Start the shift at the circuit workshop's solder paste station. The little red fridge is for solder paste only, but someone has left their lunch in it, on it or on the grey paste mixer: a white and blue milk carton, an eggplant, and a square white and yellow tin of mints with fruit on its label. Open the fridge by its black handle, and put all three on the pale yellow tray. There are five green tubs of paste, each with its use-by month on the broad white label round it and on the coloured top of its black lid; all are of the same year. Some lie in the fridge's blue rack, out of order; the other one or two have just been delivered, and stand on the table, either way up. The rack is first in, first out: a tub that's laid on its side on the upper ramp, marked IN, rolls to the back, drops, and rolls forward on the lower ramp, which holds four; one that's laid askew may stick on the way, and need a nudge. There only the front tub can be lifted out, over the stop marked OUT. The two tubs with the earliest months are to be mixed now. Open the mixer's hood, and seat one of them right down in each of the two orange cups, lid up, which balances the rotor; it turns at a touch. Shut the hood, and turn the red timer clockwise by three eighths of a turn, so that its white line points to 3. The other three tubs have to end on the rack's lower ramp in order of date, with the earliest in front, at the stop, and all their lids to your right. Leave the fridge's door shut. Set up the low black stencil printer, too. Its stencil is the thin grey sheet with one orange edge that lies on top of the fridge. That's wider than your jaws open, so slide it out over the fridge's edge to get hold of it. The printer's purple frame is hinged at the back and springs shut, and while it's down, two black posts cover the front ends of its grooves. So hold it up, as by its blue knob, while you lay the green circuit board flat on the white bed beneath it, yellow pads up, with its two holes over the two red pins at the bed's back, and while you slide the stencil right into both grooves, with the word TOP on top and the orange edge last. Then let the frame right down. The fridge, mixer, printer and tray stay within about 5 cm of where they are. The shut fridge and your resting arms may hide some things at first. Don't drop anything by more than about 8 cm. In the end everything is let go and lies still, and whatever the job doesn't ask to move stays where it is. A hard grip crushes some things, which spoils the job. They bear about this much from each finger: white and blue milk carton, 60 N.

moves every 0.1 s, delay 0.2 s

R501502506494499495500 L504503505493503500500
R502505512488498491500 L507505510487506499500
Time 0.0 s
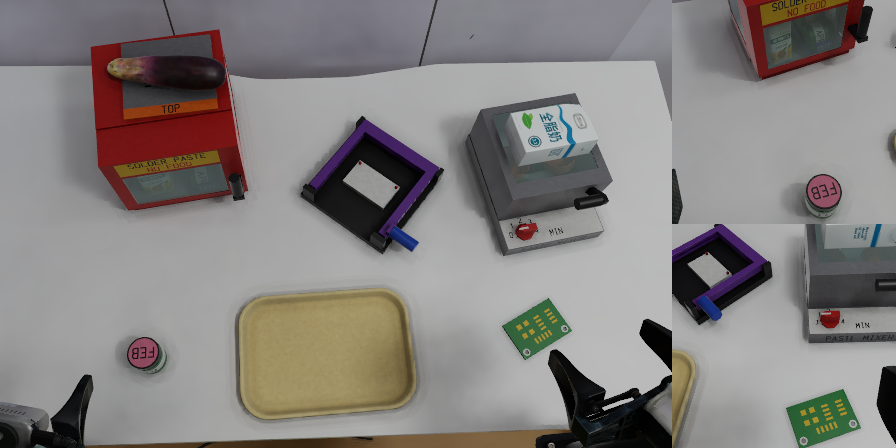C568 R569651284470555578595508531100 L433652276511555583599500487100

R503506517484496487500 L511508515481508500491
R504505519483495486500 L513507519480509500491
R505506521484493485500 L515507523480507501490
R506506522484492484500 L516507526481506501494
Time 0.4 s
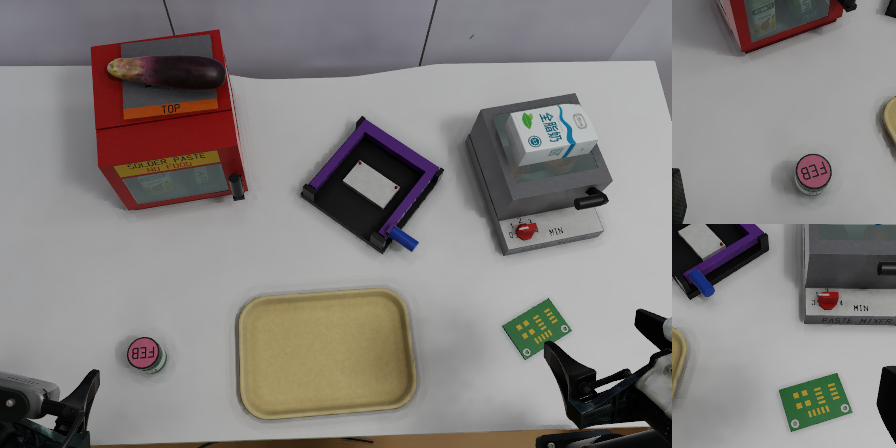C568 R569653289474569567594504533100 L435656279517570570598497480092

R506507524485491484500 L518509531481504503488
R506507525485490484500 L522511534481504504491
R505504517490493489500 L516507526488501503495
R504504515492493491495 L516508527490500504488
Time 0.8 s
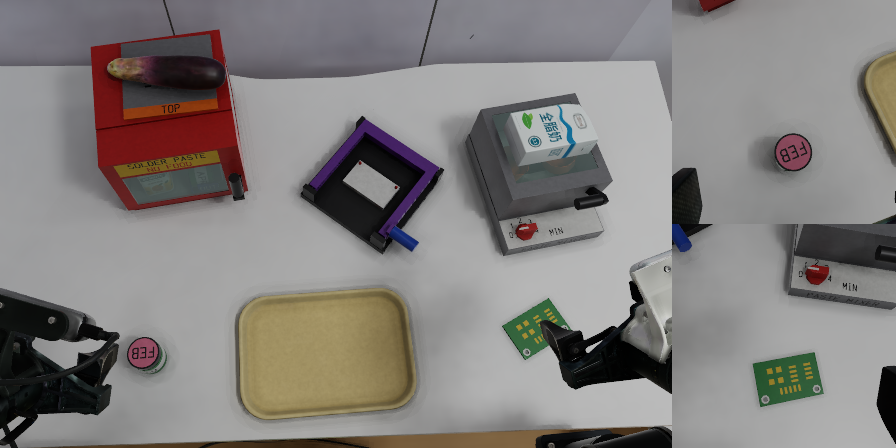C568 R570656296482584552591494542100 L440659288519585549596493475078

R505504516492492491495 L519510530491499504488
R505505518491491490500 L521511534490499505494
R505505520491491490500 L522512536492497504488
R506506521491490490500 L523513537494496504488
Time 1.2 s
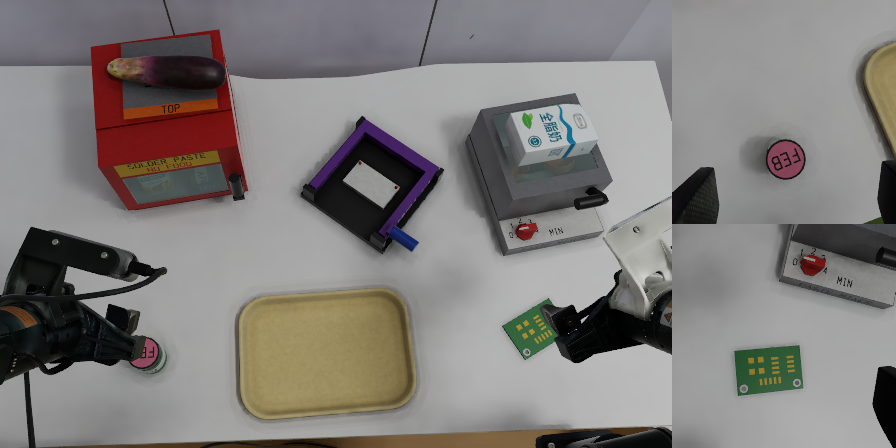C568 R570657301486590542586490550096 L445663297514592537597495476067

R506506521492490490500 L523514536496496504493
R506506521492489490500 L524514537498496503487
R506506522492489491500 L524514538499495503488
R506506522493488491500 L524513537500495502494
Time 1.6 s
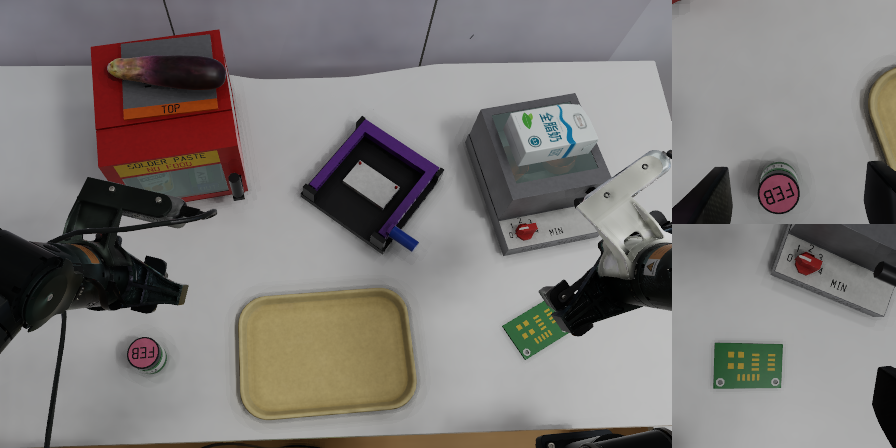C568 R571659307490594534580487559096 L450667307509595531598498479053

R506507523493488491495 L524514537501495501491
R507507523493487491495 L524515538501495501491
R507506523494488491500 L524514537502494501495
R507507524494487491500 L525514537503494500500
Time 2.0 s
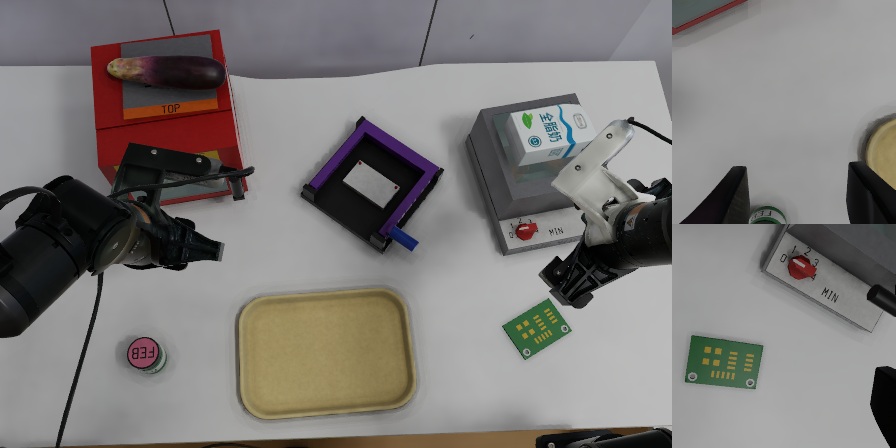C568 R571662314495597525570485570093 L457672319504595530599500485039

R507508524494487491500 L525515537504494499500
R507507524494486492500 L525514536504494499500
R507508528494484491495 L524514535504495498500
R508510532494482490495 L524513533505495498500
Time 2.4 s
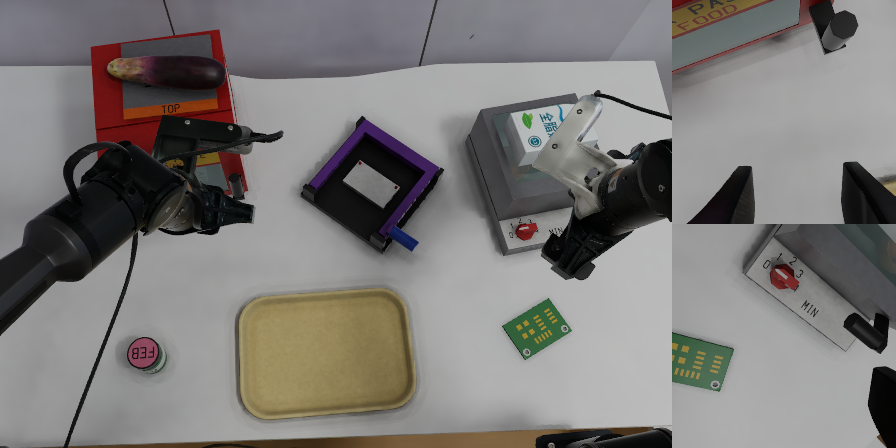C568 R572665323501598518557484581092 L464678332501595532600502493036

R509511536494480490500 L520511528504496498500
R510512537494479490500 L517509522504496498500
R510512537494478490500 L513506515503498499500
R510512537495478490500 L510504511
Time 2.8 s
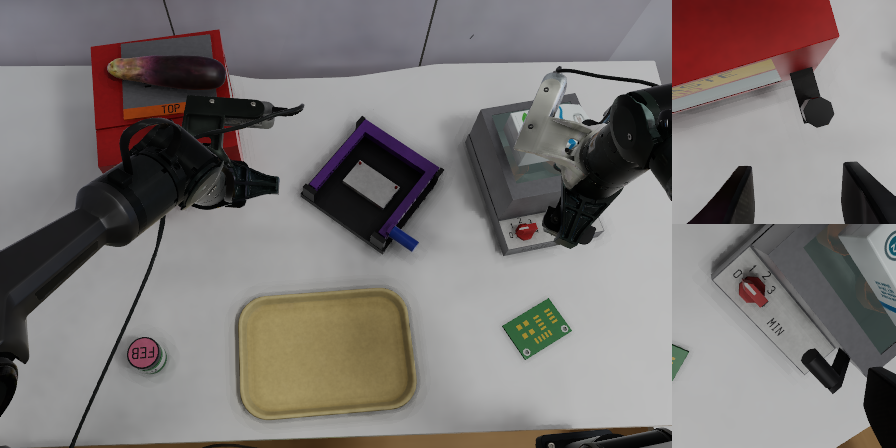C568 R573668335507599514537484592088 L469682342500593536600501498036

R510512538495478490500 L508502506
R510512538496479490500 L506501504
R510511536496480490500 L506501502
R510510531496482491500 L505501502
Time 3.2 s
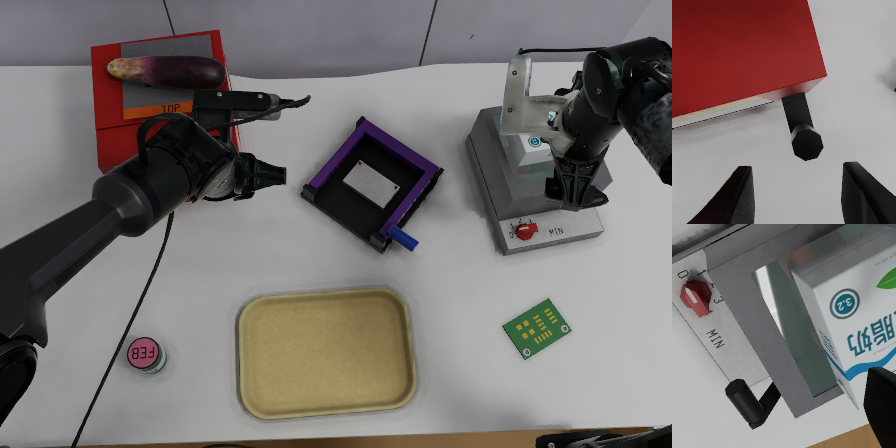C568 R574673348513598513512485598088 L470683344500593537600501499036

R509508525497485493500 L505501502
R507505515497491495500 L505501502
R507504512498493496500 L504501501
R507503511498493496500 L503500501
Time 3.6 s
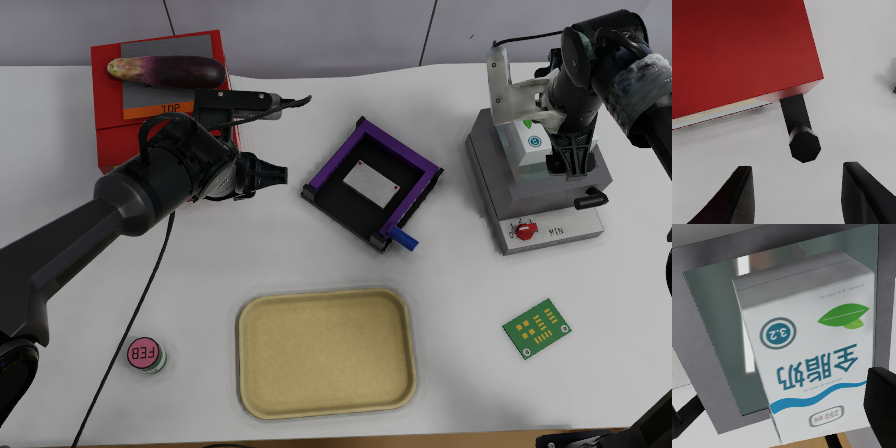C568 R575676357518597514493487599088 L470683344500593537600501499036

R507504511498493496500
R507504510498494496500
R506503509498495497500
R506503508498495497500
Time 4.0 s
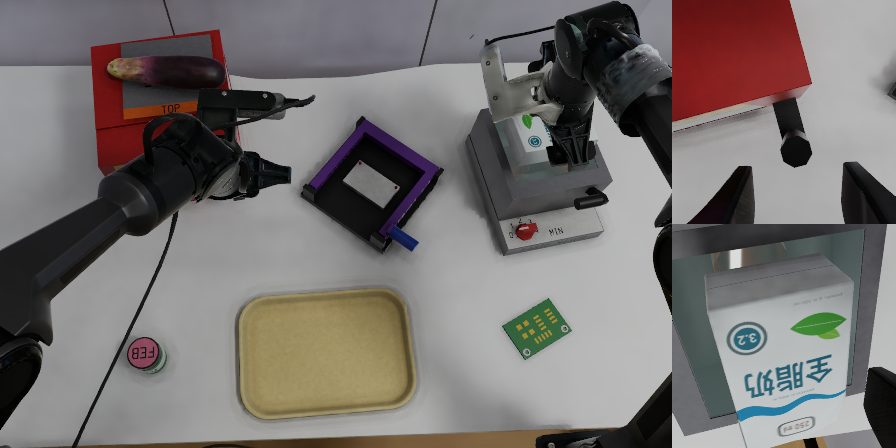C568 R576677361519597515486488598088 L471683344500593538600500499036

R506503508498495497500
R507503507498496497500
R506502504498497497500
R506501501
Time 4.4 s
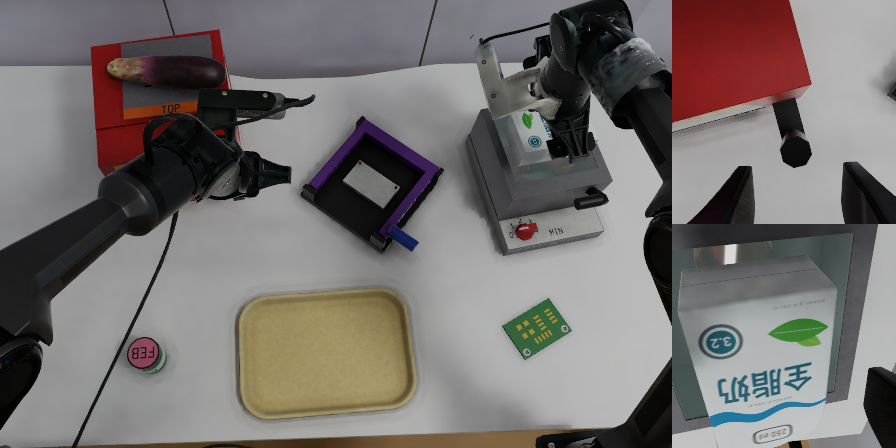C568 R576678363520597515481489598088 L471683344500593538600500499036

R505500500
R505500500
R504500500
R504500499
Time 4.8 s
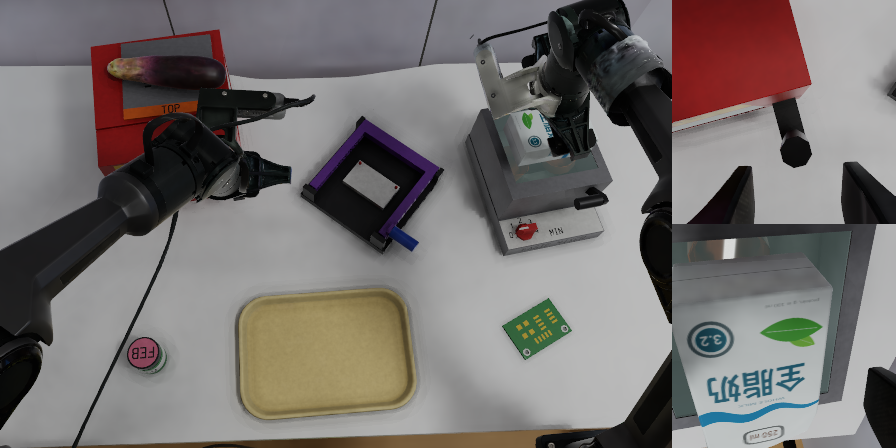C568 R576678364521597515479489597088 L471683344500593538600500499036

R503500499
hold
hold
hold
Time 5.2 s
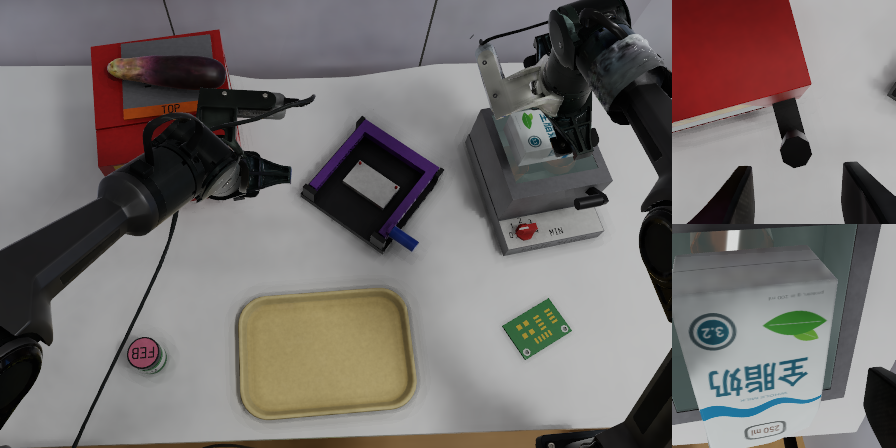C568 R577678364522597514479491597088 L471683344500593538600500499036

hold
R502507501 L500511503500499499500
R504513502499501500500 L500518506
R504513502 L500518506
R504515501 L497519505
R503514502499500500500 L496518505
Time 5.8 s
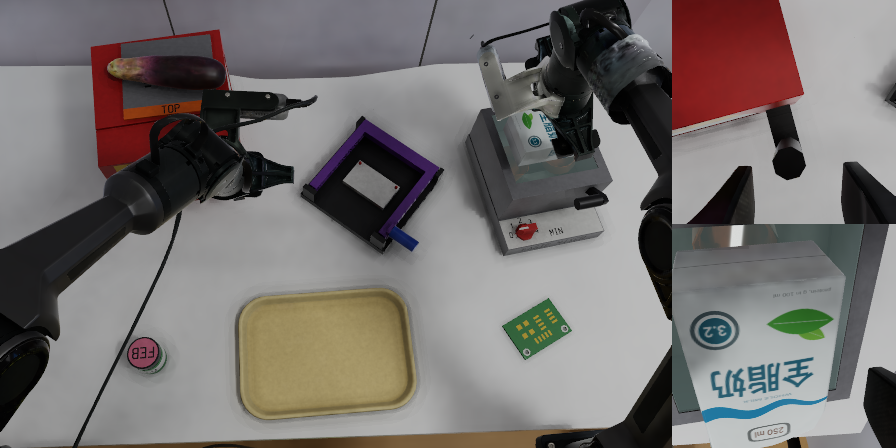C568 R579680364523597512480493598088 L473686346501592538600499499036

R502515502 L496517505
R502512502 L495513503
R501511502 L495509502
R502510502 L495507501
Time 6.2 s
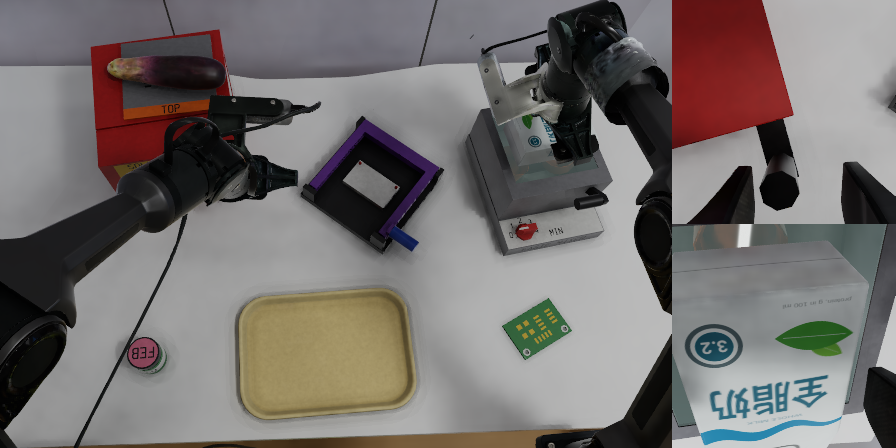C568 R580684364523597510480494598088 L473690347501592538600499498036

R502511502499500500500 L495506501
R502512502 L494506501
R501510501 L494505500
R501506502 L494504500
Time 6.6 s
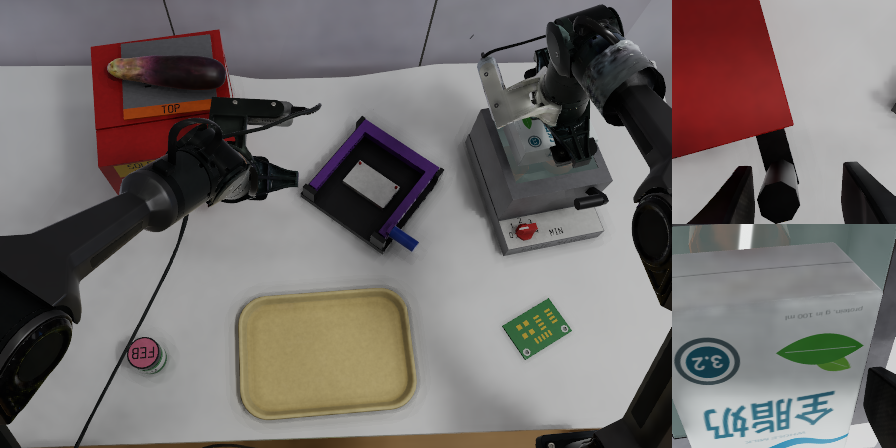C568 R580686365523597509480495598088 L473692348501592538600499498036

R500503503 L495504500
R500503502 L495504499
R500503502 L494504499
R499502502 L495503500
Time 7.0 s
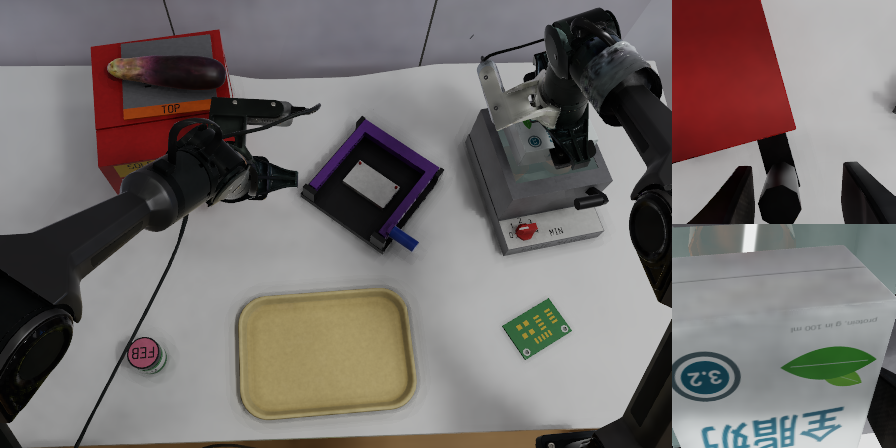C568 R581688365523597508480496598088 L473692348501592538600499499036

R499502501 L497502500
R499502501
L500500500500500500463
L500500500499500500463
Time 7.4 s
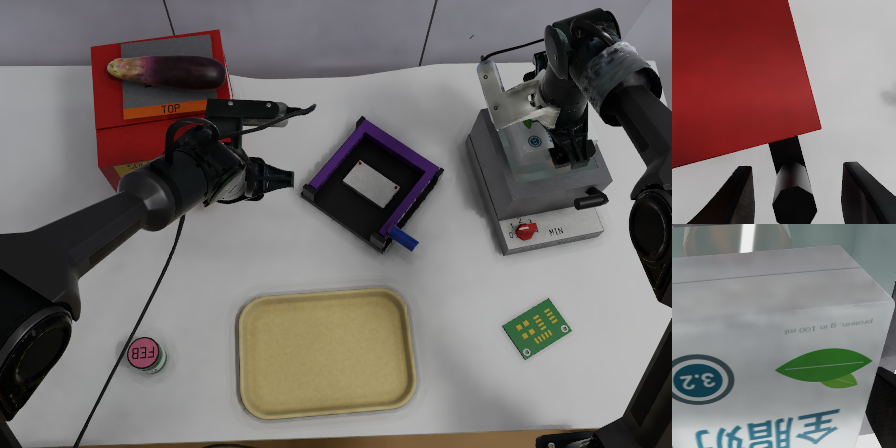C568 R581688365523597509480495598088 L472693348501592538600499500036

L500500500499500500478
L501500500500500500485
L501500500500500500485
L501500500500500500485
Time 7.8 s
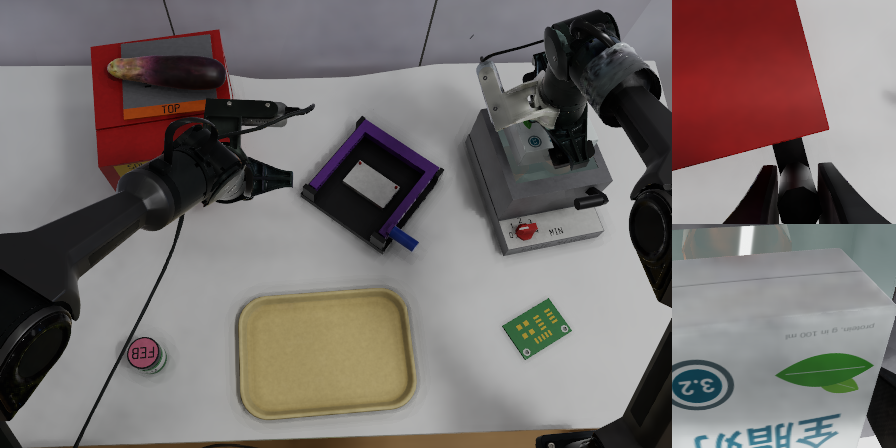C568 R581689365523597510480495598088 L471693348500593538600500500016

R500500500500500500465 L501500500
R500500500500500500465
R500500500500500500478
R500500499500500500488
R500500499500500500489
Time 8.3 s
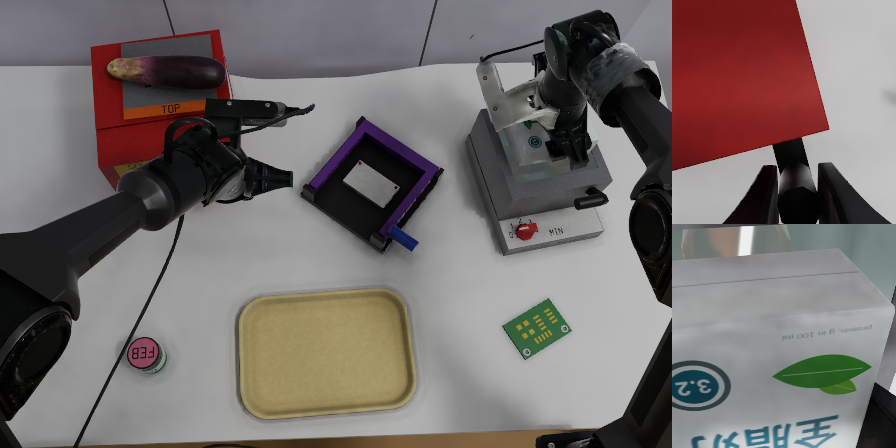C568 R581689365523597510480495598064 L471693348500593538600500500016

R500500499500500500489
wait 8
R500494499501500500490 L494500486499505500490
R500488498502500500490 L488501472498511500490
R500486498503500500490 L486501467497513501490
R500480499505500501490 L482501463497515501490
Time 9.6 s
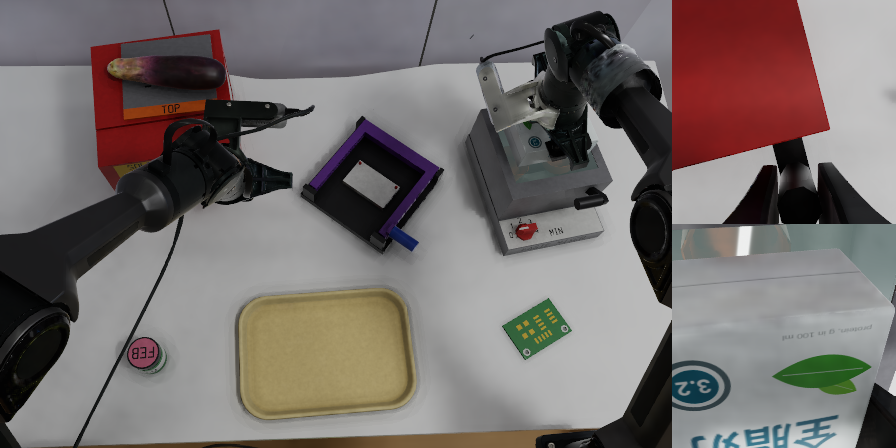C568 R581689365523597510479494598064 L471693345502593538600500496016

R500475501507500501490 L477501460496515501490
R500473503508500501490 L477501463496514501490
R488477496506502502490 L475501466496513502490
R476482488504502503490 L472501468496513502490
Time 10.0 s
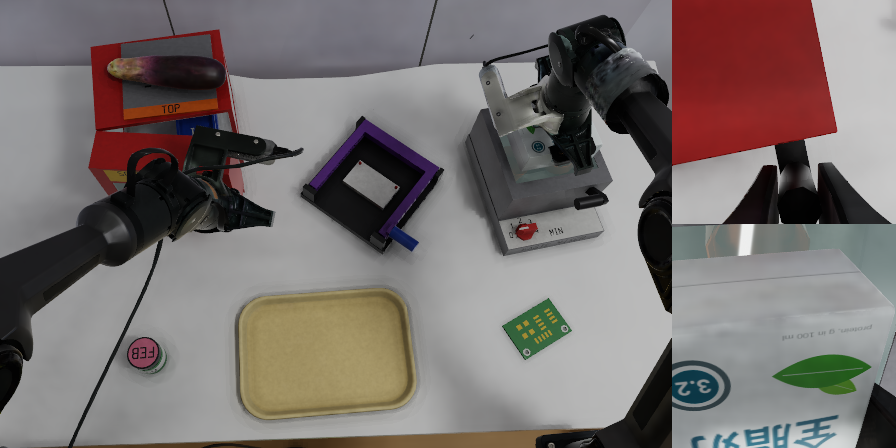C568 R581686362523597511479494598064 L466693335508593536598500478016

R466485481503503503490 L470501467496513502490
R461487478503503504490 L466501469496514502490
R461488478503503504490 L464502472496514502490
R462488478502503504490 L464502474496515502490
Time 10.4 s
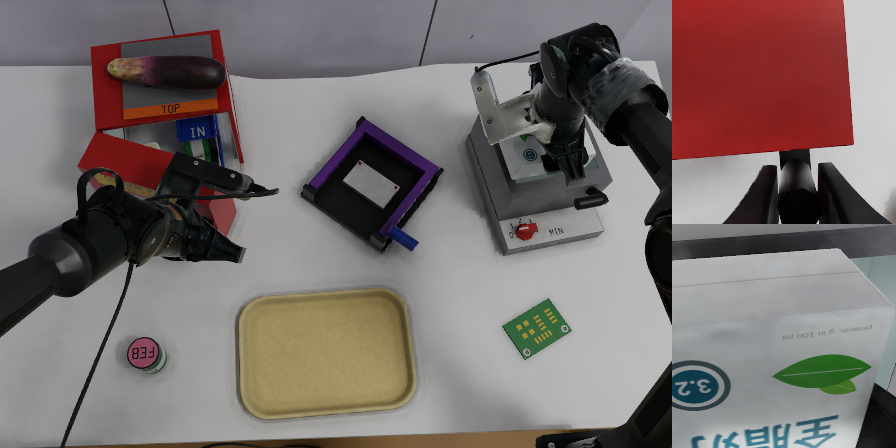C568 R574684355522597510482494598064 L458693325512594531594500465016

R461490478502503504490 L462501477496514502490
R461491477502503504490 L461501480497514502490
R461492476501503504490 L460501482497513502490
R461493476501502504490 L460501486498513502490
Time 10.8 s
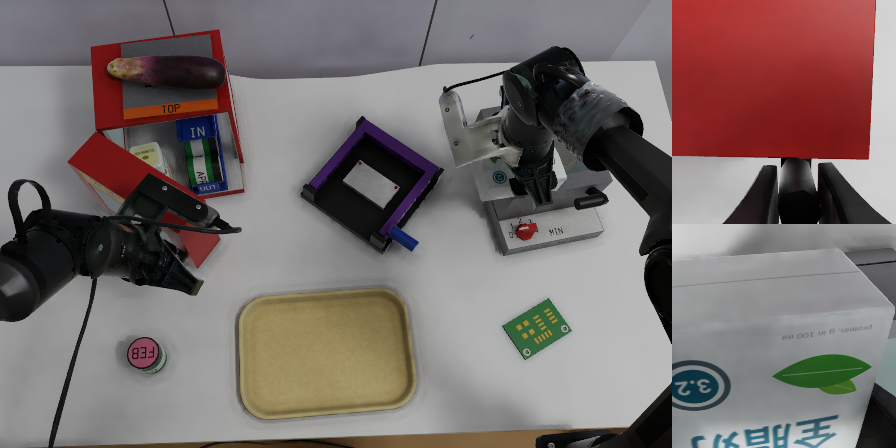C568 R564684348521597510483494598064 L449693318515595526587500451016

R461494475500502503490 L460501489498513501490
R462496474500502503490 L461501491498513501490
R462497474500502502490 L462501495499513501490
R462498474500502502490 L463501498499514501490
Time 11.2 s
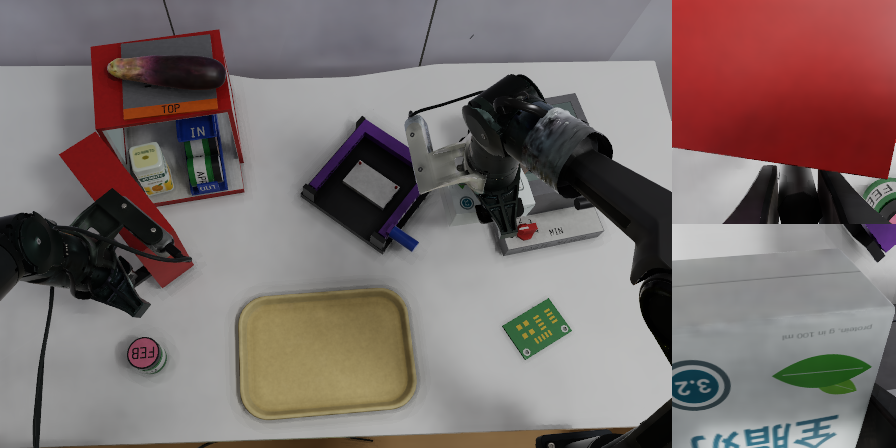C568 R551685337520598508484495599064 L435693313517597519577499436016

R462499474500502502490 L464501500499515501490
R463500474499501502490 L465500503499515501490
R463502473 L465500505498515501490
R463504473498501500490 L466500507498516501490
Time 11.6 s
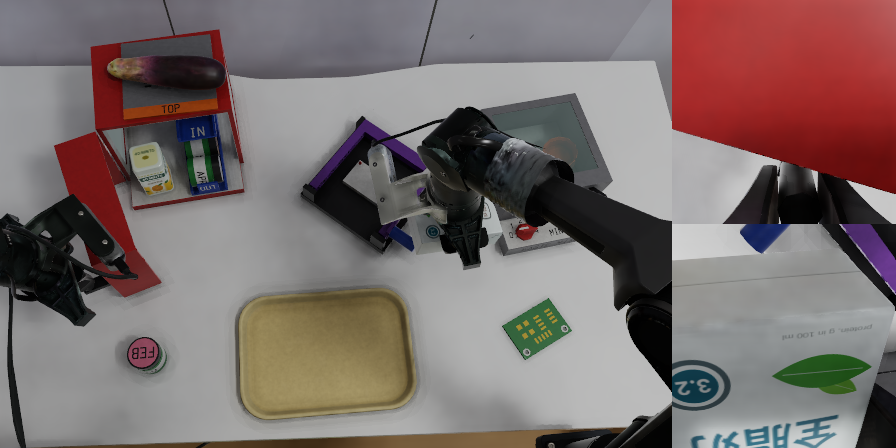C568 R541687328520598507484496599064 L422693312518597516567500426016

R463507473 L466500511499516502490
R463508473498501499490 L467500514499516502490
R463507473 L468500515499516502490
R462507474499501500490 L473500514499514501490
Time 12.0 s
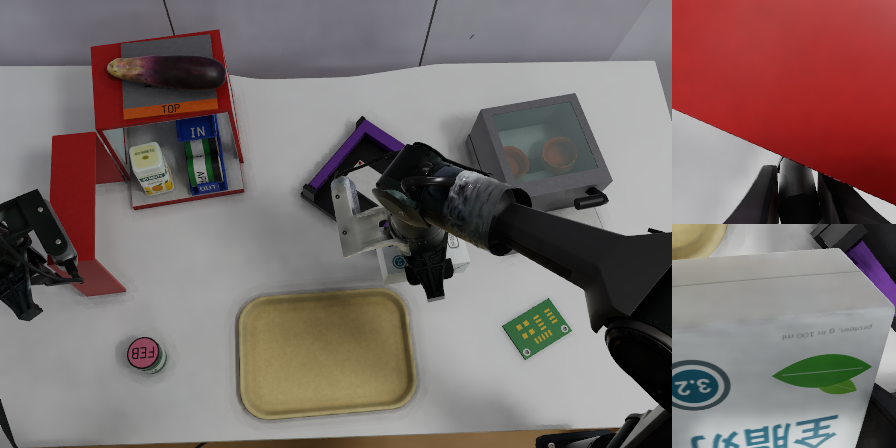C568 R530690318522597505483498599064 L409693315518598511555500417016

R461507474500501500490 L479500513500513501490
R461508475500502500490 L483500512500511501490
R461508474 L487500510500510501490
R462508474501503500490 L489500508499508501490
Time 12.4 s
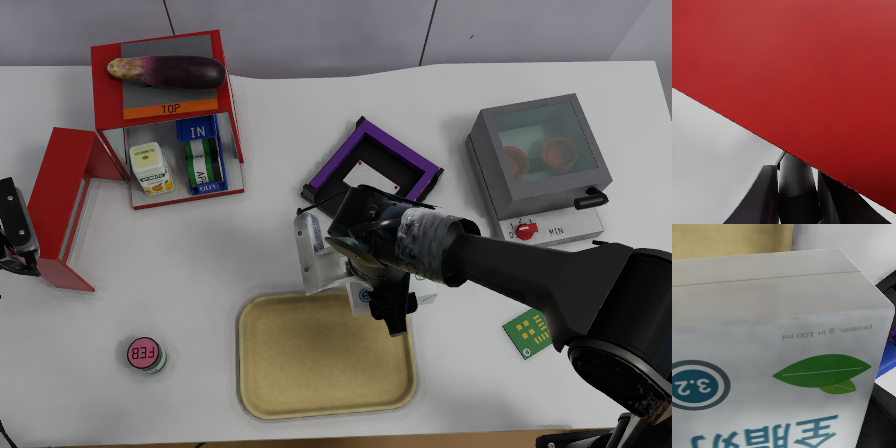C568 R520695309524597505482499598064 L400693319518598509545500411016

R462508474 L491500506500507501490
R462509474501503500490 L494500504500506501490
R462509474501503500490 L497500502500505500490
R464508475501503501490 L497500501500504500490
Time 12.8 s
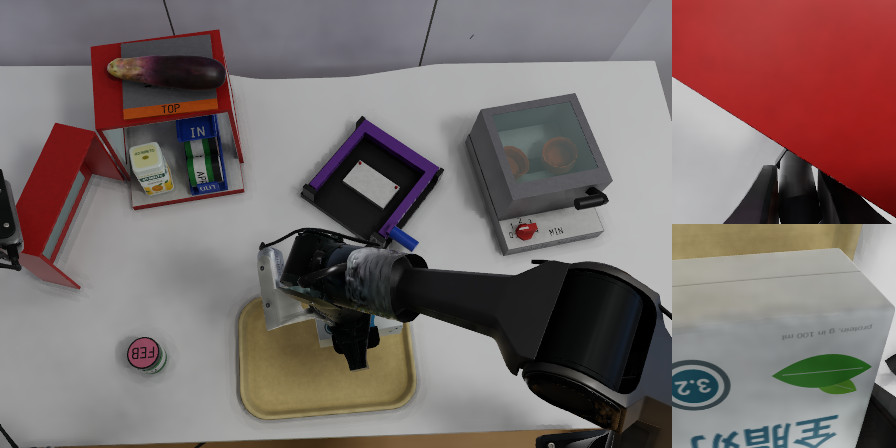C568 R509700300526596506483498598064 L397693322517598507540500408016

R473504482501503501490 L498500501500504500490
R477502484501503501490 L499501500500503500490
R479500487501503502490
R480500487501503502490
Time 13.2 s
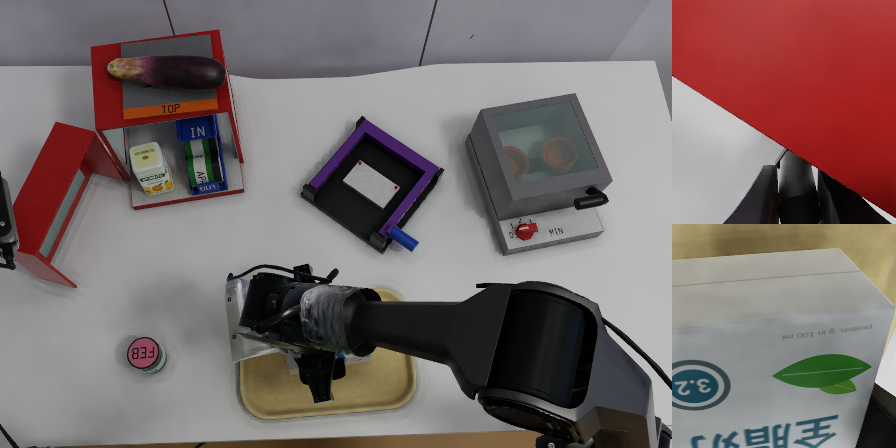C568 R502704294526596507484497599064 L396693323517598507538500407016

R481500488501503502490
R483499490501503502490
R485498491
R486497492
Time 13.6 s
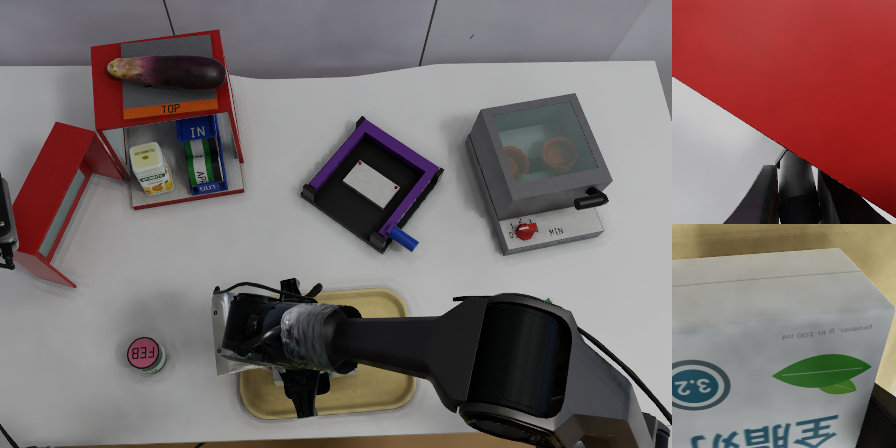C568 R498706290526596508486495599064 L396693323517598507538500407016

R487496493
R487496493
R488496493
R490496494
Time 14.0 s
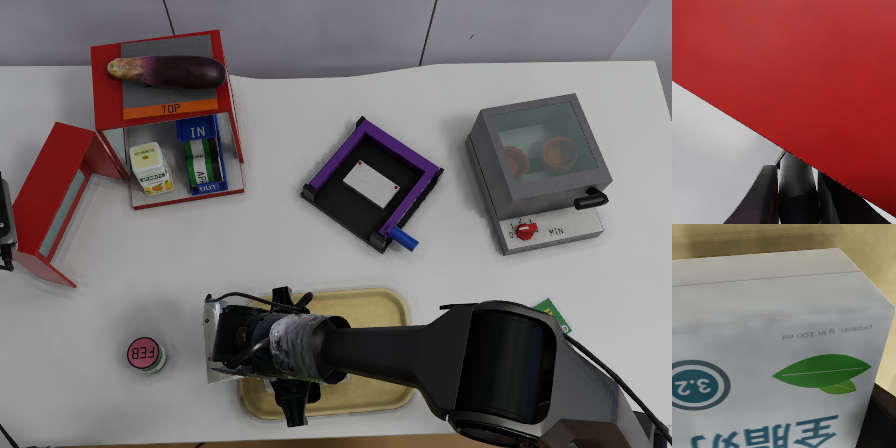C568 R495708288526596509487494599064 L396693323518598507536500407015

R492495496
R493494497
R494493498
R494493498
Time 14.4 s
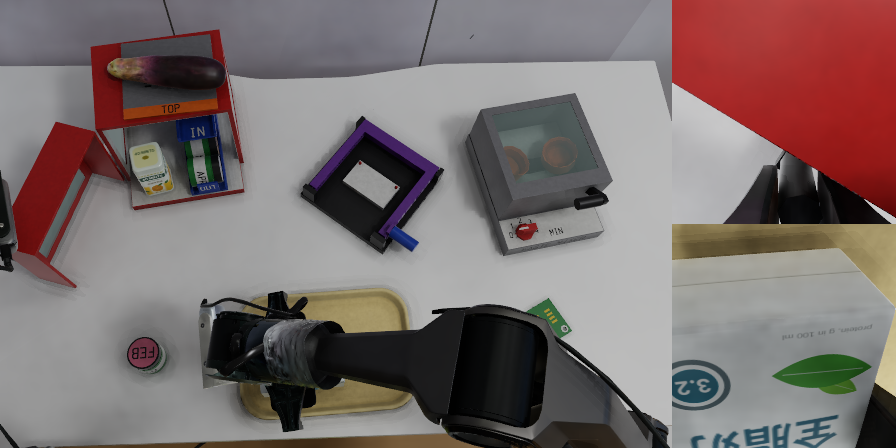C568 R494708287526596509487494599064 L396693323518598507536500407015

R495494498
R497496498
R498497499
R499498500
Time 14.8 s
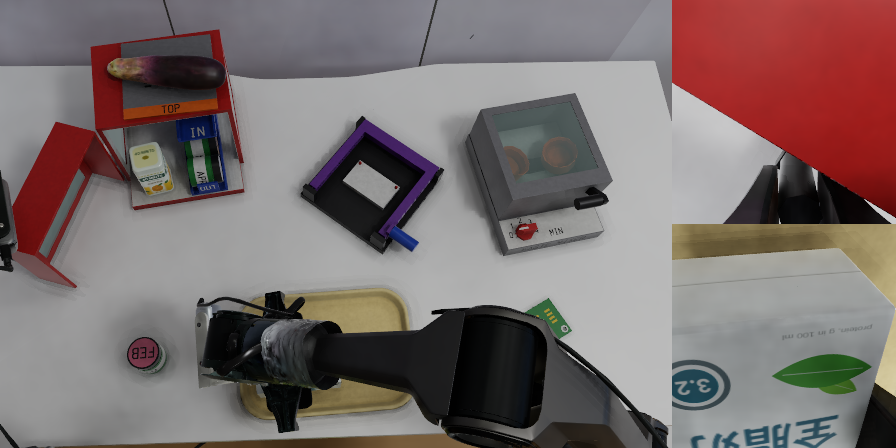C568 R493707287525596508488495599064 L396693323518598507536500407015

hold
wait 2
R499505501501501501490 L501500499499500500514
R499511501
R499516501 L500500499500500500514
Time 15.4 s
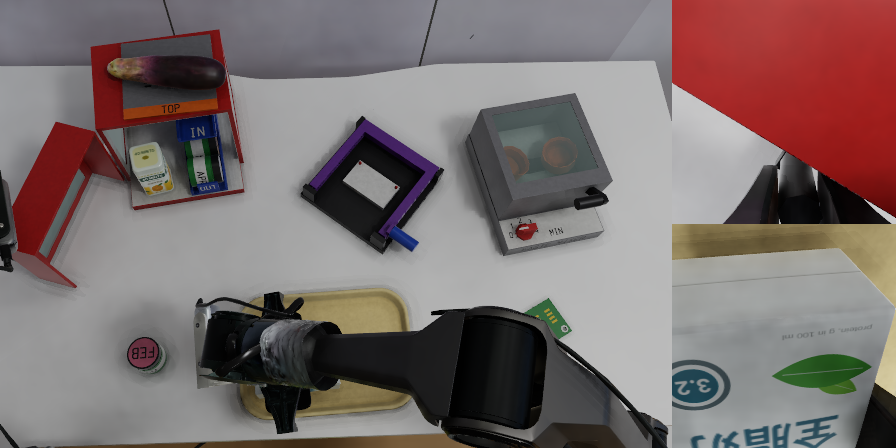C568 R493707287525596508488495599064 L396693323518598507536500407016

R500520501 L501498501
R501518501 L498484501
R502514501 L496470500
R502510502 L495458500
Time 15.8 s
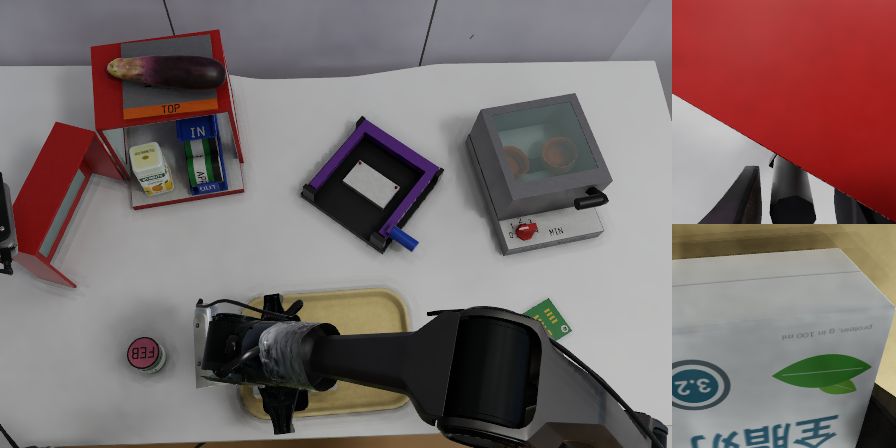C568 R492710286524597508489494599064 L396694322517598505535499406030

R502508502 L493452499
R502507502 L498458497506493501500
R503507502 L504465495510488502500
R503507502501500500514 L508471495514484502505
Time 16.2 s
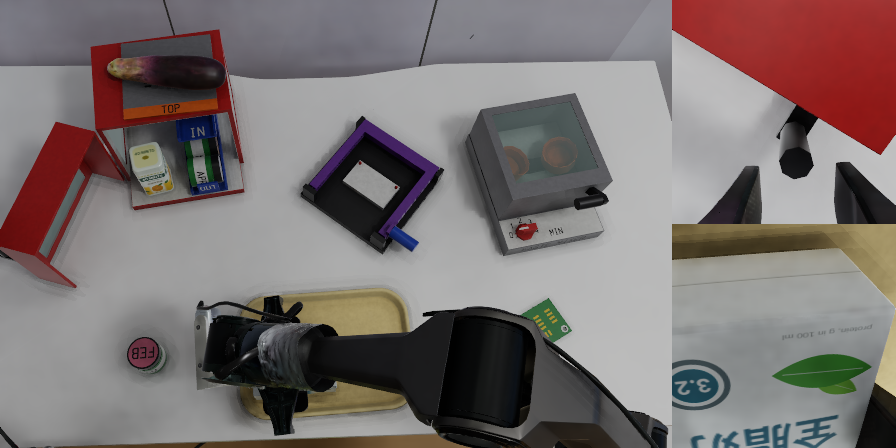C568 R492711286524597508489494599064 L394682322517598507535500406030

R502506502501500500512 L510474497516482502505
R501504502501500500508 L510475499518481501500
R501502501 L509474501519481501500
R502502500 L510475501520482500500
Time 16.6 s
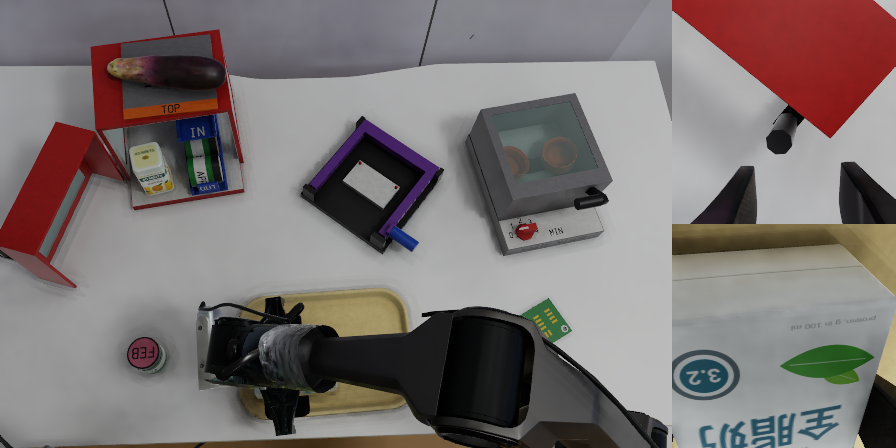C568 R492712287524597509489493599074 L397675319511597523550514415034

R501502500 L511475502520482500500
L513477503520482498506
L514477504520482497506
L518479506521484495506
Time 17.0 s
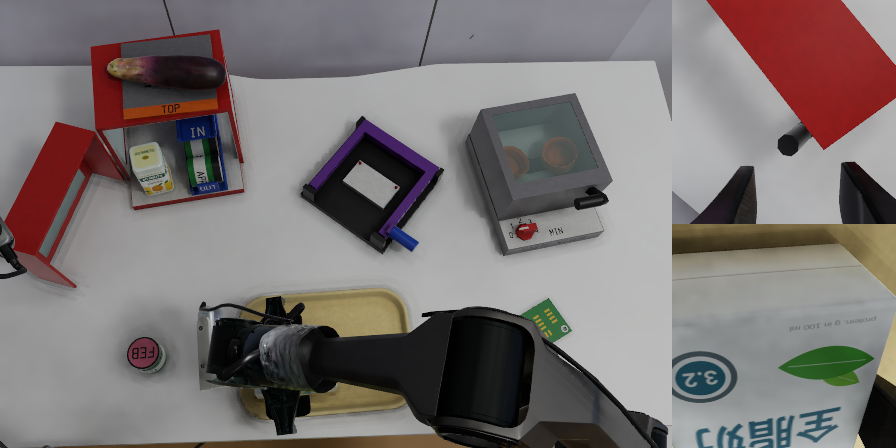C568 R492712287524597509489493599074 L400670318504592540563528427036

L521481508521485494500
L525484511520486492505
L528486513520486490500
L531490516518487486506
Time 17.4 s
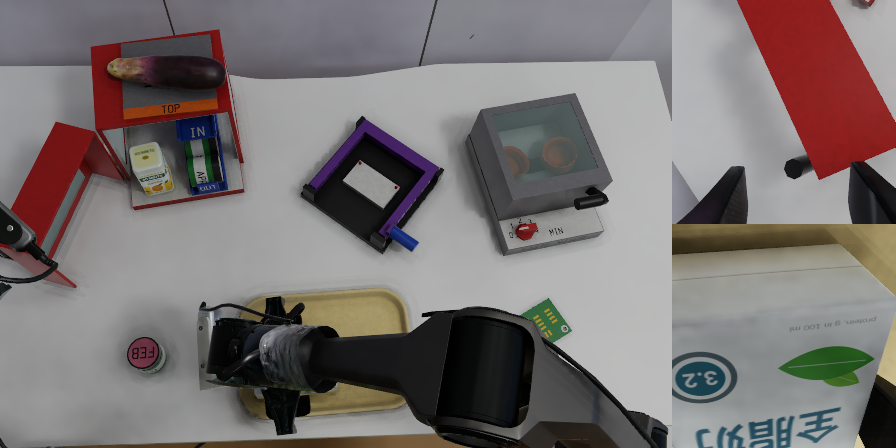C568 R492712287524597509489493599074 L407665319499580559576540448044

L534494518517487483500
L536499521514488482506
L536502523512488481500
L526501519509490485500
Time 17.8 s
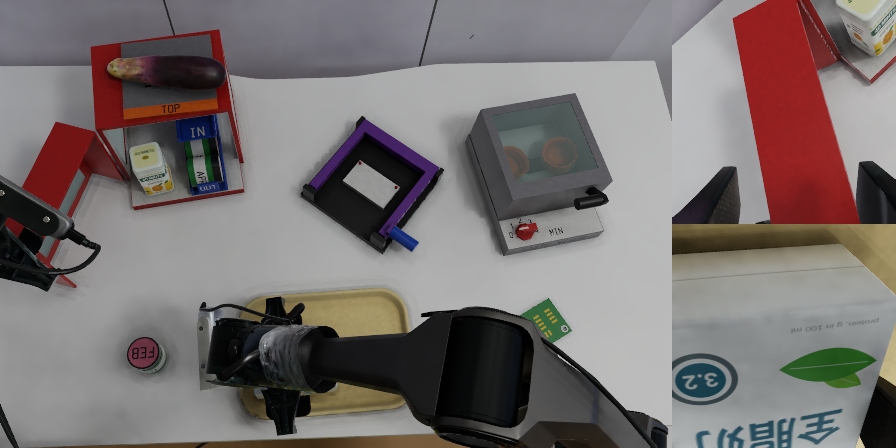C568 R492712287524597509489493599074 L416666324501571570585537462050

L524507519505490486505
L526512521503489485505
L525513520502490486500
L523516520502487486505
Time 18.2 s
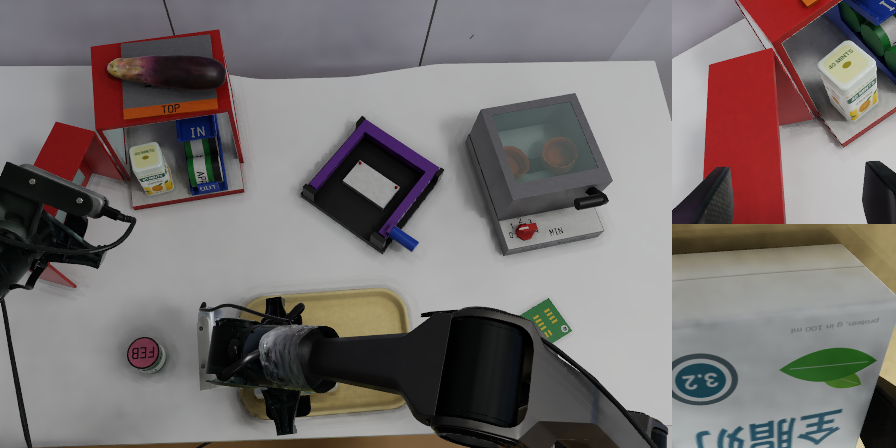C568 R492712287524597509489493599074 L426668330504565576593526474055

L523519521502486486505
L520518519502487488500
L518520520503485489500
L518523522503483491500
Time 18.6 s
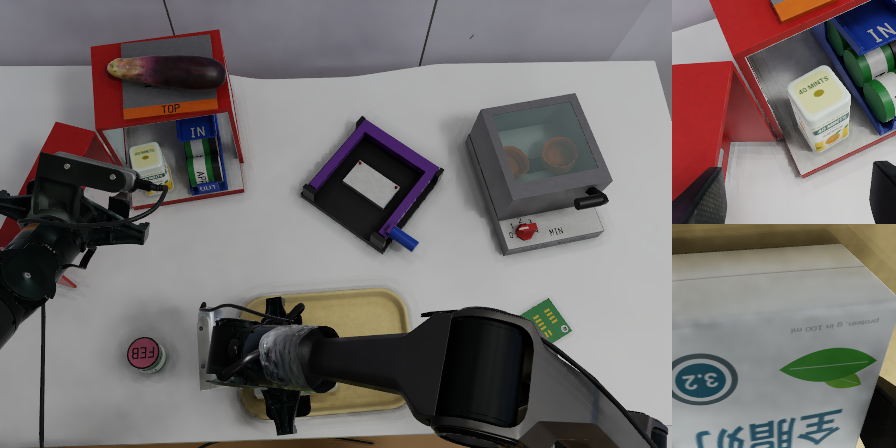C568 R492712287524597509489493599074 L434676337502564577599510488061

L513517518503485493500
L510514518504484494500
L508512518505485495500
L508513518506485495500
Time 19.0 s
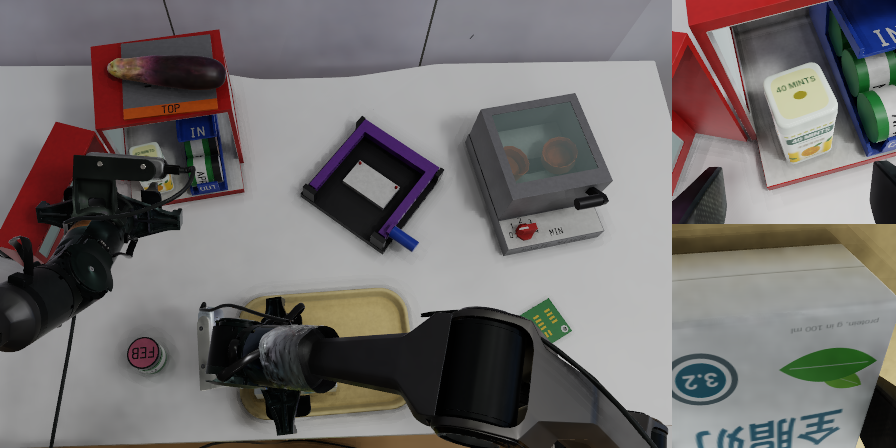C568 R492712287524597509489493599074 L438685341496565576600505501061

L506507514505489496500
L505504512506490497500
L505503511506491498500
L505503511505492498500
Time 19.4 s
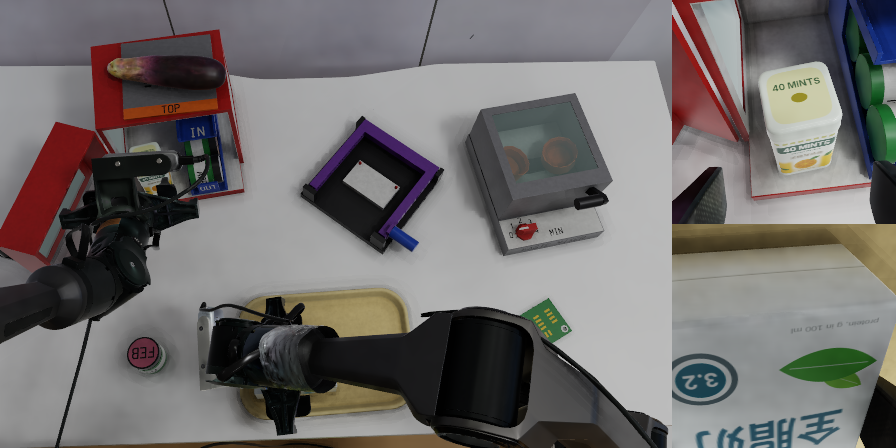C568 R492712287524597509489493599074 L440691345487563577599502515061

L504502510505493498500
L504501510505493498500
L504501509505494498500
L505501509505494498500
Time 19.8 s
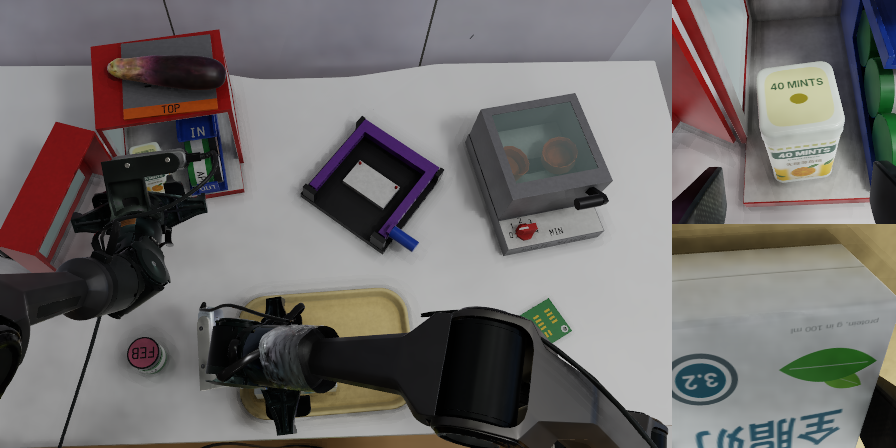C568 R492712287524597509489493599074 L440694347481561577597502523061

L505500509505494498500
L504498507504496498500
L503495506503497498500
L503494505503498498500
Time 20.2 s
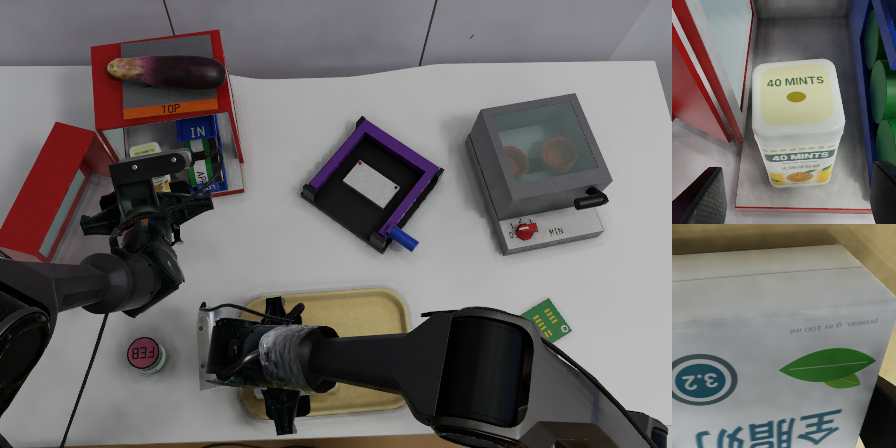C568 R492712287524597509489493599074 L441697348477559577596502527061

L503494505503499498500
L503495504503499499500
L503494504503499499500
L503495504
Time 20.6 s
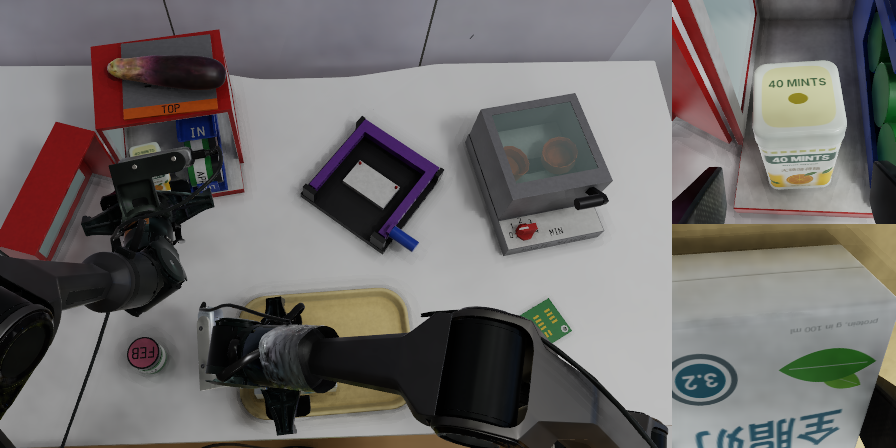C568 R492712287524597509489493599074 L441697348477559577596501528061

L502497503
L501498501
hold
hold
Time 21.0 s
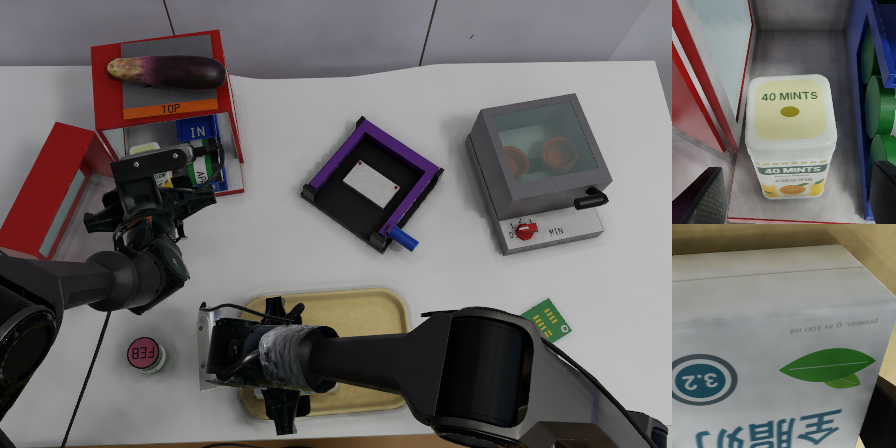C568 R492712287524597509489493599074 L441695349477557579596499529061

hold
hold
L498504507
L496509513
L494512516
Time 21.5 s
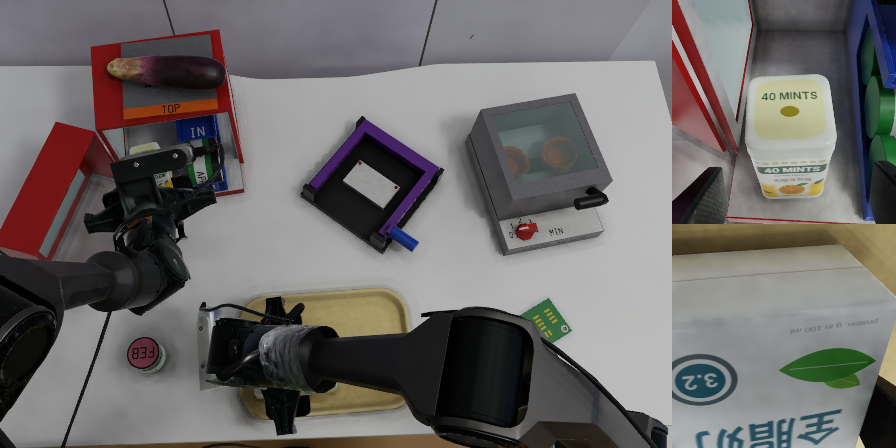C568 R492712287524597509489493599074 L442695349477557579596499529061

L493511516
L494509514
L496506509
L497505507
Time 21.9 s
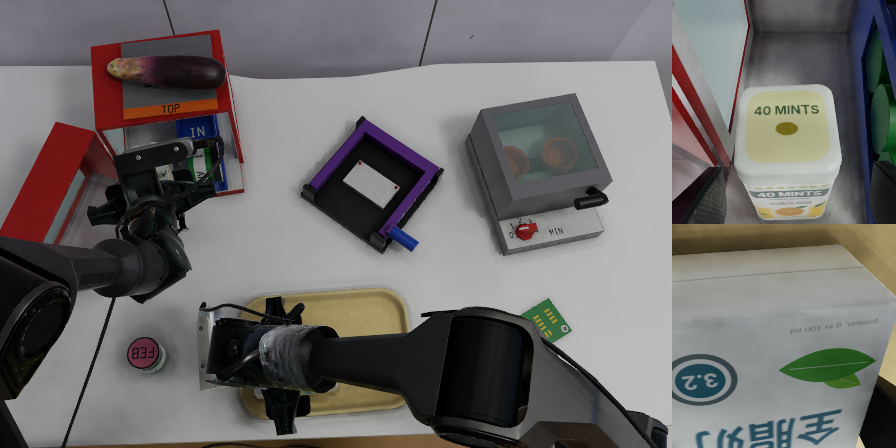C568 R492712287524597509489493599074 L440699354476557579596499529061

L497505506
L496506508499501500500
L496507508
L497506506
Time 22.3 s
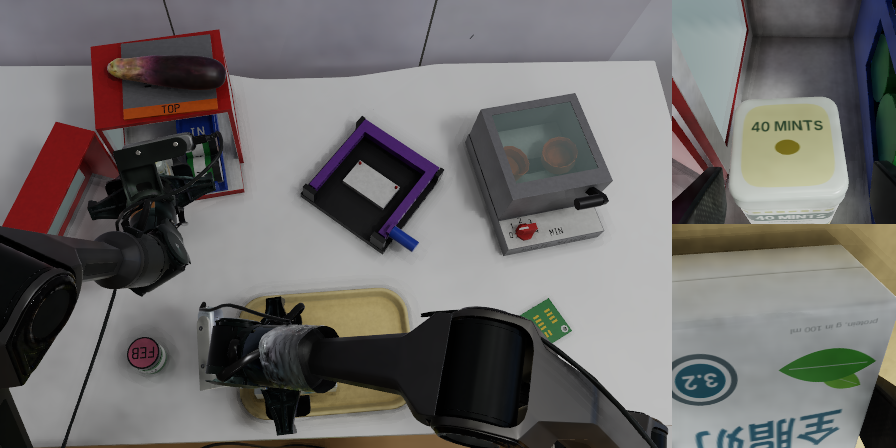C568 R492712287524597509489493599074 L440700357476557579596499529061

L498506504
L498505503
L498504502
L498504501
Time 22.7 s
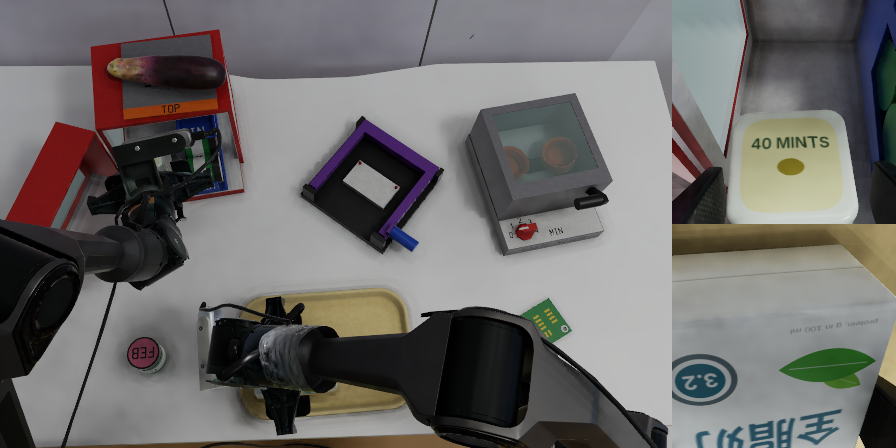C568 R492712287524597509489493599074 L439701358476557579596499529061

L498503500
L499503500
L499503500
L499503500
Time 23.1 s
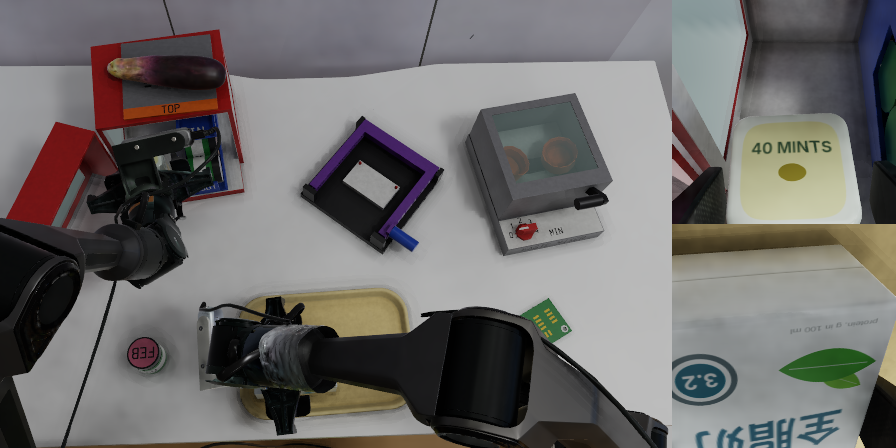C568 R492712287524597509489493599074 L439701359476557579596499529061

L499503500
hold
L500501500500501500460
L500500500500501500460
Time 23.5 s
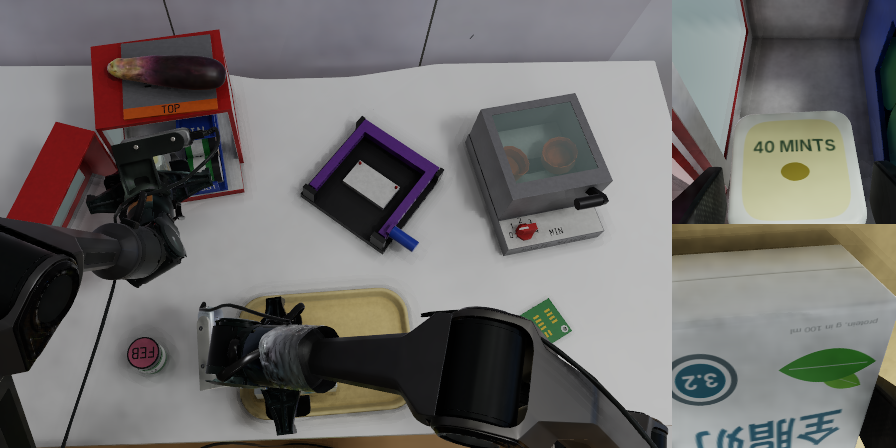C568 R492712287524597509489493599074 L439702359477557579596499529061

L500500499500500500460
L500500499500500500460
L500500499500500500460
L499500499500500500460
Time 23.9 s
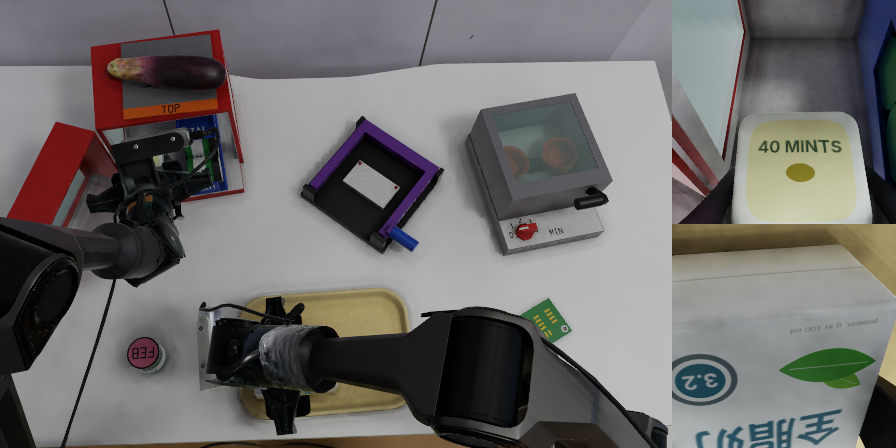C568 R492712287524597509489493599074 L439702359478557579596499528041

hold
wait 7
R509492501 L500495496
R516483501 L501490492
R523476501 L502484481
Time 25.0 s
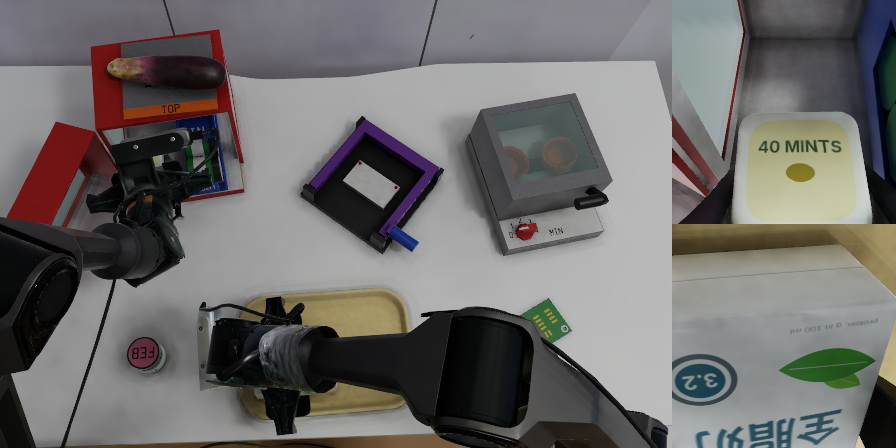C568 R493712287524597509489493599074 L439702359478558579596499528041

R525471503 L505479474
R531477508500496504494 L508478474
R538484513500493507494 L508479476
R541490517500490509500 L506480479
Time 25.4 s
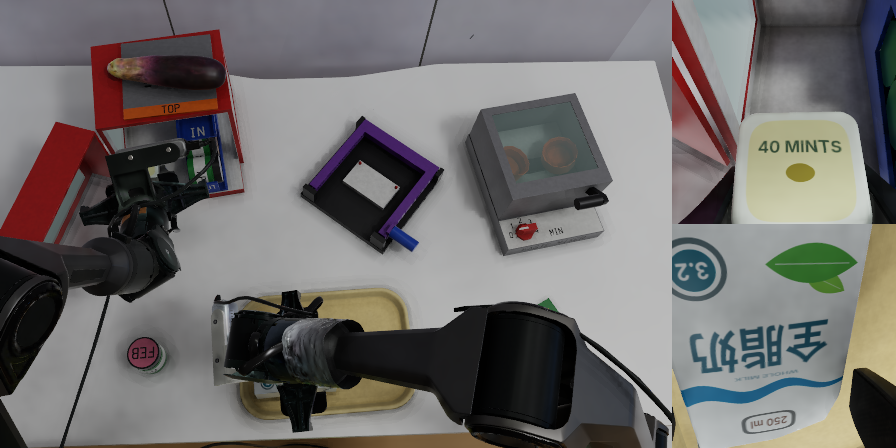C568 R500705288523597509490493599073 L439698350478559578596500528041

R525494513500492508500 L504484487
R524494512502493509493 L515486487503503500490
R528493513503493511493 L526486484503506500490
R534492515504492513500 L536485480503509499490
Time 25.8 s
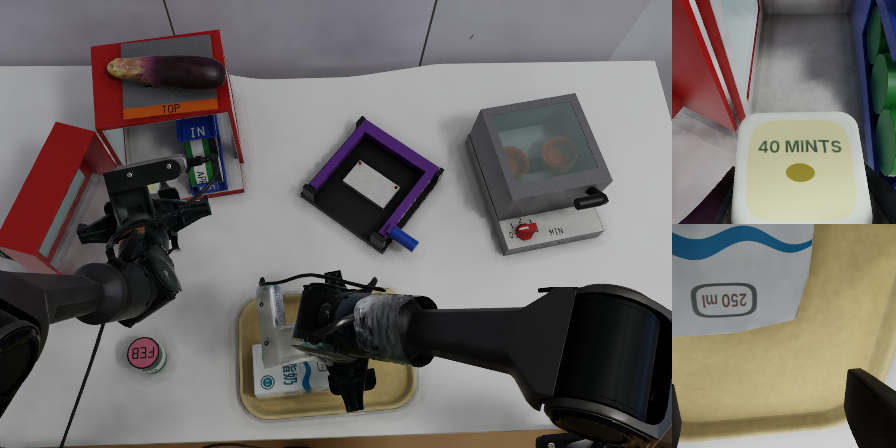C568 R511702293515598509484494598067 L441695344478559578596499527041

R525494513504494510500 L527487486503507499490
R524494513505495510493 L526488485503507499490
R528493514507495511493 L529487483503508499490
R534492517508495513500 L535486479504510499490
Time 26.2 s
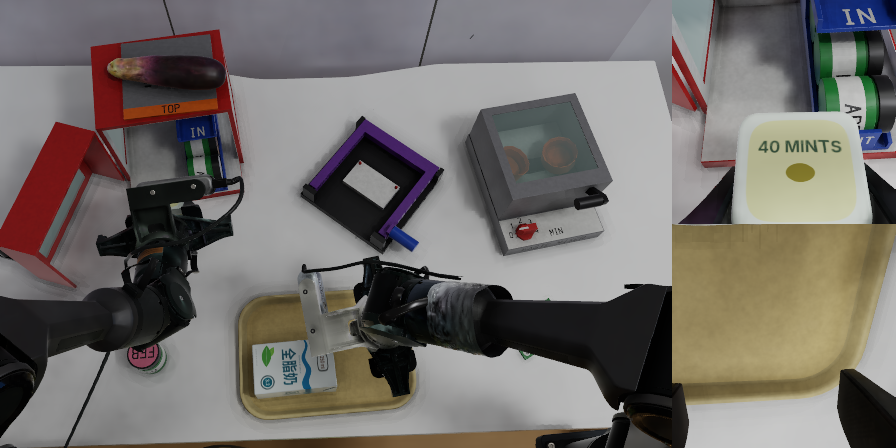C568 R521700297503599512480489597061 L451693338487559580598499517041

R525494513507496510500 L526488485503507499490
R523494512508497509493 L526488485503507499490
R525493513510499509493 L530487483503508498490
R532493515512499510500 L536486478504510498490
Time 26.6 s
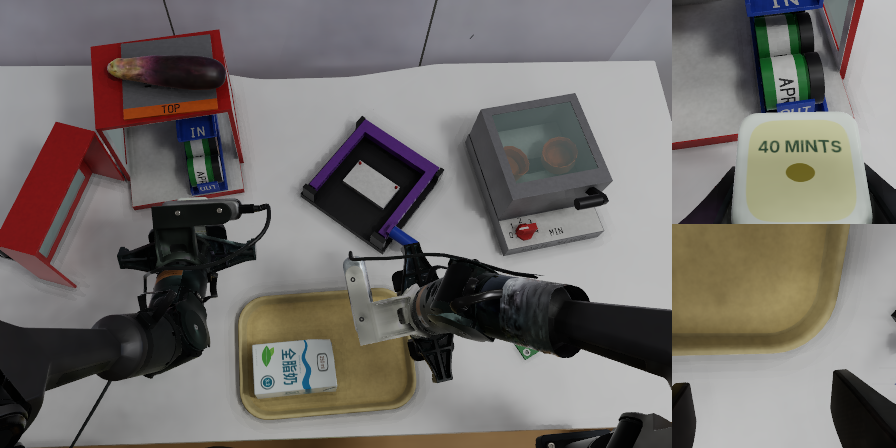C568 R531699302491598518479480596055 L461691332495558581600498507041

R523494511510498507500 L526488484503507498490
R522494511511499506493 L526488484503507498490
R525493513512500506493 L529487482503508498490
R531493515514502507500 L536486478503510497490
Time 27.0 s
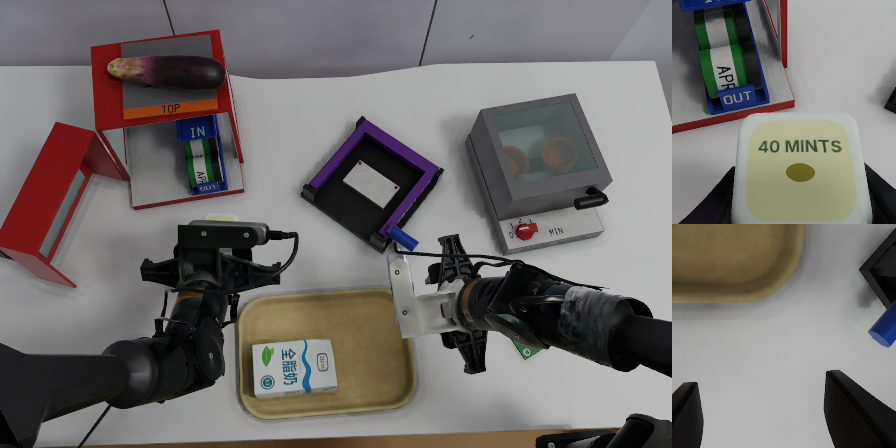C568 R539697306482594528481469593048 L471688326504557582600496498041

R522494511511500505500 L527488484503507497490
R521494511511501504494 L528488484503507497490
R524493513512503503494 L532486482503507496490
R530492514514505503500 L538484478503509495490
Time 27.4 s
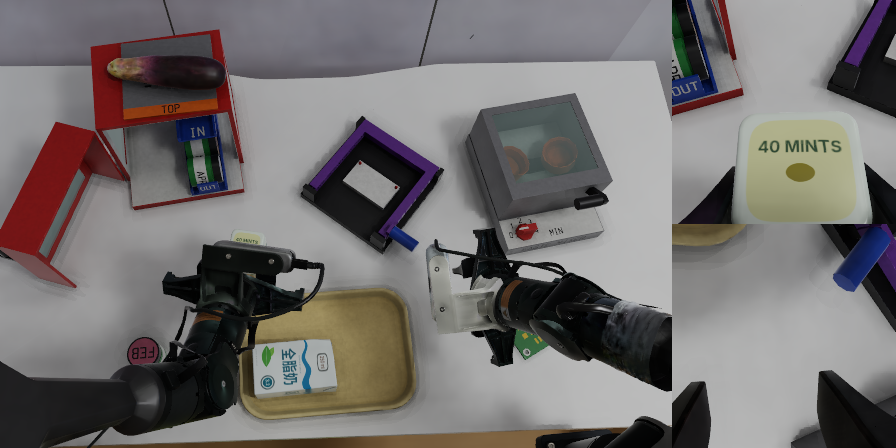C568 R548696311478589539485457589043 L479687319513556582599495487041

R521494510511503502500 L530486485503506495490
R521493511512502501494 L531487484503506496490
R525493513513503499494 L534488481502506496490
R531492515515504498500 L539489477502507496490
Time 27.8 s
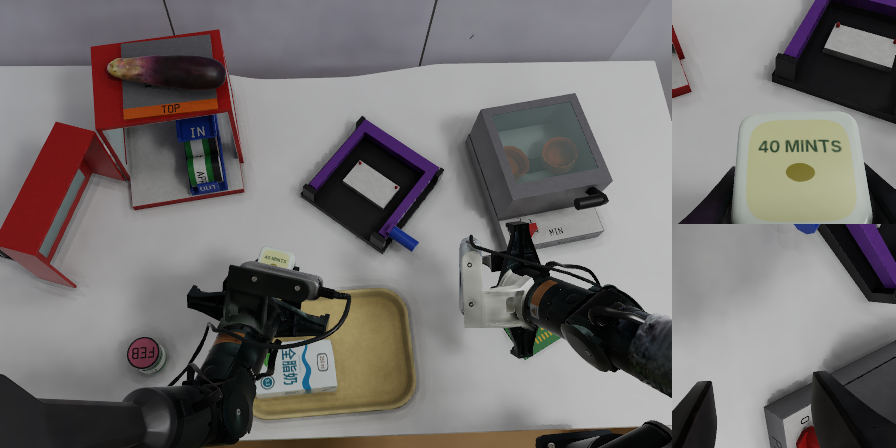C568 R556695315478583551491447584038 L489685313522555581597493478041

R522493511512502498500 L529492483502505497490
R523492511511503498500 L528496482501505498490
R528492513512505497500 L531499479501505499490
R533491515513506496500 L537501474501506499490
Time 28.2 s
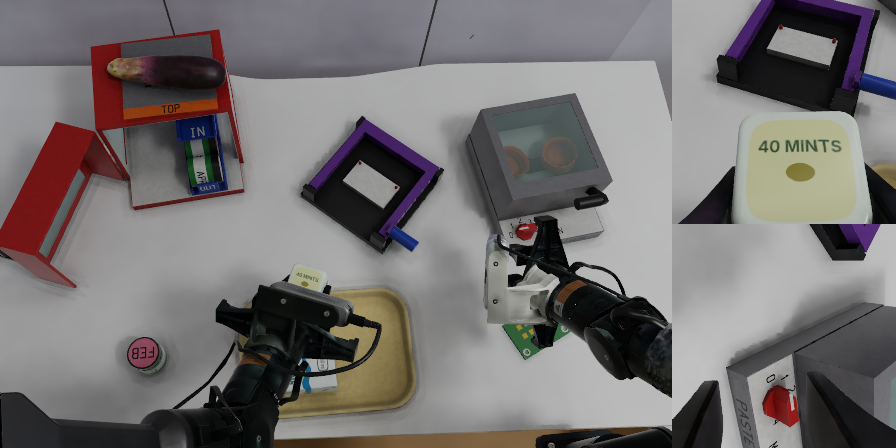C568 R564693319481577560493438578035 L498683307529553579595490472041

R523494510510503496500 L529500481501504499490
R524496510509503496500 L526506481500504501490
R529496511510504494500 L526511479500503502490
R532495513511504493500 L529515476500504503490
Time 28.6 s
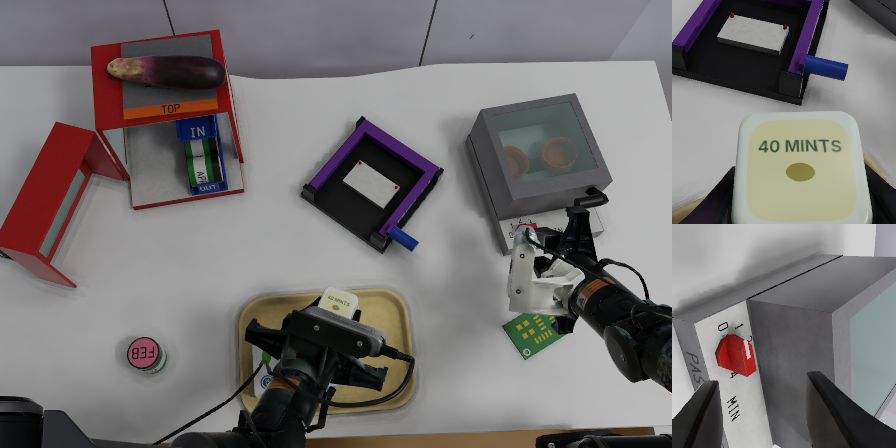C568 R574691325488569571496428569035 L508685300534554577593490465041

R523496510508502494500 L523511481501503502490
R520497508507502495500 L518511485501502502490
R518498507506502495500 L514512488501501502490
R517497507506502495500 L513512489501500503490
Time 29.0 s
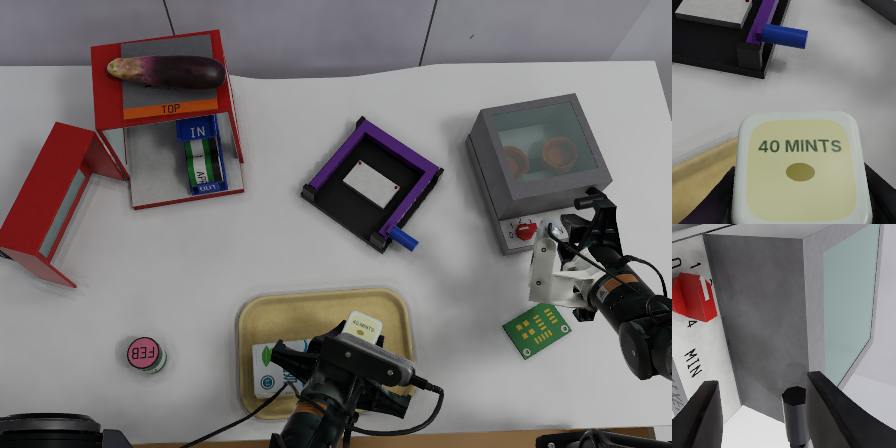C568 R583690329496562578494422562035 L515691294536556575592493461041

R514497506505501495500 L512510490
R512497505504501496500 L511508492501500502490
R510498505504501497500 L509505493
R509497505503501498500 L508504494
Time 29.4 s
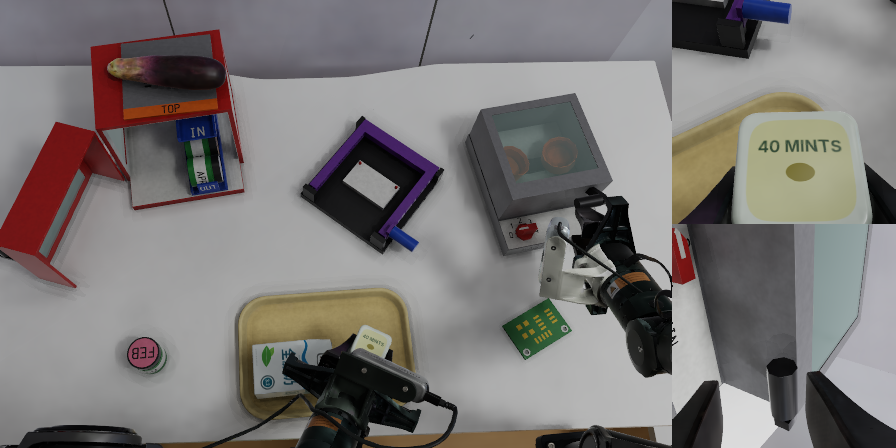C568 R588689331500559581490419558035 L518696291534558574592497461041

R508496505504501498500 L508503494502501501490
R508496505504501498500 L508503494
R507496506504501497500 L509504494
R505497505503501498500 L507501496
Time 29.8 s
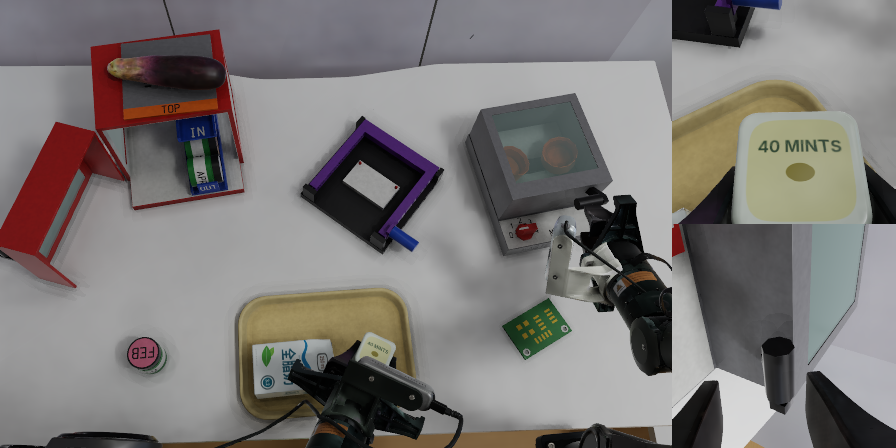C568 R590689332502557582490418557035 L519698290533558574592498460041

R504497503 L506499497
R503497502 L505497498
R502497502 L505497498
R502497502 L505497498
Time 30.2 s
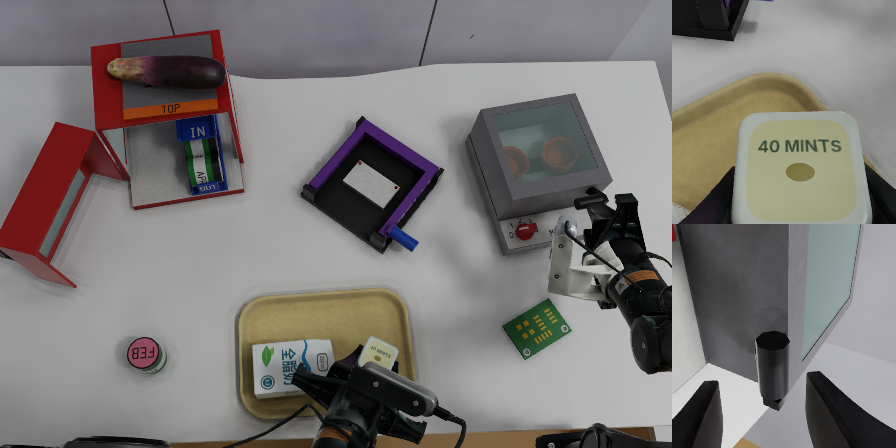C568 R591689333503556583488418555035 L520700289533558574591500459041

R502497502 L505497498
R501498502 L504497499
R501499501 L502498500
hold
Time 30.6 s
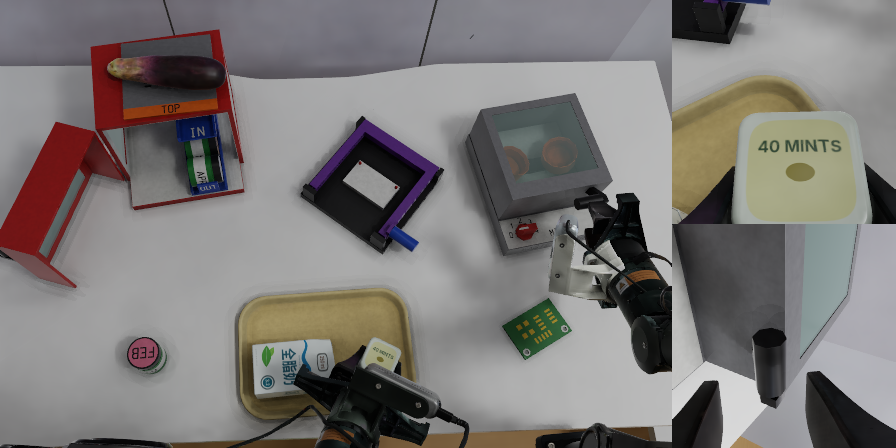C568 R591689333503555584488417555035 L521699288534557575591499460041

hold
hold
hold
R500504507 L501505500
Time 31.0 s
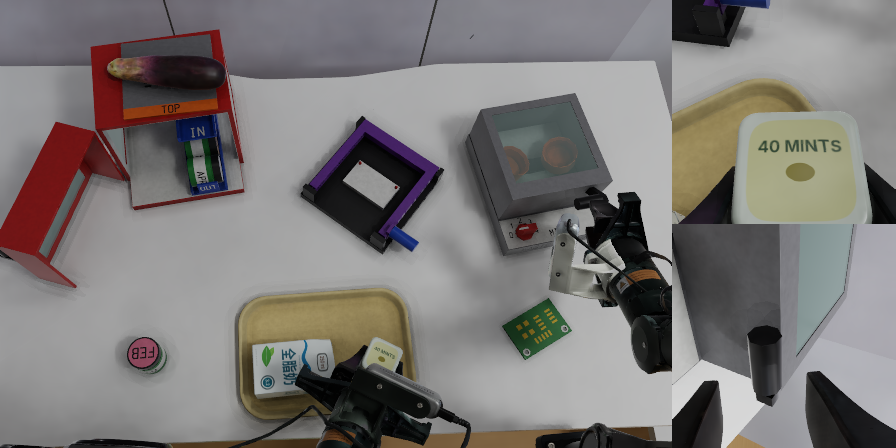C568 R592688334503554584489417554035 L521699289534557575592499460041

R500507513 L501509499499500501490
R501508516 L501510499
R500504511 L502507499
R499503509 L502506499
R499503508 L503506499
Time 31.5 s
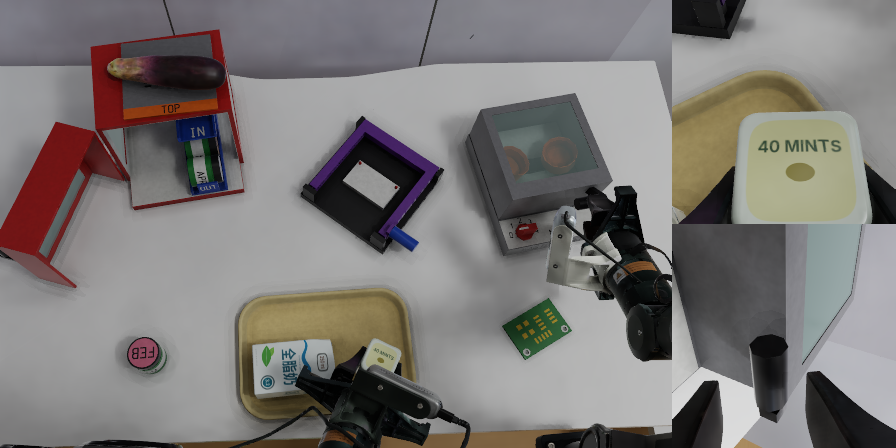C568 R592691338504555584489417555035 L521701289532558575592500461041

R499504509 L503506499
R499504509 L503505499
R499504508 L503505499
R499503507 L503505499
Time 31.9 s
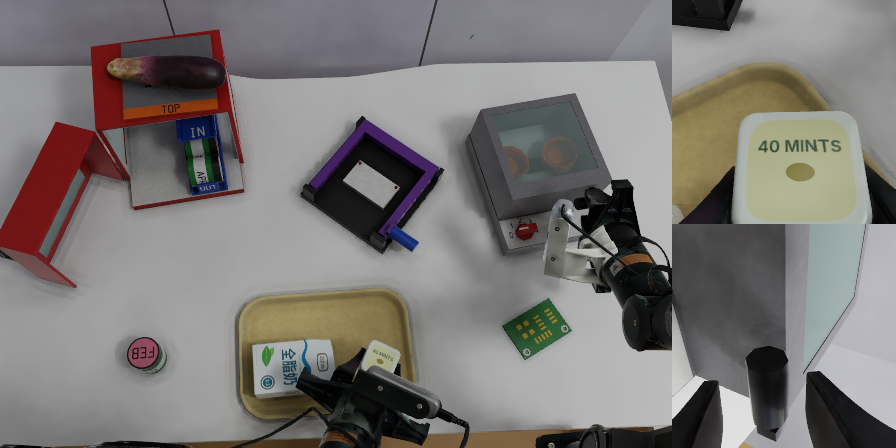C568 R592692340504555584489417555035 L521703289532558575592500461041

R499502506501499500500 L503504499
R498501504 L503502499
R498500503 L502502499
R498500501 L502502499
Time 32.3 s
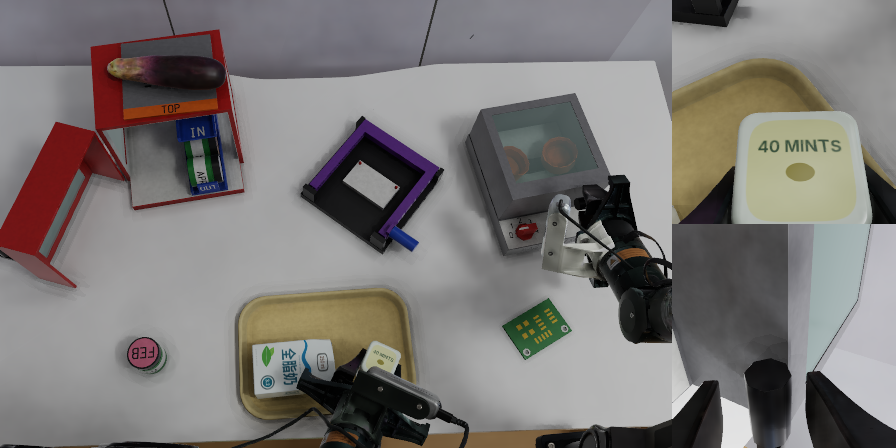C568 R592694342504554584489417554035 L521704289532558575592500461041

R498500501 L502502499
L501502499499501500514
L501502499499501500512
L501502499499501500510
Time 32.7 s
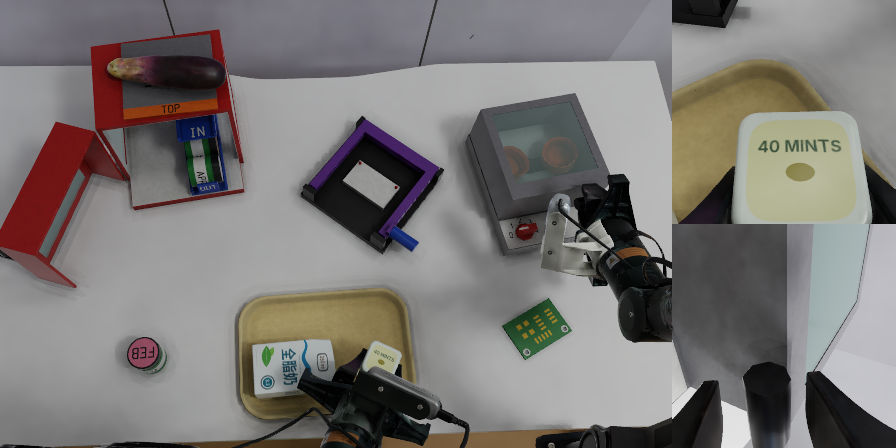C568 R592694342504554584489417554035 L521704289532557575592500461041

hold
hold
hold
hold
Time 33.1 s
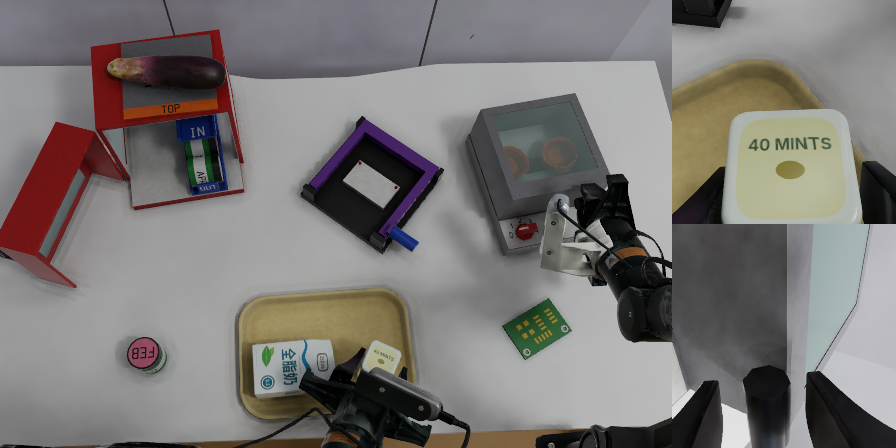C568 R592694342503554584489417554035 L522704288533558575592499460052

hold
R500500500500500500465
R500500500500500500465
R500500500500500500479
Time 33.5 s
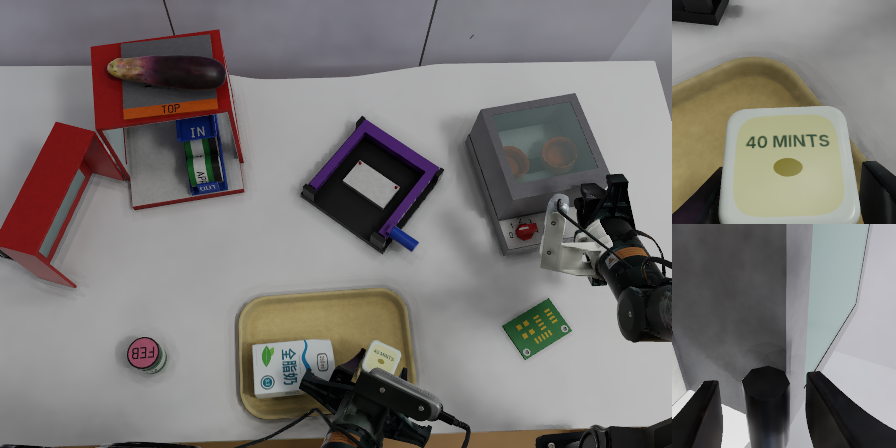C568 R592694342503554584489417554021 L522705288533558574591499460052

R500501499500500500484
R500500499500500500484
R500500499500500500484
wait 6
R499488504501499500490 L497489498500500500508
R498476509502499499490 L495478496500500500508
R497467515503498498490 L494469494
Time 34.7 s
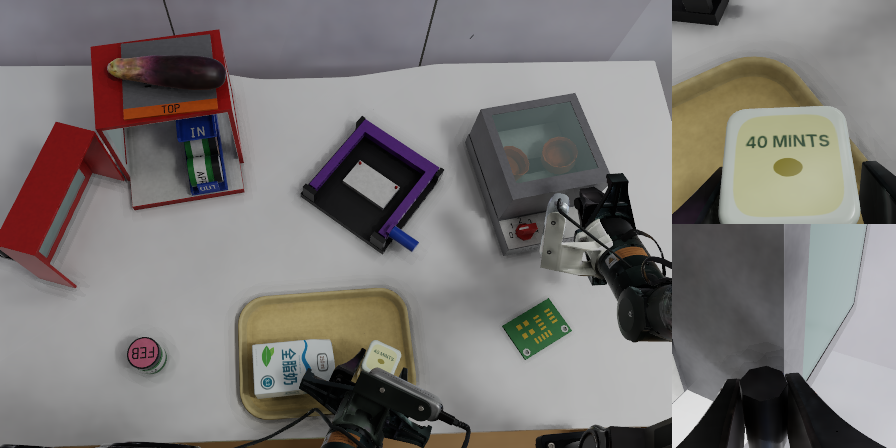C568 R592693343503554584489416554017 L522704288533558574591499460055

R496459520505498498490 L495465491
R496461522506498498490 L489471504498504501500
R495463523506497497490 L481477518496507502500
R495464524506497497490 L477483529494509503500
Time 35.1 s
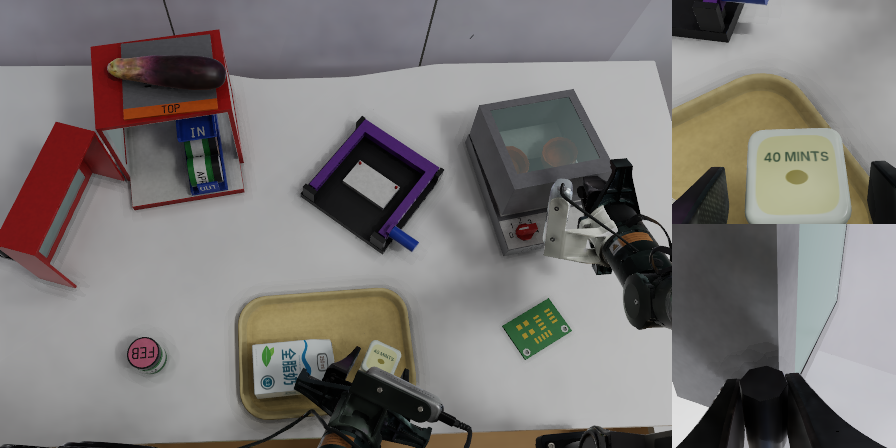C568 R591687346503555584488417555017 L520695287534559574591499459059

R496469520506497497490 L484489523496507502500
R496469523506497497490 L487488522497508501500
R495469524505497497490 L485486524496509500500
R495467527505496496490 L481484530496510500500
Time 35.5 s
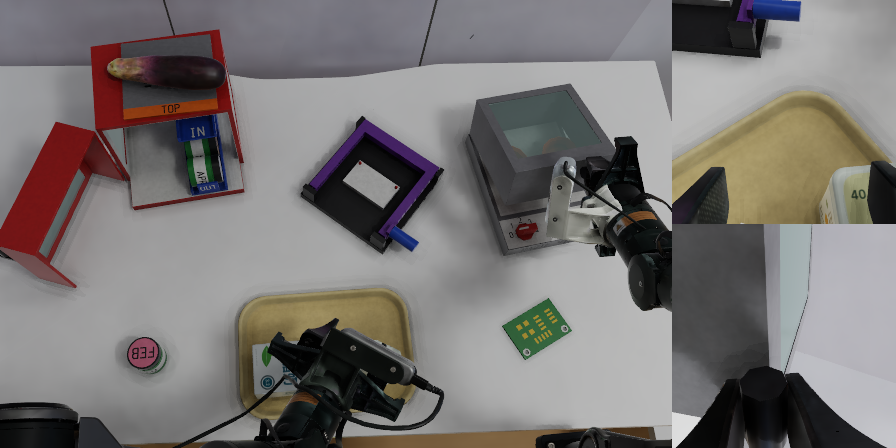C568 R590682349503554584488417554017 L513692294536564568589499454059

R495469527504496496490 L479483533497509501500
R495473527502497496490 L479484532498509501500
R495475526501497496490 L479484532499509501500
R496481520501497496490 L486488521499507501500
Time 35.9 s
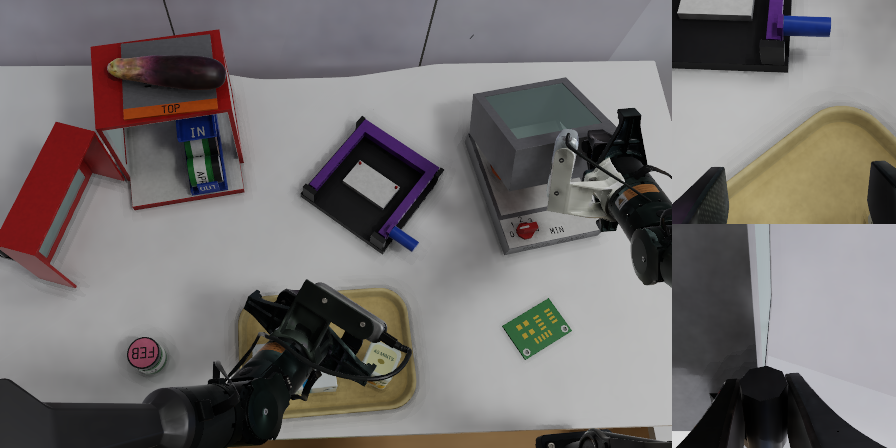C568 R589675356502552586488415552017 L505688304541567561585496447059

R496483520501497496490 L486488522500507502500
R496483522501497496490 L484486525501508502500
R495482525500497496490 L480483532502508502500
R496486519500497496490 L488483524502506501500
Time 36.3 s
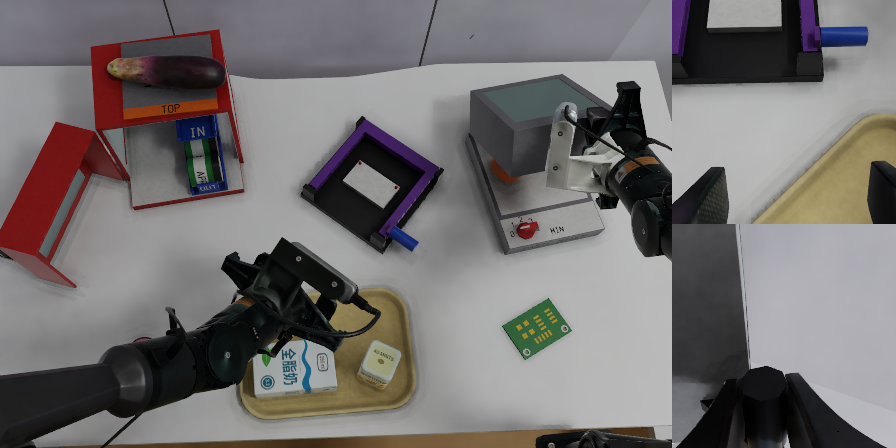C568 R588670363502552585488415552017 L497685314544570556580497441059

R496488519499497496490 L488482525502507502500
R495488521498497496490 L486481528503508503500
R494487525498497496490 L481480534503509504500
R495490519498497496490 L487483525504508503500
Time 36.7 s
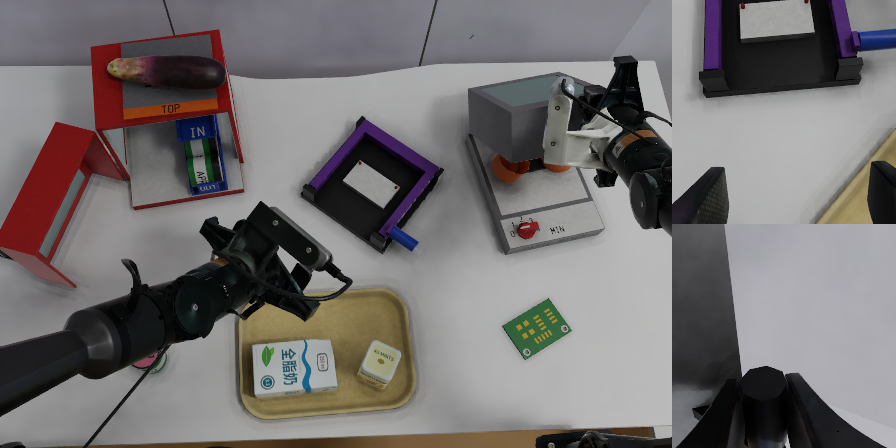C568 R586668368502553585488416553017 L492683321545572553577499436059

R496491519498497496490 L487483525504509504500
R496492521497498496490 L485483528504510506500
R495491524497498496490 L481481534503511507500
R497494518498498496490 L485487525503509506500
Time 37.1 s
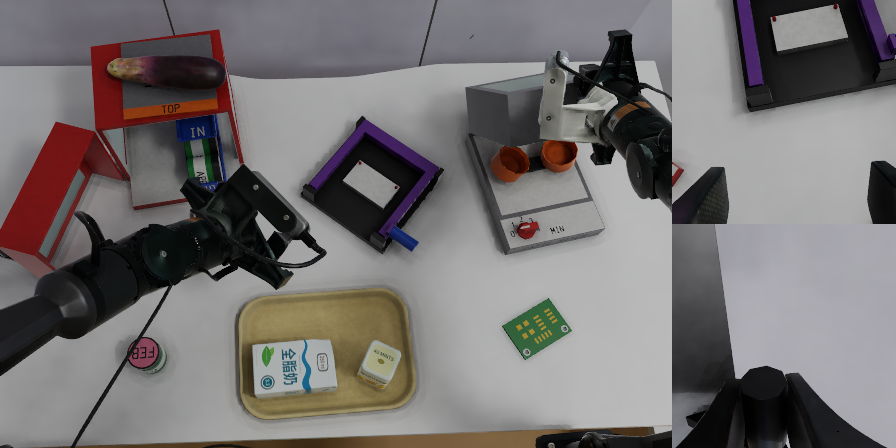C568 R585665374501555583487417555017 L485679329546573551571505430059

R497495519497498497490 L484490524502510508500
R496496523496498497490 L483489527502512510500
R496496524495498496490 L483488528502512510500
R495498526494499497490 L479488531503513512500
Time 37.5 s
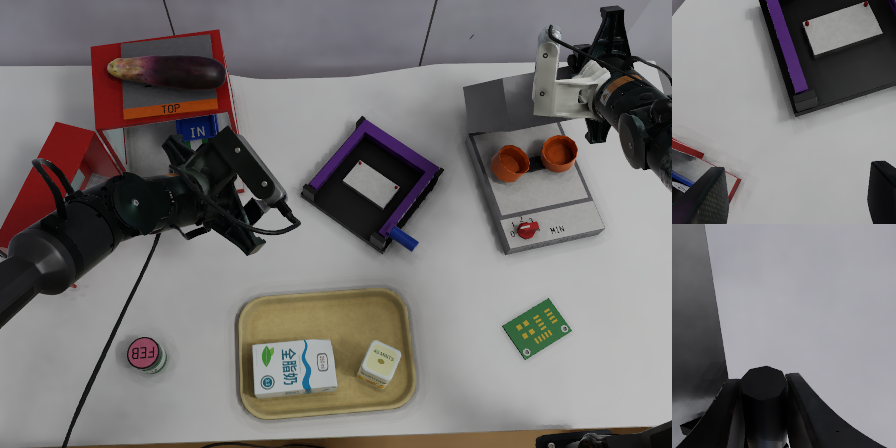C568 R583664382502557582487419557017 L478675339545576547561513422059

R495500529494499498490 L478488532503514513500
R496500523495500498490 L483490526502512511500
R496503525495500498490 L481489526502512512500
R496505528494501499490 L479488529502513514500
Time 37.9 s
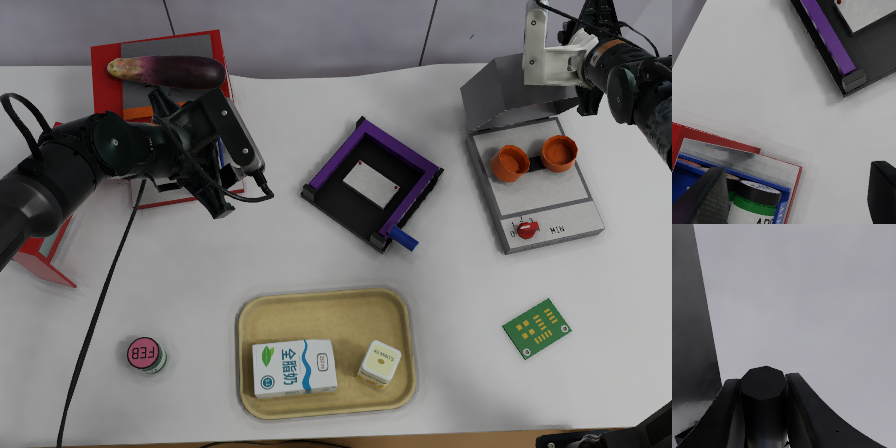C568 R581664390502561579486422561017 L471672348541580544549521415059

R497504522495501498490 L484490523502511511500
R498506517495502499490 L482490524502511513500
R498507515495502499490 L480489528502512515500
R499506511496502499490 L485491522501510512500
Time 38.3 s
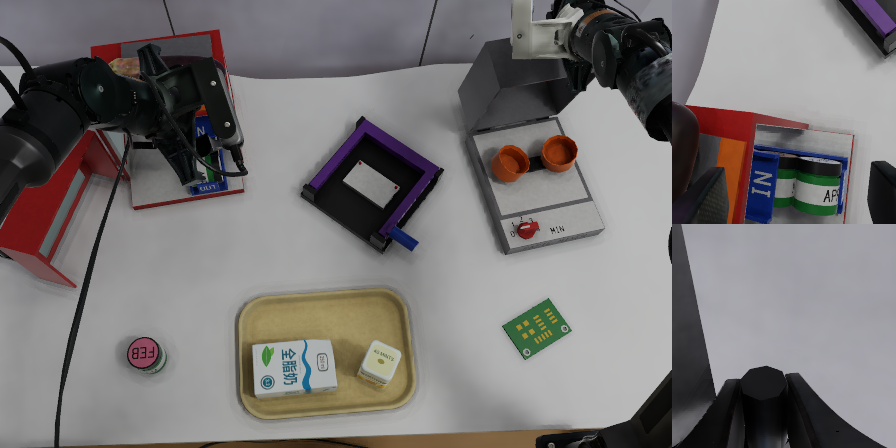C568 R579665399503564577485425564017 L464669356535585540535528410059

R500505508496502500490 L484491521501509512500
R501504505496502500490 L484491521501508512500
R501504504496502500490 L484490522502509512500
R501503501497502500490 L489493514501506508500
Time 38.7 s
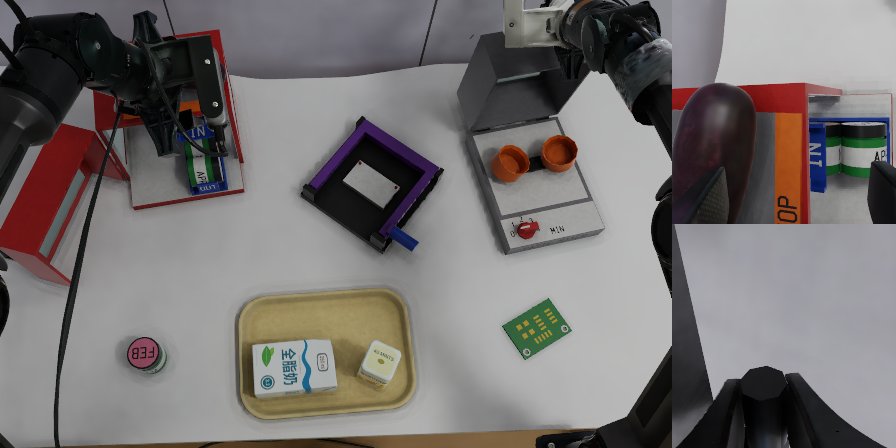C568 R578667403504566575485426566017 L458667365526589536518532407059

R501503500497502500490 L491494512501505507500
R502502499 L492494511501504506500
R502502499 L492493512501504506500
R502502499 L493493510501503506500
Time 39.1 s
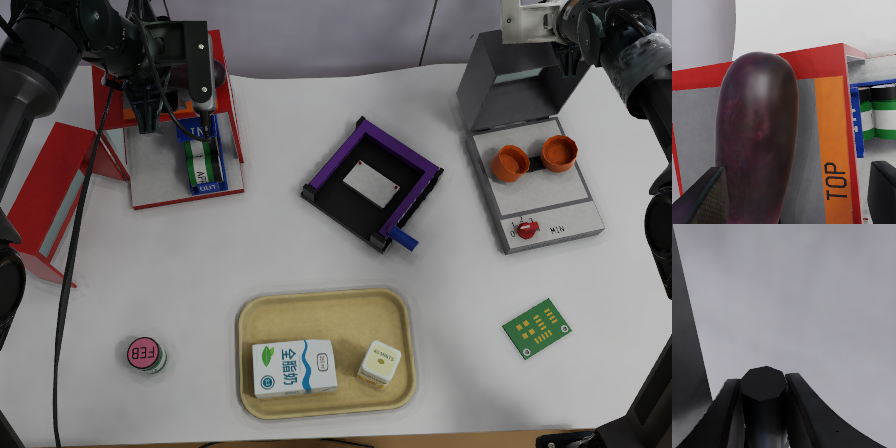C568 R578667404505567574485427567017 L454665369519591536510534407059

R502502499 L494494509501503505500
R502502499 L494495508501503504500
R501502499 L495495508501503504500
R501502499 L495494508501503504500
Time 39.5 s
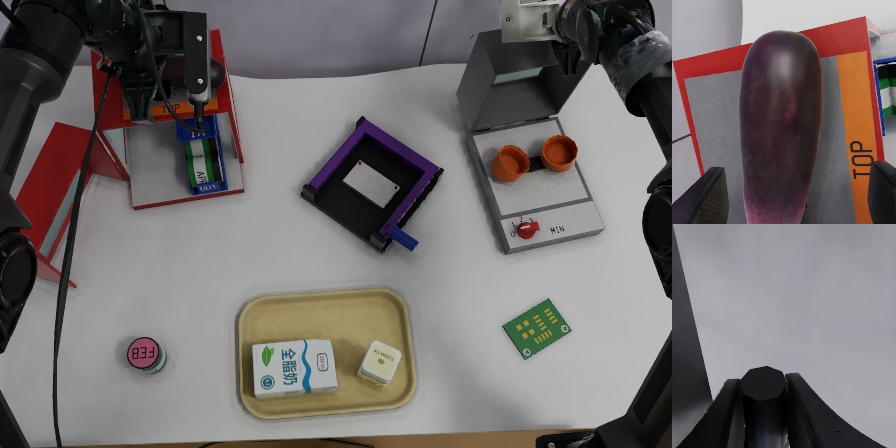C568 R578667404506568573484428568017 L452664372515592535505535406059

R501502500 L496495507501502503500
L497496504
L499497502
L500496502
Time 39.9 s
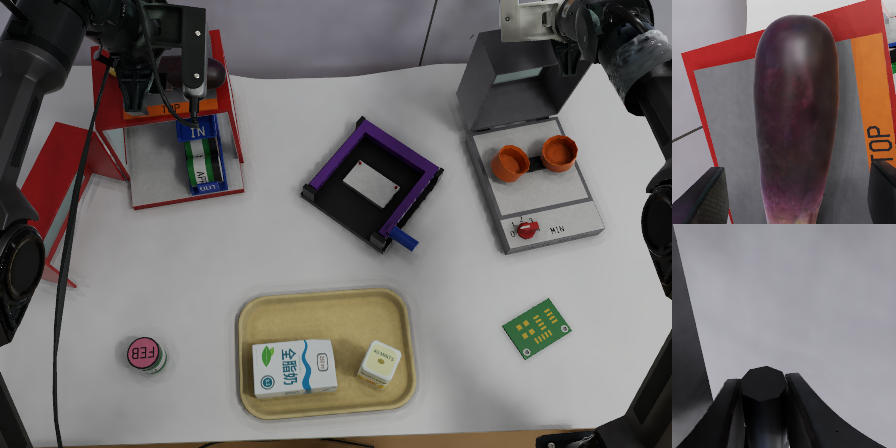C568 R578667404506568573484428568017 L451664374513593535501535406059

L500496502
L500497501
L500497501
L500498501
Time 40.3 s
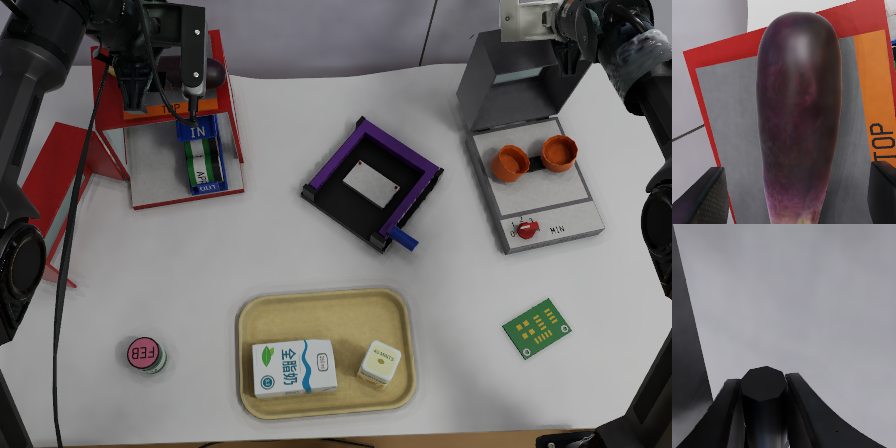C568 R578667404506568573484428568017 L450664374512593535501535406059

hold
hold
hold
hold
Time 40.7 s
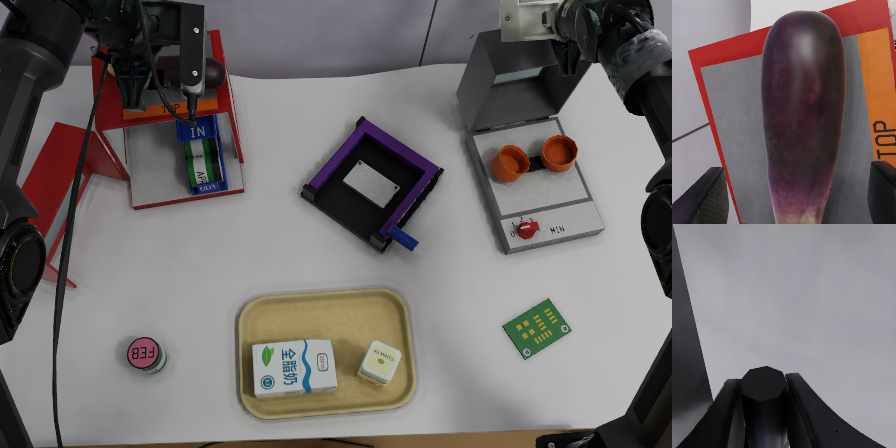C568 R578667404506568573484428568017 L450663374513593536501536407059

R499499501500500501514 L503508502
R499497503 L505516505
R499495504500500500521 L506522507499500500500
R499489506501498498512 L506526509
R498482495501497497506 L507525508499499500500
R498476483501497497500 L508522508
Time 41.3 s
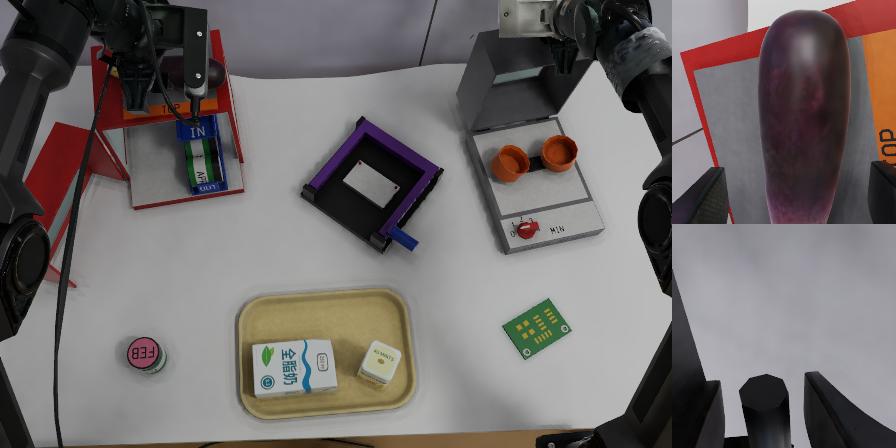C568 R578668405506569572489429569036 L451667376512593535501535406059

R497470475501496496500 L508516505
R497464471501496496500 L507511503500500500500
R485472472501496499500 L506506501
R473483473500496503500 L505503501
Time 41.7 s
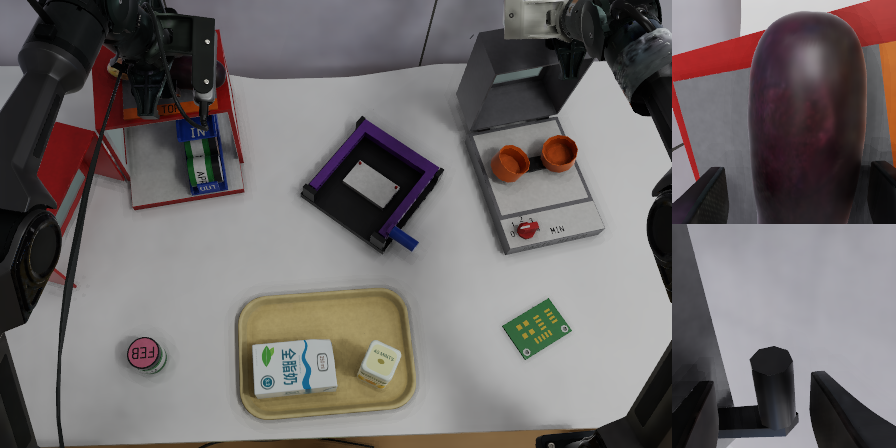C568 R578664399507571570490431571039 L451674378512593534502534406059

R463493473498497505500 L505501501
R471494481499497503500 L505501501
R472493481499497503506 L504500501
R471493479499496504506 L503500501
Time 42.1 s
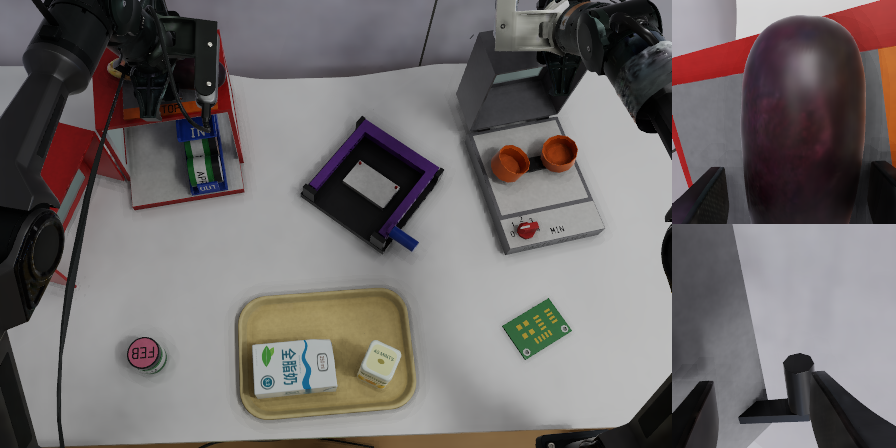C568 R571663391503574567494433574039 L452675378512594533502533406059

R466495475498496505500
R474493481500496503500
R473493481500496503500
R470494479499496504500
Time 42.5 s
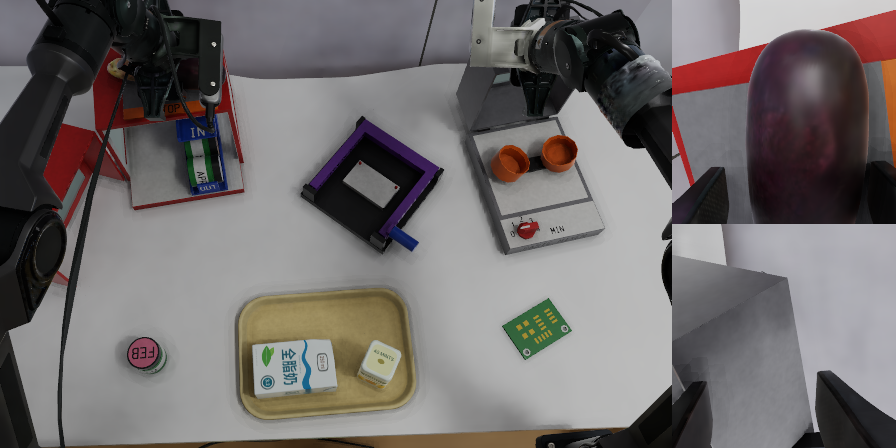C568 R561666383497578562500438578044 L453675378512593534502534406059

R465496475498496505500
R473494482499496503500
R473494481499496503506
R471495479499496503506
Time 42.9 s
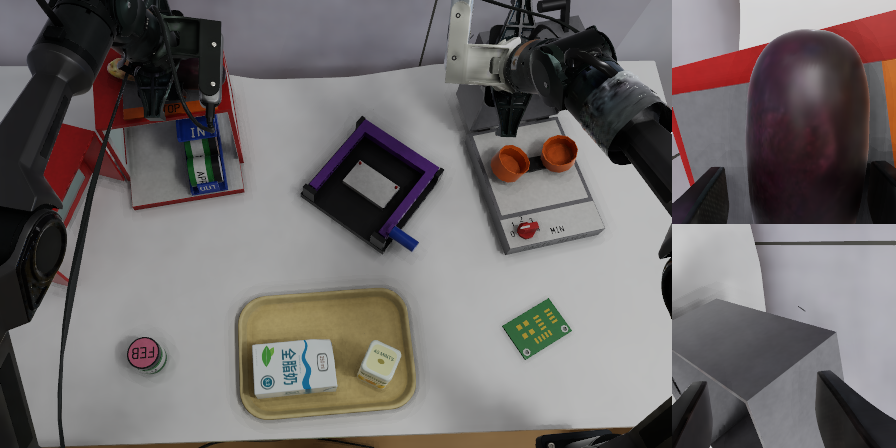C568 R552668376493581558504443582044 L453675378512593534502534406059

R465497475498496505500
R473495481500496503500
R473495481499496503500 L500500500500500500460
R471495479499496503500 L500500500500500500460
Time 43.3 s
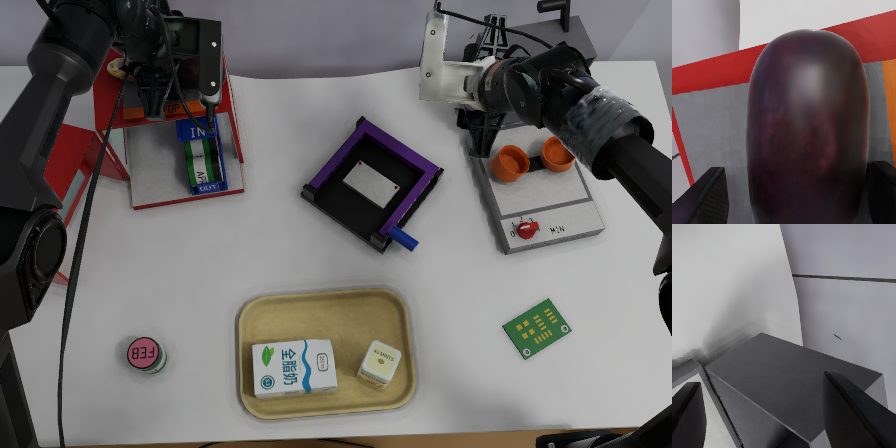C568 R545670369489584553507447585049 L453675378512593534502534406059

R466497475498495504500 L500500500500500500460
R474495481499495503500 L500500500500500500463
R473496481499495503506 L500500500500500500463
R471496479499496503506 L500500500500500500463
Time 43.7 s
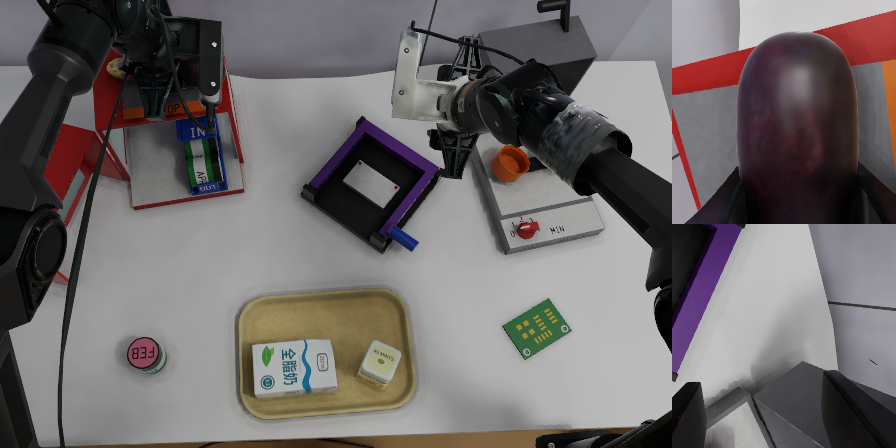C568 R535673361485587548510453588049 L453675378512593534502534406037

R465498475498495503500
R474496482499495502500
R474496482499495502500
R471499479498495503500
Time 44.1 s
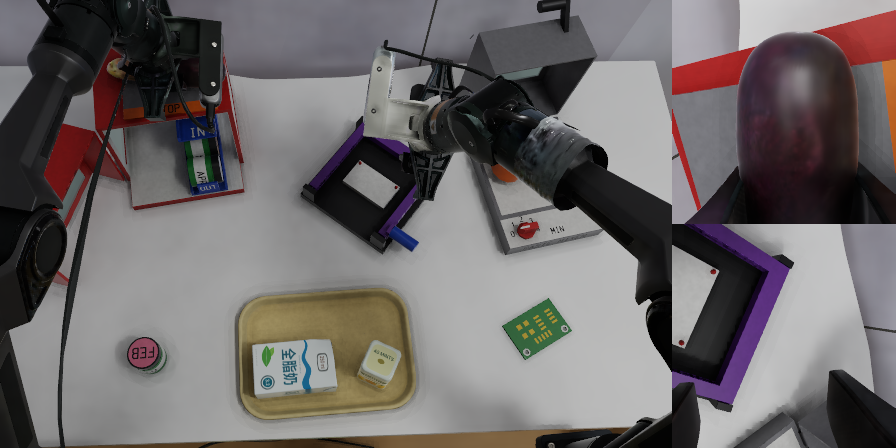C568 R527674355482588544512458590054 L453675378512593534502534406037

R465502475497495503500
R473501481498495502500
R474503480498495501506
R471504479497495502506
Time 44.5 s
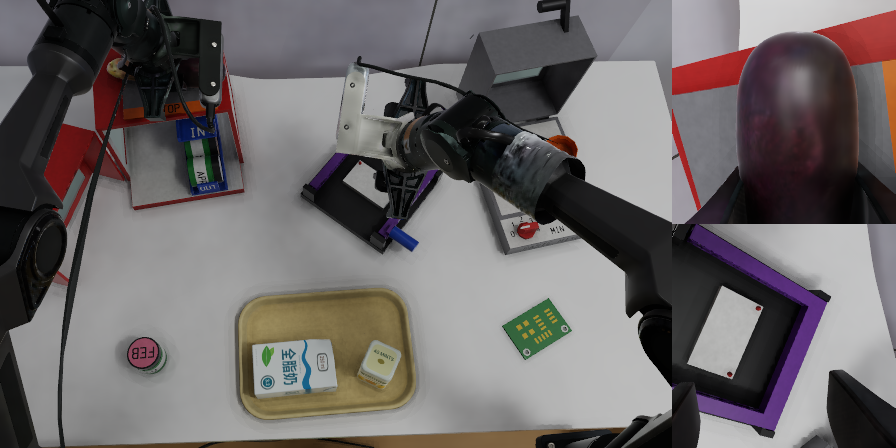C568 R517676347479590538513464592054 L453675378512593534502534406037

R465505475496495502500
R473503481498495501500
R472501482498496502500
R469500482499496502500
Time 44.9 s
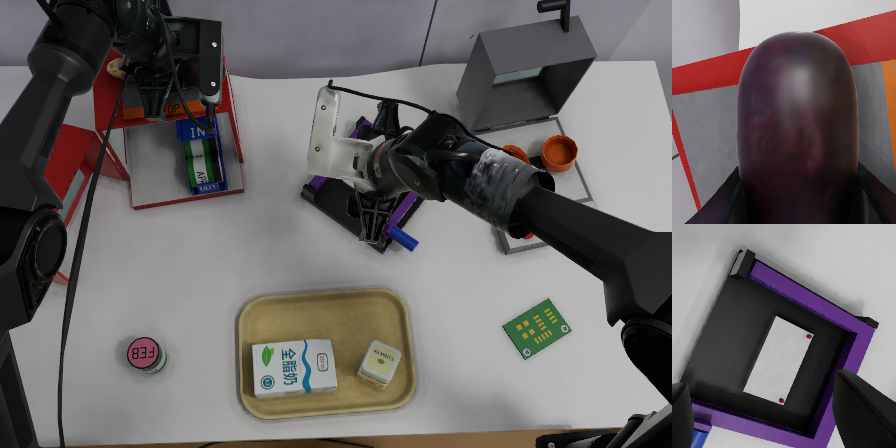C568 R509679339478592532513470595059 L453675378512593534502534406037

R463501478498495503500
R471499483499495502500
R472499483499495502507
R469500481499496502507
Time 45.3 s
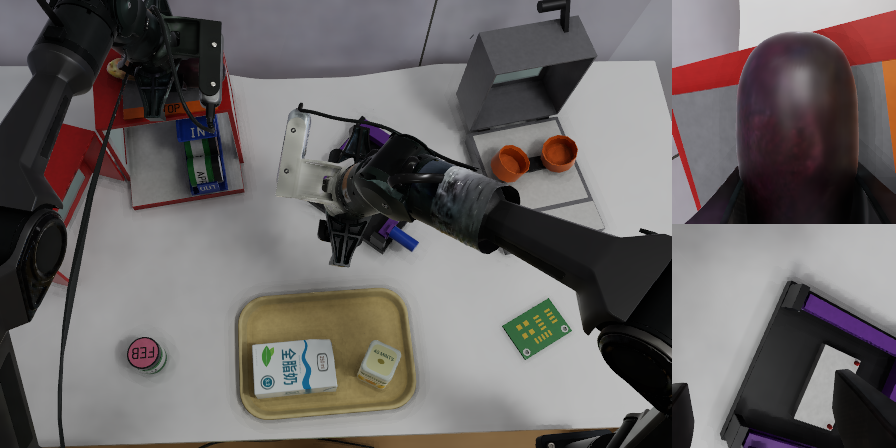C568 R500682332476593527514476596059 L453675378512593534502534406037

R463501477498496503500
R471499483499496503500
R471499483499496502500
R468500482499496502500
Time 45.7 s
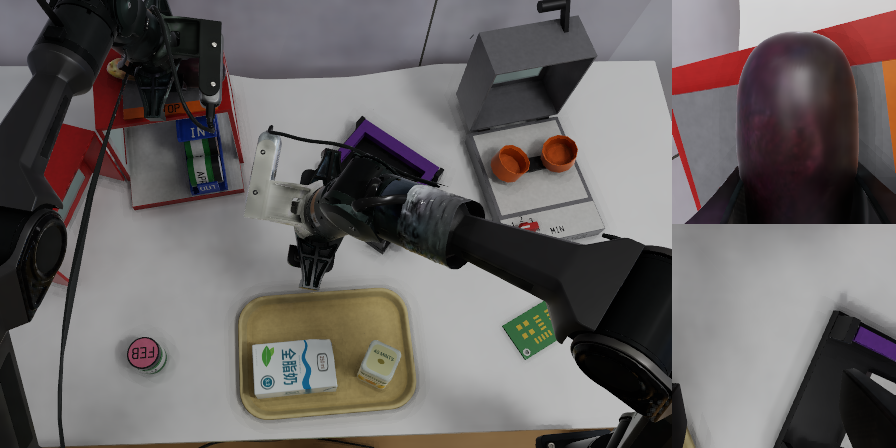C568 R493685326476594524516480597065 L453675378512593534502534406037

R463501477498496503500
R472499482499495503500
R471499482499496503500
R468500481499497503500
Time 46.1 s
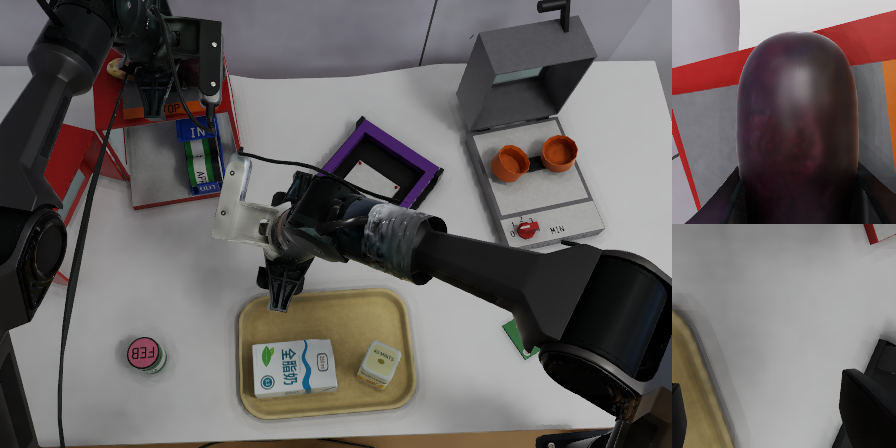C568 R483688318475595519517485597065 L453675378512593534502534406037

R462501477499497503500
R471499482500496503500
R471499481500496503500
R468499480499497504500
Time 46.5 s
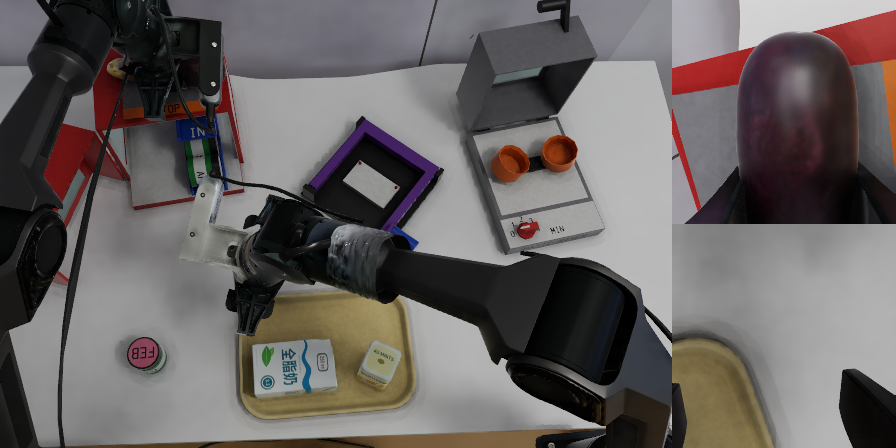C568 R475691311474595515519489598065 L453675378512593534502534406037

R462500477498498504500
R471498482499497504500
R471498481499497504500
R468499480499498504500
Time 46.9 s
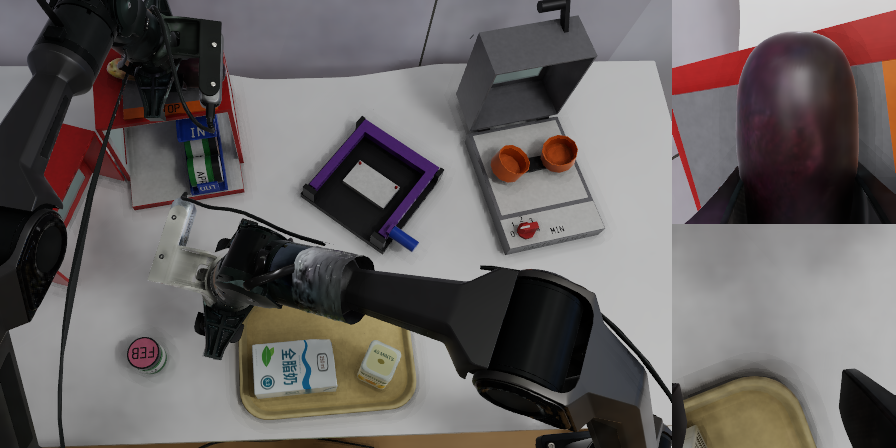C568 R466694304473595512522494597065 L453675378512593534502534406037

R464500477499498505500
R471498481500497504500
R475497483500497504500
R477495487501497504500
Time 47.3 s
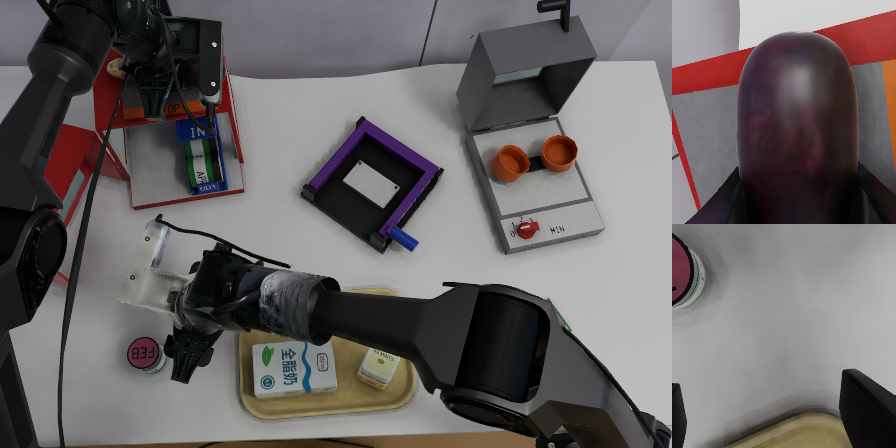C568 R458697297471595510525498597065 L453675378512593534502534406037

R478495488501497504500
R480494489501496504500
R483494491501496504500
R485493492502496503500
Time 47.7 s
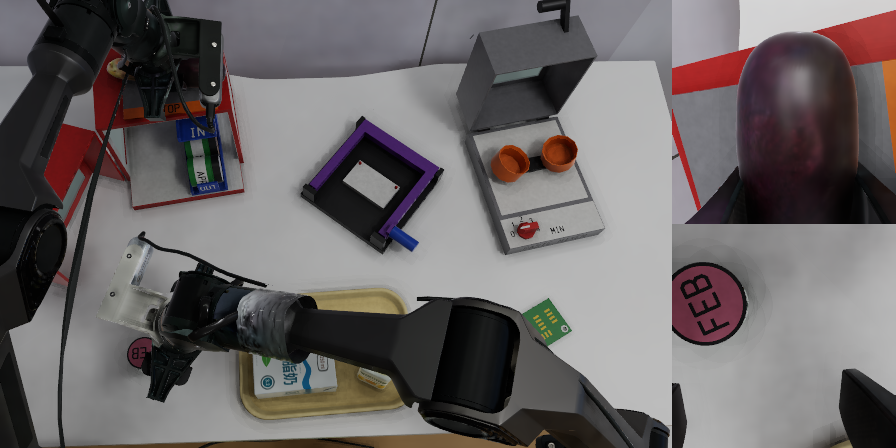C568 R453698294470595509528500596065 L453675378512593534502534406037

R486492493502496503500
R487492494502495503500
R487491494502495503500
R487492495502495503500
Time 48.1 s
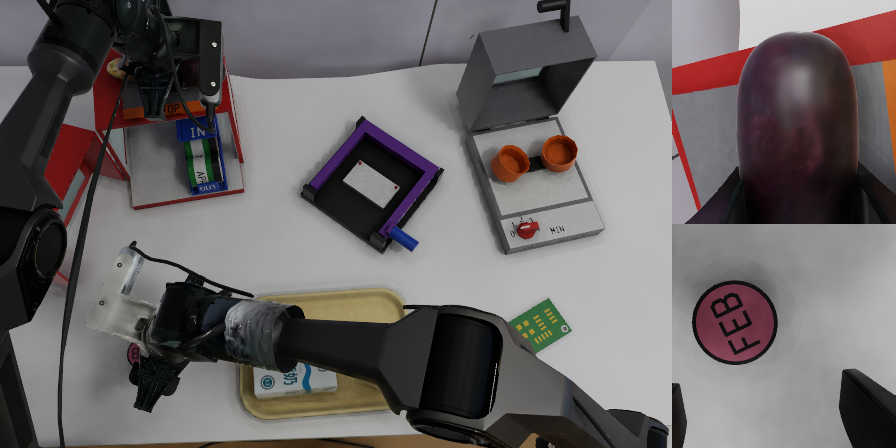C568 R450699291470595508529502596065 L453675378512593534502534406037

R490491496502495503500
R492490497503495503500
R494490498503495503500
R494490499503494503500
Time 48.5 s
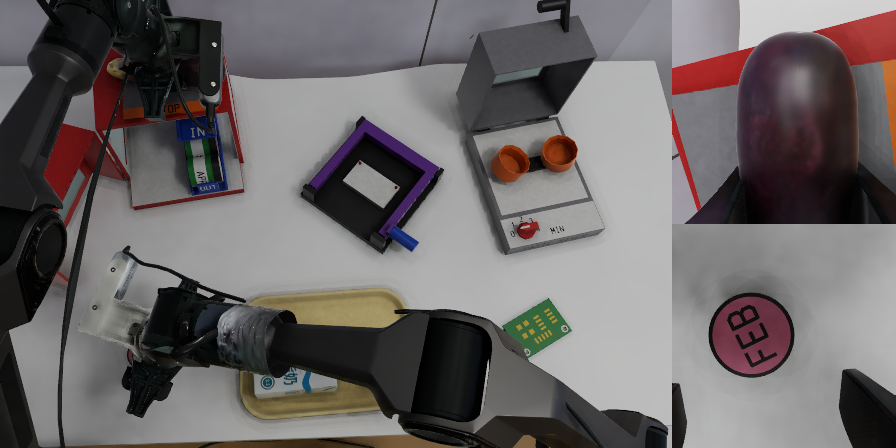C568 R448700290469595507530503595065 L453675378512593534502534406037

R494490499503494503500
R494489500503494503500
R494490500503495503500
R495491500503496503500
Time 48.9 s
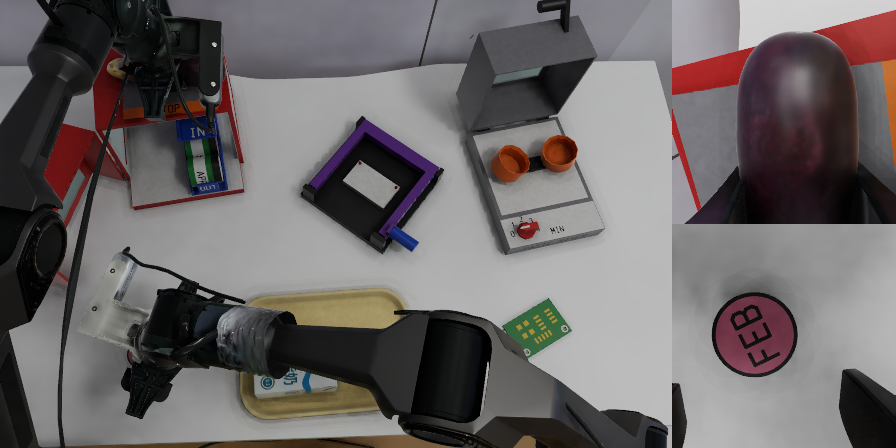C568 R448700290469595507529502596065 L453675378512593534502534406037

R495491500502498503500
R497493501
R499497501
hold
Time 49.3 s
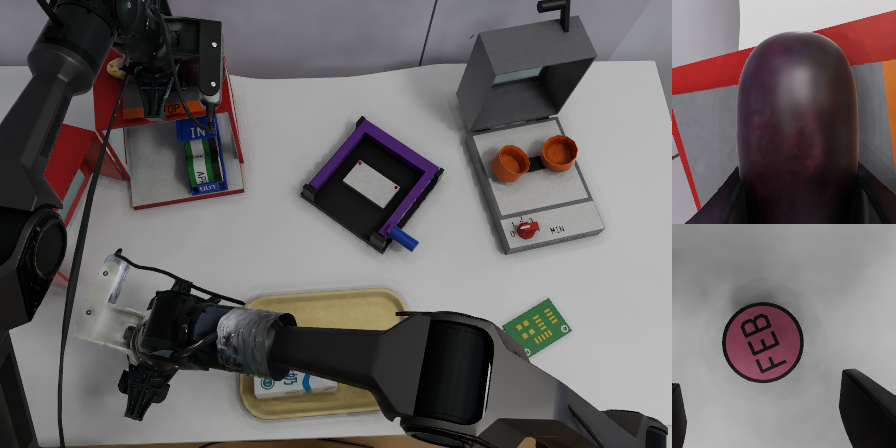C568 R446698289467594507526501597065 L453675378512593534502534406037

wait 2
R497508502
R494515503
R494514503
R494518504
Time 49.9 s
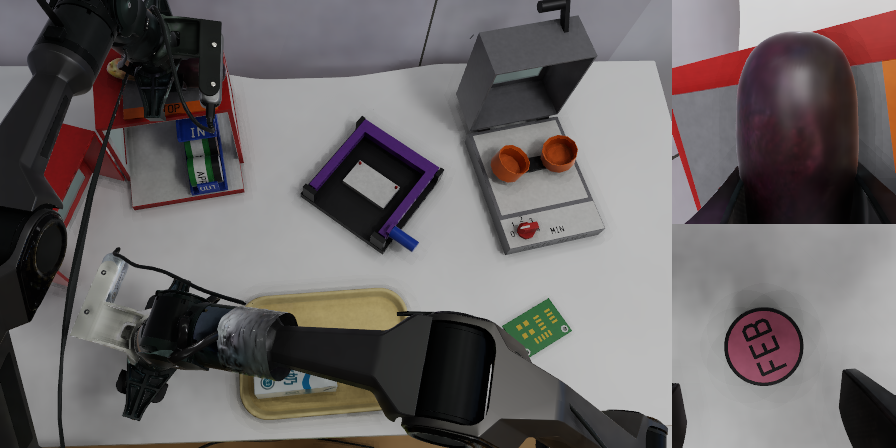C568 R445698289465594508526501597065 L453675378512593534502534406037

R494519504
R494519504
R496515504
R497514504
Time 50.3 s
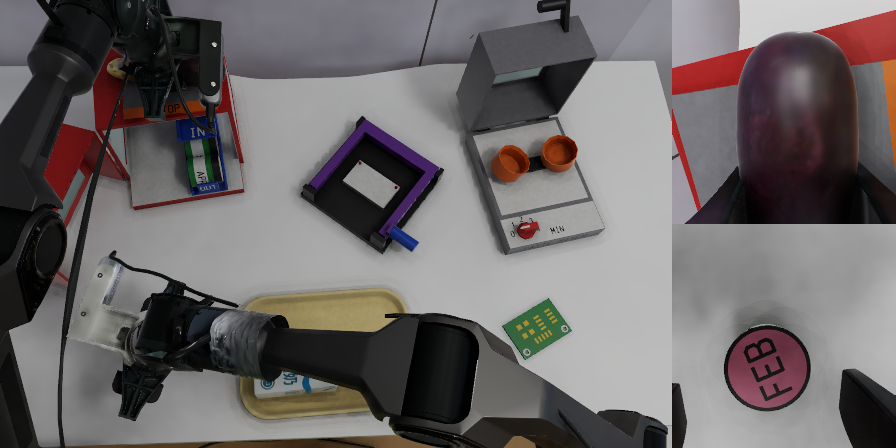C568 R444702290466594508525501597065 L453675378512593534502534406037

R497512504
R497513505
R497514505
R498513504
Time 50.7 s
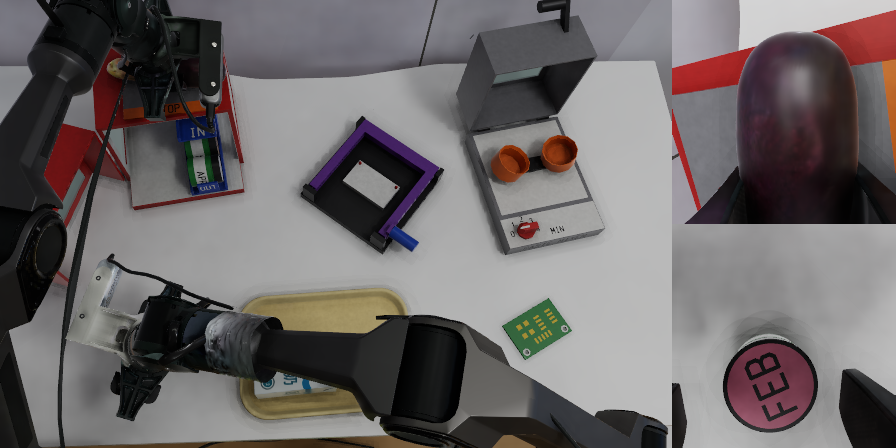C568 R442705290466594508525501597065 L453675378512593534502534406037

R498511504
R499510504
R499509504
R500508504
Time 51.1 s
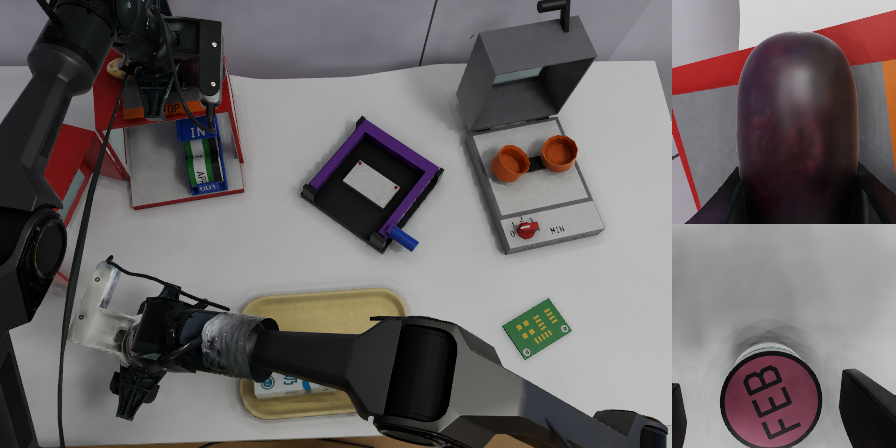C568 R441707290466594508525501597065 L453675378512593534502534406037

R501507504
R501506503
R501506503
R501506503
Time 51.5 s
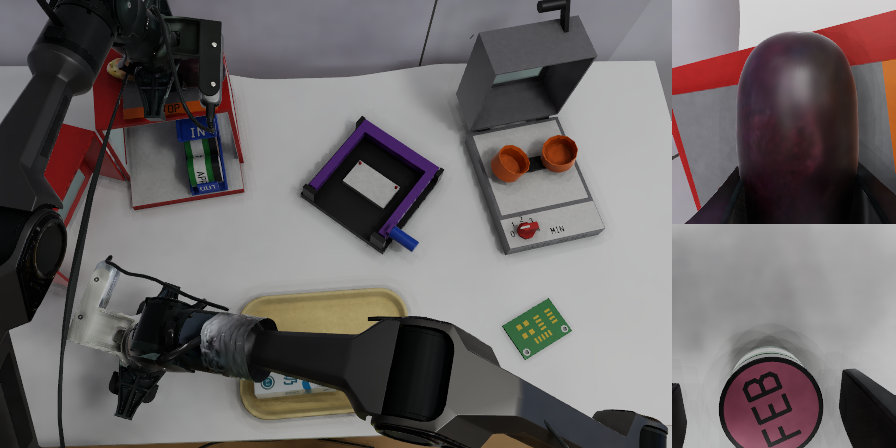C568 R441707290466594508525501597065 L453675378512593534502534406037

R502506503
R501504502
R501502501500501499460
R500501500500501500460
R500500499500500500460
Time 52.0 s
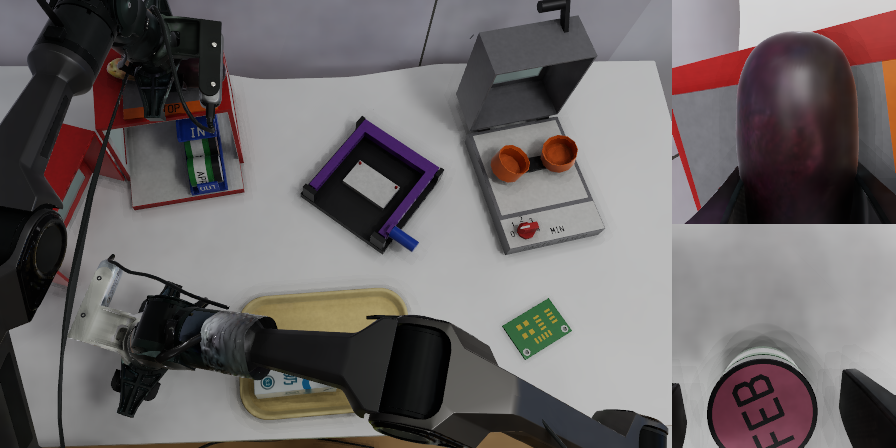C568 R441709291466594508526501597053 L453675378512593534502534406037

R501500499500500499460
R501500499500500499460
R501500499500500500460
hold
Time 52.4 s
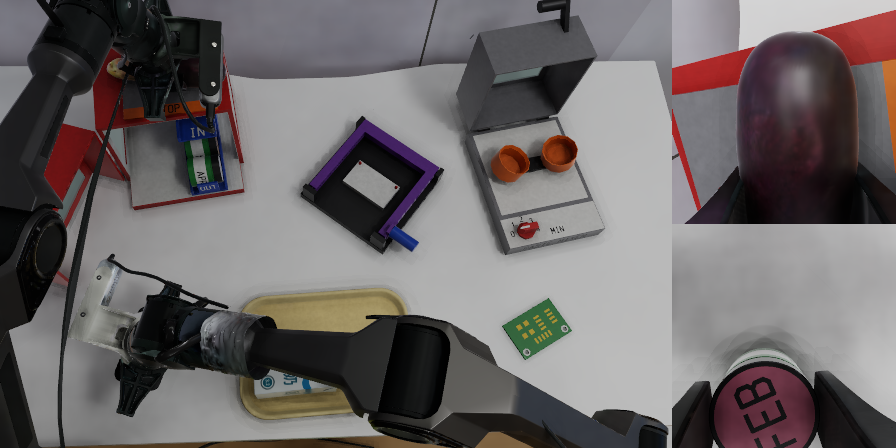C568 R441709291466594508526501597042 L453675378512593534502534406037

hold
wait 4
R505493498
R510485497
R512478496
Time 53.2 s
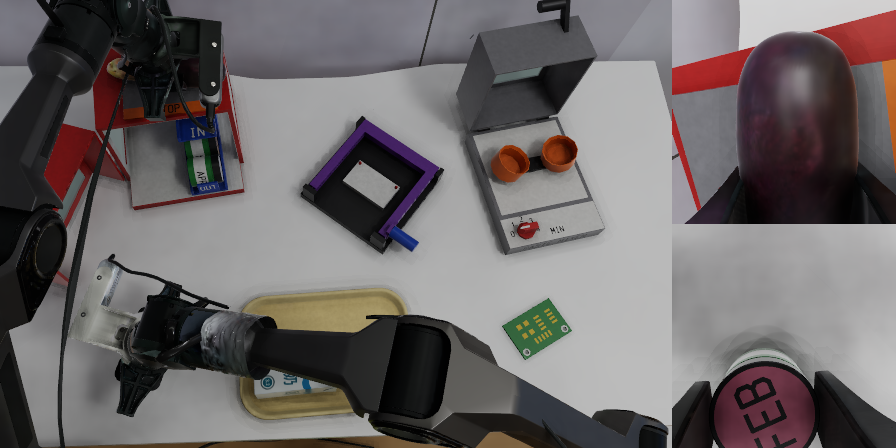C568 R442709291466594508526501597042 L453675378512593534502534406037

R511472496
R518472505501502500490
R527475513501503499490
R534480519501505497490
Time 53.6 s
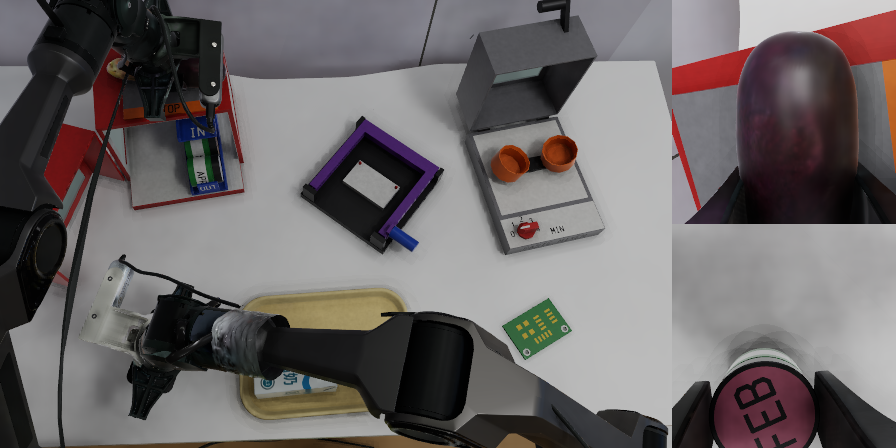C568 R447705290469595507526501597042 L453675378512593534502534406037

R525486518501504498490
R526486520502504499490
R530486522502505499490
R534484522502505499490
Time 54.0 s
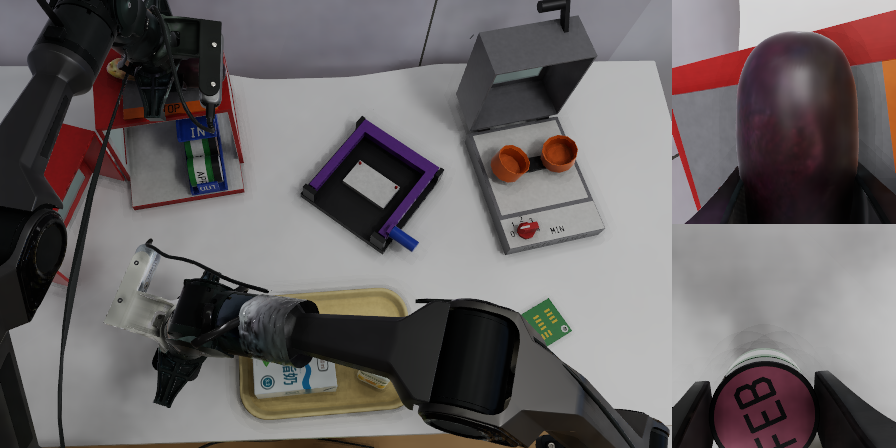C568 R456701294473596509529500596042 L453675378512593534502534406037

R522485519502504501490
R522485520502505501490 L500498499
R526485522502505501490 L500497498
R532484523502506500490 L500496498
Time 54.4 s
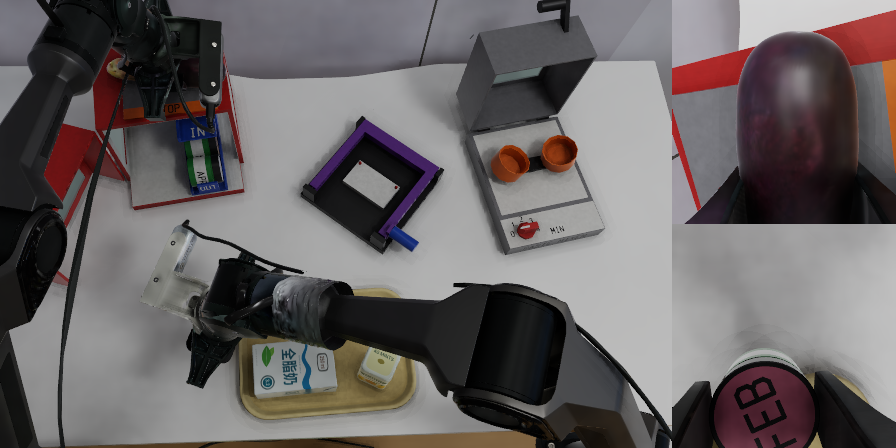C568 R468698300477597511534498594042 L453675378512593534502534406037

R522486518502504501490 L500496498
R523486520502505501490 L500492496
R527486522503506501490 L499489494
R533486523503506500490 L500486493
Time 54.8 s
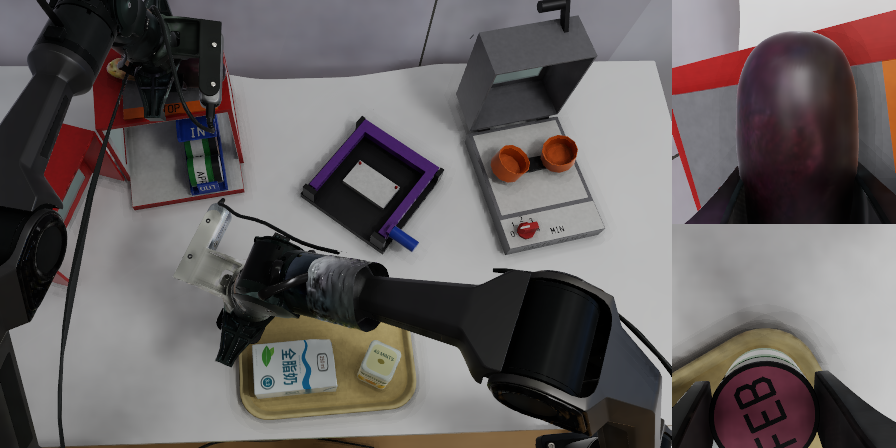C568 R477696305480597513539496592042 L453675378512593534502534406037

R523488519503505501490 L500487493
R524488520502506501490 L500483493
R528487521503506501490 L499480492
R534486523503507501490 L499477491
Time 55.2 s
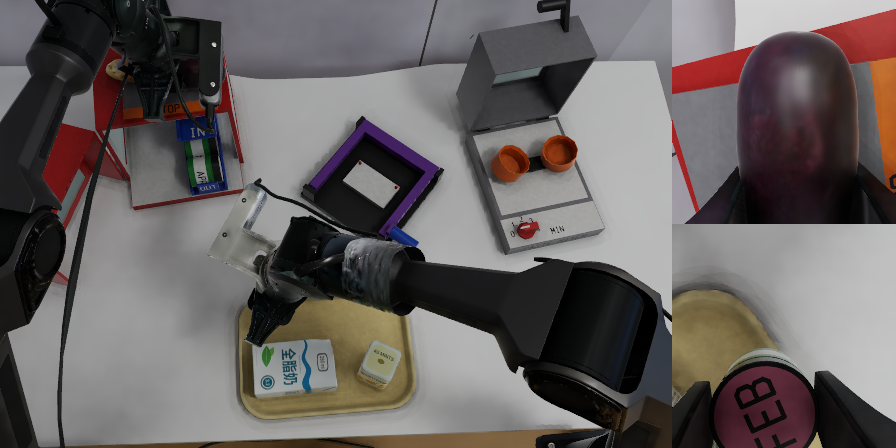C568 R486694310482597515543494590042 L453674377512594533501533406037

R524488519503506502490 L499480493
R524489520503506502490 L508487484499500499490
R527489521503507501490 L518493474497500498490
R534488523503508501490 L525497466495500497490
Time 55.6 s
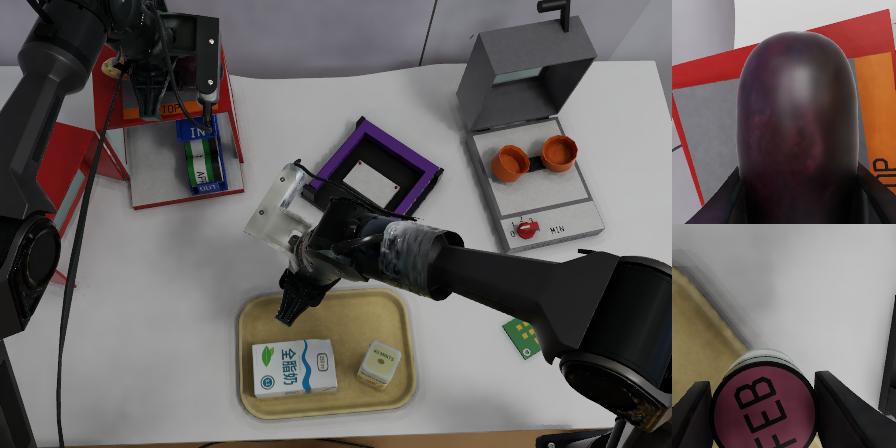C568 R497692316484597517550493586042 L453670374512594532502532405037

R525489520503506501490 L519496475497500497490
R526490520503507501490 L519496476497500496490
R529490521504507501490 L521497474497499496490
R535490523504508501490 L526499468496499496490
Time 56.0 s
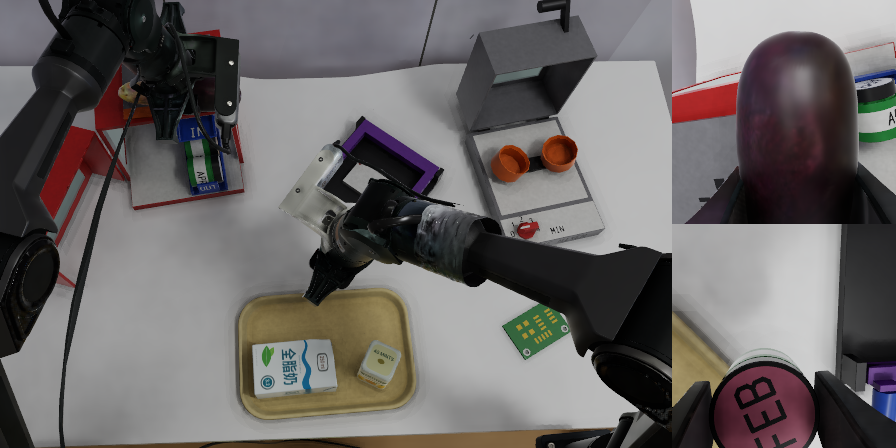C568 R506690321486597520556491582042 L459671366513596526501526404037

R525491519503507501490 L522497476498500496490
R525491520503507501490 L522499476497500496490
R529491521504508501490 L522501475497500496490
R535490523504509501490 L525504470496499496490
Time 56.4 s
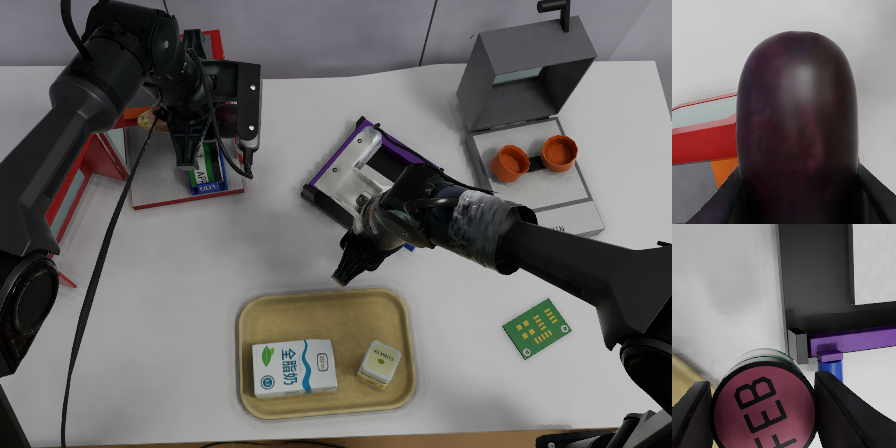C568 R516689327489597523564490576042 L467674356515597521502521402037

R527491519504507501490 L520501477497499496490
R527491519504507500490 L521502477497499496490
R530492521504508500490 L522504475496500497490
R535492524504509500490 L526507470495500497490
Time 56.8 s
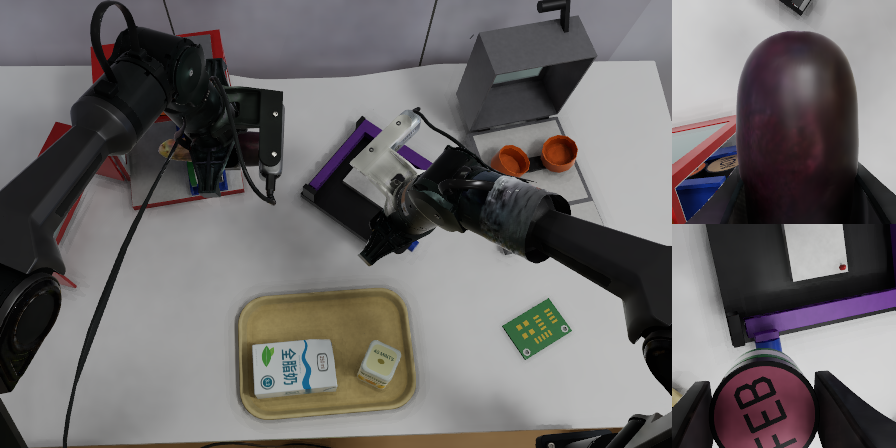C568 R526687333492596525570488570042 L474677348517597515502515401037

R527493519504507500490 L520503478497500497490
R527492519504507500490 L520504478496500497490
R530492521504508500490 L521506476496500498490
R536492524505510500490 L524510470495500498490
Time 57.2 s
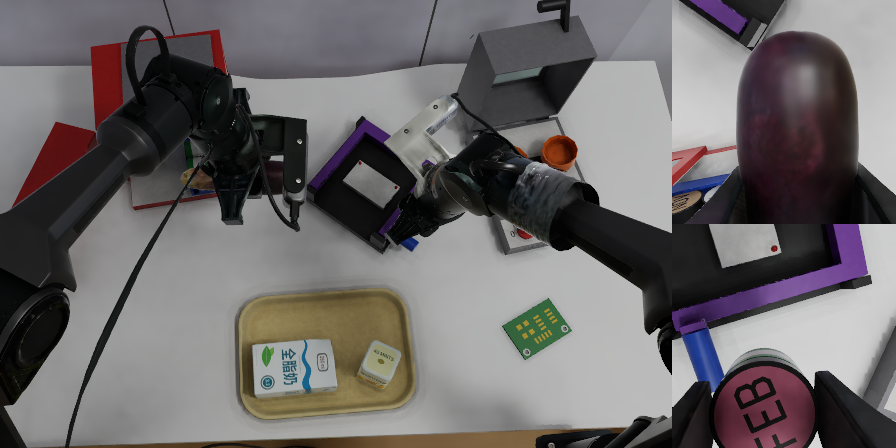C568 R536687338495596528576486563042 L480681340518598509501509400037

R528493519504507500490 L519507477496500498490
R528493519504507500490 L519508478496499498490
R532493521504508500490 L520511477495499499490
R536492524505509500490 L524516471494500500490
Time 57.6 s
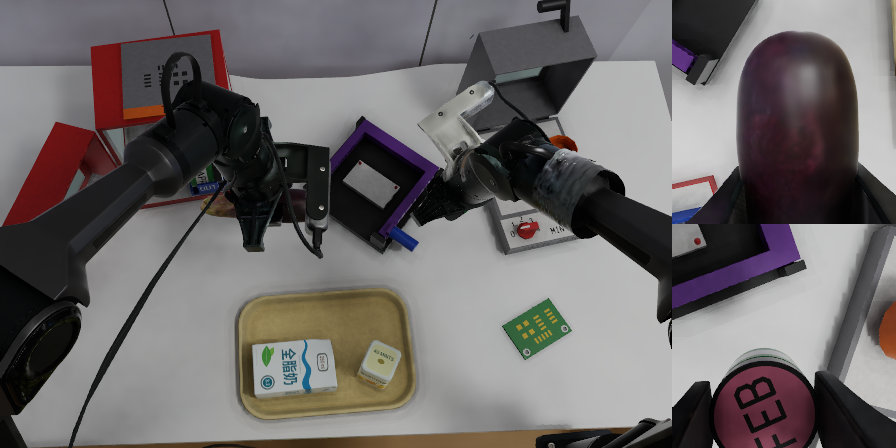C568 R546687344499595530582484555042 L487685332518598504501504400037

R528492520505507500490 L518513477495500500490
R527492522505507499490 L518515477495500500490
R531492525505508499490 L519517476494499500490
R536492528506509499490 L522521471493500501490
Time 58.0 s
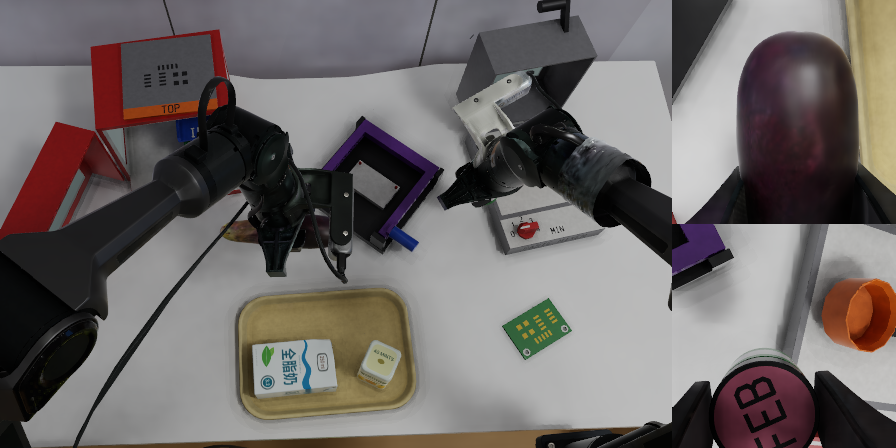C568 R556686348503595531587482546042 L493689325517599499500499400037

R528494522504507499490 L517516477495500500490
R528496522504506499490 L517516477495500501490
R532496524504507499490 L519518476495499501490
R538496527505508498490 L522522471494499502490
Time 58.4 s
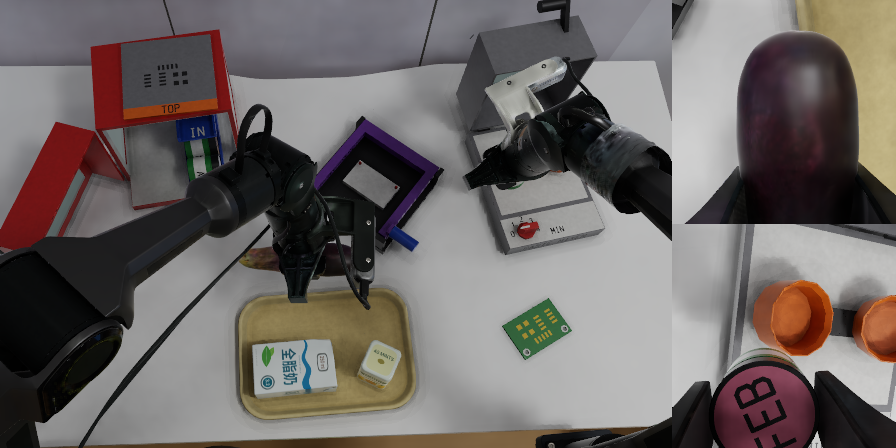C568 R565685354507594534590480538042 L499695318515599493499493400037

R529495522504506498490 L517516478495500501490
R528495521505506498490 L513512482496500501490
R528495521505506499490 L510509486497499500490
R527495522505506499490 L511509487
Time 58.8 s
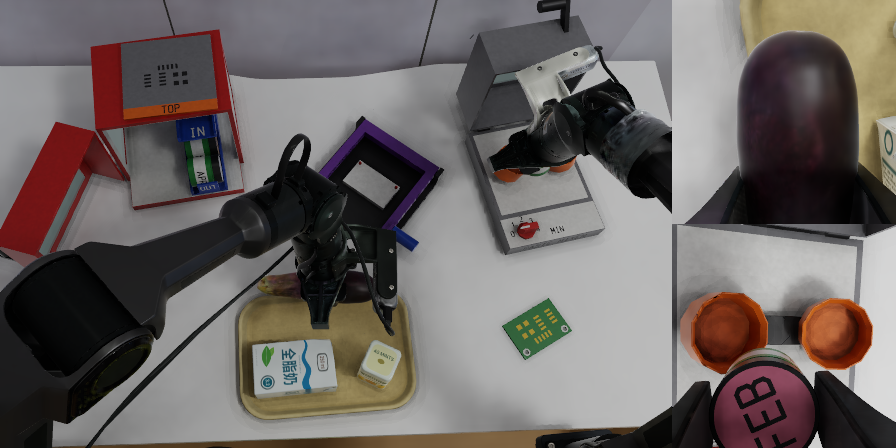C568 R575686360511593535593477530042 L505701310513599488498488401037

R527495521504506499490 L510508488498499500490
R522495518504504499490 L508507489
R515500514503502499490 L506506490497500500490
R510503511503501499490 L506505492
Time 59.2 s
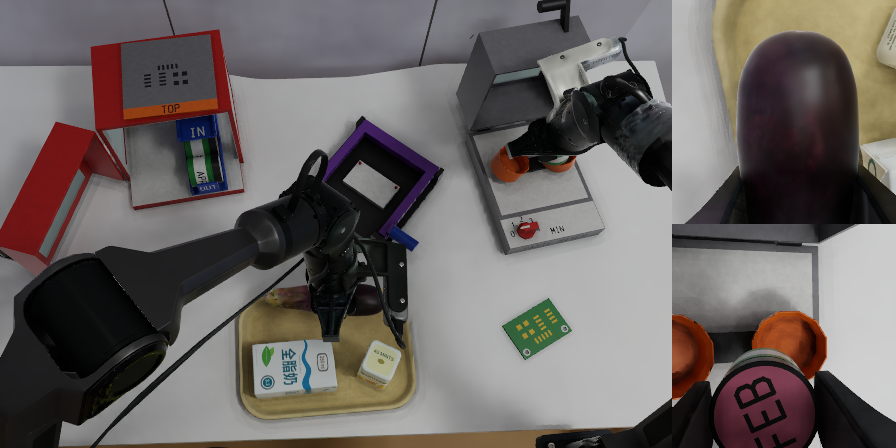C568 R582686364514592536594476524042 L508704307512598487499487401037

R506505510 L506504493
R505505509 L506503494
R505506507 L506502494499499500490
R505505505 L505502495
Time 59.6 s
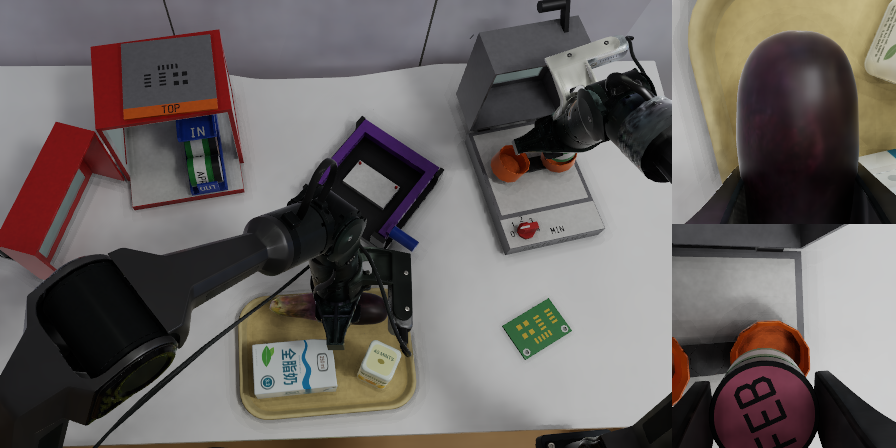C568 R585688366515591538594475523042 L509706305512598486498486401037

R504503505 L505502495
R503501505 L505502495498500500490
R503500504 L505500497
R503499504 L504499498
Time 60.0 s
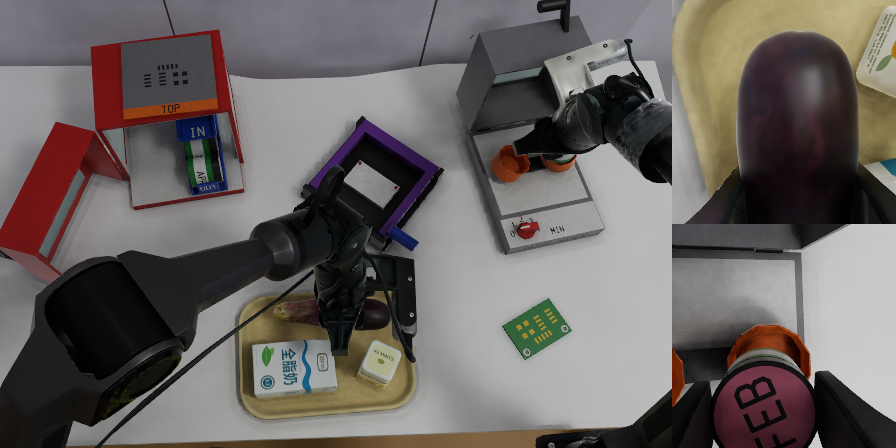C568 R585689366515591538594475523042 L510707304510598485499485401037

R503499504 L504498499
R502499504 L503497499
R501499503 L503497499
R501498503 L503497499
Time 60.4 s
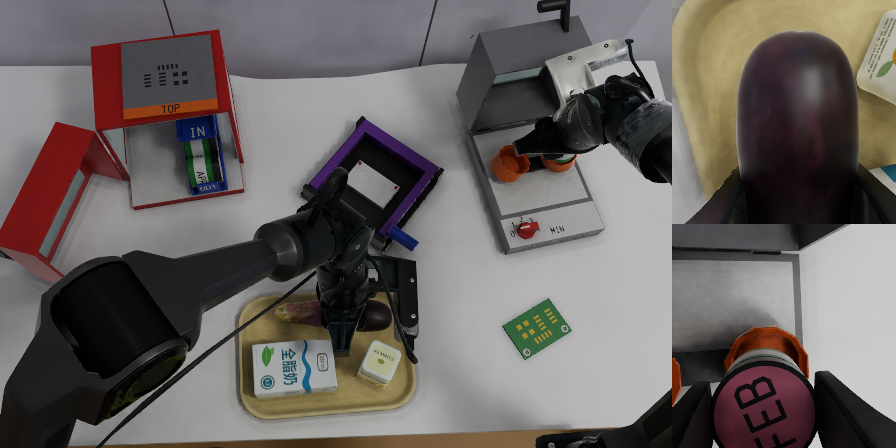C568 R586689366515591538594475523042 L510708304510598485499485401037

R500498503 L503498499
R500498502 L502498499
R500498502
hold
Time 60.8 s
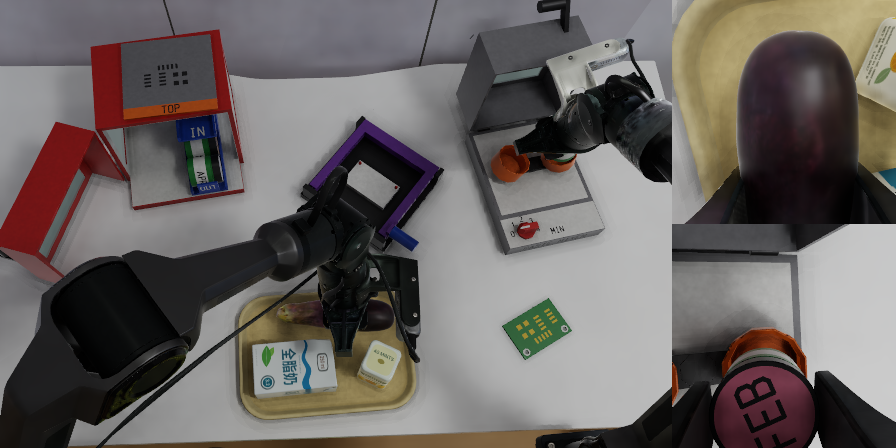C568 R586690367515591538594475522042 L511707304511598484500484401037

hold
hold
hold
hold
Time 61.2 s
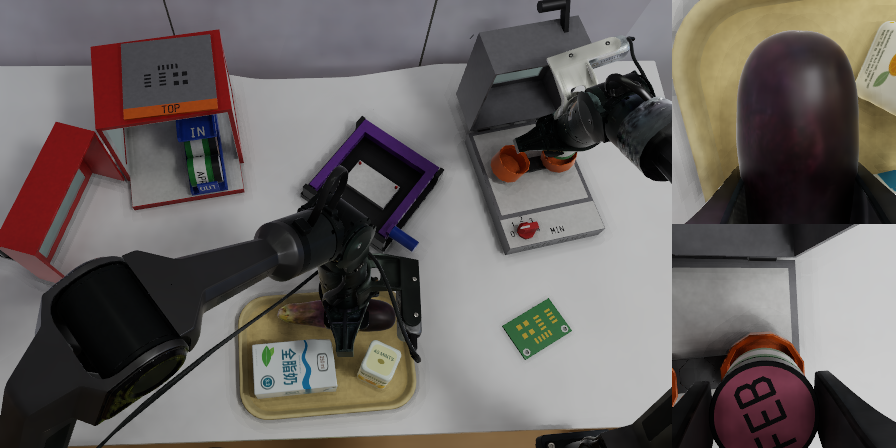C568 R586689367515591539594475522042 L511707303512598484500484401037

R500502500
R500503500
R501504501
R501505502
R502506502
R502507502
R502507502
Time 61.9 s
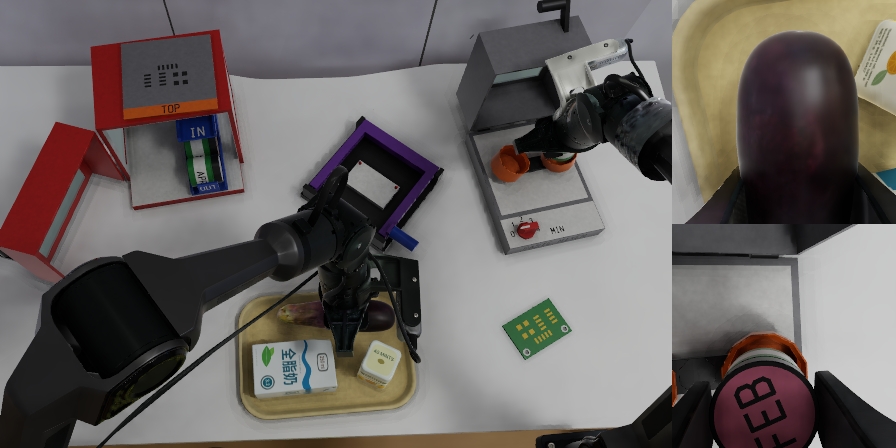C568 R586691368515591538594475522042 L511707303511598484499484401037

R502508501
R502509500
R502509499
R503510498
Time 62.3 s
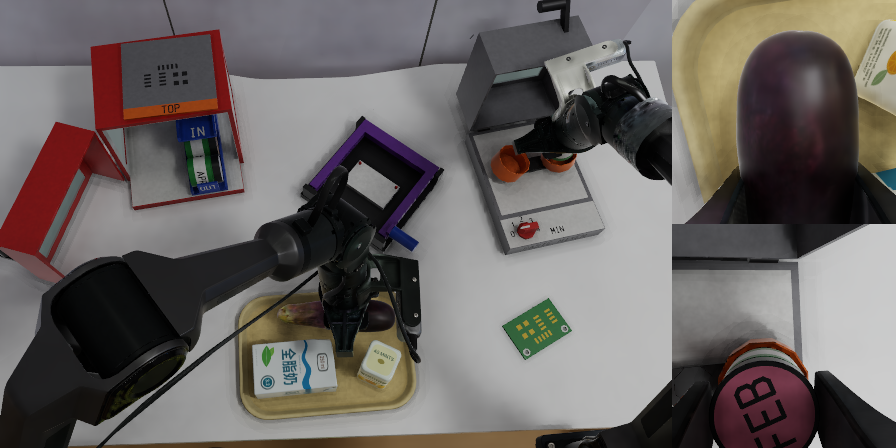C568 R586692369515591539594475522042 L511707303511598484499484401037

R503512497
R503512496
R500500500500500500490
R500500500
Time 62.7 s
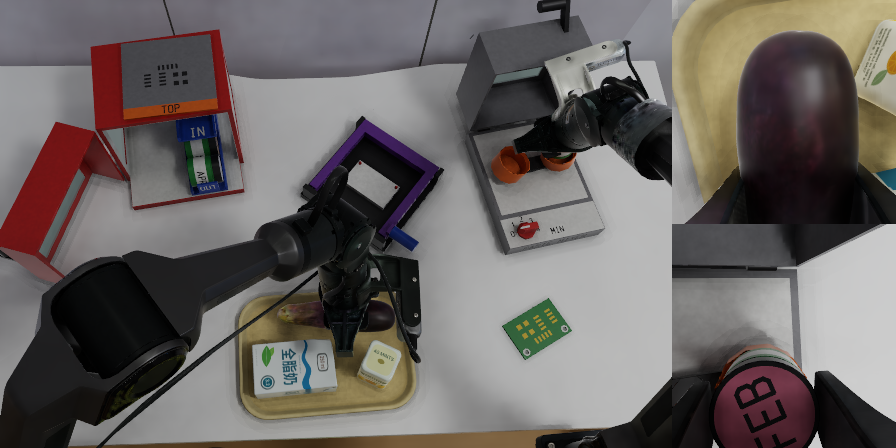C568 R587693370515590541594474522042 L511707303511598484499484401037

hold
R500502499
R500502498
R501502497
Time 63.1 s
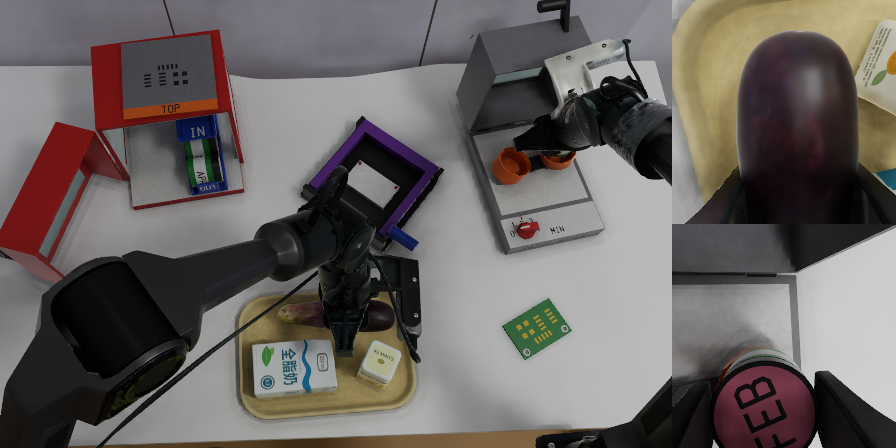C568 R586693370515590542594474522042 L511707303511598484499484401037

R501502497
R500502497
R501502497 L500505500
R500502497 L500510500
R500502498 L500512499
R500501498 L499512499
R500501498 L499513499
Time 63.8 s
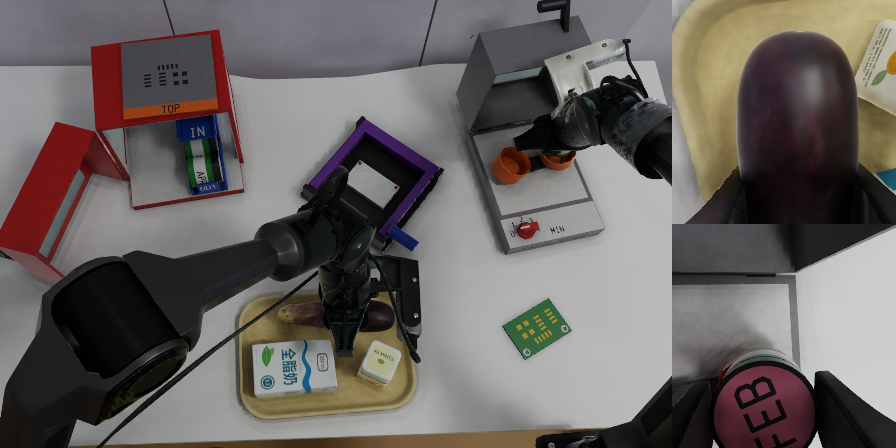C568 R587693370515590541594474522042 L511708303511598484499484401037

R500501498 L498514498
L498515498501500500490
L498514498
L499512498
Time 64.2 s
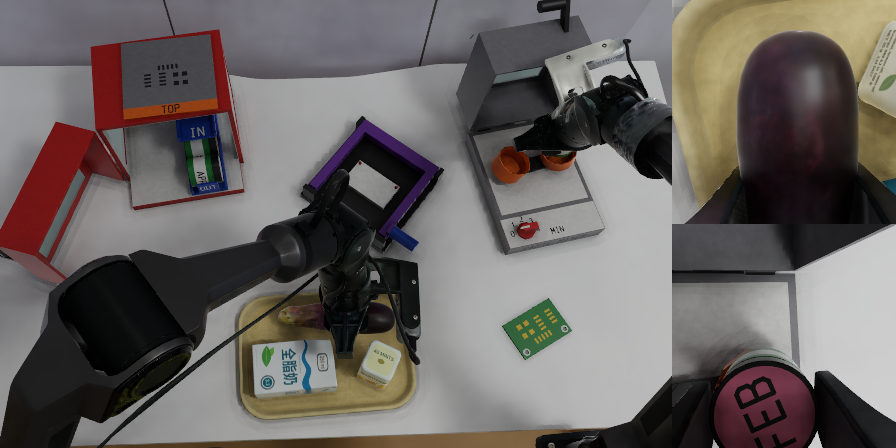C568 R587693370515590541594474522042 L511710303512598484500484401037

L499511499
L498509499
L498508499
L498507498
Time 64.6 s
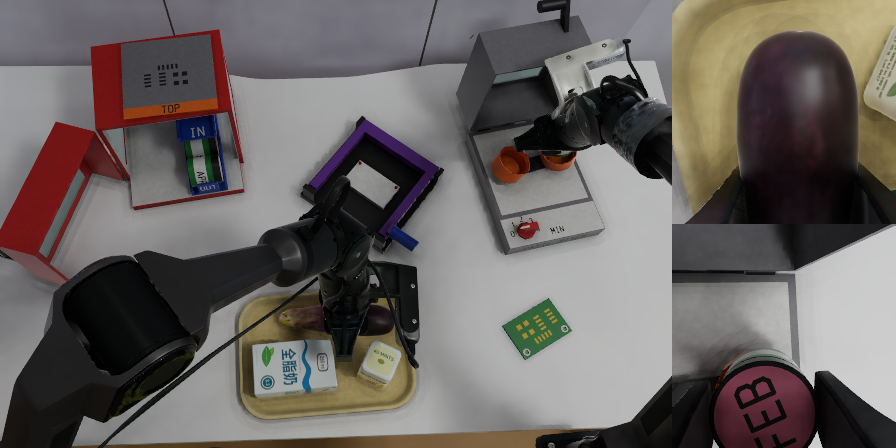C568 R587693370515590541594474522042 L511712303512598485499485401037

L498507499
L498507499500500500514
L497506499500500500513
L498505499500500501510
L498504499
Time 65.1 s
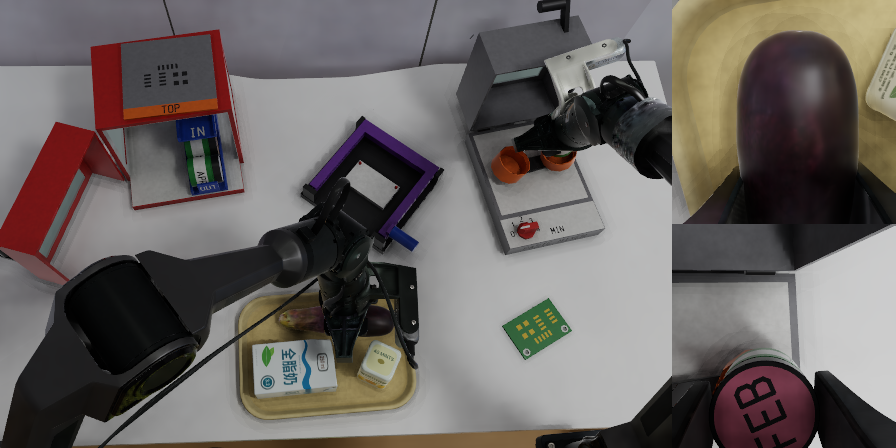C568 R587693370515590541594474522042 L511712303512598485499485401043

L499503500
hold
hold
hold
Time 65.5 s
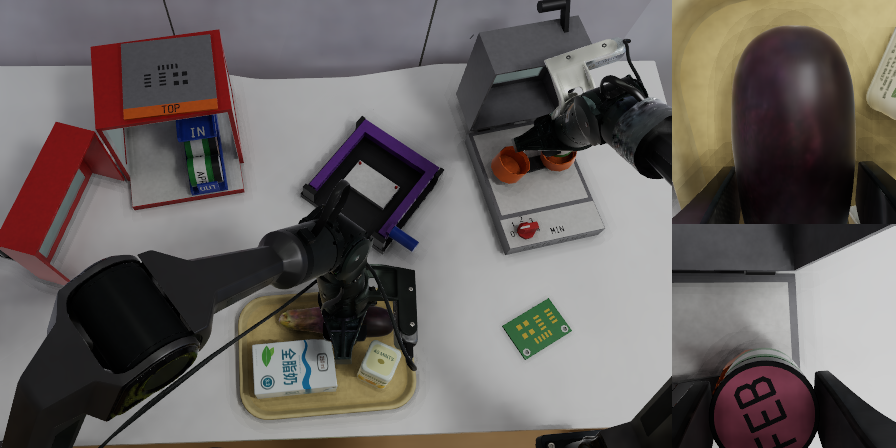C568 R587693370515590541594474522042 L511713302512598485499485401049

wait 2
R499497497 L498488502
R497492495 L497476504
R496488493499500501490 L498464503
R495484495 L500455503
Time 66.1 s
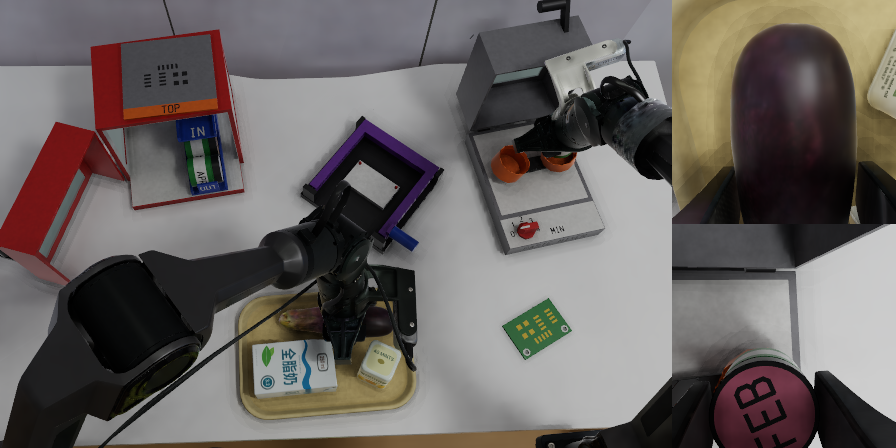C568 R587693369515590540594474522042 L511713302511598485499485401049

R496484501 L495466508501492496500
R497486505504500501490 L489480513501485493500
R497490508504499500490 L485491517502479491500
R498492508504499500490 L484495520502476489500
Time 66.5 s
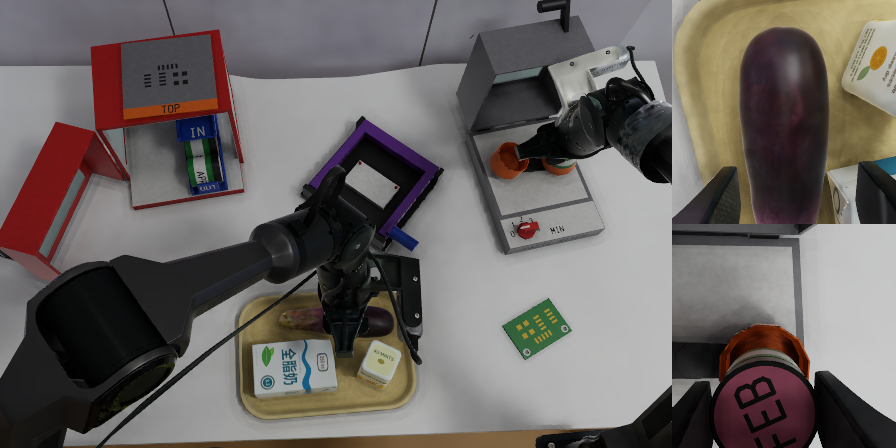C568 R587692365515592536595476522042 L510702303513598486503485401049

R498494509504499500490 L485495521503475489500
R498495509504499500490 L486494521504475489500
R499496509504499500490 L486494522505475489505
R499498510504499500490 L485494522505475489505
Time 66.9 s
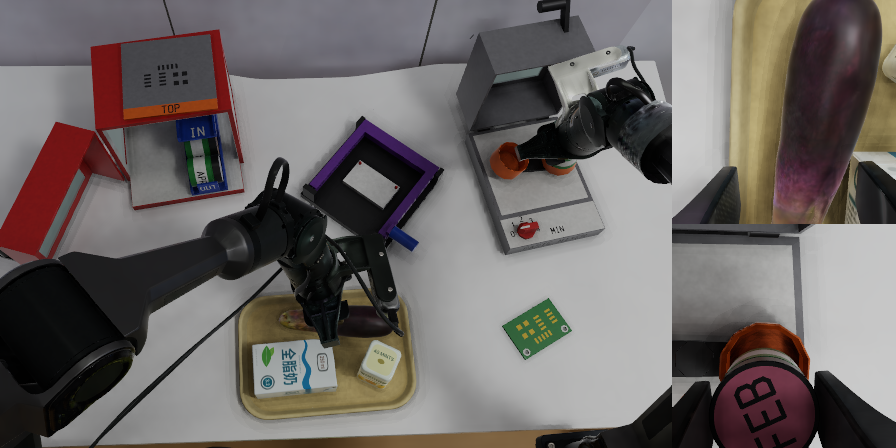C568 R587692365515592535595476522042 L504703308525597494526487404049

R499497510505499500490 L485494523506475489500
R499496511505499500490 L484494523506475490500
R499495511505499500490 L484493524507475490500
R498494512505499500490 L483493524507475491500
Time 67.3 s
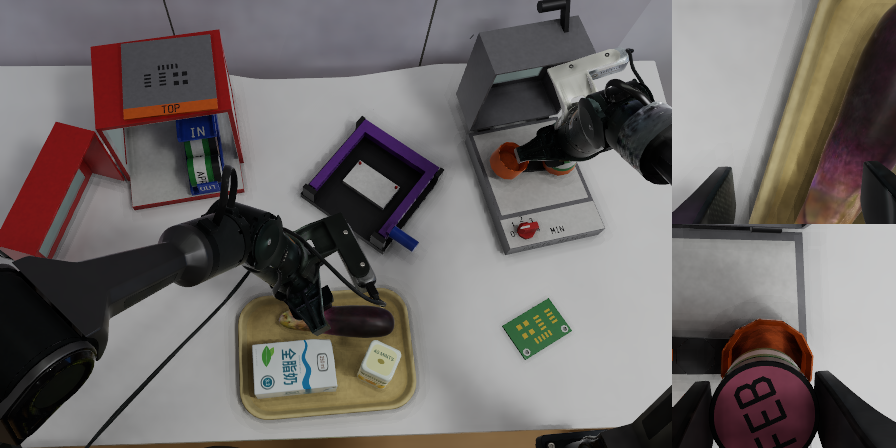C568 R587693365515592535595476522042 L499703313533594505546489412053

R498494511505499500490 L482493525508474491500
R498494511505499500490 L481494526508474491500
R499494510504499500490 L480494526509474492506
R500496507 L479494527510475492506
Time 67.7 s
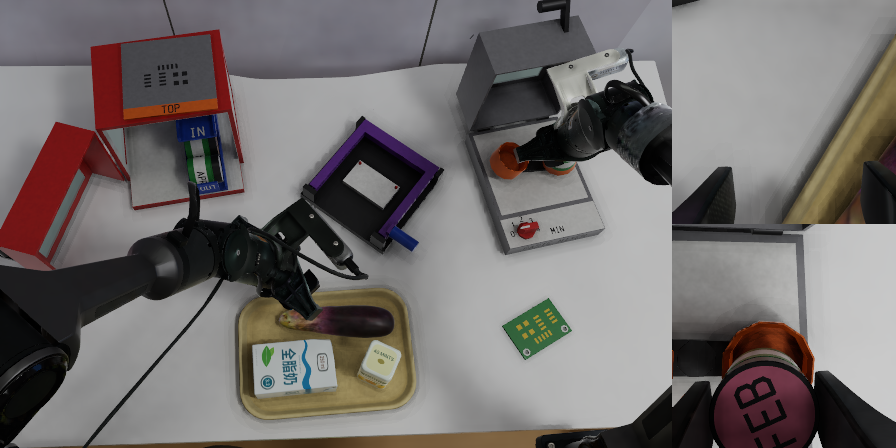C568 R587693366515592537595476522042 L493703320537590523569490428053

R500497505 L478493527511475493500
R500497504 L477493527511475493500
R500498502 L475494528512476494500
L475494528512476494500
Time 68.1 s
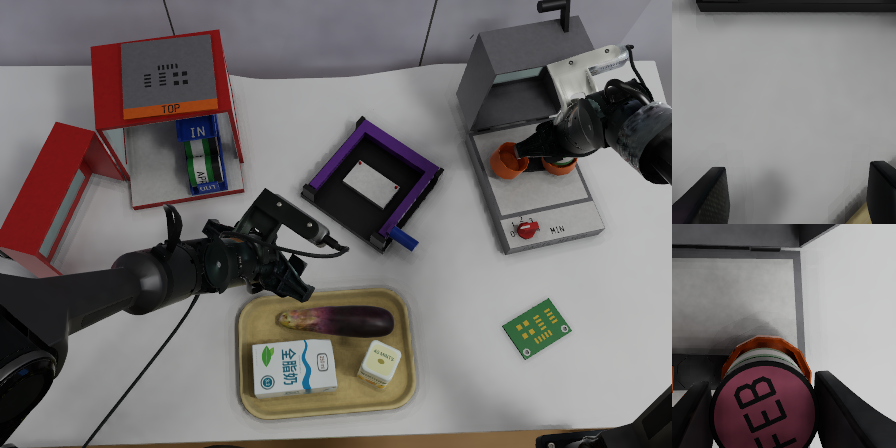C568 R586692367514591539595476522042 L486703326533585541585492448058

L475494528513477494505
L474495528514477496505
L472498527514476497500
L471499527514476498500
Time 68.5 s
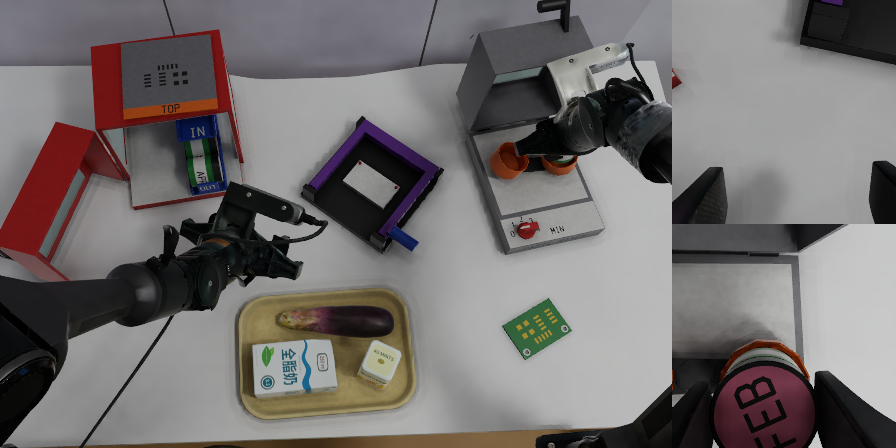C568 R586692367514591539595476522042 L480702333526577558594494466061

L472499525514477499500
L473498524514478500500
L480498517510485500500
L482497516510486500500
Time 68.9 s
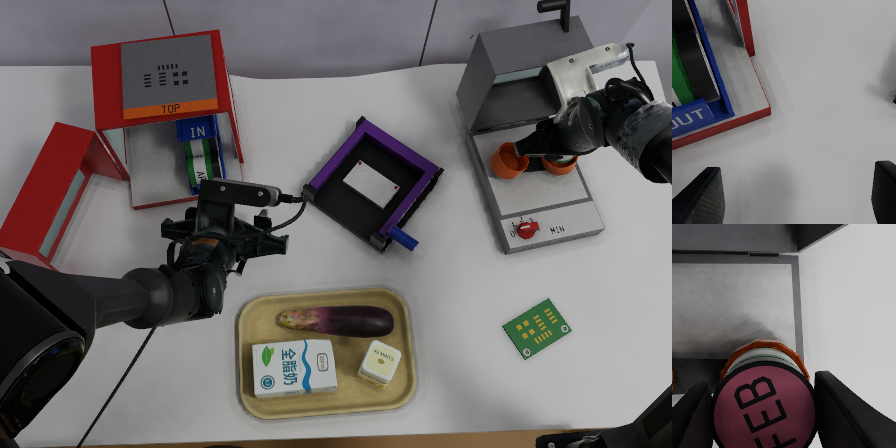C568 R586692367514591539595476522042 L470703342508566575600497492062

L485496516510487500500
L485496516511487500500
L489495513509490500500
L491495511508492500500
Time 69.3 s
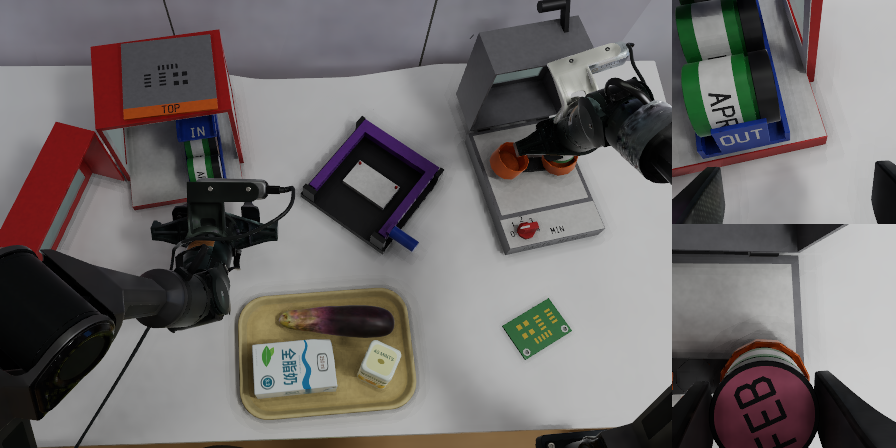C568 R586692367514591539595476522042 L465703346496559581600499506062

L492495510507493500500
L492496510507493500500
L492496510507493500500
L492496510507493500500
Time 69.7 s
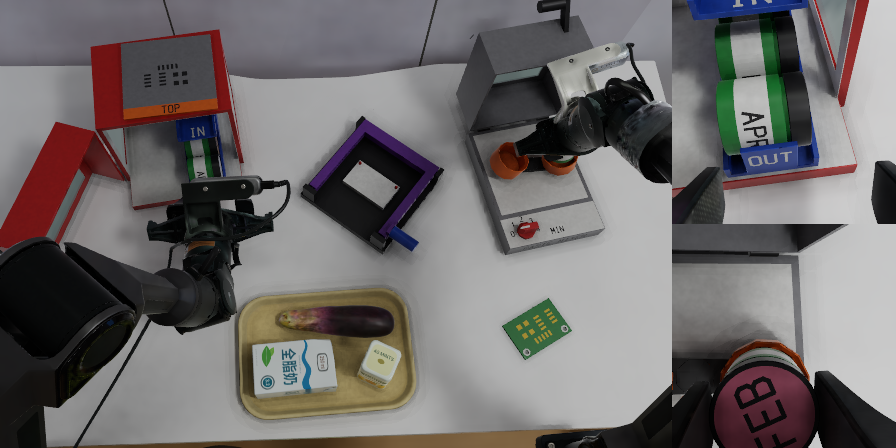C568 R586692367514591539595476522042 L462703348490554584599500512062

L493495510507493500500
L494495508506494500500
L496495506504496500500
L498496504503497499500
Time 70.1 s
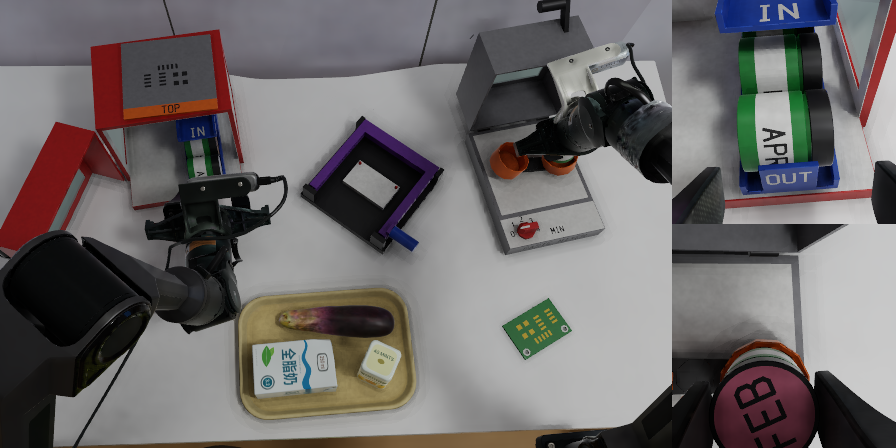C568 R586692367514591539595476522042 L460703350484549586598500518062

L499496503
L499497503
L499497503
L499497502
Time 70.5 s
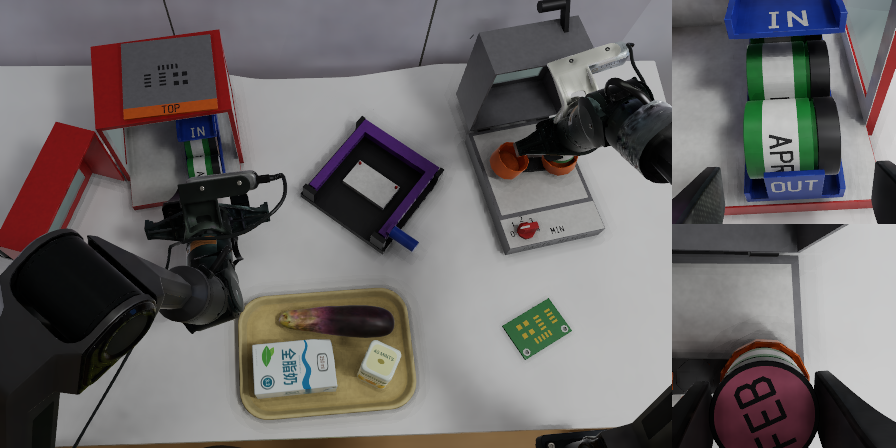C568 R586692367514591539595476522042 L459703351483548586598500520062

L499498501
hold
hold
hold
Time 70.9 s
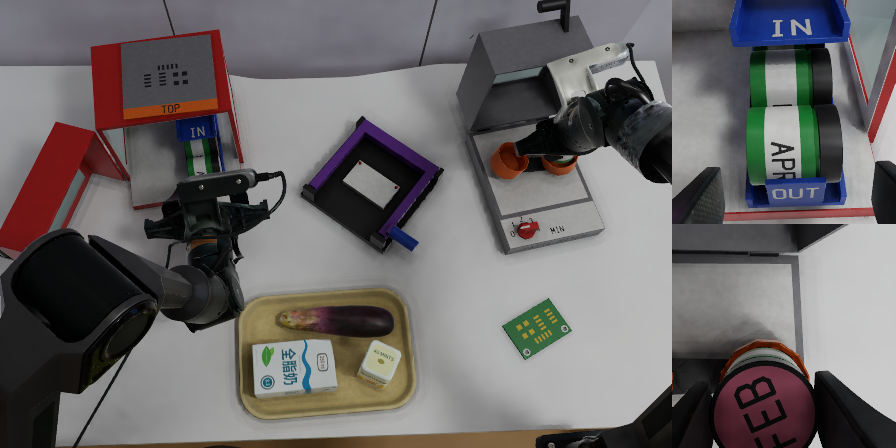C568 R586692367514591539595476522042 L459702351482547587598499521062

R500501500
R501502500
R501503501
R501505501
R501506501
R501505501
R502505501
R502506500
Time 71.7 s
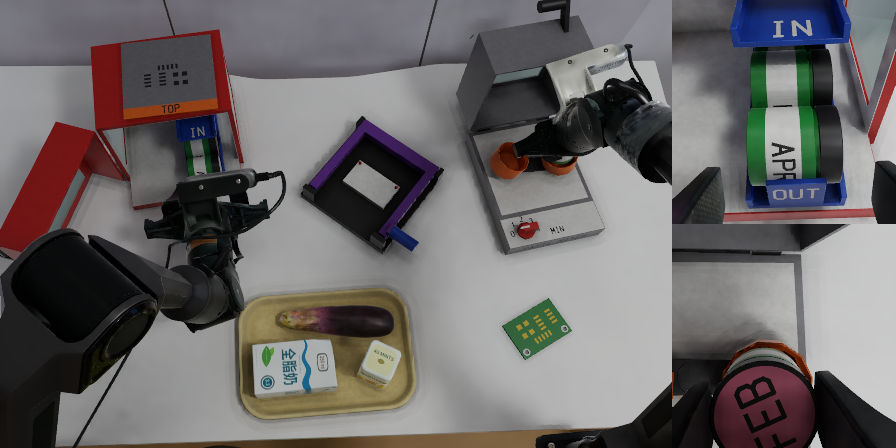C568 R586693367514591539594476522042 L459702351482547587598499521062

R503508500
R503510499
R503512498
R504514497
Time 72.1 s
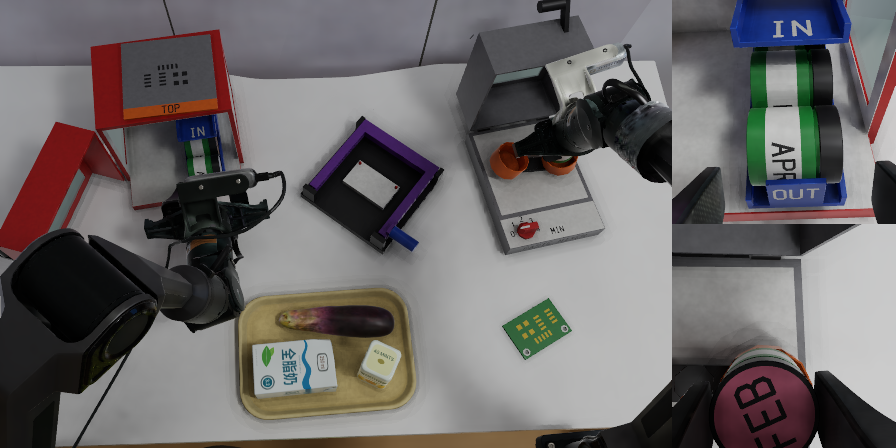C568 R587693368514591540594475522042 L459702351482547587598499521062

R500500500500500500490
R500500500
R500502499
R501502499
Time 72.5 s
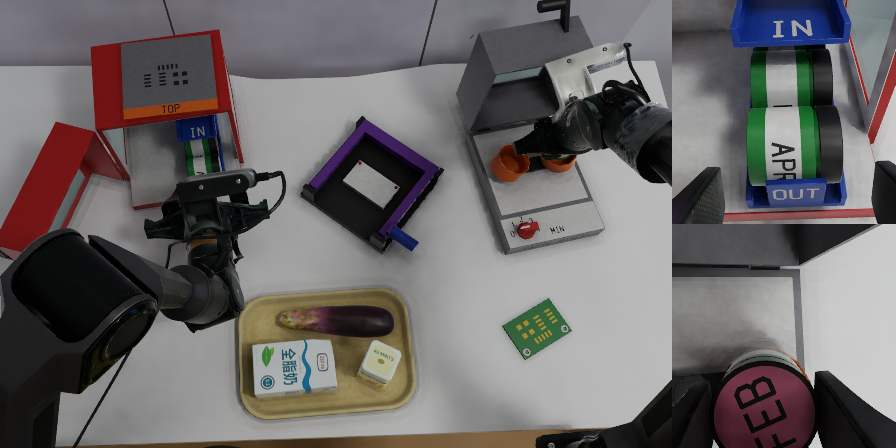C568 R586693369514590541594475522042 L459702351482547587598499521062

R500502498
R500502498
R500500498500500500490 L499505510
R501498498 L497509519
R500498498 L497510517
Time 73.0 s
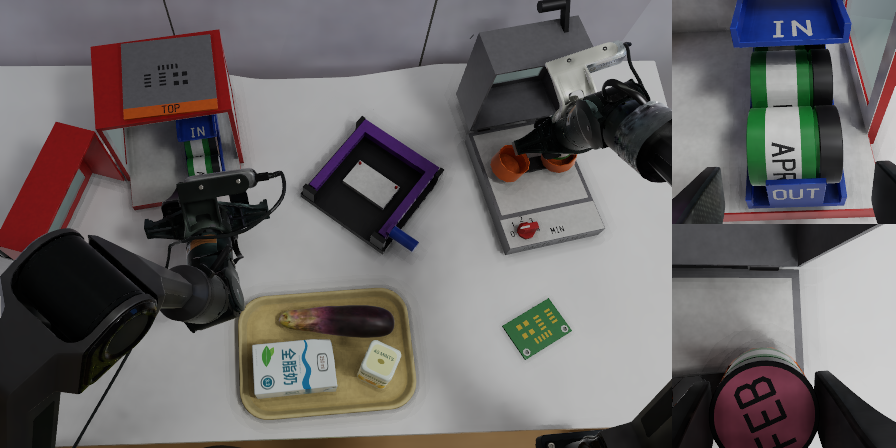C568 R587693369514590541594475522042 L459702352482546587598499521062

R500496498501500500490 L495511516
R500494498 L497512514
R500494498 L499510510
R499493495 L499509508498502501500
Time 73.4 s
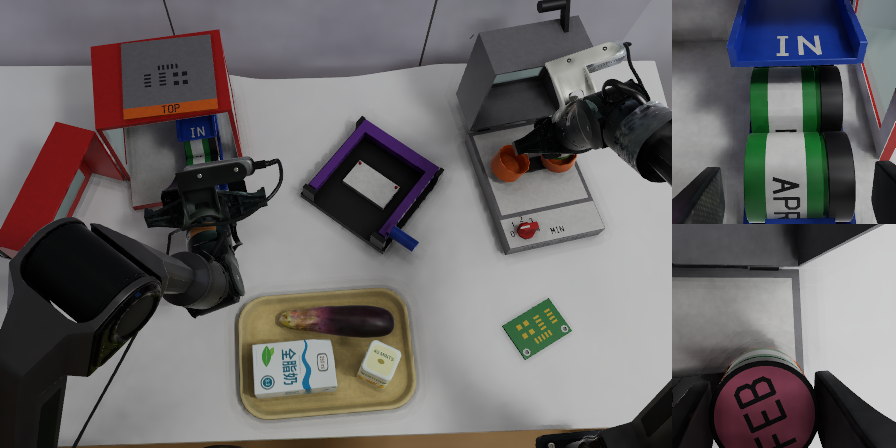C568 R587693369514590541594475523042 L458704358481545587597498522062

R498492493 L498509508
R498491491 L498508507
R498492490499501499490 L499507505
R498494491 L500506502
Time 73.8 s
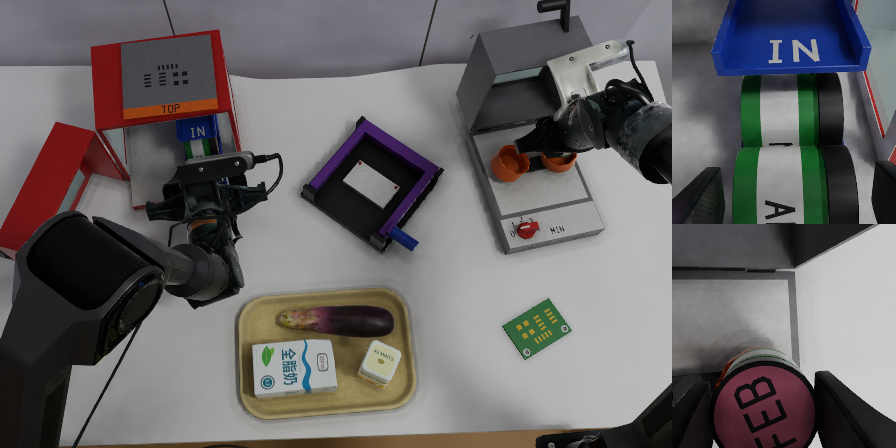C568 R587691369514589542594475522042 L457706360481545587598498522062

R497497493 L500506501
R498498495 L500505500
R499500496499500500490 L500505500
R500502496 L500505500
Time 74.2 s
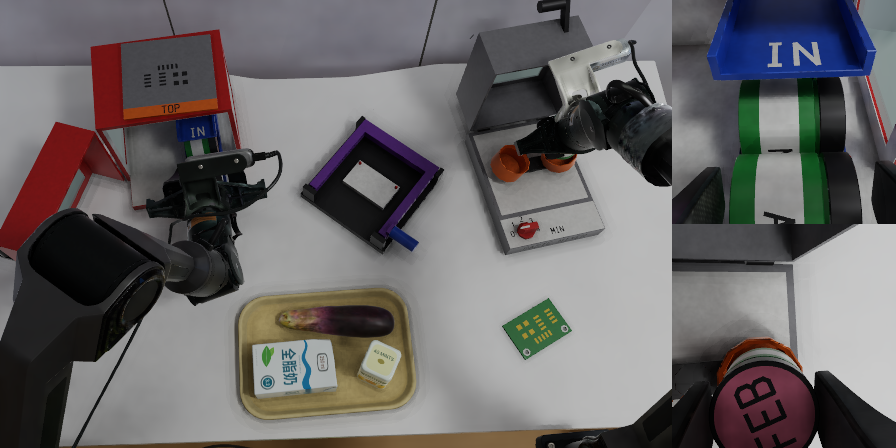C568 R586690368515590542594474522042 L457706361481545587598498522062

R501503497498500500490 L500504500
R501505497 L500503500
R501506497
R501507498498501501490
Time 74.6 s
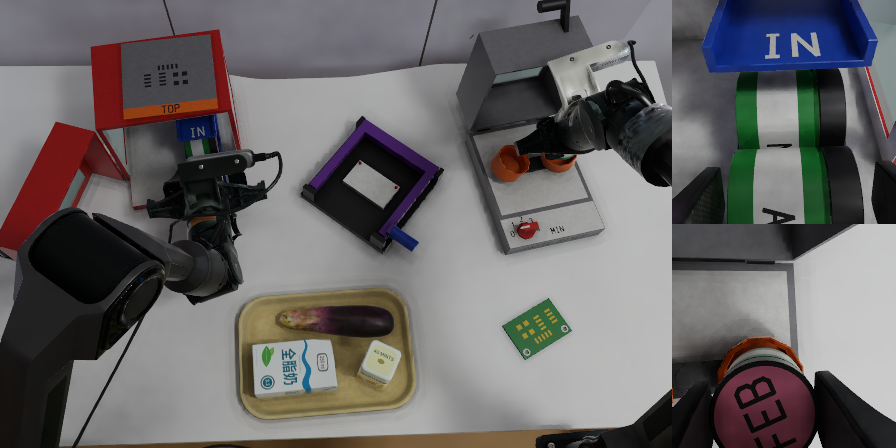C568 R586690367515590541594474522042 L457707361482546587598499521062

R500506498 L500500500500500500460
R500505498 L500500500500500500460
R501503499 L500500500500500500460
R500502499 L500500500500500500460
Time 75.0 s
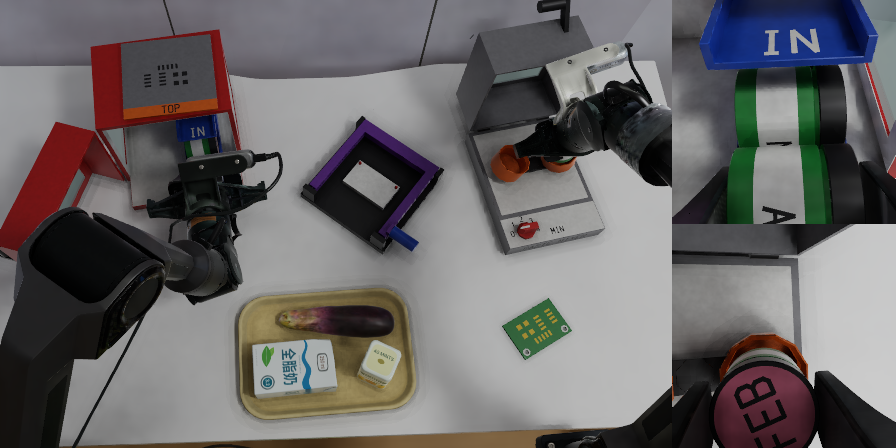C568 R586691367515590540594474523042 L457707361482547587598499521046

R500502499 L500500500500500500460
L500500500500500500460
hold
hold
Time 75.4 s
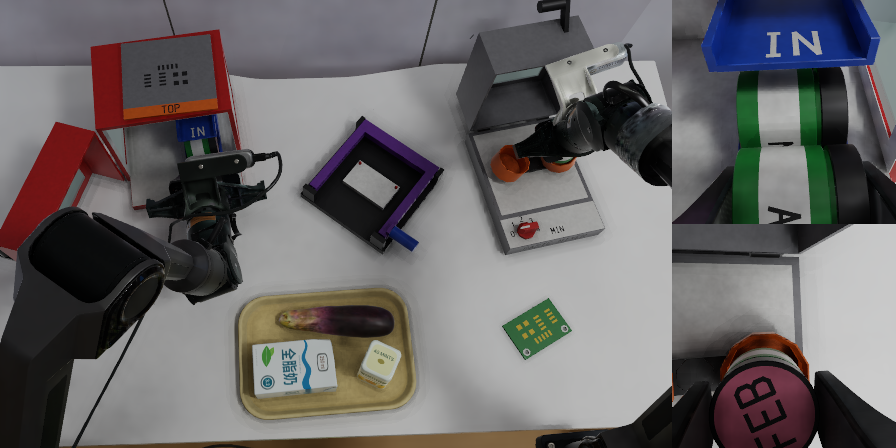C568 R586692367515591540594475523042 L457707361482547587598499521046

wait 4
R501500501
R501500502
R501500502
R501500502
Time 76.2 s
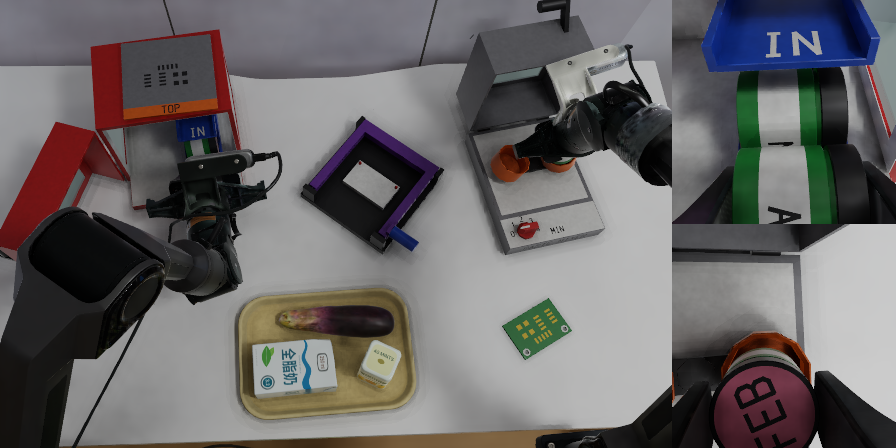C568 R586692367515591540594475522042 L457707361482547587598499521046

hold
hold
hold
hold
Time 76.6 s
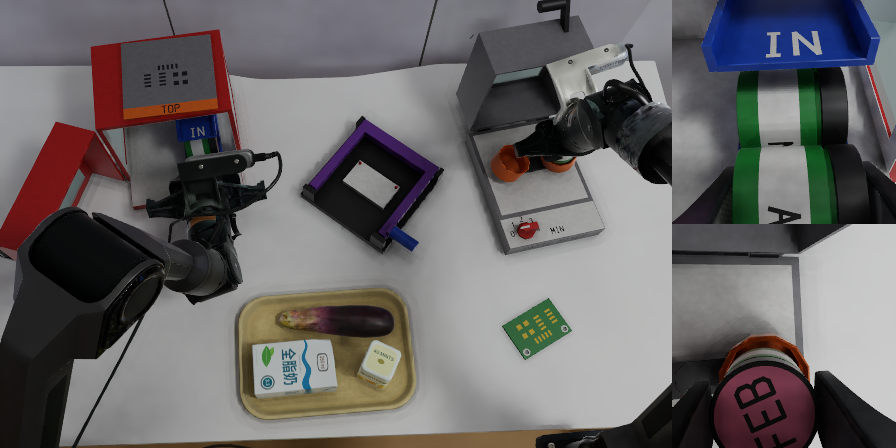C568 R587692368515591539594475522042 L457707361482547587598499521046

R500500501
R501502501
R501503501
R501503501499500500490
R501503501
R500503501
R501503500
R501503501500501500490
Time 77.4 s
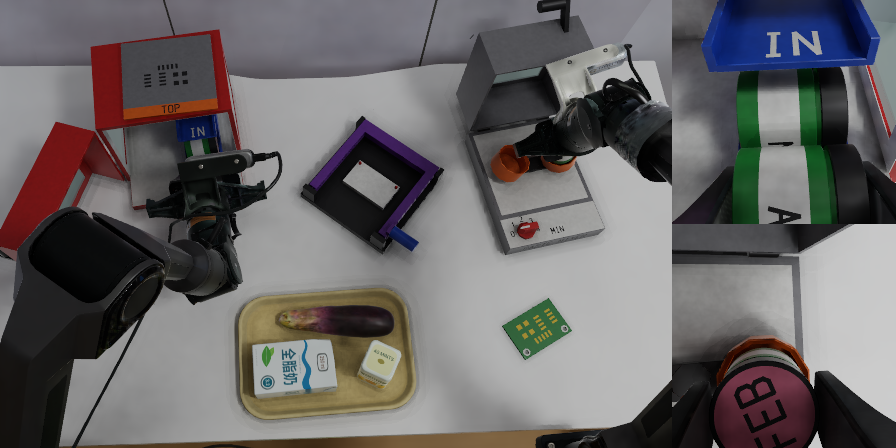C568 R587693368515591538594475522042 L457707361482547587598499521046

R501504501499501500490
R501505501
R502507501
R503508501498501499490
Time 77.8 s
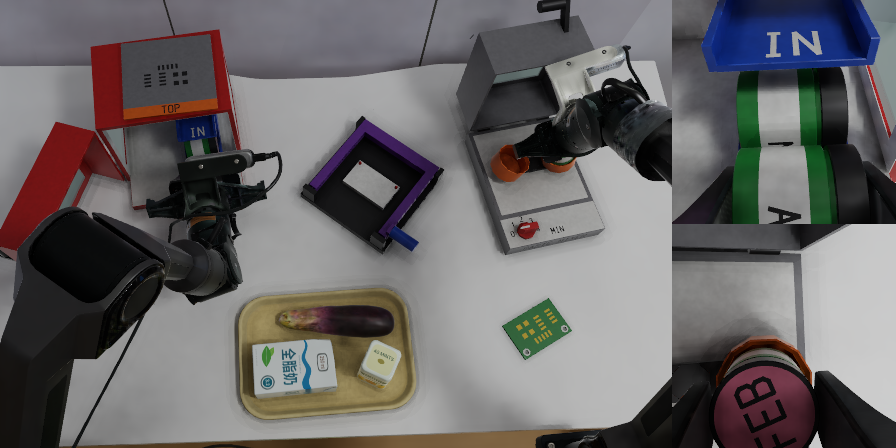C568 R587695368515591538594475523042 L457707361482547587598499521046

R502506501
R502506501
R502506501
R502505501
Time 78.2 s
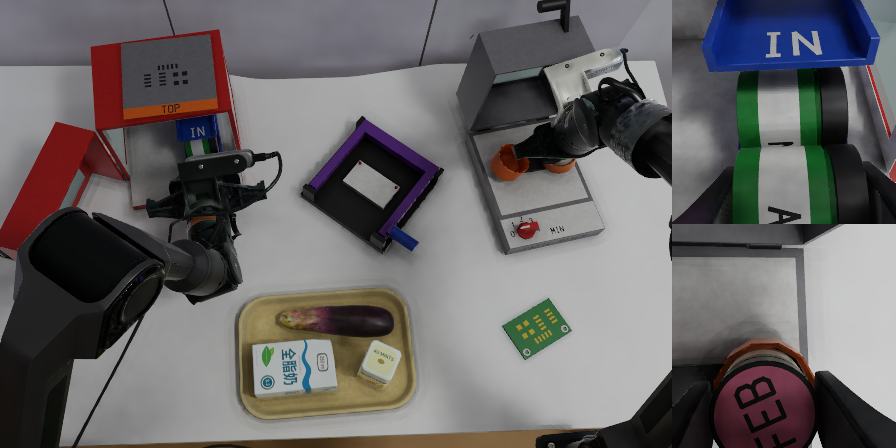C568 R588697368515592536594476522042 L457707361482547587598499521046

R502506501499500500490
R502506502
R501505502
R501505501
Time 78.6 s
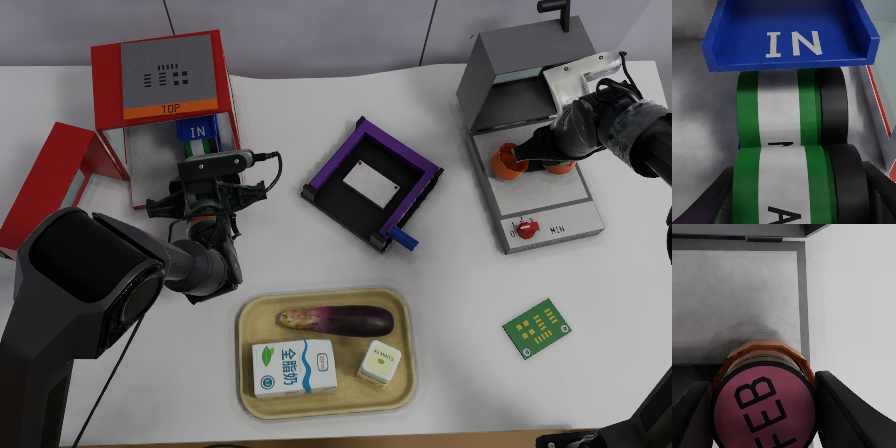C568 R588698368516592535594476522042 L457707361482547587598499521046

R500500500
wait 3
L500493499
L500486499
R500501500500500500504 L500479498
L499472498
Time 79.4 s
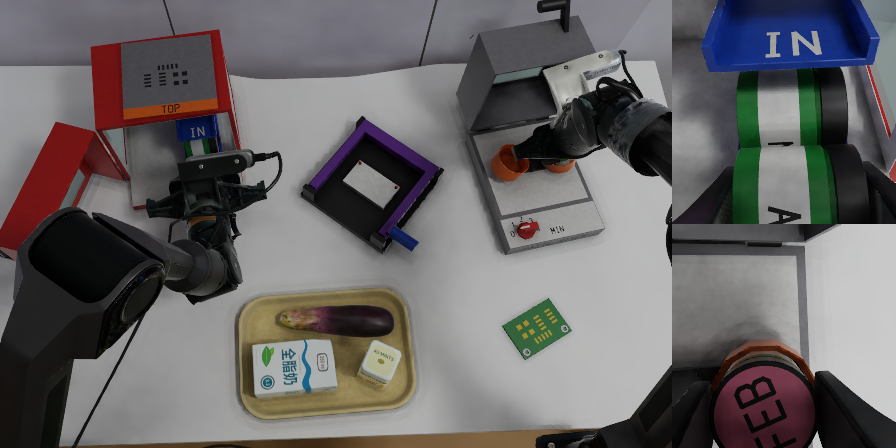C568 R588698369516592535594476522042 L457707361482547586598500520046

R500501500500500500514 L500468491
R500501500500500500511 L501467485
R498494499500500500507 L514468482503499495490
R497488499 L525469481504499491490
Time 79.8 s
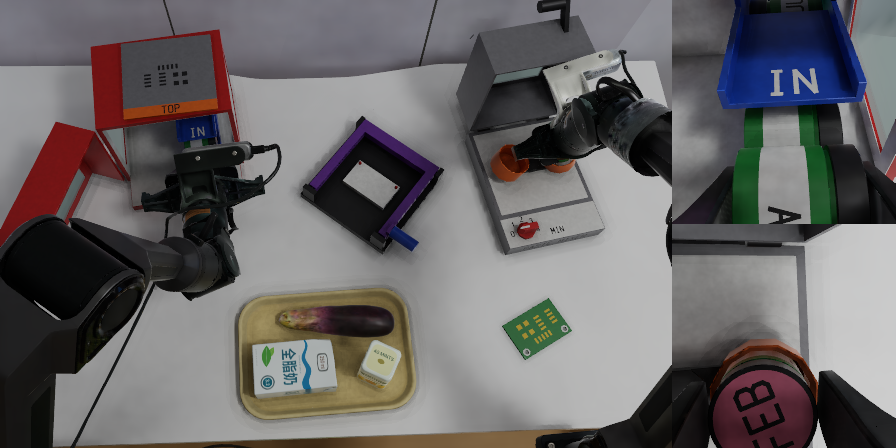C568 R588698369516592535594476522049 L457701360482548586598500520046

R496485499 L530472483505498489490
R494480499 L532472483505498488490
R493477499 L533471484506497486490
R492477499 L531469486506497485490
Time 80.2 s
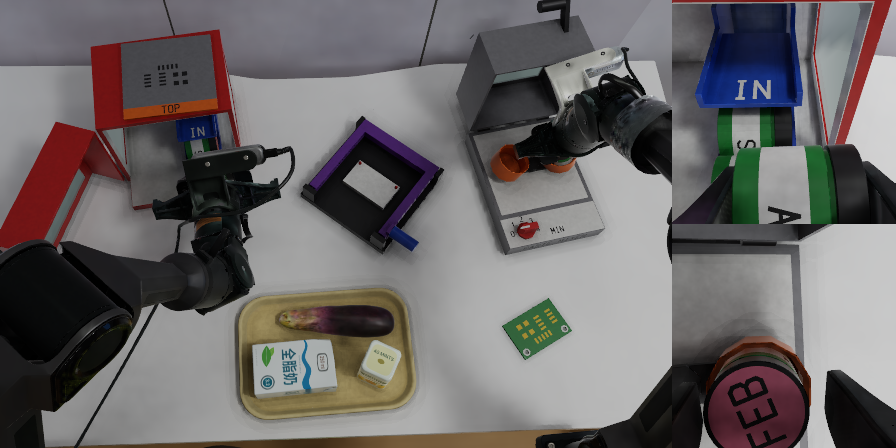C568 R588696368516593534595476522052 L465694354486547587598493520046

R482481495501501505500 L532466487507496484490
R471484492501503511500 L532465487507496483490
R467487491500504513500 L530467487506496484490
R461488489499504516500 L527469488505496485490
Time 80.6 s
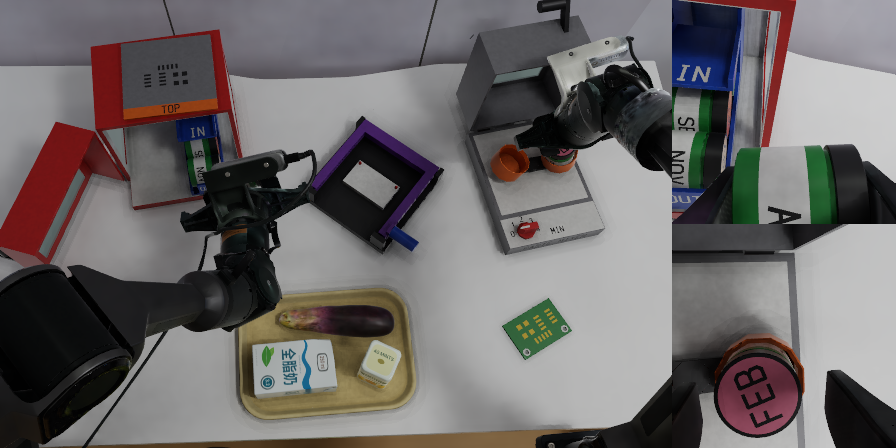C568 R585690368513593534596479519052 L478687349491545589595477521046

R457488486499505518500 L524471489504496486490
R465489489499503514500 L516476493504496489490
R463489488499504515500 L512479494504497491490
R461490486498504516500 L510481495504497492490
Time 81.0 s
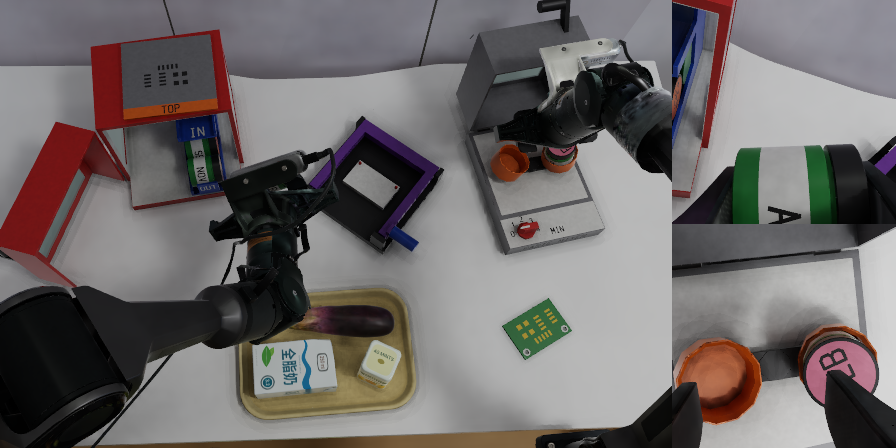C568 R573687365498594533599497513052 L486681346495544590591464522046

R468491487498503514500 L508482496503497493490
R464490486497503515505 L506483497503497494490
R461490485496503517505 L504484498503498495490
R467492487497502514500 L502486498503498496490
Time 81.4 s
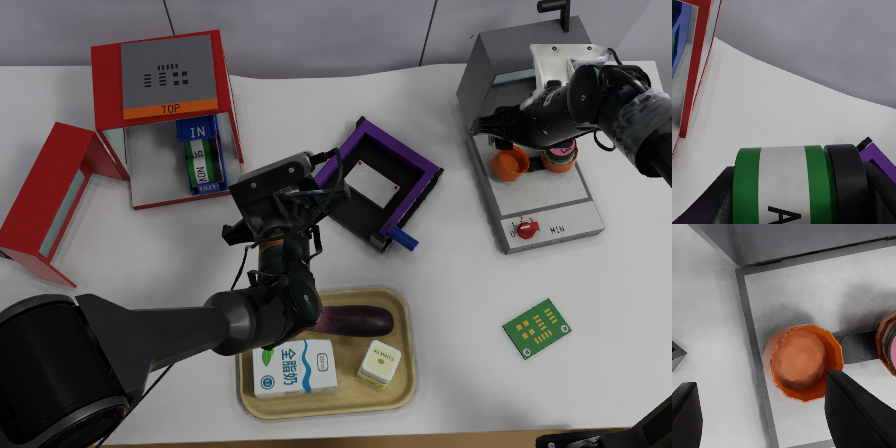C568 R565684363487594532599511508053 L489679345496543590589460523046

R464491486496502515500 L501486499503498496490
R461489485496502517500 L500487499503498497490
R467491486496502514500 L500487500503498497490
R464490485496502515500 L500487500503499497490
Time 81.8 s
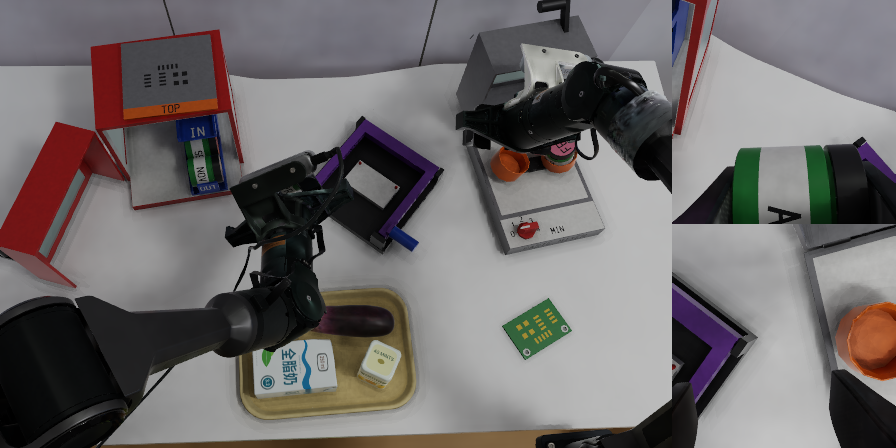C568 R555682360473592529596527503056 L490679345496543590588459524046

R461489485495502517500 L500487500503499497490
R468491486495501513500 L500490500503499498490
R465490486495501515500 L500494500
R462489484494501517500 L501497500
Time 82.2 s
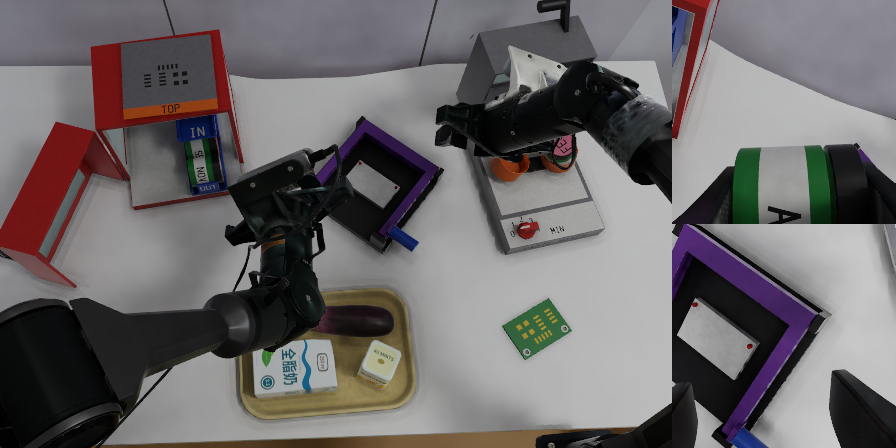C568 R543679357458587526589545497056 L490676345496541591587456524046

R469491486495501513500
R465490485494500515505
R462489484493501516505
R469491486494500513500
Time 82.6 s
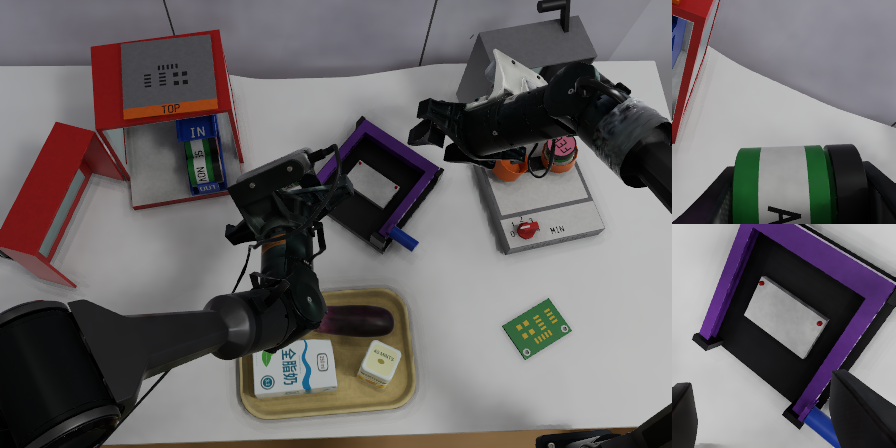C568 R535676355447582524583556492057 L490676345496541591587456524046

R466491485492500514500
R462491484491500516500
R469495485492500513500
R468495485492500513500
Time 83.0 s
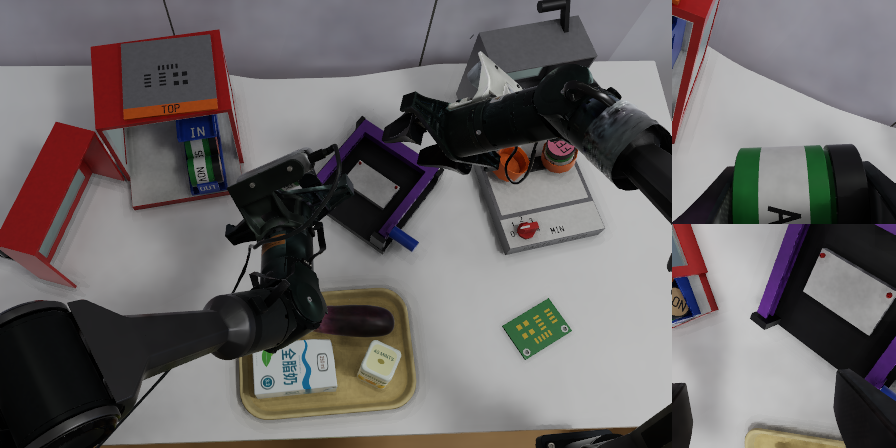C568 R524672352434573520571568485060 L490676345496541591587456524046

R469496485492499513500
R469497485492499513500
R477499487493498509500
R481499488494499507500
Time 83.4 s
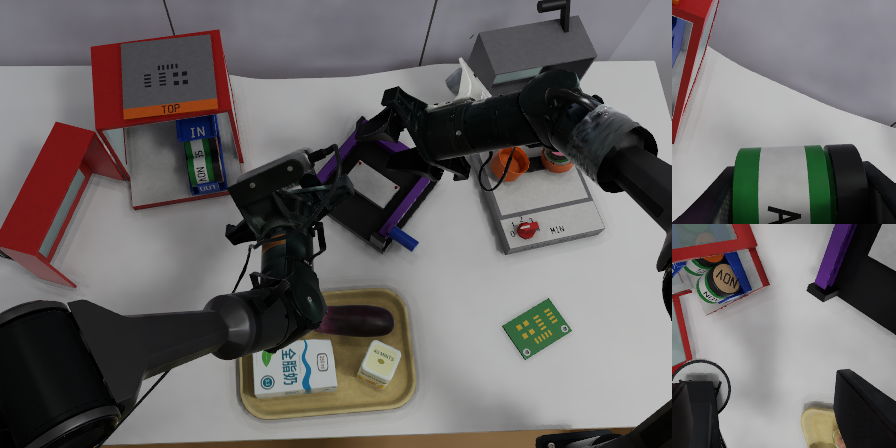C568 R515669349425564516561576478060 L490676345496541591587456524046

R483499489494499506500
R482498489495499507500
R484499489495499506500
R486500489495498506500
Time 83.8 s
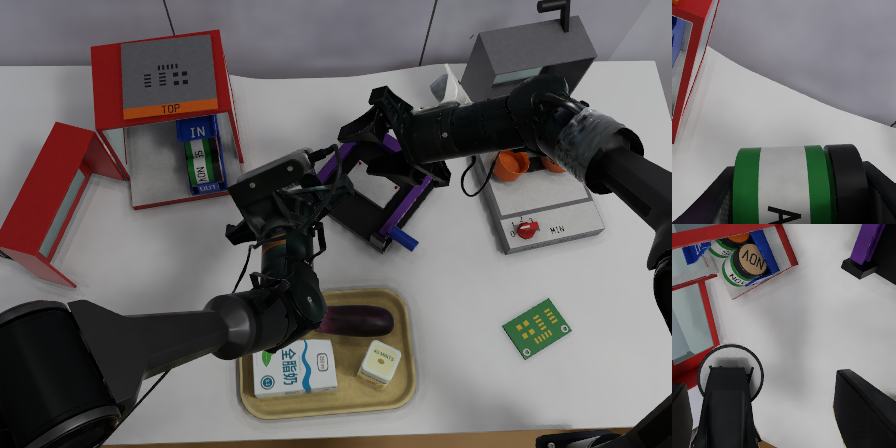C568 R511669348421560514556579475060 L490676345496541591587456524046

R487501489495498505500
R487501489495498505500
R487501489496498504500
R489501490496498503500
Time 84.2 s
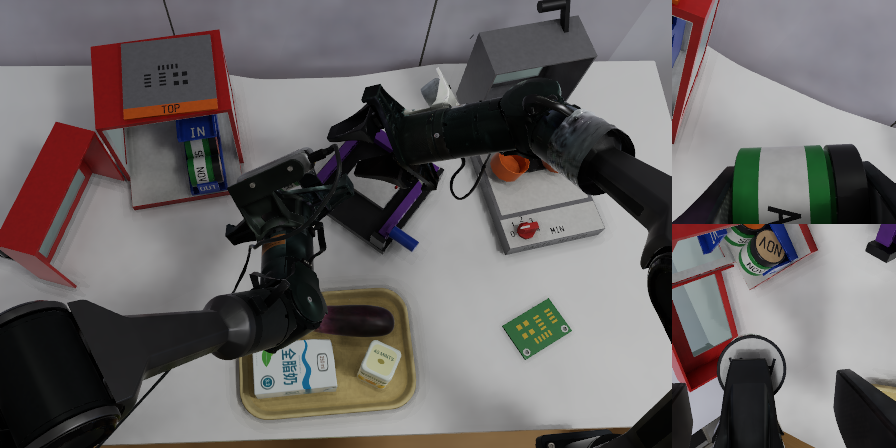C568 R507668347418556513551581471060 L490676345496541591587456524046

R492502491497498502500
R495503491498498501500
R496502492498498501500
R496503492498498501500
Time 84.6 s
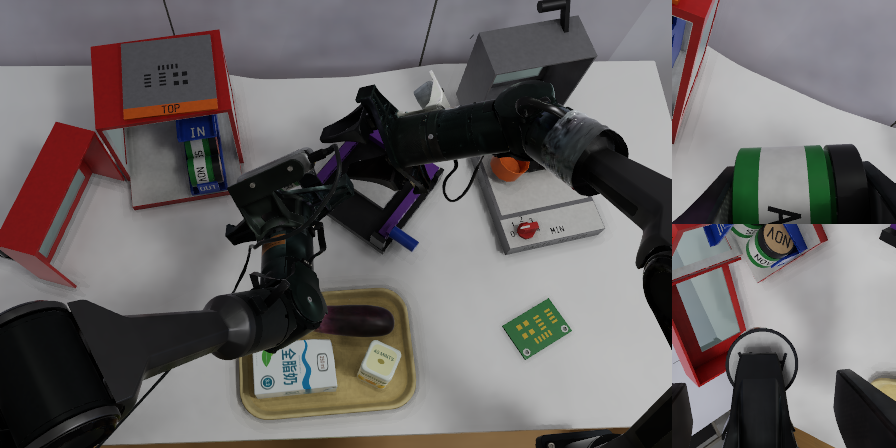C568 R505667346417554512549582470060 L490676345496541591587456524046

R496502492498498501500
R497502493
R498502495
R499501498
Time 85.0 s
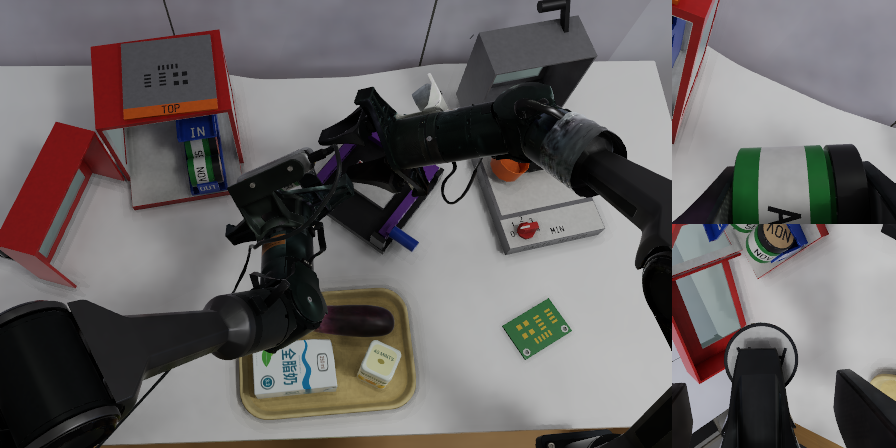C568 R505668345417554511549582470060 L490676345496541591587456524046

hold
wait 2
R493504501
R485508502
R482510504
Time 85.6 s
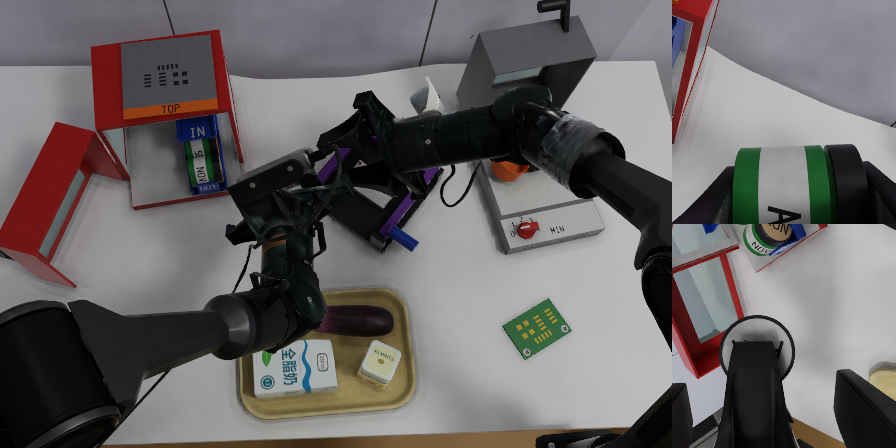C568 R504668344416554509549582469060 L490676345496541591586456524046

R483508508
R487505510503502500500
R492501509503502500500
R494501509503502500500
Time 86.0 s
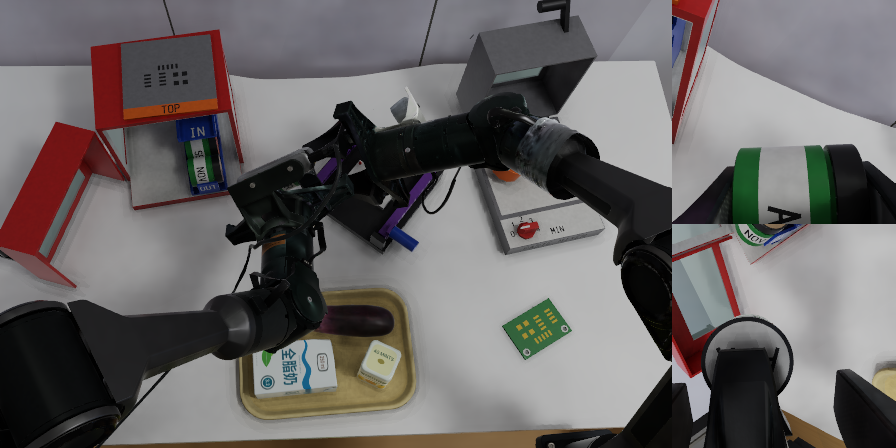C568 R498672343416554507550581468060 L490676345496541591586456524046

R494500509
R493501509
R492501508
R494501508
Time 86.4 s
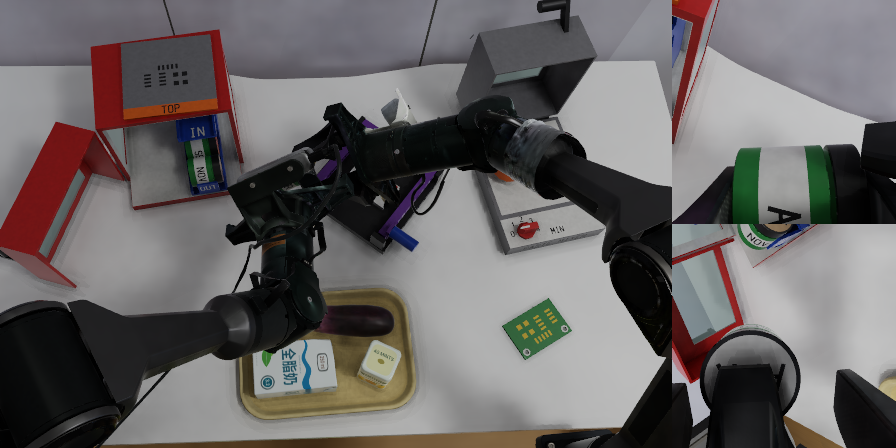C568 R496674343416554507549581469060 L490676345496541591586456524046

R496500508
R497499508
R498498508
R499498507
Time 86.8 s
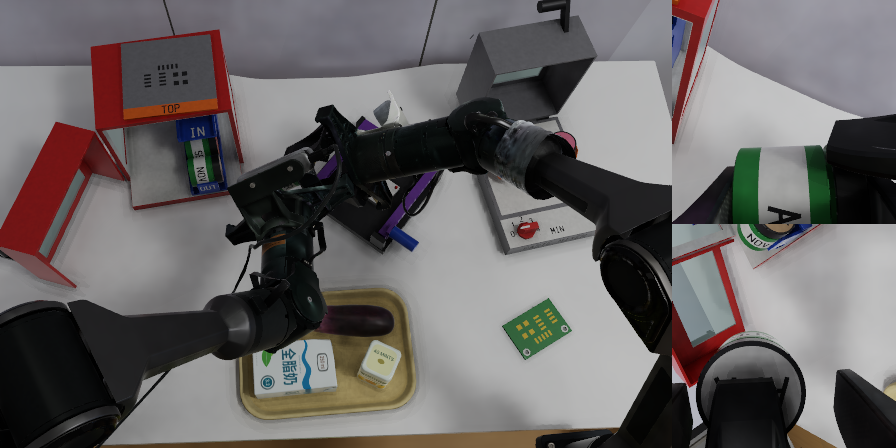C568 R494675343416554507549581469060 L490676345496541591586456524046

R500497507
R500497507
R500497507
R500497507
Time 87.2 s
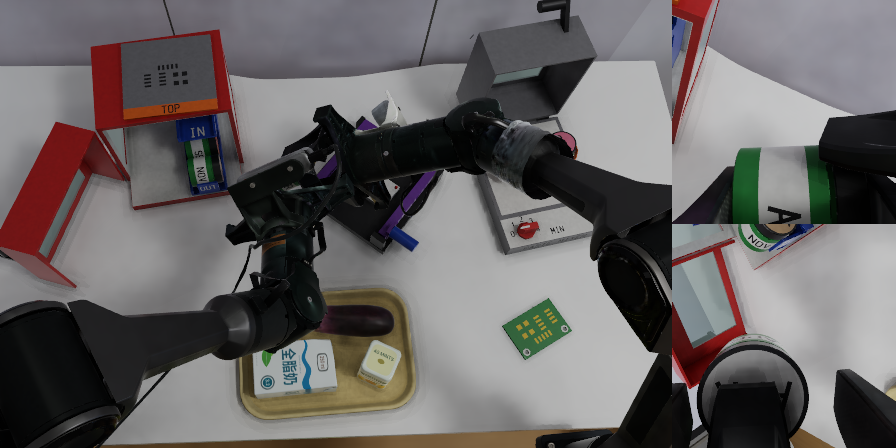C568 R494675344416554507549581469060 L490676345496541591586456524046

R500498506
R500499503
R500500501500500501460
R500500500500500501460
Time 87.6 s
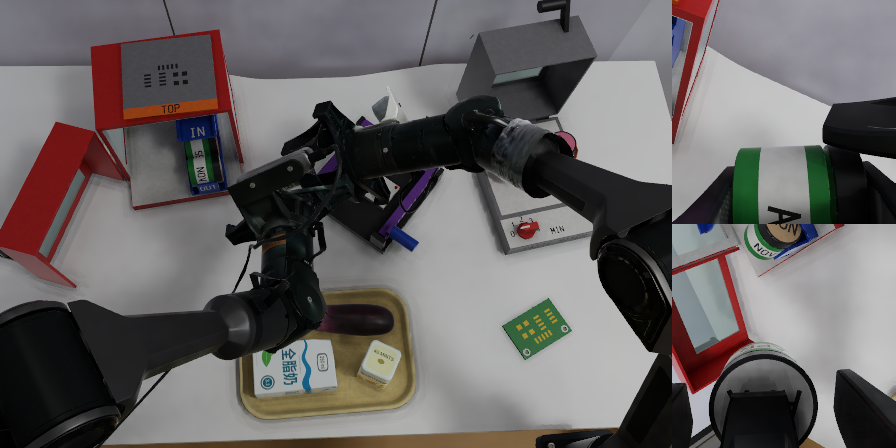C568 R494674345416554509549582470060 L490676345496541591586456524046

R500500500500500500460
R501500500500500500460
R501500500499500500460
R501500500499500500460
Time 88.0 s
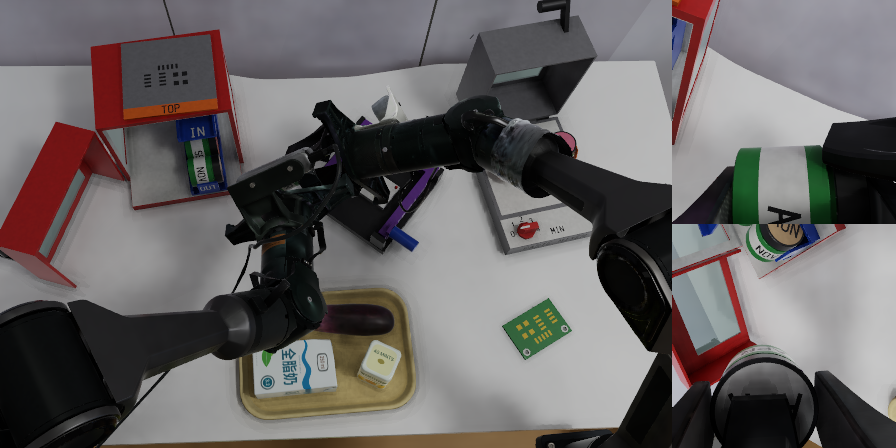C568 R493674345416553510549582470042 L490676345496540591587456524046

hold
hold
hold
hold
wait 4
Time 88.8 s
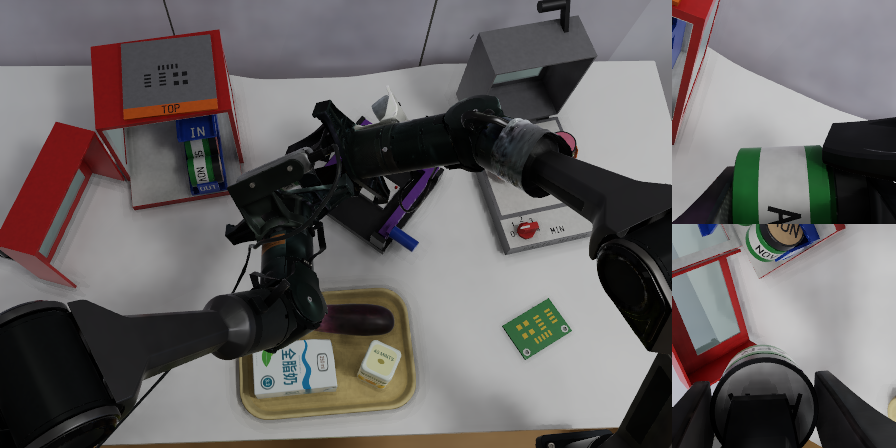C568 R493674345416554509549582470042 L490676345496540591586456524046

hold
hold
hold
L500500499500500500506
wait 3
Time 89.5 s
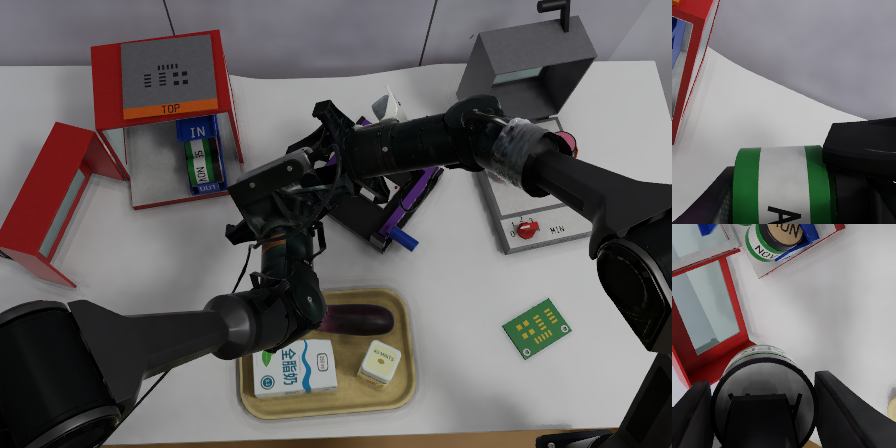C568 R493674345416554509549582470042 L490676345496540591586456524046

hold
L500500500500500500516
L500501500500500500516
L499501500500500500510
R500498501
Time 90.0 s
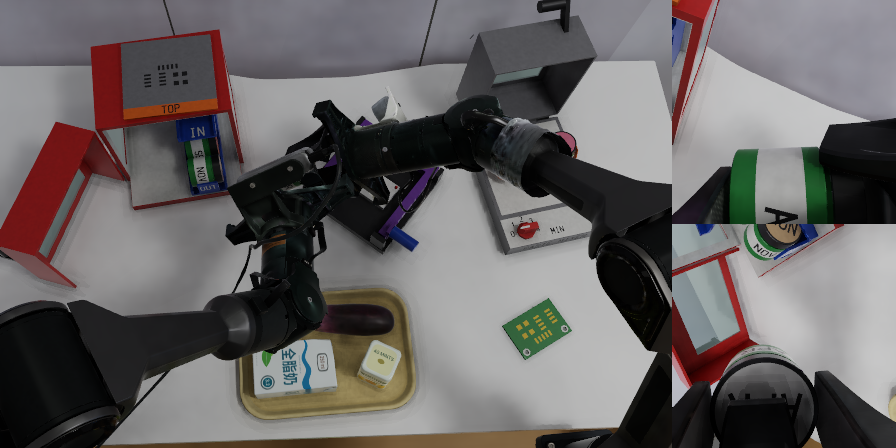C568 R493675345416554508549581468042 L490675345496540591586455523060

R500498501
R500498501
R501498501 L499496489
R501498501 L498491477
R515500504505500497490 L498490471
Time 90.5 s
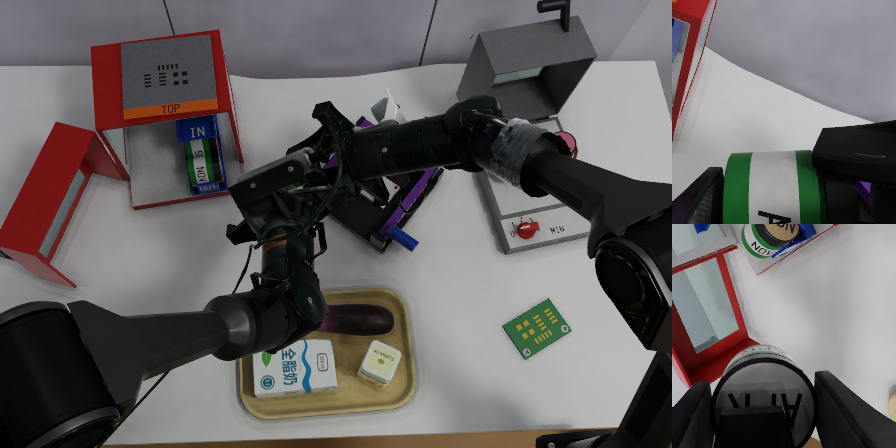C568 R493675345416554508549581469042 L490675344497540592586455523060

R530502507508499493490 L496491472
R540504509509499491490 L496493475
R545505510509498489490 L484503480498501506500
R545505508509498489490 L473512483498504511500
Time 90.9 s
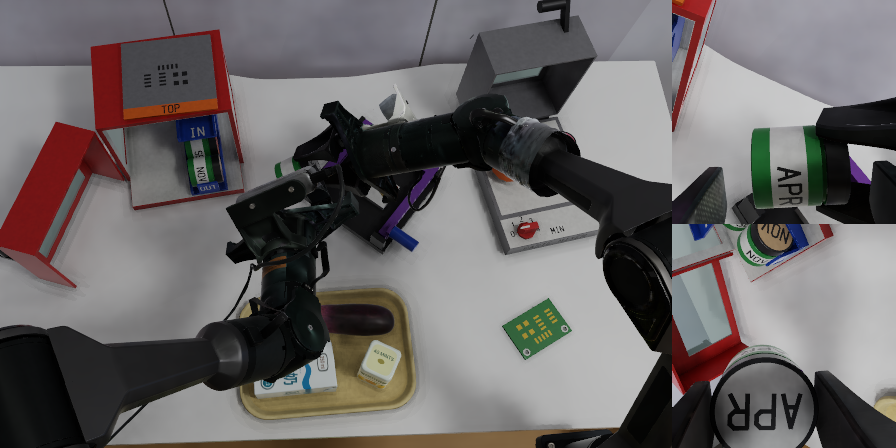C568 R500675347418557511553581474042 L491670336498539592586454522061

R543505506509497489490 L466519486499506515500
R543505505508497489490 L465523492498506516500
R543505505508496489490 L465526497498505516500
R543505504508496489490 L465527501497504516500
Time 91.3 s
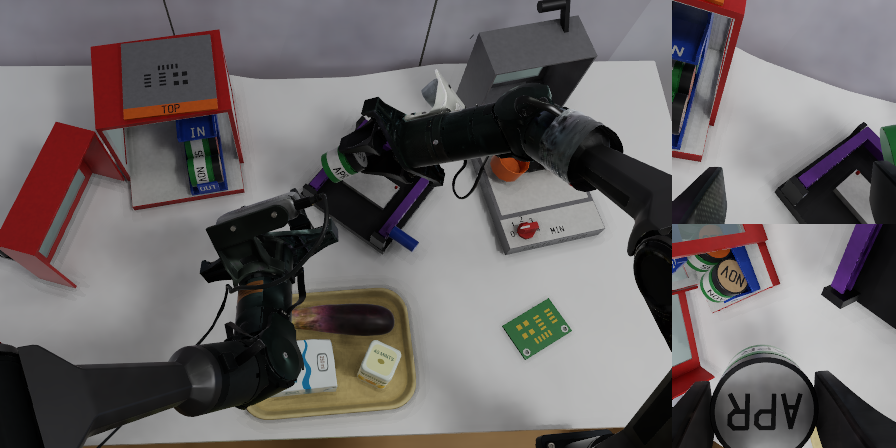C568 R514677351425564516562577484042 L483674330498541591592466517061

R542505504507496488490 L467531506496502515500
R542505505507497488490 L470534511495500514500
R541505505507497488490 L470538514494499514500
R529503503505497492490 L478531509495499511500
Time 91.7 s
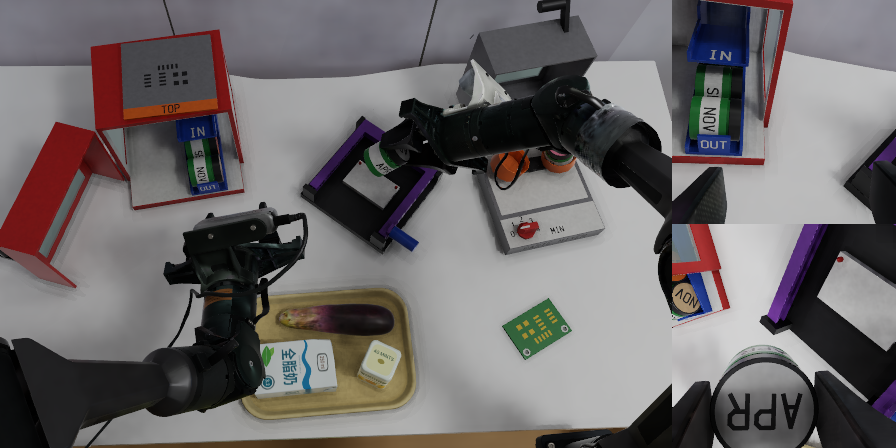C568 R526678354431570519570571492042 L474680331494542591597480515061

R529503504505497491490 L480531513495499509500
R533503505505497490490 L481532520495498508500
R539503507506496488490 L479535526495497508500
R531500507505497491490 L485527520495497505500
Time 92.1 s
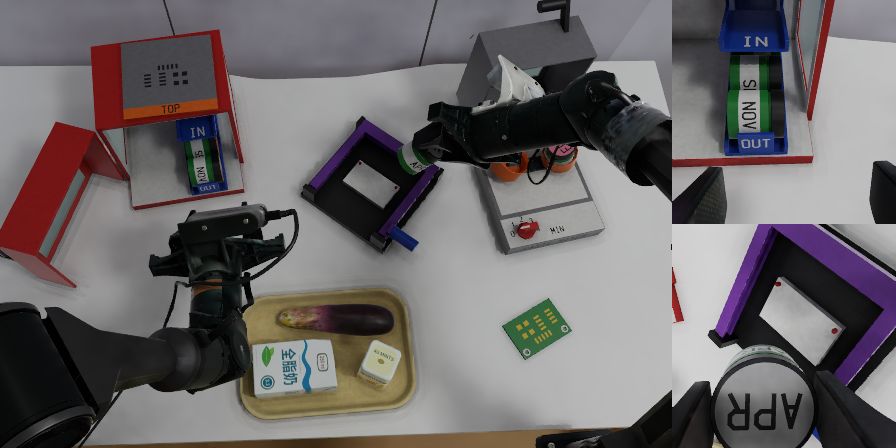C568 R537680356438576522577564498042 L467689335489544589598492517061

R532500507505497491490 L490521519497498503500
R535500508505497489490 L493518520498498502500
R540501509506496488490 L494519522
R544502510506496486490 L494517520
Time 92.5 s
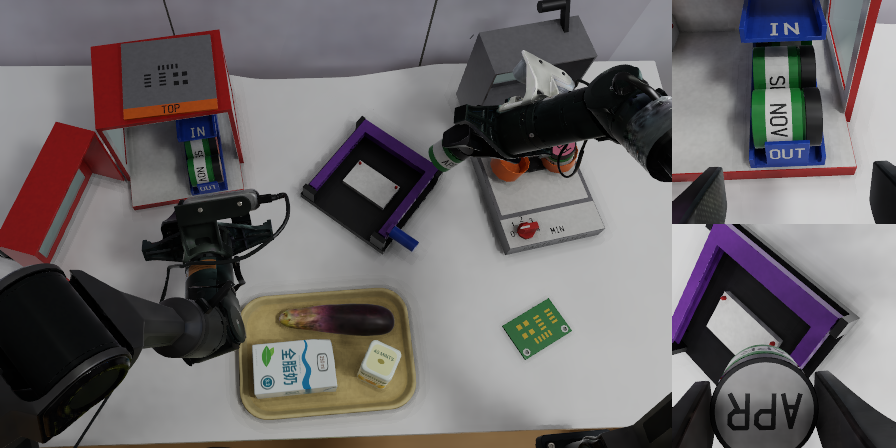C568 R549681359446581524584554505042 L462696343484546587598498519061

R546503510505495486490 L495515516
R544504510504495486490 L495514513
R544506509503495486490 L496512509
R540508508502496487490 L496511506
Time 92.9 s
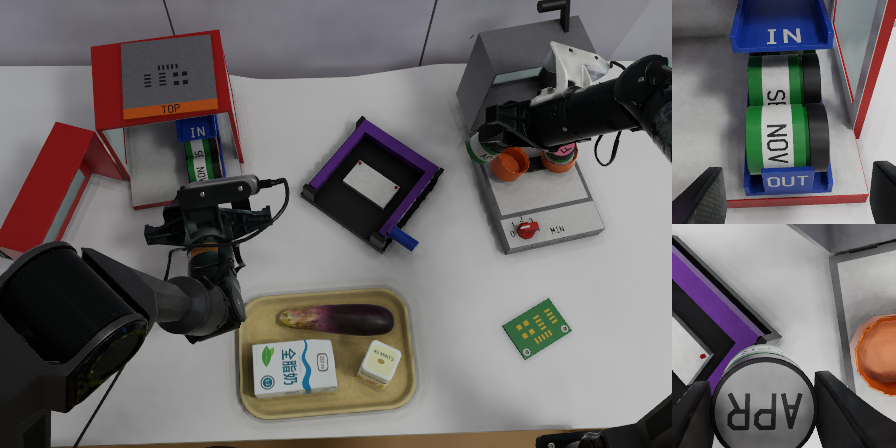C568 R561681362455585527590543512042 L461699348483546587598498520061

R535508507502496488490 L496510503
R530506506501497490490 L496509502
R521505505501498493490 L496509502
R510509502503500496490 L496508501
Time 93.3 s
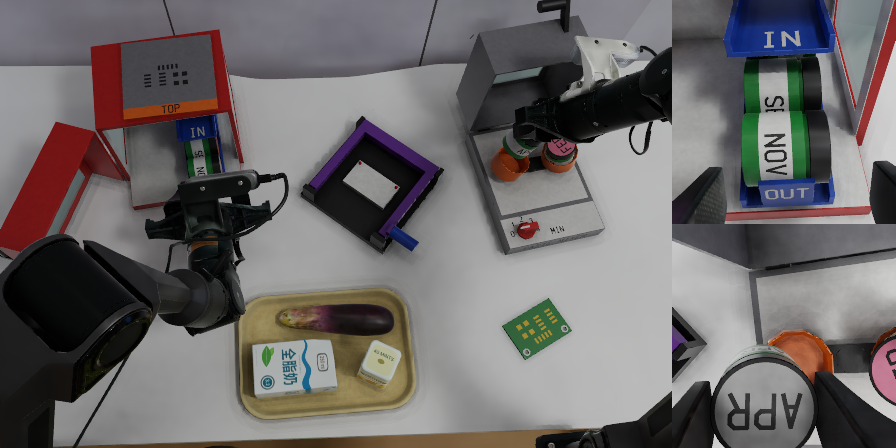C568 R573682365466589528594530518042 L460700350484546587598498519061

R503512500505501497490 L497508500
R499514499506502498490 L497508500
R499508502506502499490 L497508500
R499503504505502499490 L497506500
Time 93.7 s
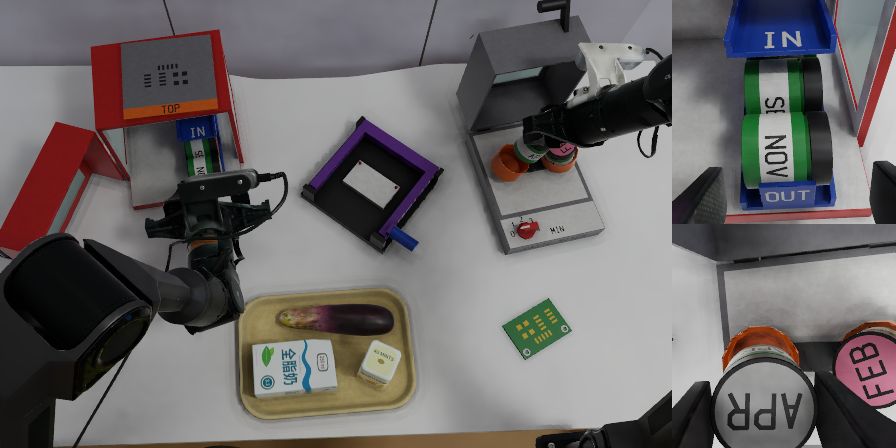C568 R576686364469591529595526520042 L460701351484546587598498519061

R499502505503501499490 L498504500
R498502504 L499502500
R498504503501501500490
R498506503
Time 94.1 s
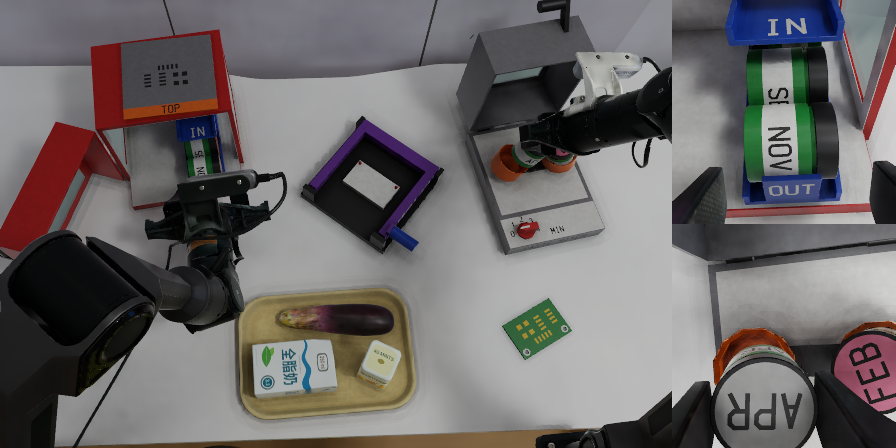C568 R576688364470590532595525520042 L460702351483547586598499520061

R497508503499501500490
R497508502
R498506502
R499503503
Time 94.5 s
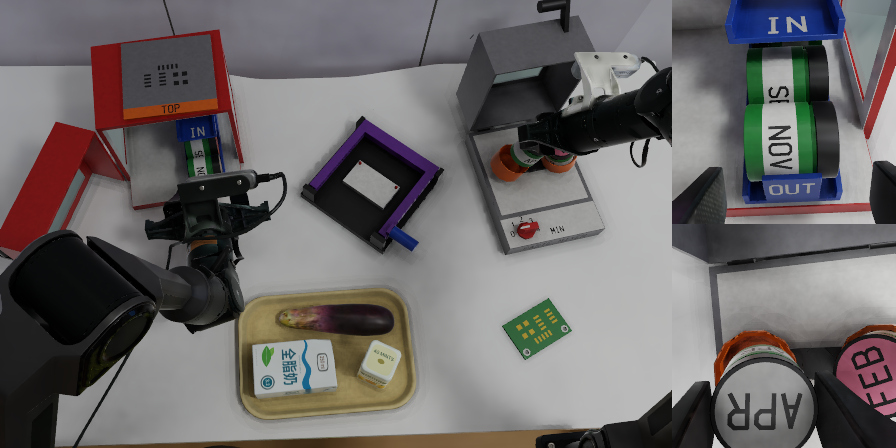C568 R576689364470590531595525520042 L460702351483547586598499520061

R500503503
R500503503
R500503503
R500502503
R500500503
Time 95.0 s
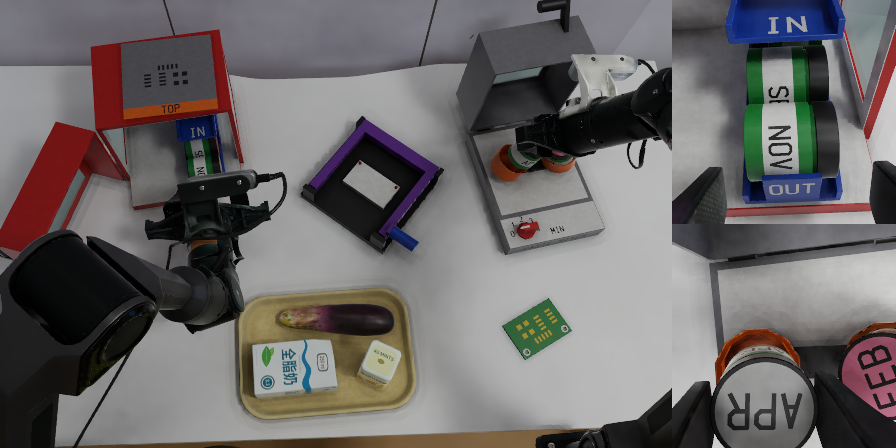C568 R575690364470590531595525519042 L460702351483547586598499520061

R501500502
hold
hold
hold
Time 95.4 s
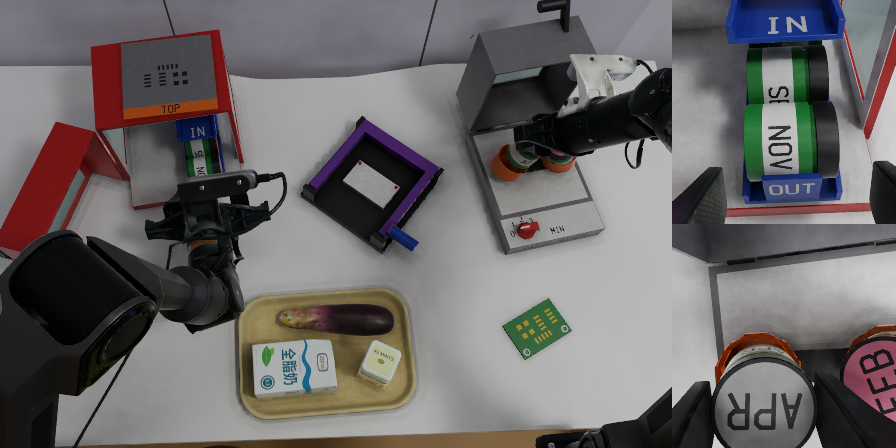C568 R575690365470590532595525519042 L460702351483547586598499520061

hold
L498503508501499501500
L497507515
L496508518
L497505513
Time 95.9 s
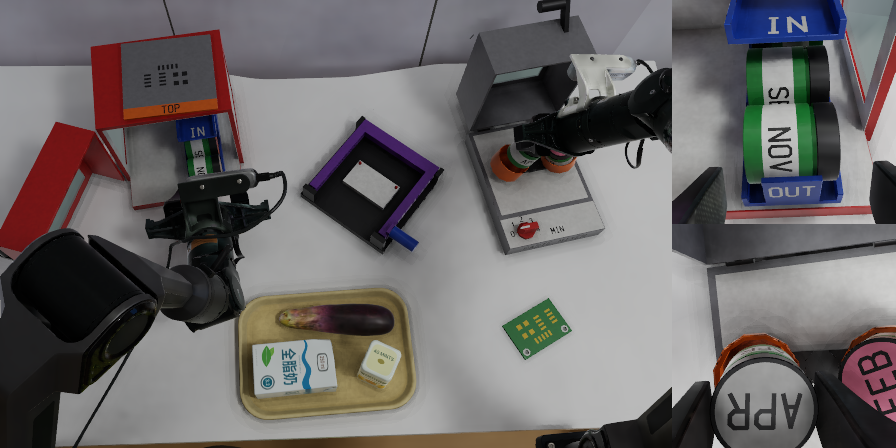C568 R575690365470590532595525519042 L459704353482547586598499522061

L499503511
L500504509
L501504509
L501504508
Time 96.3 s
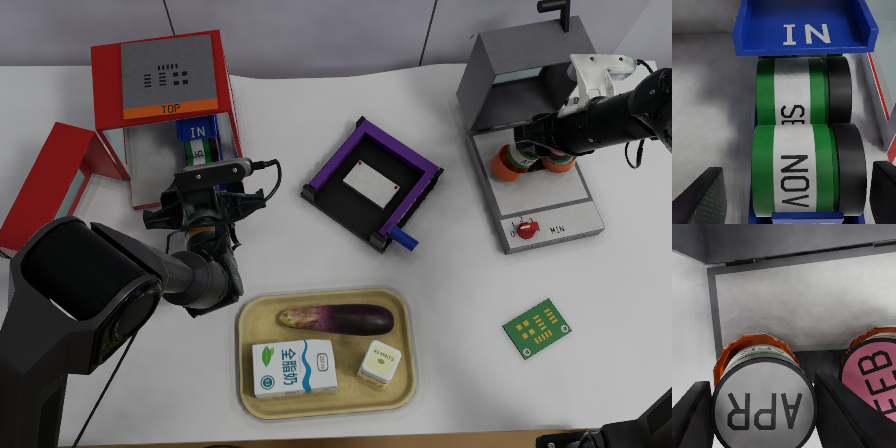C568 R575690365470590532595525519042 L457705357480547586597499523061

L500503508
L500504508
L501503506
L501502505
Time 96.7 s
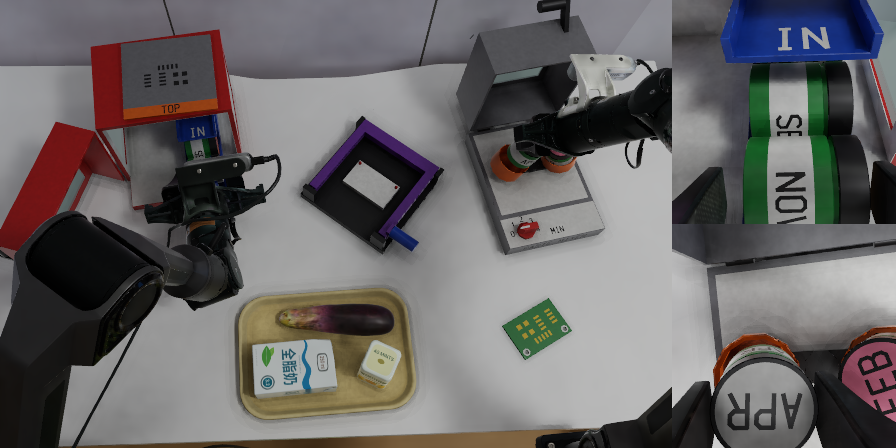C568 R575690365470590532595525519042 L457707359481547586597499523061

L501501504
L502501503
L502501501
L502500500
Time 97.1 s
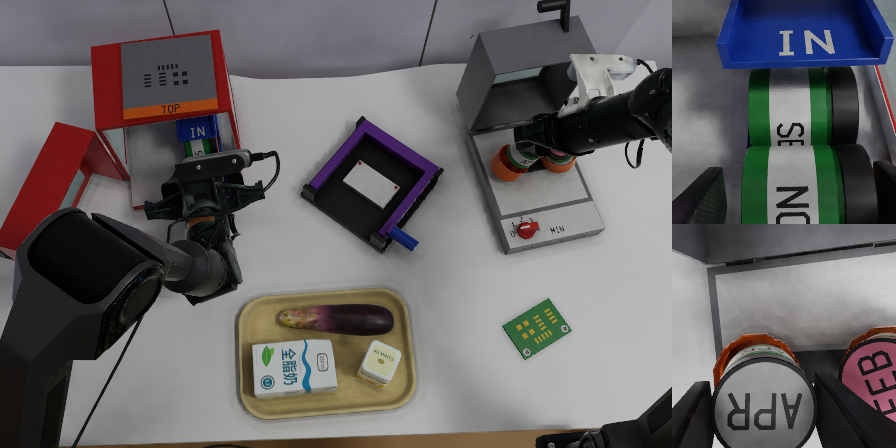C568 R575690365470590532595525519042 L456707361481547586597499523061

L502500500
hold
hold
hold
hold
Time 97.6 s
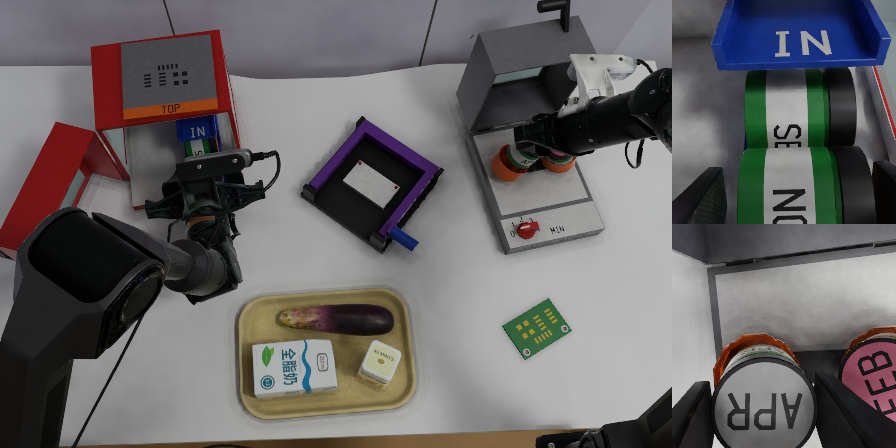C568 R575690365470590532595525519042 L457708361481547586598499522061

L500500500500499500460
L500500500500499500460
L499500500500499500460
L499500500500499500460
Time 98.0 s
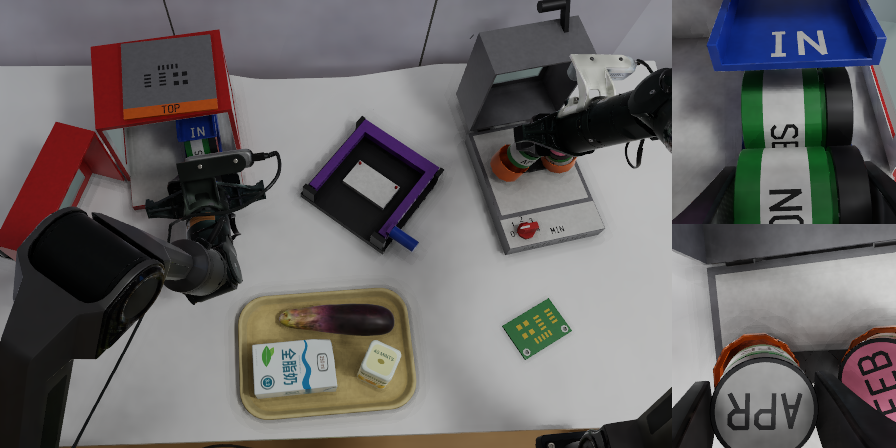C568 R575690365470590532595525519042 L457708361482547586598499521046

L499500500500499500460
L499500500500499500460
hold
hold
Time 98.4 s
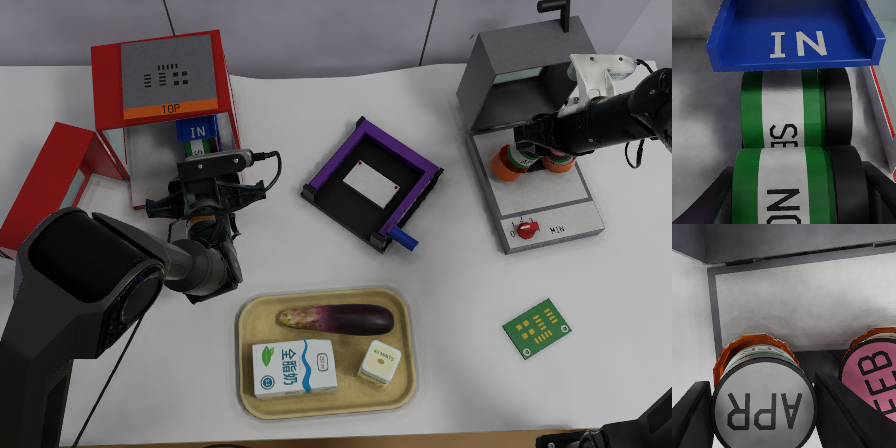C568 R575690365470590532595525519042 L457708361481547586598499522046

hold
hold
hold
hold
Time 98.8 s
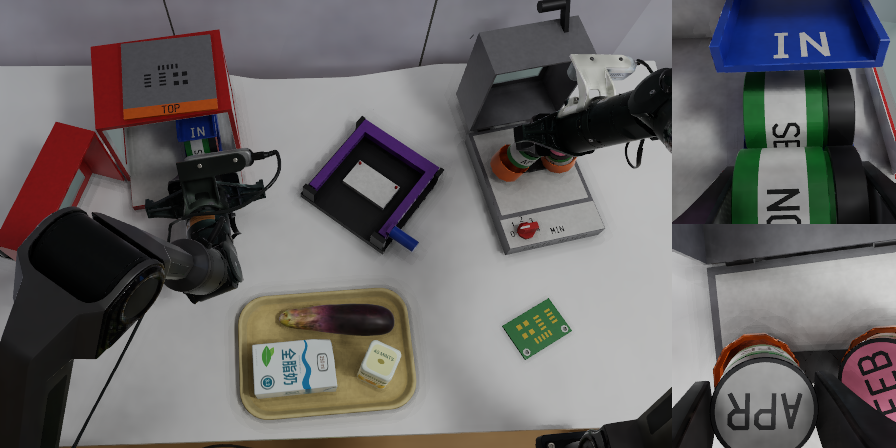C568 R575690365470590532595525519042 L457708361481547586598499522046

L500493500
L500485499
L500479498
L500473498
L501468492
L504467486
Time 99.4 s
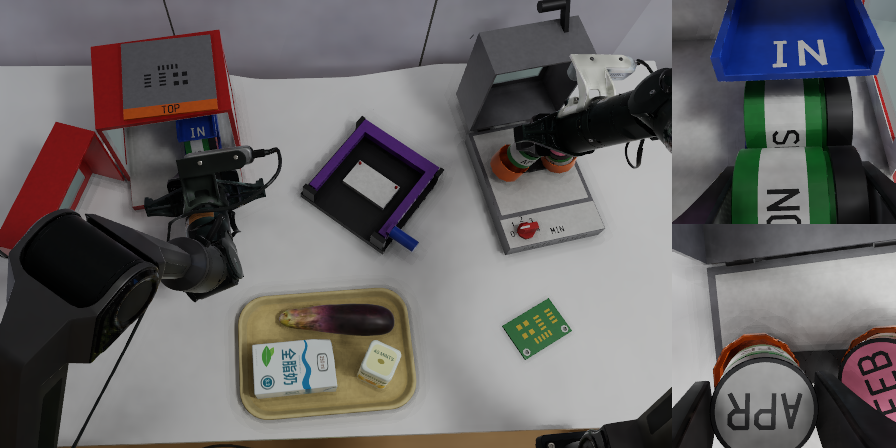C568 R575690365470590532595525519042 L457705361480548585598500522046

L517475478500504500490
L528483473498508500490
L528490476497508499490
L530496475497509499490
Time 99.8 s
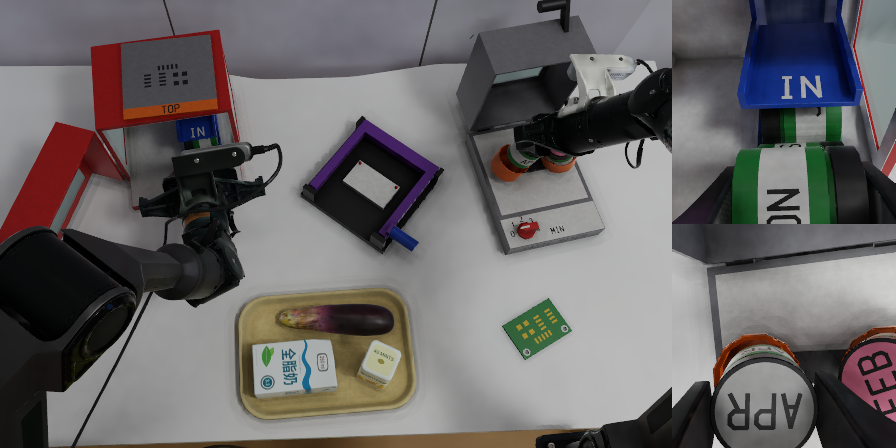C568 R575690365470590532595525519042 L460698355481549585598501521046

L530501474497509499490
L528502476497508499490
L529505476497508499490
L530508475497508499490
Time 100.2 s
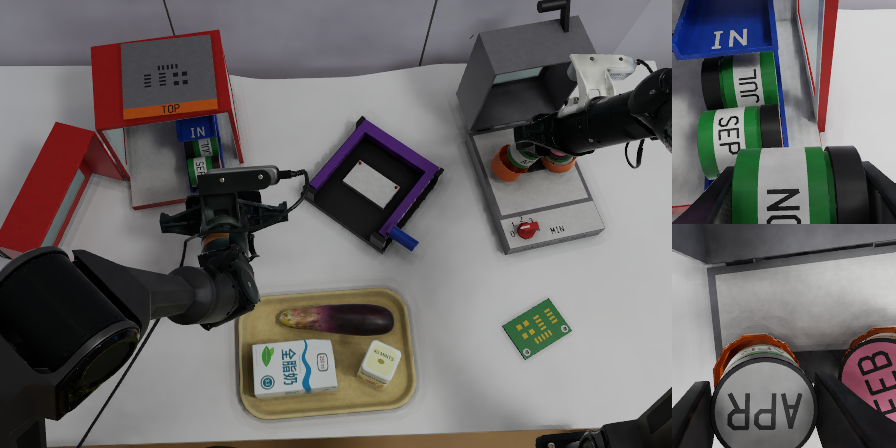C568 R575690365470590532595525519042 L469699348489553584599502512046

L528509476498508499490
L527513476497508499490
L524515477497507499490
L522514479497506499490
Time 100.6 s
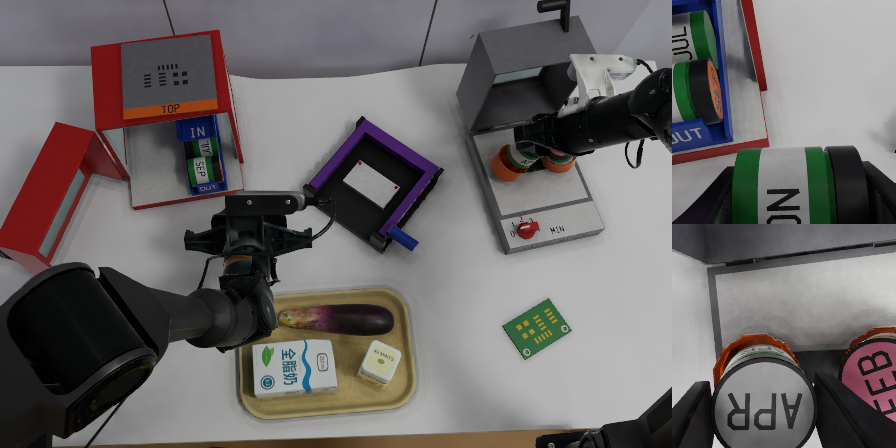C568 R575690365470590532595525519042 L478702341496556583600501504046

L518512482498505499490
L513508487499504499490
L508508493
L505508497
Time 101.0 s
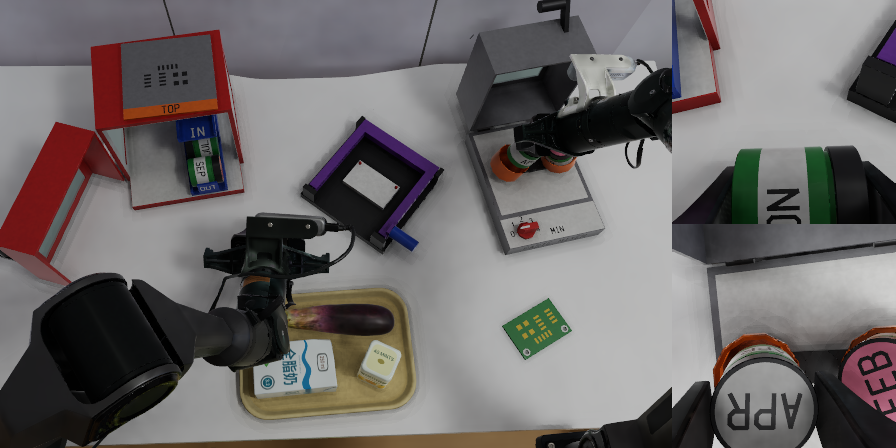C568 R575690365470590532595525519042 L484707335501559581600501498046

L504506498
L504504499
L505503500
L505503501502502499490
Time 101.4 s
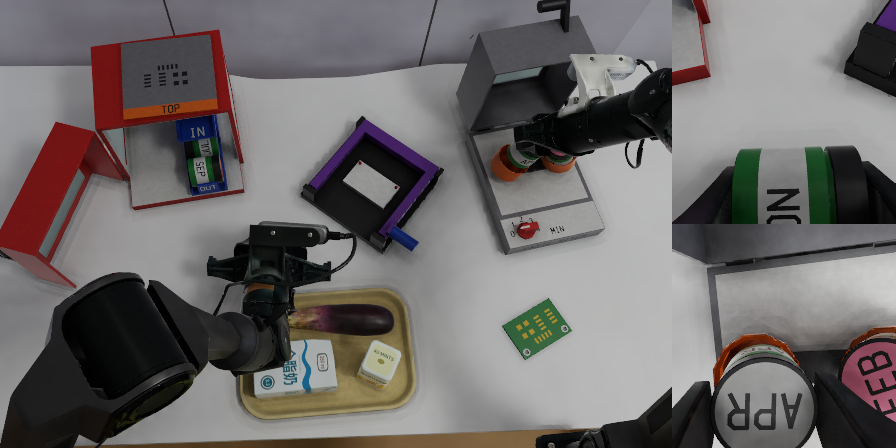C568 R575690365470590532595525519042 L484711334501560580600501499046

L505500501502502499490
L505499502503502499490
L505502501
L505502501
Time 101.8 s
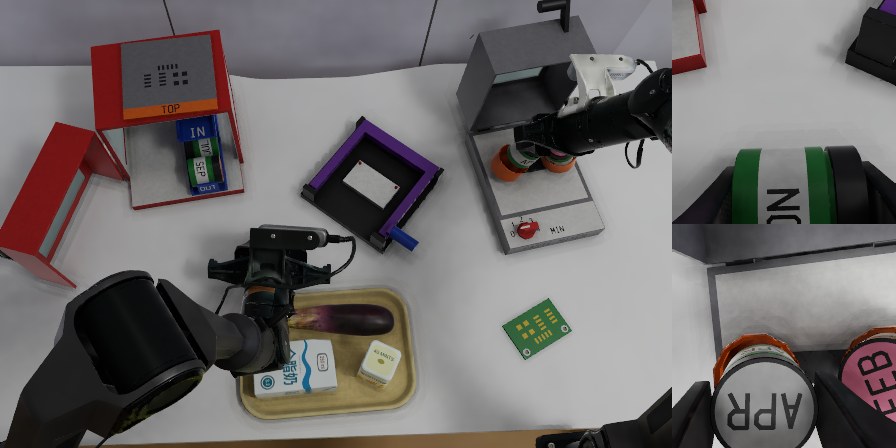C568 R575690365470590532595525519042 L484712334501560580600501498046

L504501500
L504501499
L504501498
L504501498
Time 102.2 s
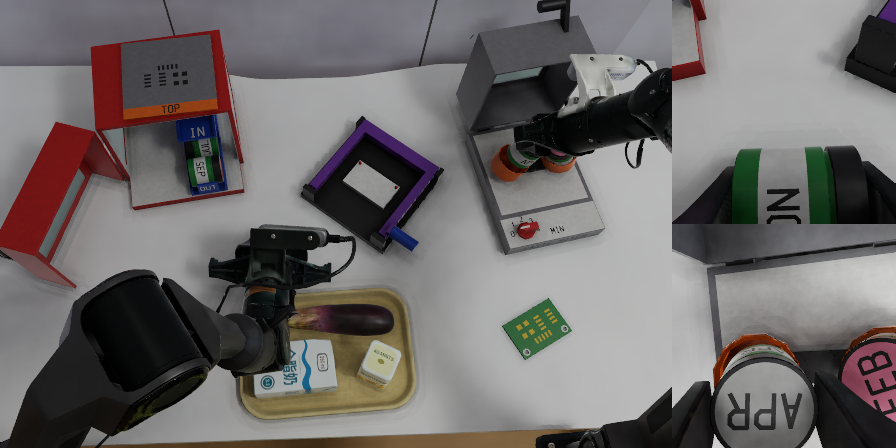C568 R575690365470590532595525519042 L484712335501558581600501498046

L504501498
L504501498
L503501498
L502501498499501500516
L502501498499500500516
L501501499499500500514
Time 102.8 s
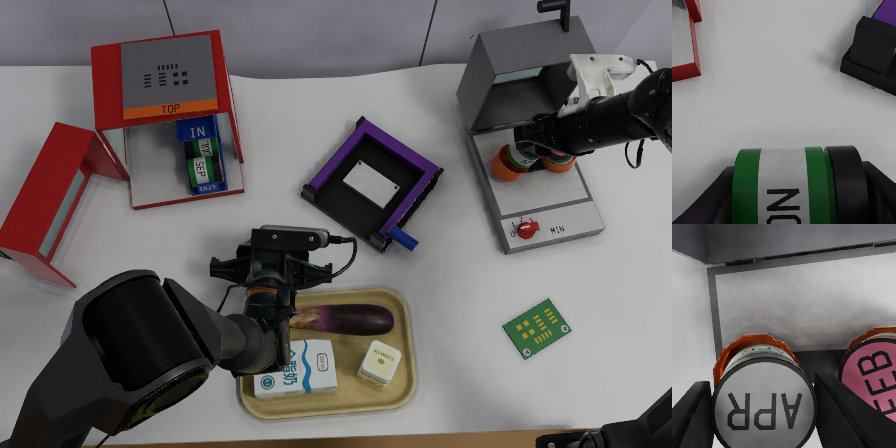C568 R575690365470590532595525519042 L485712335502558582600500497046

hold
L499499501
L499499501
L499499502
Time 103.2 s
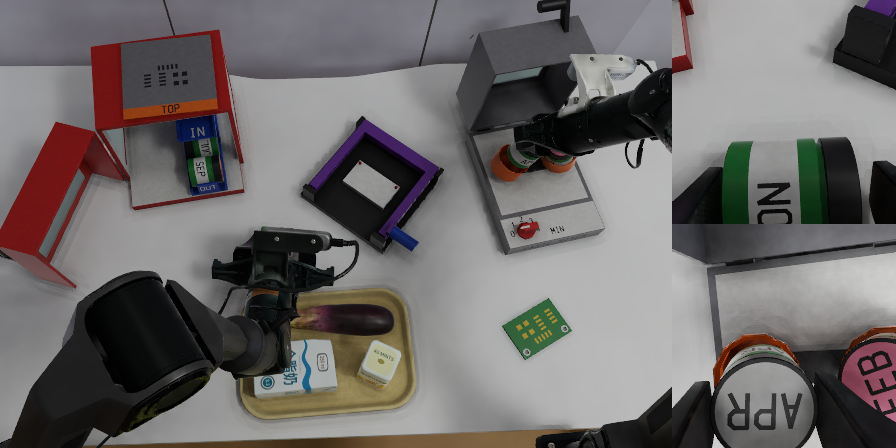C568 R575690365470590532595525519042 L486713334503559581600500496060

L499499501
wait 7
R499500500
R498499500
R498500501
R498500501500499500490
R498500501
R498500500
R498500500
R498500500
R498501500
R498502499
R498503499
R498503500
R499504500499500501490
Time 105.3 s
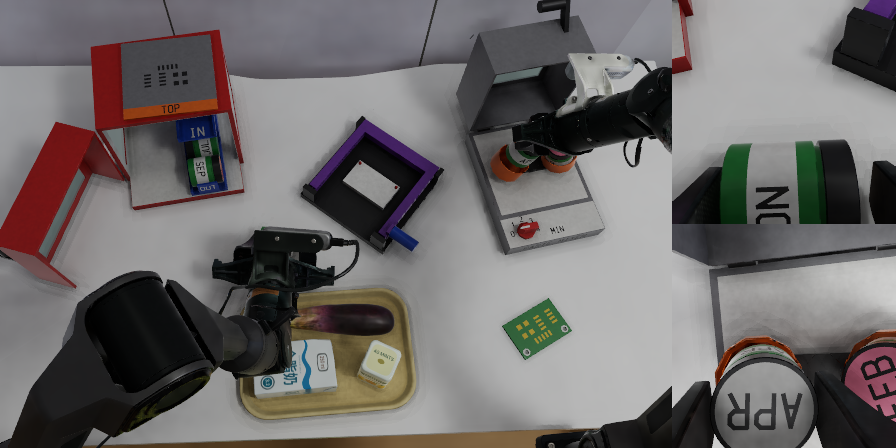C568 R575690365470590532595524520042 L486713334503559581600500497060

R499505500
R499504500
R499503500
R499503501
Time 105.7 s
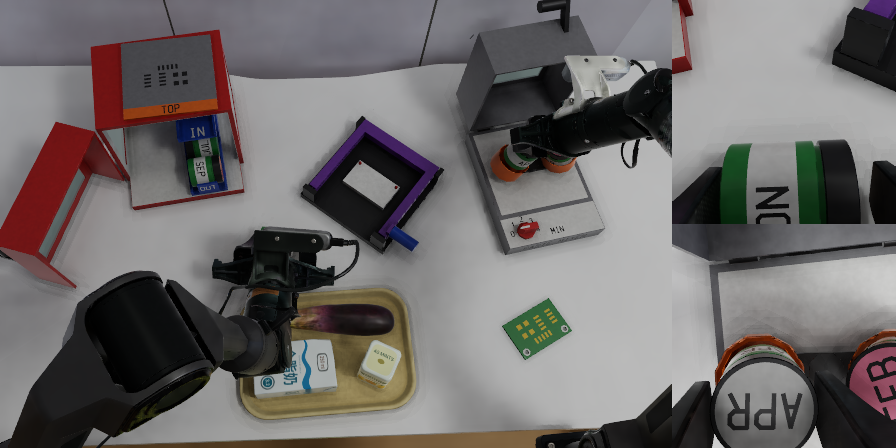C568 R574692365470590530595525521042 L486713334503559581600500497060

R499503501499501501490
R499504501
R498504501
R498504500499501501490
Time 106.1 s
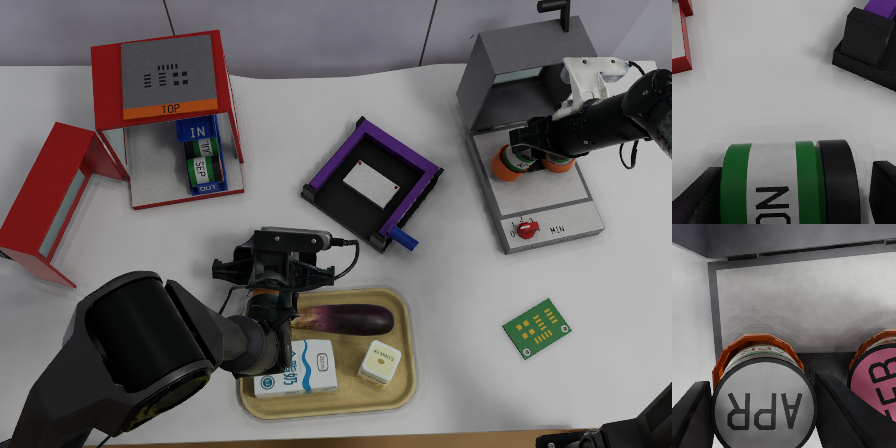C568 R574693365470591530595525521042 L486713334503559581600500497060

R498505501
R498507501498501501490
R498508501
R498506501
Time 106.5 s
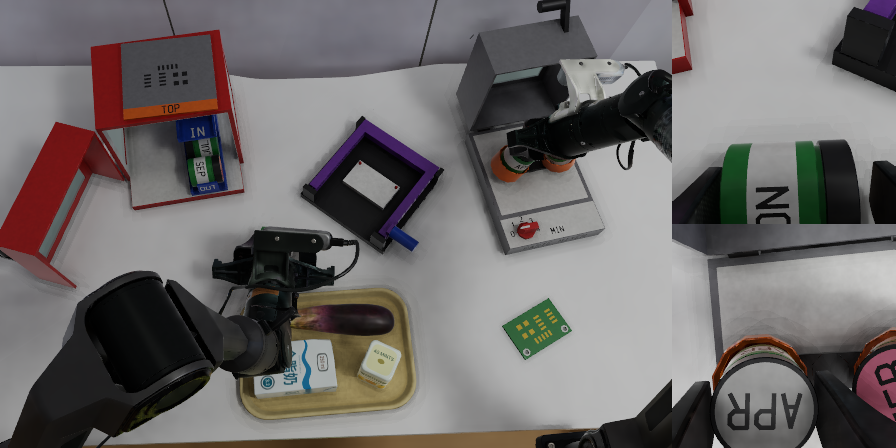C568 R574694365470591528594525521042 L486713334503559581600500497060

R498505501499501501490
R498506502498501501490
R498508502
R498508501
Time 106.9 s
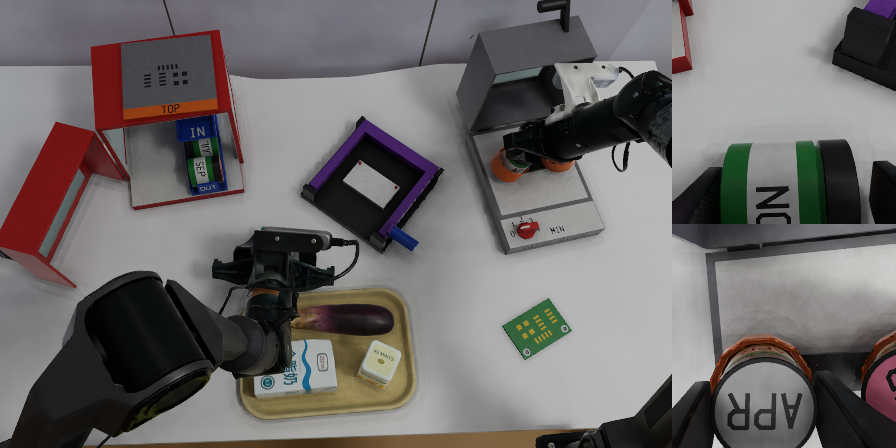C568 R573696365469591527594526521042 L486713334503559581600500497060

R499506500
R499504500
R499504500
R499504500
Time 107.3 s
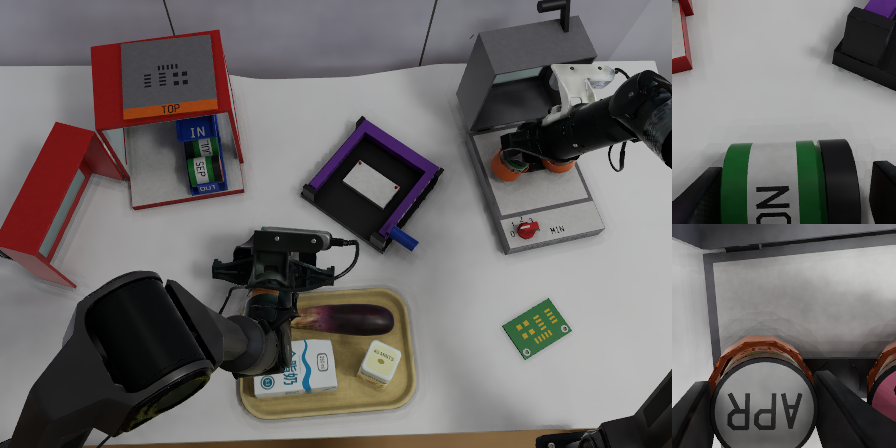C568 R573698365469592526594526521042 L486713334503559581600500497060

R499504500
R499504500
R499504500
R500500500500500500490
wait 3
L499491493
L499482486
R500500500500500500504 L499475480
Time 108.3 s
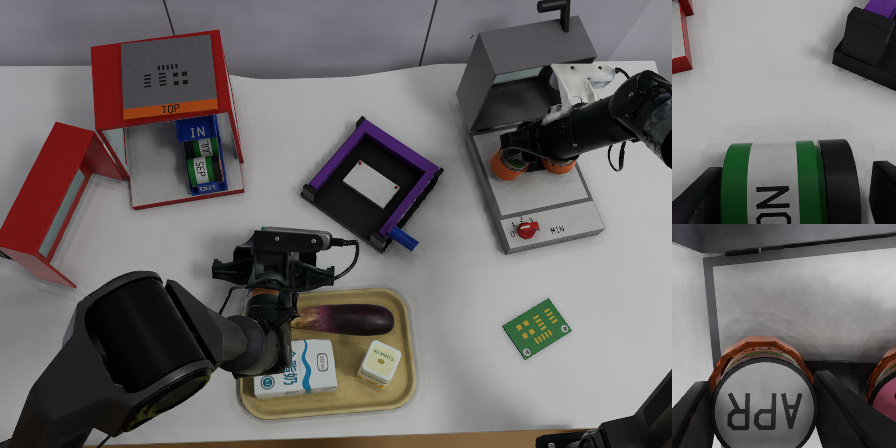C568 R573698365469591526594526520042 L485713334502559581600500497060

L502473477
R500500500500500500514 L494474492502499498500
R500500500500500500511 L485474507505497497500
R500500500500500500507 L482478515505496496500
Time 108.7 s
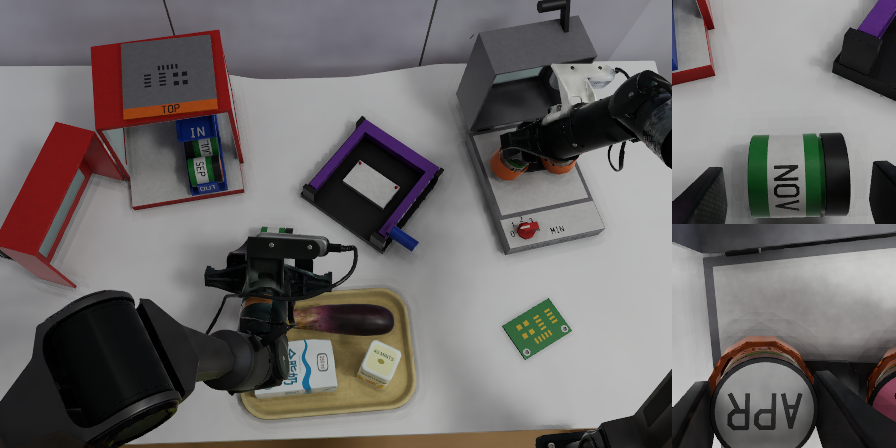C568 R573698365469591526594526520045 L484704329501558582600500498060

R502492501 L477482523506494497500
R504485501 L475487528507493498500
R505482501 L477491526506494499500
R506478500 L476497527505494500500
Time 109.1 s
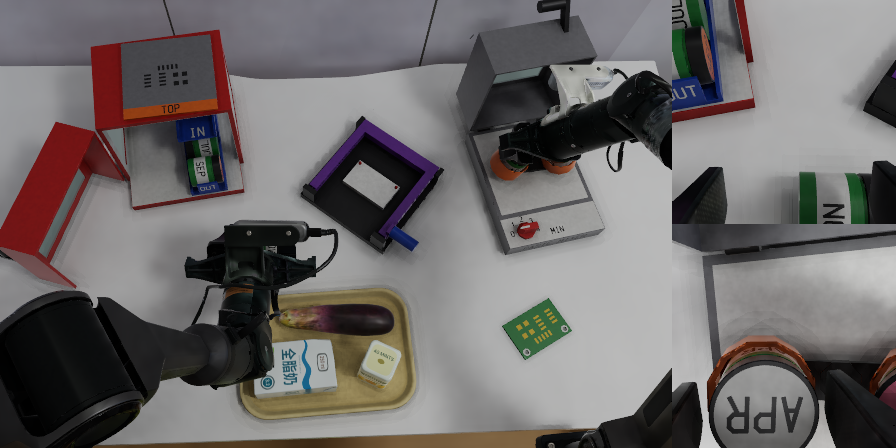C568 R573698366469591526594526520052 L478699334498554584600498504060

R506475499 L474504528504493501500
R507476499 L477507526503494501500
R508475501504495495500 L480509525503494501500
R507474502508490491500 L482509525503495501500
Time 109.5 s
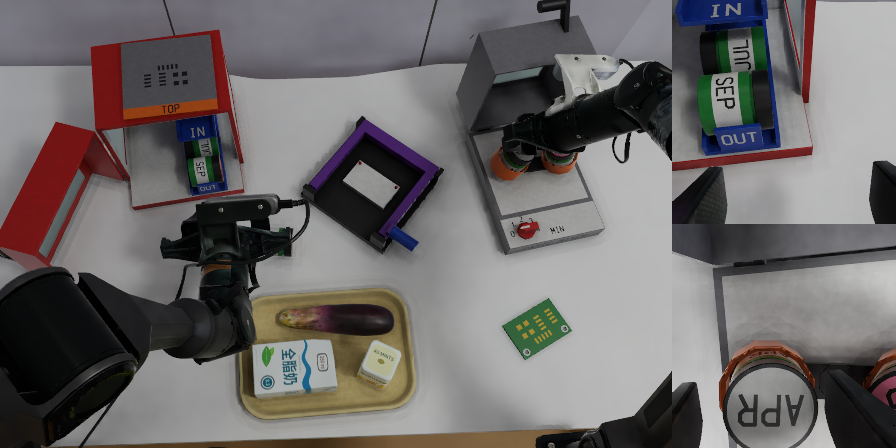C568 R573693367469591527594527520052 L466698343489550586599498514060

R506472503511486487500 L486509522503496501500
R506471505512483486500 L490507518502497500500
R504472506513483485494 L495505513
R505473507513483484494 L498503510502499500500
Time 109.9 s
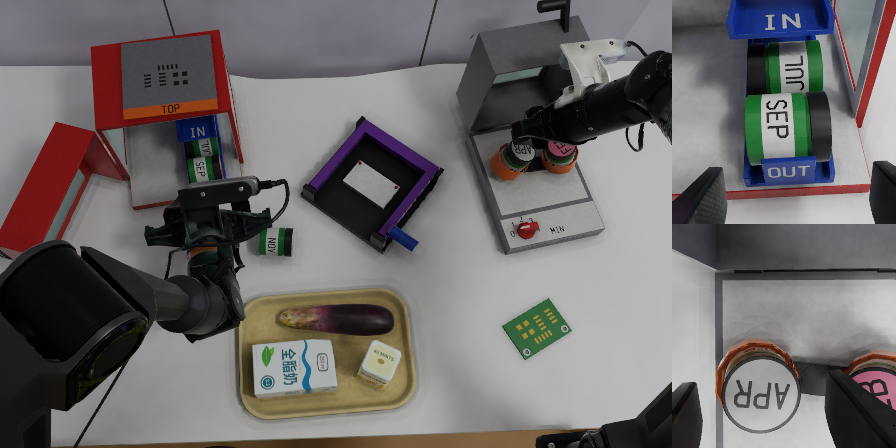C568 R575686367474591531593516534052 L459701349482548586598500520060

R505472508513483484494 L501502507
R505473508512483484500 L503502505
R505473508512484484500 L504501504
R505473510512484483500 L504501503
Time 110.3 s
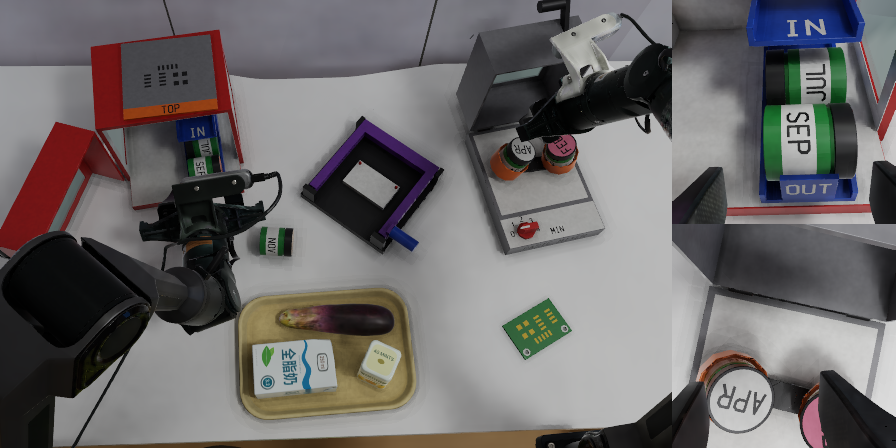C568 R575681369480591537587499550046 L458702350481547586598500522060

R505472512513484483495 L504500503
R505472513513484483495 L504500503
R505473515512484483495 L503500503
R505474516512484483500 L502501502
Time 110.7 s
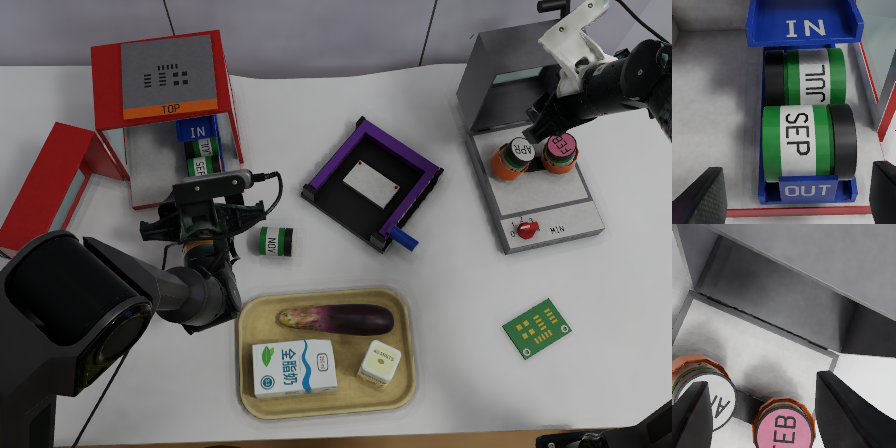C568 R575675372487588545573478565041 L458702351481547586598500522060

R505475518512484482500
R505476518511484482500
R504476520511484482495
R504478521510484482495
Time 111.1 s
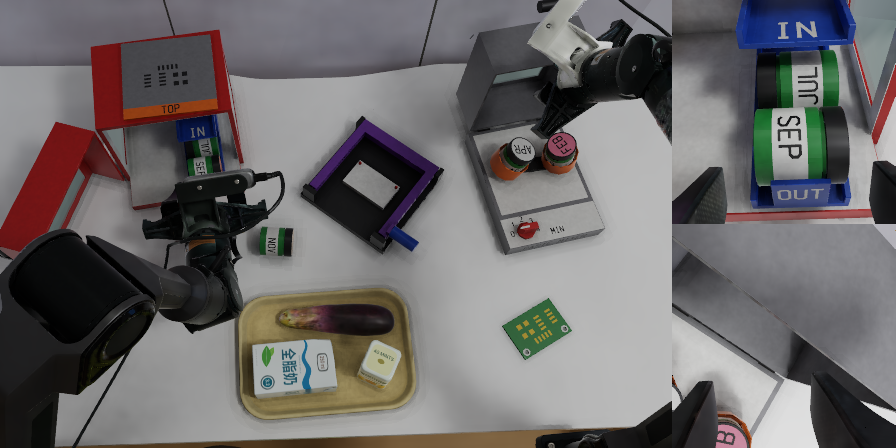C568 R576670376493585553554459573039 L459702351482547587598499521060

R504482522510485481500
R504486523509485481500
R504488524508485481500
R505488525508485481500
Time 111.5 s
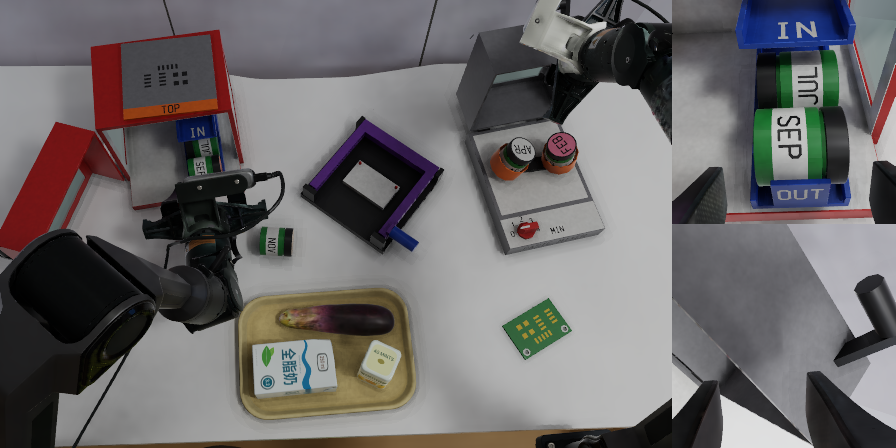C568 R576666382497580560534445576035 L459702351482546587598499521060

R504488524508487481500
R504489521507489483500
R503490518506491486500
R503491512504494491500
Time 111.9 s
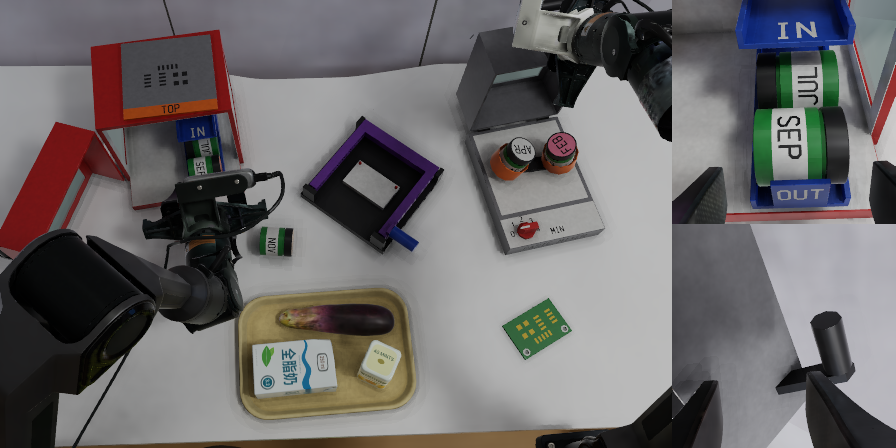C568 R577664389501575566510434575035 L459702351482546587598499521060

R503492511504495493500
R502492510504495493500
R502492511504495492500
R503492511504495492500
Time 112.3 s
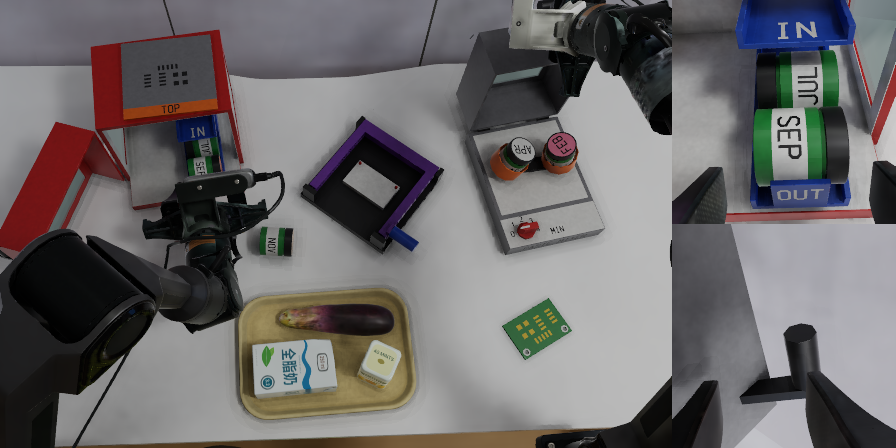C568 R577663393503572569497431572035 L459702351482546587598499521060

R502492511504495492500
R502492510503496493500
R502493507503497496500
R502493504502499498500
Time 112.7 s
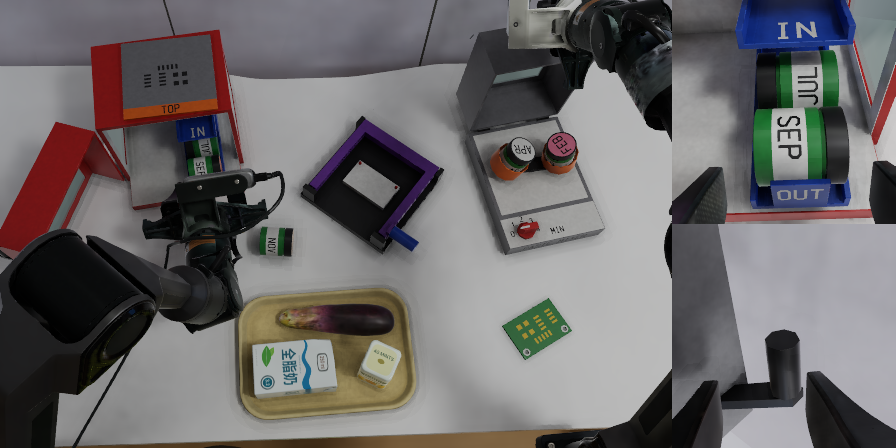C568 R577663396504570571489430570035 L459702351482546587598499521060

R502494502
R502495502
R502495502
R502495501
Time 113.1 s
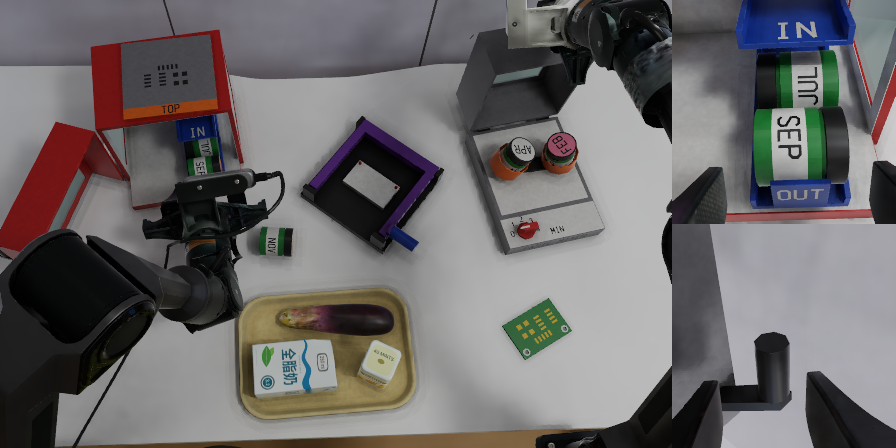C568 R577662397505569572485429569035 L459702351482546587598499521060

R502496501
R502497500
R502497500
R502498500
R501498500
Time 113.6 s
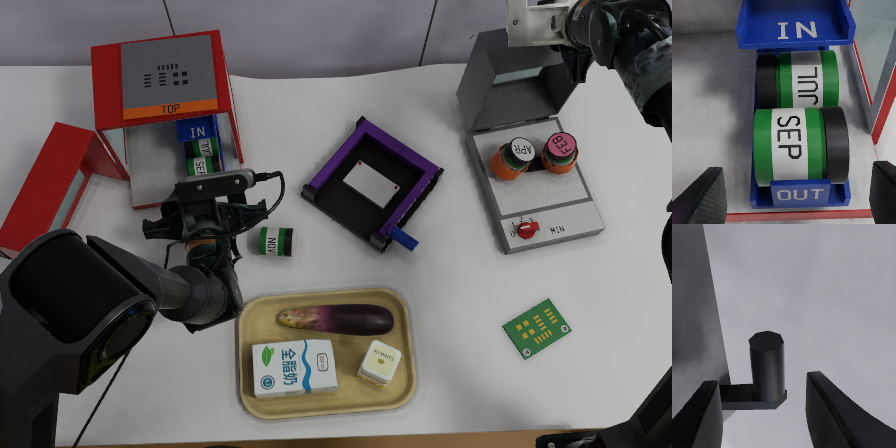C568 R577662397505569572485429569035 L459702351482546587598499521060

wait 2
R501504506 L499504508
R501507511 L498508515
R501511513501500499500 L498509518
R501514513 L499509515
R501513512 L500508511
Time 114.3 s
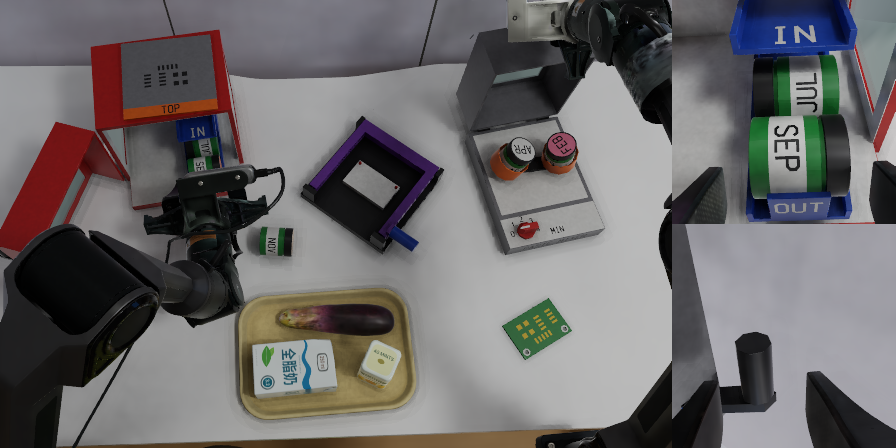C568 R577661399505568573486428568035 L458703354481546587598499521060

R501511510 L500508508
R501510509 L501507507
R501508506 L501506504
R501507505 L501506504
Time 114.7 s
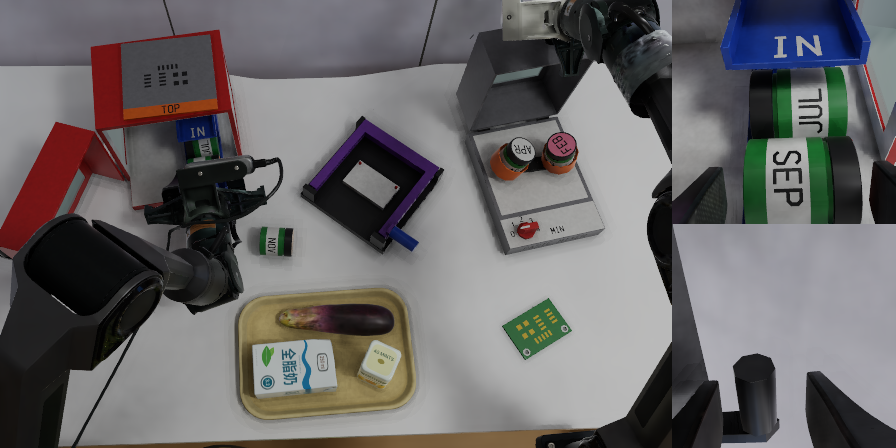C568 R577665403505568573485428568035 L457705358481545587598500521060

R502506504 L501506505
R502505503 L501506504
R501505502 L501505503
R501505502 L501504502497501500500
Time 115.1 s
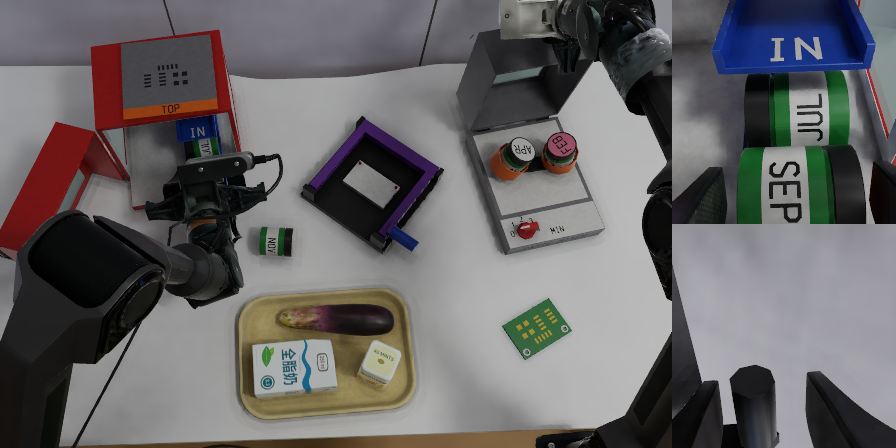C568 R577666404505568573485428568035 L457706360481545587598499522060

R501504501 L501504501
R501503501 L501504500
R500502500 L501502500
L501502499
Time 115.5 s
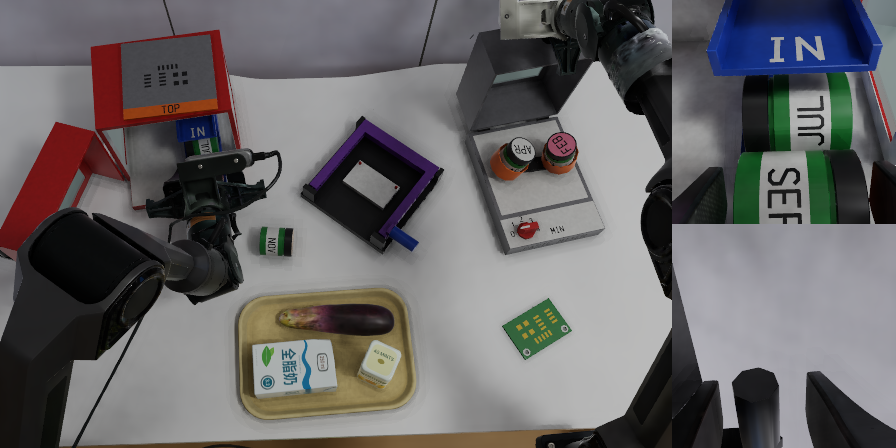C568 R577667405505568573485428568035 L457707361481546587598499522060

L501502499
hold
R500501500500499500465
R500501500500499500465
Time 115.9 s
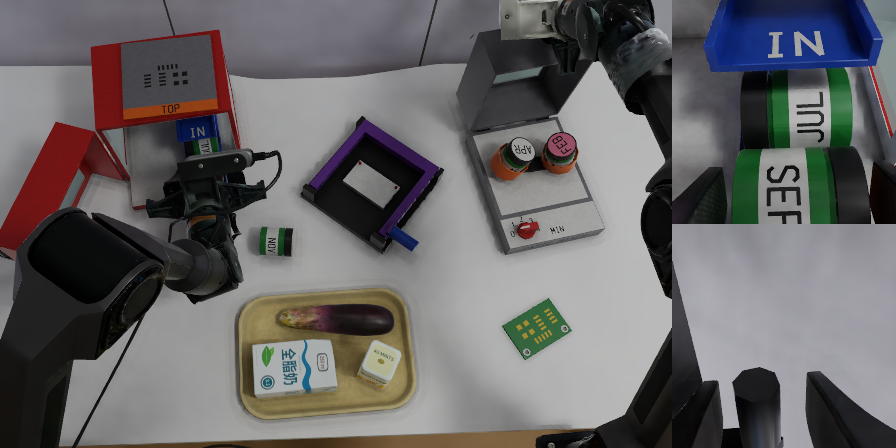C568 R577667405505568573485428568035 L457708361482547586598499521060

R500502500500500500479
R500499500500500500484
R500499500500500500484
R500499500500500500484
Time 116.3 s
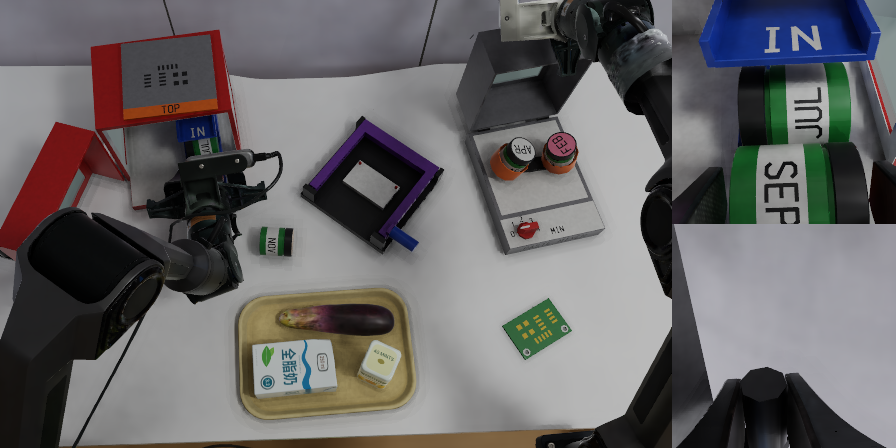C568 R577667405505568573484429568017 L457708361482548586598500521060

L500499500501500499460
L500499500501500499460
L500499500500499500460
L500500500500499500460
L499500500500499500460
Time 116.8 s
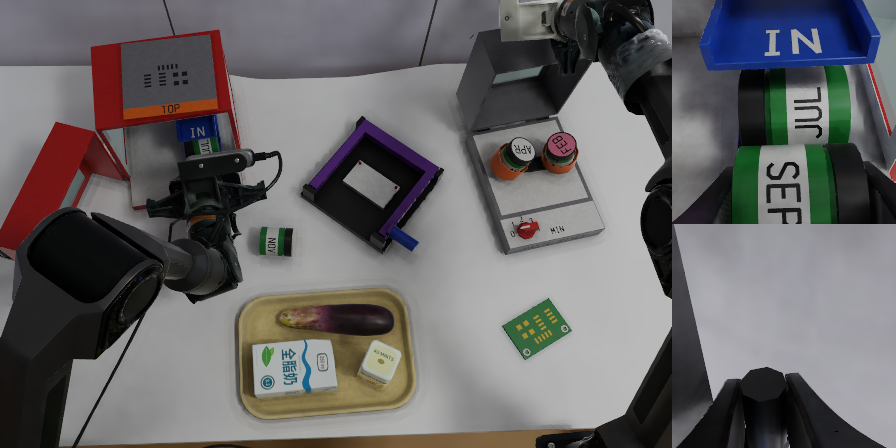C568 R577667405505568573484429568017 L457708361482547586598499521046

L499500500500499500460
hold
hold
hold
hold
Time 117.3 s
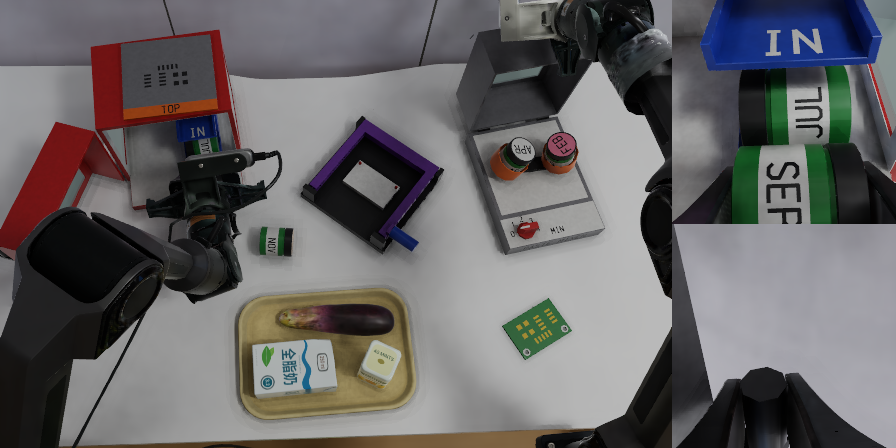C568 R577667405505568573484429568017 L457708361482548586598499521046

hold
hold
R502495489502499500490 L501492500
R504491478504498500490 L501485499
R506489468506497499490 L501479498
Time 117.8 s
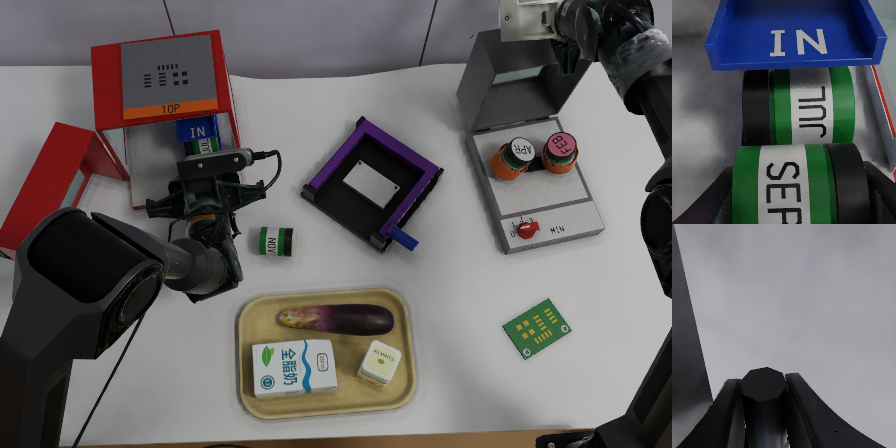C568 R577667404505568573484428568017 L457708361481548586598500522046

R507489464506497498490 L501474498
R507492463506497498490 L502472491
R507494463506497497490 L504472484
R507496466506496497490 L494479475499504500490
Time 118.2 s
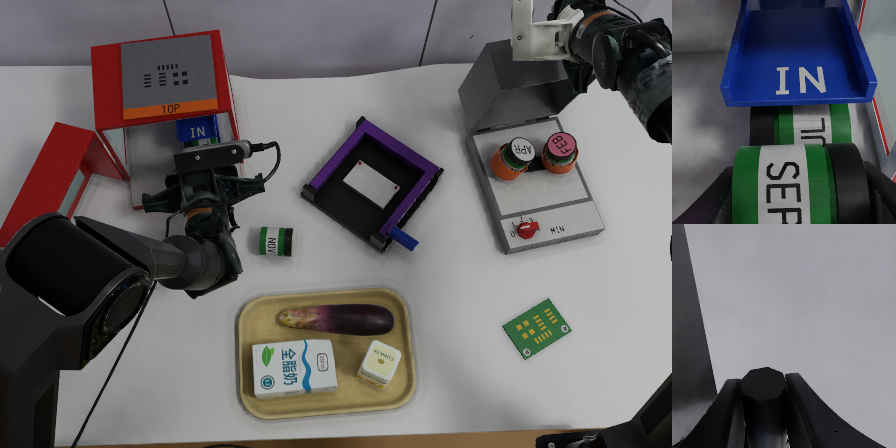C568 R580664396503564577485424564017 L457702361481548586597499522046

R506498469506496496490 L483486470498506500490
R505499474505496495490 L478492471498507500490
R505500474504497495490 L477501473496507499490
R505502473504497495490 L477509474495506499490
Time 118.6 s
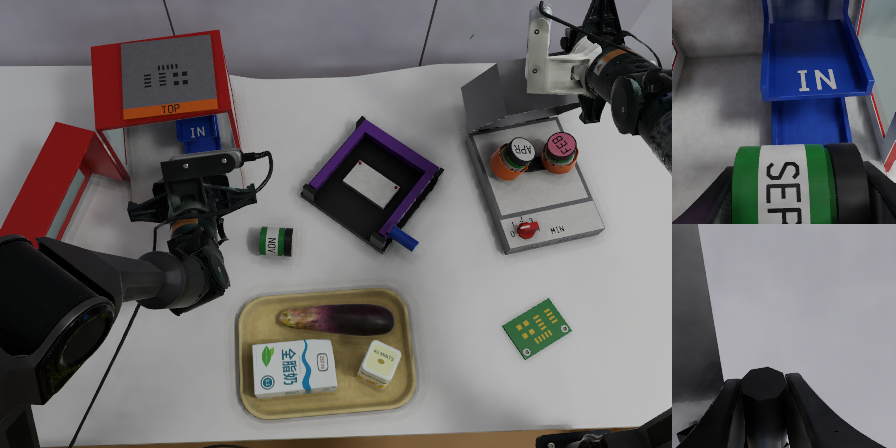C568 R582664385501559581486420559017 L454696353483550585598501519046

R505502474504496495490 L479513475495506498490
R505503475504496495490 L481520476493505498490
R505505475503496495490 L483525478492504497490
R505505475503496494490 L484526480492504497490
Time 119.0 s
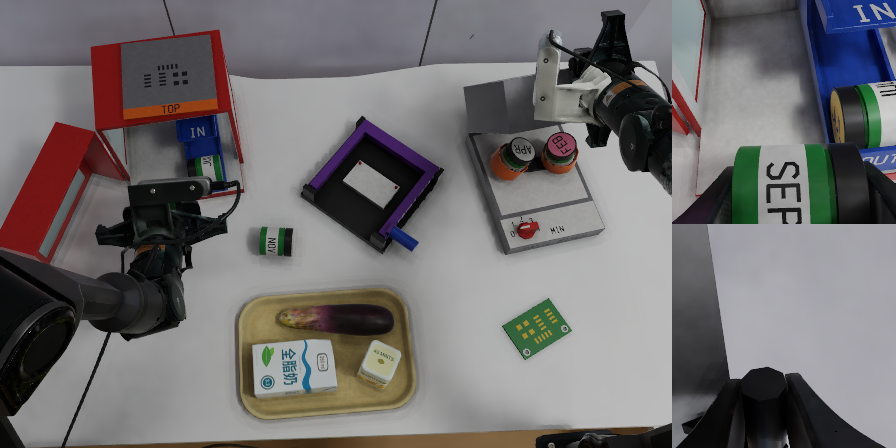C568 R584664377501555583487417555017 L446701343489556582599501513046

R506509472503496494490 L490524486494503498490
R506512469504496493490 L496520492497502499490
R507515467504497493490 L500515497
R507517466503497493490 L500513499
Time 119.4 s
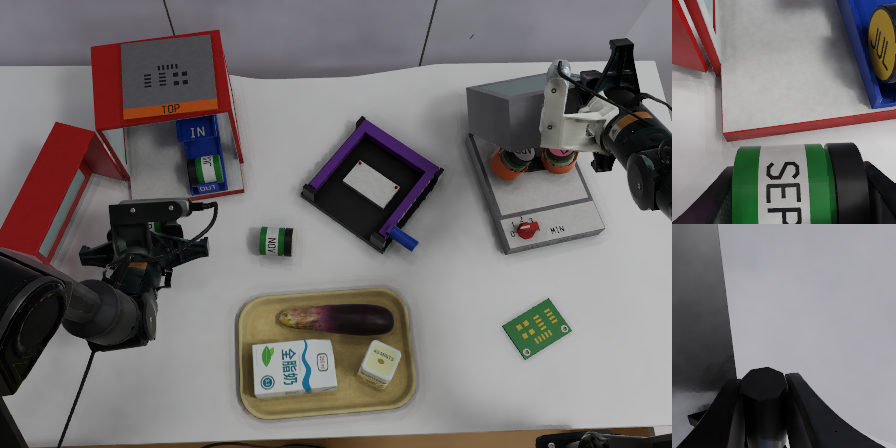C568 R586667369501552585487415552017 L441708338492563577599500510046

R507520467502497493490 L501511500
R507522468501497494490 L501509500
R507524469500498494490 L501504500
R507527470499498494490 L501501501
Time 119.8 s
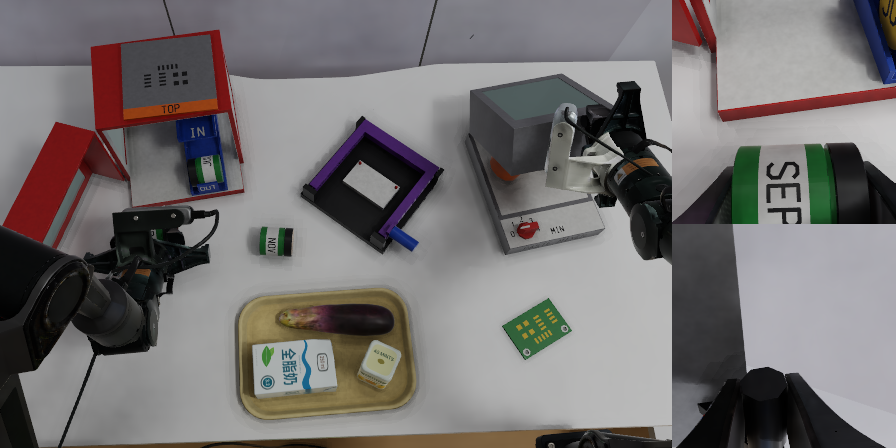C568 R588672359501549587488413548017 L441713337492563577599500511046

R507529471498498495490
R507530473498499496490
R505521482499499496490
R505521485498499497490
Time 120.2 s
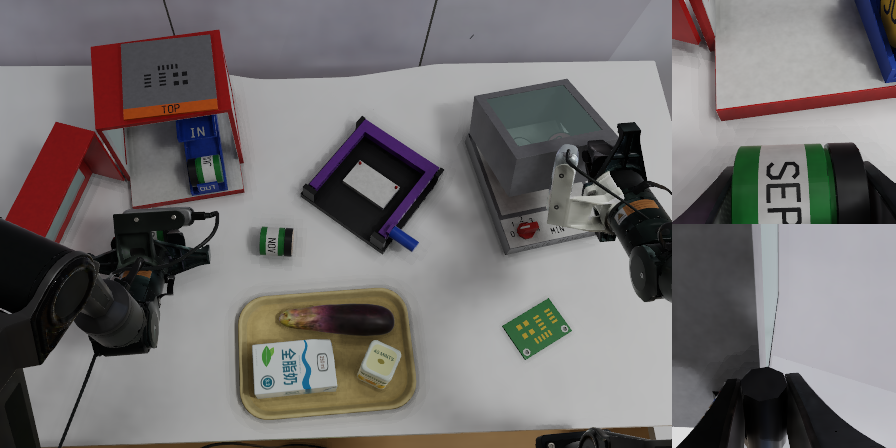C568 R590679352502549587488414549017 L441713338492562578599500511046

R504522485497499498490
R504525484496499498490
R504521487496500498490
R504519489496500499490
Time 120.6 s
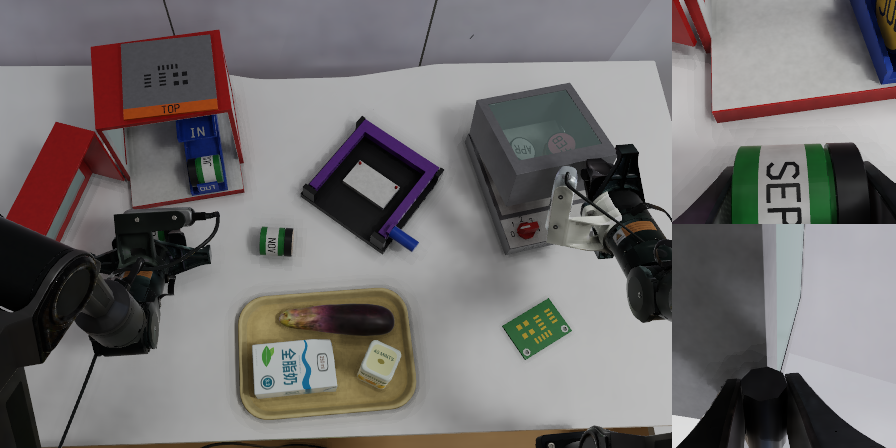C568 R591685348502549587488414549017 L442713338493562578600499510046

R503518491497500499490
R503518491497500499490
R502517492497500500490
R502516494497500500490 L500501499499500500506
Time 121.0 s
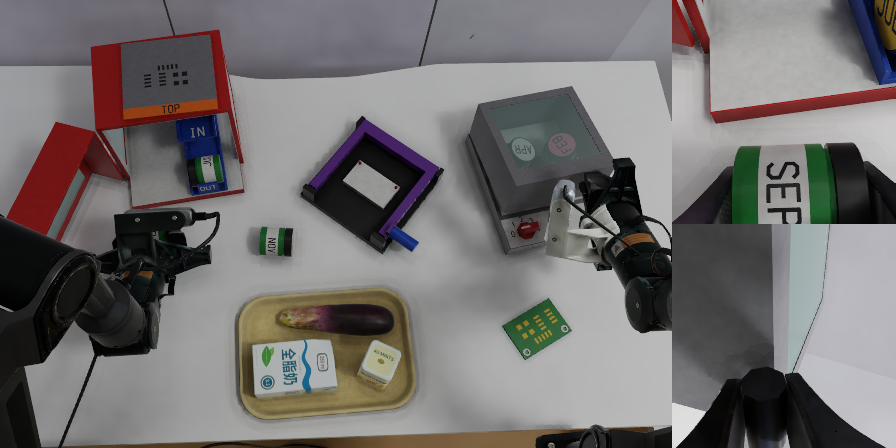C568 R592688345502550586488414550017 L442713338493562578600499510046

R502515495
R501512496
R501509497498501501490 L500501499500500500516
R501506498 L500501499500500500516
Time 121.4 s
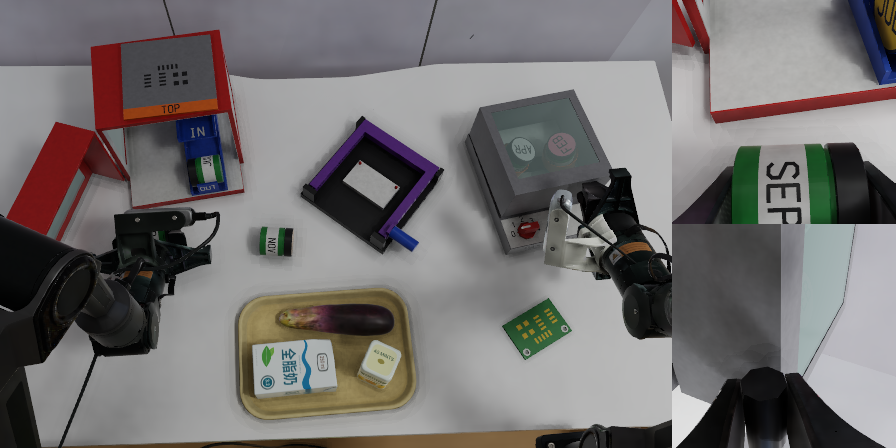C568 R592692344502553585487416553017 L442713338493562578600499510046

R500505499 L500500499500500500510
R500505499
R500505499
R500505499
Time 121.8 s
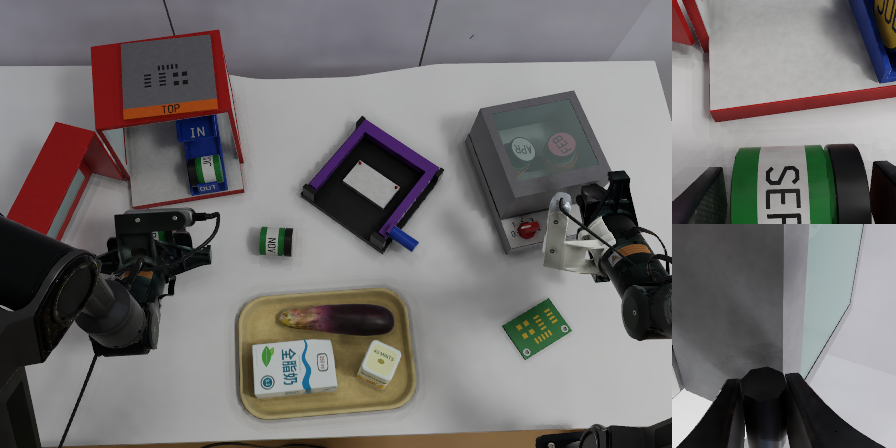C568 R592693343502553585487416553017 L442713338493562578600499510060

R500504499
R500503499
R500503499
R500503499
R500503499
R500503500
R501506498500500501514 L500491493
R501510496 L501482486
R501512494500500501521 L502474482
R499513492500500501512 L502472479
R497504481499500501506 L504479488497507504500
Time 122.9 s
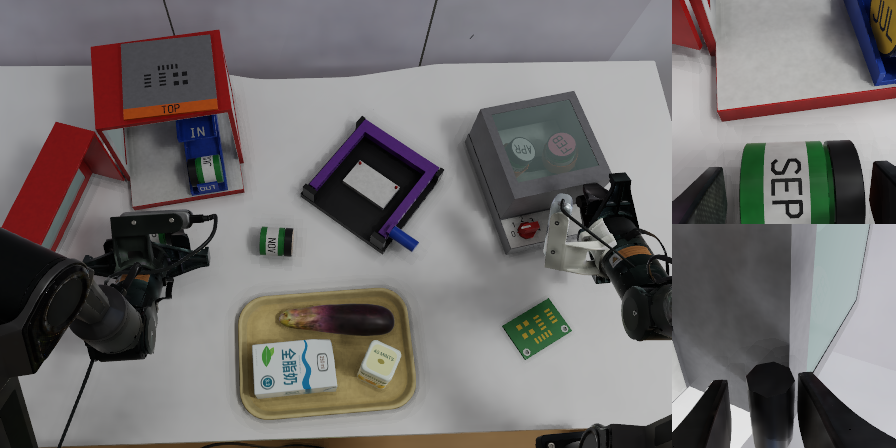C568 R594694344503552585487416552033 L442708334493561579599499510060

R495496470 L507486497496514507500
R494489463 L509491503495519511500
R492487462 L510492507496522512500
R485493475492496500500 L511491509497523513500
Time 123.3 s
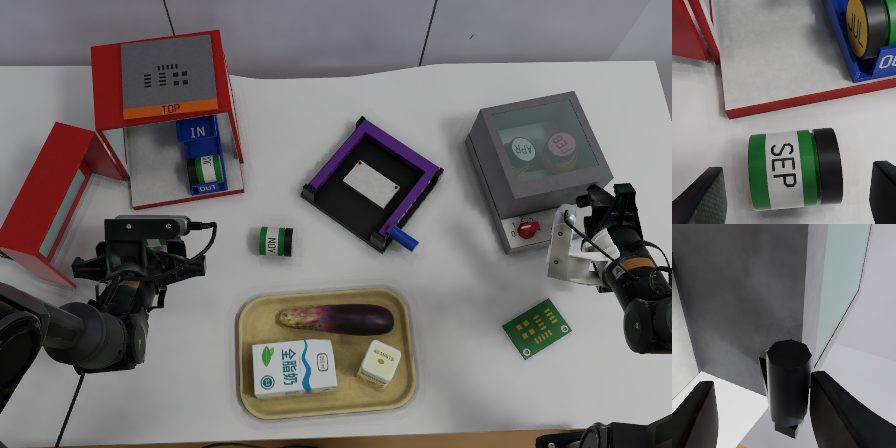C568 R595692338504551586487415551039 L443703332498564577600504500060

R477500489487493498500 L511491510498523513500
R474506497482492497493 L510491510499523514500
R475507501481493497493 L510491510500522514500
R479509502479496498493 L509491510500522514500
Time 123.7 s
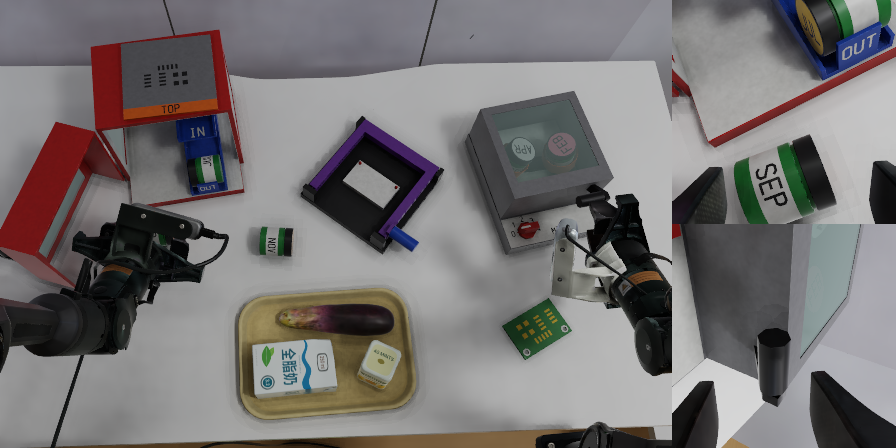C568 R591689334501556583482419556038 L445701333506567574596516478060

R481511501478498499500 L509491509501522514500
R483514499477499500494 L508491509501521515500
R485516497476501500500 L508492509501521516500
R487520496475502500500 L507492509501521516500
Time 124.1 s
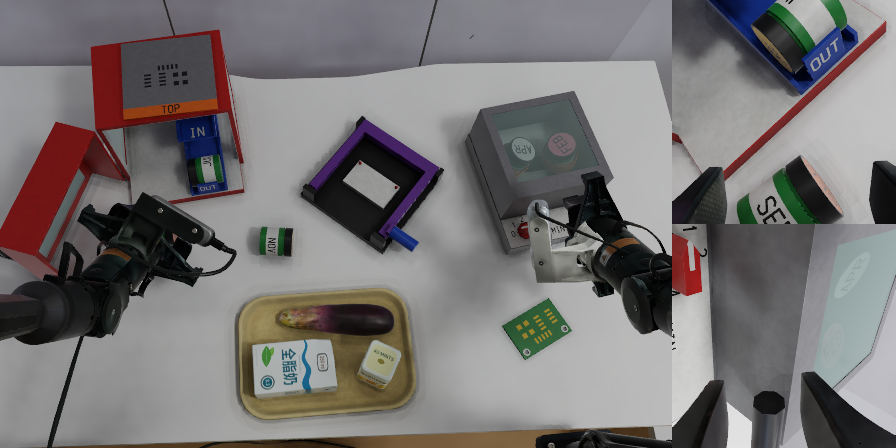C568 R583690336499574568473435571029 L448700336514569571583530453060

R488523495474502500500 L506492509501521516500
R489524494474502500500 L506493508501521516500
R489523493475502499500 L505493508502520516500
R491521492478503499500 L505493508502520516500
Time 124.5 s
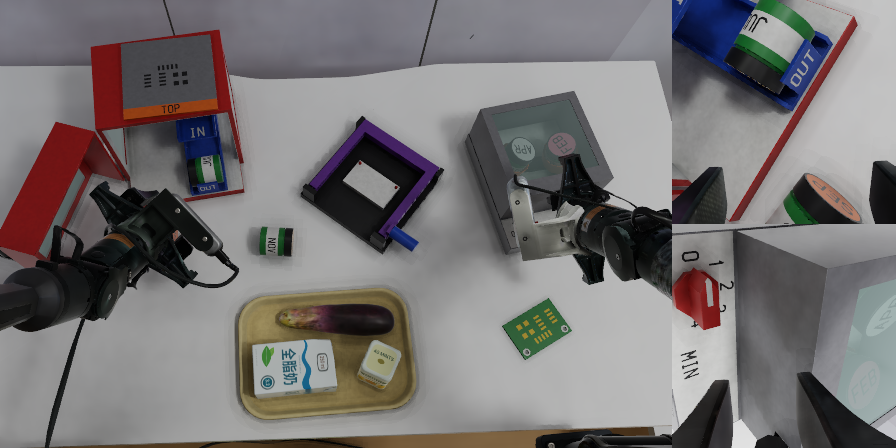C568 R580693338502586551473451583026 L449699338518572567567541438060

R492519491480503499500 L504493509502520517500
R495515491484503499500 L504494509502520517500
R495513491487502500500 L504494508502520517500
R496511491490502500500 L504496508502519517500
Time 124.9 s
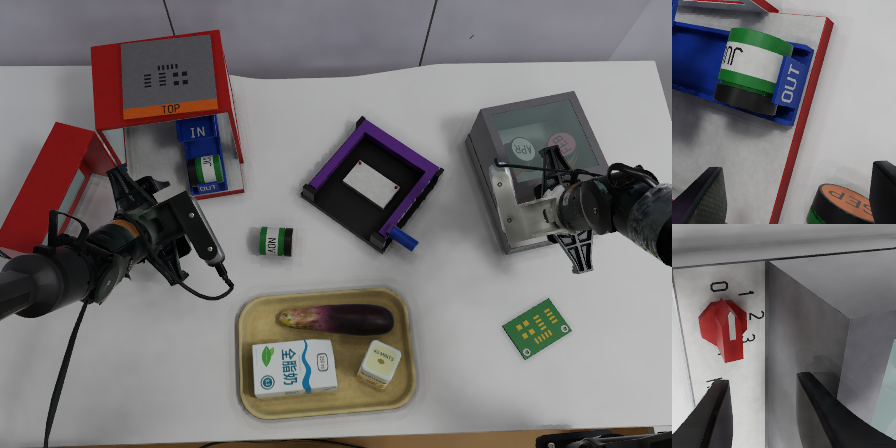C568 R578698338505595531474472592026 L451698340520575563540552425060

R496509491492501500500 L503497508502519518500
R497507491494501500500 L503498507501519518500
R498506492496501500500 L504500506501519518500
R498506492496501500500 L505501506500519518500
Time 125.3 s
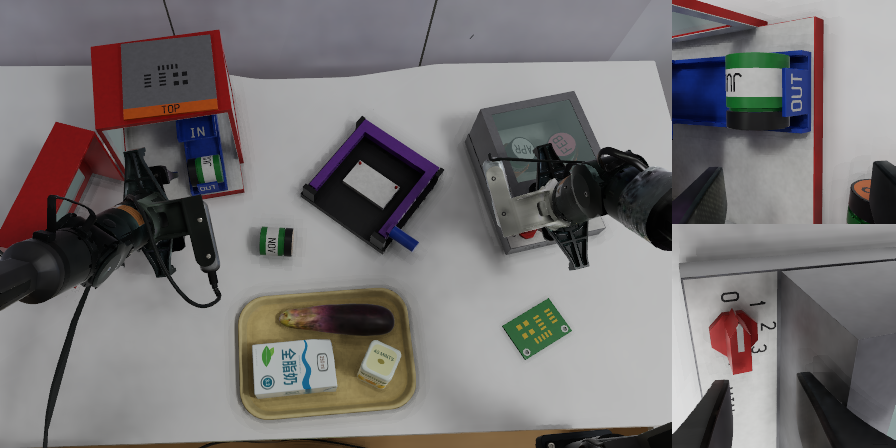C568 R577699338506597525475477594026 L451697342519577560515559420060

R498506492496501500500 L506501506500520518500
R499506493497500500500 L505501506500519518500
R499504495 L505501506500520519500
R500503496 L505501506500520519500
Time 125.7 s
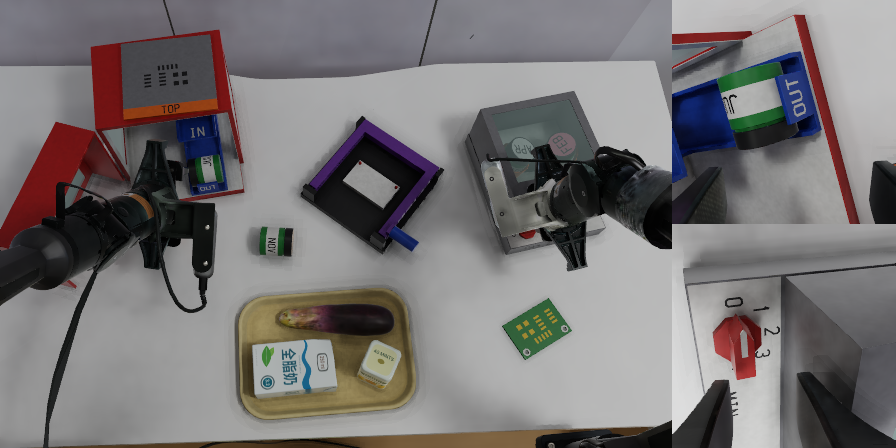C568 R577700338506597524475478594026 L453697344516580557488559420060

R500502496 L505501506500519518500
R500502497 L505502505500518518500
R500501498 L505502505500518518500
L505502505500518519500
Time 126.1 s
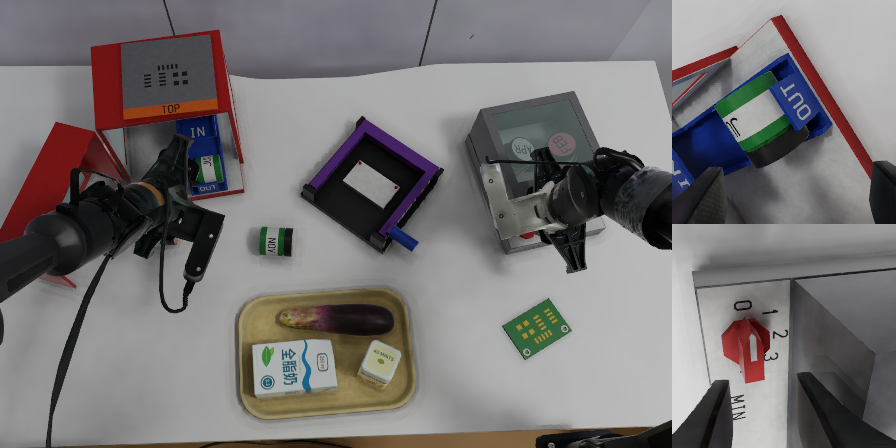C568 R577700337506597523475479595026 L454698346513583554460554426060

L504502506501519519500
L504501506501518519500
L504501506501518520500
L504501506501518520500
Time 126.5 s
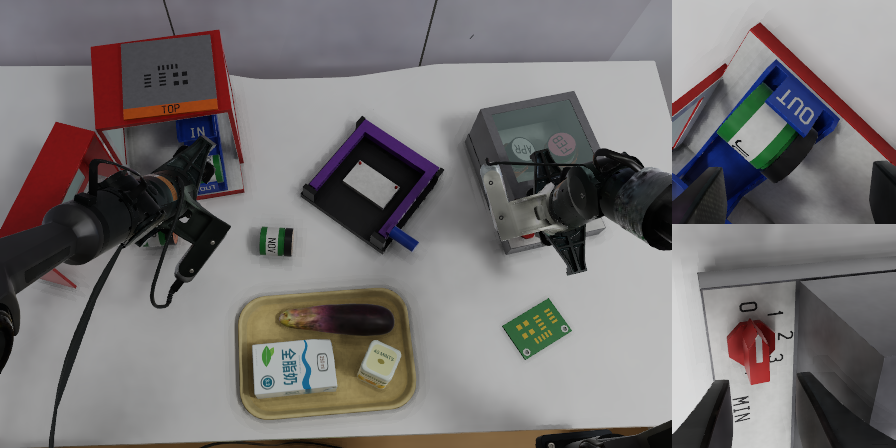C568 R577700336506597522476480595026 L455698348508585553437545437060

L504501506501518521500
L503501506501518521500
L503501506501518521500
L503501507501517521500
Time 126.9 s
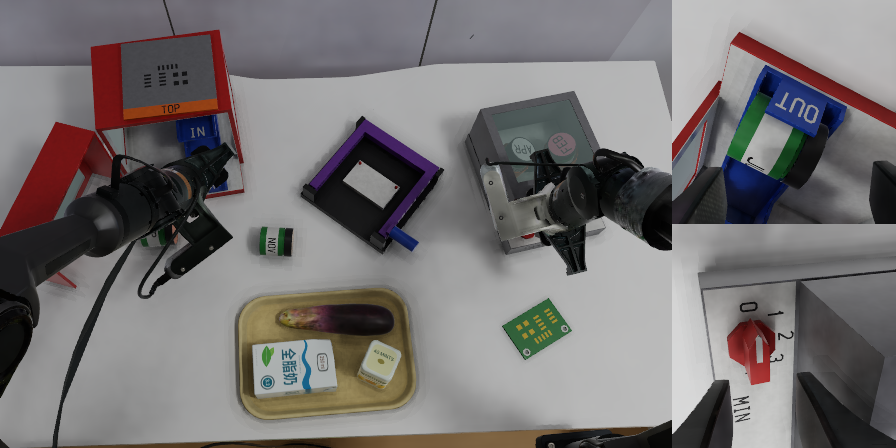C568 R577700336506597522476480595026 L456699349501585552418531451060

L503501507501517521500
L503500507501517521500
L502500507501517521500
L501499505501512516500
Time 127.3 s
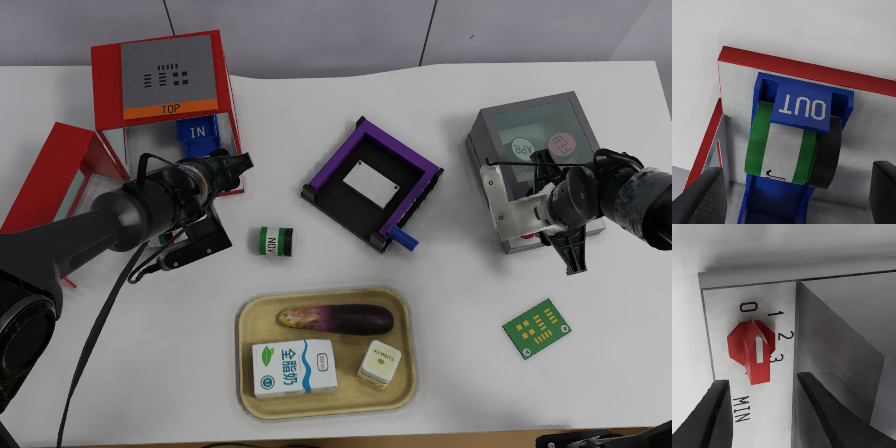C568 R577700336506597522476480595026 L457700351495585553407516466060

L500499504501507510500
L499498502501502505500
L499498502501501503500
L499498502
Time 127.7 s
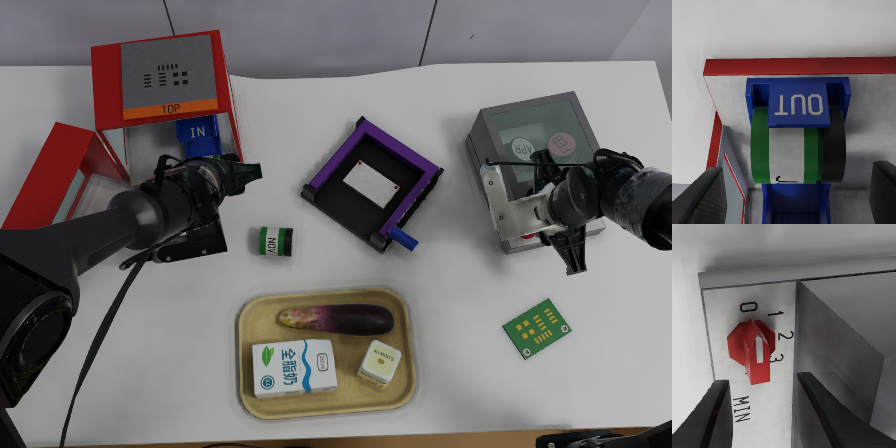C568 R577700336506597522476480595026 L458700352491584553402503478060

L499498501
L499498501
hold
hold
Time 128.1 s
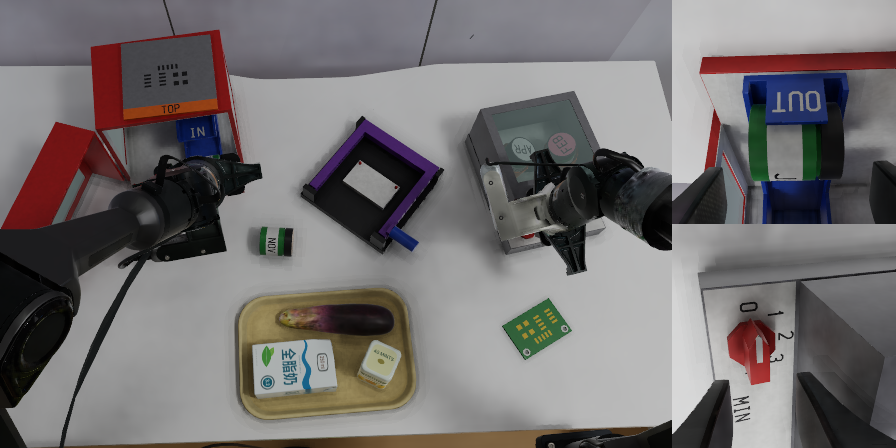C568 R577700336506597522476480595026 L458700352490584554402502479060

hold
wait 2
R500508502 L500506504
R499515504 L499513508
R499514503 L499511507
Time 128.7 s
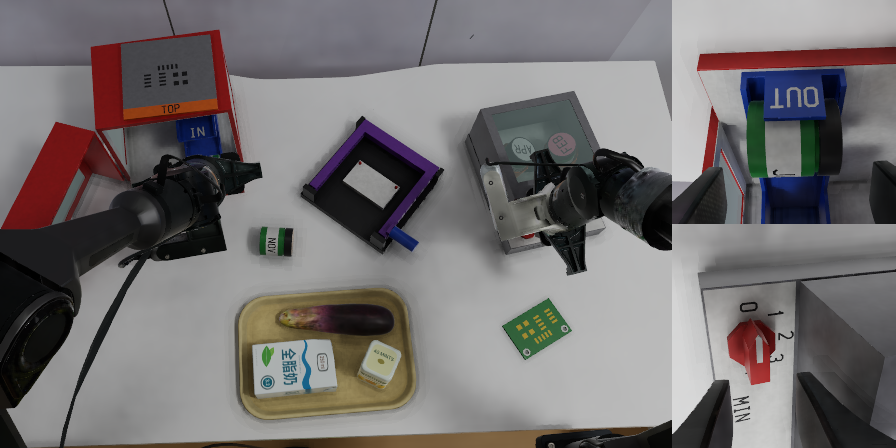C568 R577700336506597522476480595026 L458700353489583554402501479060

R499514505 L499512508
R500512505501500500500 L499510508
R500512506 L499511509
R500509505 L498507507
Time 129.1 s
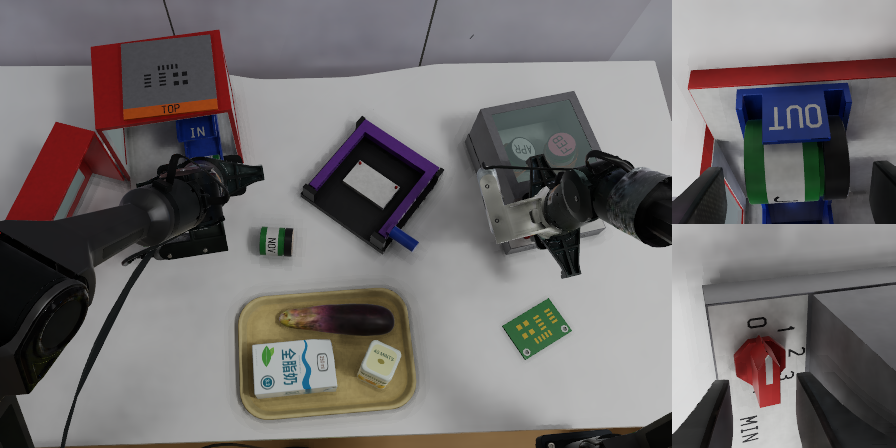C568 R576704336505598521477481595026 L457704354487583554402498479060

R500506504 L499506506
R501504504 L499506506
R501504503 L499507506
R501504503 L498508507500500499500
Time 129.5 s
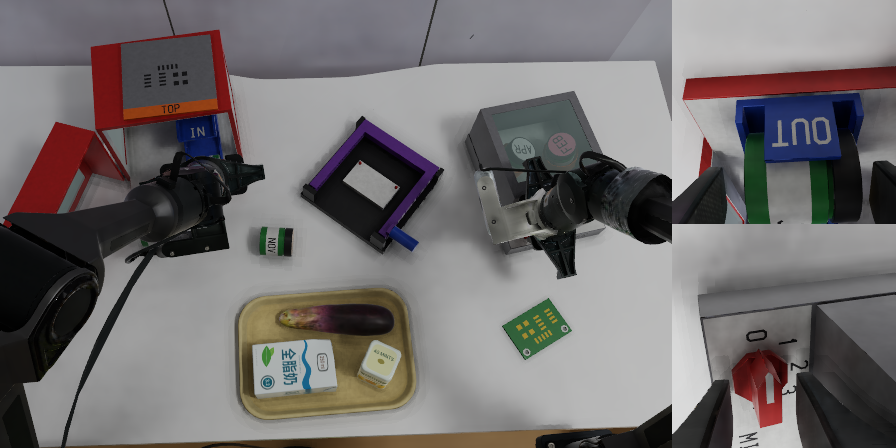C568 R576707337505598521477481595026 L458707356488583554402499480060

R501503503 L498505505
R501503503 L499504504
R501502503 L499503504
R501502503 L499502503
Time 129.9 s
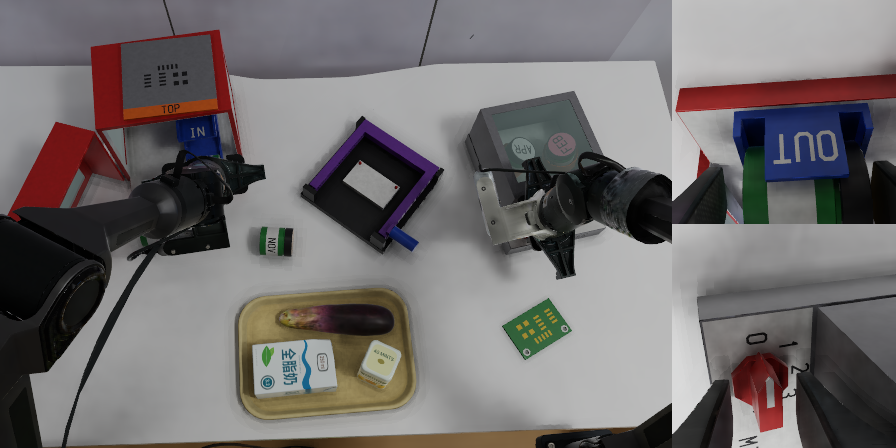C568 R576707337505598521477481595026 L457709357488583554402498480060

R500501502 L499501503
R500501502 L499500502
L499500502
L499500502
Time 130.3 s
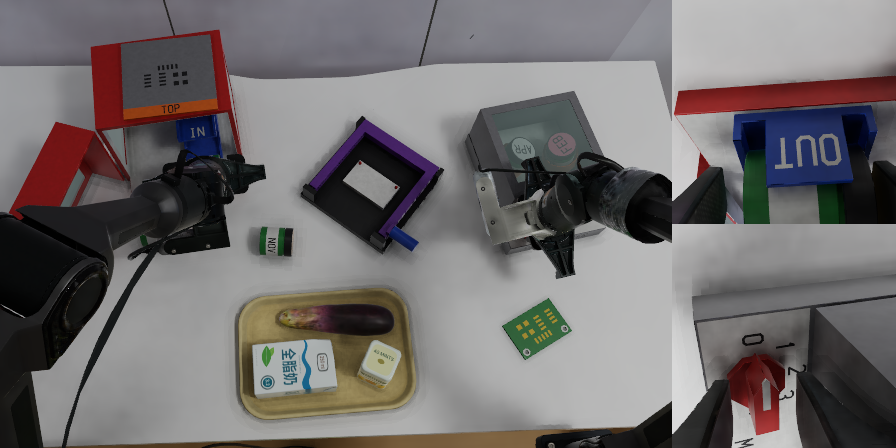C568 R576708338505598522476480595026 L457710358488583554402498481060

L498501501
R500500500500500500481 L499500501
R500499500500500500481
R500499500500500500490
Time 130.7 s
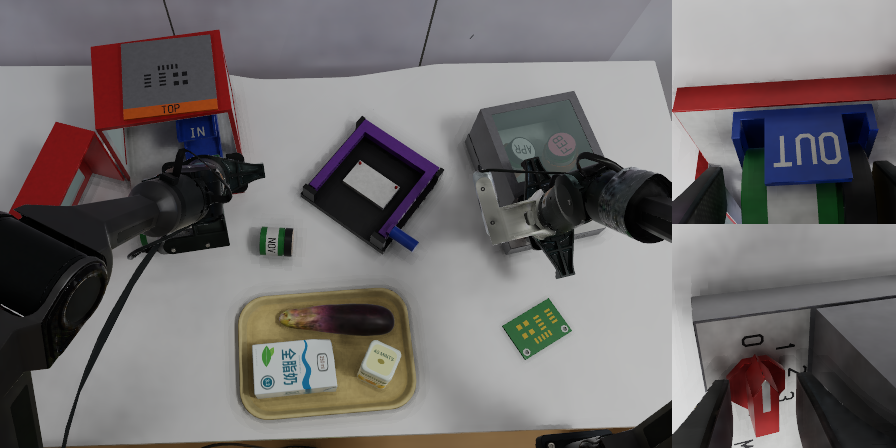C568 R576708338505598522476480595017 L457710358489583554402500480060

hold
hold
hold
L499500500499500500460
L500500500499500500460
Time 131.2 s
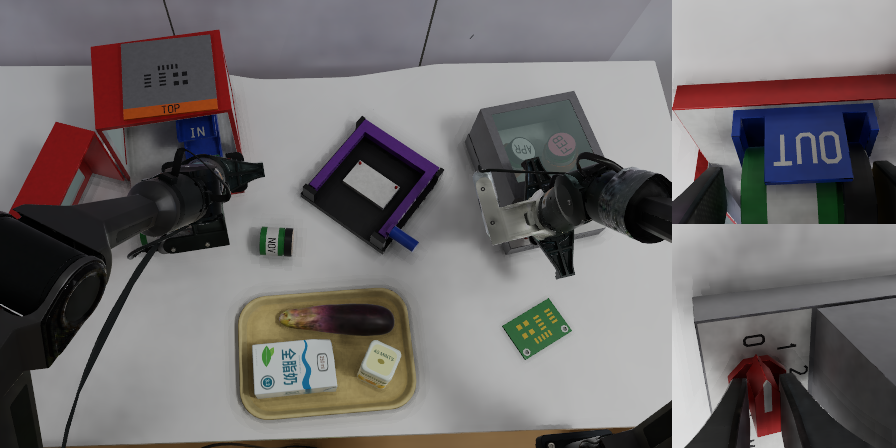C568 R576708337505598521477480595012 L457710358489583554402500480060

L501500500500500500460
L501500499500500500460
L501500500500500500460
L502500499500500500460
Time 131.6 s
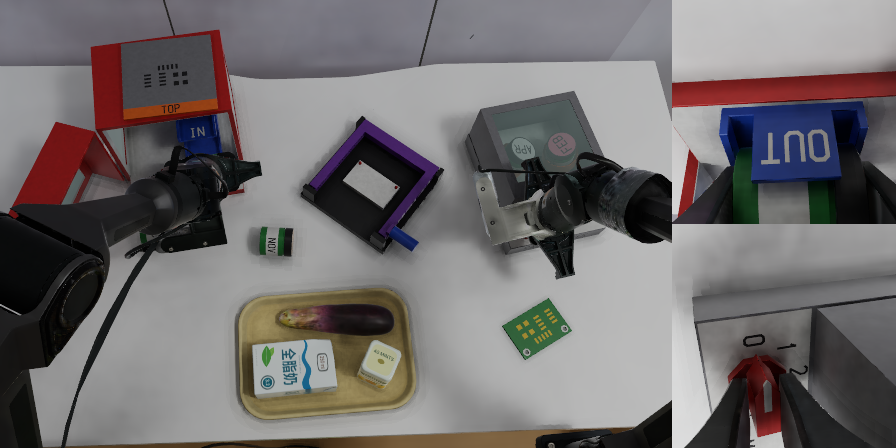C568 R576708337505598521477480595012 L456710358488584553402500479046

L501500499
hold
hold
hold
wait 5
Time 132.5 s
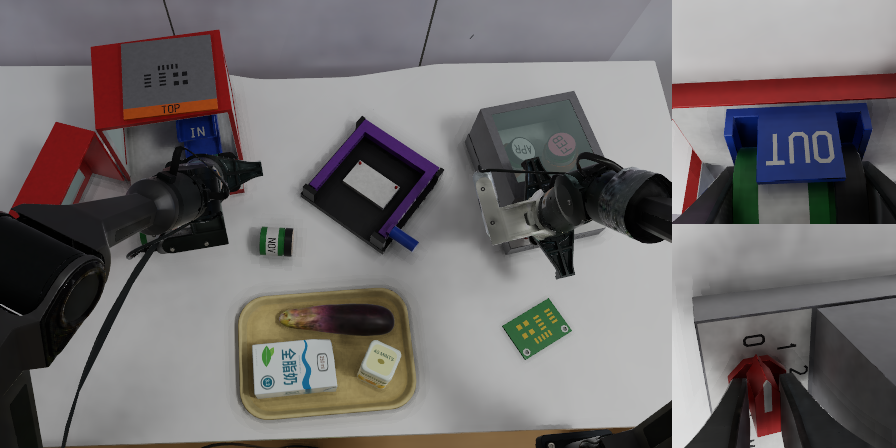C568 R576708337505598521477480595012 L457710358488584553402500479046

R500500500501519505490 L500493500
R500500500502538510490 L500486500
R500500500503554514504 L500479499
R500500501503560515490 L500473498
R500500501503562516495 L501469492
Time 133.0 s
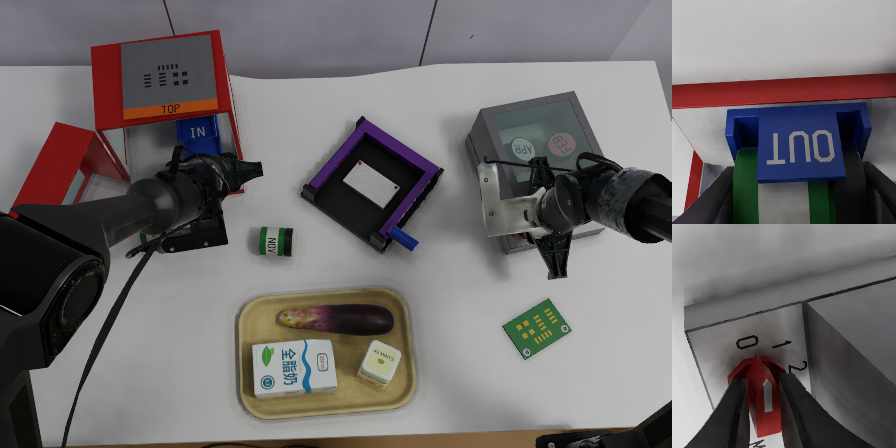C568 R576708338505598521497479598012 L457709358488584553402499480046

R500500500503562516500 L501468487
R500500501504562516500 L500476489501495494490
R499500501504561516490 L499485493500490488490
R499500501504561516504 L498491497499486483490
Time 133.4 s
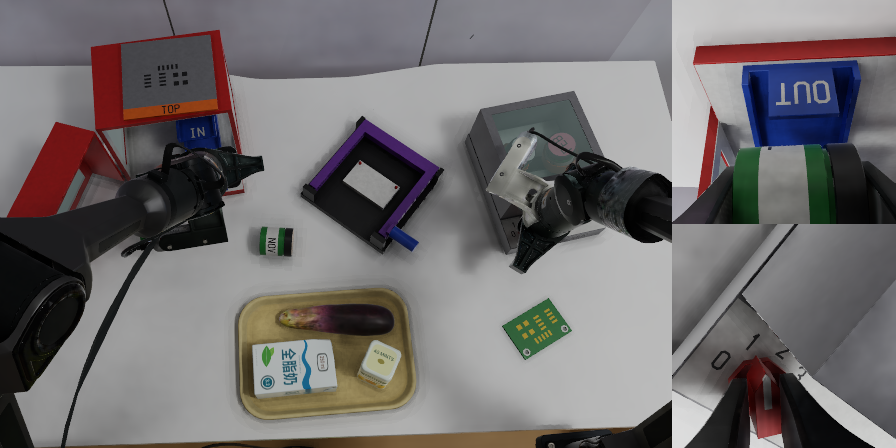C568 R576708338505598520567482572012 L458700355490584553402501479046

R499500501504561516500 L498493500500484480490
R499500501504561516500 L498492502501484479490
R499500501504560515500 L498492502501483479490
R499500501504553513500 L499491502501484480490
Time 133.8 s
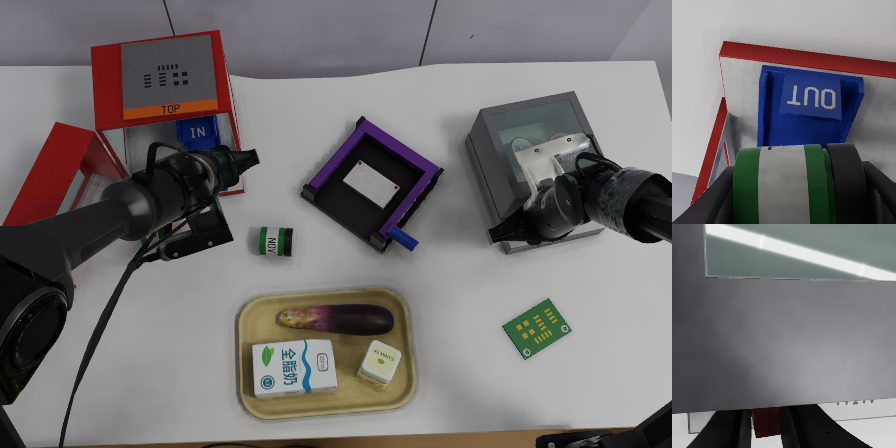C568 R576708338504598520599493513011 L458700353496586551408517464046

R500500501503545512500 L499490502501483479490
R500500501503533509500 L499490503501483479490
R500500501502525507500 L499490503501482479490
R500500501502518505500 L500490503502482480490
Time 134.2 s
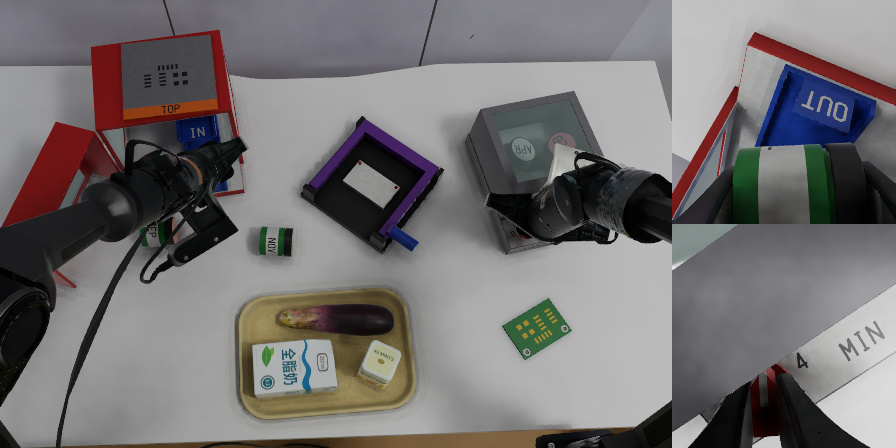C568 R576708339504598520593504463010 L458699352505586551421535449046

R499500501502514504500 L500489504502482480490
R500500501501509502500 L499489504502482479490
R499500501501506502500 L499489505502482479490
R500500501501503501500 L499488505503482480490
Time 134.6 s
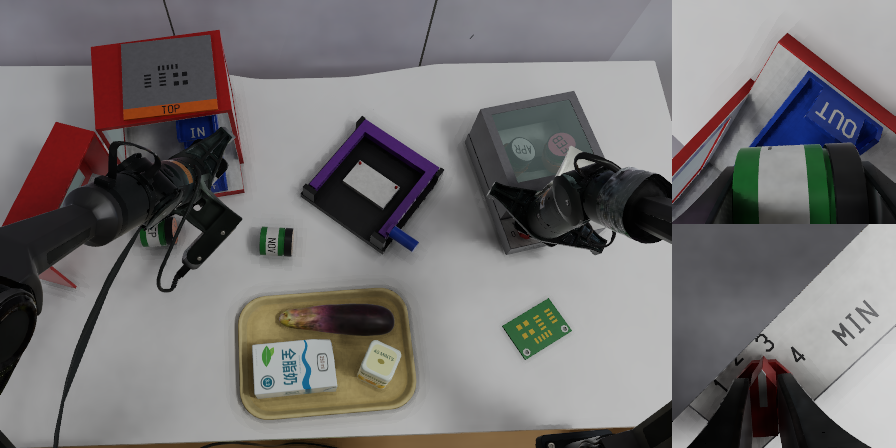C568 R577708339504598521586507449011 L459699352512584552441548436046

L499488505503482481490
L498487505503482481490
L498487506503481480490
L498487506503481480490
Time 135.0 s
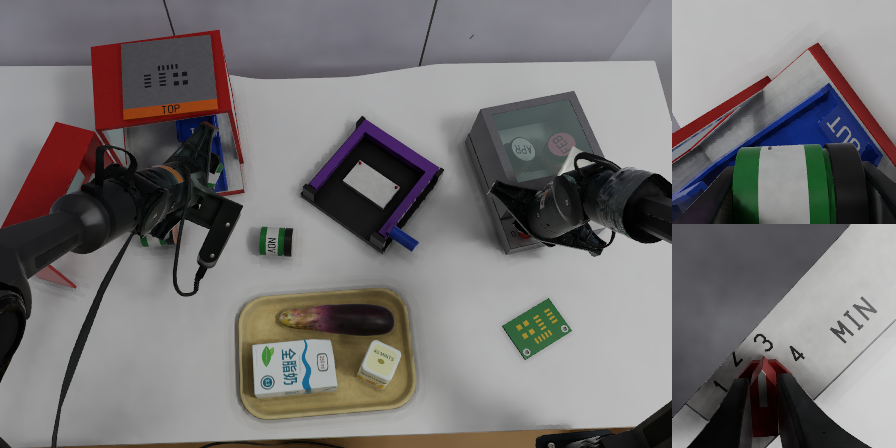C568 R577708339504598521585508448011 L460698351518581556463558427046

L497487506503480479490
L497487506504480480490
L497486506504481480490
L497486507505482481490
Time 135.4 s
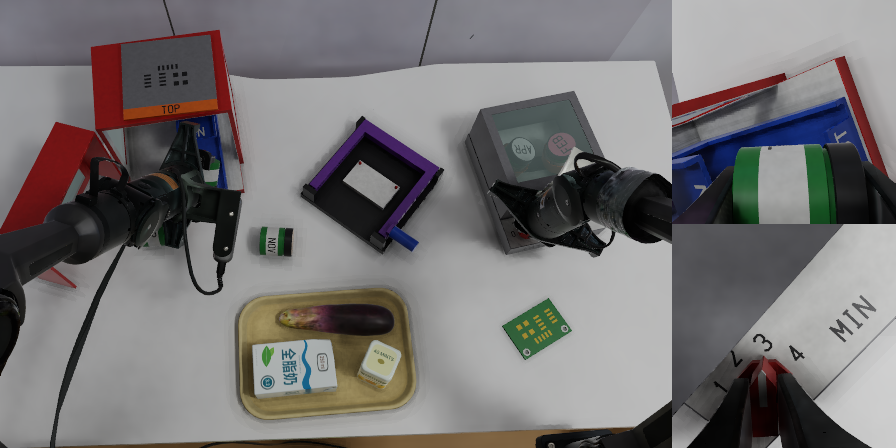C568 R577708339504598521584508447011 L460698351521577560491563423046

L497486507504480481490
L497485507505480481490
L496485507505479481490
L498485506506479481490
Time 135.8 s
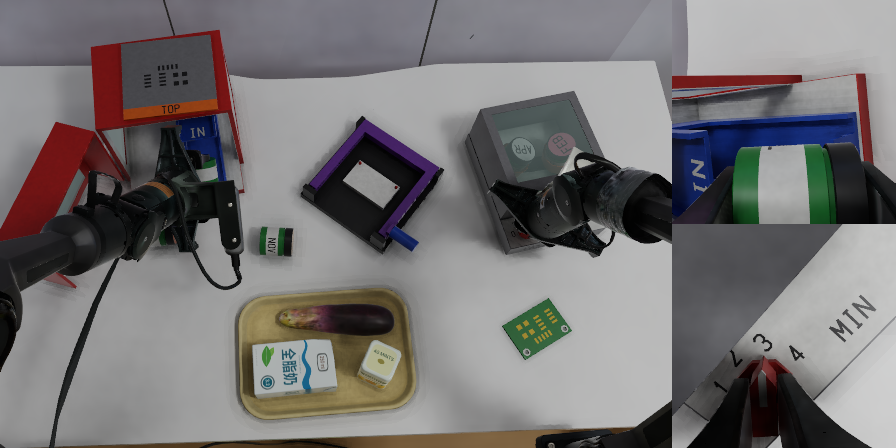C568 R577708339504598521584508447011 L460697351522573565514564424046

L499485506506479482490
L499485505506479482490
L498485505506479482490
L498485505507479482490
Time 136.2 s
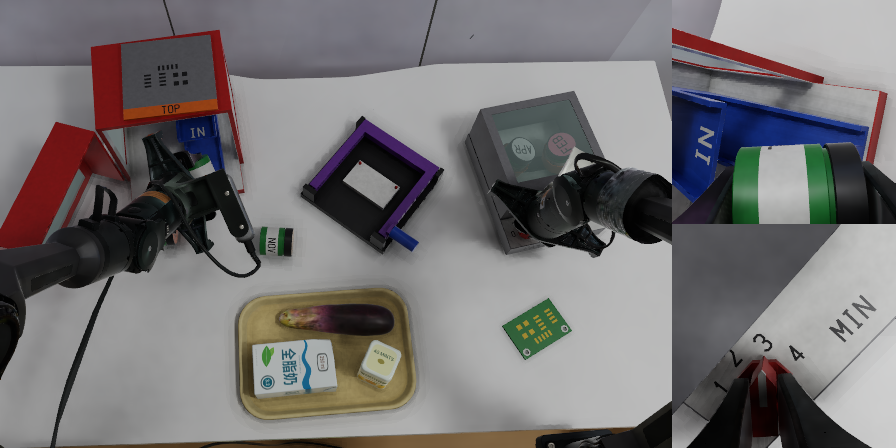C568 R577708339504598521584508447011 L460696351519567572544560433046

L497485505507479483490
L497486505507479484490
L496488505507479484490
L495490504507479485490
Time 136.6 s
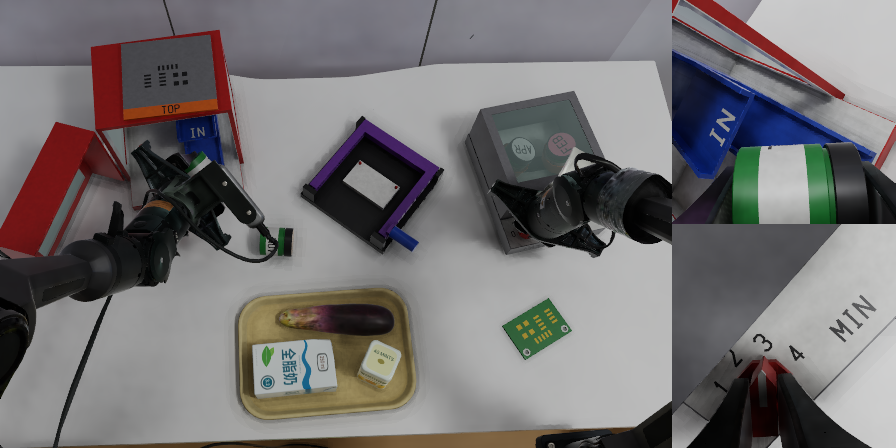C568 R577708339504598521584508447011 L460693351514561578564555446046

L494491503508478485490
L494492502508478486490
L494491502508478486490
L494491502509478487490
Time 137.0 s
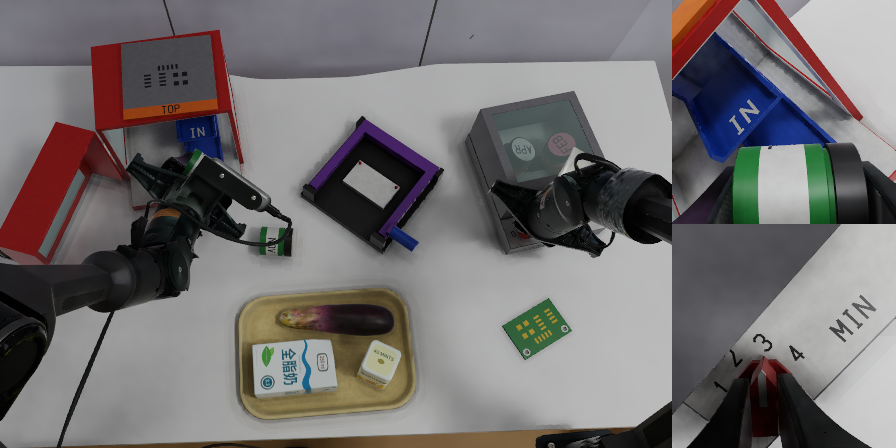C568 R577708339504598521584508447011 L460691352506554584582546465046

L493490503510478487490
L494489504511477487490
L494488505512477487490
L495488504512477488490
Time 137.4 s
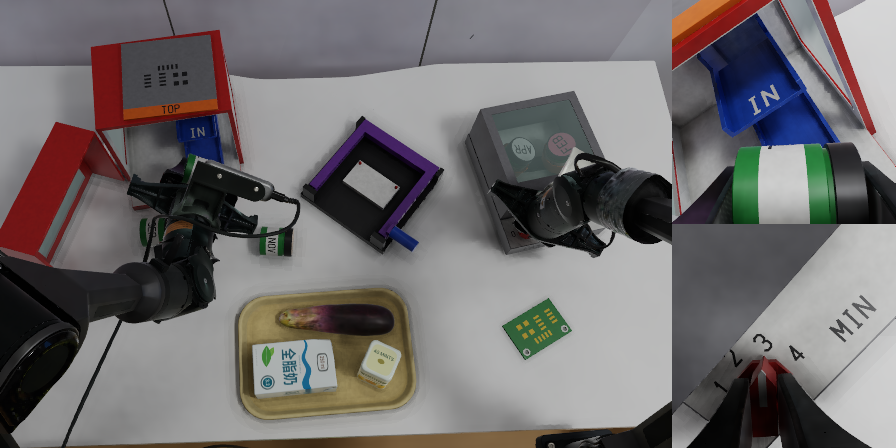C568 R577708339504598521584508447011 L460691351491547588593535491046

L495488503512478489490
L494490508510484492490
L493491513507490496490
L493493515504495499490
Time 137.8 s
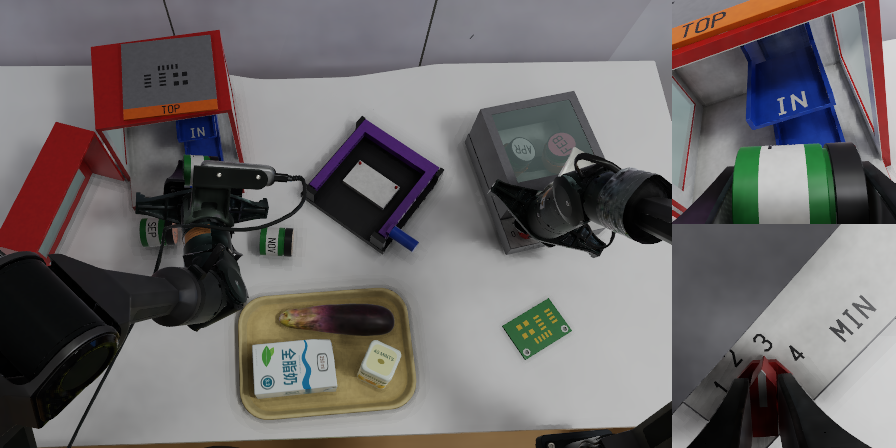C568 R577708339504598521584508447011 L459690352477540589596524515046

L494493512503497500490
L493494511503498500490
L494496512
L495496513
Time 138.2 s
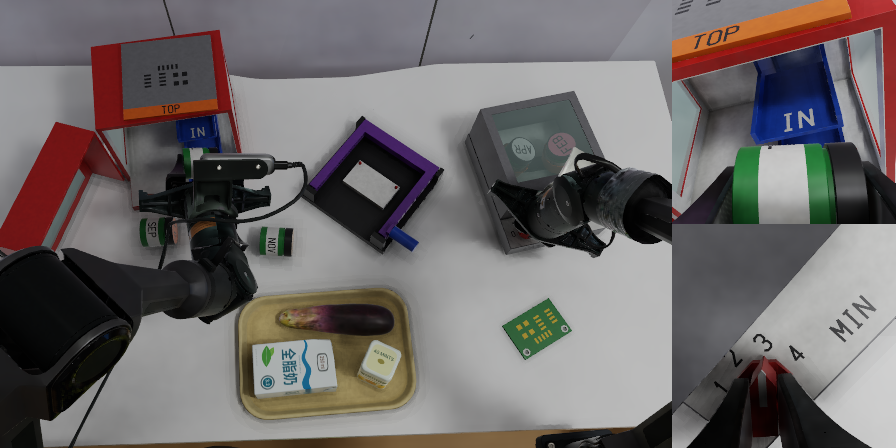C568 R577708339504598521584508447011 L459689354475539589596522518046

L496495514
L497495512
L497495510
L497495507
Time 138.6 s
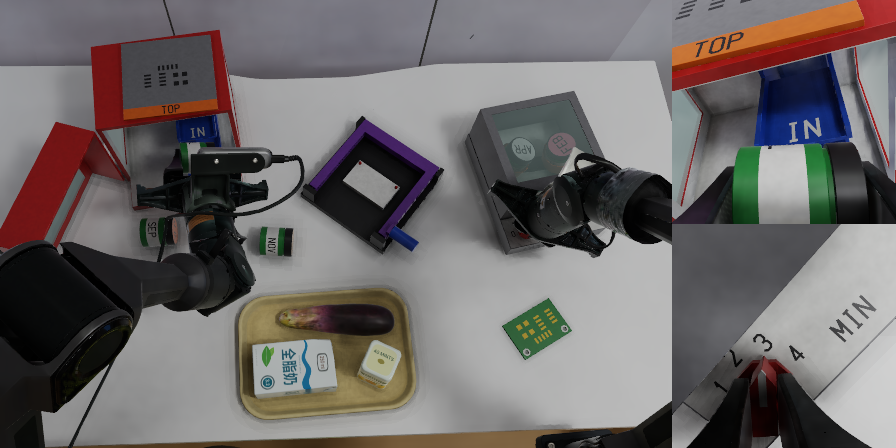C568 R577708339504598521584508447011 L458689356474538589596522518046

L497495506
L497495505
L497495505
L498496504
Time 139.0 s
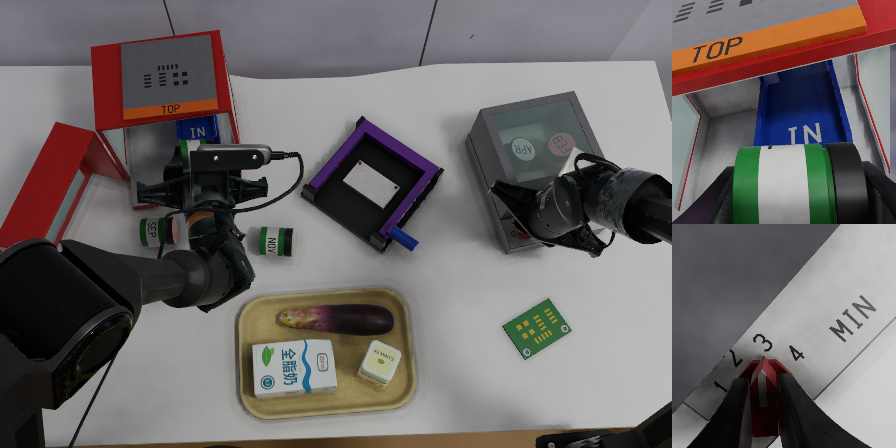C568 R577708339504598521584508447011 L458689357474538589596521518046

L498497503
L499497502
L499498501
hold
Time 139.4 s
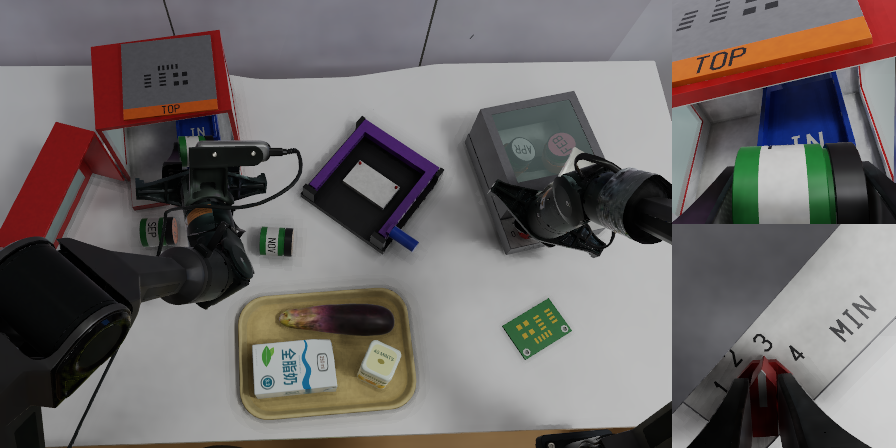C568 R577708339504598521584508447011 L457689358474537589596521519046

hold
R500500500500500500514 L497498510
R500500501 L495498520
R500500500499500500510 L494499527500499500490
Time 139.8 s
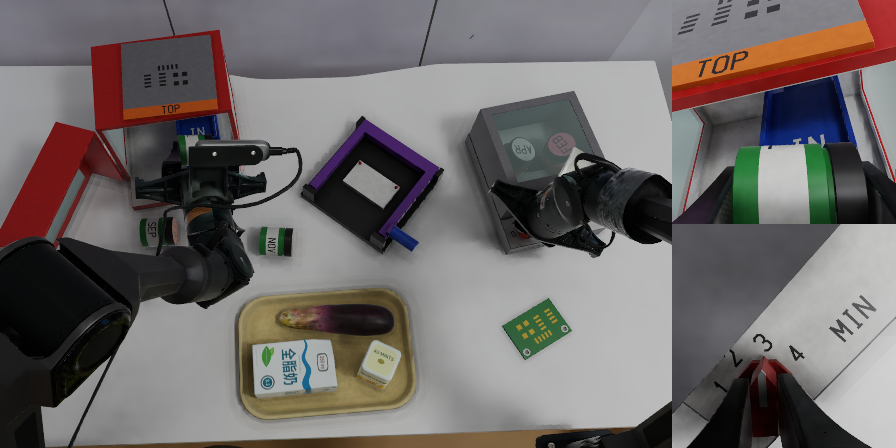C568 R576708339503598521584509447013 L457688359474537589596522519046

L495501529
R499491498 L500504520
R499483496 L505505511
R499476494 L508505505
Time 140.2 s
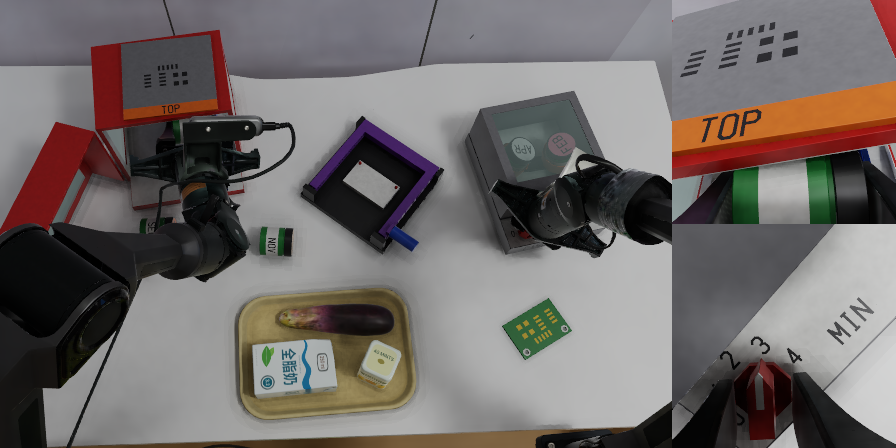C568 R577708339503598522584509446024 L454687368472536589595522522046

R499472491 L510504504
R500484475494505501520 L508503502
R500497462492511503520 L507502500
R500505460491512504511 L506501499
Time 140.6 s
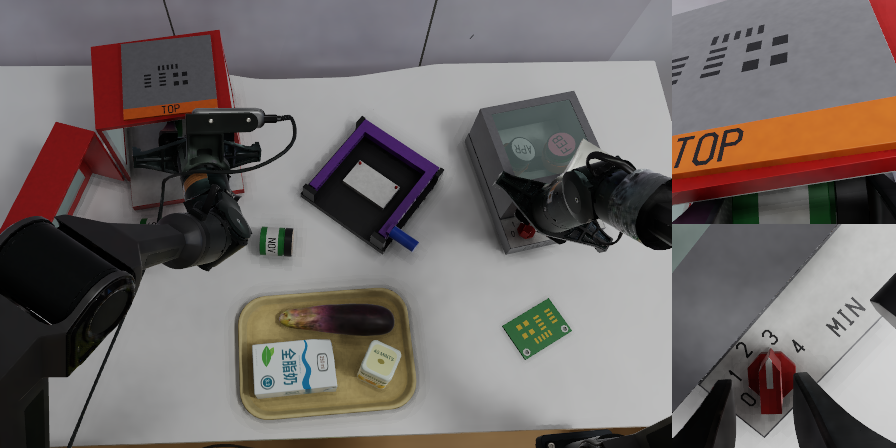C568 R576701339503597524584511446028 L455689370472536589595523521046

R501509456489515504521 L505502498501501495490
R501508453489516504520 L504503498501501491490
R502507459490514503511 L504504498501501490490
R501507458490515503516 L502505498500501490490
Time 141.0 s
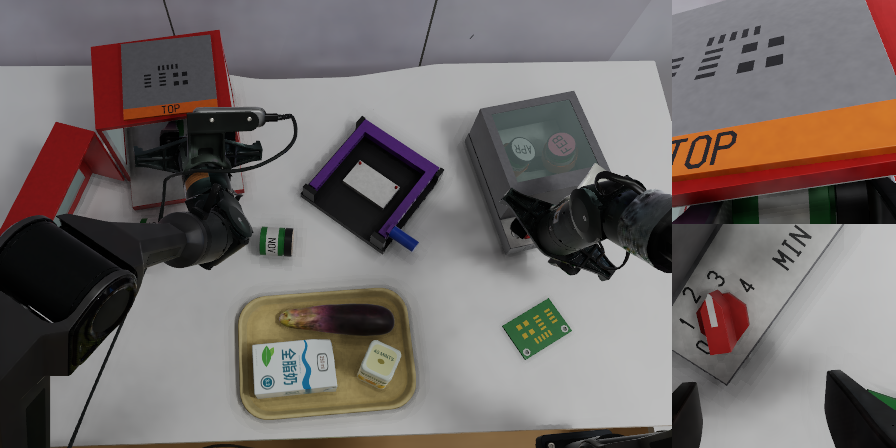C568 R577702329502598519576511436057 L455689370472536589596521521046

R502507460490515503515 L501505497500501491490
R502507460490514503509 L500504497500501491490
R502505469491511502500 L501503497499501493490
R502503473492509502500 L501502497499501494490
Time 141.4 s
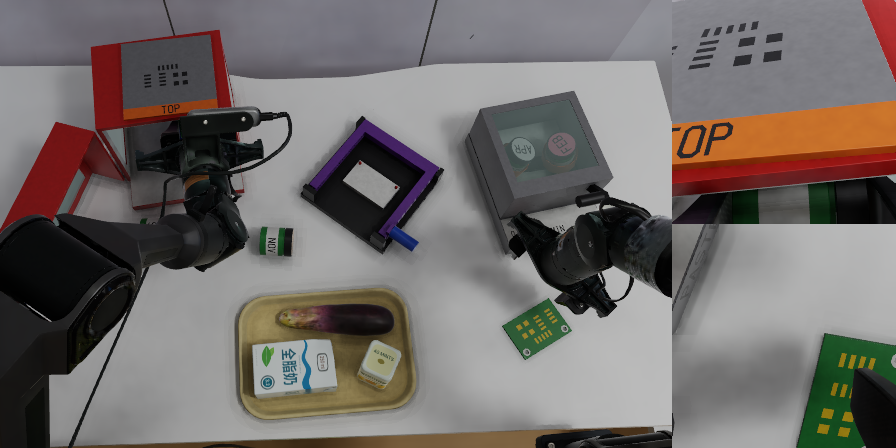C568 R577704318501599512565509425076 L456689370476535590597511521046

R502503475492508501500 L501502497499501494490
R502503475492508501500 L500502496499501494490
R501503476492507501500 L501502496499501495490
R501502478493506501500 L501501496499501496490
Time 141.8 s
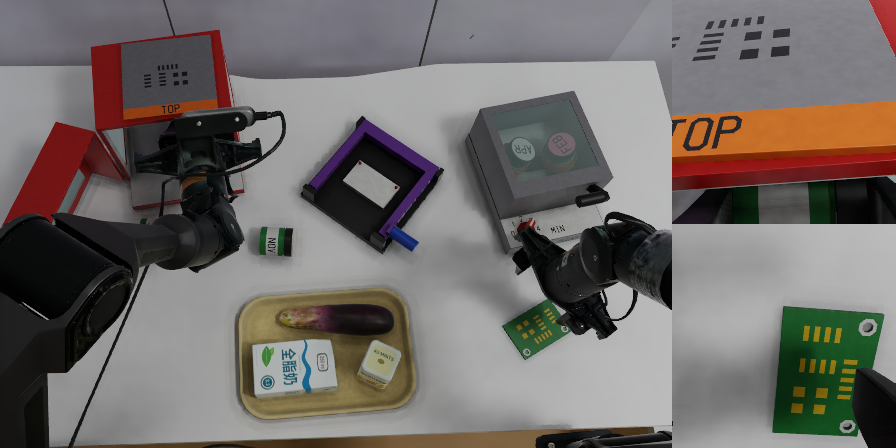C568 R578705312500600508557507418077 L456690371478535591598505521046

R501502479493506501500 L501501496499501496490
R501502479493506501500 L501501496498501496490
R501502480493506501500 L500501497498500496490
R501501481493505501500 L500501498499500497490
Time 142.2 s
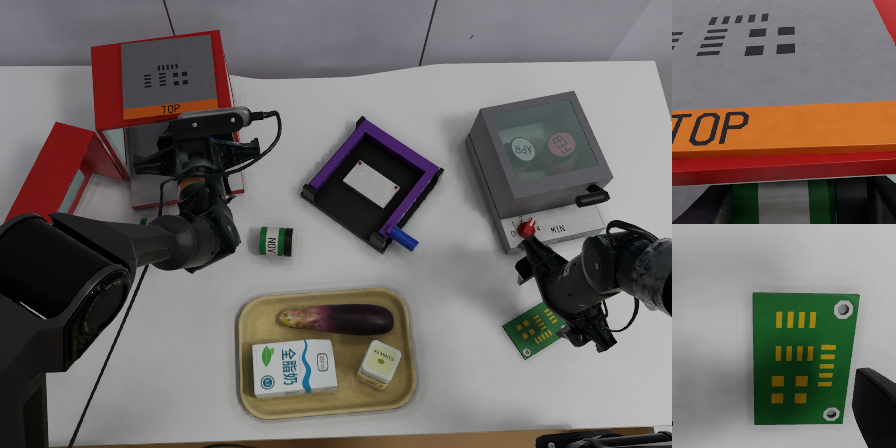C568 R578706309499600506553505415077 L455690370480536591598502521046

R501500484494503500500
R501500487494502500500
R501500488495501500500
R500500488495501500500
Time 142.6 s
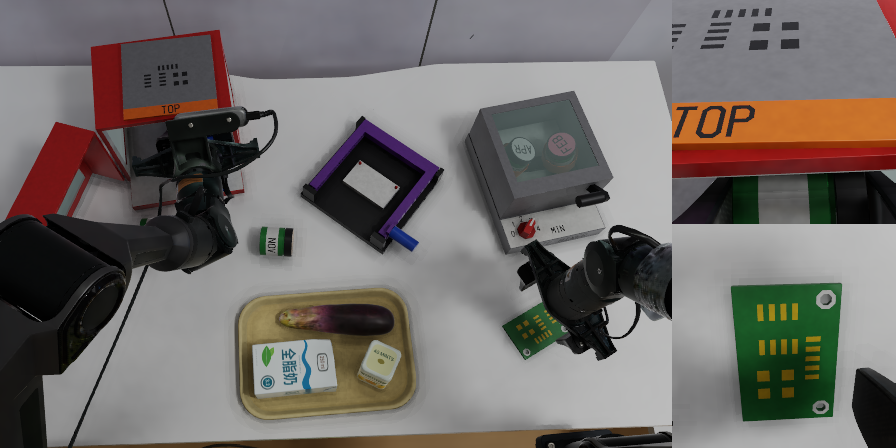C568 R578706307499600505550505413077 L455690370481537591598500521046

R500500488495501500500
R500500490495501500500
R500500494497501500500
R500500497
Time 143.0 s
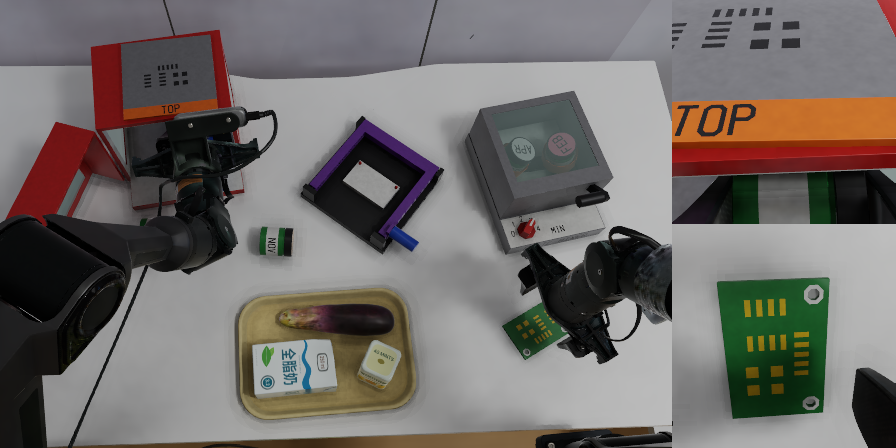C568 R579706305499600502550502413077 L455690370481537591598500521046

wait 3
R500503500
R500506500
R500507501
R500509501
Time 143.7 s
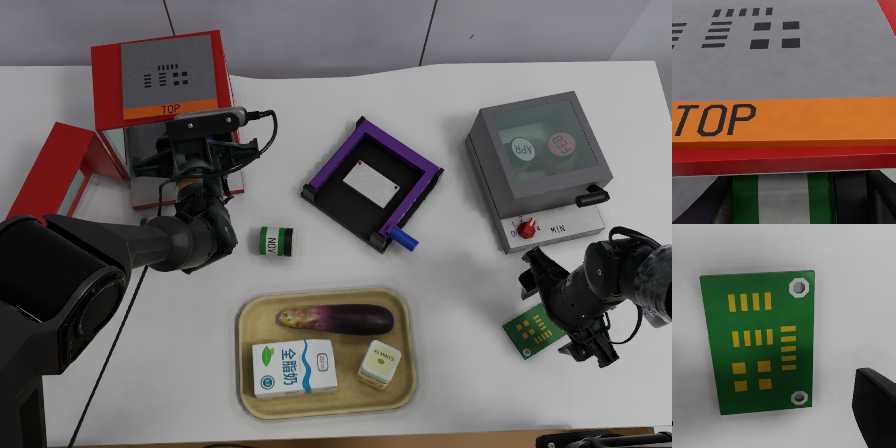C568 R579706304499600500549500413077 L455690370481537591598500521046

R500510502
R501510502
R501511501
R501511501
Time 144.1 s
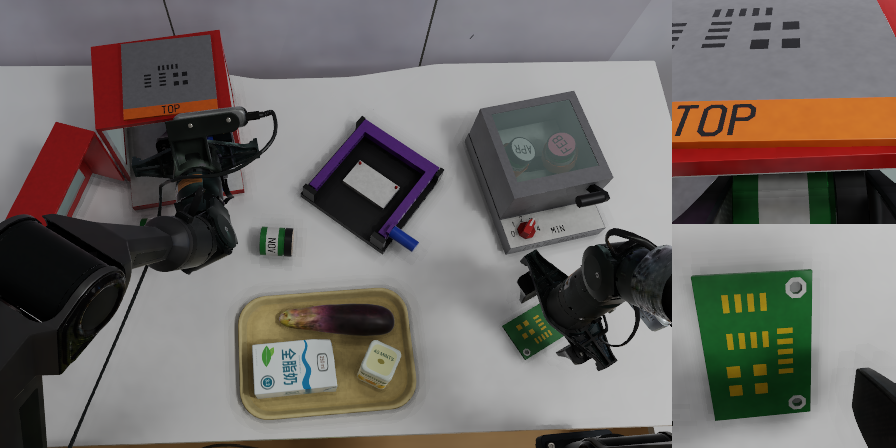C568 R579708303499600499549500413077 L455690370481537591598500521046

R500510501
R500511501
R501511501
R501511501
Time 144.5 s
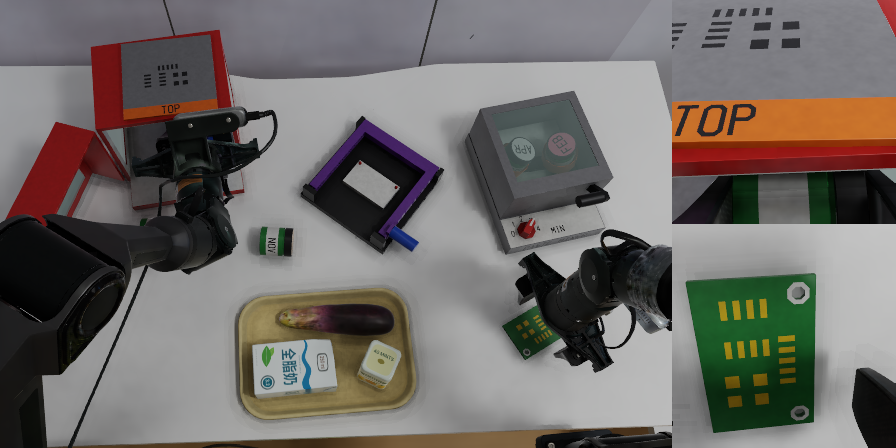C568 R579711303499600499548500412077 L455690370481537591598500521046

R501511501
R501511501
R501510501
R501509501
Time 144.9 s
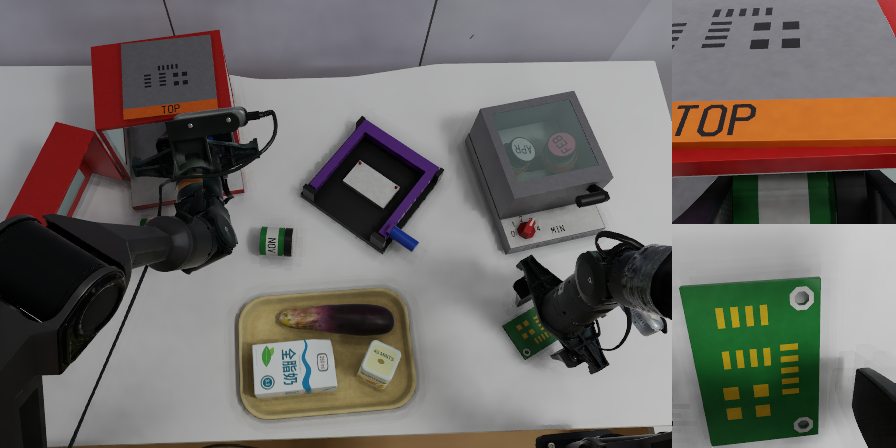C568 R579713303499600499548500412077 L455690370481537591598500521046

R501508501
R501507501
R501507501
R501507501
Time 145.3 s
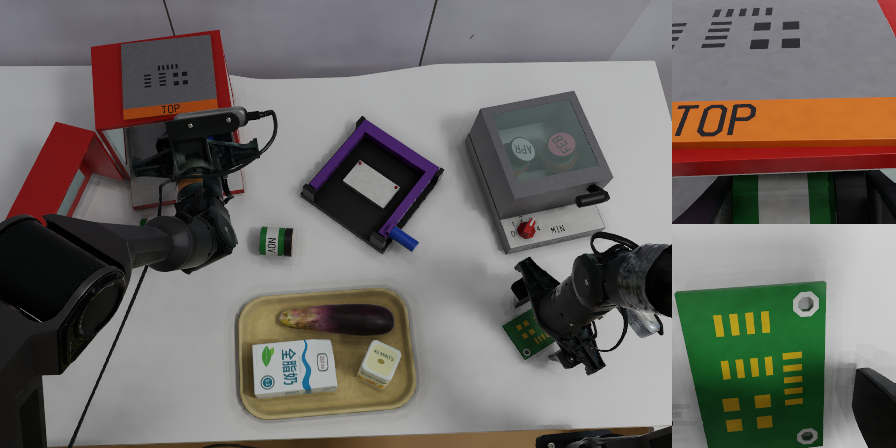C568 R578715303499600499547500412077 L455690370481537591598500521046

R501507501
R501507501
R501507500
R501507500
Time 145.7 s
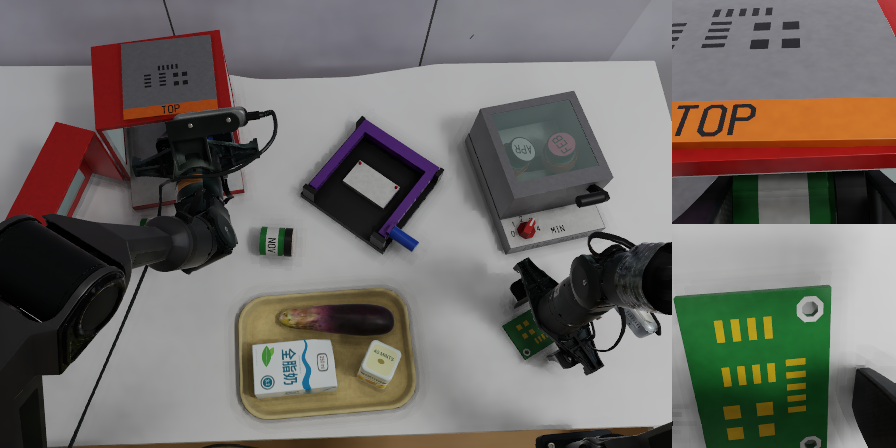C568 R578716303499600499547500412077 L455690370481537591598500521046

R501507500
R500500500500500500500
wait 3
R500501501501500500460
R500501501501500500460
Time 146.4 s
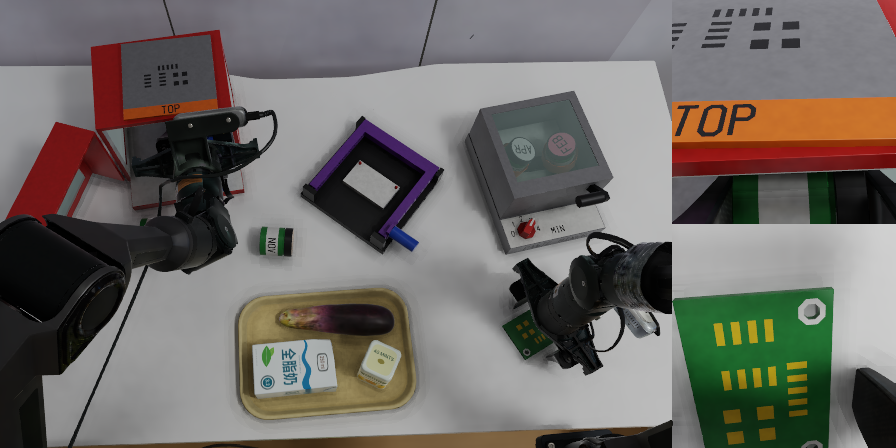C568 R578717303499600499547500412077 L455690370481537591598500521046

R500501501500500500460
R500500500500499500460
R500500500500499500460
R500501500500500500460
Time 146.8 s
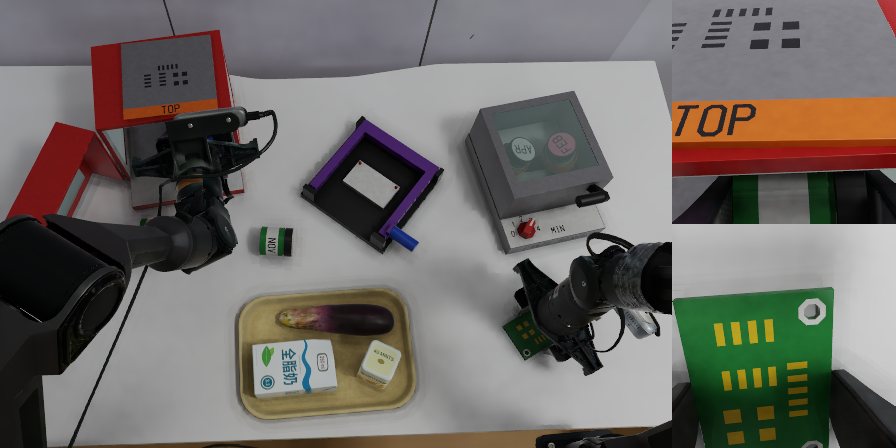C568 R579717303499600499547500412055 L455690370481537591598500521046

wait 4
R500494500
R500487500
R500482500500492500490 L499500499500500500504
R500479500500484500490 L499499499
R500484502500463499490 L499499499500500500514
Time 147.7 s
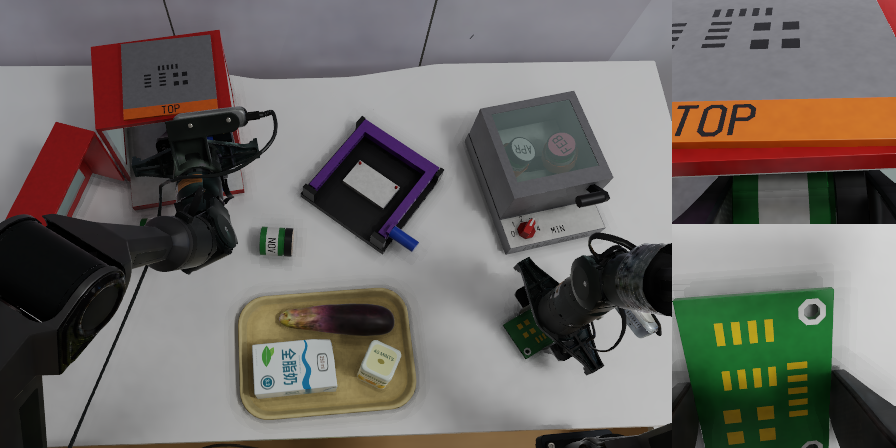C568 R579715303499600500549501413055 L455690370481537591598500521046

R500490503500447499490 L499499499500500500513
R499494504501435499490 L502498485500500500509
R499495504501431499490 L504496471
R499495504501452500490 L504496475
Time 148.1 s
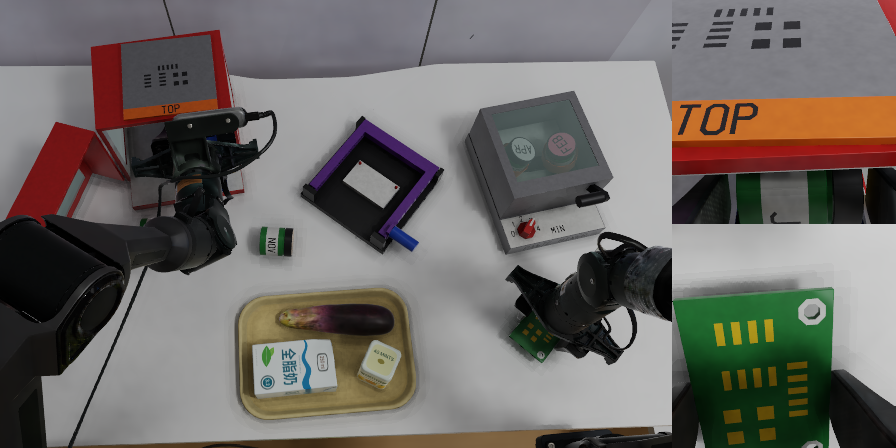C568 R578712303499600498579500438055 L455690369481537591598500521057

R499495504501452500490 L506494471
R499495504501447499490 L505493466
R500495505502458500490 L504495473
R500495505502458500490 L493500473499501499500
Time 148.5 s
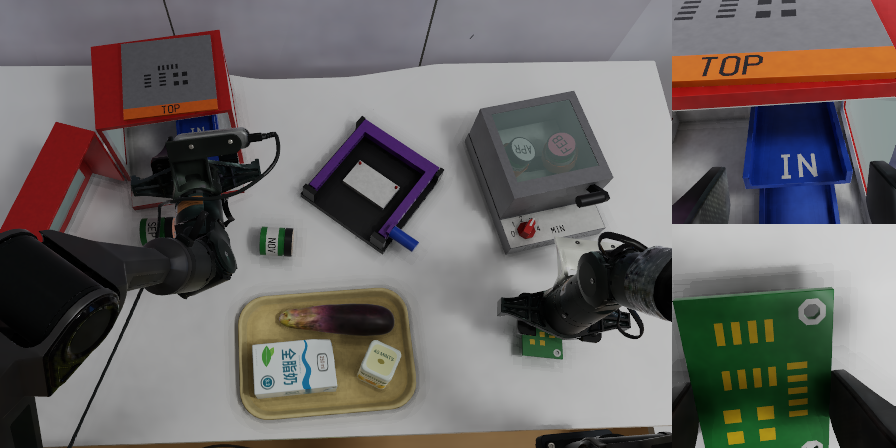C568 R578712302499600498600501503055 L458688359482537591598501519058

R500496505502455500490 L483504471497503499500
R499496505502458499490 L483504472496504499500
R488496514501469500490 L482508472495505499500
R477496523501480500490 L481512471494505499500
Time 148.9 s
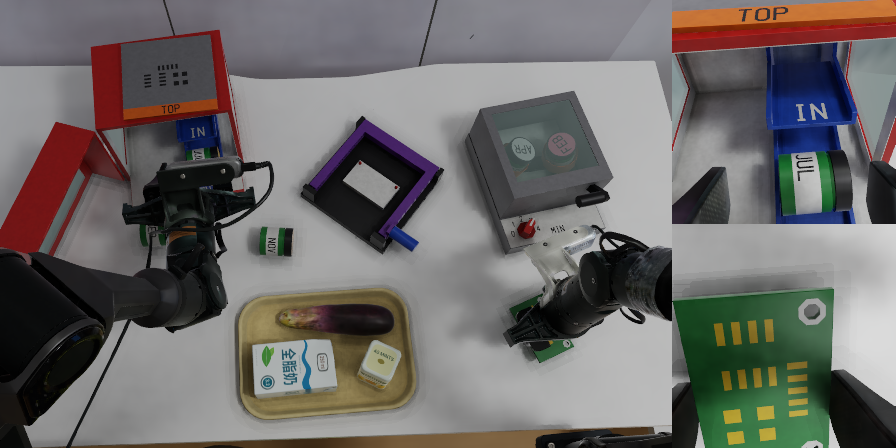C568 R578712302500600498589501545055 L455689350484540590598501517058

R475497524501486500490 L483514474494504499500
R472498524500488500490 L485520475492503499505
R473498523500489500490 L486522476491503499505
R474498522499490500490 L486523478491503499500
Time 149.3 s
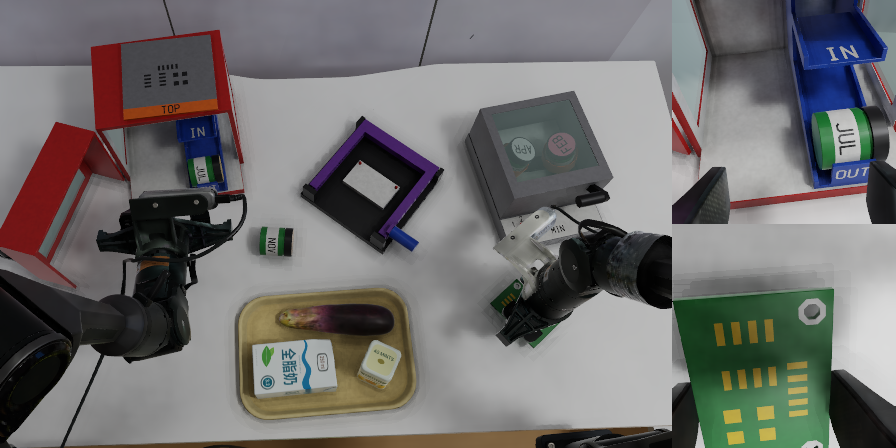C568 R570711308500600499575501566055 L449693340489546588599501512060

R477500519499491499490 L489521482492502499500
R480502515499493499490 L492517486493501499500
R484502513500494499490 L494515489494500499500
R487502511500495500490 L494515490494500500500
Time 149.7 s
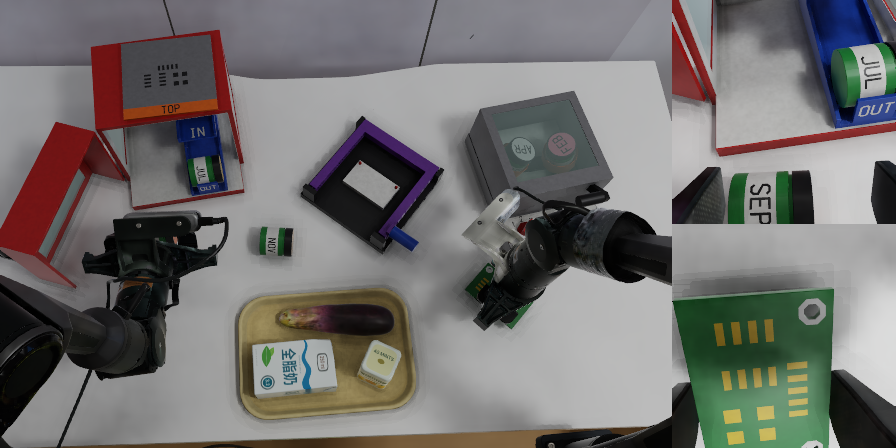C568 R563712314500600499569501572055 L446698334492553584600500509062

R491500509500496500490 L495513493495500500500
R494502506500497500490 L495513493496500500500
R496504504 L495513493496500500500
R497506503 L495513492496499501500
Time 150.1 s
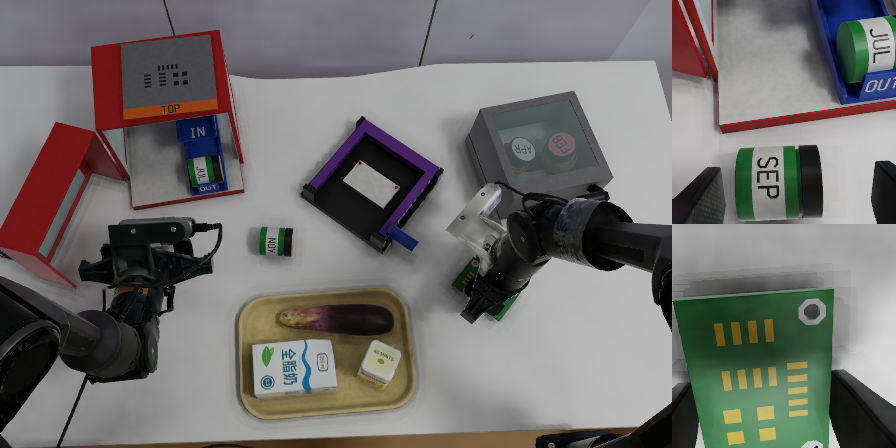C568 R560713316500600498566501575055 L444701332494557582600499509062

R497506504 L495511494496499501500
R496505505 L495510495497499501500
R496504505 L495510494497500501500
R497501504 L496509495497500501500
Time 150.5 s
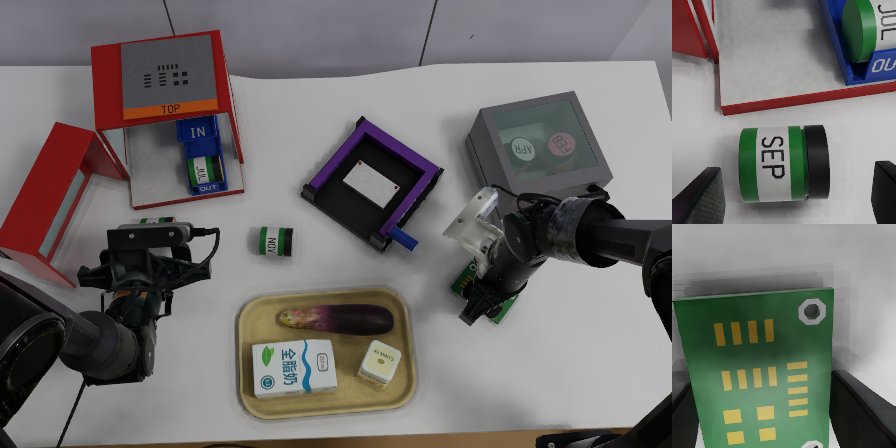C568 R560716316501600497566502575055 L444703330494559581600499509062

R497499504 L497506496
R498499503 L498505498
R498499503 L497505498
R498499503501498500523 L497505498
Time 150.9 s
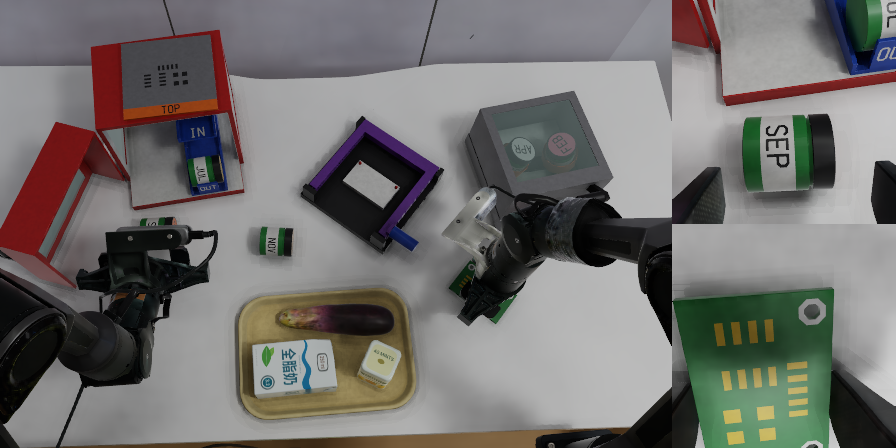C568 R560716316500600497566502575055 L443704329494560580600499508062

R498499503501498500523 L498505498
R498499503501499500519 L498504498
R499499503 L499502499
R499499502
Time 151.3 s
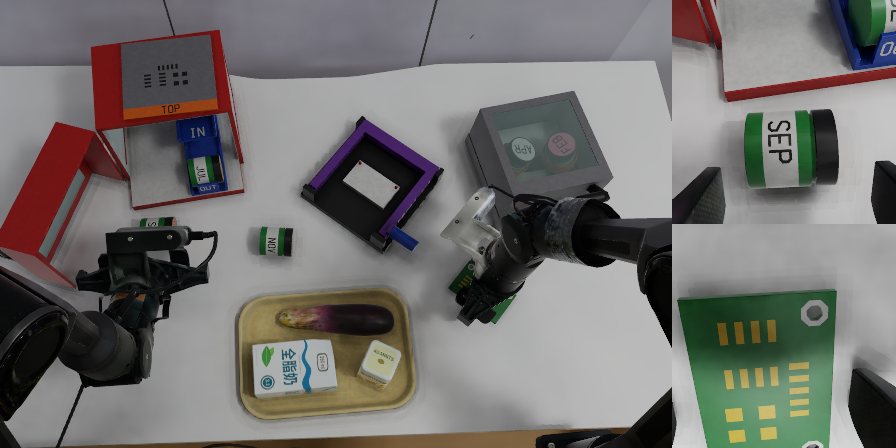C568 R559716316500600497565502576075 L443705329494561579600499509062

hold
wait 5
R500490500 L499507510
R500480500 L498514519
R500472500 L499515523500499499500
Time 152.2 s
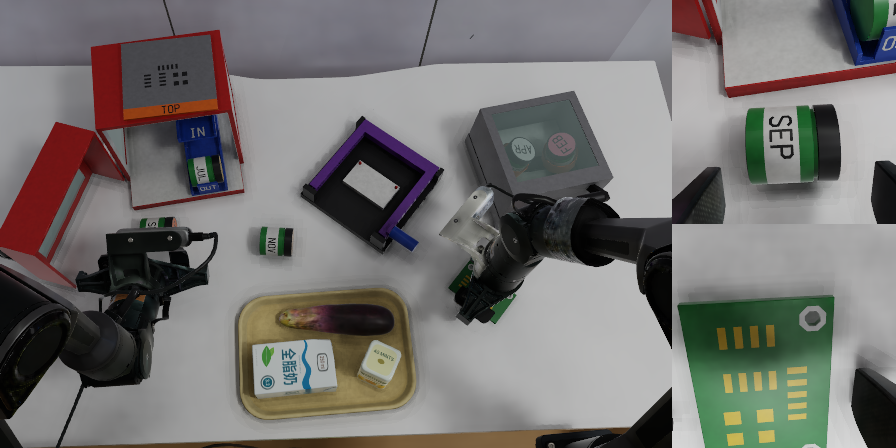C568 R559716317500600498565501576076 L442706329493561579600500509062

R501468498 L503512524
R493475501499501506492 L503508519
R484483506500502513492 L503506515
R476489511502502519485 L503503511
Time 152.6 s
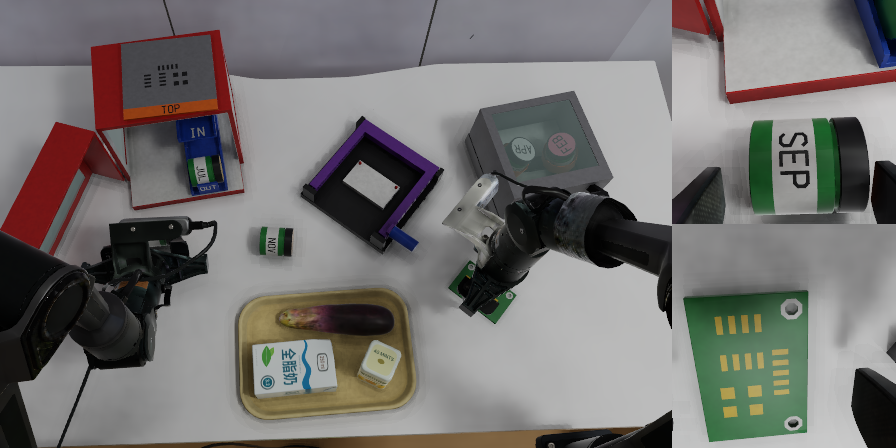C568 R558708318500600500564500577074 L441712335492562578599500511062

R473490514503503521489 L503501509
R471489517506502521482 L503499507
R470489520508502521487 L503498506
R471490520509501518485 L503497505
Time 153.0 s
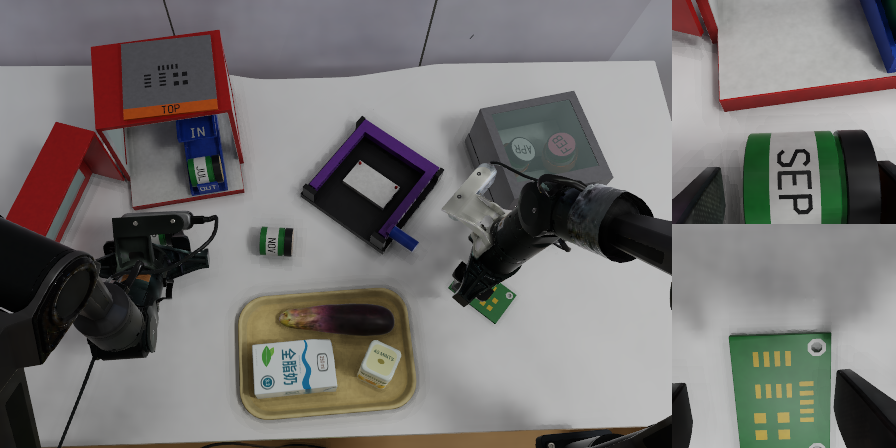C568 R550705321479598500564514576054 L441713337492563578599500510062

R475492518508501515491 L503497505
R479494514506501512495 L503498504
R487497509504501508500 L502499503
R490497508504501506500
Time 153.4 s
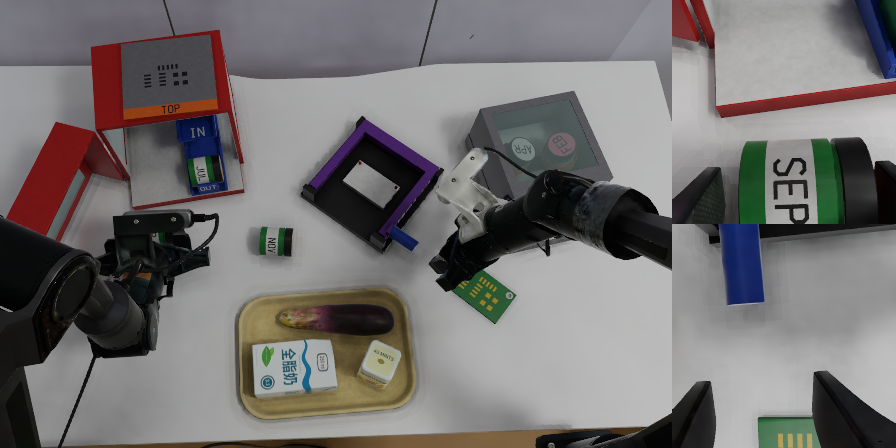C568 R542703326463593508561518577041 L441713337492562578599500510062

R492497507504501505500
R492498506503501505500
R492499505502501504500
R492500504502500504500
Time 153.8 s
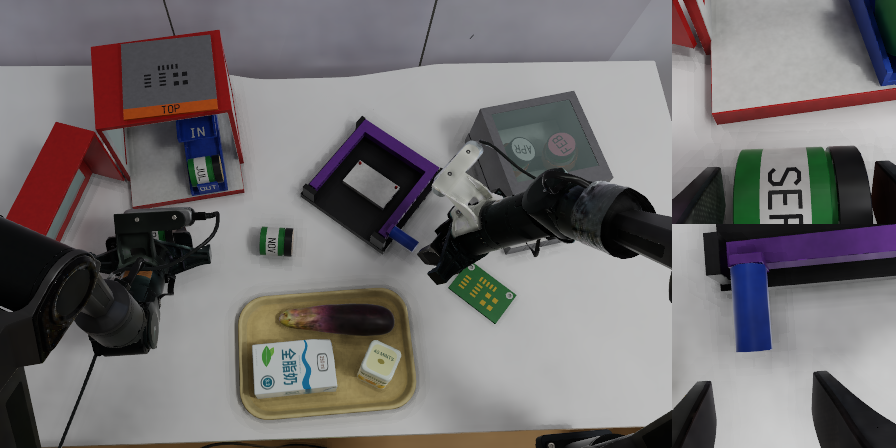C568 R538701329457589512560518578040 L442713338493562578600499510062

R493499504502500504500
R493499503502500504500
R494499502501501503500 L500500500500500500460
R495499501501501502500 L500500500500500500460
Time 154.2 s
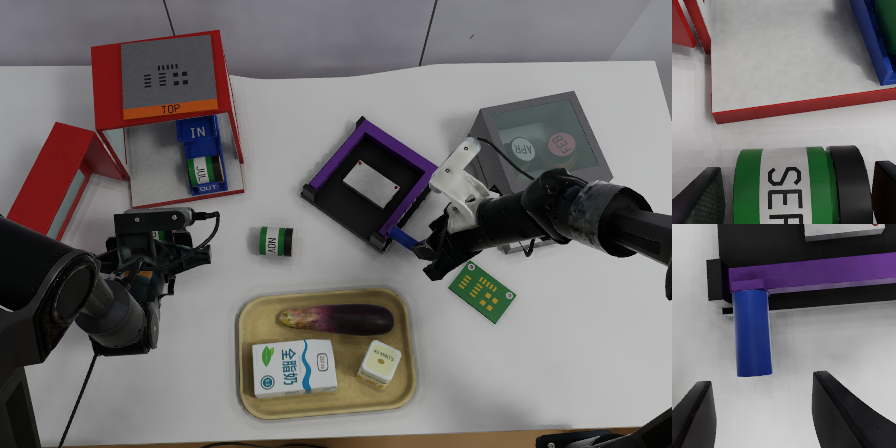C568 R536701330453587515559518578040 L442713338493562578600499510062

R497500500 L500500500500500500460
R498500499 L500500499500500500460
R499500498 L499500499500500500460
R499501498 L499500500500500500460
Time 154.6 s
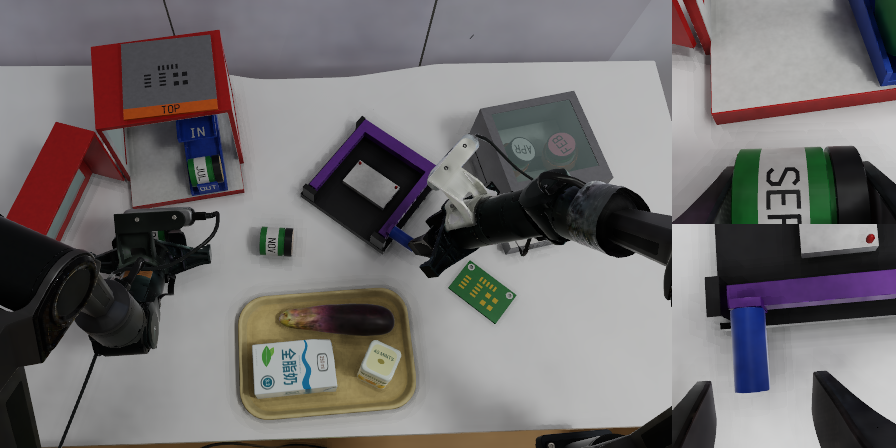C568 R535701332453586517560517578040 L442713338493562578600499510046

R499501498
R499501498
R499501498
R500501497
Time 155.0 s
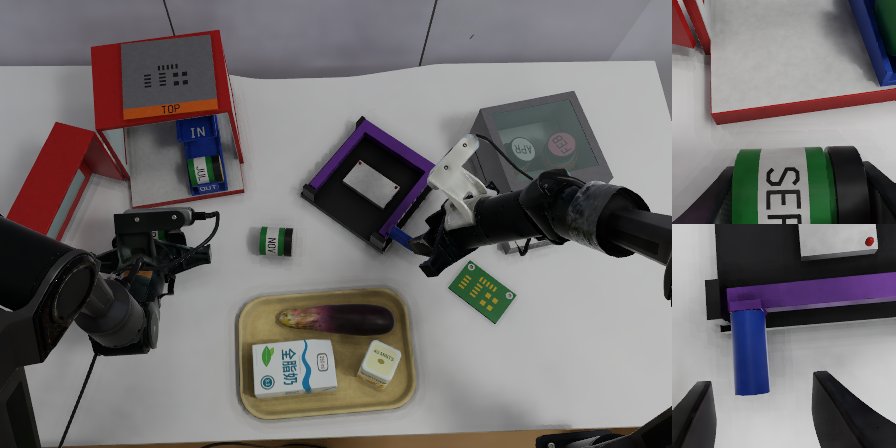C568 R535700332452586518560517578040 L442713338493562578600499510046

R500501497
R500501498
hold
hold
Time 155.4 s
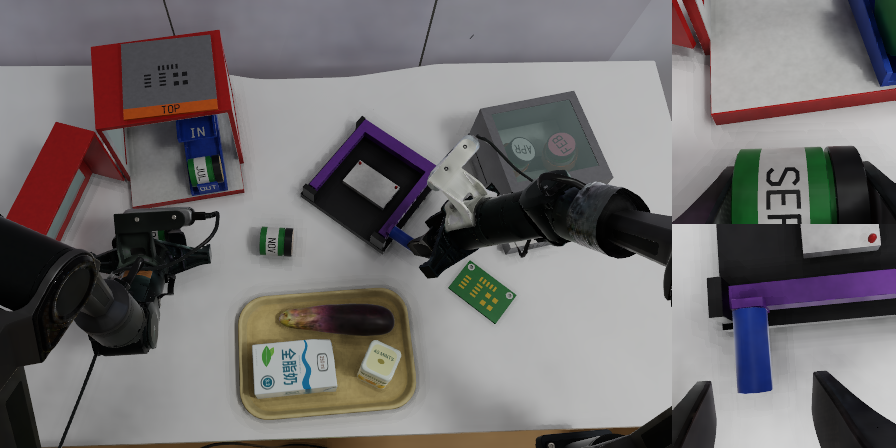C568 R535701331452586517560518578040 L442713338493562578600499510046

hold
R494508502 L500491498
R488516503500499501500 L500482496
R485520505 L501475495
R485519508 L500472495
R489512509 L510471504505500504490
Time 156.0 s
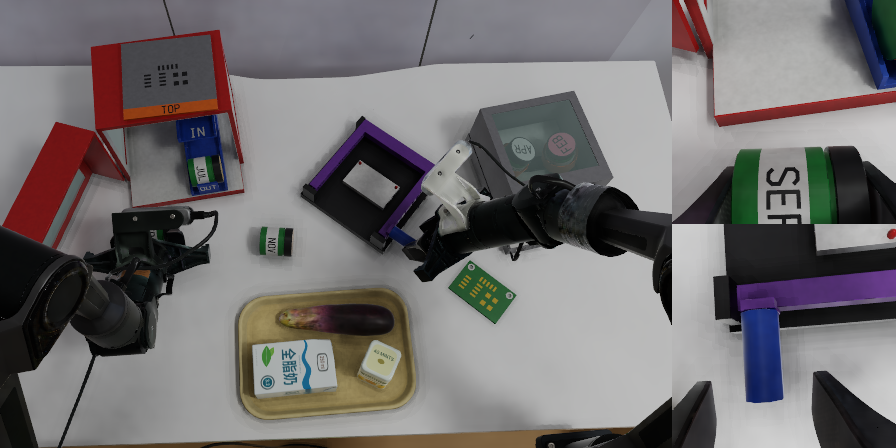C568 R532705330451586515559520578040 L441709337493562578600499510046

R493506509502500501500 L520471513509502509490
R496501508 L520476515510502509490
R498499507 L522471521512500509490
R499498506 L524469523513498510490
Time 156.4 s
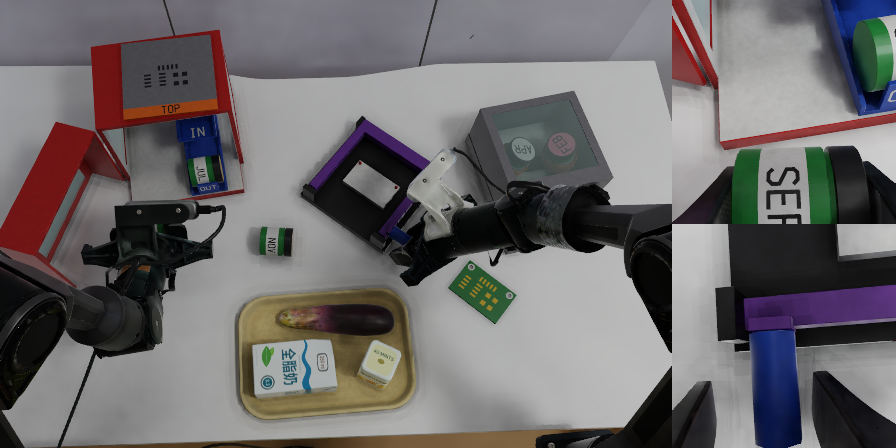C568 R530709331451586515559520578040 L444703338490558581600505509046

R499497506 L523472522512497510490
R499497506 L523473521511495509490
R499497506 L521475519510493507490
R500498504 L521476517509493506490
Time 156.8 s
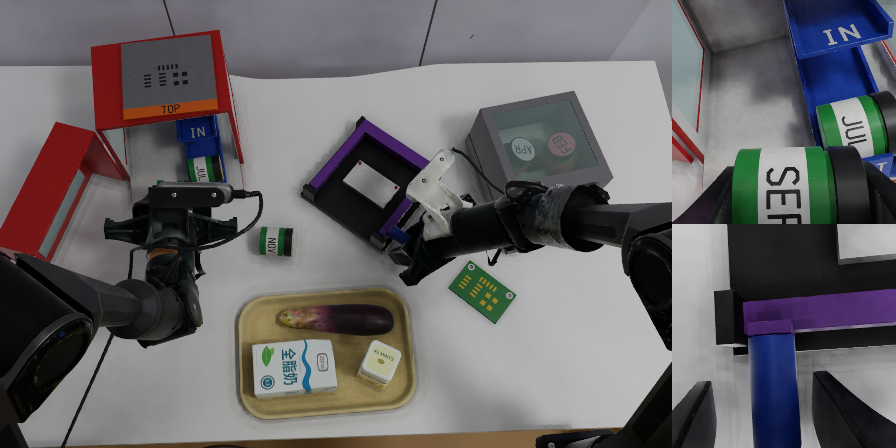C568 R529709331450586515559520579040 L452694347482545587598516511046

R500499502 L518479514507494505490
L512485509505496504490
L506491510503498502490
L503495511
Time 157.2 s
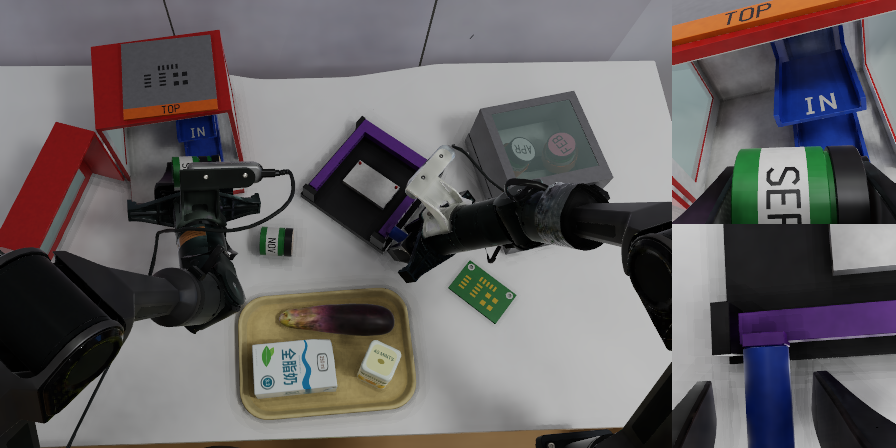C568 R529709332450585516558519579040 L456689352473537589596521520046

L502496512
L502496510
L502497510
L504497510
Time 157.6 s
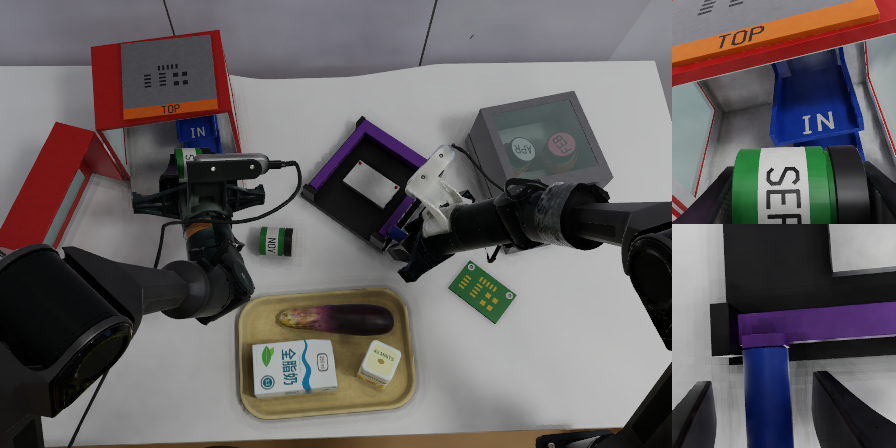C568 R529709332450585516558519579040 L456688355472536589595522521046

L504498511
L504497510
R501500501500500500460 L505497509
R501500501500500500460 L505497507
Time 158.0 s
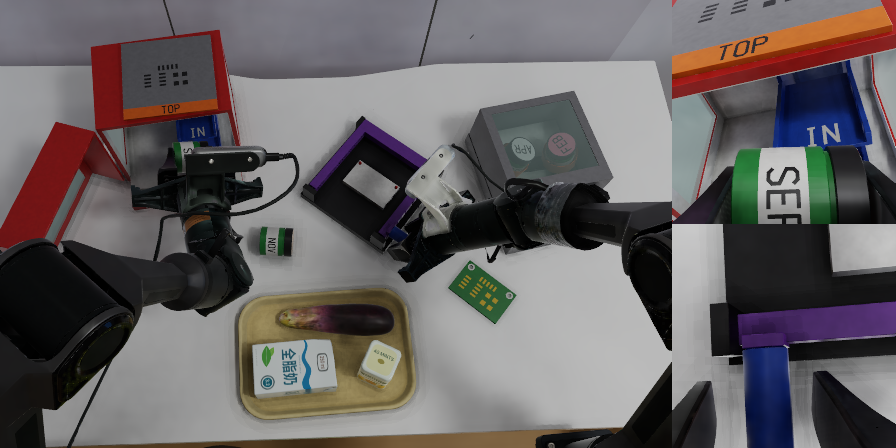C568 R529709332450585516558519579040 L455689357472536589595522521046

R500500500500500500474 L505497505
R499500499500500500483 L505497504
R499500499500500500483 L505497503
R500500500500500500483 L505497503
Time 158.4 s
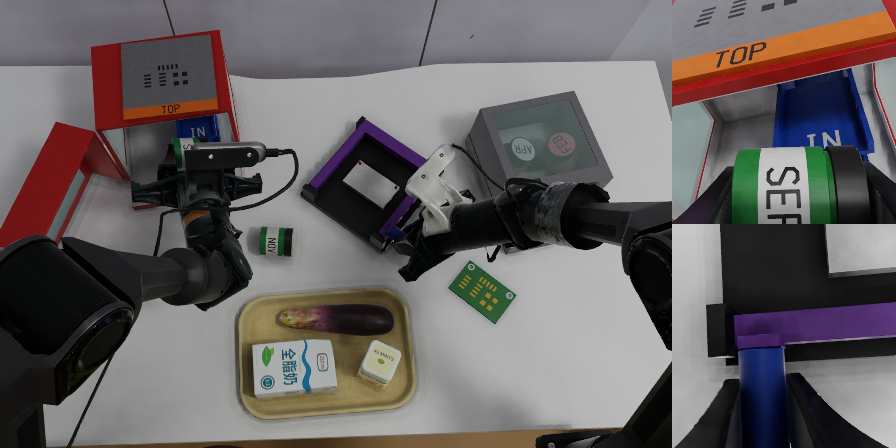C568 R529709333450585516559519579018 L455689358472536589595522521046

L505497503
L505497503
L503497502
L501498501
hold
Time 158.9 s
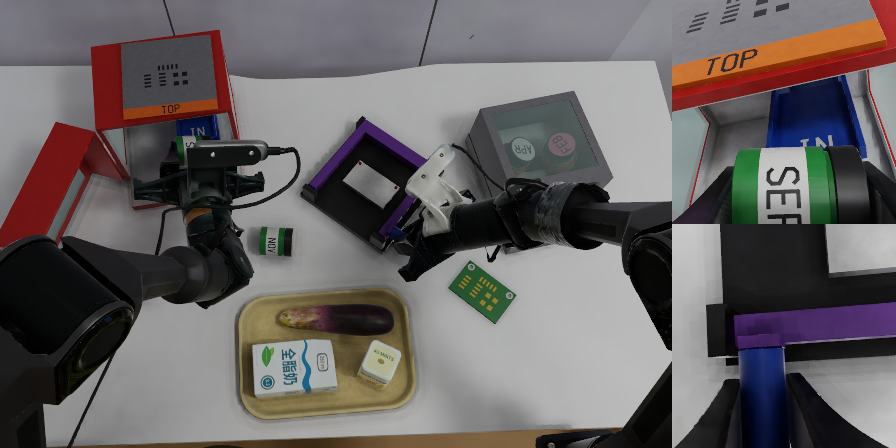C568 R529709333450585516559519579018 L457688359473536589595522520046

hold
L498498510
L497498519
L497499518
L497501517
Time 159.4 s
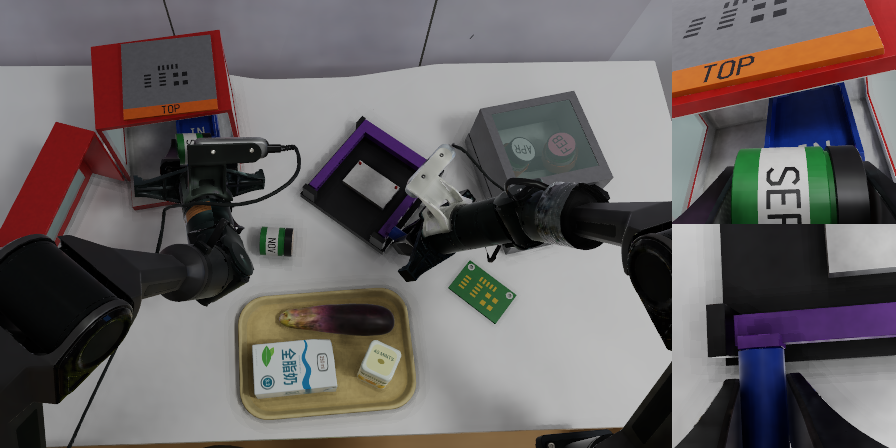C568 R529709333450585516559519579018 L456688361473536589596521520046

L497503516
L498503516
L499502513
L501503508
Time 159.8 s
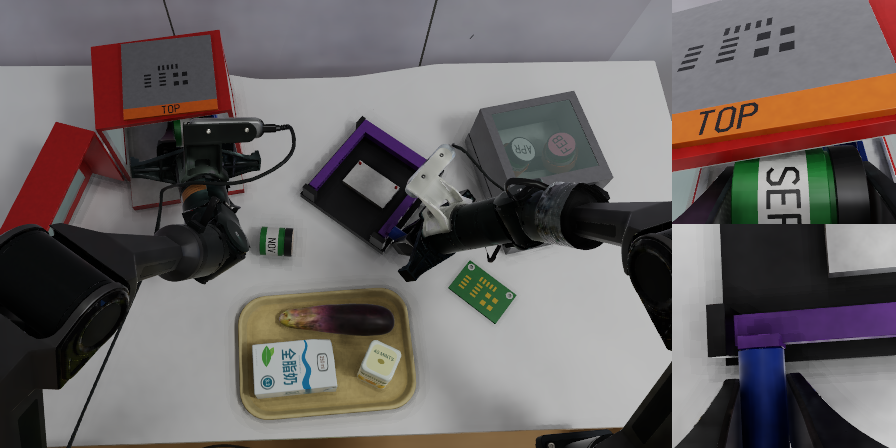C568 R529709333450585516559519579018 L455687366473536589596521521046

L504504505
L506504504
L506504504
L504503503
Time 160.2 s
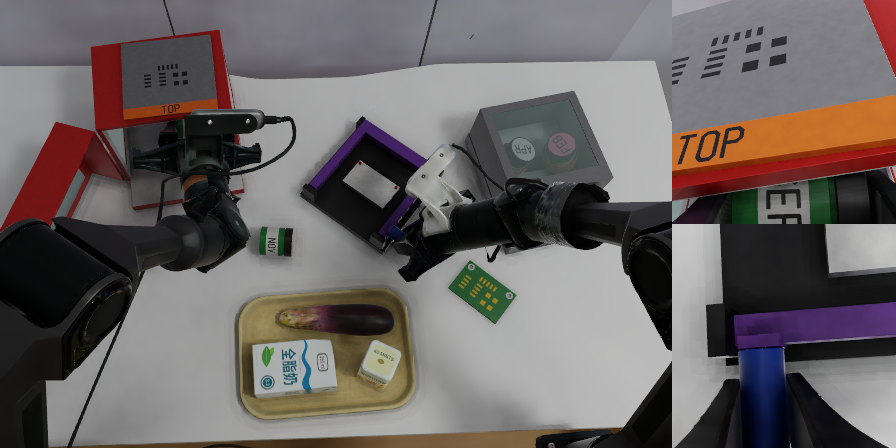C568 R529709333450585516559519579018 L455688369473536589596521520046

L503502501
L501502500500499494490
L500504499501499489490
L500504499502499486490
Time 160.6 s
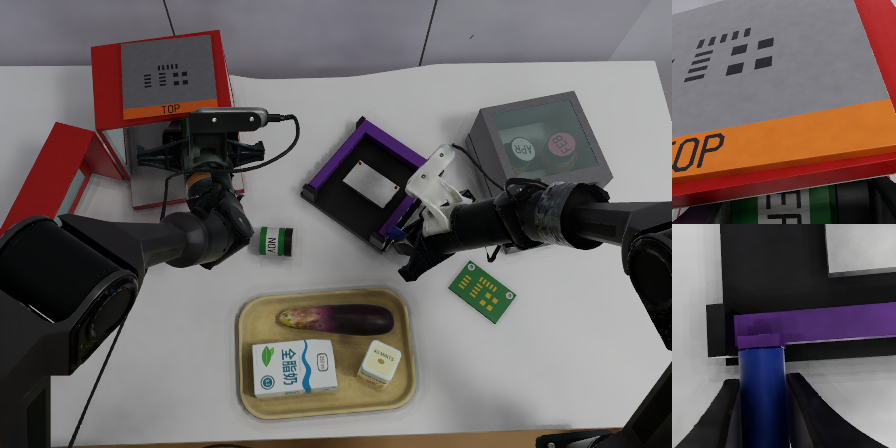C568 R529709333450585516559519579018 L456689371473536589596521520046

L500503498502500486490
L499503498502501487490
L499502497501501487490
L499502497501500490490
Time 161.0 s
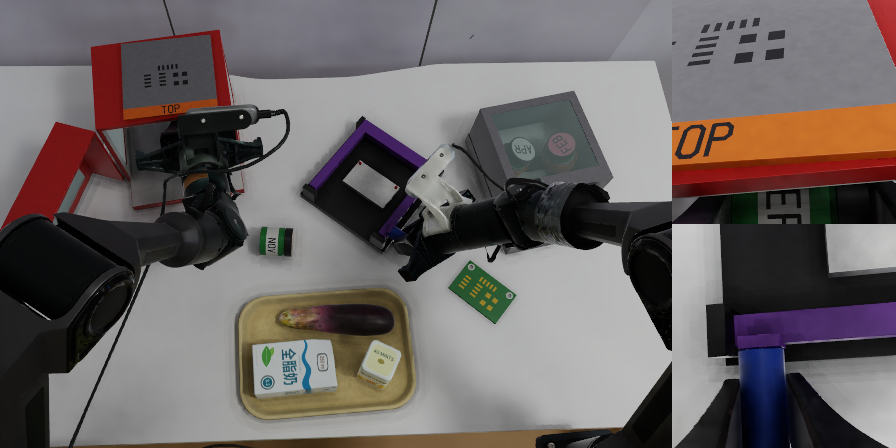C568 R529709333450585516559519579018 L456690371477536590597507522046

L500501497500500494490
L500500497
L500500497
L500500497
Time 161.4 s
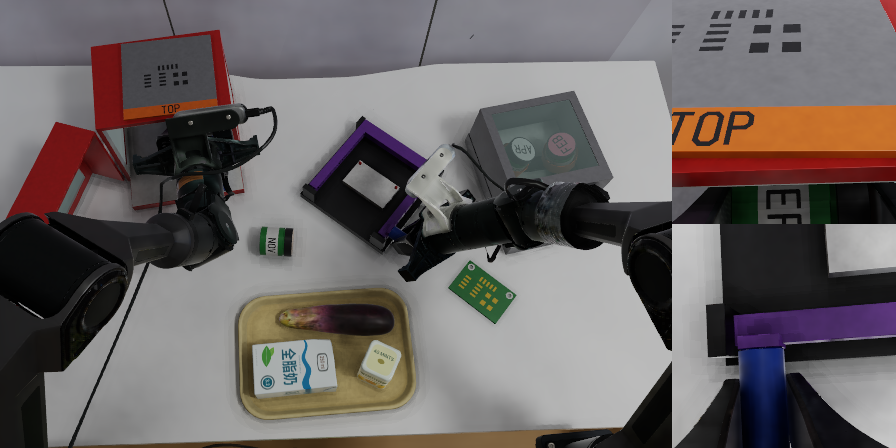C568 R529709333450585516559519579018 L455690371480537591598499522046

L500500497
L500500498
hold
hold
hold
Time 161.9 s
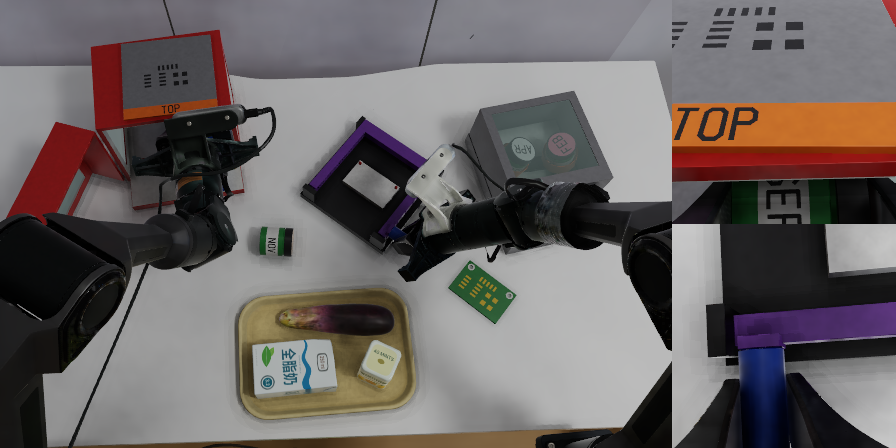C568 R529709333450585516559519579018 L455690370480537591598499522046

hold
L500500500
L499500500500500500504
hold
L499499500500500500514
L499499500500500500513
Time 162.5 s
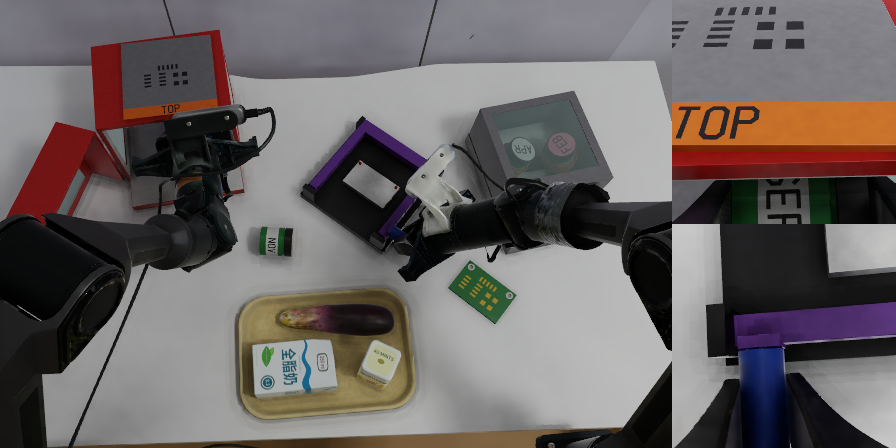C568 R529709333450585516559519579018 L455690370481537591598498522046

L501498485500500500509
L503498470
L504498474
L505496471
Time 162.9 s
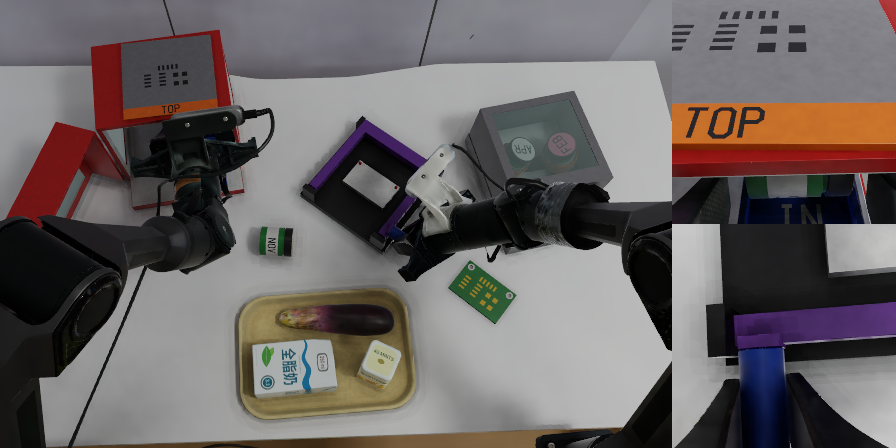C568 R529709333450585516559519579018 L455689368481537591598498521058

L504495466
L503497473
L510501473498501499500
L518504472496504499500
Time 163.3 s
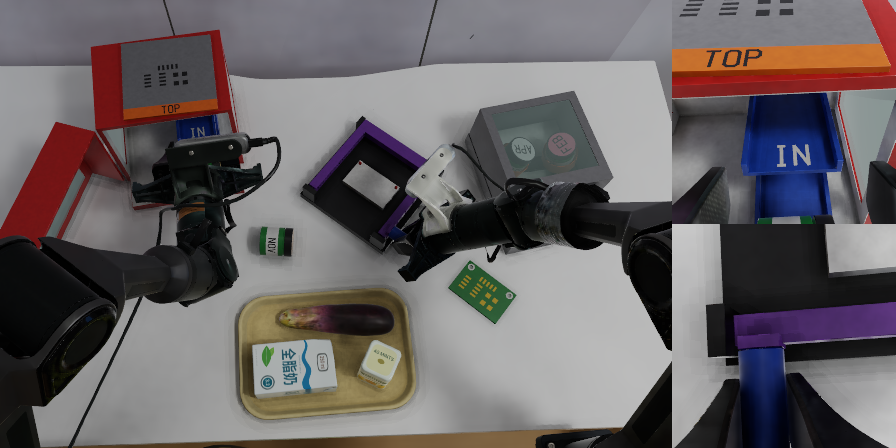C568 R529709333450585516559519579018 L458688358482537591598499520058

L525506467495507498500
L528511465494508498500
L527515464492508498500
L527517464492507499500
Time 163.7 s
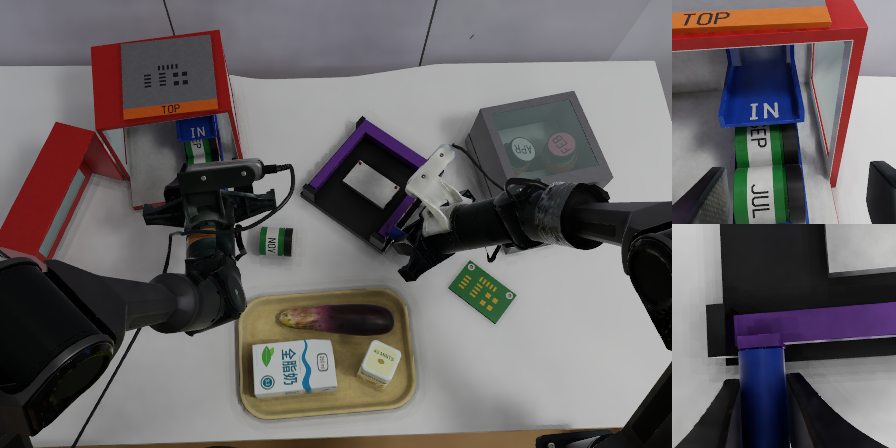C568 R529709333450585516559519579018 L466688348489540591599497513058

L525522465491507500505
L524525467491506501505
L521527470491505501500
L514523477493504502500
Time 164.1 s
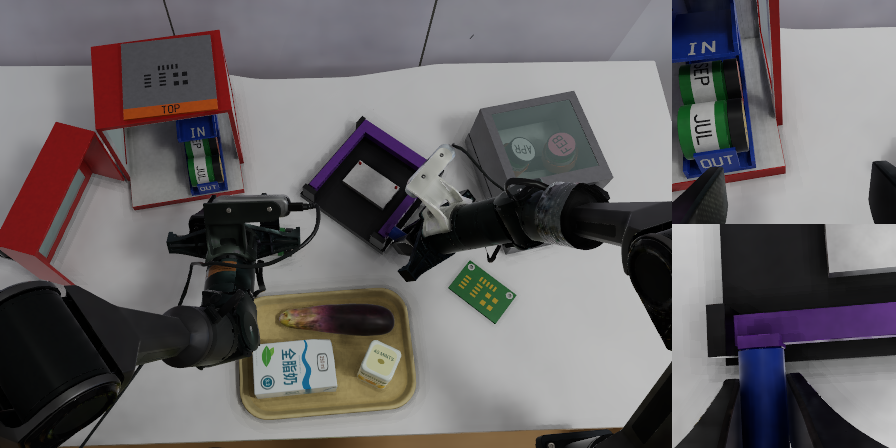C568 R529709333450585516559519579018 L475692338498547588600496504062

L510524481493503502500
L508523483494502503500
L507523484494502503500
L506521485495501503500
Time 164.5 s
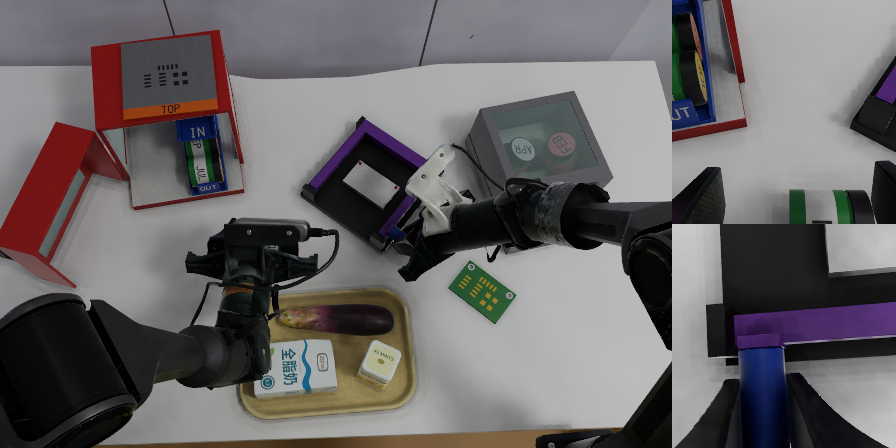C568 R529709333450585516559519579018 L481697332503552585600497499062

L505518488496501502500
L505515490496501502500
L504514491496500502500
L504514492496500502500
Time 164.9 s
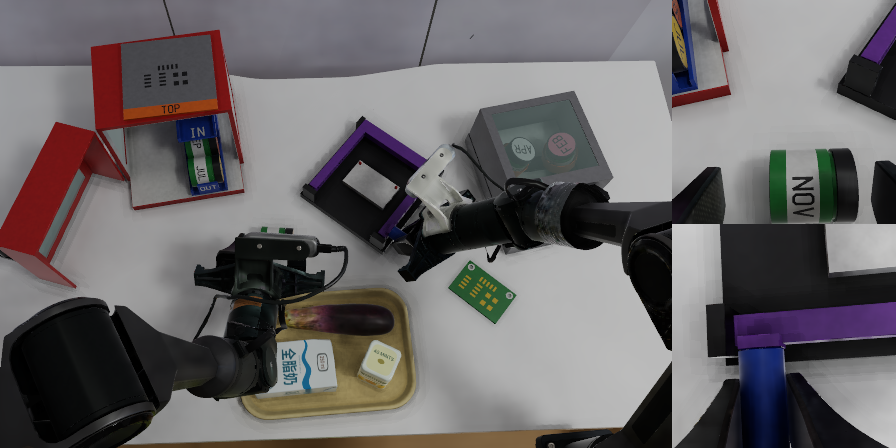C568 R529709333450585516559519579018 L483701329504555584600498497062

L505513492497501502500
L505513492497501502500
L504511494
L502509496
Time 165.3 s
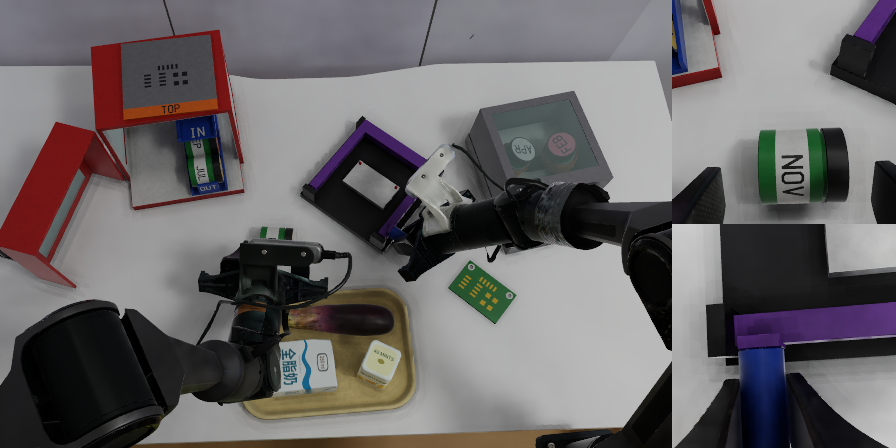C568 R529709333450585516559519579018 L484703327504557582600499496062

L501507497
L501507497
L501507498
L501507498
L500505498
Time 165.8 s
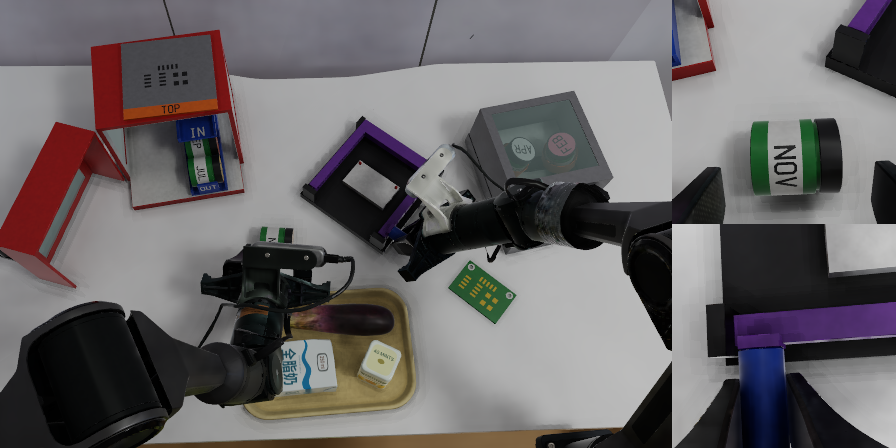C568 R529709333450585516559519579018 L485704326504557582600499496062

L500503498
hold
hold
hold
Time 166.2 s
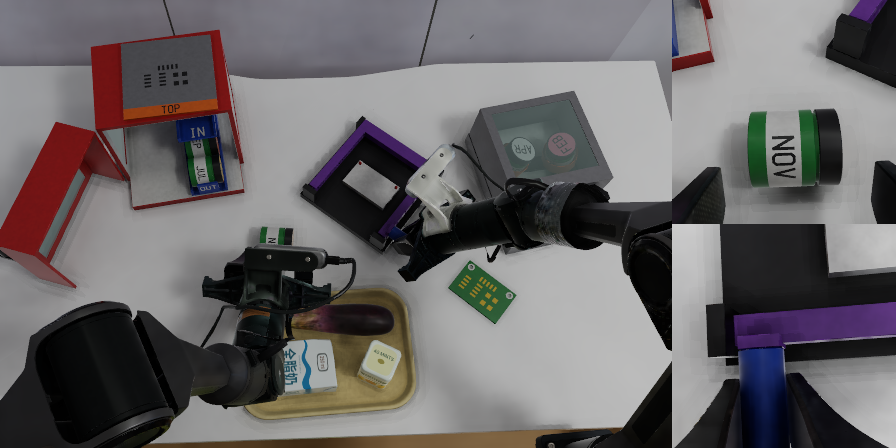C568 R529709333450585516559519579018 L485705326503558581600499496062

hold
L501506508
L501510514
L501512517
L500508513
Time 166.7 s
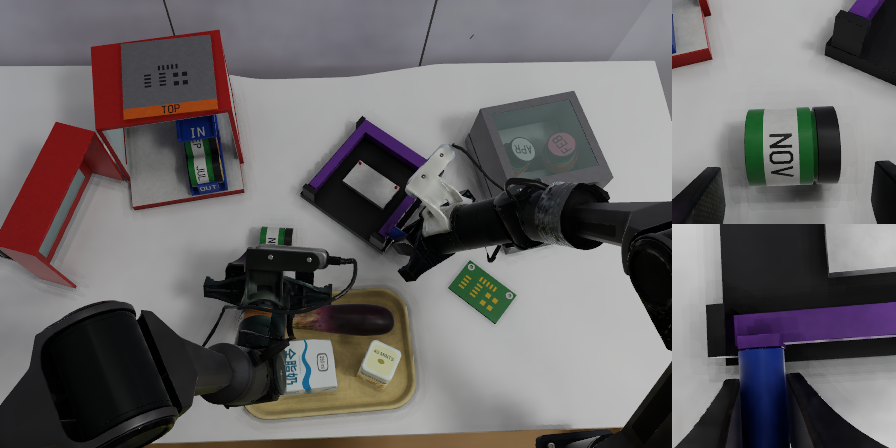C568 R529709333450585516559519579018 L485707327503559581600500496062

L500506512
L500505511
L500505511
L500505510
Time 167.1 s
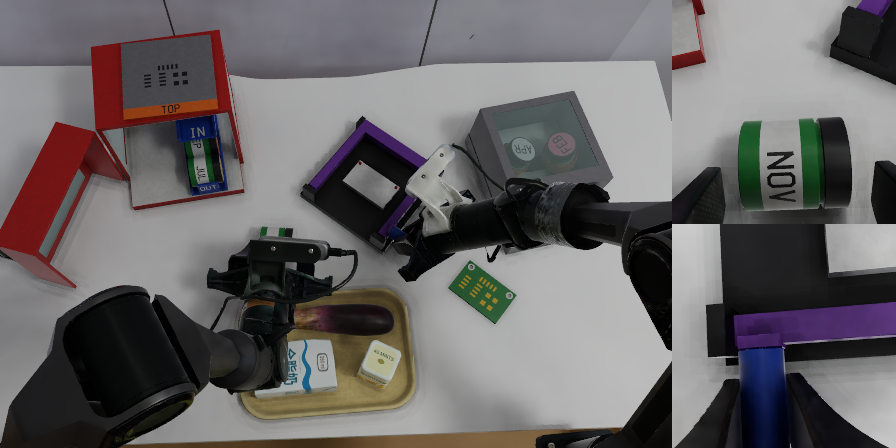C568 R529709333450585516559519579018 L485710330503559581600500496062

L499505510
L500505510
L499503508
L500502506
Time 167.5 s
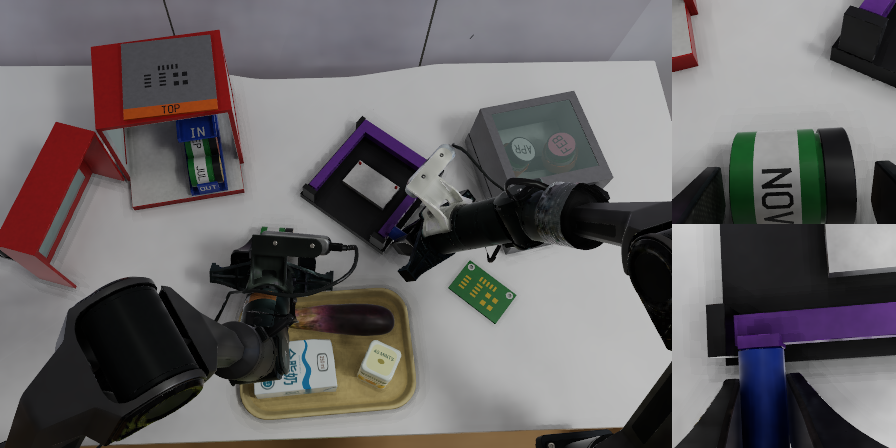C568 R529709333450585516559519579018 L485712333503559581600500496062

L499501505
L499501505
L499500504
L499499503
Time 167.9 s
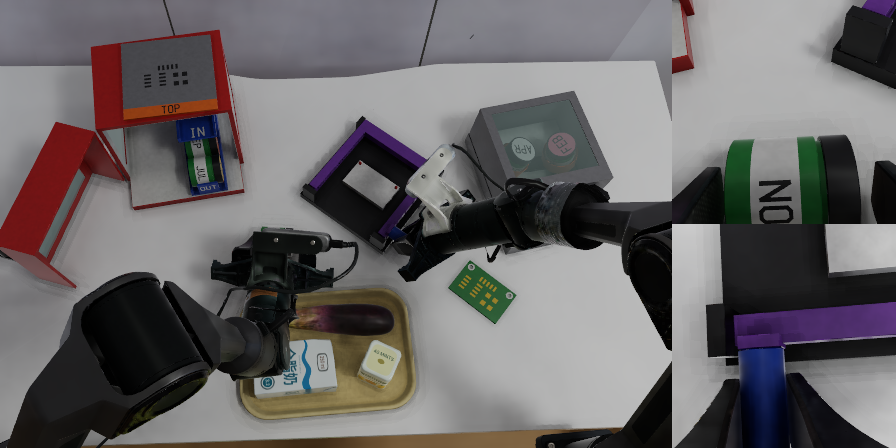C568 R529709333450585516559519579018 L486713334503559581600500496062

L499499503
L499499503
L499499502
hold
hold
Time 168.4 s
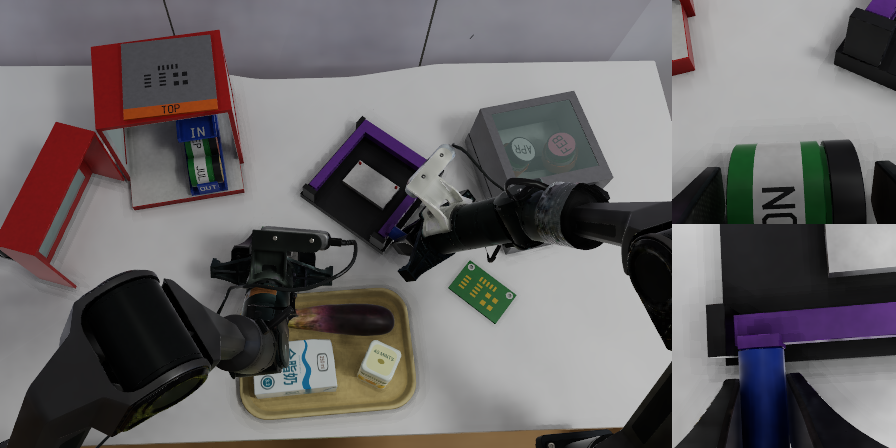C568 R529709333450585516559519579018 L485713335503559581600500496062

L500500500501500500460
L500500500501500500460
L500500500501500500460
L499500501501500501460
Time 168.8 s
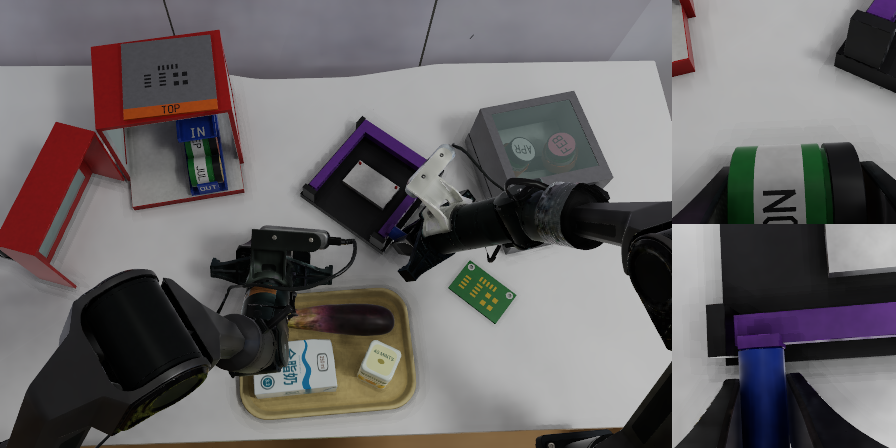C568 R529709333450585516559519579018 L485713335503559581600499496045

L499500501501500501460
L499500500500500501460
hold
hold
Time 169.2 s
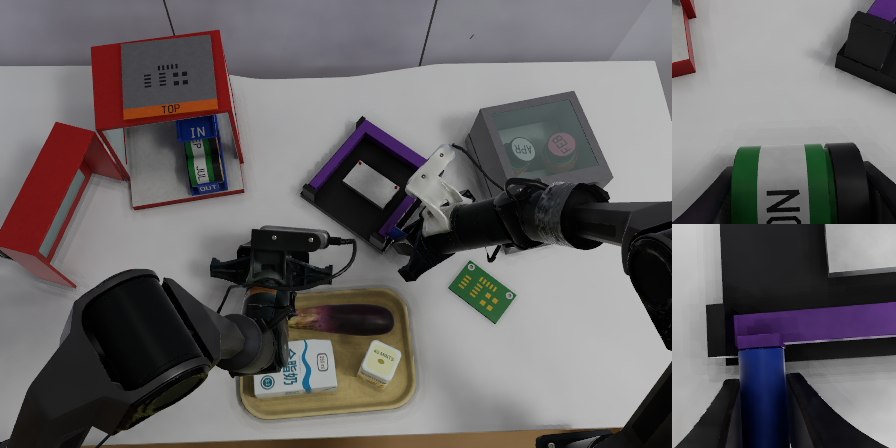C568 R529709333450585516559519579018 L485713335503558581600500496046

hold
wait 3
L500491499
L500482497
L499475495
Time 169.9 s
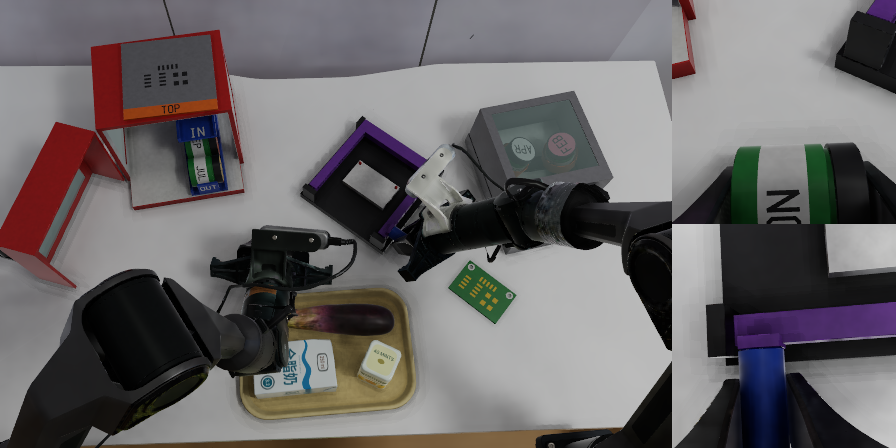C568 R529709333450585516559519579018 L485713335503558581600500496046

L500470495
L490471503504498501490
L480473512507496504490
L477478515507496504490
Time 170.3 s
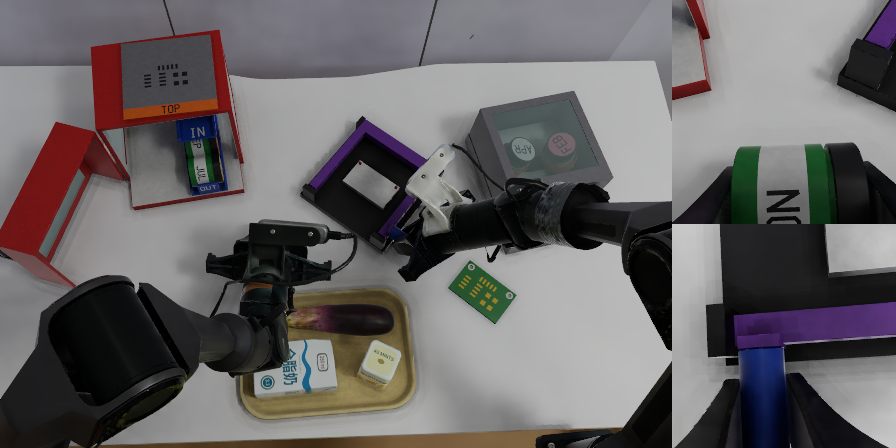C568 R529709333450585516559519579018 L484706335502558581600502497046

L472476520509494505490
L469474523510493506490
L472475521509493505490
L471474522509493506490
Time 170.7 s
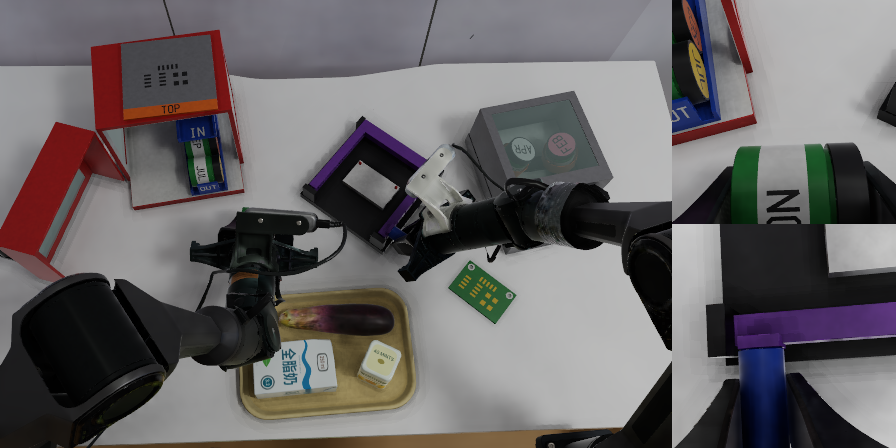C568 R529709333450585516559519579018 L478702339495554584600508501046

L469472523510492506490
L473474521509493505490
L474473521510492505490
L477473521509493504490
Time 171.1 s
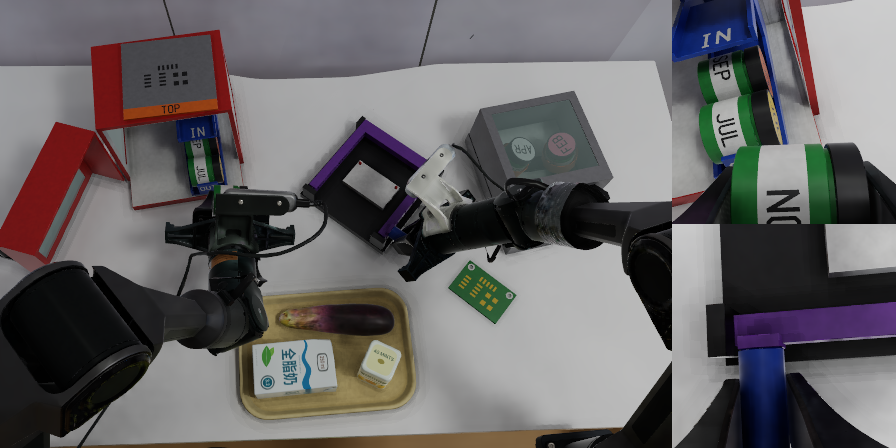C568 R529709333450585516559519579018 L466696345483546587598518509046

L479474520509493504490
L483477516508494503490
L488481516506496501490
L493486516505498500490
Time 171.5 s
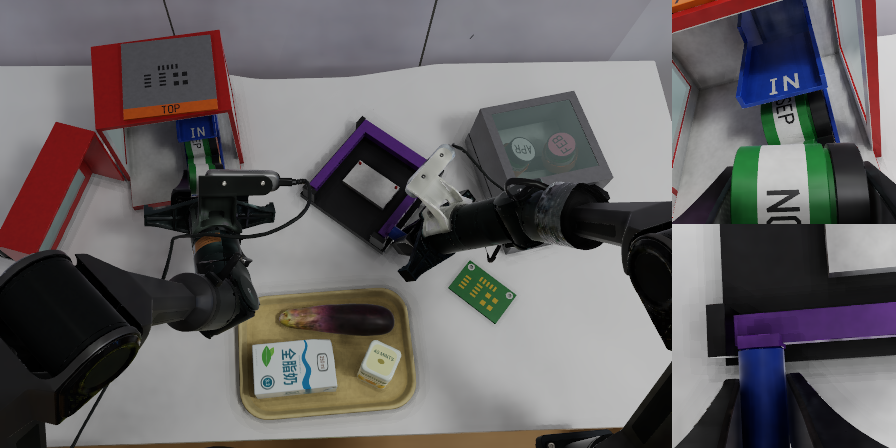C568 R529709333450585516559519579018 L460692350476540588596523516046

L497490515504499499490
L500492511503500499490
L501494510
L502495510
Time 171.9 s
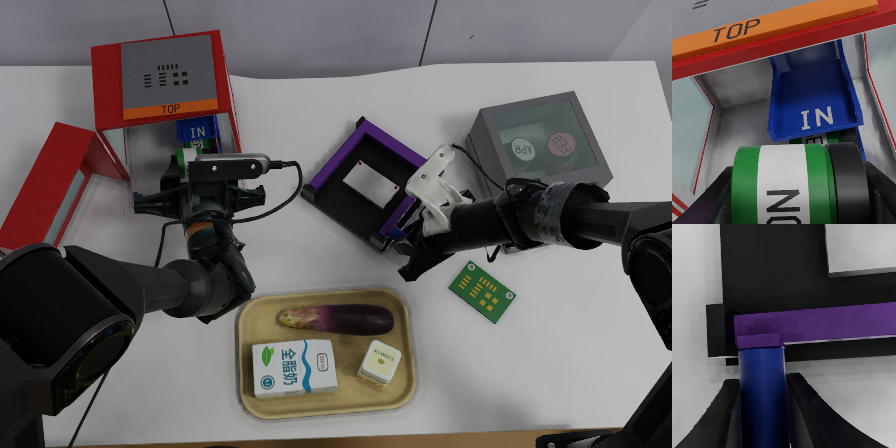C568 R529709333450585516559519579018 L456689355472537588595523521046

L502496511
L502497511
L502497510
L503496507
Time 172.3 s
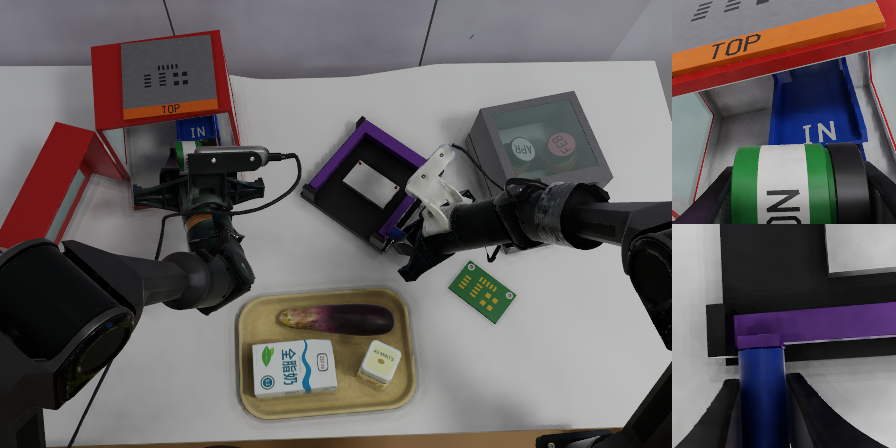C568 R529709333450585516559519579018 L456689357472537589595523521046

L503496504
L503496503
L503496503
L503496503
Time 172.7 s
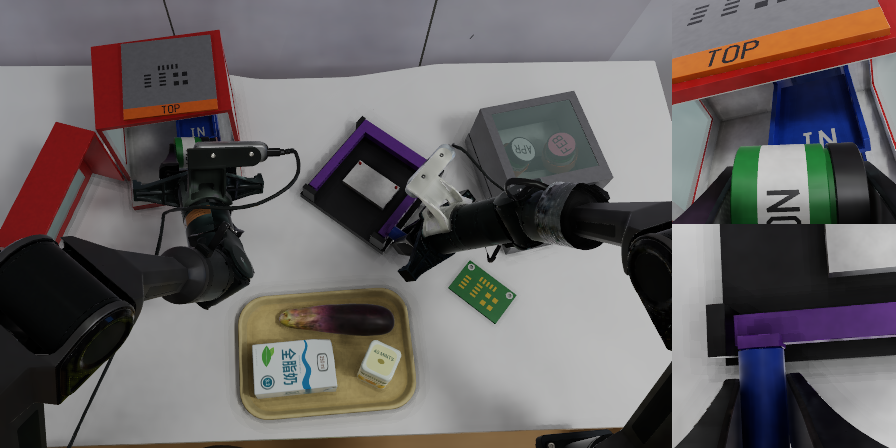C568 R529709333450585516559519579018 L456689358472537589595523521046

L503496502
L502497501
L501498501
hold
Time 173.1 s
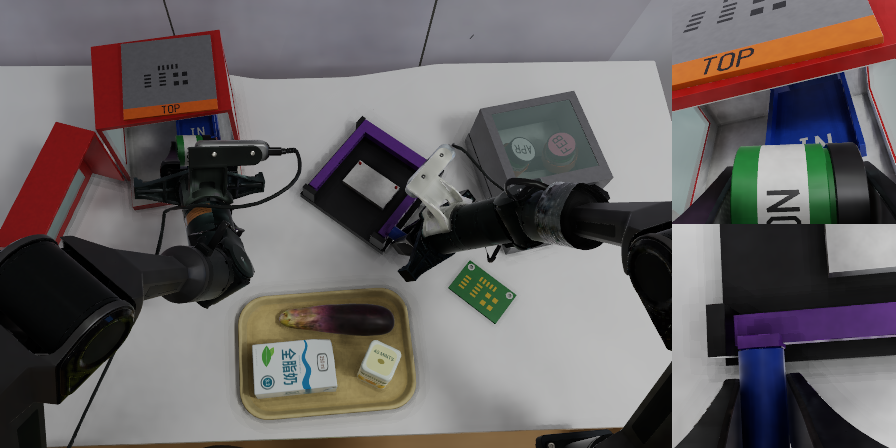C568 R529709333450585516559519579018 L456689359473536589595523520046

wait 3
L498499510
L497499519
L497499517
L497502516
L497503515
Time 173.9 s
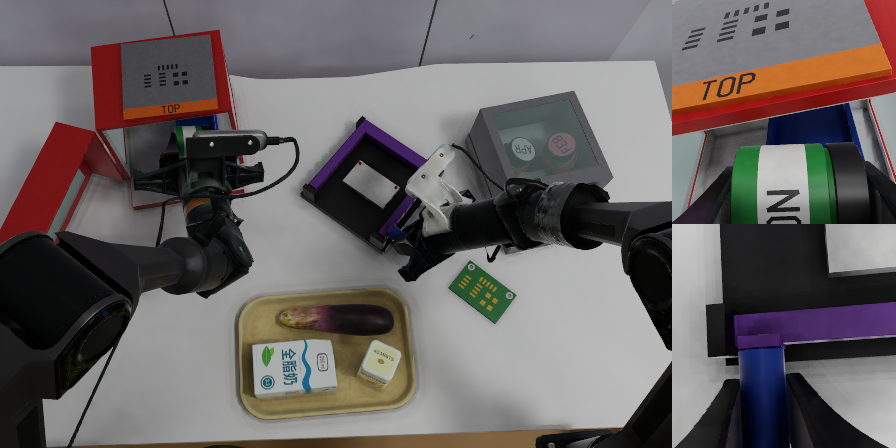C568 R529709333450585516559519579018 L455687363473535589596520521046

L498504515499501501490
L498503512
L501504508
L504505505
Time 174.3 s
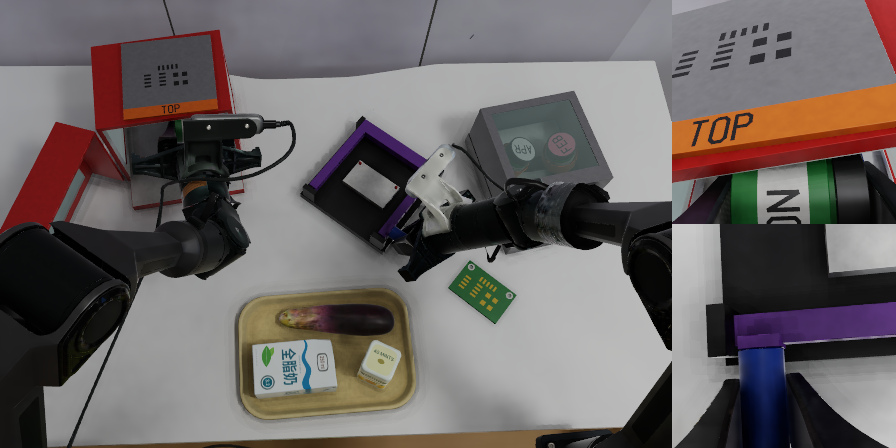C568 R529709333450585516559519579018 L455687368473536590596520521046

L506506504
L507505503
L505504502
L504503500
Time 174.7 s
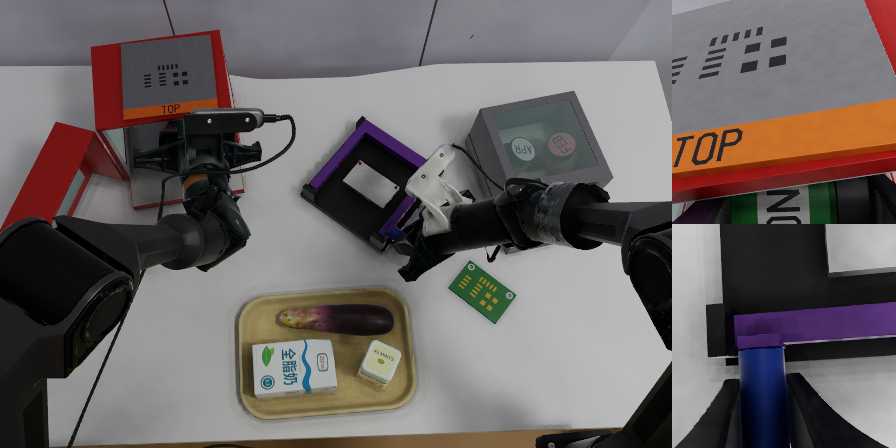C568 R529709333450585516559519579018 L455688370473536589596520521046

L503504499500500496490
L502505498501500491490
L501505498501500488490
L499506498501501488490
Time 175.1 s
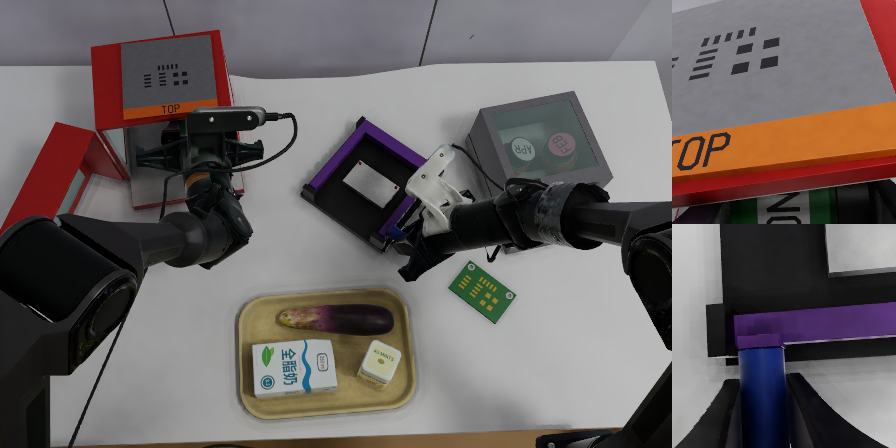C568 R529709333450585516559519579018 L456689371474536590596518521046

L499505497501501488490
L499503497501501488490
L499502497501501492490
L500501497500501496490
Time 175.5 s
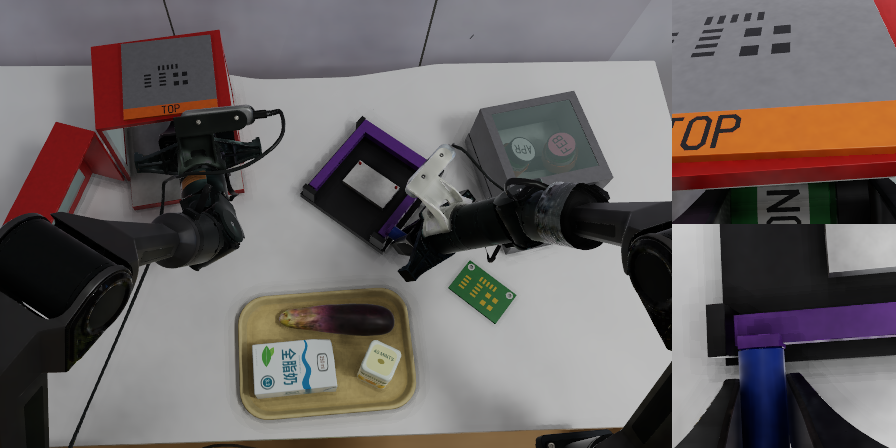C568 R529709333450585516559519579018 L455690371478537590598504522046

L500500497
L500500497
L500500497
L500500497
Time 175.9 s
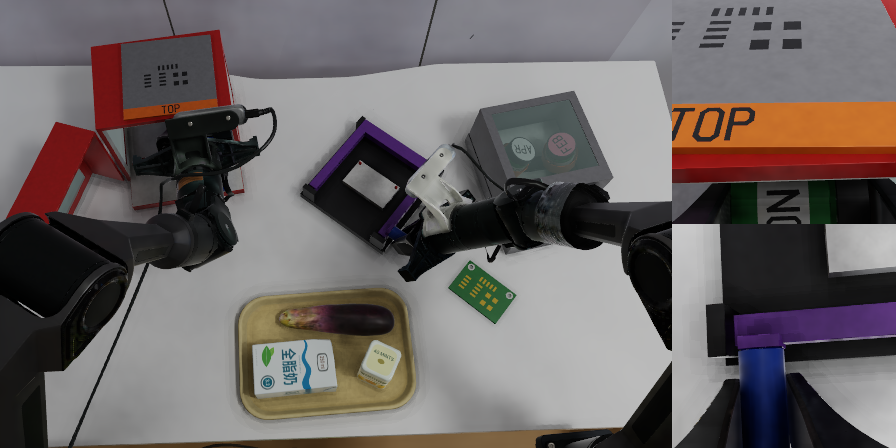C568 R529709333450585516559519579018 L455690371481537591598499521046

L500500498
hold
hold
hold
hold
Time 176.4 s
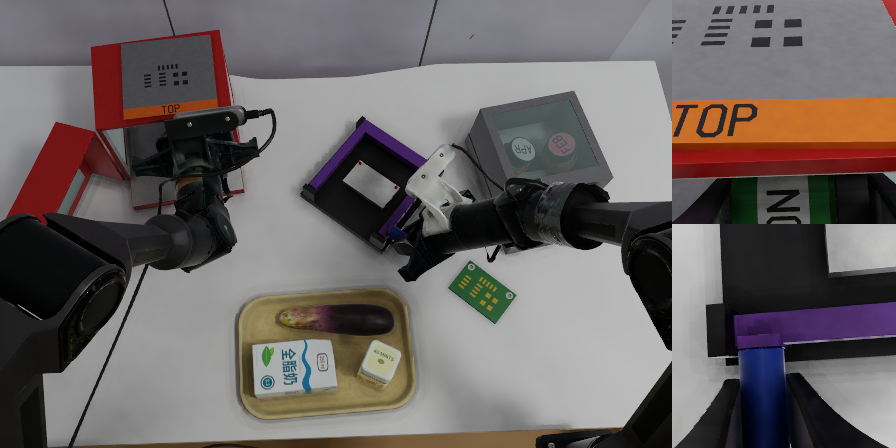C568 R529709333450585516559519579018 L455690370481537591598499521046

L499500500
L499500500500500500504
hold
L499499500500500500514
L499499500500500500513
L501498485500500500509
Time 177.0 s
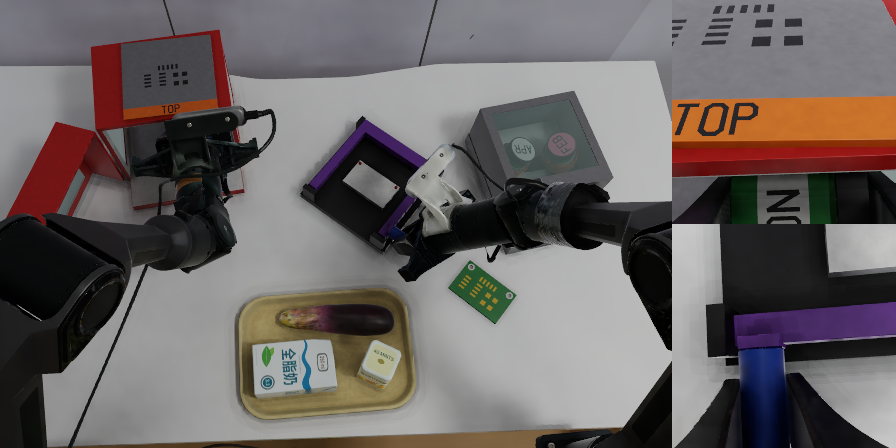C568 R529709333450585516559519579018 L455690370481537591598499521049

L503499470
L504499473
L505497470
L504496466
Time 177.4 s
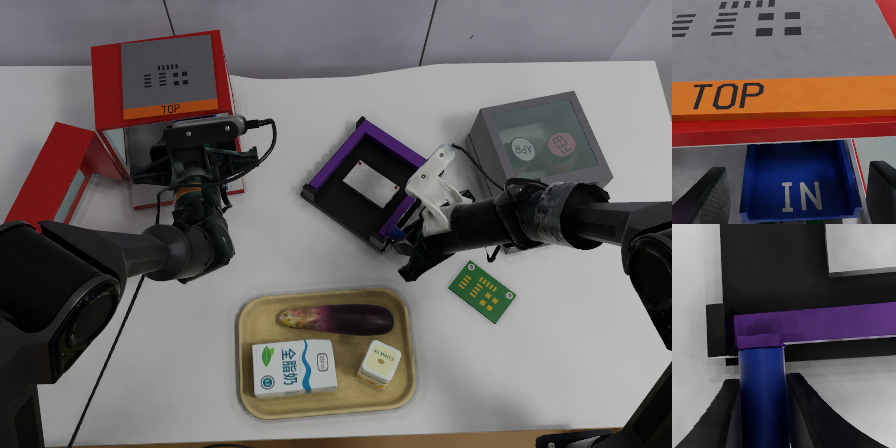C568 R529709333450585516559519579018 L456689365482537591598500519058

L503497473
L488492481494502500492
L473487488488506500492
L465484488484510501485
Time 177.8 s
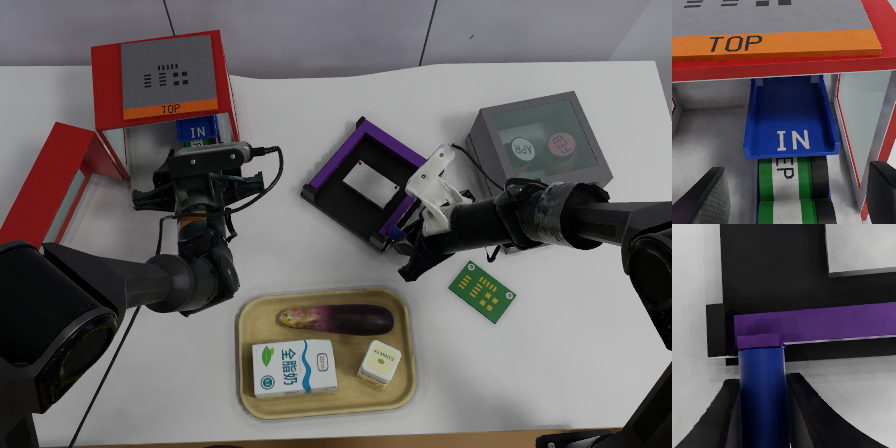C568 R529709333450585516559519579018 L458687355483538591598499519055

L463486488483512503489
L474492489486511503494
L474493488488512504489
L471492487488513505489
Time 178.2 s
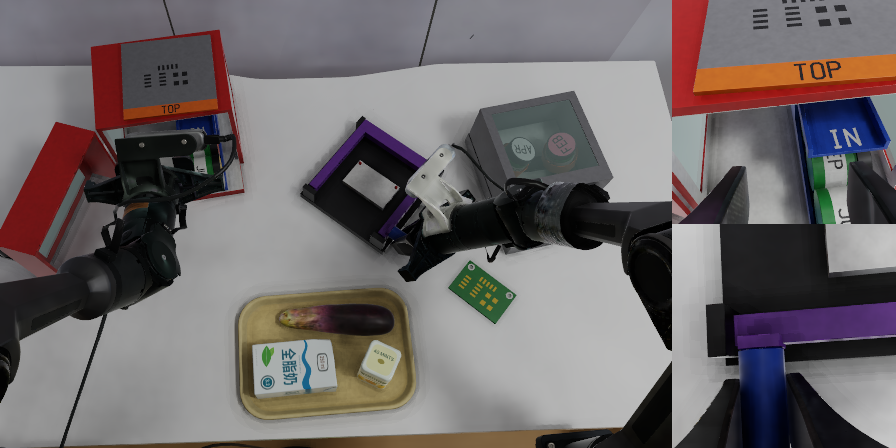C568 R529709333450585516559519579018 L446680352492551585600500510041

L476494489490511505494
L473494489489512506489
L470493488489514507490
L476494491491511506494
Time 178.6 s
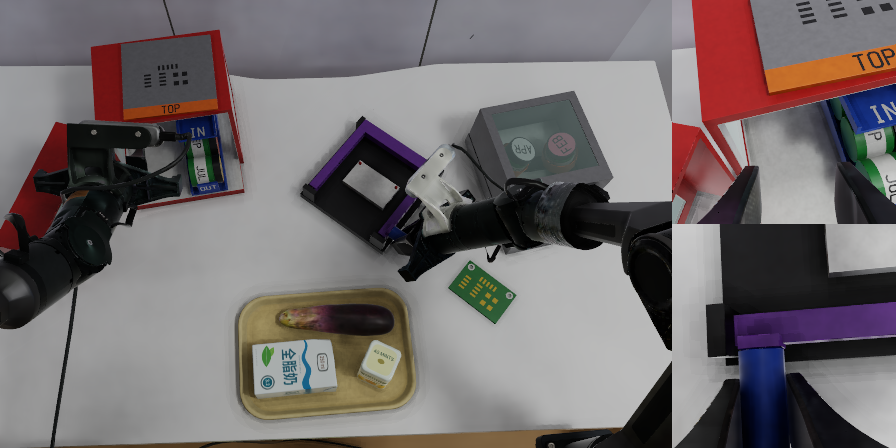C568 R529709333450585516559519579018 L437676348499560580600504498026

L474492491491513507489
L470492491490515507490
L477493494492513505495
L479494493491513504494
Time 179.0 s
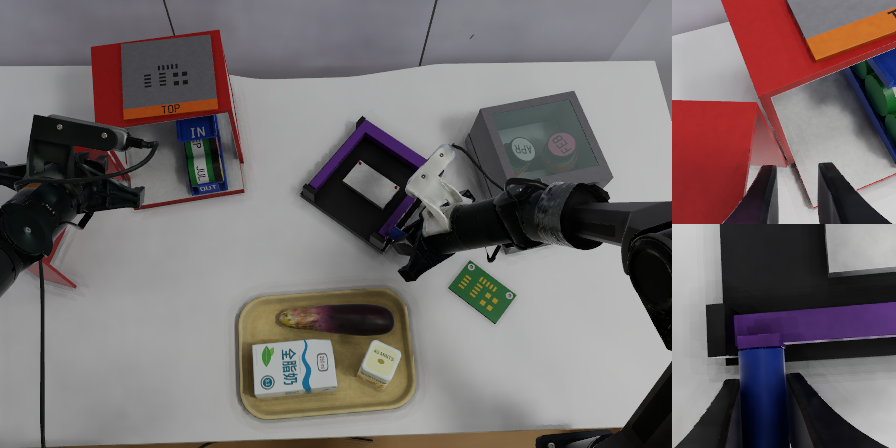C568 R529709333450585516559519579018 L426674344504569572598512483012

L476494492490514504494
L470496490487517505492
L468499489486519506500
L471504489484519504500
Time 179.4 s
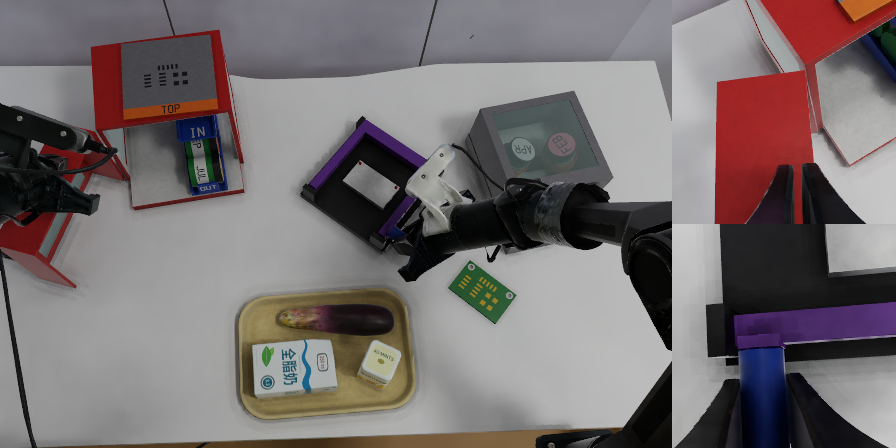C568 R529709333450585516559519579018 L417671341510576564594514468000

L473508488483519503500
L483508491487513501500
L485508492489512500500
L486508493489512499500
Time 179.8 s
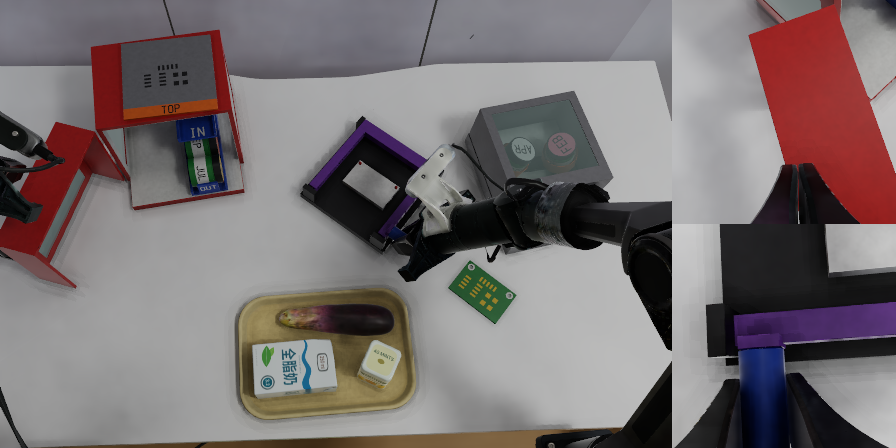C568 R529709333450585516559519579018 L407671338516586549586512450000

L486508494489512499500
L491507495492509499500
L493507495493508498500
L493507496494507498500
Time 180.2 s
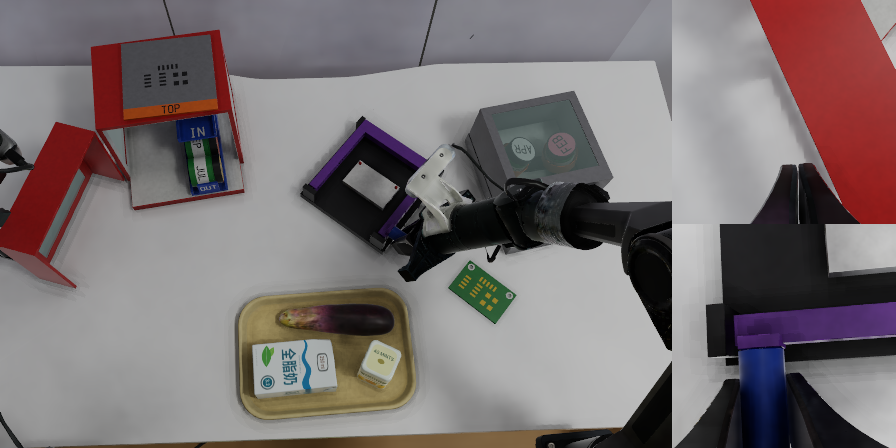C568 R529709333450585516559519579018 L402672336520590539579508440000

L493506496493507497500
L494506497494507497500
L494506497494507497500
L494506496494507498500
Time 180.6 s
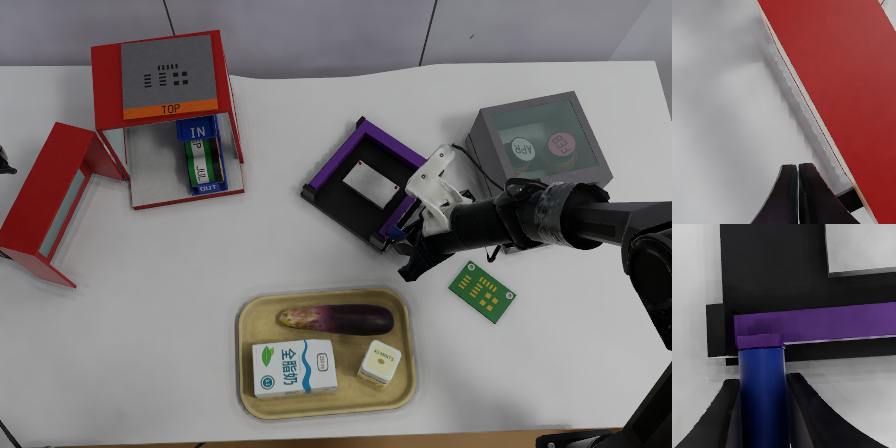C568 R529709333450585516559519579018 L400672335523591534576505436000

L496506497495505498500
L498505498496503498500
L500505499497502498500
L501504499498502498500
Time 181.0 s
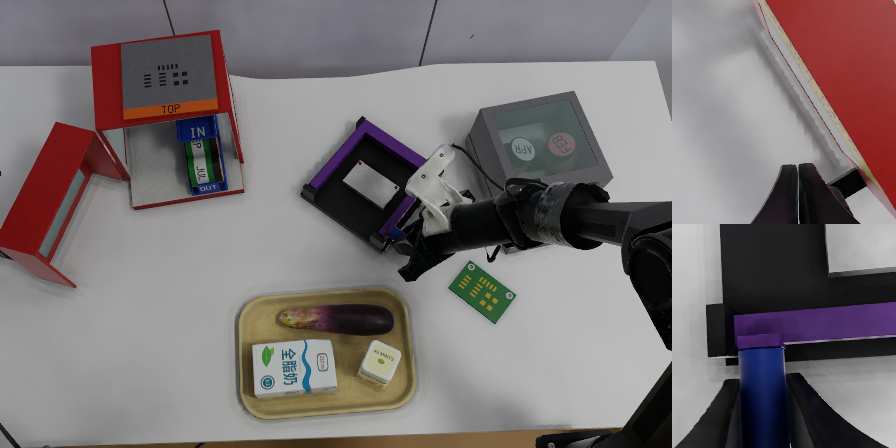C568 R529709333450585516559519579018 L397673334525592529573502431000

L502504499498501497500
L502504500498501497500
L502503500
L502502501
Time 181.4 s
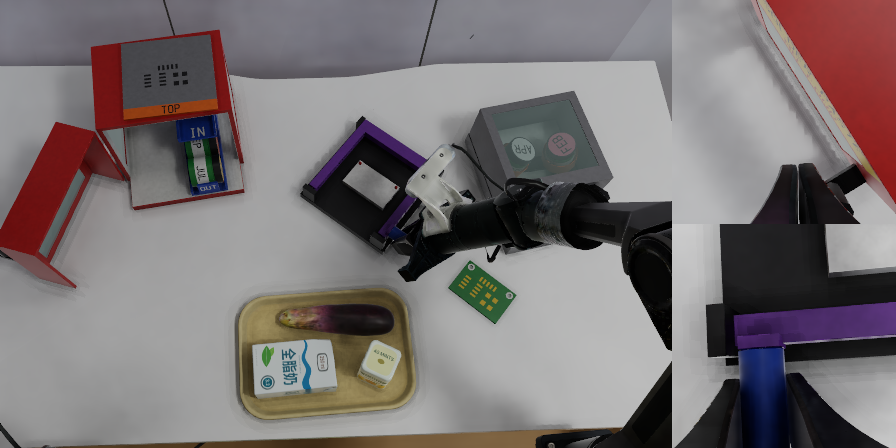C568 R529709333450585516559519579018 L397673334526593527572501430000

hold
hold
hold
hold
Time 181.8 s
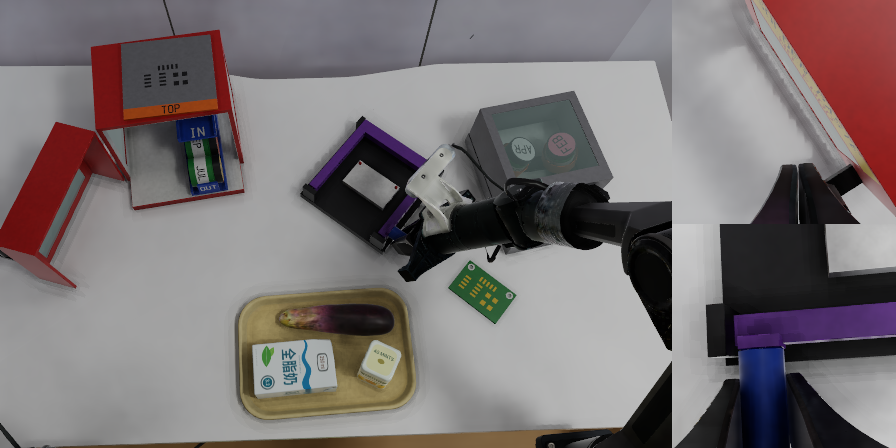C568 R529709333450585516559519579018 L398674334527593526572499430000

hold
hold
L501515501
L501530502
L501527502
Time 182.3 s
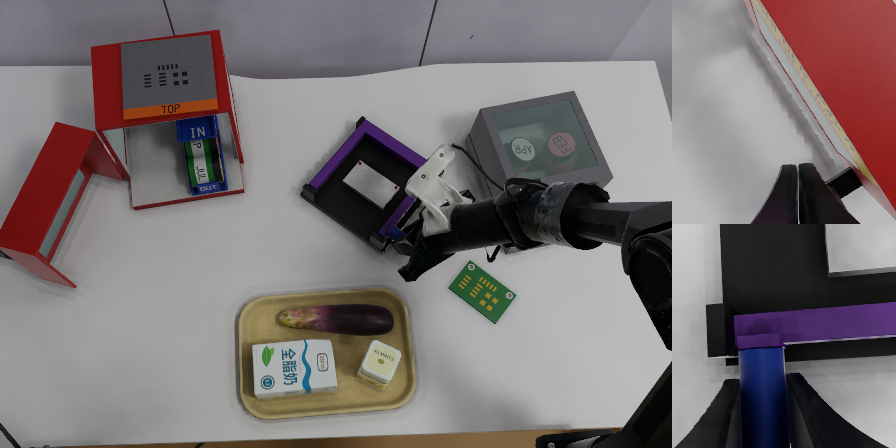C568 R529709333450585516559519579018 L398674334528592526571499430000

L511525495501498501500
L522520488501496501500
L522515488501497501500
L527505487501496502500
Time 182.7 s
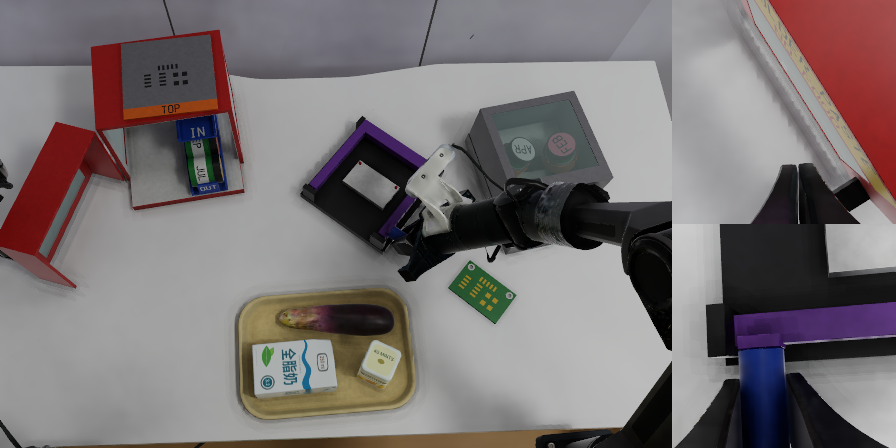C568 R529709333450585516559519579018 L399683333528592526572498431000

L532499486502493502500
L536498483501492501500
L540499484501491500500
L542499487501490500500
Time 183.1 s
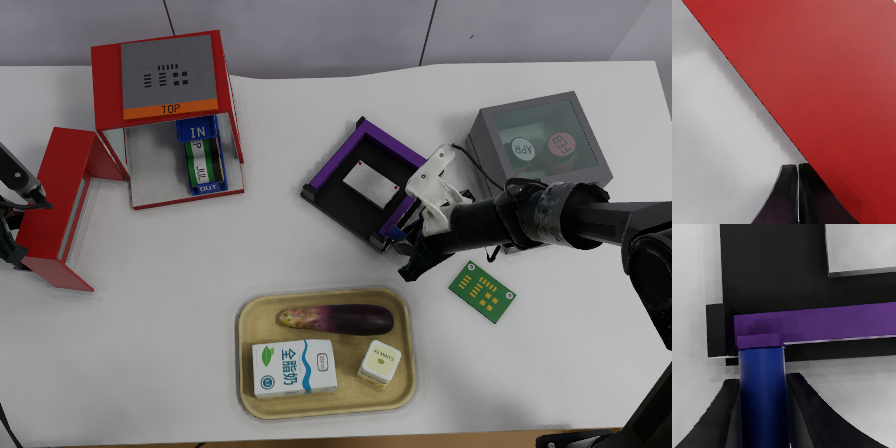C568 R529709333450585516559519579018 L410686327525593528576499435000

L540498489501490500500
L541498494502490501500
L541498498502490501500
L539498501502490502500
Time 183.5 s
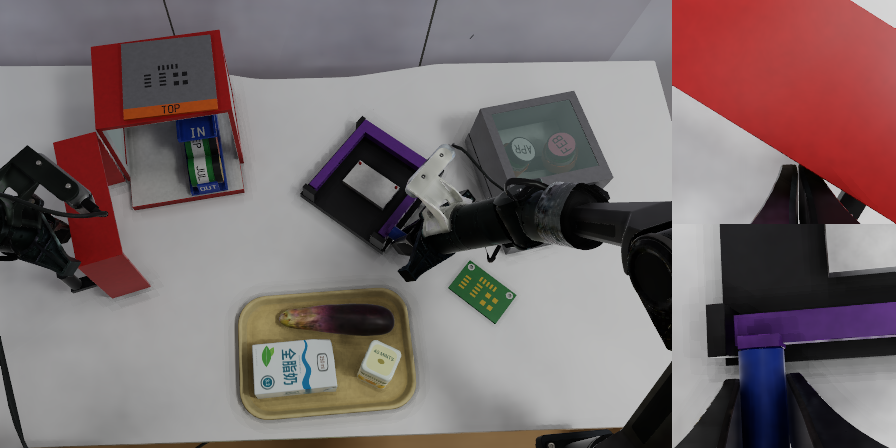C568 R529709333450585516559519579018 L422685324524593529582497442000

L538498505502490501500
L539498510502490501500
L536497512502490501500
L536497518502490501500
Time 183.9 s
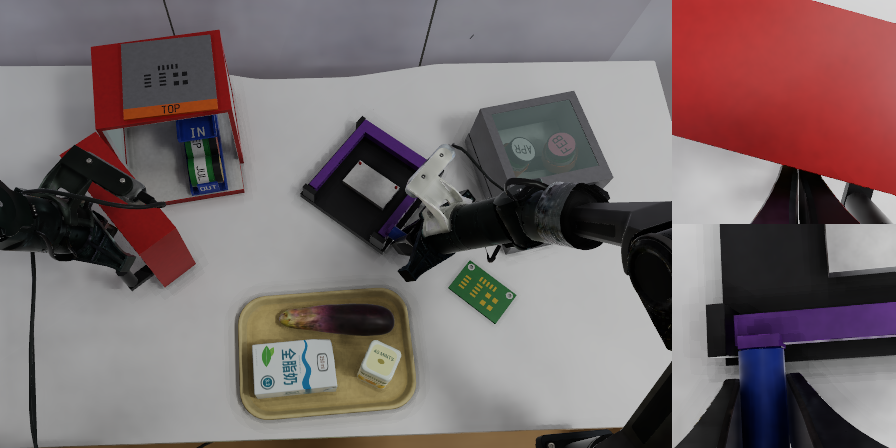C568 R529709333450585516559519579018 L437685325520593531588497452000

L536497524503490501500
L534497526503491501500
L530497528504491500500
L524497528504492500500
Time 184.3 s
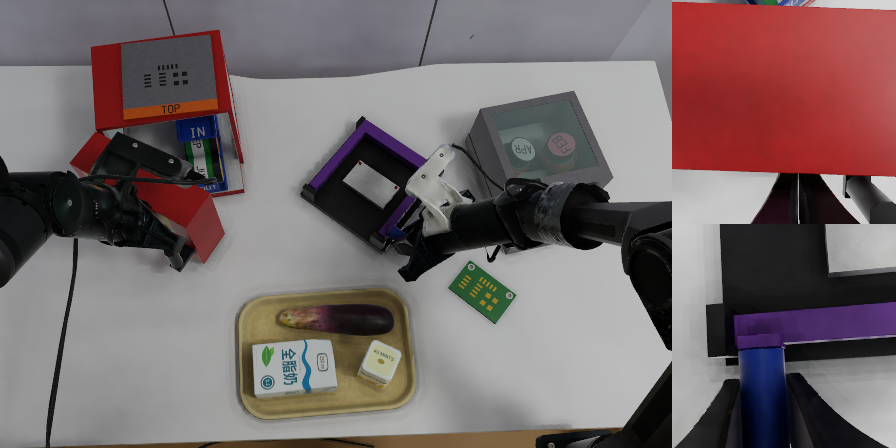C568 R529709333450585516559519579018 L447685330516594532592498461000

L520496526504494500500
L517496523504495500500
L514496519503497500500
L511496516503497501500
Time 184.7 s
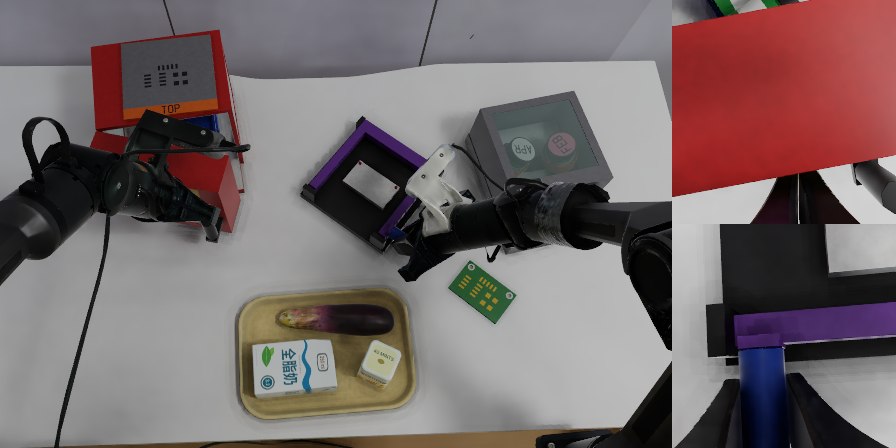C568 R529709333450585516559519579018 L454686338513593534595498470000

L508497513
L507497511502499501500
L507497511
L507497511502499500500
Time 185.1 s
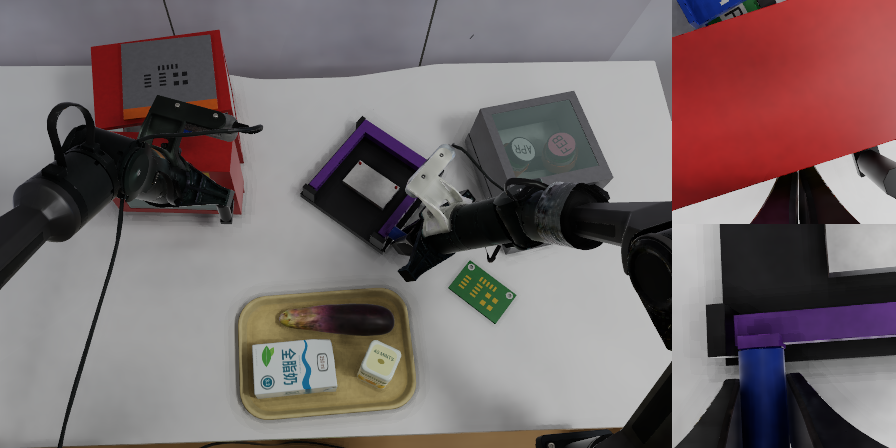C568 R529709333450585516559519579018 L457685342511593535597498474000

L507497510
L506497508
L505497505
L504497503
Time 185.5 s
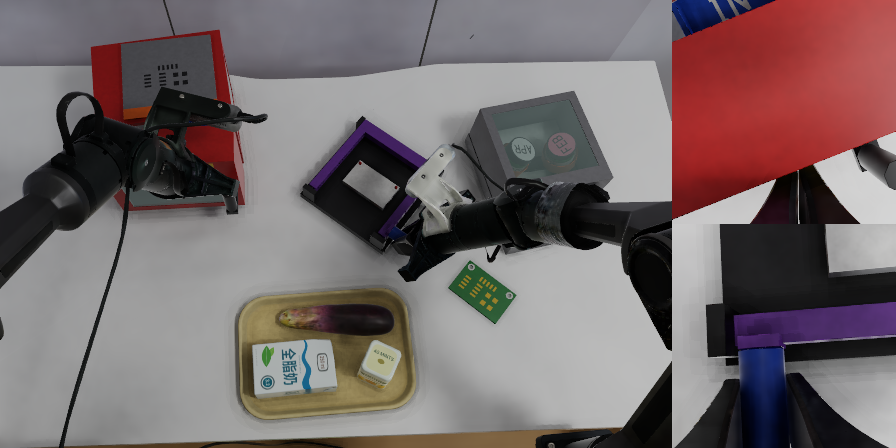C568 R529709333450585516559519579018 L458685345511593535597498476000

L503497503
L503497503
L503498503
L502498502
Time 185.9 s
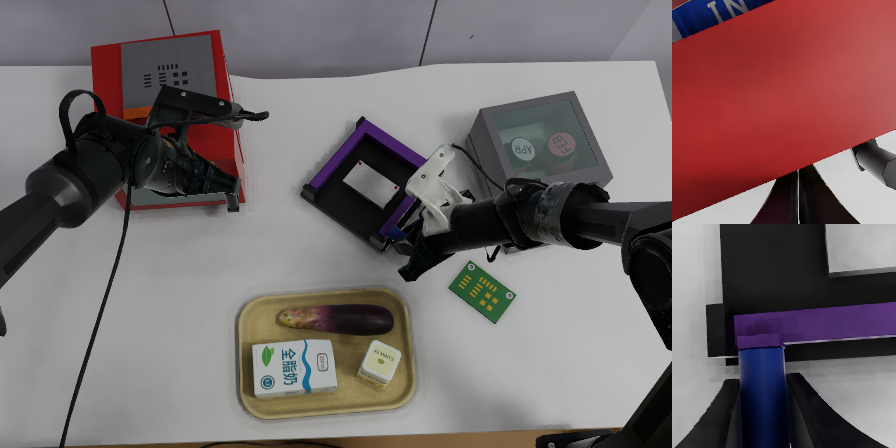C568 R529709333450585516559519579018 L459685345510593535597498476000

L502498502
L501498502
L501499502
L501499502
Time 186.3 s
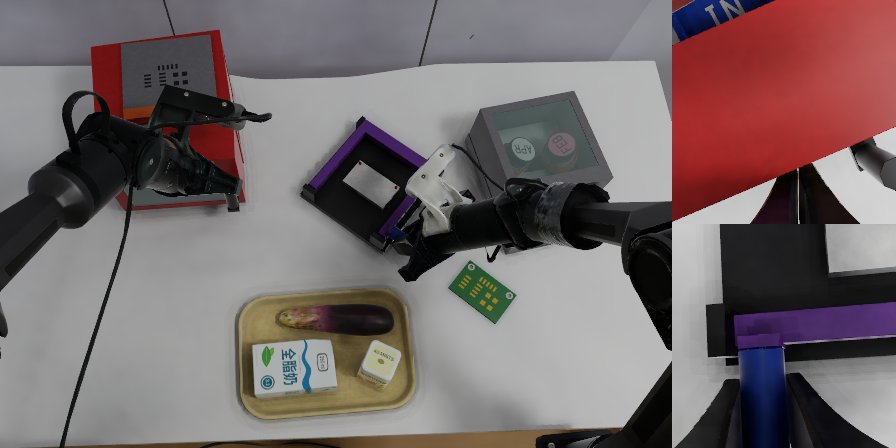C568 R529709333450585516559519579018 L459685345510593535597499475000

hold
hold
hold
hold
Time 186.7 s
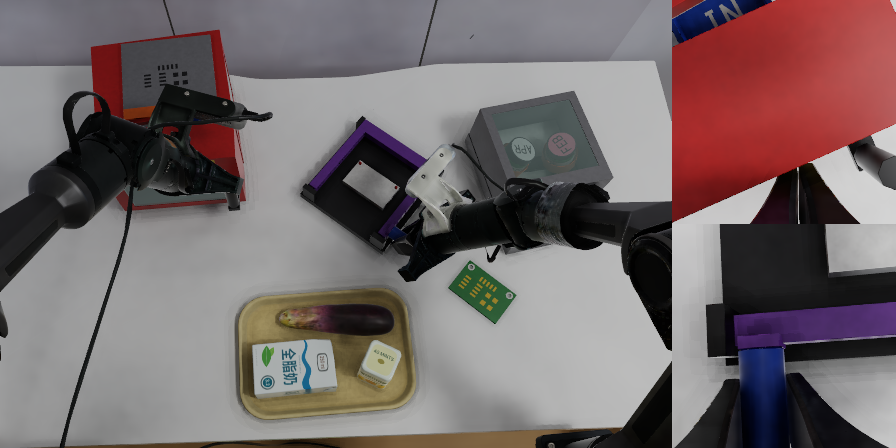C568 R529709333450585516559519579018 L459685346510593536597499475000

hold
L501500503500499500500
L502499506
L502500506500498500500
L502500506
L502501505
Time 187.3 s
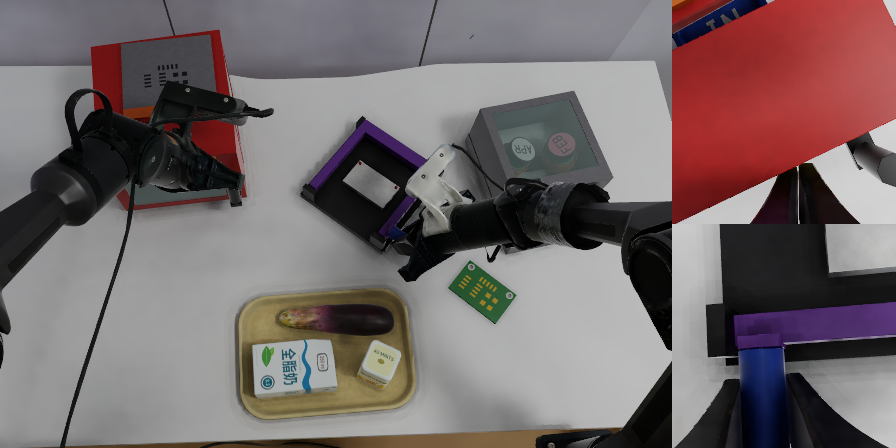C568 R529709333450585516559519579018 L460685347510592537597499476000

L501501505499499501500
L501501506
L502500508500498501500
L501500509
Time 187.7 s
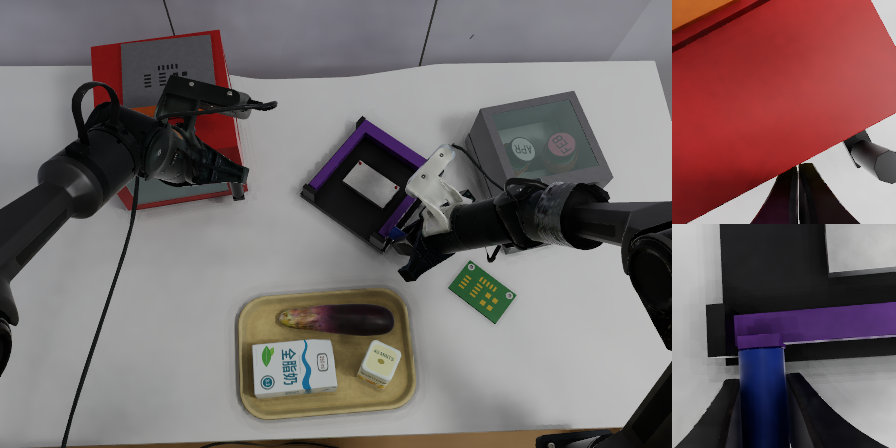C568 R529709333450585516559519579018 L461685349509593536597499477000

L500500500500500500500
L500500500500500500500
hold
hold
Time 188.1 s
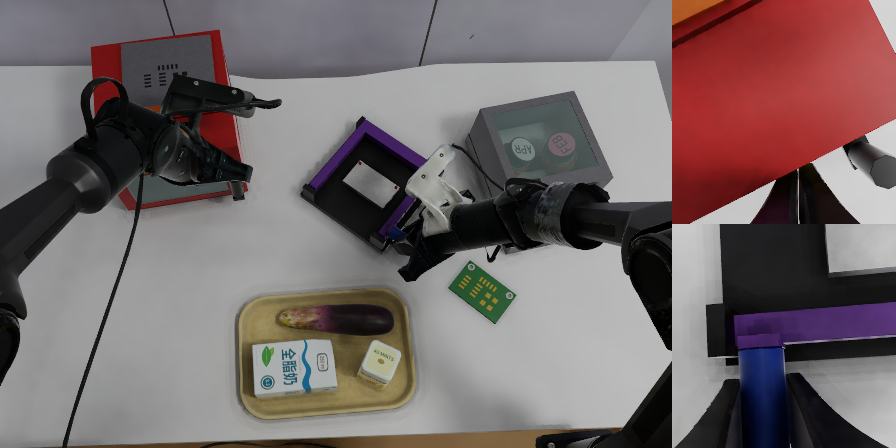C568 R529709333450585516559519579018 L461685349508593535598499478000

L500490498
L500479495
L501471492
L501466489
L498473502505498502525
L495480515510497503525
L492485527514496503540
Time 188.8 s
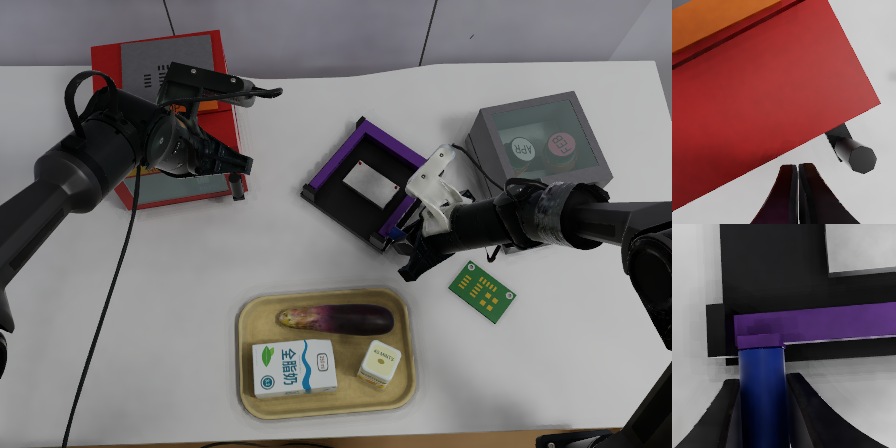C568 R529709333450585516559519579018 L462676349509592538598500478007

L493485534517495503529
L494485536517496502540
L494489532515497501532
L495492526512498501517
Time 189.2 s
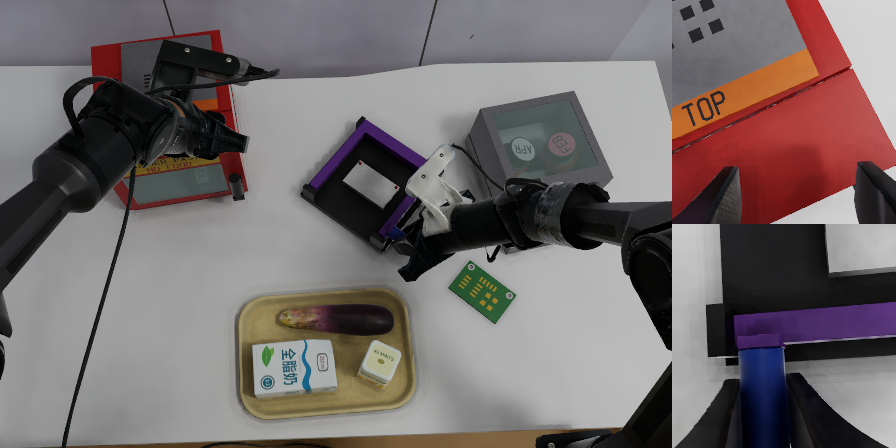C568 R529709333450585516559519579018 L460672357503586551598507482054

L494494522510498500500
L493496519507497500500
L494497516506498500500
L493498513504498500500
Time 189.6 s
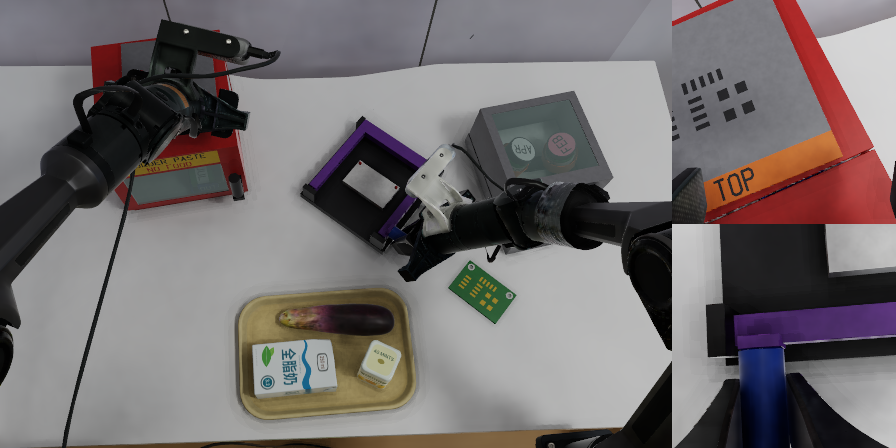C568 R529709333450585516559519579018 L460669366502577563598510484078

L493499510504498500500
L494499510503498500500
L494499509503498500500
L494499509503498500500
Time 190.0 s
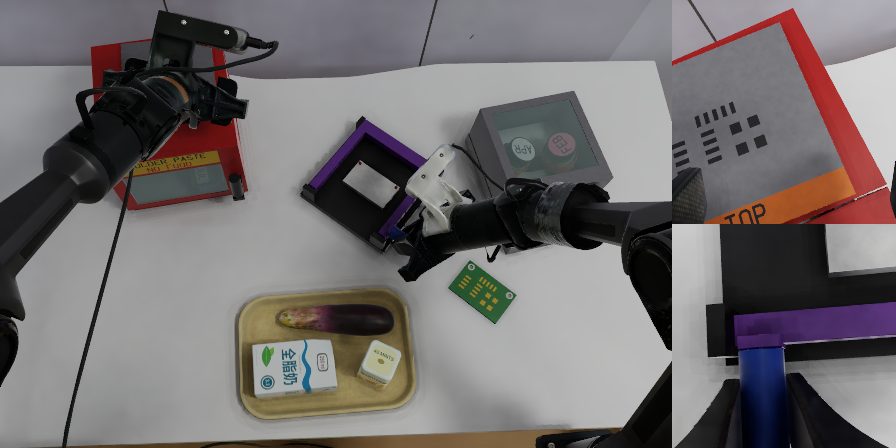C568 R529709333450585516559519579018 L459667370502573569598511486078

L494500507
L494501504
L494502502
L494502501
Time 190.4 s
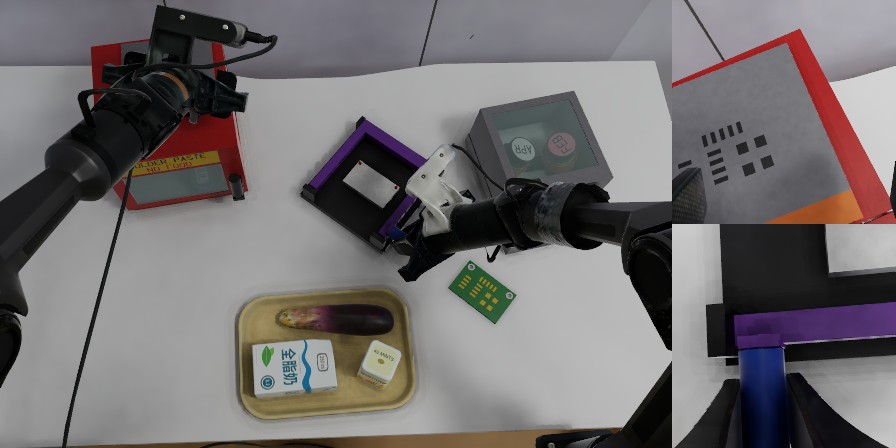C568 R529709333450585516559519579018 L459667372502571571598511487078

L494502501
L494502501
L495502501
L497502500
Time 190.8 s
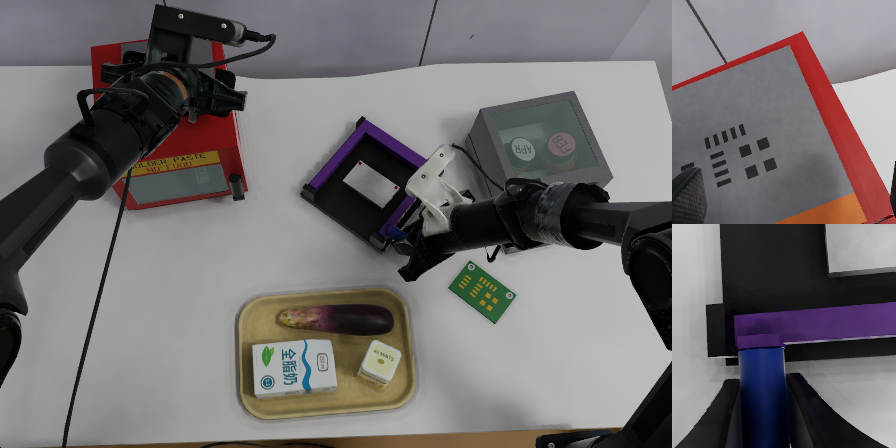C568 R529709333450585516559519579018 L458667372501570571599511487078

hold
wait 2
L499508507
L499516514499500501500
L499521518
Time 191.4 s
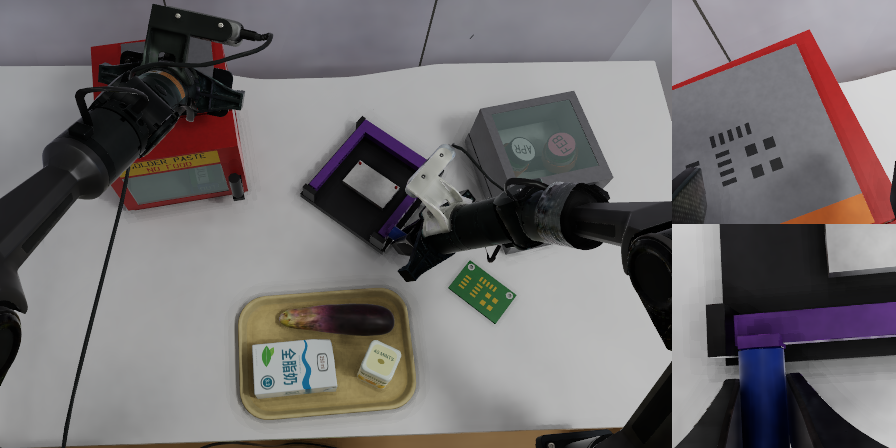C568 R529709333450585516559519579018 L457667373501571571599511488078

L500521519
L501516513
L502512508
L502509504
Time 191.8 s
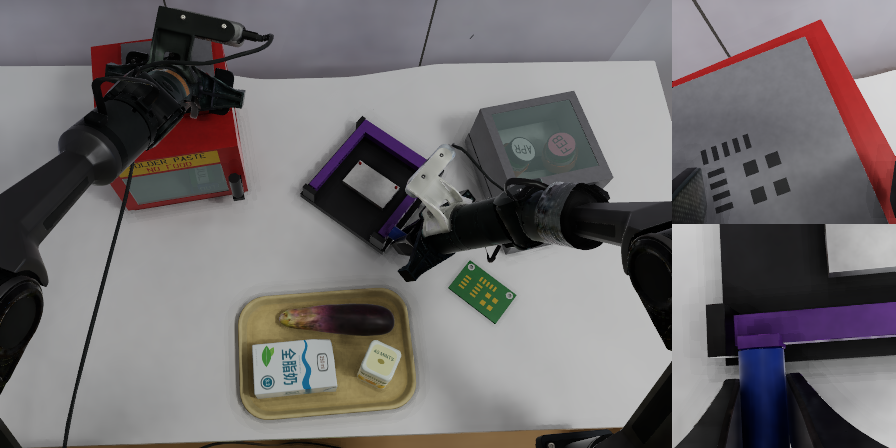C568 R529709333450585516559519579018 L456675378499572569599512488078

L502508502
L502507500
L501506498
L497506497
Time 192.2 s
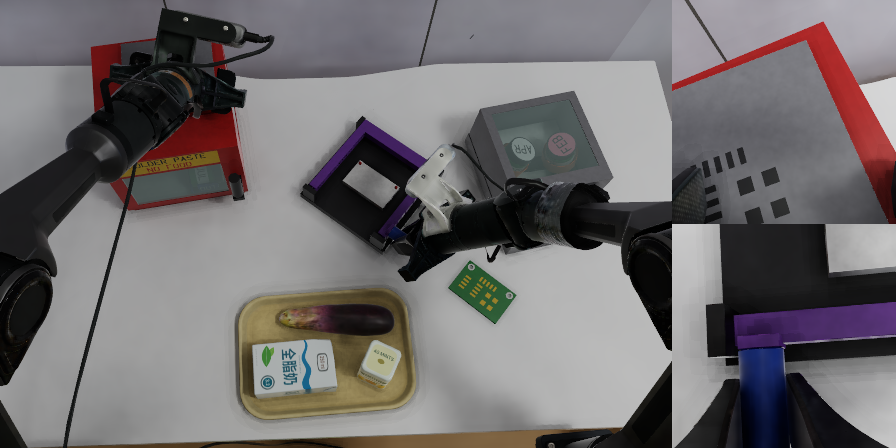C568 R529709333450585516559519579018 L456677380500571571599512488078

L493506496
L487506495
L482506493
L476505492498500502500
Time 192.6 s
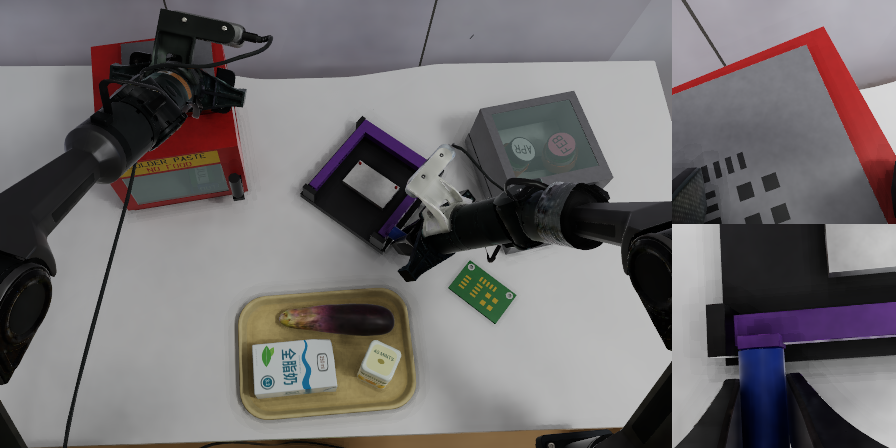C568 R529709333450585516559519579018 L456677380501570572599511488078

L473506491497499502500
L472506490497499502500
L471507490497500502500
L471508489497500502500
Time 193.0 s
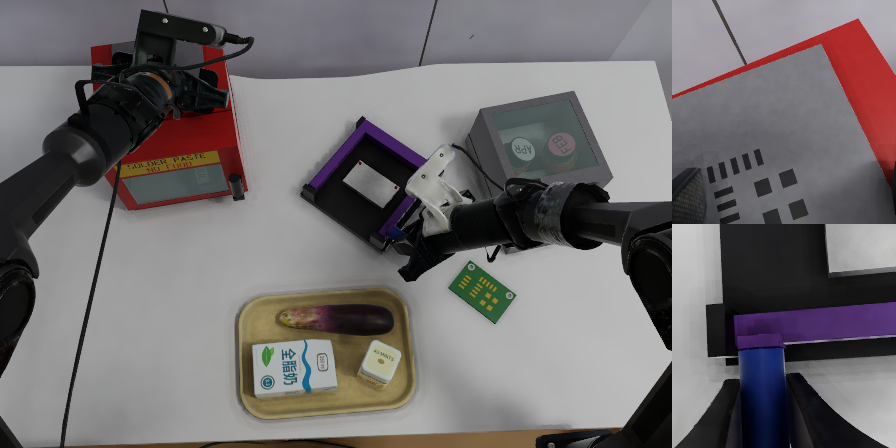C568 R529709333450585516559519579018 L449676379501569572599511488078

L472508490497500501500
L472508489497499501500
L472508489497500501500
L473506490
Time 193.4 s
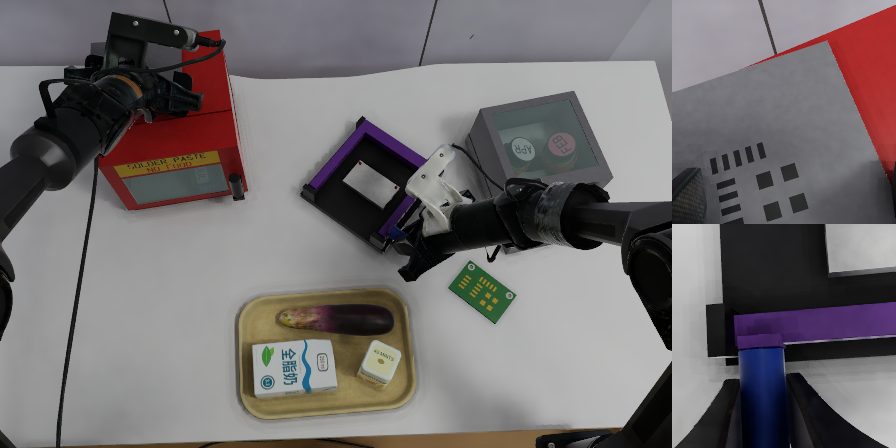C568 R529709333450585516559519579018 L441677378501570571599512488078

L473505490
L475505490
L478505490
L480506491
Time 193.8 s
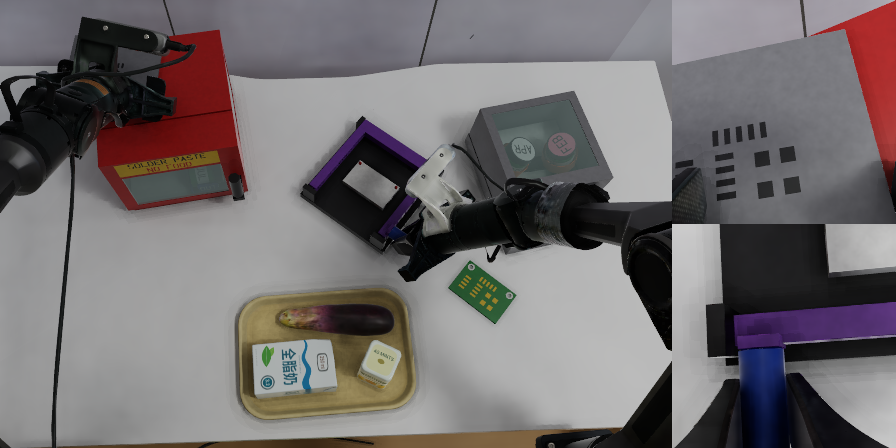C568 R529709333450585516559519579018 L433677376501570571599511488078

L482506491498500501500
L488505492
L493505493
L502503493
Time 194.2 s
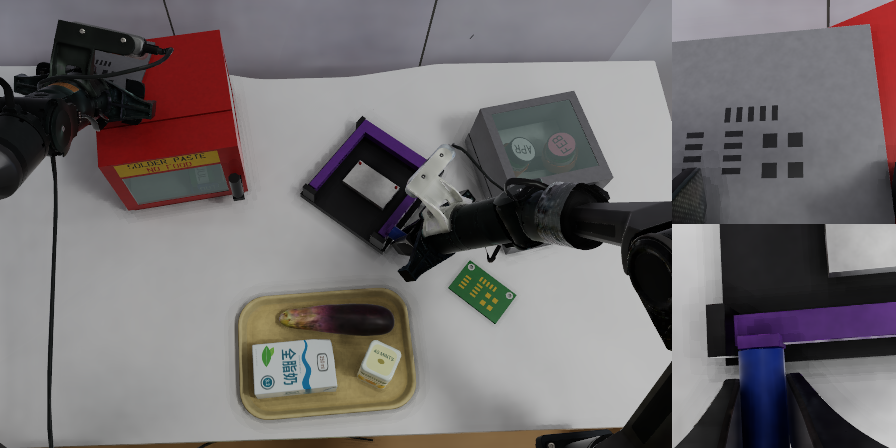C568 R529709333450585516559519579018 L428677375501570571599512488078

L507501492
L508500492
L507492492
L507484493
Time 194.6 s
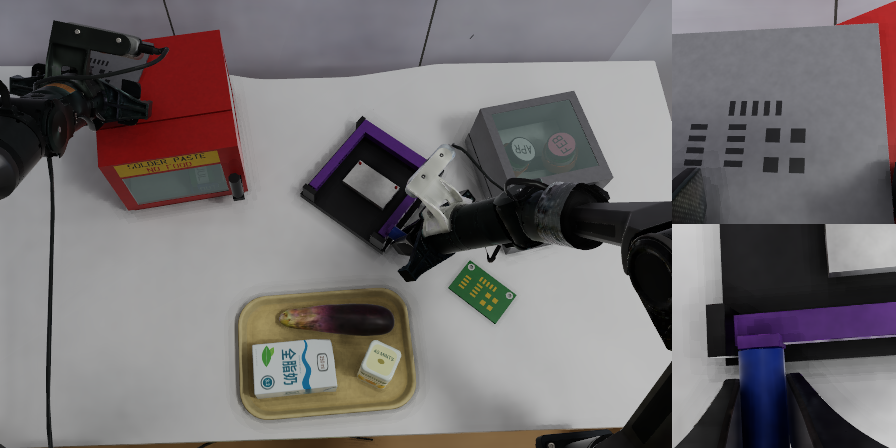C568 R529709333450585516559519579018 L428677374499571571599512489078

L507485494
L506487497
L506490499
L505493499
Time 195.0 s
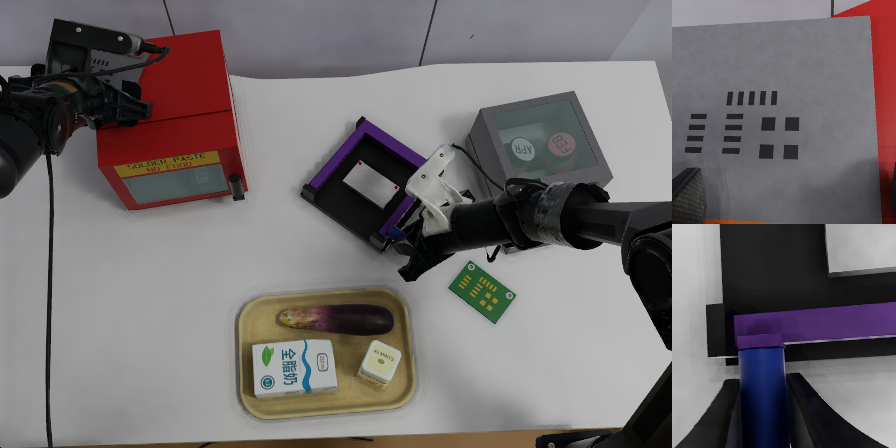C568 R529709333450585516559519579018 L428675373499573569599512489078

L505493499
L505493499
L504494500
L503496500
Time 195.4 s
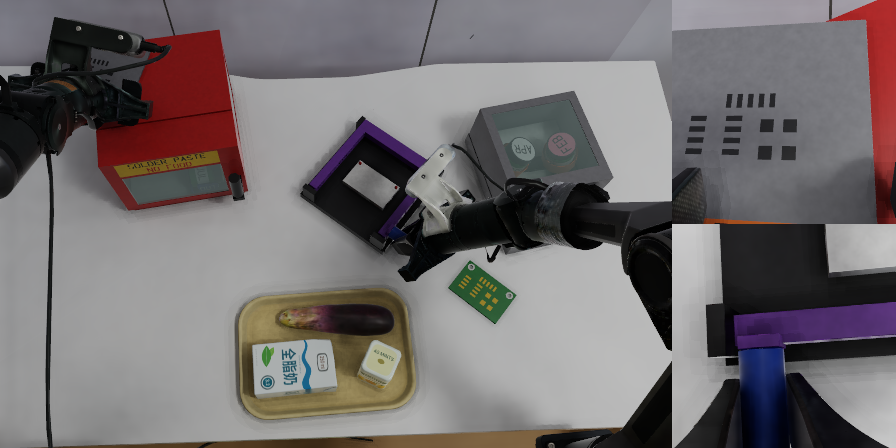C568 R529709333450585516559519579018 L429674373499572569599512488078

L501499500
hold
hold
hold
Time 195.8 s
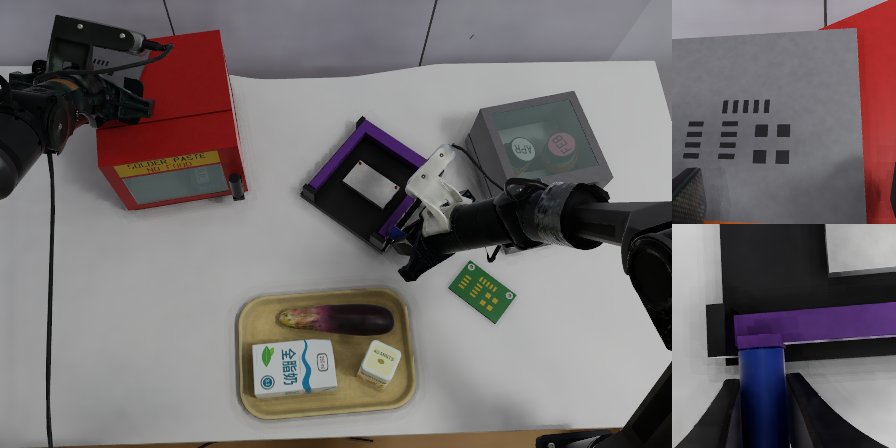C568 R529709333450585516559519579018 L429673373500572569599512488078

L500489500
L500478500501500500500
L497478494505495495495
L495483487508490489495
L493492482509486484492
L490496482510485483494
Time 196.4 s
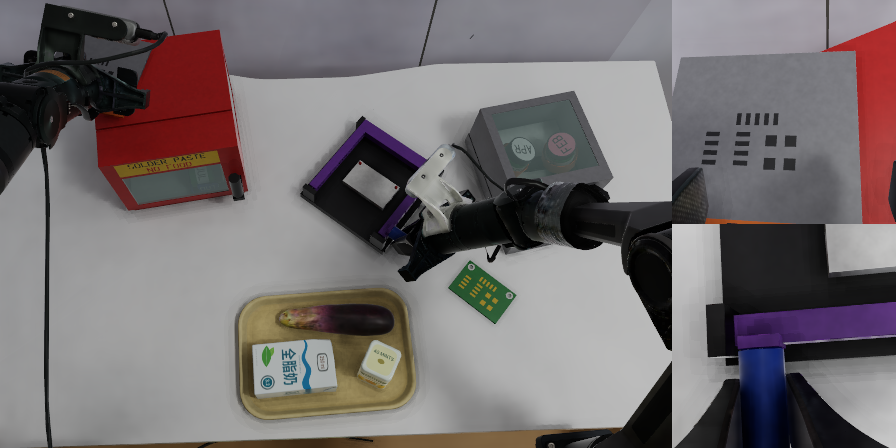C568 R529709333450585516559519579018 L429666371500569573599508492075

L488498483510486483491
L487498484510486482494
L488499485509487481492
L488501486509487480494
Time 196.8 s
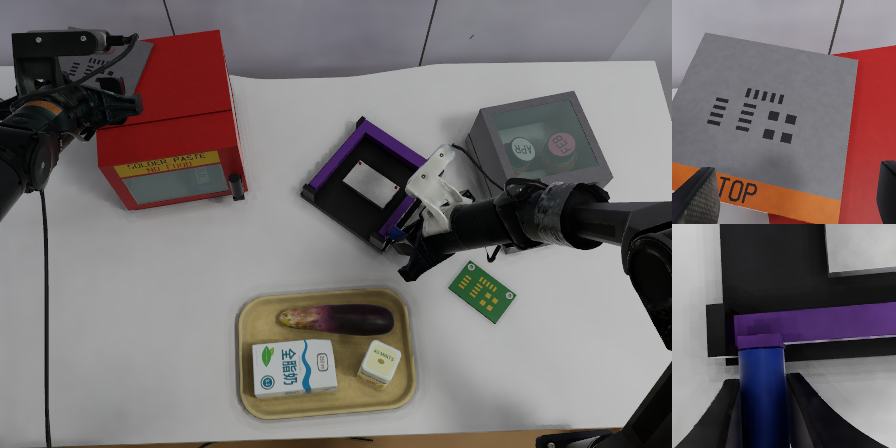C568 R529709333450585516559519579018 L428665365500560580599490508064

L489503487508487479491
L489504488508488479494
L490505489508489480492
L490505489507490480494
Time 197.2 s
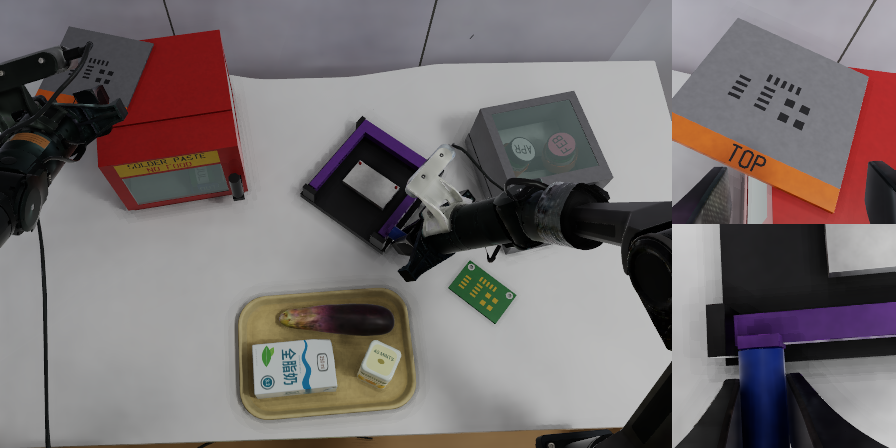C568 R529709333450585516559519579018 L425665360500553585592467520054

L491506491507491479491
L491506492506491478494
L492507494506492478492
L493509495505492478494
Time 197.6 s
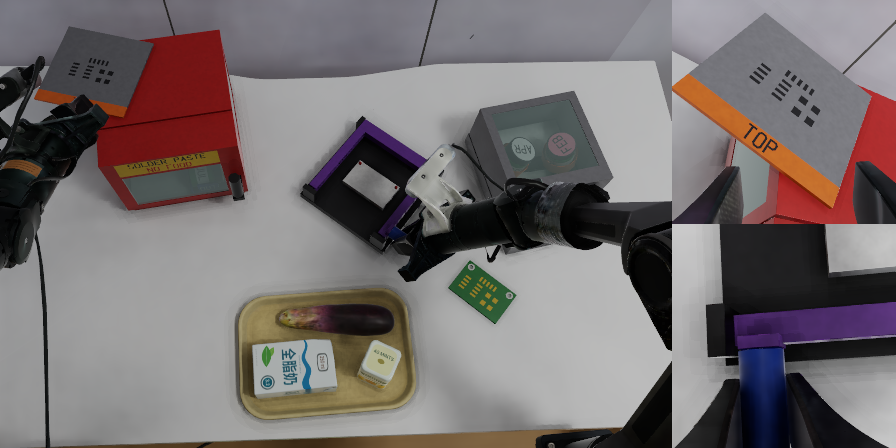C568 R529709333450585516559519579018 L422666357501545589579445527044

L493511497505493478492
L494514499504493477494
L494516501503494477500
L495516502503495477500
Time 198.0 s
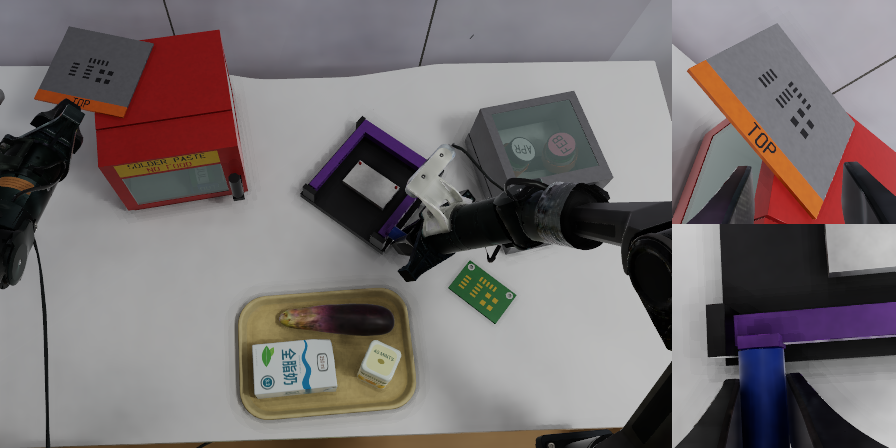C568 R529709333450585516559519579018 L420666356502538593563428528035

L495516503502495476500
L496516504502496476500
L496516504502497477500
L496515504501497480500
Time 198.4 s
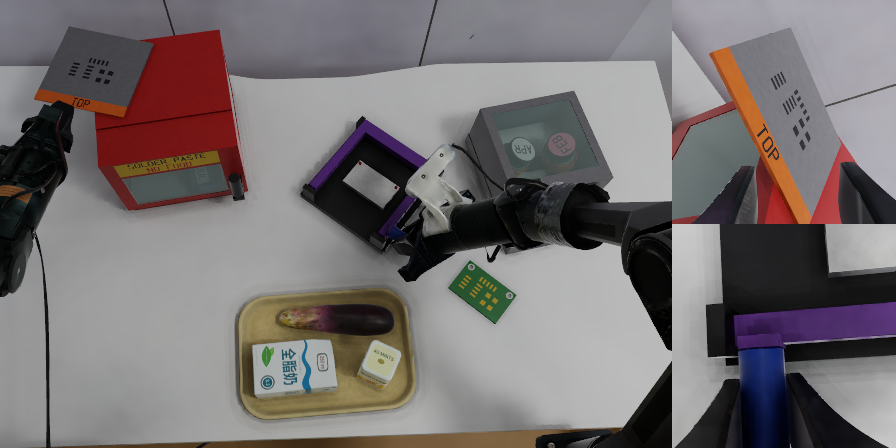C568 R529709333450585516559519579018 L418670358504531595537411527034

L497513503501498483500
L498512503501498485500
L497512504501499485500
L497511505501499485500
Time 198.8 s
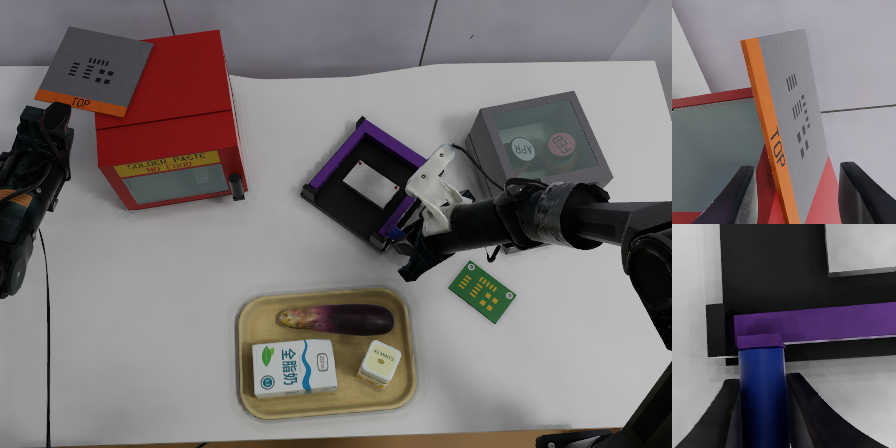C568 R529709333450585516559519579018 L417673359507527596517405526034

L497509504501499489500
L498506502501500494500
L498505501
L498504500
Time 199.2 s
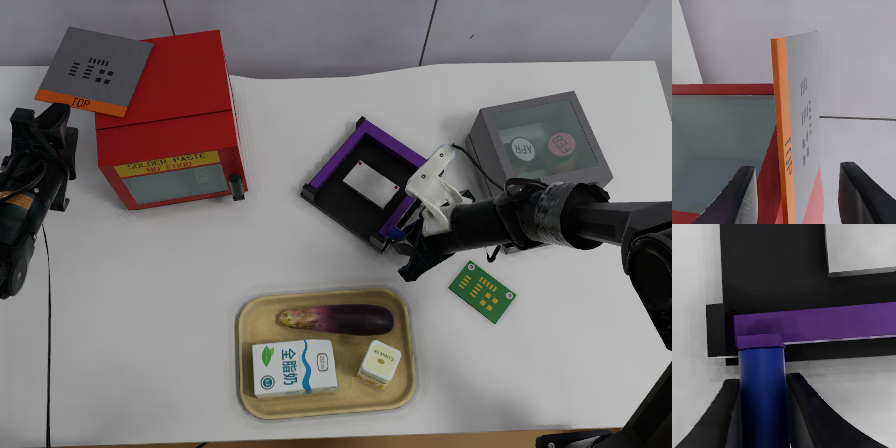C568 R529709333450585516559519579018 L416675361509525596504403524034

L499504500
L499505500
L499504500
L499502500
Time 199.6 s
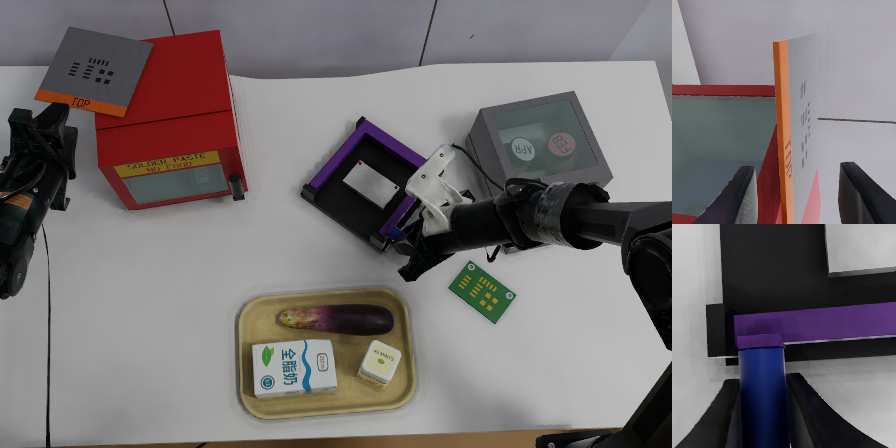C568 R529709333450585516559519579018 L416675361509524597504403524034

hold
hold
hold
L500502507
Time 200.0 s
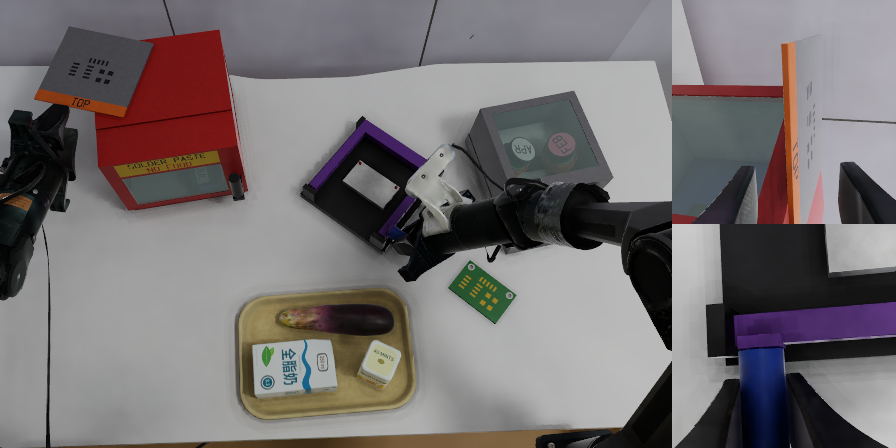C568 R529709333450585516559519579018 L416676361509524597504403524034

L501504514
L502505519
L503506520499499500500
L504507521
L504508520
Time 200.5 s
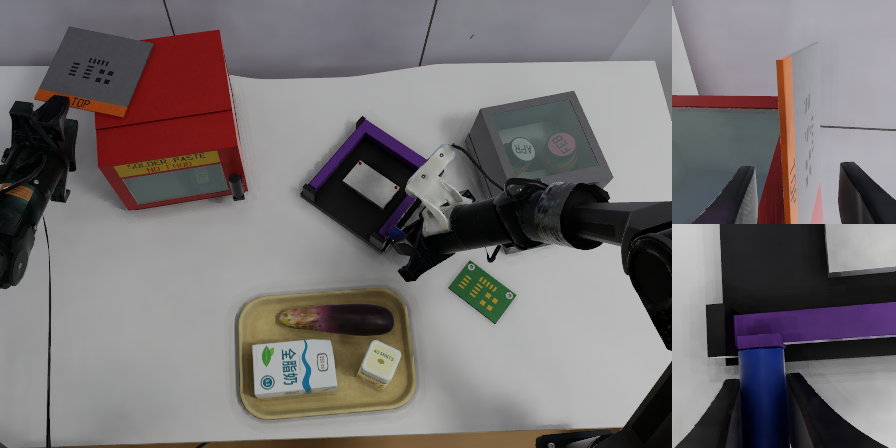C568 R529709333450585516559519579018 L415676365510523597504403523034

L502507514
L502505506
L502504502
L502503500
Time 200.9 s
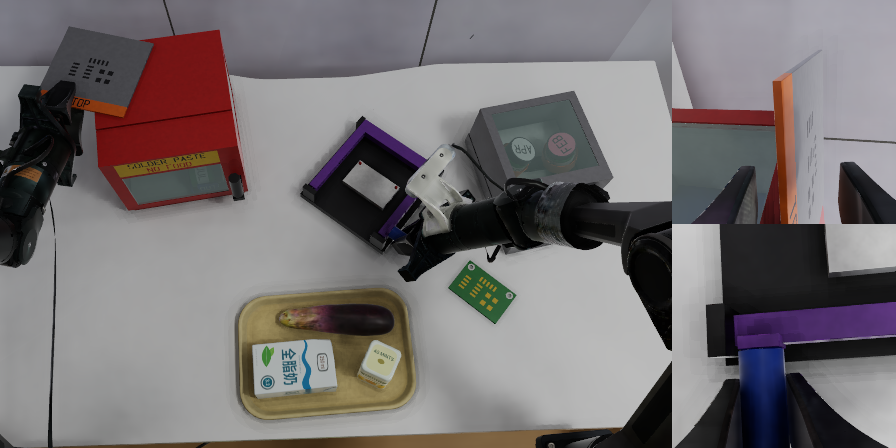C568 R529709333450585516559519579018 L416678371509523597504403523034

L502503500
L502498500499499500492
L502493501499499500492
L501488501500499500487
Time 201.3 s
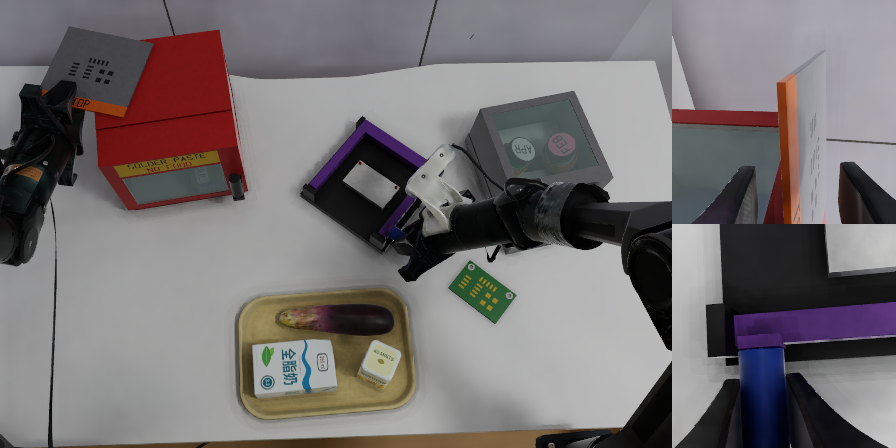C568 R529709333450585516559519579018 L416679371509524597504403524030

L501482502501499500491
L501480502501500500487
L501481502501500500491
L501484501
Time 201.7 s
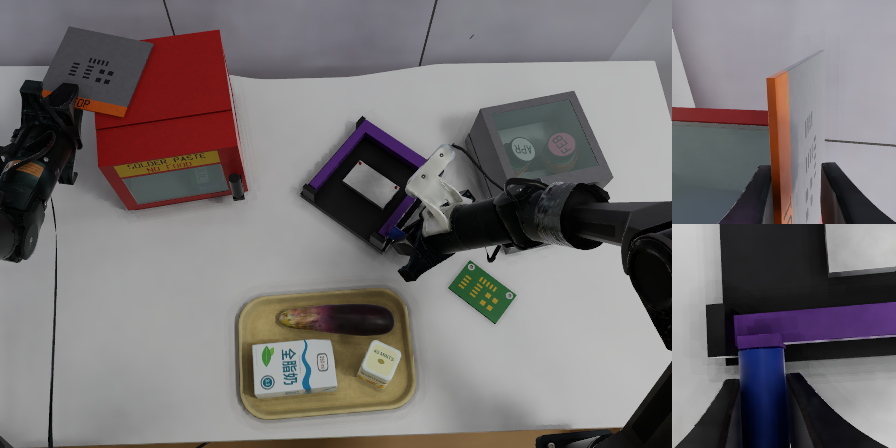C568 R529709333450585516559519579018 L416676372508526596503403526014

L502487501
L502490500
L503491500
L503491500
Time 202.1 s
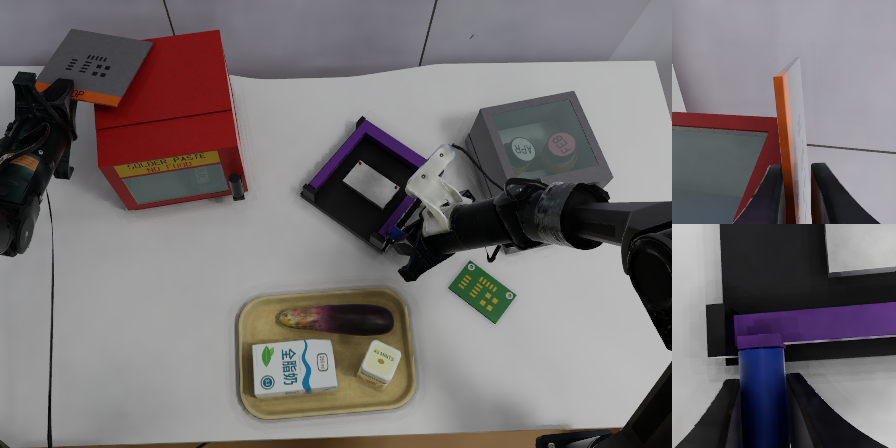C568 R529709333450585516559519579018 L415674372507526596502403526010

L503491500
L503492500502501501489
L502493500502501501489
L502496500
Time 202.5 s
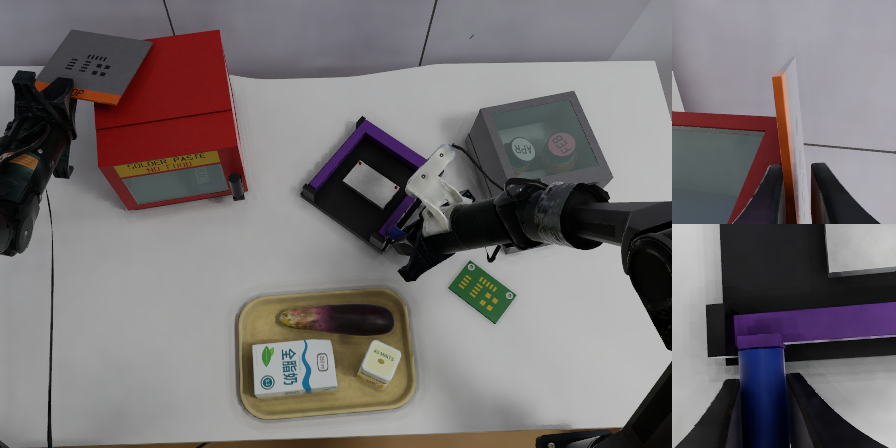C568 R529709333450585516559519579018 L415673372507526596502403525007

L501502499
hold
hold
hold
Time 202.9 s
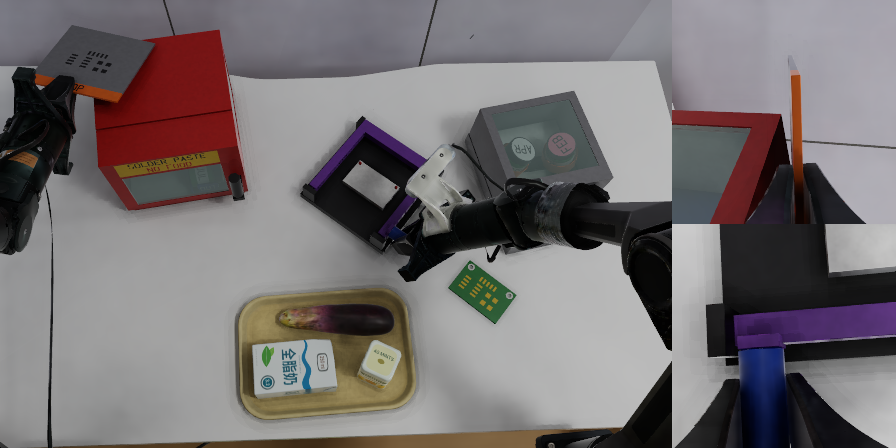C568 R529709333450585516559519579018 L416672372508524597504403524003

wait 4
R502491501 L500492500
R503481502 L500483500
R505473504 L500474500
R506469506 L500468501
R507471507 L508467496502500499497
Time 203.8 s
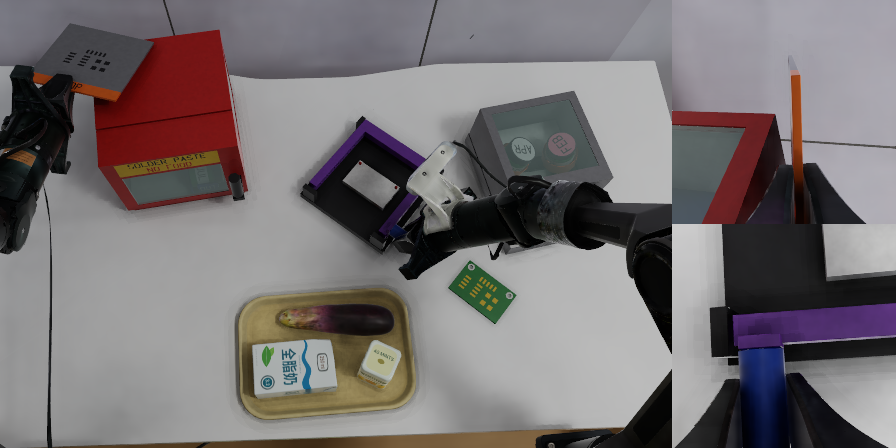C568 R530705333450585516559519579018 L416669372507525597504403525003

R508473509 L517469490504501499497
R507480507 L523473485505501498497
R505485506 L524476482505500498497
R503491504 L526480480504500498497
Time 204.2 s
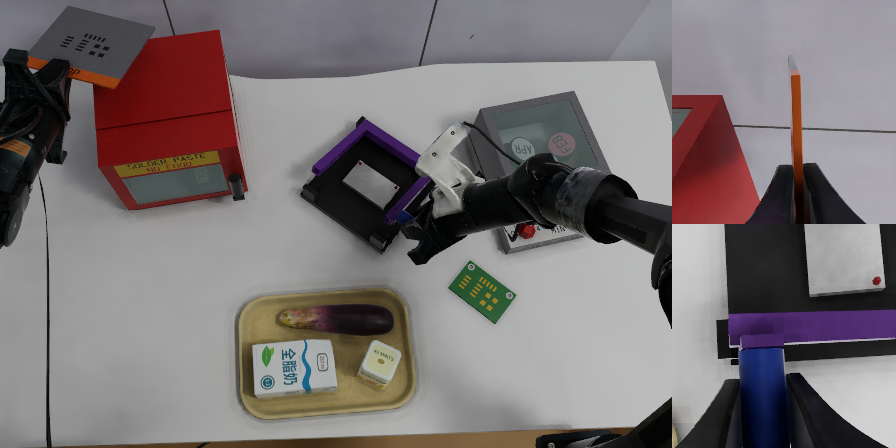C568 R531698335450585515559520578018 L420660370509522597505403522003

R502494503 L529481478503501498497
R502496502 L531483477503502498497
R502496502 L521489483
R502496502 L522494483501501498497
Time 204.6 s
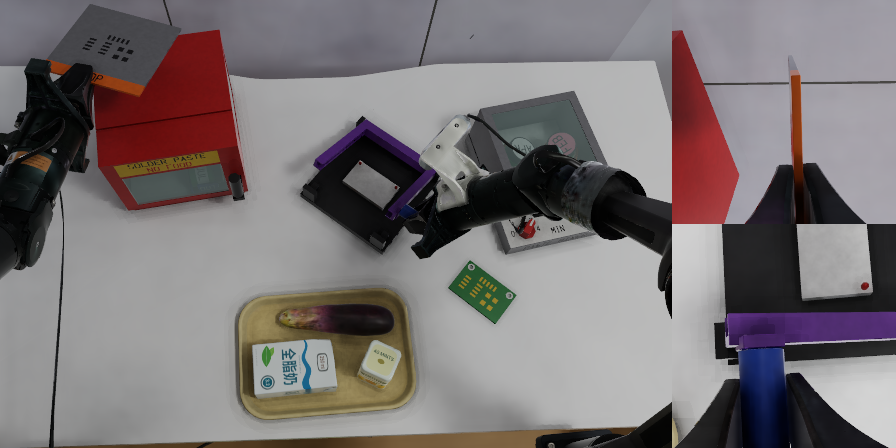C568 R532696336450585515559520578018 L432653362513518598505402517003

R501496502 L526497480500502497497
R501497501 L532497476499503497497
R501498501 L522497482500502498497
L522499483499503498497
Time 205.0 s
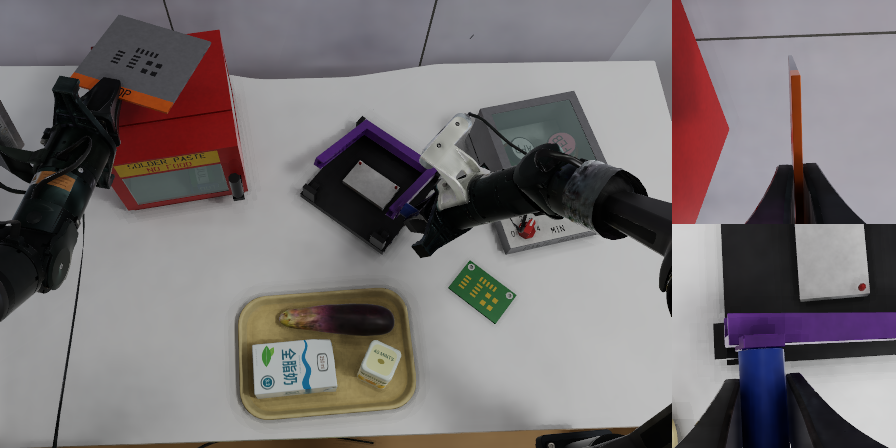C568 R532695336450585515559520578018 L442652356517517597504401516003

L525503481498504498497
L532505476497505498497
L523504483498503499497
L522506483497503500497
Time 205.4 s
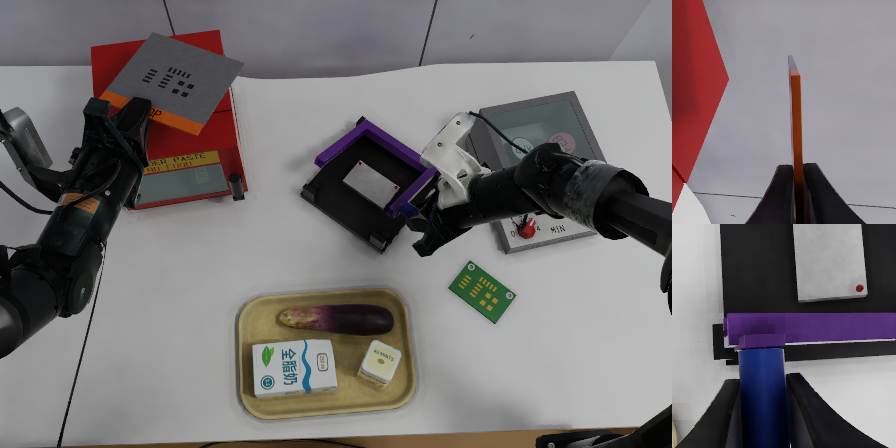C568 R532695336450585516559520578018 L451653350522518596504402517003

L525509481496504500497
L531512477495506500497
L521509483496504500497
L521511484496504500497
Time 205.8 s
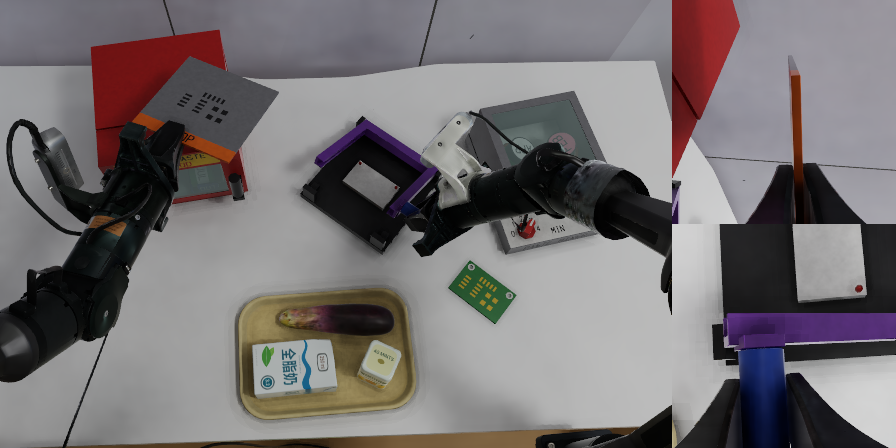C568 R532695336450585516559520578018 L461655343528521594506402521003

L524514482495504501497
L529517478494506502497
L521514485495504502497
L519518487495504503497
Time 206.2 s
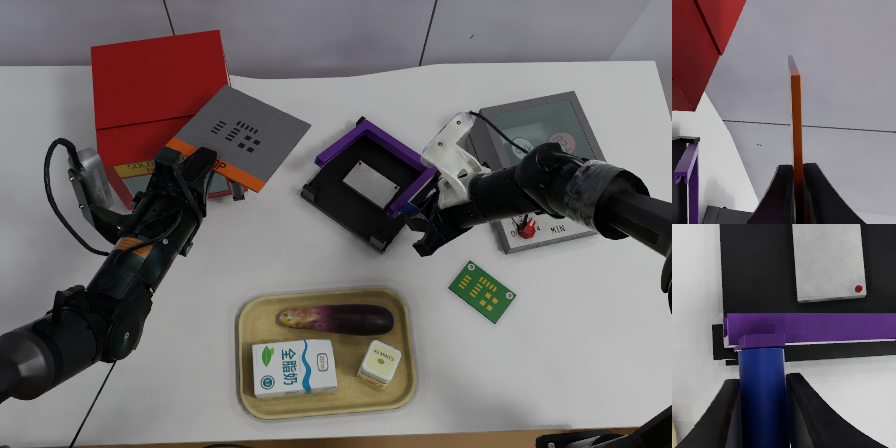C568 R532695336450585516559520578018 L470659337534526591509403524003

L520523486494504504497
L523527483493505505497
L523527483492504505497
L523528483493504505497
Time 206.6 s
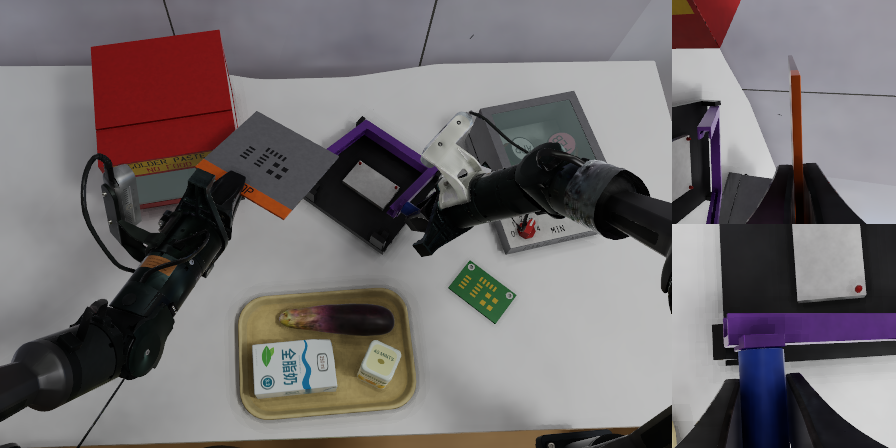C568 R532695336450585516559520579018 L477664332538532587514405528003

L524530483493504506497
L523528485493504506497
L521522488495503505497
L518517491496502504497
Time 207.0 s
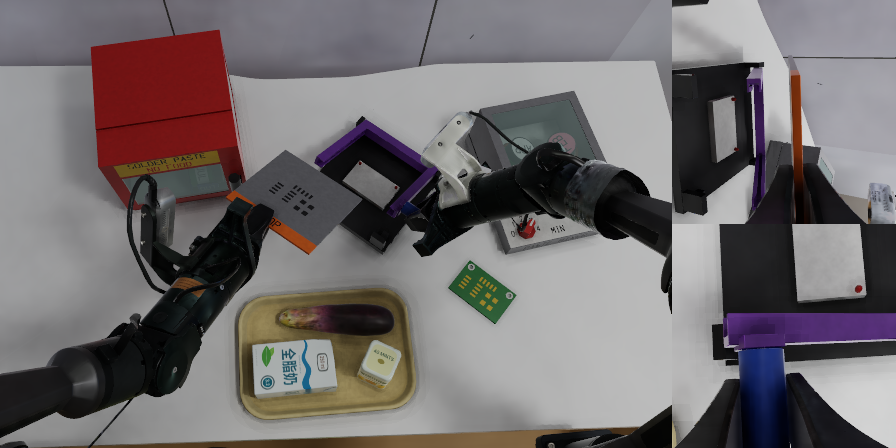C568 R532695336450585516559520579018 L484672327541540582521408534003

L512511495497501502497
L509508503
L509507509
L510507510
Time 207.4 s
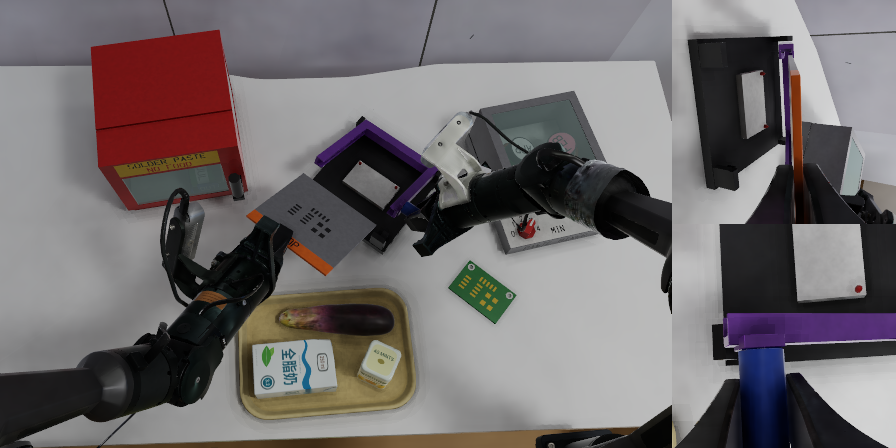C568 R532695336450585516559520579018 L489678324541545579526411537003

L507504509
L506503509
L505502510
L506503511
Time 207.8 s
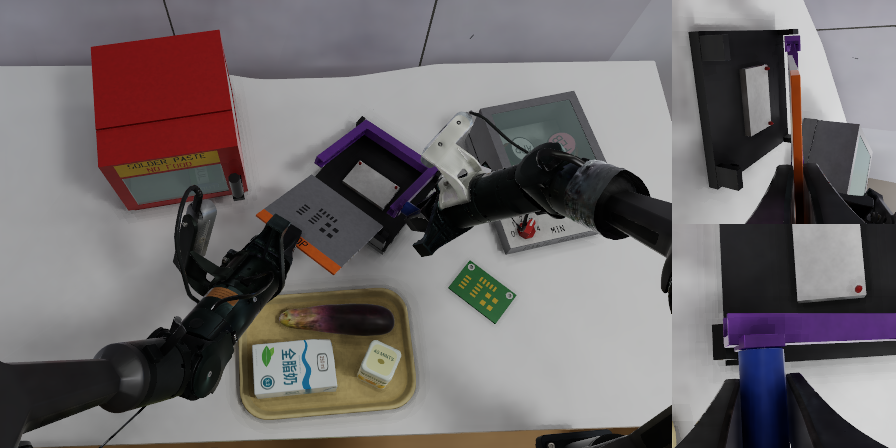C568 R532695336450585516559520579018 L491680325541546578527412538003

L506503511
L506503511
L504501509
L502500507
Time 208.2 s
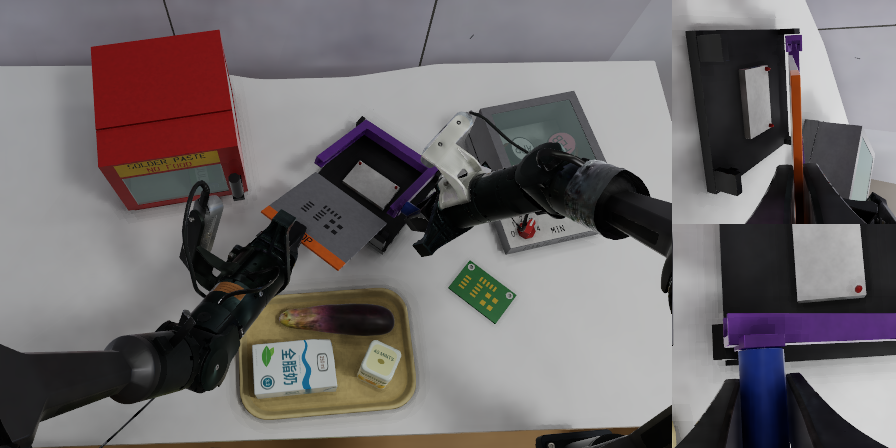C568 R532695336450585516559520579018 L493681327541547578528412538003

L501499506
L501499505
L501499505
L501499505
L501499504
L500499503
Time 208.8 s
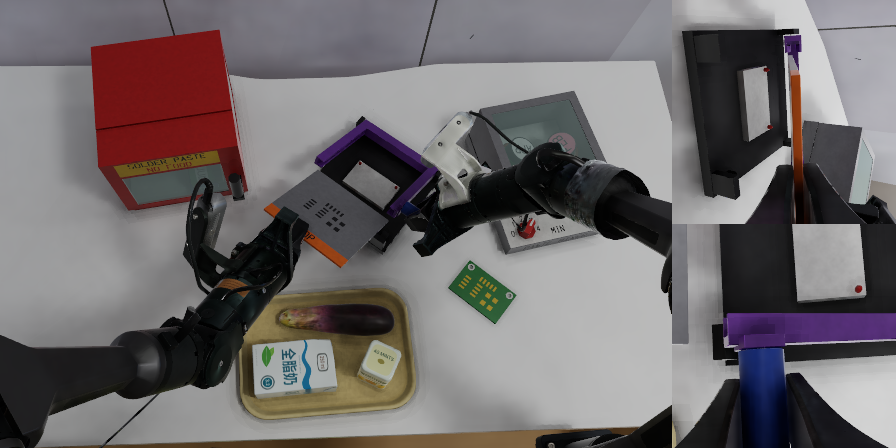C568 R532695336450585516559520579018 L493681328541546578527412538003

hold
hold
hold
hold
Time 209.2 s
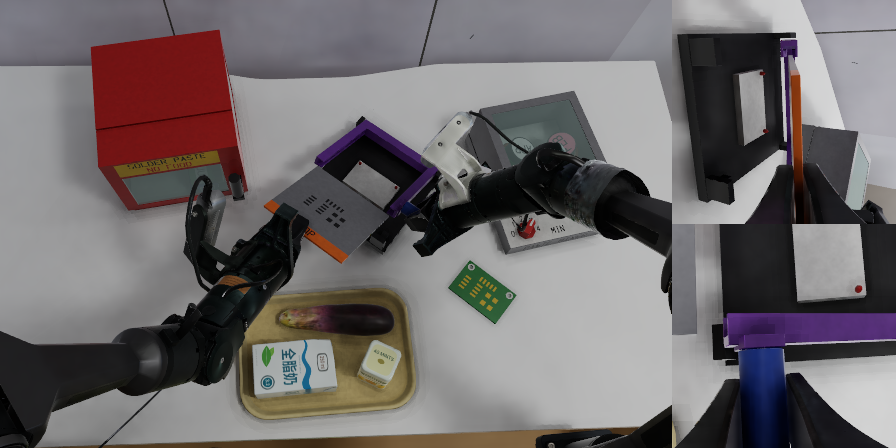C568 R532695336450585516559520579018 L493681329541546579526411538003

L501501501
L501502502
L501502503
L501502503
L502502504
L503502504500499500497
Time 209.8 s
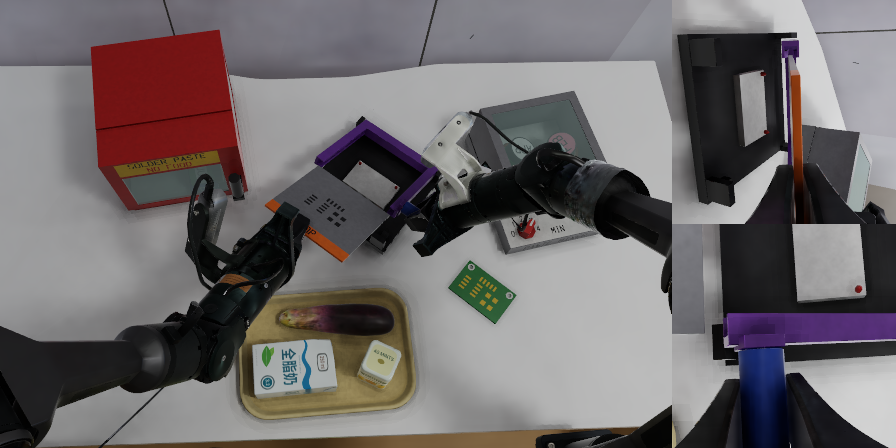C568 R532695336450585516559520579018 L494682329541546579526411538003

L503502505
L503502505
L503503505
L503503505
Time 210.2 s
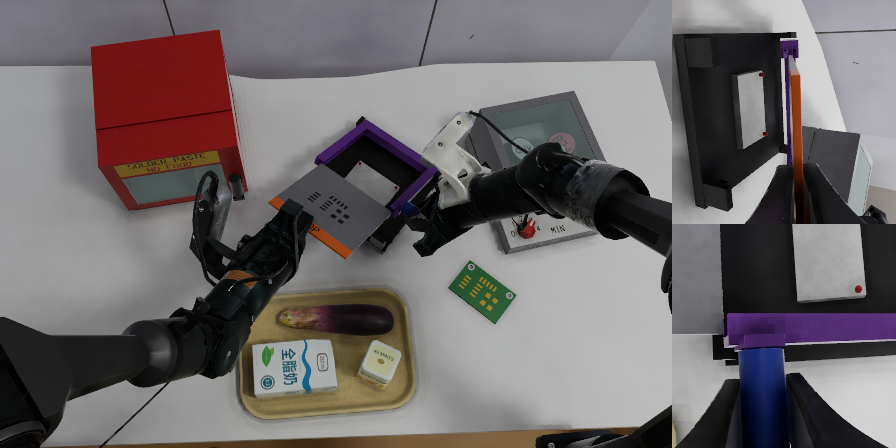C568 R532695336450585516559520579018 L495682331541546579526411538003

L503504505
L504504505
L504503505
L504503505
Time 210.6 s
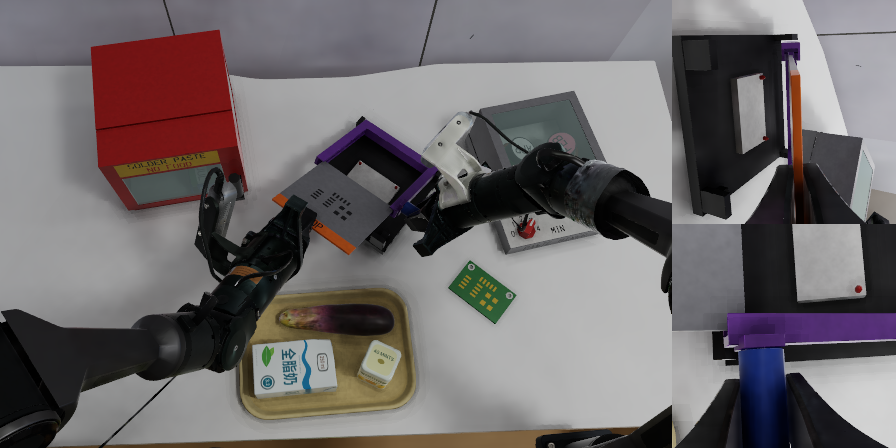C568 R532695336450585516559520579018 L496684333540546579526411538003

L504504505
L504504504
L504504505501500500497
L504504505
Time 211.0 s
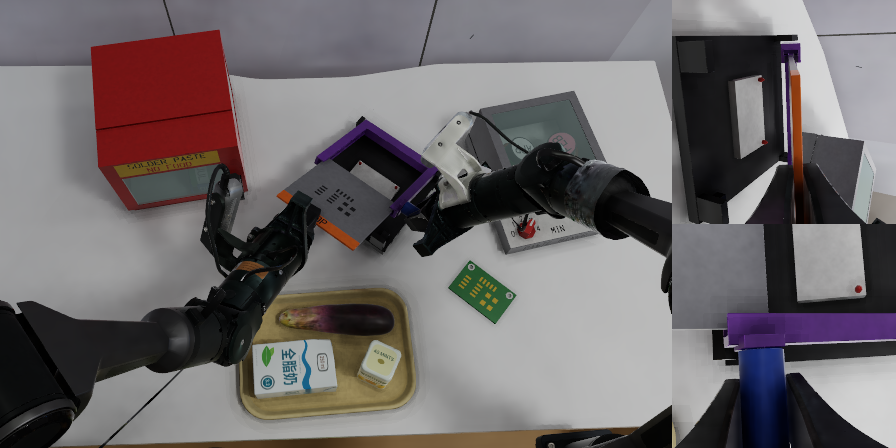C568 R532695336450585516559520579018 L497685334540546579526411538003

L504503504
L504503505
L504504505
L504503505
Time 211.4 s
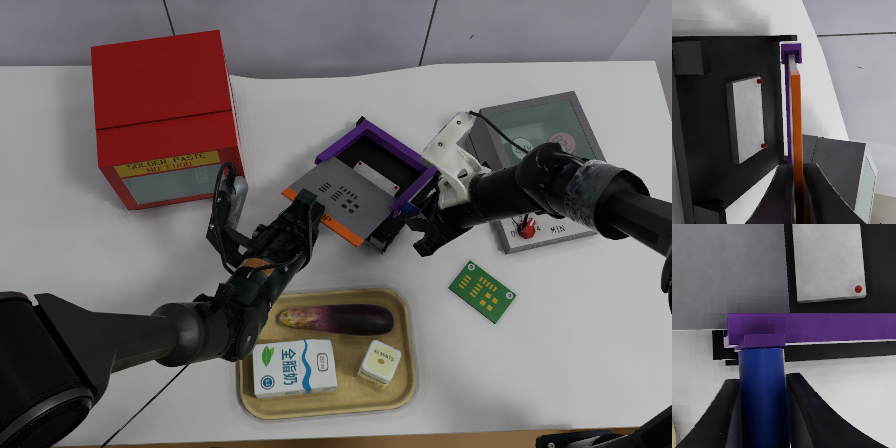C568 R532695336450585516559520579018 L499686336540545580526411538003

L504503505501501500497
L504504505
L504503505
L504504505
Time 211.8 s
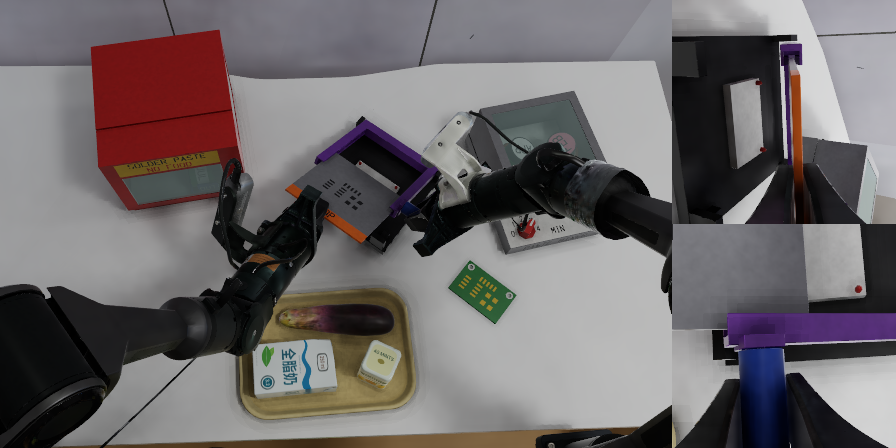C568 R532695336450585516559520579018 L500687338540545580526411537003

L504504505
L504503504
L504503504
L505503505
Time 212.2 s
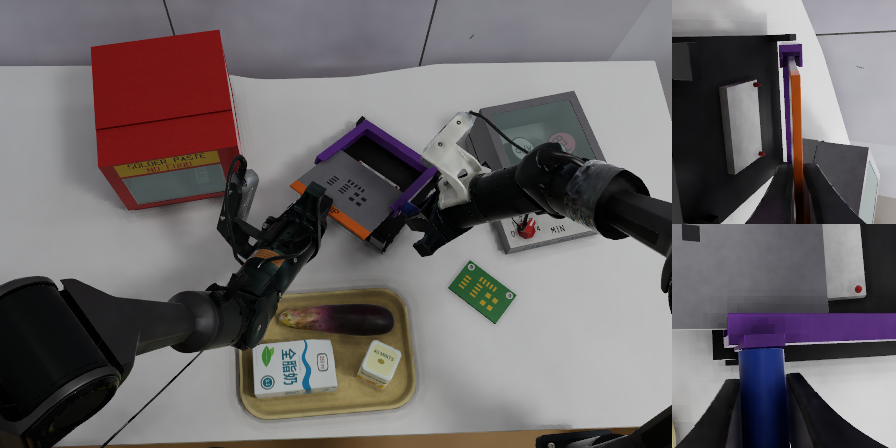C568 R532695336450585516559520579018 L501689340541544580526411536003

L504503505
L504504505
L505504505
L504503504
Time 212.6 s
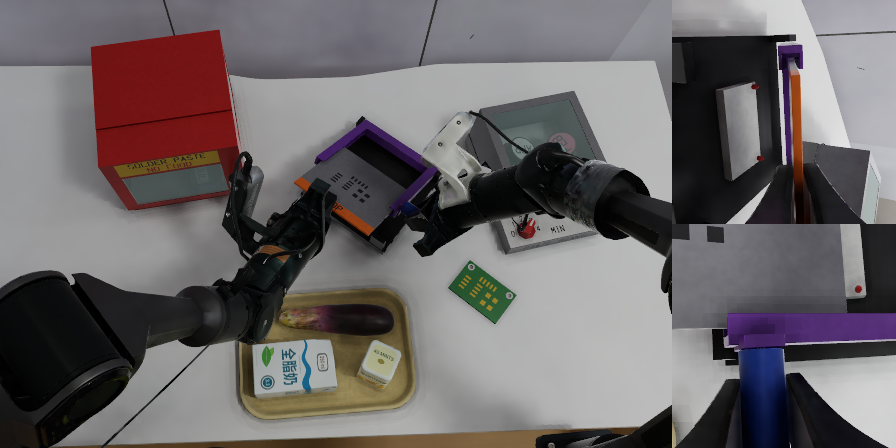C568 R532695336450585516559520579018 L502690342541544580526410536003

L504503504
L505503505
L505503504
L505504504
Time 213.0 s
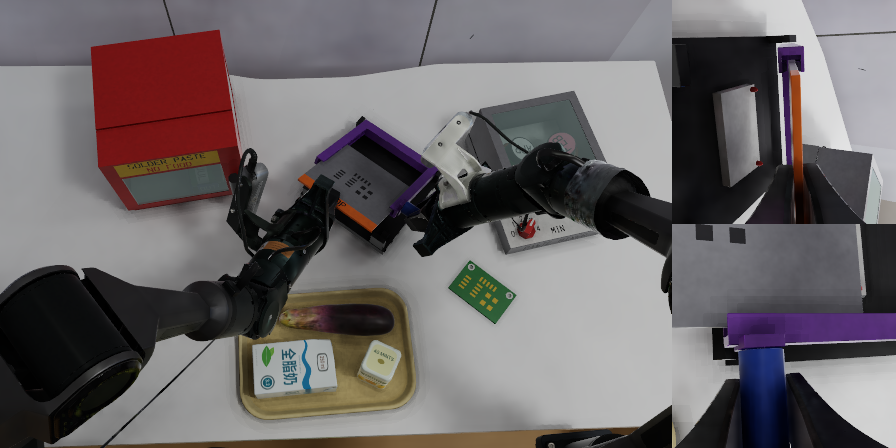C568 R532695336450585516559520579018 L504691343541544580526410536003

L505504505
L504503504
L504503504
L505503505
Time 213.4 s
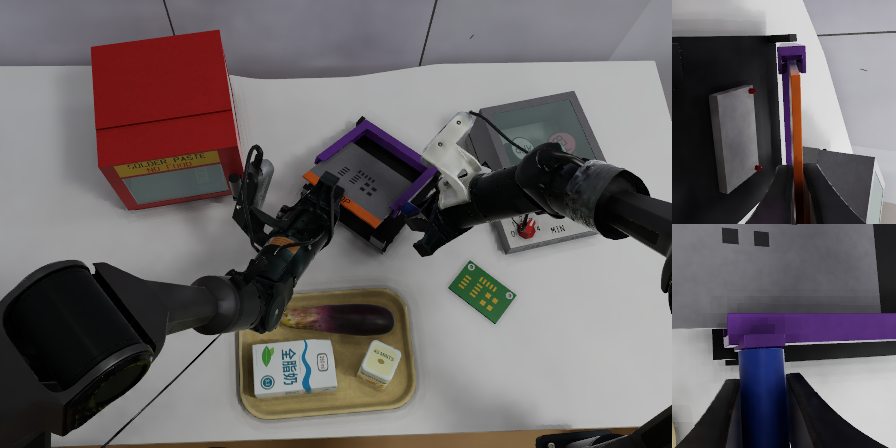C568 R532695336450585516559520579018 L505692345541544580526410536003

L505503505
L505504504
L505504504
L505503504
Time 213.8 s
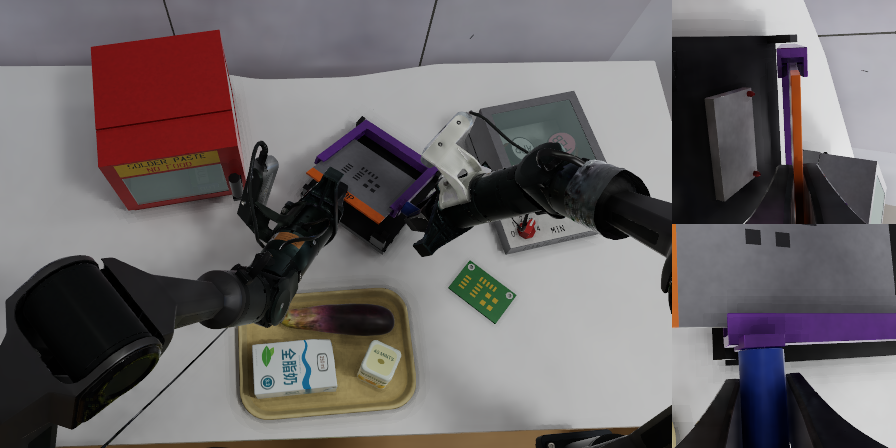C568 R532695336450585516559520579018 L506693347541544580525410536003

L504503505
L505504505
L504503504
L505503504
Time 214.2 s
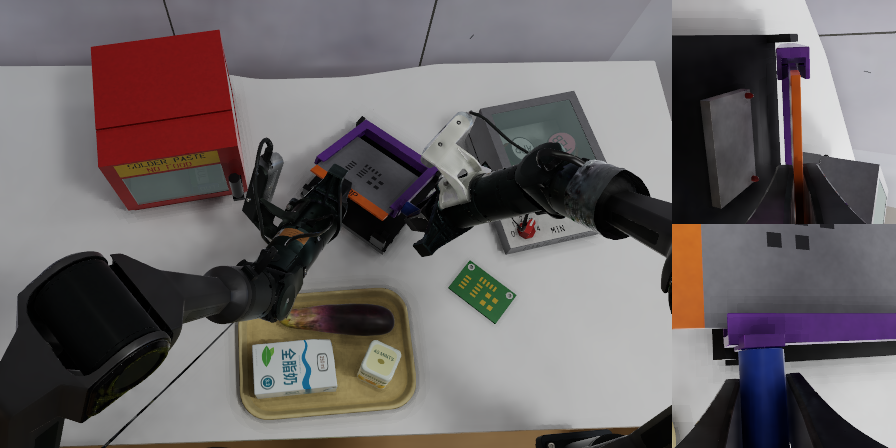C568 R532695336450585516559520579018 L508694349541544580525410537003

L505503505
L504503504
L504503504
L505504505
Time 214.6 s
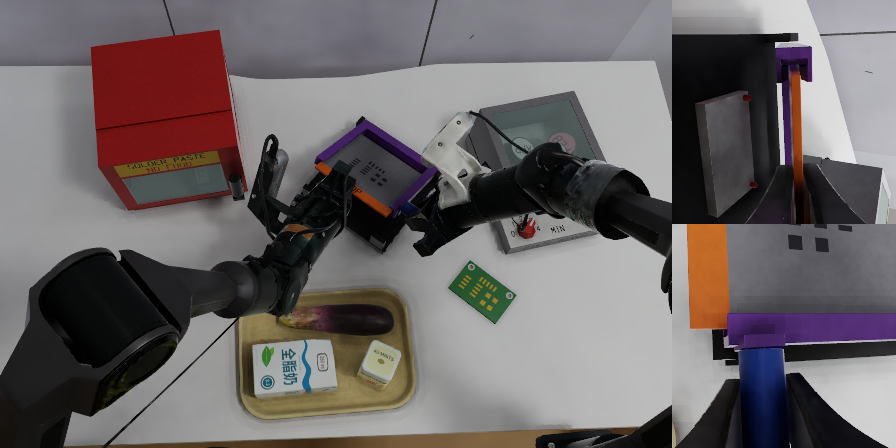C568 R532695336450585516559520579018 L509695351541544580525410537003

L505503504
L505503504
L505503505
L504503505
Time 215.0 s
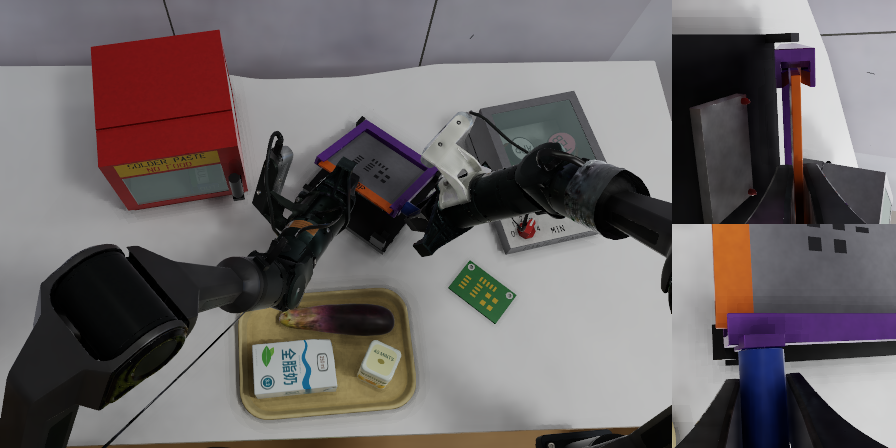C568 R532695336450585516559520579018 L511696352541544580525410537003

L503502502
L500500500500500500497
L500500500
hold
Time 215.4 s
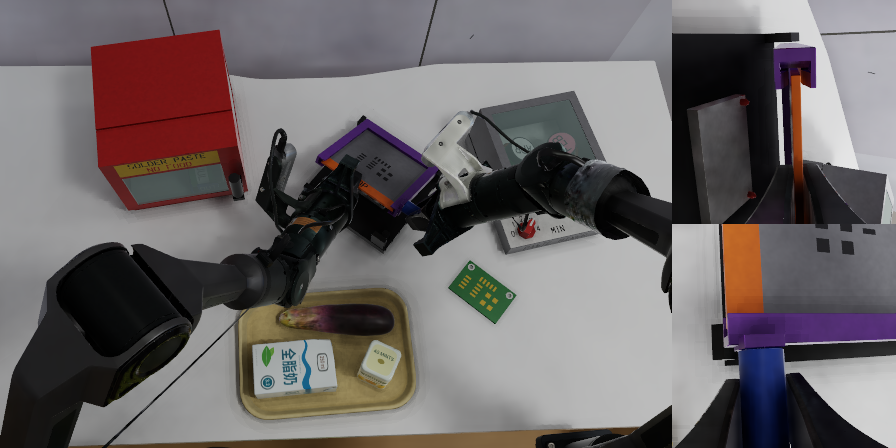C568 R532695337450585516559519579018 L511697353541544580525410537003

hold
L500500500500500500514
L500500500500500500506
hold
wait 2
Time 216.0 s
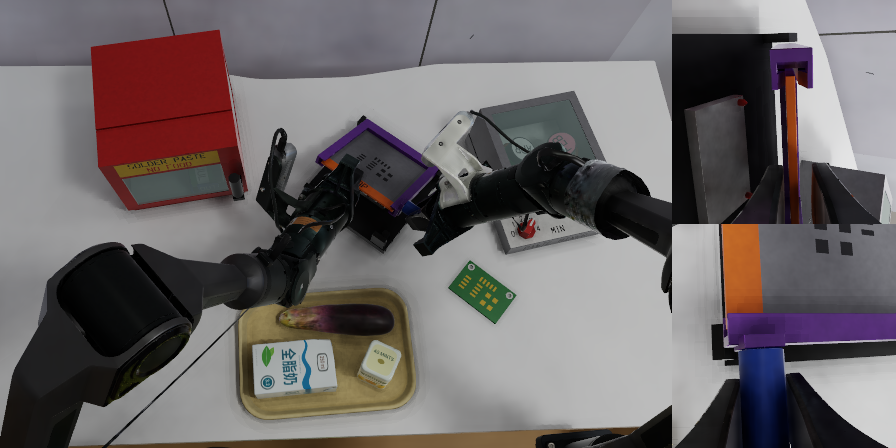C568 R532695337450585516559519579018 L511696353541544580525410536008

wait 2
L500501499500500500508
L500501499500500500508
L500501499500500500505
hold
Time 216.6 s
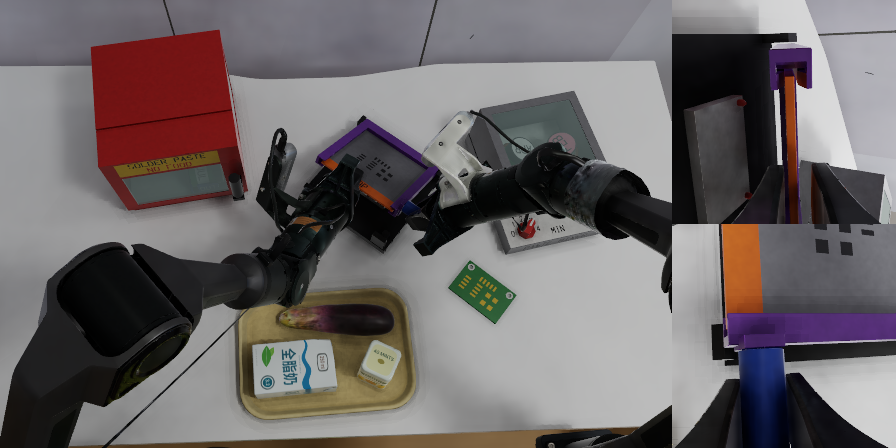C568 R532695337450585516559519579018 L511696353541544580525410536014

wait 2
L492495491
L485490483
L480484476
L481477475
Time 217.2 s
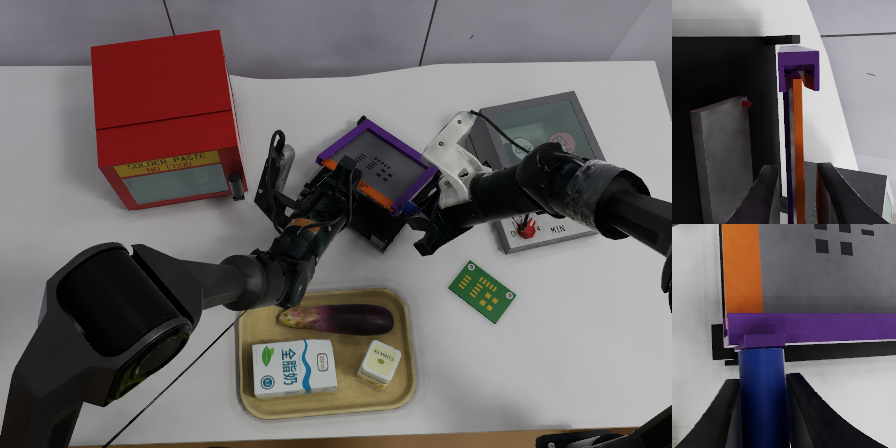C568 R532695337450585516559519579018 L509697351540545580526411537015

L500478475500508502511
L517480477499515505511
R505491505 L529485478499521508516
R509482511 L534489477499523510512
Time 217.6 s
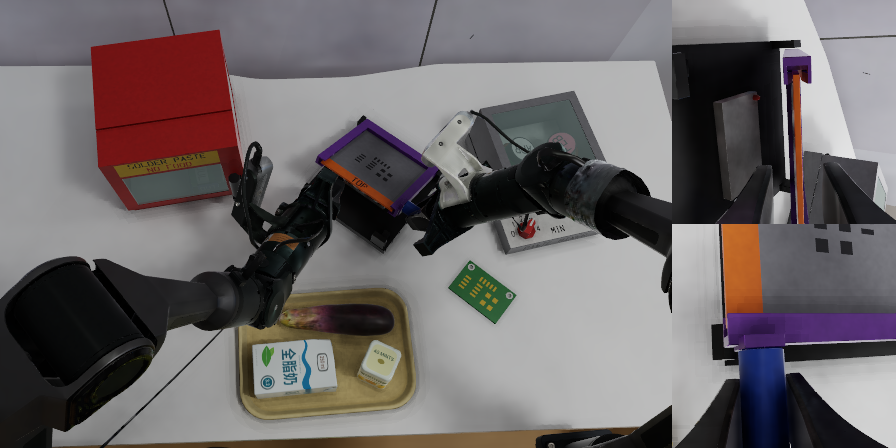C568 R532695337450585516559519579018 L505692345542545579527411536022

R513476516 L535490478501523511516
R516474519 L535490478502523512511
R518475522 L534492478503523513515
R520477524 L533494478504522513511
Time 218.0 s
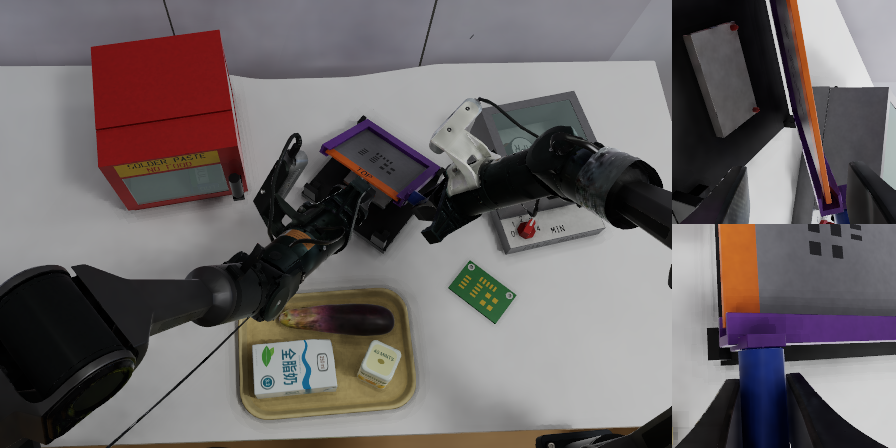C568 R535690339449585514558522578018 L515690340554551567544415530043

R521480526 L532496479505522514515
R522484526 L531498479505521514510
R520488524 L529503480505520516514
R518492522 L528507480505520517510
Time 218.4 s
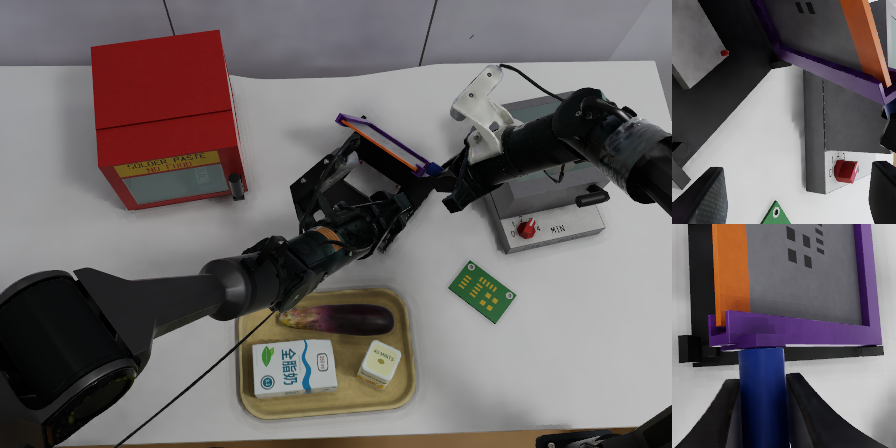C568 R540683347450585515559521578018 L525688335561557555560421515062

R514495517 L527510480506519517513
R511497514 L526511480507519517509
R509498511 L525512480508518517514
R507498510 L525512481508518517510
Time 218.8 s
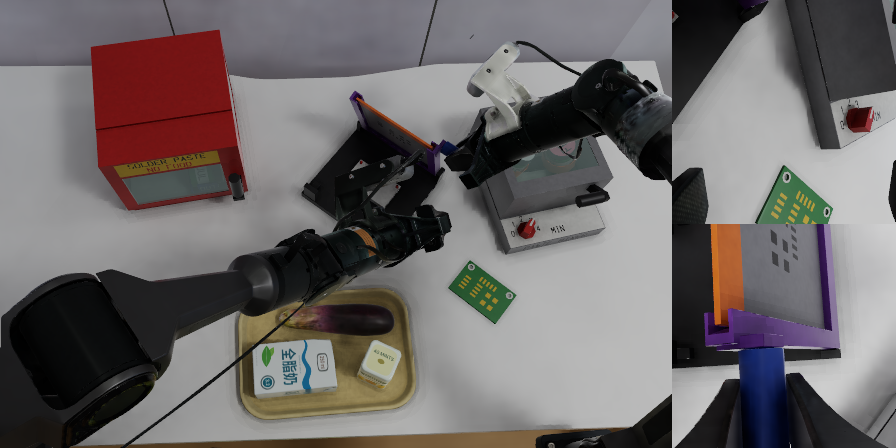C568 R544681352449585514558522578018 L534690330561565546574433496079

R506499508 L524513482509517517513
R505499507 L523513482510517517509
R504500506 L522514483511516517505
R504500505 L521515484511515517500
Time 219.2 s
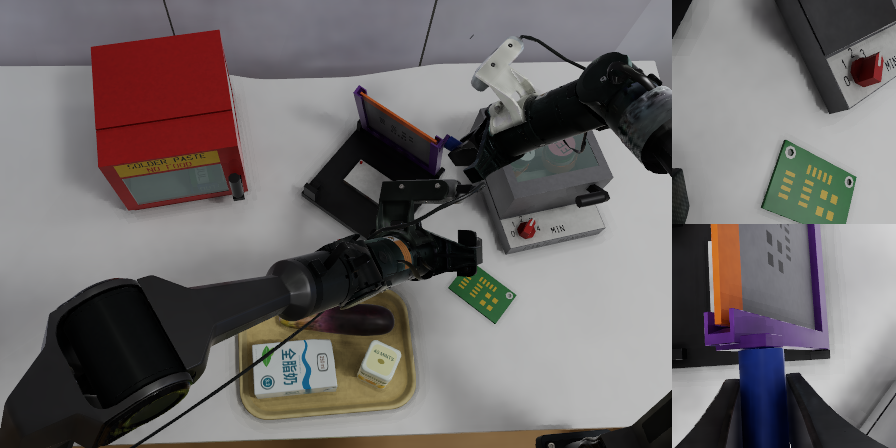C568 R545680354449585514558522578018 L544694325557572539582450474098

R504500505 L520515485511514517500
R504500505 L519515485512513517500
R503500505 L512510489509509513500
R503500504 L511509490509508512500
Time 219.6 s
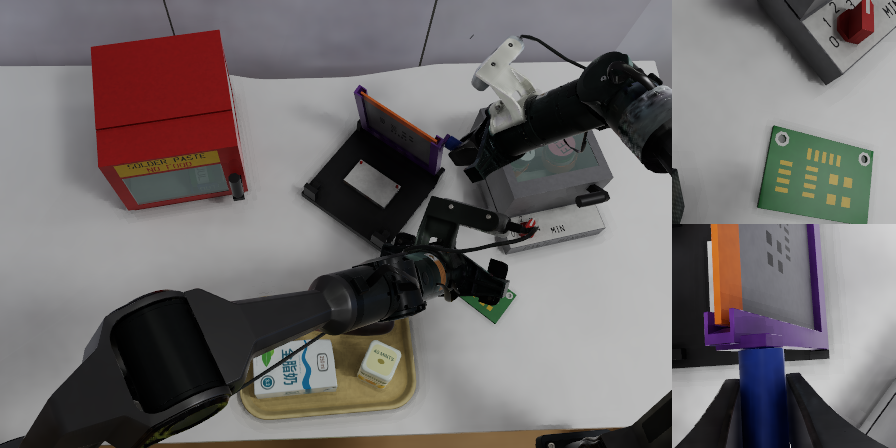C568 R546680354449585514558522578018 L551700321550577539584469456098

R502500503 L510508492508507511500
R501500502 L511508492509507510500
R501500502 L507506493506505508500
R501500502 L506505494506504507500
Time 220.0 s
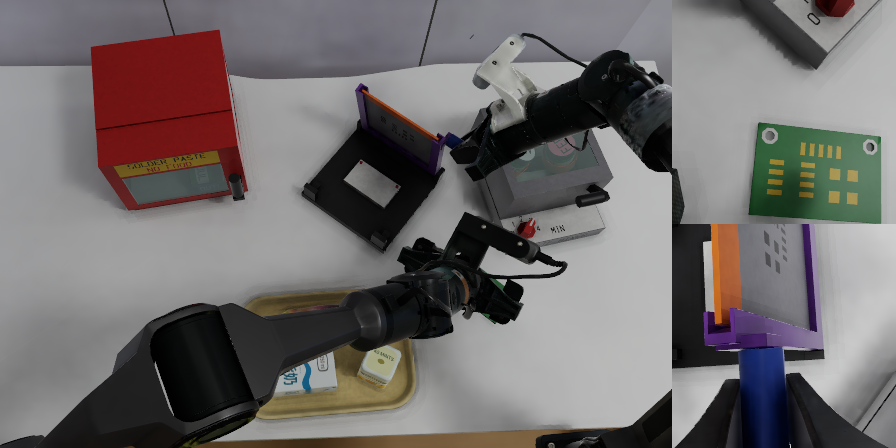C568 R546680354449585515559521578018 L555703319544579542583483446098

L505503495505504506500
L506503494506504506500
L506503494506504506500
L506503494506504506500
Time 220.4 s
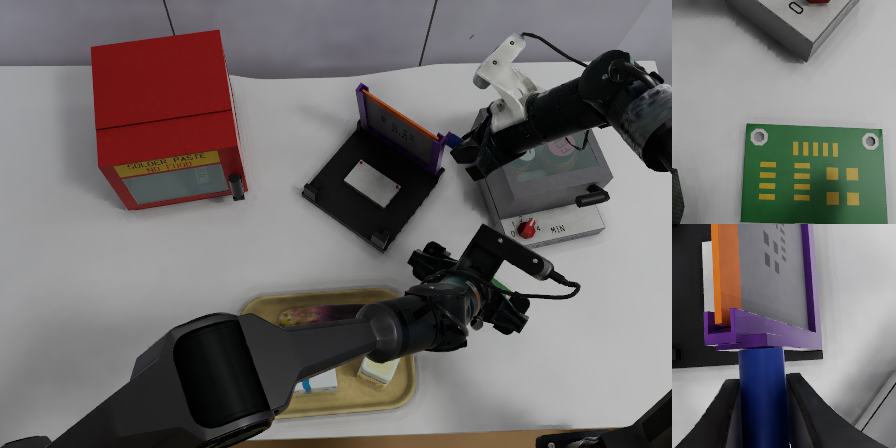C568 R546680355450585515558521579018 L557706318541580544581490442098

L506503494505503506500
L504501495504502505500
L502500496502501503500
L500498497
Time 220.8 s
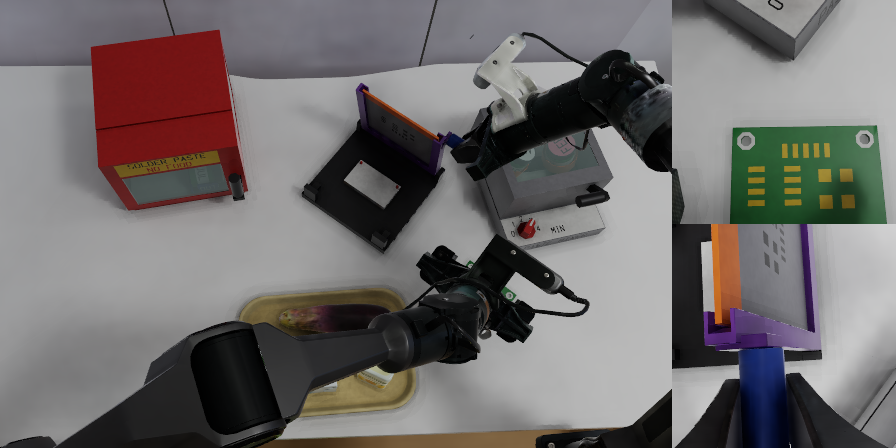C568 R546680355450585515558521579018 L559707317539580546579497439098

L500497498
L500498498
L500497498
L500498498
L500498498
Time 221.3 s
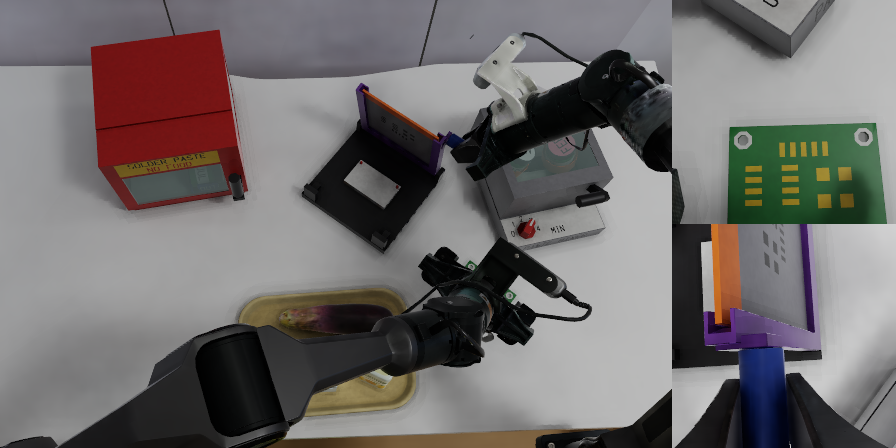C568 R546680355450585515558521579018 L559708316538580547579499438098

L500498499
hold
hold
hold
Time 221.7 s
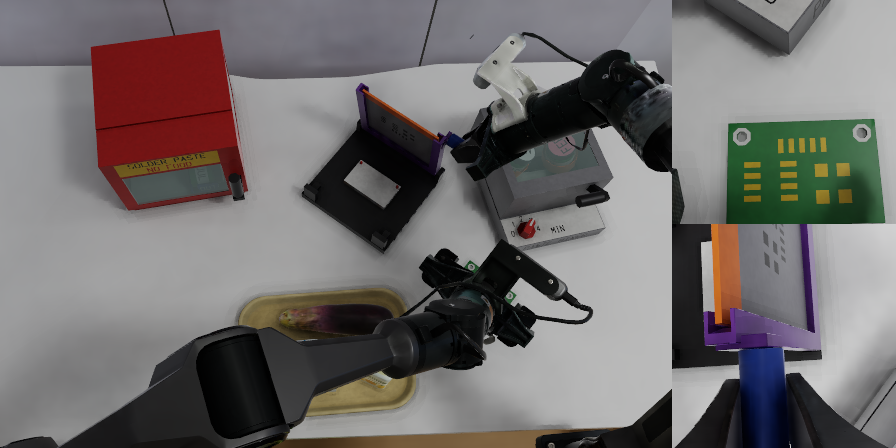C568 R546680355450585515558521579018 L559708316537580547579500438098

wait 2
L504506502
L507512504
L507514504
L505518504500501501500
L503518504
L503516504
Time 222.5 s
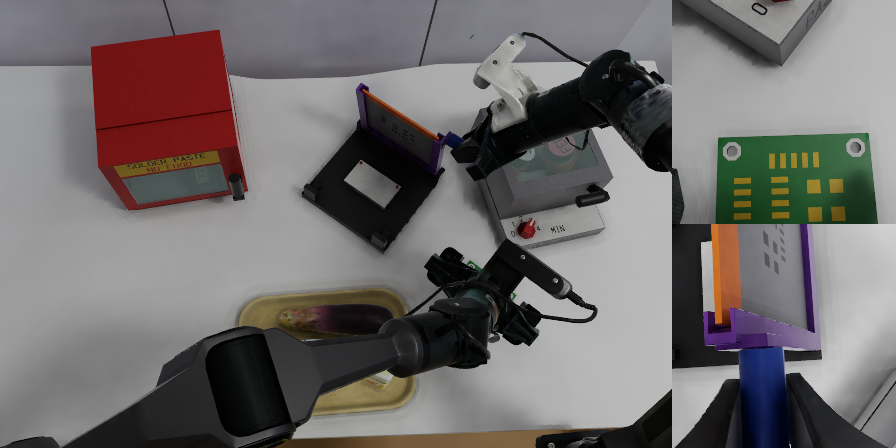C568 R546680355450585515558521579018 L561709317538579547578499438098

L502514504
L501513504
L501513504
L501512504
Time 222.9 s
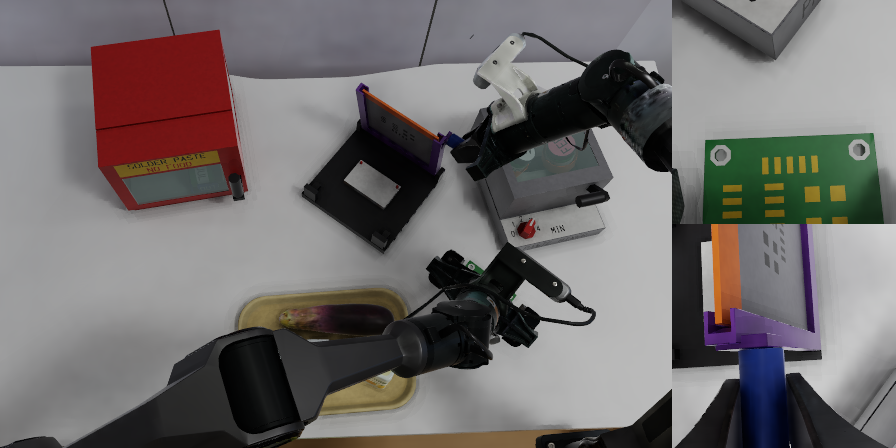C568 R546680355450585515558521579018 L562713317538580547578500437098

L501510504
L500508504
L500506504
L500505504
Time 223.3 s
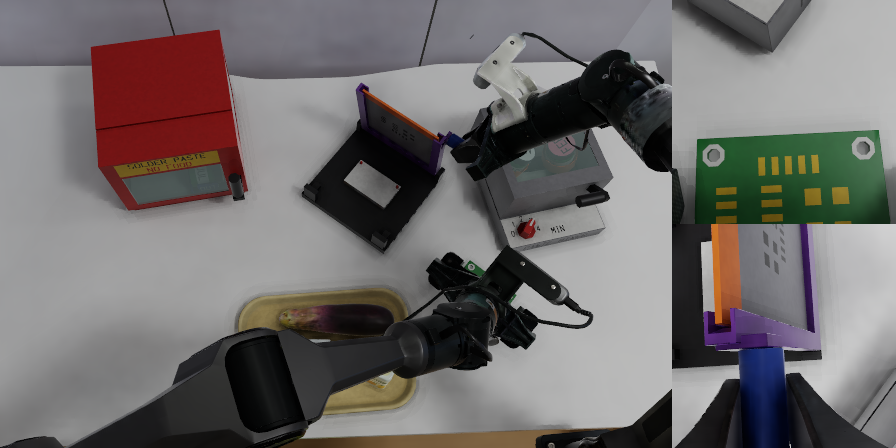C568 R546680355450585515558521579018 L562715317537580547578501437098

L500505504
L499505504
L499505504
L499504503
L499503502
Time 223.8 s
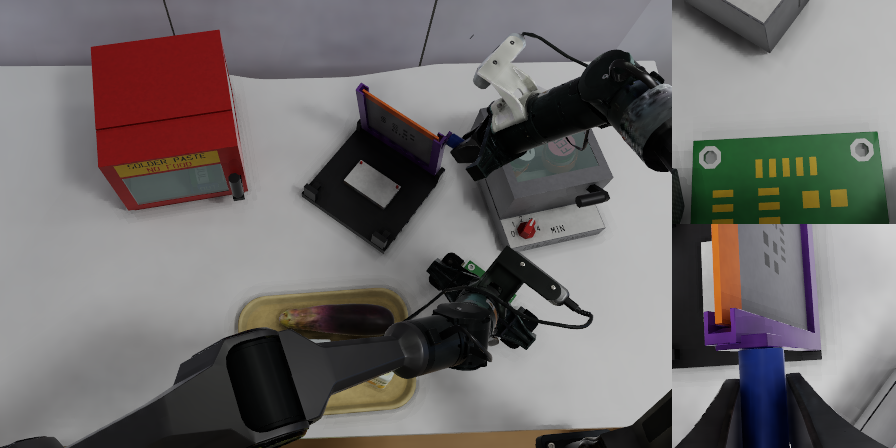C568 R546680355450585515558521579018 L563716317538580547577500437098

L499502501
L499501500500500500460
L500501500500500500460
L500500499500500500460
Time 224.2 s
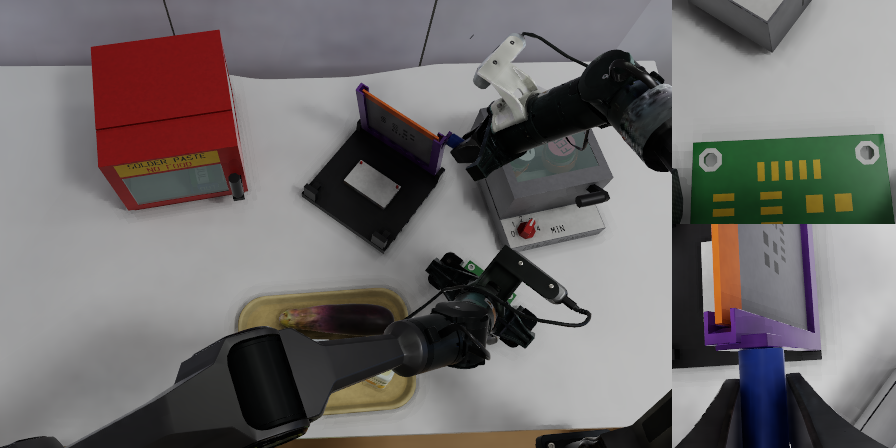C568 R546680355450585515558521579018 L562717318538580547578500437085

L499501499500500500460
L499500500500500500460
L499501500500500500460
hold
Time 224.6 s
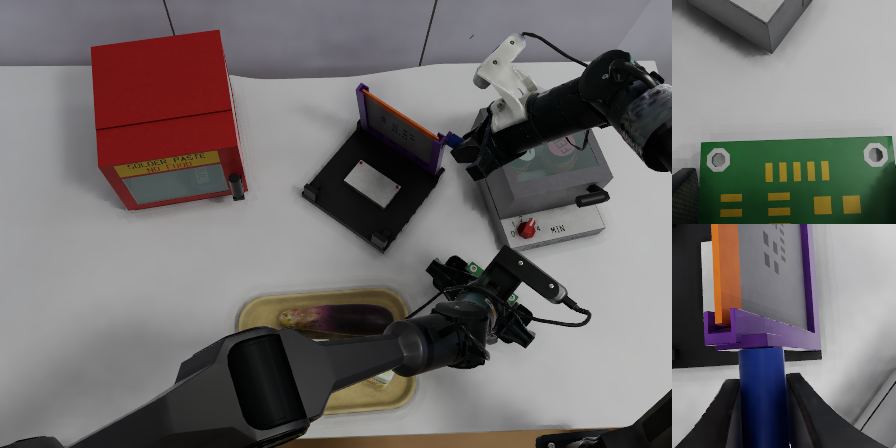C568 R546680355450585515558521579018 L563717318538579547578500437083

hold
hold
hold
hold
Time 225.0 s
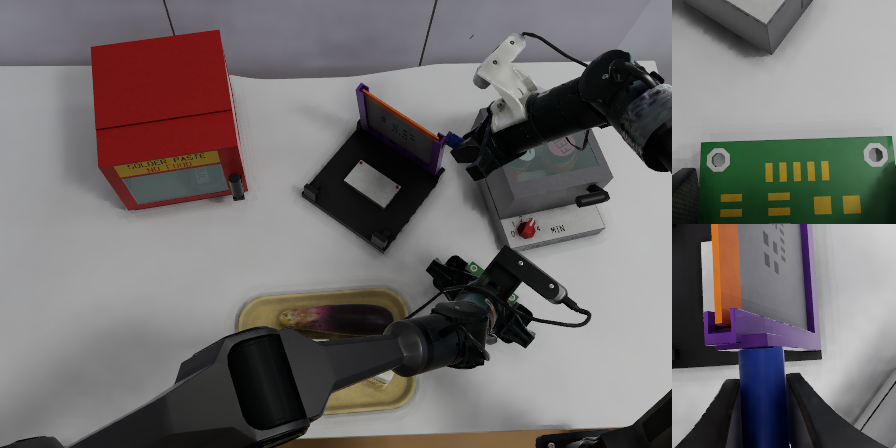C568 R546680355450585515558521579018 L563717318539579547577500437083

hold
L499491500
L499483500
L500475498
L501468497
L488468503500501501490
L476471508500503501490
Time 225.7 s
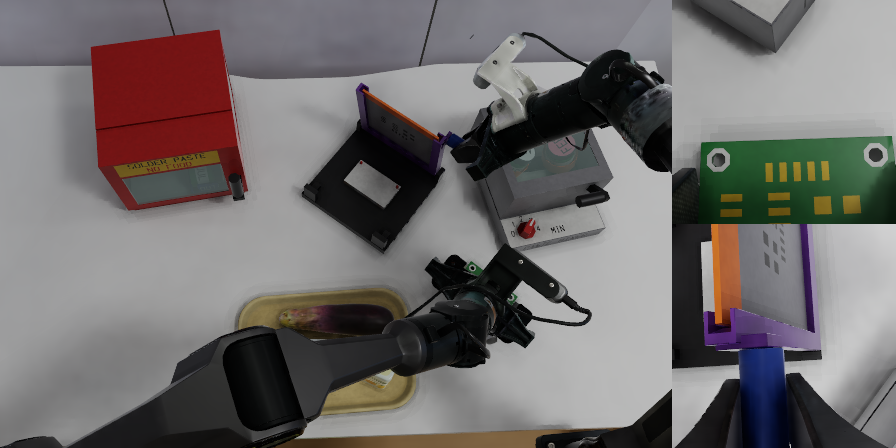C568 R546680355450585515558521579018 L562714317538580546578500437082

L473477509500503502490
L471479515
L471479518
L474480517501502498490
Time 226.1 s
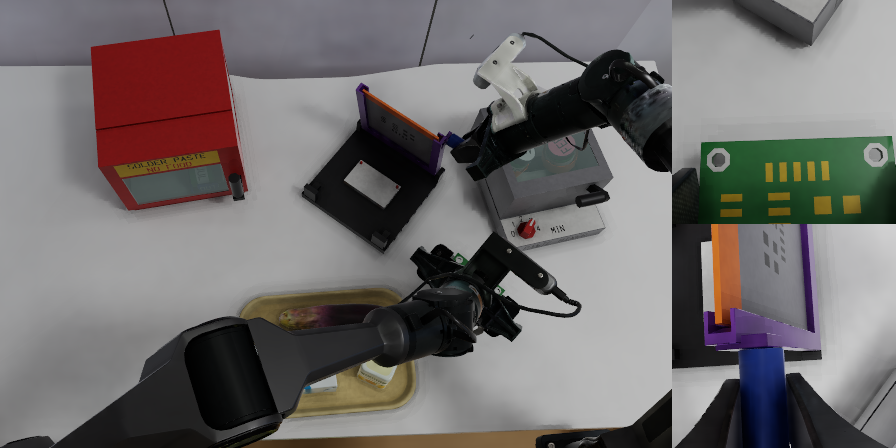C568 R546680355450585515558521579018 L552707319535582545577502436082

L473481519501501497490
L472482521501501497490
L474483520501501497490
L472485523502500497490
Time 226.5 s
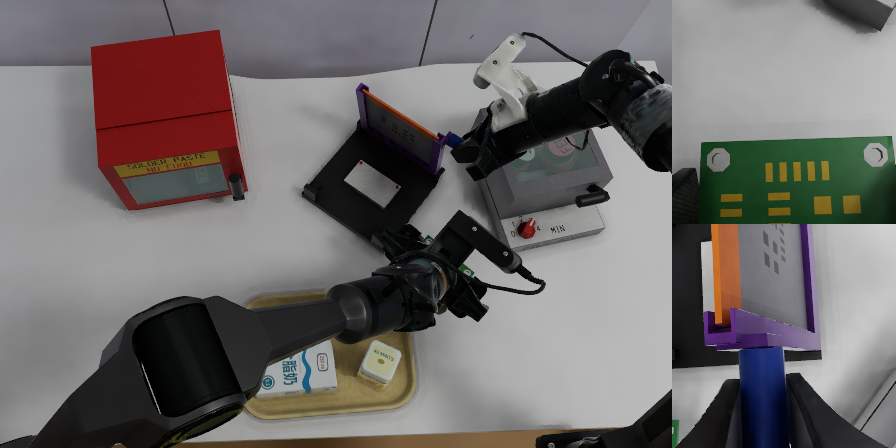C568 R546680355450585515558521579018 L543704324536582545576502436082

L471488524502499497490
L472489523502499497490
L472491525502499497490
L471492527503499498490
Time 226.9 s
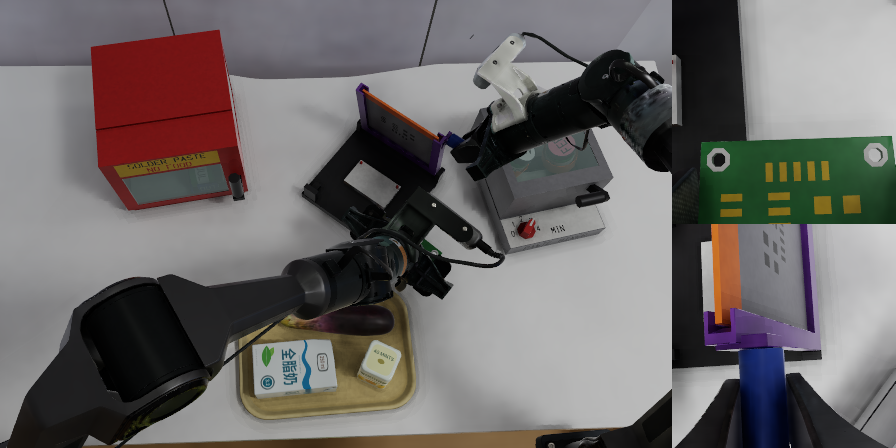C568 R546680355450585515558521579018 L531702330536582545578500437082

L472493527503498497490
L471495527503498497490
L471496528503498497490
L472496528503498498490
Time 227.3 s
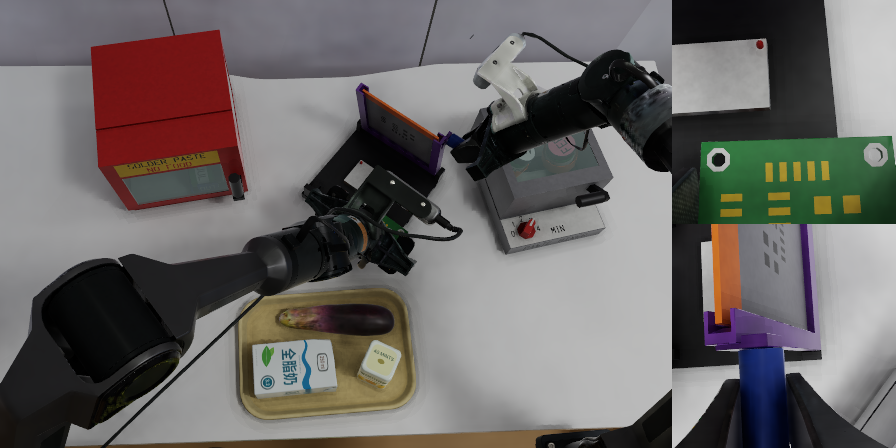C568 R546680355450585515558521579018 L518703338535581547580500441082

L489497525503500499490
L505499523
L516500520
L518503517
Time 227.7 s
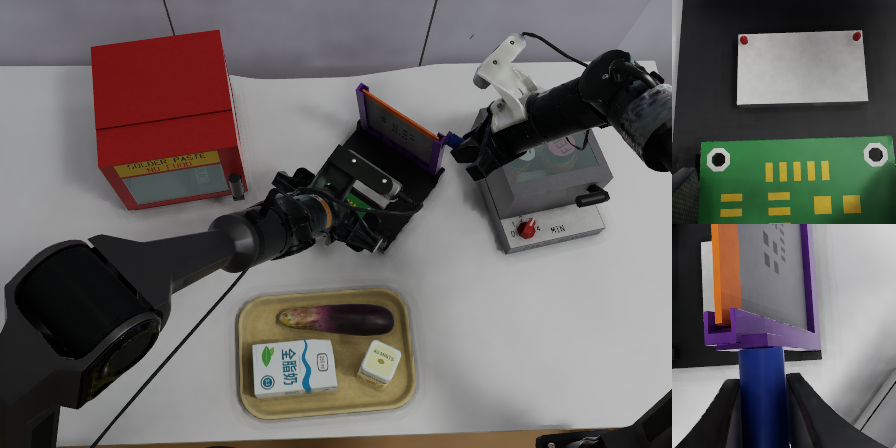C568 R546680355450585515558521579018 L510704346534580549582501443082

L514504515
L509502511
L507501510
L507500509500500500490
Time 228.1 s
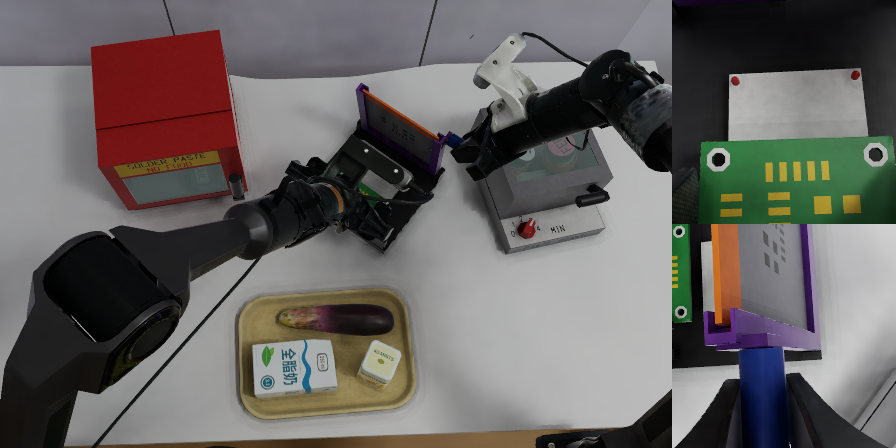C568 R546680355450585515558521579018 L515706350535580549581500441082

L508500510
L507500510
L507501510
L506501509
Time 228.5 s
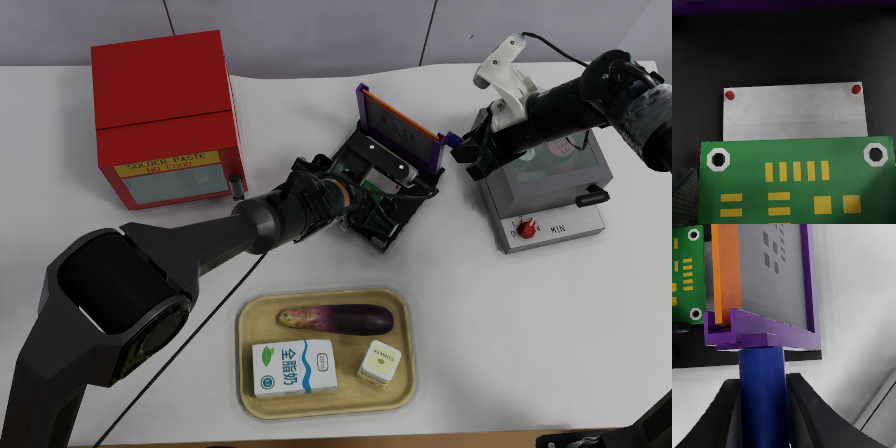C568 R546680355450585515558521579018 L516707352535580548581500441082

L505499507
L504498505
L503497504
L503497504
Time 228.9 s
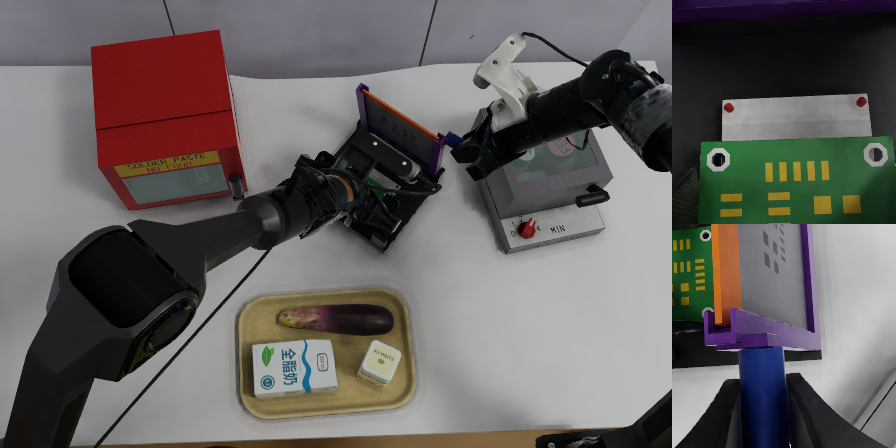C568 R546680355450585515558521579018 L517708353535580548581500441082

L503497504
L503497504
L502497503
L501499501
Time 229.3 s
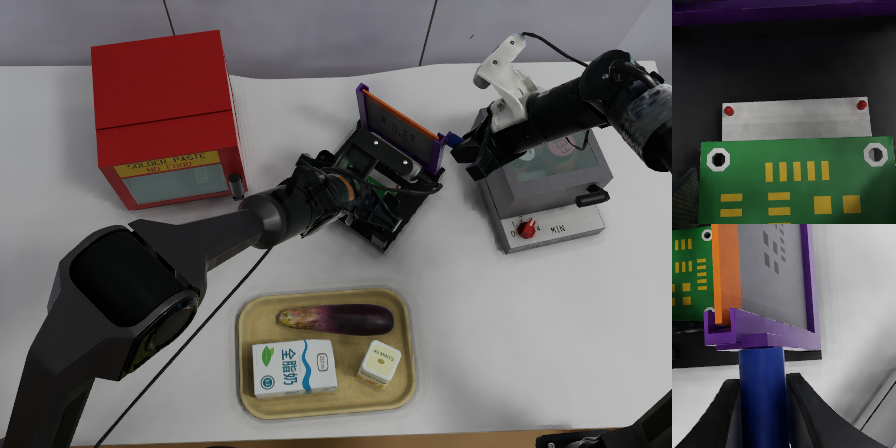C568 R546680355450585515558521579018 L518707354535580548581500441082

hold
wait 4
L502500503
L504501505
L504502505
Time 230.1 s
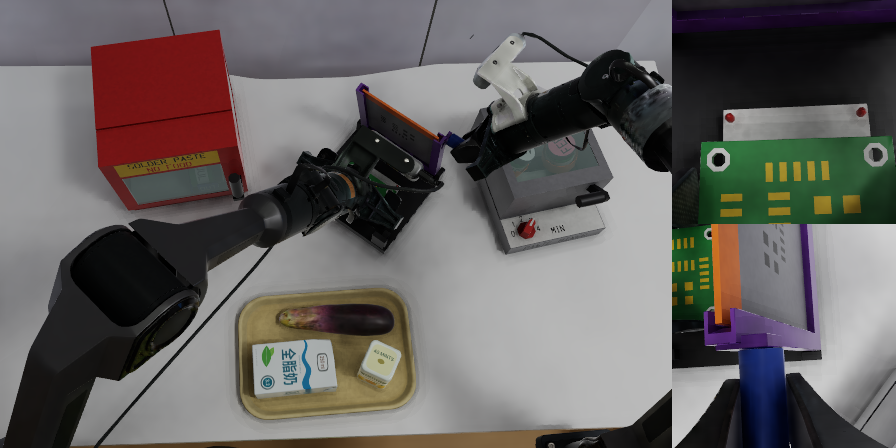C568 R546680355450585515558521579018 L518707354535580549581500441082

L504503504
L504503505500499499490
L503502504
L504502505
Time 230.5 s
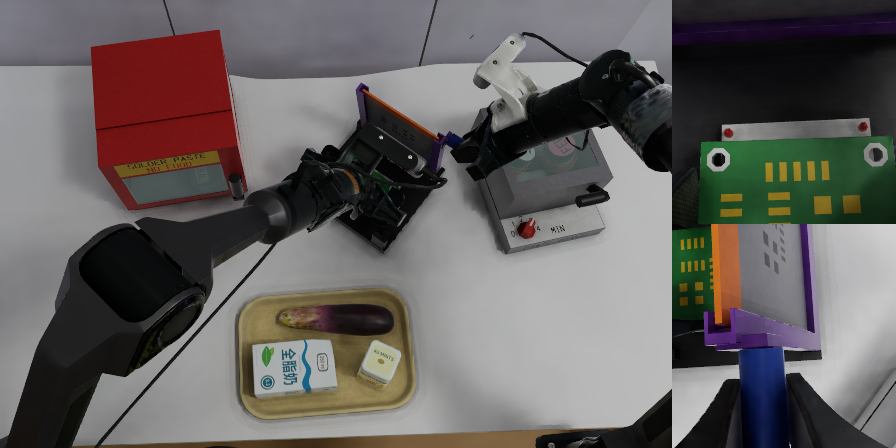C568 R546680355450585515558521579018 L519708356535580549581500441082

L504502506
L504502505501500499490
L502502503
L502502503
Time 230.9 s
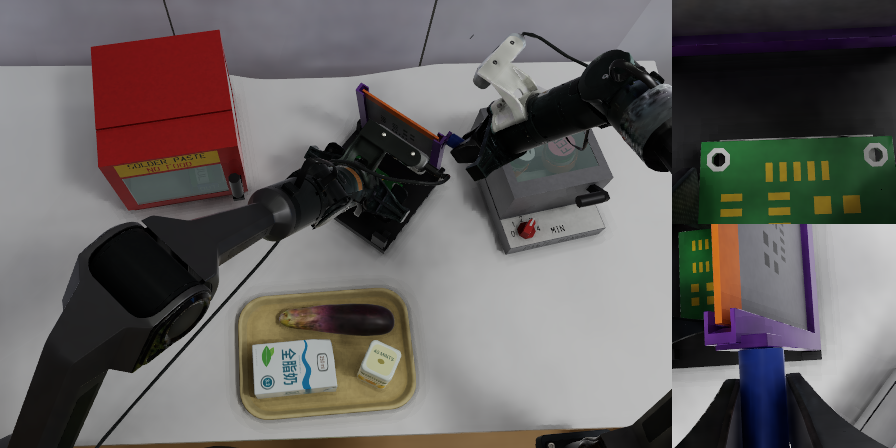C568 R546680355450585515558521579018 L520709358536579549581500441082

L503501503
L503499503
L502499502
L502499502
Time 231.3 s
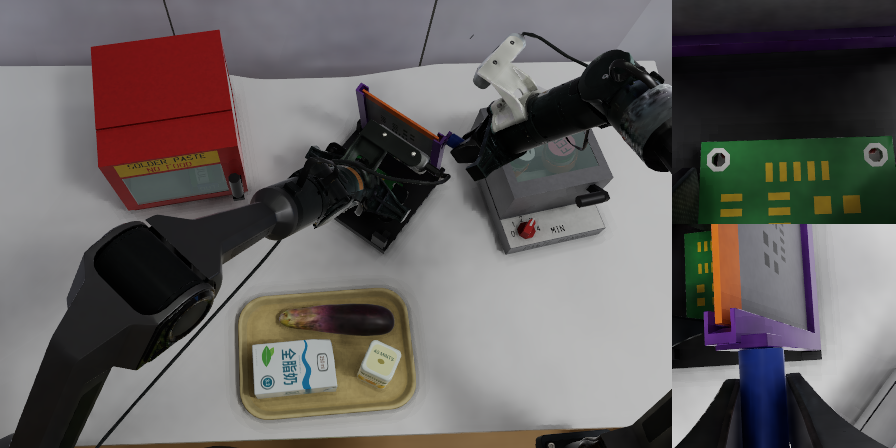C568 R546680355450585515558521579018 L521710358536579549581500442082

L502501501
L501504501
L501505501
L501506501500500500490
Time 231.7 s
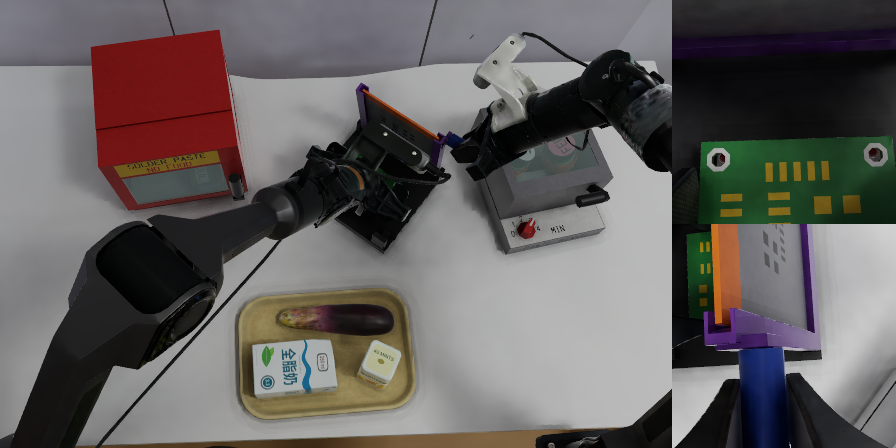C568 R546680355450585515558521579018 L521710359536579549581500442082

L501507501
L500507500
L500506500
L500505499
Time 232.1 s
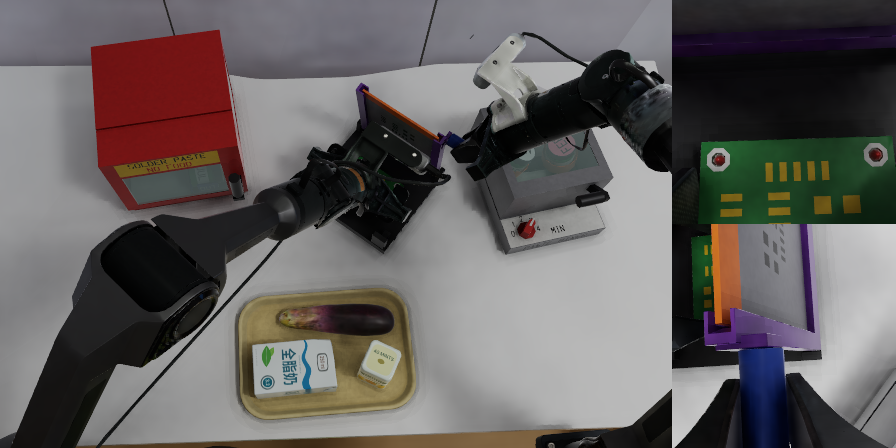C568 R546680355450585515558521579018 L521712359536579549581500442082

L500500500
hold
hold
hold
hold
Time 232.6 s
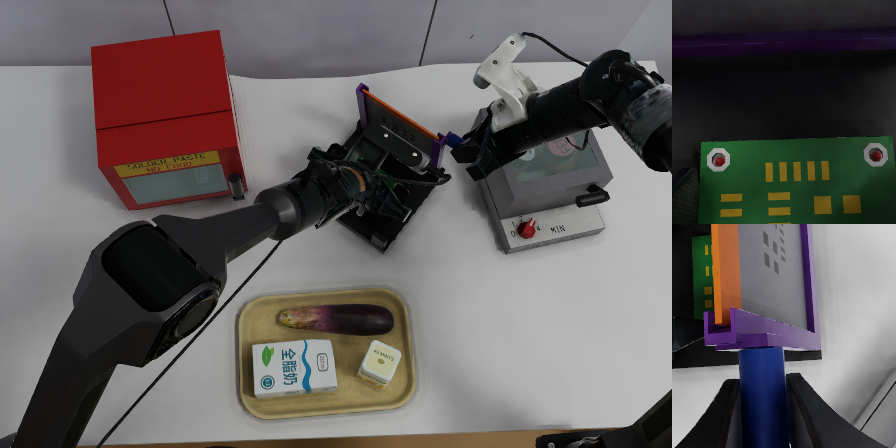C568 R546680355450585515558521579018 L521712359536579549581500442082

hold
hold
hold
hold
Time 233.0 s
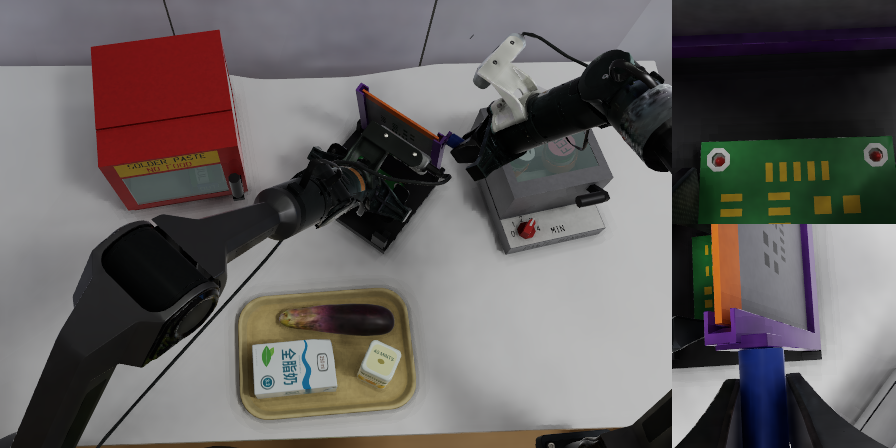C568 R546680355450585515558521579018 L521712359536579549581500442082

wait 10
L500500500500500500514
L500500500500500500514
L500500500500500500511
hold
L501498500
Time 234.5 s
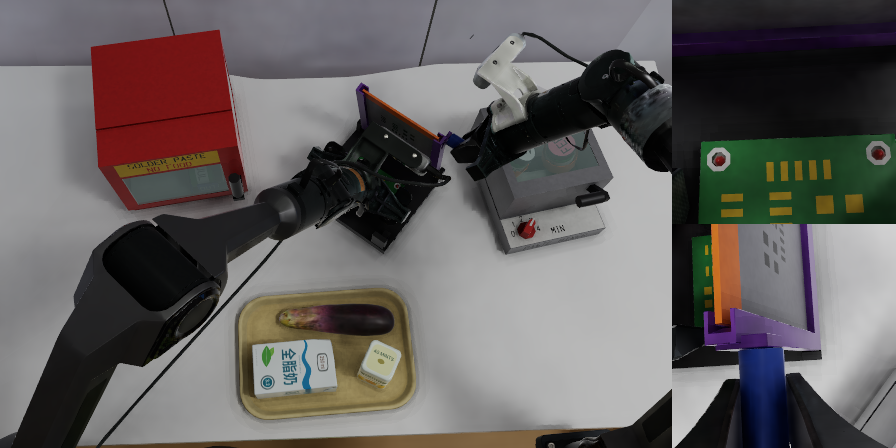C568 R546680355450585515558521579018 L521712359535580549581501441094

L501498500
L493489492
L486480484
L476474480500498499500
L471472481500498499500
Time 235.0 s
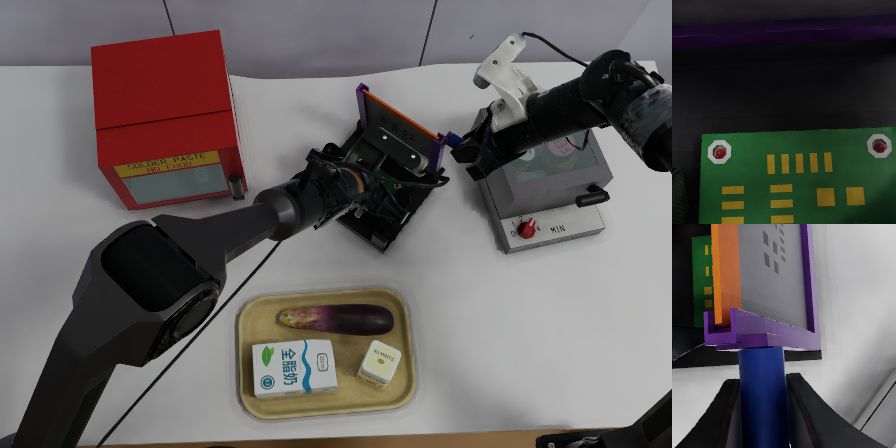C568 R546680355450585515558521579018 L520712358535580549581500442094

L469473483500497499500
L466475483500497500500
L465476483500497500500
L467478483500498500500
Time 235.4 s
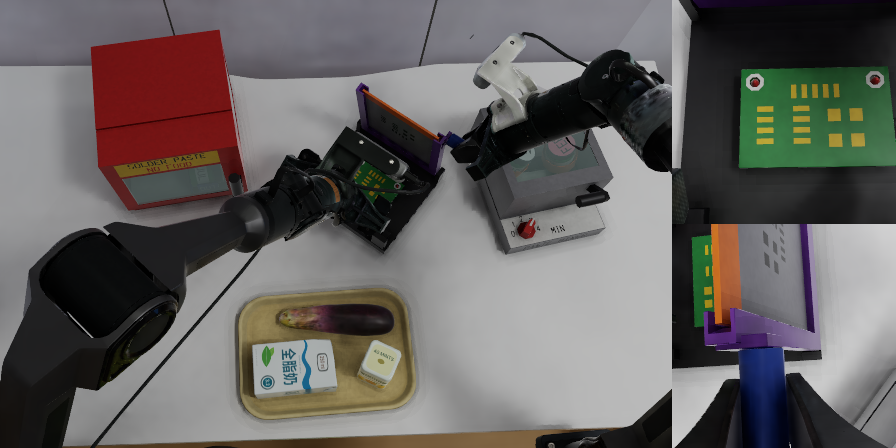C568 R546680355450585515558521579018 L510703350533581549583499444094

L476483488
L480486490500499500500
L482488490
L483488490499498500500
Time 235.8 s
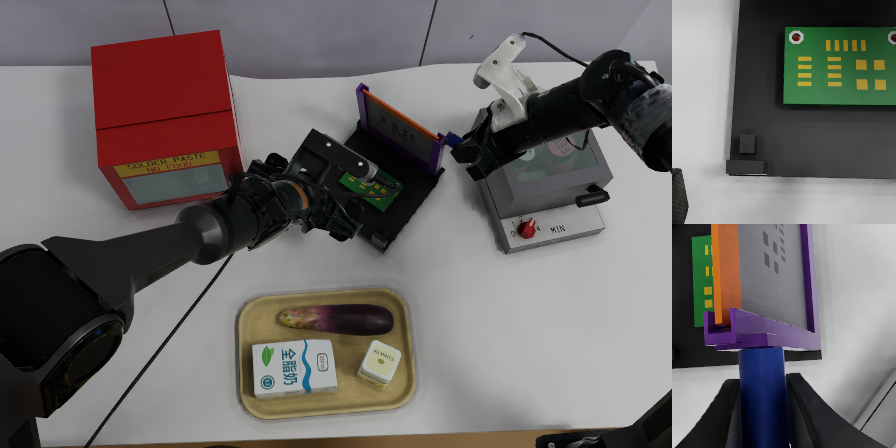C568 R546680355450585515558521579018 L501697346532581550584500446094

L485490491
L487492492
L487494492
L488496492
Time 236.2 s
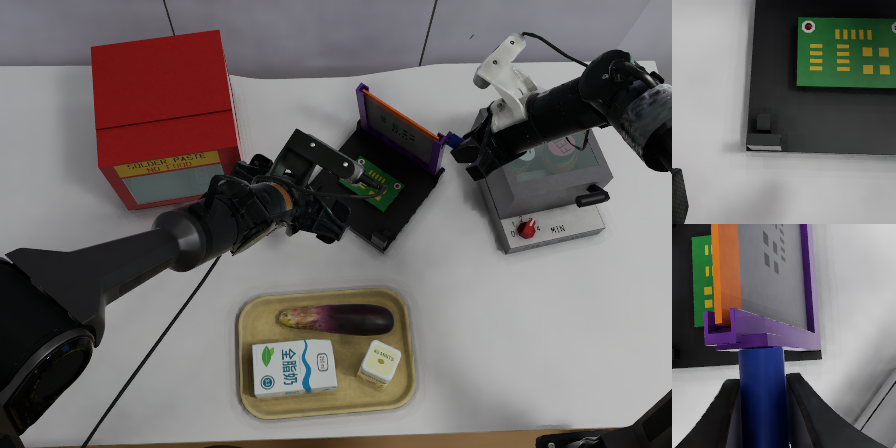C568 R546680355450585515558521579018 L497693344532580550585499447094

L489496493499499501500
L489496493
L489496493
L492498494
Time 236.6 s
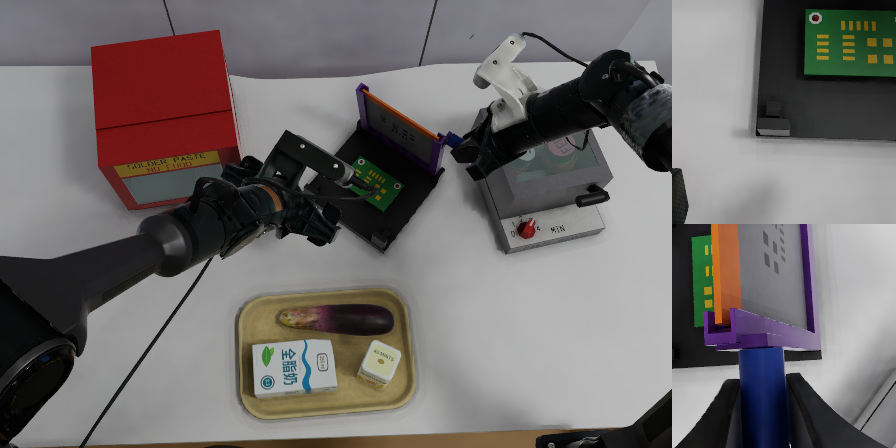C568 R546680355450585515558521579018 L494692342532580550585499448094

L494499495
L496500496
L496500496
L496500497
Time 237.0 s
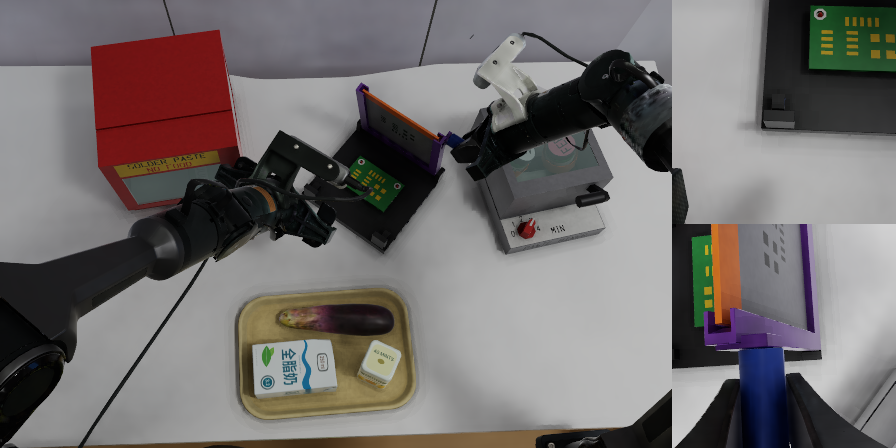C568 R546680355450585515558521579018 L493691342531580550585499448094

L496500497
L497501497
L499501498
hold
hold
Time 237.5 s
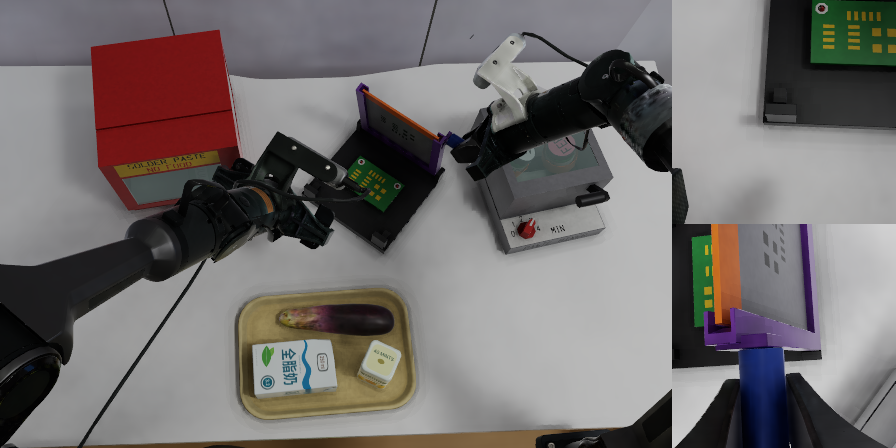C568 R546680355450585515558521579018 L492691341531581550586499448094

hold
R493504492
R486507483
R482511477
R479515474
R480518475
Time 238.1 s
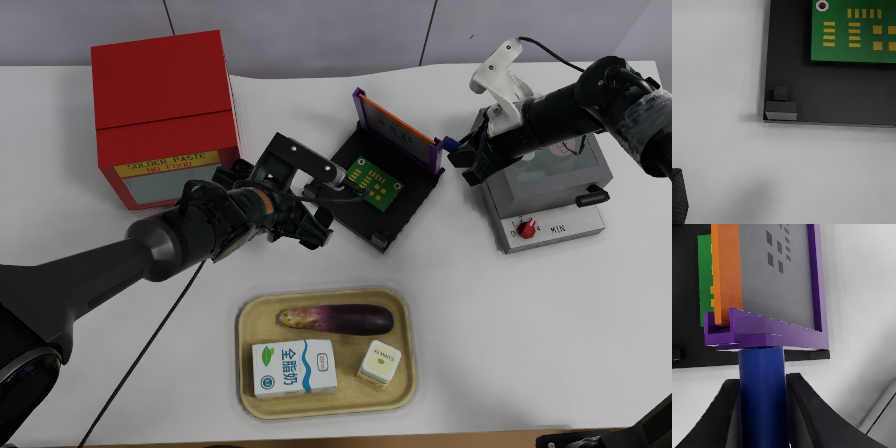C568 R543681351450585515558520579018 L492691341531581550586499448094

R481520476
R483523478
R484525480
R486527482
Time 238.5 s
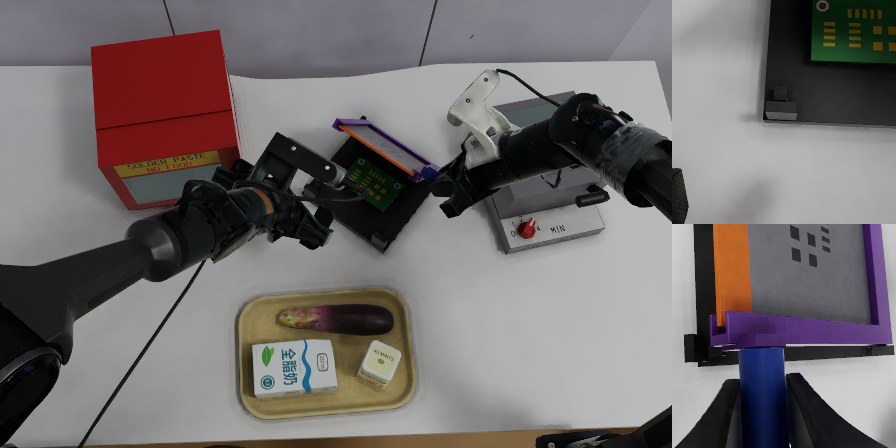C568 R538686343449585514558521579018 L492691341531581550586499449094

R488528484
R489530486
R490531488
R494522492
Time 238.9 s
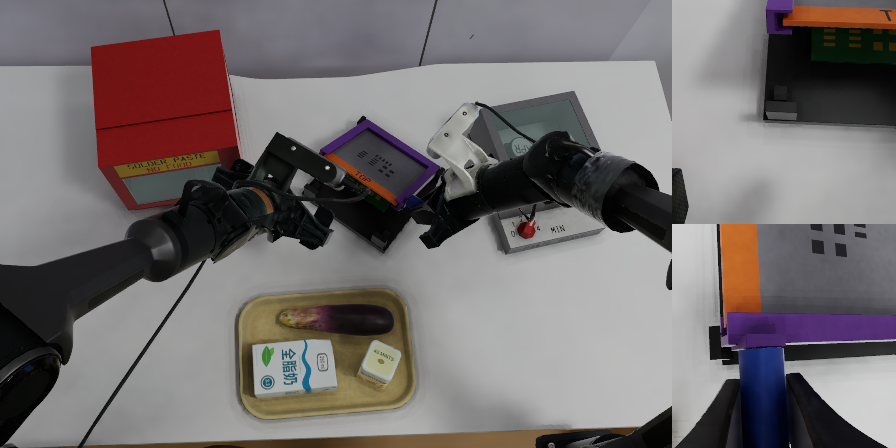C568 R533695337450585515558521579018 L492691341531581550586499449094

R496520495
R496518496
R497516497
R498514498
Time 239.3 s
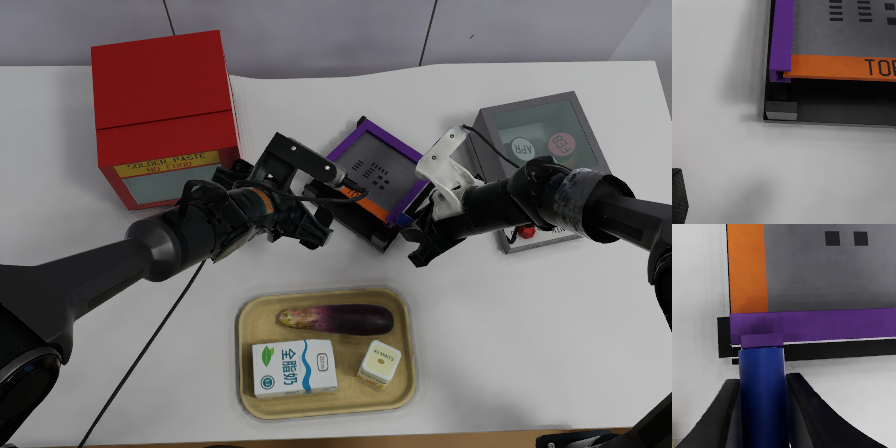C568 R531702334450585515558521579018 L492691341531581550586499449094

R498512498
R499511498
R499508499
R500507500
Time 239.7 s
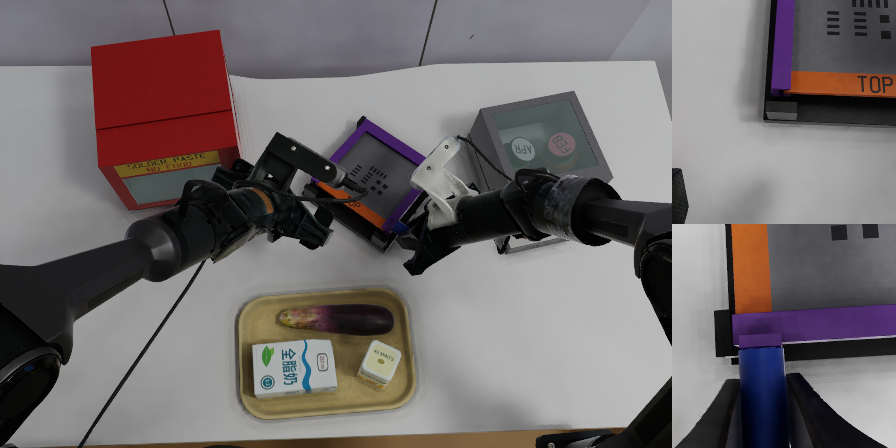C568 R530706333450585515558520579018 L492691341531581550586499449094

R500508501
R500509500
R500509500
R500506501
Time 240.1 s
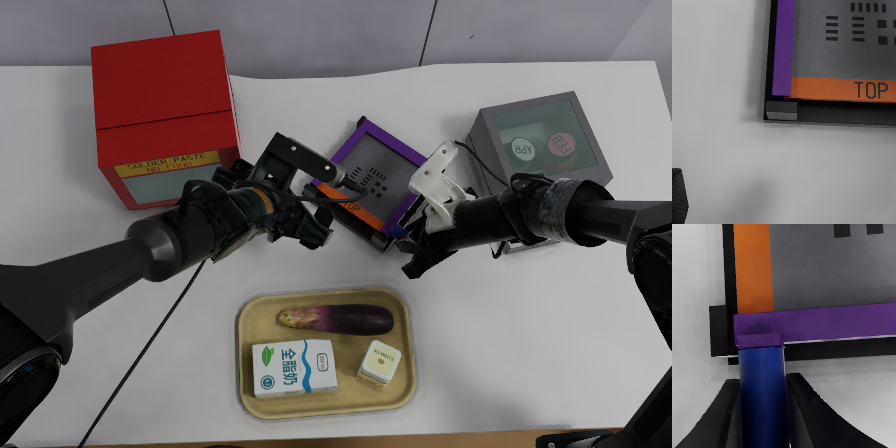C568 R530709333450585515558520579018 L492691341531581550586499449094

R500504501
R500504500
R500504500
R500504500
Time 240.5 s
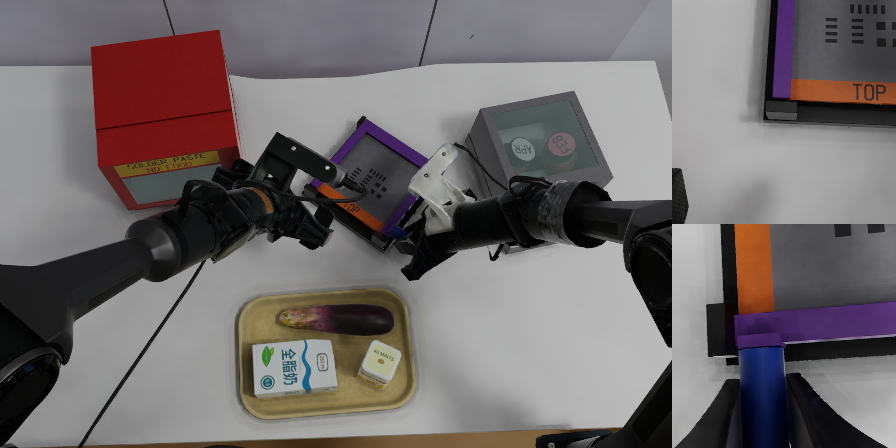C568 R530709333449585516558520579018 L492691341531581550586499449094

R500504500
R500504500
R500504500
R500502500500500499514
R499501500
R499501500500501499517
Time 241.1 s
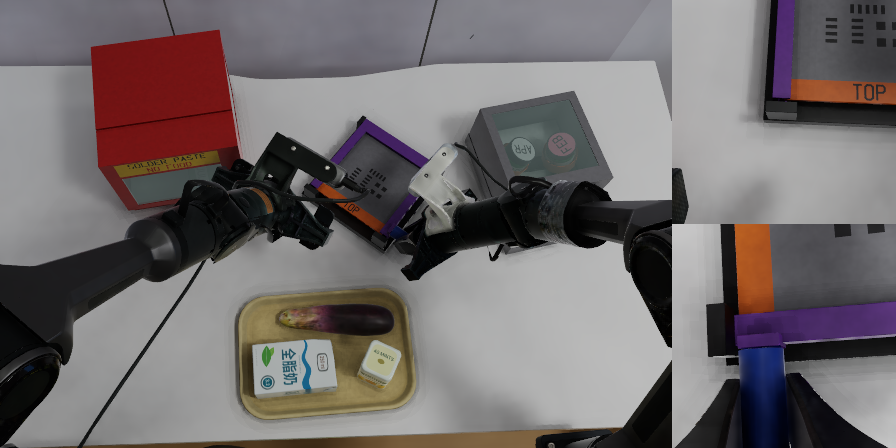C568 R530709333449585516558520579019 L492691341531581550586499449094

R499501499499501500507
R499501498
R499501498
R499501498
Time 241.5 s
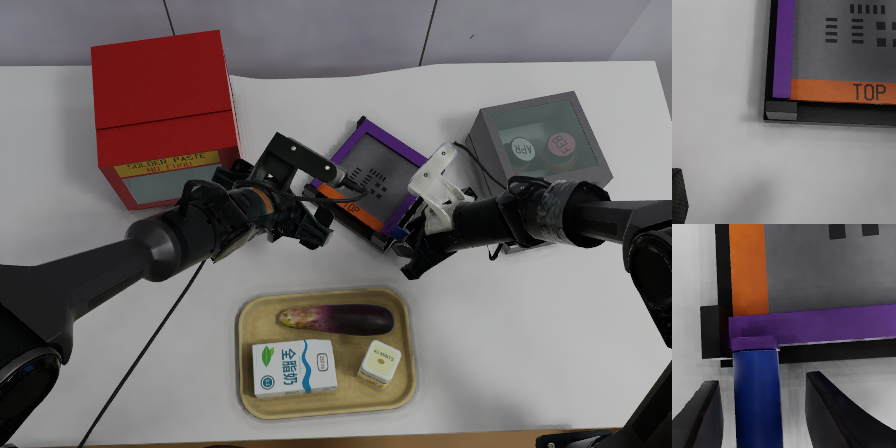C568 R530709333450585517558518579035 L492691341531581550586499449094

hold
R506488495
R514476492
R520465489
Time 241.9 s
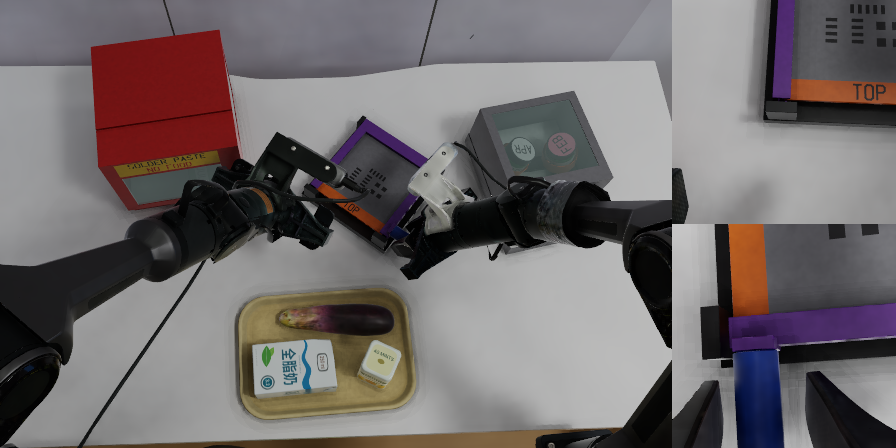C568 R530709333451585517559519579035 L492691341531581550586499449094

R523462487
R516474488
R509488491
R503497493
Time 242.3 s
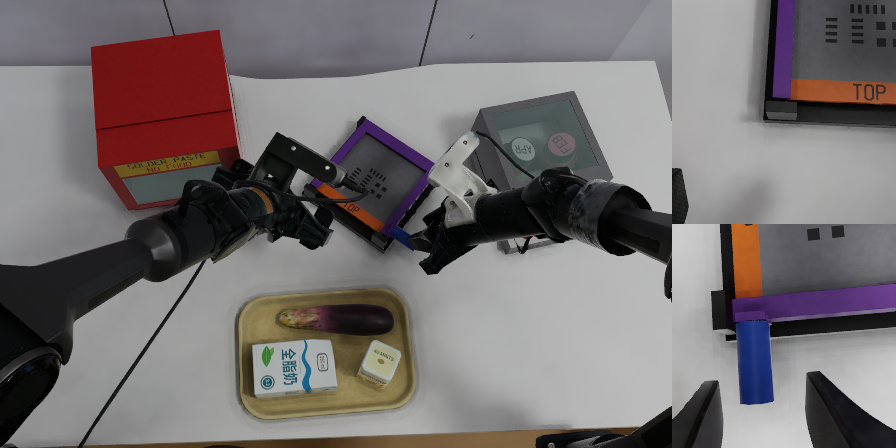C568 R536697332451585518559518579035 L492691341531581550586499448094

R501499495
R501499495
R501499495
R501499496
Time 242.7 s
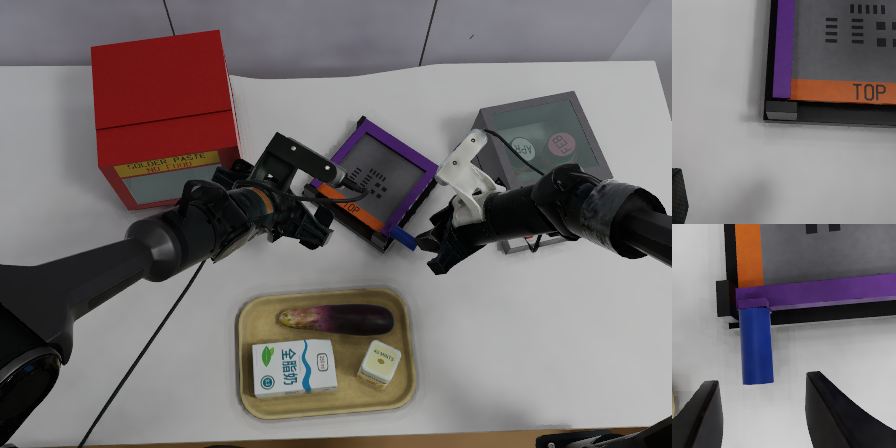C568 R537697331451585517559519579035 L492691341531581550586499448094

R501499498
hold
hold
hold
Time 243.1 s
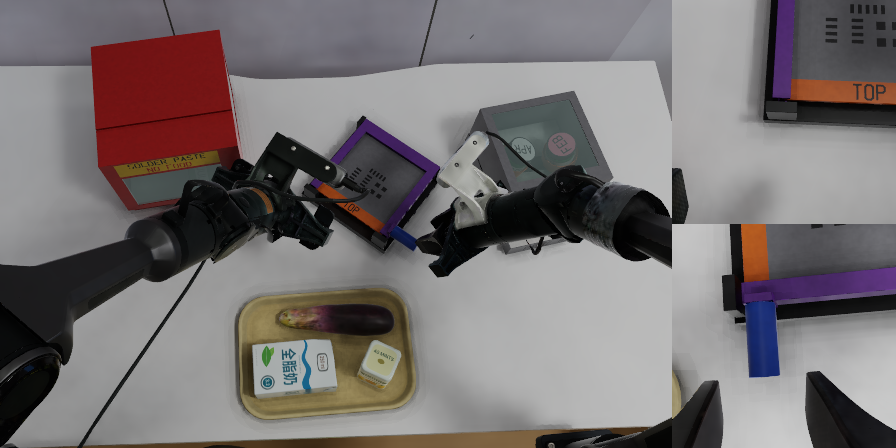C568 R537696330450585516559520578035 L492691341531581550586499448094

hold
hold
hold
hold
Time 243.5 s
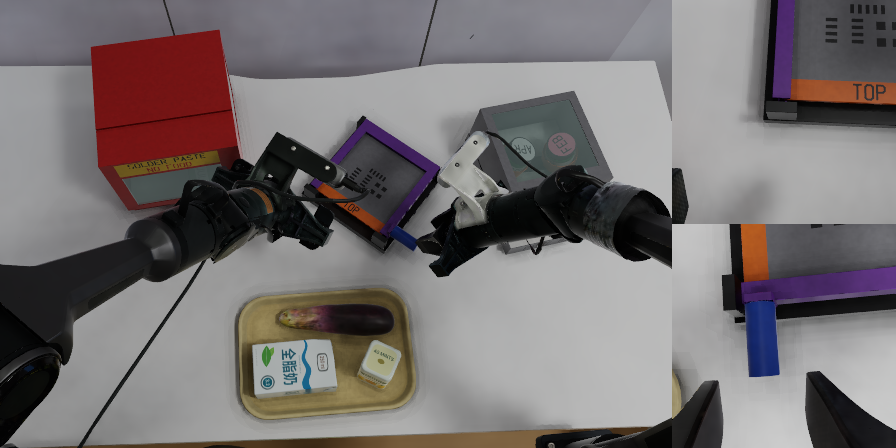C568 R537696330450585516559520578035 L492691341531581550586499448094

hold
hold
hold
hold
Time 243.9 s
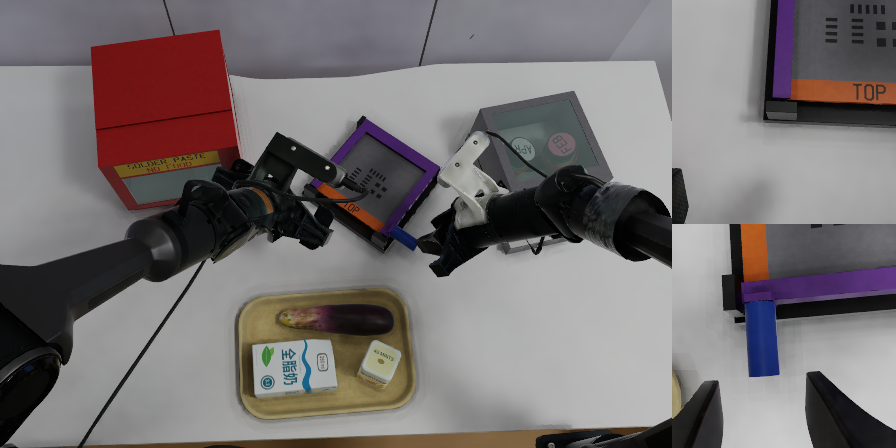C568 R537696330450585516559520578035 L492691341531581550586499448094

hold
hold
hold
hold
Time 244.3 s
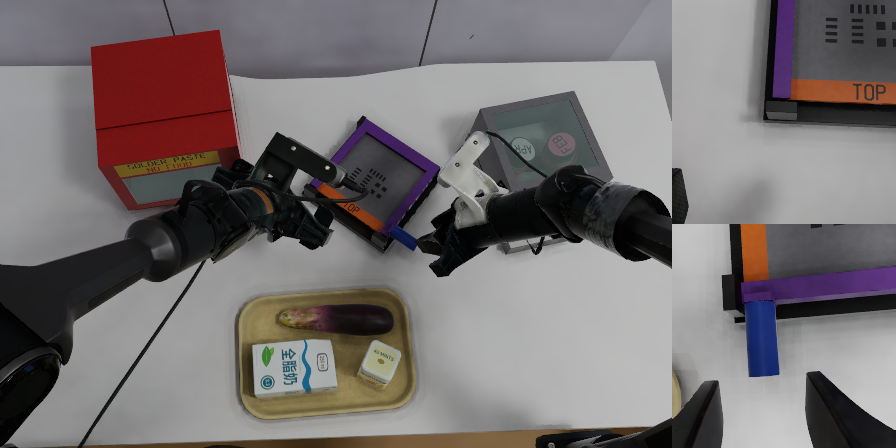C568 R537696330450585516559520578035 L492691341531581550586499448094

done
